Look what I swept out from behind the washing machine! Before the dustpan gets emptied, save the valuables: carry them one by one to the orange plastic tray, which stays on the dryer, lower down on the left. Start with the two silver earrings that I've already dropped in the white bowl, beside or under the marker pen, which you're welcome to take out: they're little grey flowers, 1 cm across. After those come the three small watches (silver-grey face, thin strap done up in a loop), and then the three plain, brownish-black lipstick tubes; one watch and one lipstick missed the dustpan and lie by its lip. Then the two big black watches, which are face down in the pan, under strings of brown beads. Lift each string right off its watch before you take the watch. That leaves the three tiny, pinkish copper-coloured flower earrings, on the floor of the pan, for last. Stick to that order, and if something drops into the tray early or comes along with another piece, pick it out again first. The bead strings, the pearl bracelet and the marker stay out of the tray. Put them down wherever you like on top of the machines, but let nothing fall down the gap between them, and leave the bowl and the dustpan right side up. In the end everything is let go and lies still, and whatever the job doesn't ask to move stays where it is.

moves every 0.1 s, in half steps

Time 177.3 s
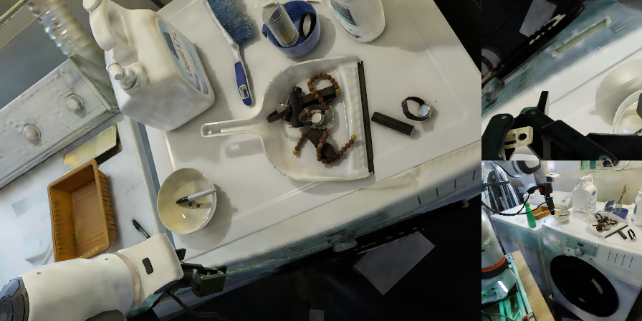C561 R412650242506599510405502532089e433545125

R499484504499514502460
R496468509499530504460
R489460522497542503460
R482458534496550505460
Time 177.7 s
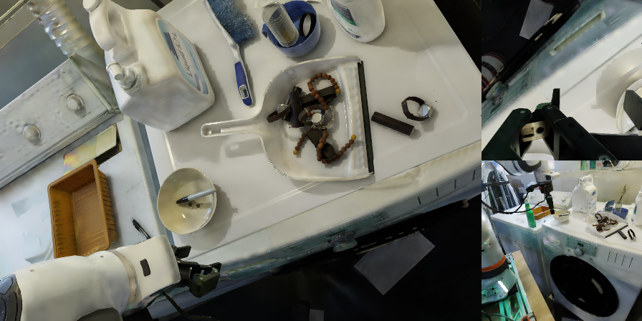C561 R411648244506599511410500544063e432545126

R476466546493552506460
R470478555492554505468
R467486562489554506477
R466490566489554506487
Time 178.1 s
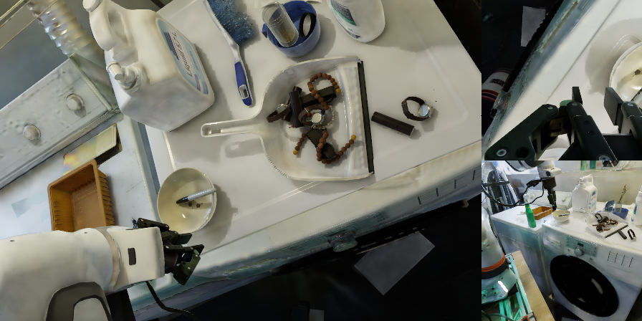C561 R408644251505599509424498565028e430543133

R465490568489554506500
R466488566489554506500
R468486567490552505500
R469484568490552505500
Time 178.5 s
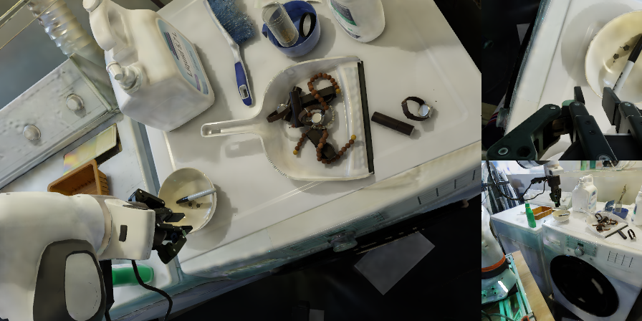C561 R403644260503600506444497583027e430542145

R471484568490552503500
R475486565490550503500
R480488550490538503500
R483490543493532502500
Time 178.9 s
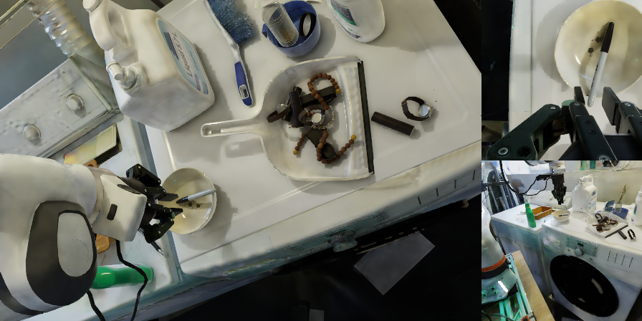C561 R399642269501600504464497593027e430543155

R488490536493528502500
R490490532494526500500
R492488527494522500500
R492490525494520500500
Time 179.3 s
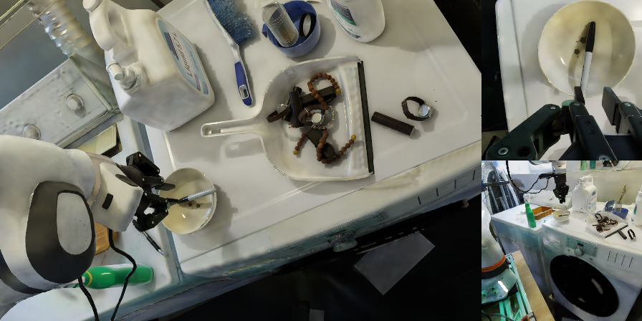C561 R397642273500600503475497597027e431543160

R495490517494514500500
R496490516494514498500
R496490516494516498500
R495490517494516498500
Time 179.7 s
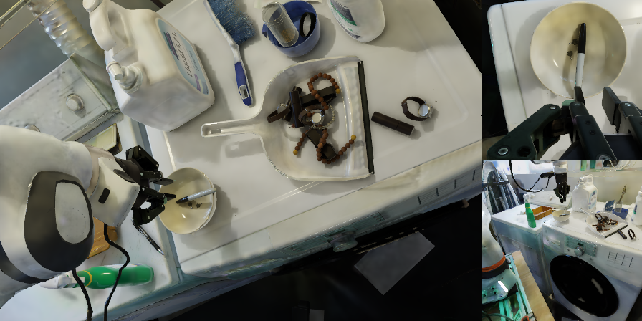C561 R396642275499600503481497598027e432544163

R497492514494512498500
R501492509494508498500
R502494505494506498500
R503492503494504498500
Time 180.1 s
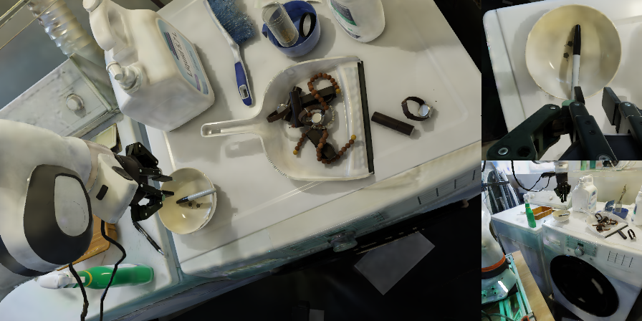C561 R395642276499600502485498599027e432544164

R504492501494504498500
R504492501494502498500
R503494503
R501496503
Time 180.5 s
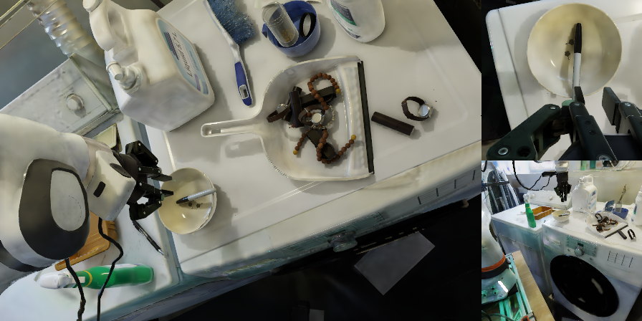C561 R396641277500600500485500599027e432544165

hold
hold
hold
hold
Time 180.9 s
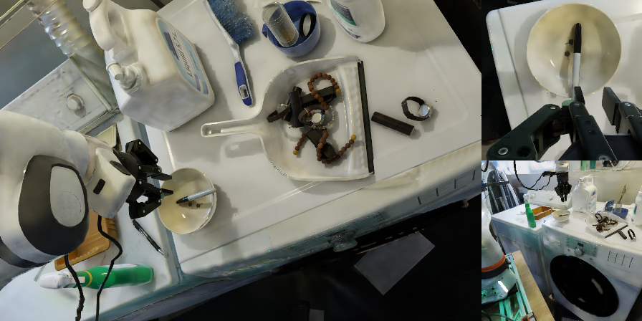C561 R396641277500600499486501599027e432545166

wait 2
R496530494502502490500
R491558490504502480500
R485578488505502476500
R482594486504502478500
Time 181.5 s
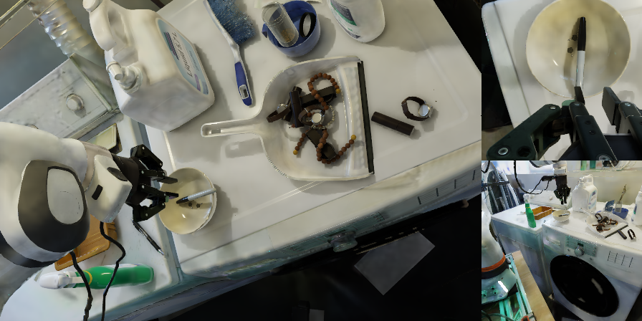C561 R395647276510599500487501599027e432545169

R483600489506502479500
R491600495505500487500
R498598499504500495500
R502582501
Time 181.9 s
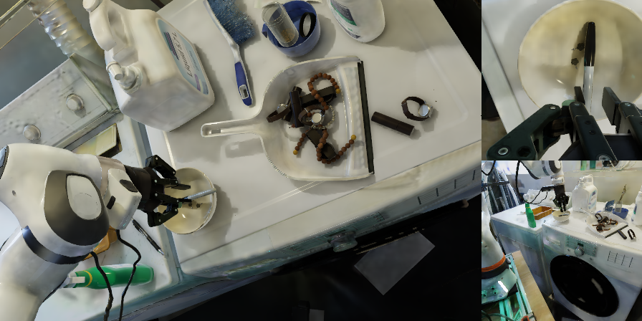C561 R395660275518598501488502599027e432547175

R504568500
R503542499
R501524498
R499510497
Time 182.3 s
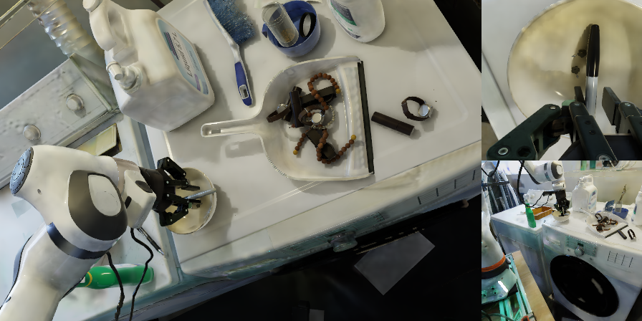C561 R395666275518598500489502599027e433549179

R499506497
R499506497504498501474
R500506496504498500474
R500502494503498499476
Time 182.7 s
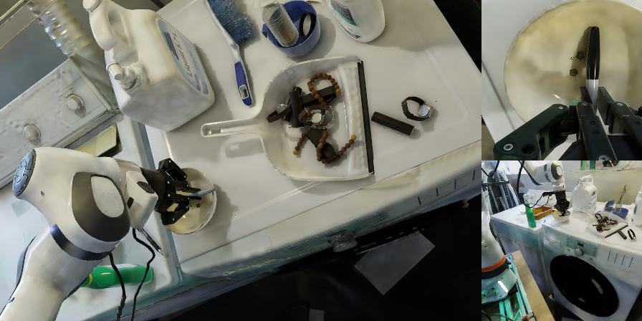C561 R395667276517599501488501599013e433549179

R502498494503498499485
R502498494501500498489
R501498496500500500489
R501498498500500500489
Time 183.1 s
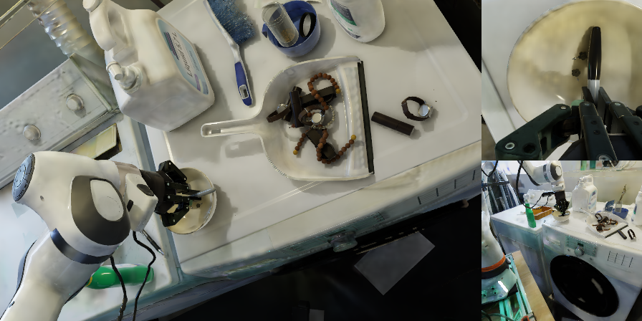C561 R395667275518598502487500599011e433548178

hold
hold
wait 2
R500472500
R500444500
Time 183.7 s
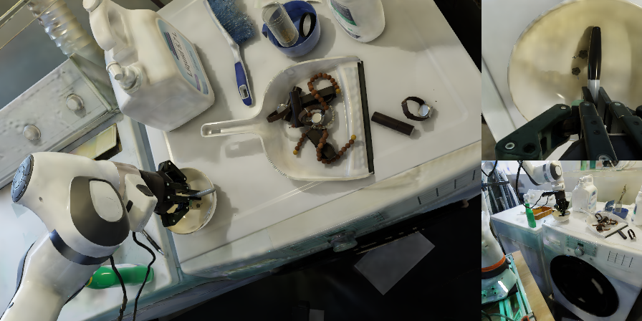C561 R395666275518598503488499599011e433548177

R500418500
R499402497
R499400497
R498404495494498500490
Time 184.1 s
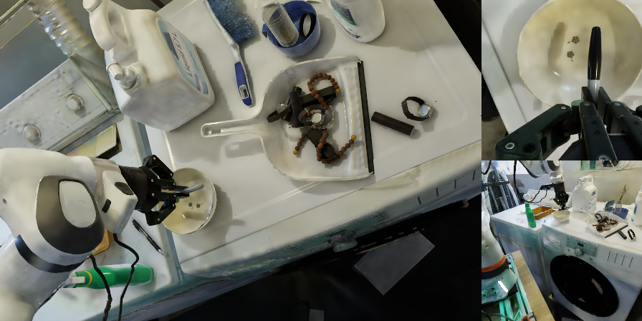C561 R396653275518598505489497599011e432546171

R498436495493498502490
R495464496493496502490
R495488496492496503490
R495500496490498503490
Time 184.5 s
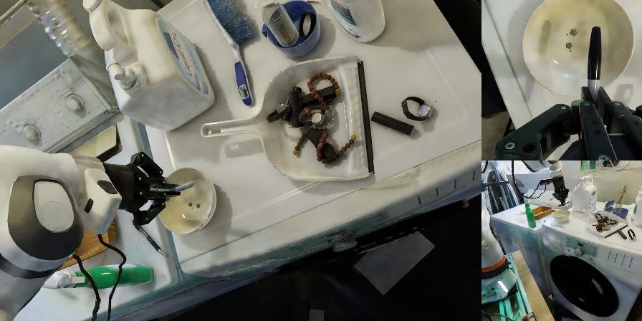C561 R396647275519598506488497599011e431545167

R495500496490498503490
R494500498492498503490
R495500502494498504490
R496500505
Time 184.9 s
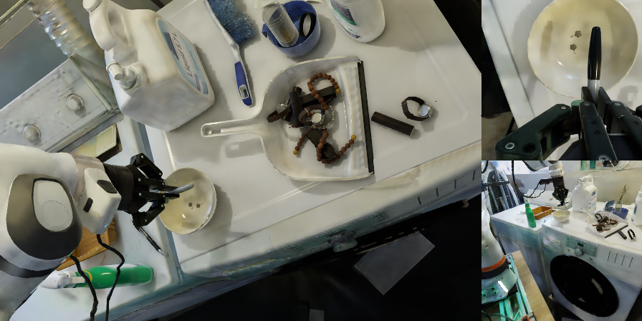C561 R395647274518598503488499599011e431545168

R498502506
R500504504
R499502504
R500502500
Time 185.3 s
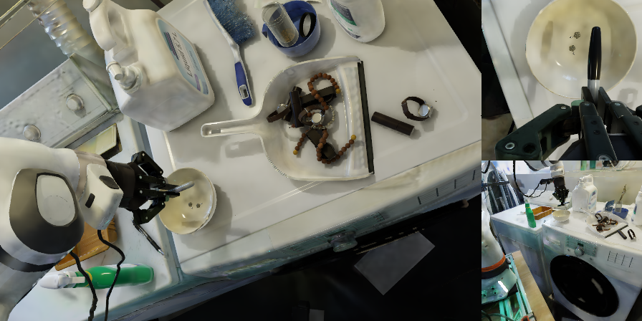C561 R395647275517599502487500599011e431545169

hold
hold
hold
R510500502497486503490
R520500508493470506490
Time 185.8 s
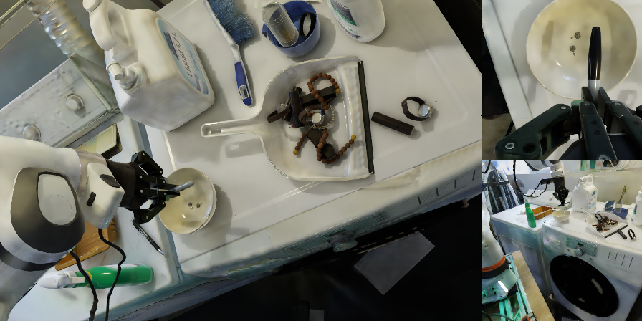C561 R395648275516599501484501599011e432545169

R532502512492460510490
R537502516493456512490
R538502519492454514490
R537502521494452515490
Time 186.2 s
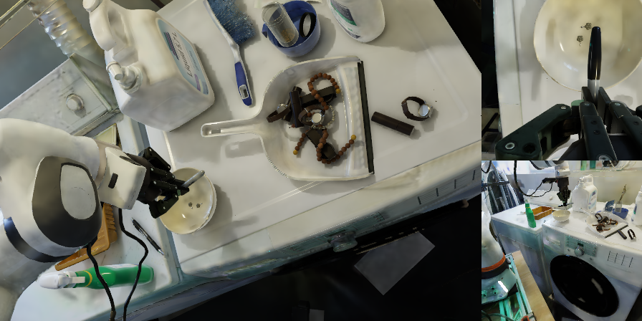C561 R401648277510599498462506592011e433545170

R535504520494452515490
R534504522494452515490
R534506524494452515490
R534508524494452515490
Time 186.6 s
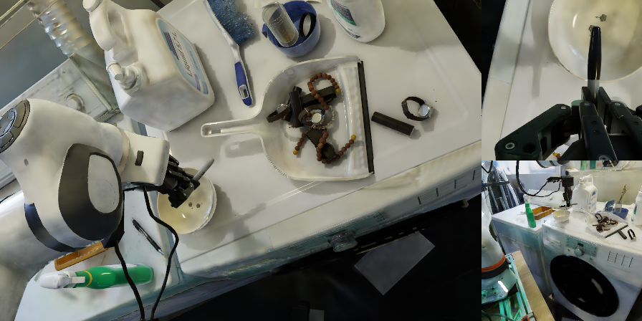C561 R406648279503600495440506579011e435546171

R532510523492452514490
R531512521490452513490
R529512520490452513490
R528514517490452513490
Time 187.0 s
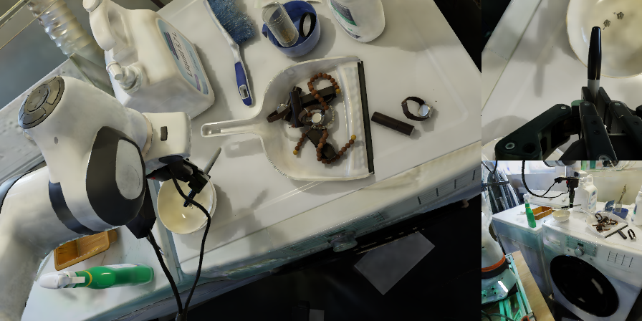C561 R411649281497600491421504561011e437547175

R526516516490452513490
R524518516489452513490
R526538516492464510490
R529556520493476506490
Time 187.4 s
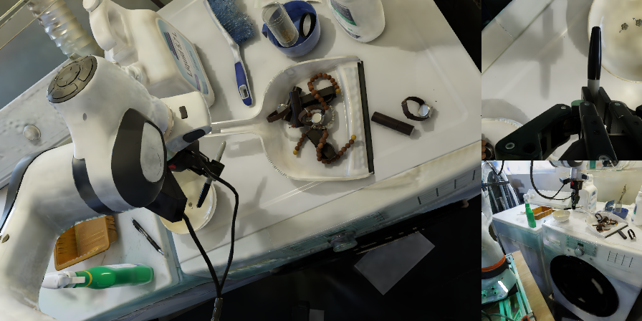C561 R414652282494599485409501542011e440549180

R522574515497488503490
R516580513
R512568513
R511562511
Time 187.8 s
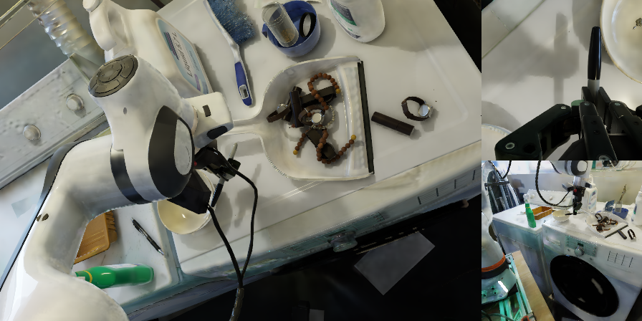C561 R415662284491598482408499539011e442552185

R512556507505498493490
R512550502505500493490
R512544502505500493490
R512536502505500493490
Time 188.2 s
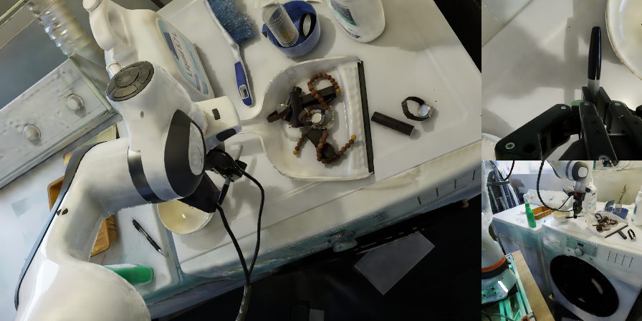C561 R415668284490598481408498539011e443553188

R512532502505500491490
R512532502505500491490
R513532501505500491490
R511532500505500491490
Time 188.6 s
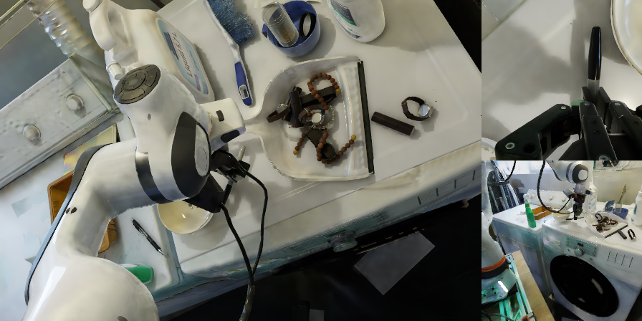C561 R416671284490598482408498539011e443554189

R511530500505500491490
R511524500505500491490
R510518502505500491490
R510514502505500491490
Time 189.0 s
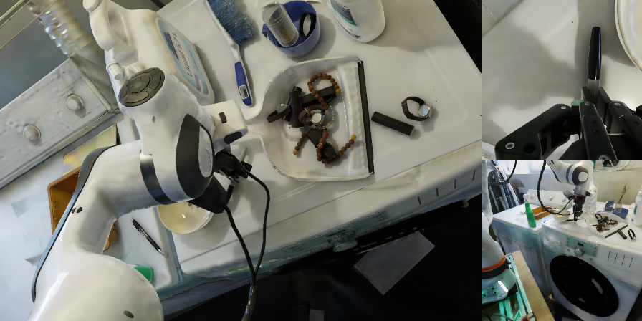C561 R416672284491598482408498538011e443554190

R510512502505502493490
R510512502505502493514
R510512502505502493509
R509512499505502493509
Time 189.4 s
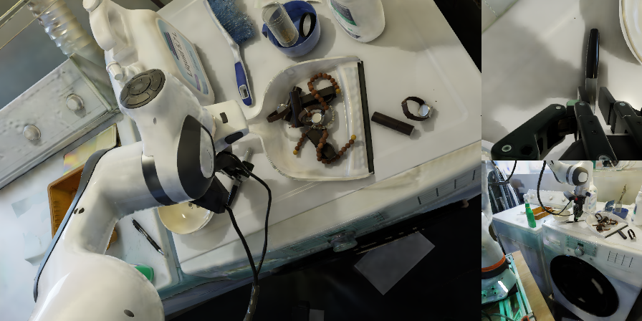C561 R417673285492598483408499538019e443555190

R503508497502502494500
R501502496
R501498496
R503496499
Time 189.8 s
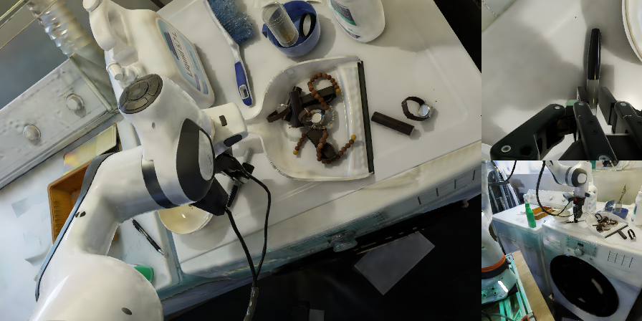C561 R417675284493598484408500539020e443555190

R503494499
R503494499
R501496498
R501496498
hold
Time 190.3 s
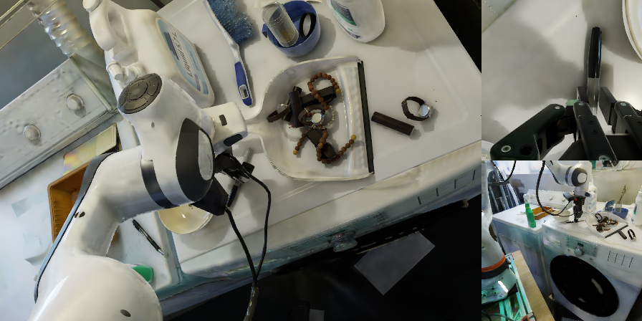C561 R417674285494599484408500539020e443554190

hold
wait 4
R501476498501514498500
R500452500504530495500
R499430497505542493500
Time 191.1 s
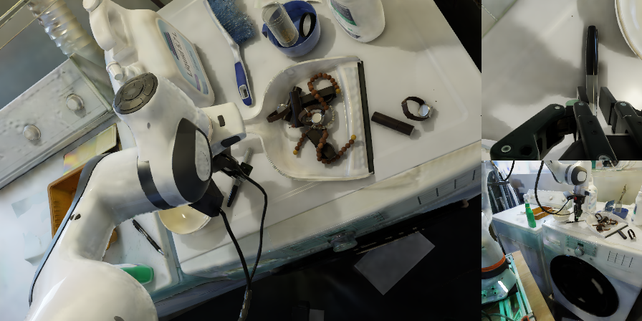C561 R417671285494599486411502546020e442553188

R495420492505548493500
R485422483504552495500
R478428479504552495500
R470440473503554497500
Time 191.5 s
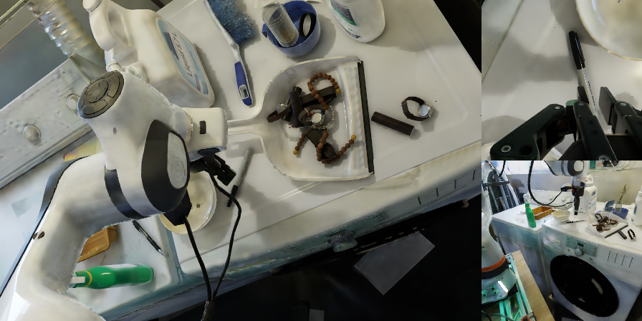C561 R416660285496600491426503568020e439549181

R464450471503554497500
R455460465503554497500
R449466461504554495500
R442474456504552495500
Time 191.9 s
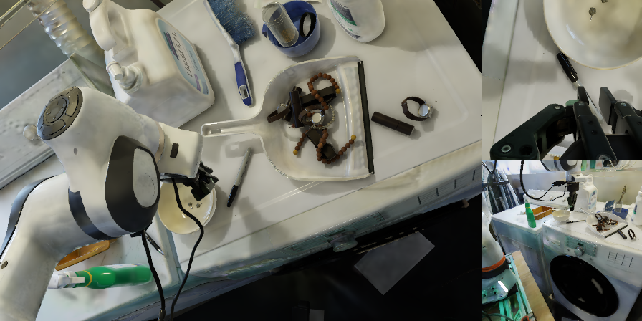C561 R410653281498600495448503585020e436546173

R439480457505548498500
R449488465504538500500
R457492473504532500500
R463494479504528501500
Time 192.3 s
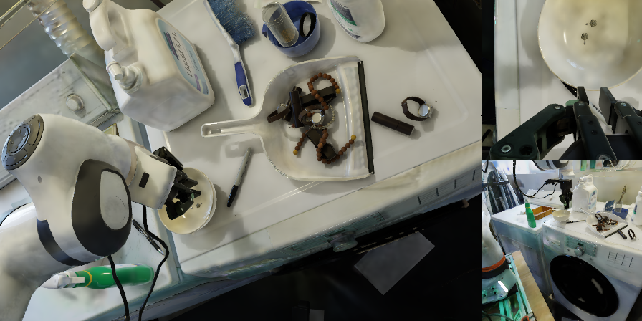C561 R404651275500600497465503594020e434545168

R464496482504526501500
R467496485504522501500
R468498488504518501500
R473498492503514503500
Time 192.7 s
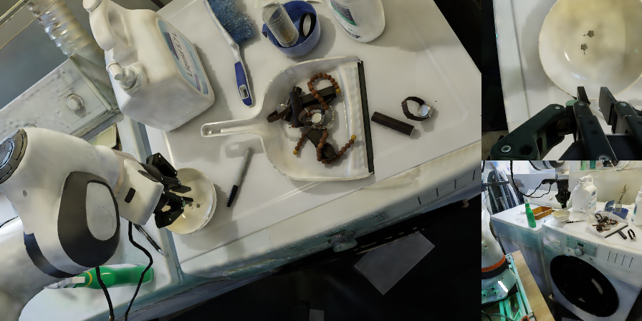C561 R400650273501600498476502597020e433544165

R476498495503512503500
R476498495503512503500
R474498494503512503500
R474498494503510503500
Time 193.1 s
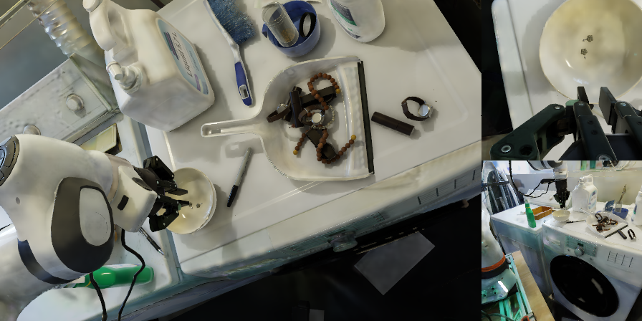C561 R398650271502600499482501598020e432544164

R480498496501506503500
R483500500
R487500501
R489500502
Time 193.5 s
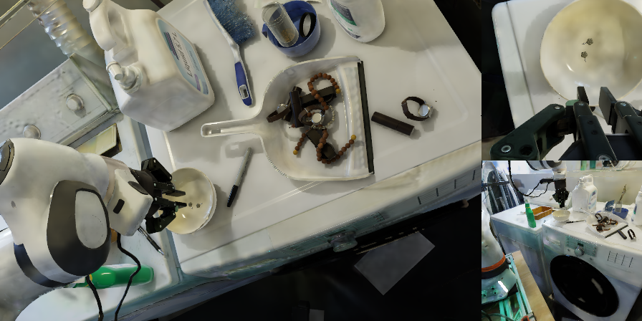C561 R397649271502600500484501599020e432544163

R489500502
R489500502
R490500503
R494500504
R497502503
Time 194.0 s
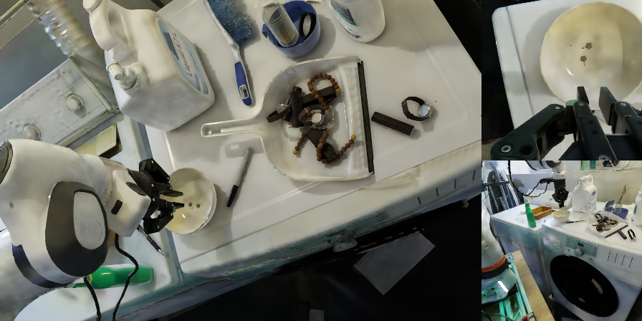C561 R396649271501600500484500599020e432544163

hold
hold
hold
hold
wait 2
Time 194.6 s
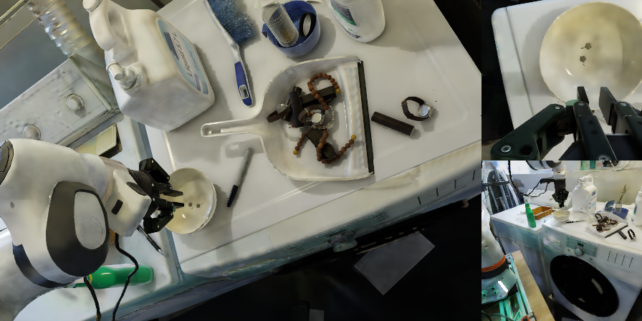C561 R396649271501600500484500599020e432544163

hold
R491526501500508500500
R483552500500516500500
R477576499500524500500
R475586497500526500500
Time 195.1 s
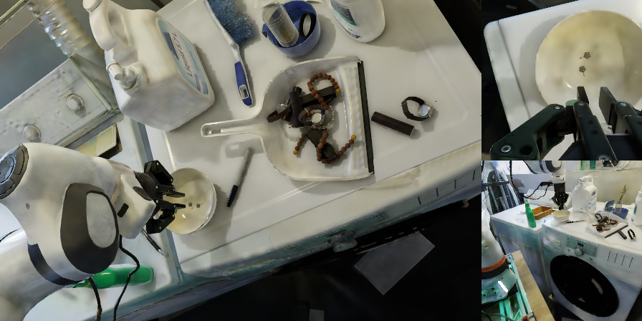C561 R393656271499600500492500600020e432545166

R486566499501520498500
R494558500501512496500
R497550501501506496500
R499546502502504494500
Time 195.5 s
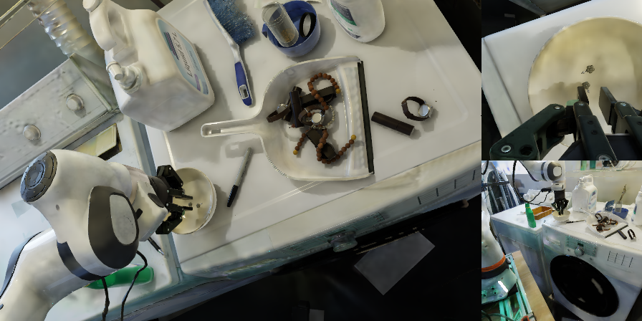C561 R391665271498600499499501600020e433546172

R500538500
R500532500
R500528500
R501522498
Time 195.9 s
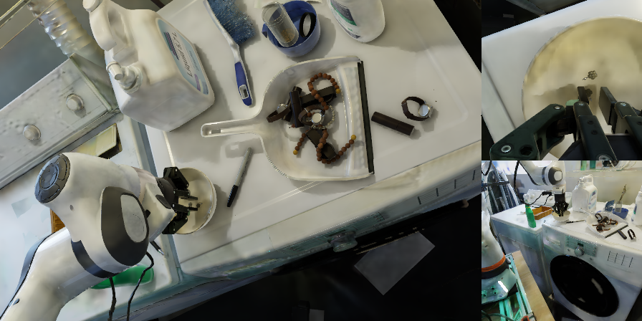C561 R391670271498600499500501600020e433547175

R501520498
R501520498
R503514499
R503516499
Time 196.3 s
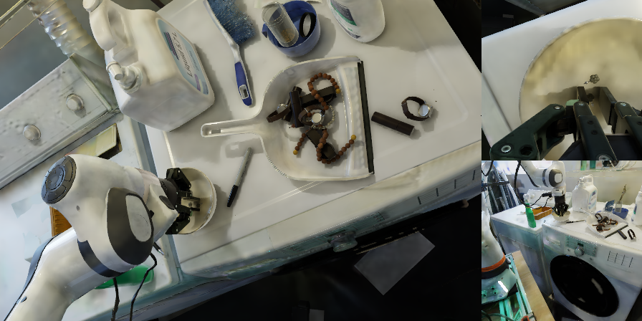C561 R391673271498600499500501600020e433548176

R503518499
R503516499
R503512499
R503512497
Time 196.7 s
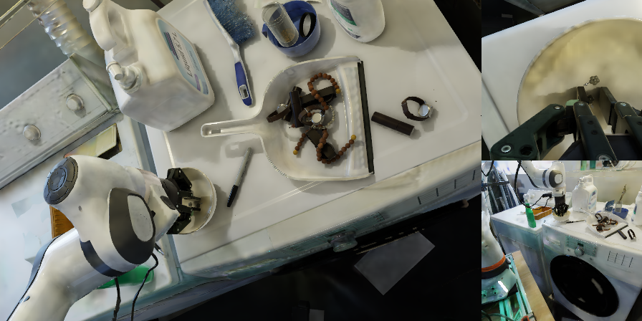C561 R391673271498600500500500600020e433548177

R503512497
R503512497
R503512497
R503510497
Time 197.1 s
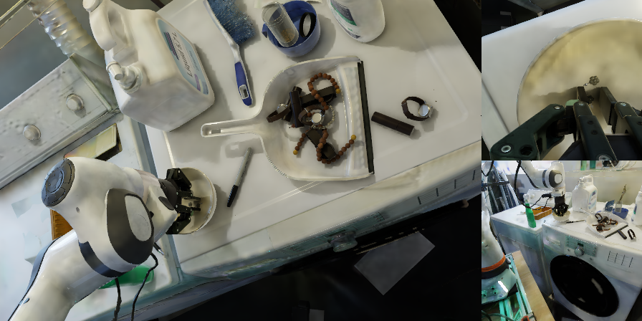C561 R391673271500600500500500600020e433548177

R503510497
R503510497
R503510497
R503510497
R503510497
R503510497
R503510497
R503508497
R503504497
R503504497498500499487
R503504497498500499487
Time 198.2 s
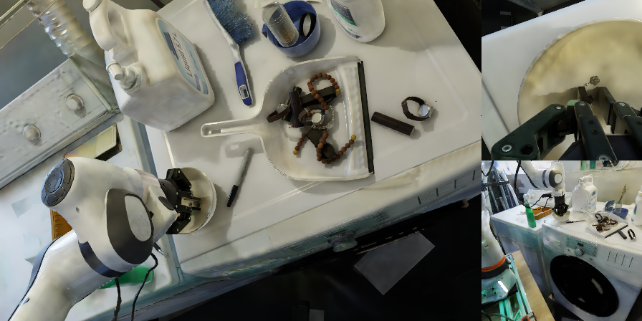C561 R391673271500600500500500600014e433548177

R503506497498500499489
R503506497
R503506497
R503504497
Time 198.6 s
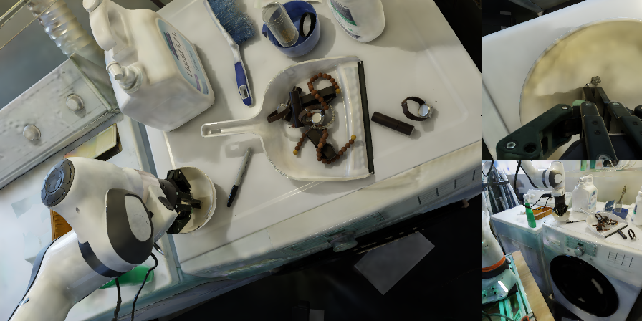C561 R391673271500600500500500600009e433548176

R503504497
R503504497
R503504497
R503504497
R503466497
R503426497
R503398497
R501378496
R502378494
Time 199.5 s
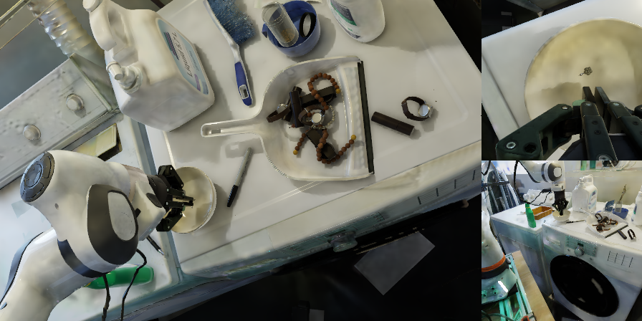C561 R391664272500600501501499600009e432546172

R502388490
R502420490
R502448490
R502468490
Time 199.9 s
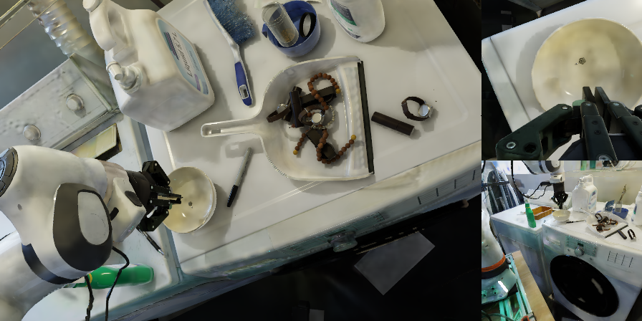C561 R391654272501600502501498600009e432545167

R502478490495496502500
R499480491497496503500
R500480494
R500484496
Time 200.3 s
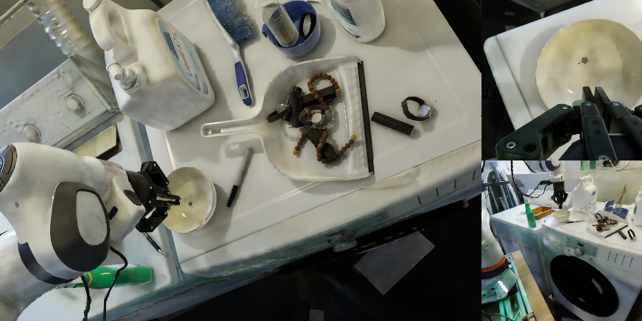C561 R391653271500600500500500600009e432544166

R499490497
R501496498
hold
hold
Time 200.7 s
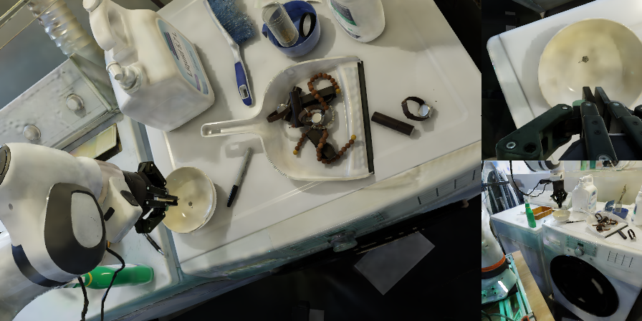C561 R391651271500600500500500600009e431544165

R500504500
R500504500
R500504500
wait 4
R470506499500488500491
R439506498500478500491
R421506499500472500491
R407504502501468498491
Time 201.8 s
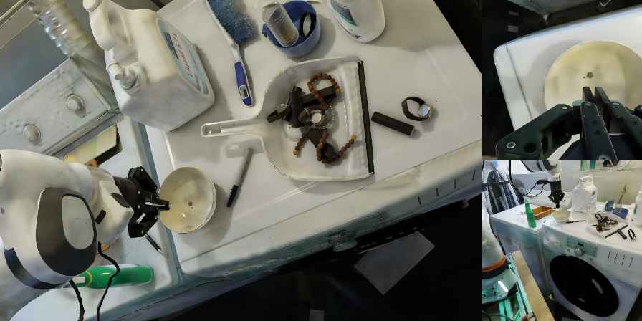C561 R384652269499600499490501600009e431545166

R406504511501464498491
R405504512501462498491
R404506514501462498491
R404506514501462498491
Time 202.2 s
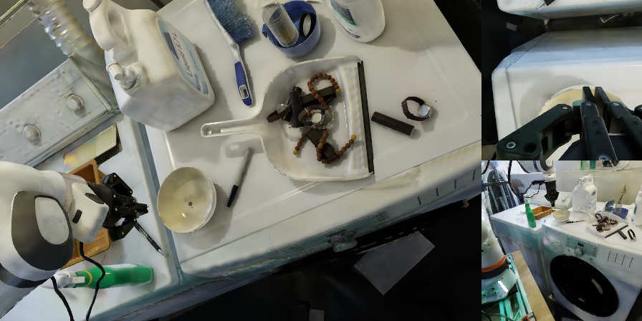C561 R370653268499600500472500596009e429546171

R404504514501462498491
R402504514499462497491
R402506514499462497491
R402508515501462498491
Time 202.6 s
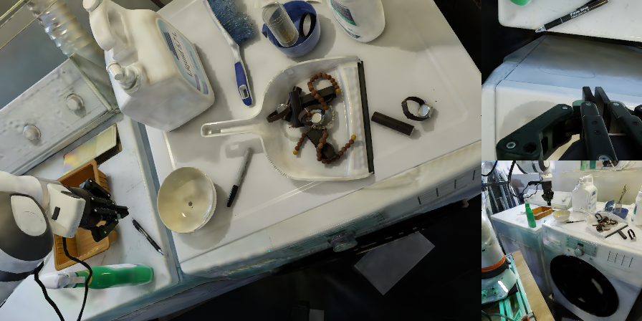C561 R356654267500600500455500589009e427549177

R400512515500462500491
R400514515500462500491
R401516513498462499491
R400518515498462499491
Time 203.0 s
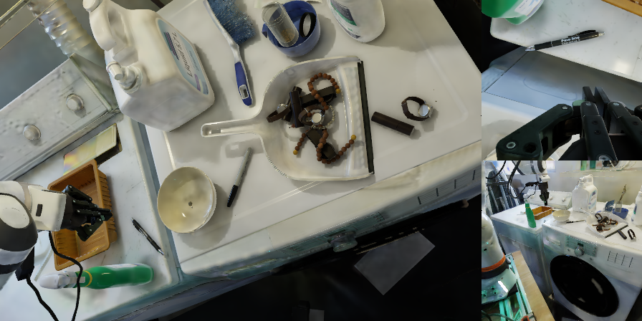C561 R342656266500600500439500579009e423553185

R400520515500462500491
R399524517500464500491
R400526515501464498491
R400528515501462498491
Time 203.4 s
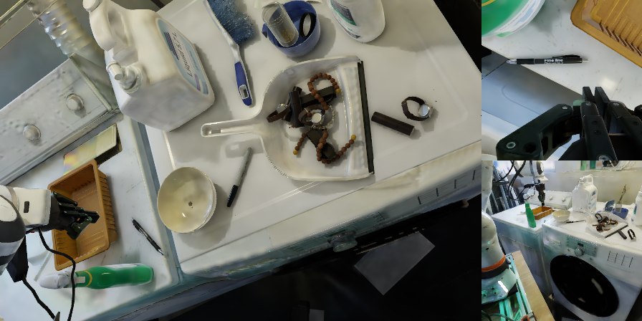C561 R329660265500600500425501566009e418560192

R397530516500462500491
R399532517500462500491
R401534517500464500491
R400534519500464500491
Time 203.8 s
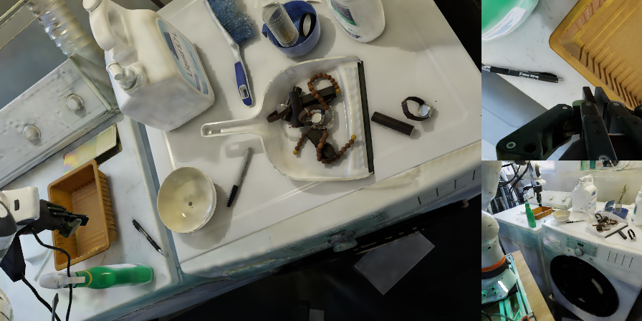C561 R315665264501600499414501550009e411568198

R400536519502464501491
R400538519502464501491
R402540520502464501491
R410552521503466499491
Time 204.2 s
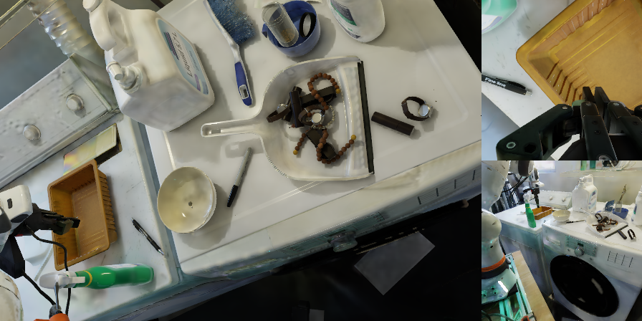C561 R302670263500600499406501533009e402578202

R418564522503470499491
R439578524503480499491
R458582525502490501491
R473564524
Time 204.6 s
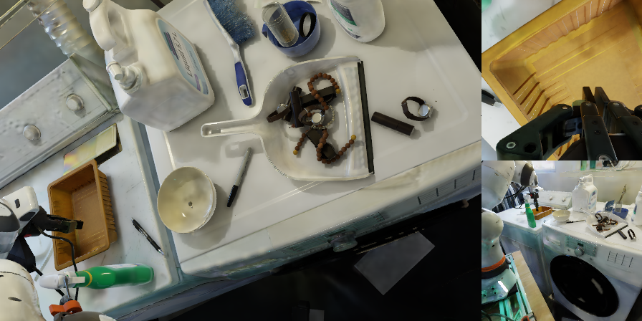C561 R295681263501600497403502523009e395588204

R481554527
R484544526506498502491
R482538523507498503491
R481536521507498503491
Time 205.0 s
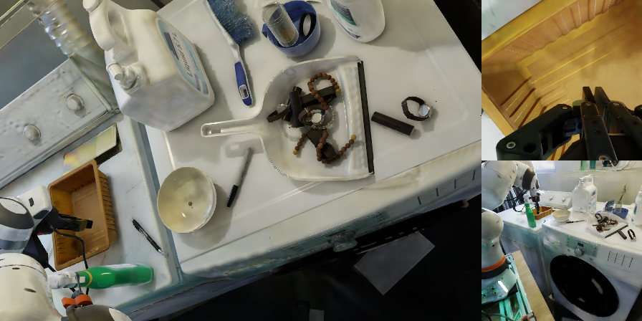C561 R295689264502600497403502523009e394592206

R481526521507498503491
R484522519507500503491
R484520519507500503491
R484520519507500503491
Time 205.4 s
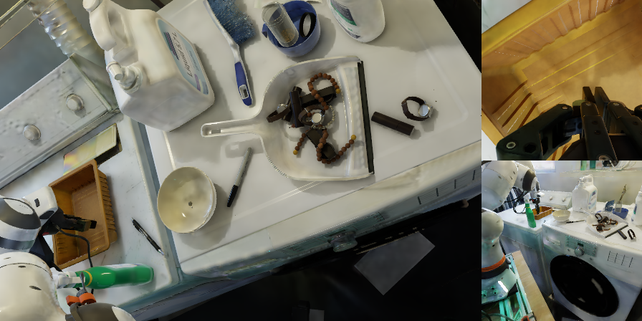C561 R295692264502600497403502523009e393594206

R484522519507500503491
R484522519507500503491
R484518519507500503491
R485512518507500503491
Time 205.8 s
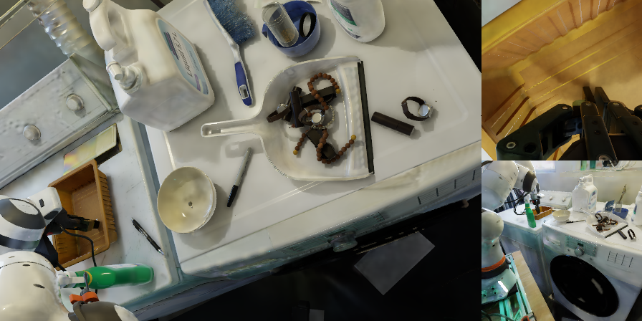C561 R295695264501600497403502523009e393595206

R485508518507500503491
R486504518507500503491
R486502518507500503491
R486502518507500503514
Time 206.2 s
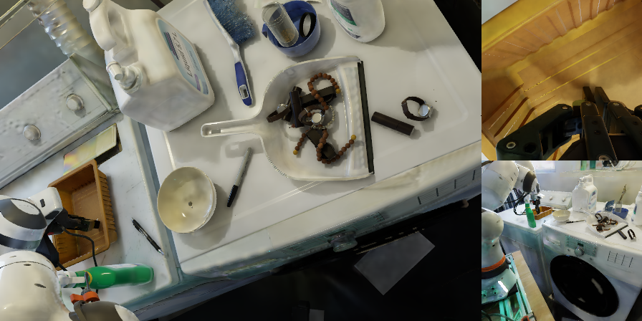C561 R294695264501600497403502523009e393595206

R486502518508500501512
R488504515506500500512
R490504509
R492504505
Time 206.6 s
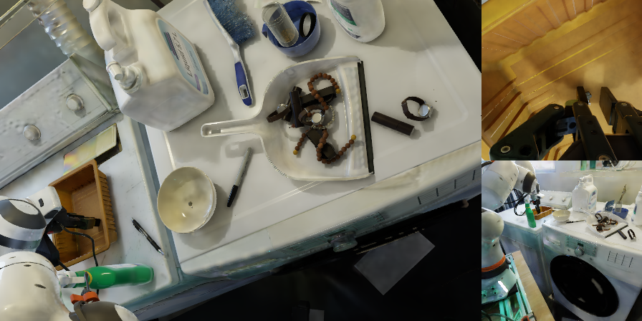C561 R293695266501600500402501522021e392596206

R497502503
hold
hold
hold
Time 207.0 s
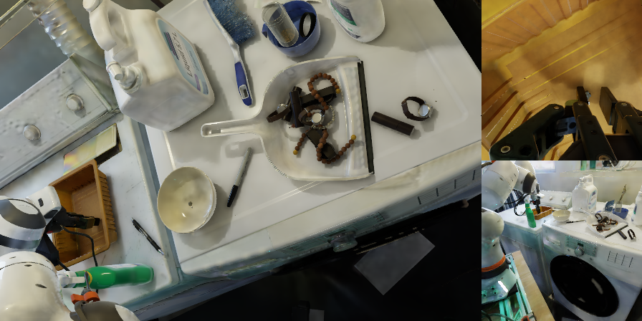C561 R293695266500600500403500522021e392596206

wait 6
R503474499
R503448499
R504420500
R507396494
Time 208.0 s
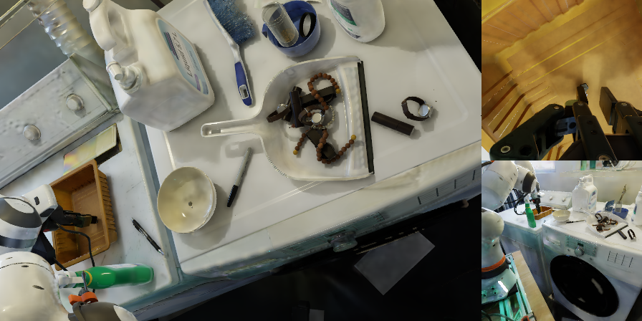C561 R292691268500600502403500523021e392595206

R516384491
R527382487
R544392487494496500500
R559402486492490499500
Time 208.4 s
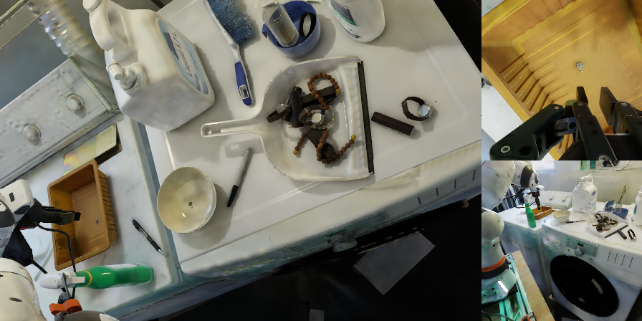C561 R294676269500600503403499524021e394588204

R579418486492486499500
R592428484492486499500
R600434481494486498500
R602438480494484498500
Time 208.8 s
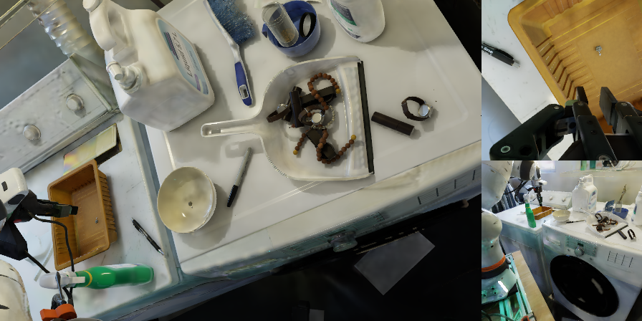C561 R304666272500600502402500520021e402580203

R601438477496484499500
R599440476496484499500
R599442476498484499500
R601446477497484501500
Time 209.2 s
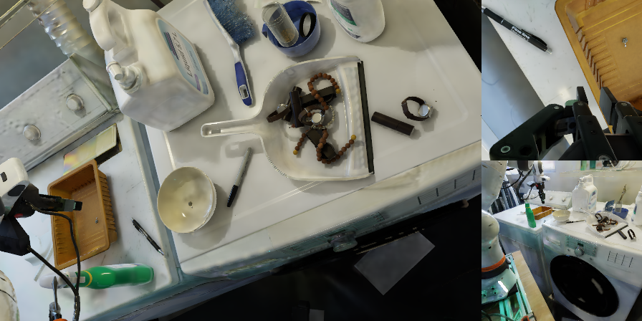C561 R316658273501600501401501515021e410570201

R601450477497484501500
R605454479498486499500
R604460480500486500500
R604464480500486500500
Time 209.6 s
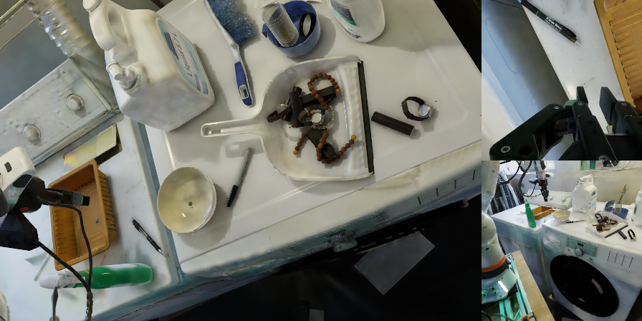C561 R330652275501600500400501510021e418563196

R605468479500484500500
R607472479500484500500
R607476479500484500500
R607480479500486500500
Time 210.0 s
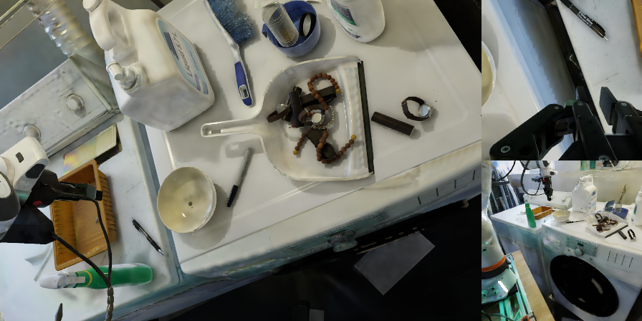C561 R344648276501600500400501504021e424557190

R607486479500486500500
R607492479500486500500
R608496482500486500500
R608500482500486500500
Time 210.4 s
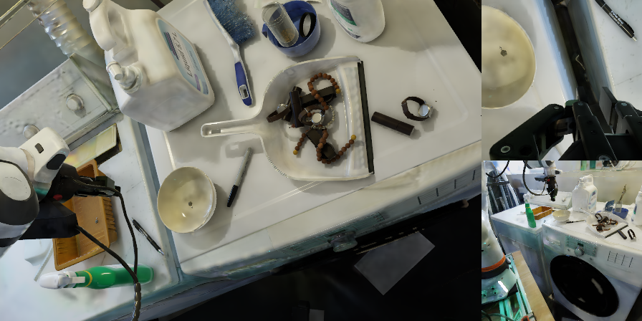C561 R358647277501600499400500498021e428552185

R607504484500486500500
R605506483502488501500
R578504481502490501500
R570502480502490501500
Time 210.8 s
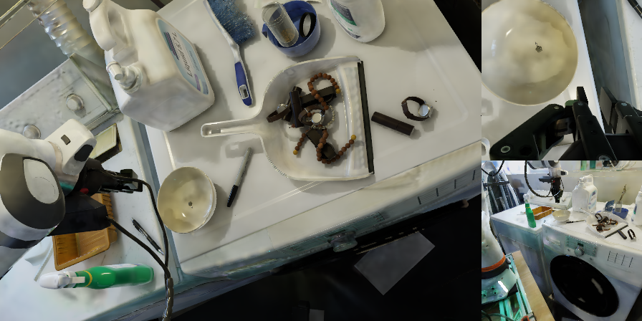C561 R371649279500600499400500494021e431550180

R562502479502490501500
R561500481502492501500
R555500481502494501500
R548500480502494501500
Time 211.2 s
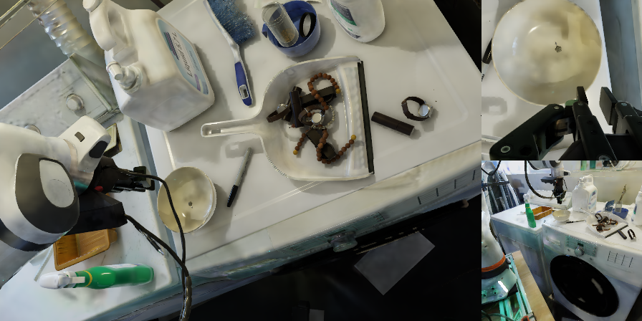C561 R378649279500600500400500491021e432548178

R540500481500494500500
R536500480
R533500481
R533500481502494501500
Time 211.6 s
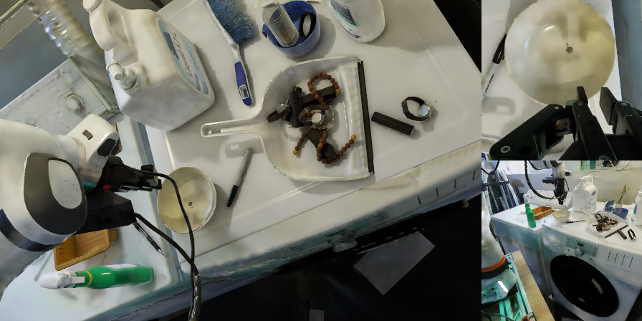C561 R381650279501600499401500490021e432548177

R533498483
R531498482
R525498480
R519498479
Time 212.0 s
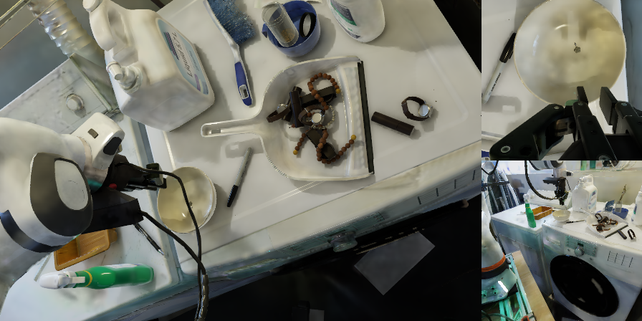C561 R384650279501600500401501489021e433547176

R514498480
R514498480
R514498482
R513496484
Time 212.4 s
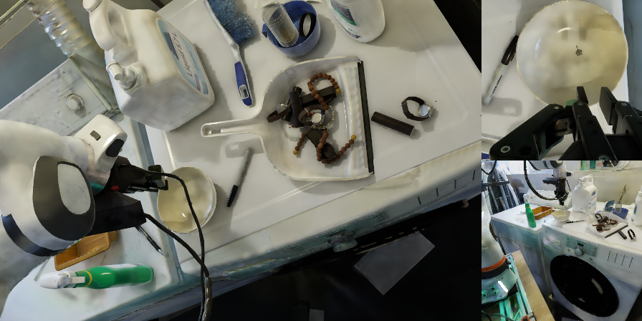C561 R385650278500600500401500488021e433547174

R509496488
R503498493
R497500497
R496502500
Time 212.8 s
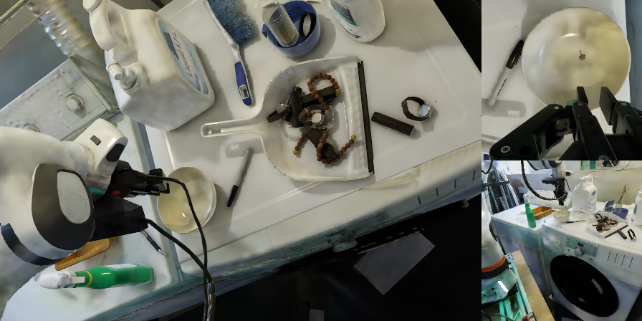C561 R386649277501600501401501487021e432546172

R497502503
R497502503
R499502504
R497502503
R497502503
R497502503
R497502503
R497502503
R500518496497484501500
R502534488497470501500
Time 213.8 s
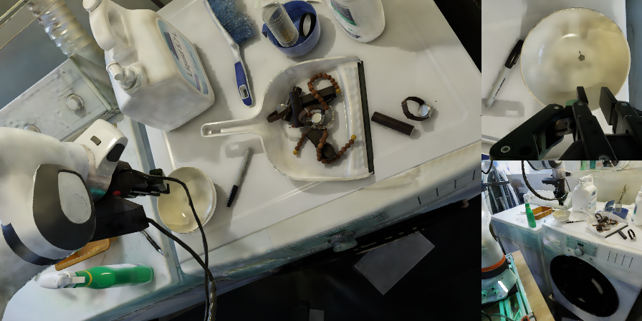C561 R386650276500600500401500484021e432546172

R505550483500458500500
R507558477500454500500
R508560473500452500500
R511558472501450498500
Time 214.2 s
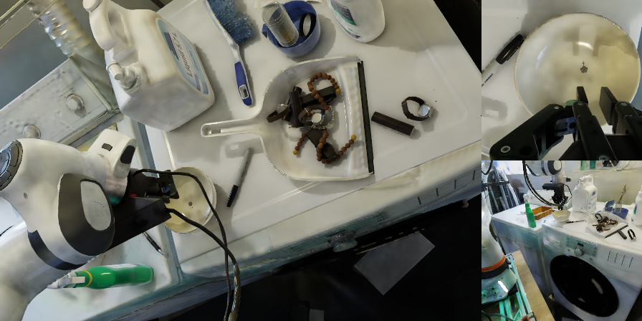C561 R386658274499600500408499462021e433547173

R511564478501462498500
R508570484501472498500
R508564490501484498500
R508556497501490496500
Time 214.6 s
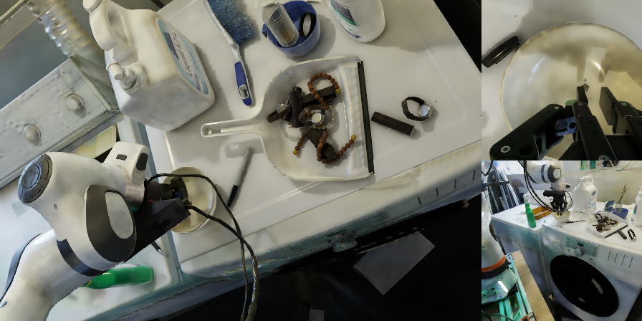C561 R387668271499600499413498450021e433547175

R506542500501494496500
R507530503501496496500
R507524503
R507522503
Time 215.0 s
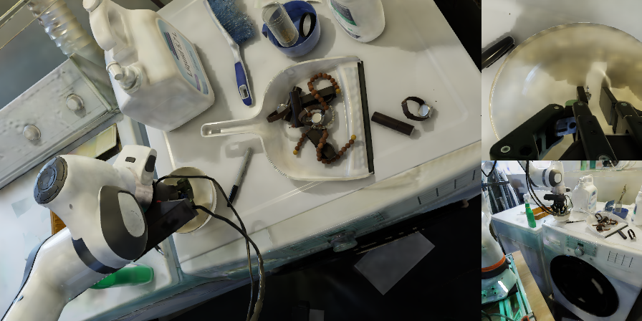C561 R386673271498600499414498448021e434548178

R510516502
R510510502
R509510499
R509510499
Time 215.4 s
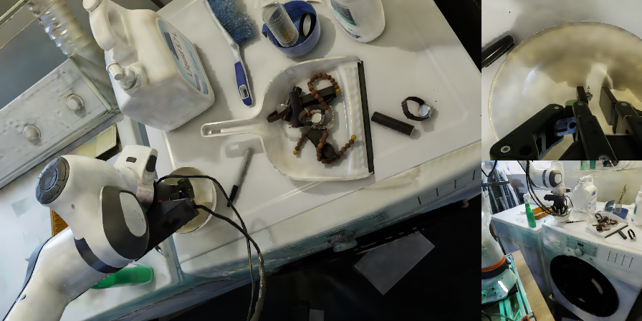C561 R386673271498600499415498448021e434549179

R509510499502500494486
R509510499502500494486
R507510498501500496488
R503508497
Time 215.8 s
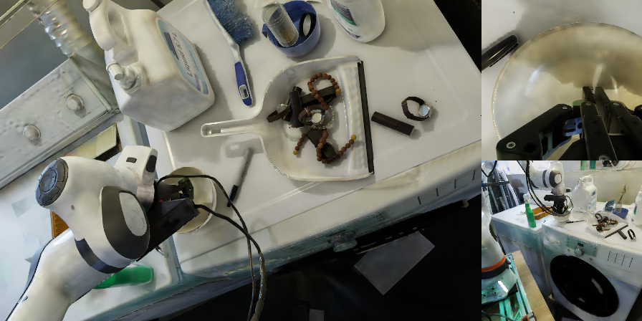C561 R387673271500600500415500448009e434549179

R503508497
R503508497
R503508497
R503508497
R503508497
R503508497
R503468497
R503428497
R503402497
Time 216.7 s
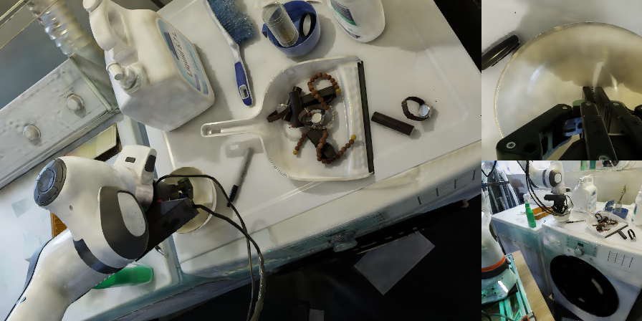C561 R387671272500600500414500448009e434548177

R501378496
R500376494
R501384492
R499416491
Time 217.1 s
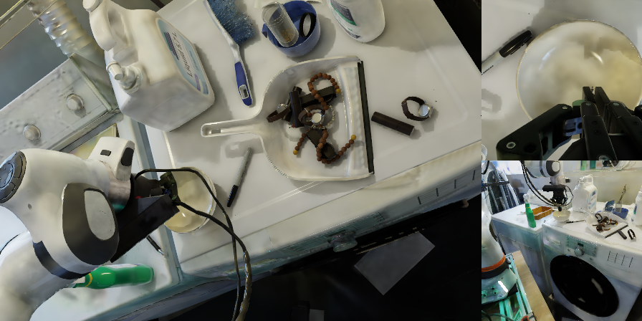C561 R387657272501600501414502449009e432546170

R499444491
R499466491
R499476491495498502500
R498478493495498502500
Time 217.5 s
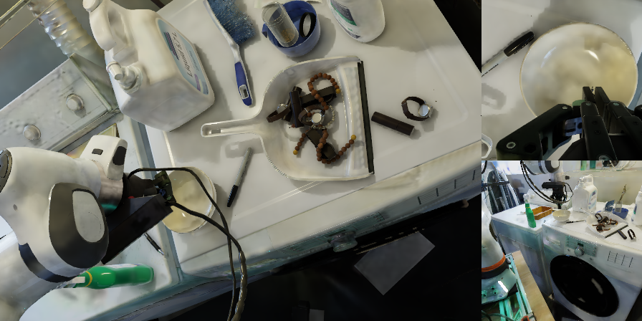C561 R388654272501600501414501449009e432545168

R498478495
R499482497
R499488497
R501496498
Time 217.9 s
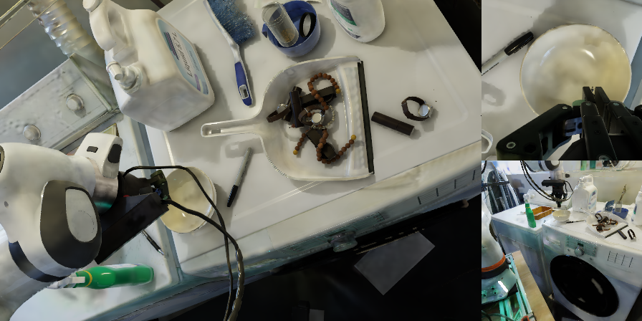C561 R387652271500600500414500448009e431545167

hold
hold
R500504500
R498504499
R498504499
R498504499
R498504499
R498504499
R500504500
R500504500
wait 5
R471502508502506501491
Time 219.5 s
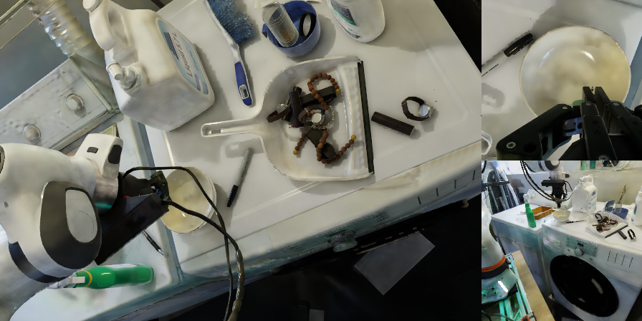C561 R387652271500600499414500448009e431545168

R441504514502512501491
R421504521502516501491
R406502528502520501491
R402504532502522501491
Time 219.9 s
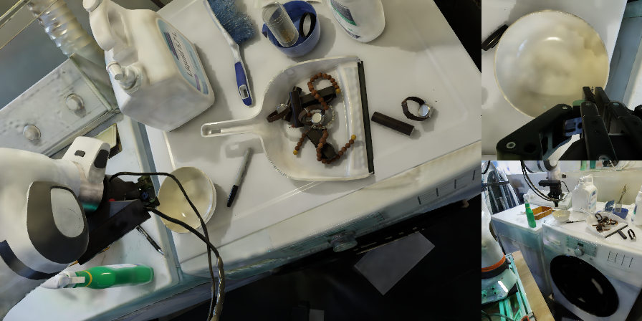C561 R377652271500600500411500455009e431546171

R398504535500522500491
R400506536500522500491
R399506534498522499491
R400508532496522499491
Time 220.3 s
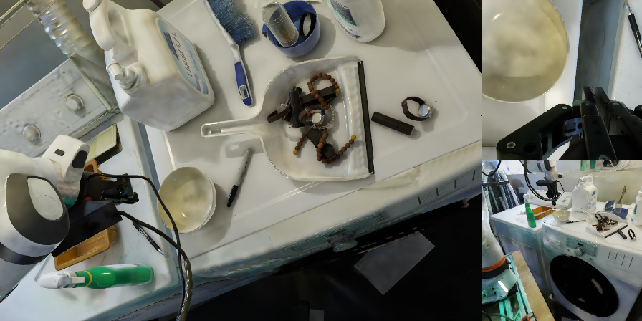C561 R363653274499600501406499465009e430550180

R400510530497524497491
R401512528497524497491
R402516526499524497491
R403520524499524497491
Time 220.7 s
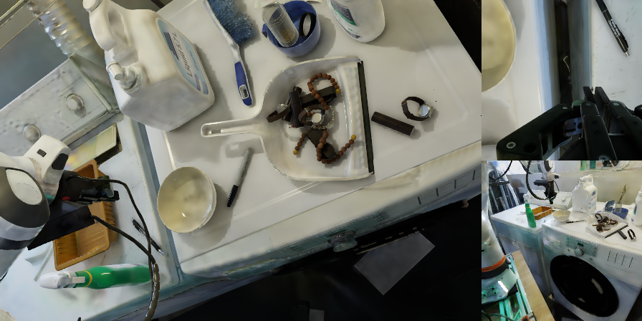C561 R348655276498600500403499476009e426555189

R403522522499524497491
R404526521498524495491
R403528518498524495491
R404532516500524496491
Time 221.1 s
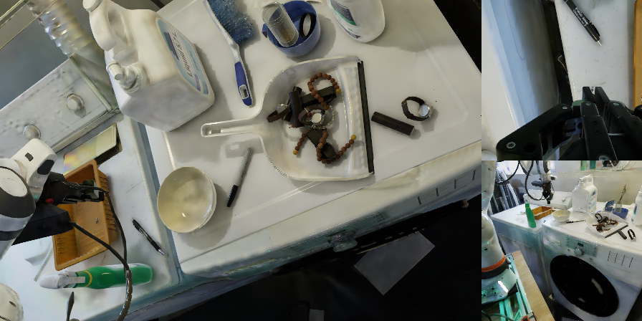C561 R334657277498600500401498487009e420562196

R402534514500524496491
R405538512500524496491
R404540510500522494491
R405542508500522494491
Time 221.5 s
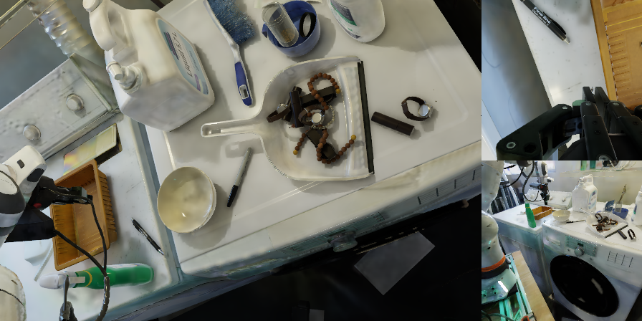C561 R321662276498600499400498498009e412569201

R405544506500522494491
R406544504502524494491
R406546504502524494491
R406548504502524494491
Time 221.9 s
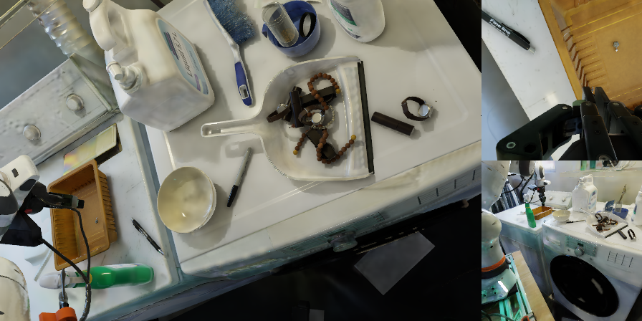C561 R308668274498600498400498509009e403579203

R414558505502522494491
R421570506502520494491
R443586508502514494491
R460590510505508493491
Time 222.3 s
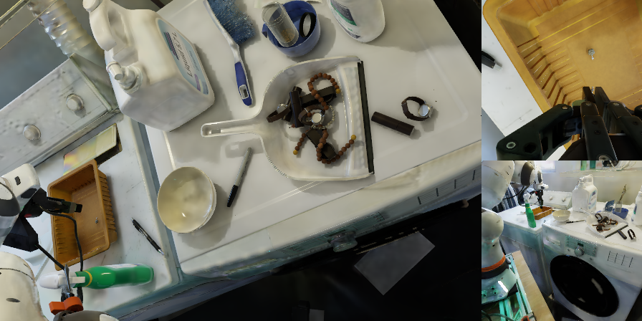C561 R298677273498600497402499518009e395589205

R476572512505504493491
R482562512506502496491
R482552512507502498491
R485548511507502498491
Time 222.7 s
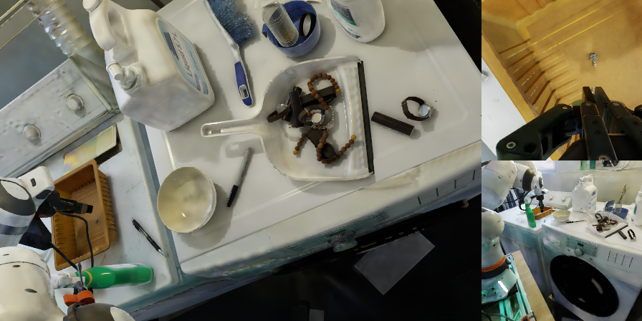C561 R297686274499600497402500519009e393595206

R486544508508500497491
R487536506508500497491
R487530506508500497491
R487528506508500497491
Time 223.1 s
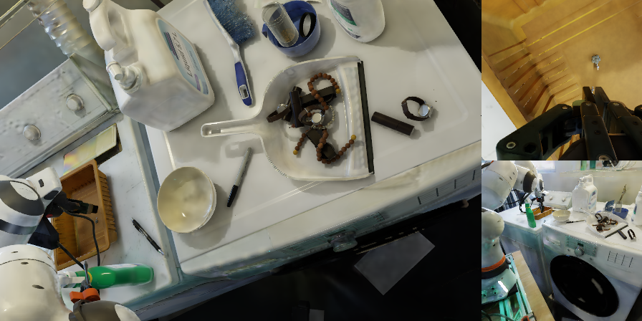C561 R297690274499600497402499519009e392597206

R489528506508500497491
R489530506508500497491
R489530506508500497491
R487526506508500497491
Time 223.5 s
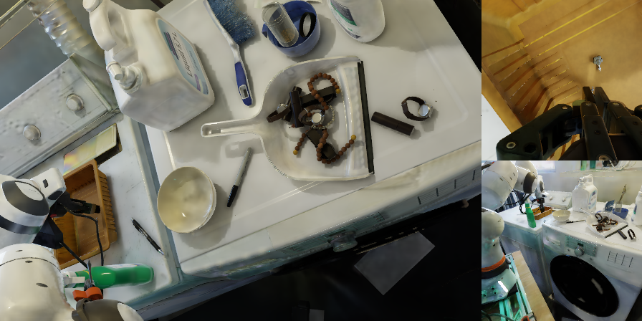C561 R297693274498600497402499519009e392598207

R488520504508500497491
R488516504508500497491
R490512505508500497491
R490510505508500495491
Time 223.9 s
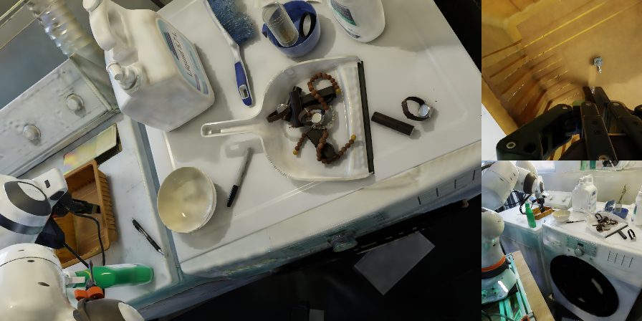C561 R297694274498600497402499519009e392598207

R490510505507500494514
R490510505506500496512
R490510503506500496512
R493508502
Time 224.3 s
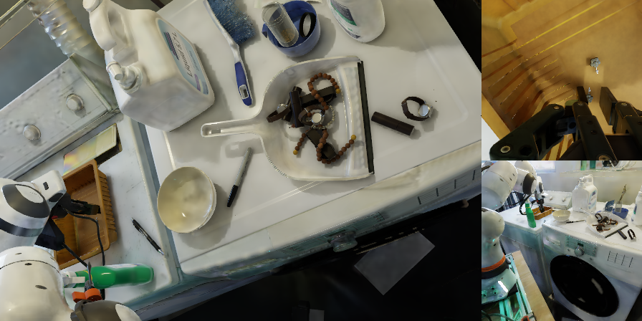C561 R295695274500600499402500519021e390599206

R497504503
hold
R503502503
R506502502
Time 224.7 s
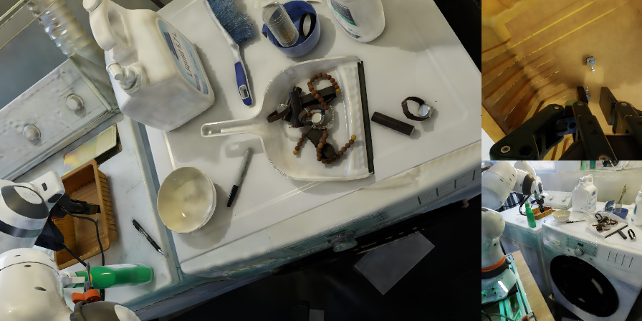C561 R295695275500600501402500519021e389600205

R505502498
R505502498
R506502496
R505500498
R505502498
R503502497
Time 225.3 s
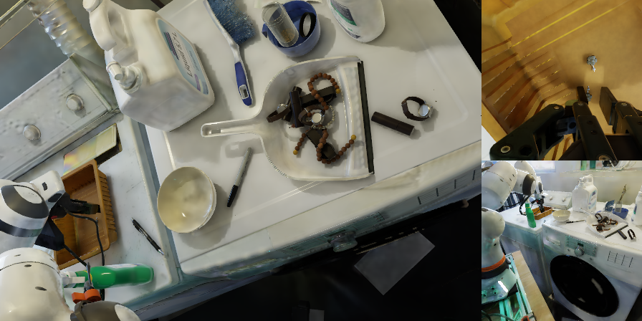C561 R295695275501600500402501520021e389600206

R503500497
R503500497
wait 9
R499460497
R499418497
R511378500499500502535
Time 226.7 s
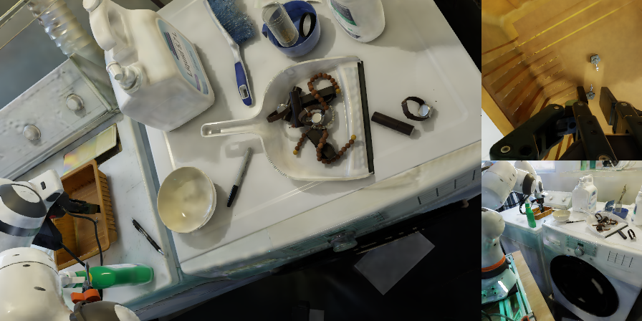C561 R296692275501600500402501519022e390598205

R520346504501500503535
R551348507501508503533
R579366507499516502524
R597398505500518500515
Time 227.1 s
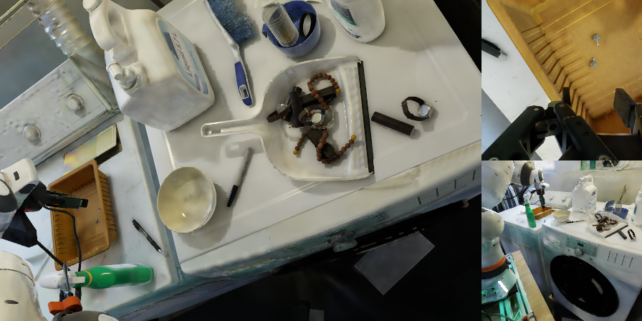C561 R302672278500600500403500523053e396587204

R602424503500520500507
R595440498500520500500
R588448495502520501500
R582448498503520503500
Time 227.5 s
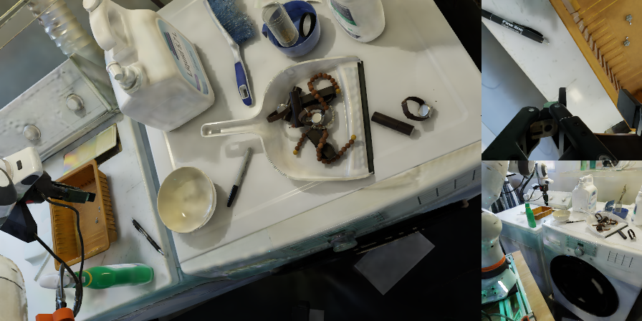C561 R318664280502600498405503530056e405576202

R580448499503520503500
R581448501505522504500
R583448502505522504500
R582450504505522504500
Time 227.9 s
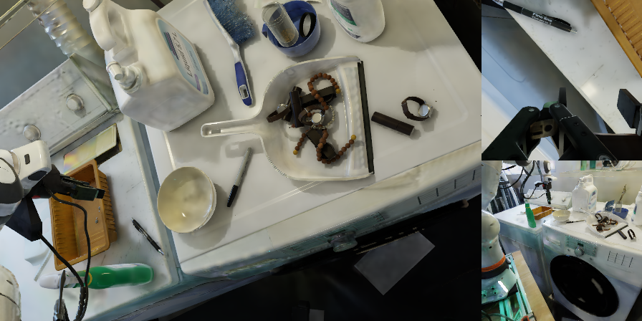C561 R331659281503600497407504537056e412568199

R587454504505522504500
R588456506507522505500
R586460506507522505500
R588462506507522505500
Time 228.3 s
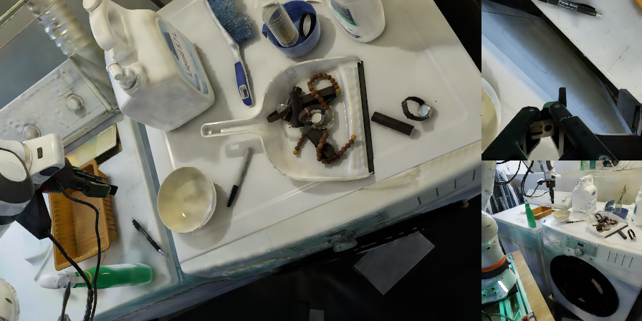C561 R345655283503600497411504546056e419561195

R588464504507520505500
R588466506507520505500
R588470504507518505500
R588472504507518505500
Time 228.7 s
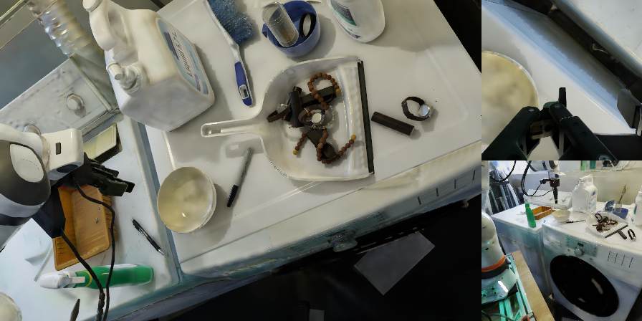C561 R359653283503600496416504554056e424556190

R588474506509516505500
R588476506509516505500
R590476507509516505500
R588476506507516505500
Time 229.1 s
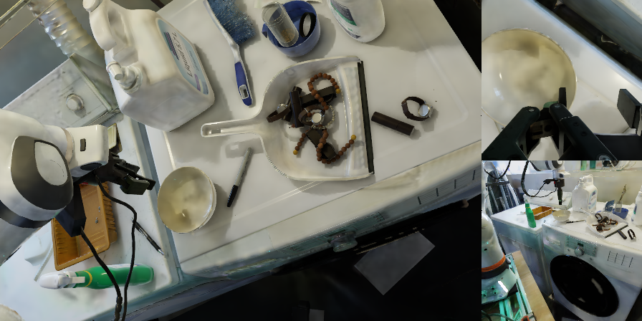C561 R374652284503600497420504560056e428552185

R586476510507516505500
R586476512508516507500
R583476513508516507500
R585476514509516505500
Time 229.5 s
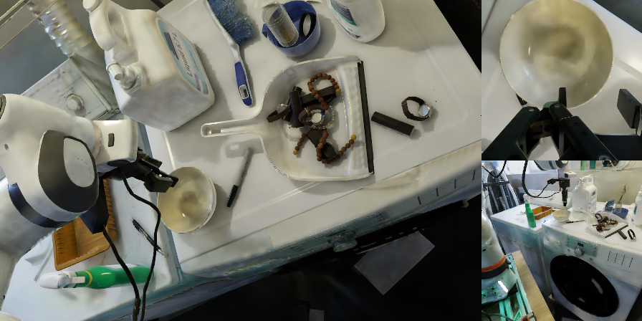C561 R389652285502600496425504567056e431550181

R586476516509516505500
R583476517509516505500
R583476519509516505500
R584476522509516505500
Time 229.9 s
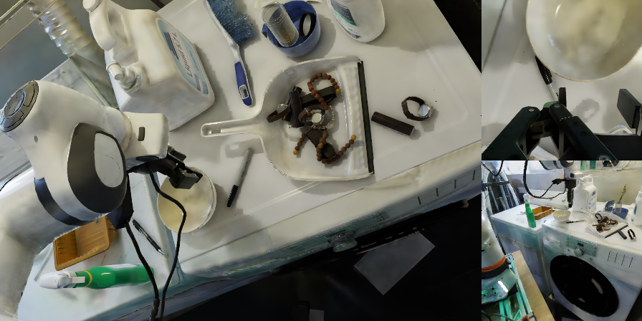C561 R403651287502600496431504572056e434549179

R581478523509516504500
R582478526509516504500
R582478527509516504500
R582478527509516505500
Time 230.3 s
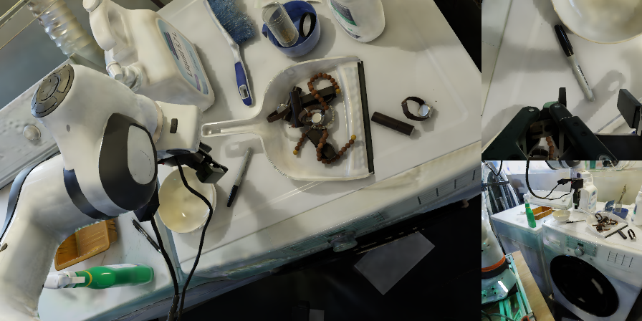C561 R418651289502600496437505578056e437548178

R583478530509516505500
R582480532509516505500
R581478534509516504500
R580478538509516504500
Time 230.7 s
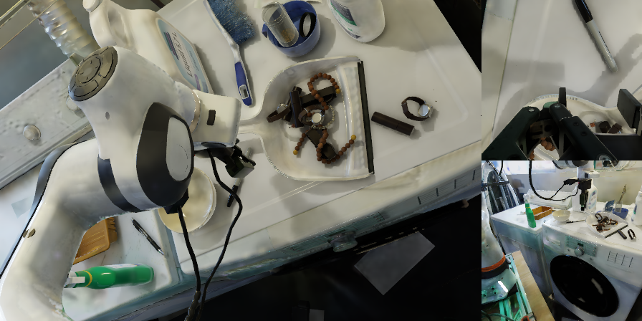C561 R432651290502600496444504583056e439548178

R581480540509516504500
R580480544509516504500
R582480549509516504500
R582482553509516504500
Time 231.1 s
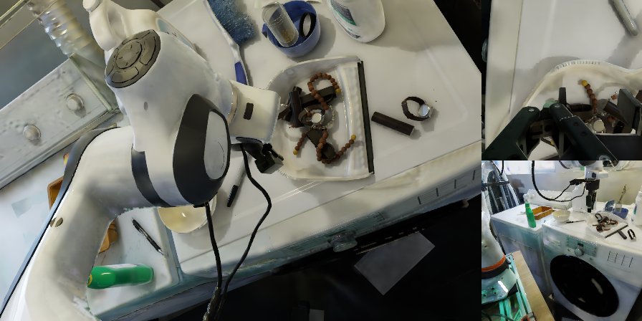C561 R446650292502600497451504587056e442548179

R581484555507516505500
R583486556507516505500
R585486557507516505500
R586486555506516502500
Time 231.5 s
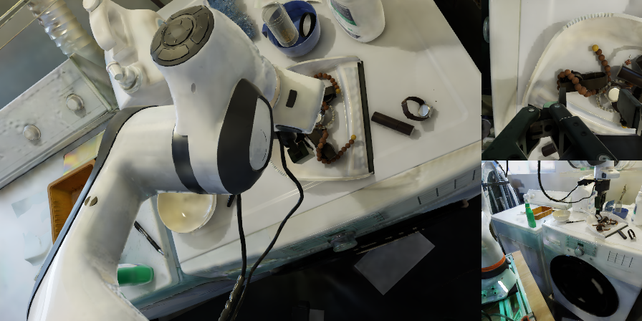C561 R460650295501600498458503591056e445550182

R586484555506516502500
R584484554503516503500
R587482553503516503500
R589484554503516503500
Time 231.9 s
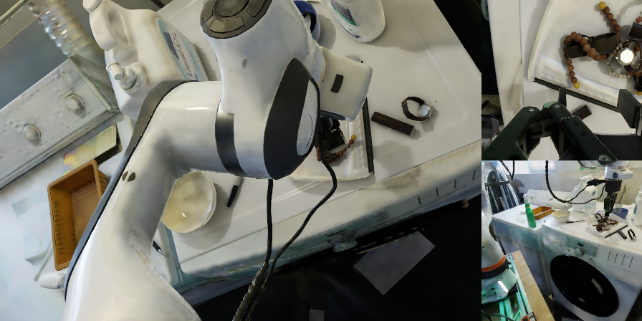C561 R473650298501600498466503594056e448552186

R589484554505516504500
R589484554506514502500
R591484553506514502500
R589484554504514501500
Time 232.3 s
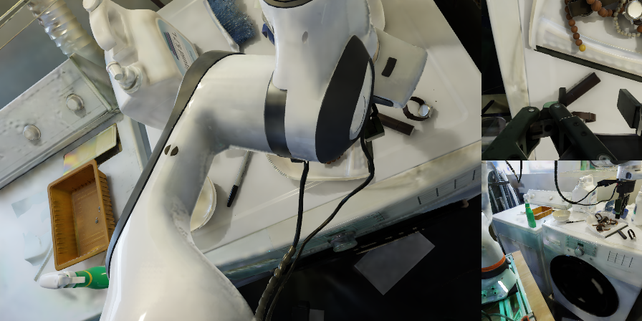C561 R487650302501600498473502596056e453556190

R563484548503512503500
R555486547503510503500
R549486545504510501500
R549484545504508501500
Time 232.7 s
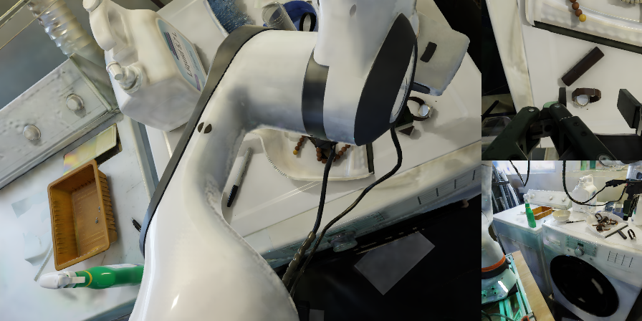C561 R496650304501600498478503597056e456559194

R542484540506508502500
R537484538506506502500
R531484536506506502500
R527484534504504501500
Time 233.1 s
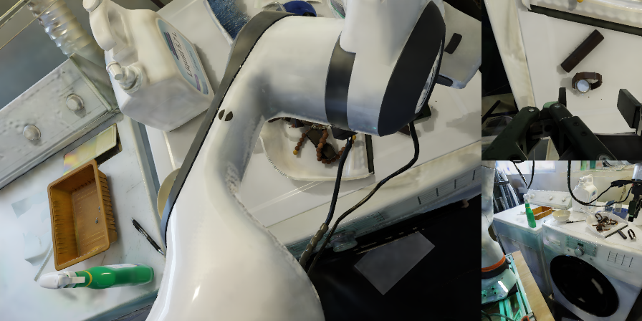C561 R501650305501600498481502598056e458561196

R526482534504504501500
R524484533504504501500
R524484533506504500500
R524484533506504500500
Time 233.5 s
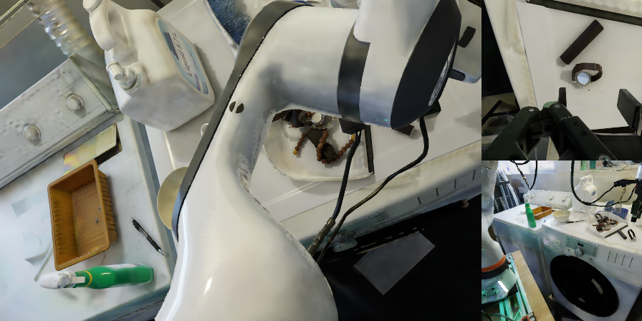C561 R504650306501600498482503598056e459563198

R518484531506504500500
R512484530
R506484528
R504484527
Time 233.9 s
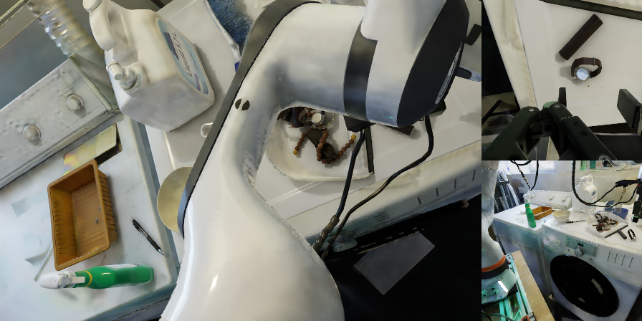C561 R506650307501600498483502599056e460563198

R505484526
R505486521
R505490515
R501496509
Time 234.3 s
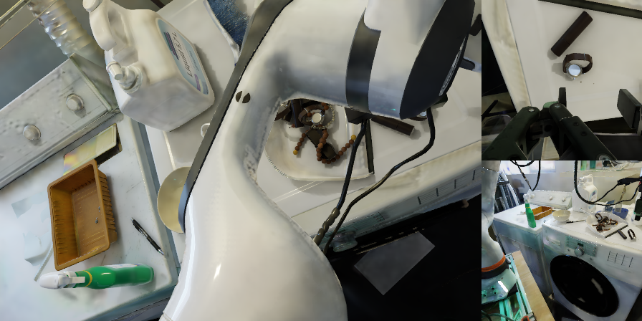C561 R506648310500600500484500599056e460564199

R500500504
hold
hold
hold
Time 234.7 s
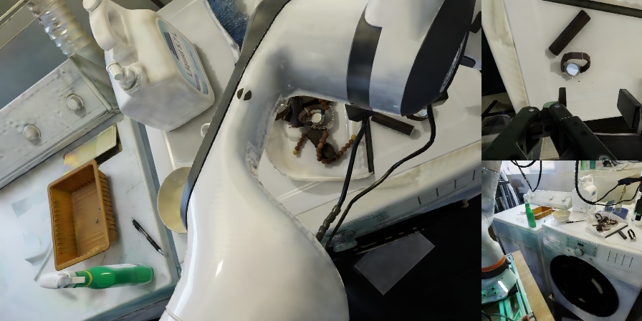C561 R507649310500600500484500599056e460565200

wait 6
R495528492
R491556486499502502500
R489570485
R490584487500504500500
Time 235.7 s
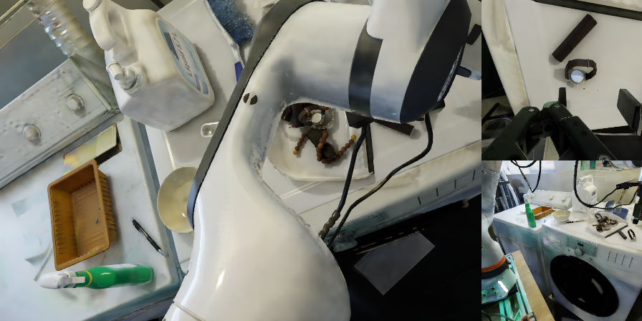C561 R505654309499600499484501599056e460565200

R492588488
R494588493
R497586497
R499572497
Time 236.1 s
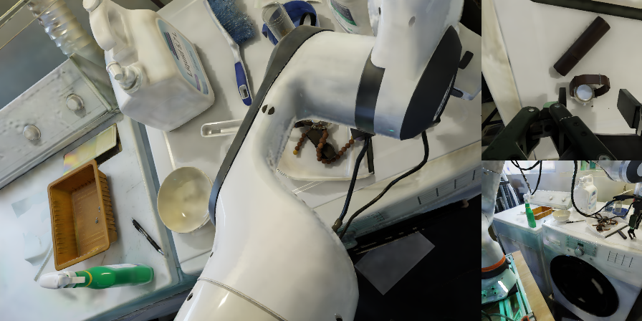C561 R505667307499600498485502599056e461567202

R500558500
R500536500
R499518502
R497508501
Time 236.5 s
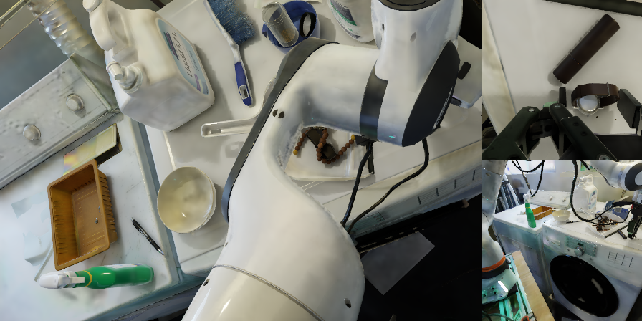C561 R505672307499600498485502599056e461569203

R497504501
R497504501505502498460
R497504501505502498460
R496502499503502499460
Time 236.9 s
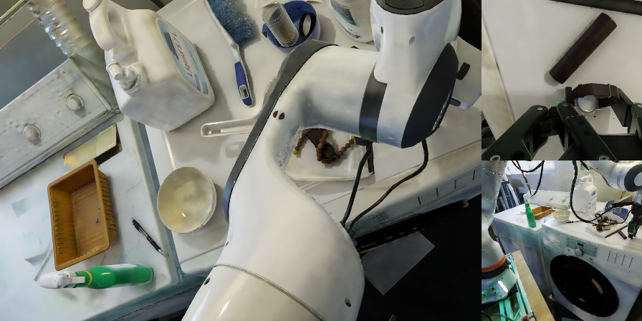C561 R505673308500600499485501599044e461568203

R498500495503502499460
R497500497501500498460
R497500497500500500460
R497500497
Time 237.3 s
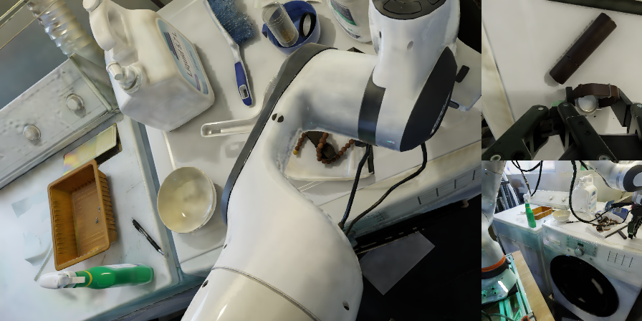C561 R505673308500600500486500599044e461568202

R497500497
R497500497
R497500497
R497474497
R499446497
R499418497
R501398498
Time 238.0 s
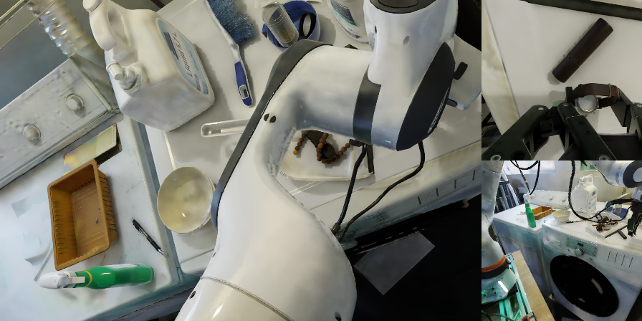C561 R504667307500600500486500599044e460566201

R504390501
R507390503
R509400505
R510408506
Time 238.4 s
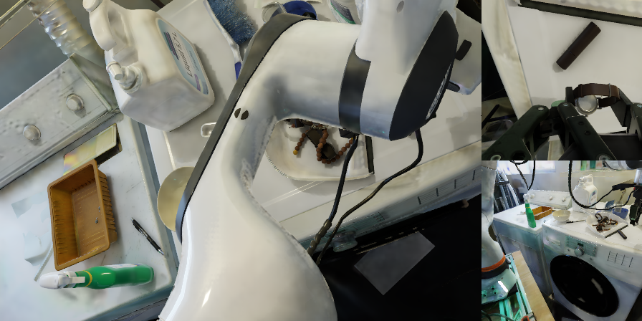C561 R503652307500600500486500599044e458562197

R510438508
R510464508
R510484508
R512492507
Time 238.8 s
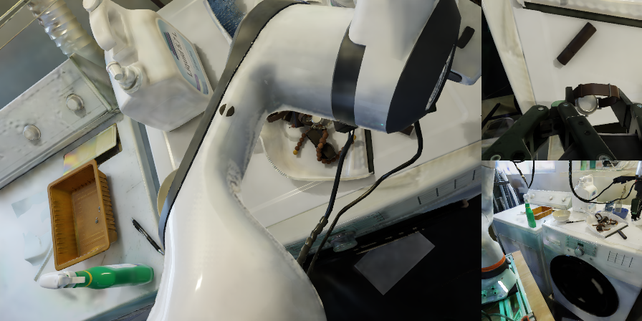C561 R503647306500600500486500599044e458561196

R512494509
R512494509
R511494511
R511496511
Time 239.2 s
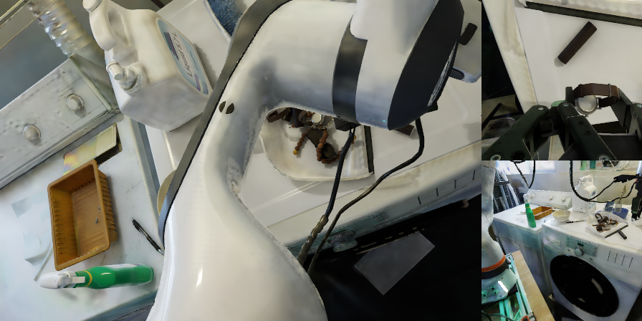C561 R504646307500600500486500599044e458561196

R507500509
R506502507
R504502501
R503502499
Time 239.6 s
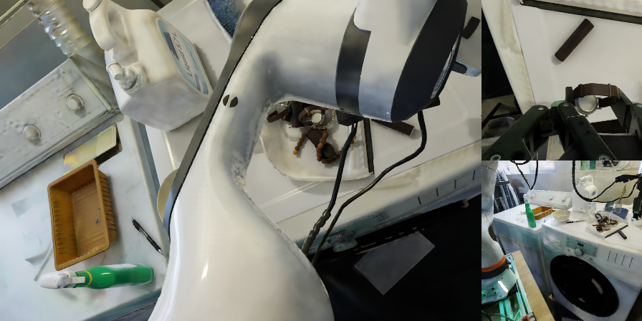C561 R504646308500600499486500599044e459563198

hold
hold
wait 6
R469498492
R439498485
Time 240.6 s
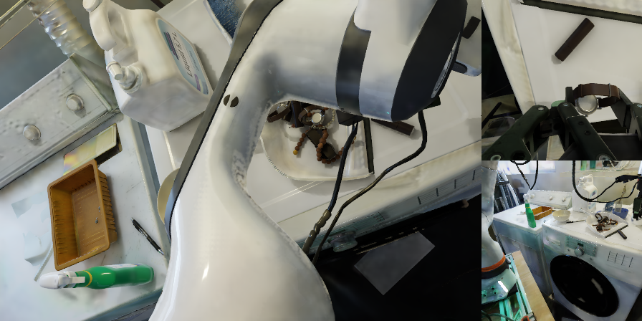C561 R504646308500600499486501599044e458562197

R420498480500498500490
R406498472
R401498468
R402500464503500499490
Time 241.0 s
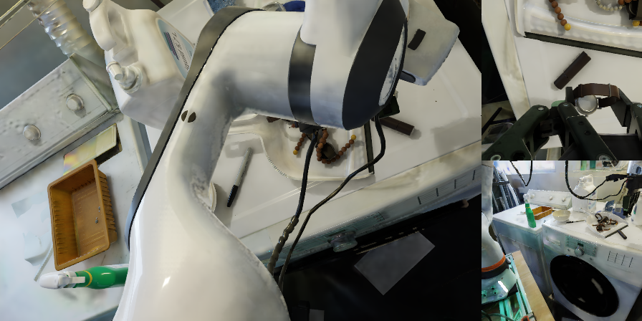C561 R490646306499600498484502599044e454559194

R403500462
R404502460504500500490
R406502461
R405502463
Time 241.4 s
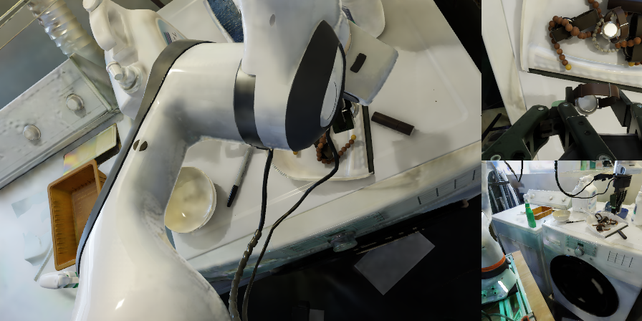C561 R476646303498600498482502598044e450554189

R405502463505500498490
R407502464
R407502464
R407502464504500500490
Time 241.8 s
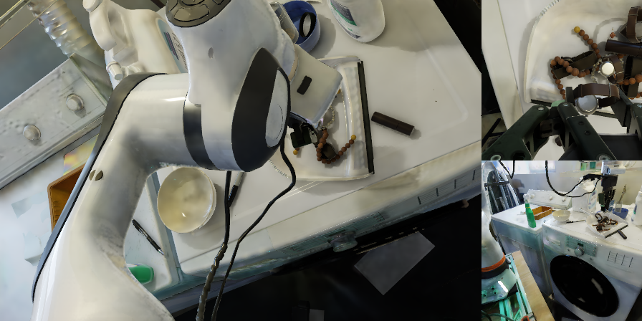C561 R461646299498600498481501598044e446551184

R409502464
R409504464
R409504464
R410504467504502500490
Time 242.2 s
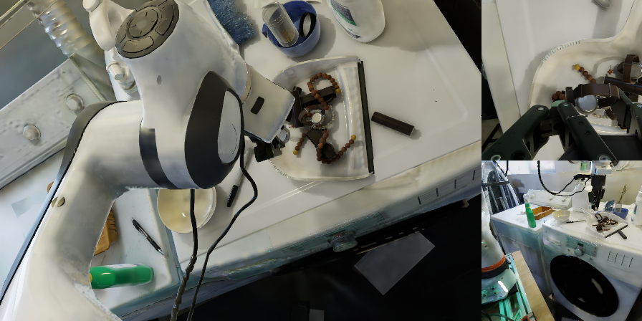C561 R447646296498600498480501598044e442549180

R410502467
R410502467504500500490
R412502468
R409502469
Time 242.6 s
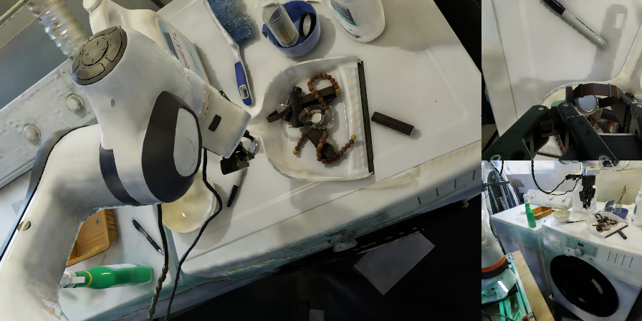C561 R433646292498600498478502598044e439548177

R409502469
R411502470504502501490
R412502472
R412502472506500502490
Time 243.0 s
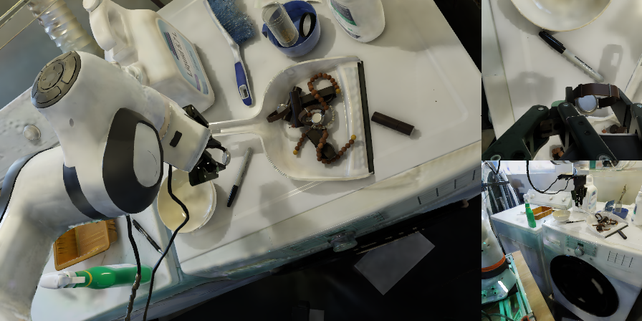C561 R418646289498600498477502597044e437547175

R411502474
R410504473
R407504474
R409504475
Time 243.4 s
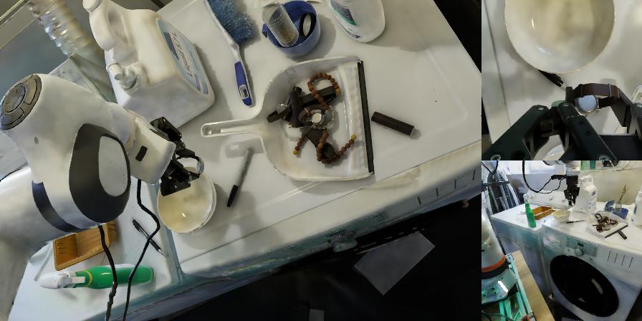C561 R404646286497600498476501597044e434547174

R410504478504502501490
R409506480
R411506485504500501490
R408508488
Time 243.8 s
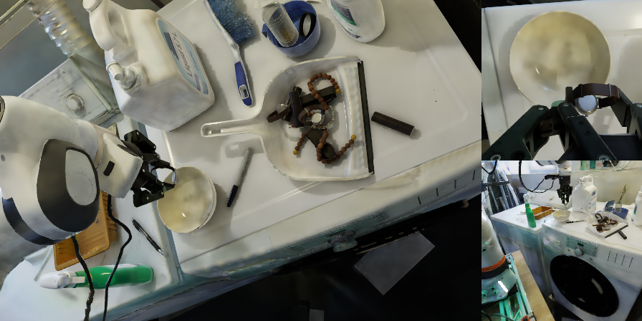C561 R390646282497600499475501597044e432547174

R406508493
R405510497
R400510502503502503490
R400512504
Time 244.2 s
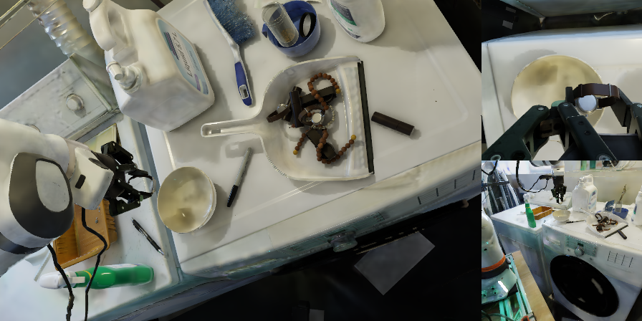C561 R376646279497600499474500597044e429548175

R399512506503500503490
R399514506
R395514504
R396514502
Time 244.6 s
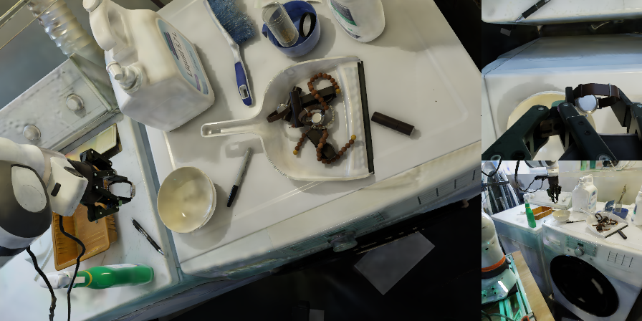C561 R362647277497600500473499596044e426550178

R395516500500500504490
R396518498
R397520499
R398522497
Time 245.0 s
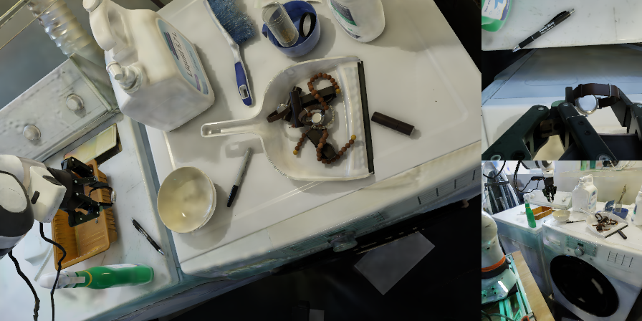C561 R348648275496600500472498596044e422552183

R395524494499500502490
R397524490
R397526488
R398528486
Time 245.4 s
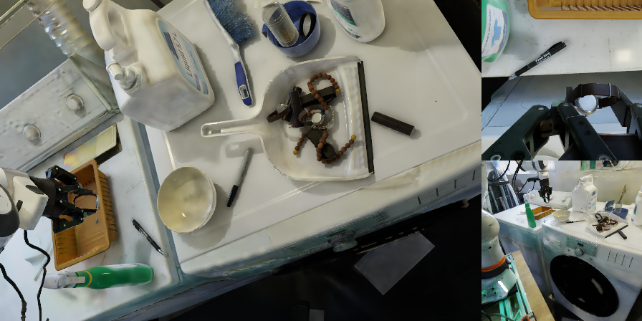C561 R334651273495600501471498596044e417556187

R401528485499500502490
R400532482
R401534479
R401534479
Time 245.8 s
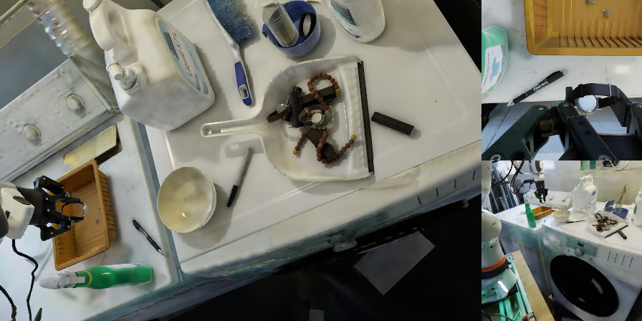C561 R321655269495600501470497595044e412561190

R399536478497500501490
R400536476
R402538477
R402538475
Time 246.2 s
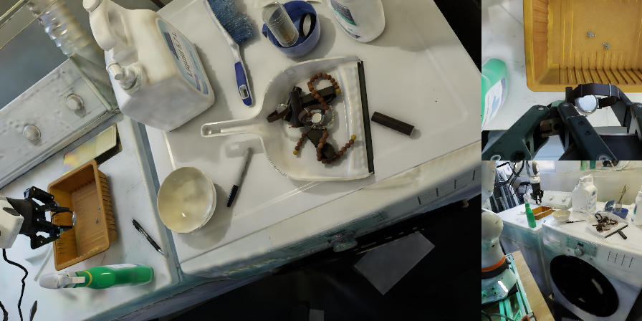C561 R308659264494600501469497595044e405566193

R401538474497500501490
R401538474
R402542477
R402548477500500500490
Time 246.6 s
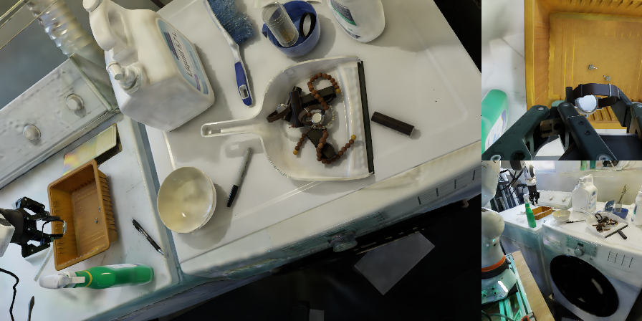C561 R295663260493600500468498595044e398573195

R404550477
R420568484
R435582490
R450588496
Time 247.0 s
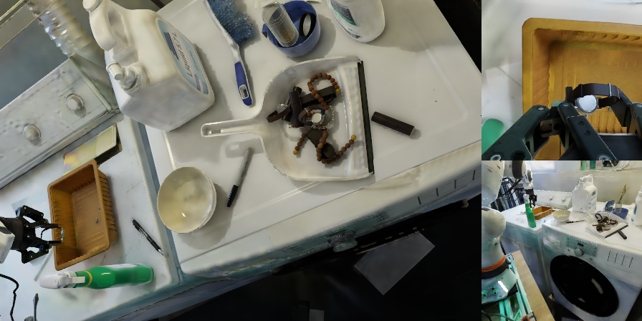C561 R285672256494600500467498594044e391581196

R461570500
R466562504
R471552504
R475548503
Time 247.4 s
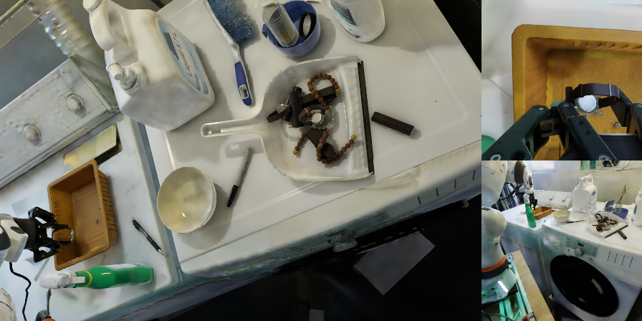C561 R283681256495600499468499595044e388587197

R476544501
R478536502
R478532500
R478530500
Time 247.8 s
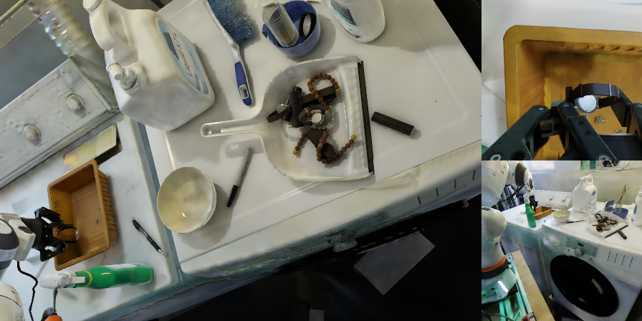C561 R283685257495600499468499595044e387589198

R478530500
R478530500
R478530500
R479526498
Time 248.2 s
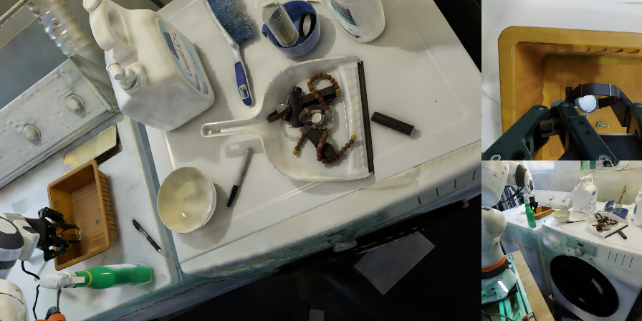C561 R283688257495600499468499595044e387591198

R479520498
R481516499
R481512499
R481512499
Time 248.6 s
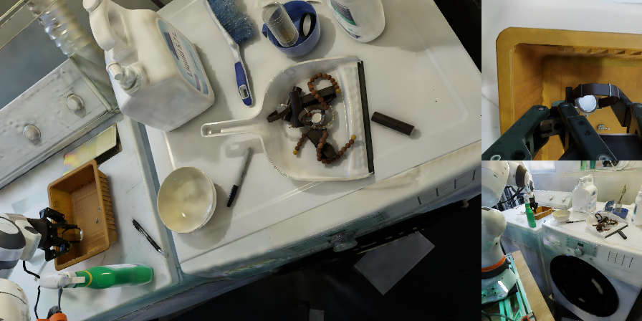C561 R282689257494600499468499595044e386591198

R481512499503500503514
R484512498503500503512
R490508498501500503512
R496504500500500500507
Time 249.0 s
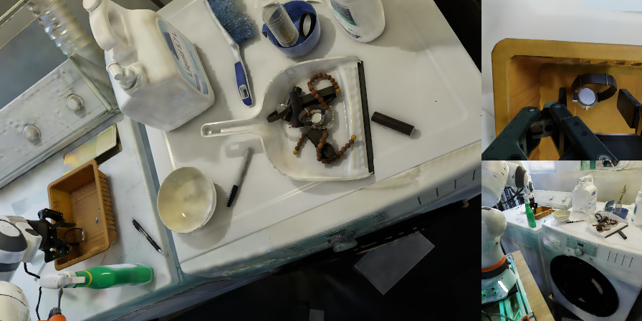C561 R280690256493600501468497595056e385592198

hold
hold
hold
R503500497
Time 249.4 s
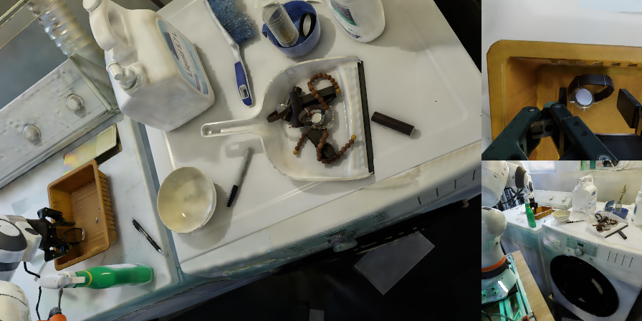C561 R280690257493600501468497595056e385593198

R504500495
R504500495
R504500495
R501500496
R501498496
hold
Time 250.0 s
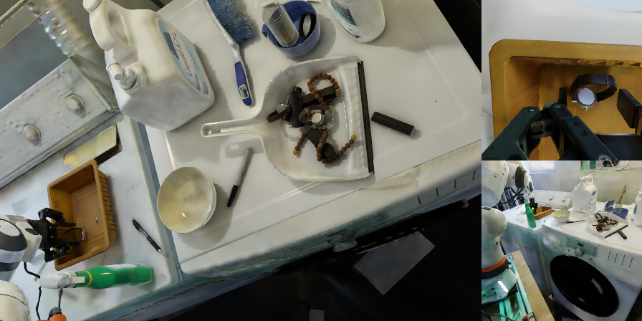C561 R280690257494600500468498595056e385593198

hold
hold
R506458500
R511418500
R536386507500498500467
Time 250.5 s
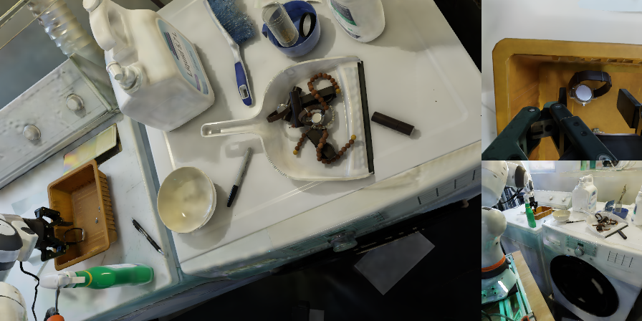C561 R280686257494600500468498595055e386591197

R560368511500498500467
R584388516500496500469
R602418514499496497479
R608446510499496497488
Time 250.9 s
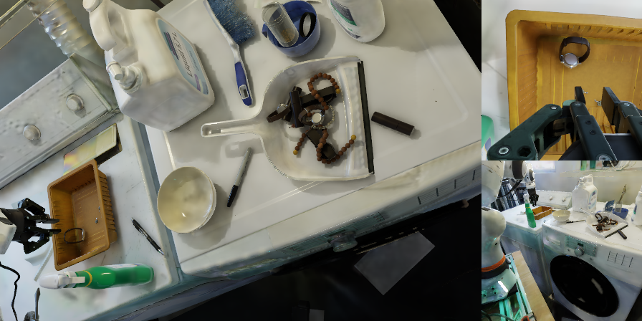C561 R288668262492600501468497595024e392581196

R609462506500496496500
R610466504500494496500
R606466503501494498500
R606464505
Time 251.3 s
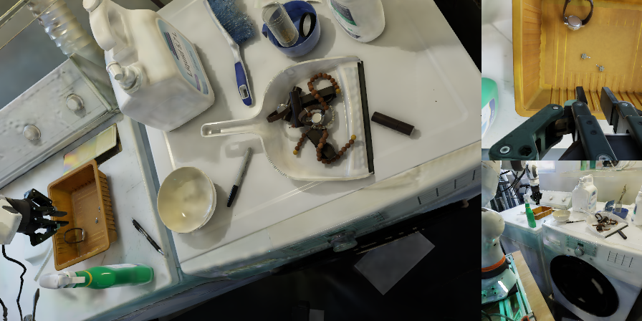C561 R301663266494600499466499594023e399573195

R606462505
R603462506503496499500
R603464506
R603466506503496499500
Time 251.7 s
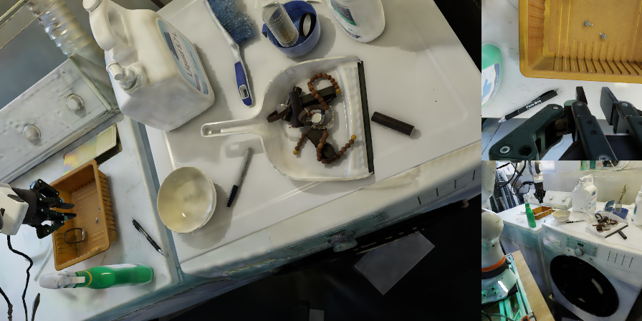C561 R314657270495600499465499594023e407566193

R603468506
R607470507503494499500
R609472506
R607476505
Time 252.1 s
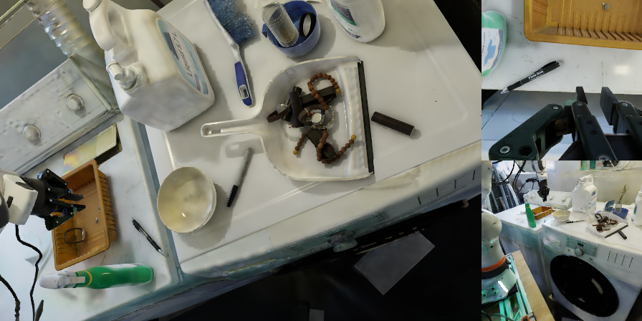C561 R327652274495600499463499593023e413560190

R610478504
R612480505503496499500
R612482505
R612484505503496497500
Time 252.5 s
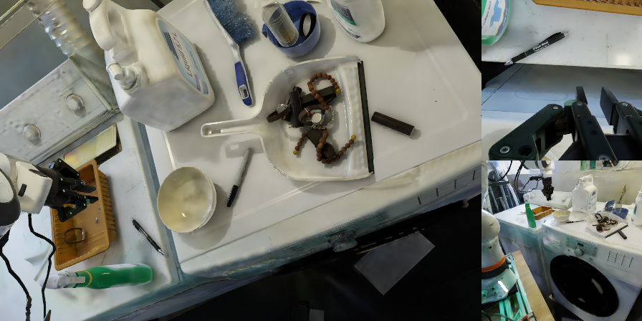C561 R341649277495600499462499592023e419556187

R614488506
R611490502
R611492502503496497500
R613494501
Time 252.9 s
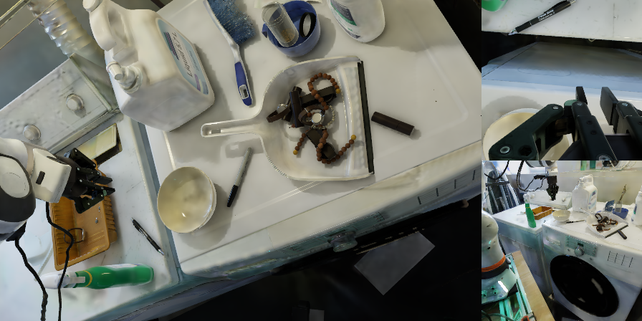C561 R355646281496600499460500592023e423553184

R611494502
R611496502503496499500
R611498502
R611500502
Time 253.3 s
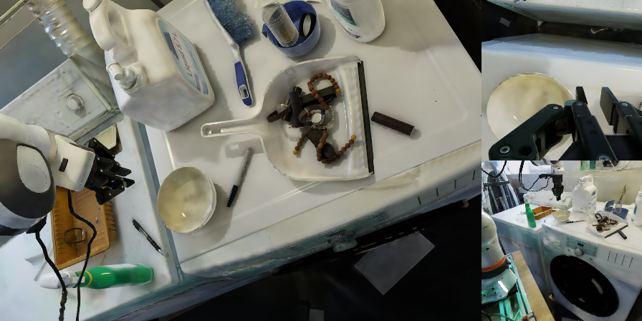C561 R369645284496600498459500591023e427551181

R609502502503496497500
R608502503503496497500
R606502505
R605502506
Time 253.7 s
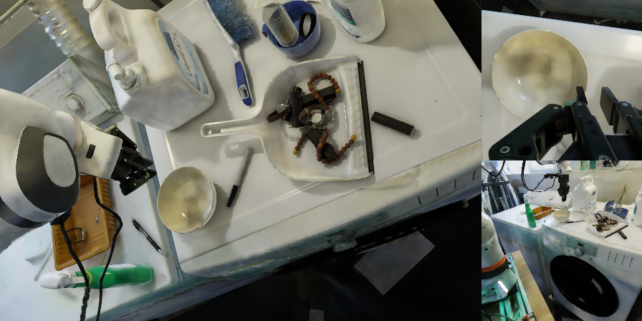C561 R383645287497600498457500590023e430550180

R607502507503498497500
R607502507
R604502508503496497500
R604502508
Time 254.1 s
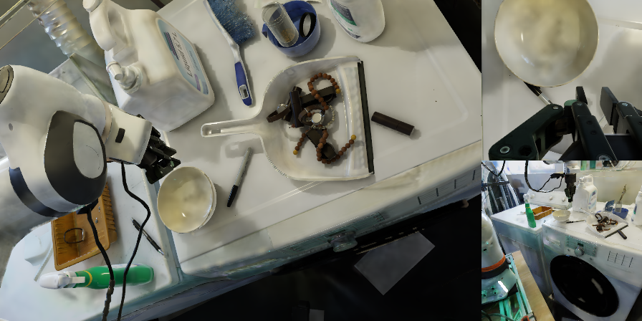C561 R398644291497600499456500590023e433549180

R601502509
R601502511503496499500
R600502513
R599502517
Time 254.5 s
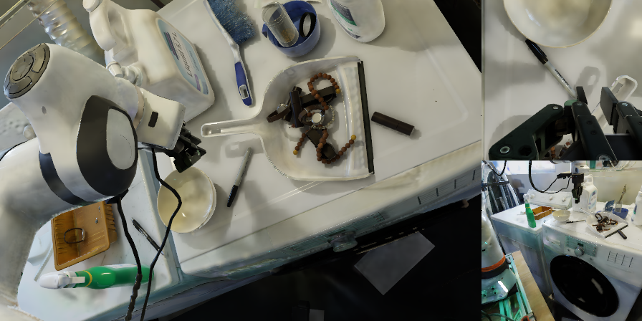C561 R412644294498600499455500589023e435549180

R597502521503496499500
R595502526
R593504532
R593506536501498498500
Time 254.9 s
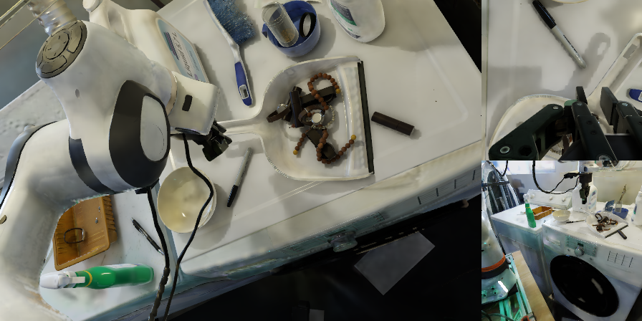C561 R426643298498600500454499589023e438550181

R592508538
R594510539499496497500
R594510539
R596508540
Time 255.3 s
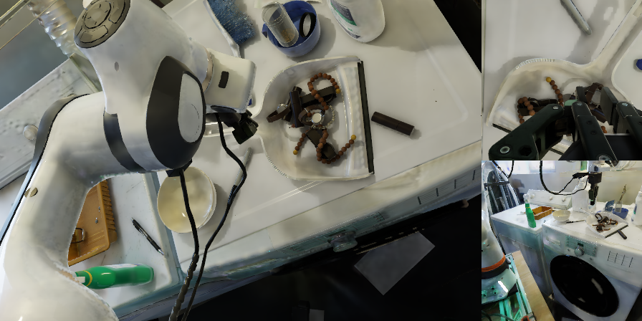C561 R439644304498600501453499588023e441552185

R595508537499496497500
R571506528
R563508525
R556506522
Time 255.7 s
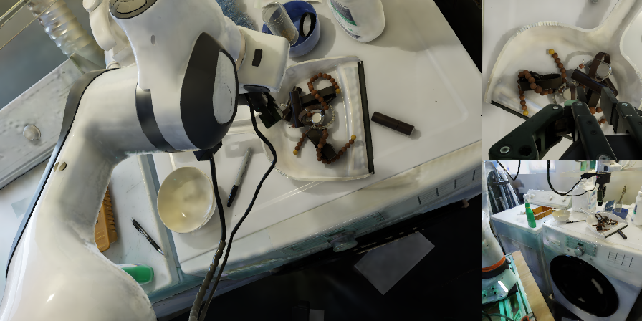C561 R449644308499600501452499587023e443554189

R555506519
R549506517
R546506514499498497500
R541506512
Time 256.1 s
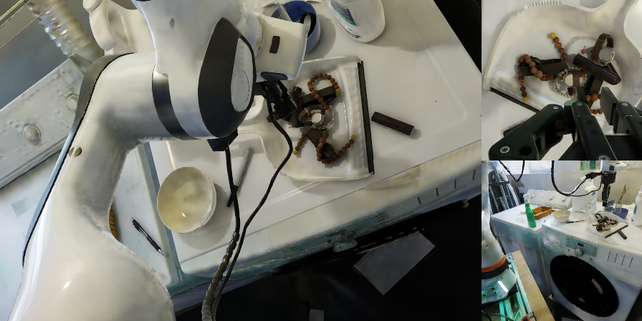C561 R454644311499600501451499587023e445556192

R537506510
R535506509
R534506507
R534508507
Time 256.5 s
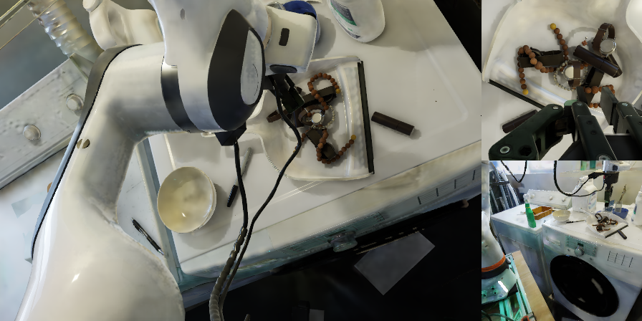C561 R457644312499600501451499587023e445557193

R534508507
R529508503
R525506501
R520506499
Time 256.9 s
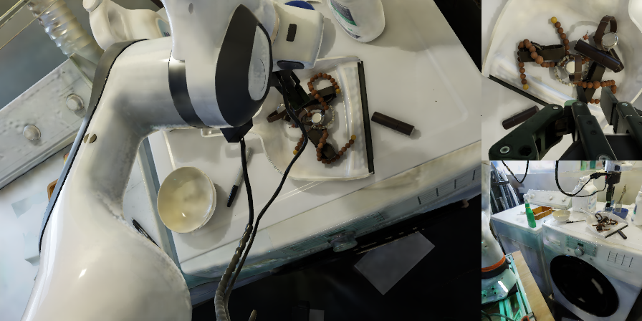C561 R459644313499600501451499587023e446557194

R518506498
R516506498
R516506498
R515506499
R511504500
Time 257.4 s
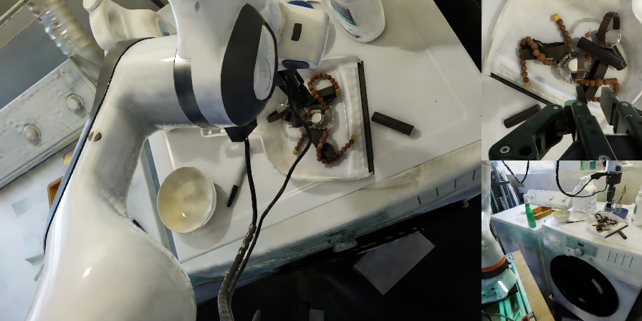C561 R461644313499600500451499587023e446558194

R506502500
hold
hold
hold
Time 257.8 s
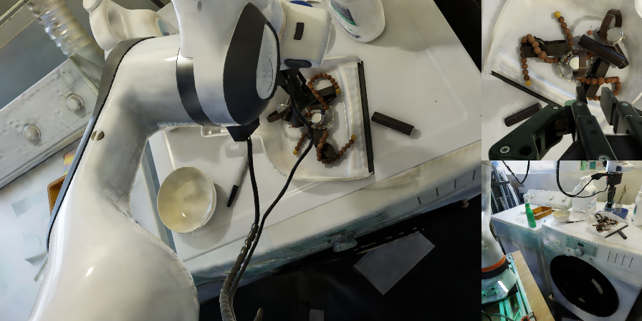C561 R461645313500600500450500587023e447558195

hold
hold
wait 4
R488520498486500492500
R478540496473500485500
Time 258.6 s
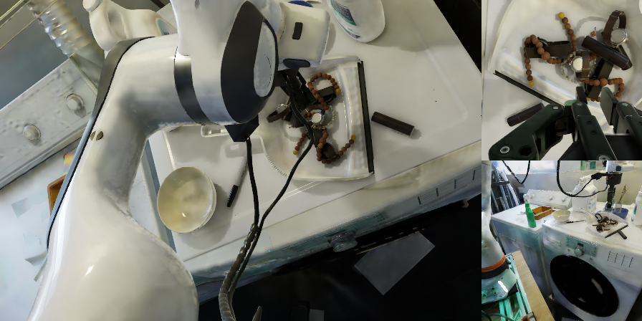C561 R461645311502600496450504586023e446559196

R477566499474500484500
R478588507482500486500
R487586506488502491500
R497570503493502495500
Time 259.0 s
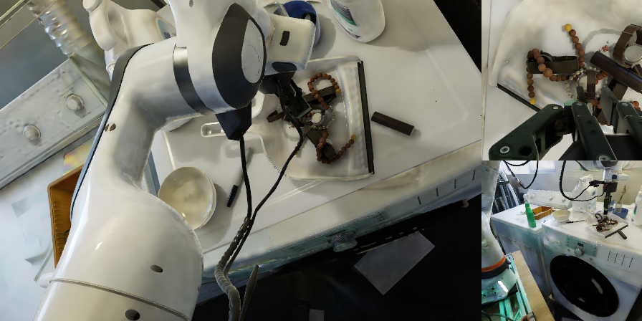C561 R458657310507599485450517585023e445564202

R503550503
R503526508
R503512510
R503504510
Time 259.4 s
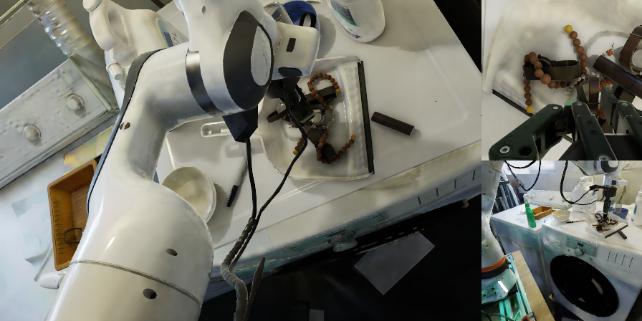C561 R458662310508598483450518585023e445566204

R503502508
R503502508505502498478
R502502507505502498478
R500502504503500499480
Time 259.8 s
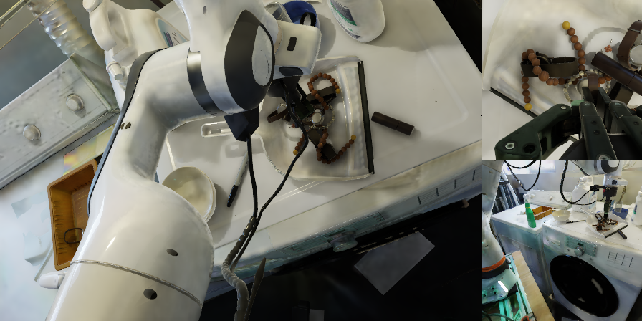C561 R459662311508599485451517585011e445566204

R497502501501500498489
R496504499501500498490
R496504499500500500491
R499502497500500500491
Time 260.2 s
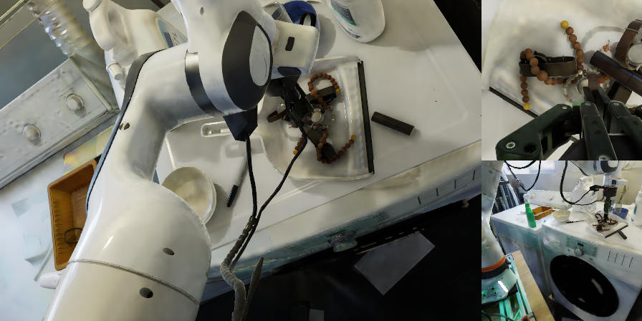C561 R458662311509599485451517585010e445566204

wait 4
R499462497
R499422497
R499396497
R500380496
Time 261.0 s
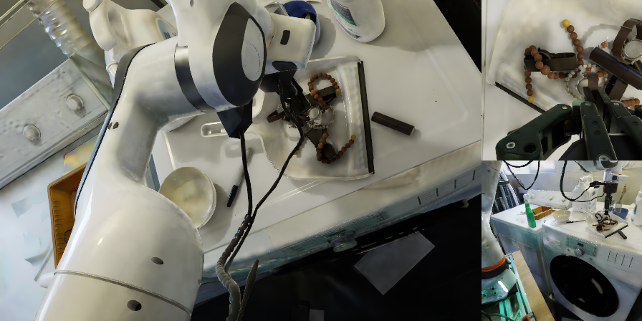C561 R459655311509599486451517586010e445565203

R498384495
R497396497
R497430497
R496458499
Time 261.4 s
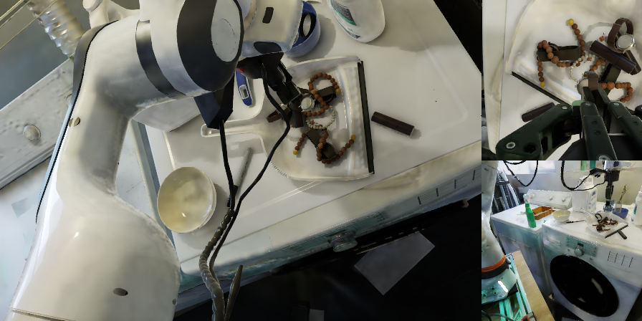C561 R459642311510599487452516586010e444562201

R496478499
R497486497495496502491
R497486497497496503491
R496486499
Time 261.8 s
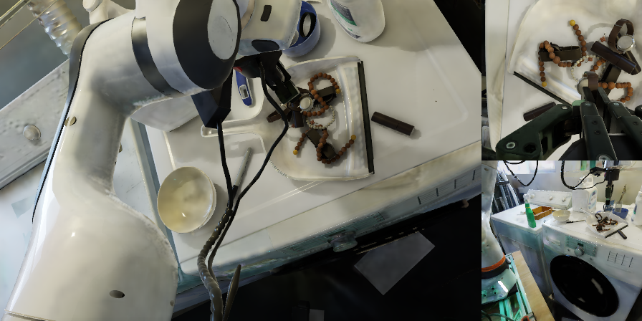C561 R459641311510599486452517586010e444562200

R497488501
R497492501
R497496503
R497502503
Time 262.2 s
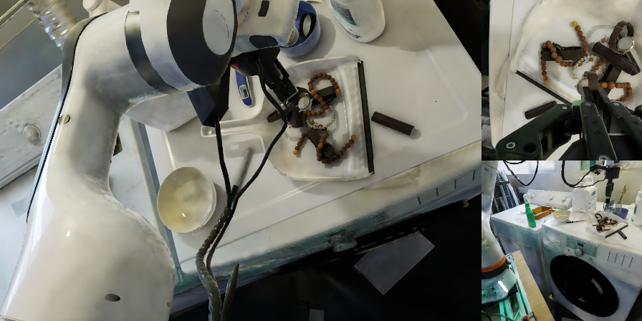C561 R458639310509599486451517585010e444562201

R499504504
R499506502
R499504502
hold
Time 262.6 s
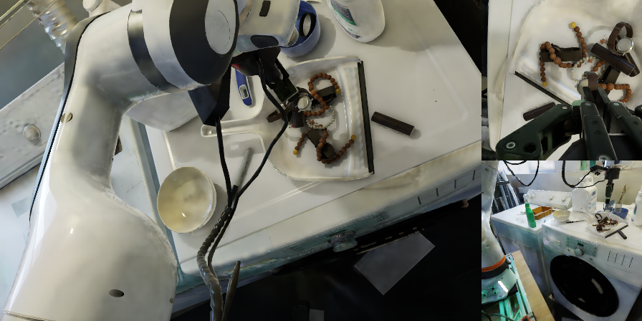C561 R458640311509599485450517585010e444563201

hold
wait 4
R473500487
R446500474499498502491
R428500464
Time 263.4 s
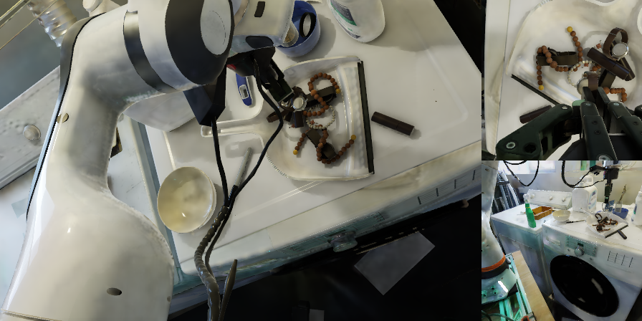C561 R454640311507599485449516584010e444563201

R416498452502498501491
R411496442502498501491
R413496438
R413496436504498500491
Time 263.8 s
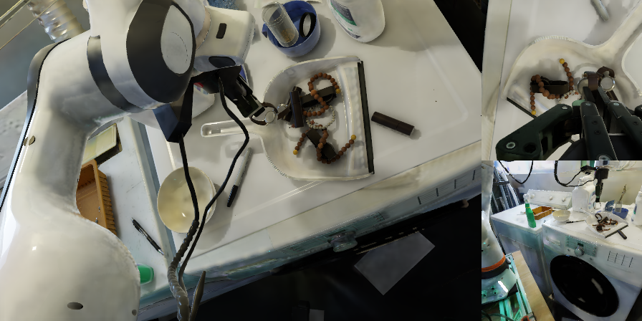C561 R441640306506599485446516583010e440559197

R415500437
R417502438506500500491
R417502438506500502491
R418502436
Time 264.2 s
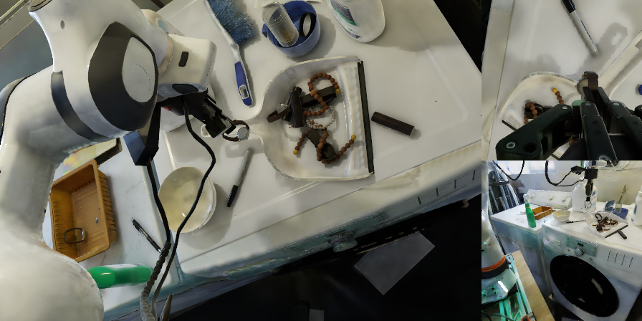C561 R427639300505599485444515581010e437555191

R420502436504500500491
R418502440504498500491
R415504443
R418504447506500500491
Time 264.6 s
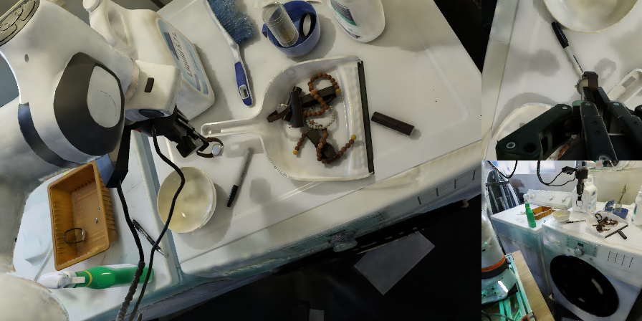C561 R414639293504599486441514580010e435553187

R417504448506500500491
R417504448506500502491
R418504451
R417504455506500500491
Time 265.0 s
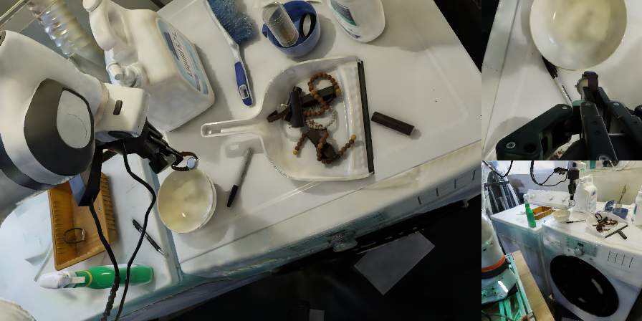C561 R400639288503599486439512579010e432551184

R416504457506500500491
R415506458506500500491
R416506461506500502491
R416506463506500502491
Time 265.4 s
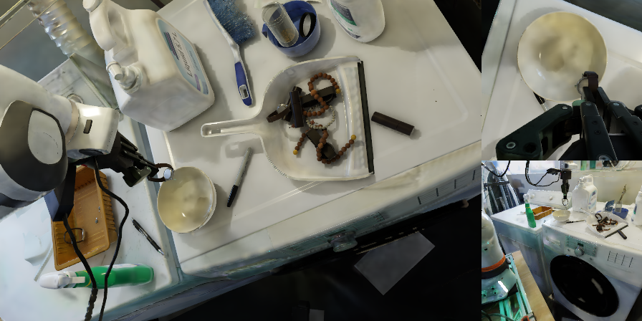C561 R386640284502599488437511577009e429551183

R417506465506500502491
R415508471
R411510474504500500491
R410512478504500501491
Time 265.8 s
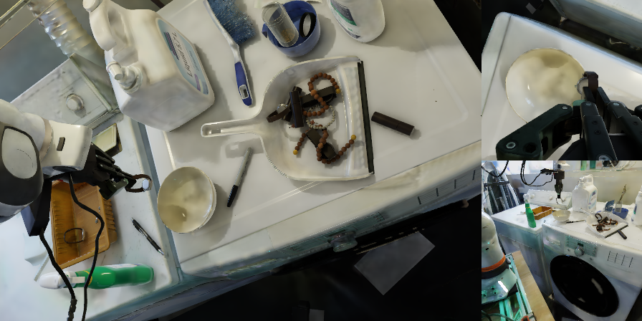C561 R372640280501599489435509576009e427551182

R408512483504498501491
R407512490
R407514492504500501491
R407516492504500501491
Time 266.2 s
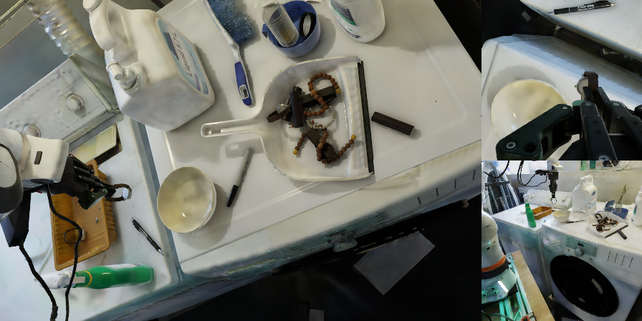C561 R358641276499599489433508574009e423553184

R407518490506500500491
R406518489506498500491
R406520487506498500491
R409520486507498498491
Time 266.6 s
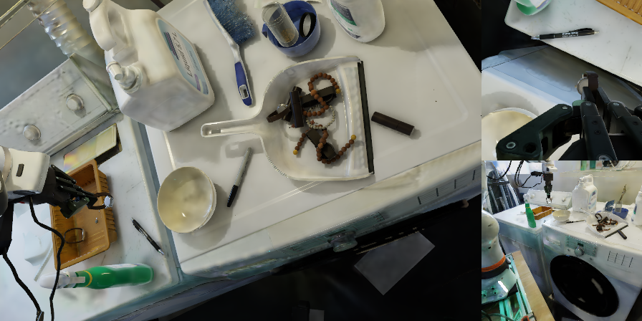C561 R344643272497599489431506572009e419555186

R410522484507498498491
R410524482507498498491
R411526480506500500491
R411526480506500500491
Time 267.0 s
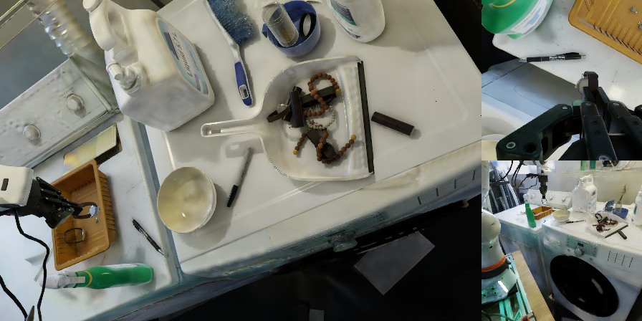C561 R331645268496599489430505571009e415558189

R412528479506498500491
R413528477506498500491
R411530474506498500491
R412532472506498500491
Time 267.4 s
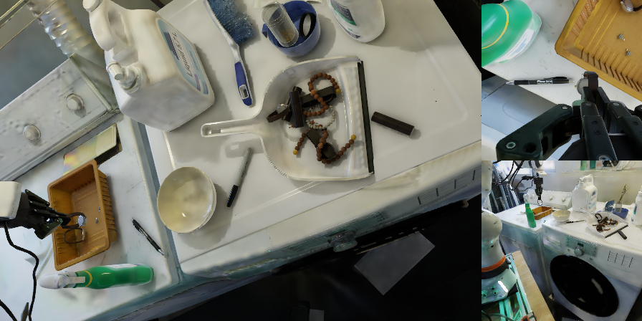C561 R318649263495599490428503569009e410562190

R413534470506498500491
R411534470506498500491
R411534470506498500491
R411534470508500501491
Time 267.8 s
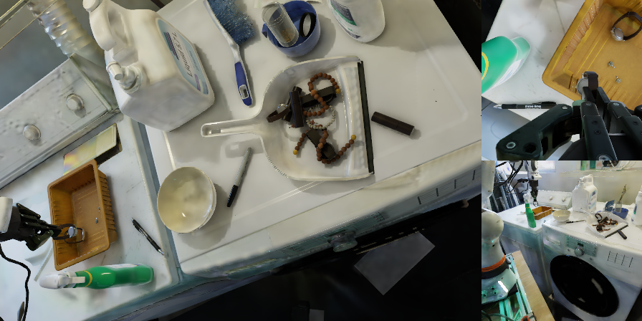C561 R306654257494599490426502567009e404566192

R411534470508500501491
R411534470508498501491
R415544469506498500491
R418554473506498502491
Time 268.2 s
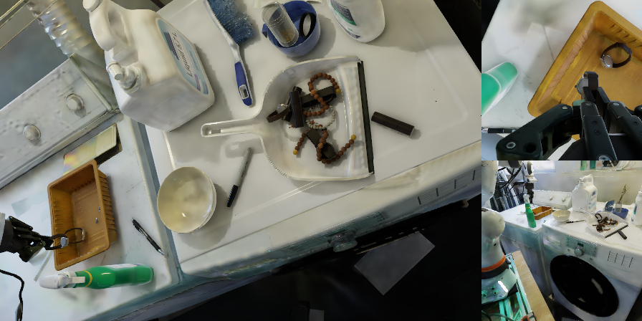C561 R294659251493599491424501566009e398571192

R436570482506500500491
R452578490506502500491
R469564497506502500491
R478558502506502500491
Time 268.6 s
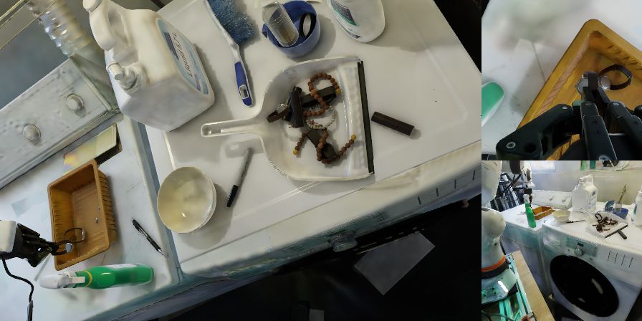C561 R288669248493599490424501565009e394576194

R484548502507502498491
R489542502507502498491
R489538502507502498491
R489530502509502499491
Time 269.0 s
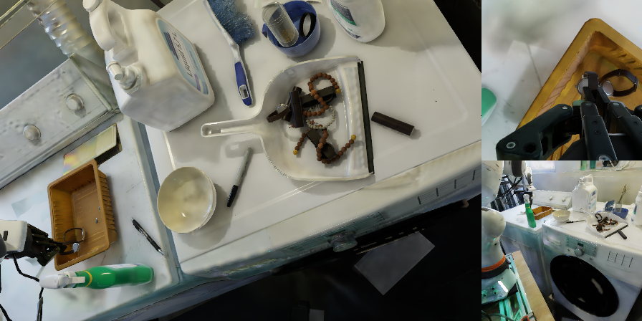C561 R287675248492599490424501565009e393579196

R491526501509502499491
R492522499509502499491
R493522497507502498491
R494524498507502498491
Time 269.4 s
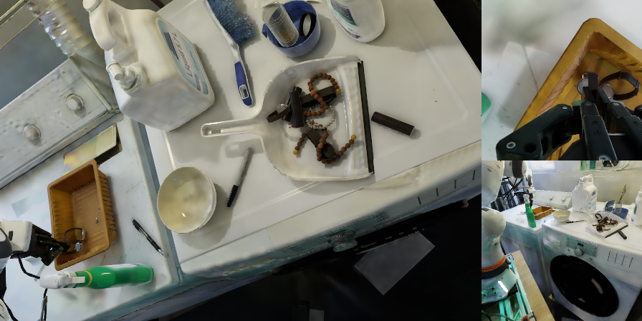C561 R287678248492599490424500565009e392580196

R494526498508502497491
R496522499508502497491
R494516498509502499491
R494510500509502499491
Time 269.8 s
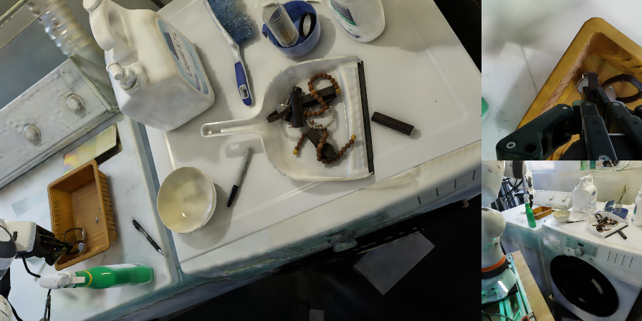C561 R286680248492599490424501565009e392581196

R496506499509502499491
R498506499508502497491
R499506497508502497514
R500506496505500498513
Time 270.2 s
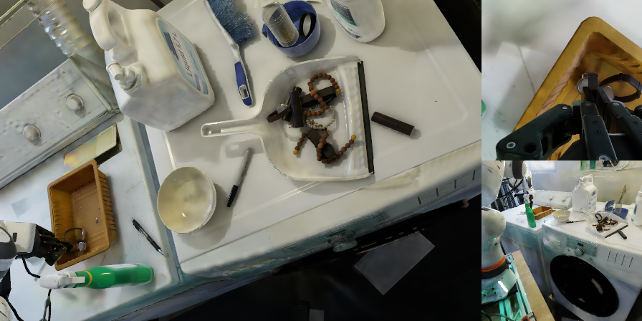C561 R286681248492599492425500566013e391581196

R500504496504500500512
R503502499
R506500500
R508498501
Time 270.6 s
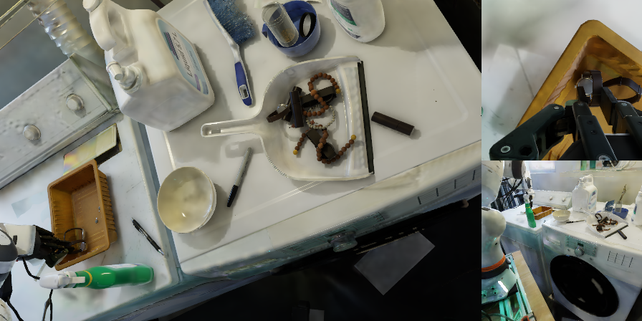C561 R285682248492600494425499566021e391581195

R506496500
R505494498
R503494497
R503494497
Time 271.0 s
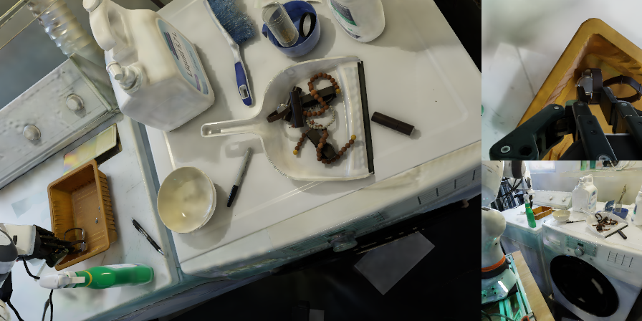C561 R286681248493600494425499566021e391581195

R503496499
hold
hold
hold
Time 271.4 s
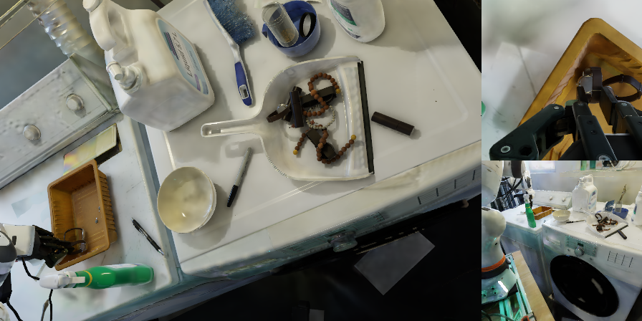C561 R286681248493600494425499566021e391580195

hold
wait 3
R507462505
R517422511
R548400525498504499500
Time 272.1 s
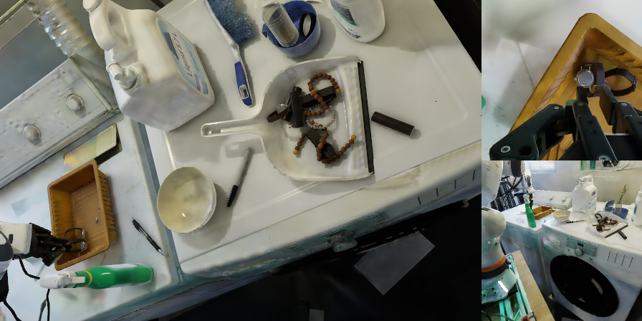C561 R287677250492600495425497567021e393578195

R577392534497506497500
R591414536497506497500
R597440531495506496500
R591460525495504496500
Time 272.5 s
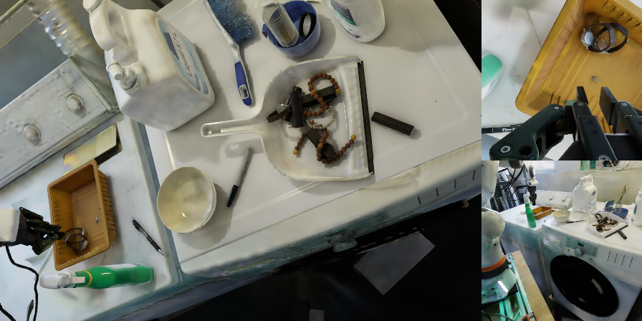C561 R299663258493600497429497570021e400570193

R588470521494504498500
R586470521494504498500
R584468522496504499500
R585466524497504497500
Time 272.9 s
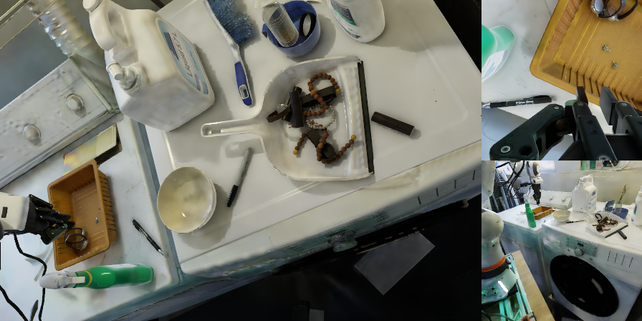C561 R311659264493600496432498573021e406565192

R585464524497504497500
R586466523496504499500
R586466523496504499500
R588468521496504499500
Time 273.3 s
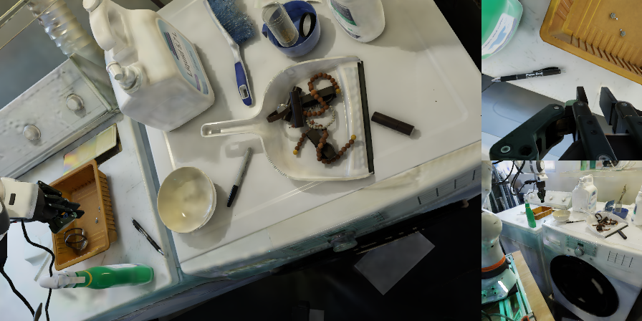C561 R323654270494600497435498576021e412561190

R589470520496504499500
R588472517496504499500
R589472515496504499500
R589474515496506499500
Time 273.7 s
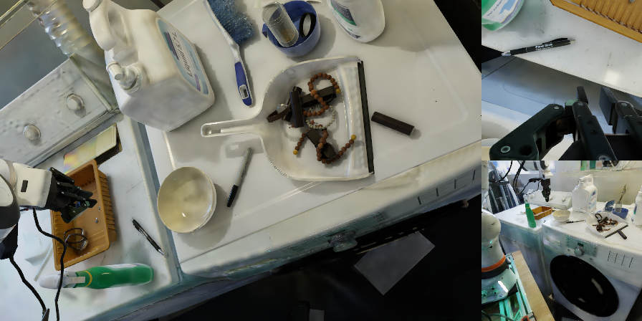C561 R337651275495600498439499579021e417557188

R589476513496506499500
R590478511
R589478509496504499500
R589480509496504499500
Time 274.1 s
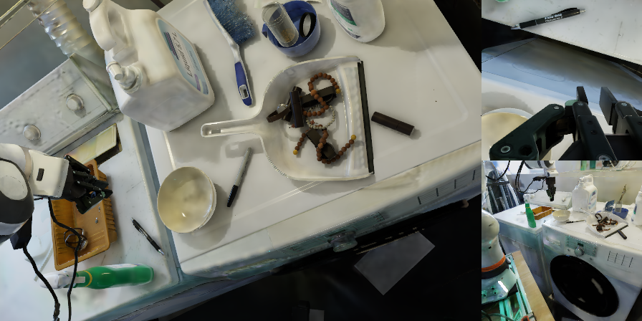C561 R351648279496600498443499582021e421554185

R590482507498504499500
R590484505497504501500
R588486504497504501500
R588488506497504501500
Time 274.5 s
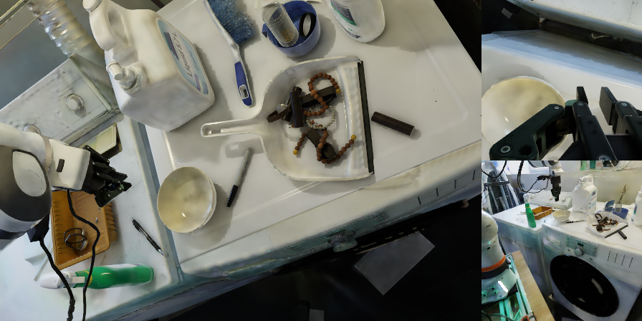C561 R365647282497600498446500584021e425551182

R588488506497504501500
R585490507499504502500
R584490509499504502500
R583490513499504502500
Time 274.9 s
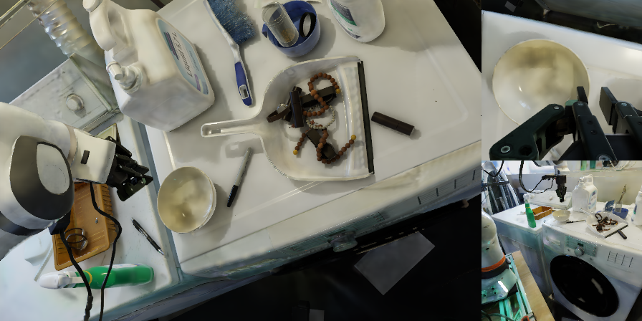C561 R380646284498600498450501587021e429549179

R581490517501504503500
R581492519501504503500
R579492522501504503500
R579492524501504503500
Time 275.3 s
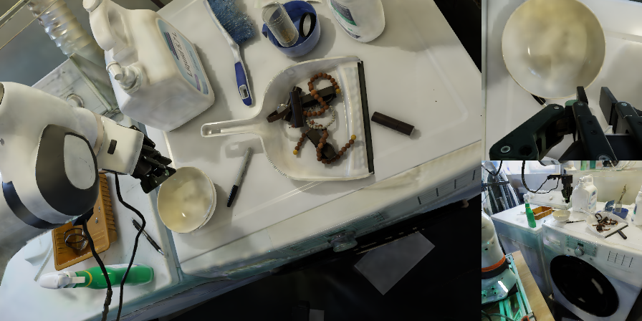C561 R394646287499600498454501589021e432548178

R577492528501504503500
R576492530
R577494534500504504500
R576494536501504503500
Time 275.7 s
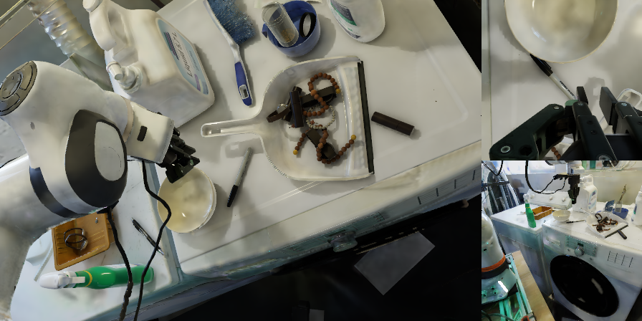C561 R408645291500600498458501591021e434548178

R574492542501504503500
R572492547501504503500
R571494554
R571496560501502503500
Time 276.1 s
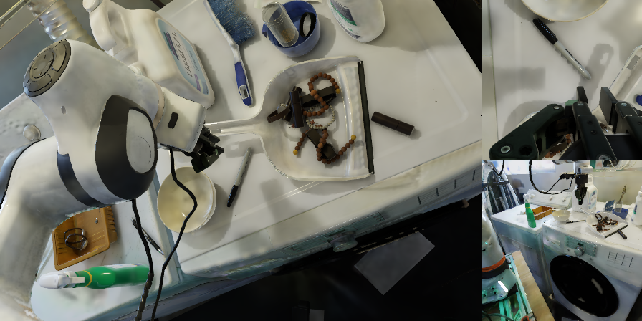C561 R421644294500600500462500593021e436549179

R570500564499504502500
R570502568
R568502567499504502500
R545502554
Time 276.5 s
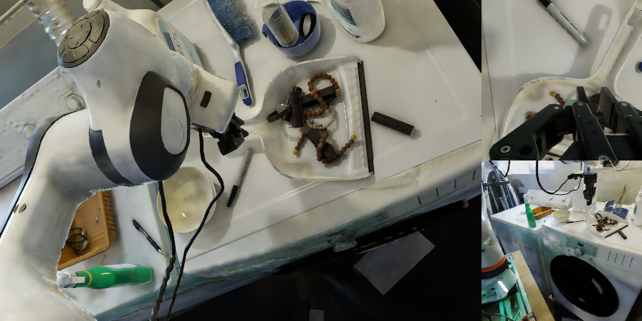C561 R434645301500600501466499594021e439550183

R541500550
R534498545497500503500
R533498543
R528498539
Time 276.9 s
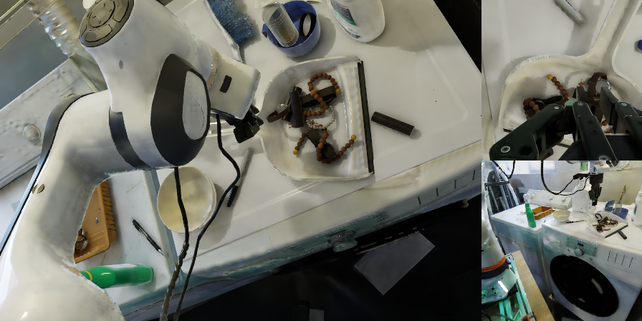C561 R440644305501600502469499595021e440552186

R523500535495498502500
R517500533
R514500531
R513500528
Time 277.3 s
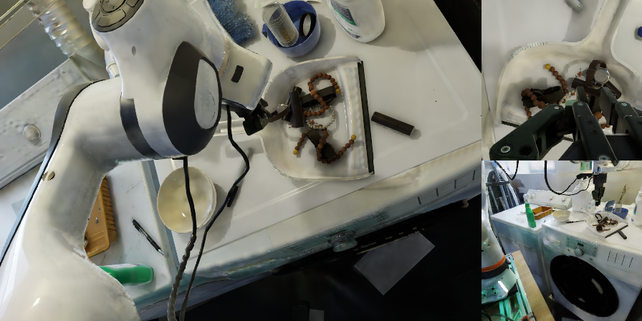C561 R444644307501600501470499595021e441553188

R513500528497498503500
R513500527
R511500526
R506500524
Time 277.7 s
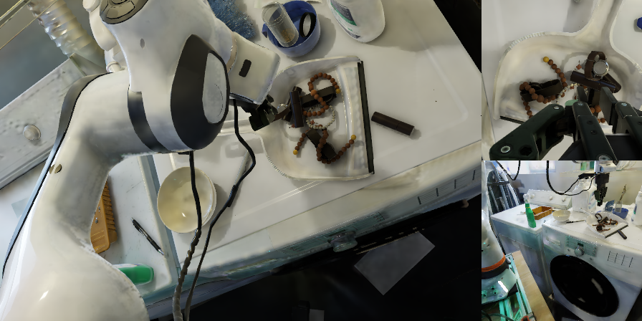C561 R447644309501600502471499596021e441554189

R500502522497496503500
R497502518497496503500
R495502517495496502500
R495500517497496503500
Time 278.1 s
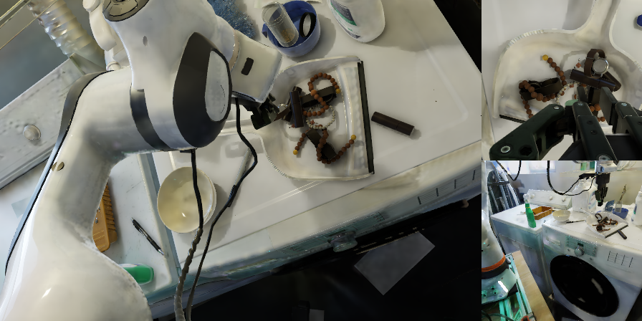C561 R447645309501600501471499596021e442554190

R495500517497496503500
R495498517
R496496516
R498494510
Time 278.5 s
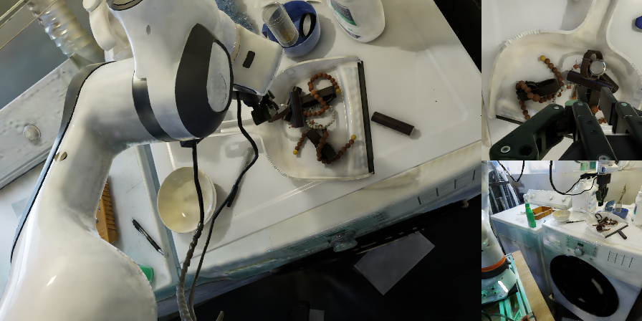C561 R447645311500600500469500595021e442556192

R498494506
R499496502
hold
hold
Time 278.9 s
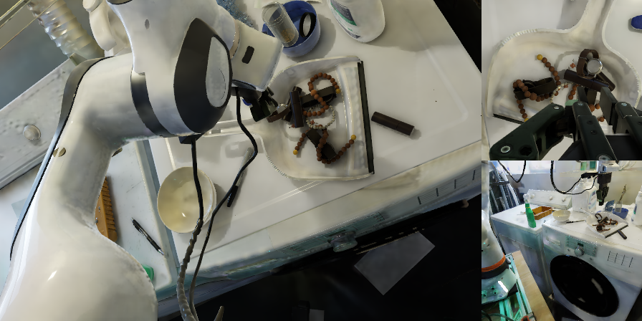C561 R447644312500600500469500595021e442556193

R500500496
R500502496
R500502496
R500500496
R500502496
R500502496
R500500496
R495508490512506502500
R489516483526512506500
R489522474538516506500
R487520461544520509500
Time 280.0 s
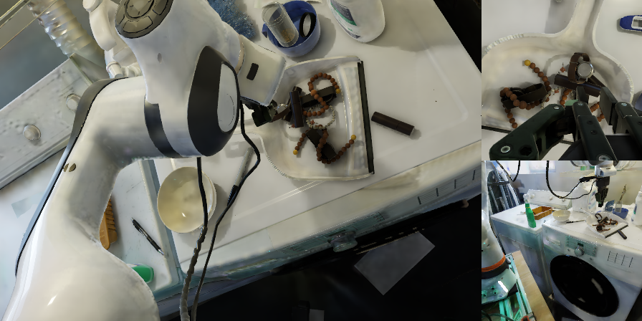C561 R445648313497599512473488595021e442554188

R489518451546522509500
R489516446546524509500
R489520451544522509500
R487524456540522507500
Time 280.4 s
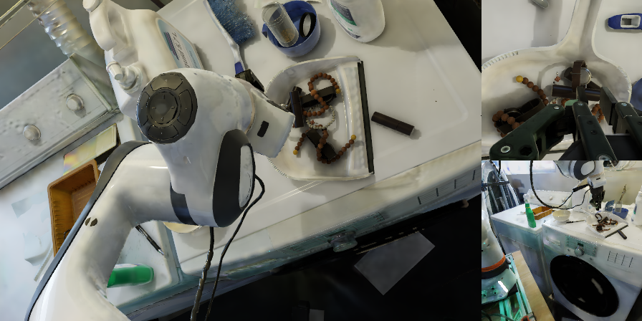C561 R444652310494594534483465592021e441548179

R486538475528516506500
R486550492516510504500
R489546506510506502500
R491540518506504500500
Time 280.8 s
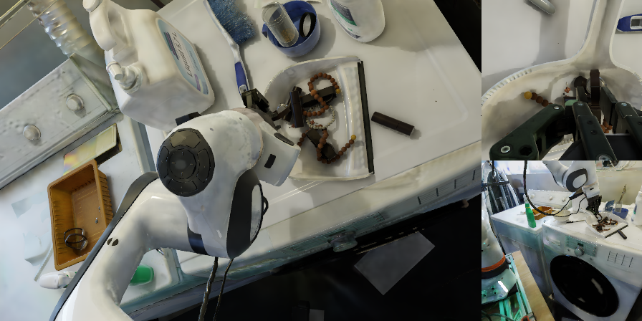C561 R443659307495591541488458590021e440548178

R493526519
R492512516
R490500515
R490494513
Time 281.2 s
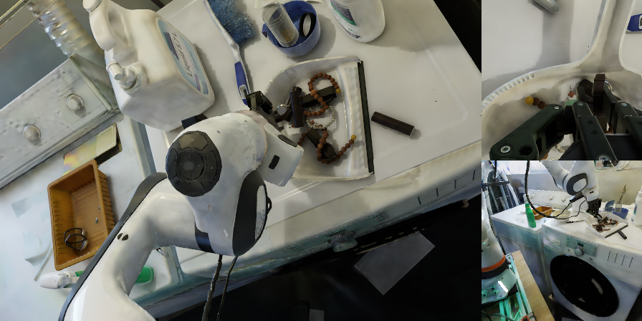C561 R443663308495591541488458590021e440549180

R490492513504502501479
R490492513504502501479
R493494512504502501481
R495496509504502501490
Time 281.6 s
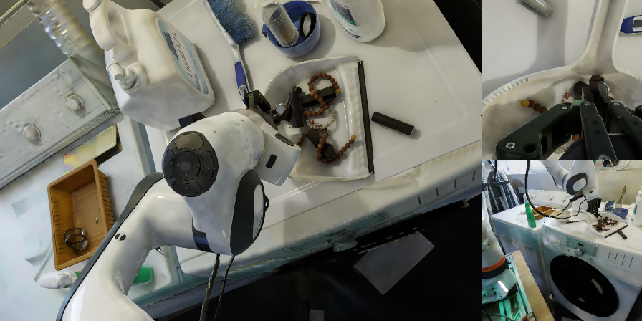C561 R442662309495590543489457589010e440549180

R498500506502500501490
R500502504500500500491
hold
hold
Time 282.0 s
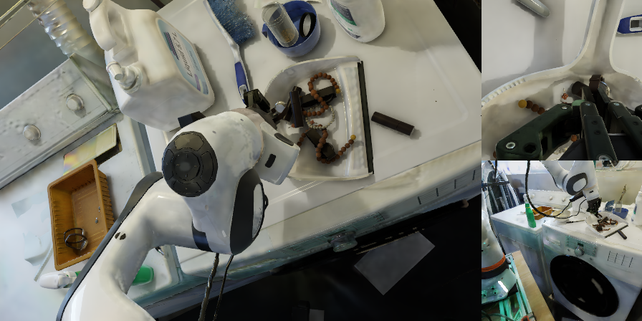C561 R442662310495590543489456589010e440549180

hold
hold
R500488494
R502474490
R501450487
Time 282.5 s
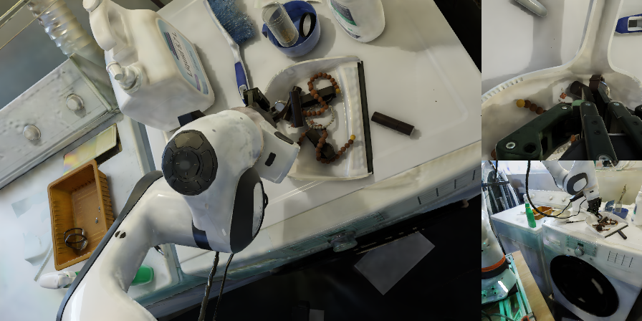C561 R442661310495590544489456589010e440549180

R501426486
R501406481
R504394478
R508396475
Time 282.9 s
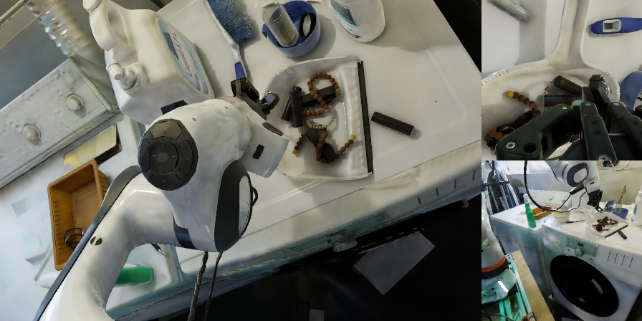C561 R440649311494589545489455589010e440547175

R510404474
R512434475
R513464477
R512486479
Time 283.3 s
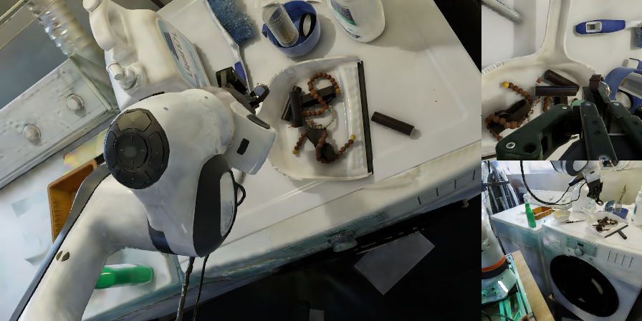C561 R440640310493589545489454588010e440545170

R514496480
R514498482
R514496482
R511494483
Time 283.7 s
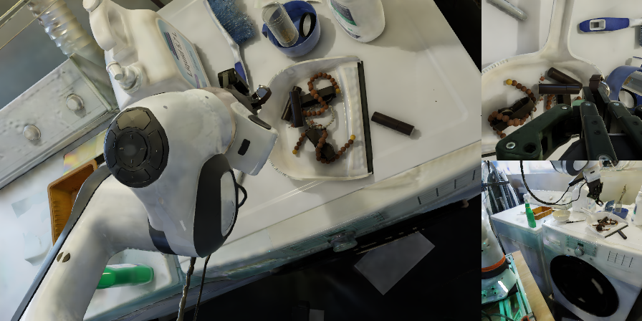C561 R441640309494590544489456589010e440545170

R508494486
R504494491
R501498492
R500502494
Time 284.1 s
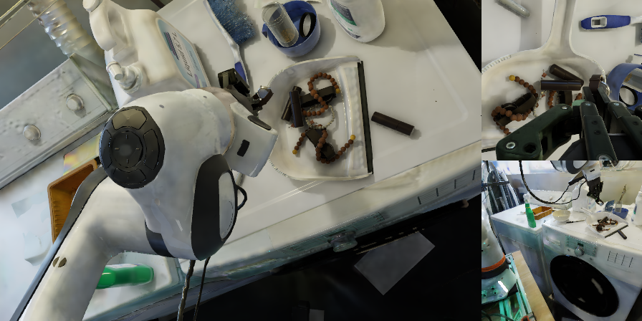C561 R442639308495590543489457589010e440545169

R500504496
R499504497
hold
hold
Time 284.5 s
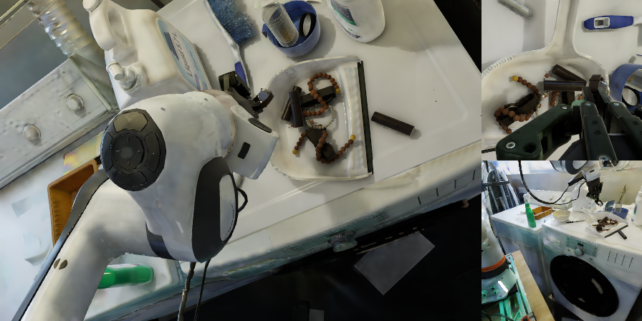C561 R442639308495590543489457590010e440545168

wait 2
R471500491500498500491
R443500480496498499491
R425500473
R410498467494496500491
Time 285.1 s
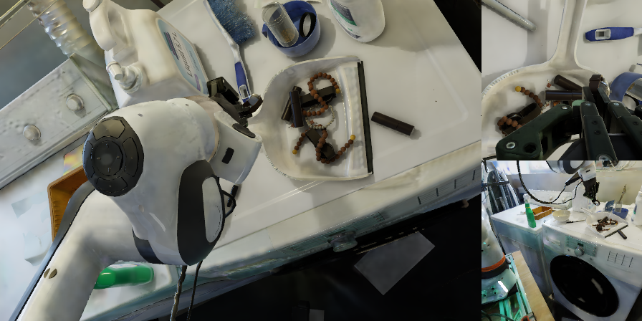C561 R435639306495591542488458590010e439544167

R406498461492496499491
R410498461490496498491
R410500461490496498491
R411500463492498499491
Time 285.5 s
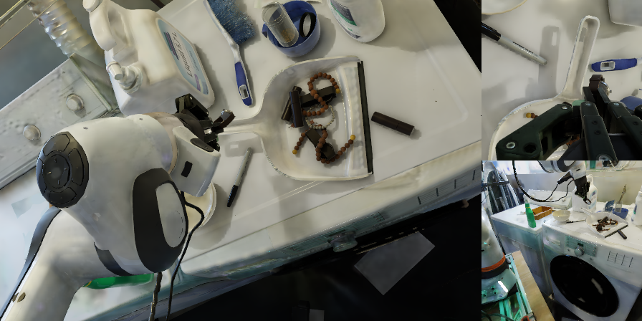C561 R421639301495592538485462591010e437544164

R411502465492498499491
R410502467492498499491
R407502468490496498491
R407502470490496498491
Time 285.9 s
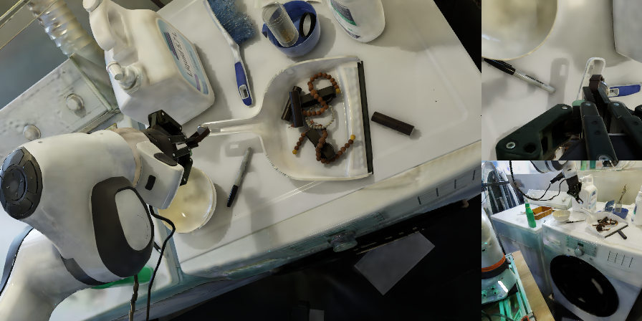C561 R407640295496594535484465592010e435543162

R407500474490496498491
R405498480489496500491
R403496484489496500491
R401496489489496500491
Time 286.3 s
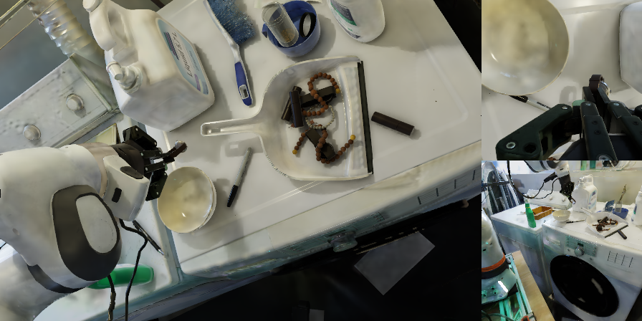C561 R394640290496595531481469593010e433543162

R400500493490496498491
R396504498489496500491
R394508502489496500491
R393510504489496500491
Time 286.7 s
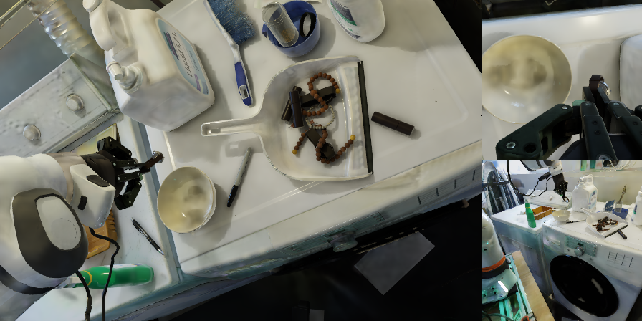C561 R381639286497596527479472594009e431544164

R393510505489496500491
R390510507489496500491
R389512504489496500491
R389512504487496499491
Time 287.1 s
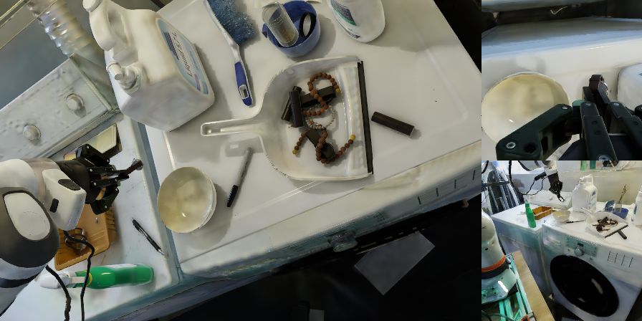C561 R367640284497597524477476594009e428546169

R388514501487496499491
R387516499487496501491
R388520495487496501491
R390522491487496501491
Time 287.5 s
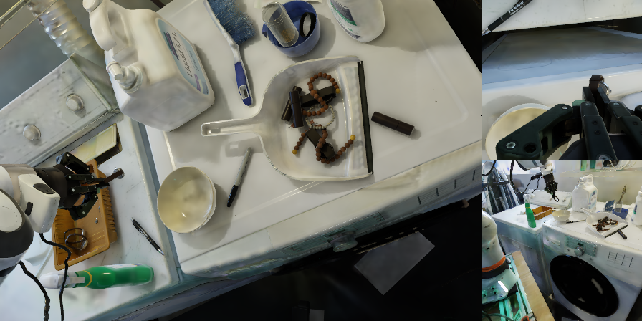C561 R353641281498598520476480595009e425548175

R391524488487496499491
R390524485487496499491
R391528481487496499491
R393530478487496499491
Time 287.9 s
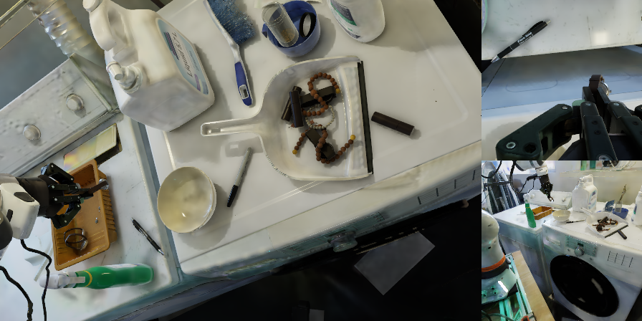C561 R340644276498599516474484595009e421552180

R394532474487496499491
R398534471487496501491
R399536467487496501491
R402538464487496499491
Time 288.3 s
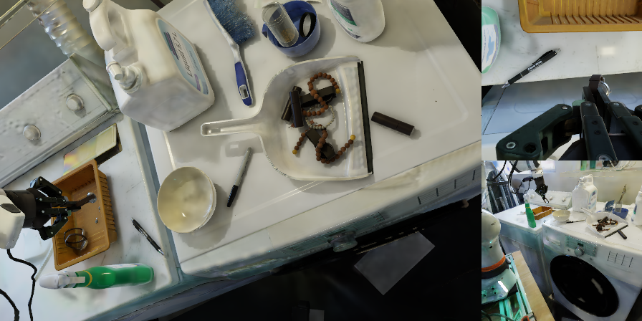C561 R327648270499599512472488595009e416555184

R403540462487496499491
R403540458487496499491
R403542456487496499491
R403542456487496499491
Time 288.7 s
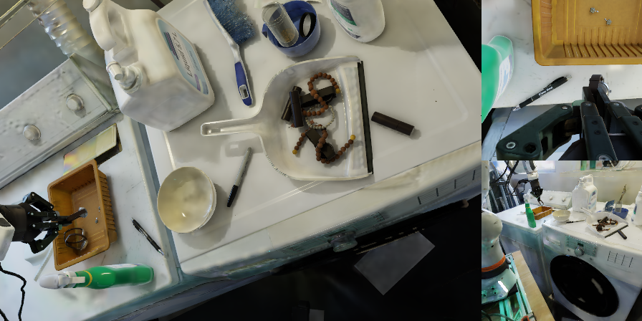C561 R316652262499600508470493595009e410559187

R405544457487496499491
R405544457487496499491
R411556459487496499491
R416566463487496499491
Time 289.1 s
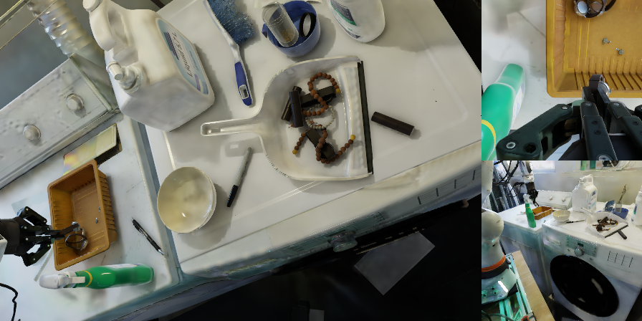C561 R306657255500600504468496595009e405564189

R433584474489498500491
R448592484492498499491
R461576496
R466568504
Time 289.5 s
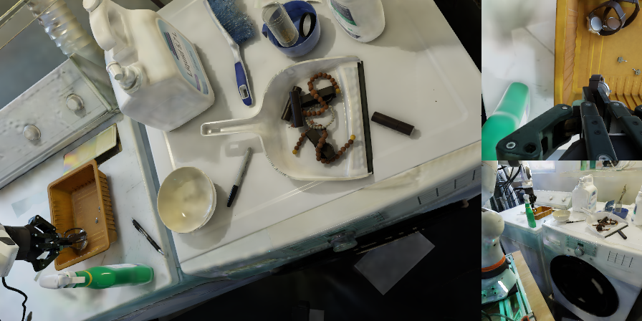C561 R301668251502600501468500595009e400569192

R470560505
R472556506
R473552504
R473544502
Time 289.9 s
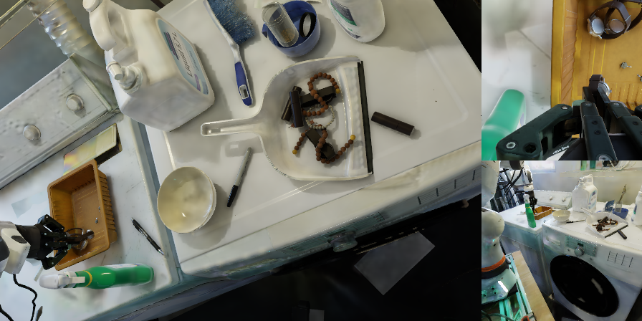C561 R301674252502600500468500595009e399572194

R476540501
R476536501
R478536502
R478538502
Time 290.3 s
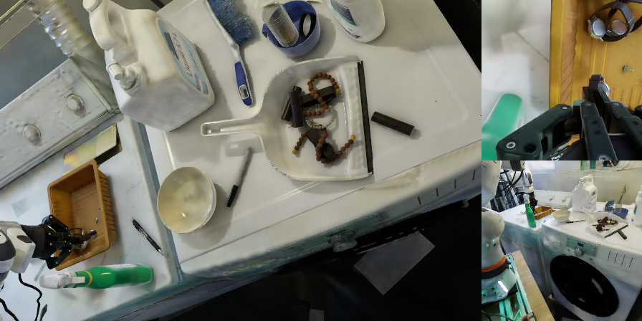C561 R300677252502600500468500595009e398573195

R478538500
R478536500
R479530498
R481524499
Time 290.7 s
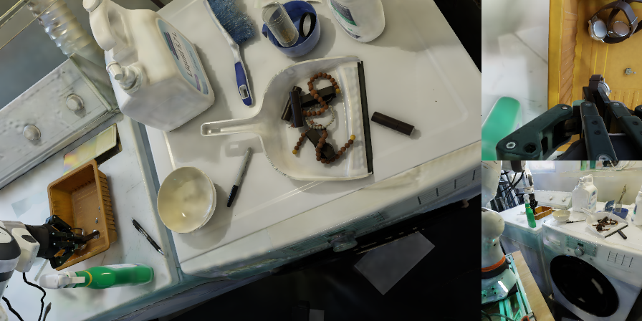C561 R300679252502600500468501595010e398574195

R481520499
R481520499
R481520499499500502514
R483518500499500502512
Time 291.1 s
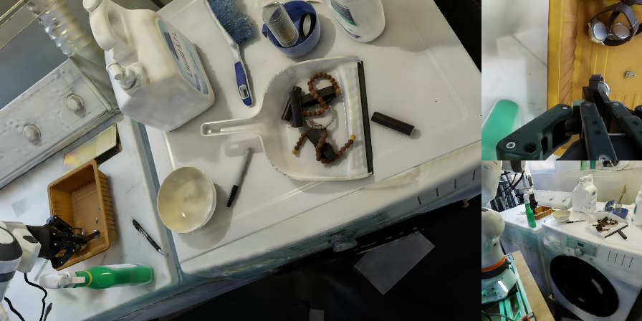C561 R299681252501600500468500595013e397574195

R485512501499500502512
R489504502499500502505
R493500502
R497498501
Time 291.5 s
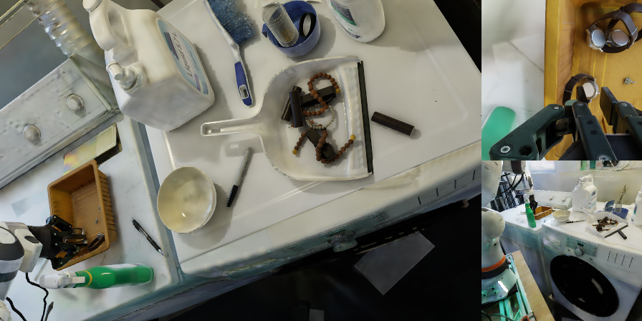C561 R298682252501600501467500595022e396576195

hold
hold
hold
hold
hold
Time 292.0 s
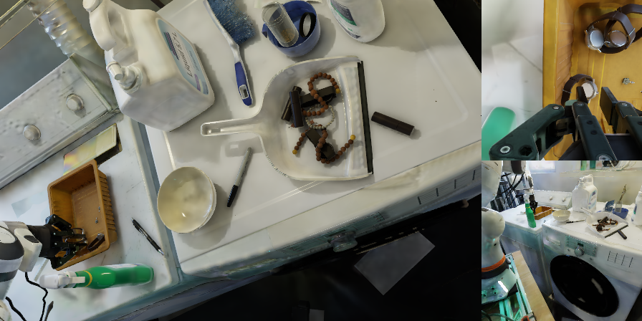C561 R298682252500600501468500595022e396576195

hold
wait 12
R509458504
R516418508
R545394528500492500511
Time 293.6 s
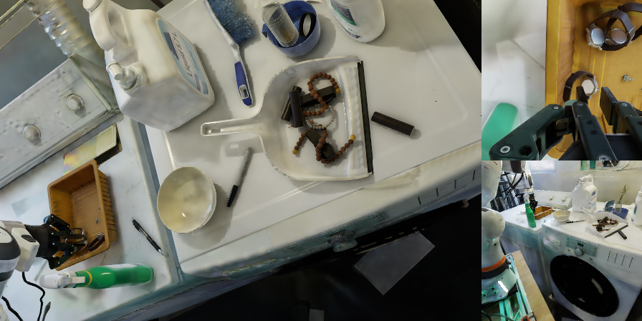C561 R299678253501600500467501594023e397574195

R568382546500482500511
R584402554499478502509
R589426552499478502500
R587450542500480500500
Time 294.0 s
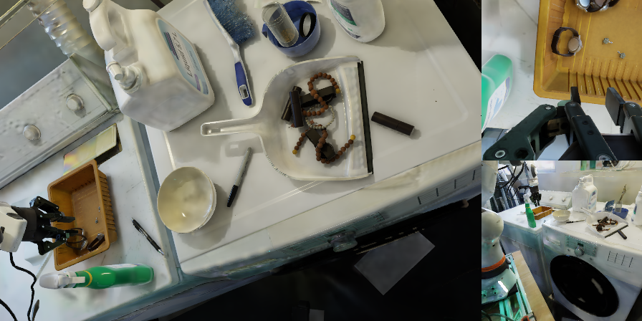C561 R309664262500600500458500591033e404568194

R583462535500480500500
R581464529500480500500
R582462527500480500500
R585460529501480498500
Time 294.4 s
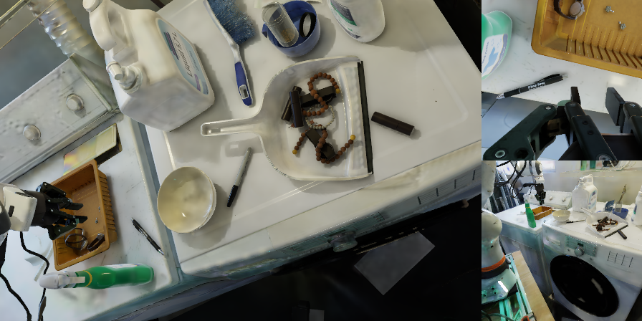C561 R321659269500600499449500586033e410564193

R587460530501480498500
R588462528501480498500
R589464524500480500500
R592466523500480500500
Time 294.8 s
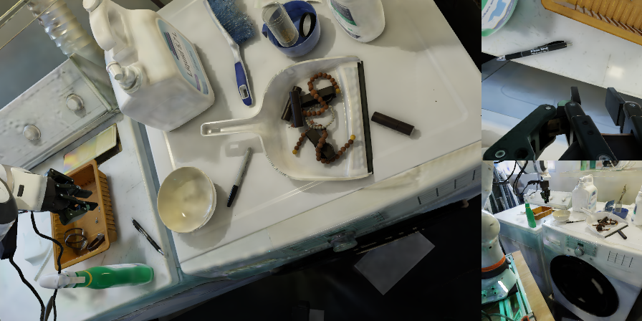C561 R333655275500600499440501580033e415561192

R593470519502480501500
R594472517503480499500
R596474514503480499500
R596476514503480499500
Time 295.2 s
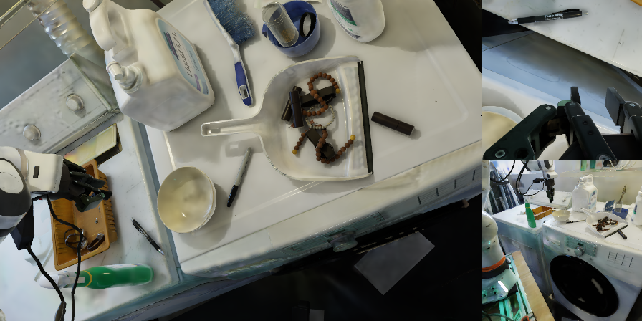C561 R347651280500600499432501573033e421557190

R596478512503480499500
R598482512502480501500
R599484511504480501500
R600486509504480500500
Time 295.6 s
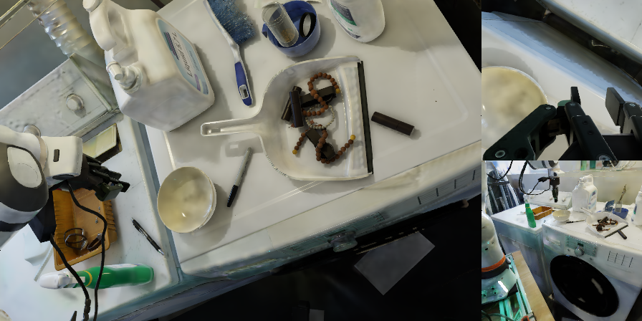C561 R361650283500600497425502566033e425554187

R600488509506482500500
R600490509506482500500
R599490511506482500500
R598490512506480500500
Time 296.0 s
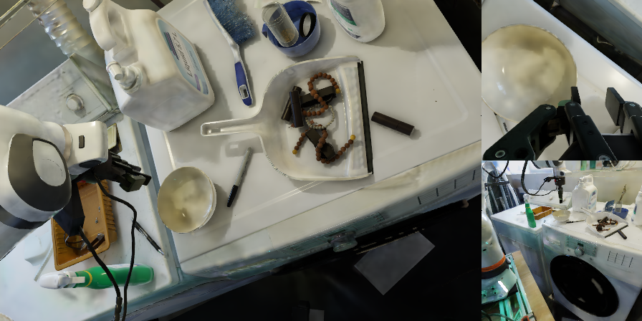C561 R375649285500600497419502558033e429551183

R597490516506480500500
R596490518506480500500
R595492522504480500500
R593492526504480500500
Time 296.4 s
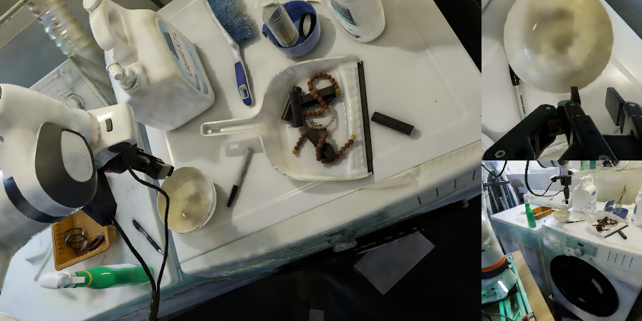C561 R389648288500600498413501549033e432550182

R592492529504480500500
R590492533506480500500
R589492537506480500500
R587492540506480500500
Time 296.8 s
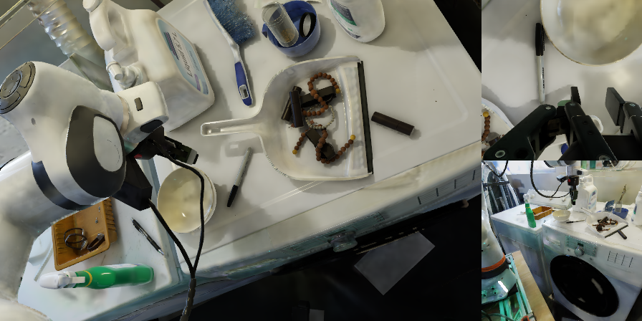C561 R403648293500600498408501540033e435550182

R585490546504480500500
R583490552504480500500
R578492558504480501500
R578496565504480501500
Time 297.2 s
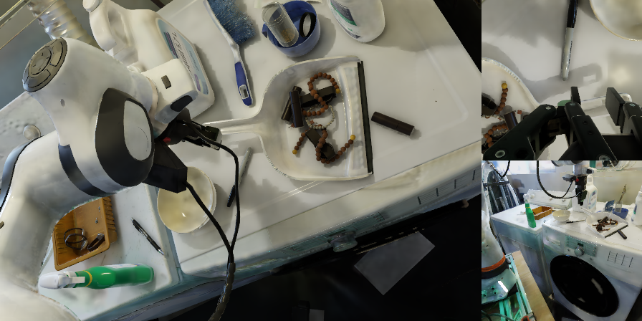C561 R417647298500600499405501530033e438551184

R576500568502482501500
R577500573500482500500
R577500573500480500500
R578498575501480498500
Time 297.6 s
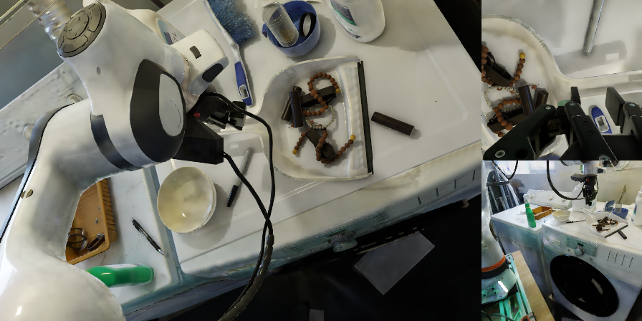C561 R428647306499600500402499521033e441554189

R581498574501480498500
R581498572499480497500
R561498558500486496500
R555500556500488496500
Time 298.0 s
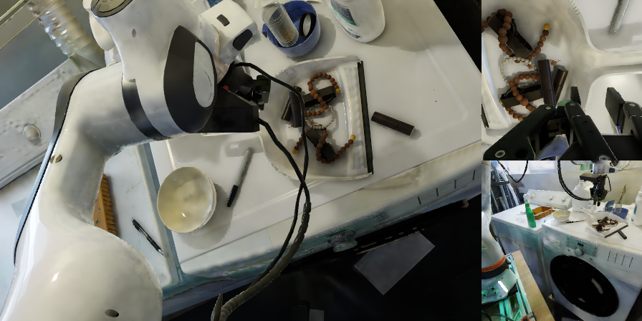C561 R438647313498600500401498512033e444558195

R551500552500488496500
R549498549501488496500
R547498544502492494500
R545498539502492494500
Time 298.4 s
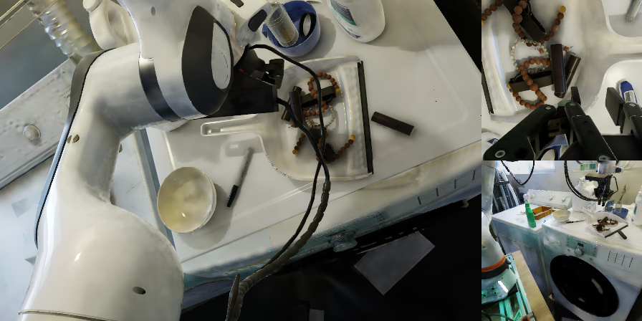C561 R443647318498600500400498507033e446561199

R538498534500494494500
R535496531500494496500
R533496530500496496500
R534498528500496494500
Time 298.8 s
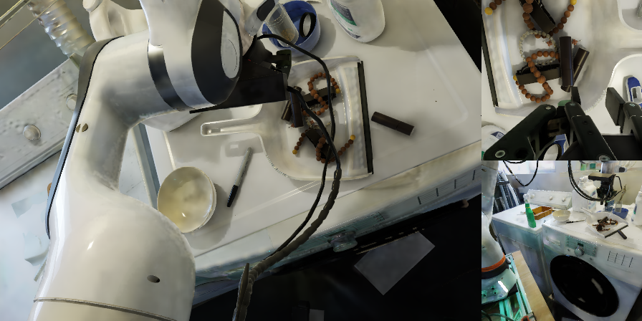C561 R446647320498600499400498504033e447563201

R534498528500496494500
R532500528500496494500
R527498524
R524498520
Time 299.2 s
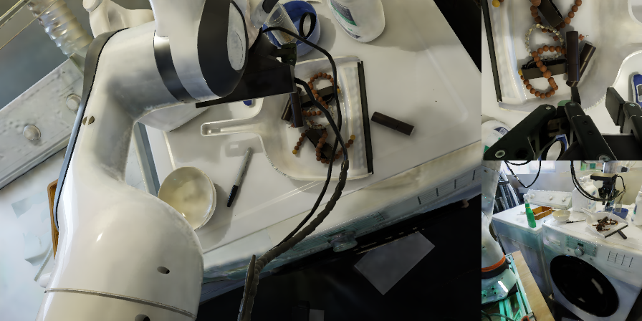C561 R448647321498600499400498502033e448564202

R521498517
R520498514
R518498514
R515500512
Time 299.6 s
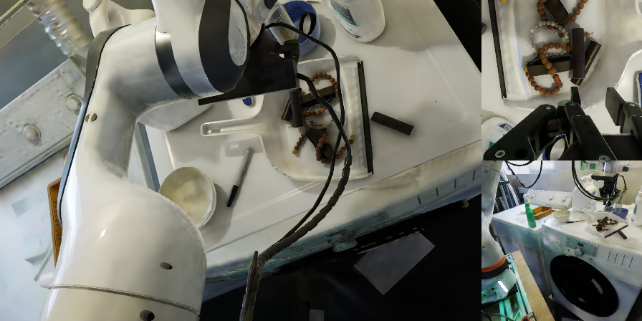C561 R450647323500600499400500501033e448565203

R507500509
R502500505
hold
hold
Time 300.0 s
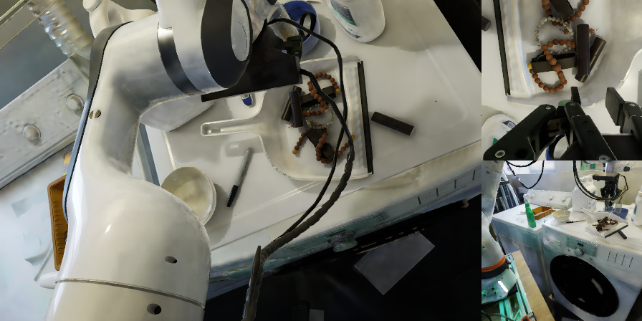C561 R451647324501600500400501501033e449566204

R496498499
hold
hold
hold
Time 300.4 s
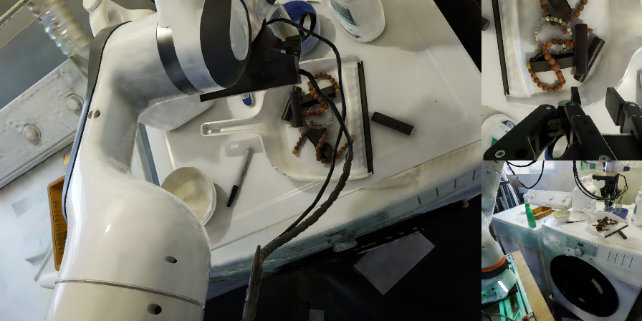C561 R450647324500600500400500501033e449566204

hold
hold
R500524496514496501500
R500548494527494502500
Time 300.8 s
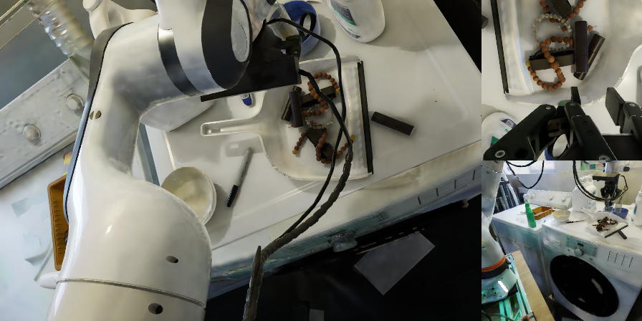C561 R450648325500600503400500502033e449566204

R502572488532492500500
R502582473532490500500
R501580470522490500500
R502574473513492499500
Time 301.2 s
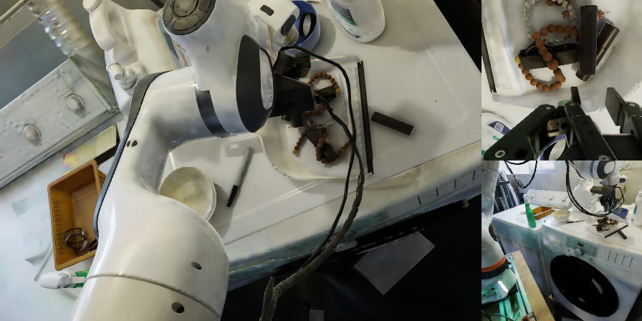C561 R450661327499599516400499499033e450563201

R502556479507494498500
R505542487505496498500
R507524494505496498500
R508514497505496498500
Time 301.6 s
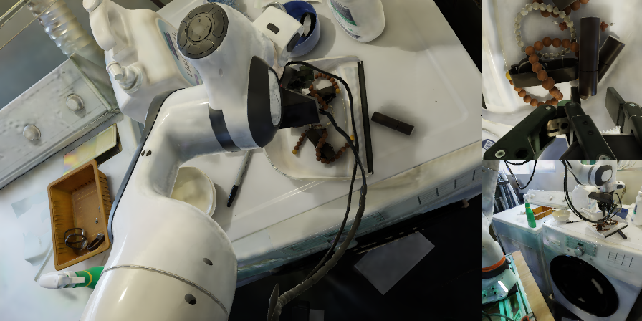C561 R449667325499599517400499498033e450563201

R510506497
R508504495
R508504495503498497467
R508504495503498499467
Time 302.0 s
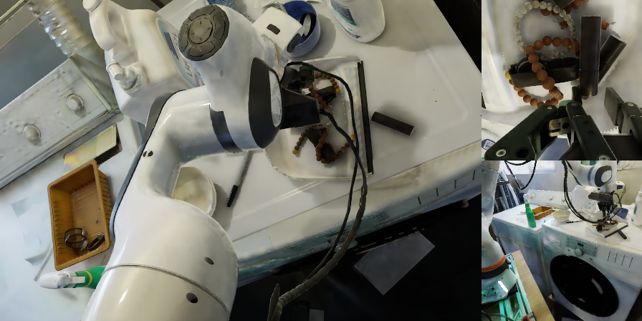C561 R449668325499598518400499498026e450564201

R508504495503498499469
R507500494503498499479
R502498494503498499482
R500498494500500500482
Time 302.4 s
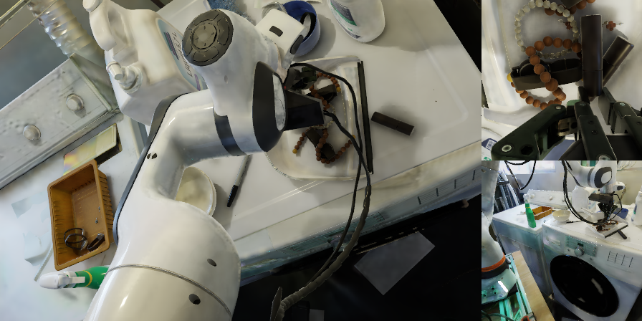C561 R451668325500598519400500497019e450563201

R498498493500500500482
R498496495
R497496497
R496496499
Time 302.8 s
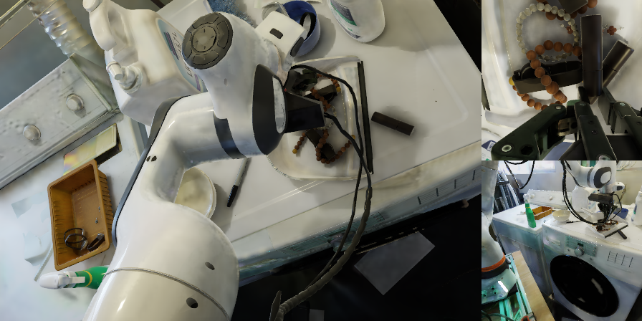C561 R451668324500598519400501497019e450563200

R497496501
R497456503
R497416503
R497392501
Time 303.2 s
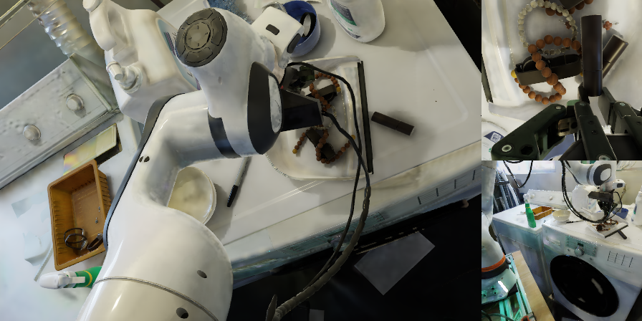C561 R451663325500598521400501497019e449561198

R498384499
R498394499
R497410501
R497444503
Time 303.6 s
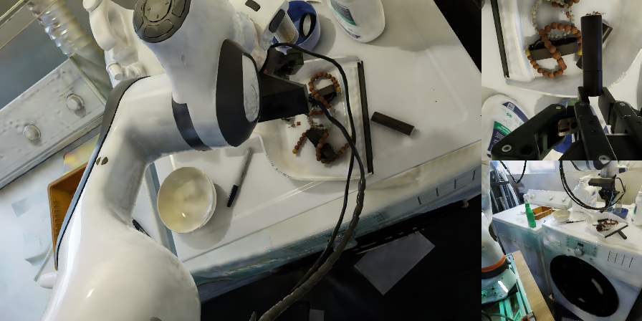C561 R451647324501598521400501497019e448557193

R496474505
R496494505495500502490
R495502507495500502490
R497502507
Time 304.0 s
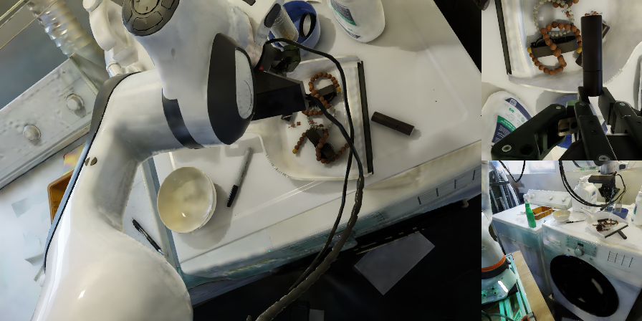C561 R451644323501598521400501497019e447556192

R496502509
R498502512
R498504512
R500504511
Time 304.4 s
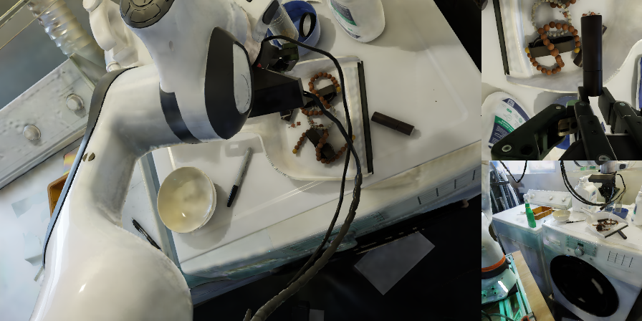C561 R450644324500598519400501497019e448557193

R502504507
R503502503
hold
R503498497
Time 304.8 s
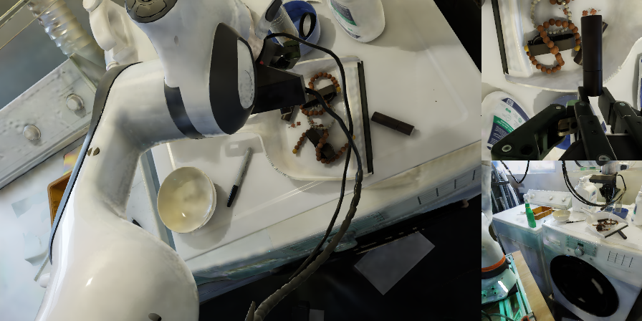C561 R450645325499598519400500497019e448558194

R501498496
R500498496
R500498496
R500498496
R501498496
R501498496
R501498496
R476498480499494497490
R452498464499486497490
R435500453497482497490
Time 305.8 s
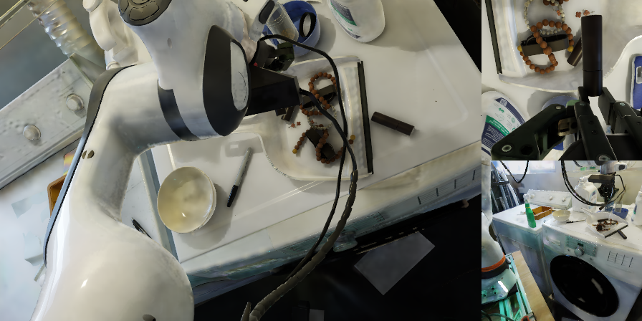C561 R446645324498598519400499494019e447557193

R424500442497478497490
R422500435498478495490
R423500433498478495490
R423500433500478496490
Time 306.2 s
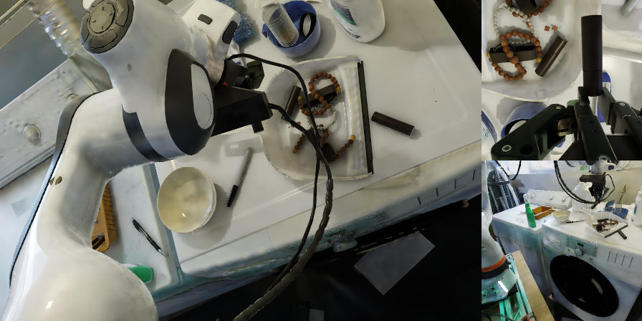C561 R434644317498599516401500484019e444554189

R423500433500476496490
R424502436501476496490
R423502438501476496490
R422502442501478498490
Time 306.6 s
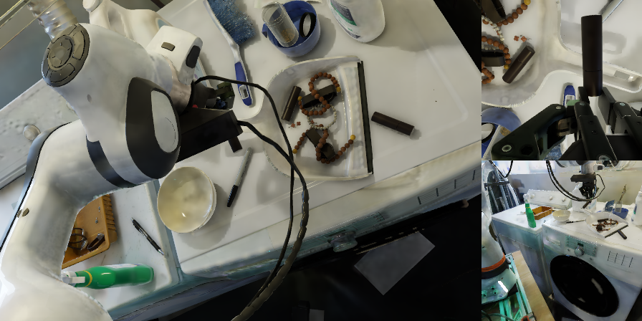C561 R421644308498599514404502473019e441551184

R422502446503478499490
R419502449503478499490
R416502450503476499490
R417502453502476501490
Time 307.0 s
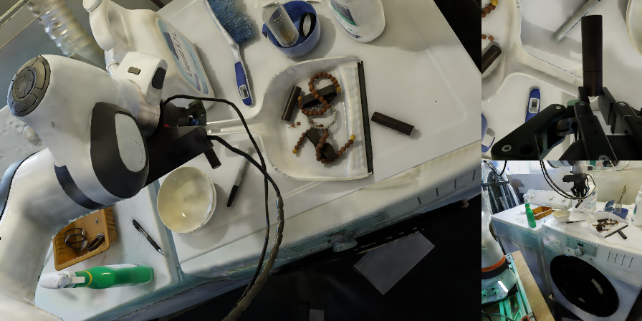C561 R408645301498599512407503463019e437549181

R416502457502476501490
R415502460502478501490
R414502462502478501490
R413502464500478500490
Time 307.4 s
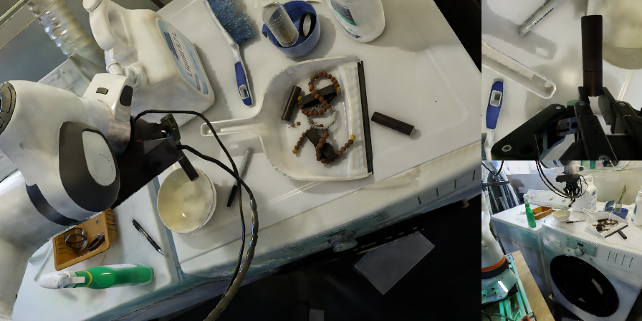C561 R394645296497599511412503453019e435549179

R412502466501476498490
R416502467501476498490
R417504472499476497490
R417506476499476497490
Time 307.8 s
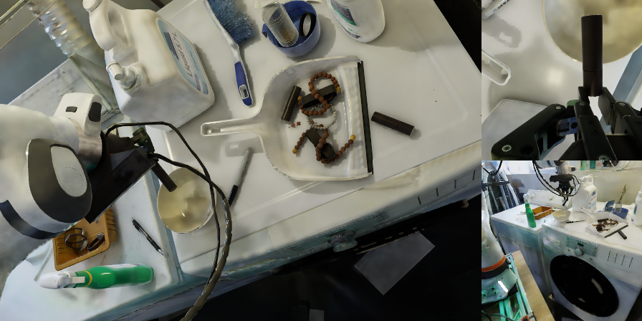C561 R380645290496599511417503444019e432549178

R415508482499476497490
R410508489499476497490
R406510493497476497490
R405510497496476499490
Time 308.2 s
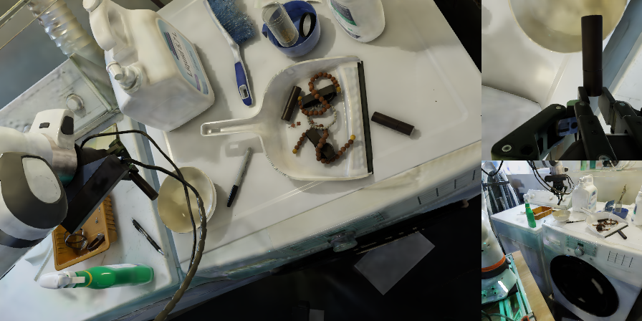C561 R367645286497599510425504434019e430550180

R401512500496478499490
R401514500496478499490
R400518498496478499490
R398520497496478499490
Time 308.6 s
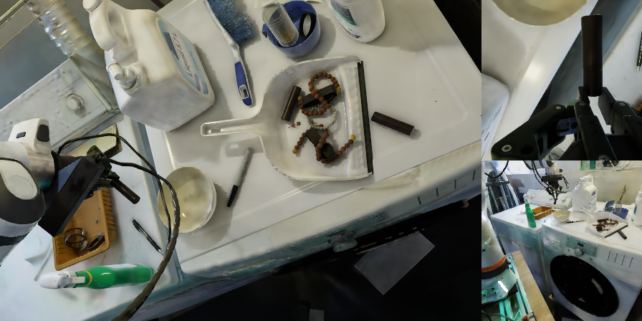C561 R354647283497600508433504426019e427553185

R399522495496480499490
R400524493496480499490
R400528493496480499490
R399530491498480499490
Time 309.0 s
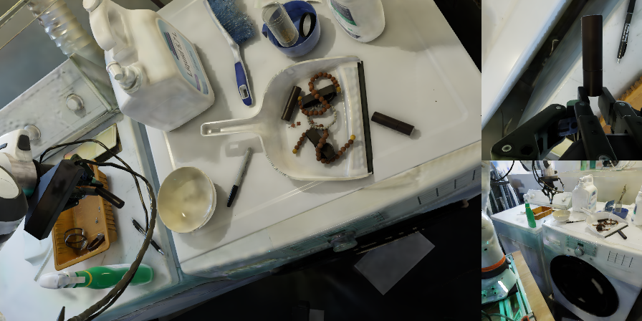C561 R340649280498600506442504419019e422557190

R399532491498480499490
R399534489496480499490
R400536487496480499490
R398538486496478499490
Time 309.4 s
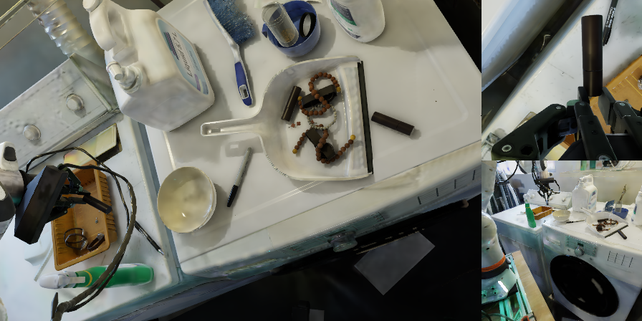C561 R327653276498600505450503413019e417563195

R399540484496478499490
R399544484496478499490
R401544483496476500490
R401546483496476500490
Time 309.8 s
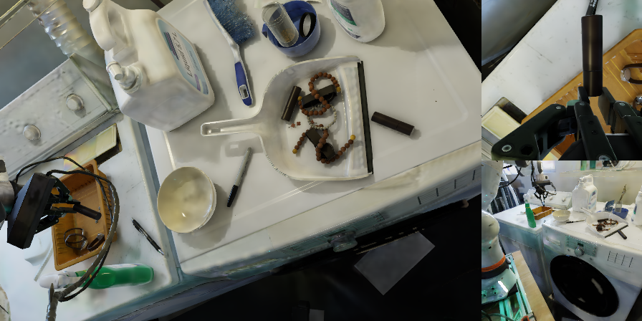C561 R314658272499600503459502409019e410569199

R401546483496476499490
R401548483498476499490
R400548482498476499490
R400550480498474499490
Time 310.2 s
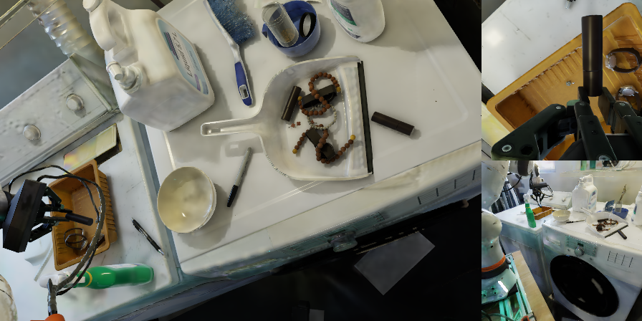C561 R302664267500600501469501405019e402577201

R408560483498476499490
R413570487498476499490
R431586495499482497490
R448594501501488498490
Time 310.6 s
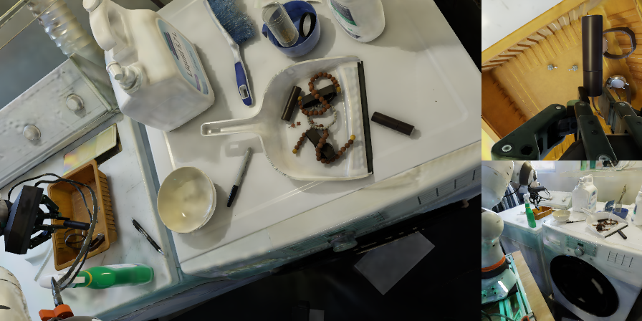C561 R292672264500600499478499402019e394587203

R466576506502492501490
R475568510502494501490
R477556510504496501490
R477550510506496502490
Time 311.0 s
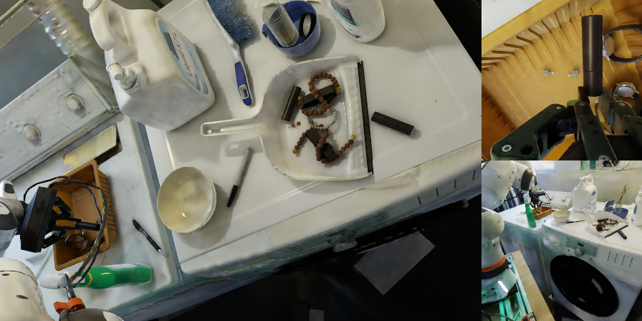C561 R291682264502600497478498402019e391593204

R476548508505494504490
R476540506505494504490
R478536507506494502490
R478534507506494502490
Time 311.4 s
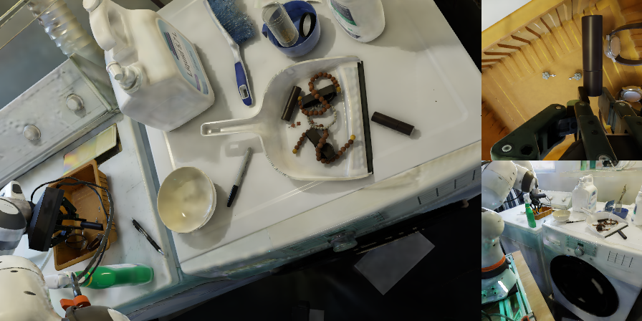C561 R291686264501600497479498402019e391595205

R479532505506494502490
R477532504506496502490
R479534505506496502490
R478532507507496503490
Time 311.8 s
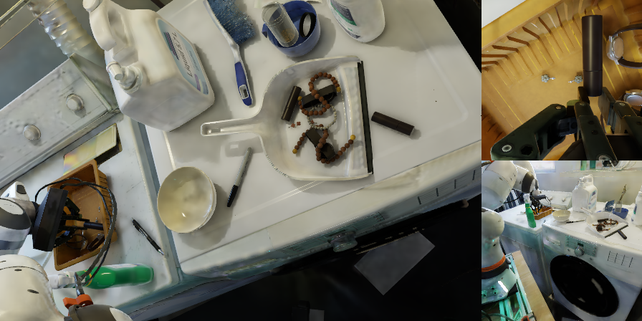C561 R291689264502600497479498402019e391596205

R478526507507496503490
R479520505506496502490
R480516503506496502490
R480514503506496502490
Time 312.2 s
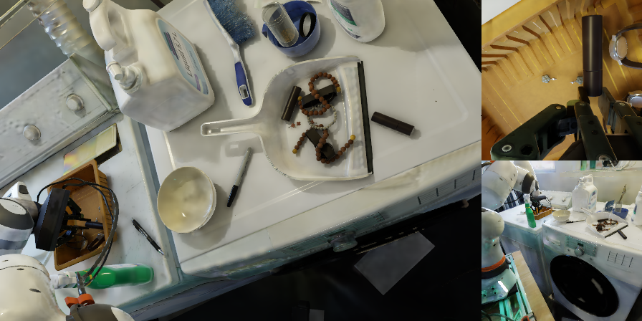C561 R291690264501600498479498402019e390597205

R480514503506496502514
R482512502504496501513
R489510502504496501513
R494506504502498501506
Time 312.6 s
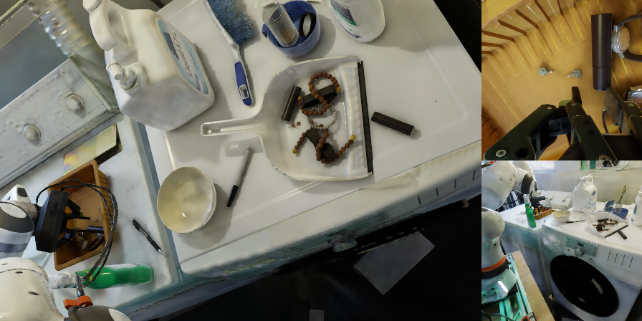C561 R288692264501600500480500402032e389598204

R500502504
R502500505
hold
hold
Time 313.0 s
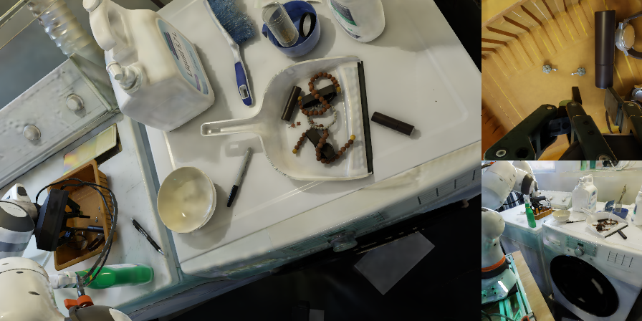C561 R288691265500600501481501402031e388598204

R503502497
R503502497
R503500497
R503500497
R503500497
R503500497
R503500497
R503500497
R503500497
R503500497
R503500497
R501500496
R501500496
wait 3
R503458499
R504416500
R522382509499500502506
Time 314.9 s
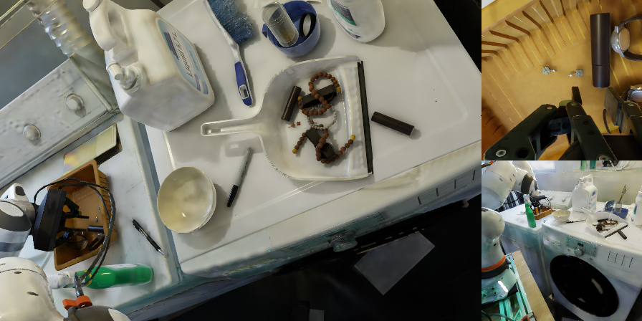C561 R289688265501600500480500402032e389596204

R541358516501502503506
R565376521501502503505
R584404520500504500500
R592434517
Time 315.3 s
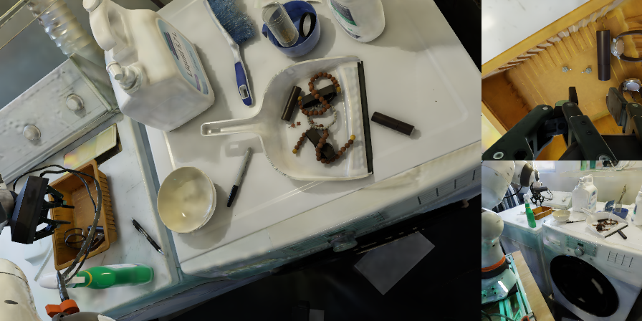C561 R296671270500600500478500402037e396587204

R596452514
R596458512500502500500
R593458510502504501500
R592456512
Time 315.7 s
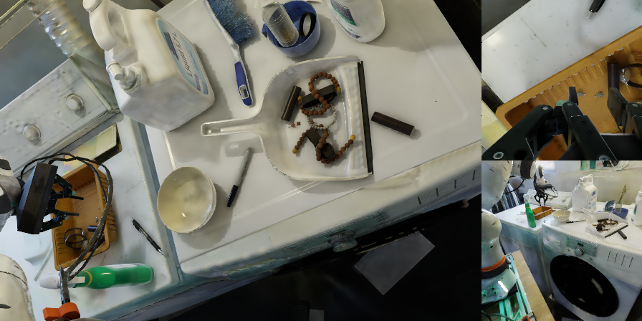C561 R310666274501600498476499403037e404579204

R592454512504504501500
R589454513
R591458514503504503500
R592460512503504503500
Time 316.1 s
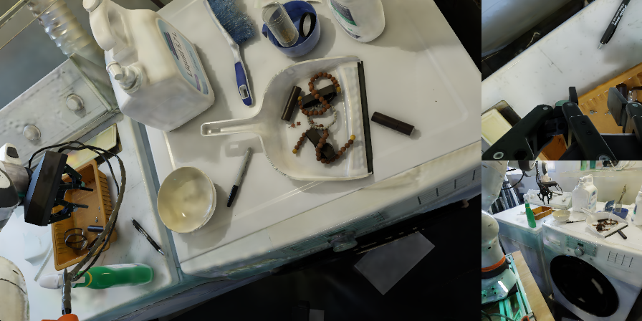C561 R323660278502600498474498403037e412571202

R592462512505504504500
R593464510505504504500
R593466508505504504500
R593468508506504502500
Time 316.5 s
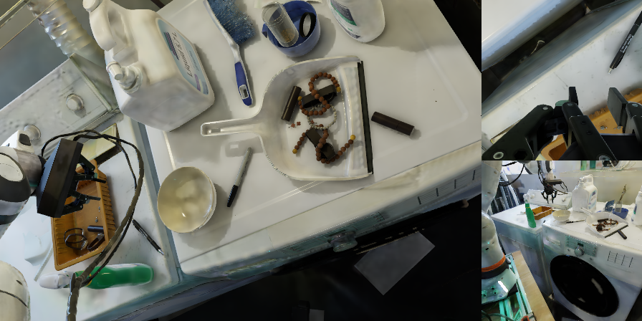C561 R337657281501600498472498404037e419565199

R594470507506504502500
R595472505506504502500
R595472505505504504500
R597474504505504504500
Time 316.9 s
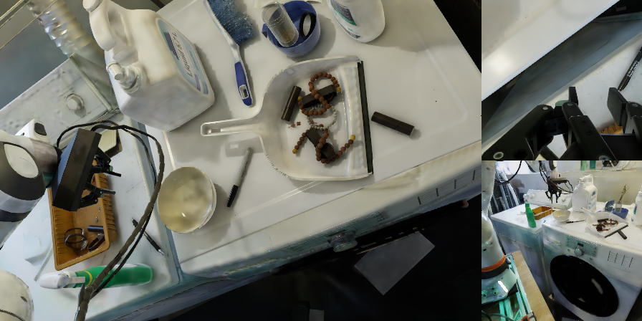C561 R351654284501600497470498405037e425560195

R599476504506504502500
R599480504507506503500
R598482502507506503500
R601484501507506503500
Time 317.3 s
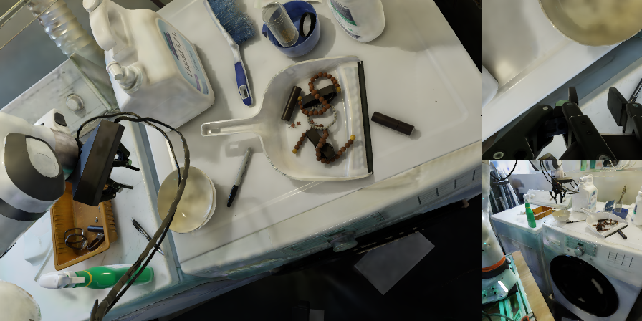C561 R365652285501600497467497406037e429556190

R601484501507504503500
R602484503508504501500
R602484503508506501500
R599484504508506501500
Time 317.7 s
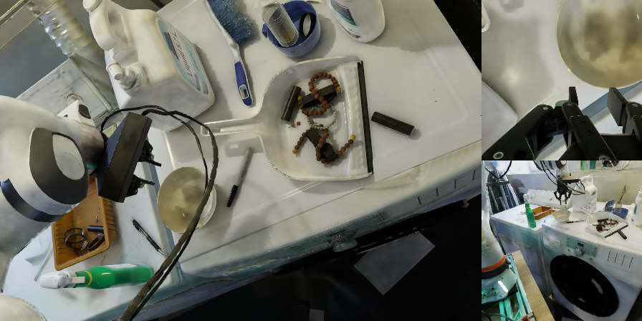C561 R380652286501600497465497406037e433552186

R599484504507506503500
R598484506507506503500
R598486508507506503500
R597486510508506501500
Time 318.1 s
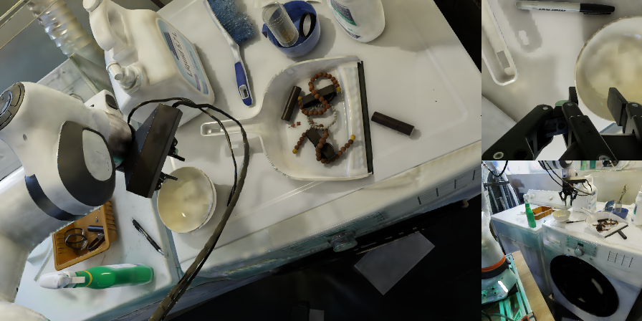C561 R395651288501600497463497407037e435550182

R597486510508506501500
R594486511508506501500
R596486512507506503500
R596486514507504503500
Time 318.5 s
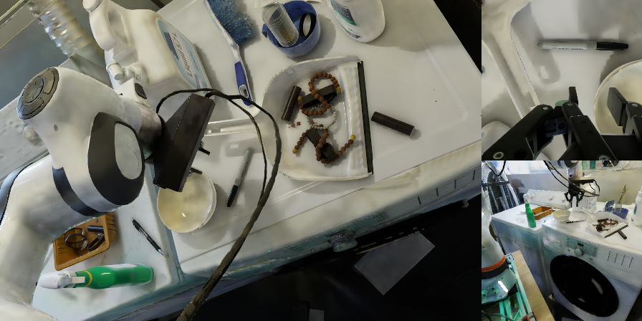C561 R410651289501600497461497408037e438549181

R595486515507504503500
R595486515507506503500
R592488517508506501500
R592488517508506501500
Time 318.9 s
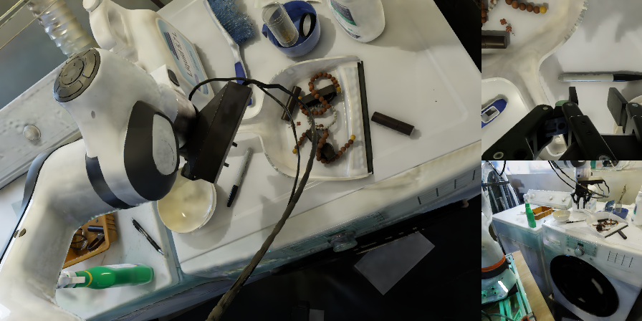C561 R424651292501600497459497409037e441549180

R592488518508506501500
R593486521507506503500
R593486526507506503500
R592486527507504503500
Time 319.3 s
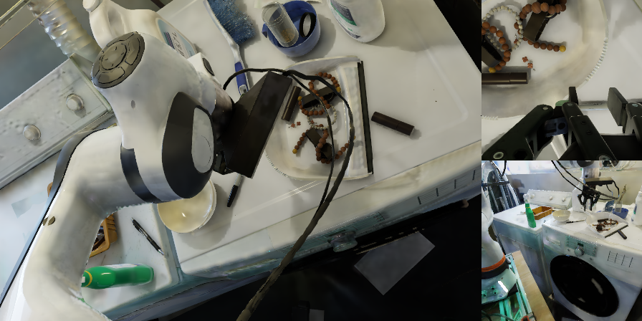C561 R439651293501600497456498410037e443549180

R590486533507504503500
R589488535507504503500
R590490539507506503500
R590492539506506502500
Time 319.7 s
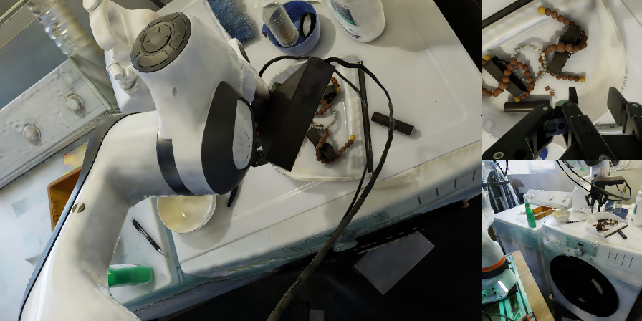C561 R453650295501600498454499411037e446550181

R592494540505506504500
R594494541505504504500
R594494539503504503500
R595492537503504503500
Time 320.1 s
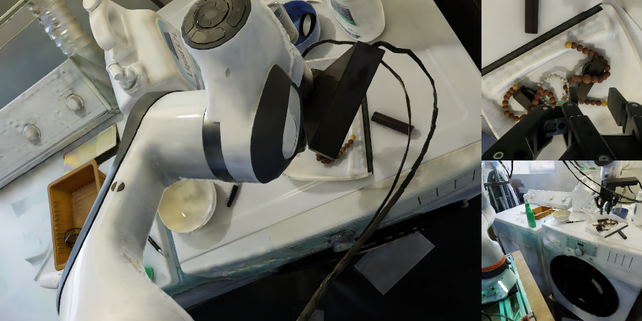C561 R467650298501600499452499412037e450552184

R593492536502506501500
R567490532
R561490530
R556490528
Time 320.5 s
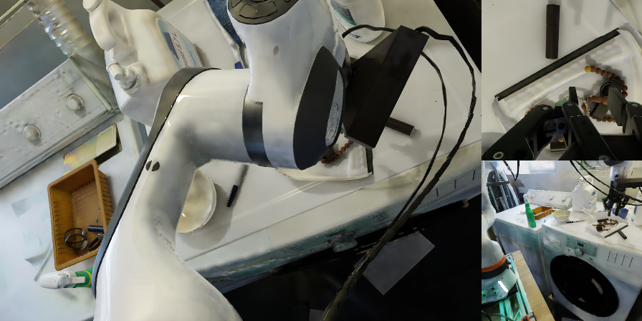C561 R477650301500600499450499413037e454554187

R556490526
R551492524503502499500
R547492523
R541492522
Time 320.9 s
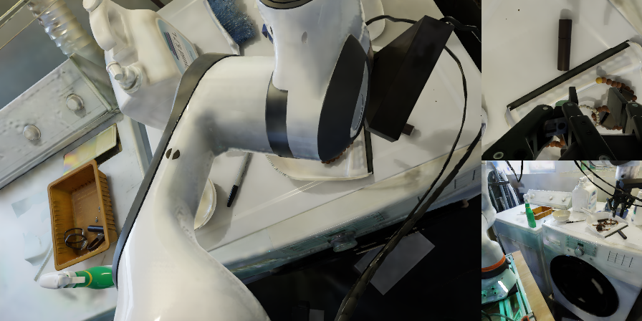C561 R483650302500600499449499414037e456556189

R537492521
R534490518
R534490518
R534490518503502499500
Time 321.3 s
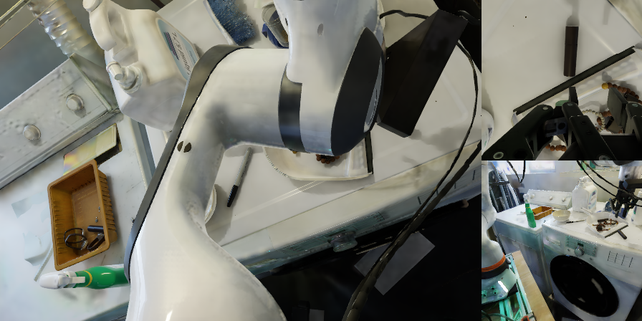C561 R486650303499600499449499414037e457557190

R534492518
R528492515
R523492513
R516492513
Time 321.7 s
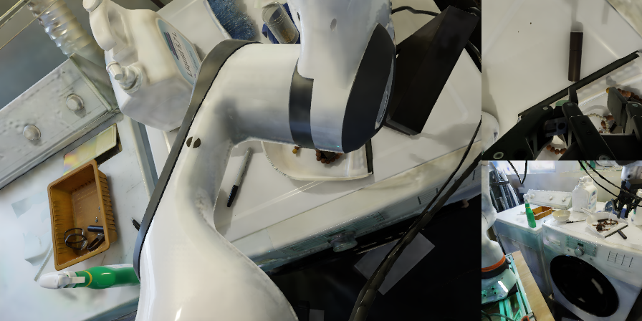C561 R489651304499600499448499414037e458557191

R513490511
R513490511
R512492509
R510496506
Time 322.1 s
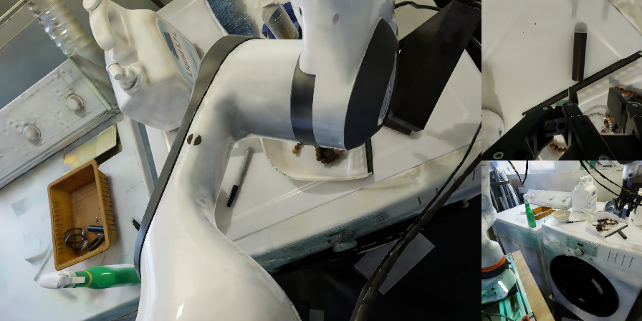C561 R490649305500600500448500414037e459558191

R505500504
hold
hold
hold
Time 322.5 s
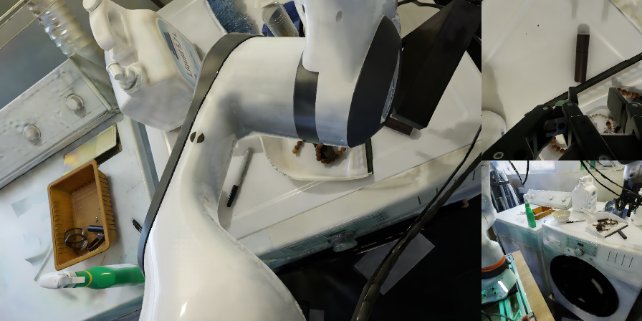C561 R490650305500600500448500414037e459558192

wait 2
R507526494
R517554489
R520570486
R525586486
R522592487
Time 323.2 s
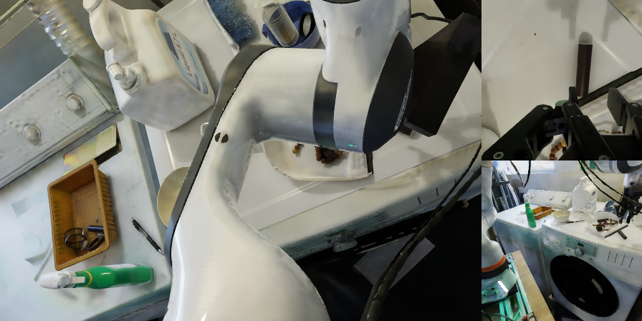C561 R493659304499600499448498414037e461560194

R515590489
R507588492
R502572494
R500558496
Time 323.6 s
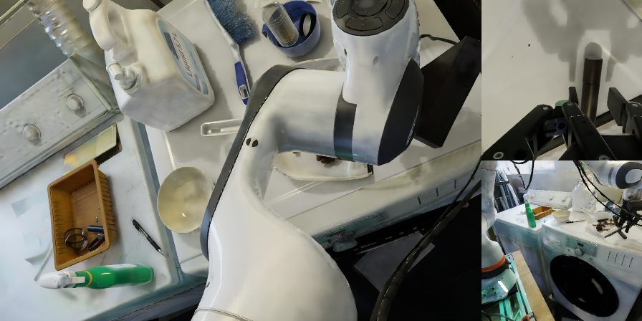C561 R494671303499600498449498414037e463563196

R501534496
R501516496
R502504494
R502500494
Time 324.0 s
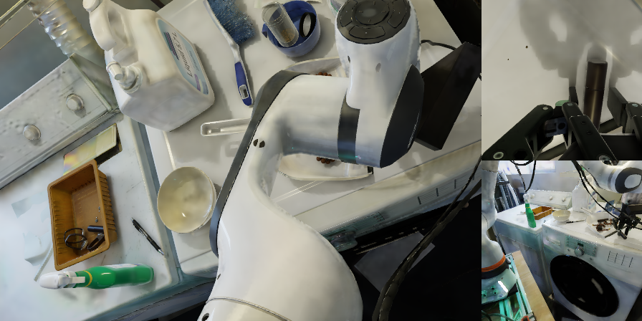C561 R494674303499600499449498414037e463564197

R502500494503502497463
R501500492503502499463
R499498491501502498465
R497496490501502498475
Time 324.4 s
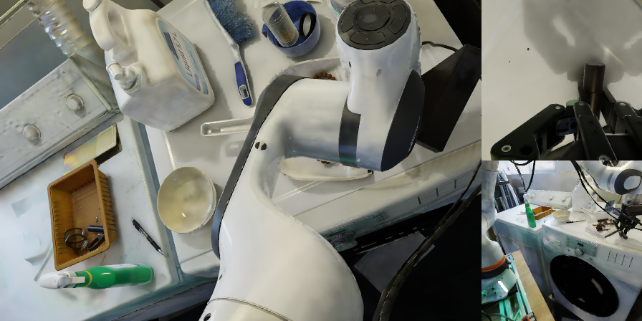C561 R495675303500600500449500414019e463564197

R497494492500502500481
R498496495500502500481
R498496499500502500481
hold
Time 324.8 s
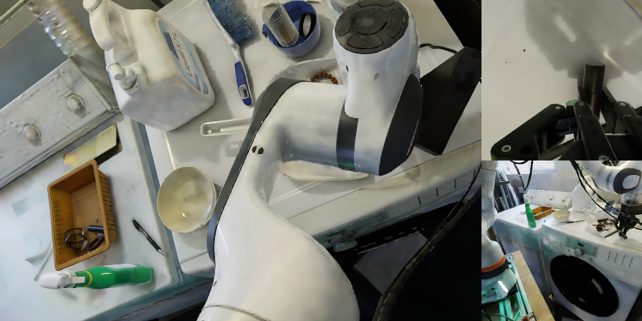C561 R495674302500600500449500414019e463563196

hold
hold
hold
R499478502
R499452502
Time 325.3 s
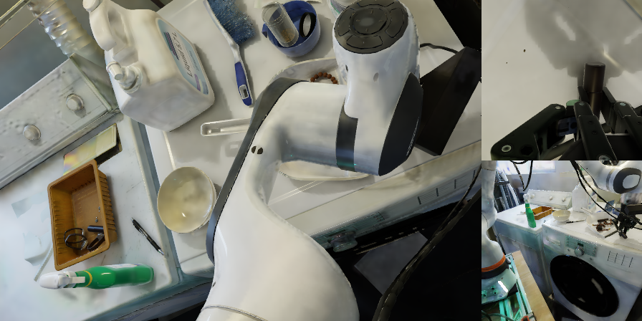C561 R495673302500600500448500415019e463562196

R499426502
R497410501
R496402500
R494402500
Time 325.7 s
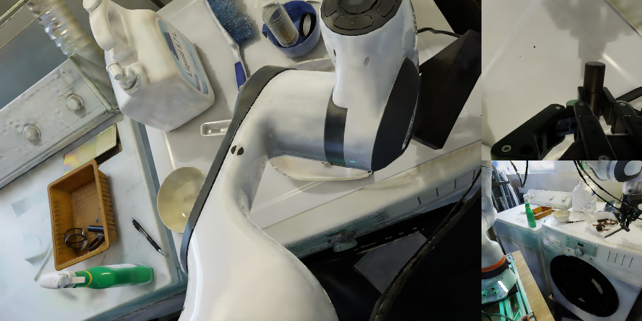C561 R495661302502600501448502415019e461559192

R493410502
R492418503
R492446503498498506490
R492470505498498506490
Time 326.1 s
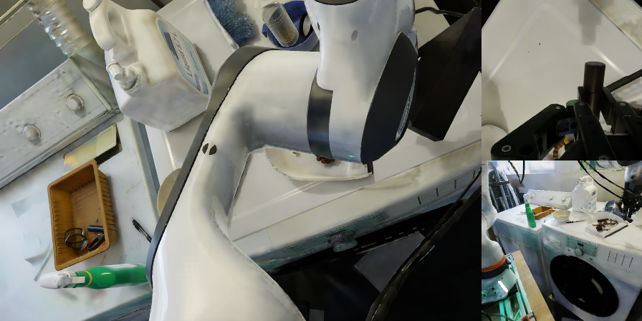C561 R496650302503600501447503415019e459557190

R492490505498498506490
R492498505497498507490
R492498505497498507490
R492498505497498507490
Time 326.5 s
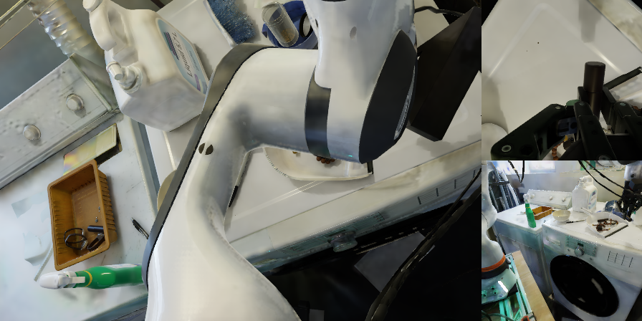C561 R495649302502600501447501415019e459556189

R495498507498498506490
R499500508
R503504508
R504504506
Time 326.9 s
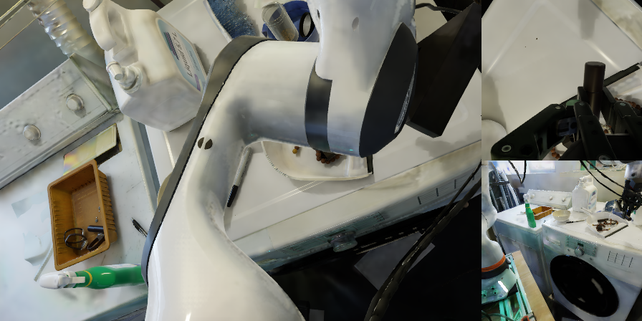C561 R494649302500600500448500415019e459557190

R503504503
hold
hold
hold
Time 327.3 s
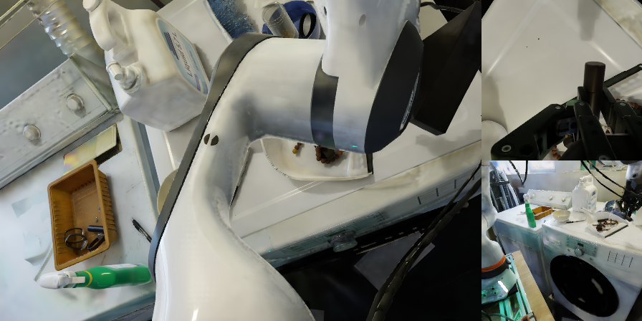C561 R495650303500600500448500415019e460558191

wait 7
R471498493501498498490
R442498488
R422498485501496498490
R405500478
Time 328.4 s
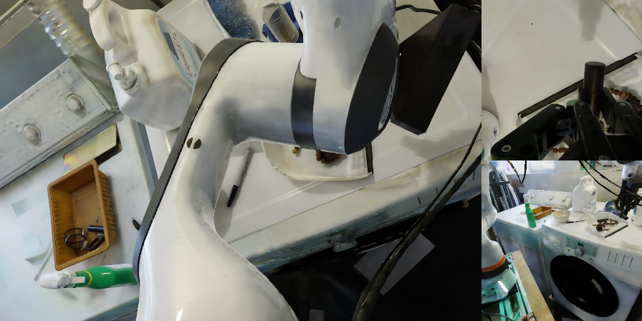C561 R487649303499600499450499413019e458557190

R402500475503498497490
R403500473
R405500474504500495490
R406502472504500495490
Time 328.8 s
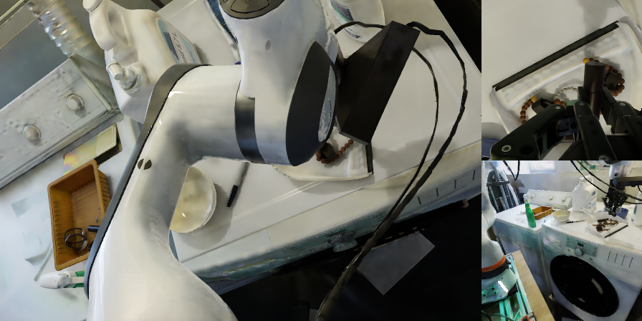C561 R472649301499600499453498412019e453553187

R408502473506500496490
R409502475505500498490
R409502475505500498490
R411502476505500498490
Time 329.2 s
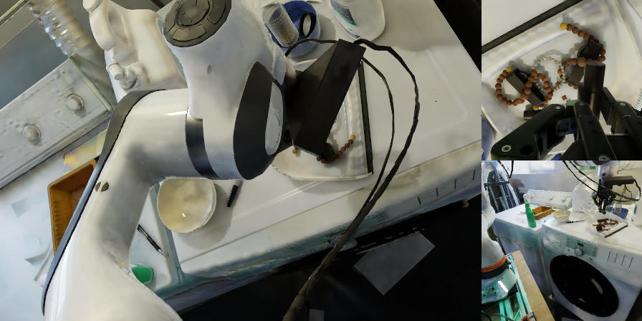C561 R458649298499600499455498411019e448551184

R409502475506500496490
R409502475506500496490
R409502475506500496490
R410502478506500496490
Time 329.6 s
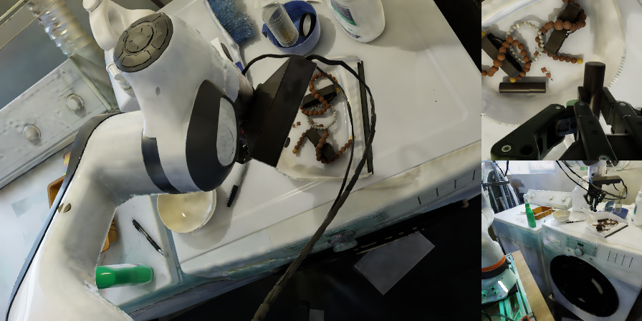C561 R443649296499600499458499409019e445549181

R410502478508500497490
R412502479507500498490
R412502479507500498490
R412502479505500498490
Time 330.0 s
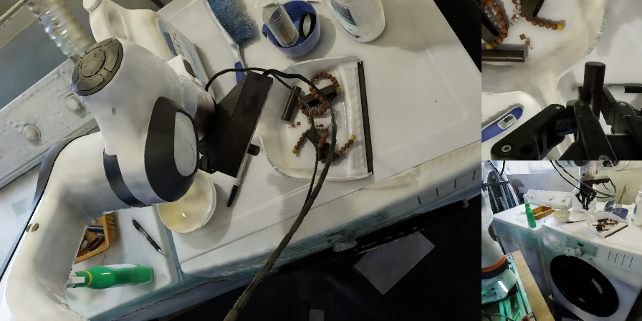C561 R429649294499600500460500408019e441549179

R414502479505502498490
R411502480506502496490
R411502480508500497490
R413502481508500497490
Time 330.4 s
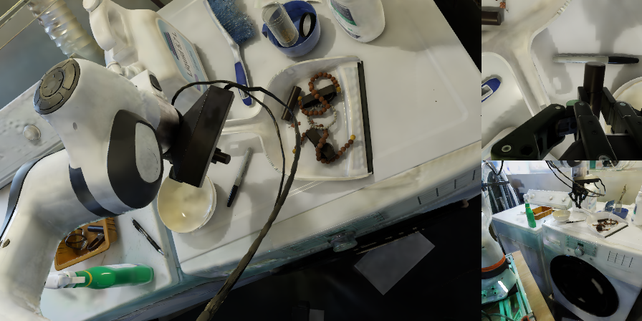C561 R414649291499600500462499408019e438548178

R415502482508500497490
R417502483507500494490
R418504485507500494490
R417504487507498494490
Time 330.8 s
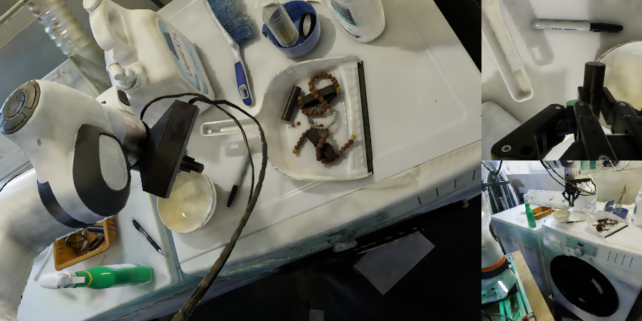C561 R399649288499600500463500407019e436548178

R416506489508498495490
R417508493508498497490
R413508496508498497490
R410510499506498496490
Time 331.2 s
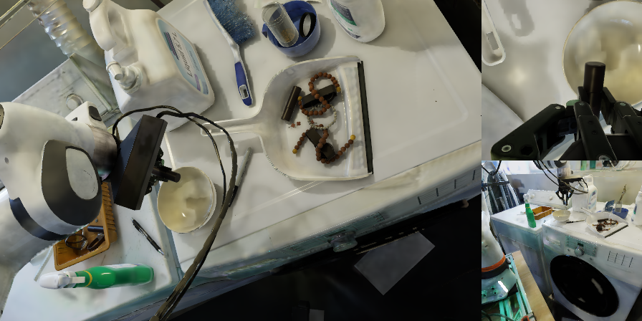C561 R386649284500600502466501406019e433548178

R409510501505498498490
R404510503
R403512505505500498490
R405512506505498498490
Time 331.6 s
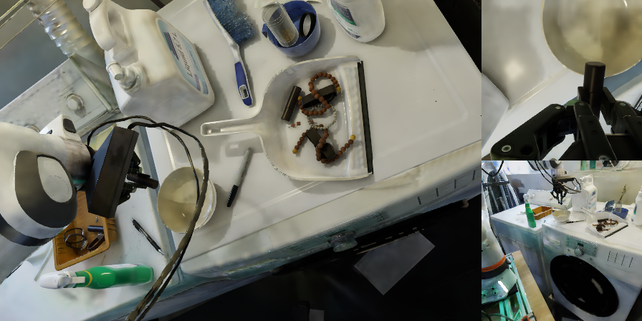C561 R372650282500600503468503405019e430550181

R404512503
R402512503503498497490
R405512502
R403516501503498497490
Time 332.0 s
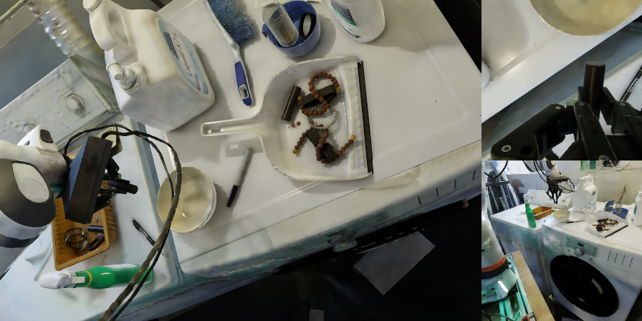C561 R358651280500600504470504405019e427552185

R403518501
R403520501503498499490
R404522499
R401524500501498496490
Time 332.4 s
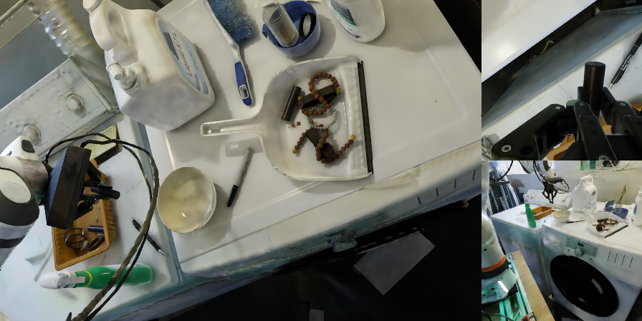C561 R344653278499600504472504404019e423556189

R403526501501498496490
R401530500503498497490
R401534500503498497490
R403536501
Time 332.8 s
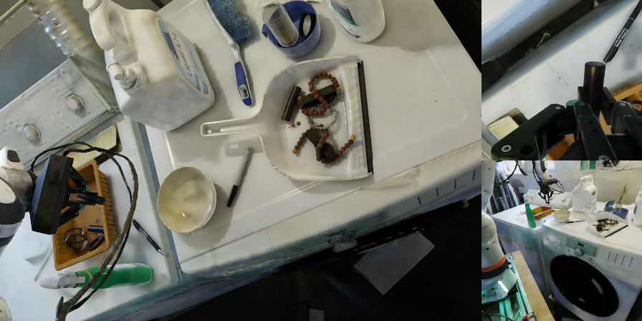C561 R330656276500600505475504403019e418562194

R403538501503498497490
R402540503
R402542503503498497490
R402544503
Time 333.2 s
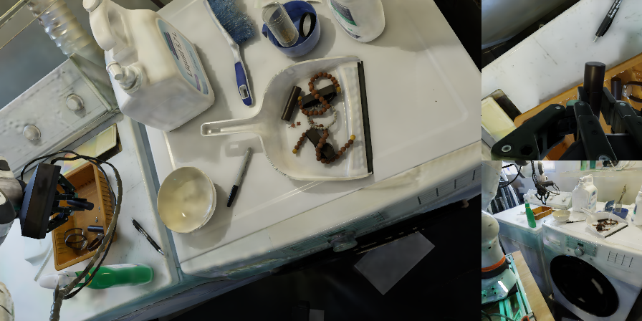C561 R317661273499600504477504403019e411568199

R402544505503498497490
R402546505505498498490
R402546505506498496490
R402548503506498496490
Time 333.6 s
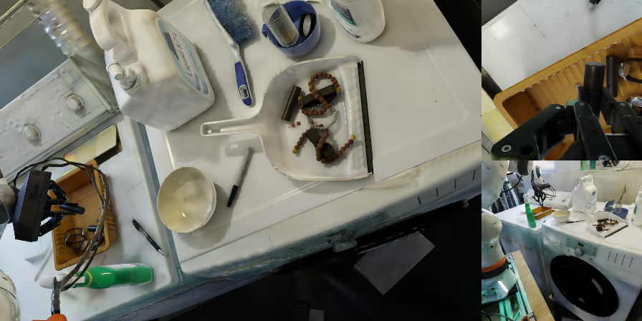C561 R304666272499600504479504402019e402577202

R406558504506498496490
R412568506505498498490
R433584512505500498490
R451592515505502498490
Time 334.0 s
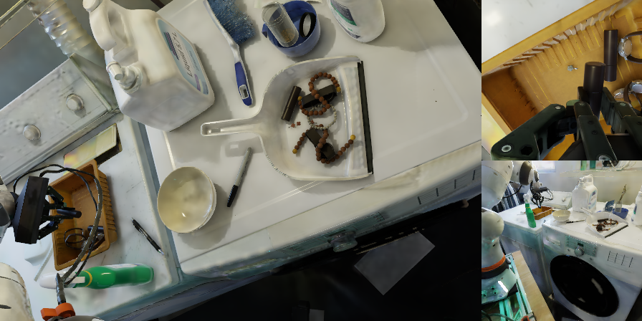C561 R294675270500600504481504402019e394587203

R469574518506502496490
R476564517507502498490
R478554517509502499490
R480548514509500499490
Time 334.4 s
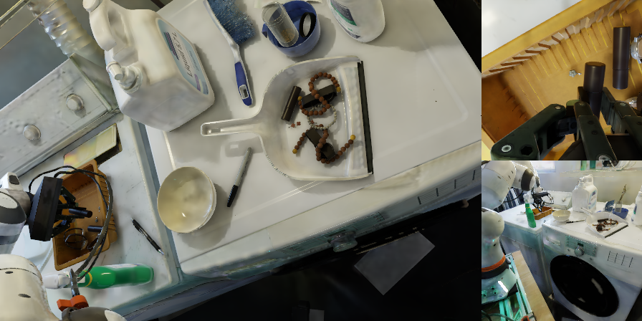C561 R293684271501600503481503402019e391594204

R480544514509500499490
R479538511508500501490
R479534511510500502490
R481530510511500500490
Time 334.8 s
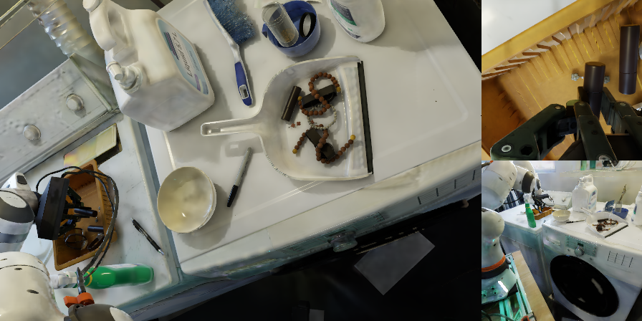C561 R293688272501600503481503402019e390597205

R484530509509500499490
R482530508509500499490
R482530508509500499490
R481528510511500500490
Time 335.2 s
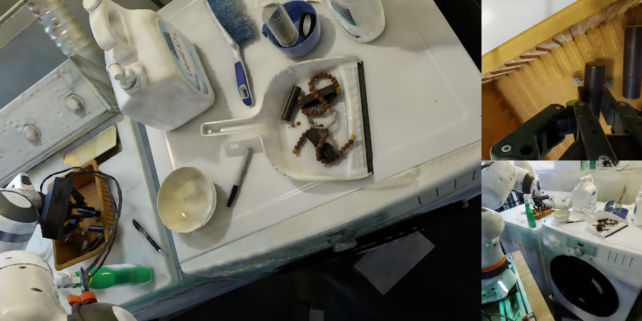C561 R293691272501600503481503402019e390598205

R481522510511500500490
R482518508511500500490
R483514506509500499490
R483512506509500499490
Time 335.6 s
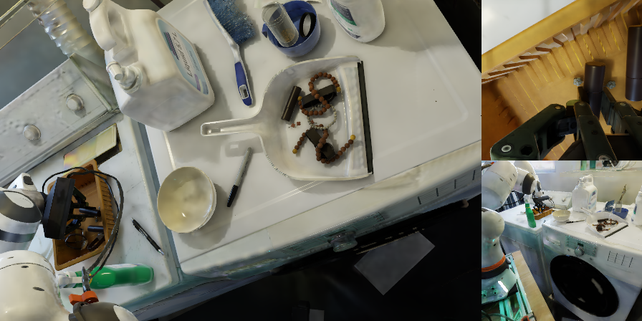C561 R293692272501600503481503402019e390599205

R483512506509500499514
R483512506509500499512
R483510504506500500512
R489508502504502500505
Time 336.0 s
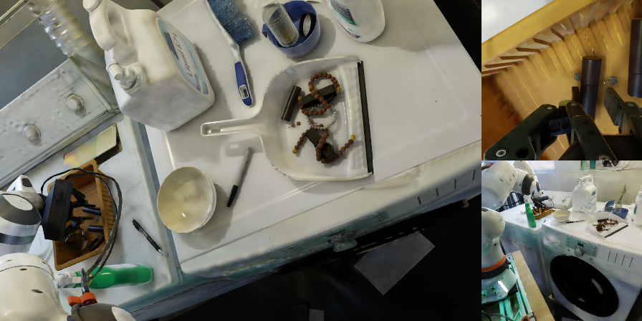C561 R291693273501600506481506402031e389599205

R494504504
R500502504
R502500505
hold
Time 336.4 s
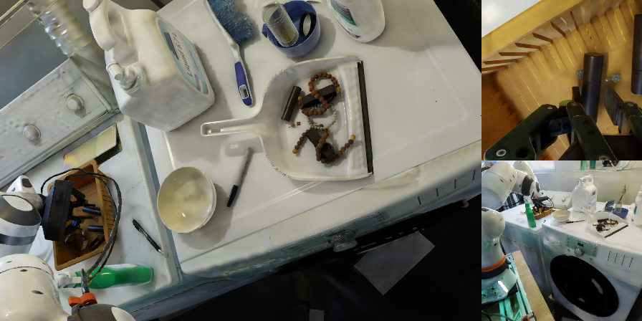C561 R290693273501600507480507402031e388601204

hold
hold
R501500496
R501500496
hold
R501500496
R501500496
R501500496
R501500496
R501500496
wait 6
R504458495
R503416493
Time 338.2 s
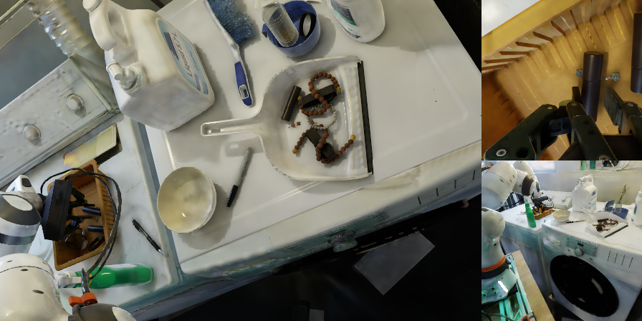C561 R290692273501600507480507402031e388599204

R520380497500502500500
R539356500500506500500
R575366510500520500500
R606388515498532499500
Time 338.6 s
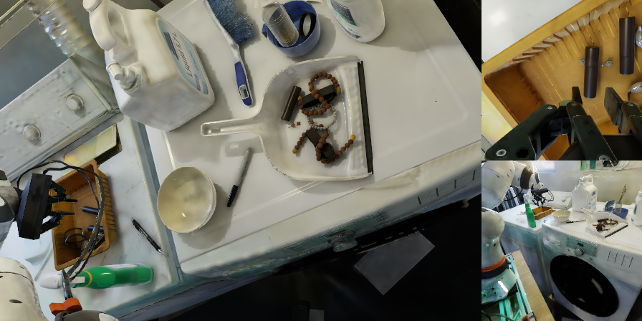C561 R294674276499600507475507403031e392590203

R618420516499536497500
R620442512497536497500
R609456506497532497500
R601460505499532497500
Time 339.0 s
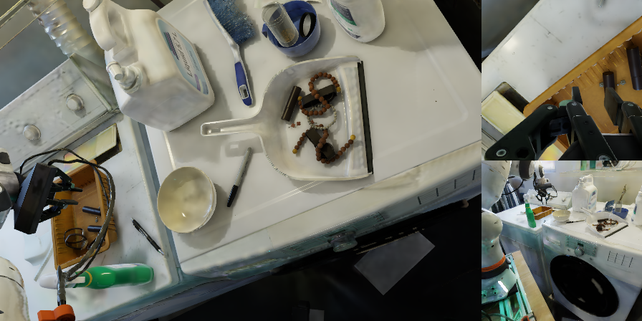C561 R309665280501600505459505409031e402579203

R597460505501530498500
R596458507502530501500
R596458512502532501500
R598460512502532501500
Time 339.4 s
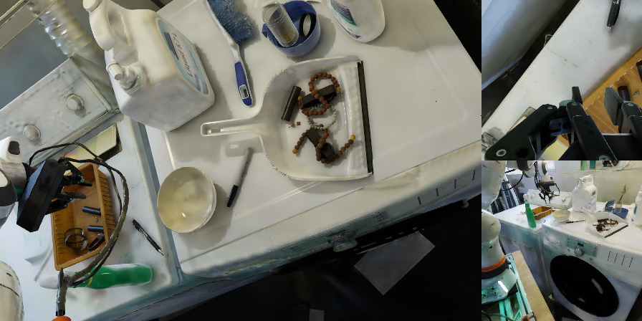C561 R322660283502600504446504416031e409572201

R600460513504532501500
R600464513504532501500
R601466511504532501500
R601468509504534501500
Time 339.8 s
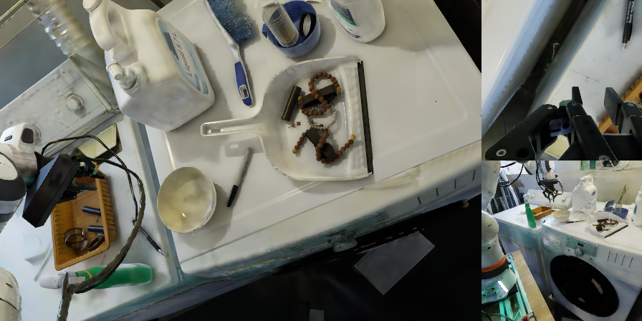C561 R336656286502600503434504425031e415565198

R600470509504534501500
R600472507504534501500
R600472507503532503500
R601476505503532503500
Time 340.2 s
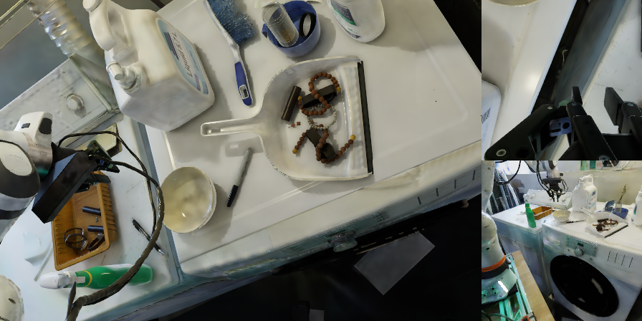C561 R350653289503600502423504436031e421560194

R603476506503532503500
R604480504504532501500
R602482503504532501500
R600484502504534501500
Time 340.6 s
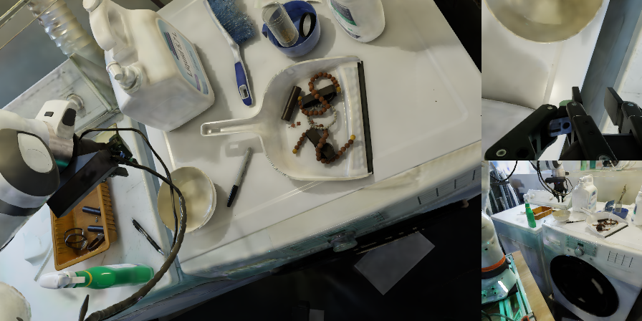C561 R365651291503600502414503448031e425556191

R600484502503534503500
R599484504503534503500
R598484506503532503500
R598486508505532504500
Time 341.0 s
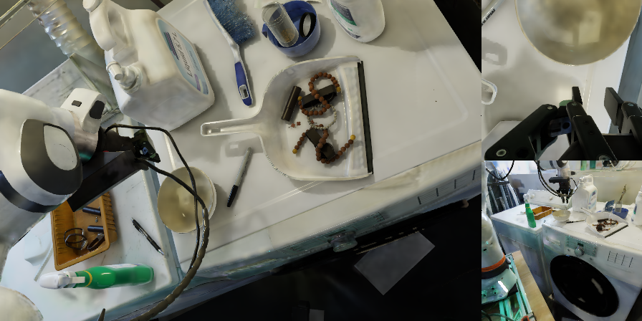C561 R379650292503600501407503462031e429554188

R596486512505532504500
R596486514503534503500
R595486515503534503500
R593486519503534503500
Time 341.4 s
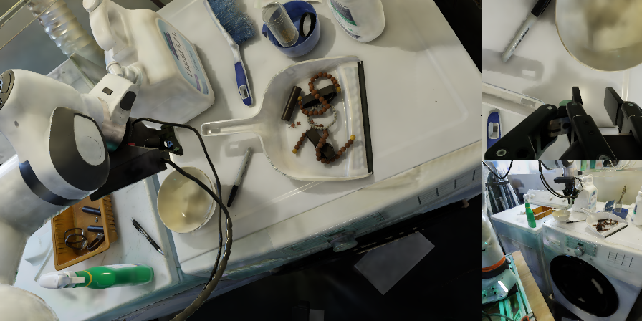C561 R394650295503600500403502477031e432552186

R590486522504534501500
R589486524504532501500
R588486528503532503500
R586486532503532503500
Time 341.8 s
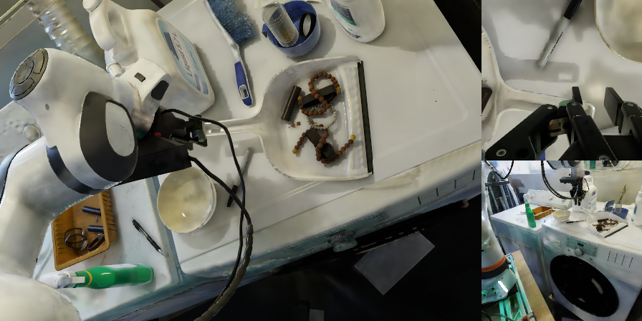C561 R408650299503600500400503492031e435552186

R586484538503534503500
R584484543503534503500
R582486549502534505500
R580490555500532504500
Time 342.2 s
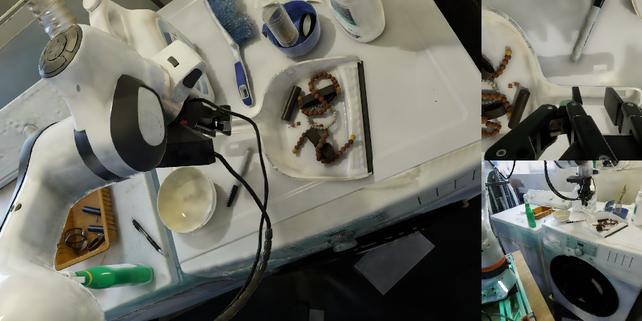C561 R421649303502600501400502508031e438553188

R578494558500532504500
R577494560499532504500
R576496559499532504500
R552494548499524504500
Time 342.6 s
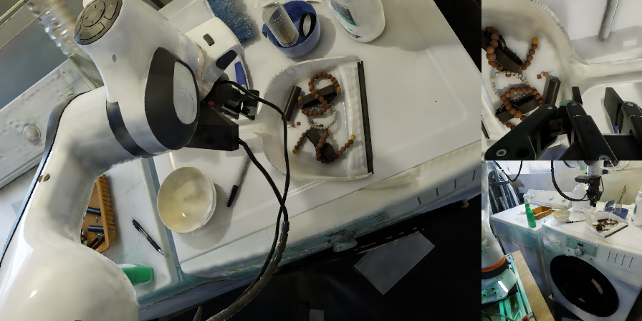C561 R434649310502600501402502522031e441556192

R546494546499522504500
R542492542499520504500
R540492539499520504500
R536492535499516504500
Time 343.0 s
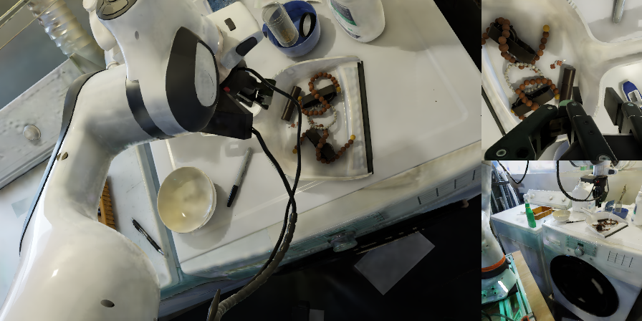C561 R440649314501600500405501530031e442558196

R531492531499514502500
R526492527499514502500
R522492526499512502500
R521492523499510502500
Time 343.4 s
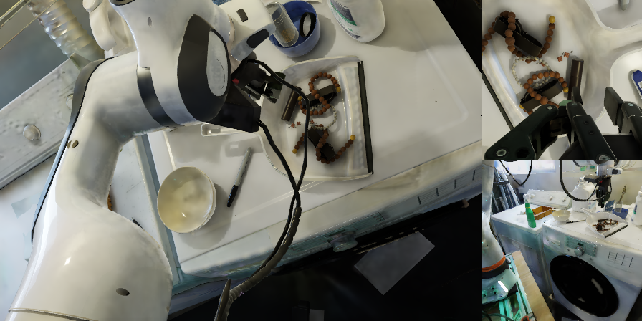C561 R444649316501600500406501535031e443560198

R521492523499510502500
R521492523499510502500
R522494521499510502500
R516494519500508504500
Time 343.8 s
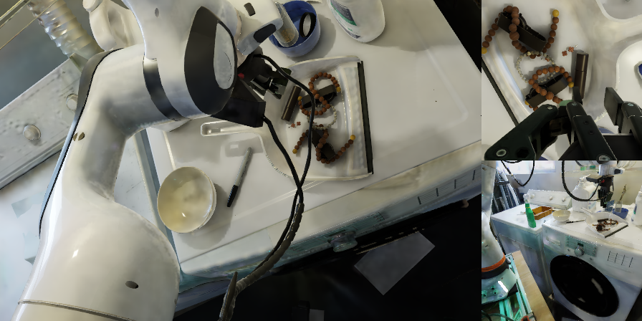C561 R446649318501600500407501537031e444561199

R511494515500506504500
R508492514499506502500
R506492513
R504492512
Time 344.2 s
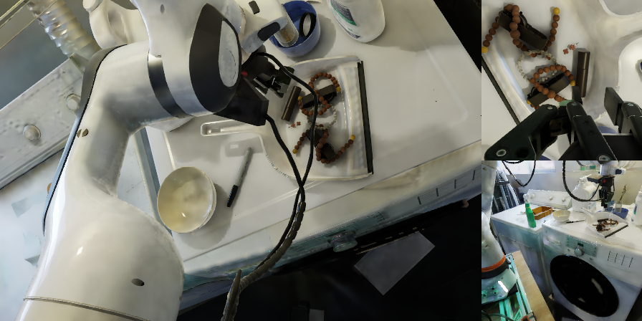C561 R447649319501600500408501539031e444562200

R504492512
R503494510
R502496507
hold
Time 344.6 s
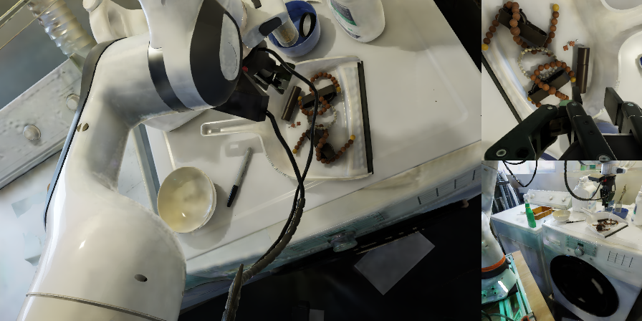C561 R448648320500600500408500540031e445563201

hold
hold
hold
hold
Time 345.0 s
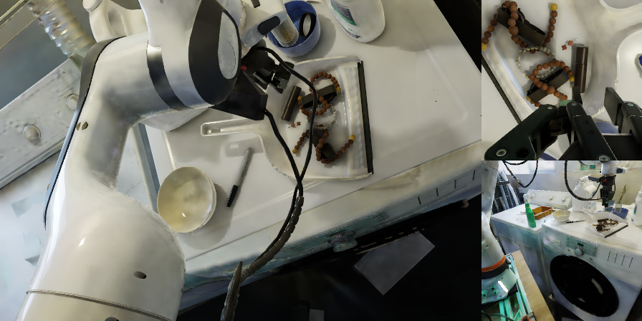C561 R447648320500600499408501540031e444563201

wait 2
R500524489505500510494
R499548480510498519494
R503572471513498527495
R509584461516496530500
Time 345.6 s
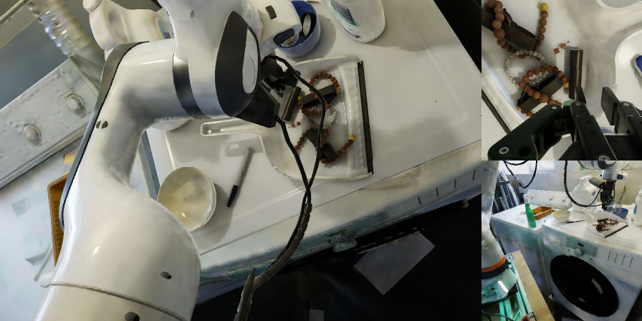C561 R446656320491600503409490541025e446563201

R503586458515496523500
R496582460513496516500
R488566470510496508500
R482552476507496503500
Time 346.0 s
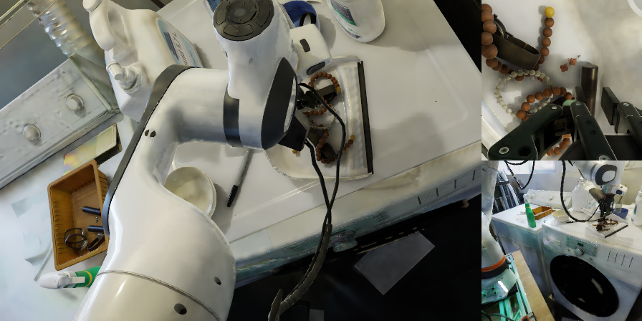C561 R447669317482598506411481541025e448563200

R484538485506496500500
R488532491506496500500
R494522493506496500500
R498516495506496500500
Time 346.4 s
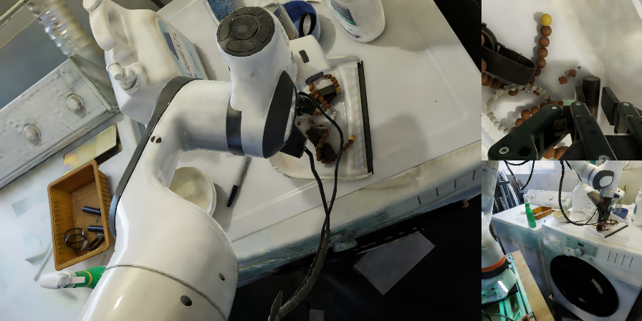C561 R445673316482598507411480541025e448563201

R498508495504496500500
R498504495504496500500
R498504495504496500476
R498504495504496500476
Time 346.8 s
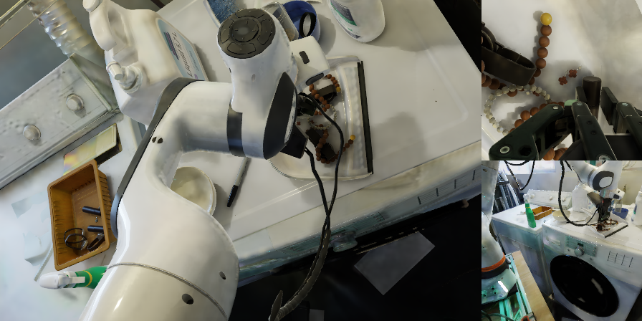C561 R445673317482598508411480540021e448563201

R500502494504496500478
R501502492502498501482
R499502491502498501482
R500502489500498500482
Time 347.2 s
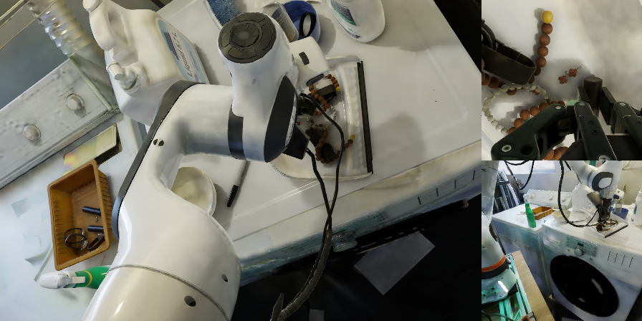C561 R445673317481598509410479539019e449563200

R502502490
R501502492
R501502492
R500502494
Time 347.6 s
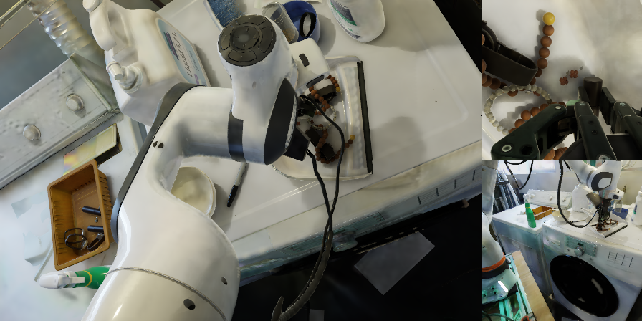C561 R445673316481598510410479538019e449562200

R500476496
R500448496
R501420498
R501396503
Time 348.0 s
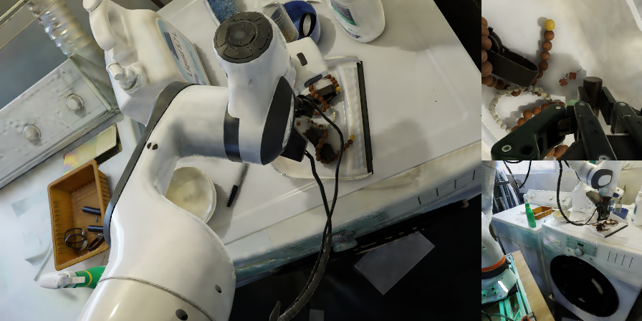C561 R445669315481598508410480538019e448561198

R502384507
R500380511
R501388513
R501396515
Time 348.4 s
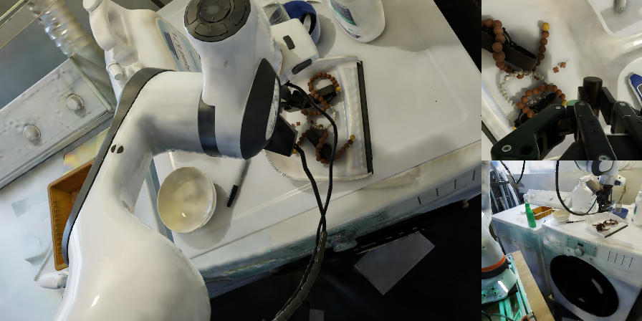C561 R445655313482598508409480536019e447557193

R500426517
R502452518499506502490
R502472518499506502490
R502482518499506502490
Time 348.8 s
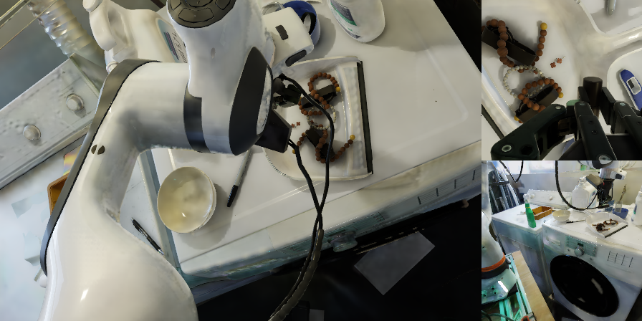C561 R445649313481598508409480536019e447555191

R501482520500506500490
R499482519
R499484519
R500490517
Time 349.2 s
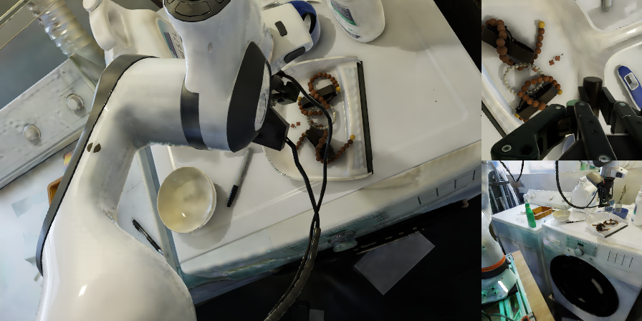C561 R445647314481598509410479538019e447556191

R499496513
R501504509
R500506504
R501504503
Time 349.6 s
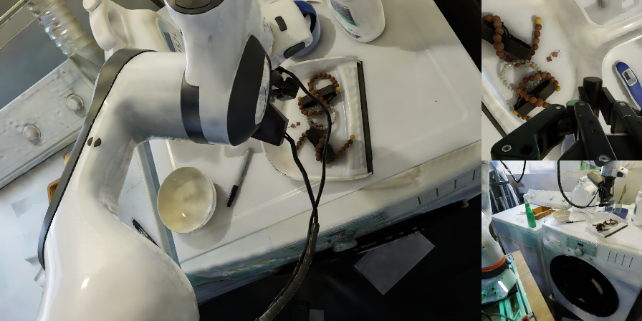C561 R445647316481598509410479539019e447556193

hold
hold
R503498497
R501498496
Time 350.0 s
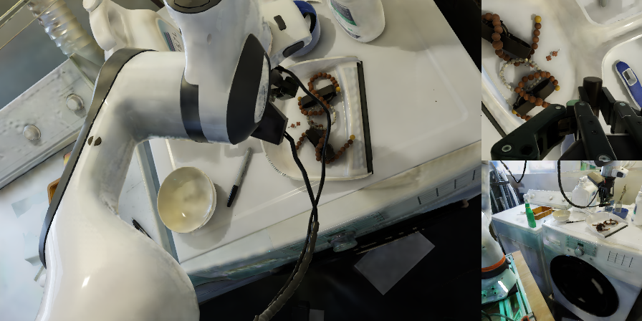C561 R445647316481598509410479539019e447557193

R501500496
R501500496
R501498496
R501498496
R501498496
R474498484502488501490
R447498471504476500490
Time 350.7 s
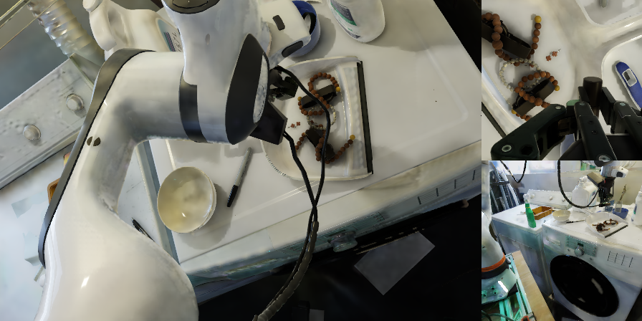C561 R444647316481598509409480537019e447556193

R429498462506468500490
R416498450506464500490
R415498448509460499490
R415500448511460500490
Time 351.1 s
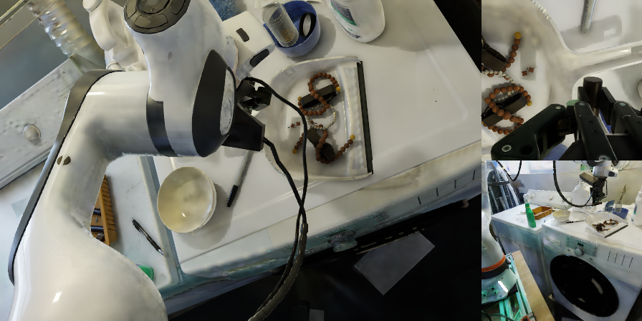C561 R431647311480598506404480521019e444554190

R415500448513458501490
R415502448512458502490
R415502448512458502490
R416500452512460502490
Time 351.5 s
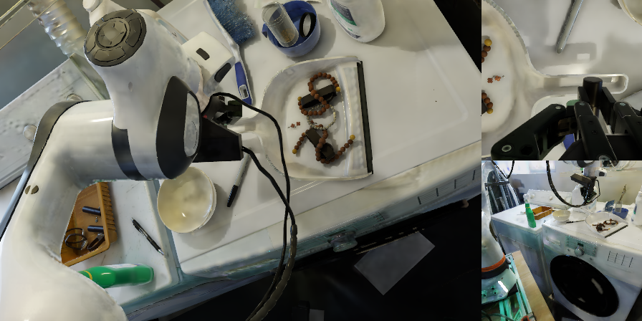C561 R418647304480598505402480500019e441552185

R415500454512460502490
R412500457514460503490
R411502459513458505490
R410502461511458504490
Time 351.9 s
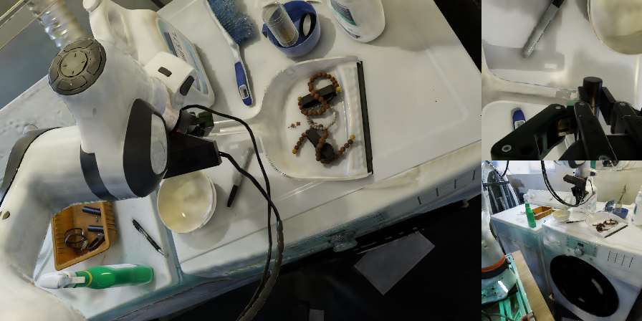C561 R404647299479598504404480480019e438550182

R411502463511458504490
R412502468511460504490
R410502471513460505490
R410502473514460503490
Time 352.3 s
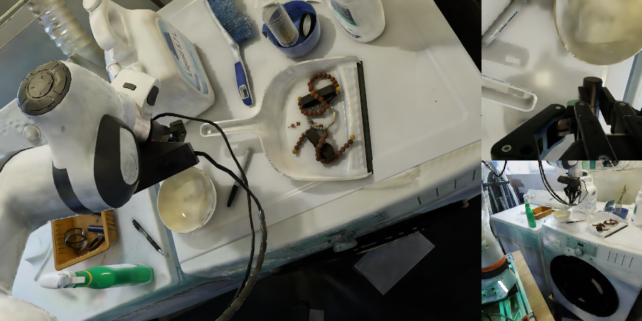C561 R390647295478597503410481460019e435550181

R409502475512458502490
R410504478512458502490
R410504482512458502490
R412508489512458502490
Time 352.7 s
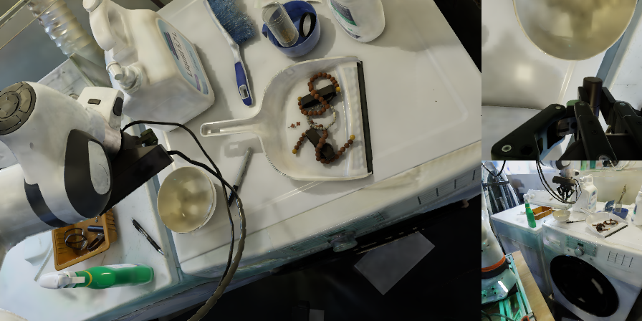C561 R376647290477597502420482443019e433550181

R410510495512458502490
R405512502512458502490
R401510506511458504490
R400512508509458504490
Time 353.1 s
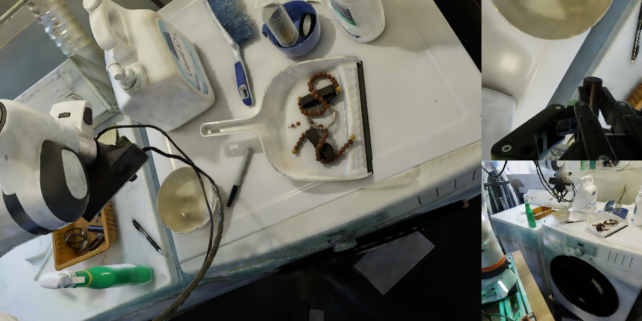C561 R363648287477597501433485427019e430551183

R399514510509456504490
R399516510509456504490
R398518509509456505490
R398522509509456505490
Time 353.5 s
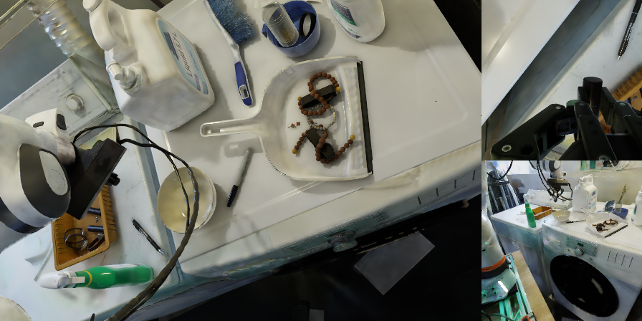C561 R349650285478597500449488415019e427555188

R398522509509456505490
R398526509507456505490
R396528509507456505490
R398530509507456505490
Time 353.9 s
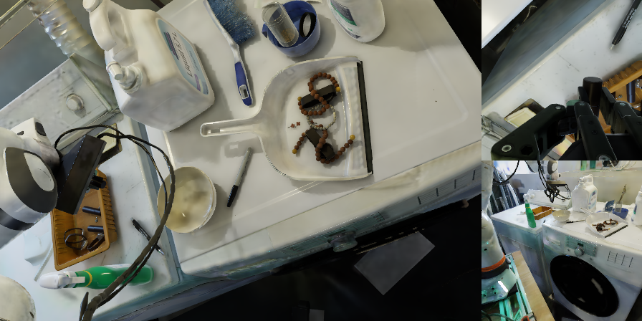C561 R335654284478597499468492406019e423560194

R398532508507456505490
R398534508505456504490
R398536508505456504490
R398538509505456504490
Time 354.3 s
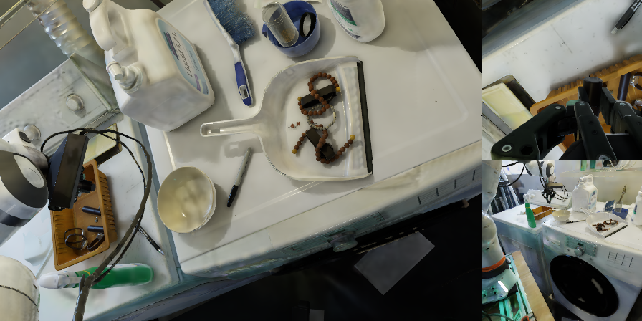C561 R322659283478598498487495401019e417567200

R398540509505456504490
R399542510505456504490
R398542509505456504490
R398542509505456504490
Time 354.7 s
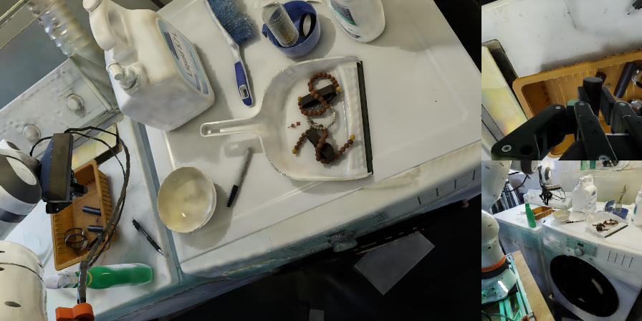C561 R309665283480598497508498400019e410577205

R397542511504456506490
R403554512504462506490
R409566512504466506490
R418572511502470505490
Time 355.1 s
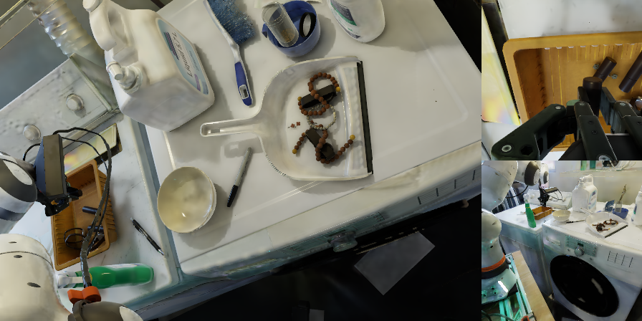C561 R297672282481598496525500403019e401588208

R435576511502478505490
R452572513502486505490
R464564514502492505490
R471552514502494505490
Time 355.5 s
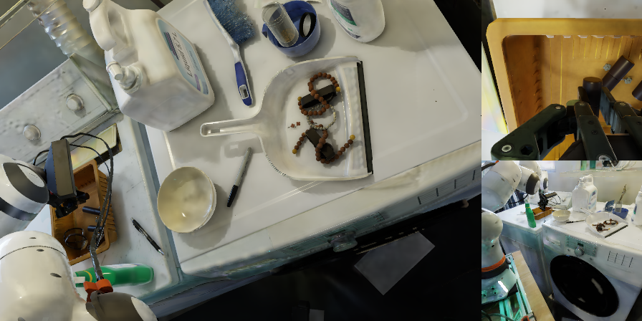C561 R292684281482598494530500405019e396598210

R473540515502494507490
R473528513503496508490
R474524511503496508490
R474520511504496506490
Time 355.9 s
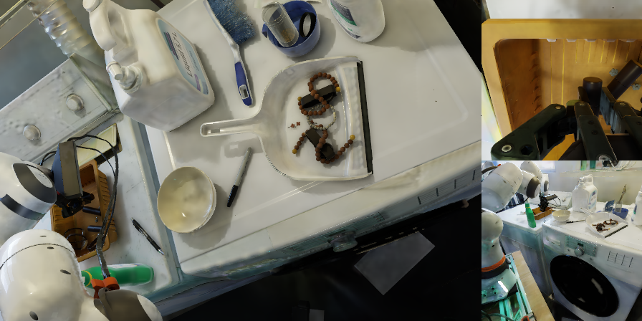C561 R291688281481598493530499405019e394602210

R477520510504496506490
R477522510504494506490
R477522510504494506490
R479520511504496506490
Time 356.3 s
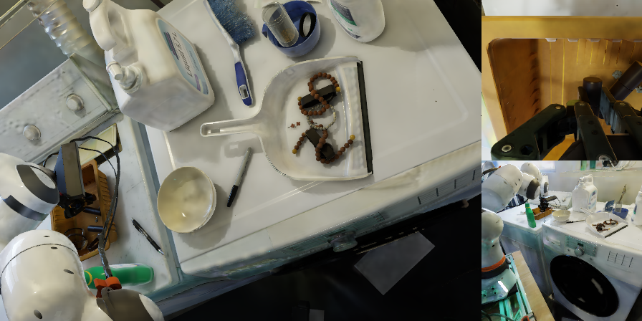C561 R290691281482598493530499405019e393604210

R479514511504496506490
R480508512506496507490
R480504512506496507490
R480502512504496506490
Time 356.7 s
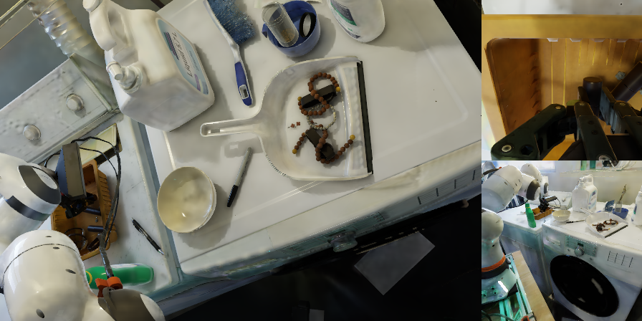C561 R289692281481598494530499405019e393605210

R483502511504496506514
R484504509502496505512
R490504505502498505512
R493502502500498504506
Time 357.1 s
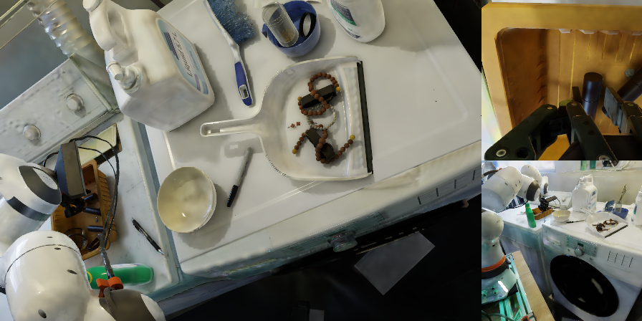C561 R288692283479598495532502405031e392607210

R498500499
hold
hold
hold
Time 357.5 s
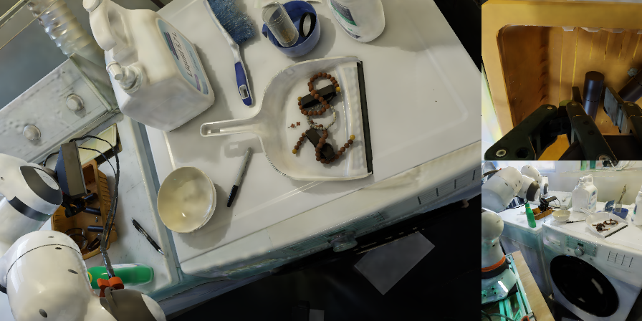C561 R287692283479598495532502405031e392607210

hold
hold
hold
hold
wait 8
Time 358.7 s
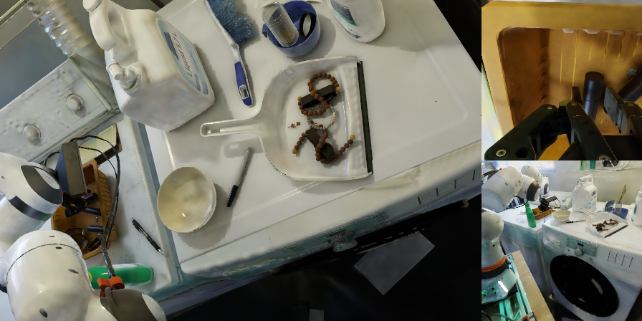C561 R287692283478597495532502405031e392607210

hold
hold
hold
hold
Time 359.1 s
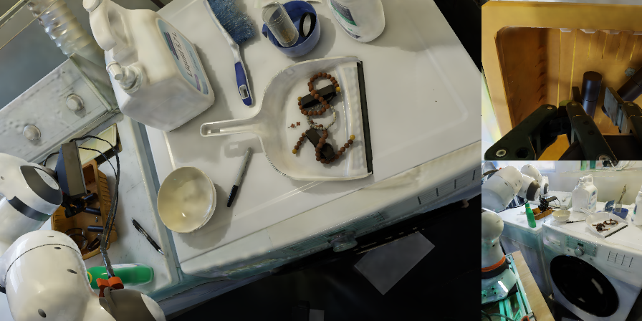C561 R288692282479598495532502405031e392606210

hold
hold
hold
R507460503
R517420505
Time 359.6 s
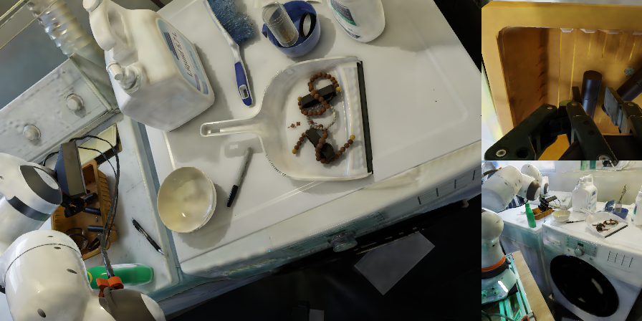C561 R288690283478597495532502405031e393604210

R542390508499504497492
R564374506498506495492
R595386503497514492494
R617402498495522492500
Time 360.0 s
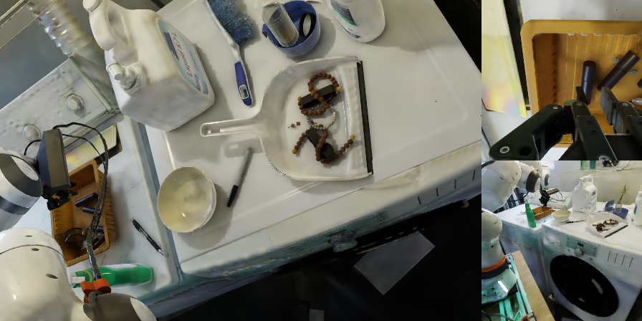C561 R294672286476597496529503404023e399593210

R623430494495524490500
R620448491495524490500
R606458488497524490500
R597462488498524493500
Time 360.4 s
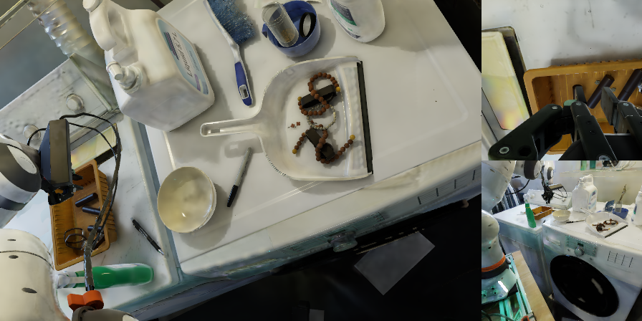C561 R311663287480598496518500402024e410579207

R592462491498524493500
R588460494498522495500
R589460496500522496500
R591460499500524496500
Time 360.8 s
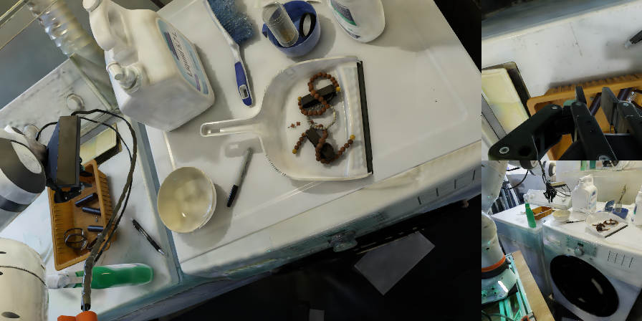C561 R325658288482598497508498400024e417570203

R589462498500524496500
R589464498500524496500
R588466500501522496500
R588468500501522496500
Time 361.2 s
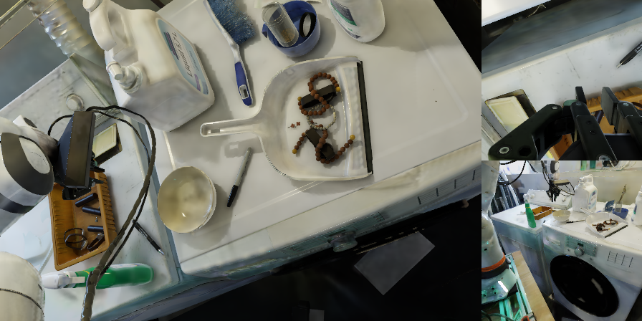C561 R339654288483599497498497400024e423563198

R590470501501522496500
R590470501501524496500
R591472503502524494500
R591474503502524494500
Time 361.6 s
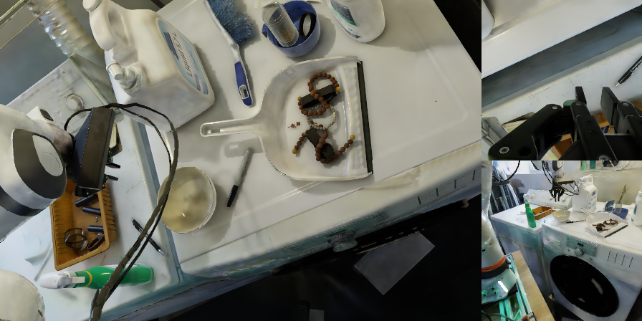C561 R353651289485599498487496401024e428557193

R589478503501522496500
R589480503501522496500
R589482503501522496500
R588482504501522496500
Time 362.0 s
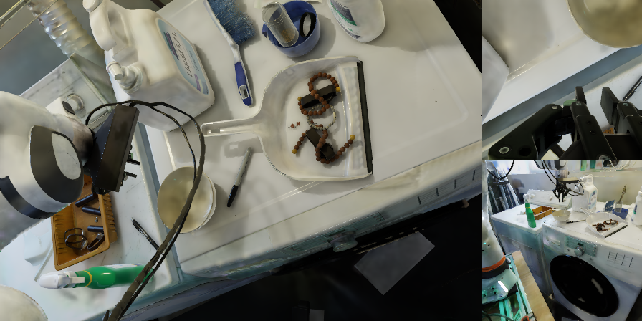C561 R368650289487599499477496403024e431554188

R588482506501522496500
R587482508503522497500
R586484512503522497500
R585484514503522497500
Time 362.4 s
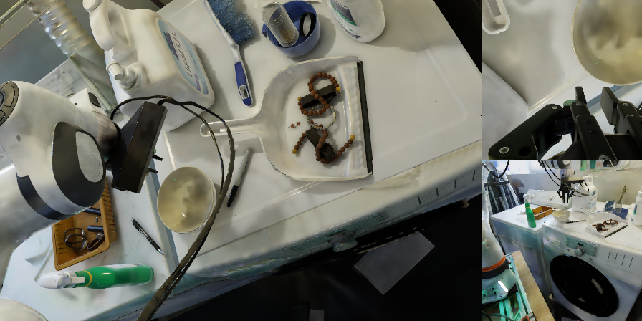C561 R383649290489599500467496406024e434551184

R583484517501522496500
R582484521501522498500
R580484525501522498500
R580484527501522498500
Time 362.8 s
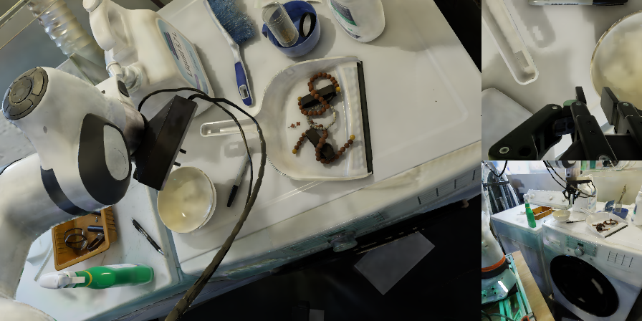C561 R397649293491600501457497410024e436550182

R578484530500522496500
R576484532500522496500
R576484536500522496500
R577484541500522496500
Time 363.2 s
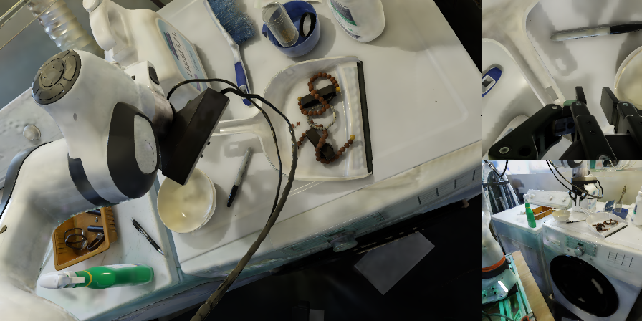C561 R411649296492600502447497415024e438550182

R577482549498520495500
R577482556498520495500
R577486562496520494500
R575490568496520494500
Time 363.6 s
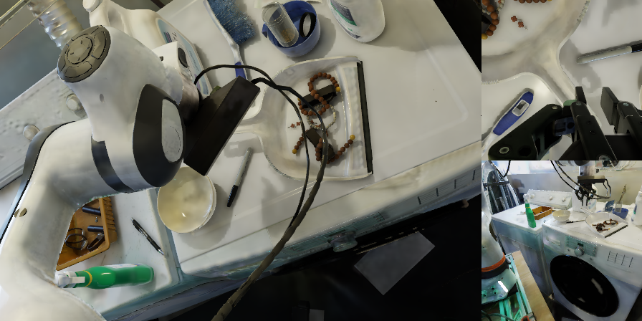C561 R423647301494600502439498421024e441551184

R575494572496520494500
R574496574496520494500
R576498575496520494500
R578498575496520494500
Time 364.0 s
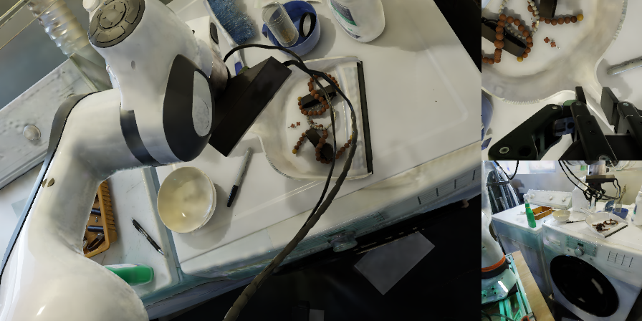C561 R436647307495600502431498428024e444554189

R577496577496520494500
R575496577496520494500
R553496563496514494500
R548498559496514494500
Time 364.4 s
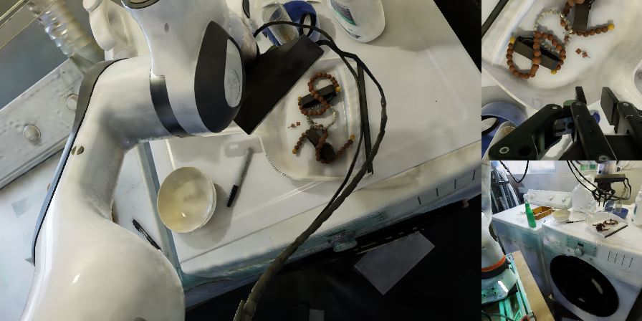C561 R446647314497600502425499434024e447558195

R544498553496512494500
R542498551496512494500
R538498547498510495500
R533498543497510497500
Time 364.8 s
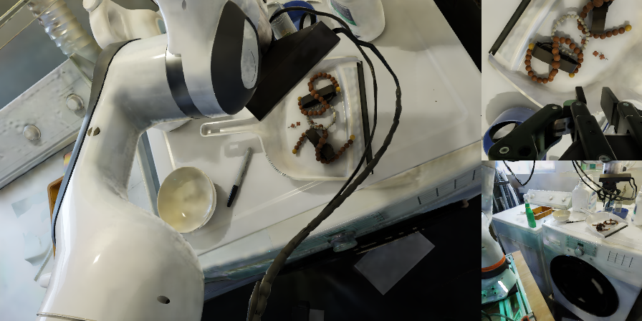C561 R452647318498600501422499438024e449561198

R528498539497508497500
R524498537498508495500
R521498534498506495500
R519500533496506494500
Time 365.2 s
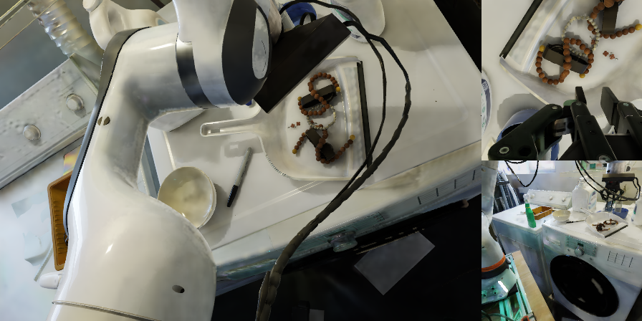C561 R455647320498600501420499440024e450563200

R520500531496506494500
R522500532496506494500
R516500530498504495500
R511500526498504495500
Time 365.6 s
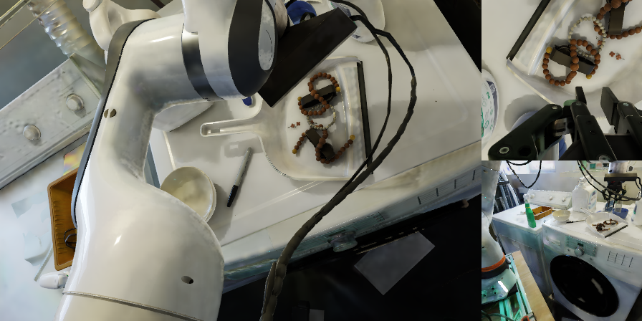C561 R457647322498600501419499441024e450564202

R508500523
R505498519
R505498519
R505498519
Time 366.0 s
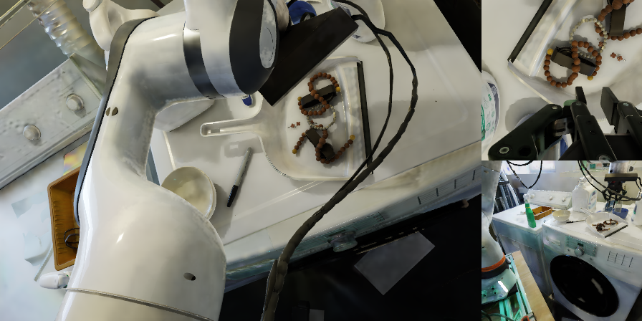C561 R458648322499600500419499442024e450565203

R502498522
R499492523
R499486519
R501482513
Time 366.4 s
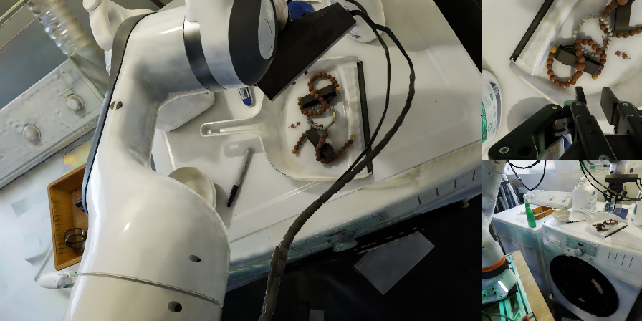C561 R458649324500600499418500442024e450568205

R502484507
R502492501
hold
R500502496
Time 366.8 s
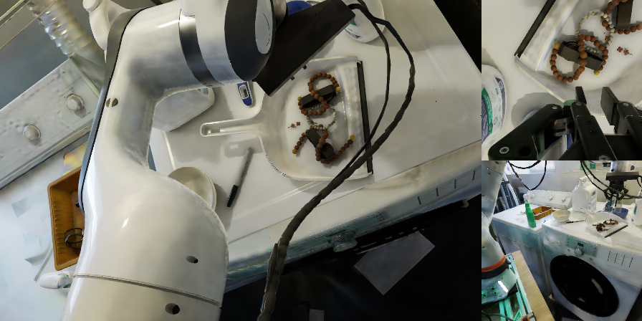C561 R458647325500600500418500443024e450568205

R500504496
R500502496
R500502496
R500502496
R500502496
R500502496
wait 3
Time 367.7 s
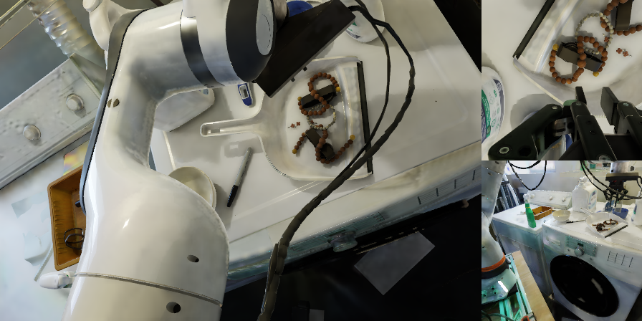C561 R458647324500600499418500443024e450568206

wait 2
R504520495493508495500
R510544491486516492500
R513568488483520489500
R511586494483522489500
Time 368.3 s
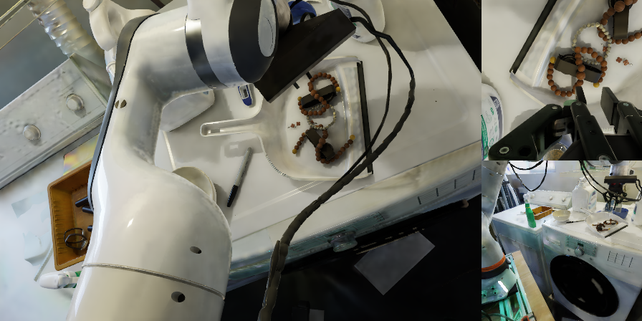C561 R460653322503600494415500448024e450569207

R509590499488516491500
R508586501491510495500
R507568505497504497500
R507554509
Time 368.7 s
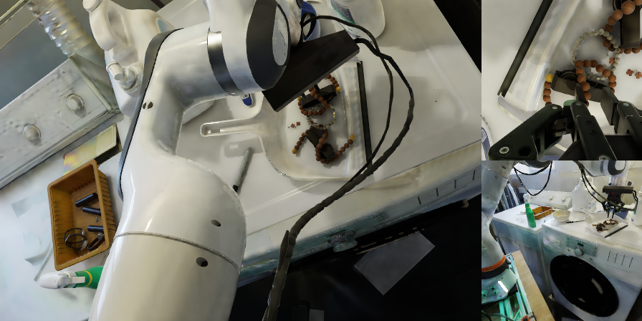C561 R460665320505599489412499452024e450573210

R505532508
R503518510
R503508510
R503506510
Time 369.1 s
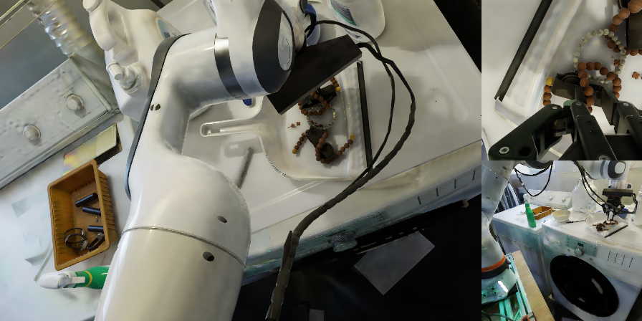C561 R461667320505599489412499452024e450574211

R503506510501502498476
R501506509501502498476
R501506509501502498479
R501504509501500498488
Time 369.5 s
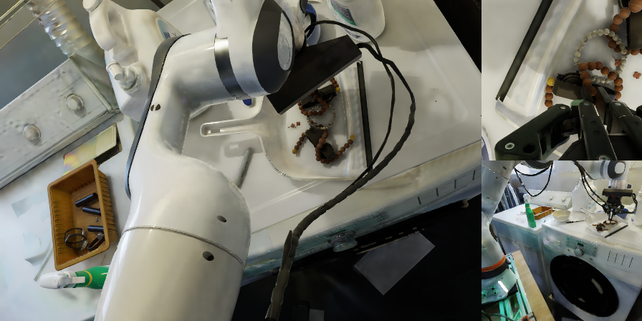C561 R461668320506599489412500453012e450574211

R501504509501500498489
R500504506500500500489
R500504506
R500504506
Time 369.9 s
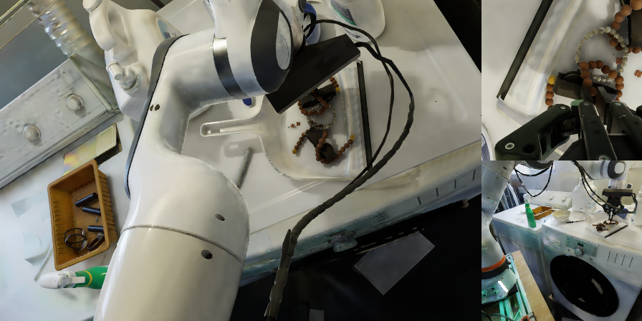C561 R461668321506599489412500453012e450575211

R500504504
hold
R501464498
R500424496
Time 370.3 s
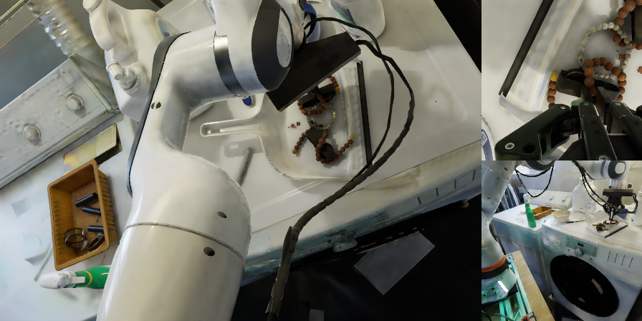C561 R461667322506599490412500453012e450575212

R500398494
R498382493
R494380489
R492384486
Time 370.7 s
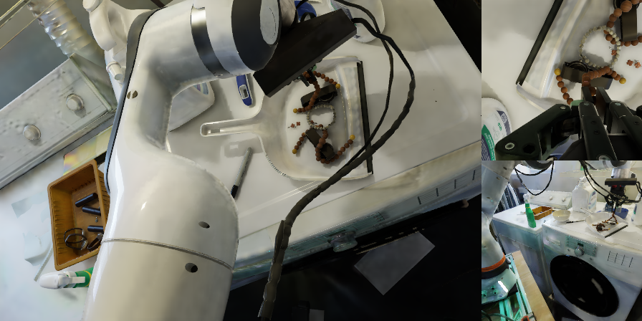C561 R462653323507599490411501454012e450574211

R491388486
R491390486
R492396486
R492402486499496504490
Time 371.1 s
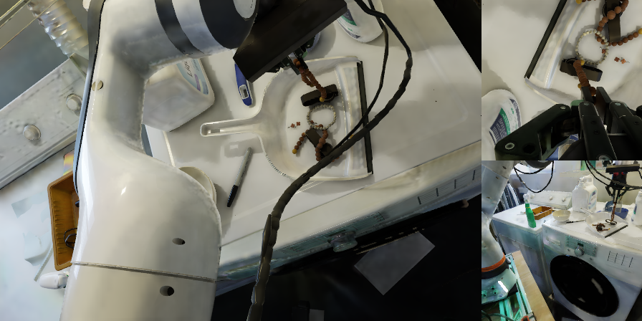C561 R462639323507599489411502455012e449574211

R492428488499496504490
R492454488499494504490
R493474491499494504490
R494484489499494504490
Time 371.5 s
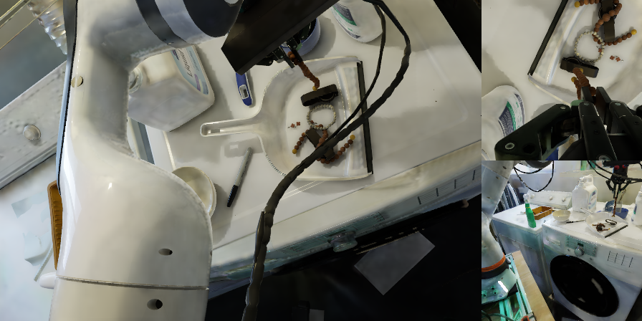C561 R462634323507599490411502455012e449574211

R494486489499494504490
R494486489499494504490
R494486489499496504490
R493486491
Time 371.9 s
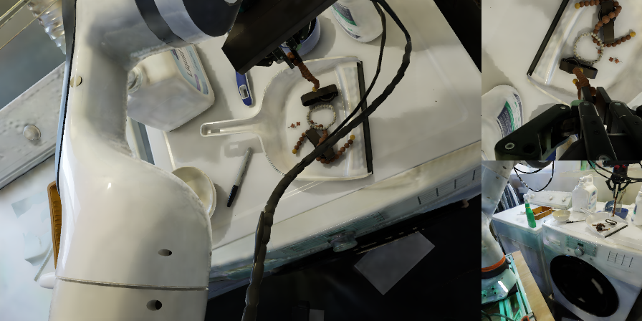C561 R461633322507599489412501453012e448574211

R494488493
R496492494
R499496497
hold
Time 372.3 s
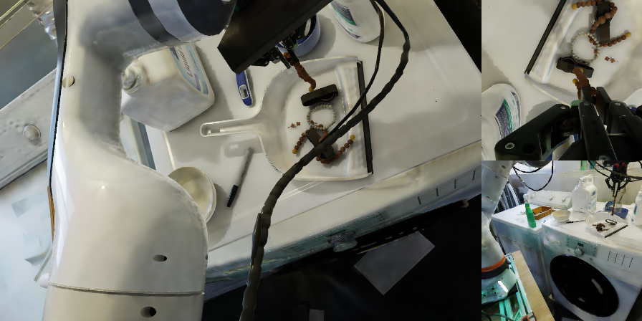C561 R461632322506599490412501453012e448573210

R501504498
R501504498
R501504498
R501504498
R501504498
R501504498
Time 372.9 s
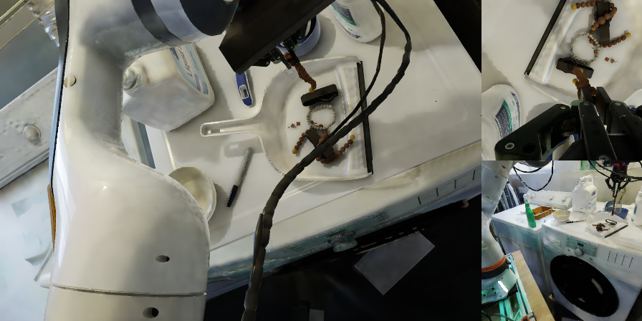C561 R461632322506599489412500453012e449573210

hold
hold
hold
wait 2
R528506505
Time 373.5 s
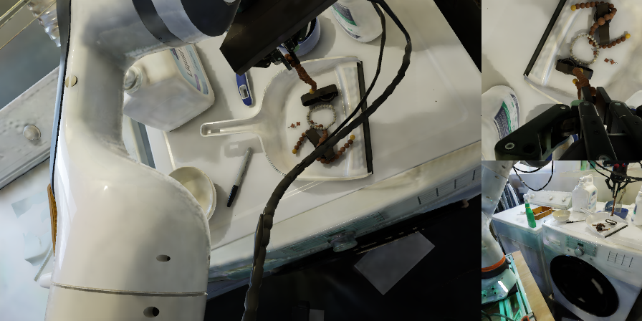C561 R461632321506599489412500453012e449573210

R557512507
R577518511
R592524517
R596530523
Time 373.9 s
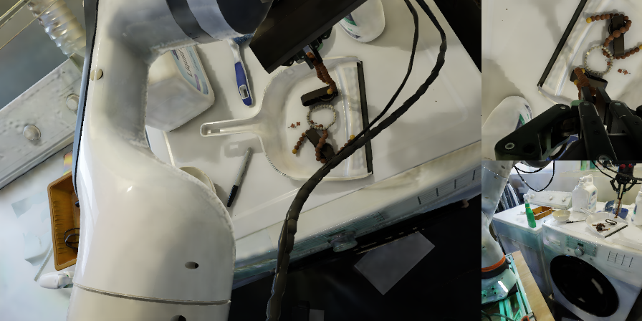C561 R472633320505599488412499453012e453574210

R596532529
R594532534
R593532536
R591534536
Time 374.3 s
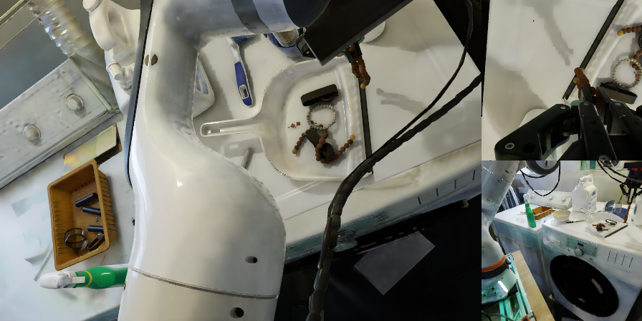C561 R486637322505599489412499453012e458580213

R588544532
R583552530e530646561
R572568530e526644555
R564580529e522638549
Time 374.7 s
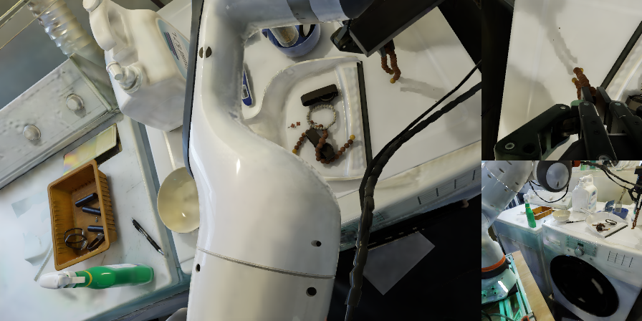C561 R496644324507599489413500450012e463591217

R560592528e514624540
R562602522501510503490
R558606516500510504490
R547594516499508502490
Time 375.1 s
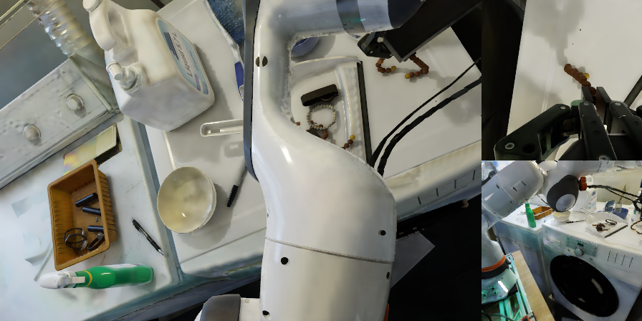C561 R504657326505599489413499451012e467602220

R535572520
R529558520
R526548516
R519542516
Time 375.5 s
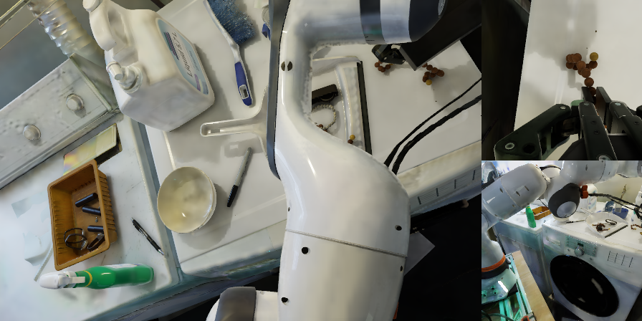C561 R507665327505599489412499452012e468607221

R515532517
R511530515
R511528515
R511528515
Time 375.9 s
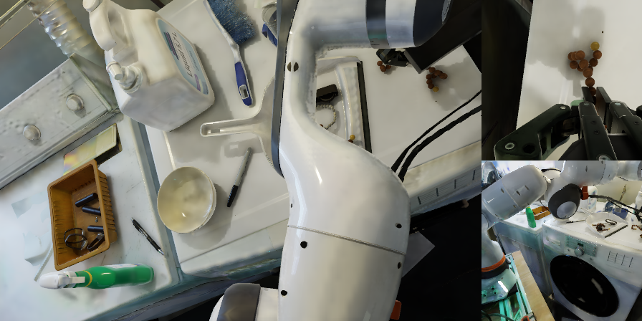C561 R508668327504599489412499452012e469608221

R511528515
R511530515
R509528516
R509522516
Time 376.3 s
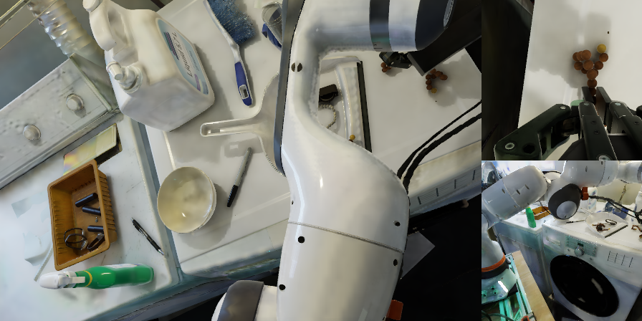C561 R509671327504599489412499452012e469609222

R507518516
R505514515
R505514515
R503514514499502497514
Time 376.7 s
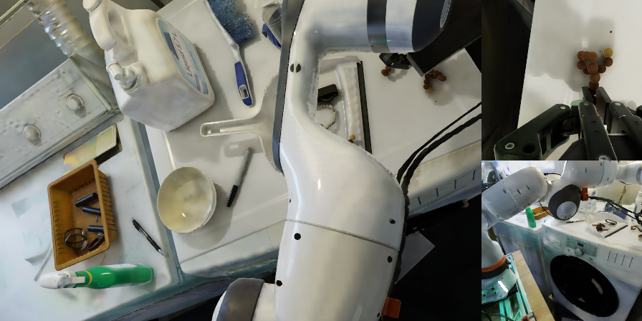C561 R509673328505599489412499452012e468611222

R506506513501502498509
R511492511501502498509
R512482507
R511480504
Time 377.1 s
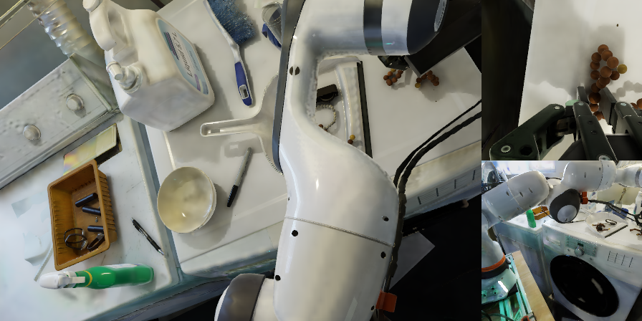C561 R510674329507599491412501452021e467614223

R506486500
R501496496
R500502496495500502500
R500504494493500502500
R500502494493500502500
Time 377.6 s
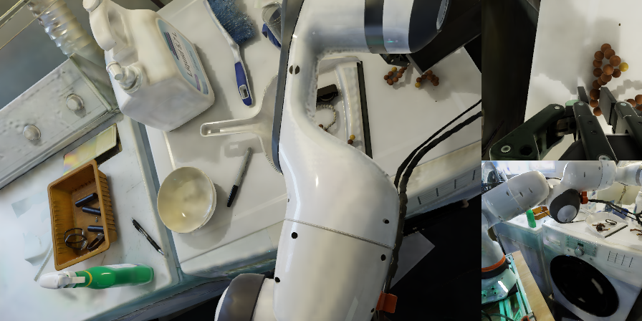C561 R510672330507599492412502453021e467614223

R500502496495500502500
R500502496495500502500
hold
hold
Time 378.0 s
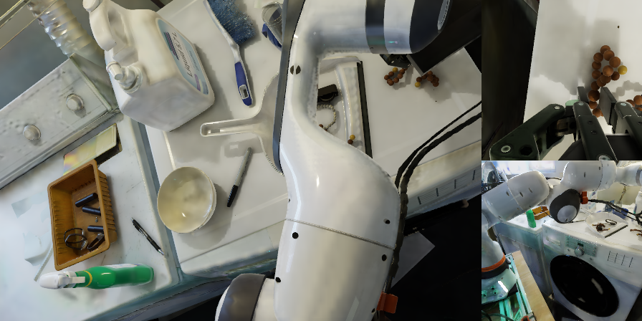C561 R510673329506599491412501453021e467614223

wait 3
R499496502
R499496502
R499496502
R499496502
R499496502
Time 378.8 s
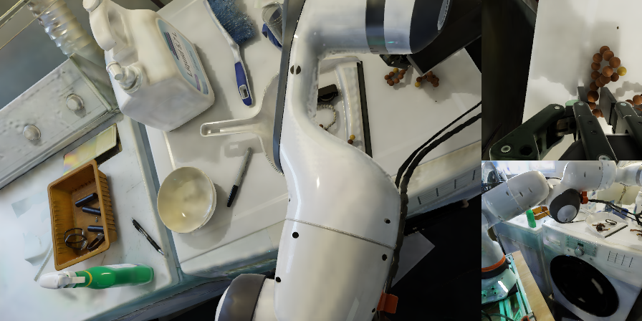C561 R510673329506599490412501453021e467614223

hold
hold
hold
hold
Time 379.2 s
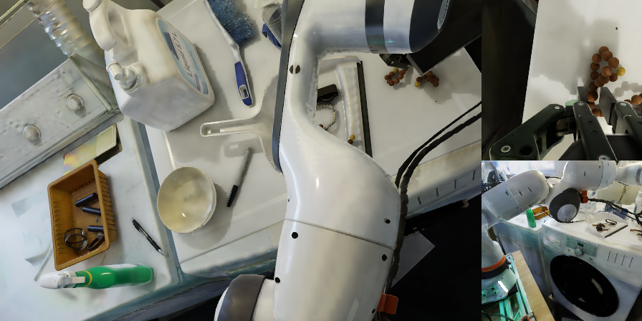C561 R510672329506599490412501453021e467613223

hold
hold
R499474502502508501500
R497446501504514501500
R488422498506522502500
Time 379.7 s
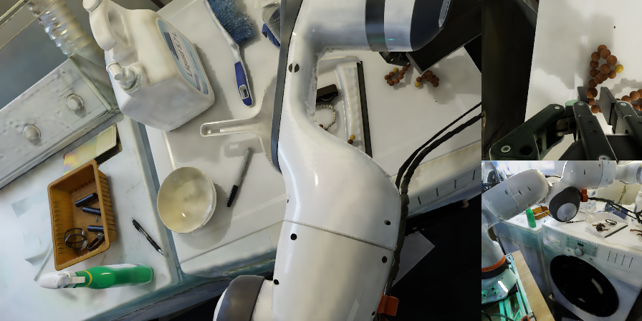C561 R510669329506599492411501455021e467612223

R478410489506528502500
R462420483506530502500e511360455
R463448485506524502500e513356449
R454464480506530500500e517322429
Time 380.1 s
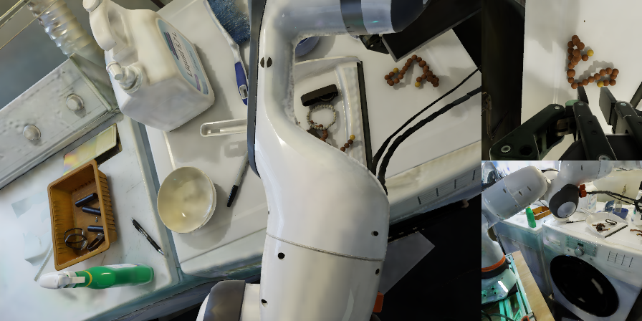C561 R503655330505600493409502459021e463609223

R451490466507540503500e528288406
R449510448507548505500e543260384
R441526432508554507500e556236363
R427536424509556510500e567218344
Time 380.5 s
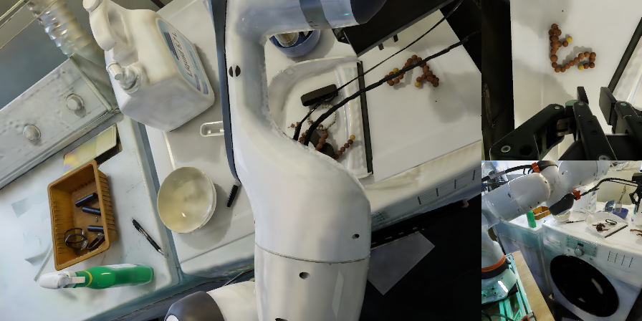C561 R495648330506600494406504466021e453606225

R410542418510556508500e576204328
R398546415512554507500e585200314
R413550419515546506500e600214316
R412554418517544505500e604218309
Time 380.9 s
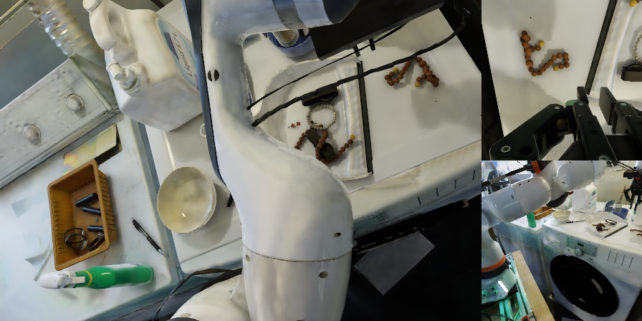C561 R487645328502600491402500478021e447600224

R415554415521542502500e607220303
R414552413522542500500e608220300
R416552413523540501500e609222298
R414552413526540499500e605224296
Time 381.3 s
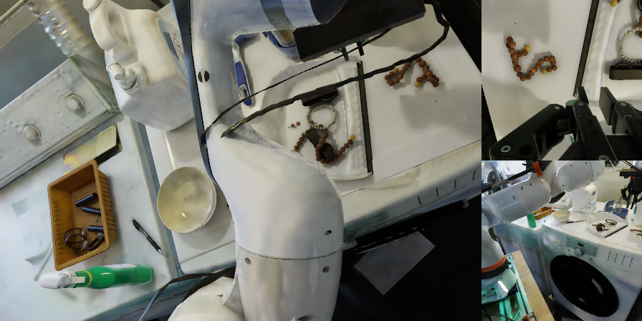C561 R483645326501599489401499484021e445597223

R416554413527538498500e604228294
R416554412527538498500e604228294
R416550413529538496500e605226290
R412536416534538496500e607220286
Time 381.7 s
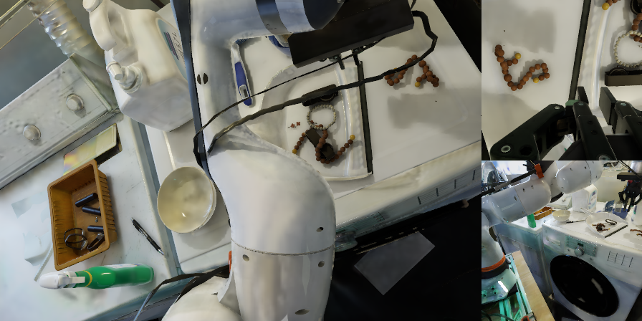C561 R480650325500599485401498487021e443597223

R413520419536536497500e610214283
R422510420540536496500e615216281
R434508421540534496500e620216281
R439508420542534497500e622218281
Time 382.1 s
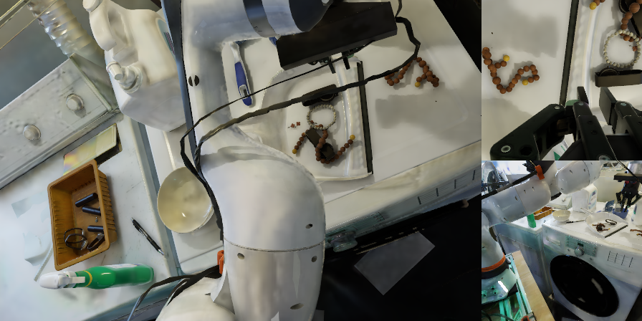C561 R477650324500599483401498489021e442596223

R439508420540534496500e622218281
R439508420540534496500e622220281
R437510420540532496500e622220281
R435514419540532496500e621222283
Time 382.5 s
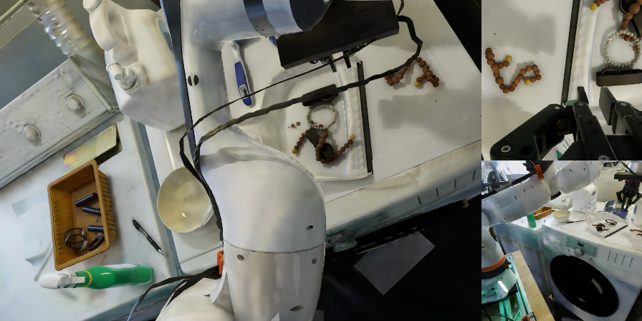C561 R477649324500599484401498489021e442595223

R434518421540532496500e621224283
R434520421540532496500e621224283
R434522421540532496500e621224283
R434522421540532496500e621224283
R434520423540532496500e621224283
R432520422540532496500e621224283
R432520422540532496500e621224283
R432520422540532496500e621224283
R500500500500500500500
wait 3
R501498503e502502501
R505490510504502500500e513502501
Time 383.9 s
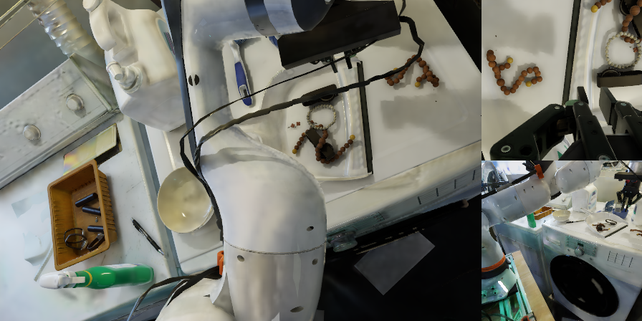C561 R478649324500599483401498490021e443595223

R508476524510502497500e525504501
R506460541515502495500e543508500
R501444558520502493500e560512500
R488426575527500491500e579516496
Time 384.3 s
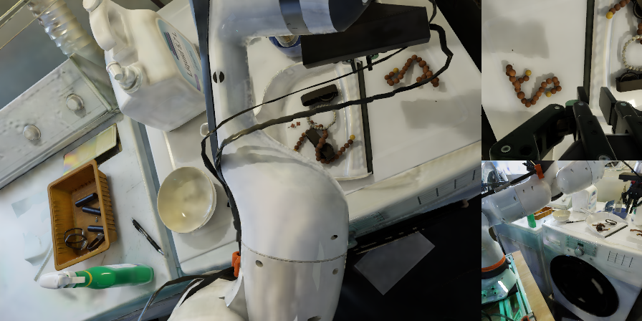C561 R488649322497599485400497501021e446596223

R460410596533490487500e593520493
R431402600533484483500e603522489
R406410588526480478500e622522479
R389436570519478478500e650522468
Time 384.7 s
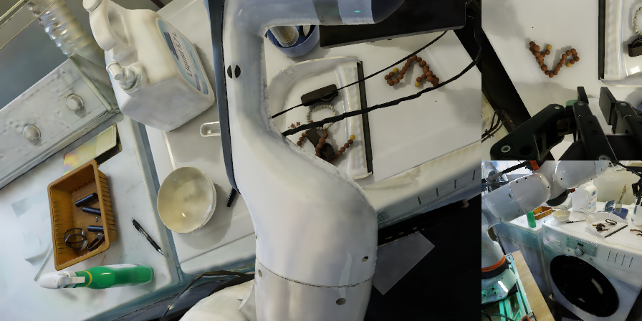C561 R494636328497600501400497507021e450598223

R379472552512478479500e685526454
R376508533509482482500e722524438
R389534508506486485500e761520419
R416550480504492491500e802508397
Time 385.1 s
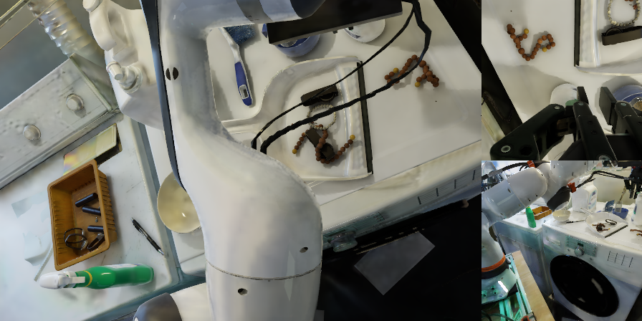C561 R480633333501600502400501501021e446605225

R442560452504498495500e837494374
R454572426504502500500e866484355
R450586401503504503500e889484338
R438600384500506506500e903484326
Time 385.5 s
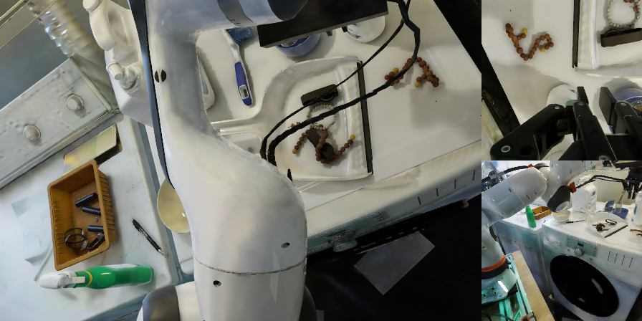C561 R480634332504600501400504500021e445608226

R420608368499506508500e909484316
R408606361499506508500e912482308
R401598358499506508500e910478306
R399588358500506506500e909474305
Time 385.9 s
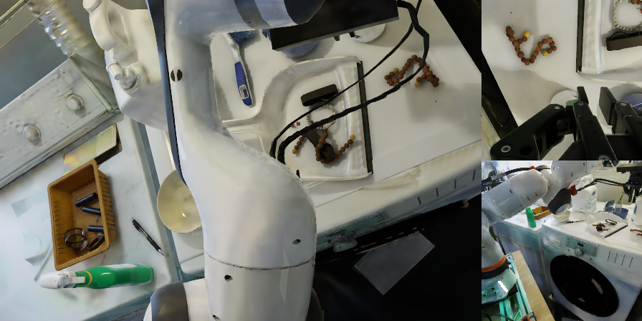C561 R481638332503600500400503500021e446609226

R399580358502506507500e909470305
R400580356502506507500e909470305
R400580354500506506500e911470304
R402580355500508506500e911470304
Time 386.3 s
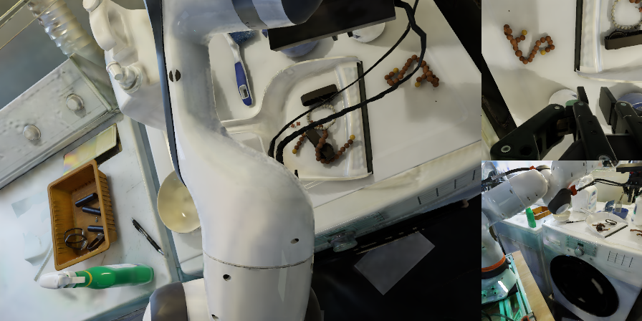C561 R481638333503600500400503500021e446609226

R405580353500508506500e911470304
R407582354500508506500e913470305
R407582352500508506500e913470305
R407584352500508506500e913470305
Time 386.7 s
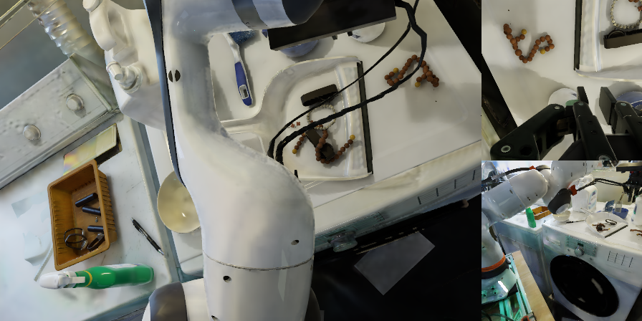C561 R481638333503600501400503500021e446609226

R405586353498508506500e913470305
R405586353498506506500e913470305
R403588353498506506500e913470305
R403590353498506506500e913472305
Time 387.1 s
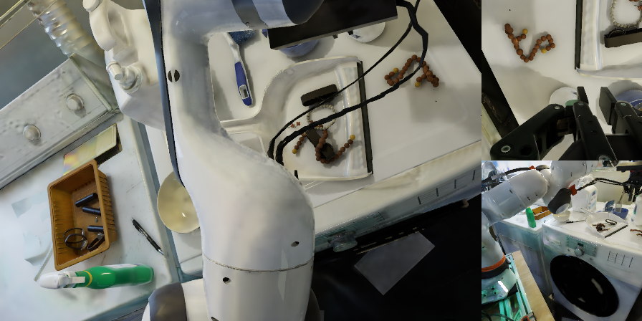C561 R481637333503600501400503500021e446609226

R403592353498506506500e913472305
R403592353498506506500e913472305
R405592353498506506500e913472305
R407588352498508506500e915472305
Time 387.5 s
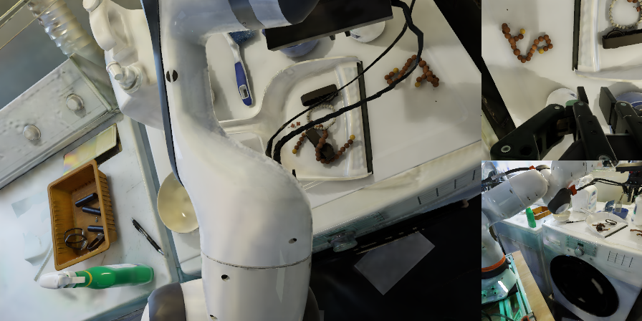C561 R480638333503600500400503499021e445609226

R412584352500508506500e916472303
R416578351502510507500e916472303
R418576352502510507500e916472303
R418574352502510507500e916472303
R418574352503510508500e916472303
R499496504500500500500e505494498
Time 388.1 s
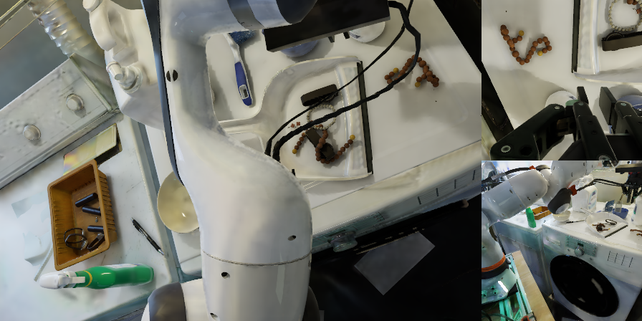C561 R479639333503600499400503499021e446609226

R484486513502498501500e512482496
R466476526504494500500e523462490
R451466532506494500500e534442483
R450468530504496500500e544424474
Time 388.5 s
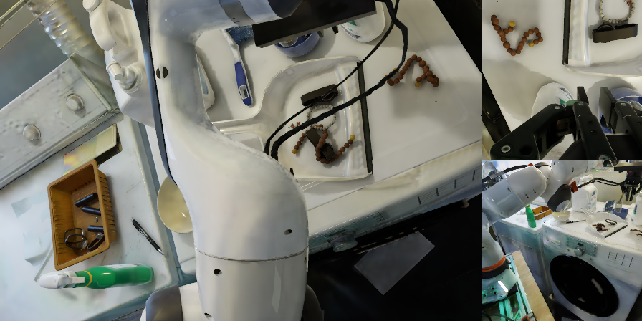C561 R474637336503600501400503497021e448605225

R459478516502500501500e554410467
R472492506499504502500e558404460
R487504495499508502500e560406457
R501512486497512501500e552410456
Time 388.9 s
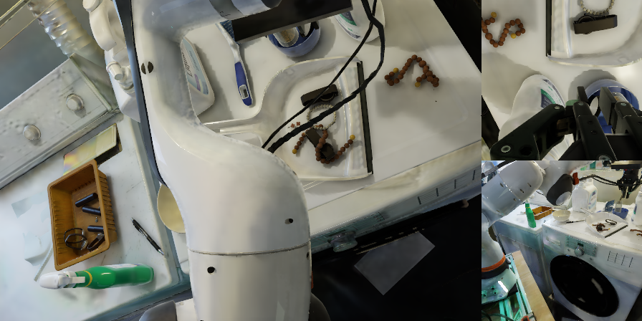C561 R467636338500600502400500497021e453597222

R518514477496514500500e542418458
R527510474494512498500e530436467
R522504481496508499500
R511500489
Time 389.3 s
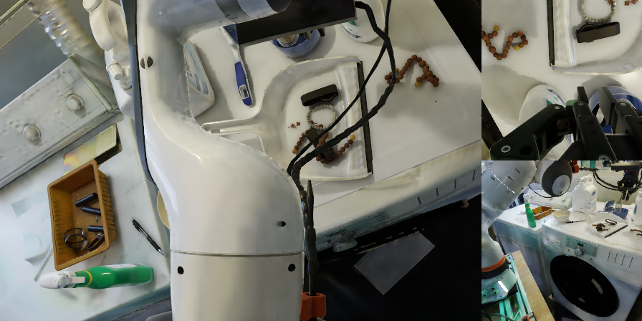C561 R470637335500600499400500502021e457590219

hold
hold
hold
hold
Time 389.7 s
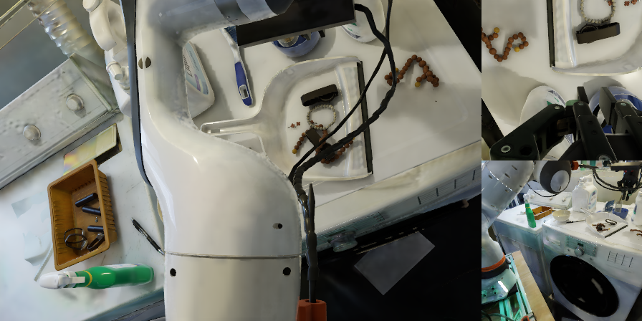C561 R470637335500600499400500503021e457588218

R500510483
R498514482
R496526460
R493532441
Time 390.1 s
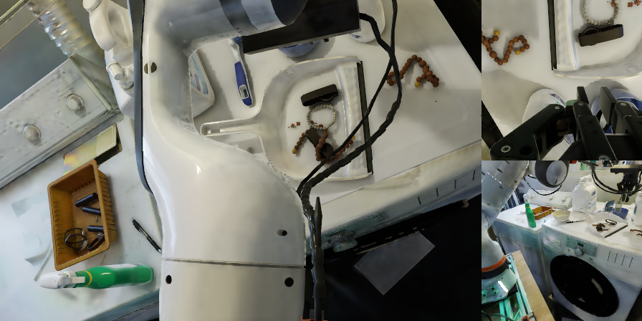C561 R471640333500600500400500504021e460582214

R488538427
R489528435
R486524437
R482520446
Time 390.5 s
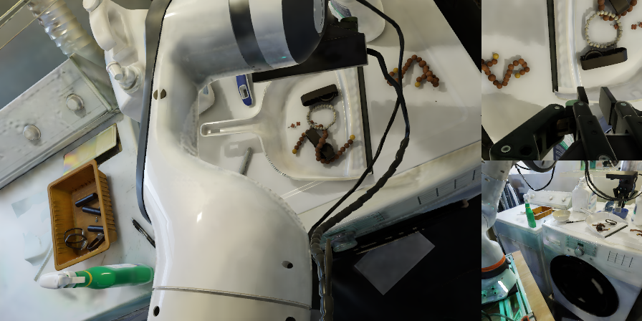C561 R471646324499600499400499505021e463571205

R481518454
R482512463
R483506472
R482502480
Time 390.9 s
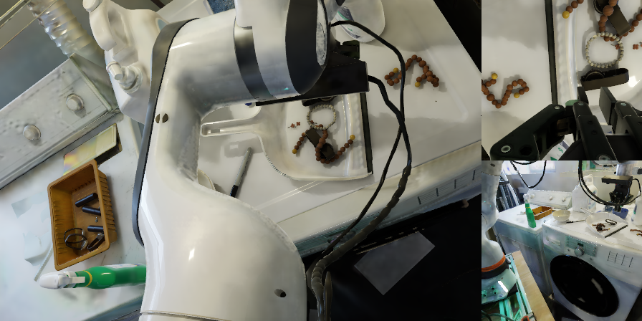C561 R471650318500600498400500505021e463566200

R482498486
R482498491
R483496493504496500500
R483496495504496501500
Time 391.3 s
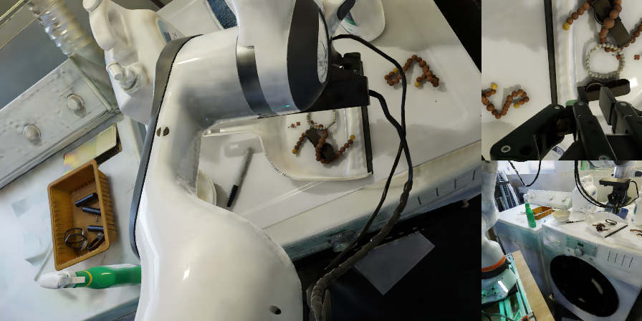C561 R471652314500600498400500505021e462563197

R482494497504496501500
R481490504504494501500
R481486510504494501500
R482484514504494501500
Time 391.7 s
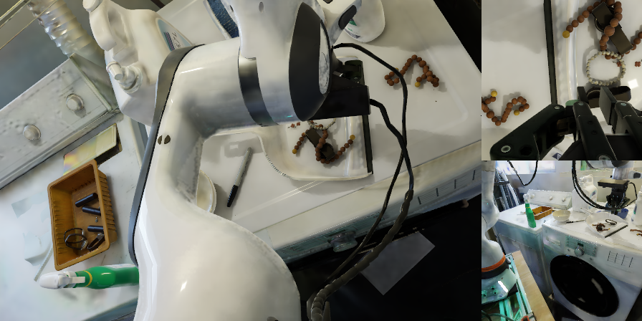C561 R471653312500600498400500506021e462562196

R483484517504494501500
R482484519504494501500
R482484519504494501500
R485486518504494501500
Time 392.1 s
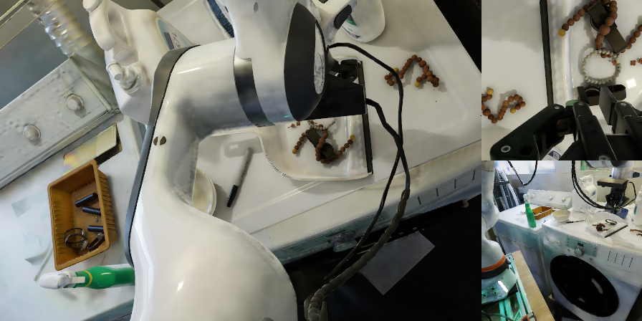C561 R469652313500600499400500505021e462562195

R492488514
R502492511
R505496508
R507500505
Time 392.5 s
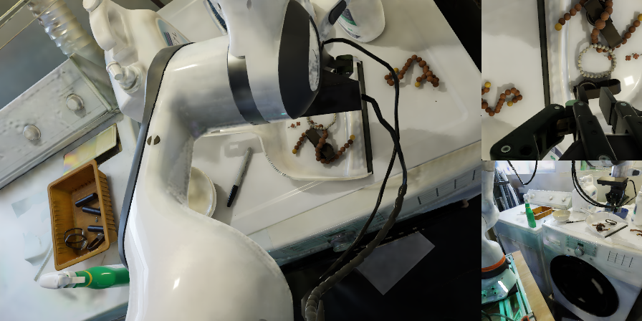C561 R468650314500600500400500503021e462562195

R503504503
R501506503
R499506502
R499504502
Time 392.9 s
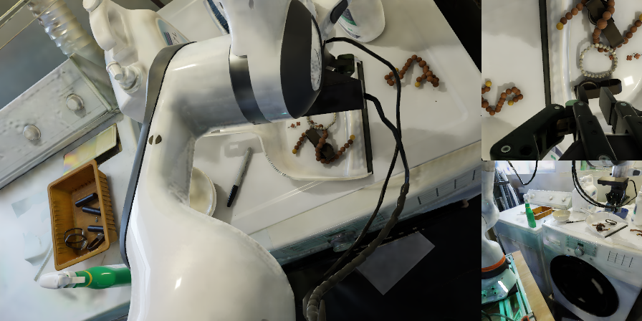C561 R469650314499600500400499503021e462562195

hold
hold
hold
hold
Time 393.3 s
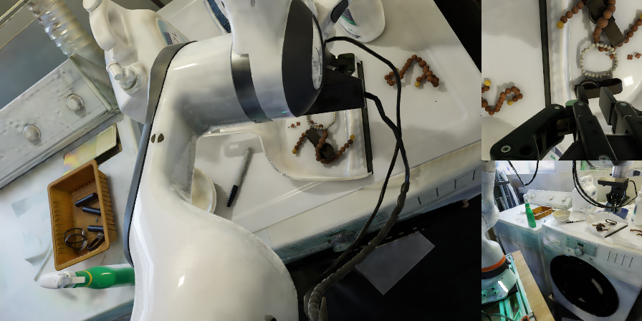C561 R469651314499600500400499503021e462562196

hold
hold
hold
hold
R498526493490502494500
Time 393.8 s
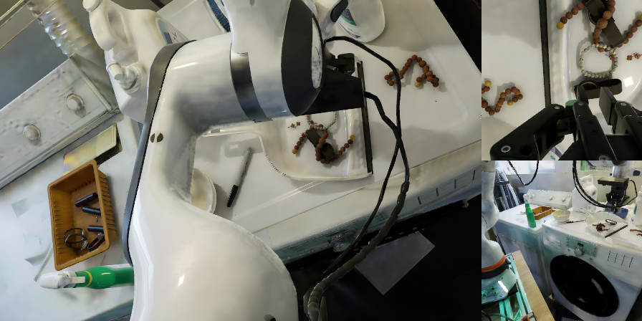C561 R469651314500600499400500502021e462563197

R496550488479504488500
R496574488473506485500
R495590490473506485500
R500592494482506491500
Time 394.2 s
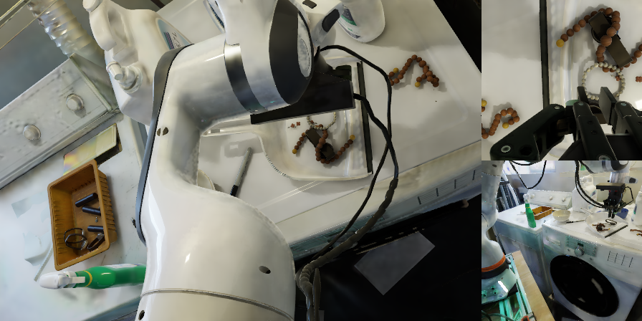C561 R468661311507599486400507502021e462567202

R506590496491506495500
R510570495497506497500
R511552498
R508530501
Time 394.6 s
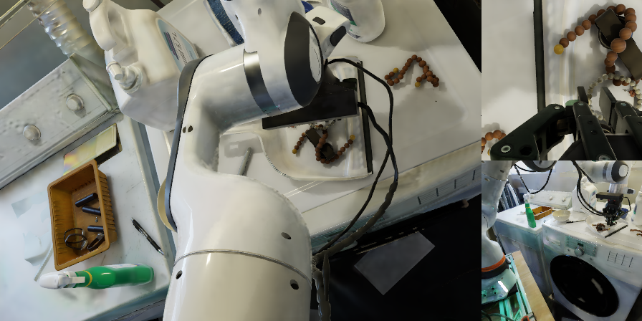C561 R469672309508598482400508503021e463572206

R503514503505504498500
R501506503505504498500
R501506503
R501506503505502498480
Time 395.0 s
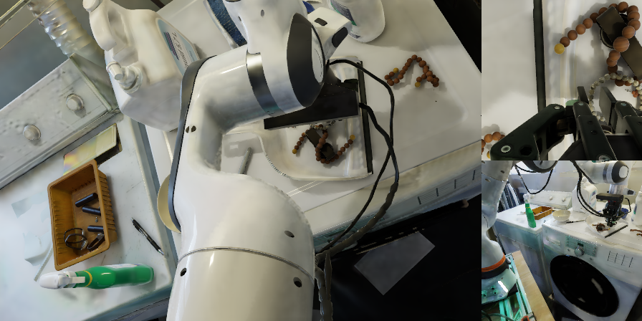C561 R469672310507598482400508503020e463573206

R502506501505502498480
R501506498503502499482
R500504494501502498491
R500500494501502498495
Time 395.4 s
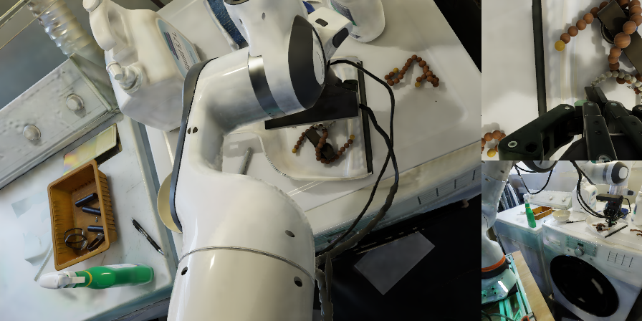C561 R469673310508598483400509504006e463572206

R500500494501500498495
R500500494500500500495
R498500495
R500500496
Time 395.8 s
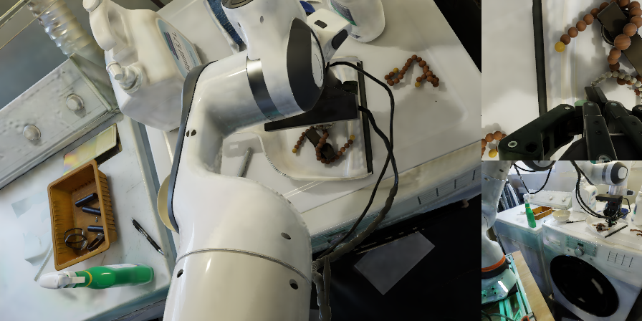C561 R469673310509598484401509504006e463572205

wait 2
R499476497
R498454499
R498430499
R499412497
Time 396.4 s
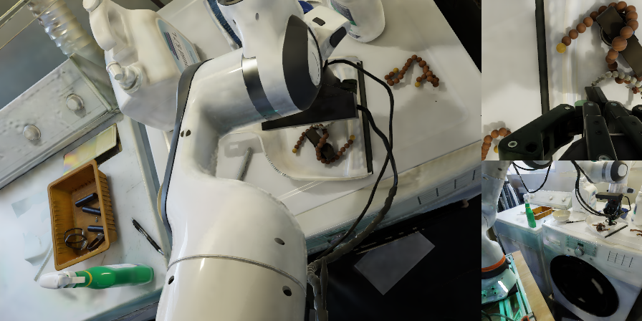C561 R469669310509598484401510505006e462570204

R498420499
R497434501
R494458504
R494476504498496506495
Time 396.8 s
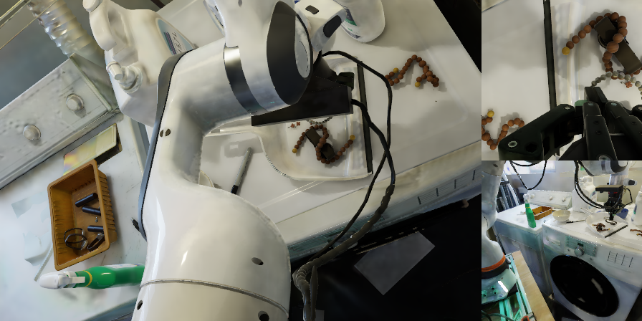C561 R470661309510598485401511506006e461567202

R493486506498496506495
R493488506498496506495
R493488506498496506495
R493488506498496506495
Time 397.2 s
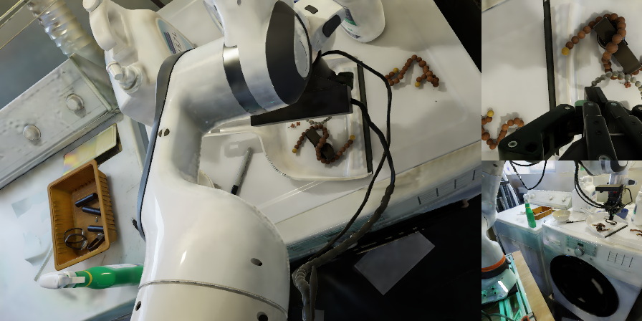C561 R470661309510598484401511505006e460567202

R495488507498498506495
R497492507
R500498506
R500504506
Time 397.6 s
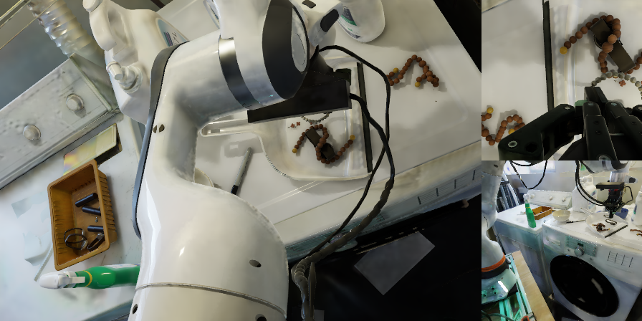C561 R469658309509598484401509504006e461568202

R500508504
R501506503
hold
hold
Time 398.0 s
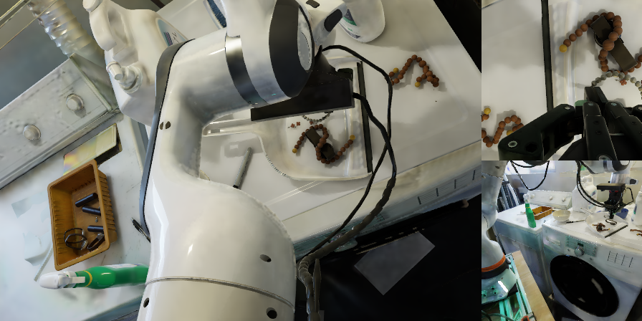C561 R469660310507598484400508505006e461569203

hold
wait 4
R529500486504502500495
R555502474508504501495
R571504467510506502495
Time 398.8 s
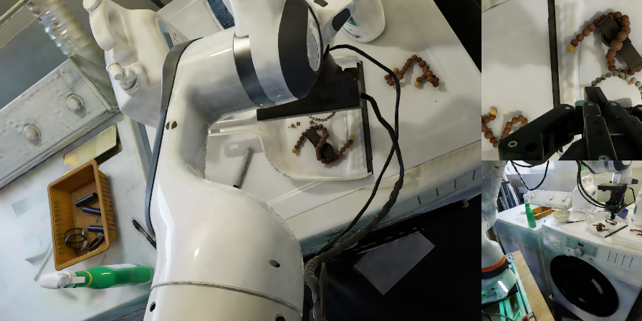C561 R473660309507599485400508506006e463568202

R579506458511508504495
R578506453514508503495
R577506451514508503495
R576504448514508501495
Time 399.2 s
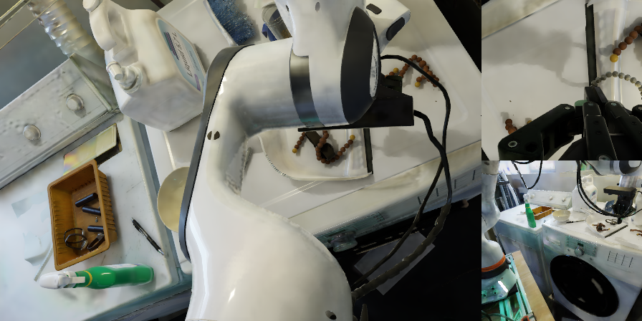C561 R487661305503599490401504511006e467565196

R574504447514508501495
R574504447516508502495
R569518450514506501495
R559528452513506501495
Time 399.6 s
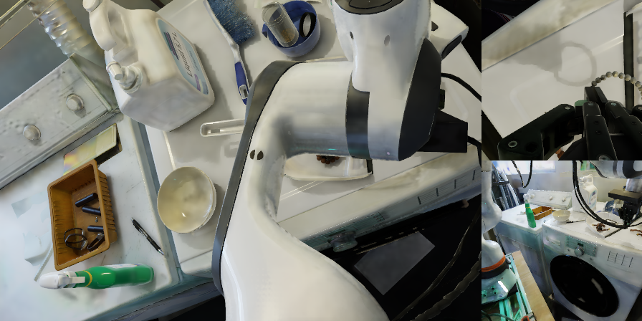C561 R499662300500600496401500516006e470561191

R541528462509504499495
R519534473507502498495
R505534483
R497534486
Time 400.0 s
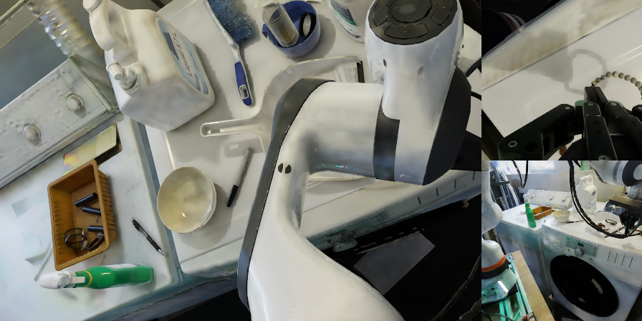C561 R503667297499600498401499517006e472561189

R498534489
R501528492
R503526493
R504526495
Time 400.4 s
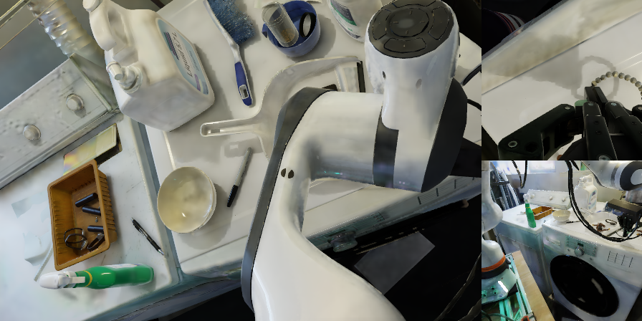C561 R502670296499600498401499516005e472561189

R503528497
R505530498
R505528498
R505522498
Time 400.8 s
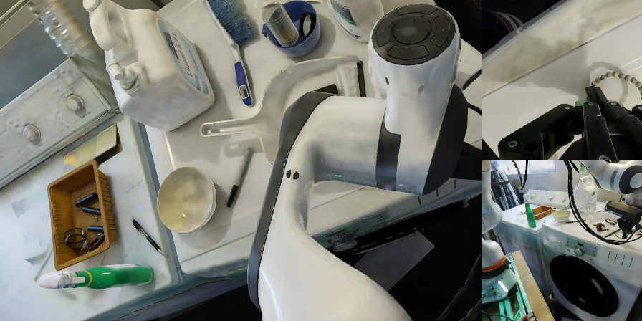C561 R502673296498600499401498517005e472562189

R504516500
R504512500502500494495
R506510500502500494495
R507510498502500494516
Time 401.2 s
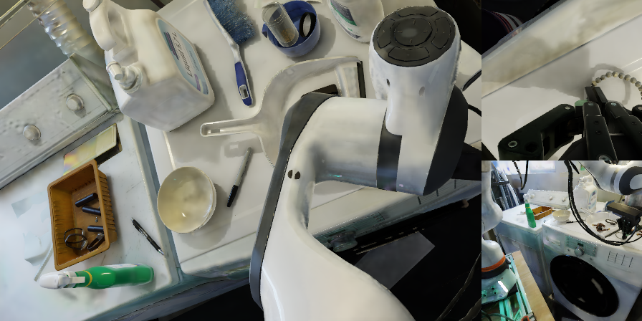C561 R502673296498600499401498517006e473562190

R507510498502500494516
R505508498502500494516
R501506496501502496507
hold
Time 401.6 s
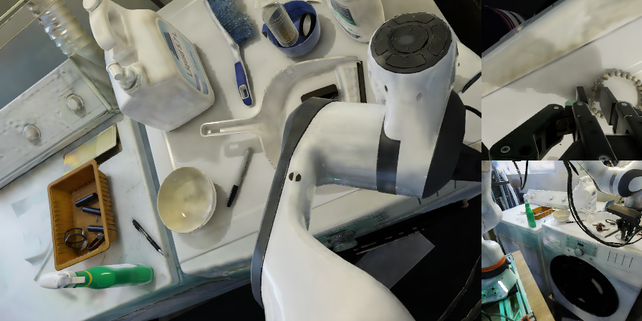C561 R503675296500600500401500516022e472562190

R500496496
R501494496
R501492496
R501494496
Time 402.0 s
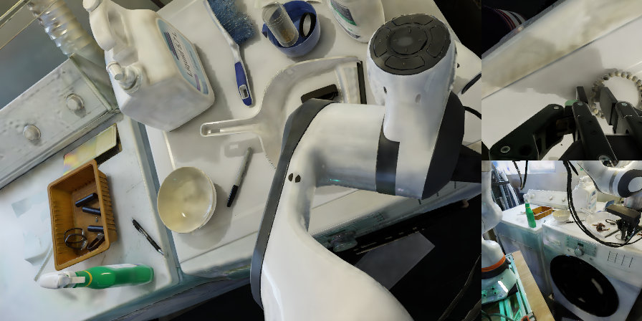C561 R503675296500600500401500517022e472562190

R499496497
hold
hold
hold
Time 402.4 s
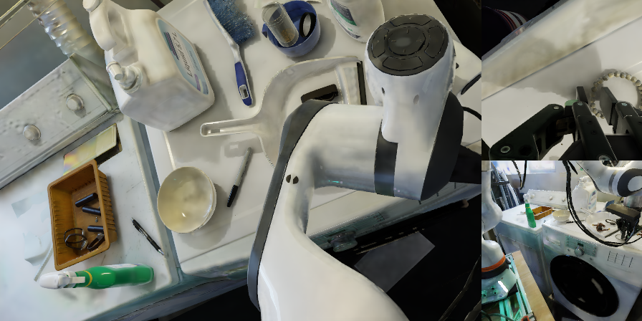C561 R503674296500600500402500517022e472561189

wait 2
R500474500500504500500
R500446500500508500500
R497420501498512499500
R492404499497514501500
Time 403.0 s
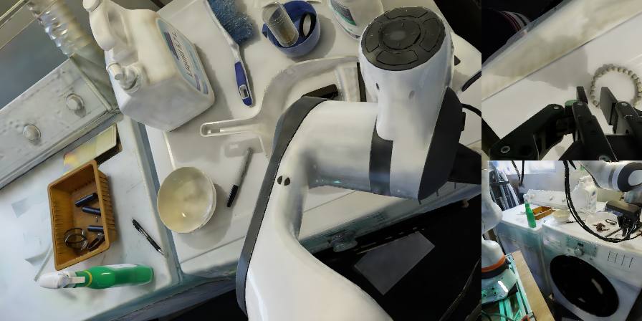C561 R503668295503600500402503521022e470559188

R475400503499516504506
R459406506500518506506
R437424508500520506505
R421440510497520507500
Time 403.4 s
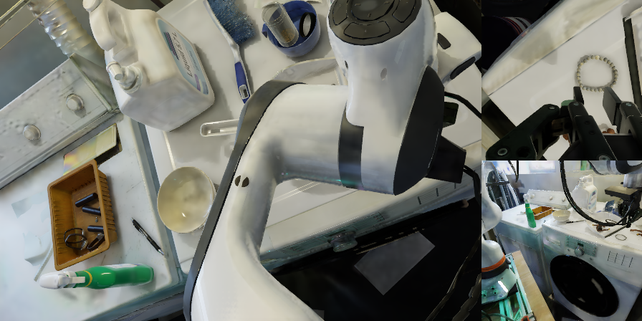C561 R499655296504600501405503530028e464555184

R409460512497518507500
R403474512497516507500
R401482511499516508500
R403488507500516506500
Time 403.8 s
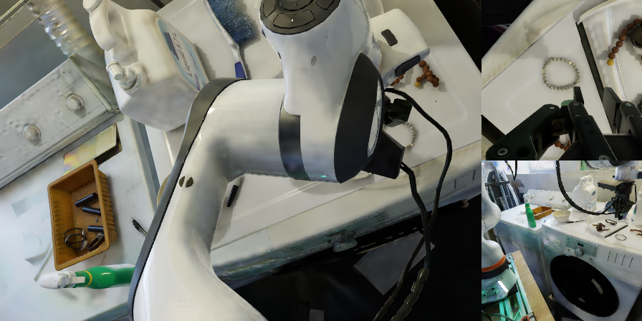C561 R485650298503600501407502538028e460553184

R431492501498512506500
R438492499498510506500
R445492498498510506500
R445492498498510506500
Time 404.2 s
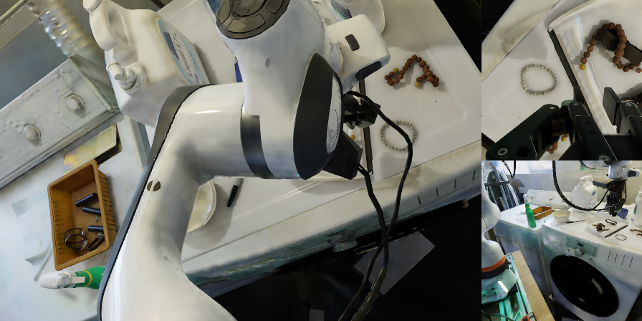C561 R476649300503600501410502543028e457553184

R452494496498508506500
R457494496498506506500
R461494496497506507500
R465494495497504507500
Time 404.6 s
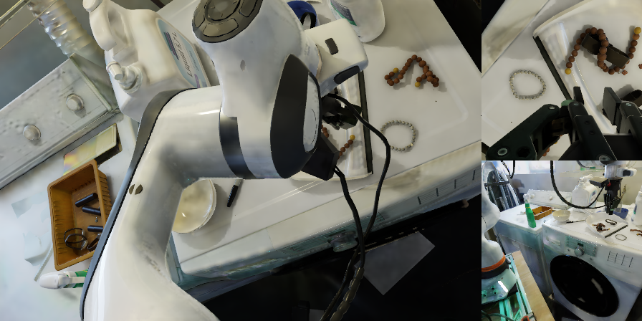C561 R471649300503600501411502546028e455552184

R467494496497504507500
R469494497498504506500
R469494497498504506500
R469494497496504505500
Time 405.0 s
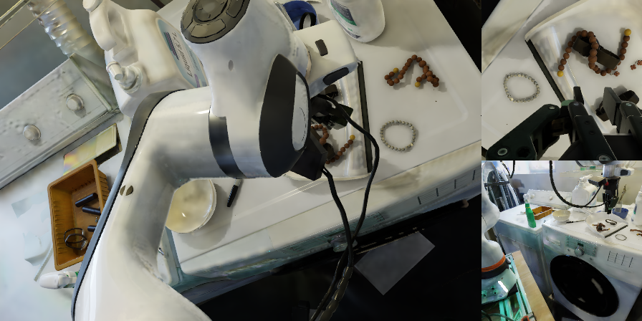C561 R468648300503600501412502547028e454552183

R474496494496502505500
R481496495496502505500
R487496495498502506500
R491498496498500506500
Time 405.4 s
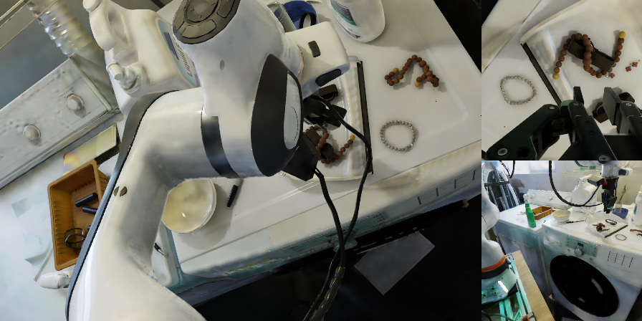C561 R466648300503600501412502548028e454552184

R491498496498500506500
R491498496498500506500
R491498496
R494496498
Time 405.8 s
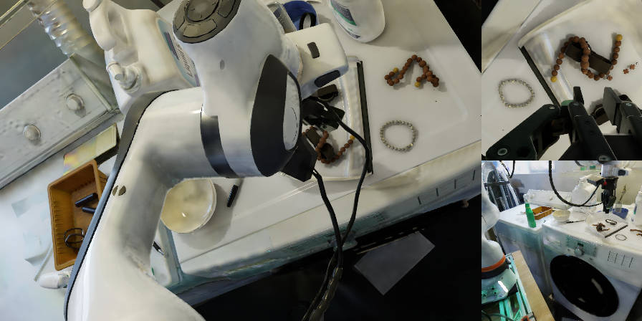C561 R465648300501600500413501548028e454552183

hold
hold
R504498501
hold
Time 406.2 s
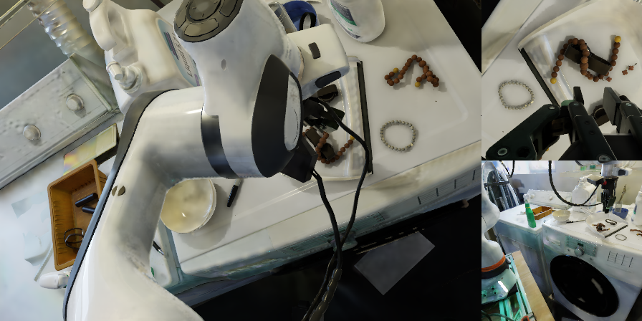C561 R465648299501600500413501549028e454552183

hold
hold
hold
hold
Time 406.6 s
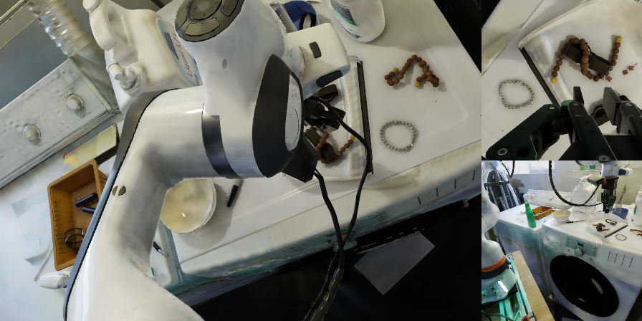C561 R465648299501600500412501548028e454552183

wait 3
R494530493500500500495
R489558485500500500495
R486578480
R489592485
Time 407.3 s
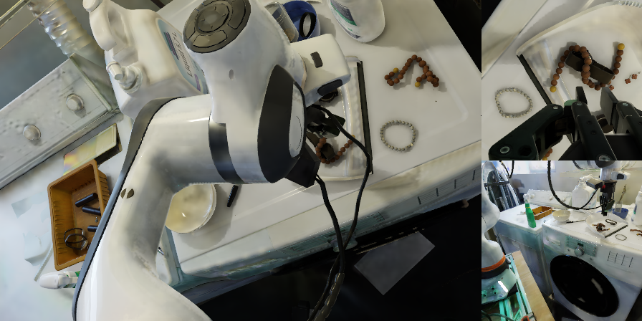C561 R464653297500600498412501547023e455552184

R493598491
R497586497
R504572501
R507548503504504495500
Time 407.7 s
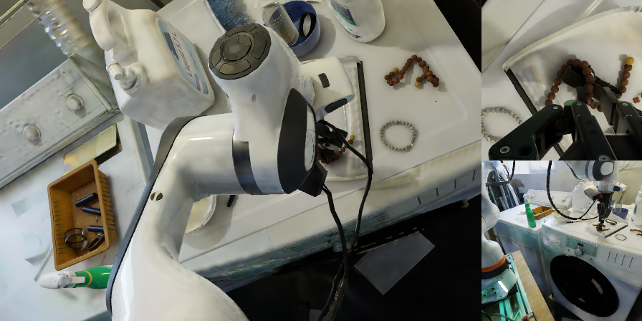C561 R463664296498600498412499547023e456554186

R507528505504504495500
R507516505504504495500
R507512505505504493500
R507512505503504493477
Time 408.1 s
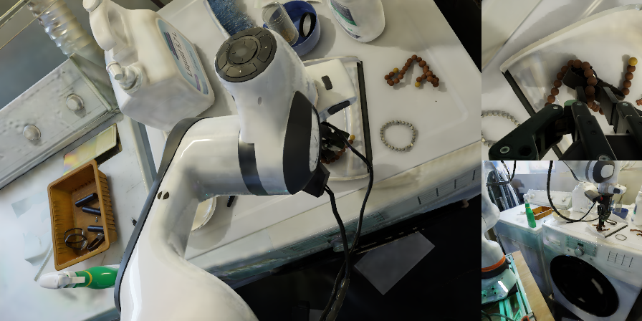C561 R463666296498600498412499547022e457554186

R505512504503502493477
R504512501502502494479
R500510500501502496489
R501508498501500498491
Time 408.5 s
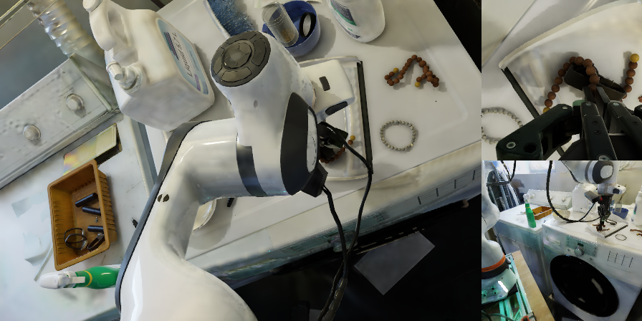C561 R463667297500600500412500548009e457554187

R501506496500500500491
R502504494500500500491
R502504494
R500504494
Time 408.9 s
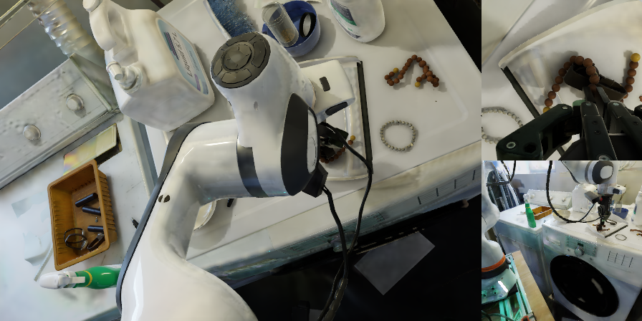C561 R463667297500600500412500548009e457554187

R500504494
R500504494
R500464494
R500426494
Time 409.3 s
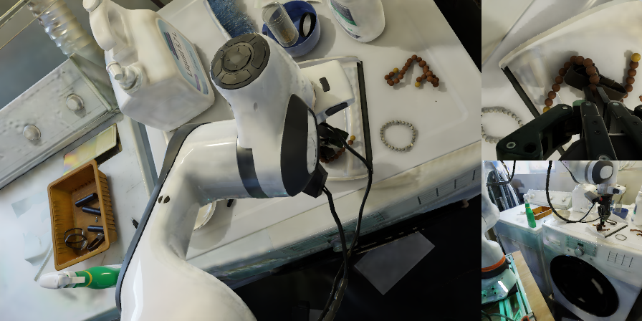C561 R464666297501600501412500548009e456554186

R500400494
R497378497
R496370500
R492372503
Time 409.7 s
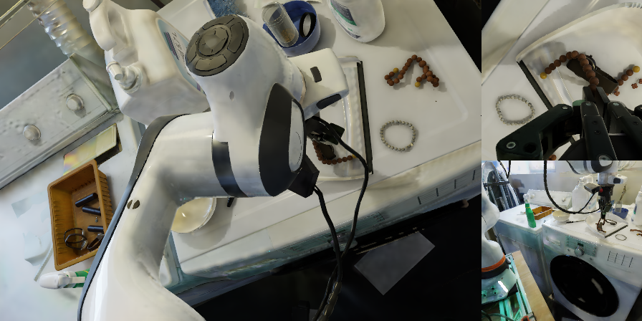C561 R464654296503600500413502550009e453551182

R492378503498496506491
R492382505498496506491
R492388505500496506491
R489394506500496506491
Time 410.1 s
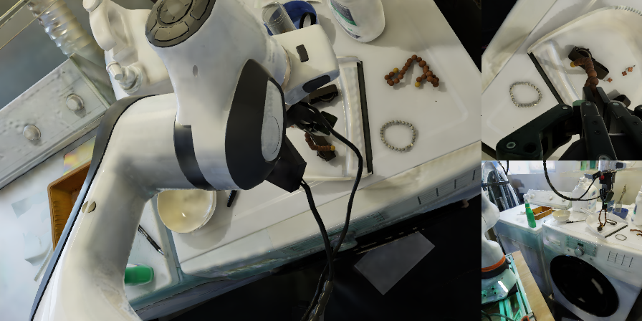C561 R465640296504600500414503550009e450549179

R487418506499494508491
R488442504499494508491
R487462506499494508491
R488472504499494508491
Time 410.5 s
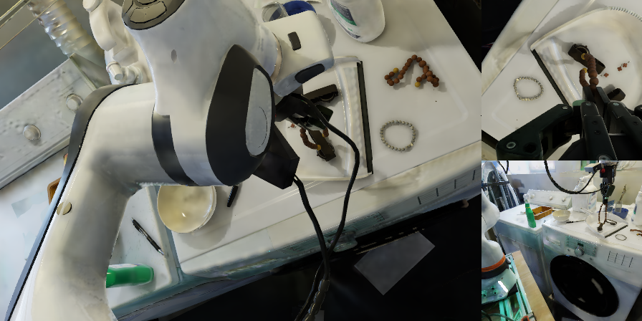C561 R465635296504600500413503550009e449548178

R488474504499496508491
R490474505499496508491
R492476505500496506491
R495482507
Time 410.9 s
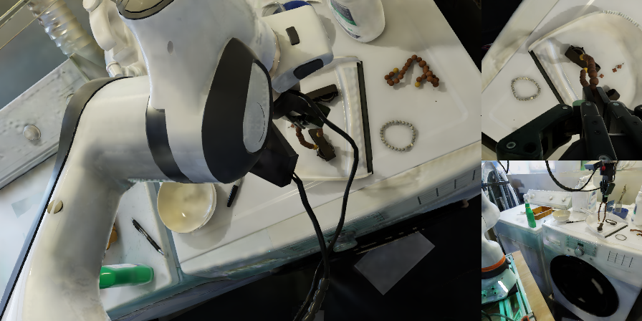C561 R464632296501600500413501549009e450548178

R496492505
R499500504
R499504504
R499506502
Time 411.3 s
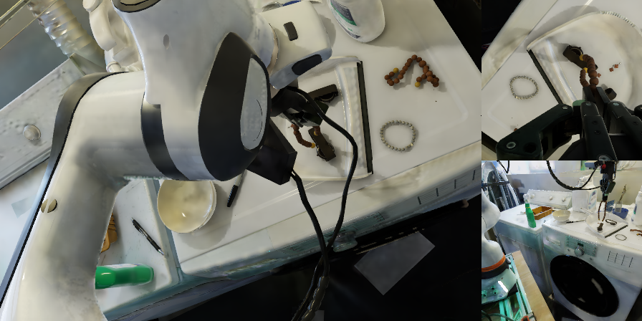C561 R463631296500600500412500548009e450549178

R501504503
hold
hold
hold
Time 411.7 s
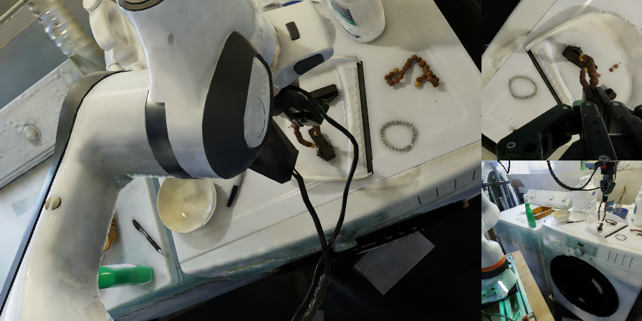C561 R463632297500600500412500548009e451549179

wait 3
R528508511
R553514523
R573520533
R585526540
R590528544
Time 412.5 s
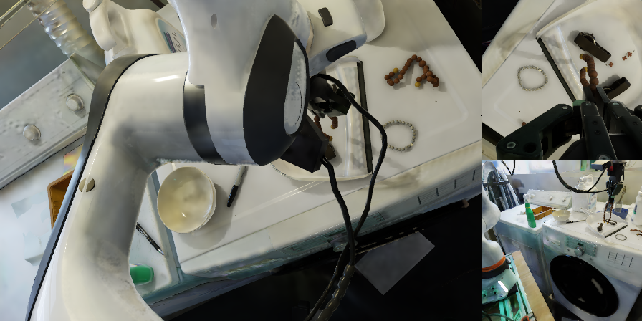C561 R473634300500600500413500549009e455551182

R589528547
R589526547
R587528547
R585530546
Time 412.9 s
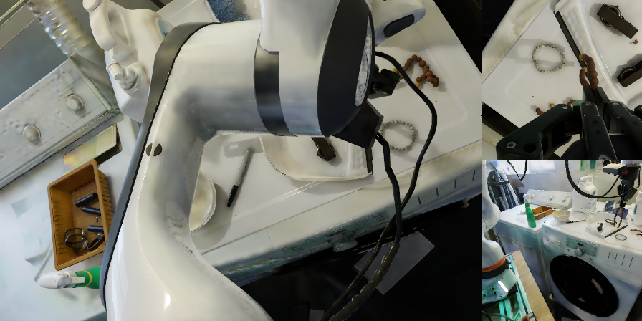C561 R486638306499600500413499549009e462557188

R580540542
R577550539
R568564531
R561572524
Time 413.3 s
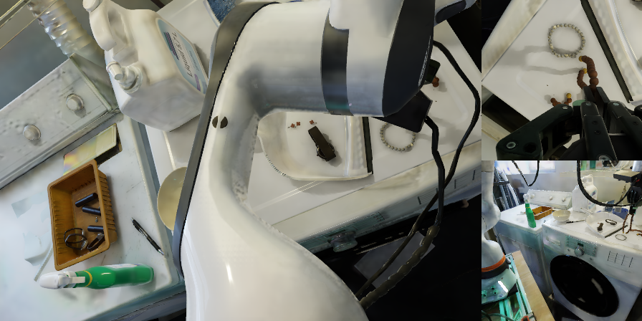C561 R497645310499600499413499549009e468563194

R554580521
R550584520
R547584518
R541576516502498494491
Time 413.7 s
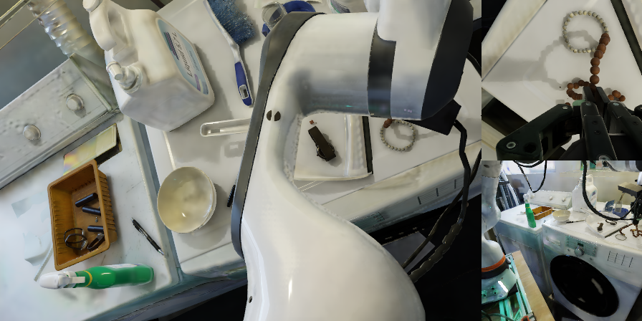C561 R504658310498600498413499549009e472568198

R533560515502496494491
R527548515502496494491
R522540515504496495491
R520534514504498495491
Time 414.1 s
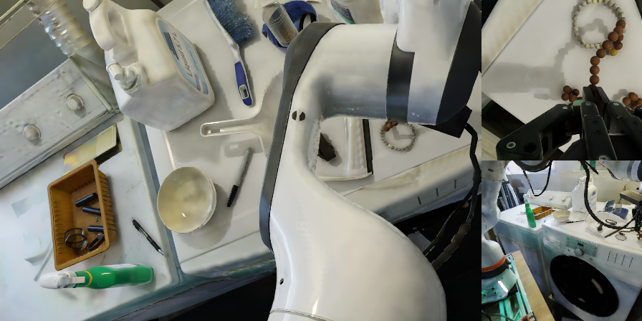C561 R507664312498600499413499549009e474571199

R518530509502498494491
R517538505
R519542501
R520546499
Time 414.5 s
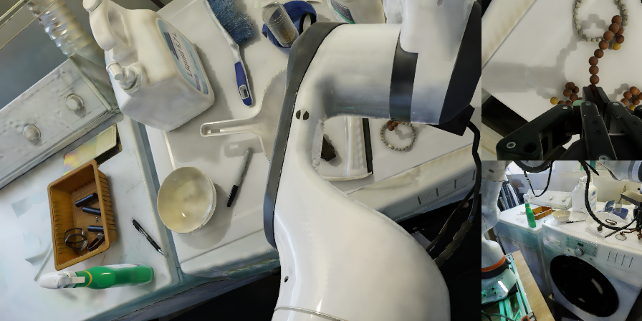C561 R508664313499600501413498549009e475572200

R518552498
R515558495
R512560492496496499491
R506560490494496498491
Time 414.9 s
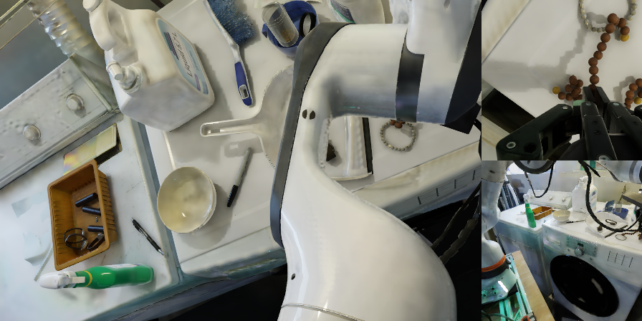C561 R510665315500600503413498549009e475573200

R501558486494496500491
R496556483492496499491
R492554482492496499491
R490552481492496499514
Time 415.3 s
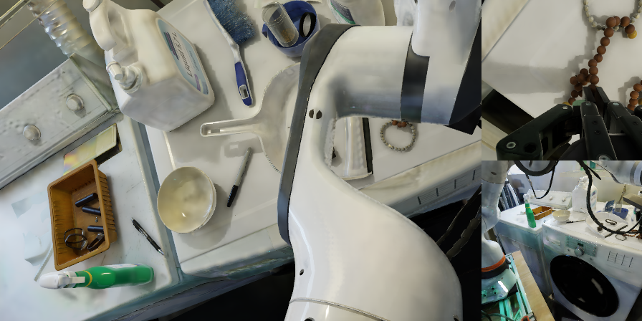C561 R511667315500600503413498549009e476574201

R493540484494496498514
R494540483494498500514
R493538484494498500512
R498520493
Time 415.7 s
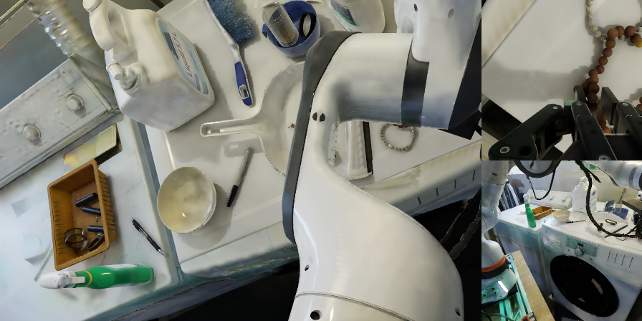C561 R510671313499600500413499549023e477575201

R498510499
R498510499
R498510499
R498510499
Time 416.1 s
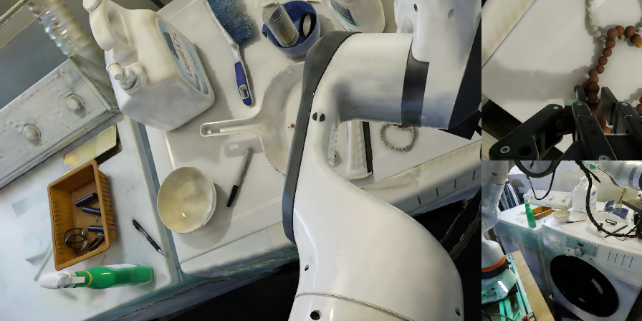C561 R510671313499600500413499549022e477575201

R498510499
R498510499
R498510499
R498510499
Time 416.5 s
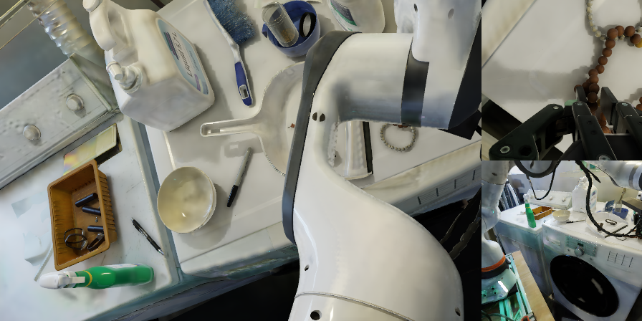C561 R510671313499600500413499549022e477575201

R498510499
R498510499
R498510499
R498510499
R498510499
R498510499
R498510499
R498510499
R498510499
R498510499
R499510497
R498510499
R498482499499486497500
R498456499499476497500
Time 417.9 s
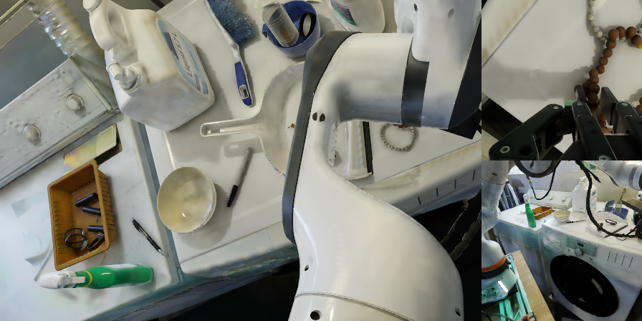C561 R510671313499600500411499546022e476575201

R493428497499464497500
R487400499501458496500
R472388494501452496510
R459388488501450496510
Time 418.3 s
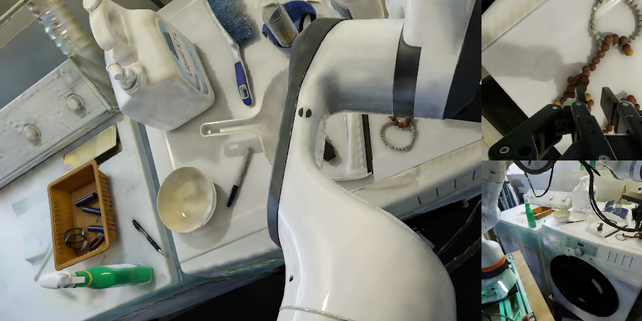C561 R508662313499600499404499526028e475572200

R440410479501450496509
R425430471501450496500
R416452463501452496500
R410464456501454496500
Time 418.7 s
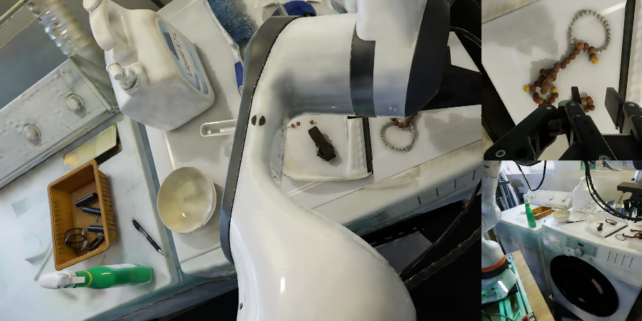C561 R497654311499600499400499501033e472567196

R410468456501456496500
R410470456503458497500
R411470459505458498500
R411470459505458498500
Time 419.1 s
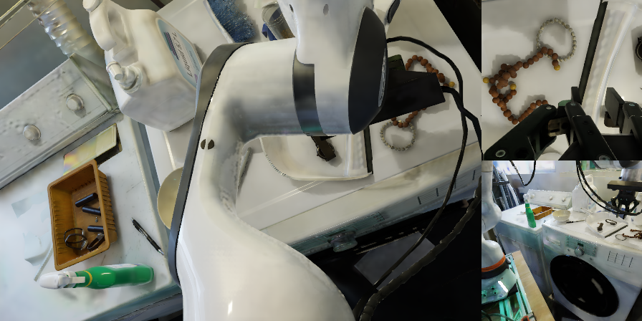C561 R483653307499600497402498479033e467561192

R413468460505460498500
R420470462505464498500
R440472468506472496500
R451474472508476497500
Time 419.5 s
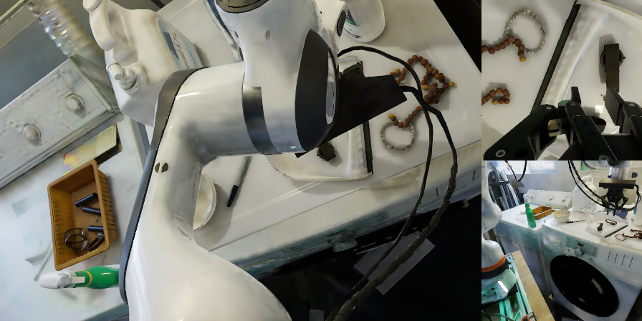C561 R471652303499600497408498461033e463557188

R460476476507480498500
R465476480507482498500
R470476482507486498500
R473476485507488498500
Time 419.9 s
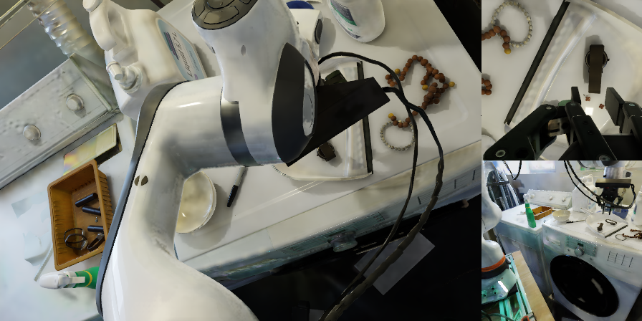C561 R466651301499600497412498453033e460555186

R477476487507490498500
R479476488505490498500
R478476489505492498500
R478478489507492498500
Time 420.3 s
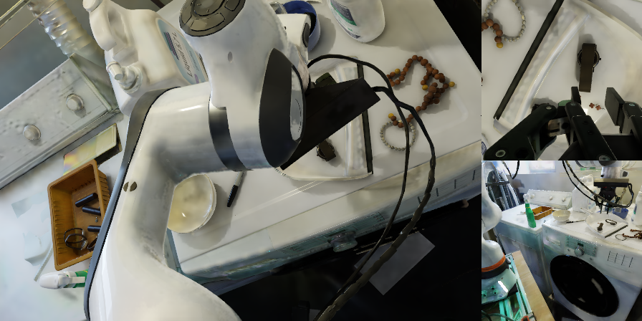C561 R463651300499600497414498449033e459554185

R483478489507494498500
R490478492507496498500
R496478494507498498500
R498478495507500498500
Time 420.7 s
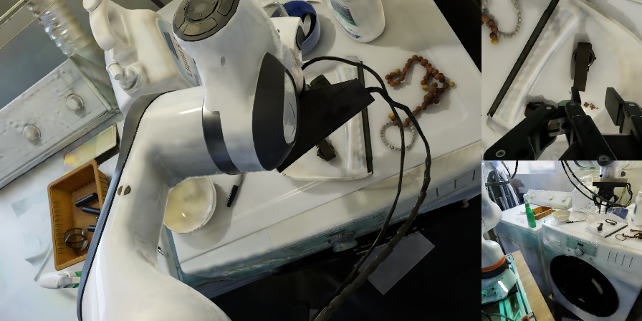C561 R461651299499600497415498447033e458553184

R497478497507500498500
R497478497507500498500
R498480495
R498486495
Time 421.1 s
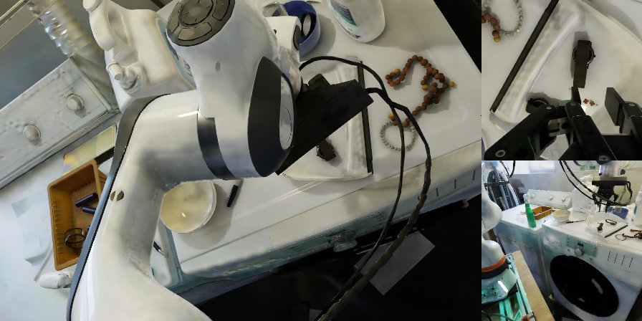C561 R461648299499600500415499447033e457552183

R500494496
hold
hold
R501504503
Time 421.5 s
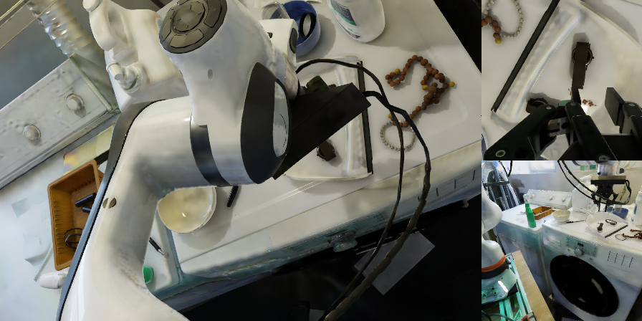C561 R461648298500600500415500447033e456551181

R500502504
R500500506
R498500506
R498500506
R498500506
R498500506
R498500506
R503526497500504500500
R511550489500508500500
R516574481500512500500
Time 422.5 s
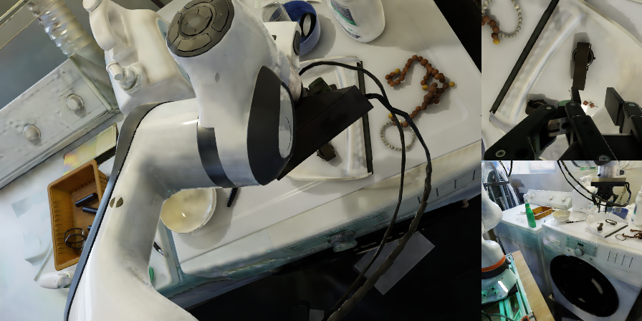C561 R461651298499600501415500447033e456552182

R521592474498516499500
R519596478499514497500
R515594482500510496500
R511578489500506496500
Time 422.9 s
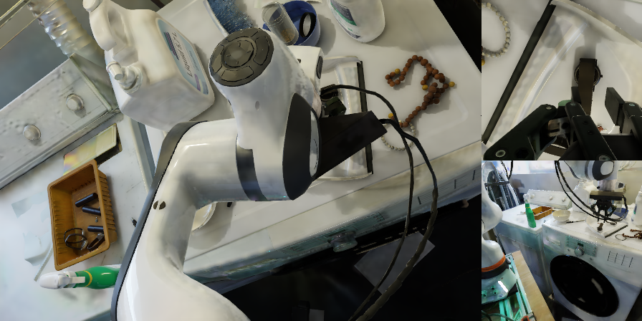C561 R463664295497600500413498451033e459553184

R507564492498504493500
R506540496498504493500
R505522498498504493500
R505510498500502494500
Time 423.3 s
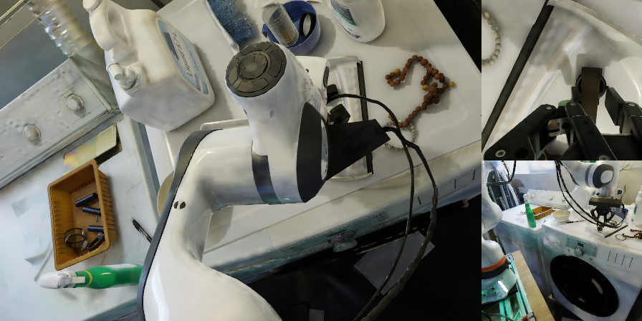C561 R463670295497600500412497452033e462555186

R508504497500502494500
R508504497501502492468
R507504494498502493468
R505504493498502493470
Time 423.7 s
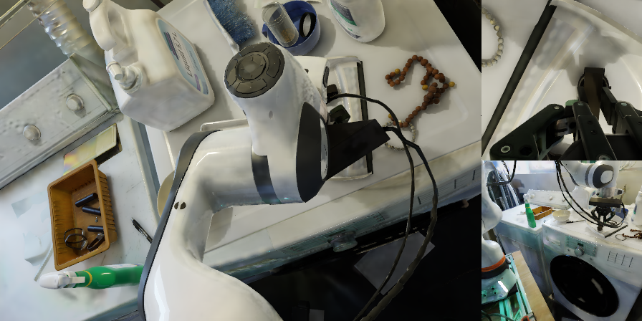C561 R464670295498600500412499452019e462555186

R502502494500502496479
R502502494499502497483
R502502494499502497483
R502502494501500498483
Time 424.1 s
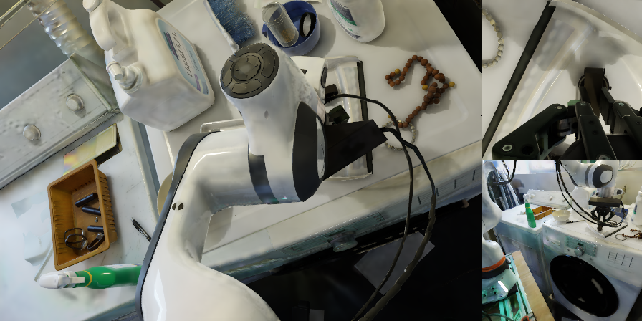C561 R463670295500600500412500453017e461555186

R502502494
R502502494
R502502494
R502502494
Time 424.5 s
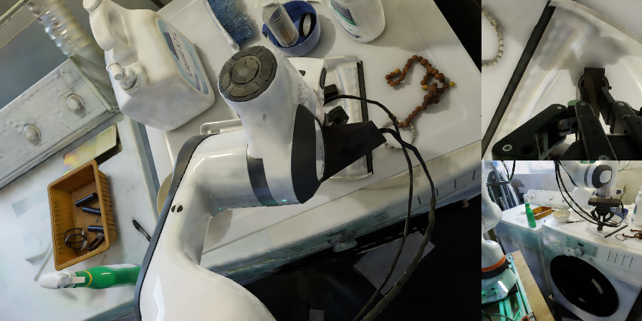C561 R464670295500600501412501453017e460555186

R502460494
R501418496
R501390496
R496372500
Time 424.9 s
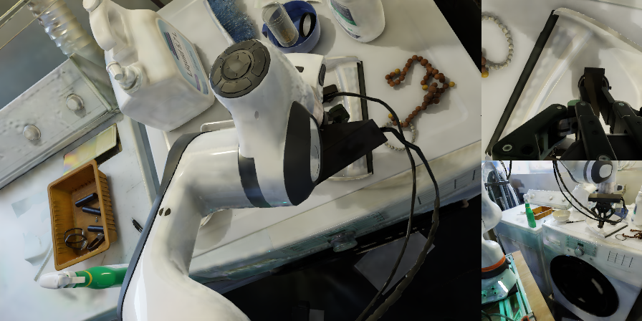C561 R465663294502600500411502454017e458552183

R490374503
R487384506498496506490
R487420506497496507490
R488450508499496508490
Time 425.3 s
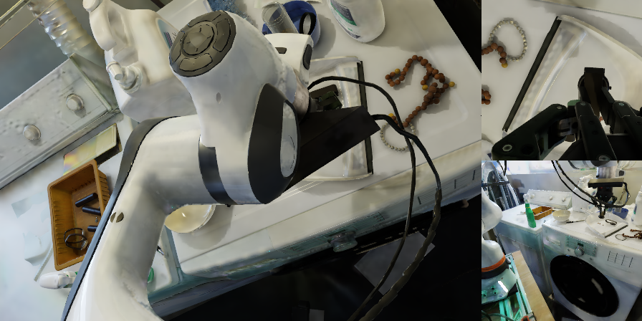C561 R465649294504600500411504454017e453549178

R487474510498496510490
R488482508498496510490
R487484510498496510490
R487484512500496511490
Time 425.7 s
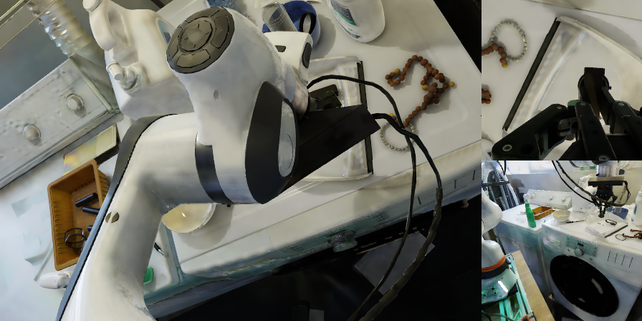C561 R465648293503600500411503454017e453549178

R489484513501496509490
R491490512500498506490
R495496509
R496502505
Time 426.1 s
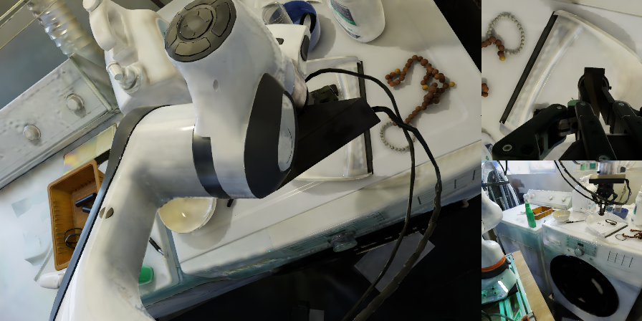C561 R464646294500600500412500453017e454549178

R499504504
hold
hold
hold
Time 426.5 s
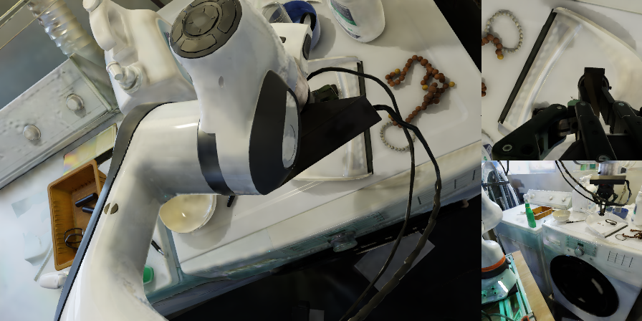C561 R464647295499600500412499453017e454550179

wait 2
R471498493501508498490
R442500488501516498490
R423500483500522500490
R411502476501526498490
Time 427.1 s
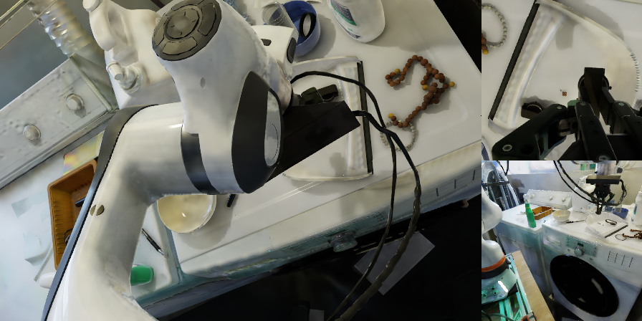C561 R456647295497600500409497458017e453550179

R408500471500528496490
R411500470500530496490
R411500470501532496490
R411502470501532496490
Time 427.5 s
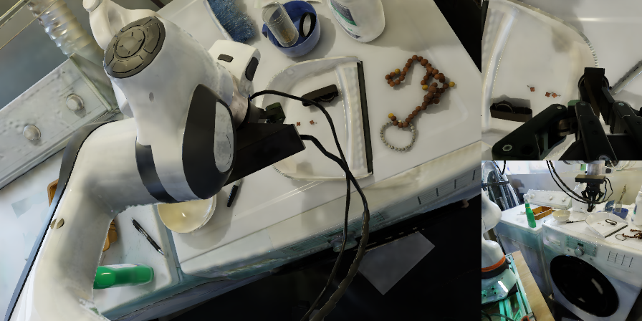C561 R441646293496600498405496469017e449548178

R415502469502532494490
R417504472504532495490
R416504474504532495490
R417504476504532495490
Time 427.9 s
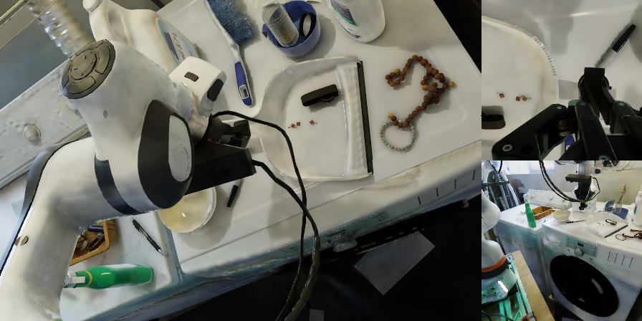C561 R426646290496600498402496482017e444547176

R417504476506532496490
R414504477505532498490
R416506478505532498490
R416506478506532496490
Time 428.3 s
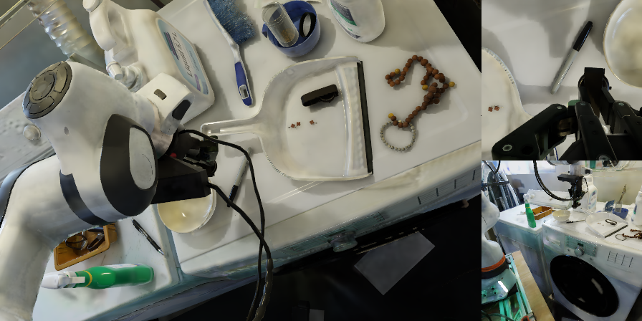C561 R412646287495600498400495496017e441547176

R416506478506532496490
R418506479506532496490
R417508481506532496490
R417508481506532496490
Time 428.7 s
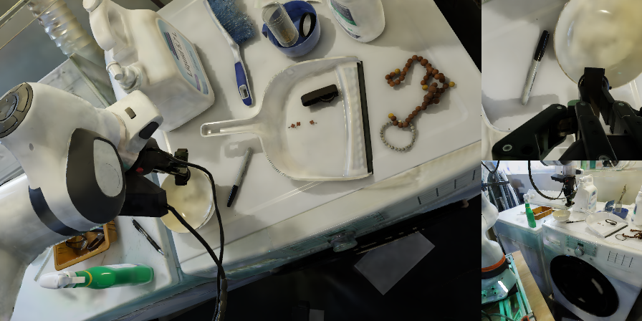C561 R397646284494600499401494510017e439547176

R420510484506532496490
R420512486506530496490
R416514489505530498490
R416514491505530498490
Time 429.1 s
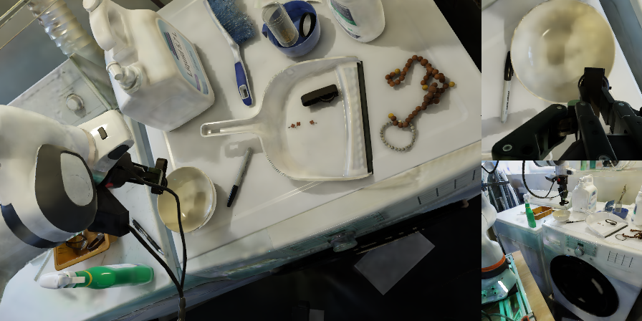C561 R384646281495600500403495523017e436547176

R412514494504530500490
R409512497504530500490
R408512499504530501490
R406512500504530501490
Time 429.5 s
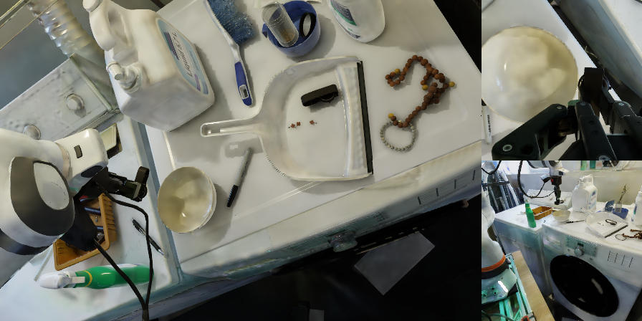C561 R370647278495600501407495536017e435549179

R406514500504530501490
R404516499502530501490
R404516499502530501490
R404520499502530501490
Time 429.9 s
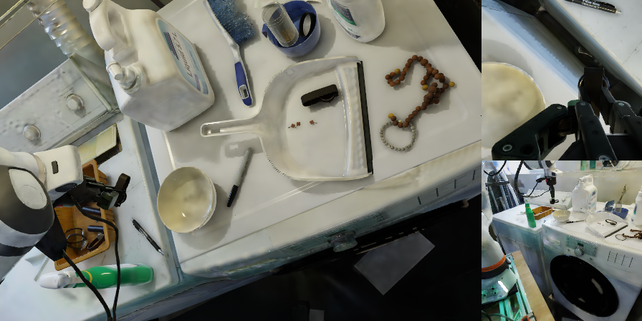C561 R356648276494600502413494549017e433551184

R406520498502530501490
R406524498500530500490
R407524496500530500490
R407526496500530500490
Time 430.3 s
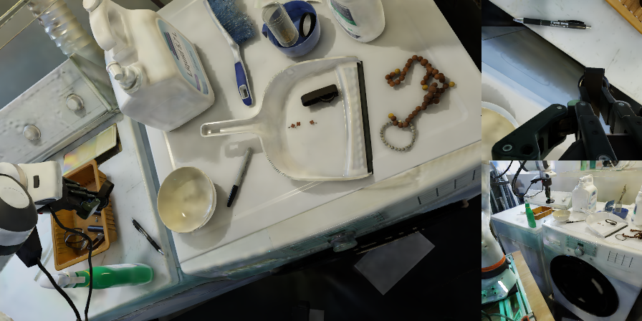C561 R342650274493600503420492560017e429555190

R407528496501530498490
R407530496501530498490
R405532495501530498490
R403534495501530498490
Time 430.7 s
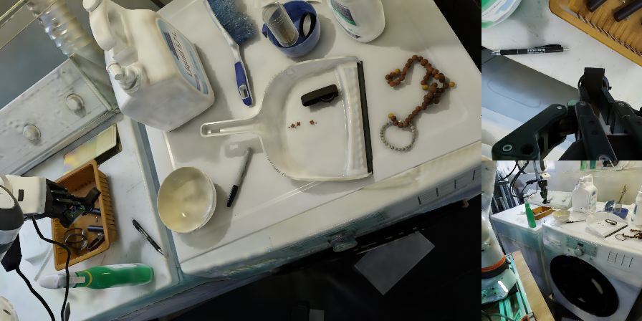C561 R328653272493600504430492571017e424560195

R403536495501528498490
R403538495501528498490
R403538495501530498490
R403540496501530498490
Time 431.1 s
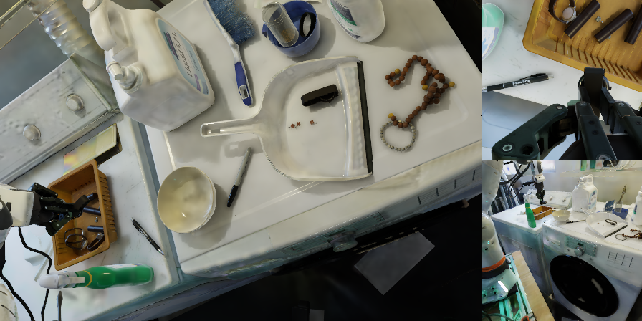C561 R315657270493600504440492579017e416566199

R403540496503530499490
R403542496503528499490
R401542496503528499490
R401542496503528499490
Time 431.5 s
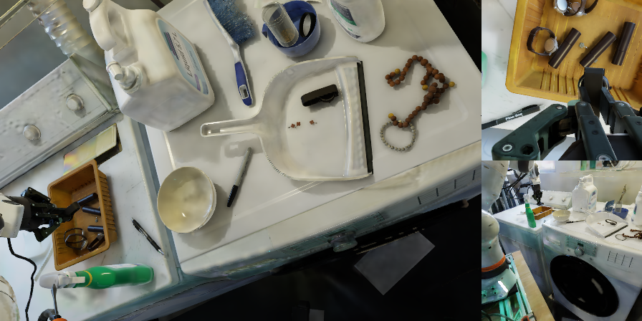C561 R302661268493600505451492587017e407574201

R399542495503530499490
R401550496503530499490
R403556496503530499490
R420574501503522499490
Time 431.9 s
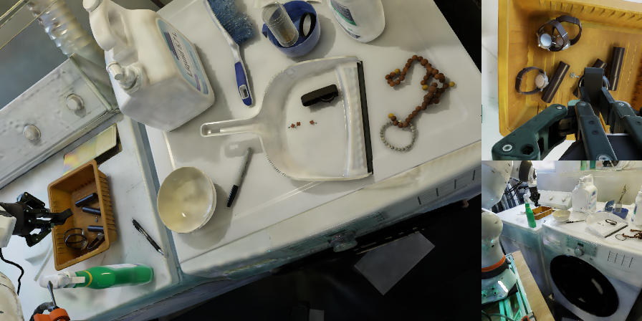C561 R289667266493600505463493593017e397583202

R438582506503514499490
R458570509503508499490
R470564512504506500490
R477554510506504500490
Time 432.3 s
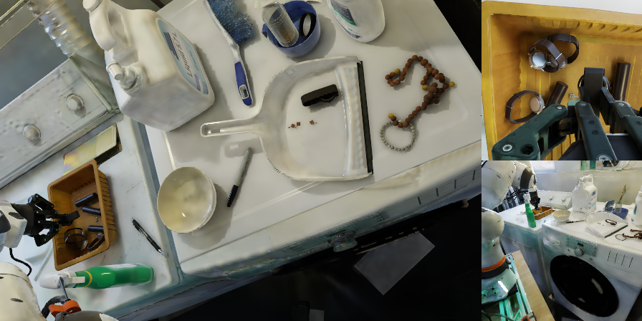C561 R285677266494600504467494594017e392591203

R477548508506504500490
R476544506506502500490
R475536503508502501490
R475532503508502501490
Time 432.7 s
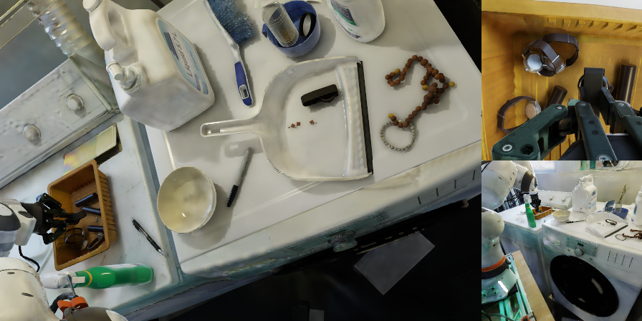C561 R285682267494600504468495594017e391594204

R478530502508500501490
R478528502508500501490
R478528502508500501490
R478530502508500501490
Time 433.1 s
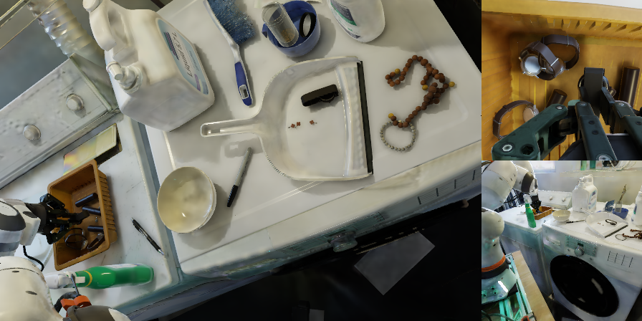C561 R285685267494600504467494594017e390596204

R478526502506502500490
R478522502506502500490
R478516502508502501490
R480512501508500501490
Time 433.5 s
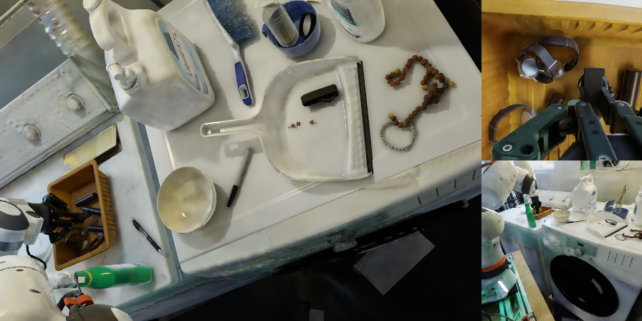C561 R285687268494600504468494594017e390597205

R481510499508500501490
R481510499506500500514
R484510498506500500512
R487508499504500500512
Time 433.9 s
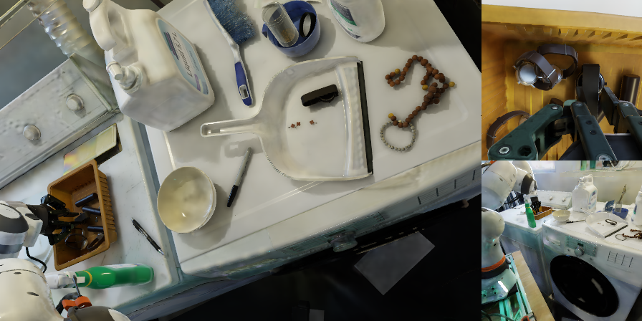C561 R283688267494600506468492594027e388598204

R493504502503500499505
R499502502
R503500503
R506500502
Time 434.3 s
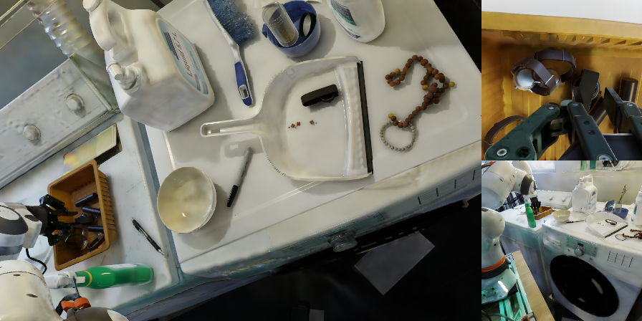C561 R282688268494600508468491594029e387598203

R504500500
R503500497
R503500497
R503500497
R503500497
R503500497
R503500497
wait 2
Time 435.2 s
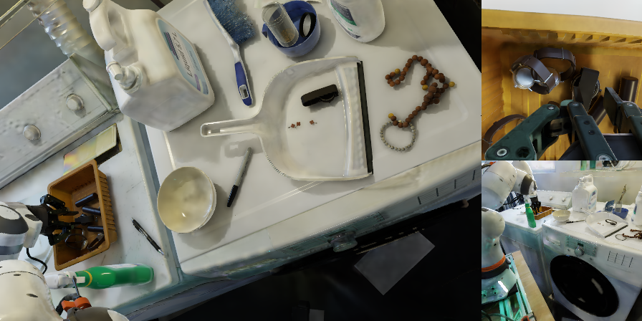C561 R282688268495600508468491594029e388598203

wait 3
R508458497
R515418495
R545390505500500500506
R575376510500500500506
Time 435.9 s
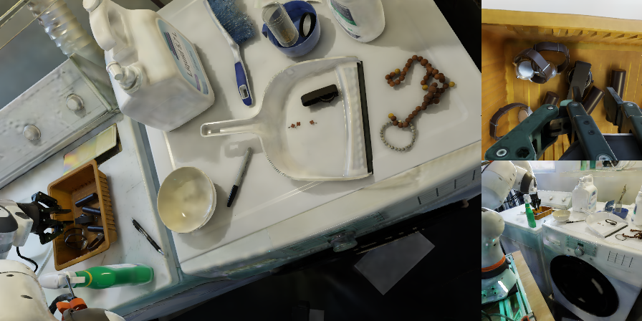C561 R283679269493599507469491595033e390594203

R598400512499500497505
R612430509
R614456506498500495500
R611468502
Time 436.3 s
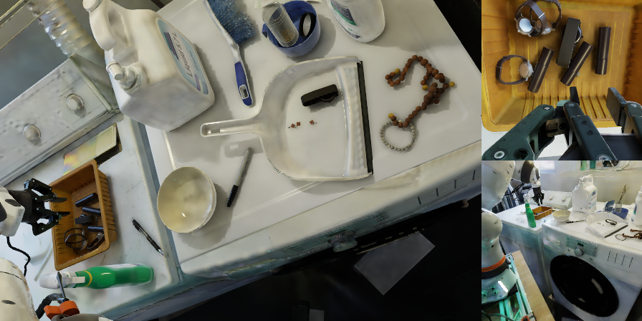C561 R297667274494600507470492595035e400583204

R606470503497500497500
R602468503
R601466505
R600466507500502500500
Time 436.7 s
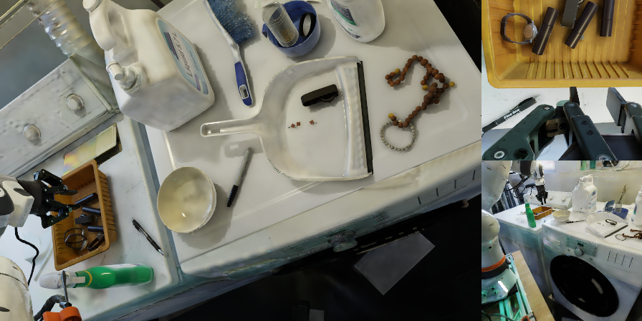C561 R310663277496600505470494595035e408575204

R598468506
R601470505
R602470503
R603472501
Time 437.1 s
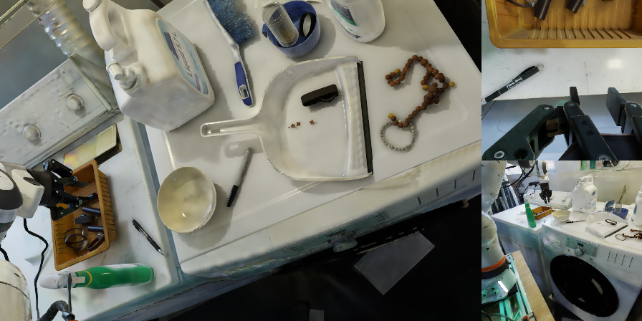C561 R324658281496600504471495595035e416568201

R605474500502502501500
R606476498
R604476498
R607478496502502501500
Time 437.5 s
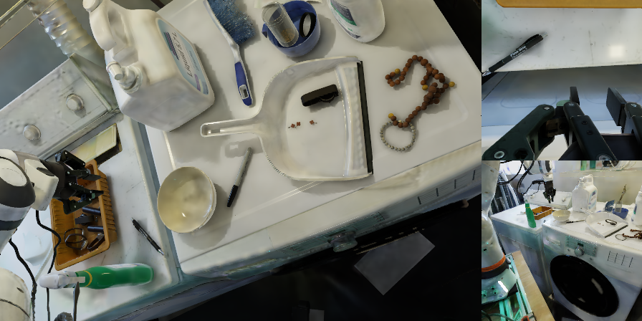C561 R337655283496600504471495596035e423562197

R607480495
R608482493502502501500
R609484491503502499500
R609486489503504499500
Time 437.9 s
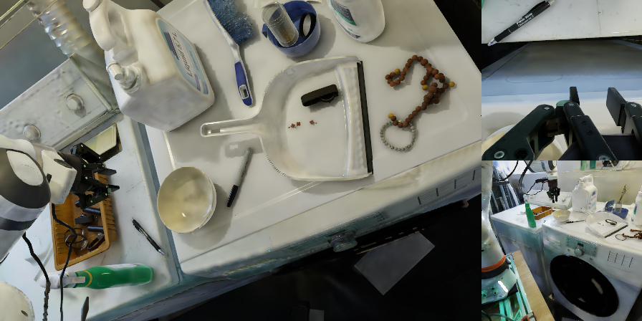C561 R352652285497600503472496596035e428557192

R608488488
R608490486
R611492485502504501500
R611492485
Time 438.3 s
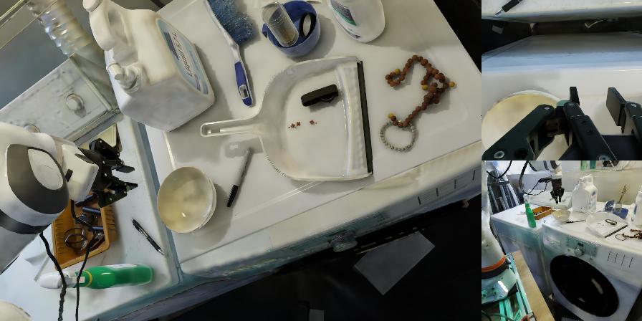C561 R366651284497600502473497596035e432553186

R612492488
R614492493
R612492494504504500500
R612494499504504500500
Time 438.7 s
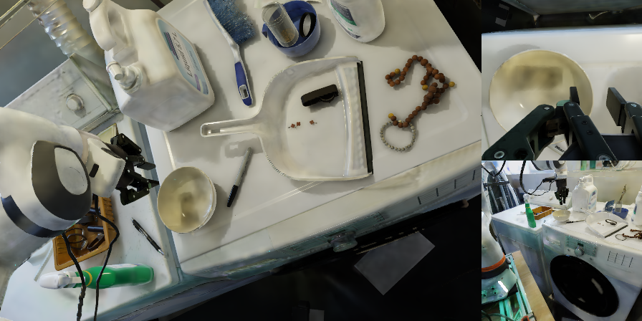C561 R381650285497600501473498596035e434550181

R610494500504504500500
R609494506504506500500
R609494508504506500500
R606494514504506500500
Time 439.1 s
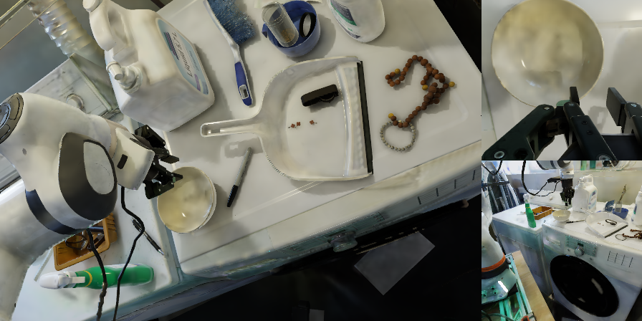C561 R395650287498600501474499597035e436548178

R603494517
R602494520
R601494522
R599494528502504501500
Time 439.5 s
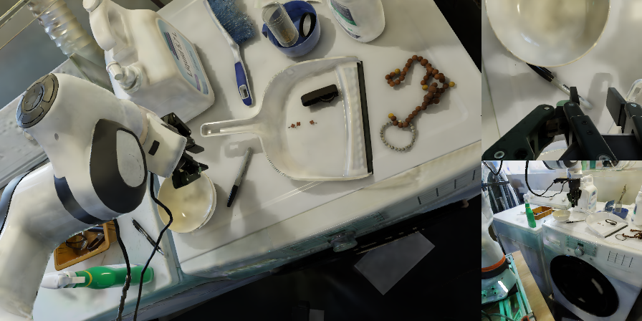C561 R410650291499600501475499597035e439548178

R595492533
R591492542
R589494547500504500500
R590498550
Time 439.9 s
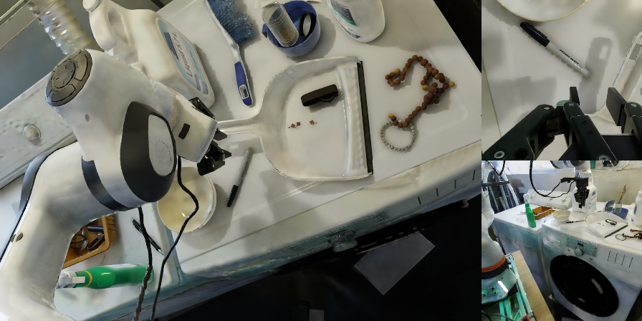C561 R423649296499600502476498597035e441549180

R591502553
R592502555
R594502556498504499500
R594500556
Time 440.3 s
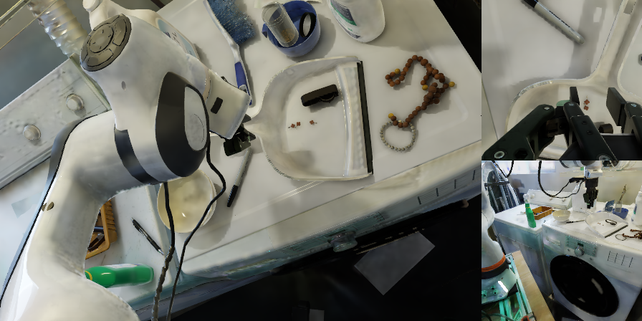C561 R435649303499600502478498597035e446552185

R594500556
R593500558
R593500558498502499500
R593500558
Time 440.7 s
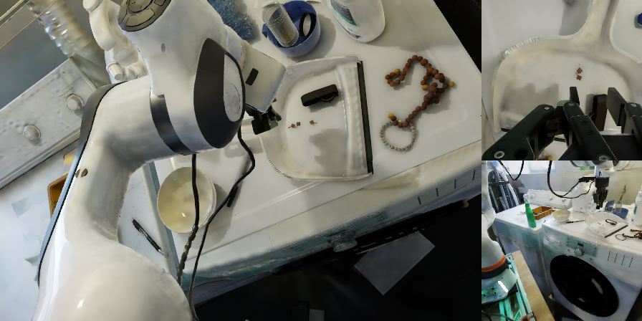C561 R448649310500600501479499598035e450556191

R592502557
R569502544498502499500
R562502539
R556500537
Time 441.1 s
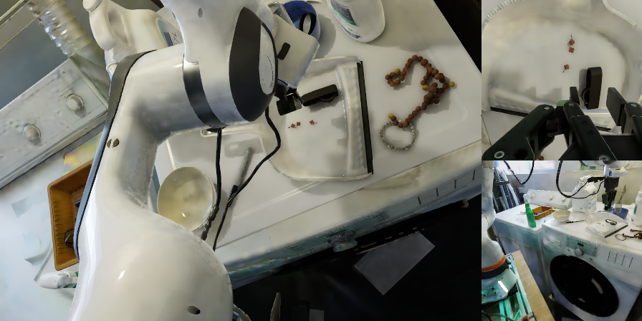C561 R457650316500600501479499598035e454560196

R555498534
R550498530
R546500526498502499500
R541500522
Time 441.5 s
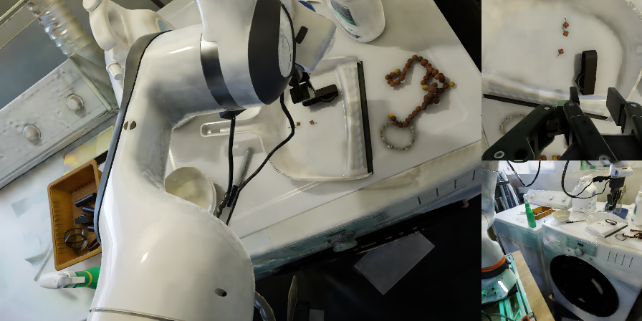C561 R463649319499600500480500598035e456564200

R535500520
R534500518
R532500517
R533500515
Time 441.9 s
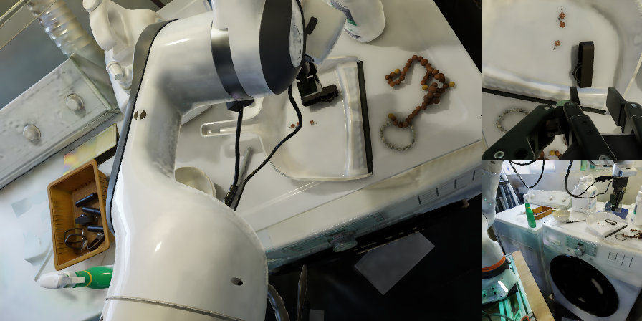C561 R465649321499600500480500598035e457566202

R535500516
R530500512
R524500509
R519500507
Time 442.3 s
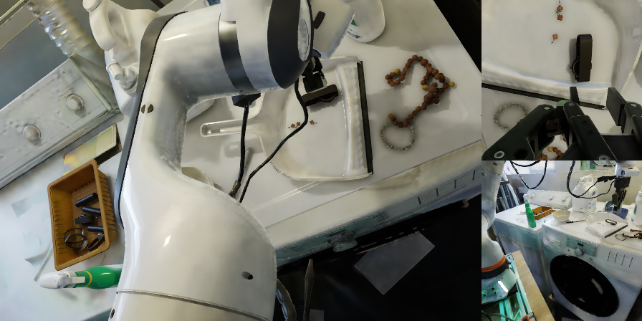C561 R467649322499600500480500598035e458567203

R516500504
R516500504
R516500504
R514500503
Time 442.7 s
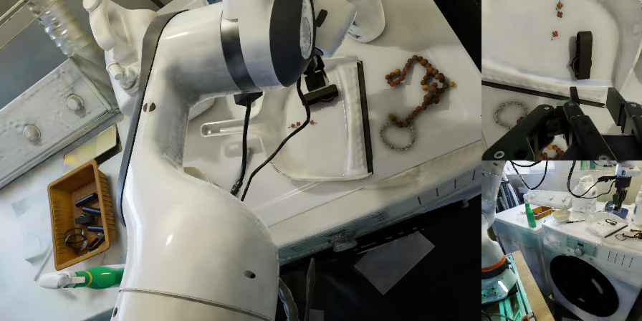C561 R468649322499600500480500598035e458568203

R509500504
hold
hold
hold
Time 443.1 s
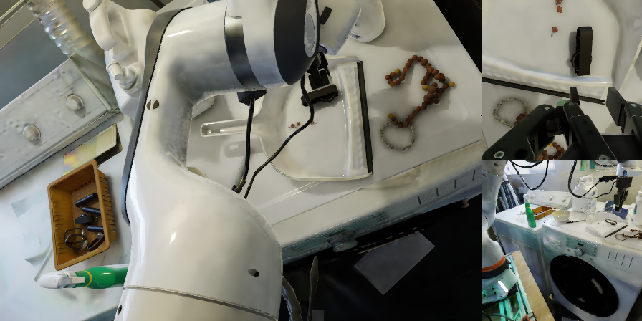C561 R470649323500600500480500598035e458568204

hold
hold
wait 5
R488522498500498500500
R476544495500494500500
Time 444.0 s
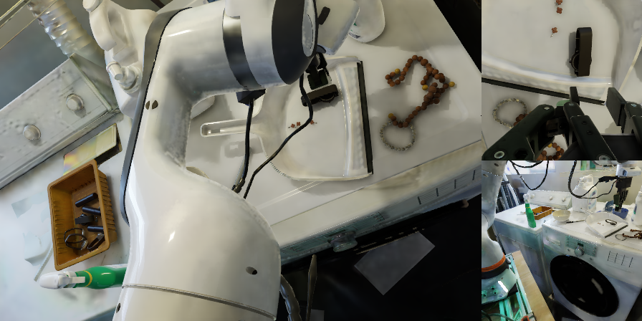C561 R469650323500600499480501598035e458568204

R468570494500490500500
R465586495501490498500
R475592497503492499500
R484590496
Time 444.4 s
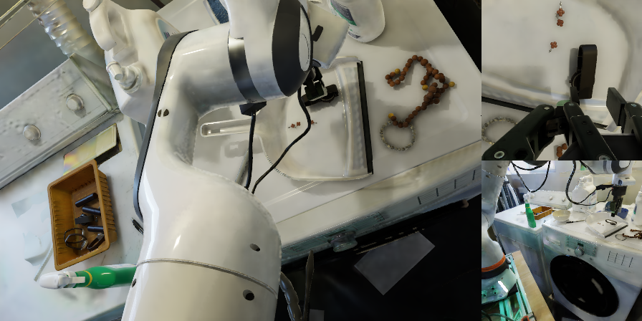C561 R464662322500600498475502597035e458570206

R495574496
R500558496
R499534497
R499516497
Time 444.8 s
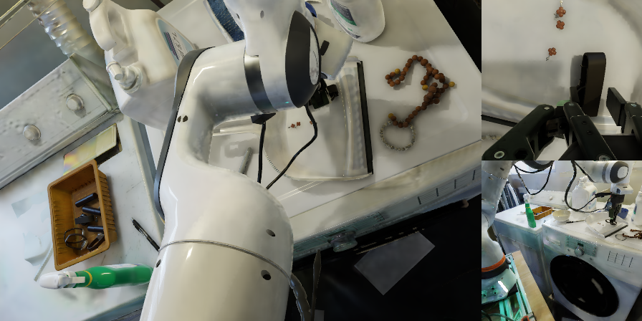C561 R464670322500600498475502597035e459572207

R499506497
hold
R499502497504502500465
R499502497504502500465
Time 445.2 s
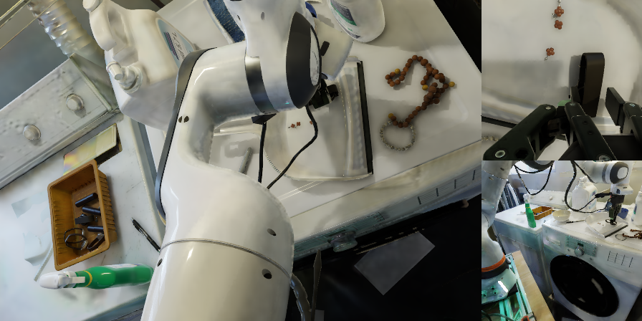C561 R464671323500600499474501597029e459572207

R498502495503502499467
R499500491500502500477
R499498491500502500482
R499498491500502500483
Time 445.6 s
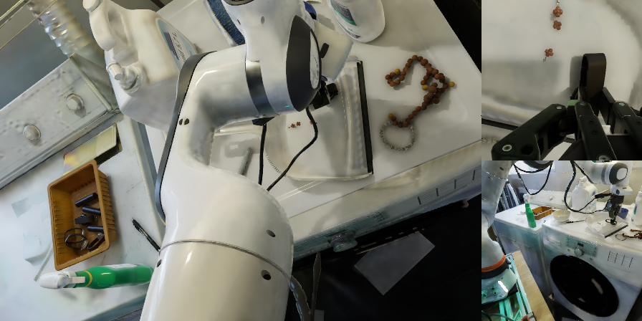C561 R464671323500600500475500597018e458572207

R500498494500500500483
R500498494
hold
hold
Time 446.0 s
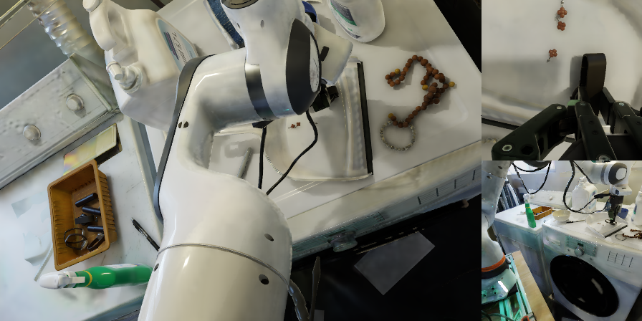C561 R464671322501600499475501597018e458571206

hold
R499456504
R499414504
R497388503
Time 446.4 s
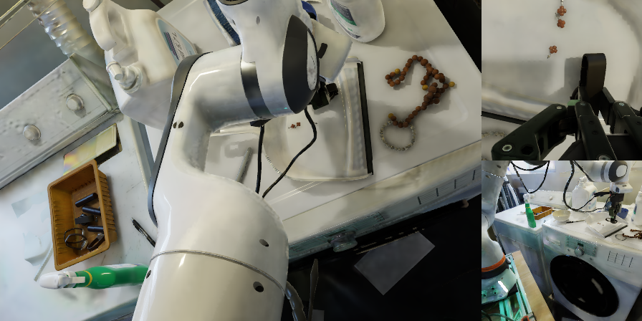C561 R465666322501600501475500597018e458569205

R495378502
R493390502
R492406503496500505490
R492442503496498505490
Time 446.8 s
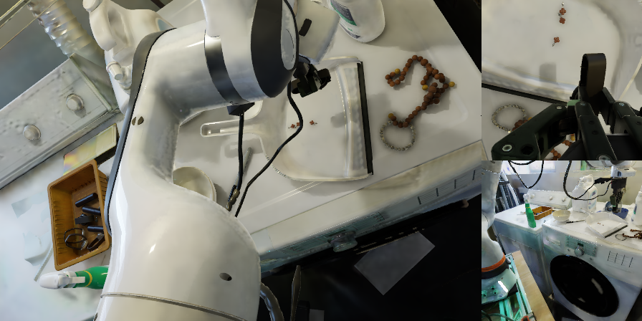C561 R465649321503600501476500597018e456565201

R493470506497498507490
R491490507497498507490
R492498505497496507490
R493498506497496507490
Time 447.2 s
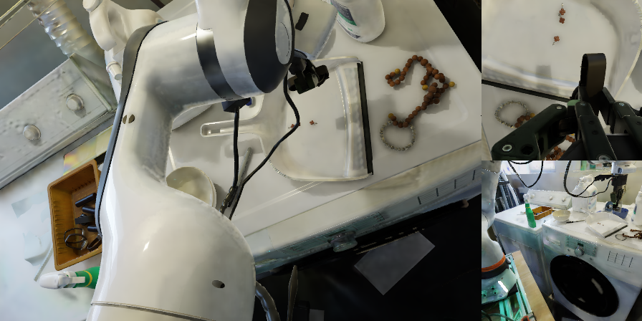C561 R465647321503600501476500597018e456565201

R493498506497496507490
R495498509498498506490
R496500509
R498504510
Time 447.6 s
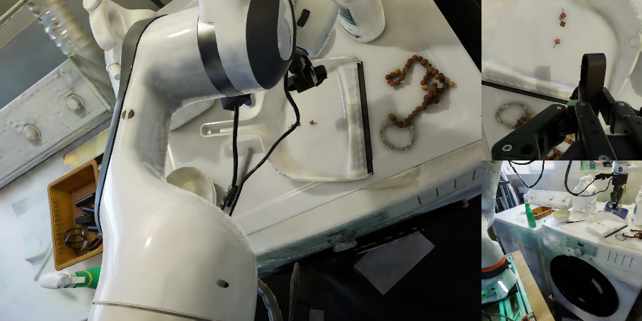C561 R464646321500600500475500597018e456565202

R497504507
R498504506
hold
hold
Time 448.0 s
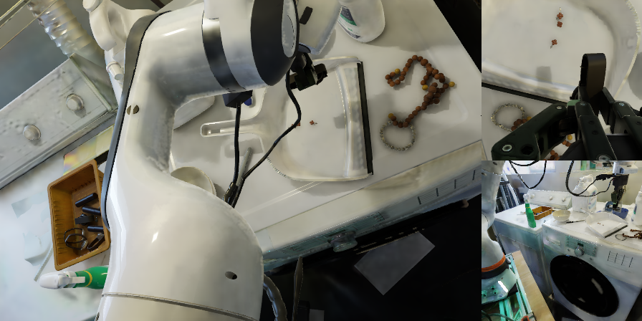C561 R464647322499600500475500597018e456567203

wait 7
R501498496
R478498481
R451498466
R435498453
R420498441501500498490
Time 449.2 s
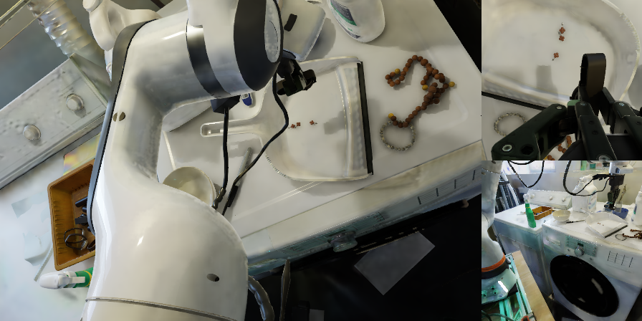C561 R458647320499600498474501596018e455565201

R418498436
R418500434
R422500431
R422502431
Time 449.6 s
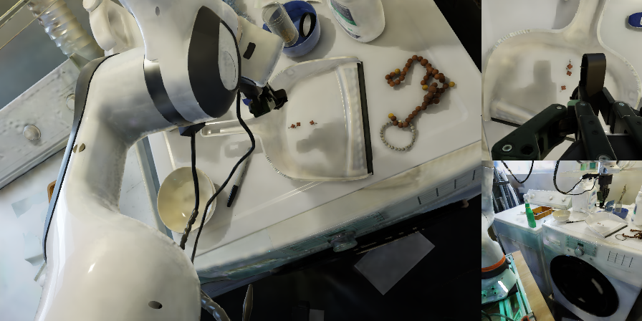C561 R445647313500600498472502596018e450559195

R424502432
R424502432
R424502432504502500490
R425502432
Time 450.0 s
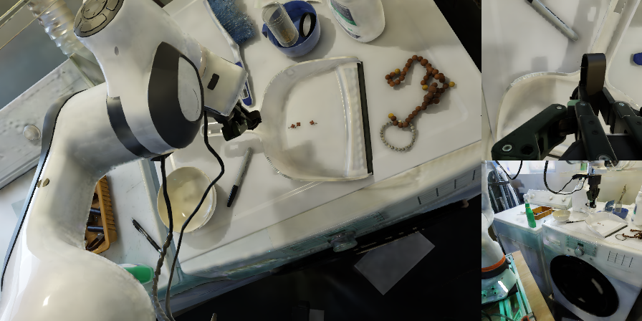C561 R432646305499600498472502596018e446554189

R425502432
R425504434505504498490
R426504437505504498490
R424504441505504498490
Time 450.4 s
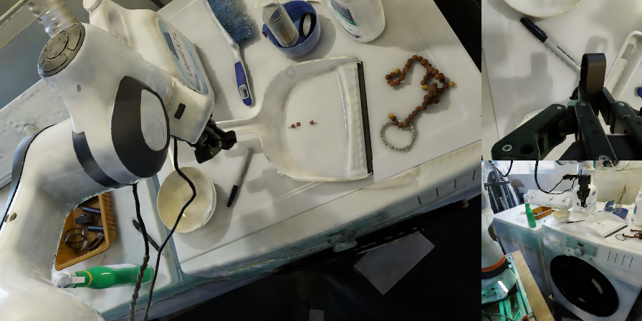C561 R419647297499600497471502596018e442551184

R422504442505502498490
R424504447505502498490
R421504450505504498490
R419504454504504500490
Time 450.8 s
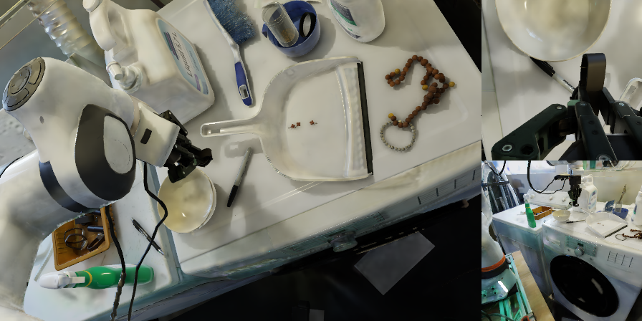C561 R406647290500600497470503595018e438549180

R420504458506504500490
R418506464506504500490
R419506466504504500490
R417506472
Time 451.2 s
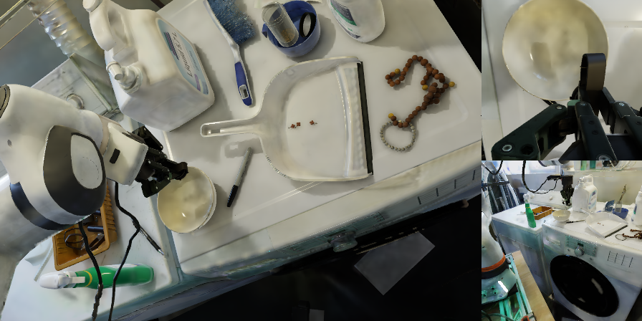C561 R393647285500600498470502595018e435548178

R415506476
R415508482
R412510489
R410512499504502500490
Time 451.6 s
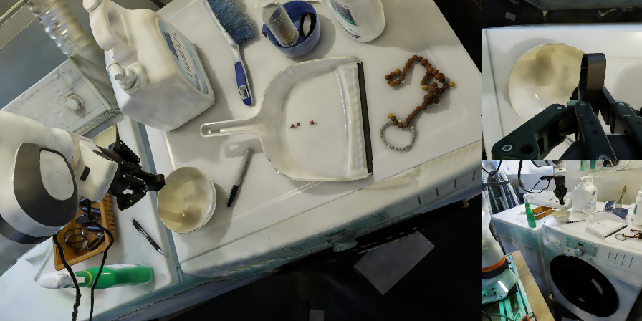C561 R379647280500600498470502595018e432549178

R407512507
R405512512
R404512514
R404512516502500501490
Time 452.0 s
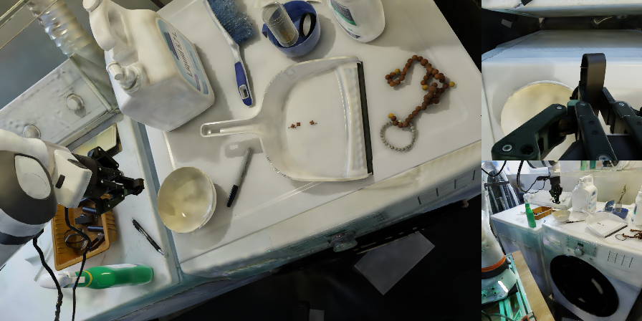C561 R365648280500600500470500595018e430551183

R402512514
R404514510
R403516507
R402518505
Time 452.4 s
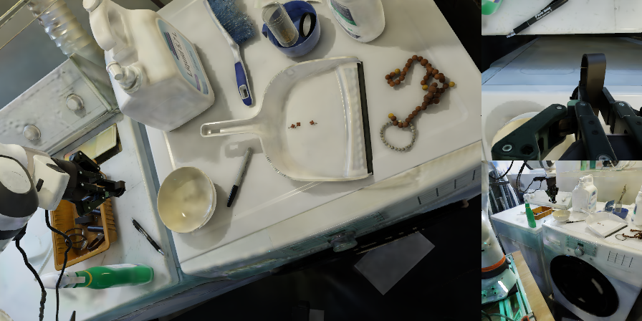C561 R351649279500600500469500595018e426555189

R402520503
R401524500
R402526498
R405530497500502500490
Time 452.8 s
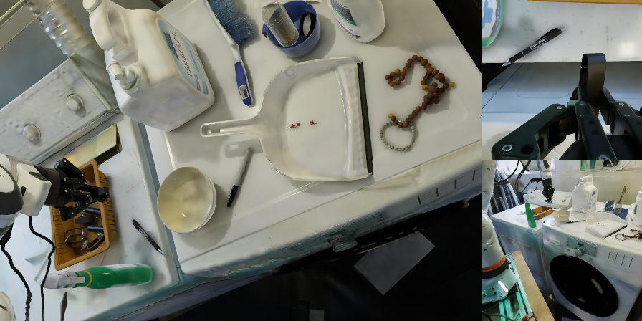C561 R337652277500600500468500595018e421561195

R405534495
R408536494
R409538492500500500490
R409540490
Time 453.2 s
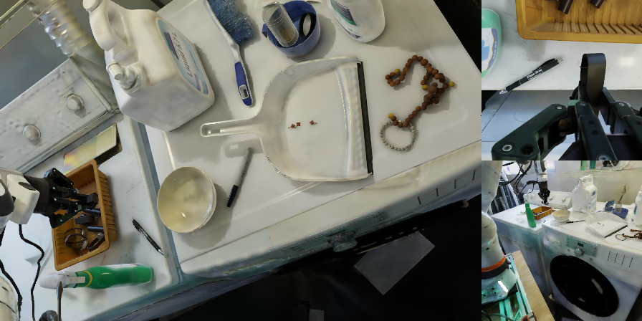C561 R324657274500600499467501595018e415567199

R412542489
R412542489
R411544487
R413546487
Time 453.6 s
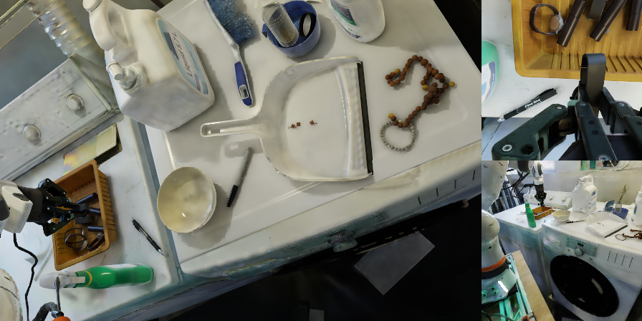C561 R312663270500600499467501594018e408573202

R414550488
R429564494
R444572500
R463560507
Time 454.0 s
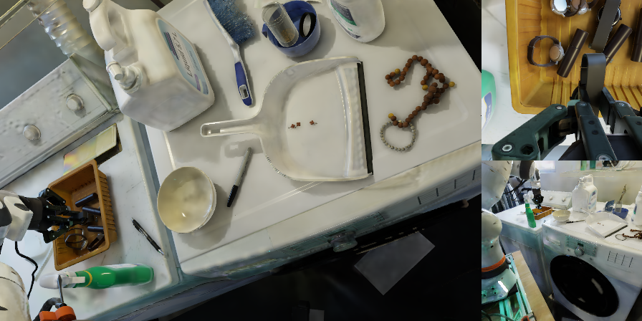C561 R303672267501600498467502594018e401580203

R475556514
R481548516
R483544515505502504490
R484540513505502504490
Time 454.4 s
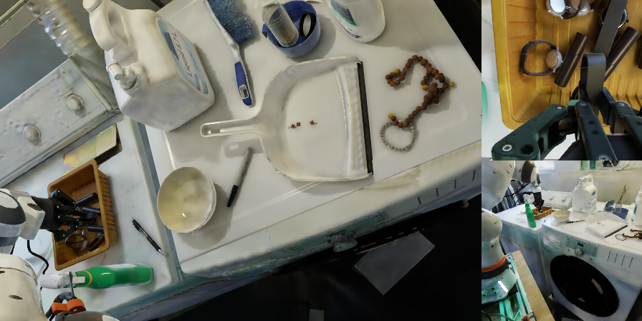C561 R302679267502600497467503594018e399584205

R483530511506502502490
R484526509506502502490
R482522508506502502490
R482522508505502504490
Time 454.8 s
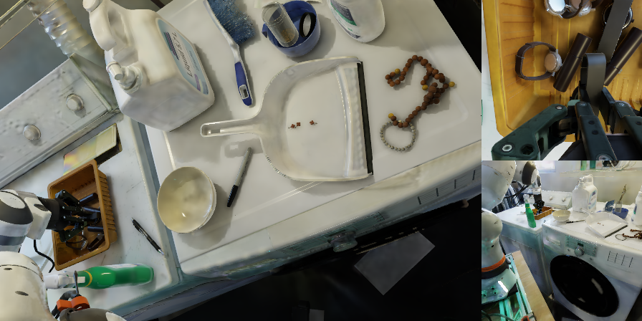C561 R302683267502600497467503594018e399586206

R483524511505502504490
R485524511505502504490
R485522511505502504490
R484516509505502504490
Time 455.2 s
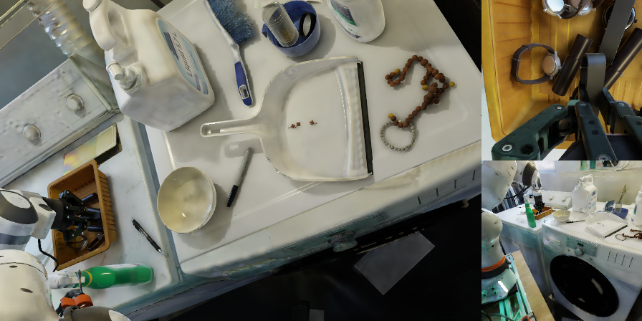C561 R302686267502600497467503594018e398587206

R484510509505500504490
R484506509505500504490
R484504509506500502490
R484504509506500502514
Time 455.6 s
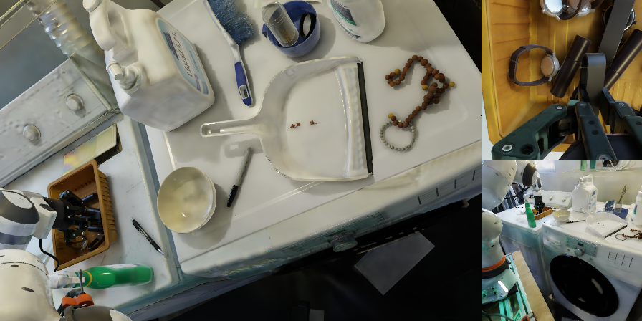C561 R302686268502600498467503594018e398588206

R487504506506502502512
R492504505503502503512
R497504503502502501506
hold
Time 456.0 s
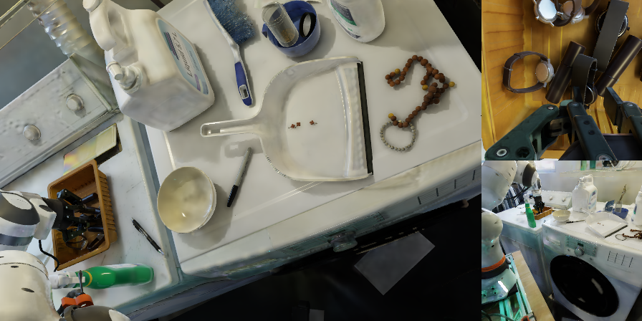C561 R300687268500600500468501595030e398588206

hold
hold
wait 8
R508458501
R516418504
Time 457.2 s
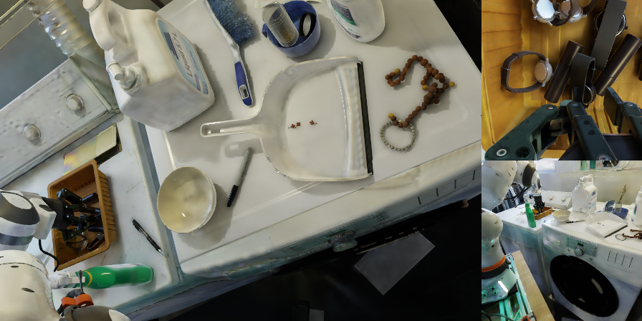C561 R300685269500600500468500595030e398587206

R546390509500500500488
R576376508498502499488
R598394506494502500490
R612422499493500497500
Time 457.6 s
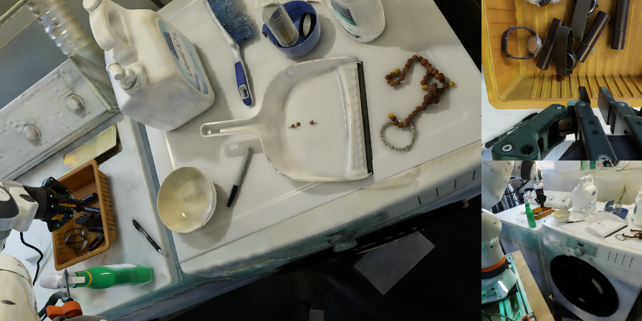C561 R306669275499600503471497596018e403580204

R616446494493500497500
R613458486493498497500
R610462483494498498500
R608462482
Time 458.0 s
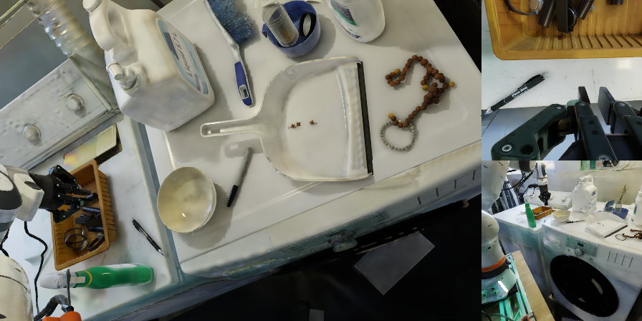C561 R321663279500600501473499596018e411572203

R607464484496498500500
R607466484
R607470484497500501500
R608472482
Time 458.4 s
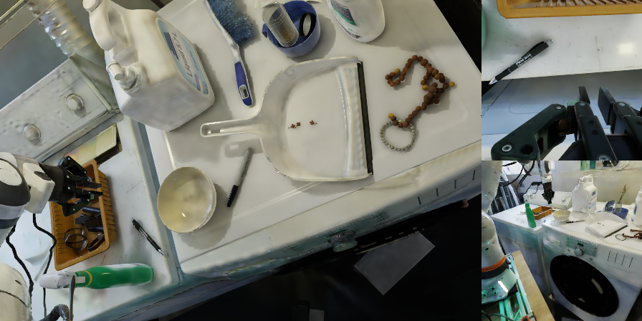C561 R334658281500600501475499597018e419565199

R609476480
R609480478498500499500
R610484476
R611486474
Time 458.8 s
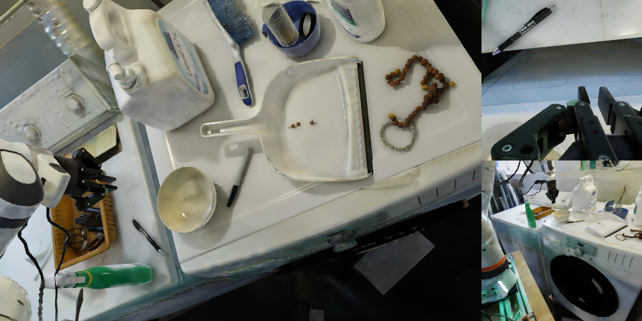C561 R349655283501600500477500597018e425559194

R612490473497500501500
R612492473
R612496473498500499500
R612498473500500500500
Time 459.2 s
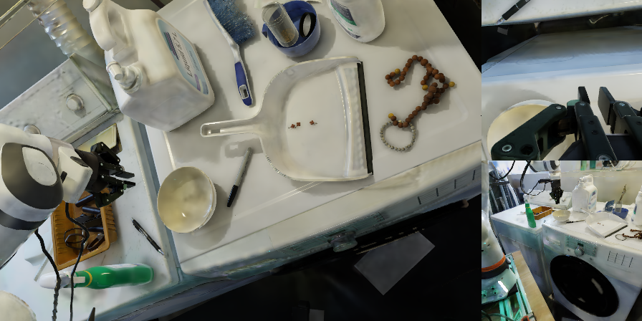C561 R363653284500600500478500598018e430554189

R611498474
R613498475500502500500
R614498478
R612498482
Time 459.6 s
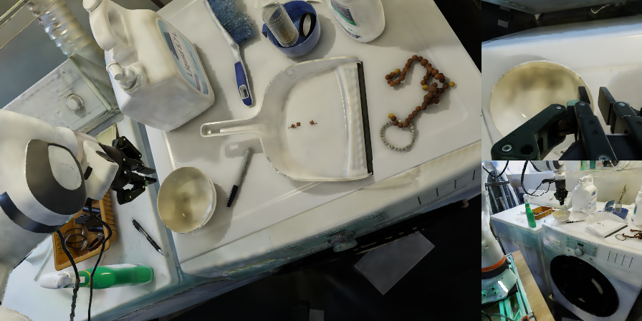C561 R378652285500600500480500598018e433551184

R610500483500502500500
R606500486
R606502488
R605502489499502502500
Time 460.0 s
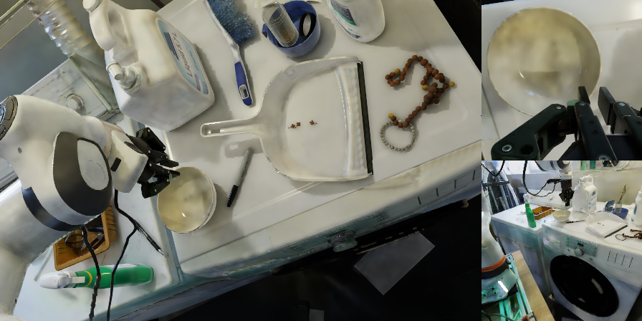C561 R393652287501600500482500598018e435549180

R604502493
R600502496
R599502500497502501500
R596502501
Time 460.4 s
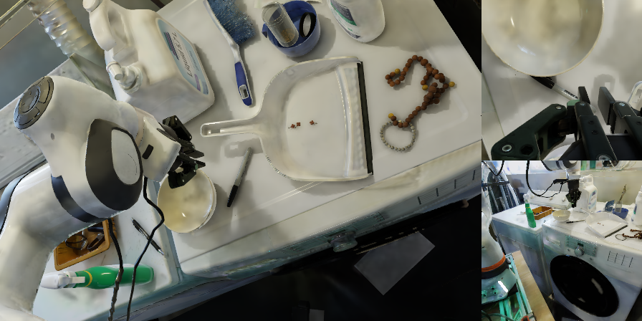C561 R408652291501600500484500599018e438549180

R593502504
R591502508499500502500
R589500515499502502500
R588500521
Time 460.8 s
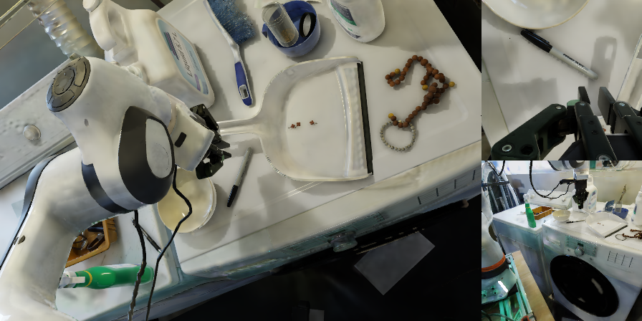C561 R422651294502600501487500599018e440549180

R586502527
R587506530497500503500
R586510532
R588510532495500502500
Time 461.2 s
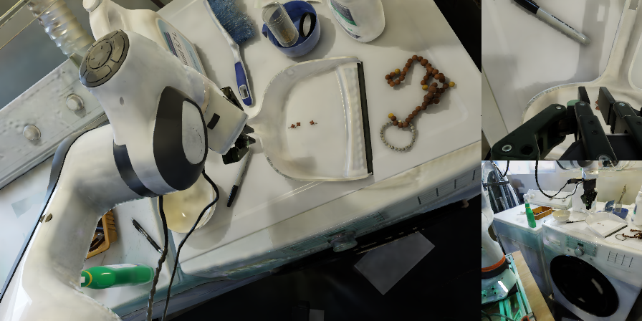C561 R435651299501600502489498599018e444550183

R588510532
R587508530495500502500
R564506518495498502500
R556506515493498502500
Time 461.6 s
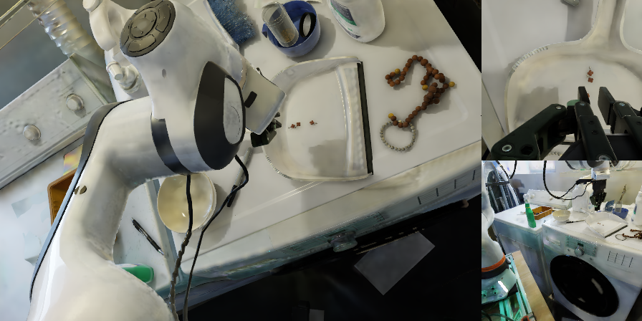C561 R447651305501600502491498600018e448553187

R549506511493498502500
R547504512494498500500
R542504508493498502500
R539506504495498502500
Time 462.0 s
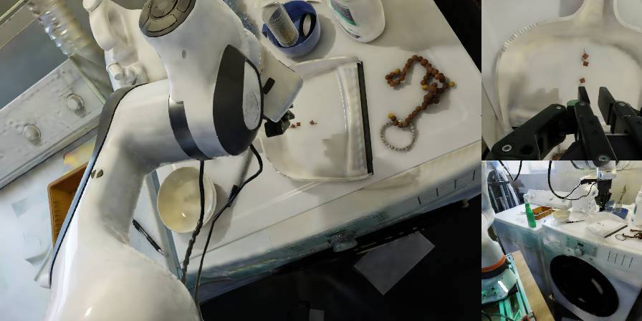C561 R453651308501600502492498600018e450555190

R533506502495496502500
R530506499495496502500
R527504498494496500500
R525504497494496500500
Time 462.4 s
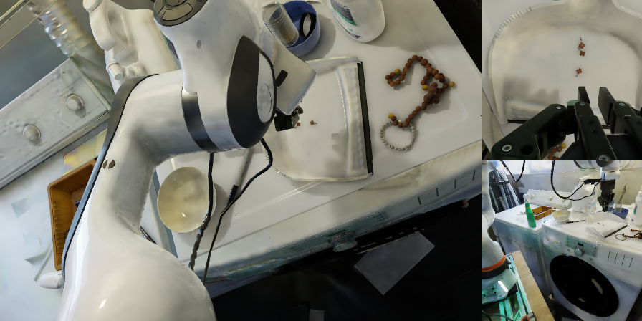C561 R457651310501600502492498600018e451556191

R523504496493496502500
R525504497495496502500
R521506495495496502500
R516506491495496502500
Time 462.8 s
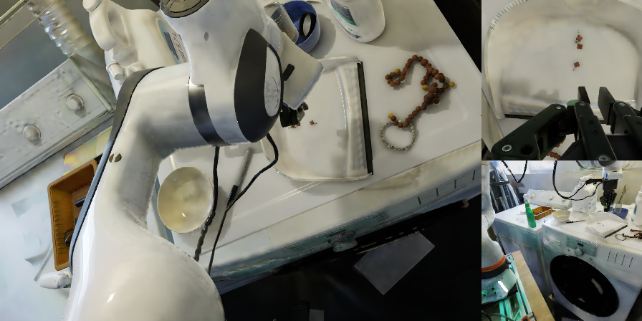C561 R459651311501600502492498600018e452557192

R511506489495496502500
R507504488495496502500
R505504487495496502500
R505504487495496502500
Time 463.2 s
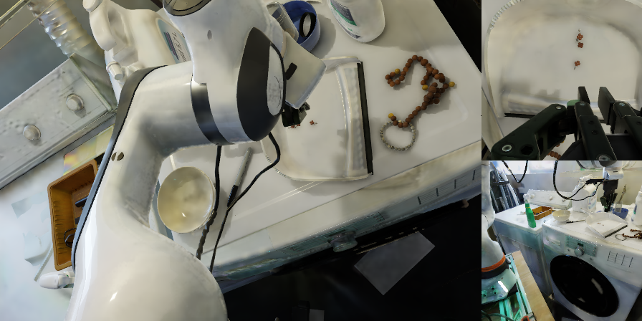C561 R460651311501600501492499600018e452557193

R504504489
R503502493
hold
hold
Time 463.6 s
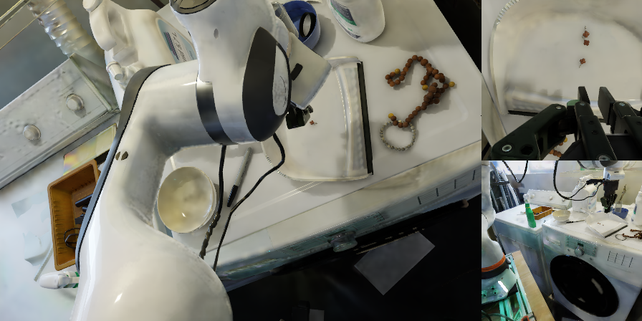C561 R461652309500600500491500600018e453557193

R496500500
R496500500
hold
hold
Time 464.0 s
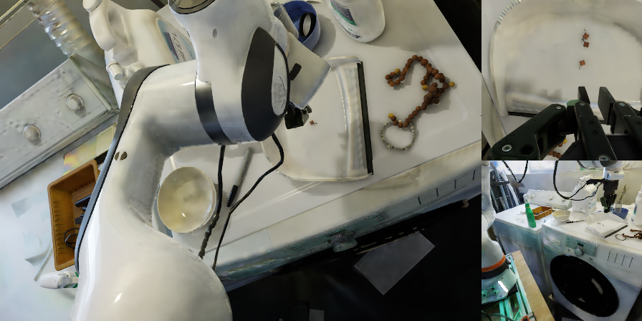C561 R460652309500600500490500600018e453557193

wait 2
R489528500500508500500
R481556499500512500500
R473576498500516500500
R472592500501516498500
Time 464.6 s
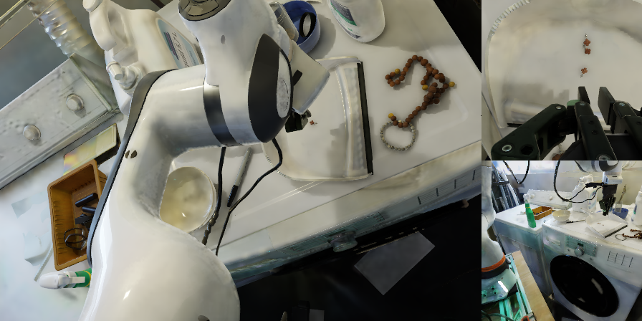C561 R458658309498600498494502600018e454559195

R477598499503514497500
R489584500504510495500
R499570497505506493500
R505548498505504493500
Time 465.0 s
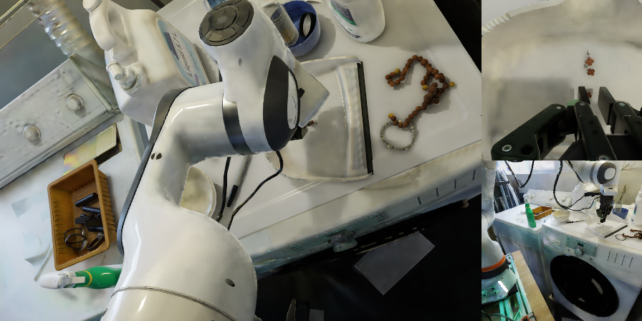C561 R455671309497600498498502600018e455562198

R507534498505504493500
R505524498503504493500
R505524498503502493500
R503518497505502493500
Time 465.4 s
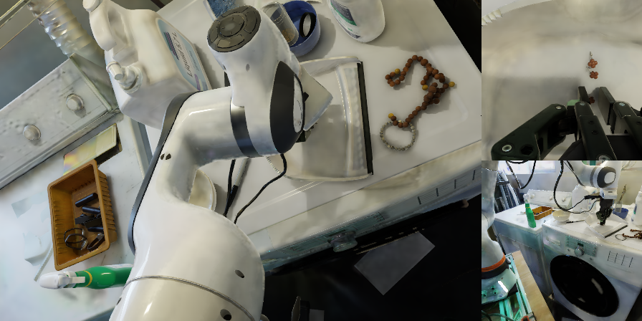C561 R455674309497600498498502600018e455563199

R503514499505502493500
R505508498505502493500
R505506498503502493500
R505506498503502493489
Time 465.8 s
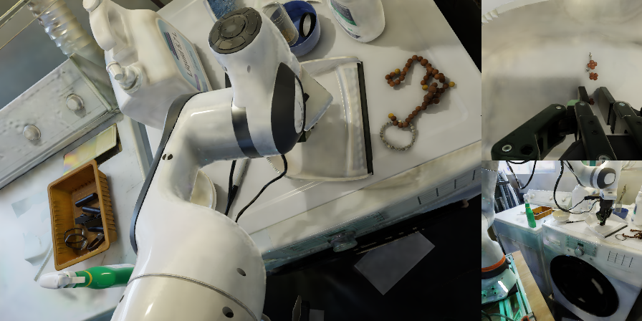C561 R455675310497600498498502600018e455563199

R505506498503502493489
R504506495503502493490
R502506490
R502506490
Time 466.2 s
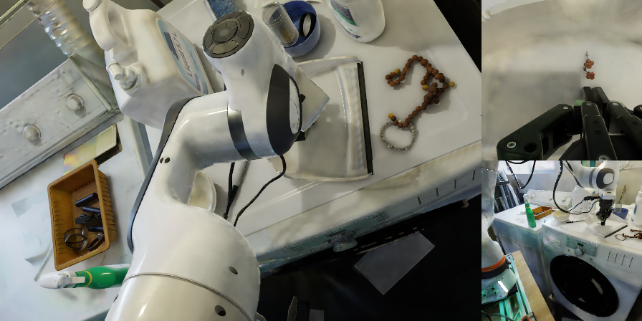C561 R456675310500600500499500600008e454563199

R502506490
R502506490
R502506490
R502506490
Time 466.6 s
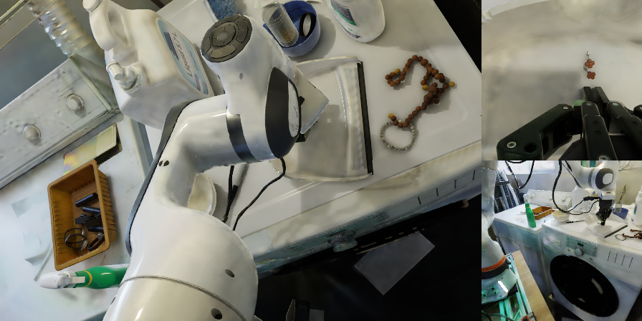C561 R456675310501600501499499600008e454562199

R501506492
R500464494
R500422494
R500394496
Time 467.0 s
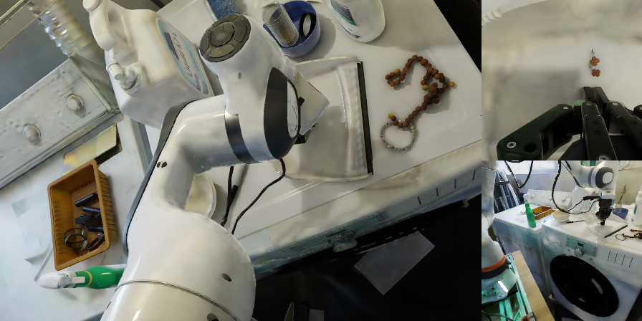C561 R456673309502600499500501600008e453561198

R497372503
R495368509
R489376511502500507500
R487412512501498509500
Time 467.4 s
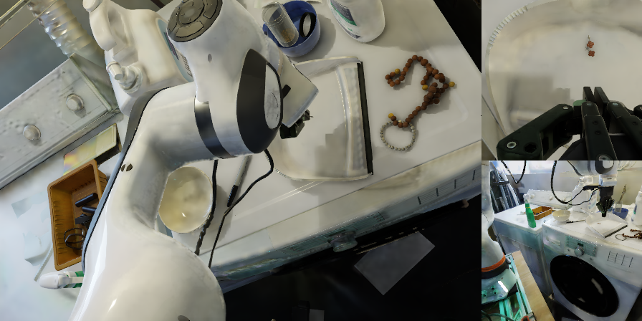C561 R458658308504600500501500600008e451557193

R486442514501496509500
R486464514499496508500
R486474514499496508500
R485474516501496509500
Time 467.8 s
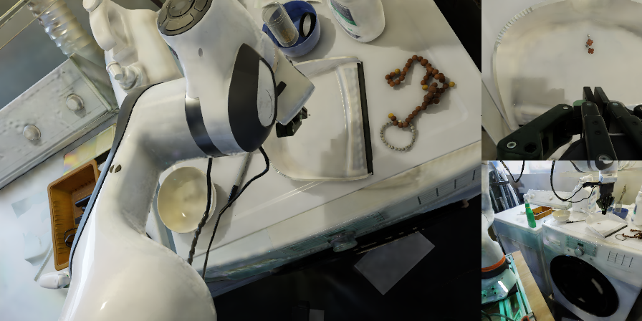C561 R457655307504600499501501600008e450556192

R485474516501496509500
R489476517501496509500
R495482513500498506500
R498492510
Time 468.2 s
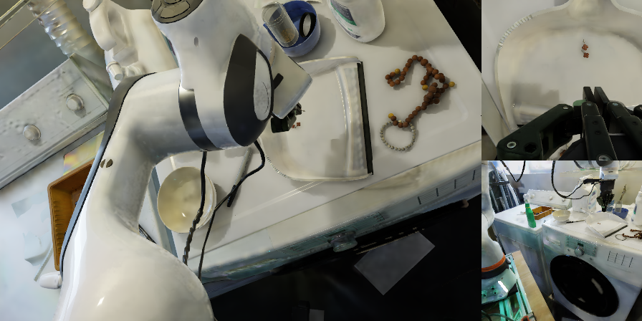C561 R456651308501600500500500600008e451556192

R499502508
R498508506
R499508502
hold
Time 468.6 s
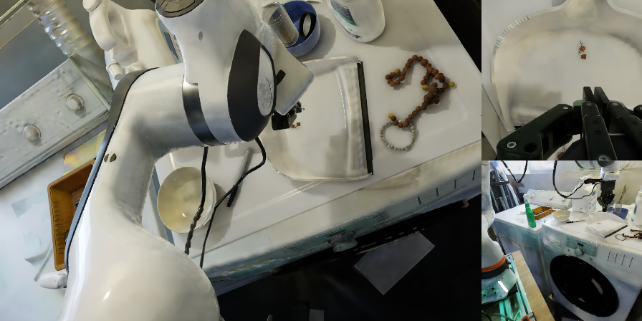C561 R456652309499600499500501600008e451557193

hold
R500496500
R501496498
hold
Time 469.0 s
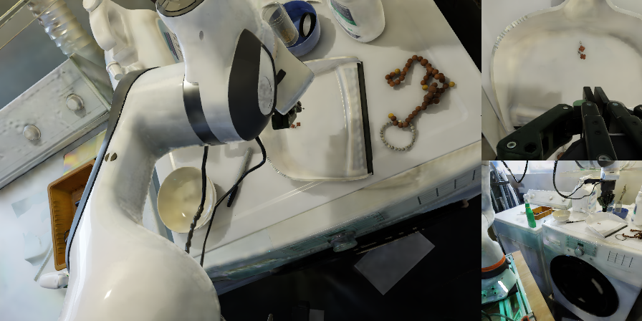C561 R456652310499600499500501600008e451557193

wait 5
R474496484501498498493
R447494471500496500493
R430494460500496500493
R418494451500496500493
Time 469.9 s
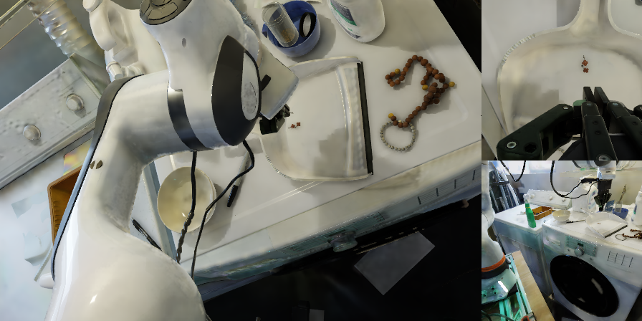C561 R449651307499600499497501600008e450556191

R416494446
R419496445502498501493
R419498445
R418498447504498501493
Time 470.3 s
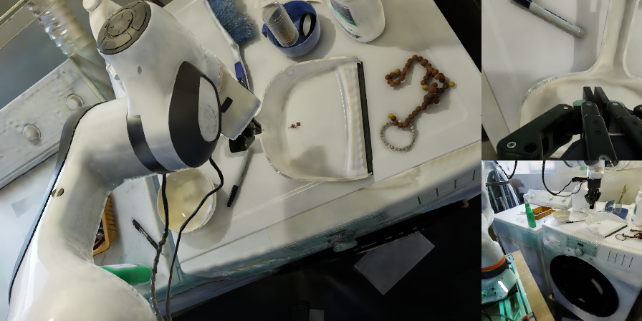C561 R435650301498600497493502600008e445552186

R422498448
R419498449504500501493
R419498449504500501493
R422498452504500501493
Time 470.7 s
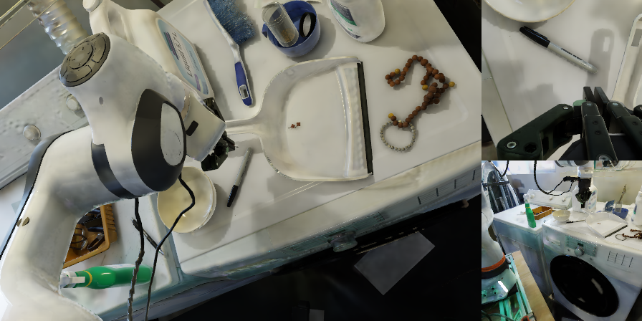C561 R422649294496600497491503600008e441550181

R420498456504500501493
R417498459504500501493
R418498464504500501493
R415498469504498501493
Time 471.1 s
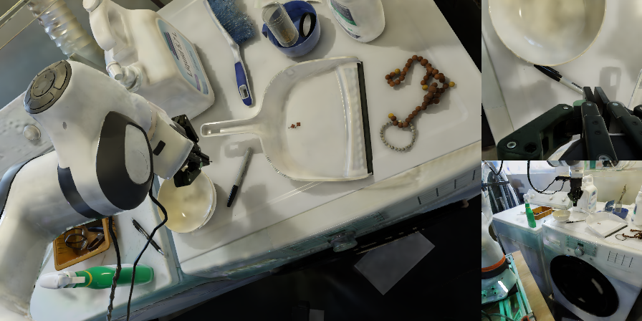C561 R409649288495600497488503599008e438548178

R416498474
R414498479504500501493
R412500483504500501493
R409500490503500503493
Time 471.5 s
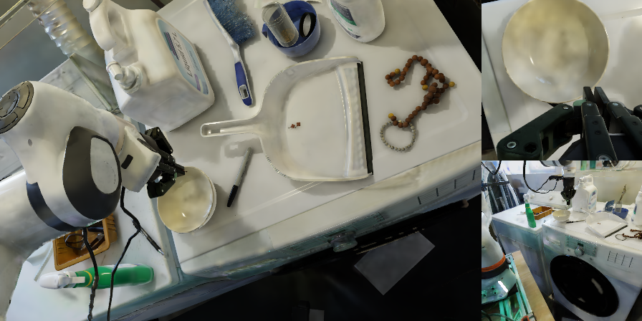C561 R395648284495600496485503599008e436548177

R409500497503500503493
R406500504503498503493
R404500514
R403502522502498505493
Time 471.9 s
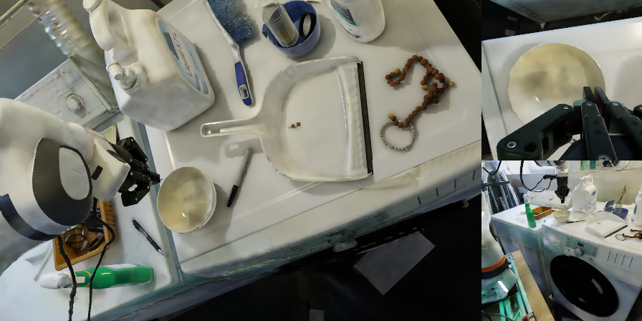C561 R381647282493600497483502598008e433548178

R403504529
R403506533501498503493
R404508538499498502493
R402508537
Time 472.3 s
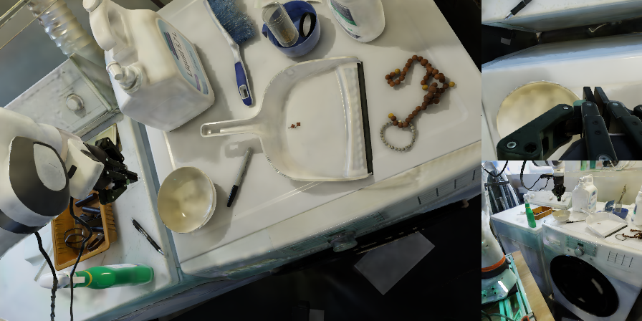C561 R367647284492600498480500598008e431552184

R403510535497498503493
R402512532
R402516531497498503493
R401520528497498501493
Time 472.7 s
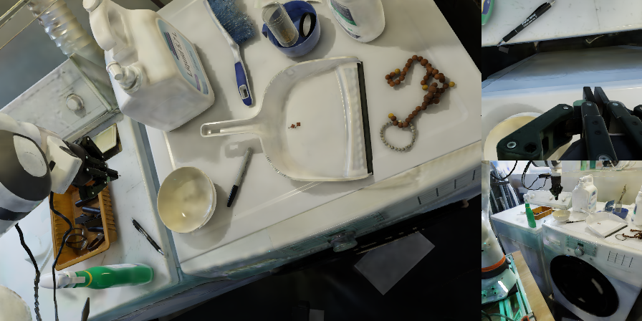C561 R353647286490599497477501597008e428557192

R400524525497498501493
R401530524497498501493
R401536522497498501493
R405542519497498501493
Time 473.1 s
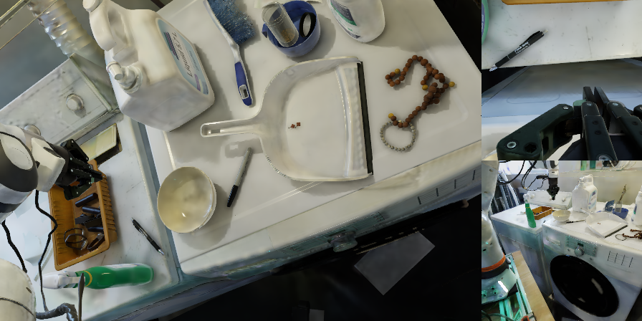C561 R339650287489599496474501597008e423563199

R405546517499498502493
R409550514
R409554512500498500493
R412558511
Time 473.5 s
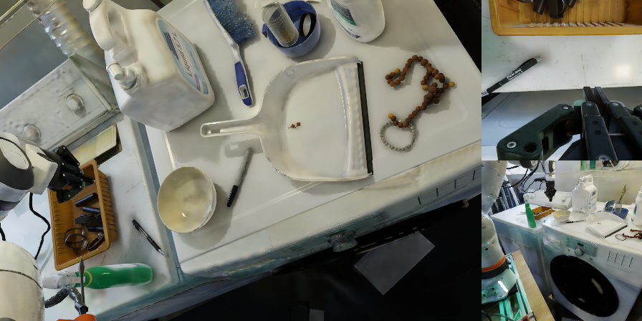C561 R326656286487599495471501596008e417570204

R413560509500498500493
R413564509
R414564507500498500493
R415566508
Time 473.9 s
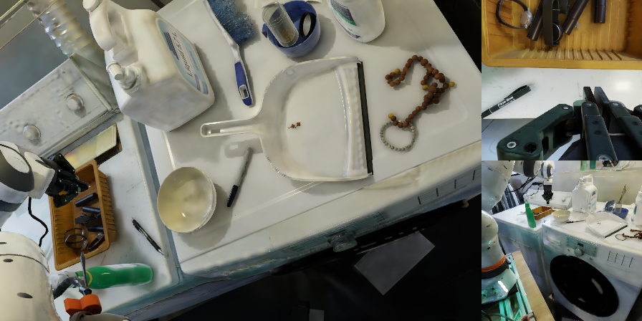C561 R314664284486599494469502595008e410579207

R415568508502498501493
R422576506
R429582507502500501493
R443592510
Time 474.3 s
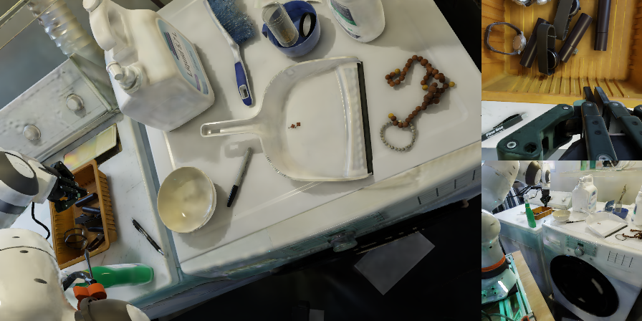C561 R304673282486599492466503594008e404587210

R454594512
R467576517
R474568518504504500493
R476558517504504500493
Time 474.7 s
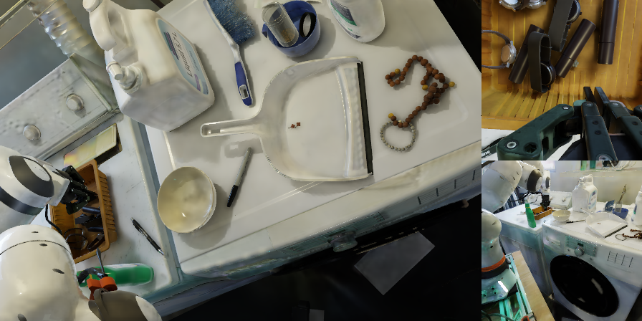C561 R301684282486599491466504594008e400594211

R477552515506504500493
R478550513506502500493
R482542512507502498493
R483536511507502498493
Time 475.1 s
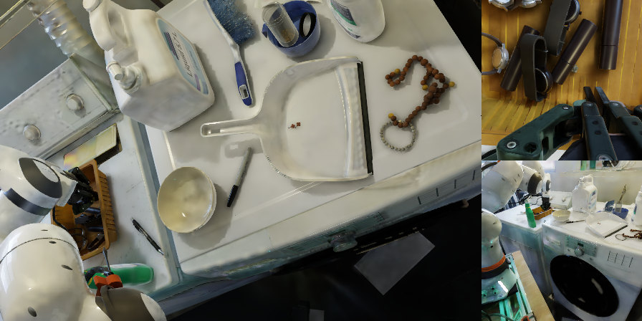C561 R300689282486599491466504594008e399597212

R484532513507502498493
R483532511507504498493
R485534511507504498493
R485536511506504500493
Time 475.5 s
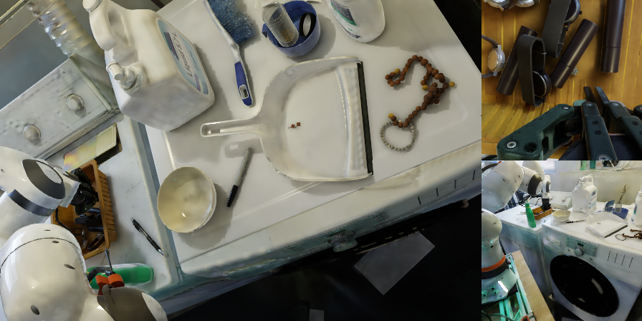C561 R300691282486599491466504594008e398599212

R485532511506502500493
R487526512506502500493
R487522512507502498493
R487518512507502498493
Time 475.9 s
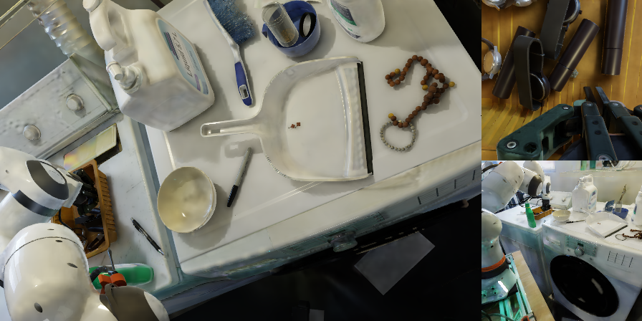C561 R299693282485599491467503594008e398600212

R487516510507502498493
R487516510505502498514
R488516508504502500512
R491512507503502499512
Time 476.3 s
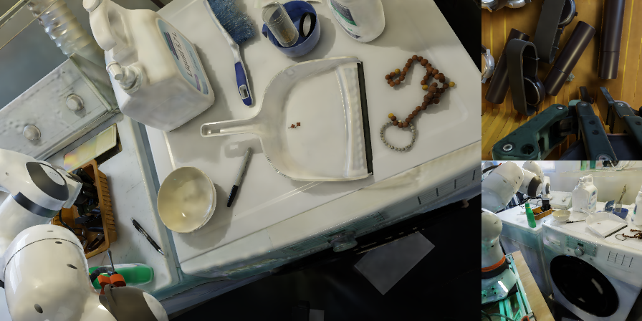C561 R298694283486599493467502594018e397601212

R496506505
hold
hold
R504502500
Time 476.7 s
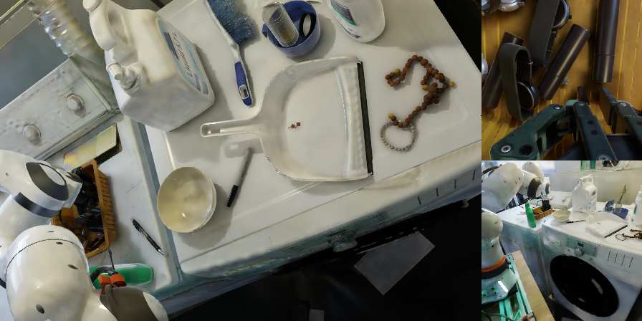C561 R297695284486599494467501595020e396602211

R505502498
R505502498
R505502498
R505502498
R505500498
R505502498
R505502498
R505500498
R505500498
R503502497
R503502497
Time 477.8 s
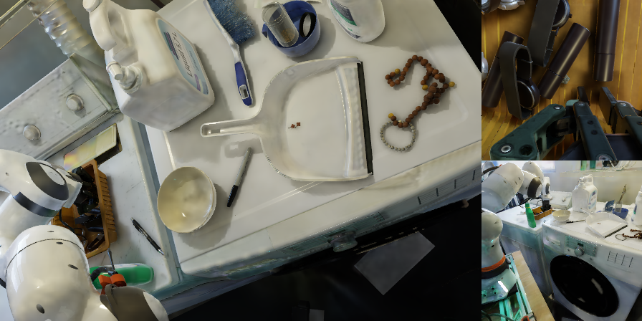C561 R297695284486599494468501595020e396602211

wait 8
R508460501
R514418503
R529380507
R537348510
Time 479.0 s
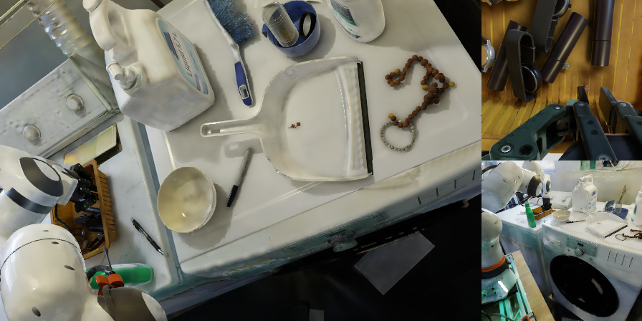C561 R301688285488599494468502595020e398599211

R561348509
R581362506501498503500
R592392501
R593418498
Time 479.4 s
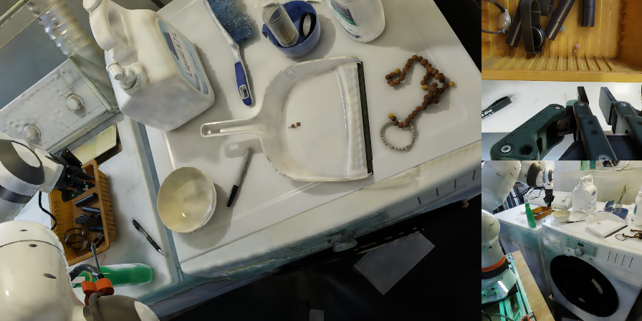C561 R313671290488599494469502595020e406587211

R586434493502496501500
R581440491
R577442489504496501500
R576440491
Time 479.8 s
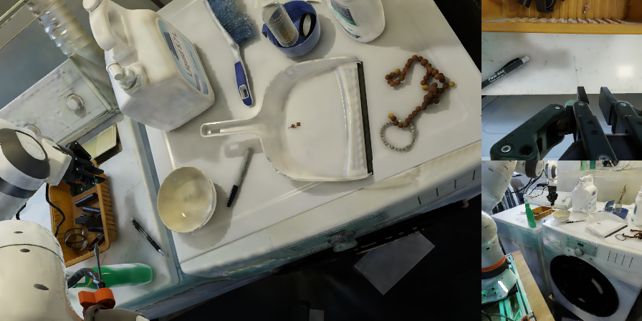C561 R327665291491599493469503595020e415577209

R579442490506498502500
R578444492505498504500
R579448490505498504500
R578452487507496505500
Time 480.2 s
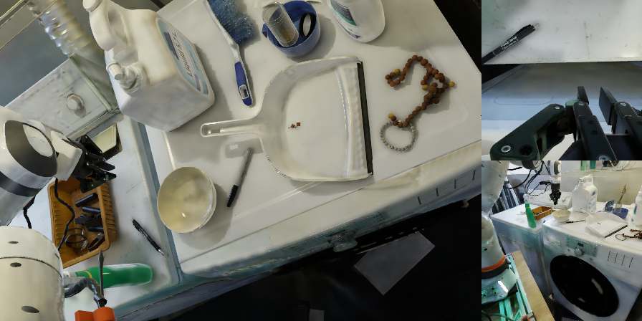C561 R341660291492599493470504595020e422570205

R579456486507496505500
R579458484507496505500
R581462480507498503500
R581464480507498503500
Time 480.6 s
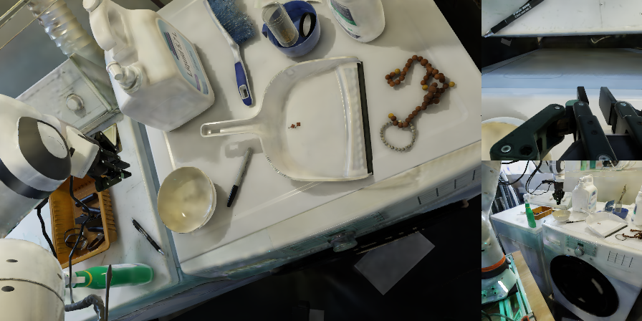C561 R356657290493600493470505595020e428563200

R580468477509498504500
R580470475509498504500
R582470476509498504500
R582472476509498504500
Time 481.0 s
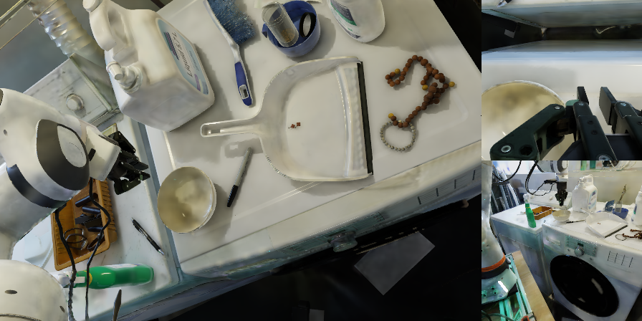C561 R370656288494600493470505595020e433557193

R583472481509496504500
R581472484510496502500
R583472491510498502500
R583474496512498502500
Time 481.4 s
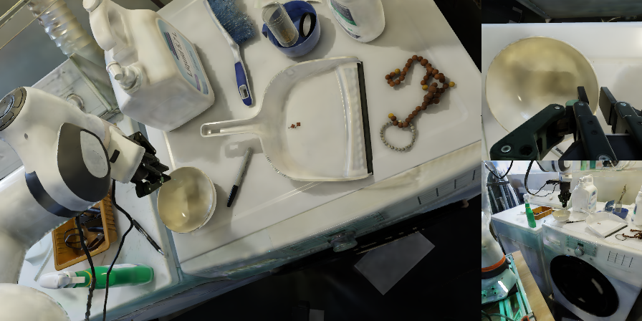C561 R384655286495600493470506595020e436552186

R583474502512498502500
R584474505512498502500
R582474510510498502500
R581474517510498502500
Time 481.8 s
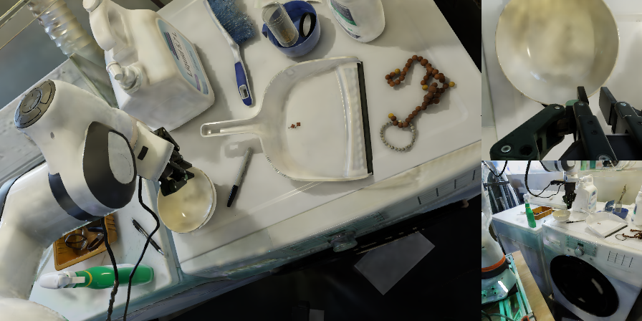C561 R399655286497600494471505595020e438550182

R579476522510498502500
R577476528510498502500
R576478532510496502500
R574476535510496502500
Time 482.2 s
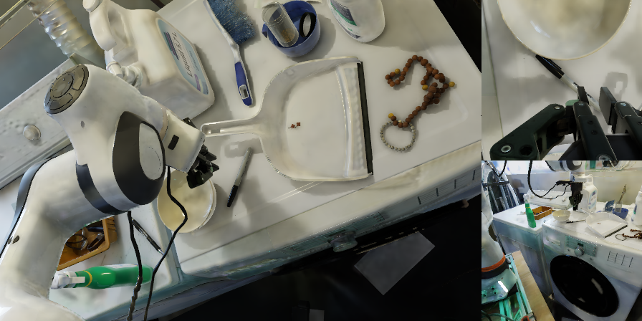C561 R413655289497600494471505596020e440550181

R574476542510496502500
R573476550511496500500
R572474558511496500500
R571476566511496500500
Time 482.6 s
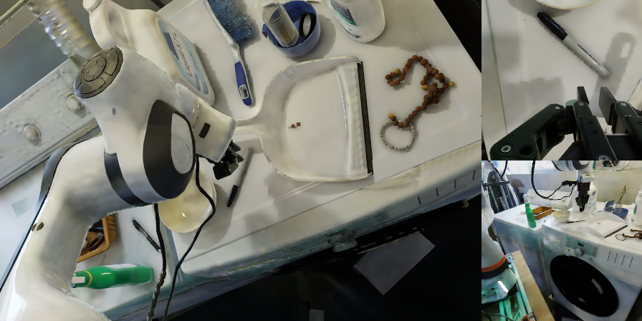C561 R427654292498600495472504596020e443550182

R571480571511496500500
R572484573508496501500
R573486576508496501500
R572484575506496500500
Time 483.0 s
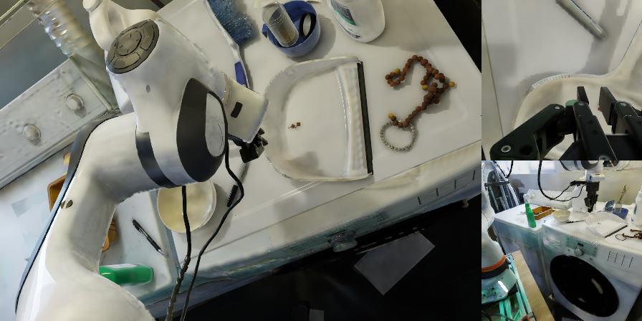C561 R439654299499600497472502596020e446552185

R547484561506494500500
R540482556504494500500
R534480552504494500500
R534480550504496500500
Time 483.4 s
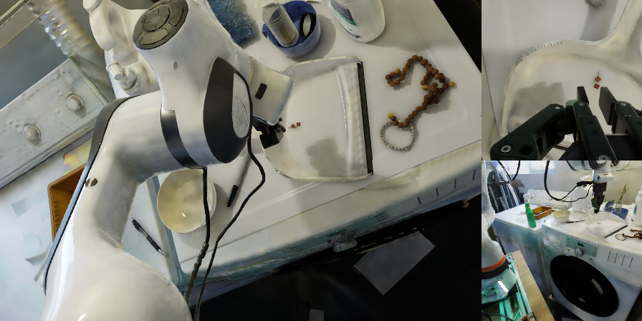C561 R447654303500600497472503596020e449554189

R529480546506496500500
R526480542506496500500
R521482540504494500500
R517480539504494500500
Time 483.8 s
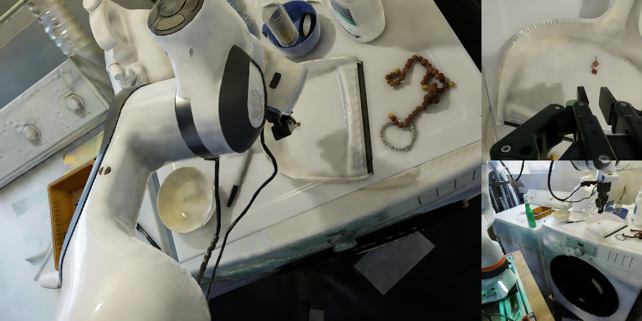C561 R452654306500600498472502596020e451556191

R513480537504494500500
R514480536506496500500
R514482536506496500500
R515482534504496500500
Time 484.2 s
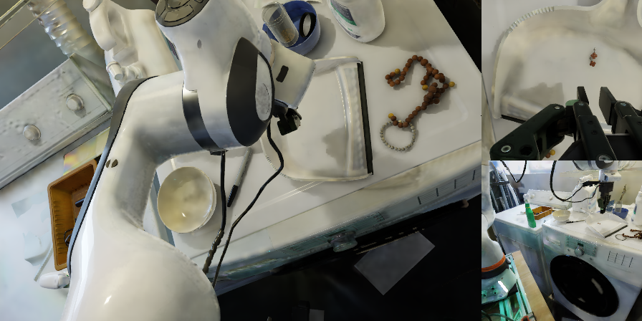C561 R455654308500600498472502596020e452557192

R509482531504494500500
R504480529504494500500
R500480528506494500500
R499480525506496500500
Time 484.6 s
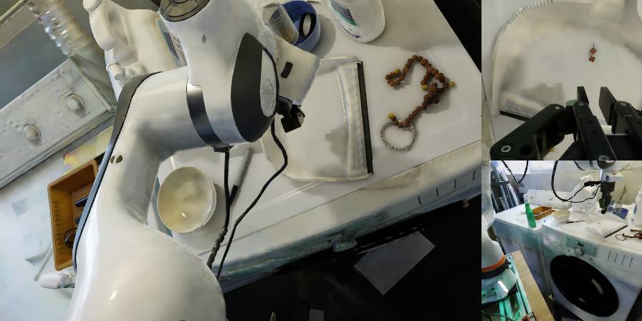C561 R456654308500600498472502596020e452558193

R497480525506496500500
R497480525506496500500
R496484522504496500500
R496490516
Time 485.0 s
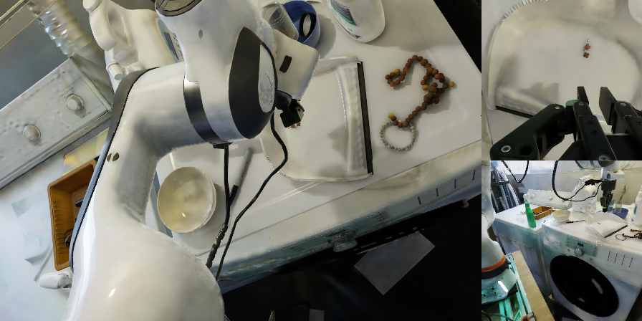C561 R456652311501600500471500596020e452558193

R495498509
R494502504
R496502500
hold
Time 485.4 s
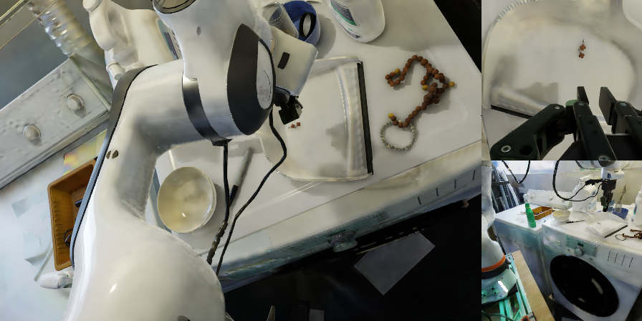C561 R455652312500600500470500595020e452558194

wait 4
R491528495500502500500
R482556491500506500500
R475576488500508500500
R476592491502508501500
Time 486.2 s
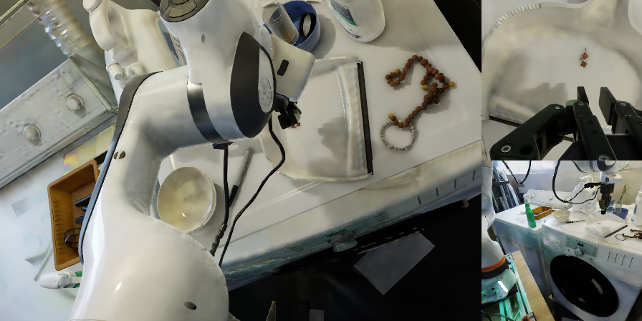C561 R453658311500600498471502596020e453559196

R481598493503508499500
R491584495504506500500
R500570496504506500500
R503550497505504498500
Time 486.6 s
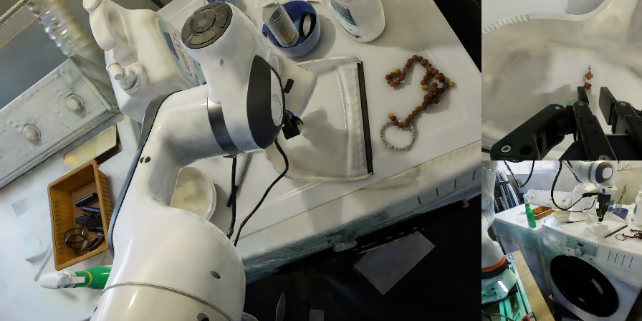C561 R451670310499600498472502596020e453562199

R505536498505504498500
R503528497505504498500
R501524496505504498500
R501518496505504498500
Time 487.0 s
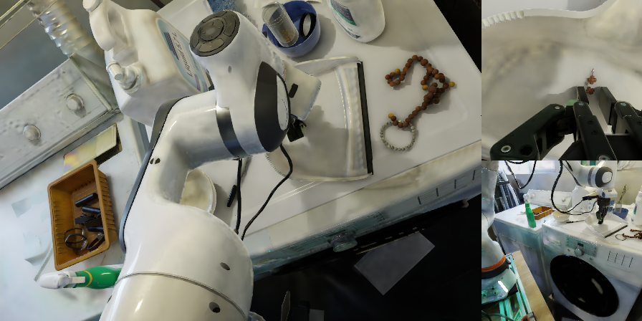C561 R451674310499600498472502596020e454563200

R503514497505504498500
R503510497503504499500
R503508497503506499500
R503506497503504499487
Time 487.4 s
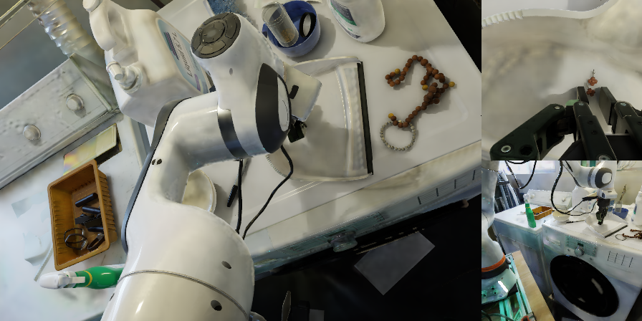C561 R451675310499600498472501596019e454563200

R503506497503504499487
R503506497503504499489
R502506494
R501506492
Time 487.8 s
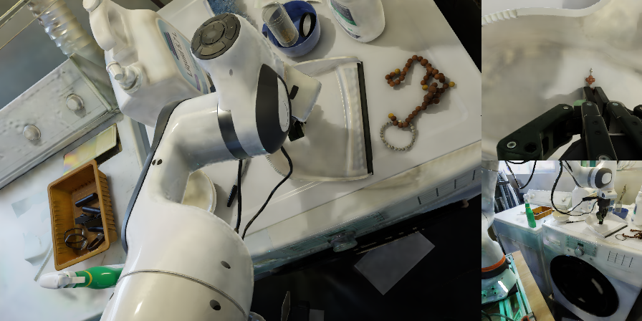C561 R451675311500600499473500596008e454563200

R501506492
R501506492
R501506492
R501506492
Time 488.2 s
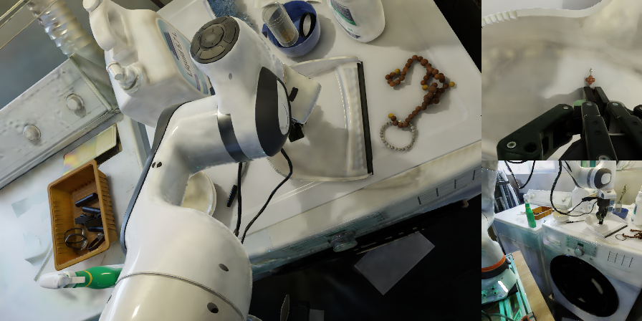C561 R451675311500600501474499596008e453563199

R501506492
R501506492
R501464492
R501422492
R500394494
R495372496
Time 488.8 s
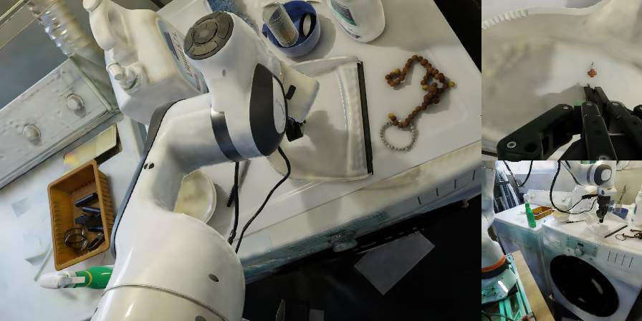C561 R452669310501600500475500597008e453561197

R494370500
R491378501
R489414502499496504500
R488444504498494506500
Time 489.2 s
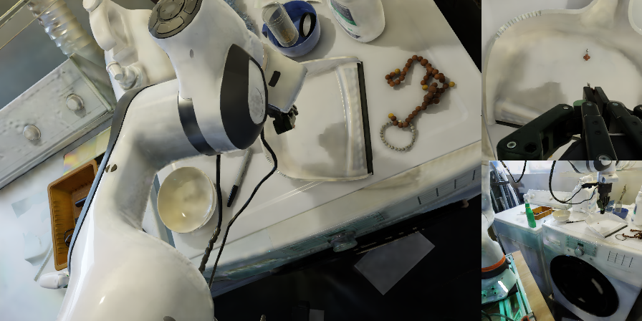C561 R453655309503600501476500597008e450557193

R488466504498494506500
R488476504497494507500
R489478506497494507500
R489478506497496507500
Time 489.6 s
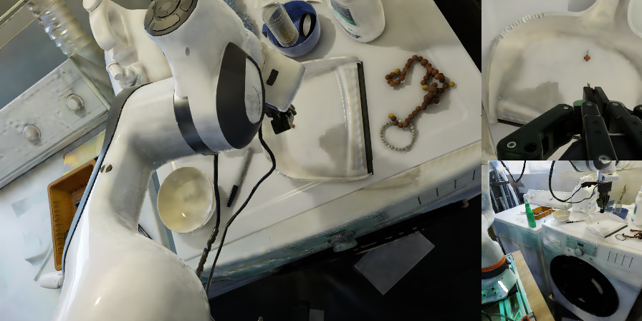C561 R452654309502600500475500597008e450556192

R491478507498496506500
R495484509
R497494507
R500502506
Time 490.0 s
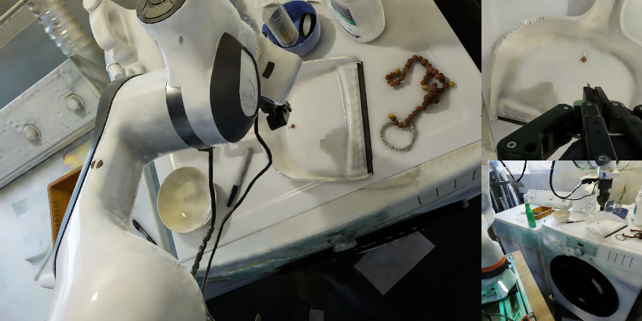C561 R451651309500600500473500596008e451557192

R500506504
R499508502
R500504500
hold
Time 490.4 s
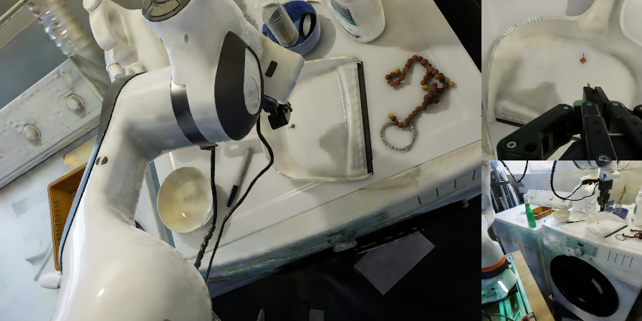C561 R451652310500600499473501596008e451557193

hold
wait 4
R474498484500500500493
R447498471500500500493
R432500461500500500493
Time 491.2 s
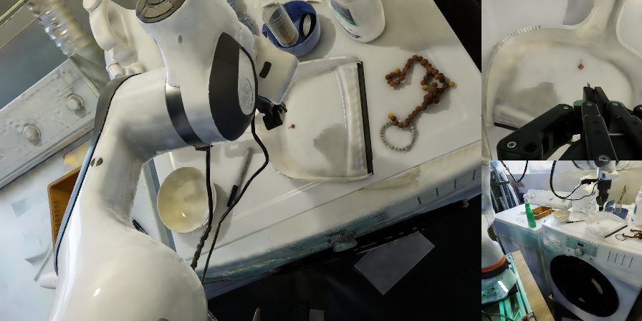C561 R447652309499600499472501596008e450557193

R422500446
R418498440500502500493
R419498438
R421498437
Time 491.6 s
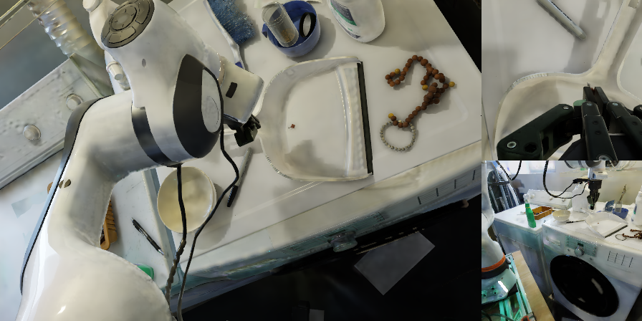C561 R434652303497600497471502596008e447554189

R423500438504504500493
R425502439504504500493
R424502441503504499493
R426502443503506497493
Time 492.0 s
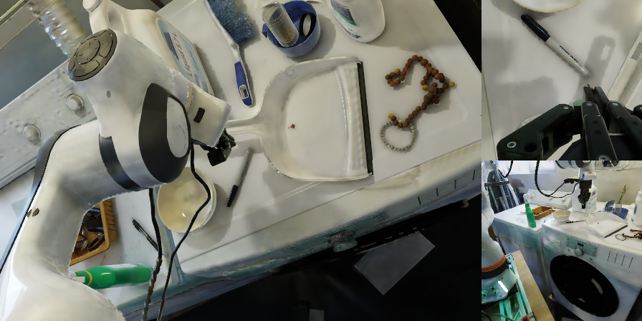C561 R421652296496600497470502595008e443551184

R422502448503506497493
R421502450504506500493
R419502455504504500493
R420502458
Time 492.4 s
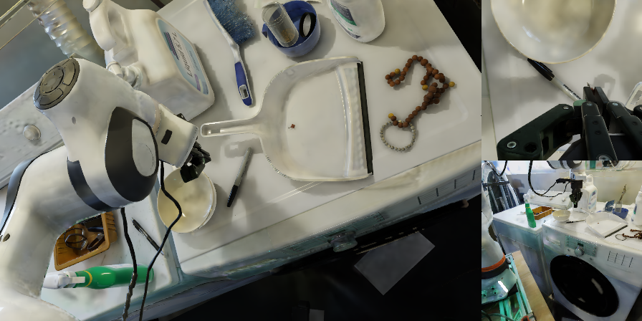C561 R408652290495600496469502595008e439550181

R419504464504504500493
R417504470504504501493
R417504476504506501493
R416506480502506501493
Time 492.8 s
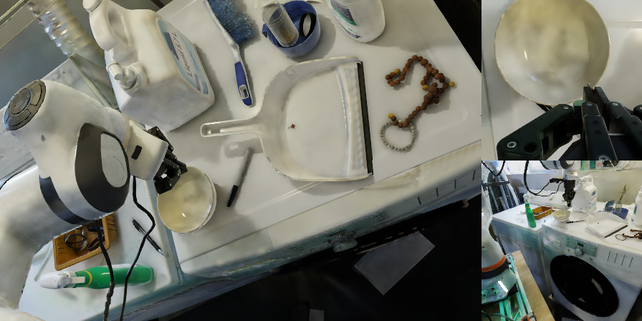C561 R394652286494600496469502595008e437549181

R413506487
R410508495
R407510507504504501493
R408512516
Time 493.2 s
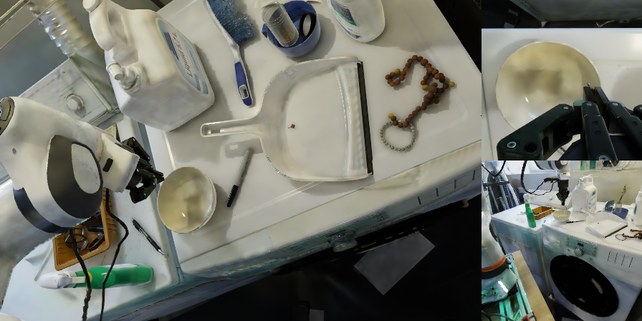C561 R380652283493600496469502595008e434550182

R409512525502502501493
R407514528
R406514532501502503493
R405514529
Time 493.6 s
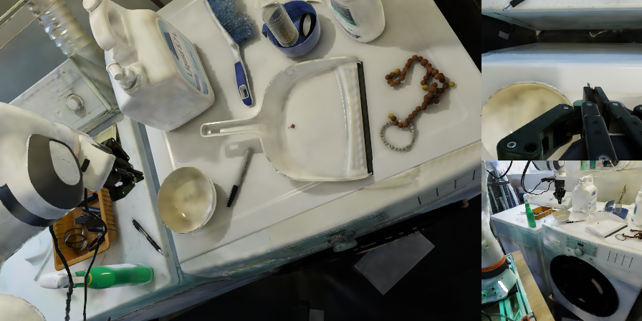C561 R366652285491600497468500595008e432554188

R406514528
R406516526498504499493
R405518523
R404520521498502499493
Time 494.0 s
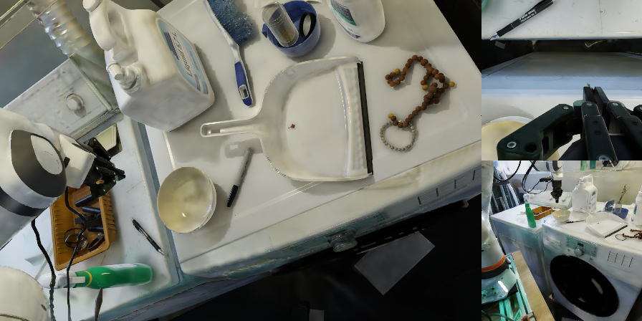C561 R352653287489599497468500595008e428559195

R405524519
R405528517498502499493
R406532515
R407536513
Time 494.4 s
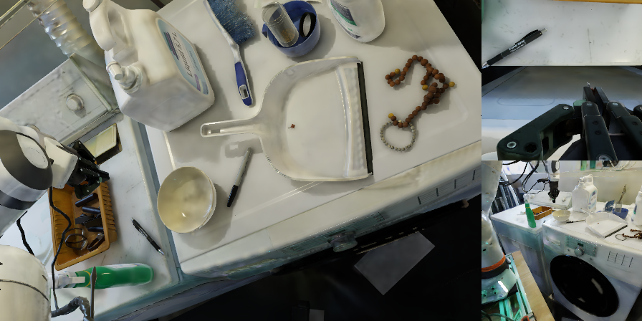C561 R338656288488599495467500595008e423566201

R408540511499504497493
R407542507501502498493
R408546505501502498493
R411548504
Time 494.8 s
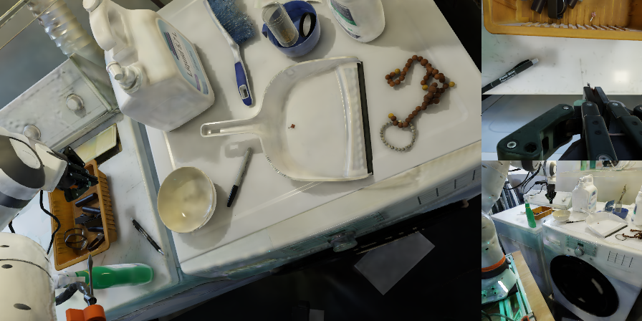C561 R325661287486599494467501594008e416573206

R411548502501504498493
R410550499
R410550499501502498493
R410552499
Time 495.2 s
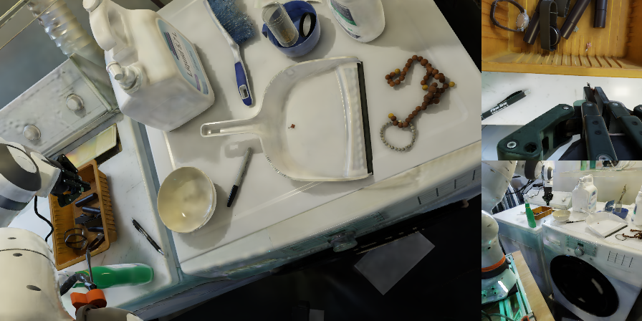C561 R312667285485599493466502594008e409581209

R418562500
R425572501503502499493
R441586503
R455588506503504497493
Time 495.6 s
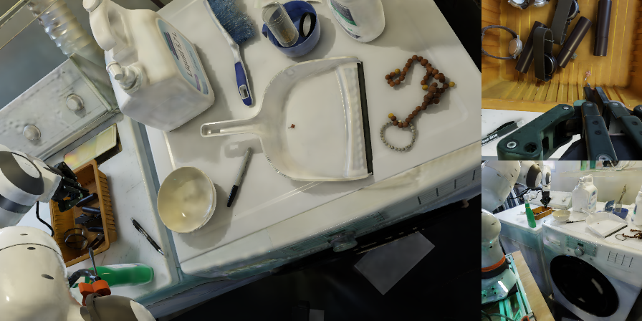C561 R303677283485598491466503594008e402590210

R466570510505504498493
R472562513507504498493
R474552511507504498493
R477548508507504498493
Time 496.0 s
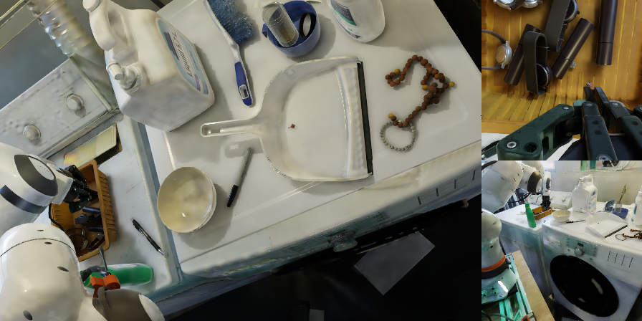C561 R301685283485598490466504594008e400596212

R480544507507504498493
R482536508510502497493
R482532508510502497493
R482528508510502497493
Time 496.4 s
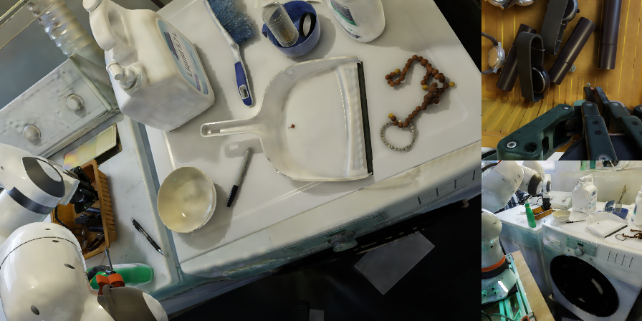C561 R300690283485598491466504594008e399598212

R483528506508502497493
R483530506507504498493
R483530506507504498493
R484528507507502498493
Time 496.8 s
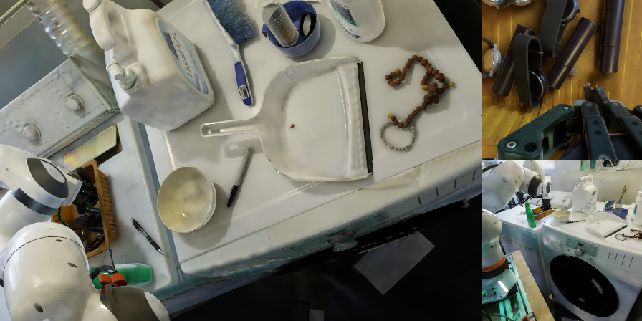C561 R300693283485598490467504594008e398600212

R484520507508502497493
R484514507508502497493
R484512507510502497493
R487510506508502497493
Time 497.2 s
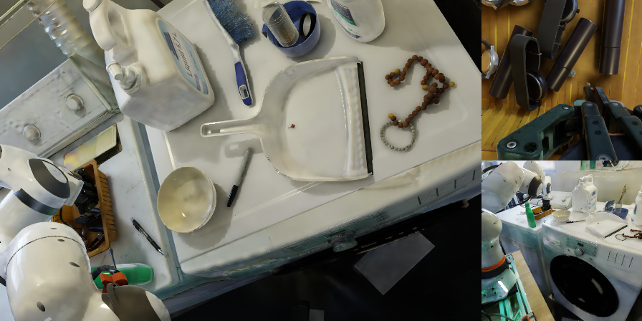C561 R299693283485598491467504594008e398601212

R487510506508502497514
R488510504507502498512
R490508503504502500512
R497504503
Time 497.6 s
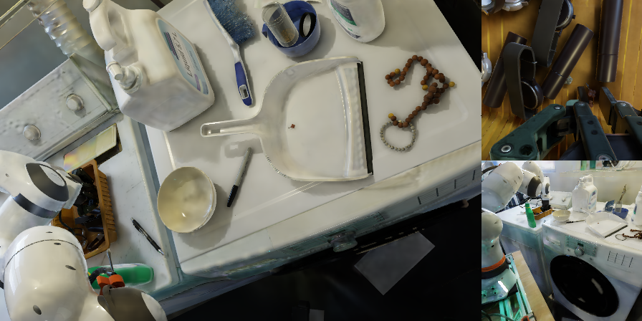C561 R297695283486599494467501595020e396601211

R500502504
R503500503
hold
hold
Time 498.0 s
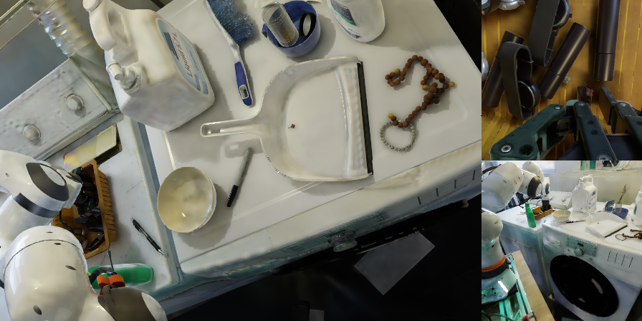C561 R298695284486599494468501595020e396601211

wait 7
R506460500
R512418502
R530380505
R548356504
R567368498
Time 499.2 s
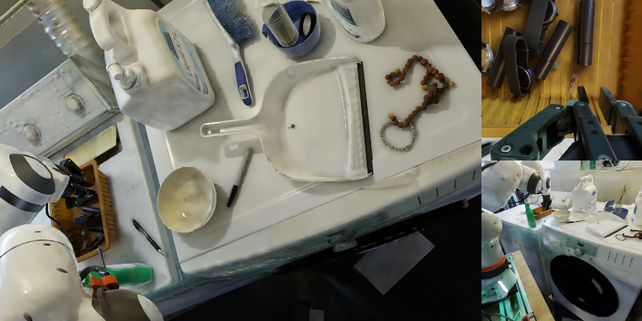C561 R300681288484599496470499595020e399596211

R579392490496496494500
R589422485497496492500
R595444481497496492500
R600452481496496494500
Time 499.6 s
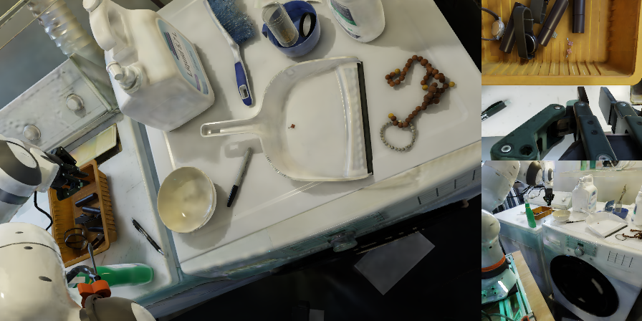C561 R310669291485599497470498595020e406586210

R602454480496496494500
R604454480496496494500
R604454480498498495500
R604456476498498495500
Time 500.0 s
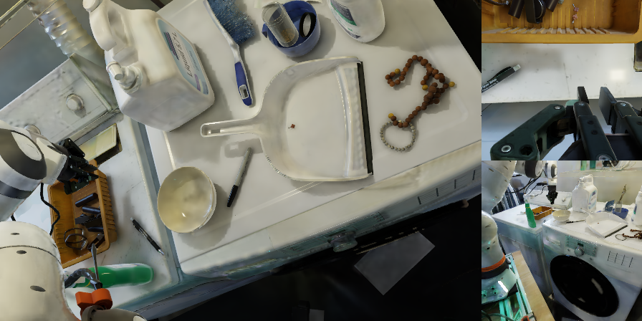C561 R324663293487599497471500596020e414578208

R605458474498498495500
R603462472498498495500
R604464470
R605468468
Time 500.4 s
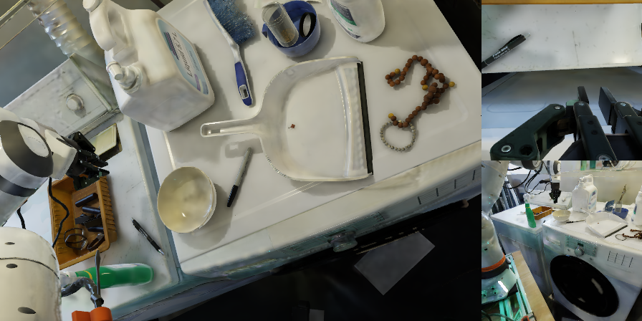C561 R338658293489599496472501596020e421570205

R605472468501498496500
R606476464
R607480462
R607482458500498496500
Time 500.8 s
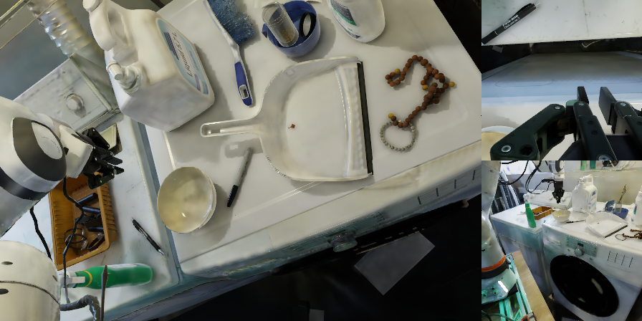C561 R352655293490599496472501596020e427563199

R607484456
R605486455501498496500
R605488455
R605490455501500496500
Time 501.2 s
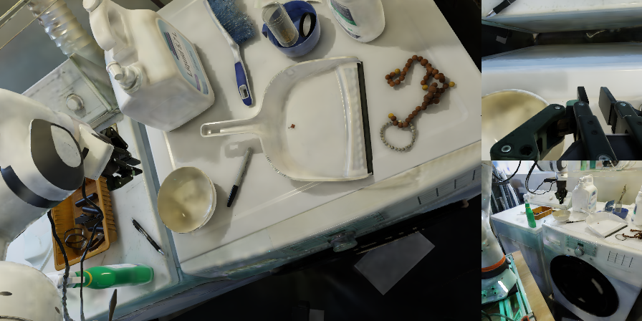C561 R366654290491600496473501596020e432557193

R607490456
R607490462502500494500
R607490467
R608490471
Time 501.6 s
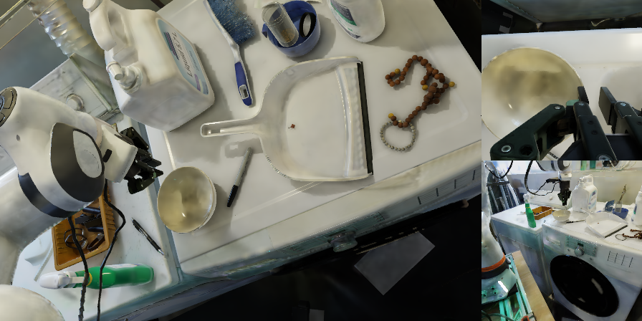C561 R381653288493600497473501596020e435552186

R606490475503500497500
R606490481
R605492485501500496500
R602492491
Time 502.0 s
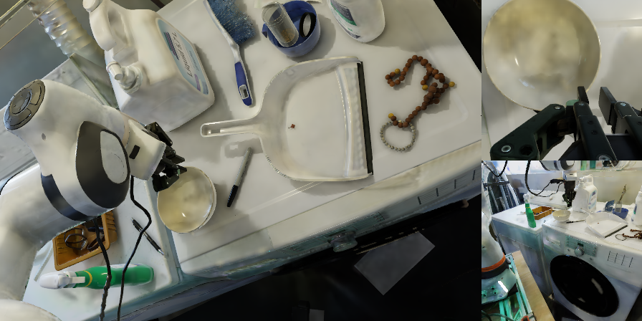C561 R396653289495600498474501597020e437550182

R600492496501500496500
R597492499
R595492503
R593492508501500498500
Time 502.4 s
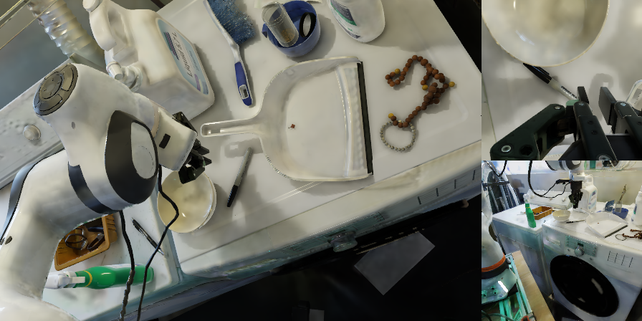C561 R410653292496600498475501597020e439550181

R593492515
R590490522501500496500
R587490530
R586492538
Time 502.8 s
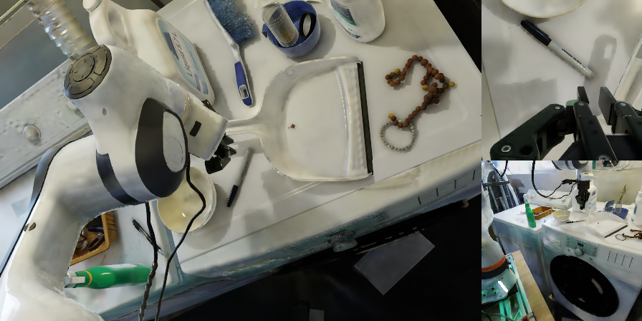C561 R424652296497600500477500597020e442550182

R585496542
R586500544499498497500
R586500544
R561500530
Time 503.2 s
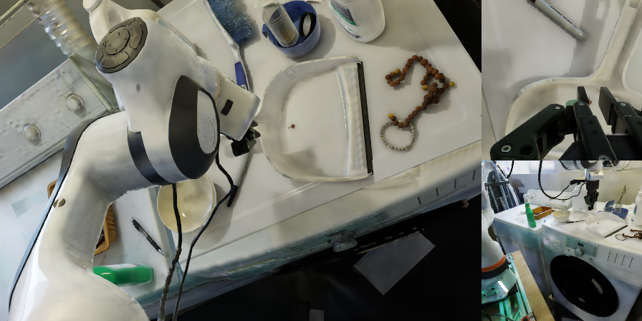C561 R436652302498600502478498597020e445552186

R554498526
R548496521494498498500
R546494520495498496500
R541494516
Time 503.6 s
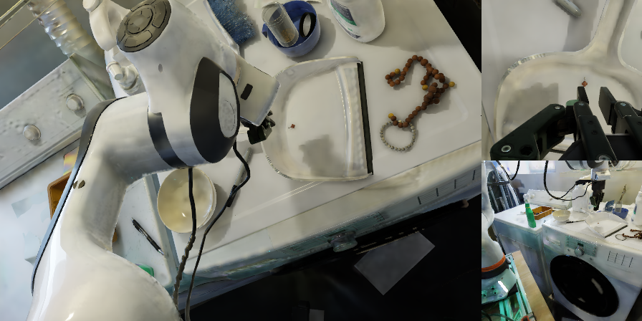C561 R443652306499600502478498598020e448554189

R536496512
R532496510
R529496507
R528496506
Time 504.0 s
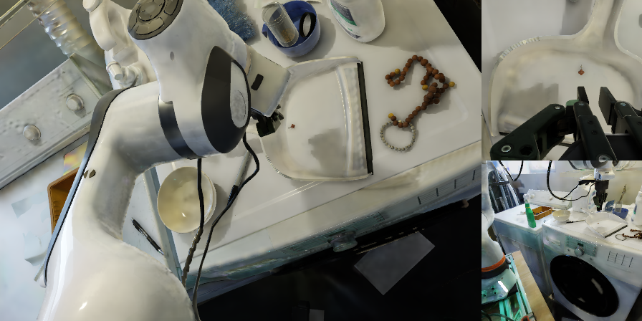C561 R447652309500600502479498598020e449555191

R526496504
R526496504
R525496503
R519496501
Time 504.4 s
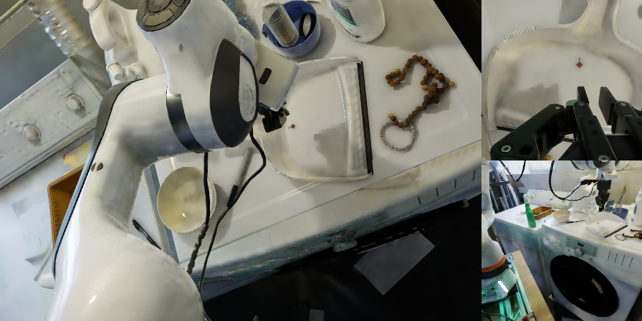C561 R450652310499600502479498598020e450556192

R513496499
R510496495
R508496495
R509496493
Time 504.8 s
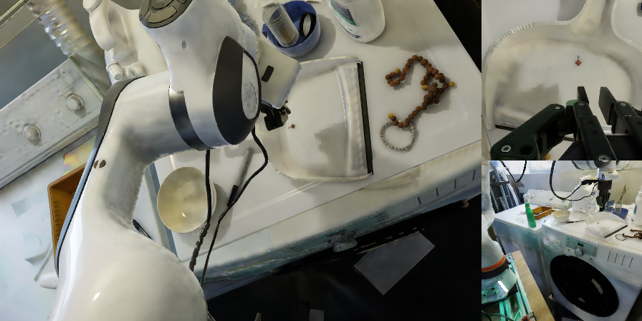C561 R450652310499600501478499598020e450557192

R509496493
R508496495
R505498498
hold
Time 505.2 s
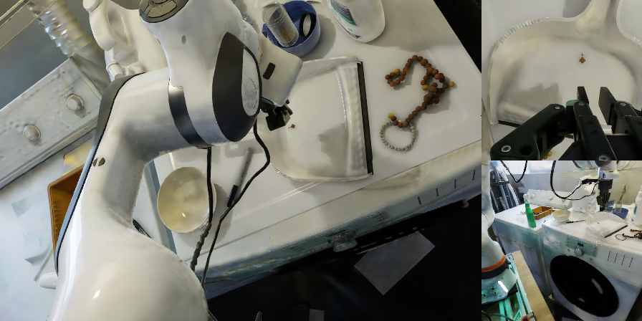C561 R451652310500600500477500597020e450557193

hold
hold
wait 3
R493522497503514499500
R486544497503530499500
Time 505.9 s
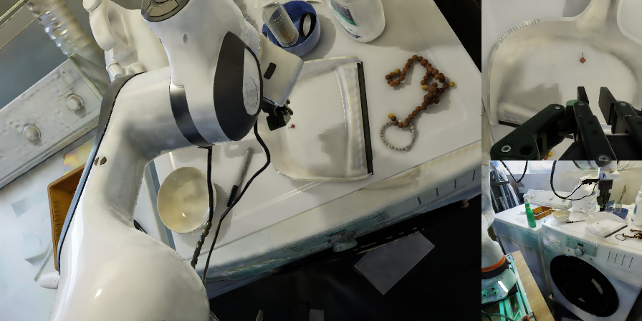C561 R451653310500600499479501598020e451557193

R479566494503542499500
R475580492503548499500
R479588494503540499500
R485588494503530499500
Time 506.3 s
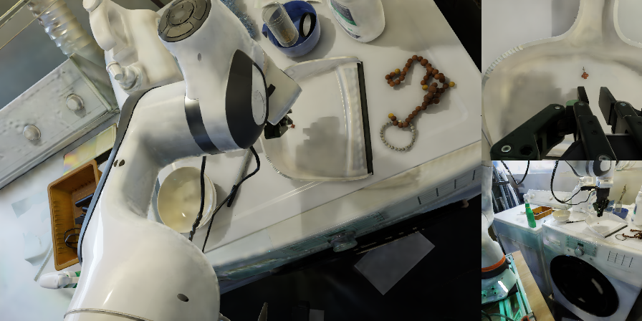C561 R448663309499600498498502600020e451559196

R491574496503518497500
R495560496503512497500
R496540499505508498500
R496528499505506498500
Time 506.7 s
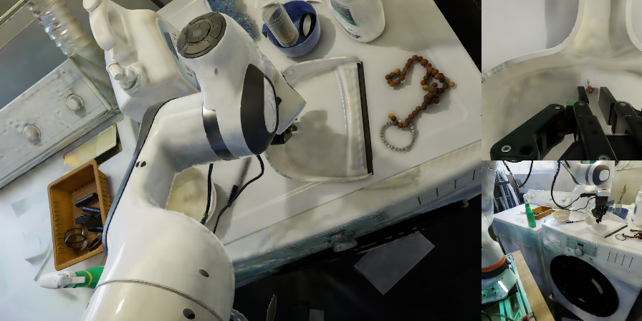C561 R448672309499600498502502600020e451562199

R497522497505506498500
R497522497505506498500
R497518497505506498500
R497512497505506498500
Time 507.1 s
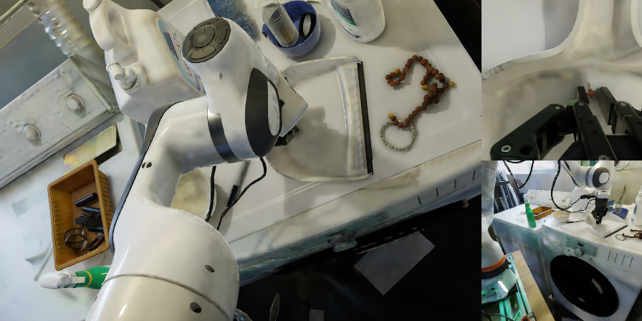C561 R448675309499600498503502600020e451562199

R497508497503504497500
R495506496503504497500
R495506496503504499487
R495506496503506499487
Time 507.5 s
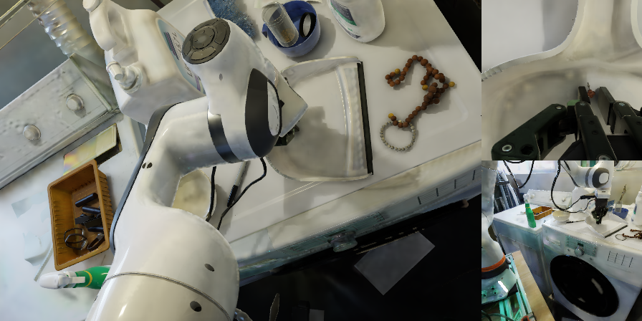C561 R448675309500600499503501600013e451562199

R495506496503504499489
R497504492
R497504492
R497504492
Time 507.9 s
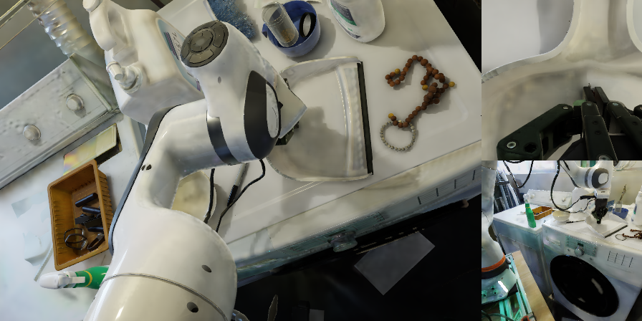C561 R448675310500600500505500600008e451562199

R497504492
R497504492
R498504493
R498504493
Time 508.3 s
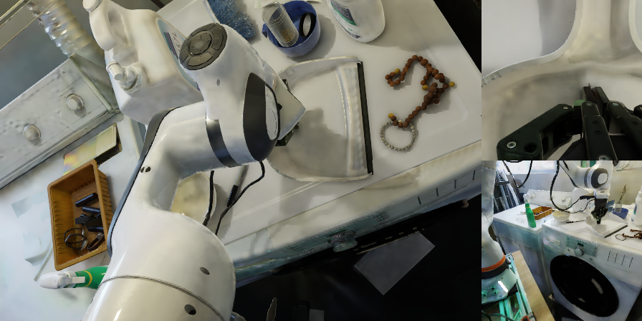C561 R447675309500600501505499600008e451561198

R500464494
R500422494
R500392496
R500370500
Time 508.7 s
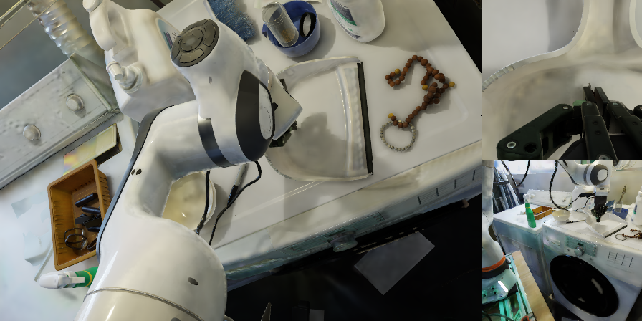C561 R448669308502600499505500600008e450559196

R498368506
R496376509
R496412509
R498442512500498506500
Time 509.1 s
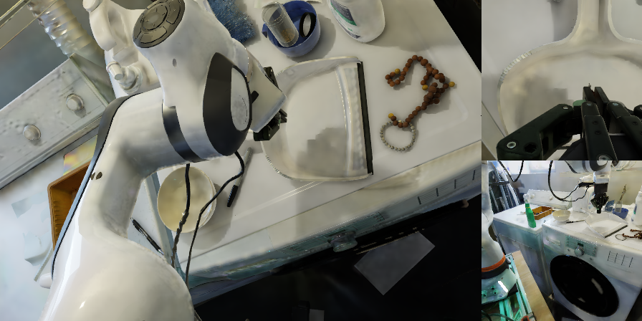C561 R447656307503600500506500600008e448556191

R498464512500496506500
R498474512500496506500
R499474513500496506500
R499474513500496506500
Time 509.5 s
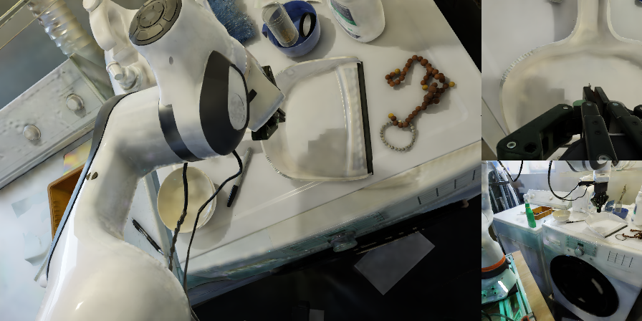C561 R447654307502600500506500600008e448555191

R499476513500498506500
R500484511
R501492509
R500502506
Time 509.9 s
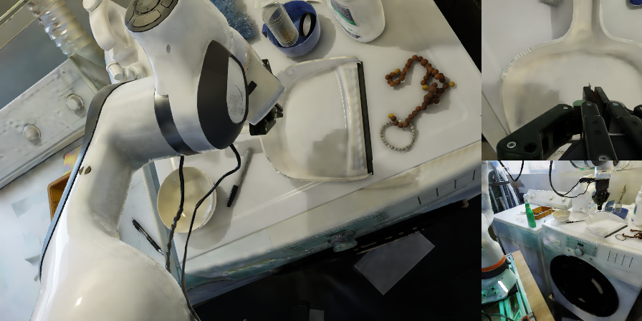C561 R447651308500600500505500600008e448555191

R499506504
R499508504
R499506502
hold
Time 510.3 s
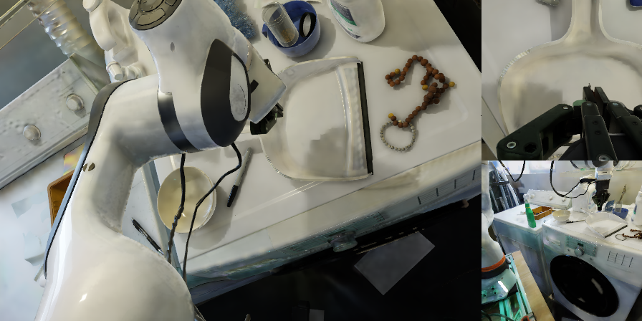C561 R447652309499600500505500600008e449556192

hold
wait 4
R474494484500498500493
R447490471500496500493
R430488460499494502493
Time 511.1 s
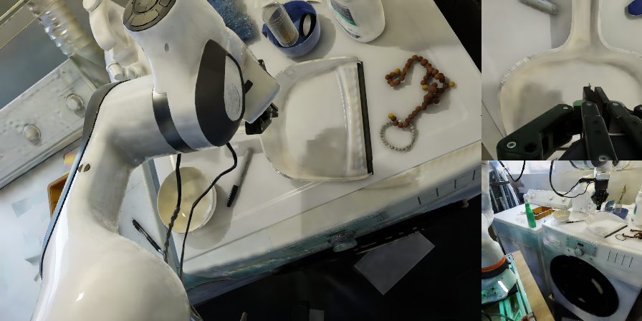C561 R443652309498600500503500600008e448556192

R420486445
R420484436500496500492
R422484431500498500493
R422484431502498501493
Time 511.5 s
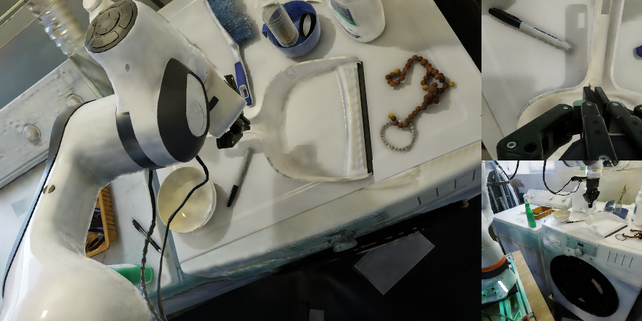C561 R430649303496600499499501600008e445553188

R424484432502498501493
R425486434
R425488439503498499492
R424490442504498500493
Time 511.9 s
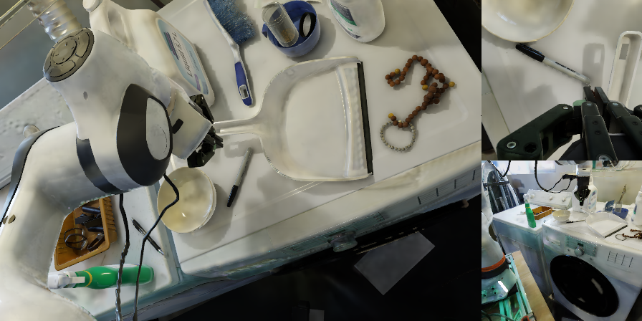C561 R417647295494600497495502600008e441550182

R422490448504498500493
R420490452504500501492
R420490456504500501493
R419492460504500501493
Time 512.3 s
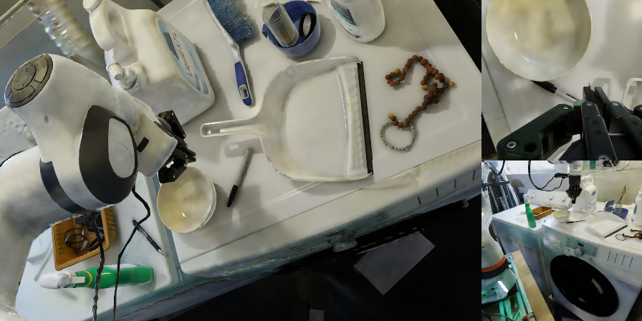C561 R403645290493600497492502600008e437548179

R419492464504498501493
R418492468
R418492474504498501493
R416492480
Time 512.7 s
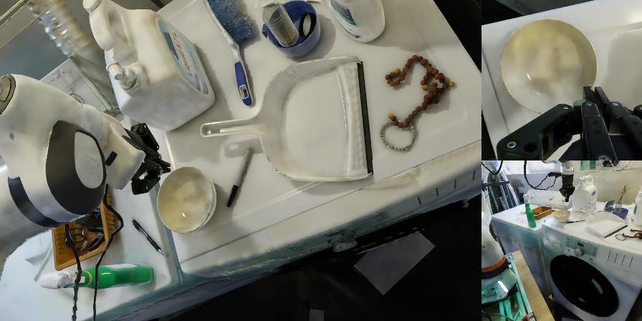C561 R390644286491600497488502599008e435548178

R413490487504498501493
R410488493503498503492
R409490503
R406494509503498503492
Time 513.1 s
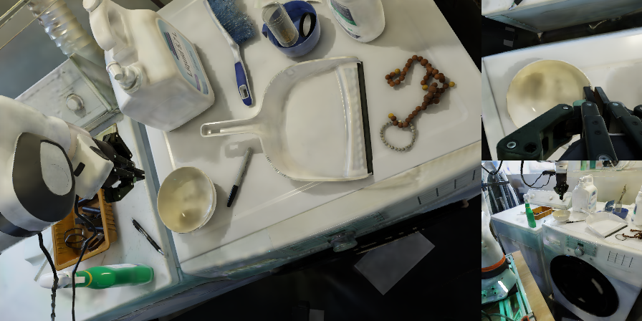C561 R376642283489599498485501599008e433549179

R407498513
R407502518501498503493
R407504518499498502493
R408506520499496502493
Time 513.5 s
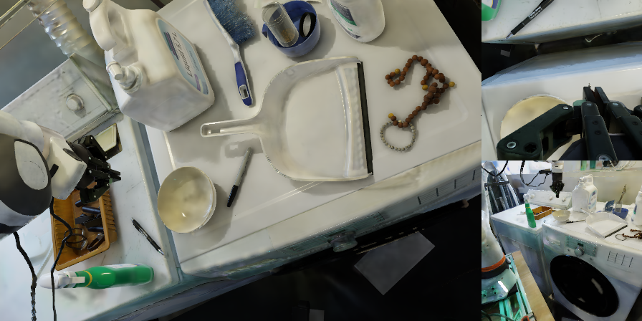C561 R361641284487599498482499598008e431551184

R408512520
R407516518500496500493
R405522517500496500493
R406526515497496501493
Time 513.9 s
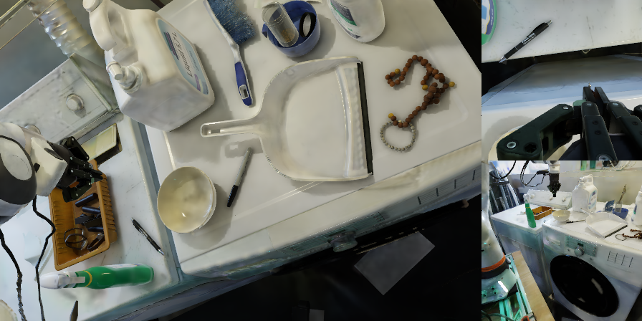C561 R347642285485599498479499598008e428556191

R406532515497496501492
R408536516
R410544516500498500493
R410548516500496500493
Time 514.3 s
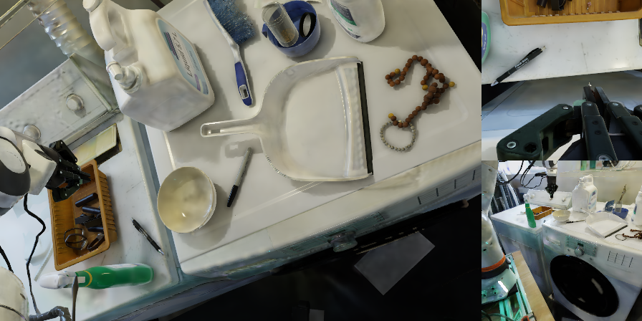C561 R334647286483598496476500597008e423563198

R412554515
R414558518502496501492
R417564519502496501493
R417568519
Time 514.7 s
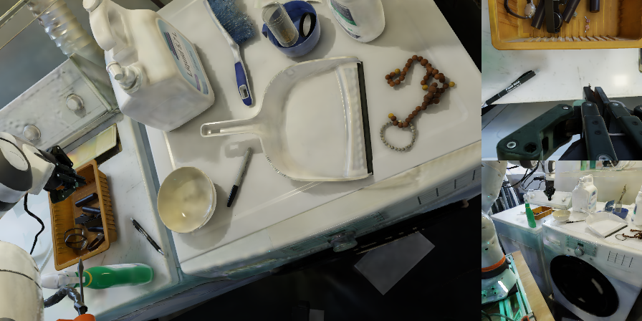C561 R322655286482598494472501596008e417571204

R417570521504498501493
R415570520504498501493
R415570520506496502492
R415570520506496502493
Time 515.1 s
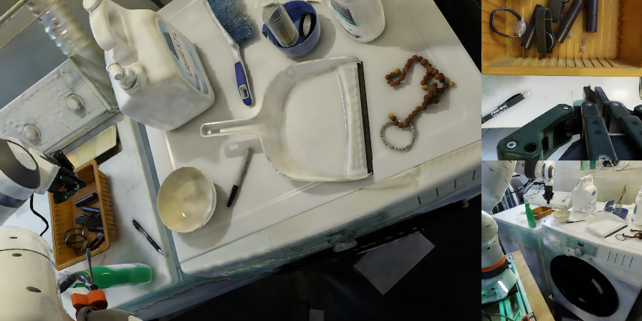C561 R312664286480598493469501595008e411580209

R417574519506498502493
R422578519506498502493
R431586518506498502493
R442586516506500500493
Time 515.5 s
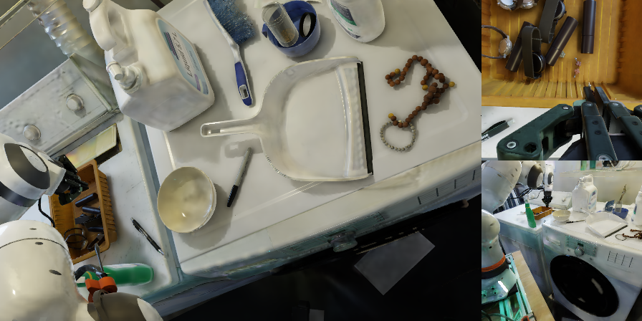C561 R303675287479597492468501595008e404590211

R457568516506500500492
R467560513507500498493
R472550513509500499492
R475544510509500499493
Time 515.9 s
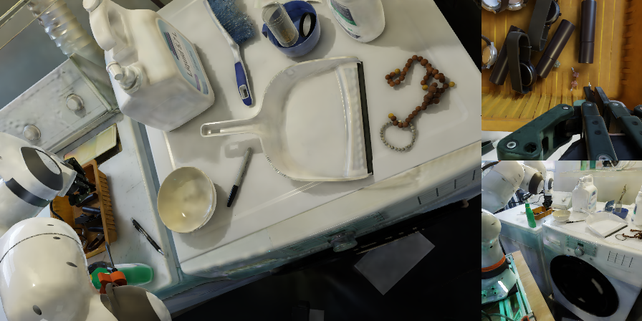C561 R300684287478597491468501595008e401597213

R476540508509500499493
R478532507507500498493
R480528507508500497493
R482524508508500497493
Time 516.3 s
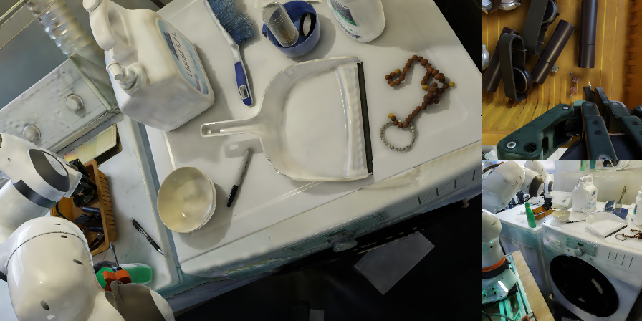C561 R299688287478597491468501595008e400600213

R483526506510500497493
R481526505510500497493
R481526504508500497493
R483524504507500498493
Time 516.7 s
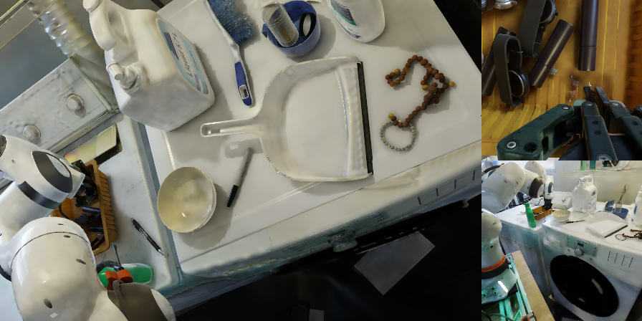C561 R298691287478597491468501595008e399602213

R485518505507500498493
R486512508507500498493
R487508506508500497493
R487506506508500497493
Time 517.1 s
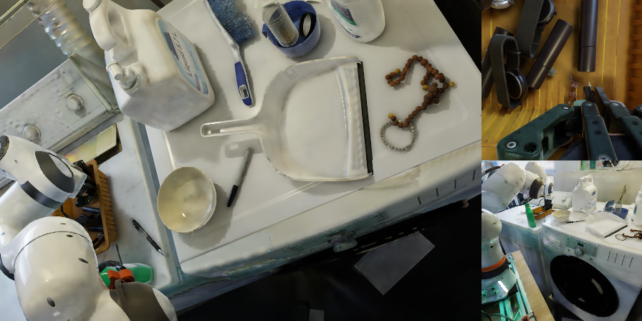C561 R298692288478597491468501595008e399603213

R486508503508500497514
R486508503508500497512
R489508502507500498512
R490506503
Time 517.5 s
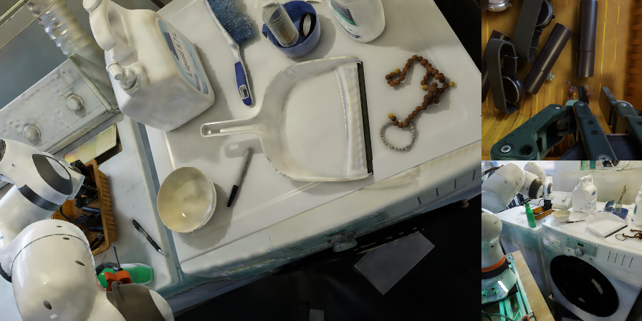C561 R296693288479598494467499594020e397603213

R497504503
R502500505
R503498503
hold
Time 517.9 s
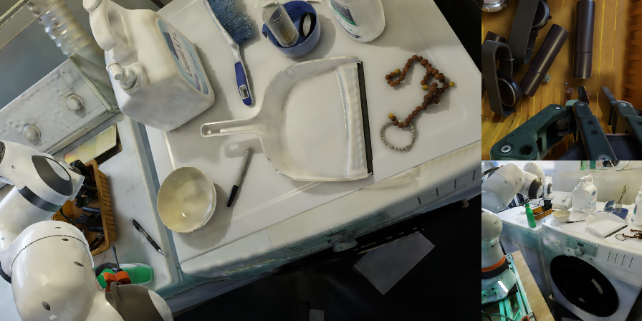C561 R296693288479598495468498595020e397603212

hold
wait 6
R509460499
R517420500
R523396501
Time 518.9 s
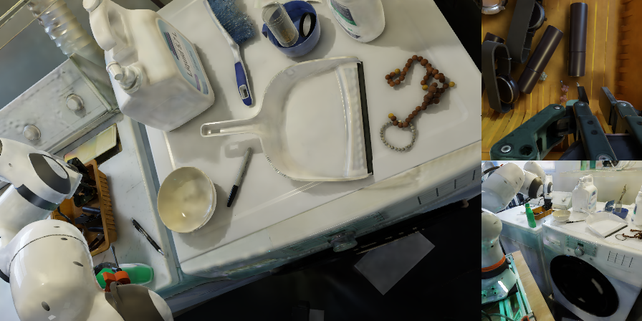C561 R296688290477597496469497595020e398602212

R527384496
R528388487495498496540
R525396480495498496540
R518402477495498496540
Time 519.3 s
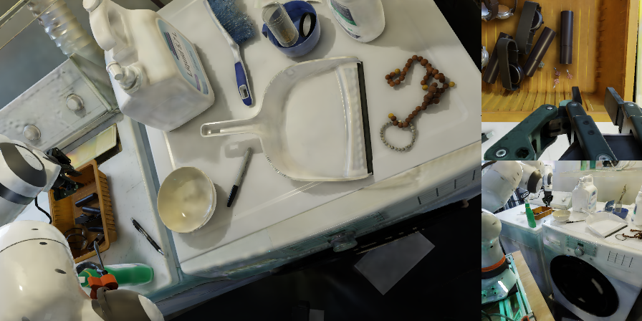C561 R298672292477597497469495595036e400595211

R513404477495498496540
R511410478495498496540
R509412482494498498540
R506438485494498498531
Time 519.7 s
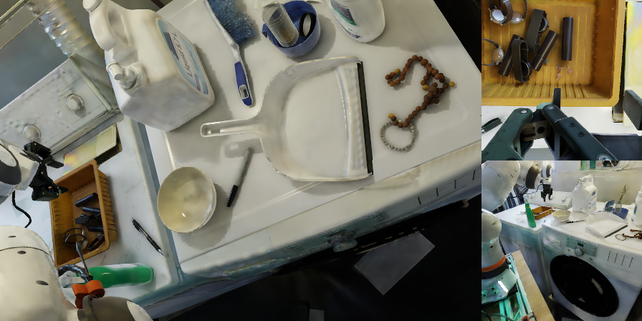C561 R299659291478598497468496595071e401590209

R503464486494498498522
R501484486494498498513
R499494485494498498505
R499496485
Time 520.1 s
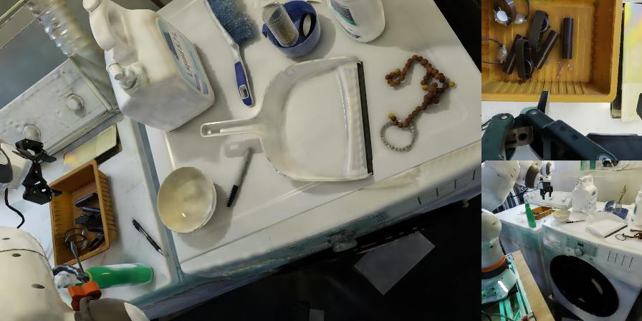C561 R300657290479598497468496595088e401589209

R499494487
R499494491
R500496496
hold
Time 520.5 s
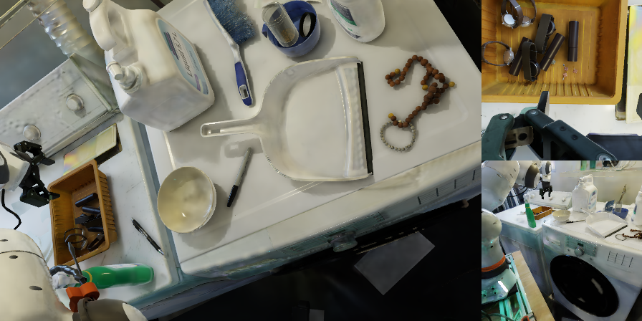C561 R299656289479598495468498595088e400590209

hold
hold
hold
hold
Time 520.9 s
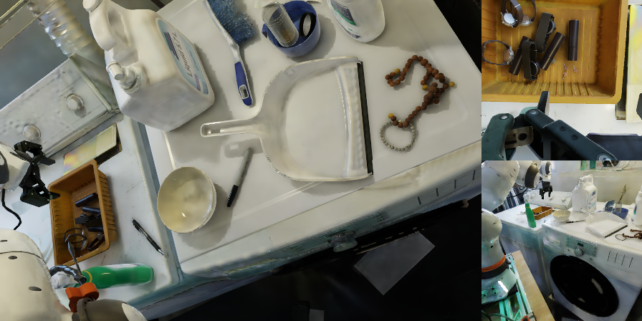C561 R300656289479598495468498595088e400590209

hold
hold
hold
hold
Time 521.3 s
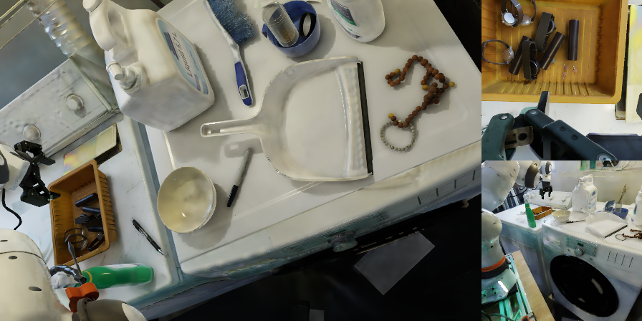C561 R300656289479598495468498595088e400590209

hold
hold
hold
hold
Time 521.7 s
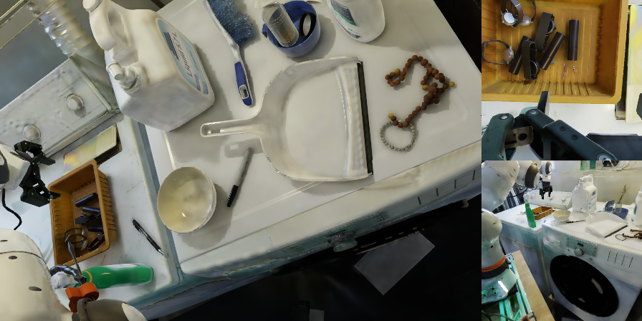C561 R300656289479598495468498595088e400590209

hold
hold
hold
hold
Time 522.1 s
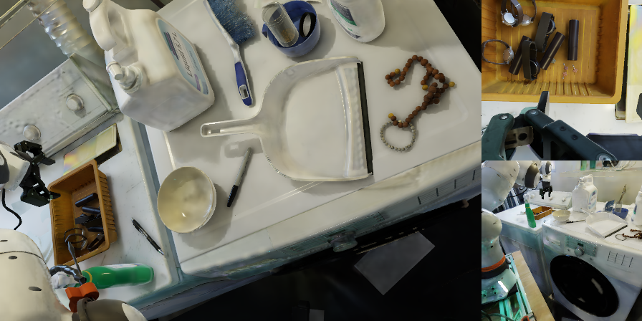C561 R300656289479598495468498595088e400590209

done
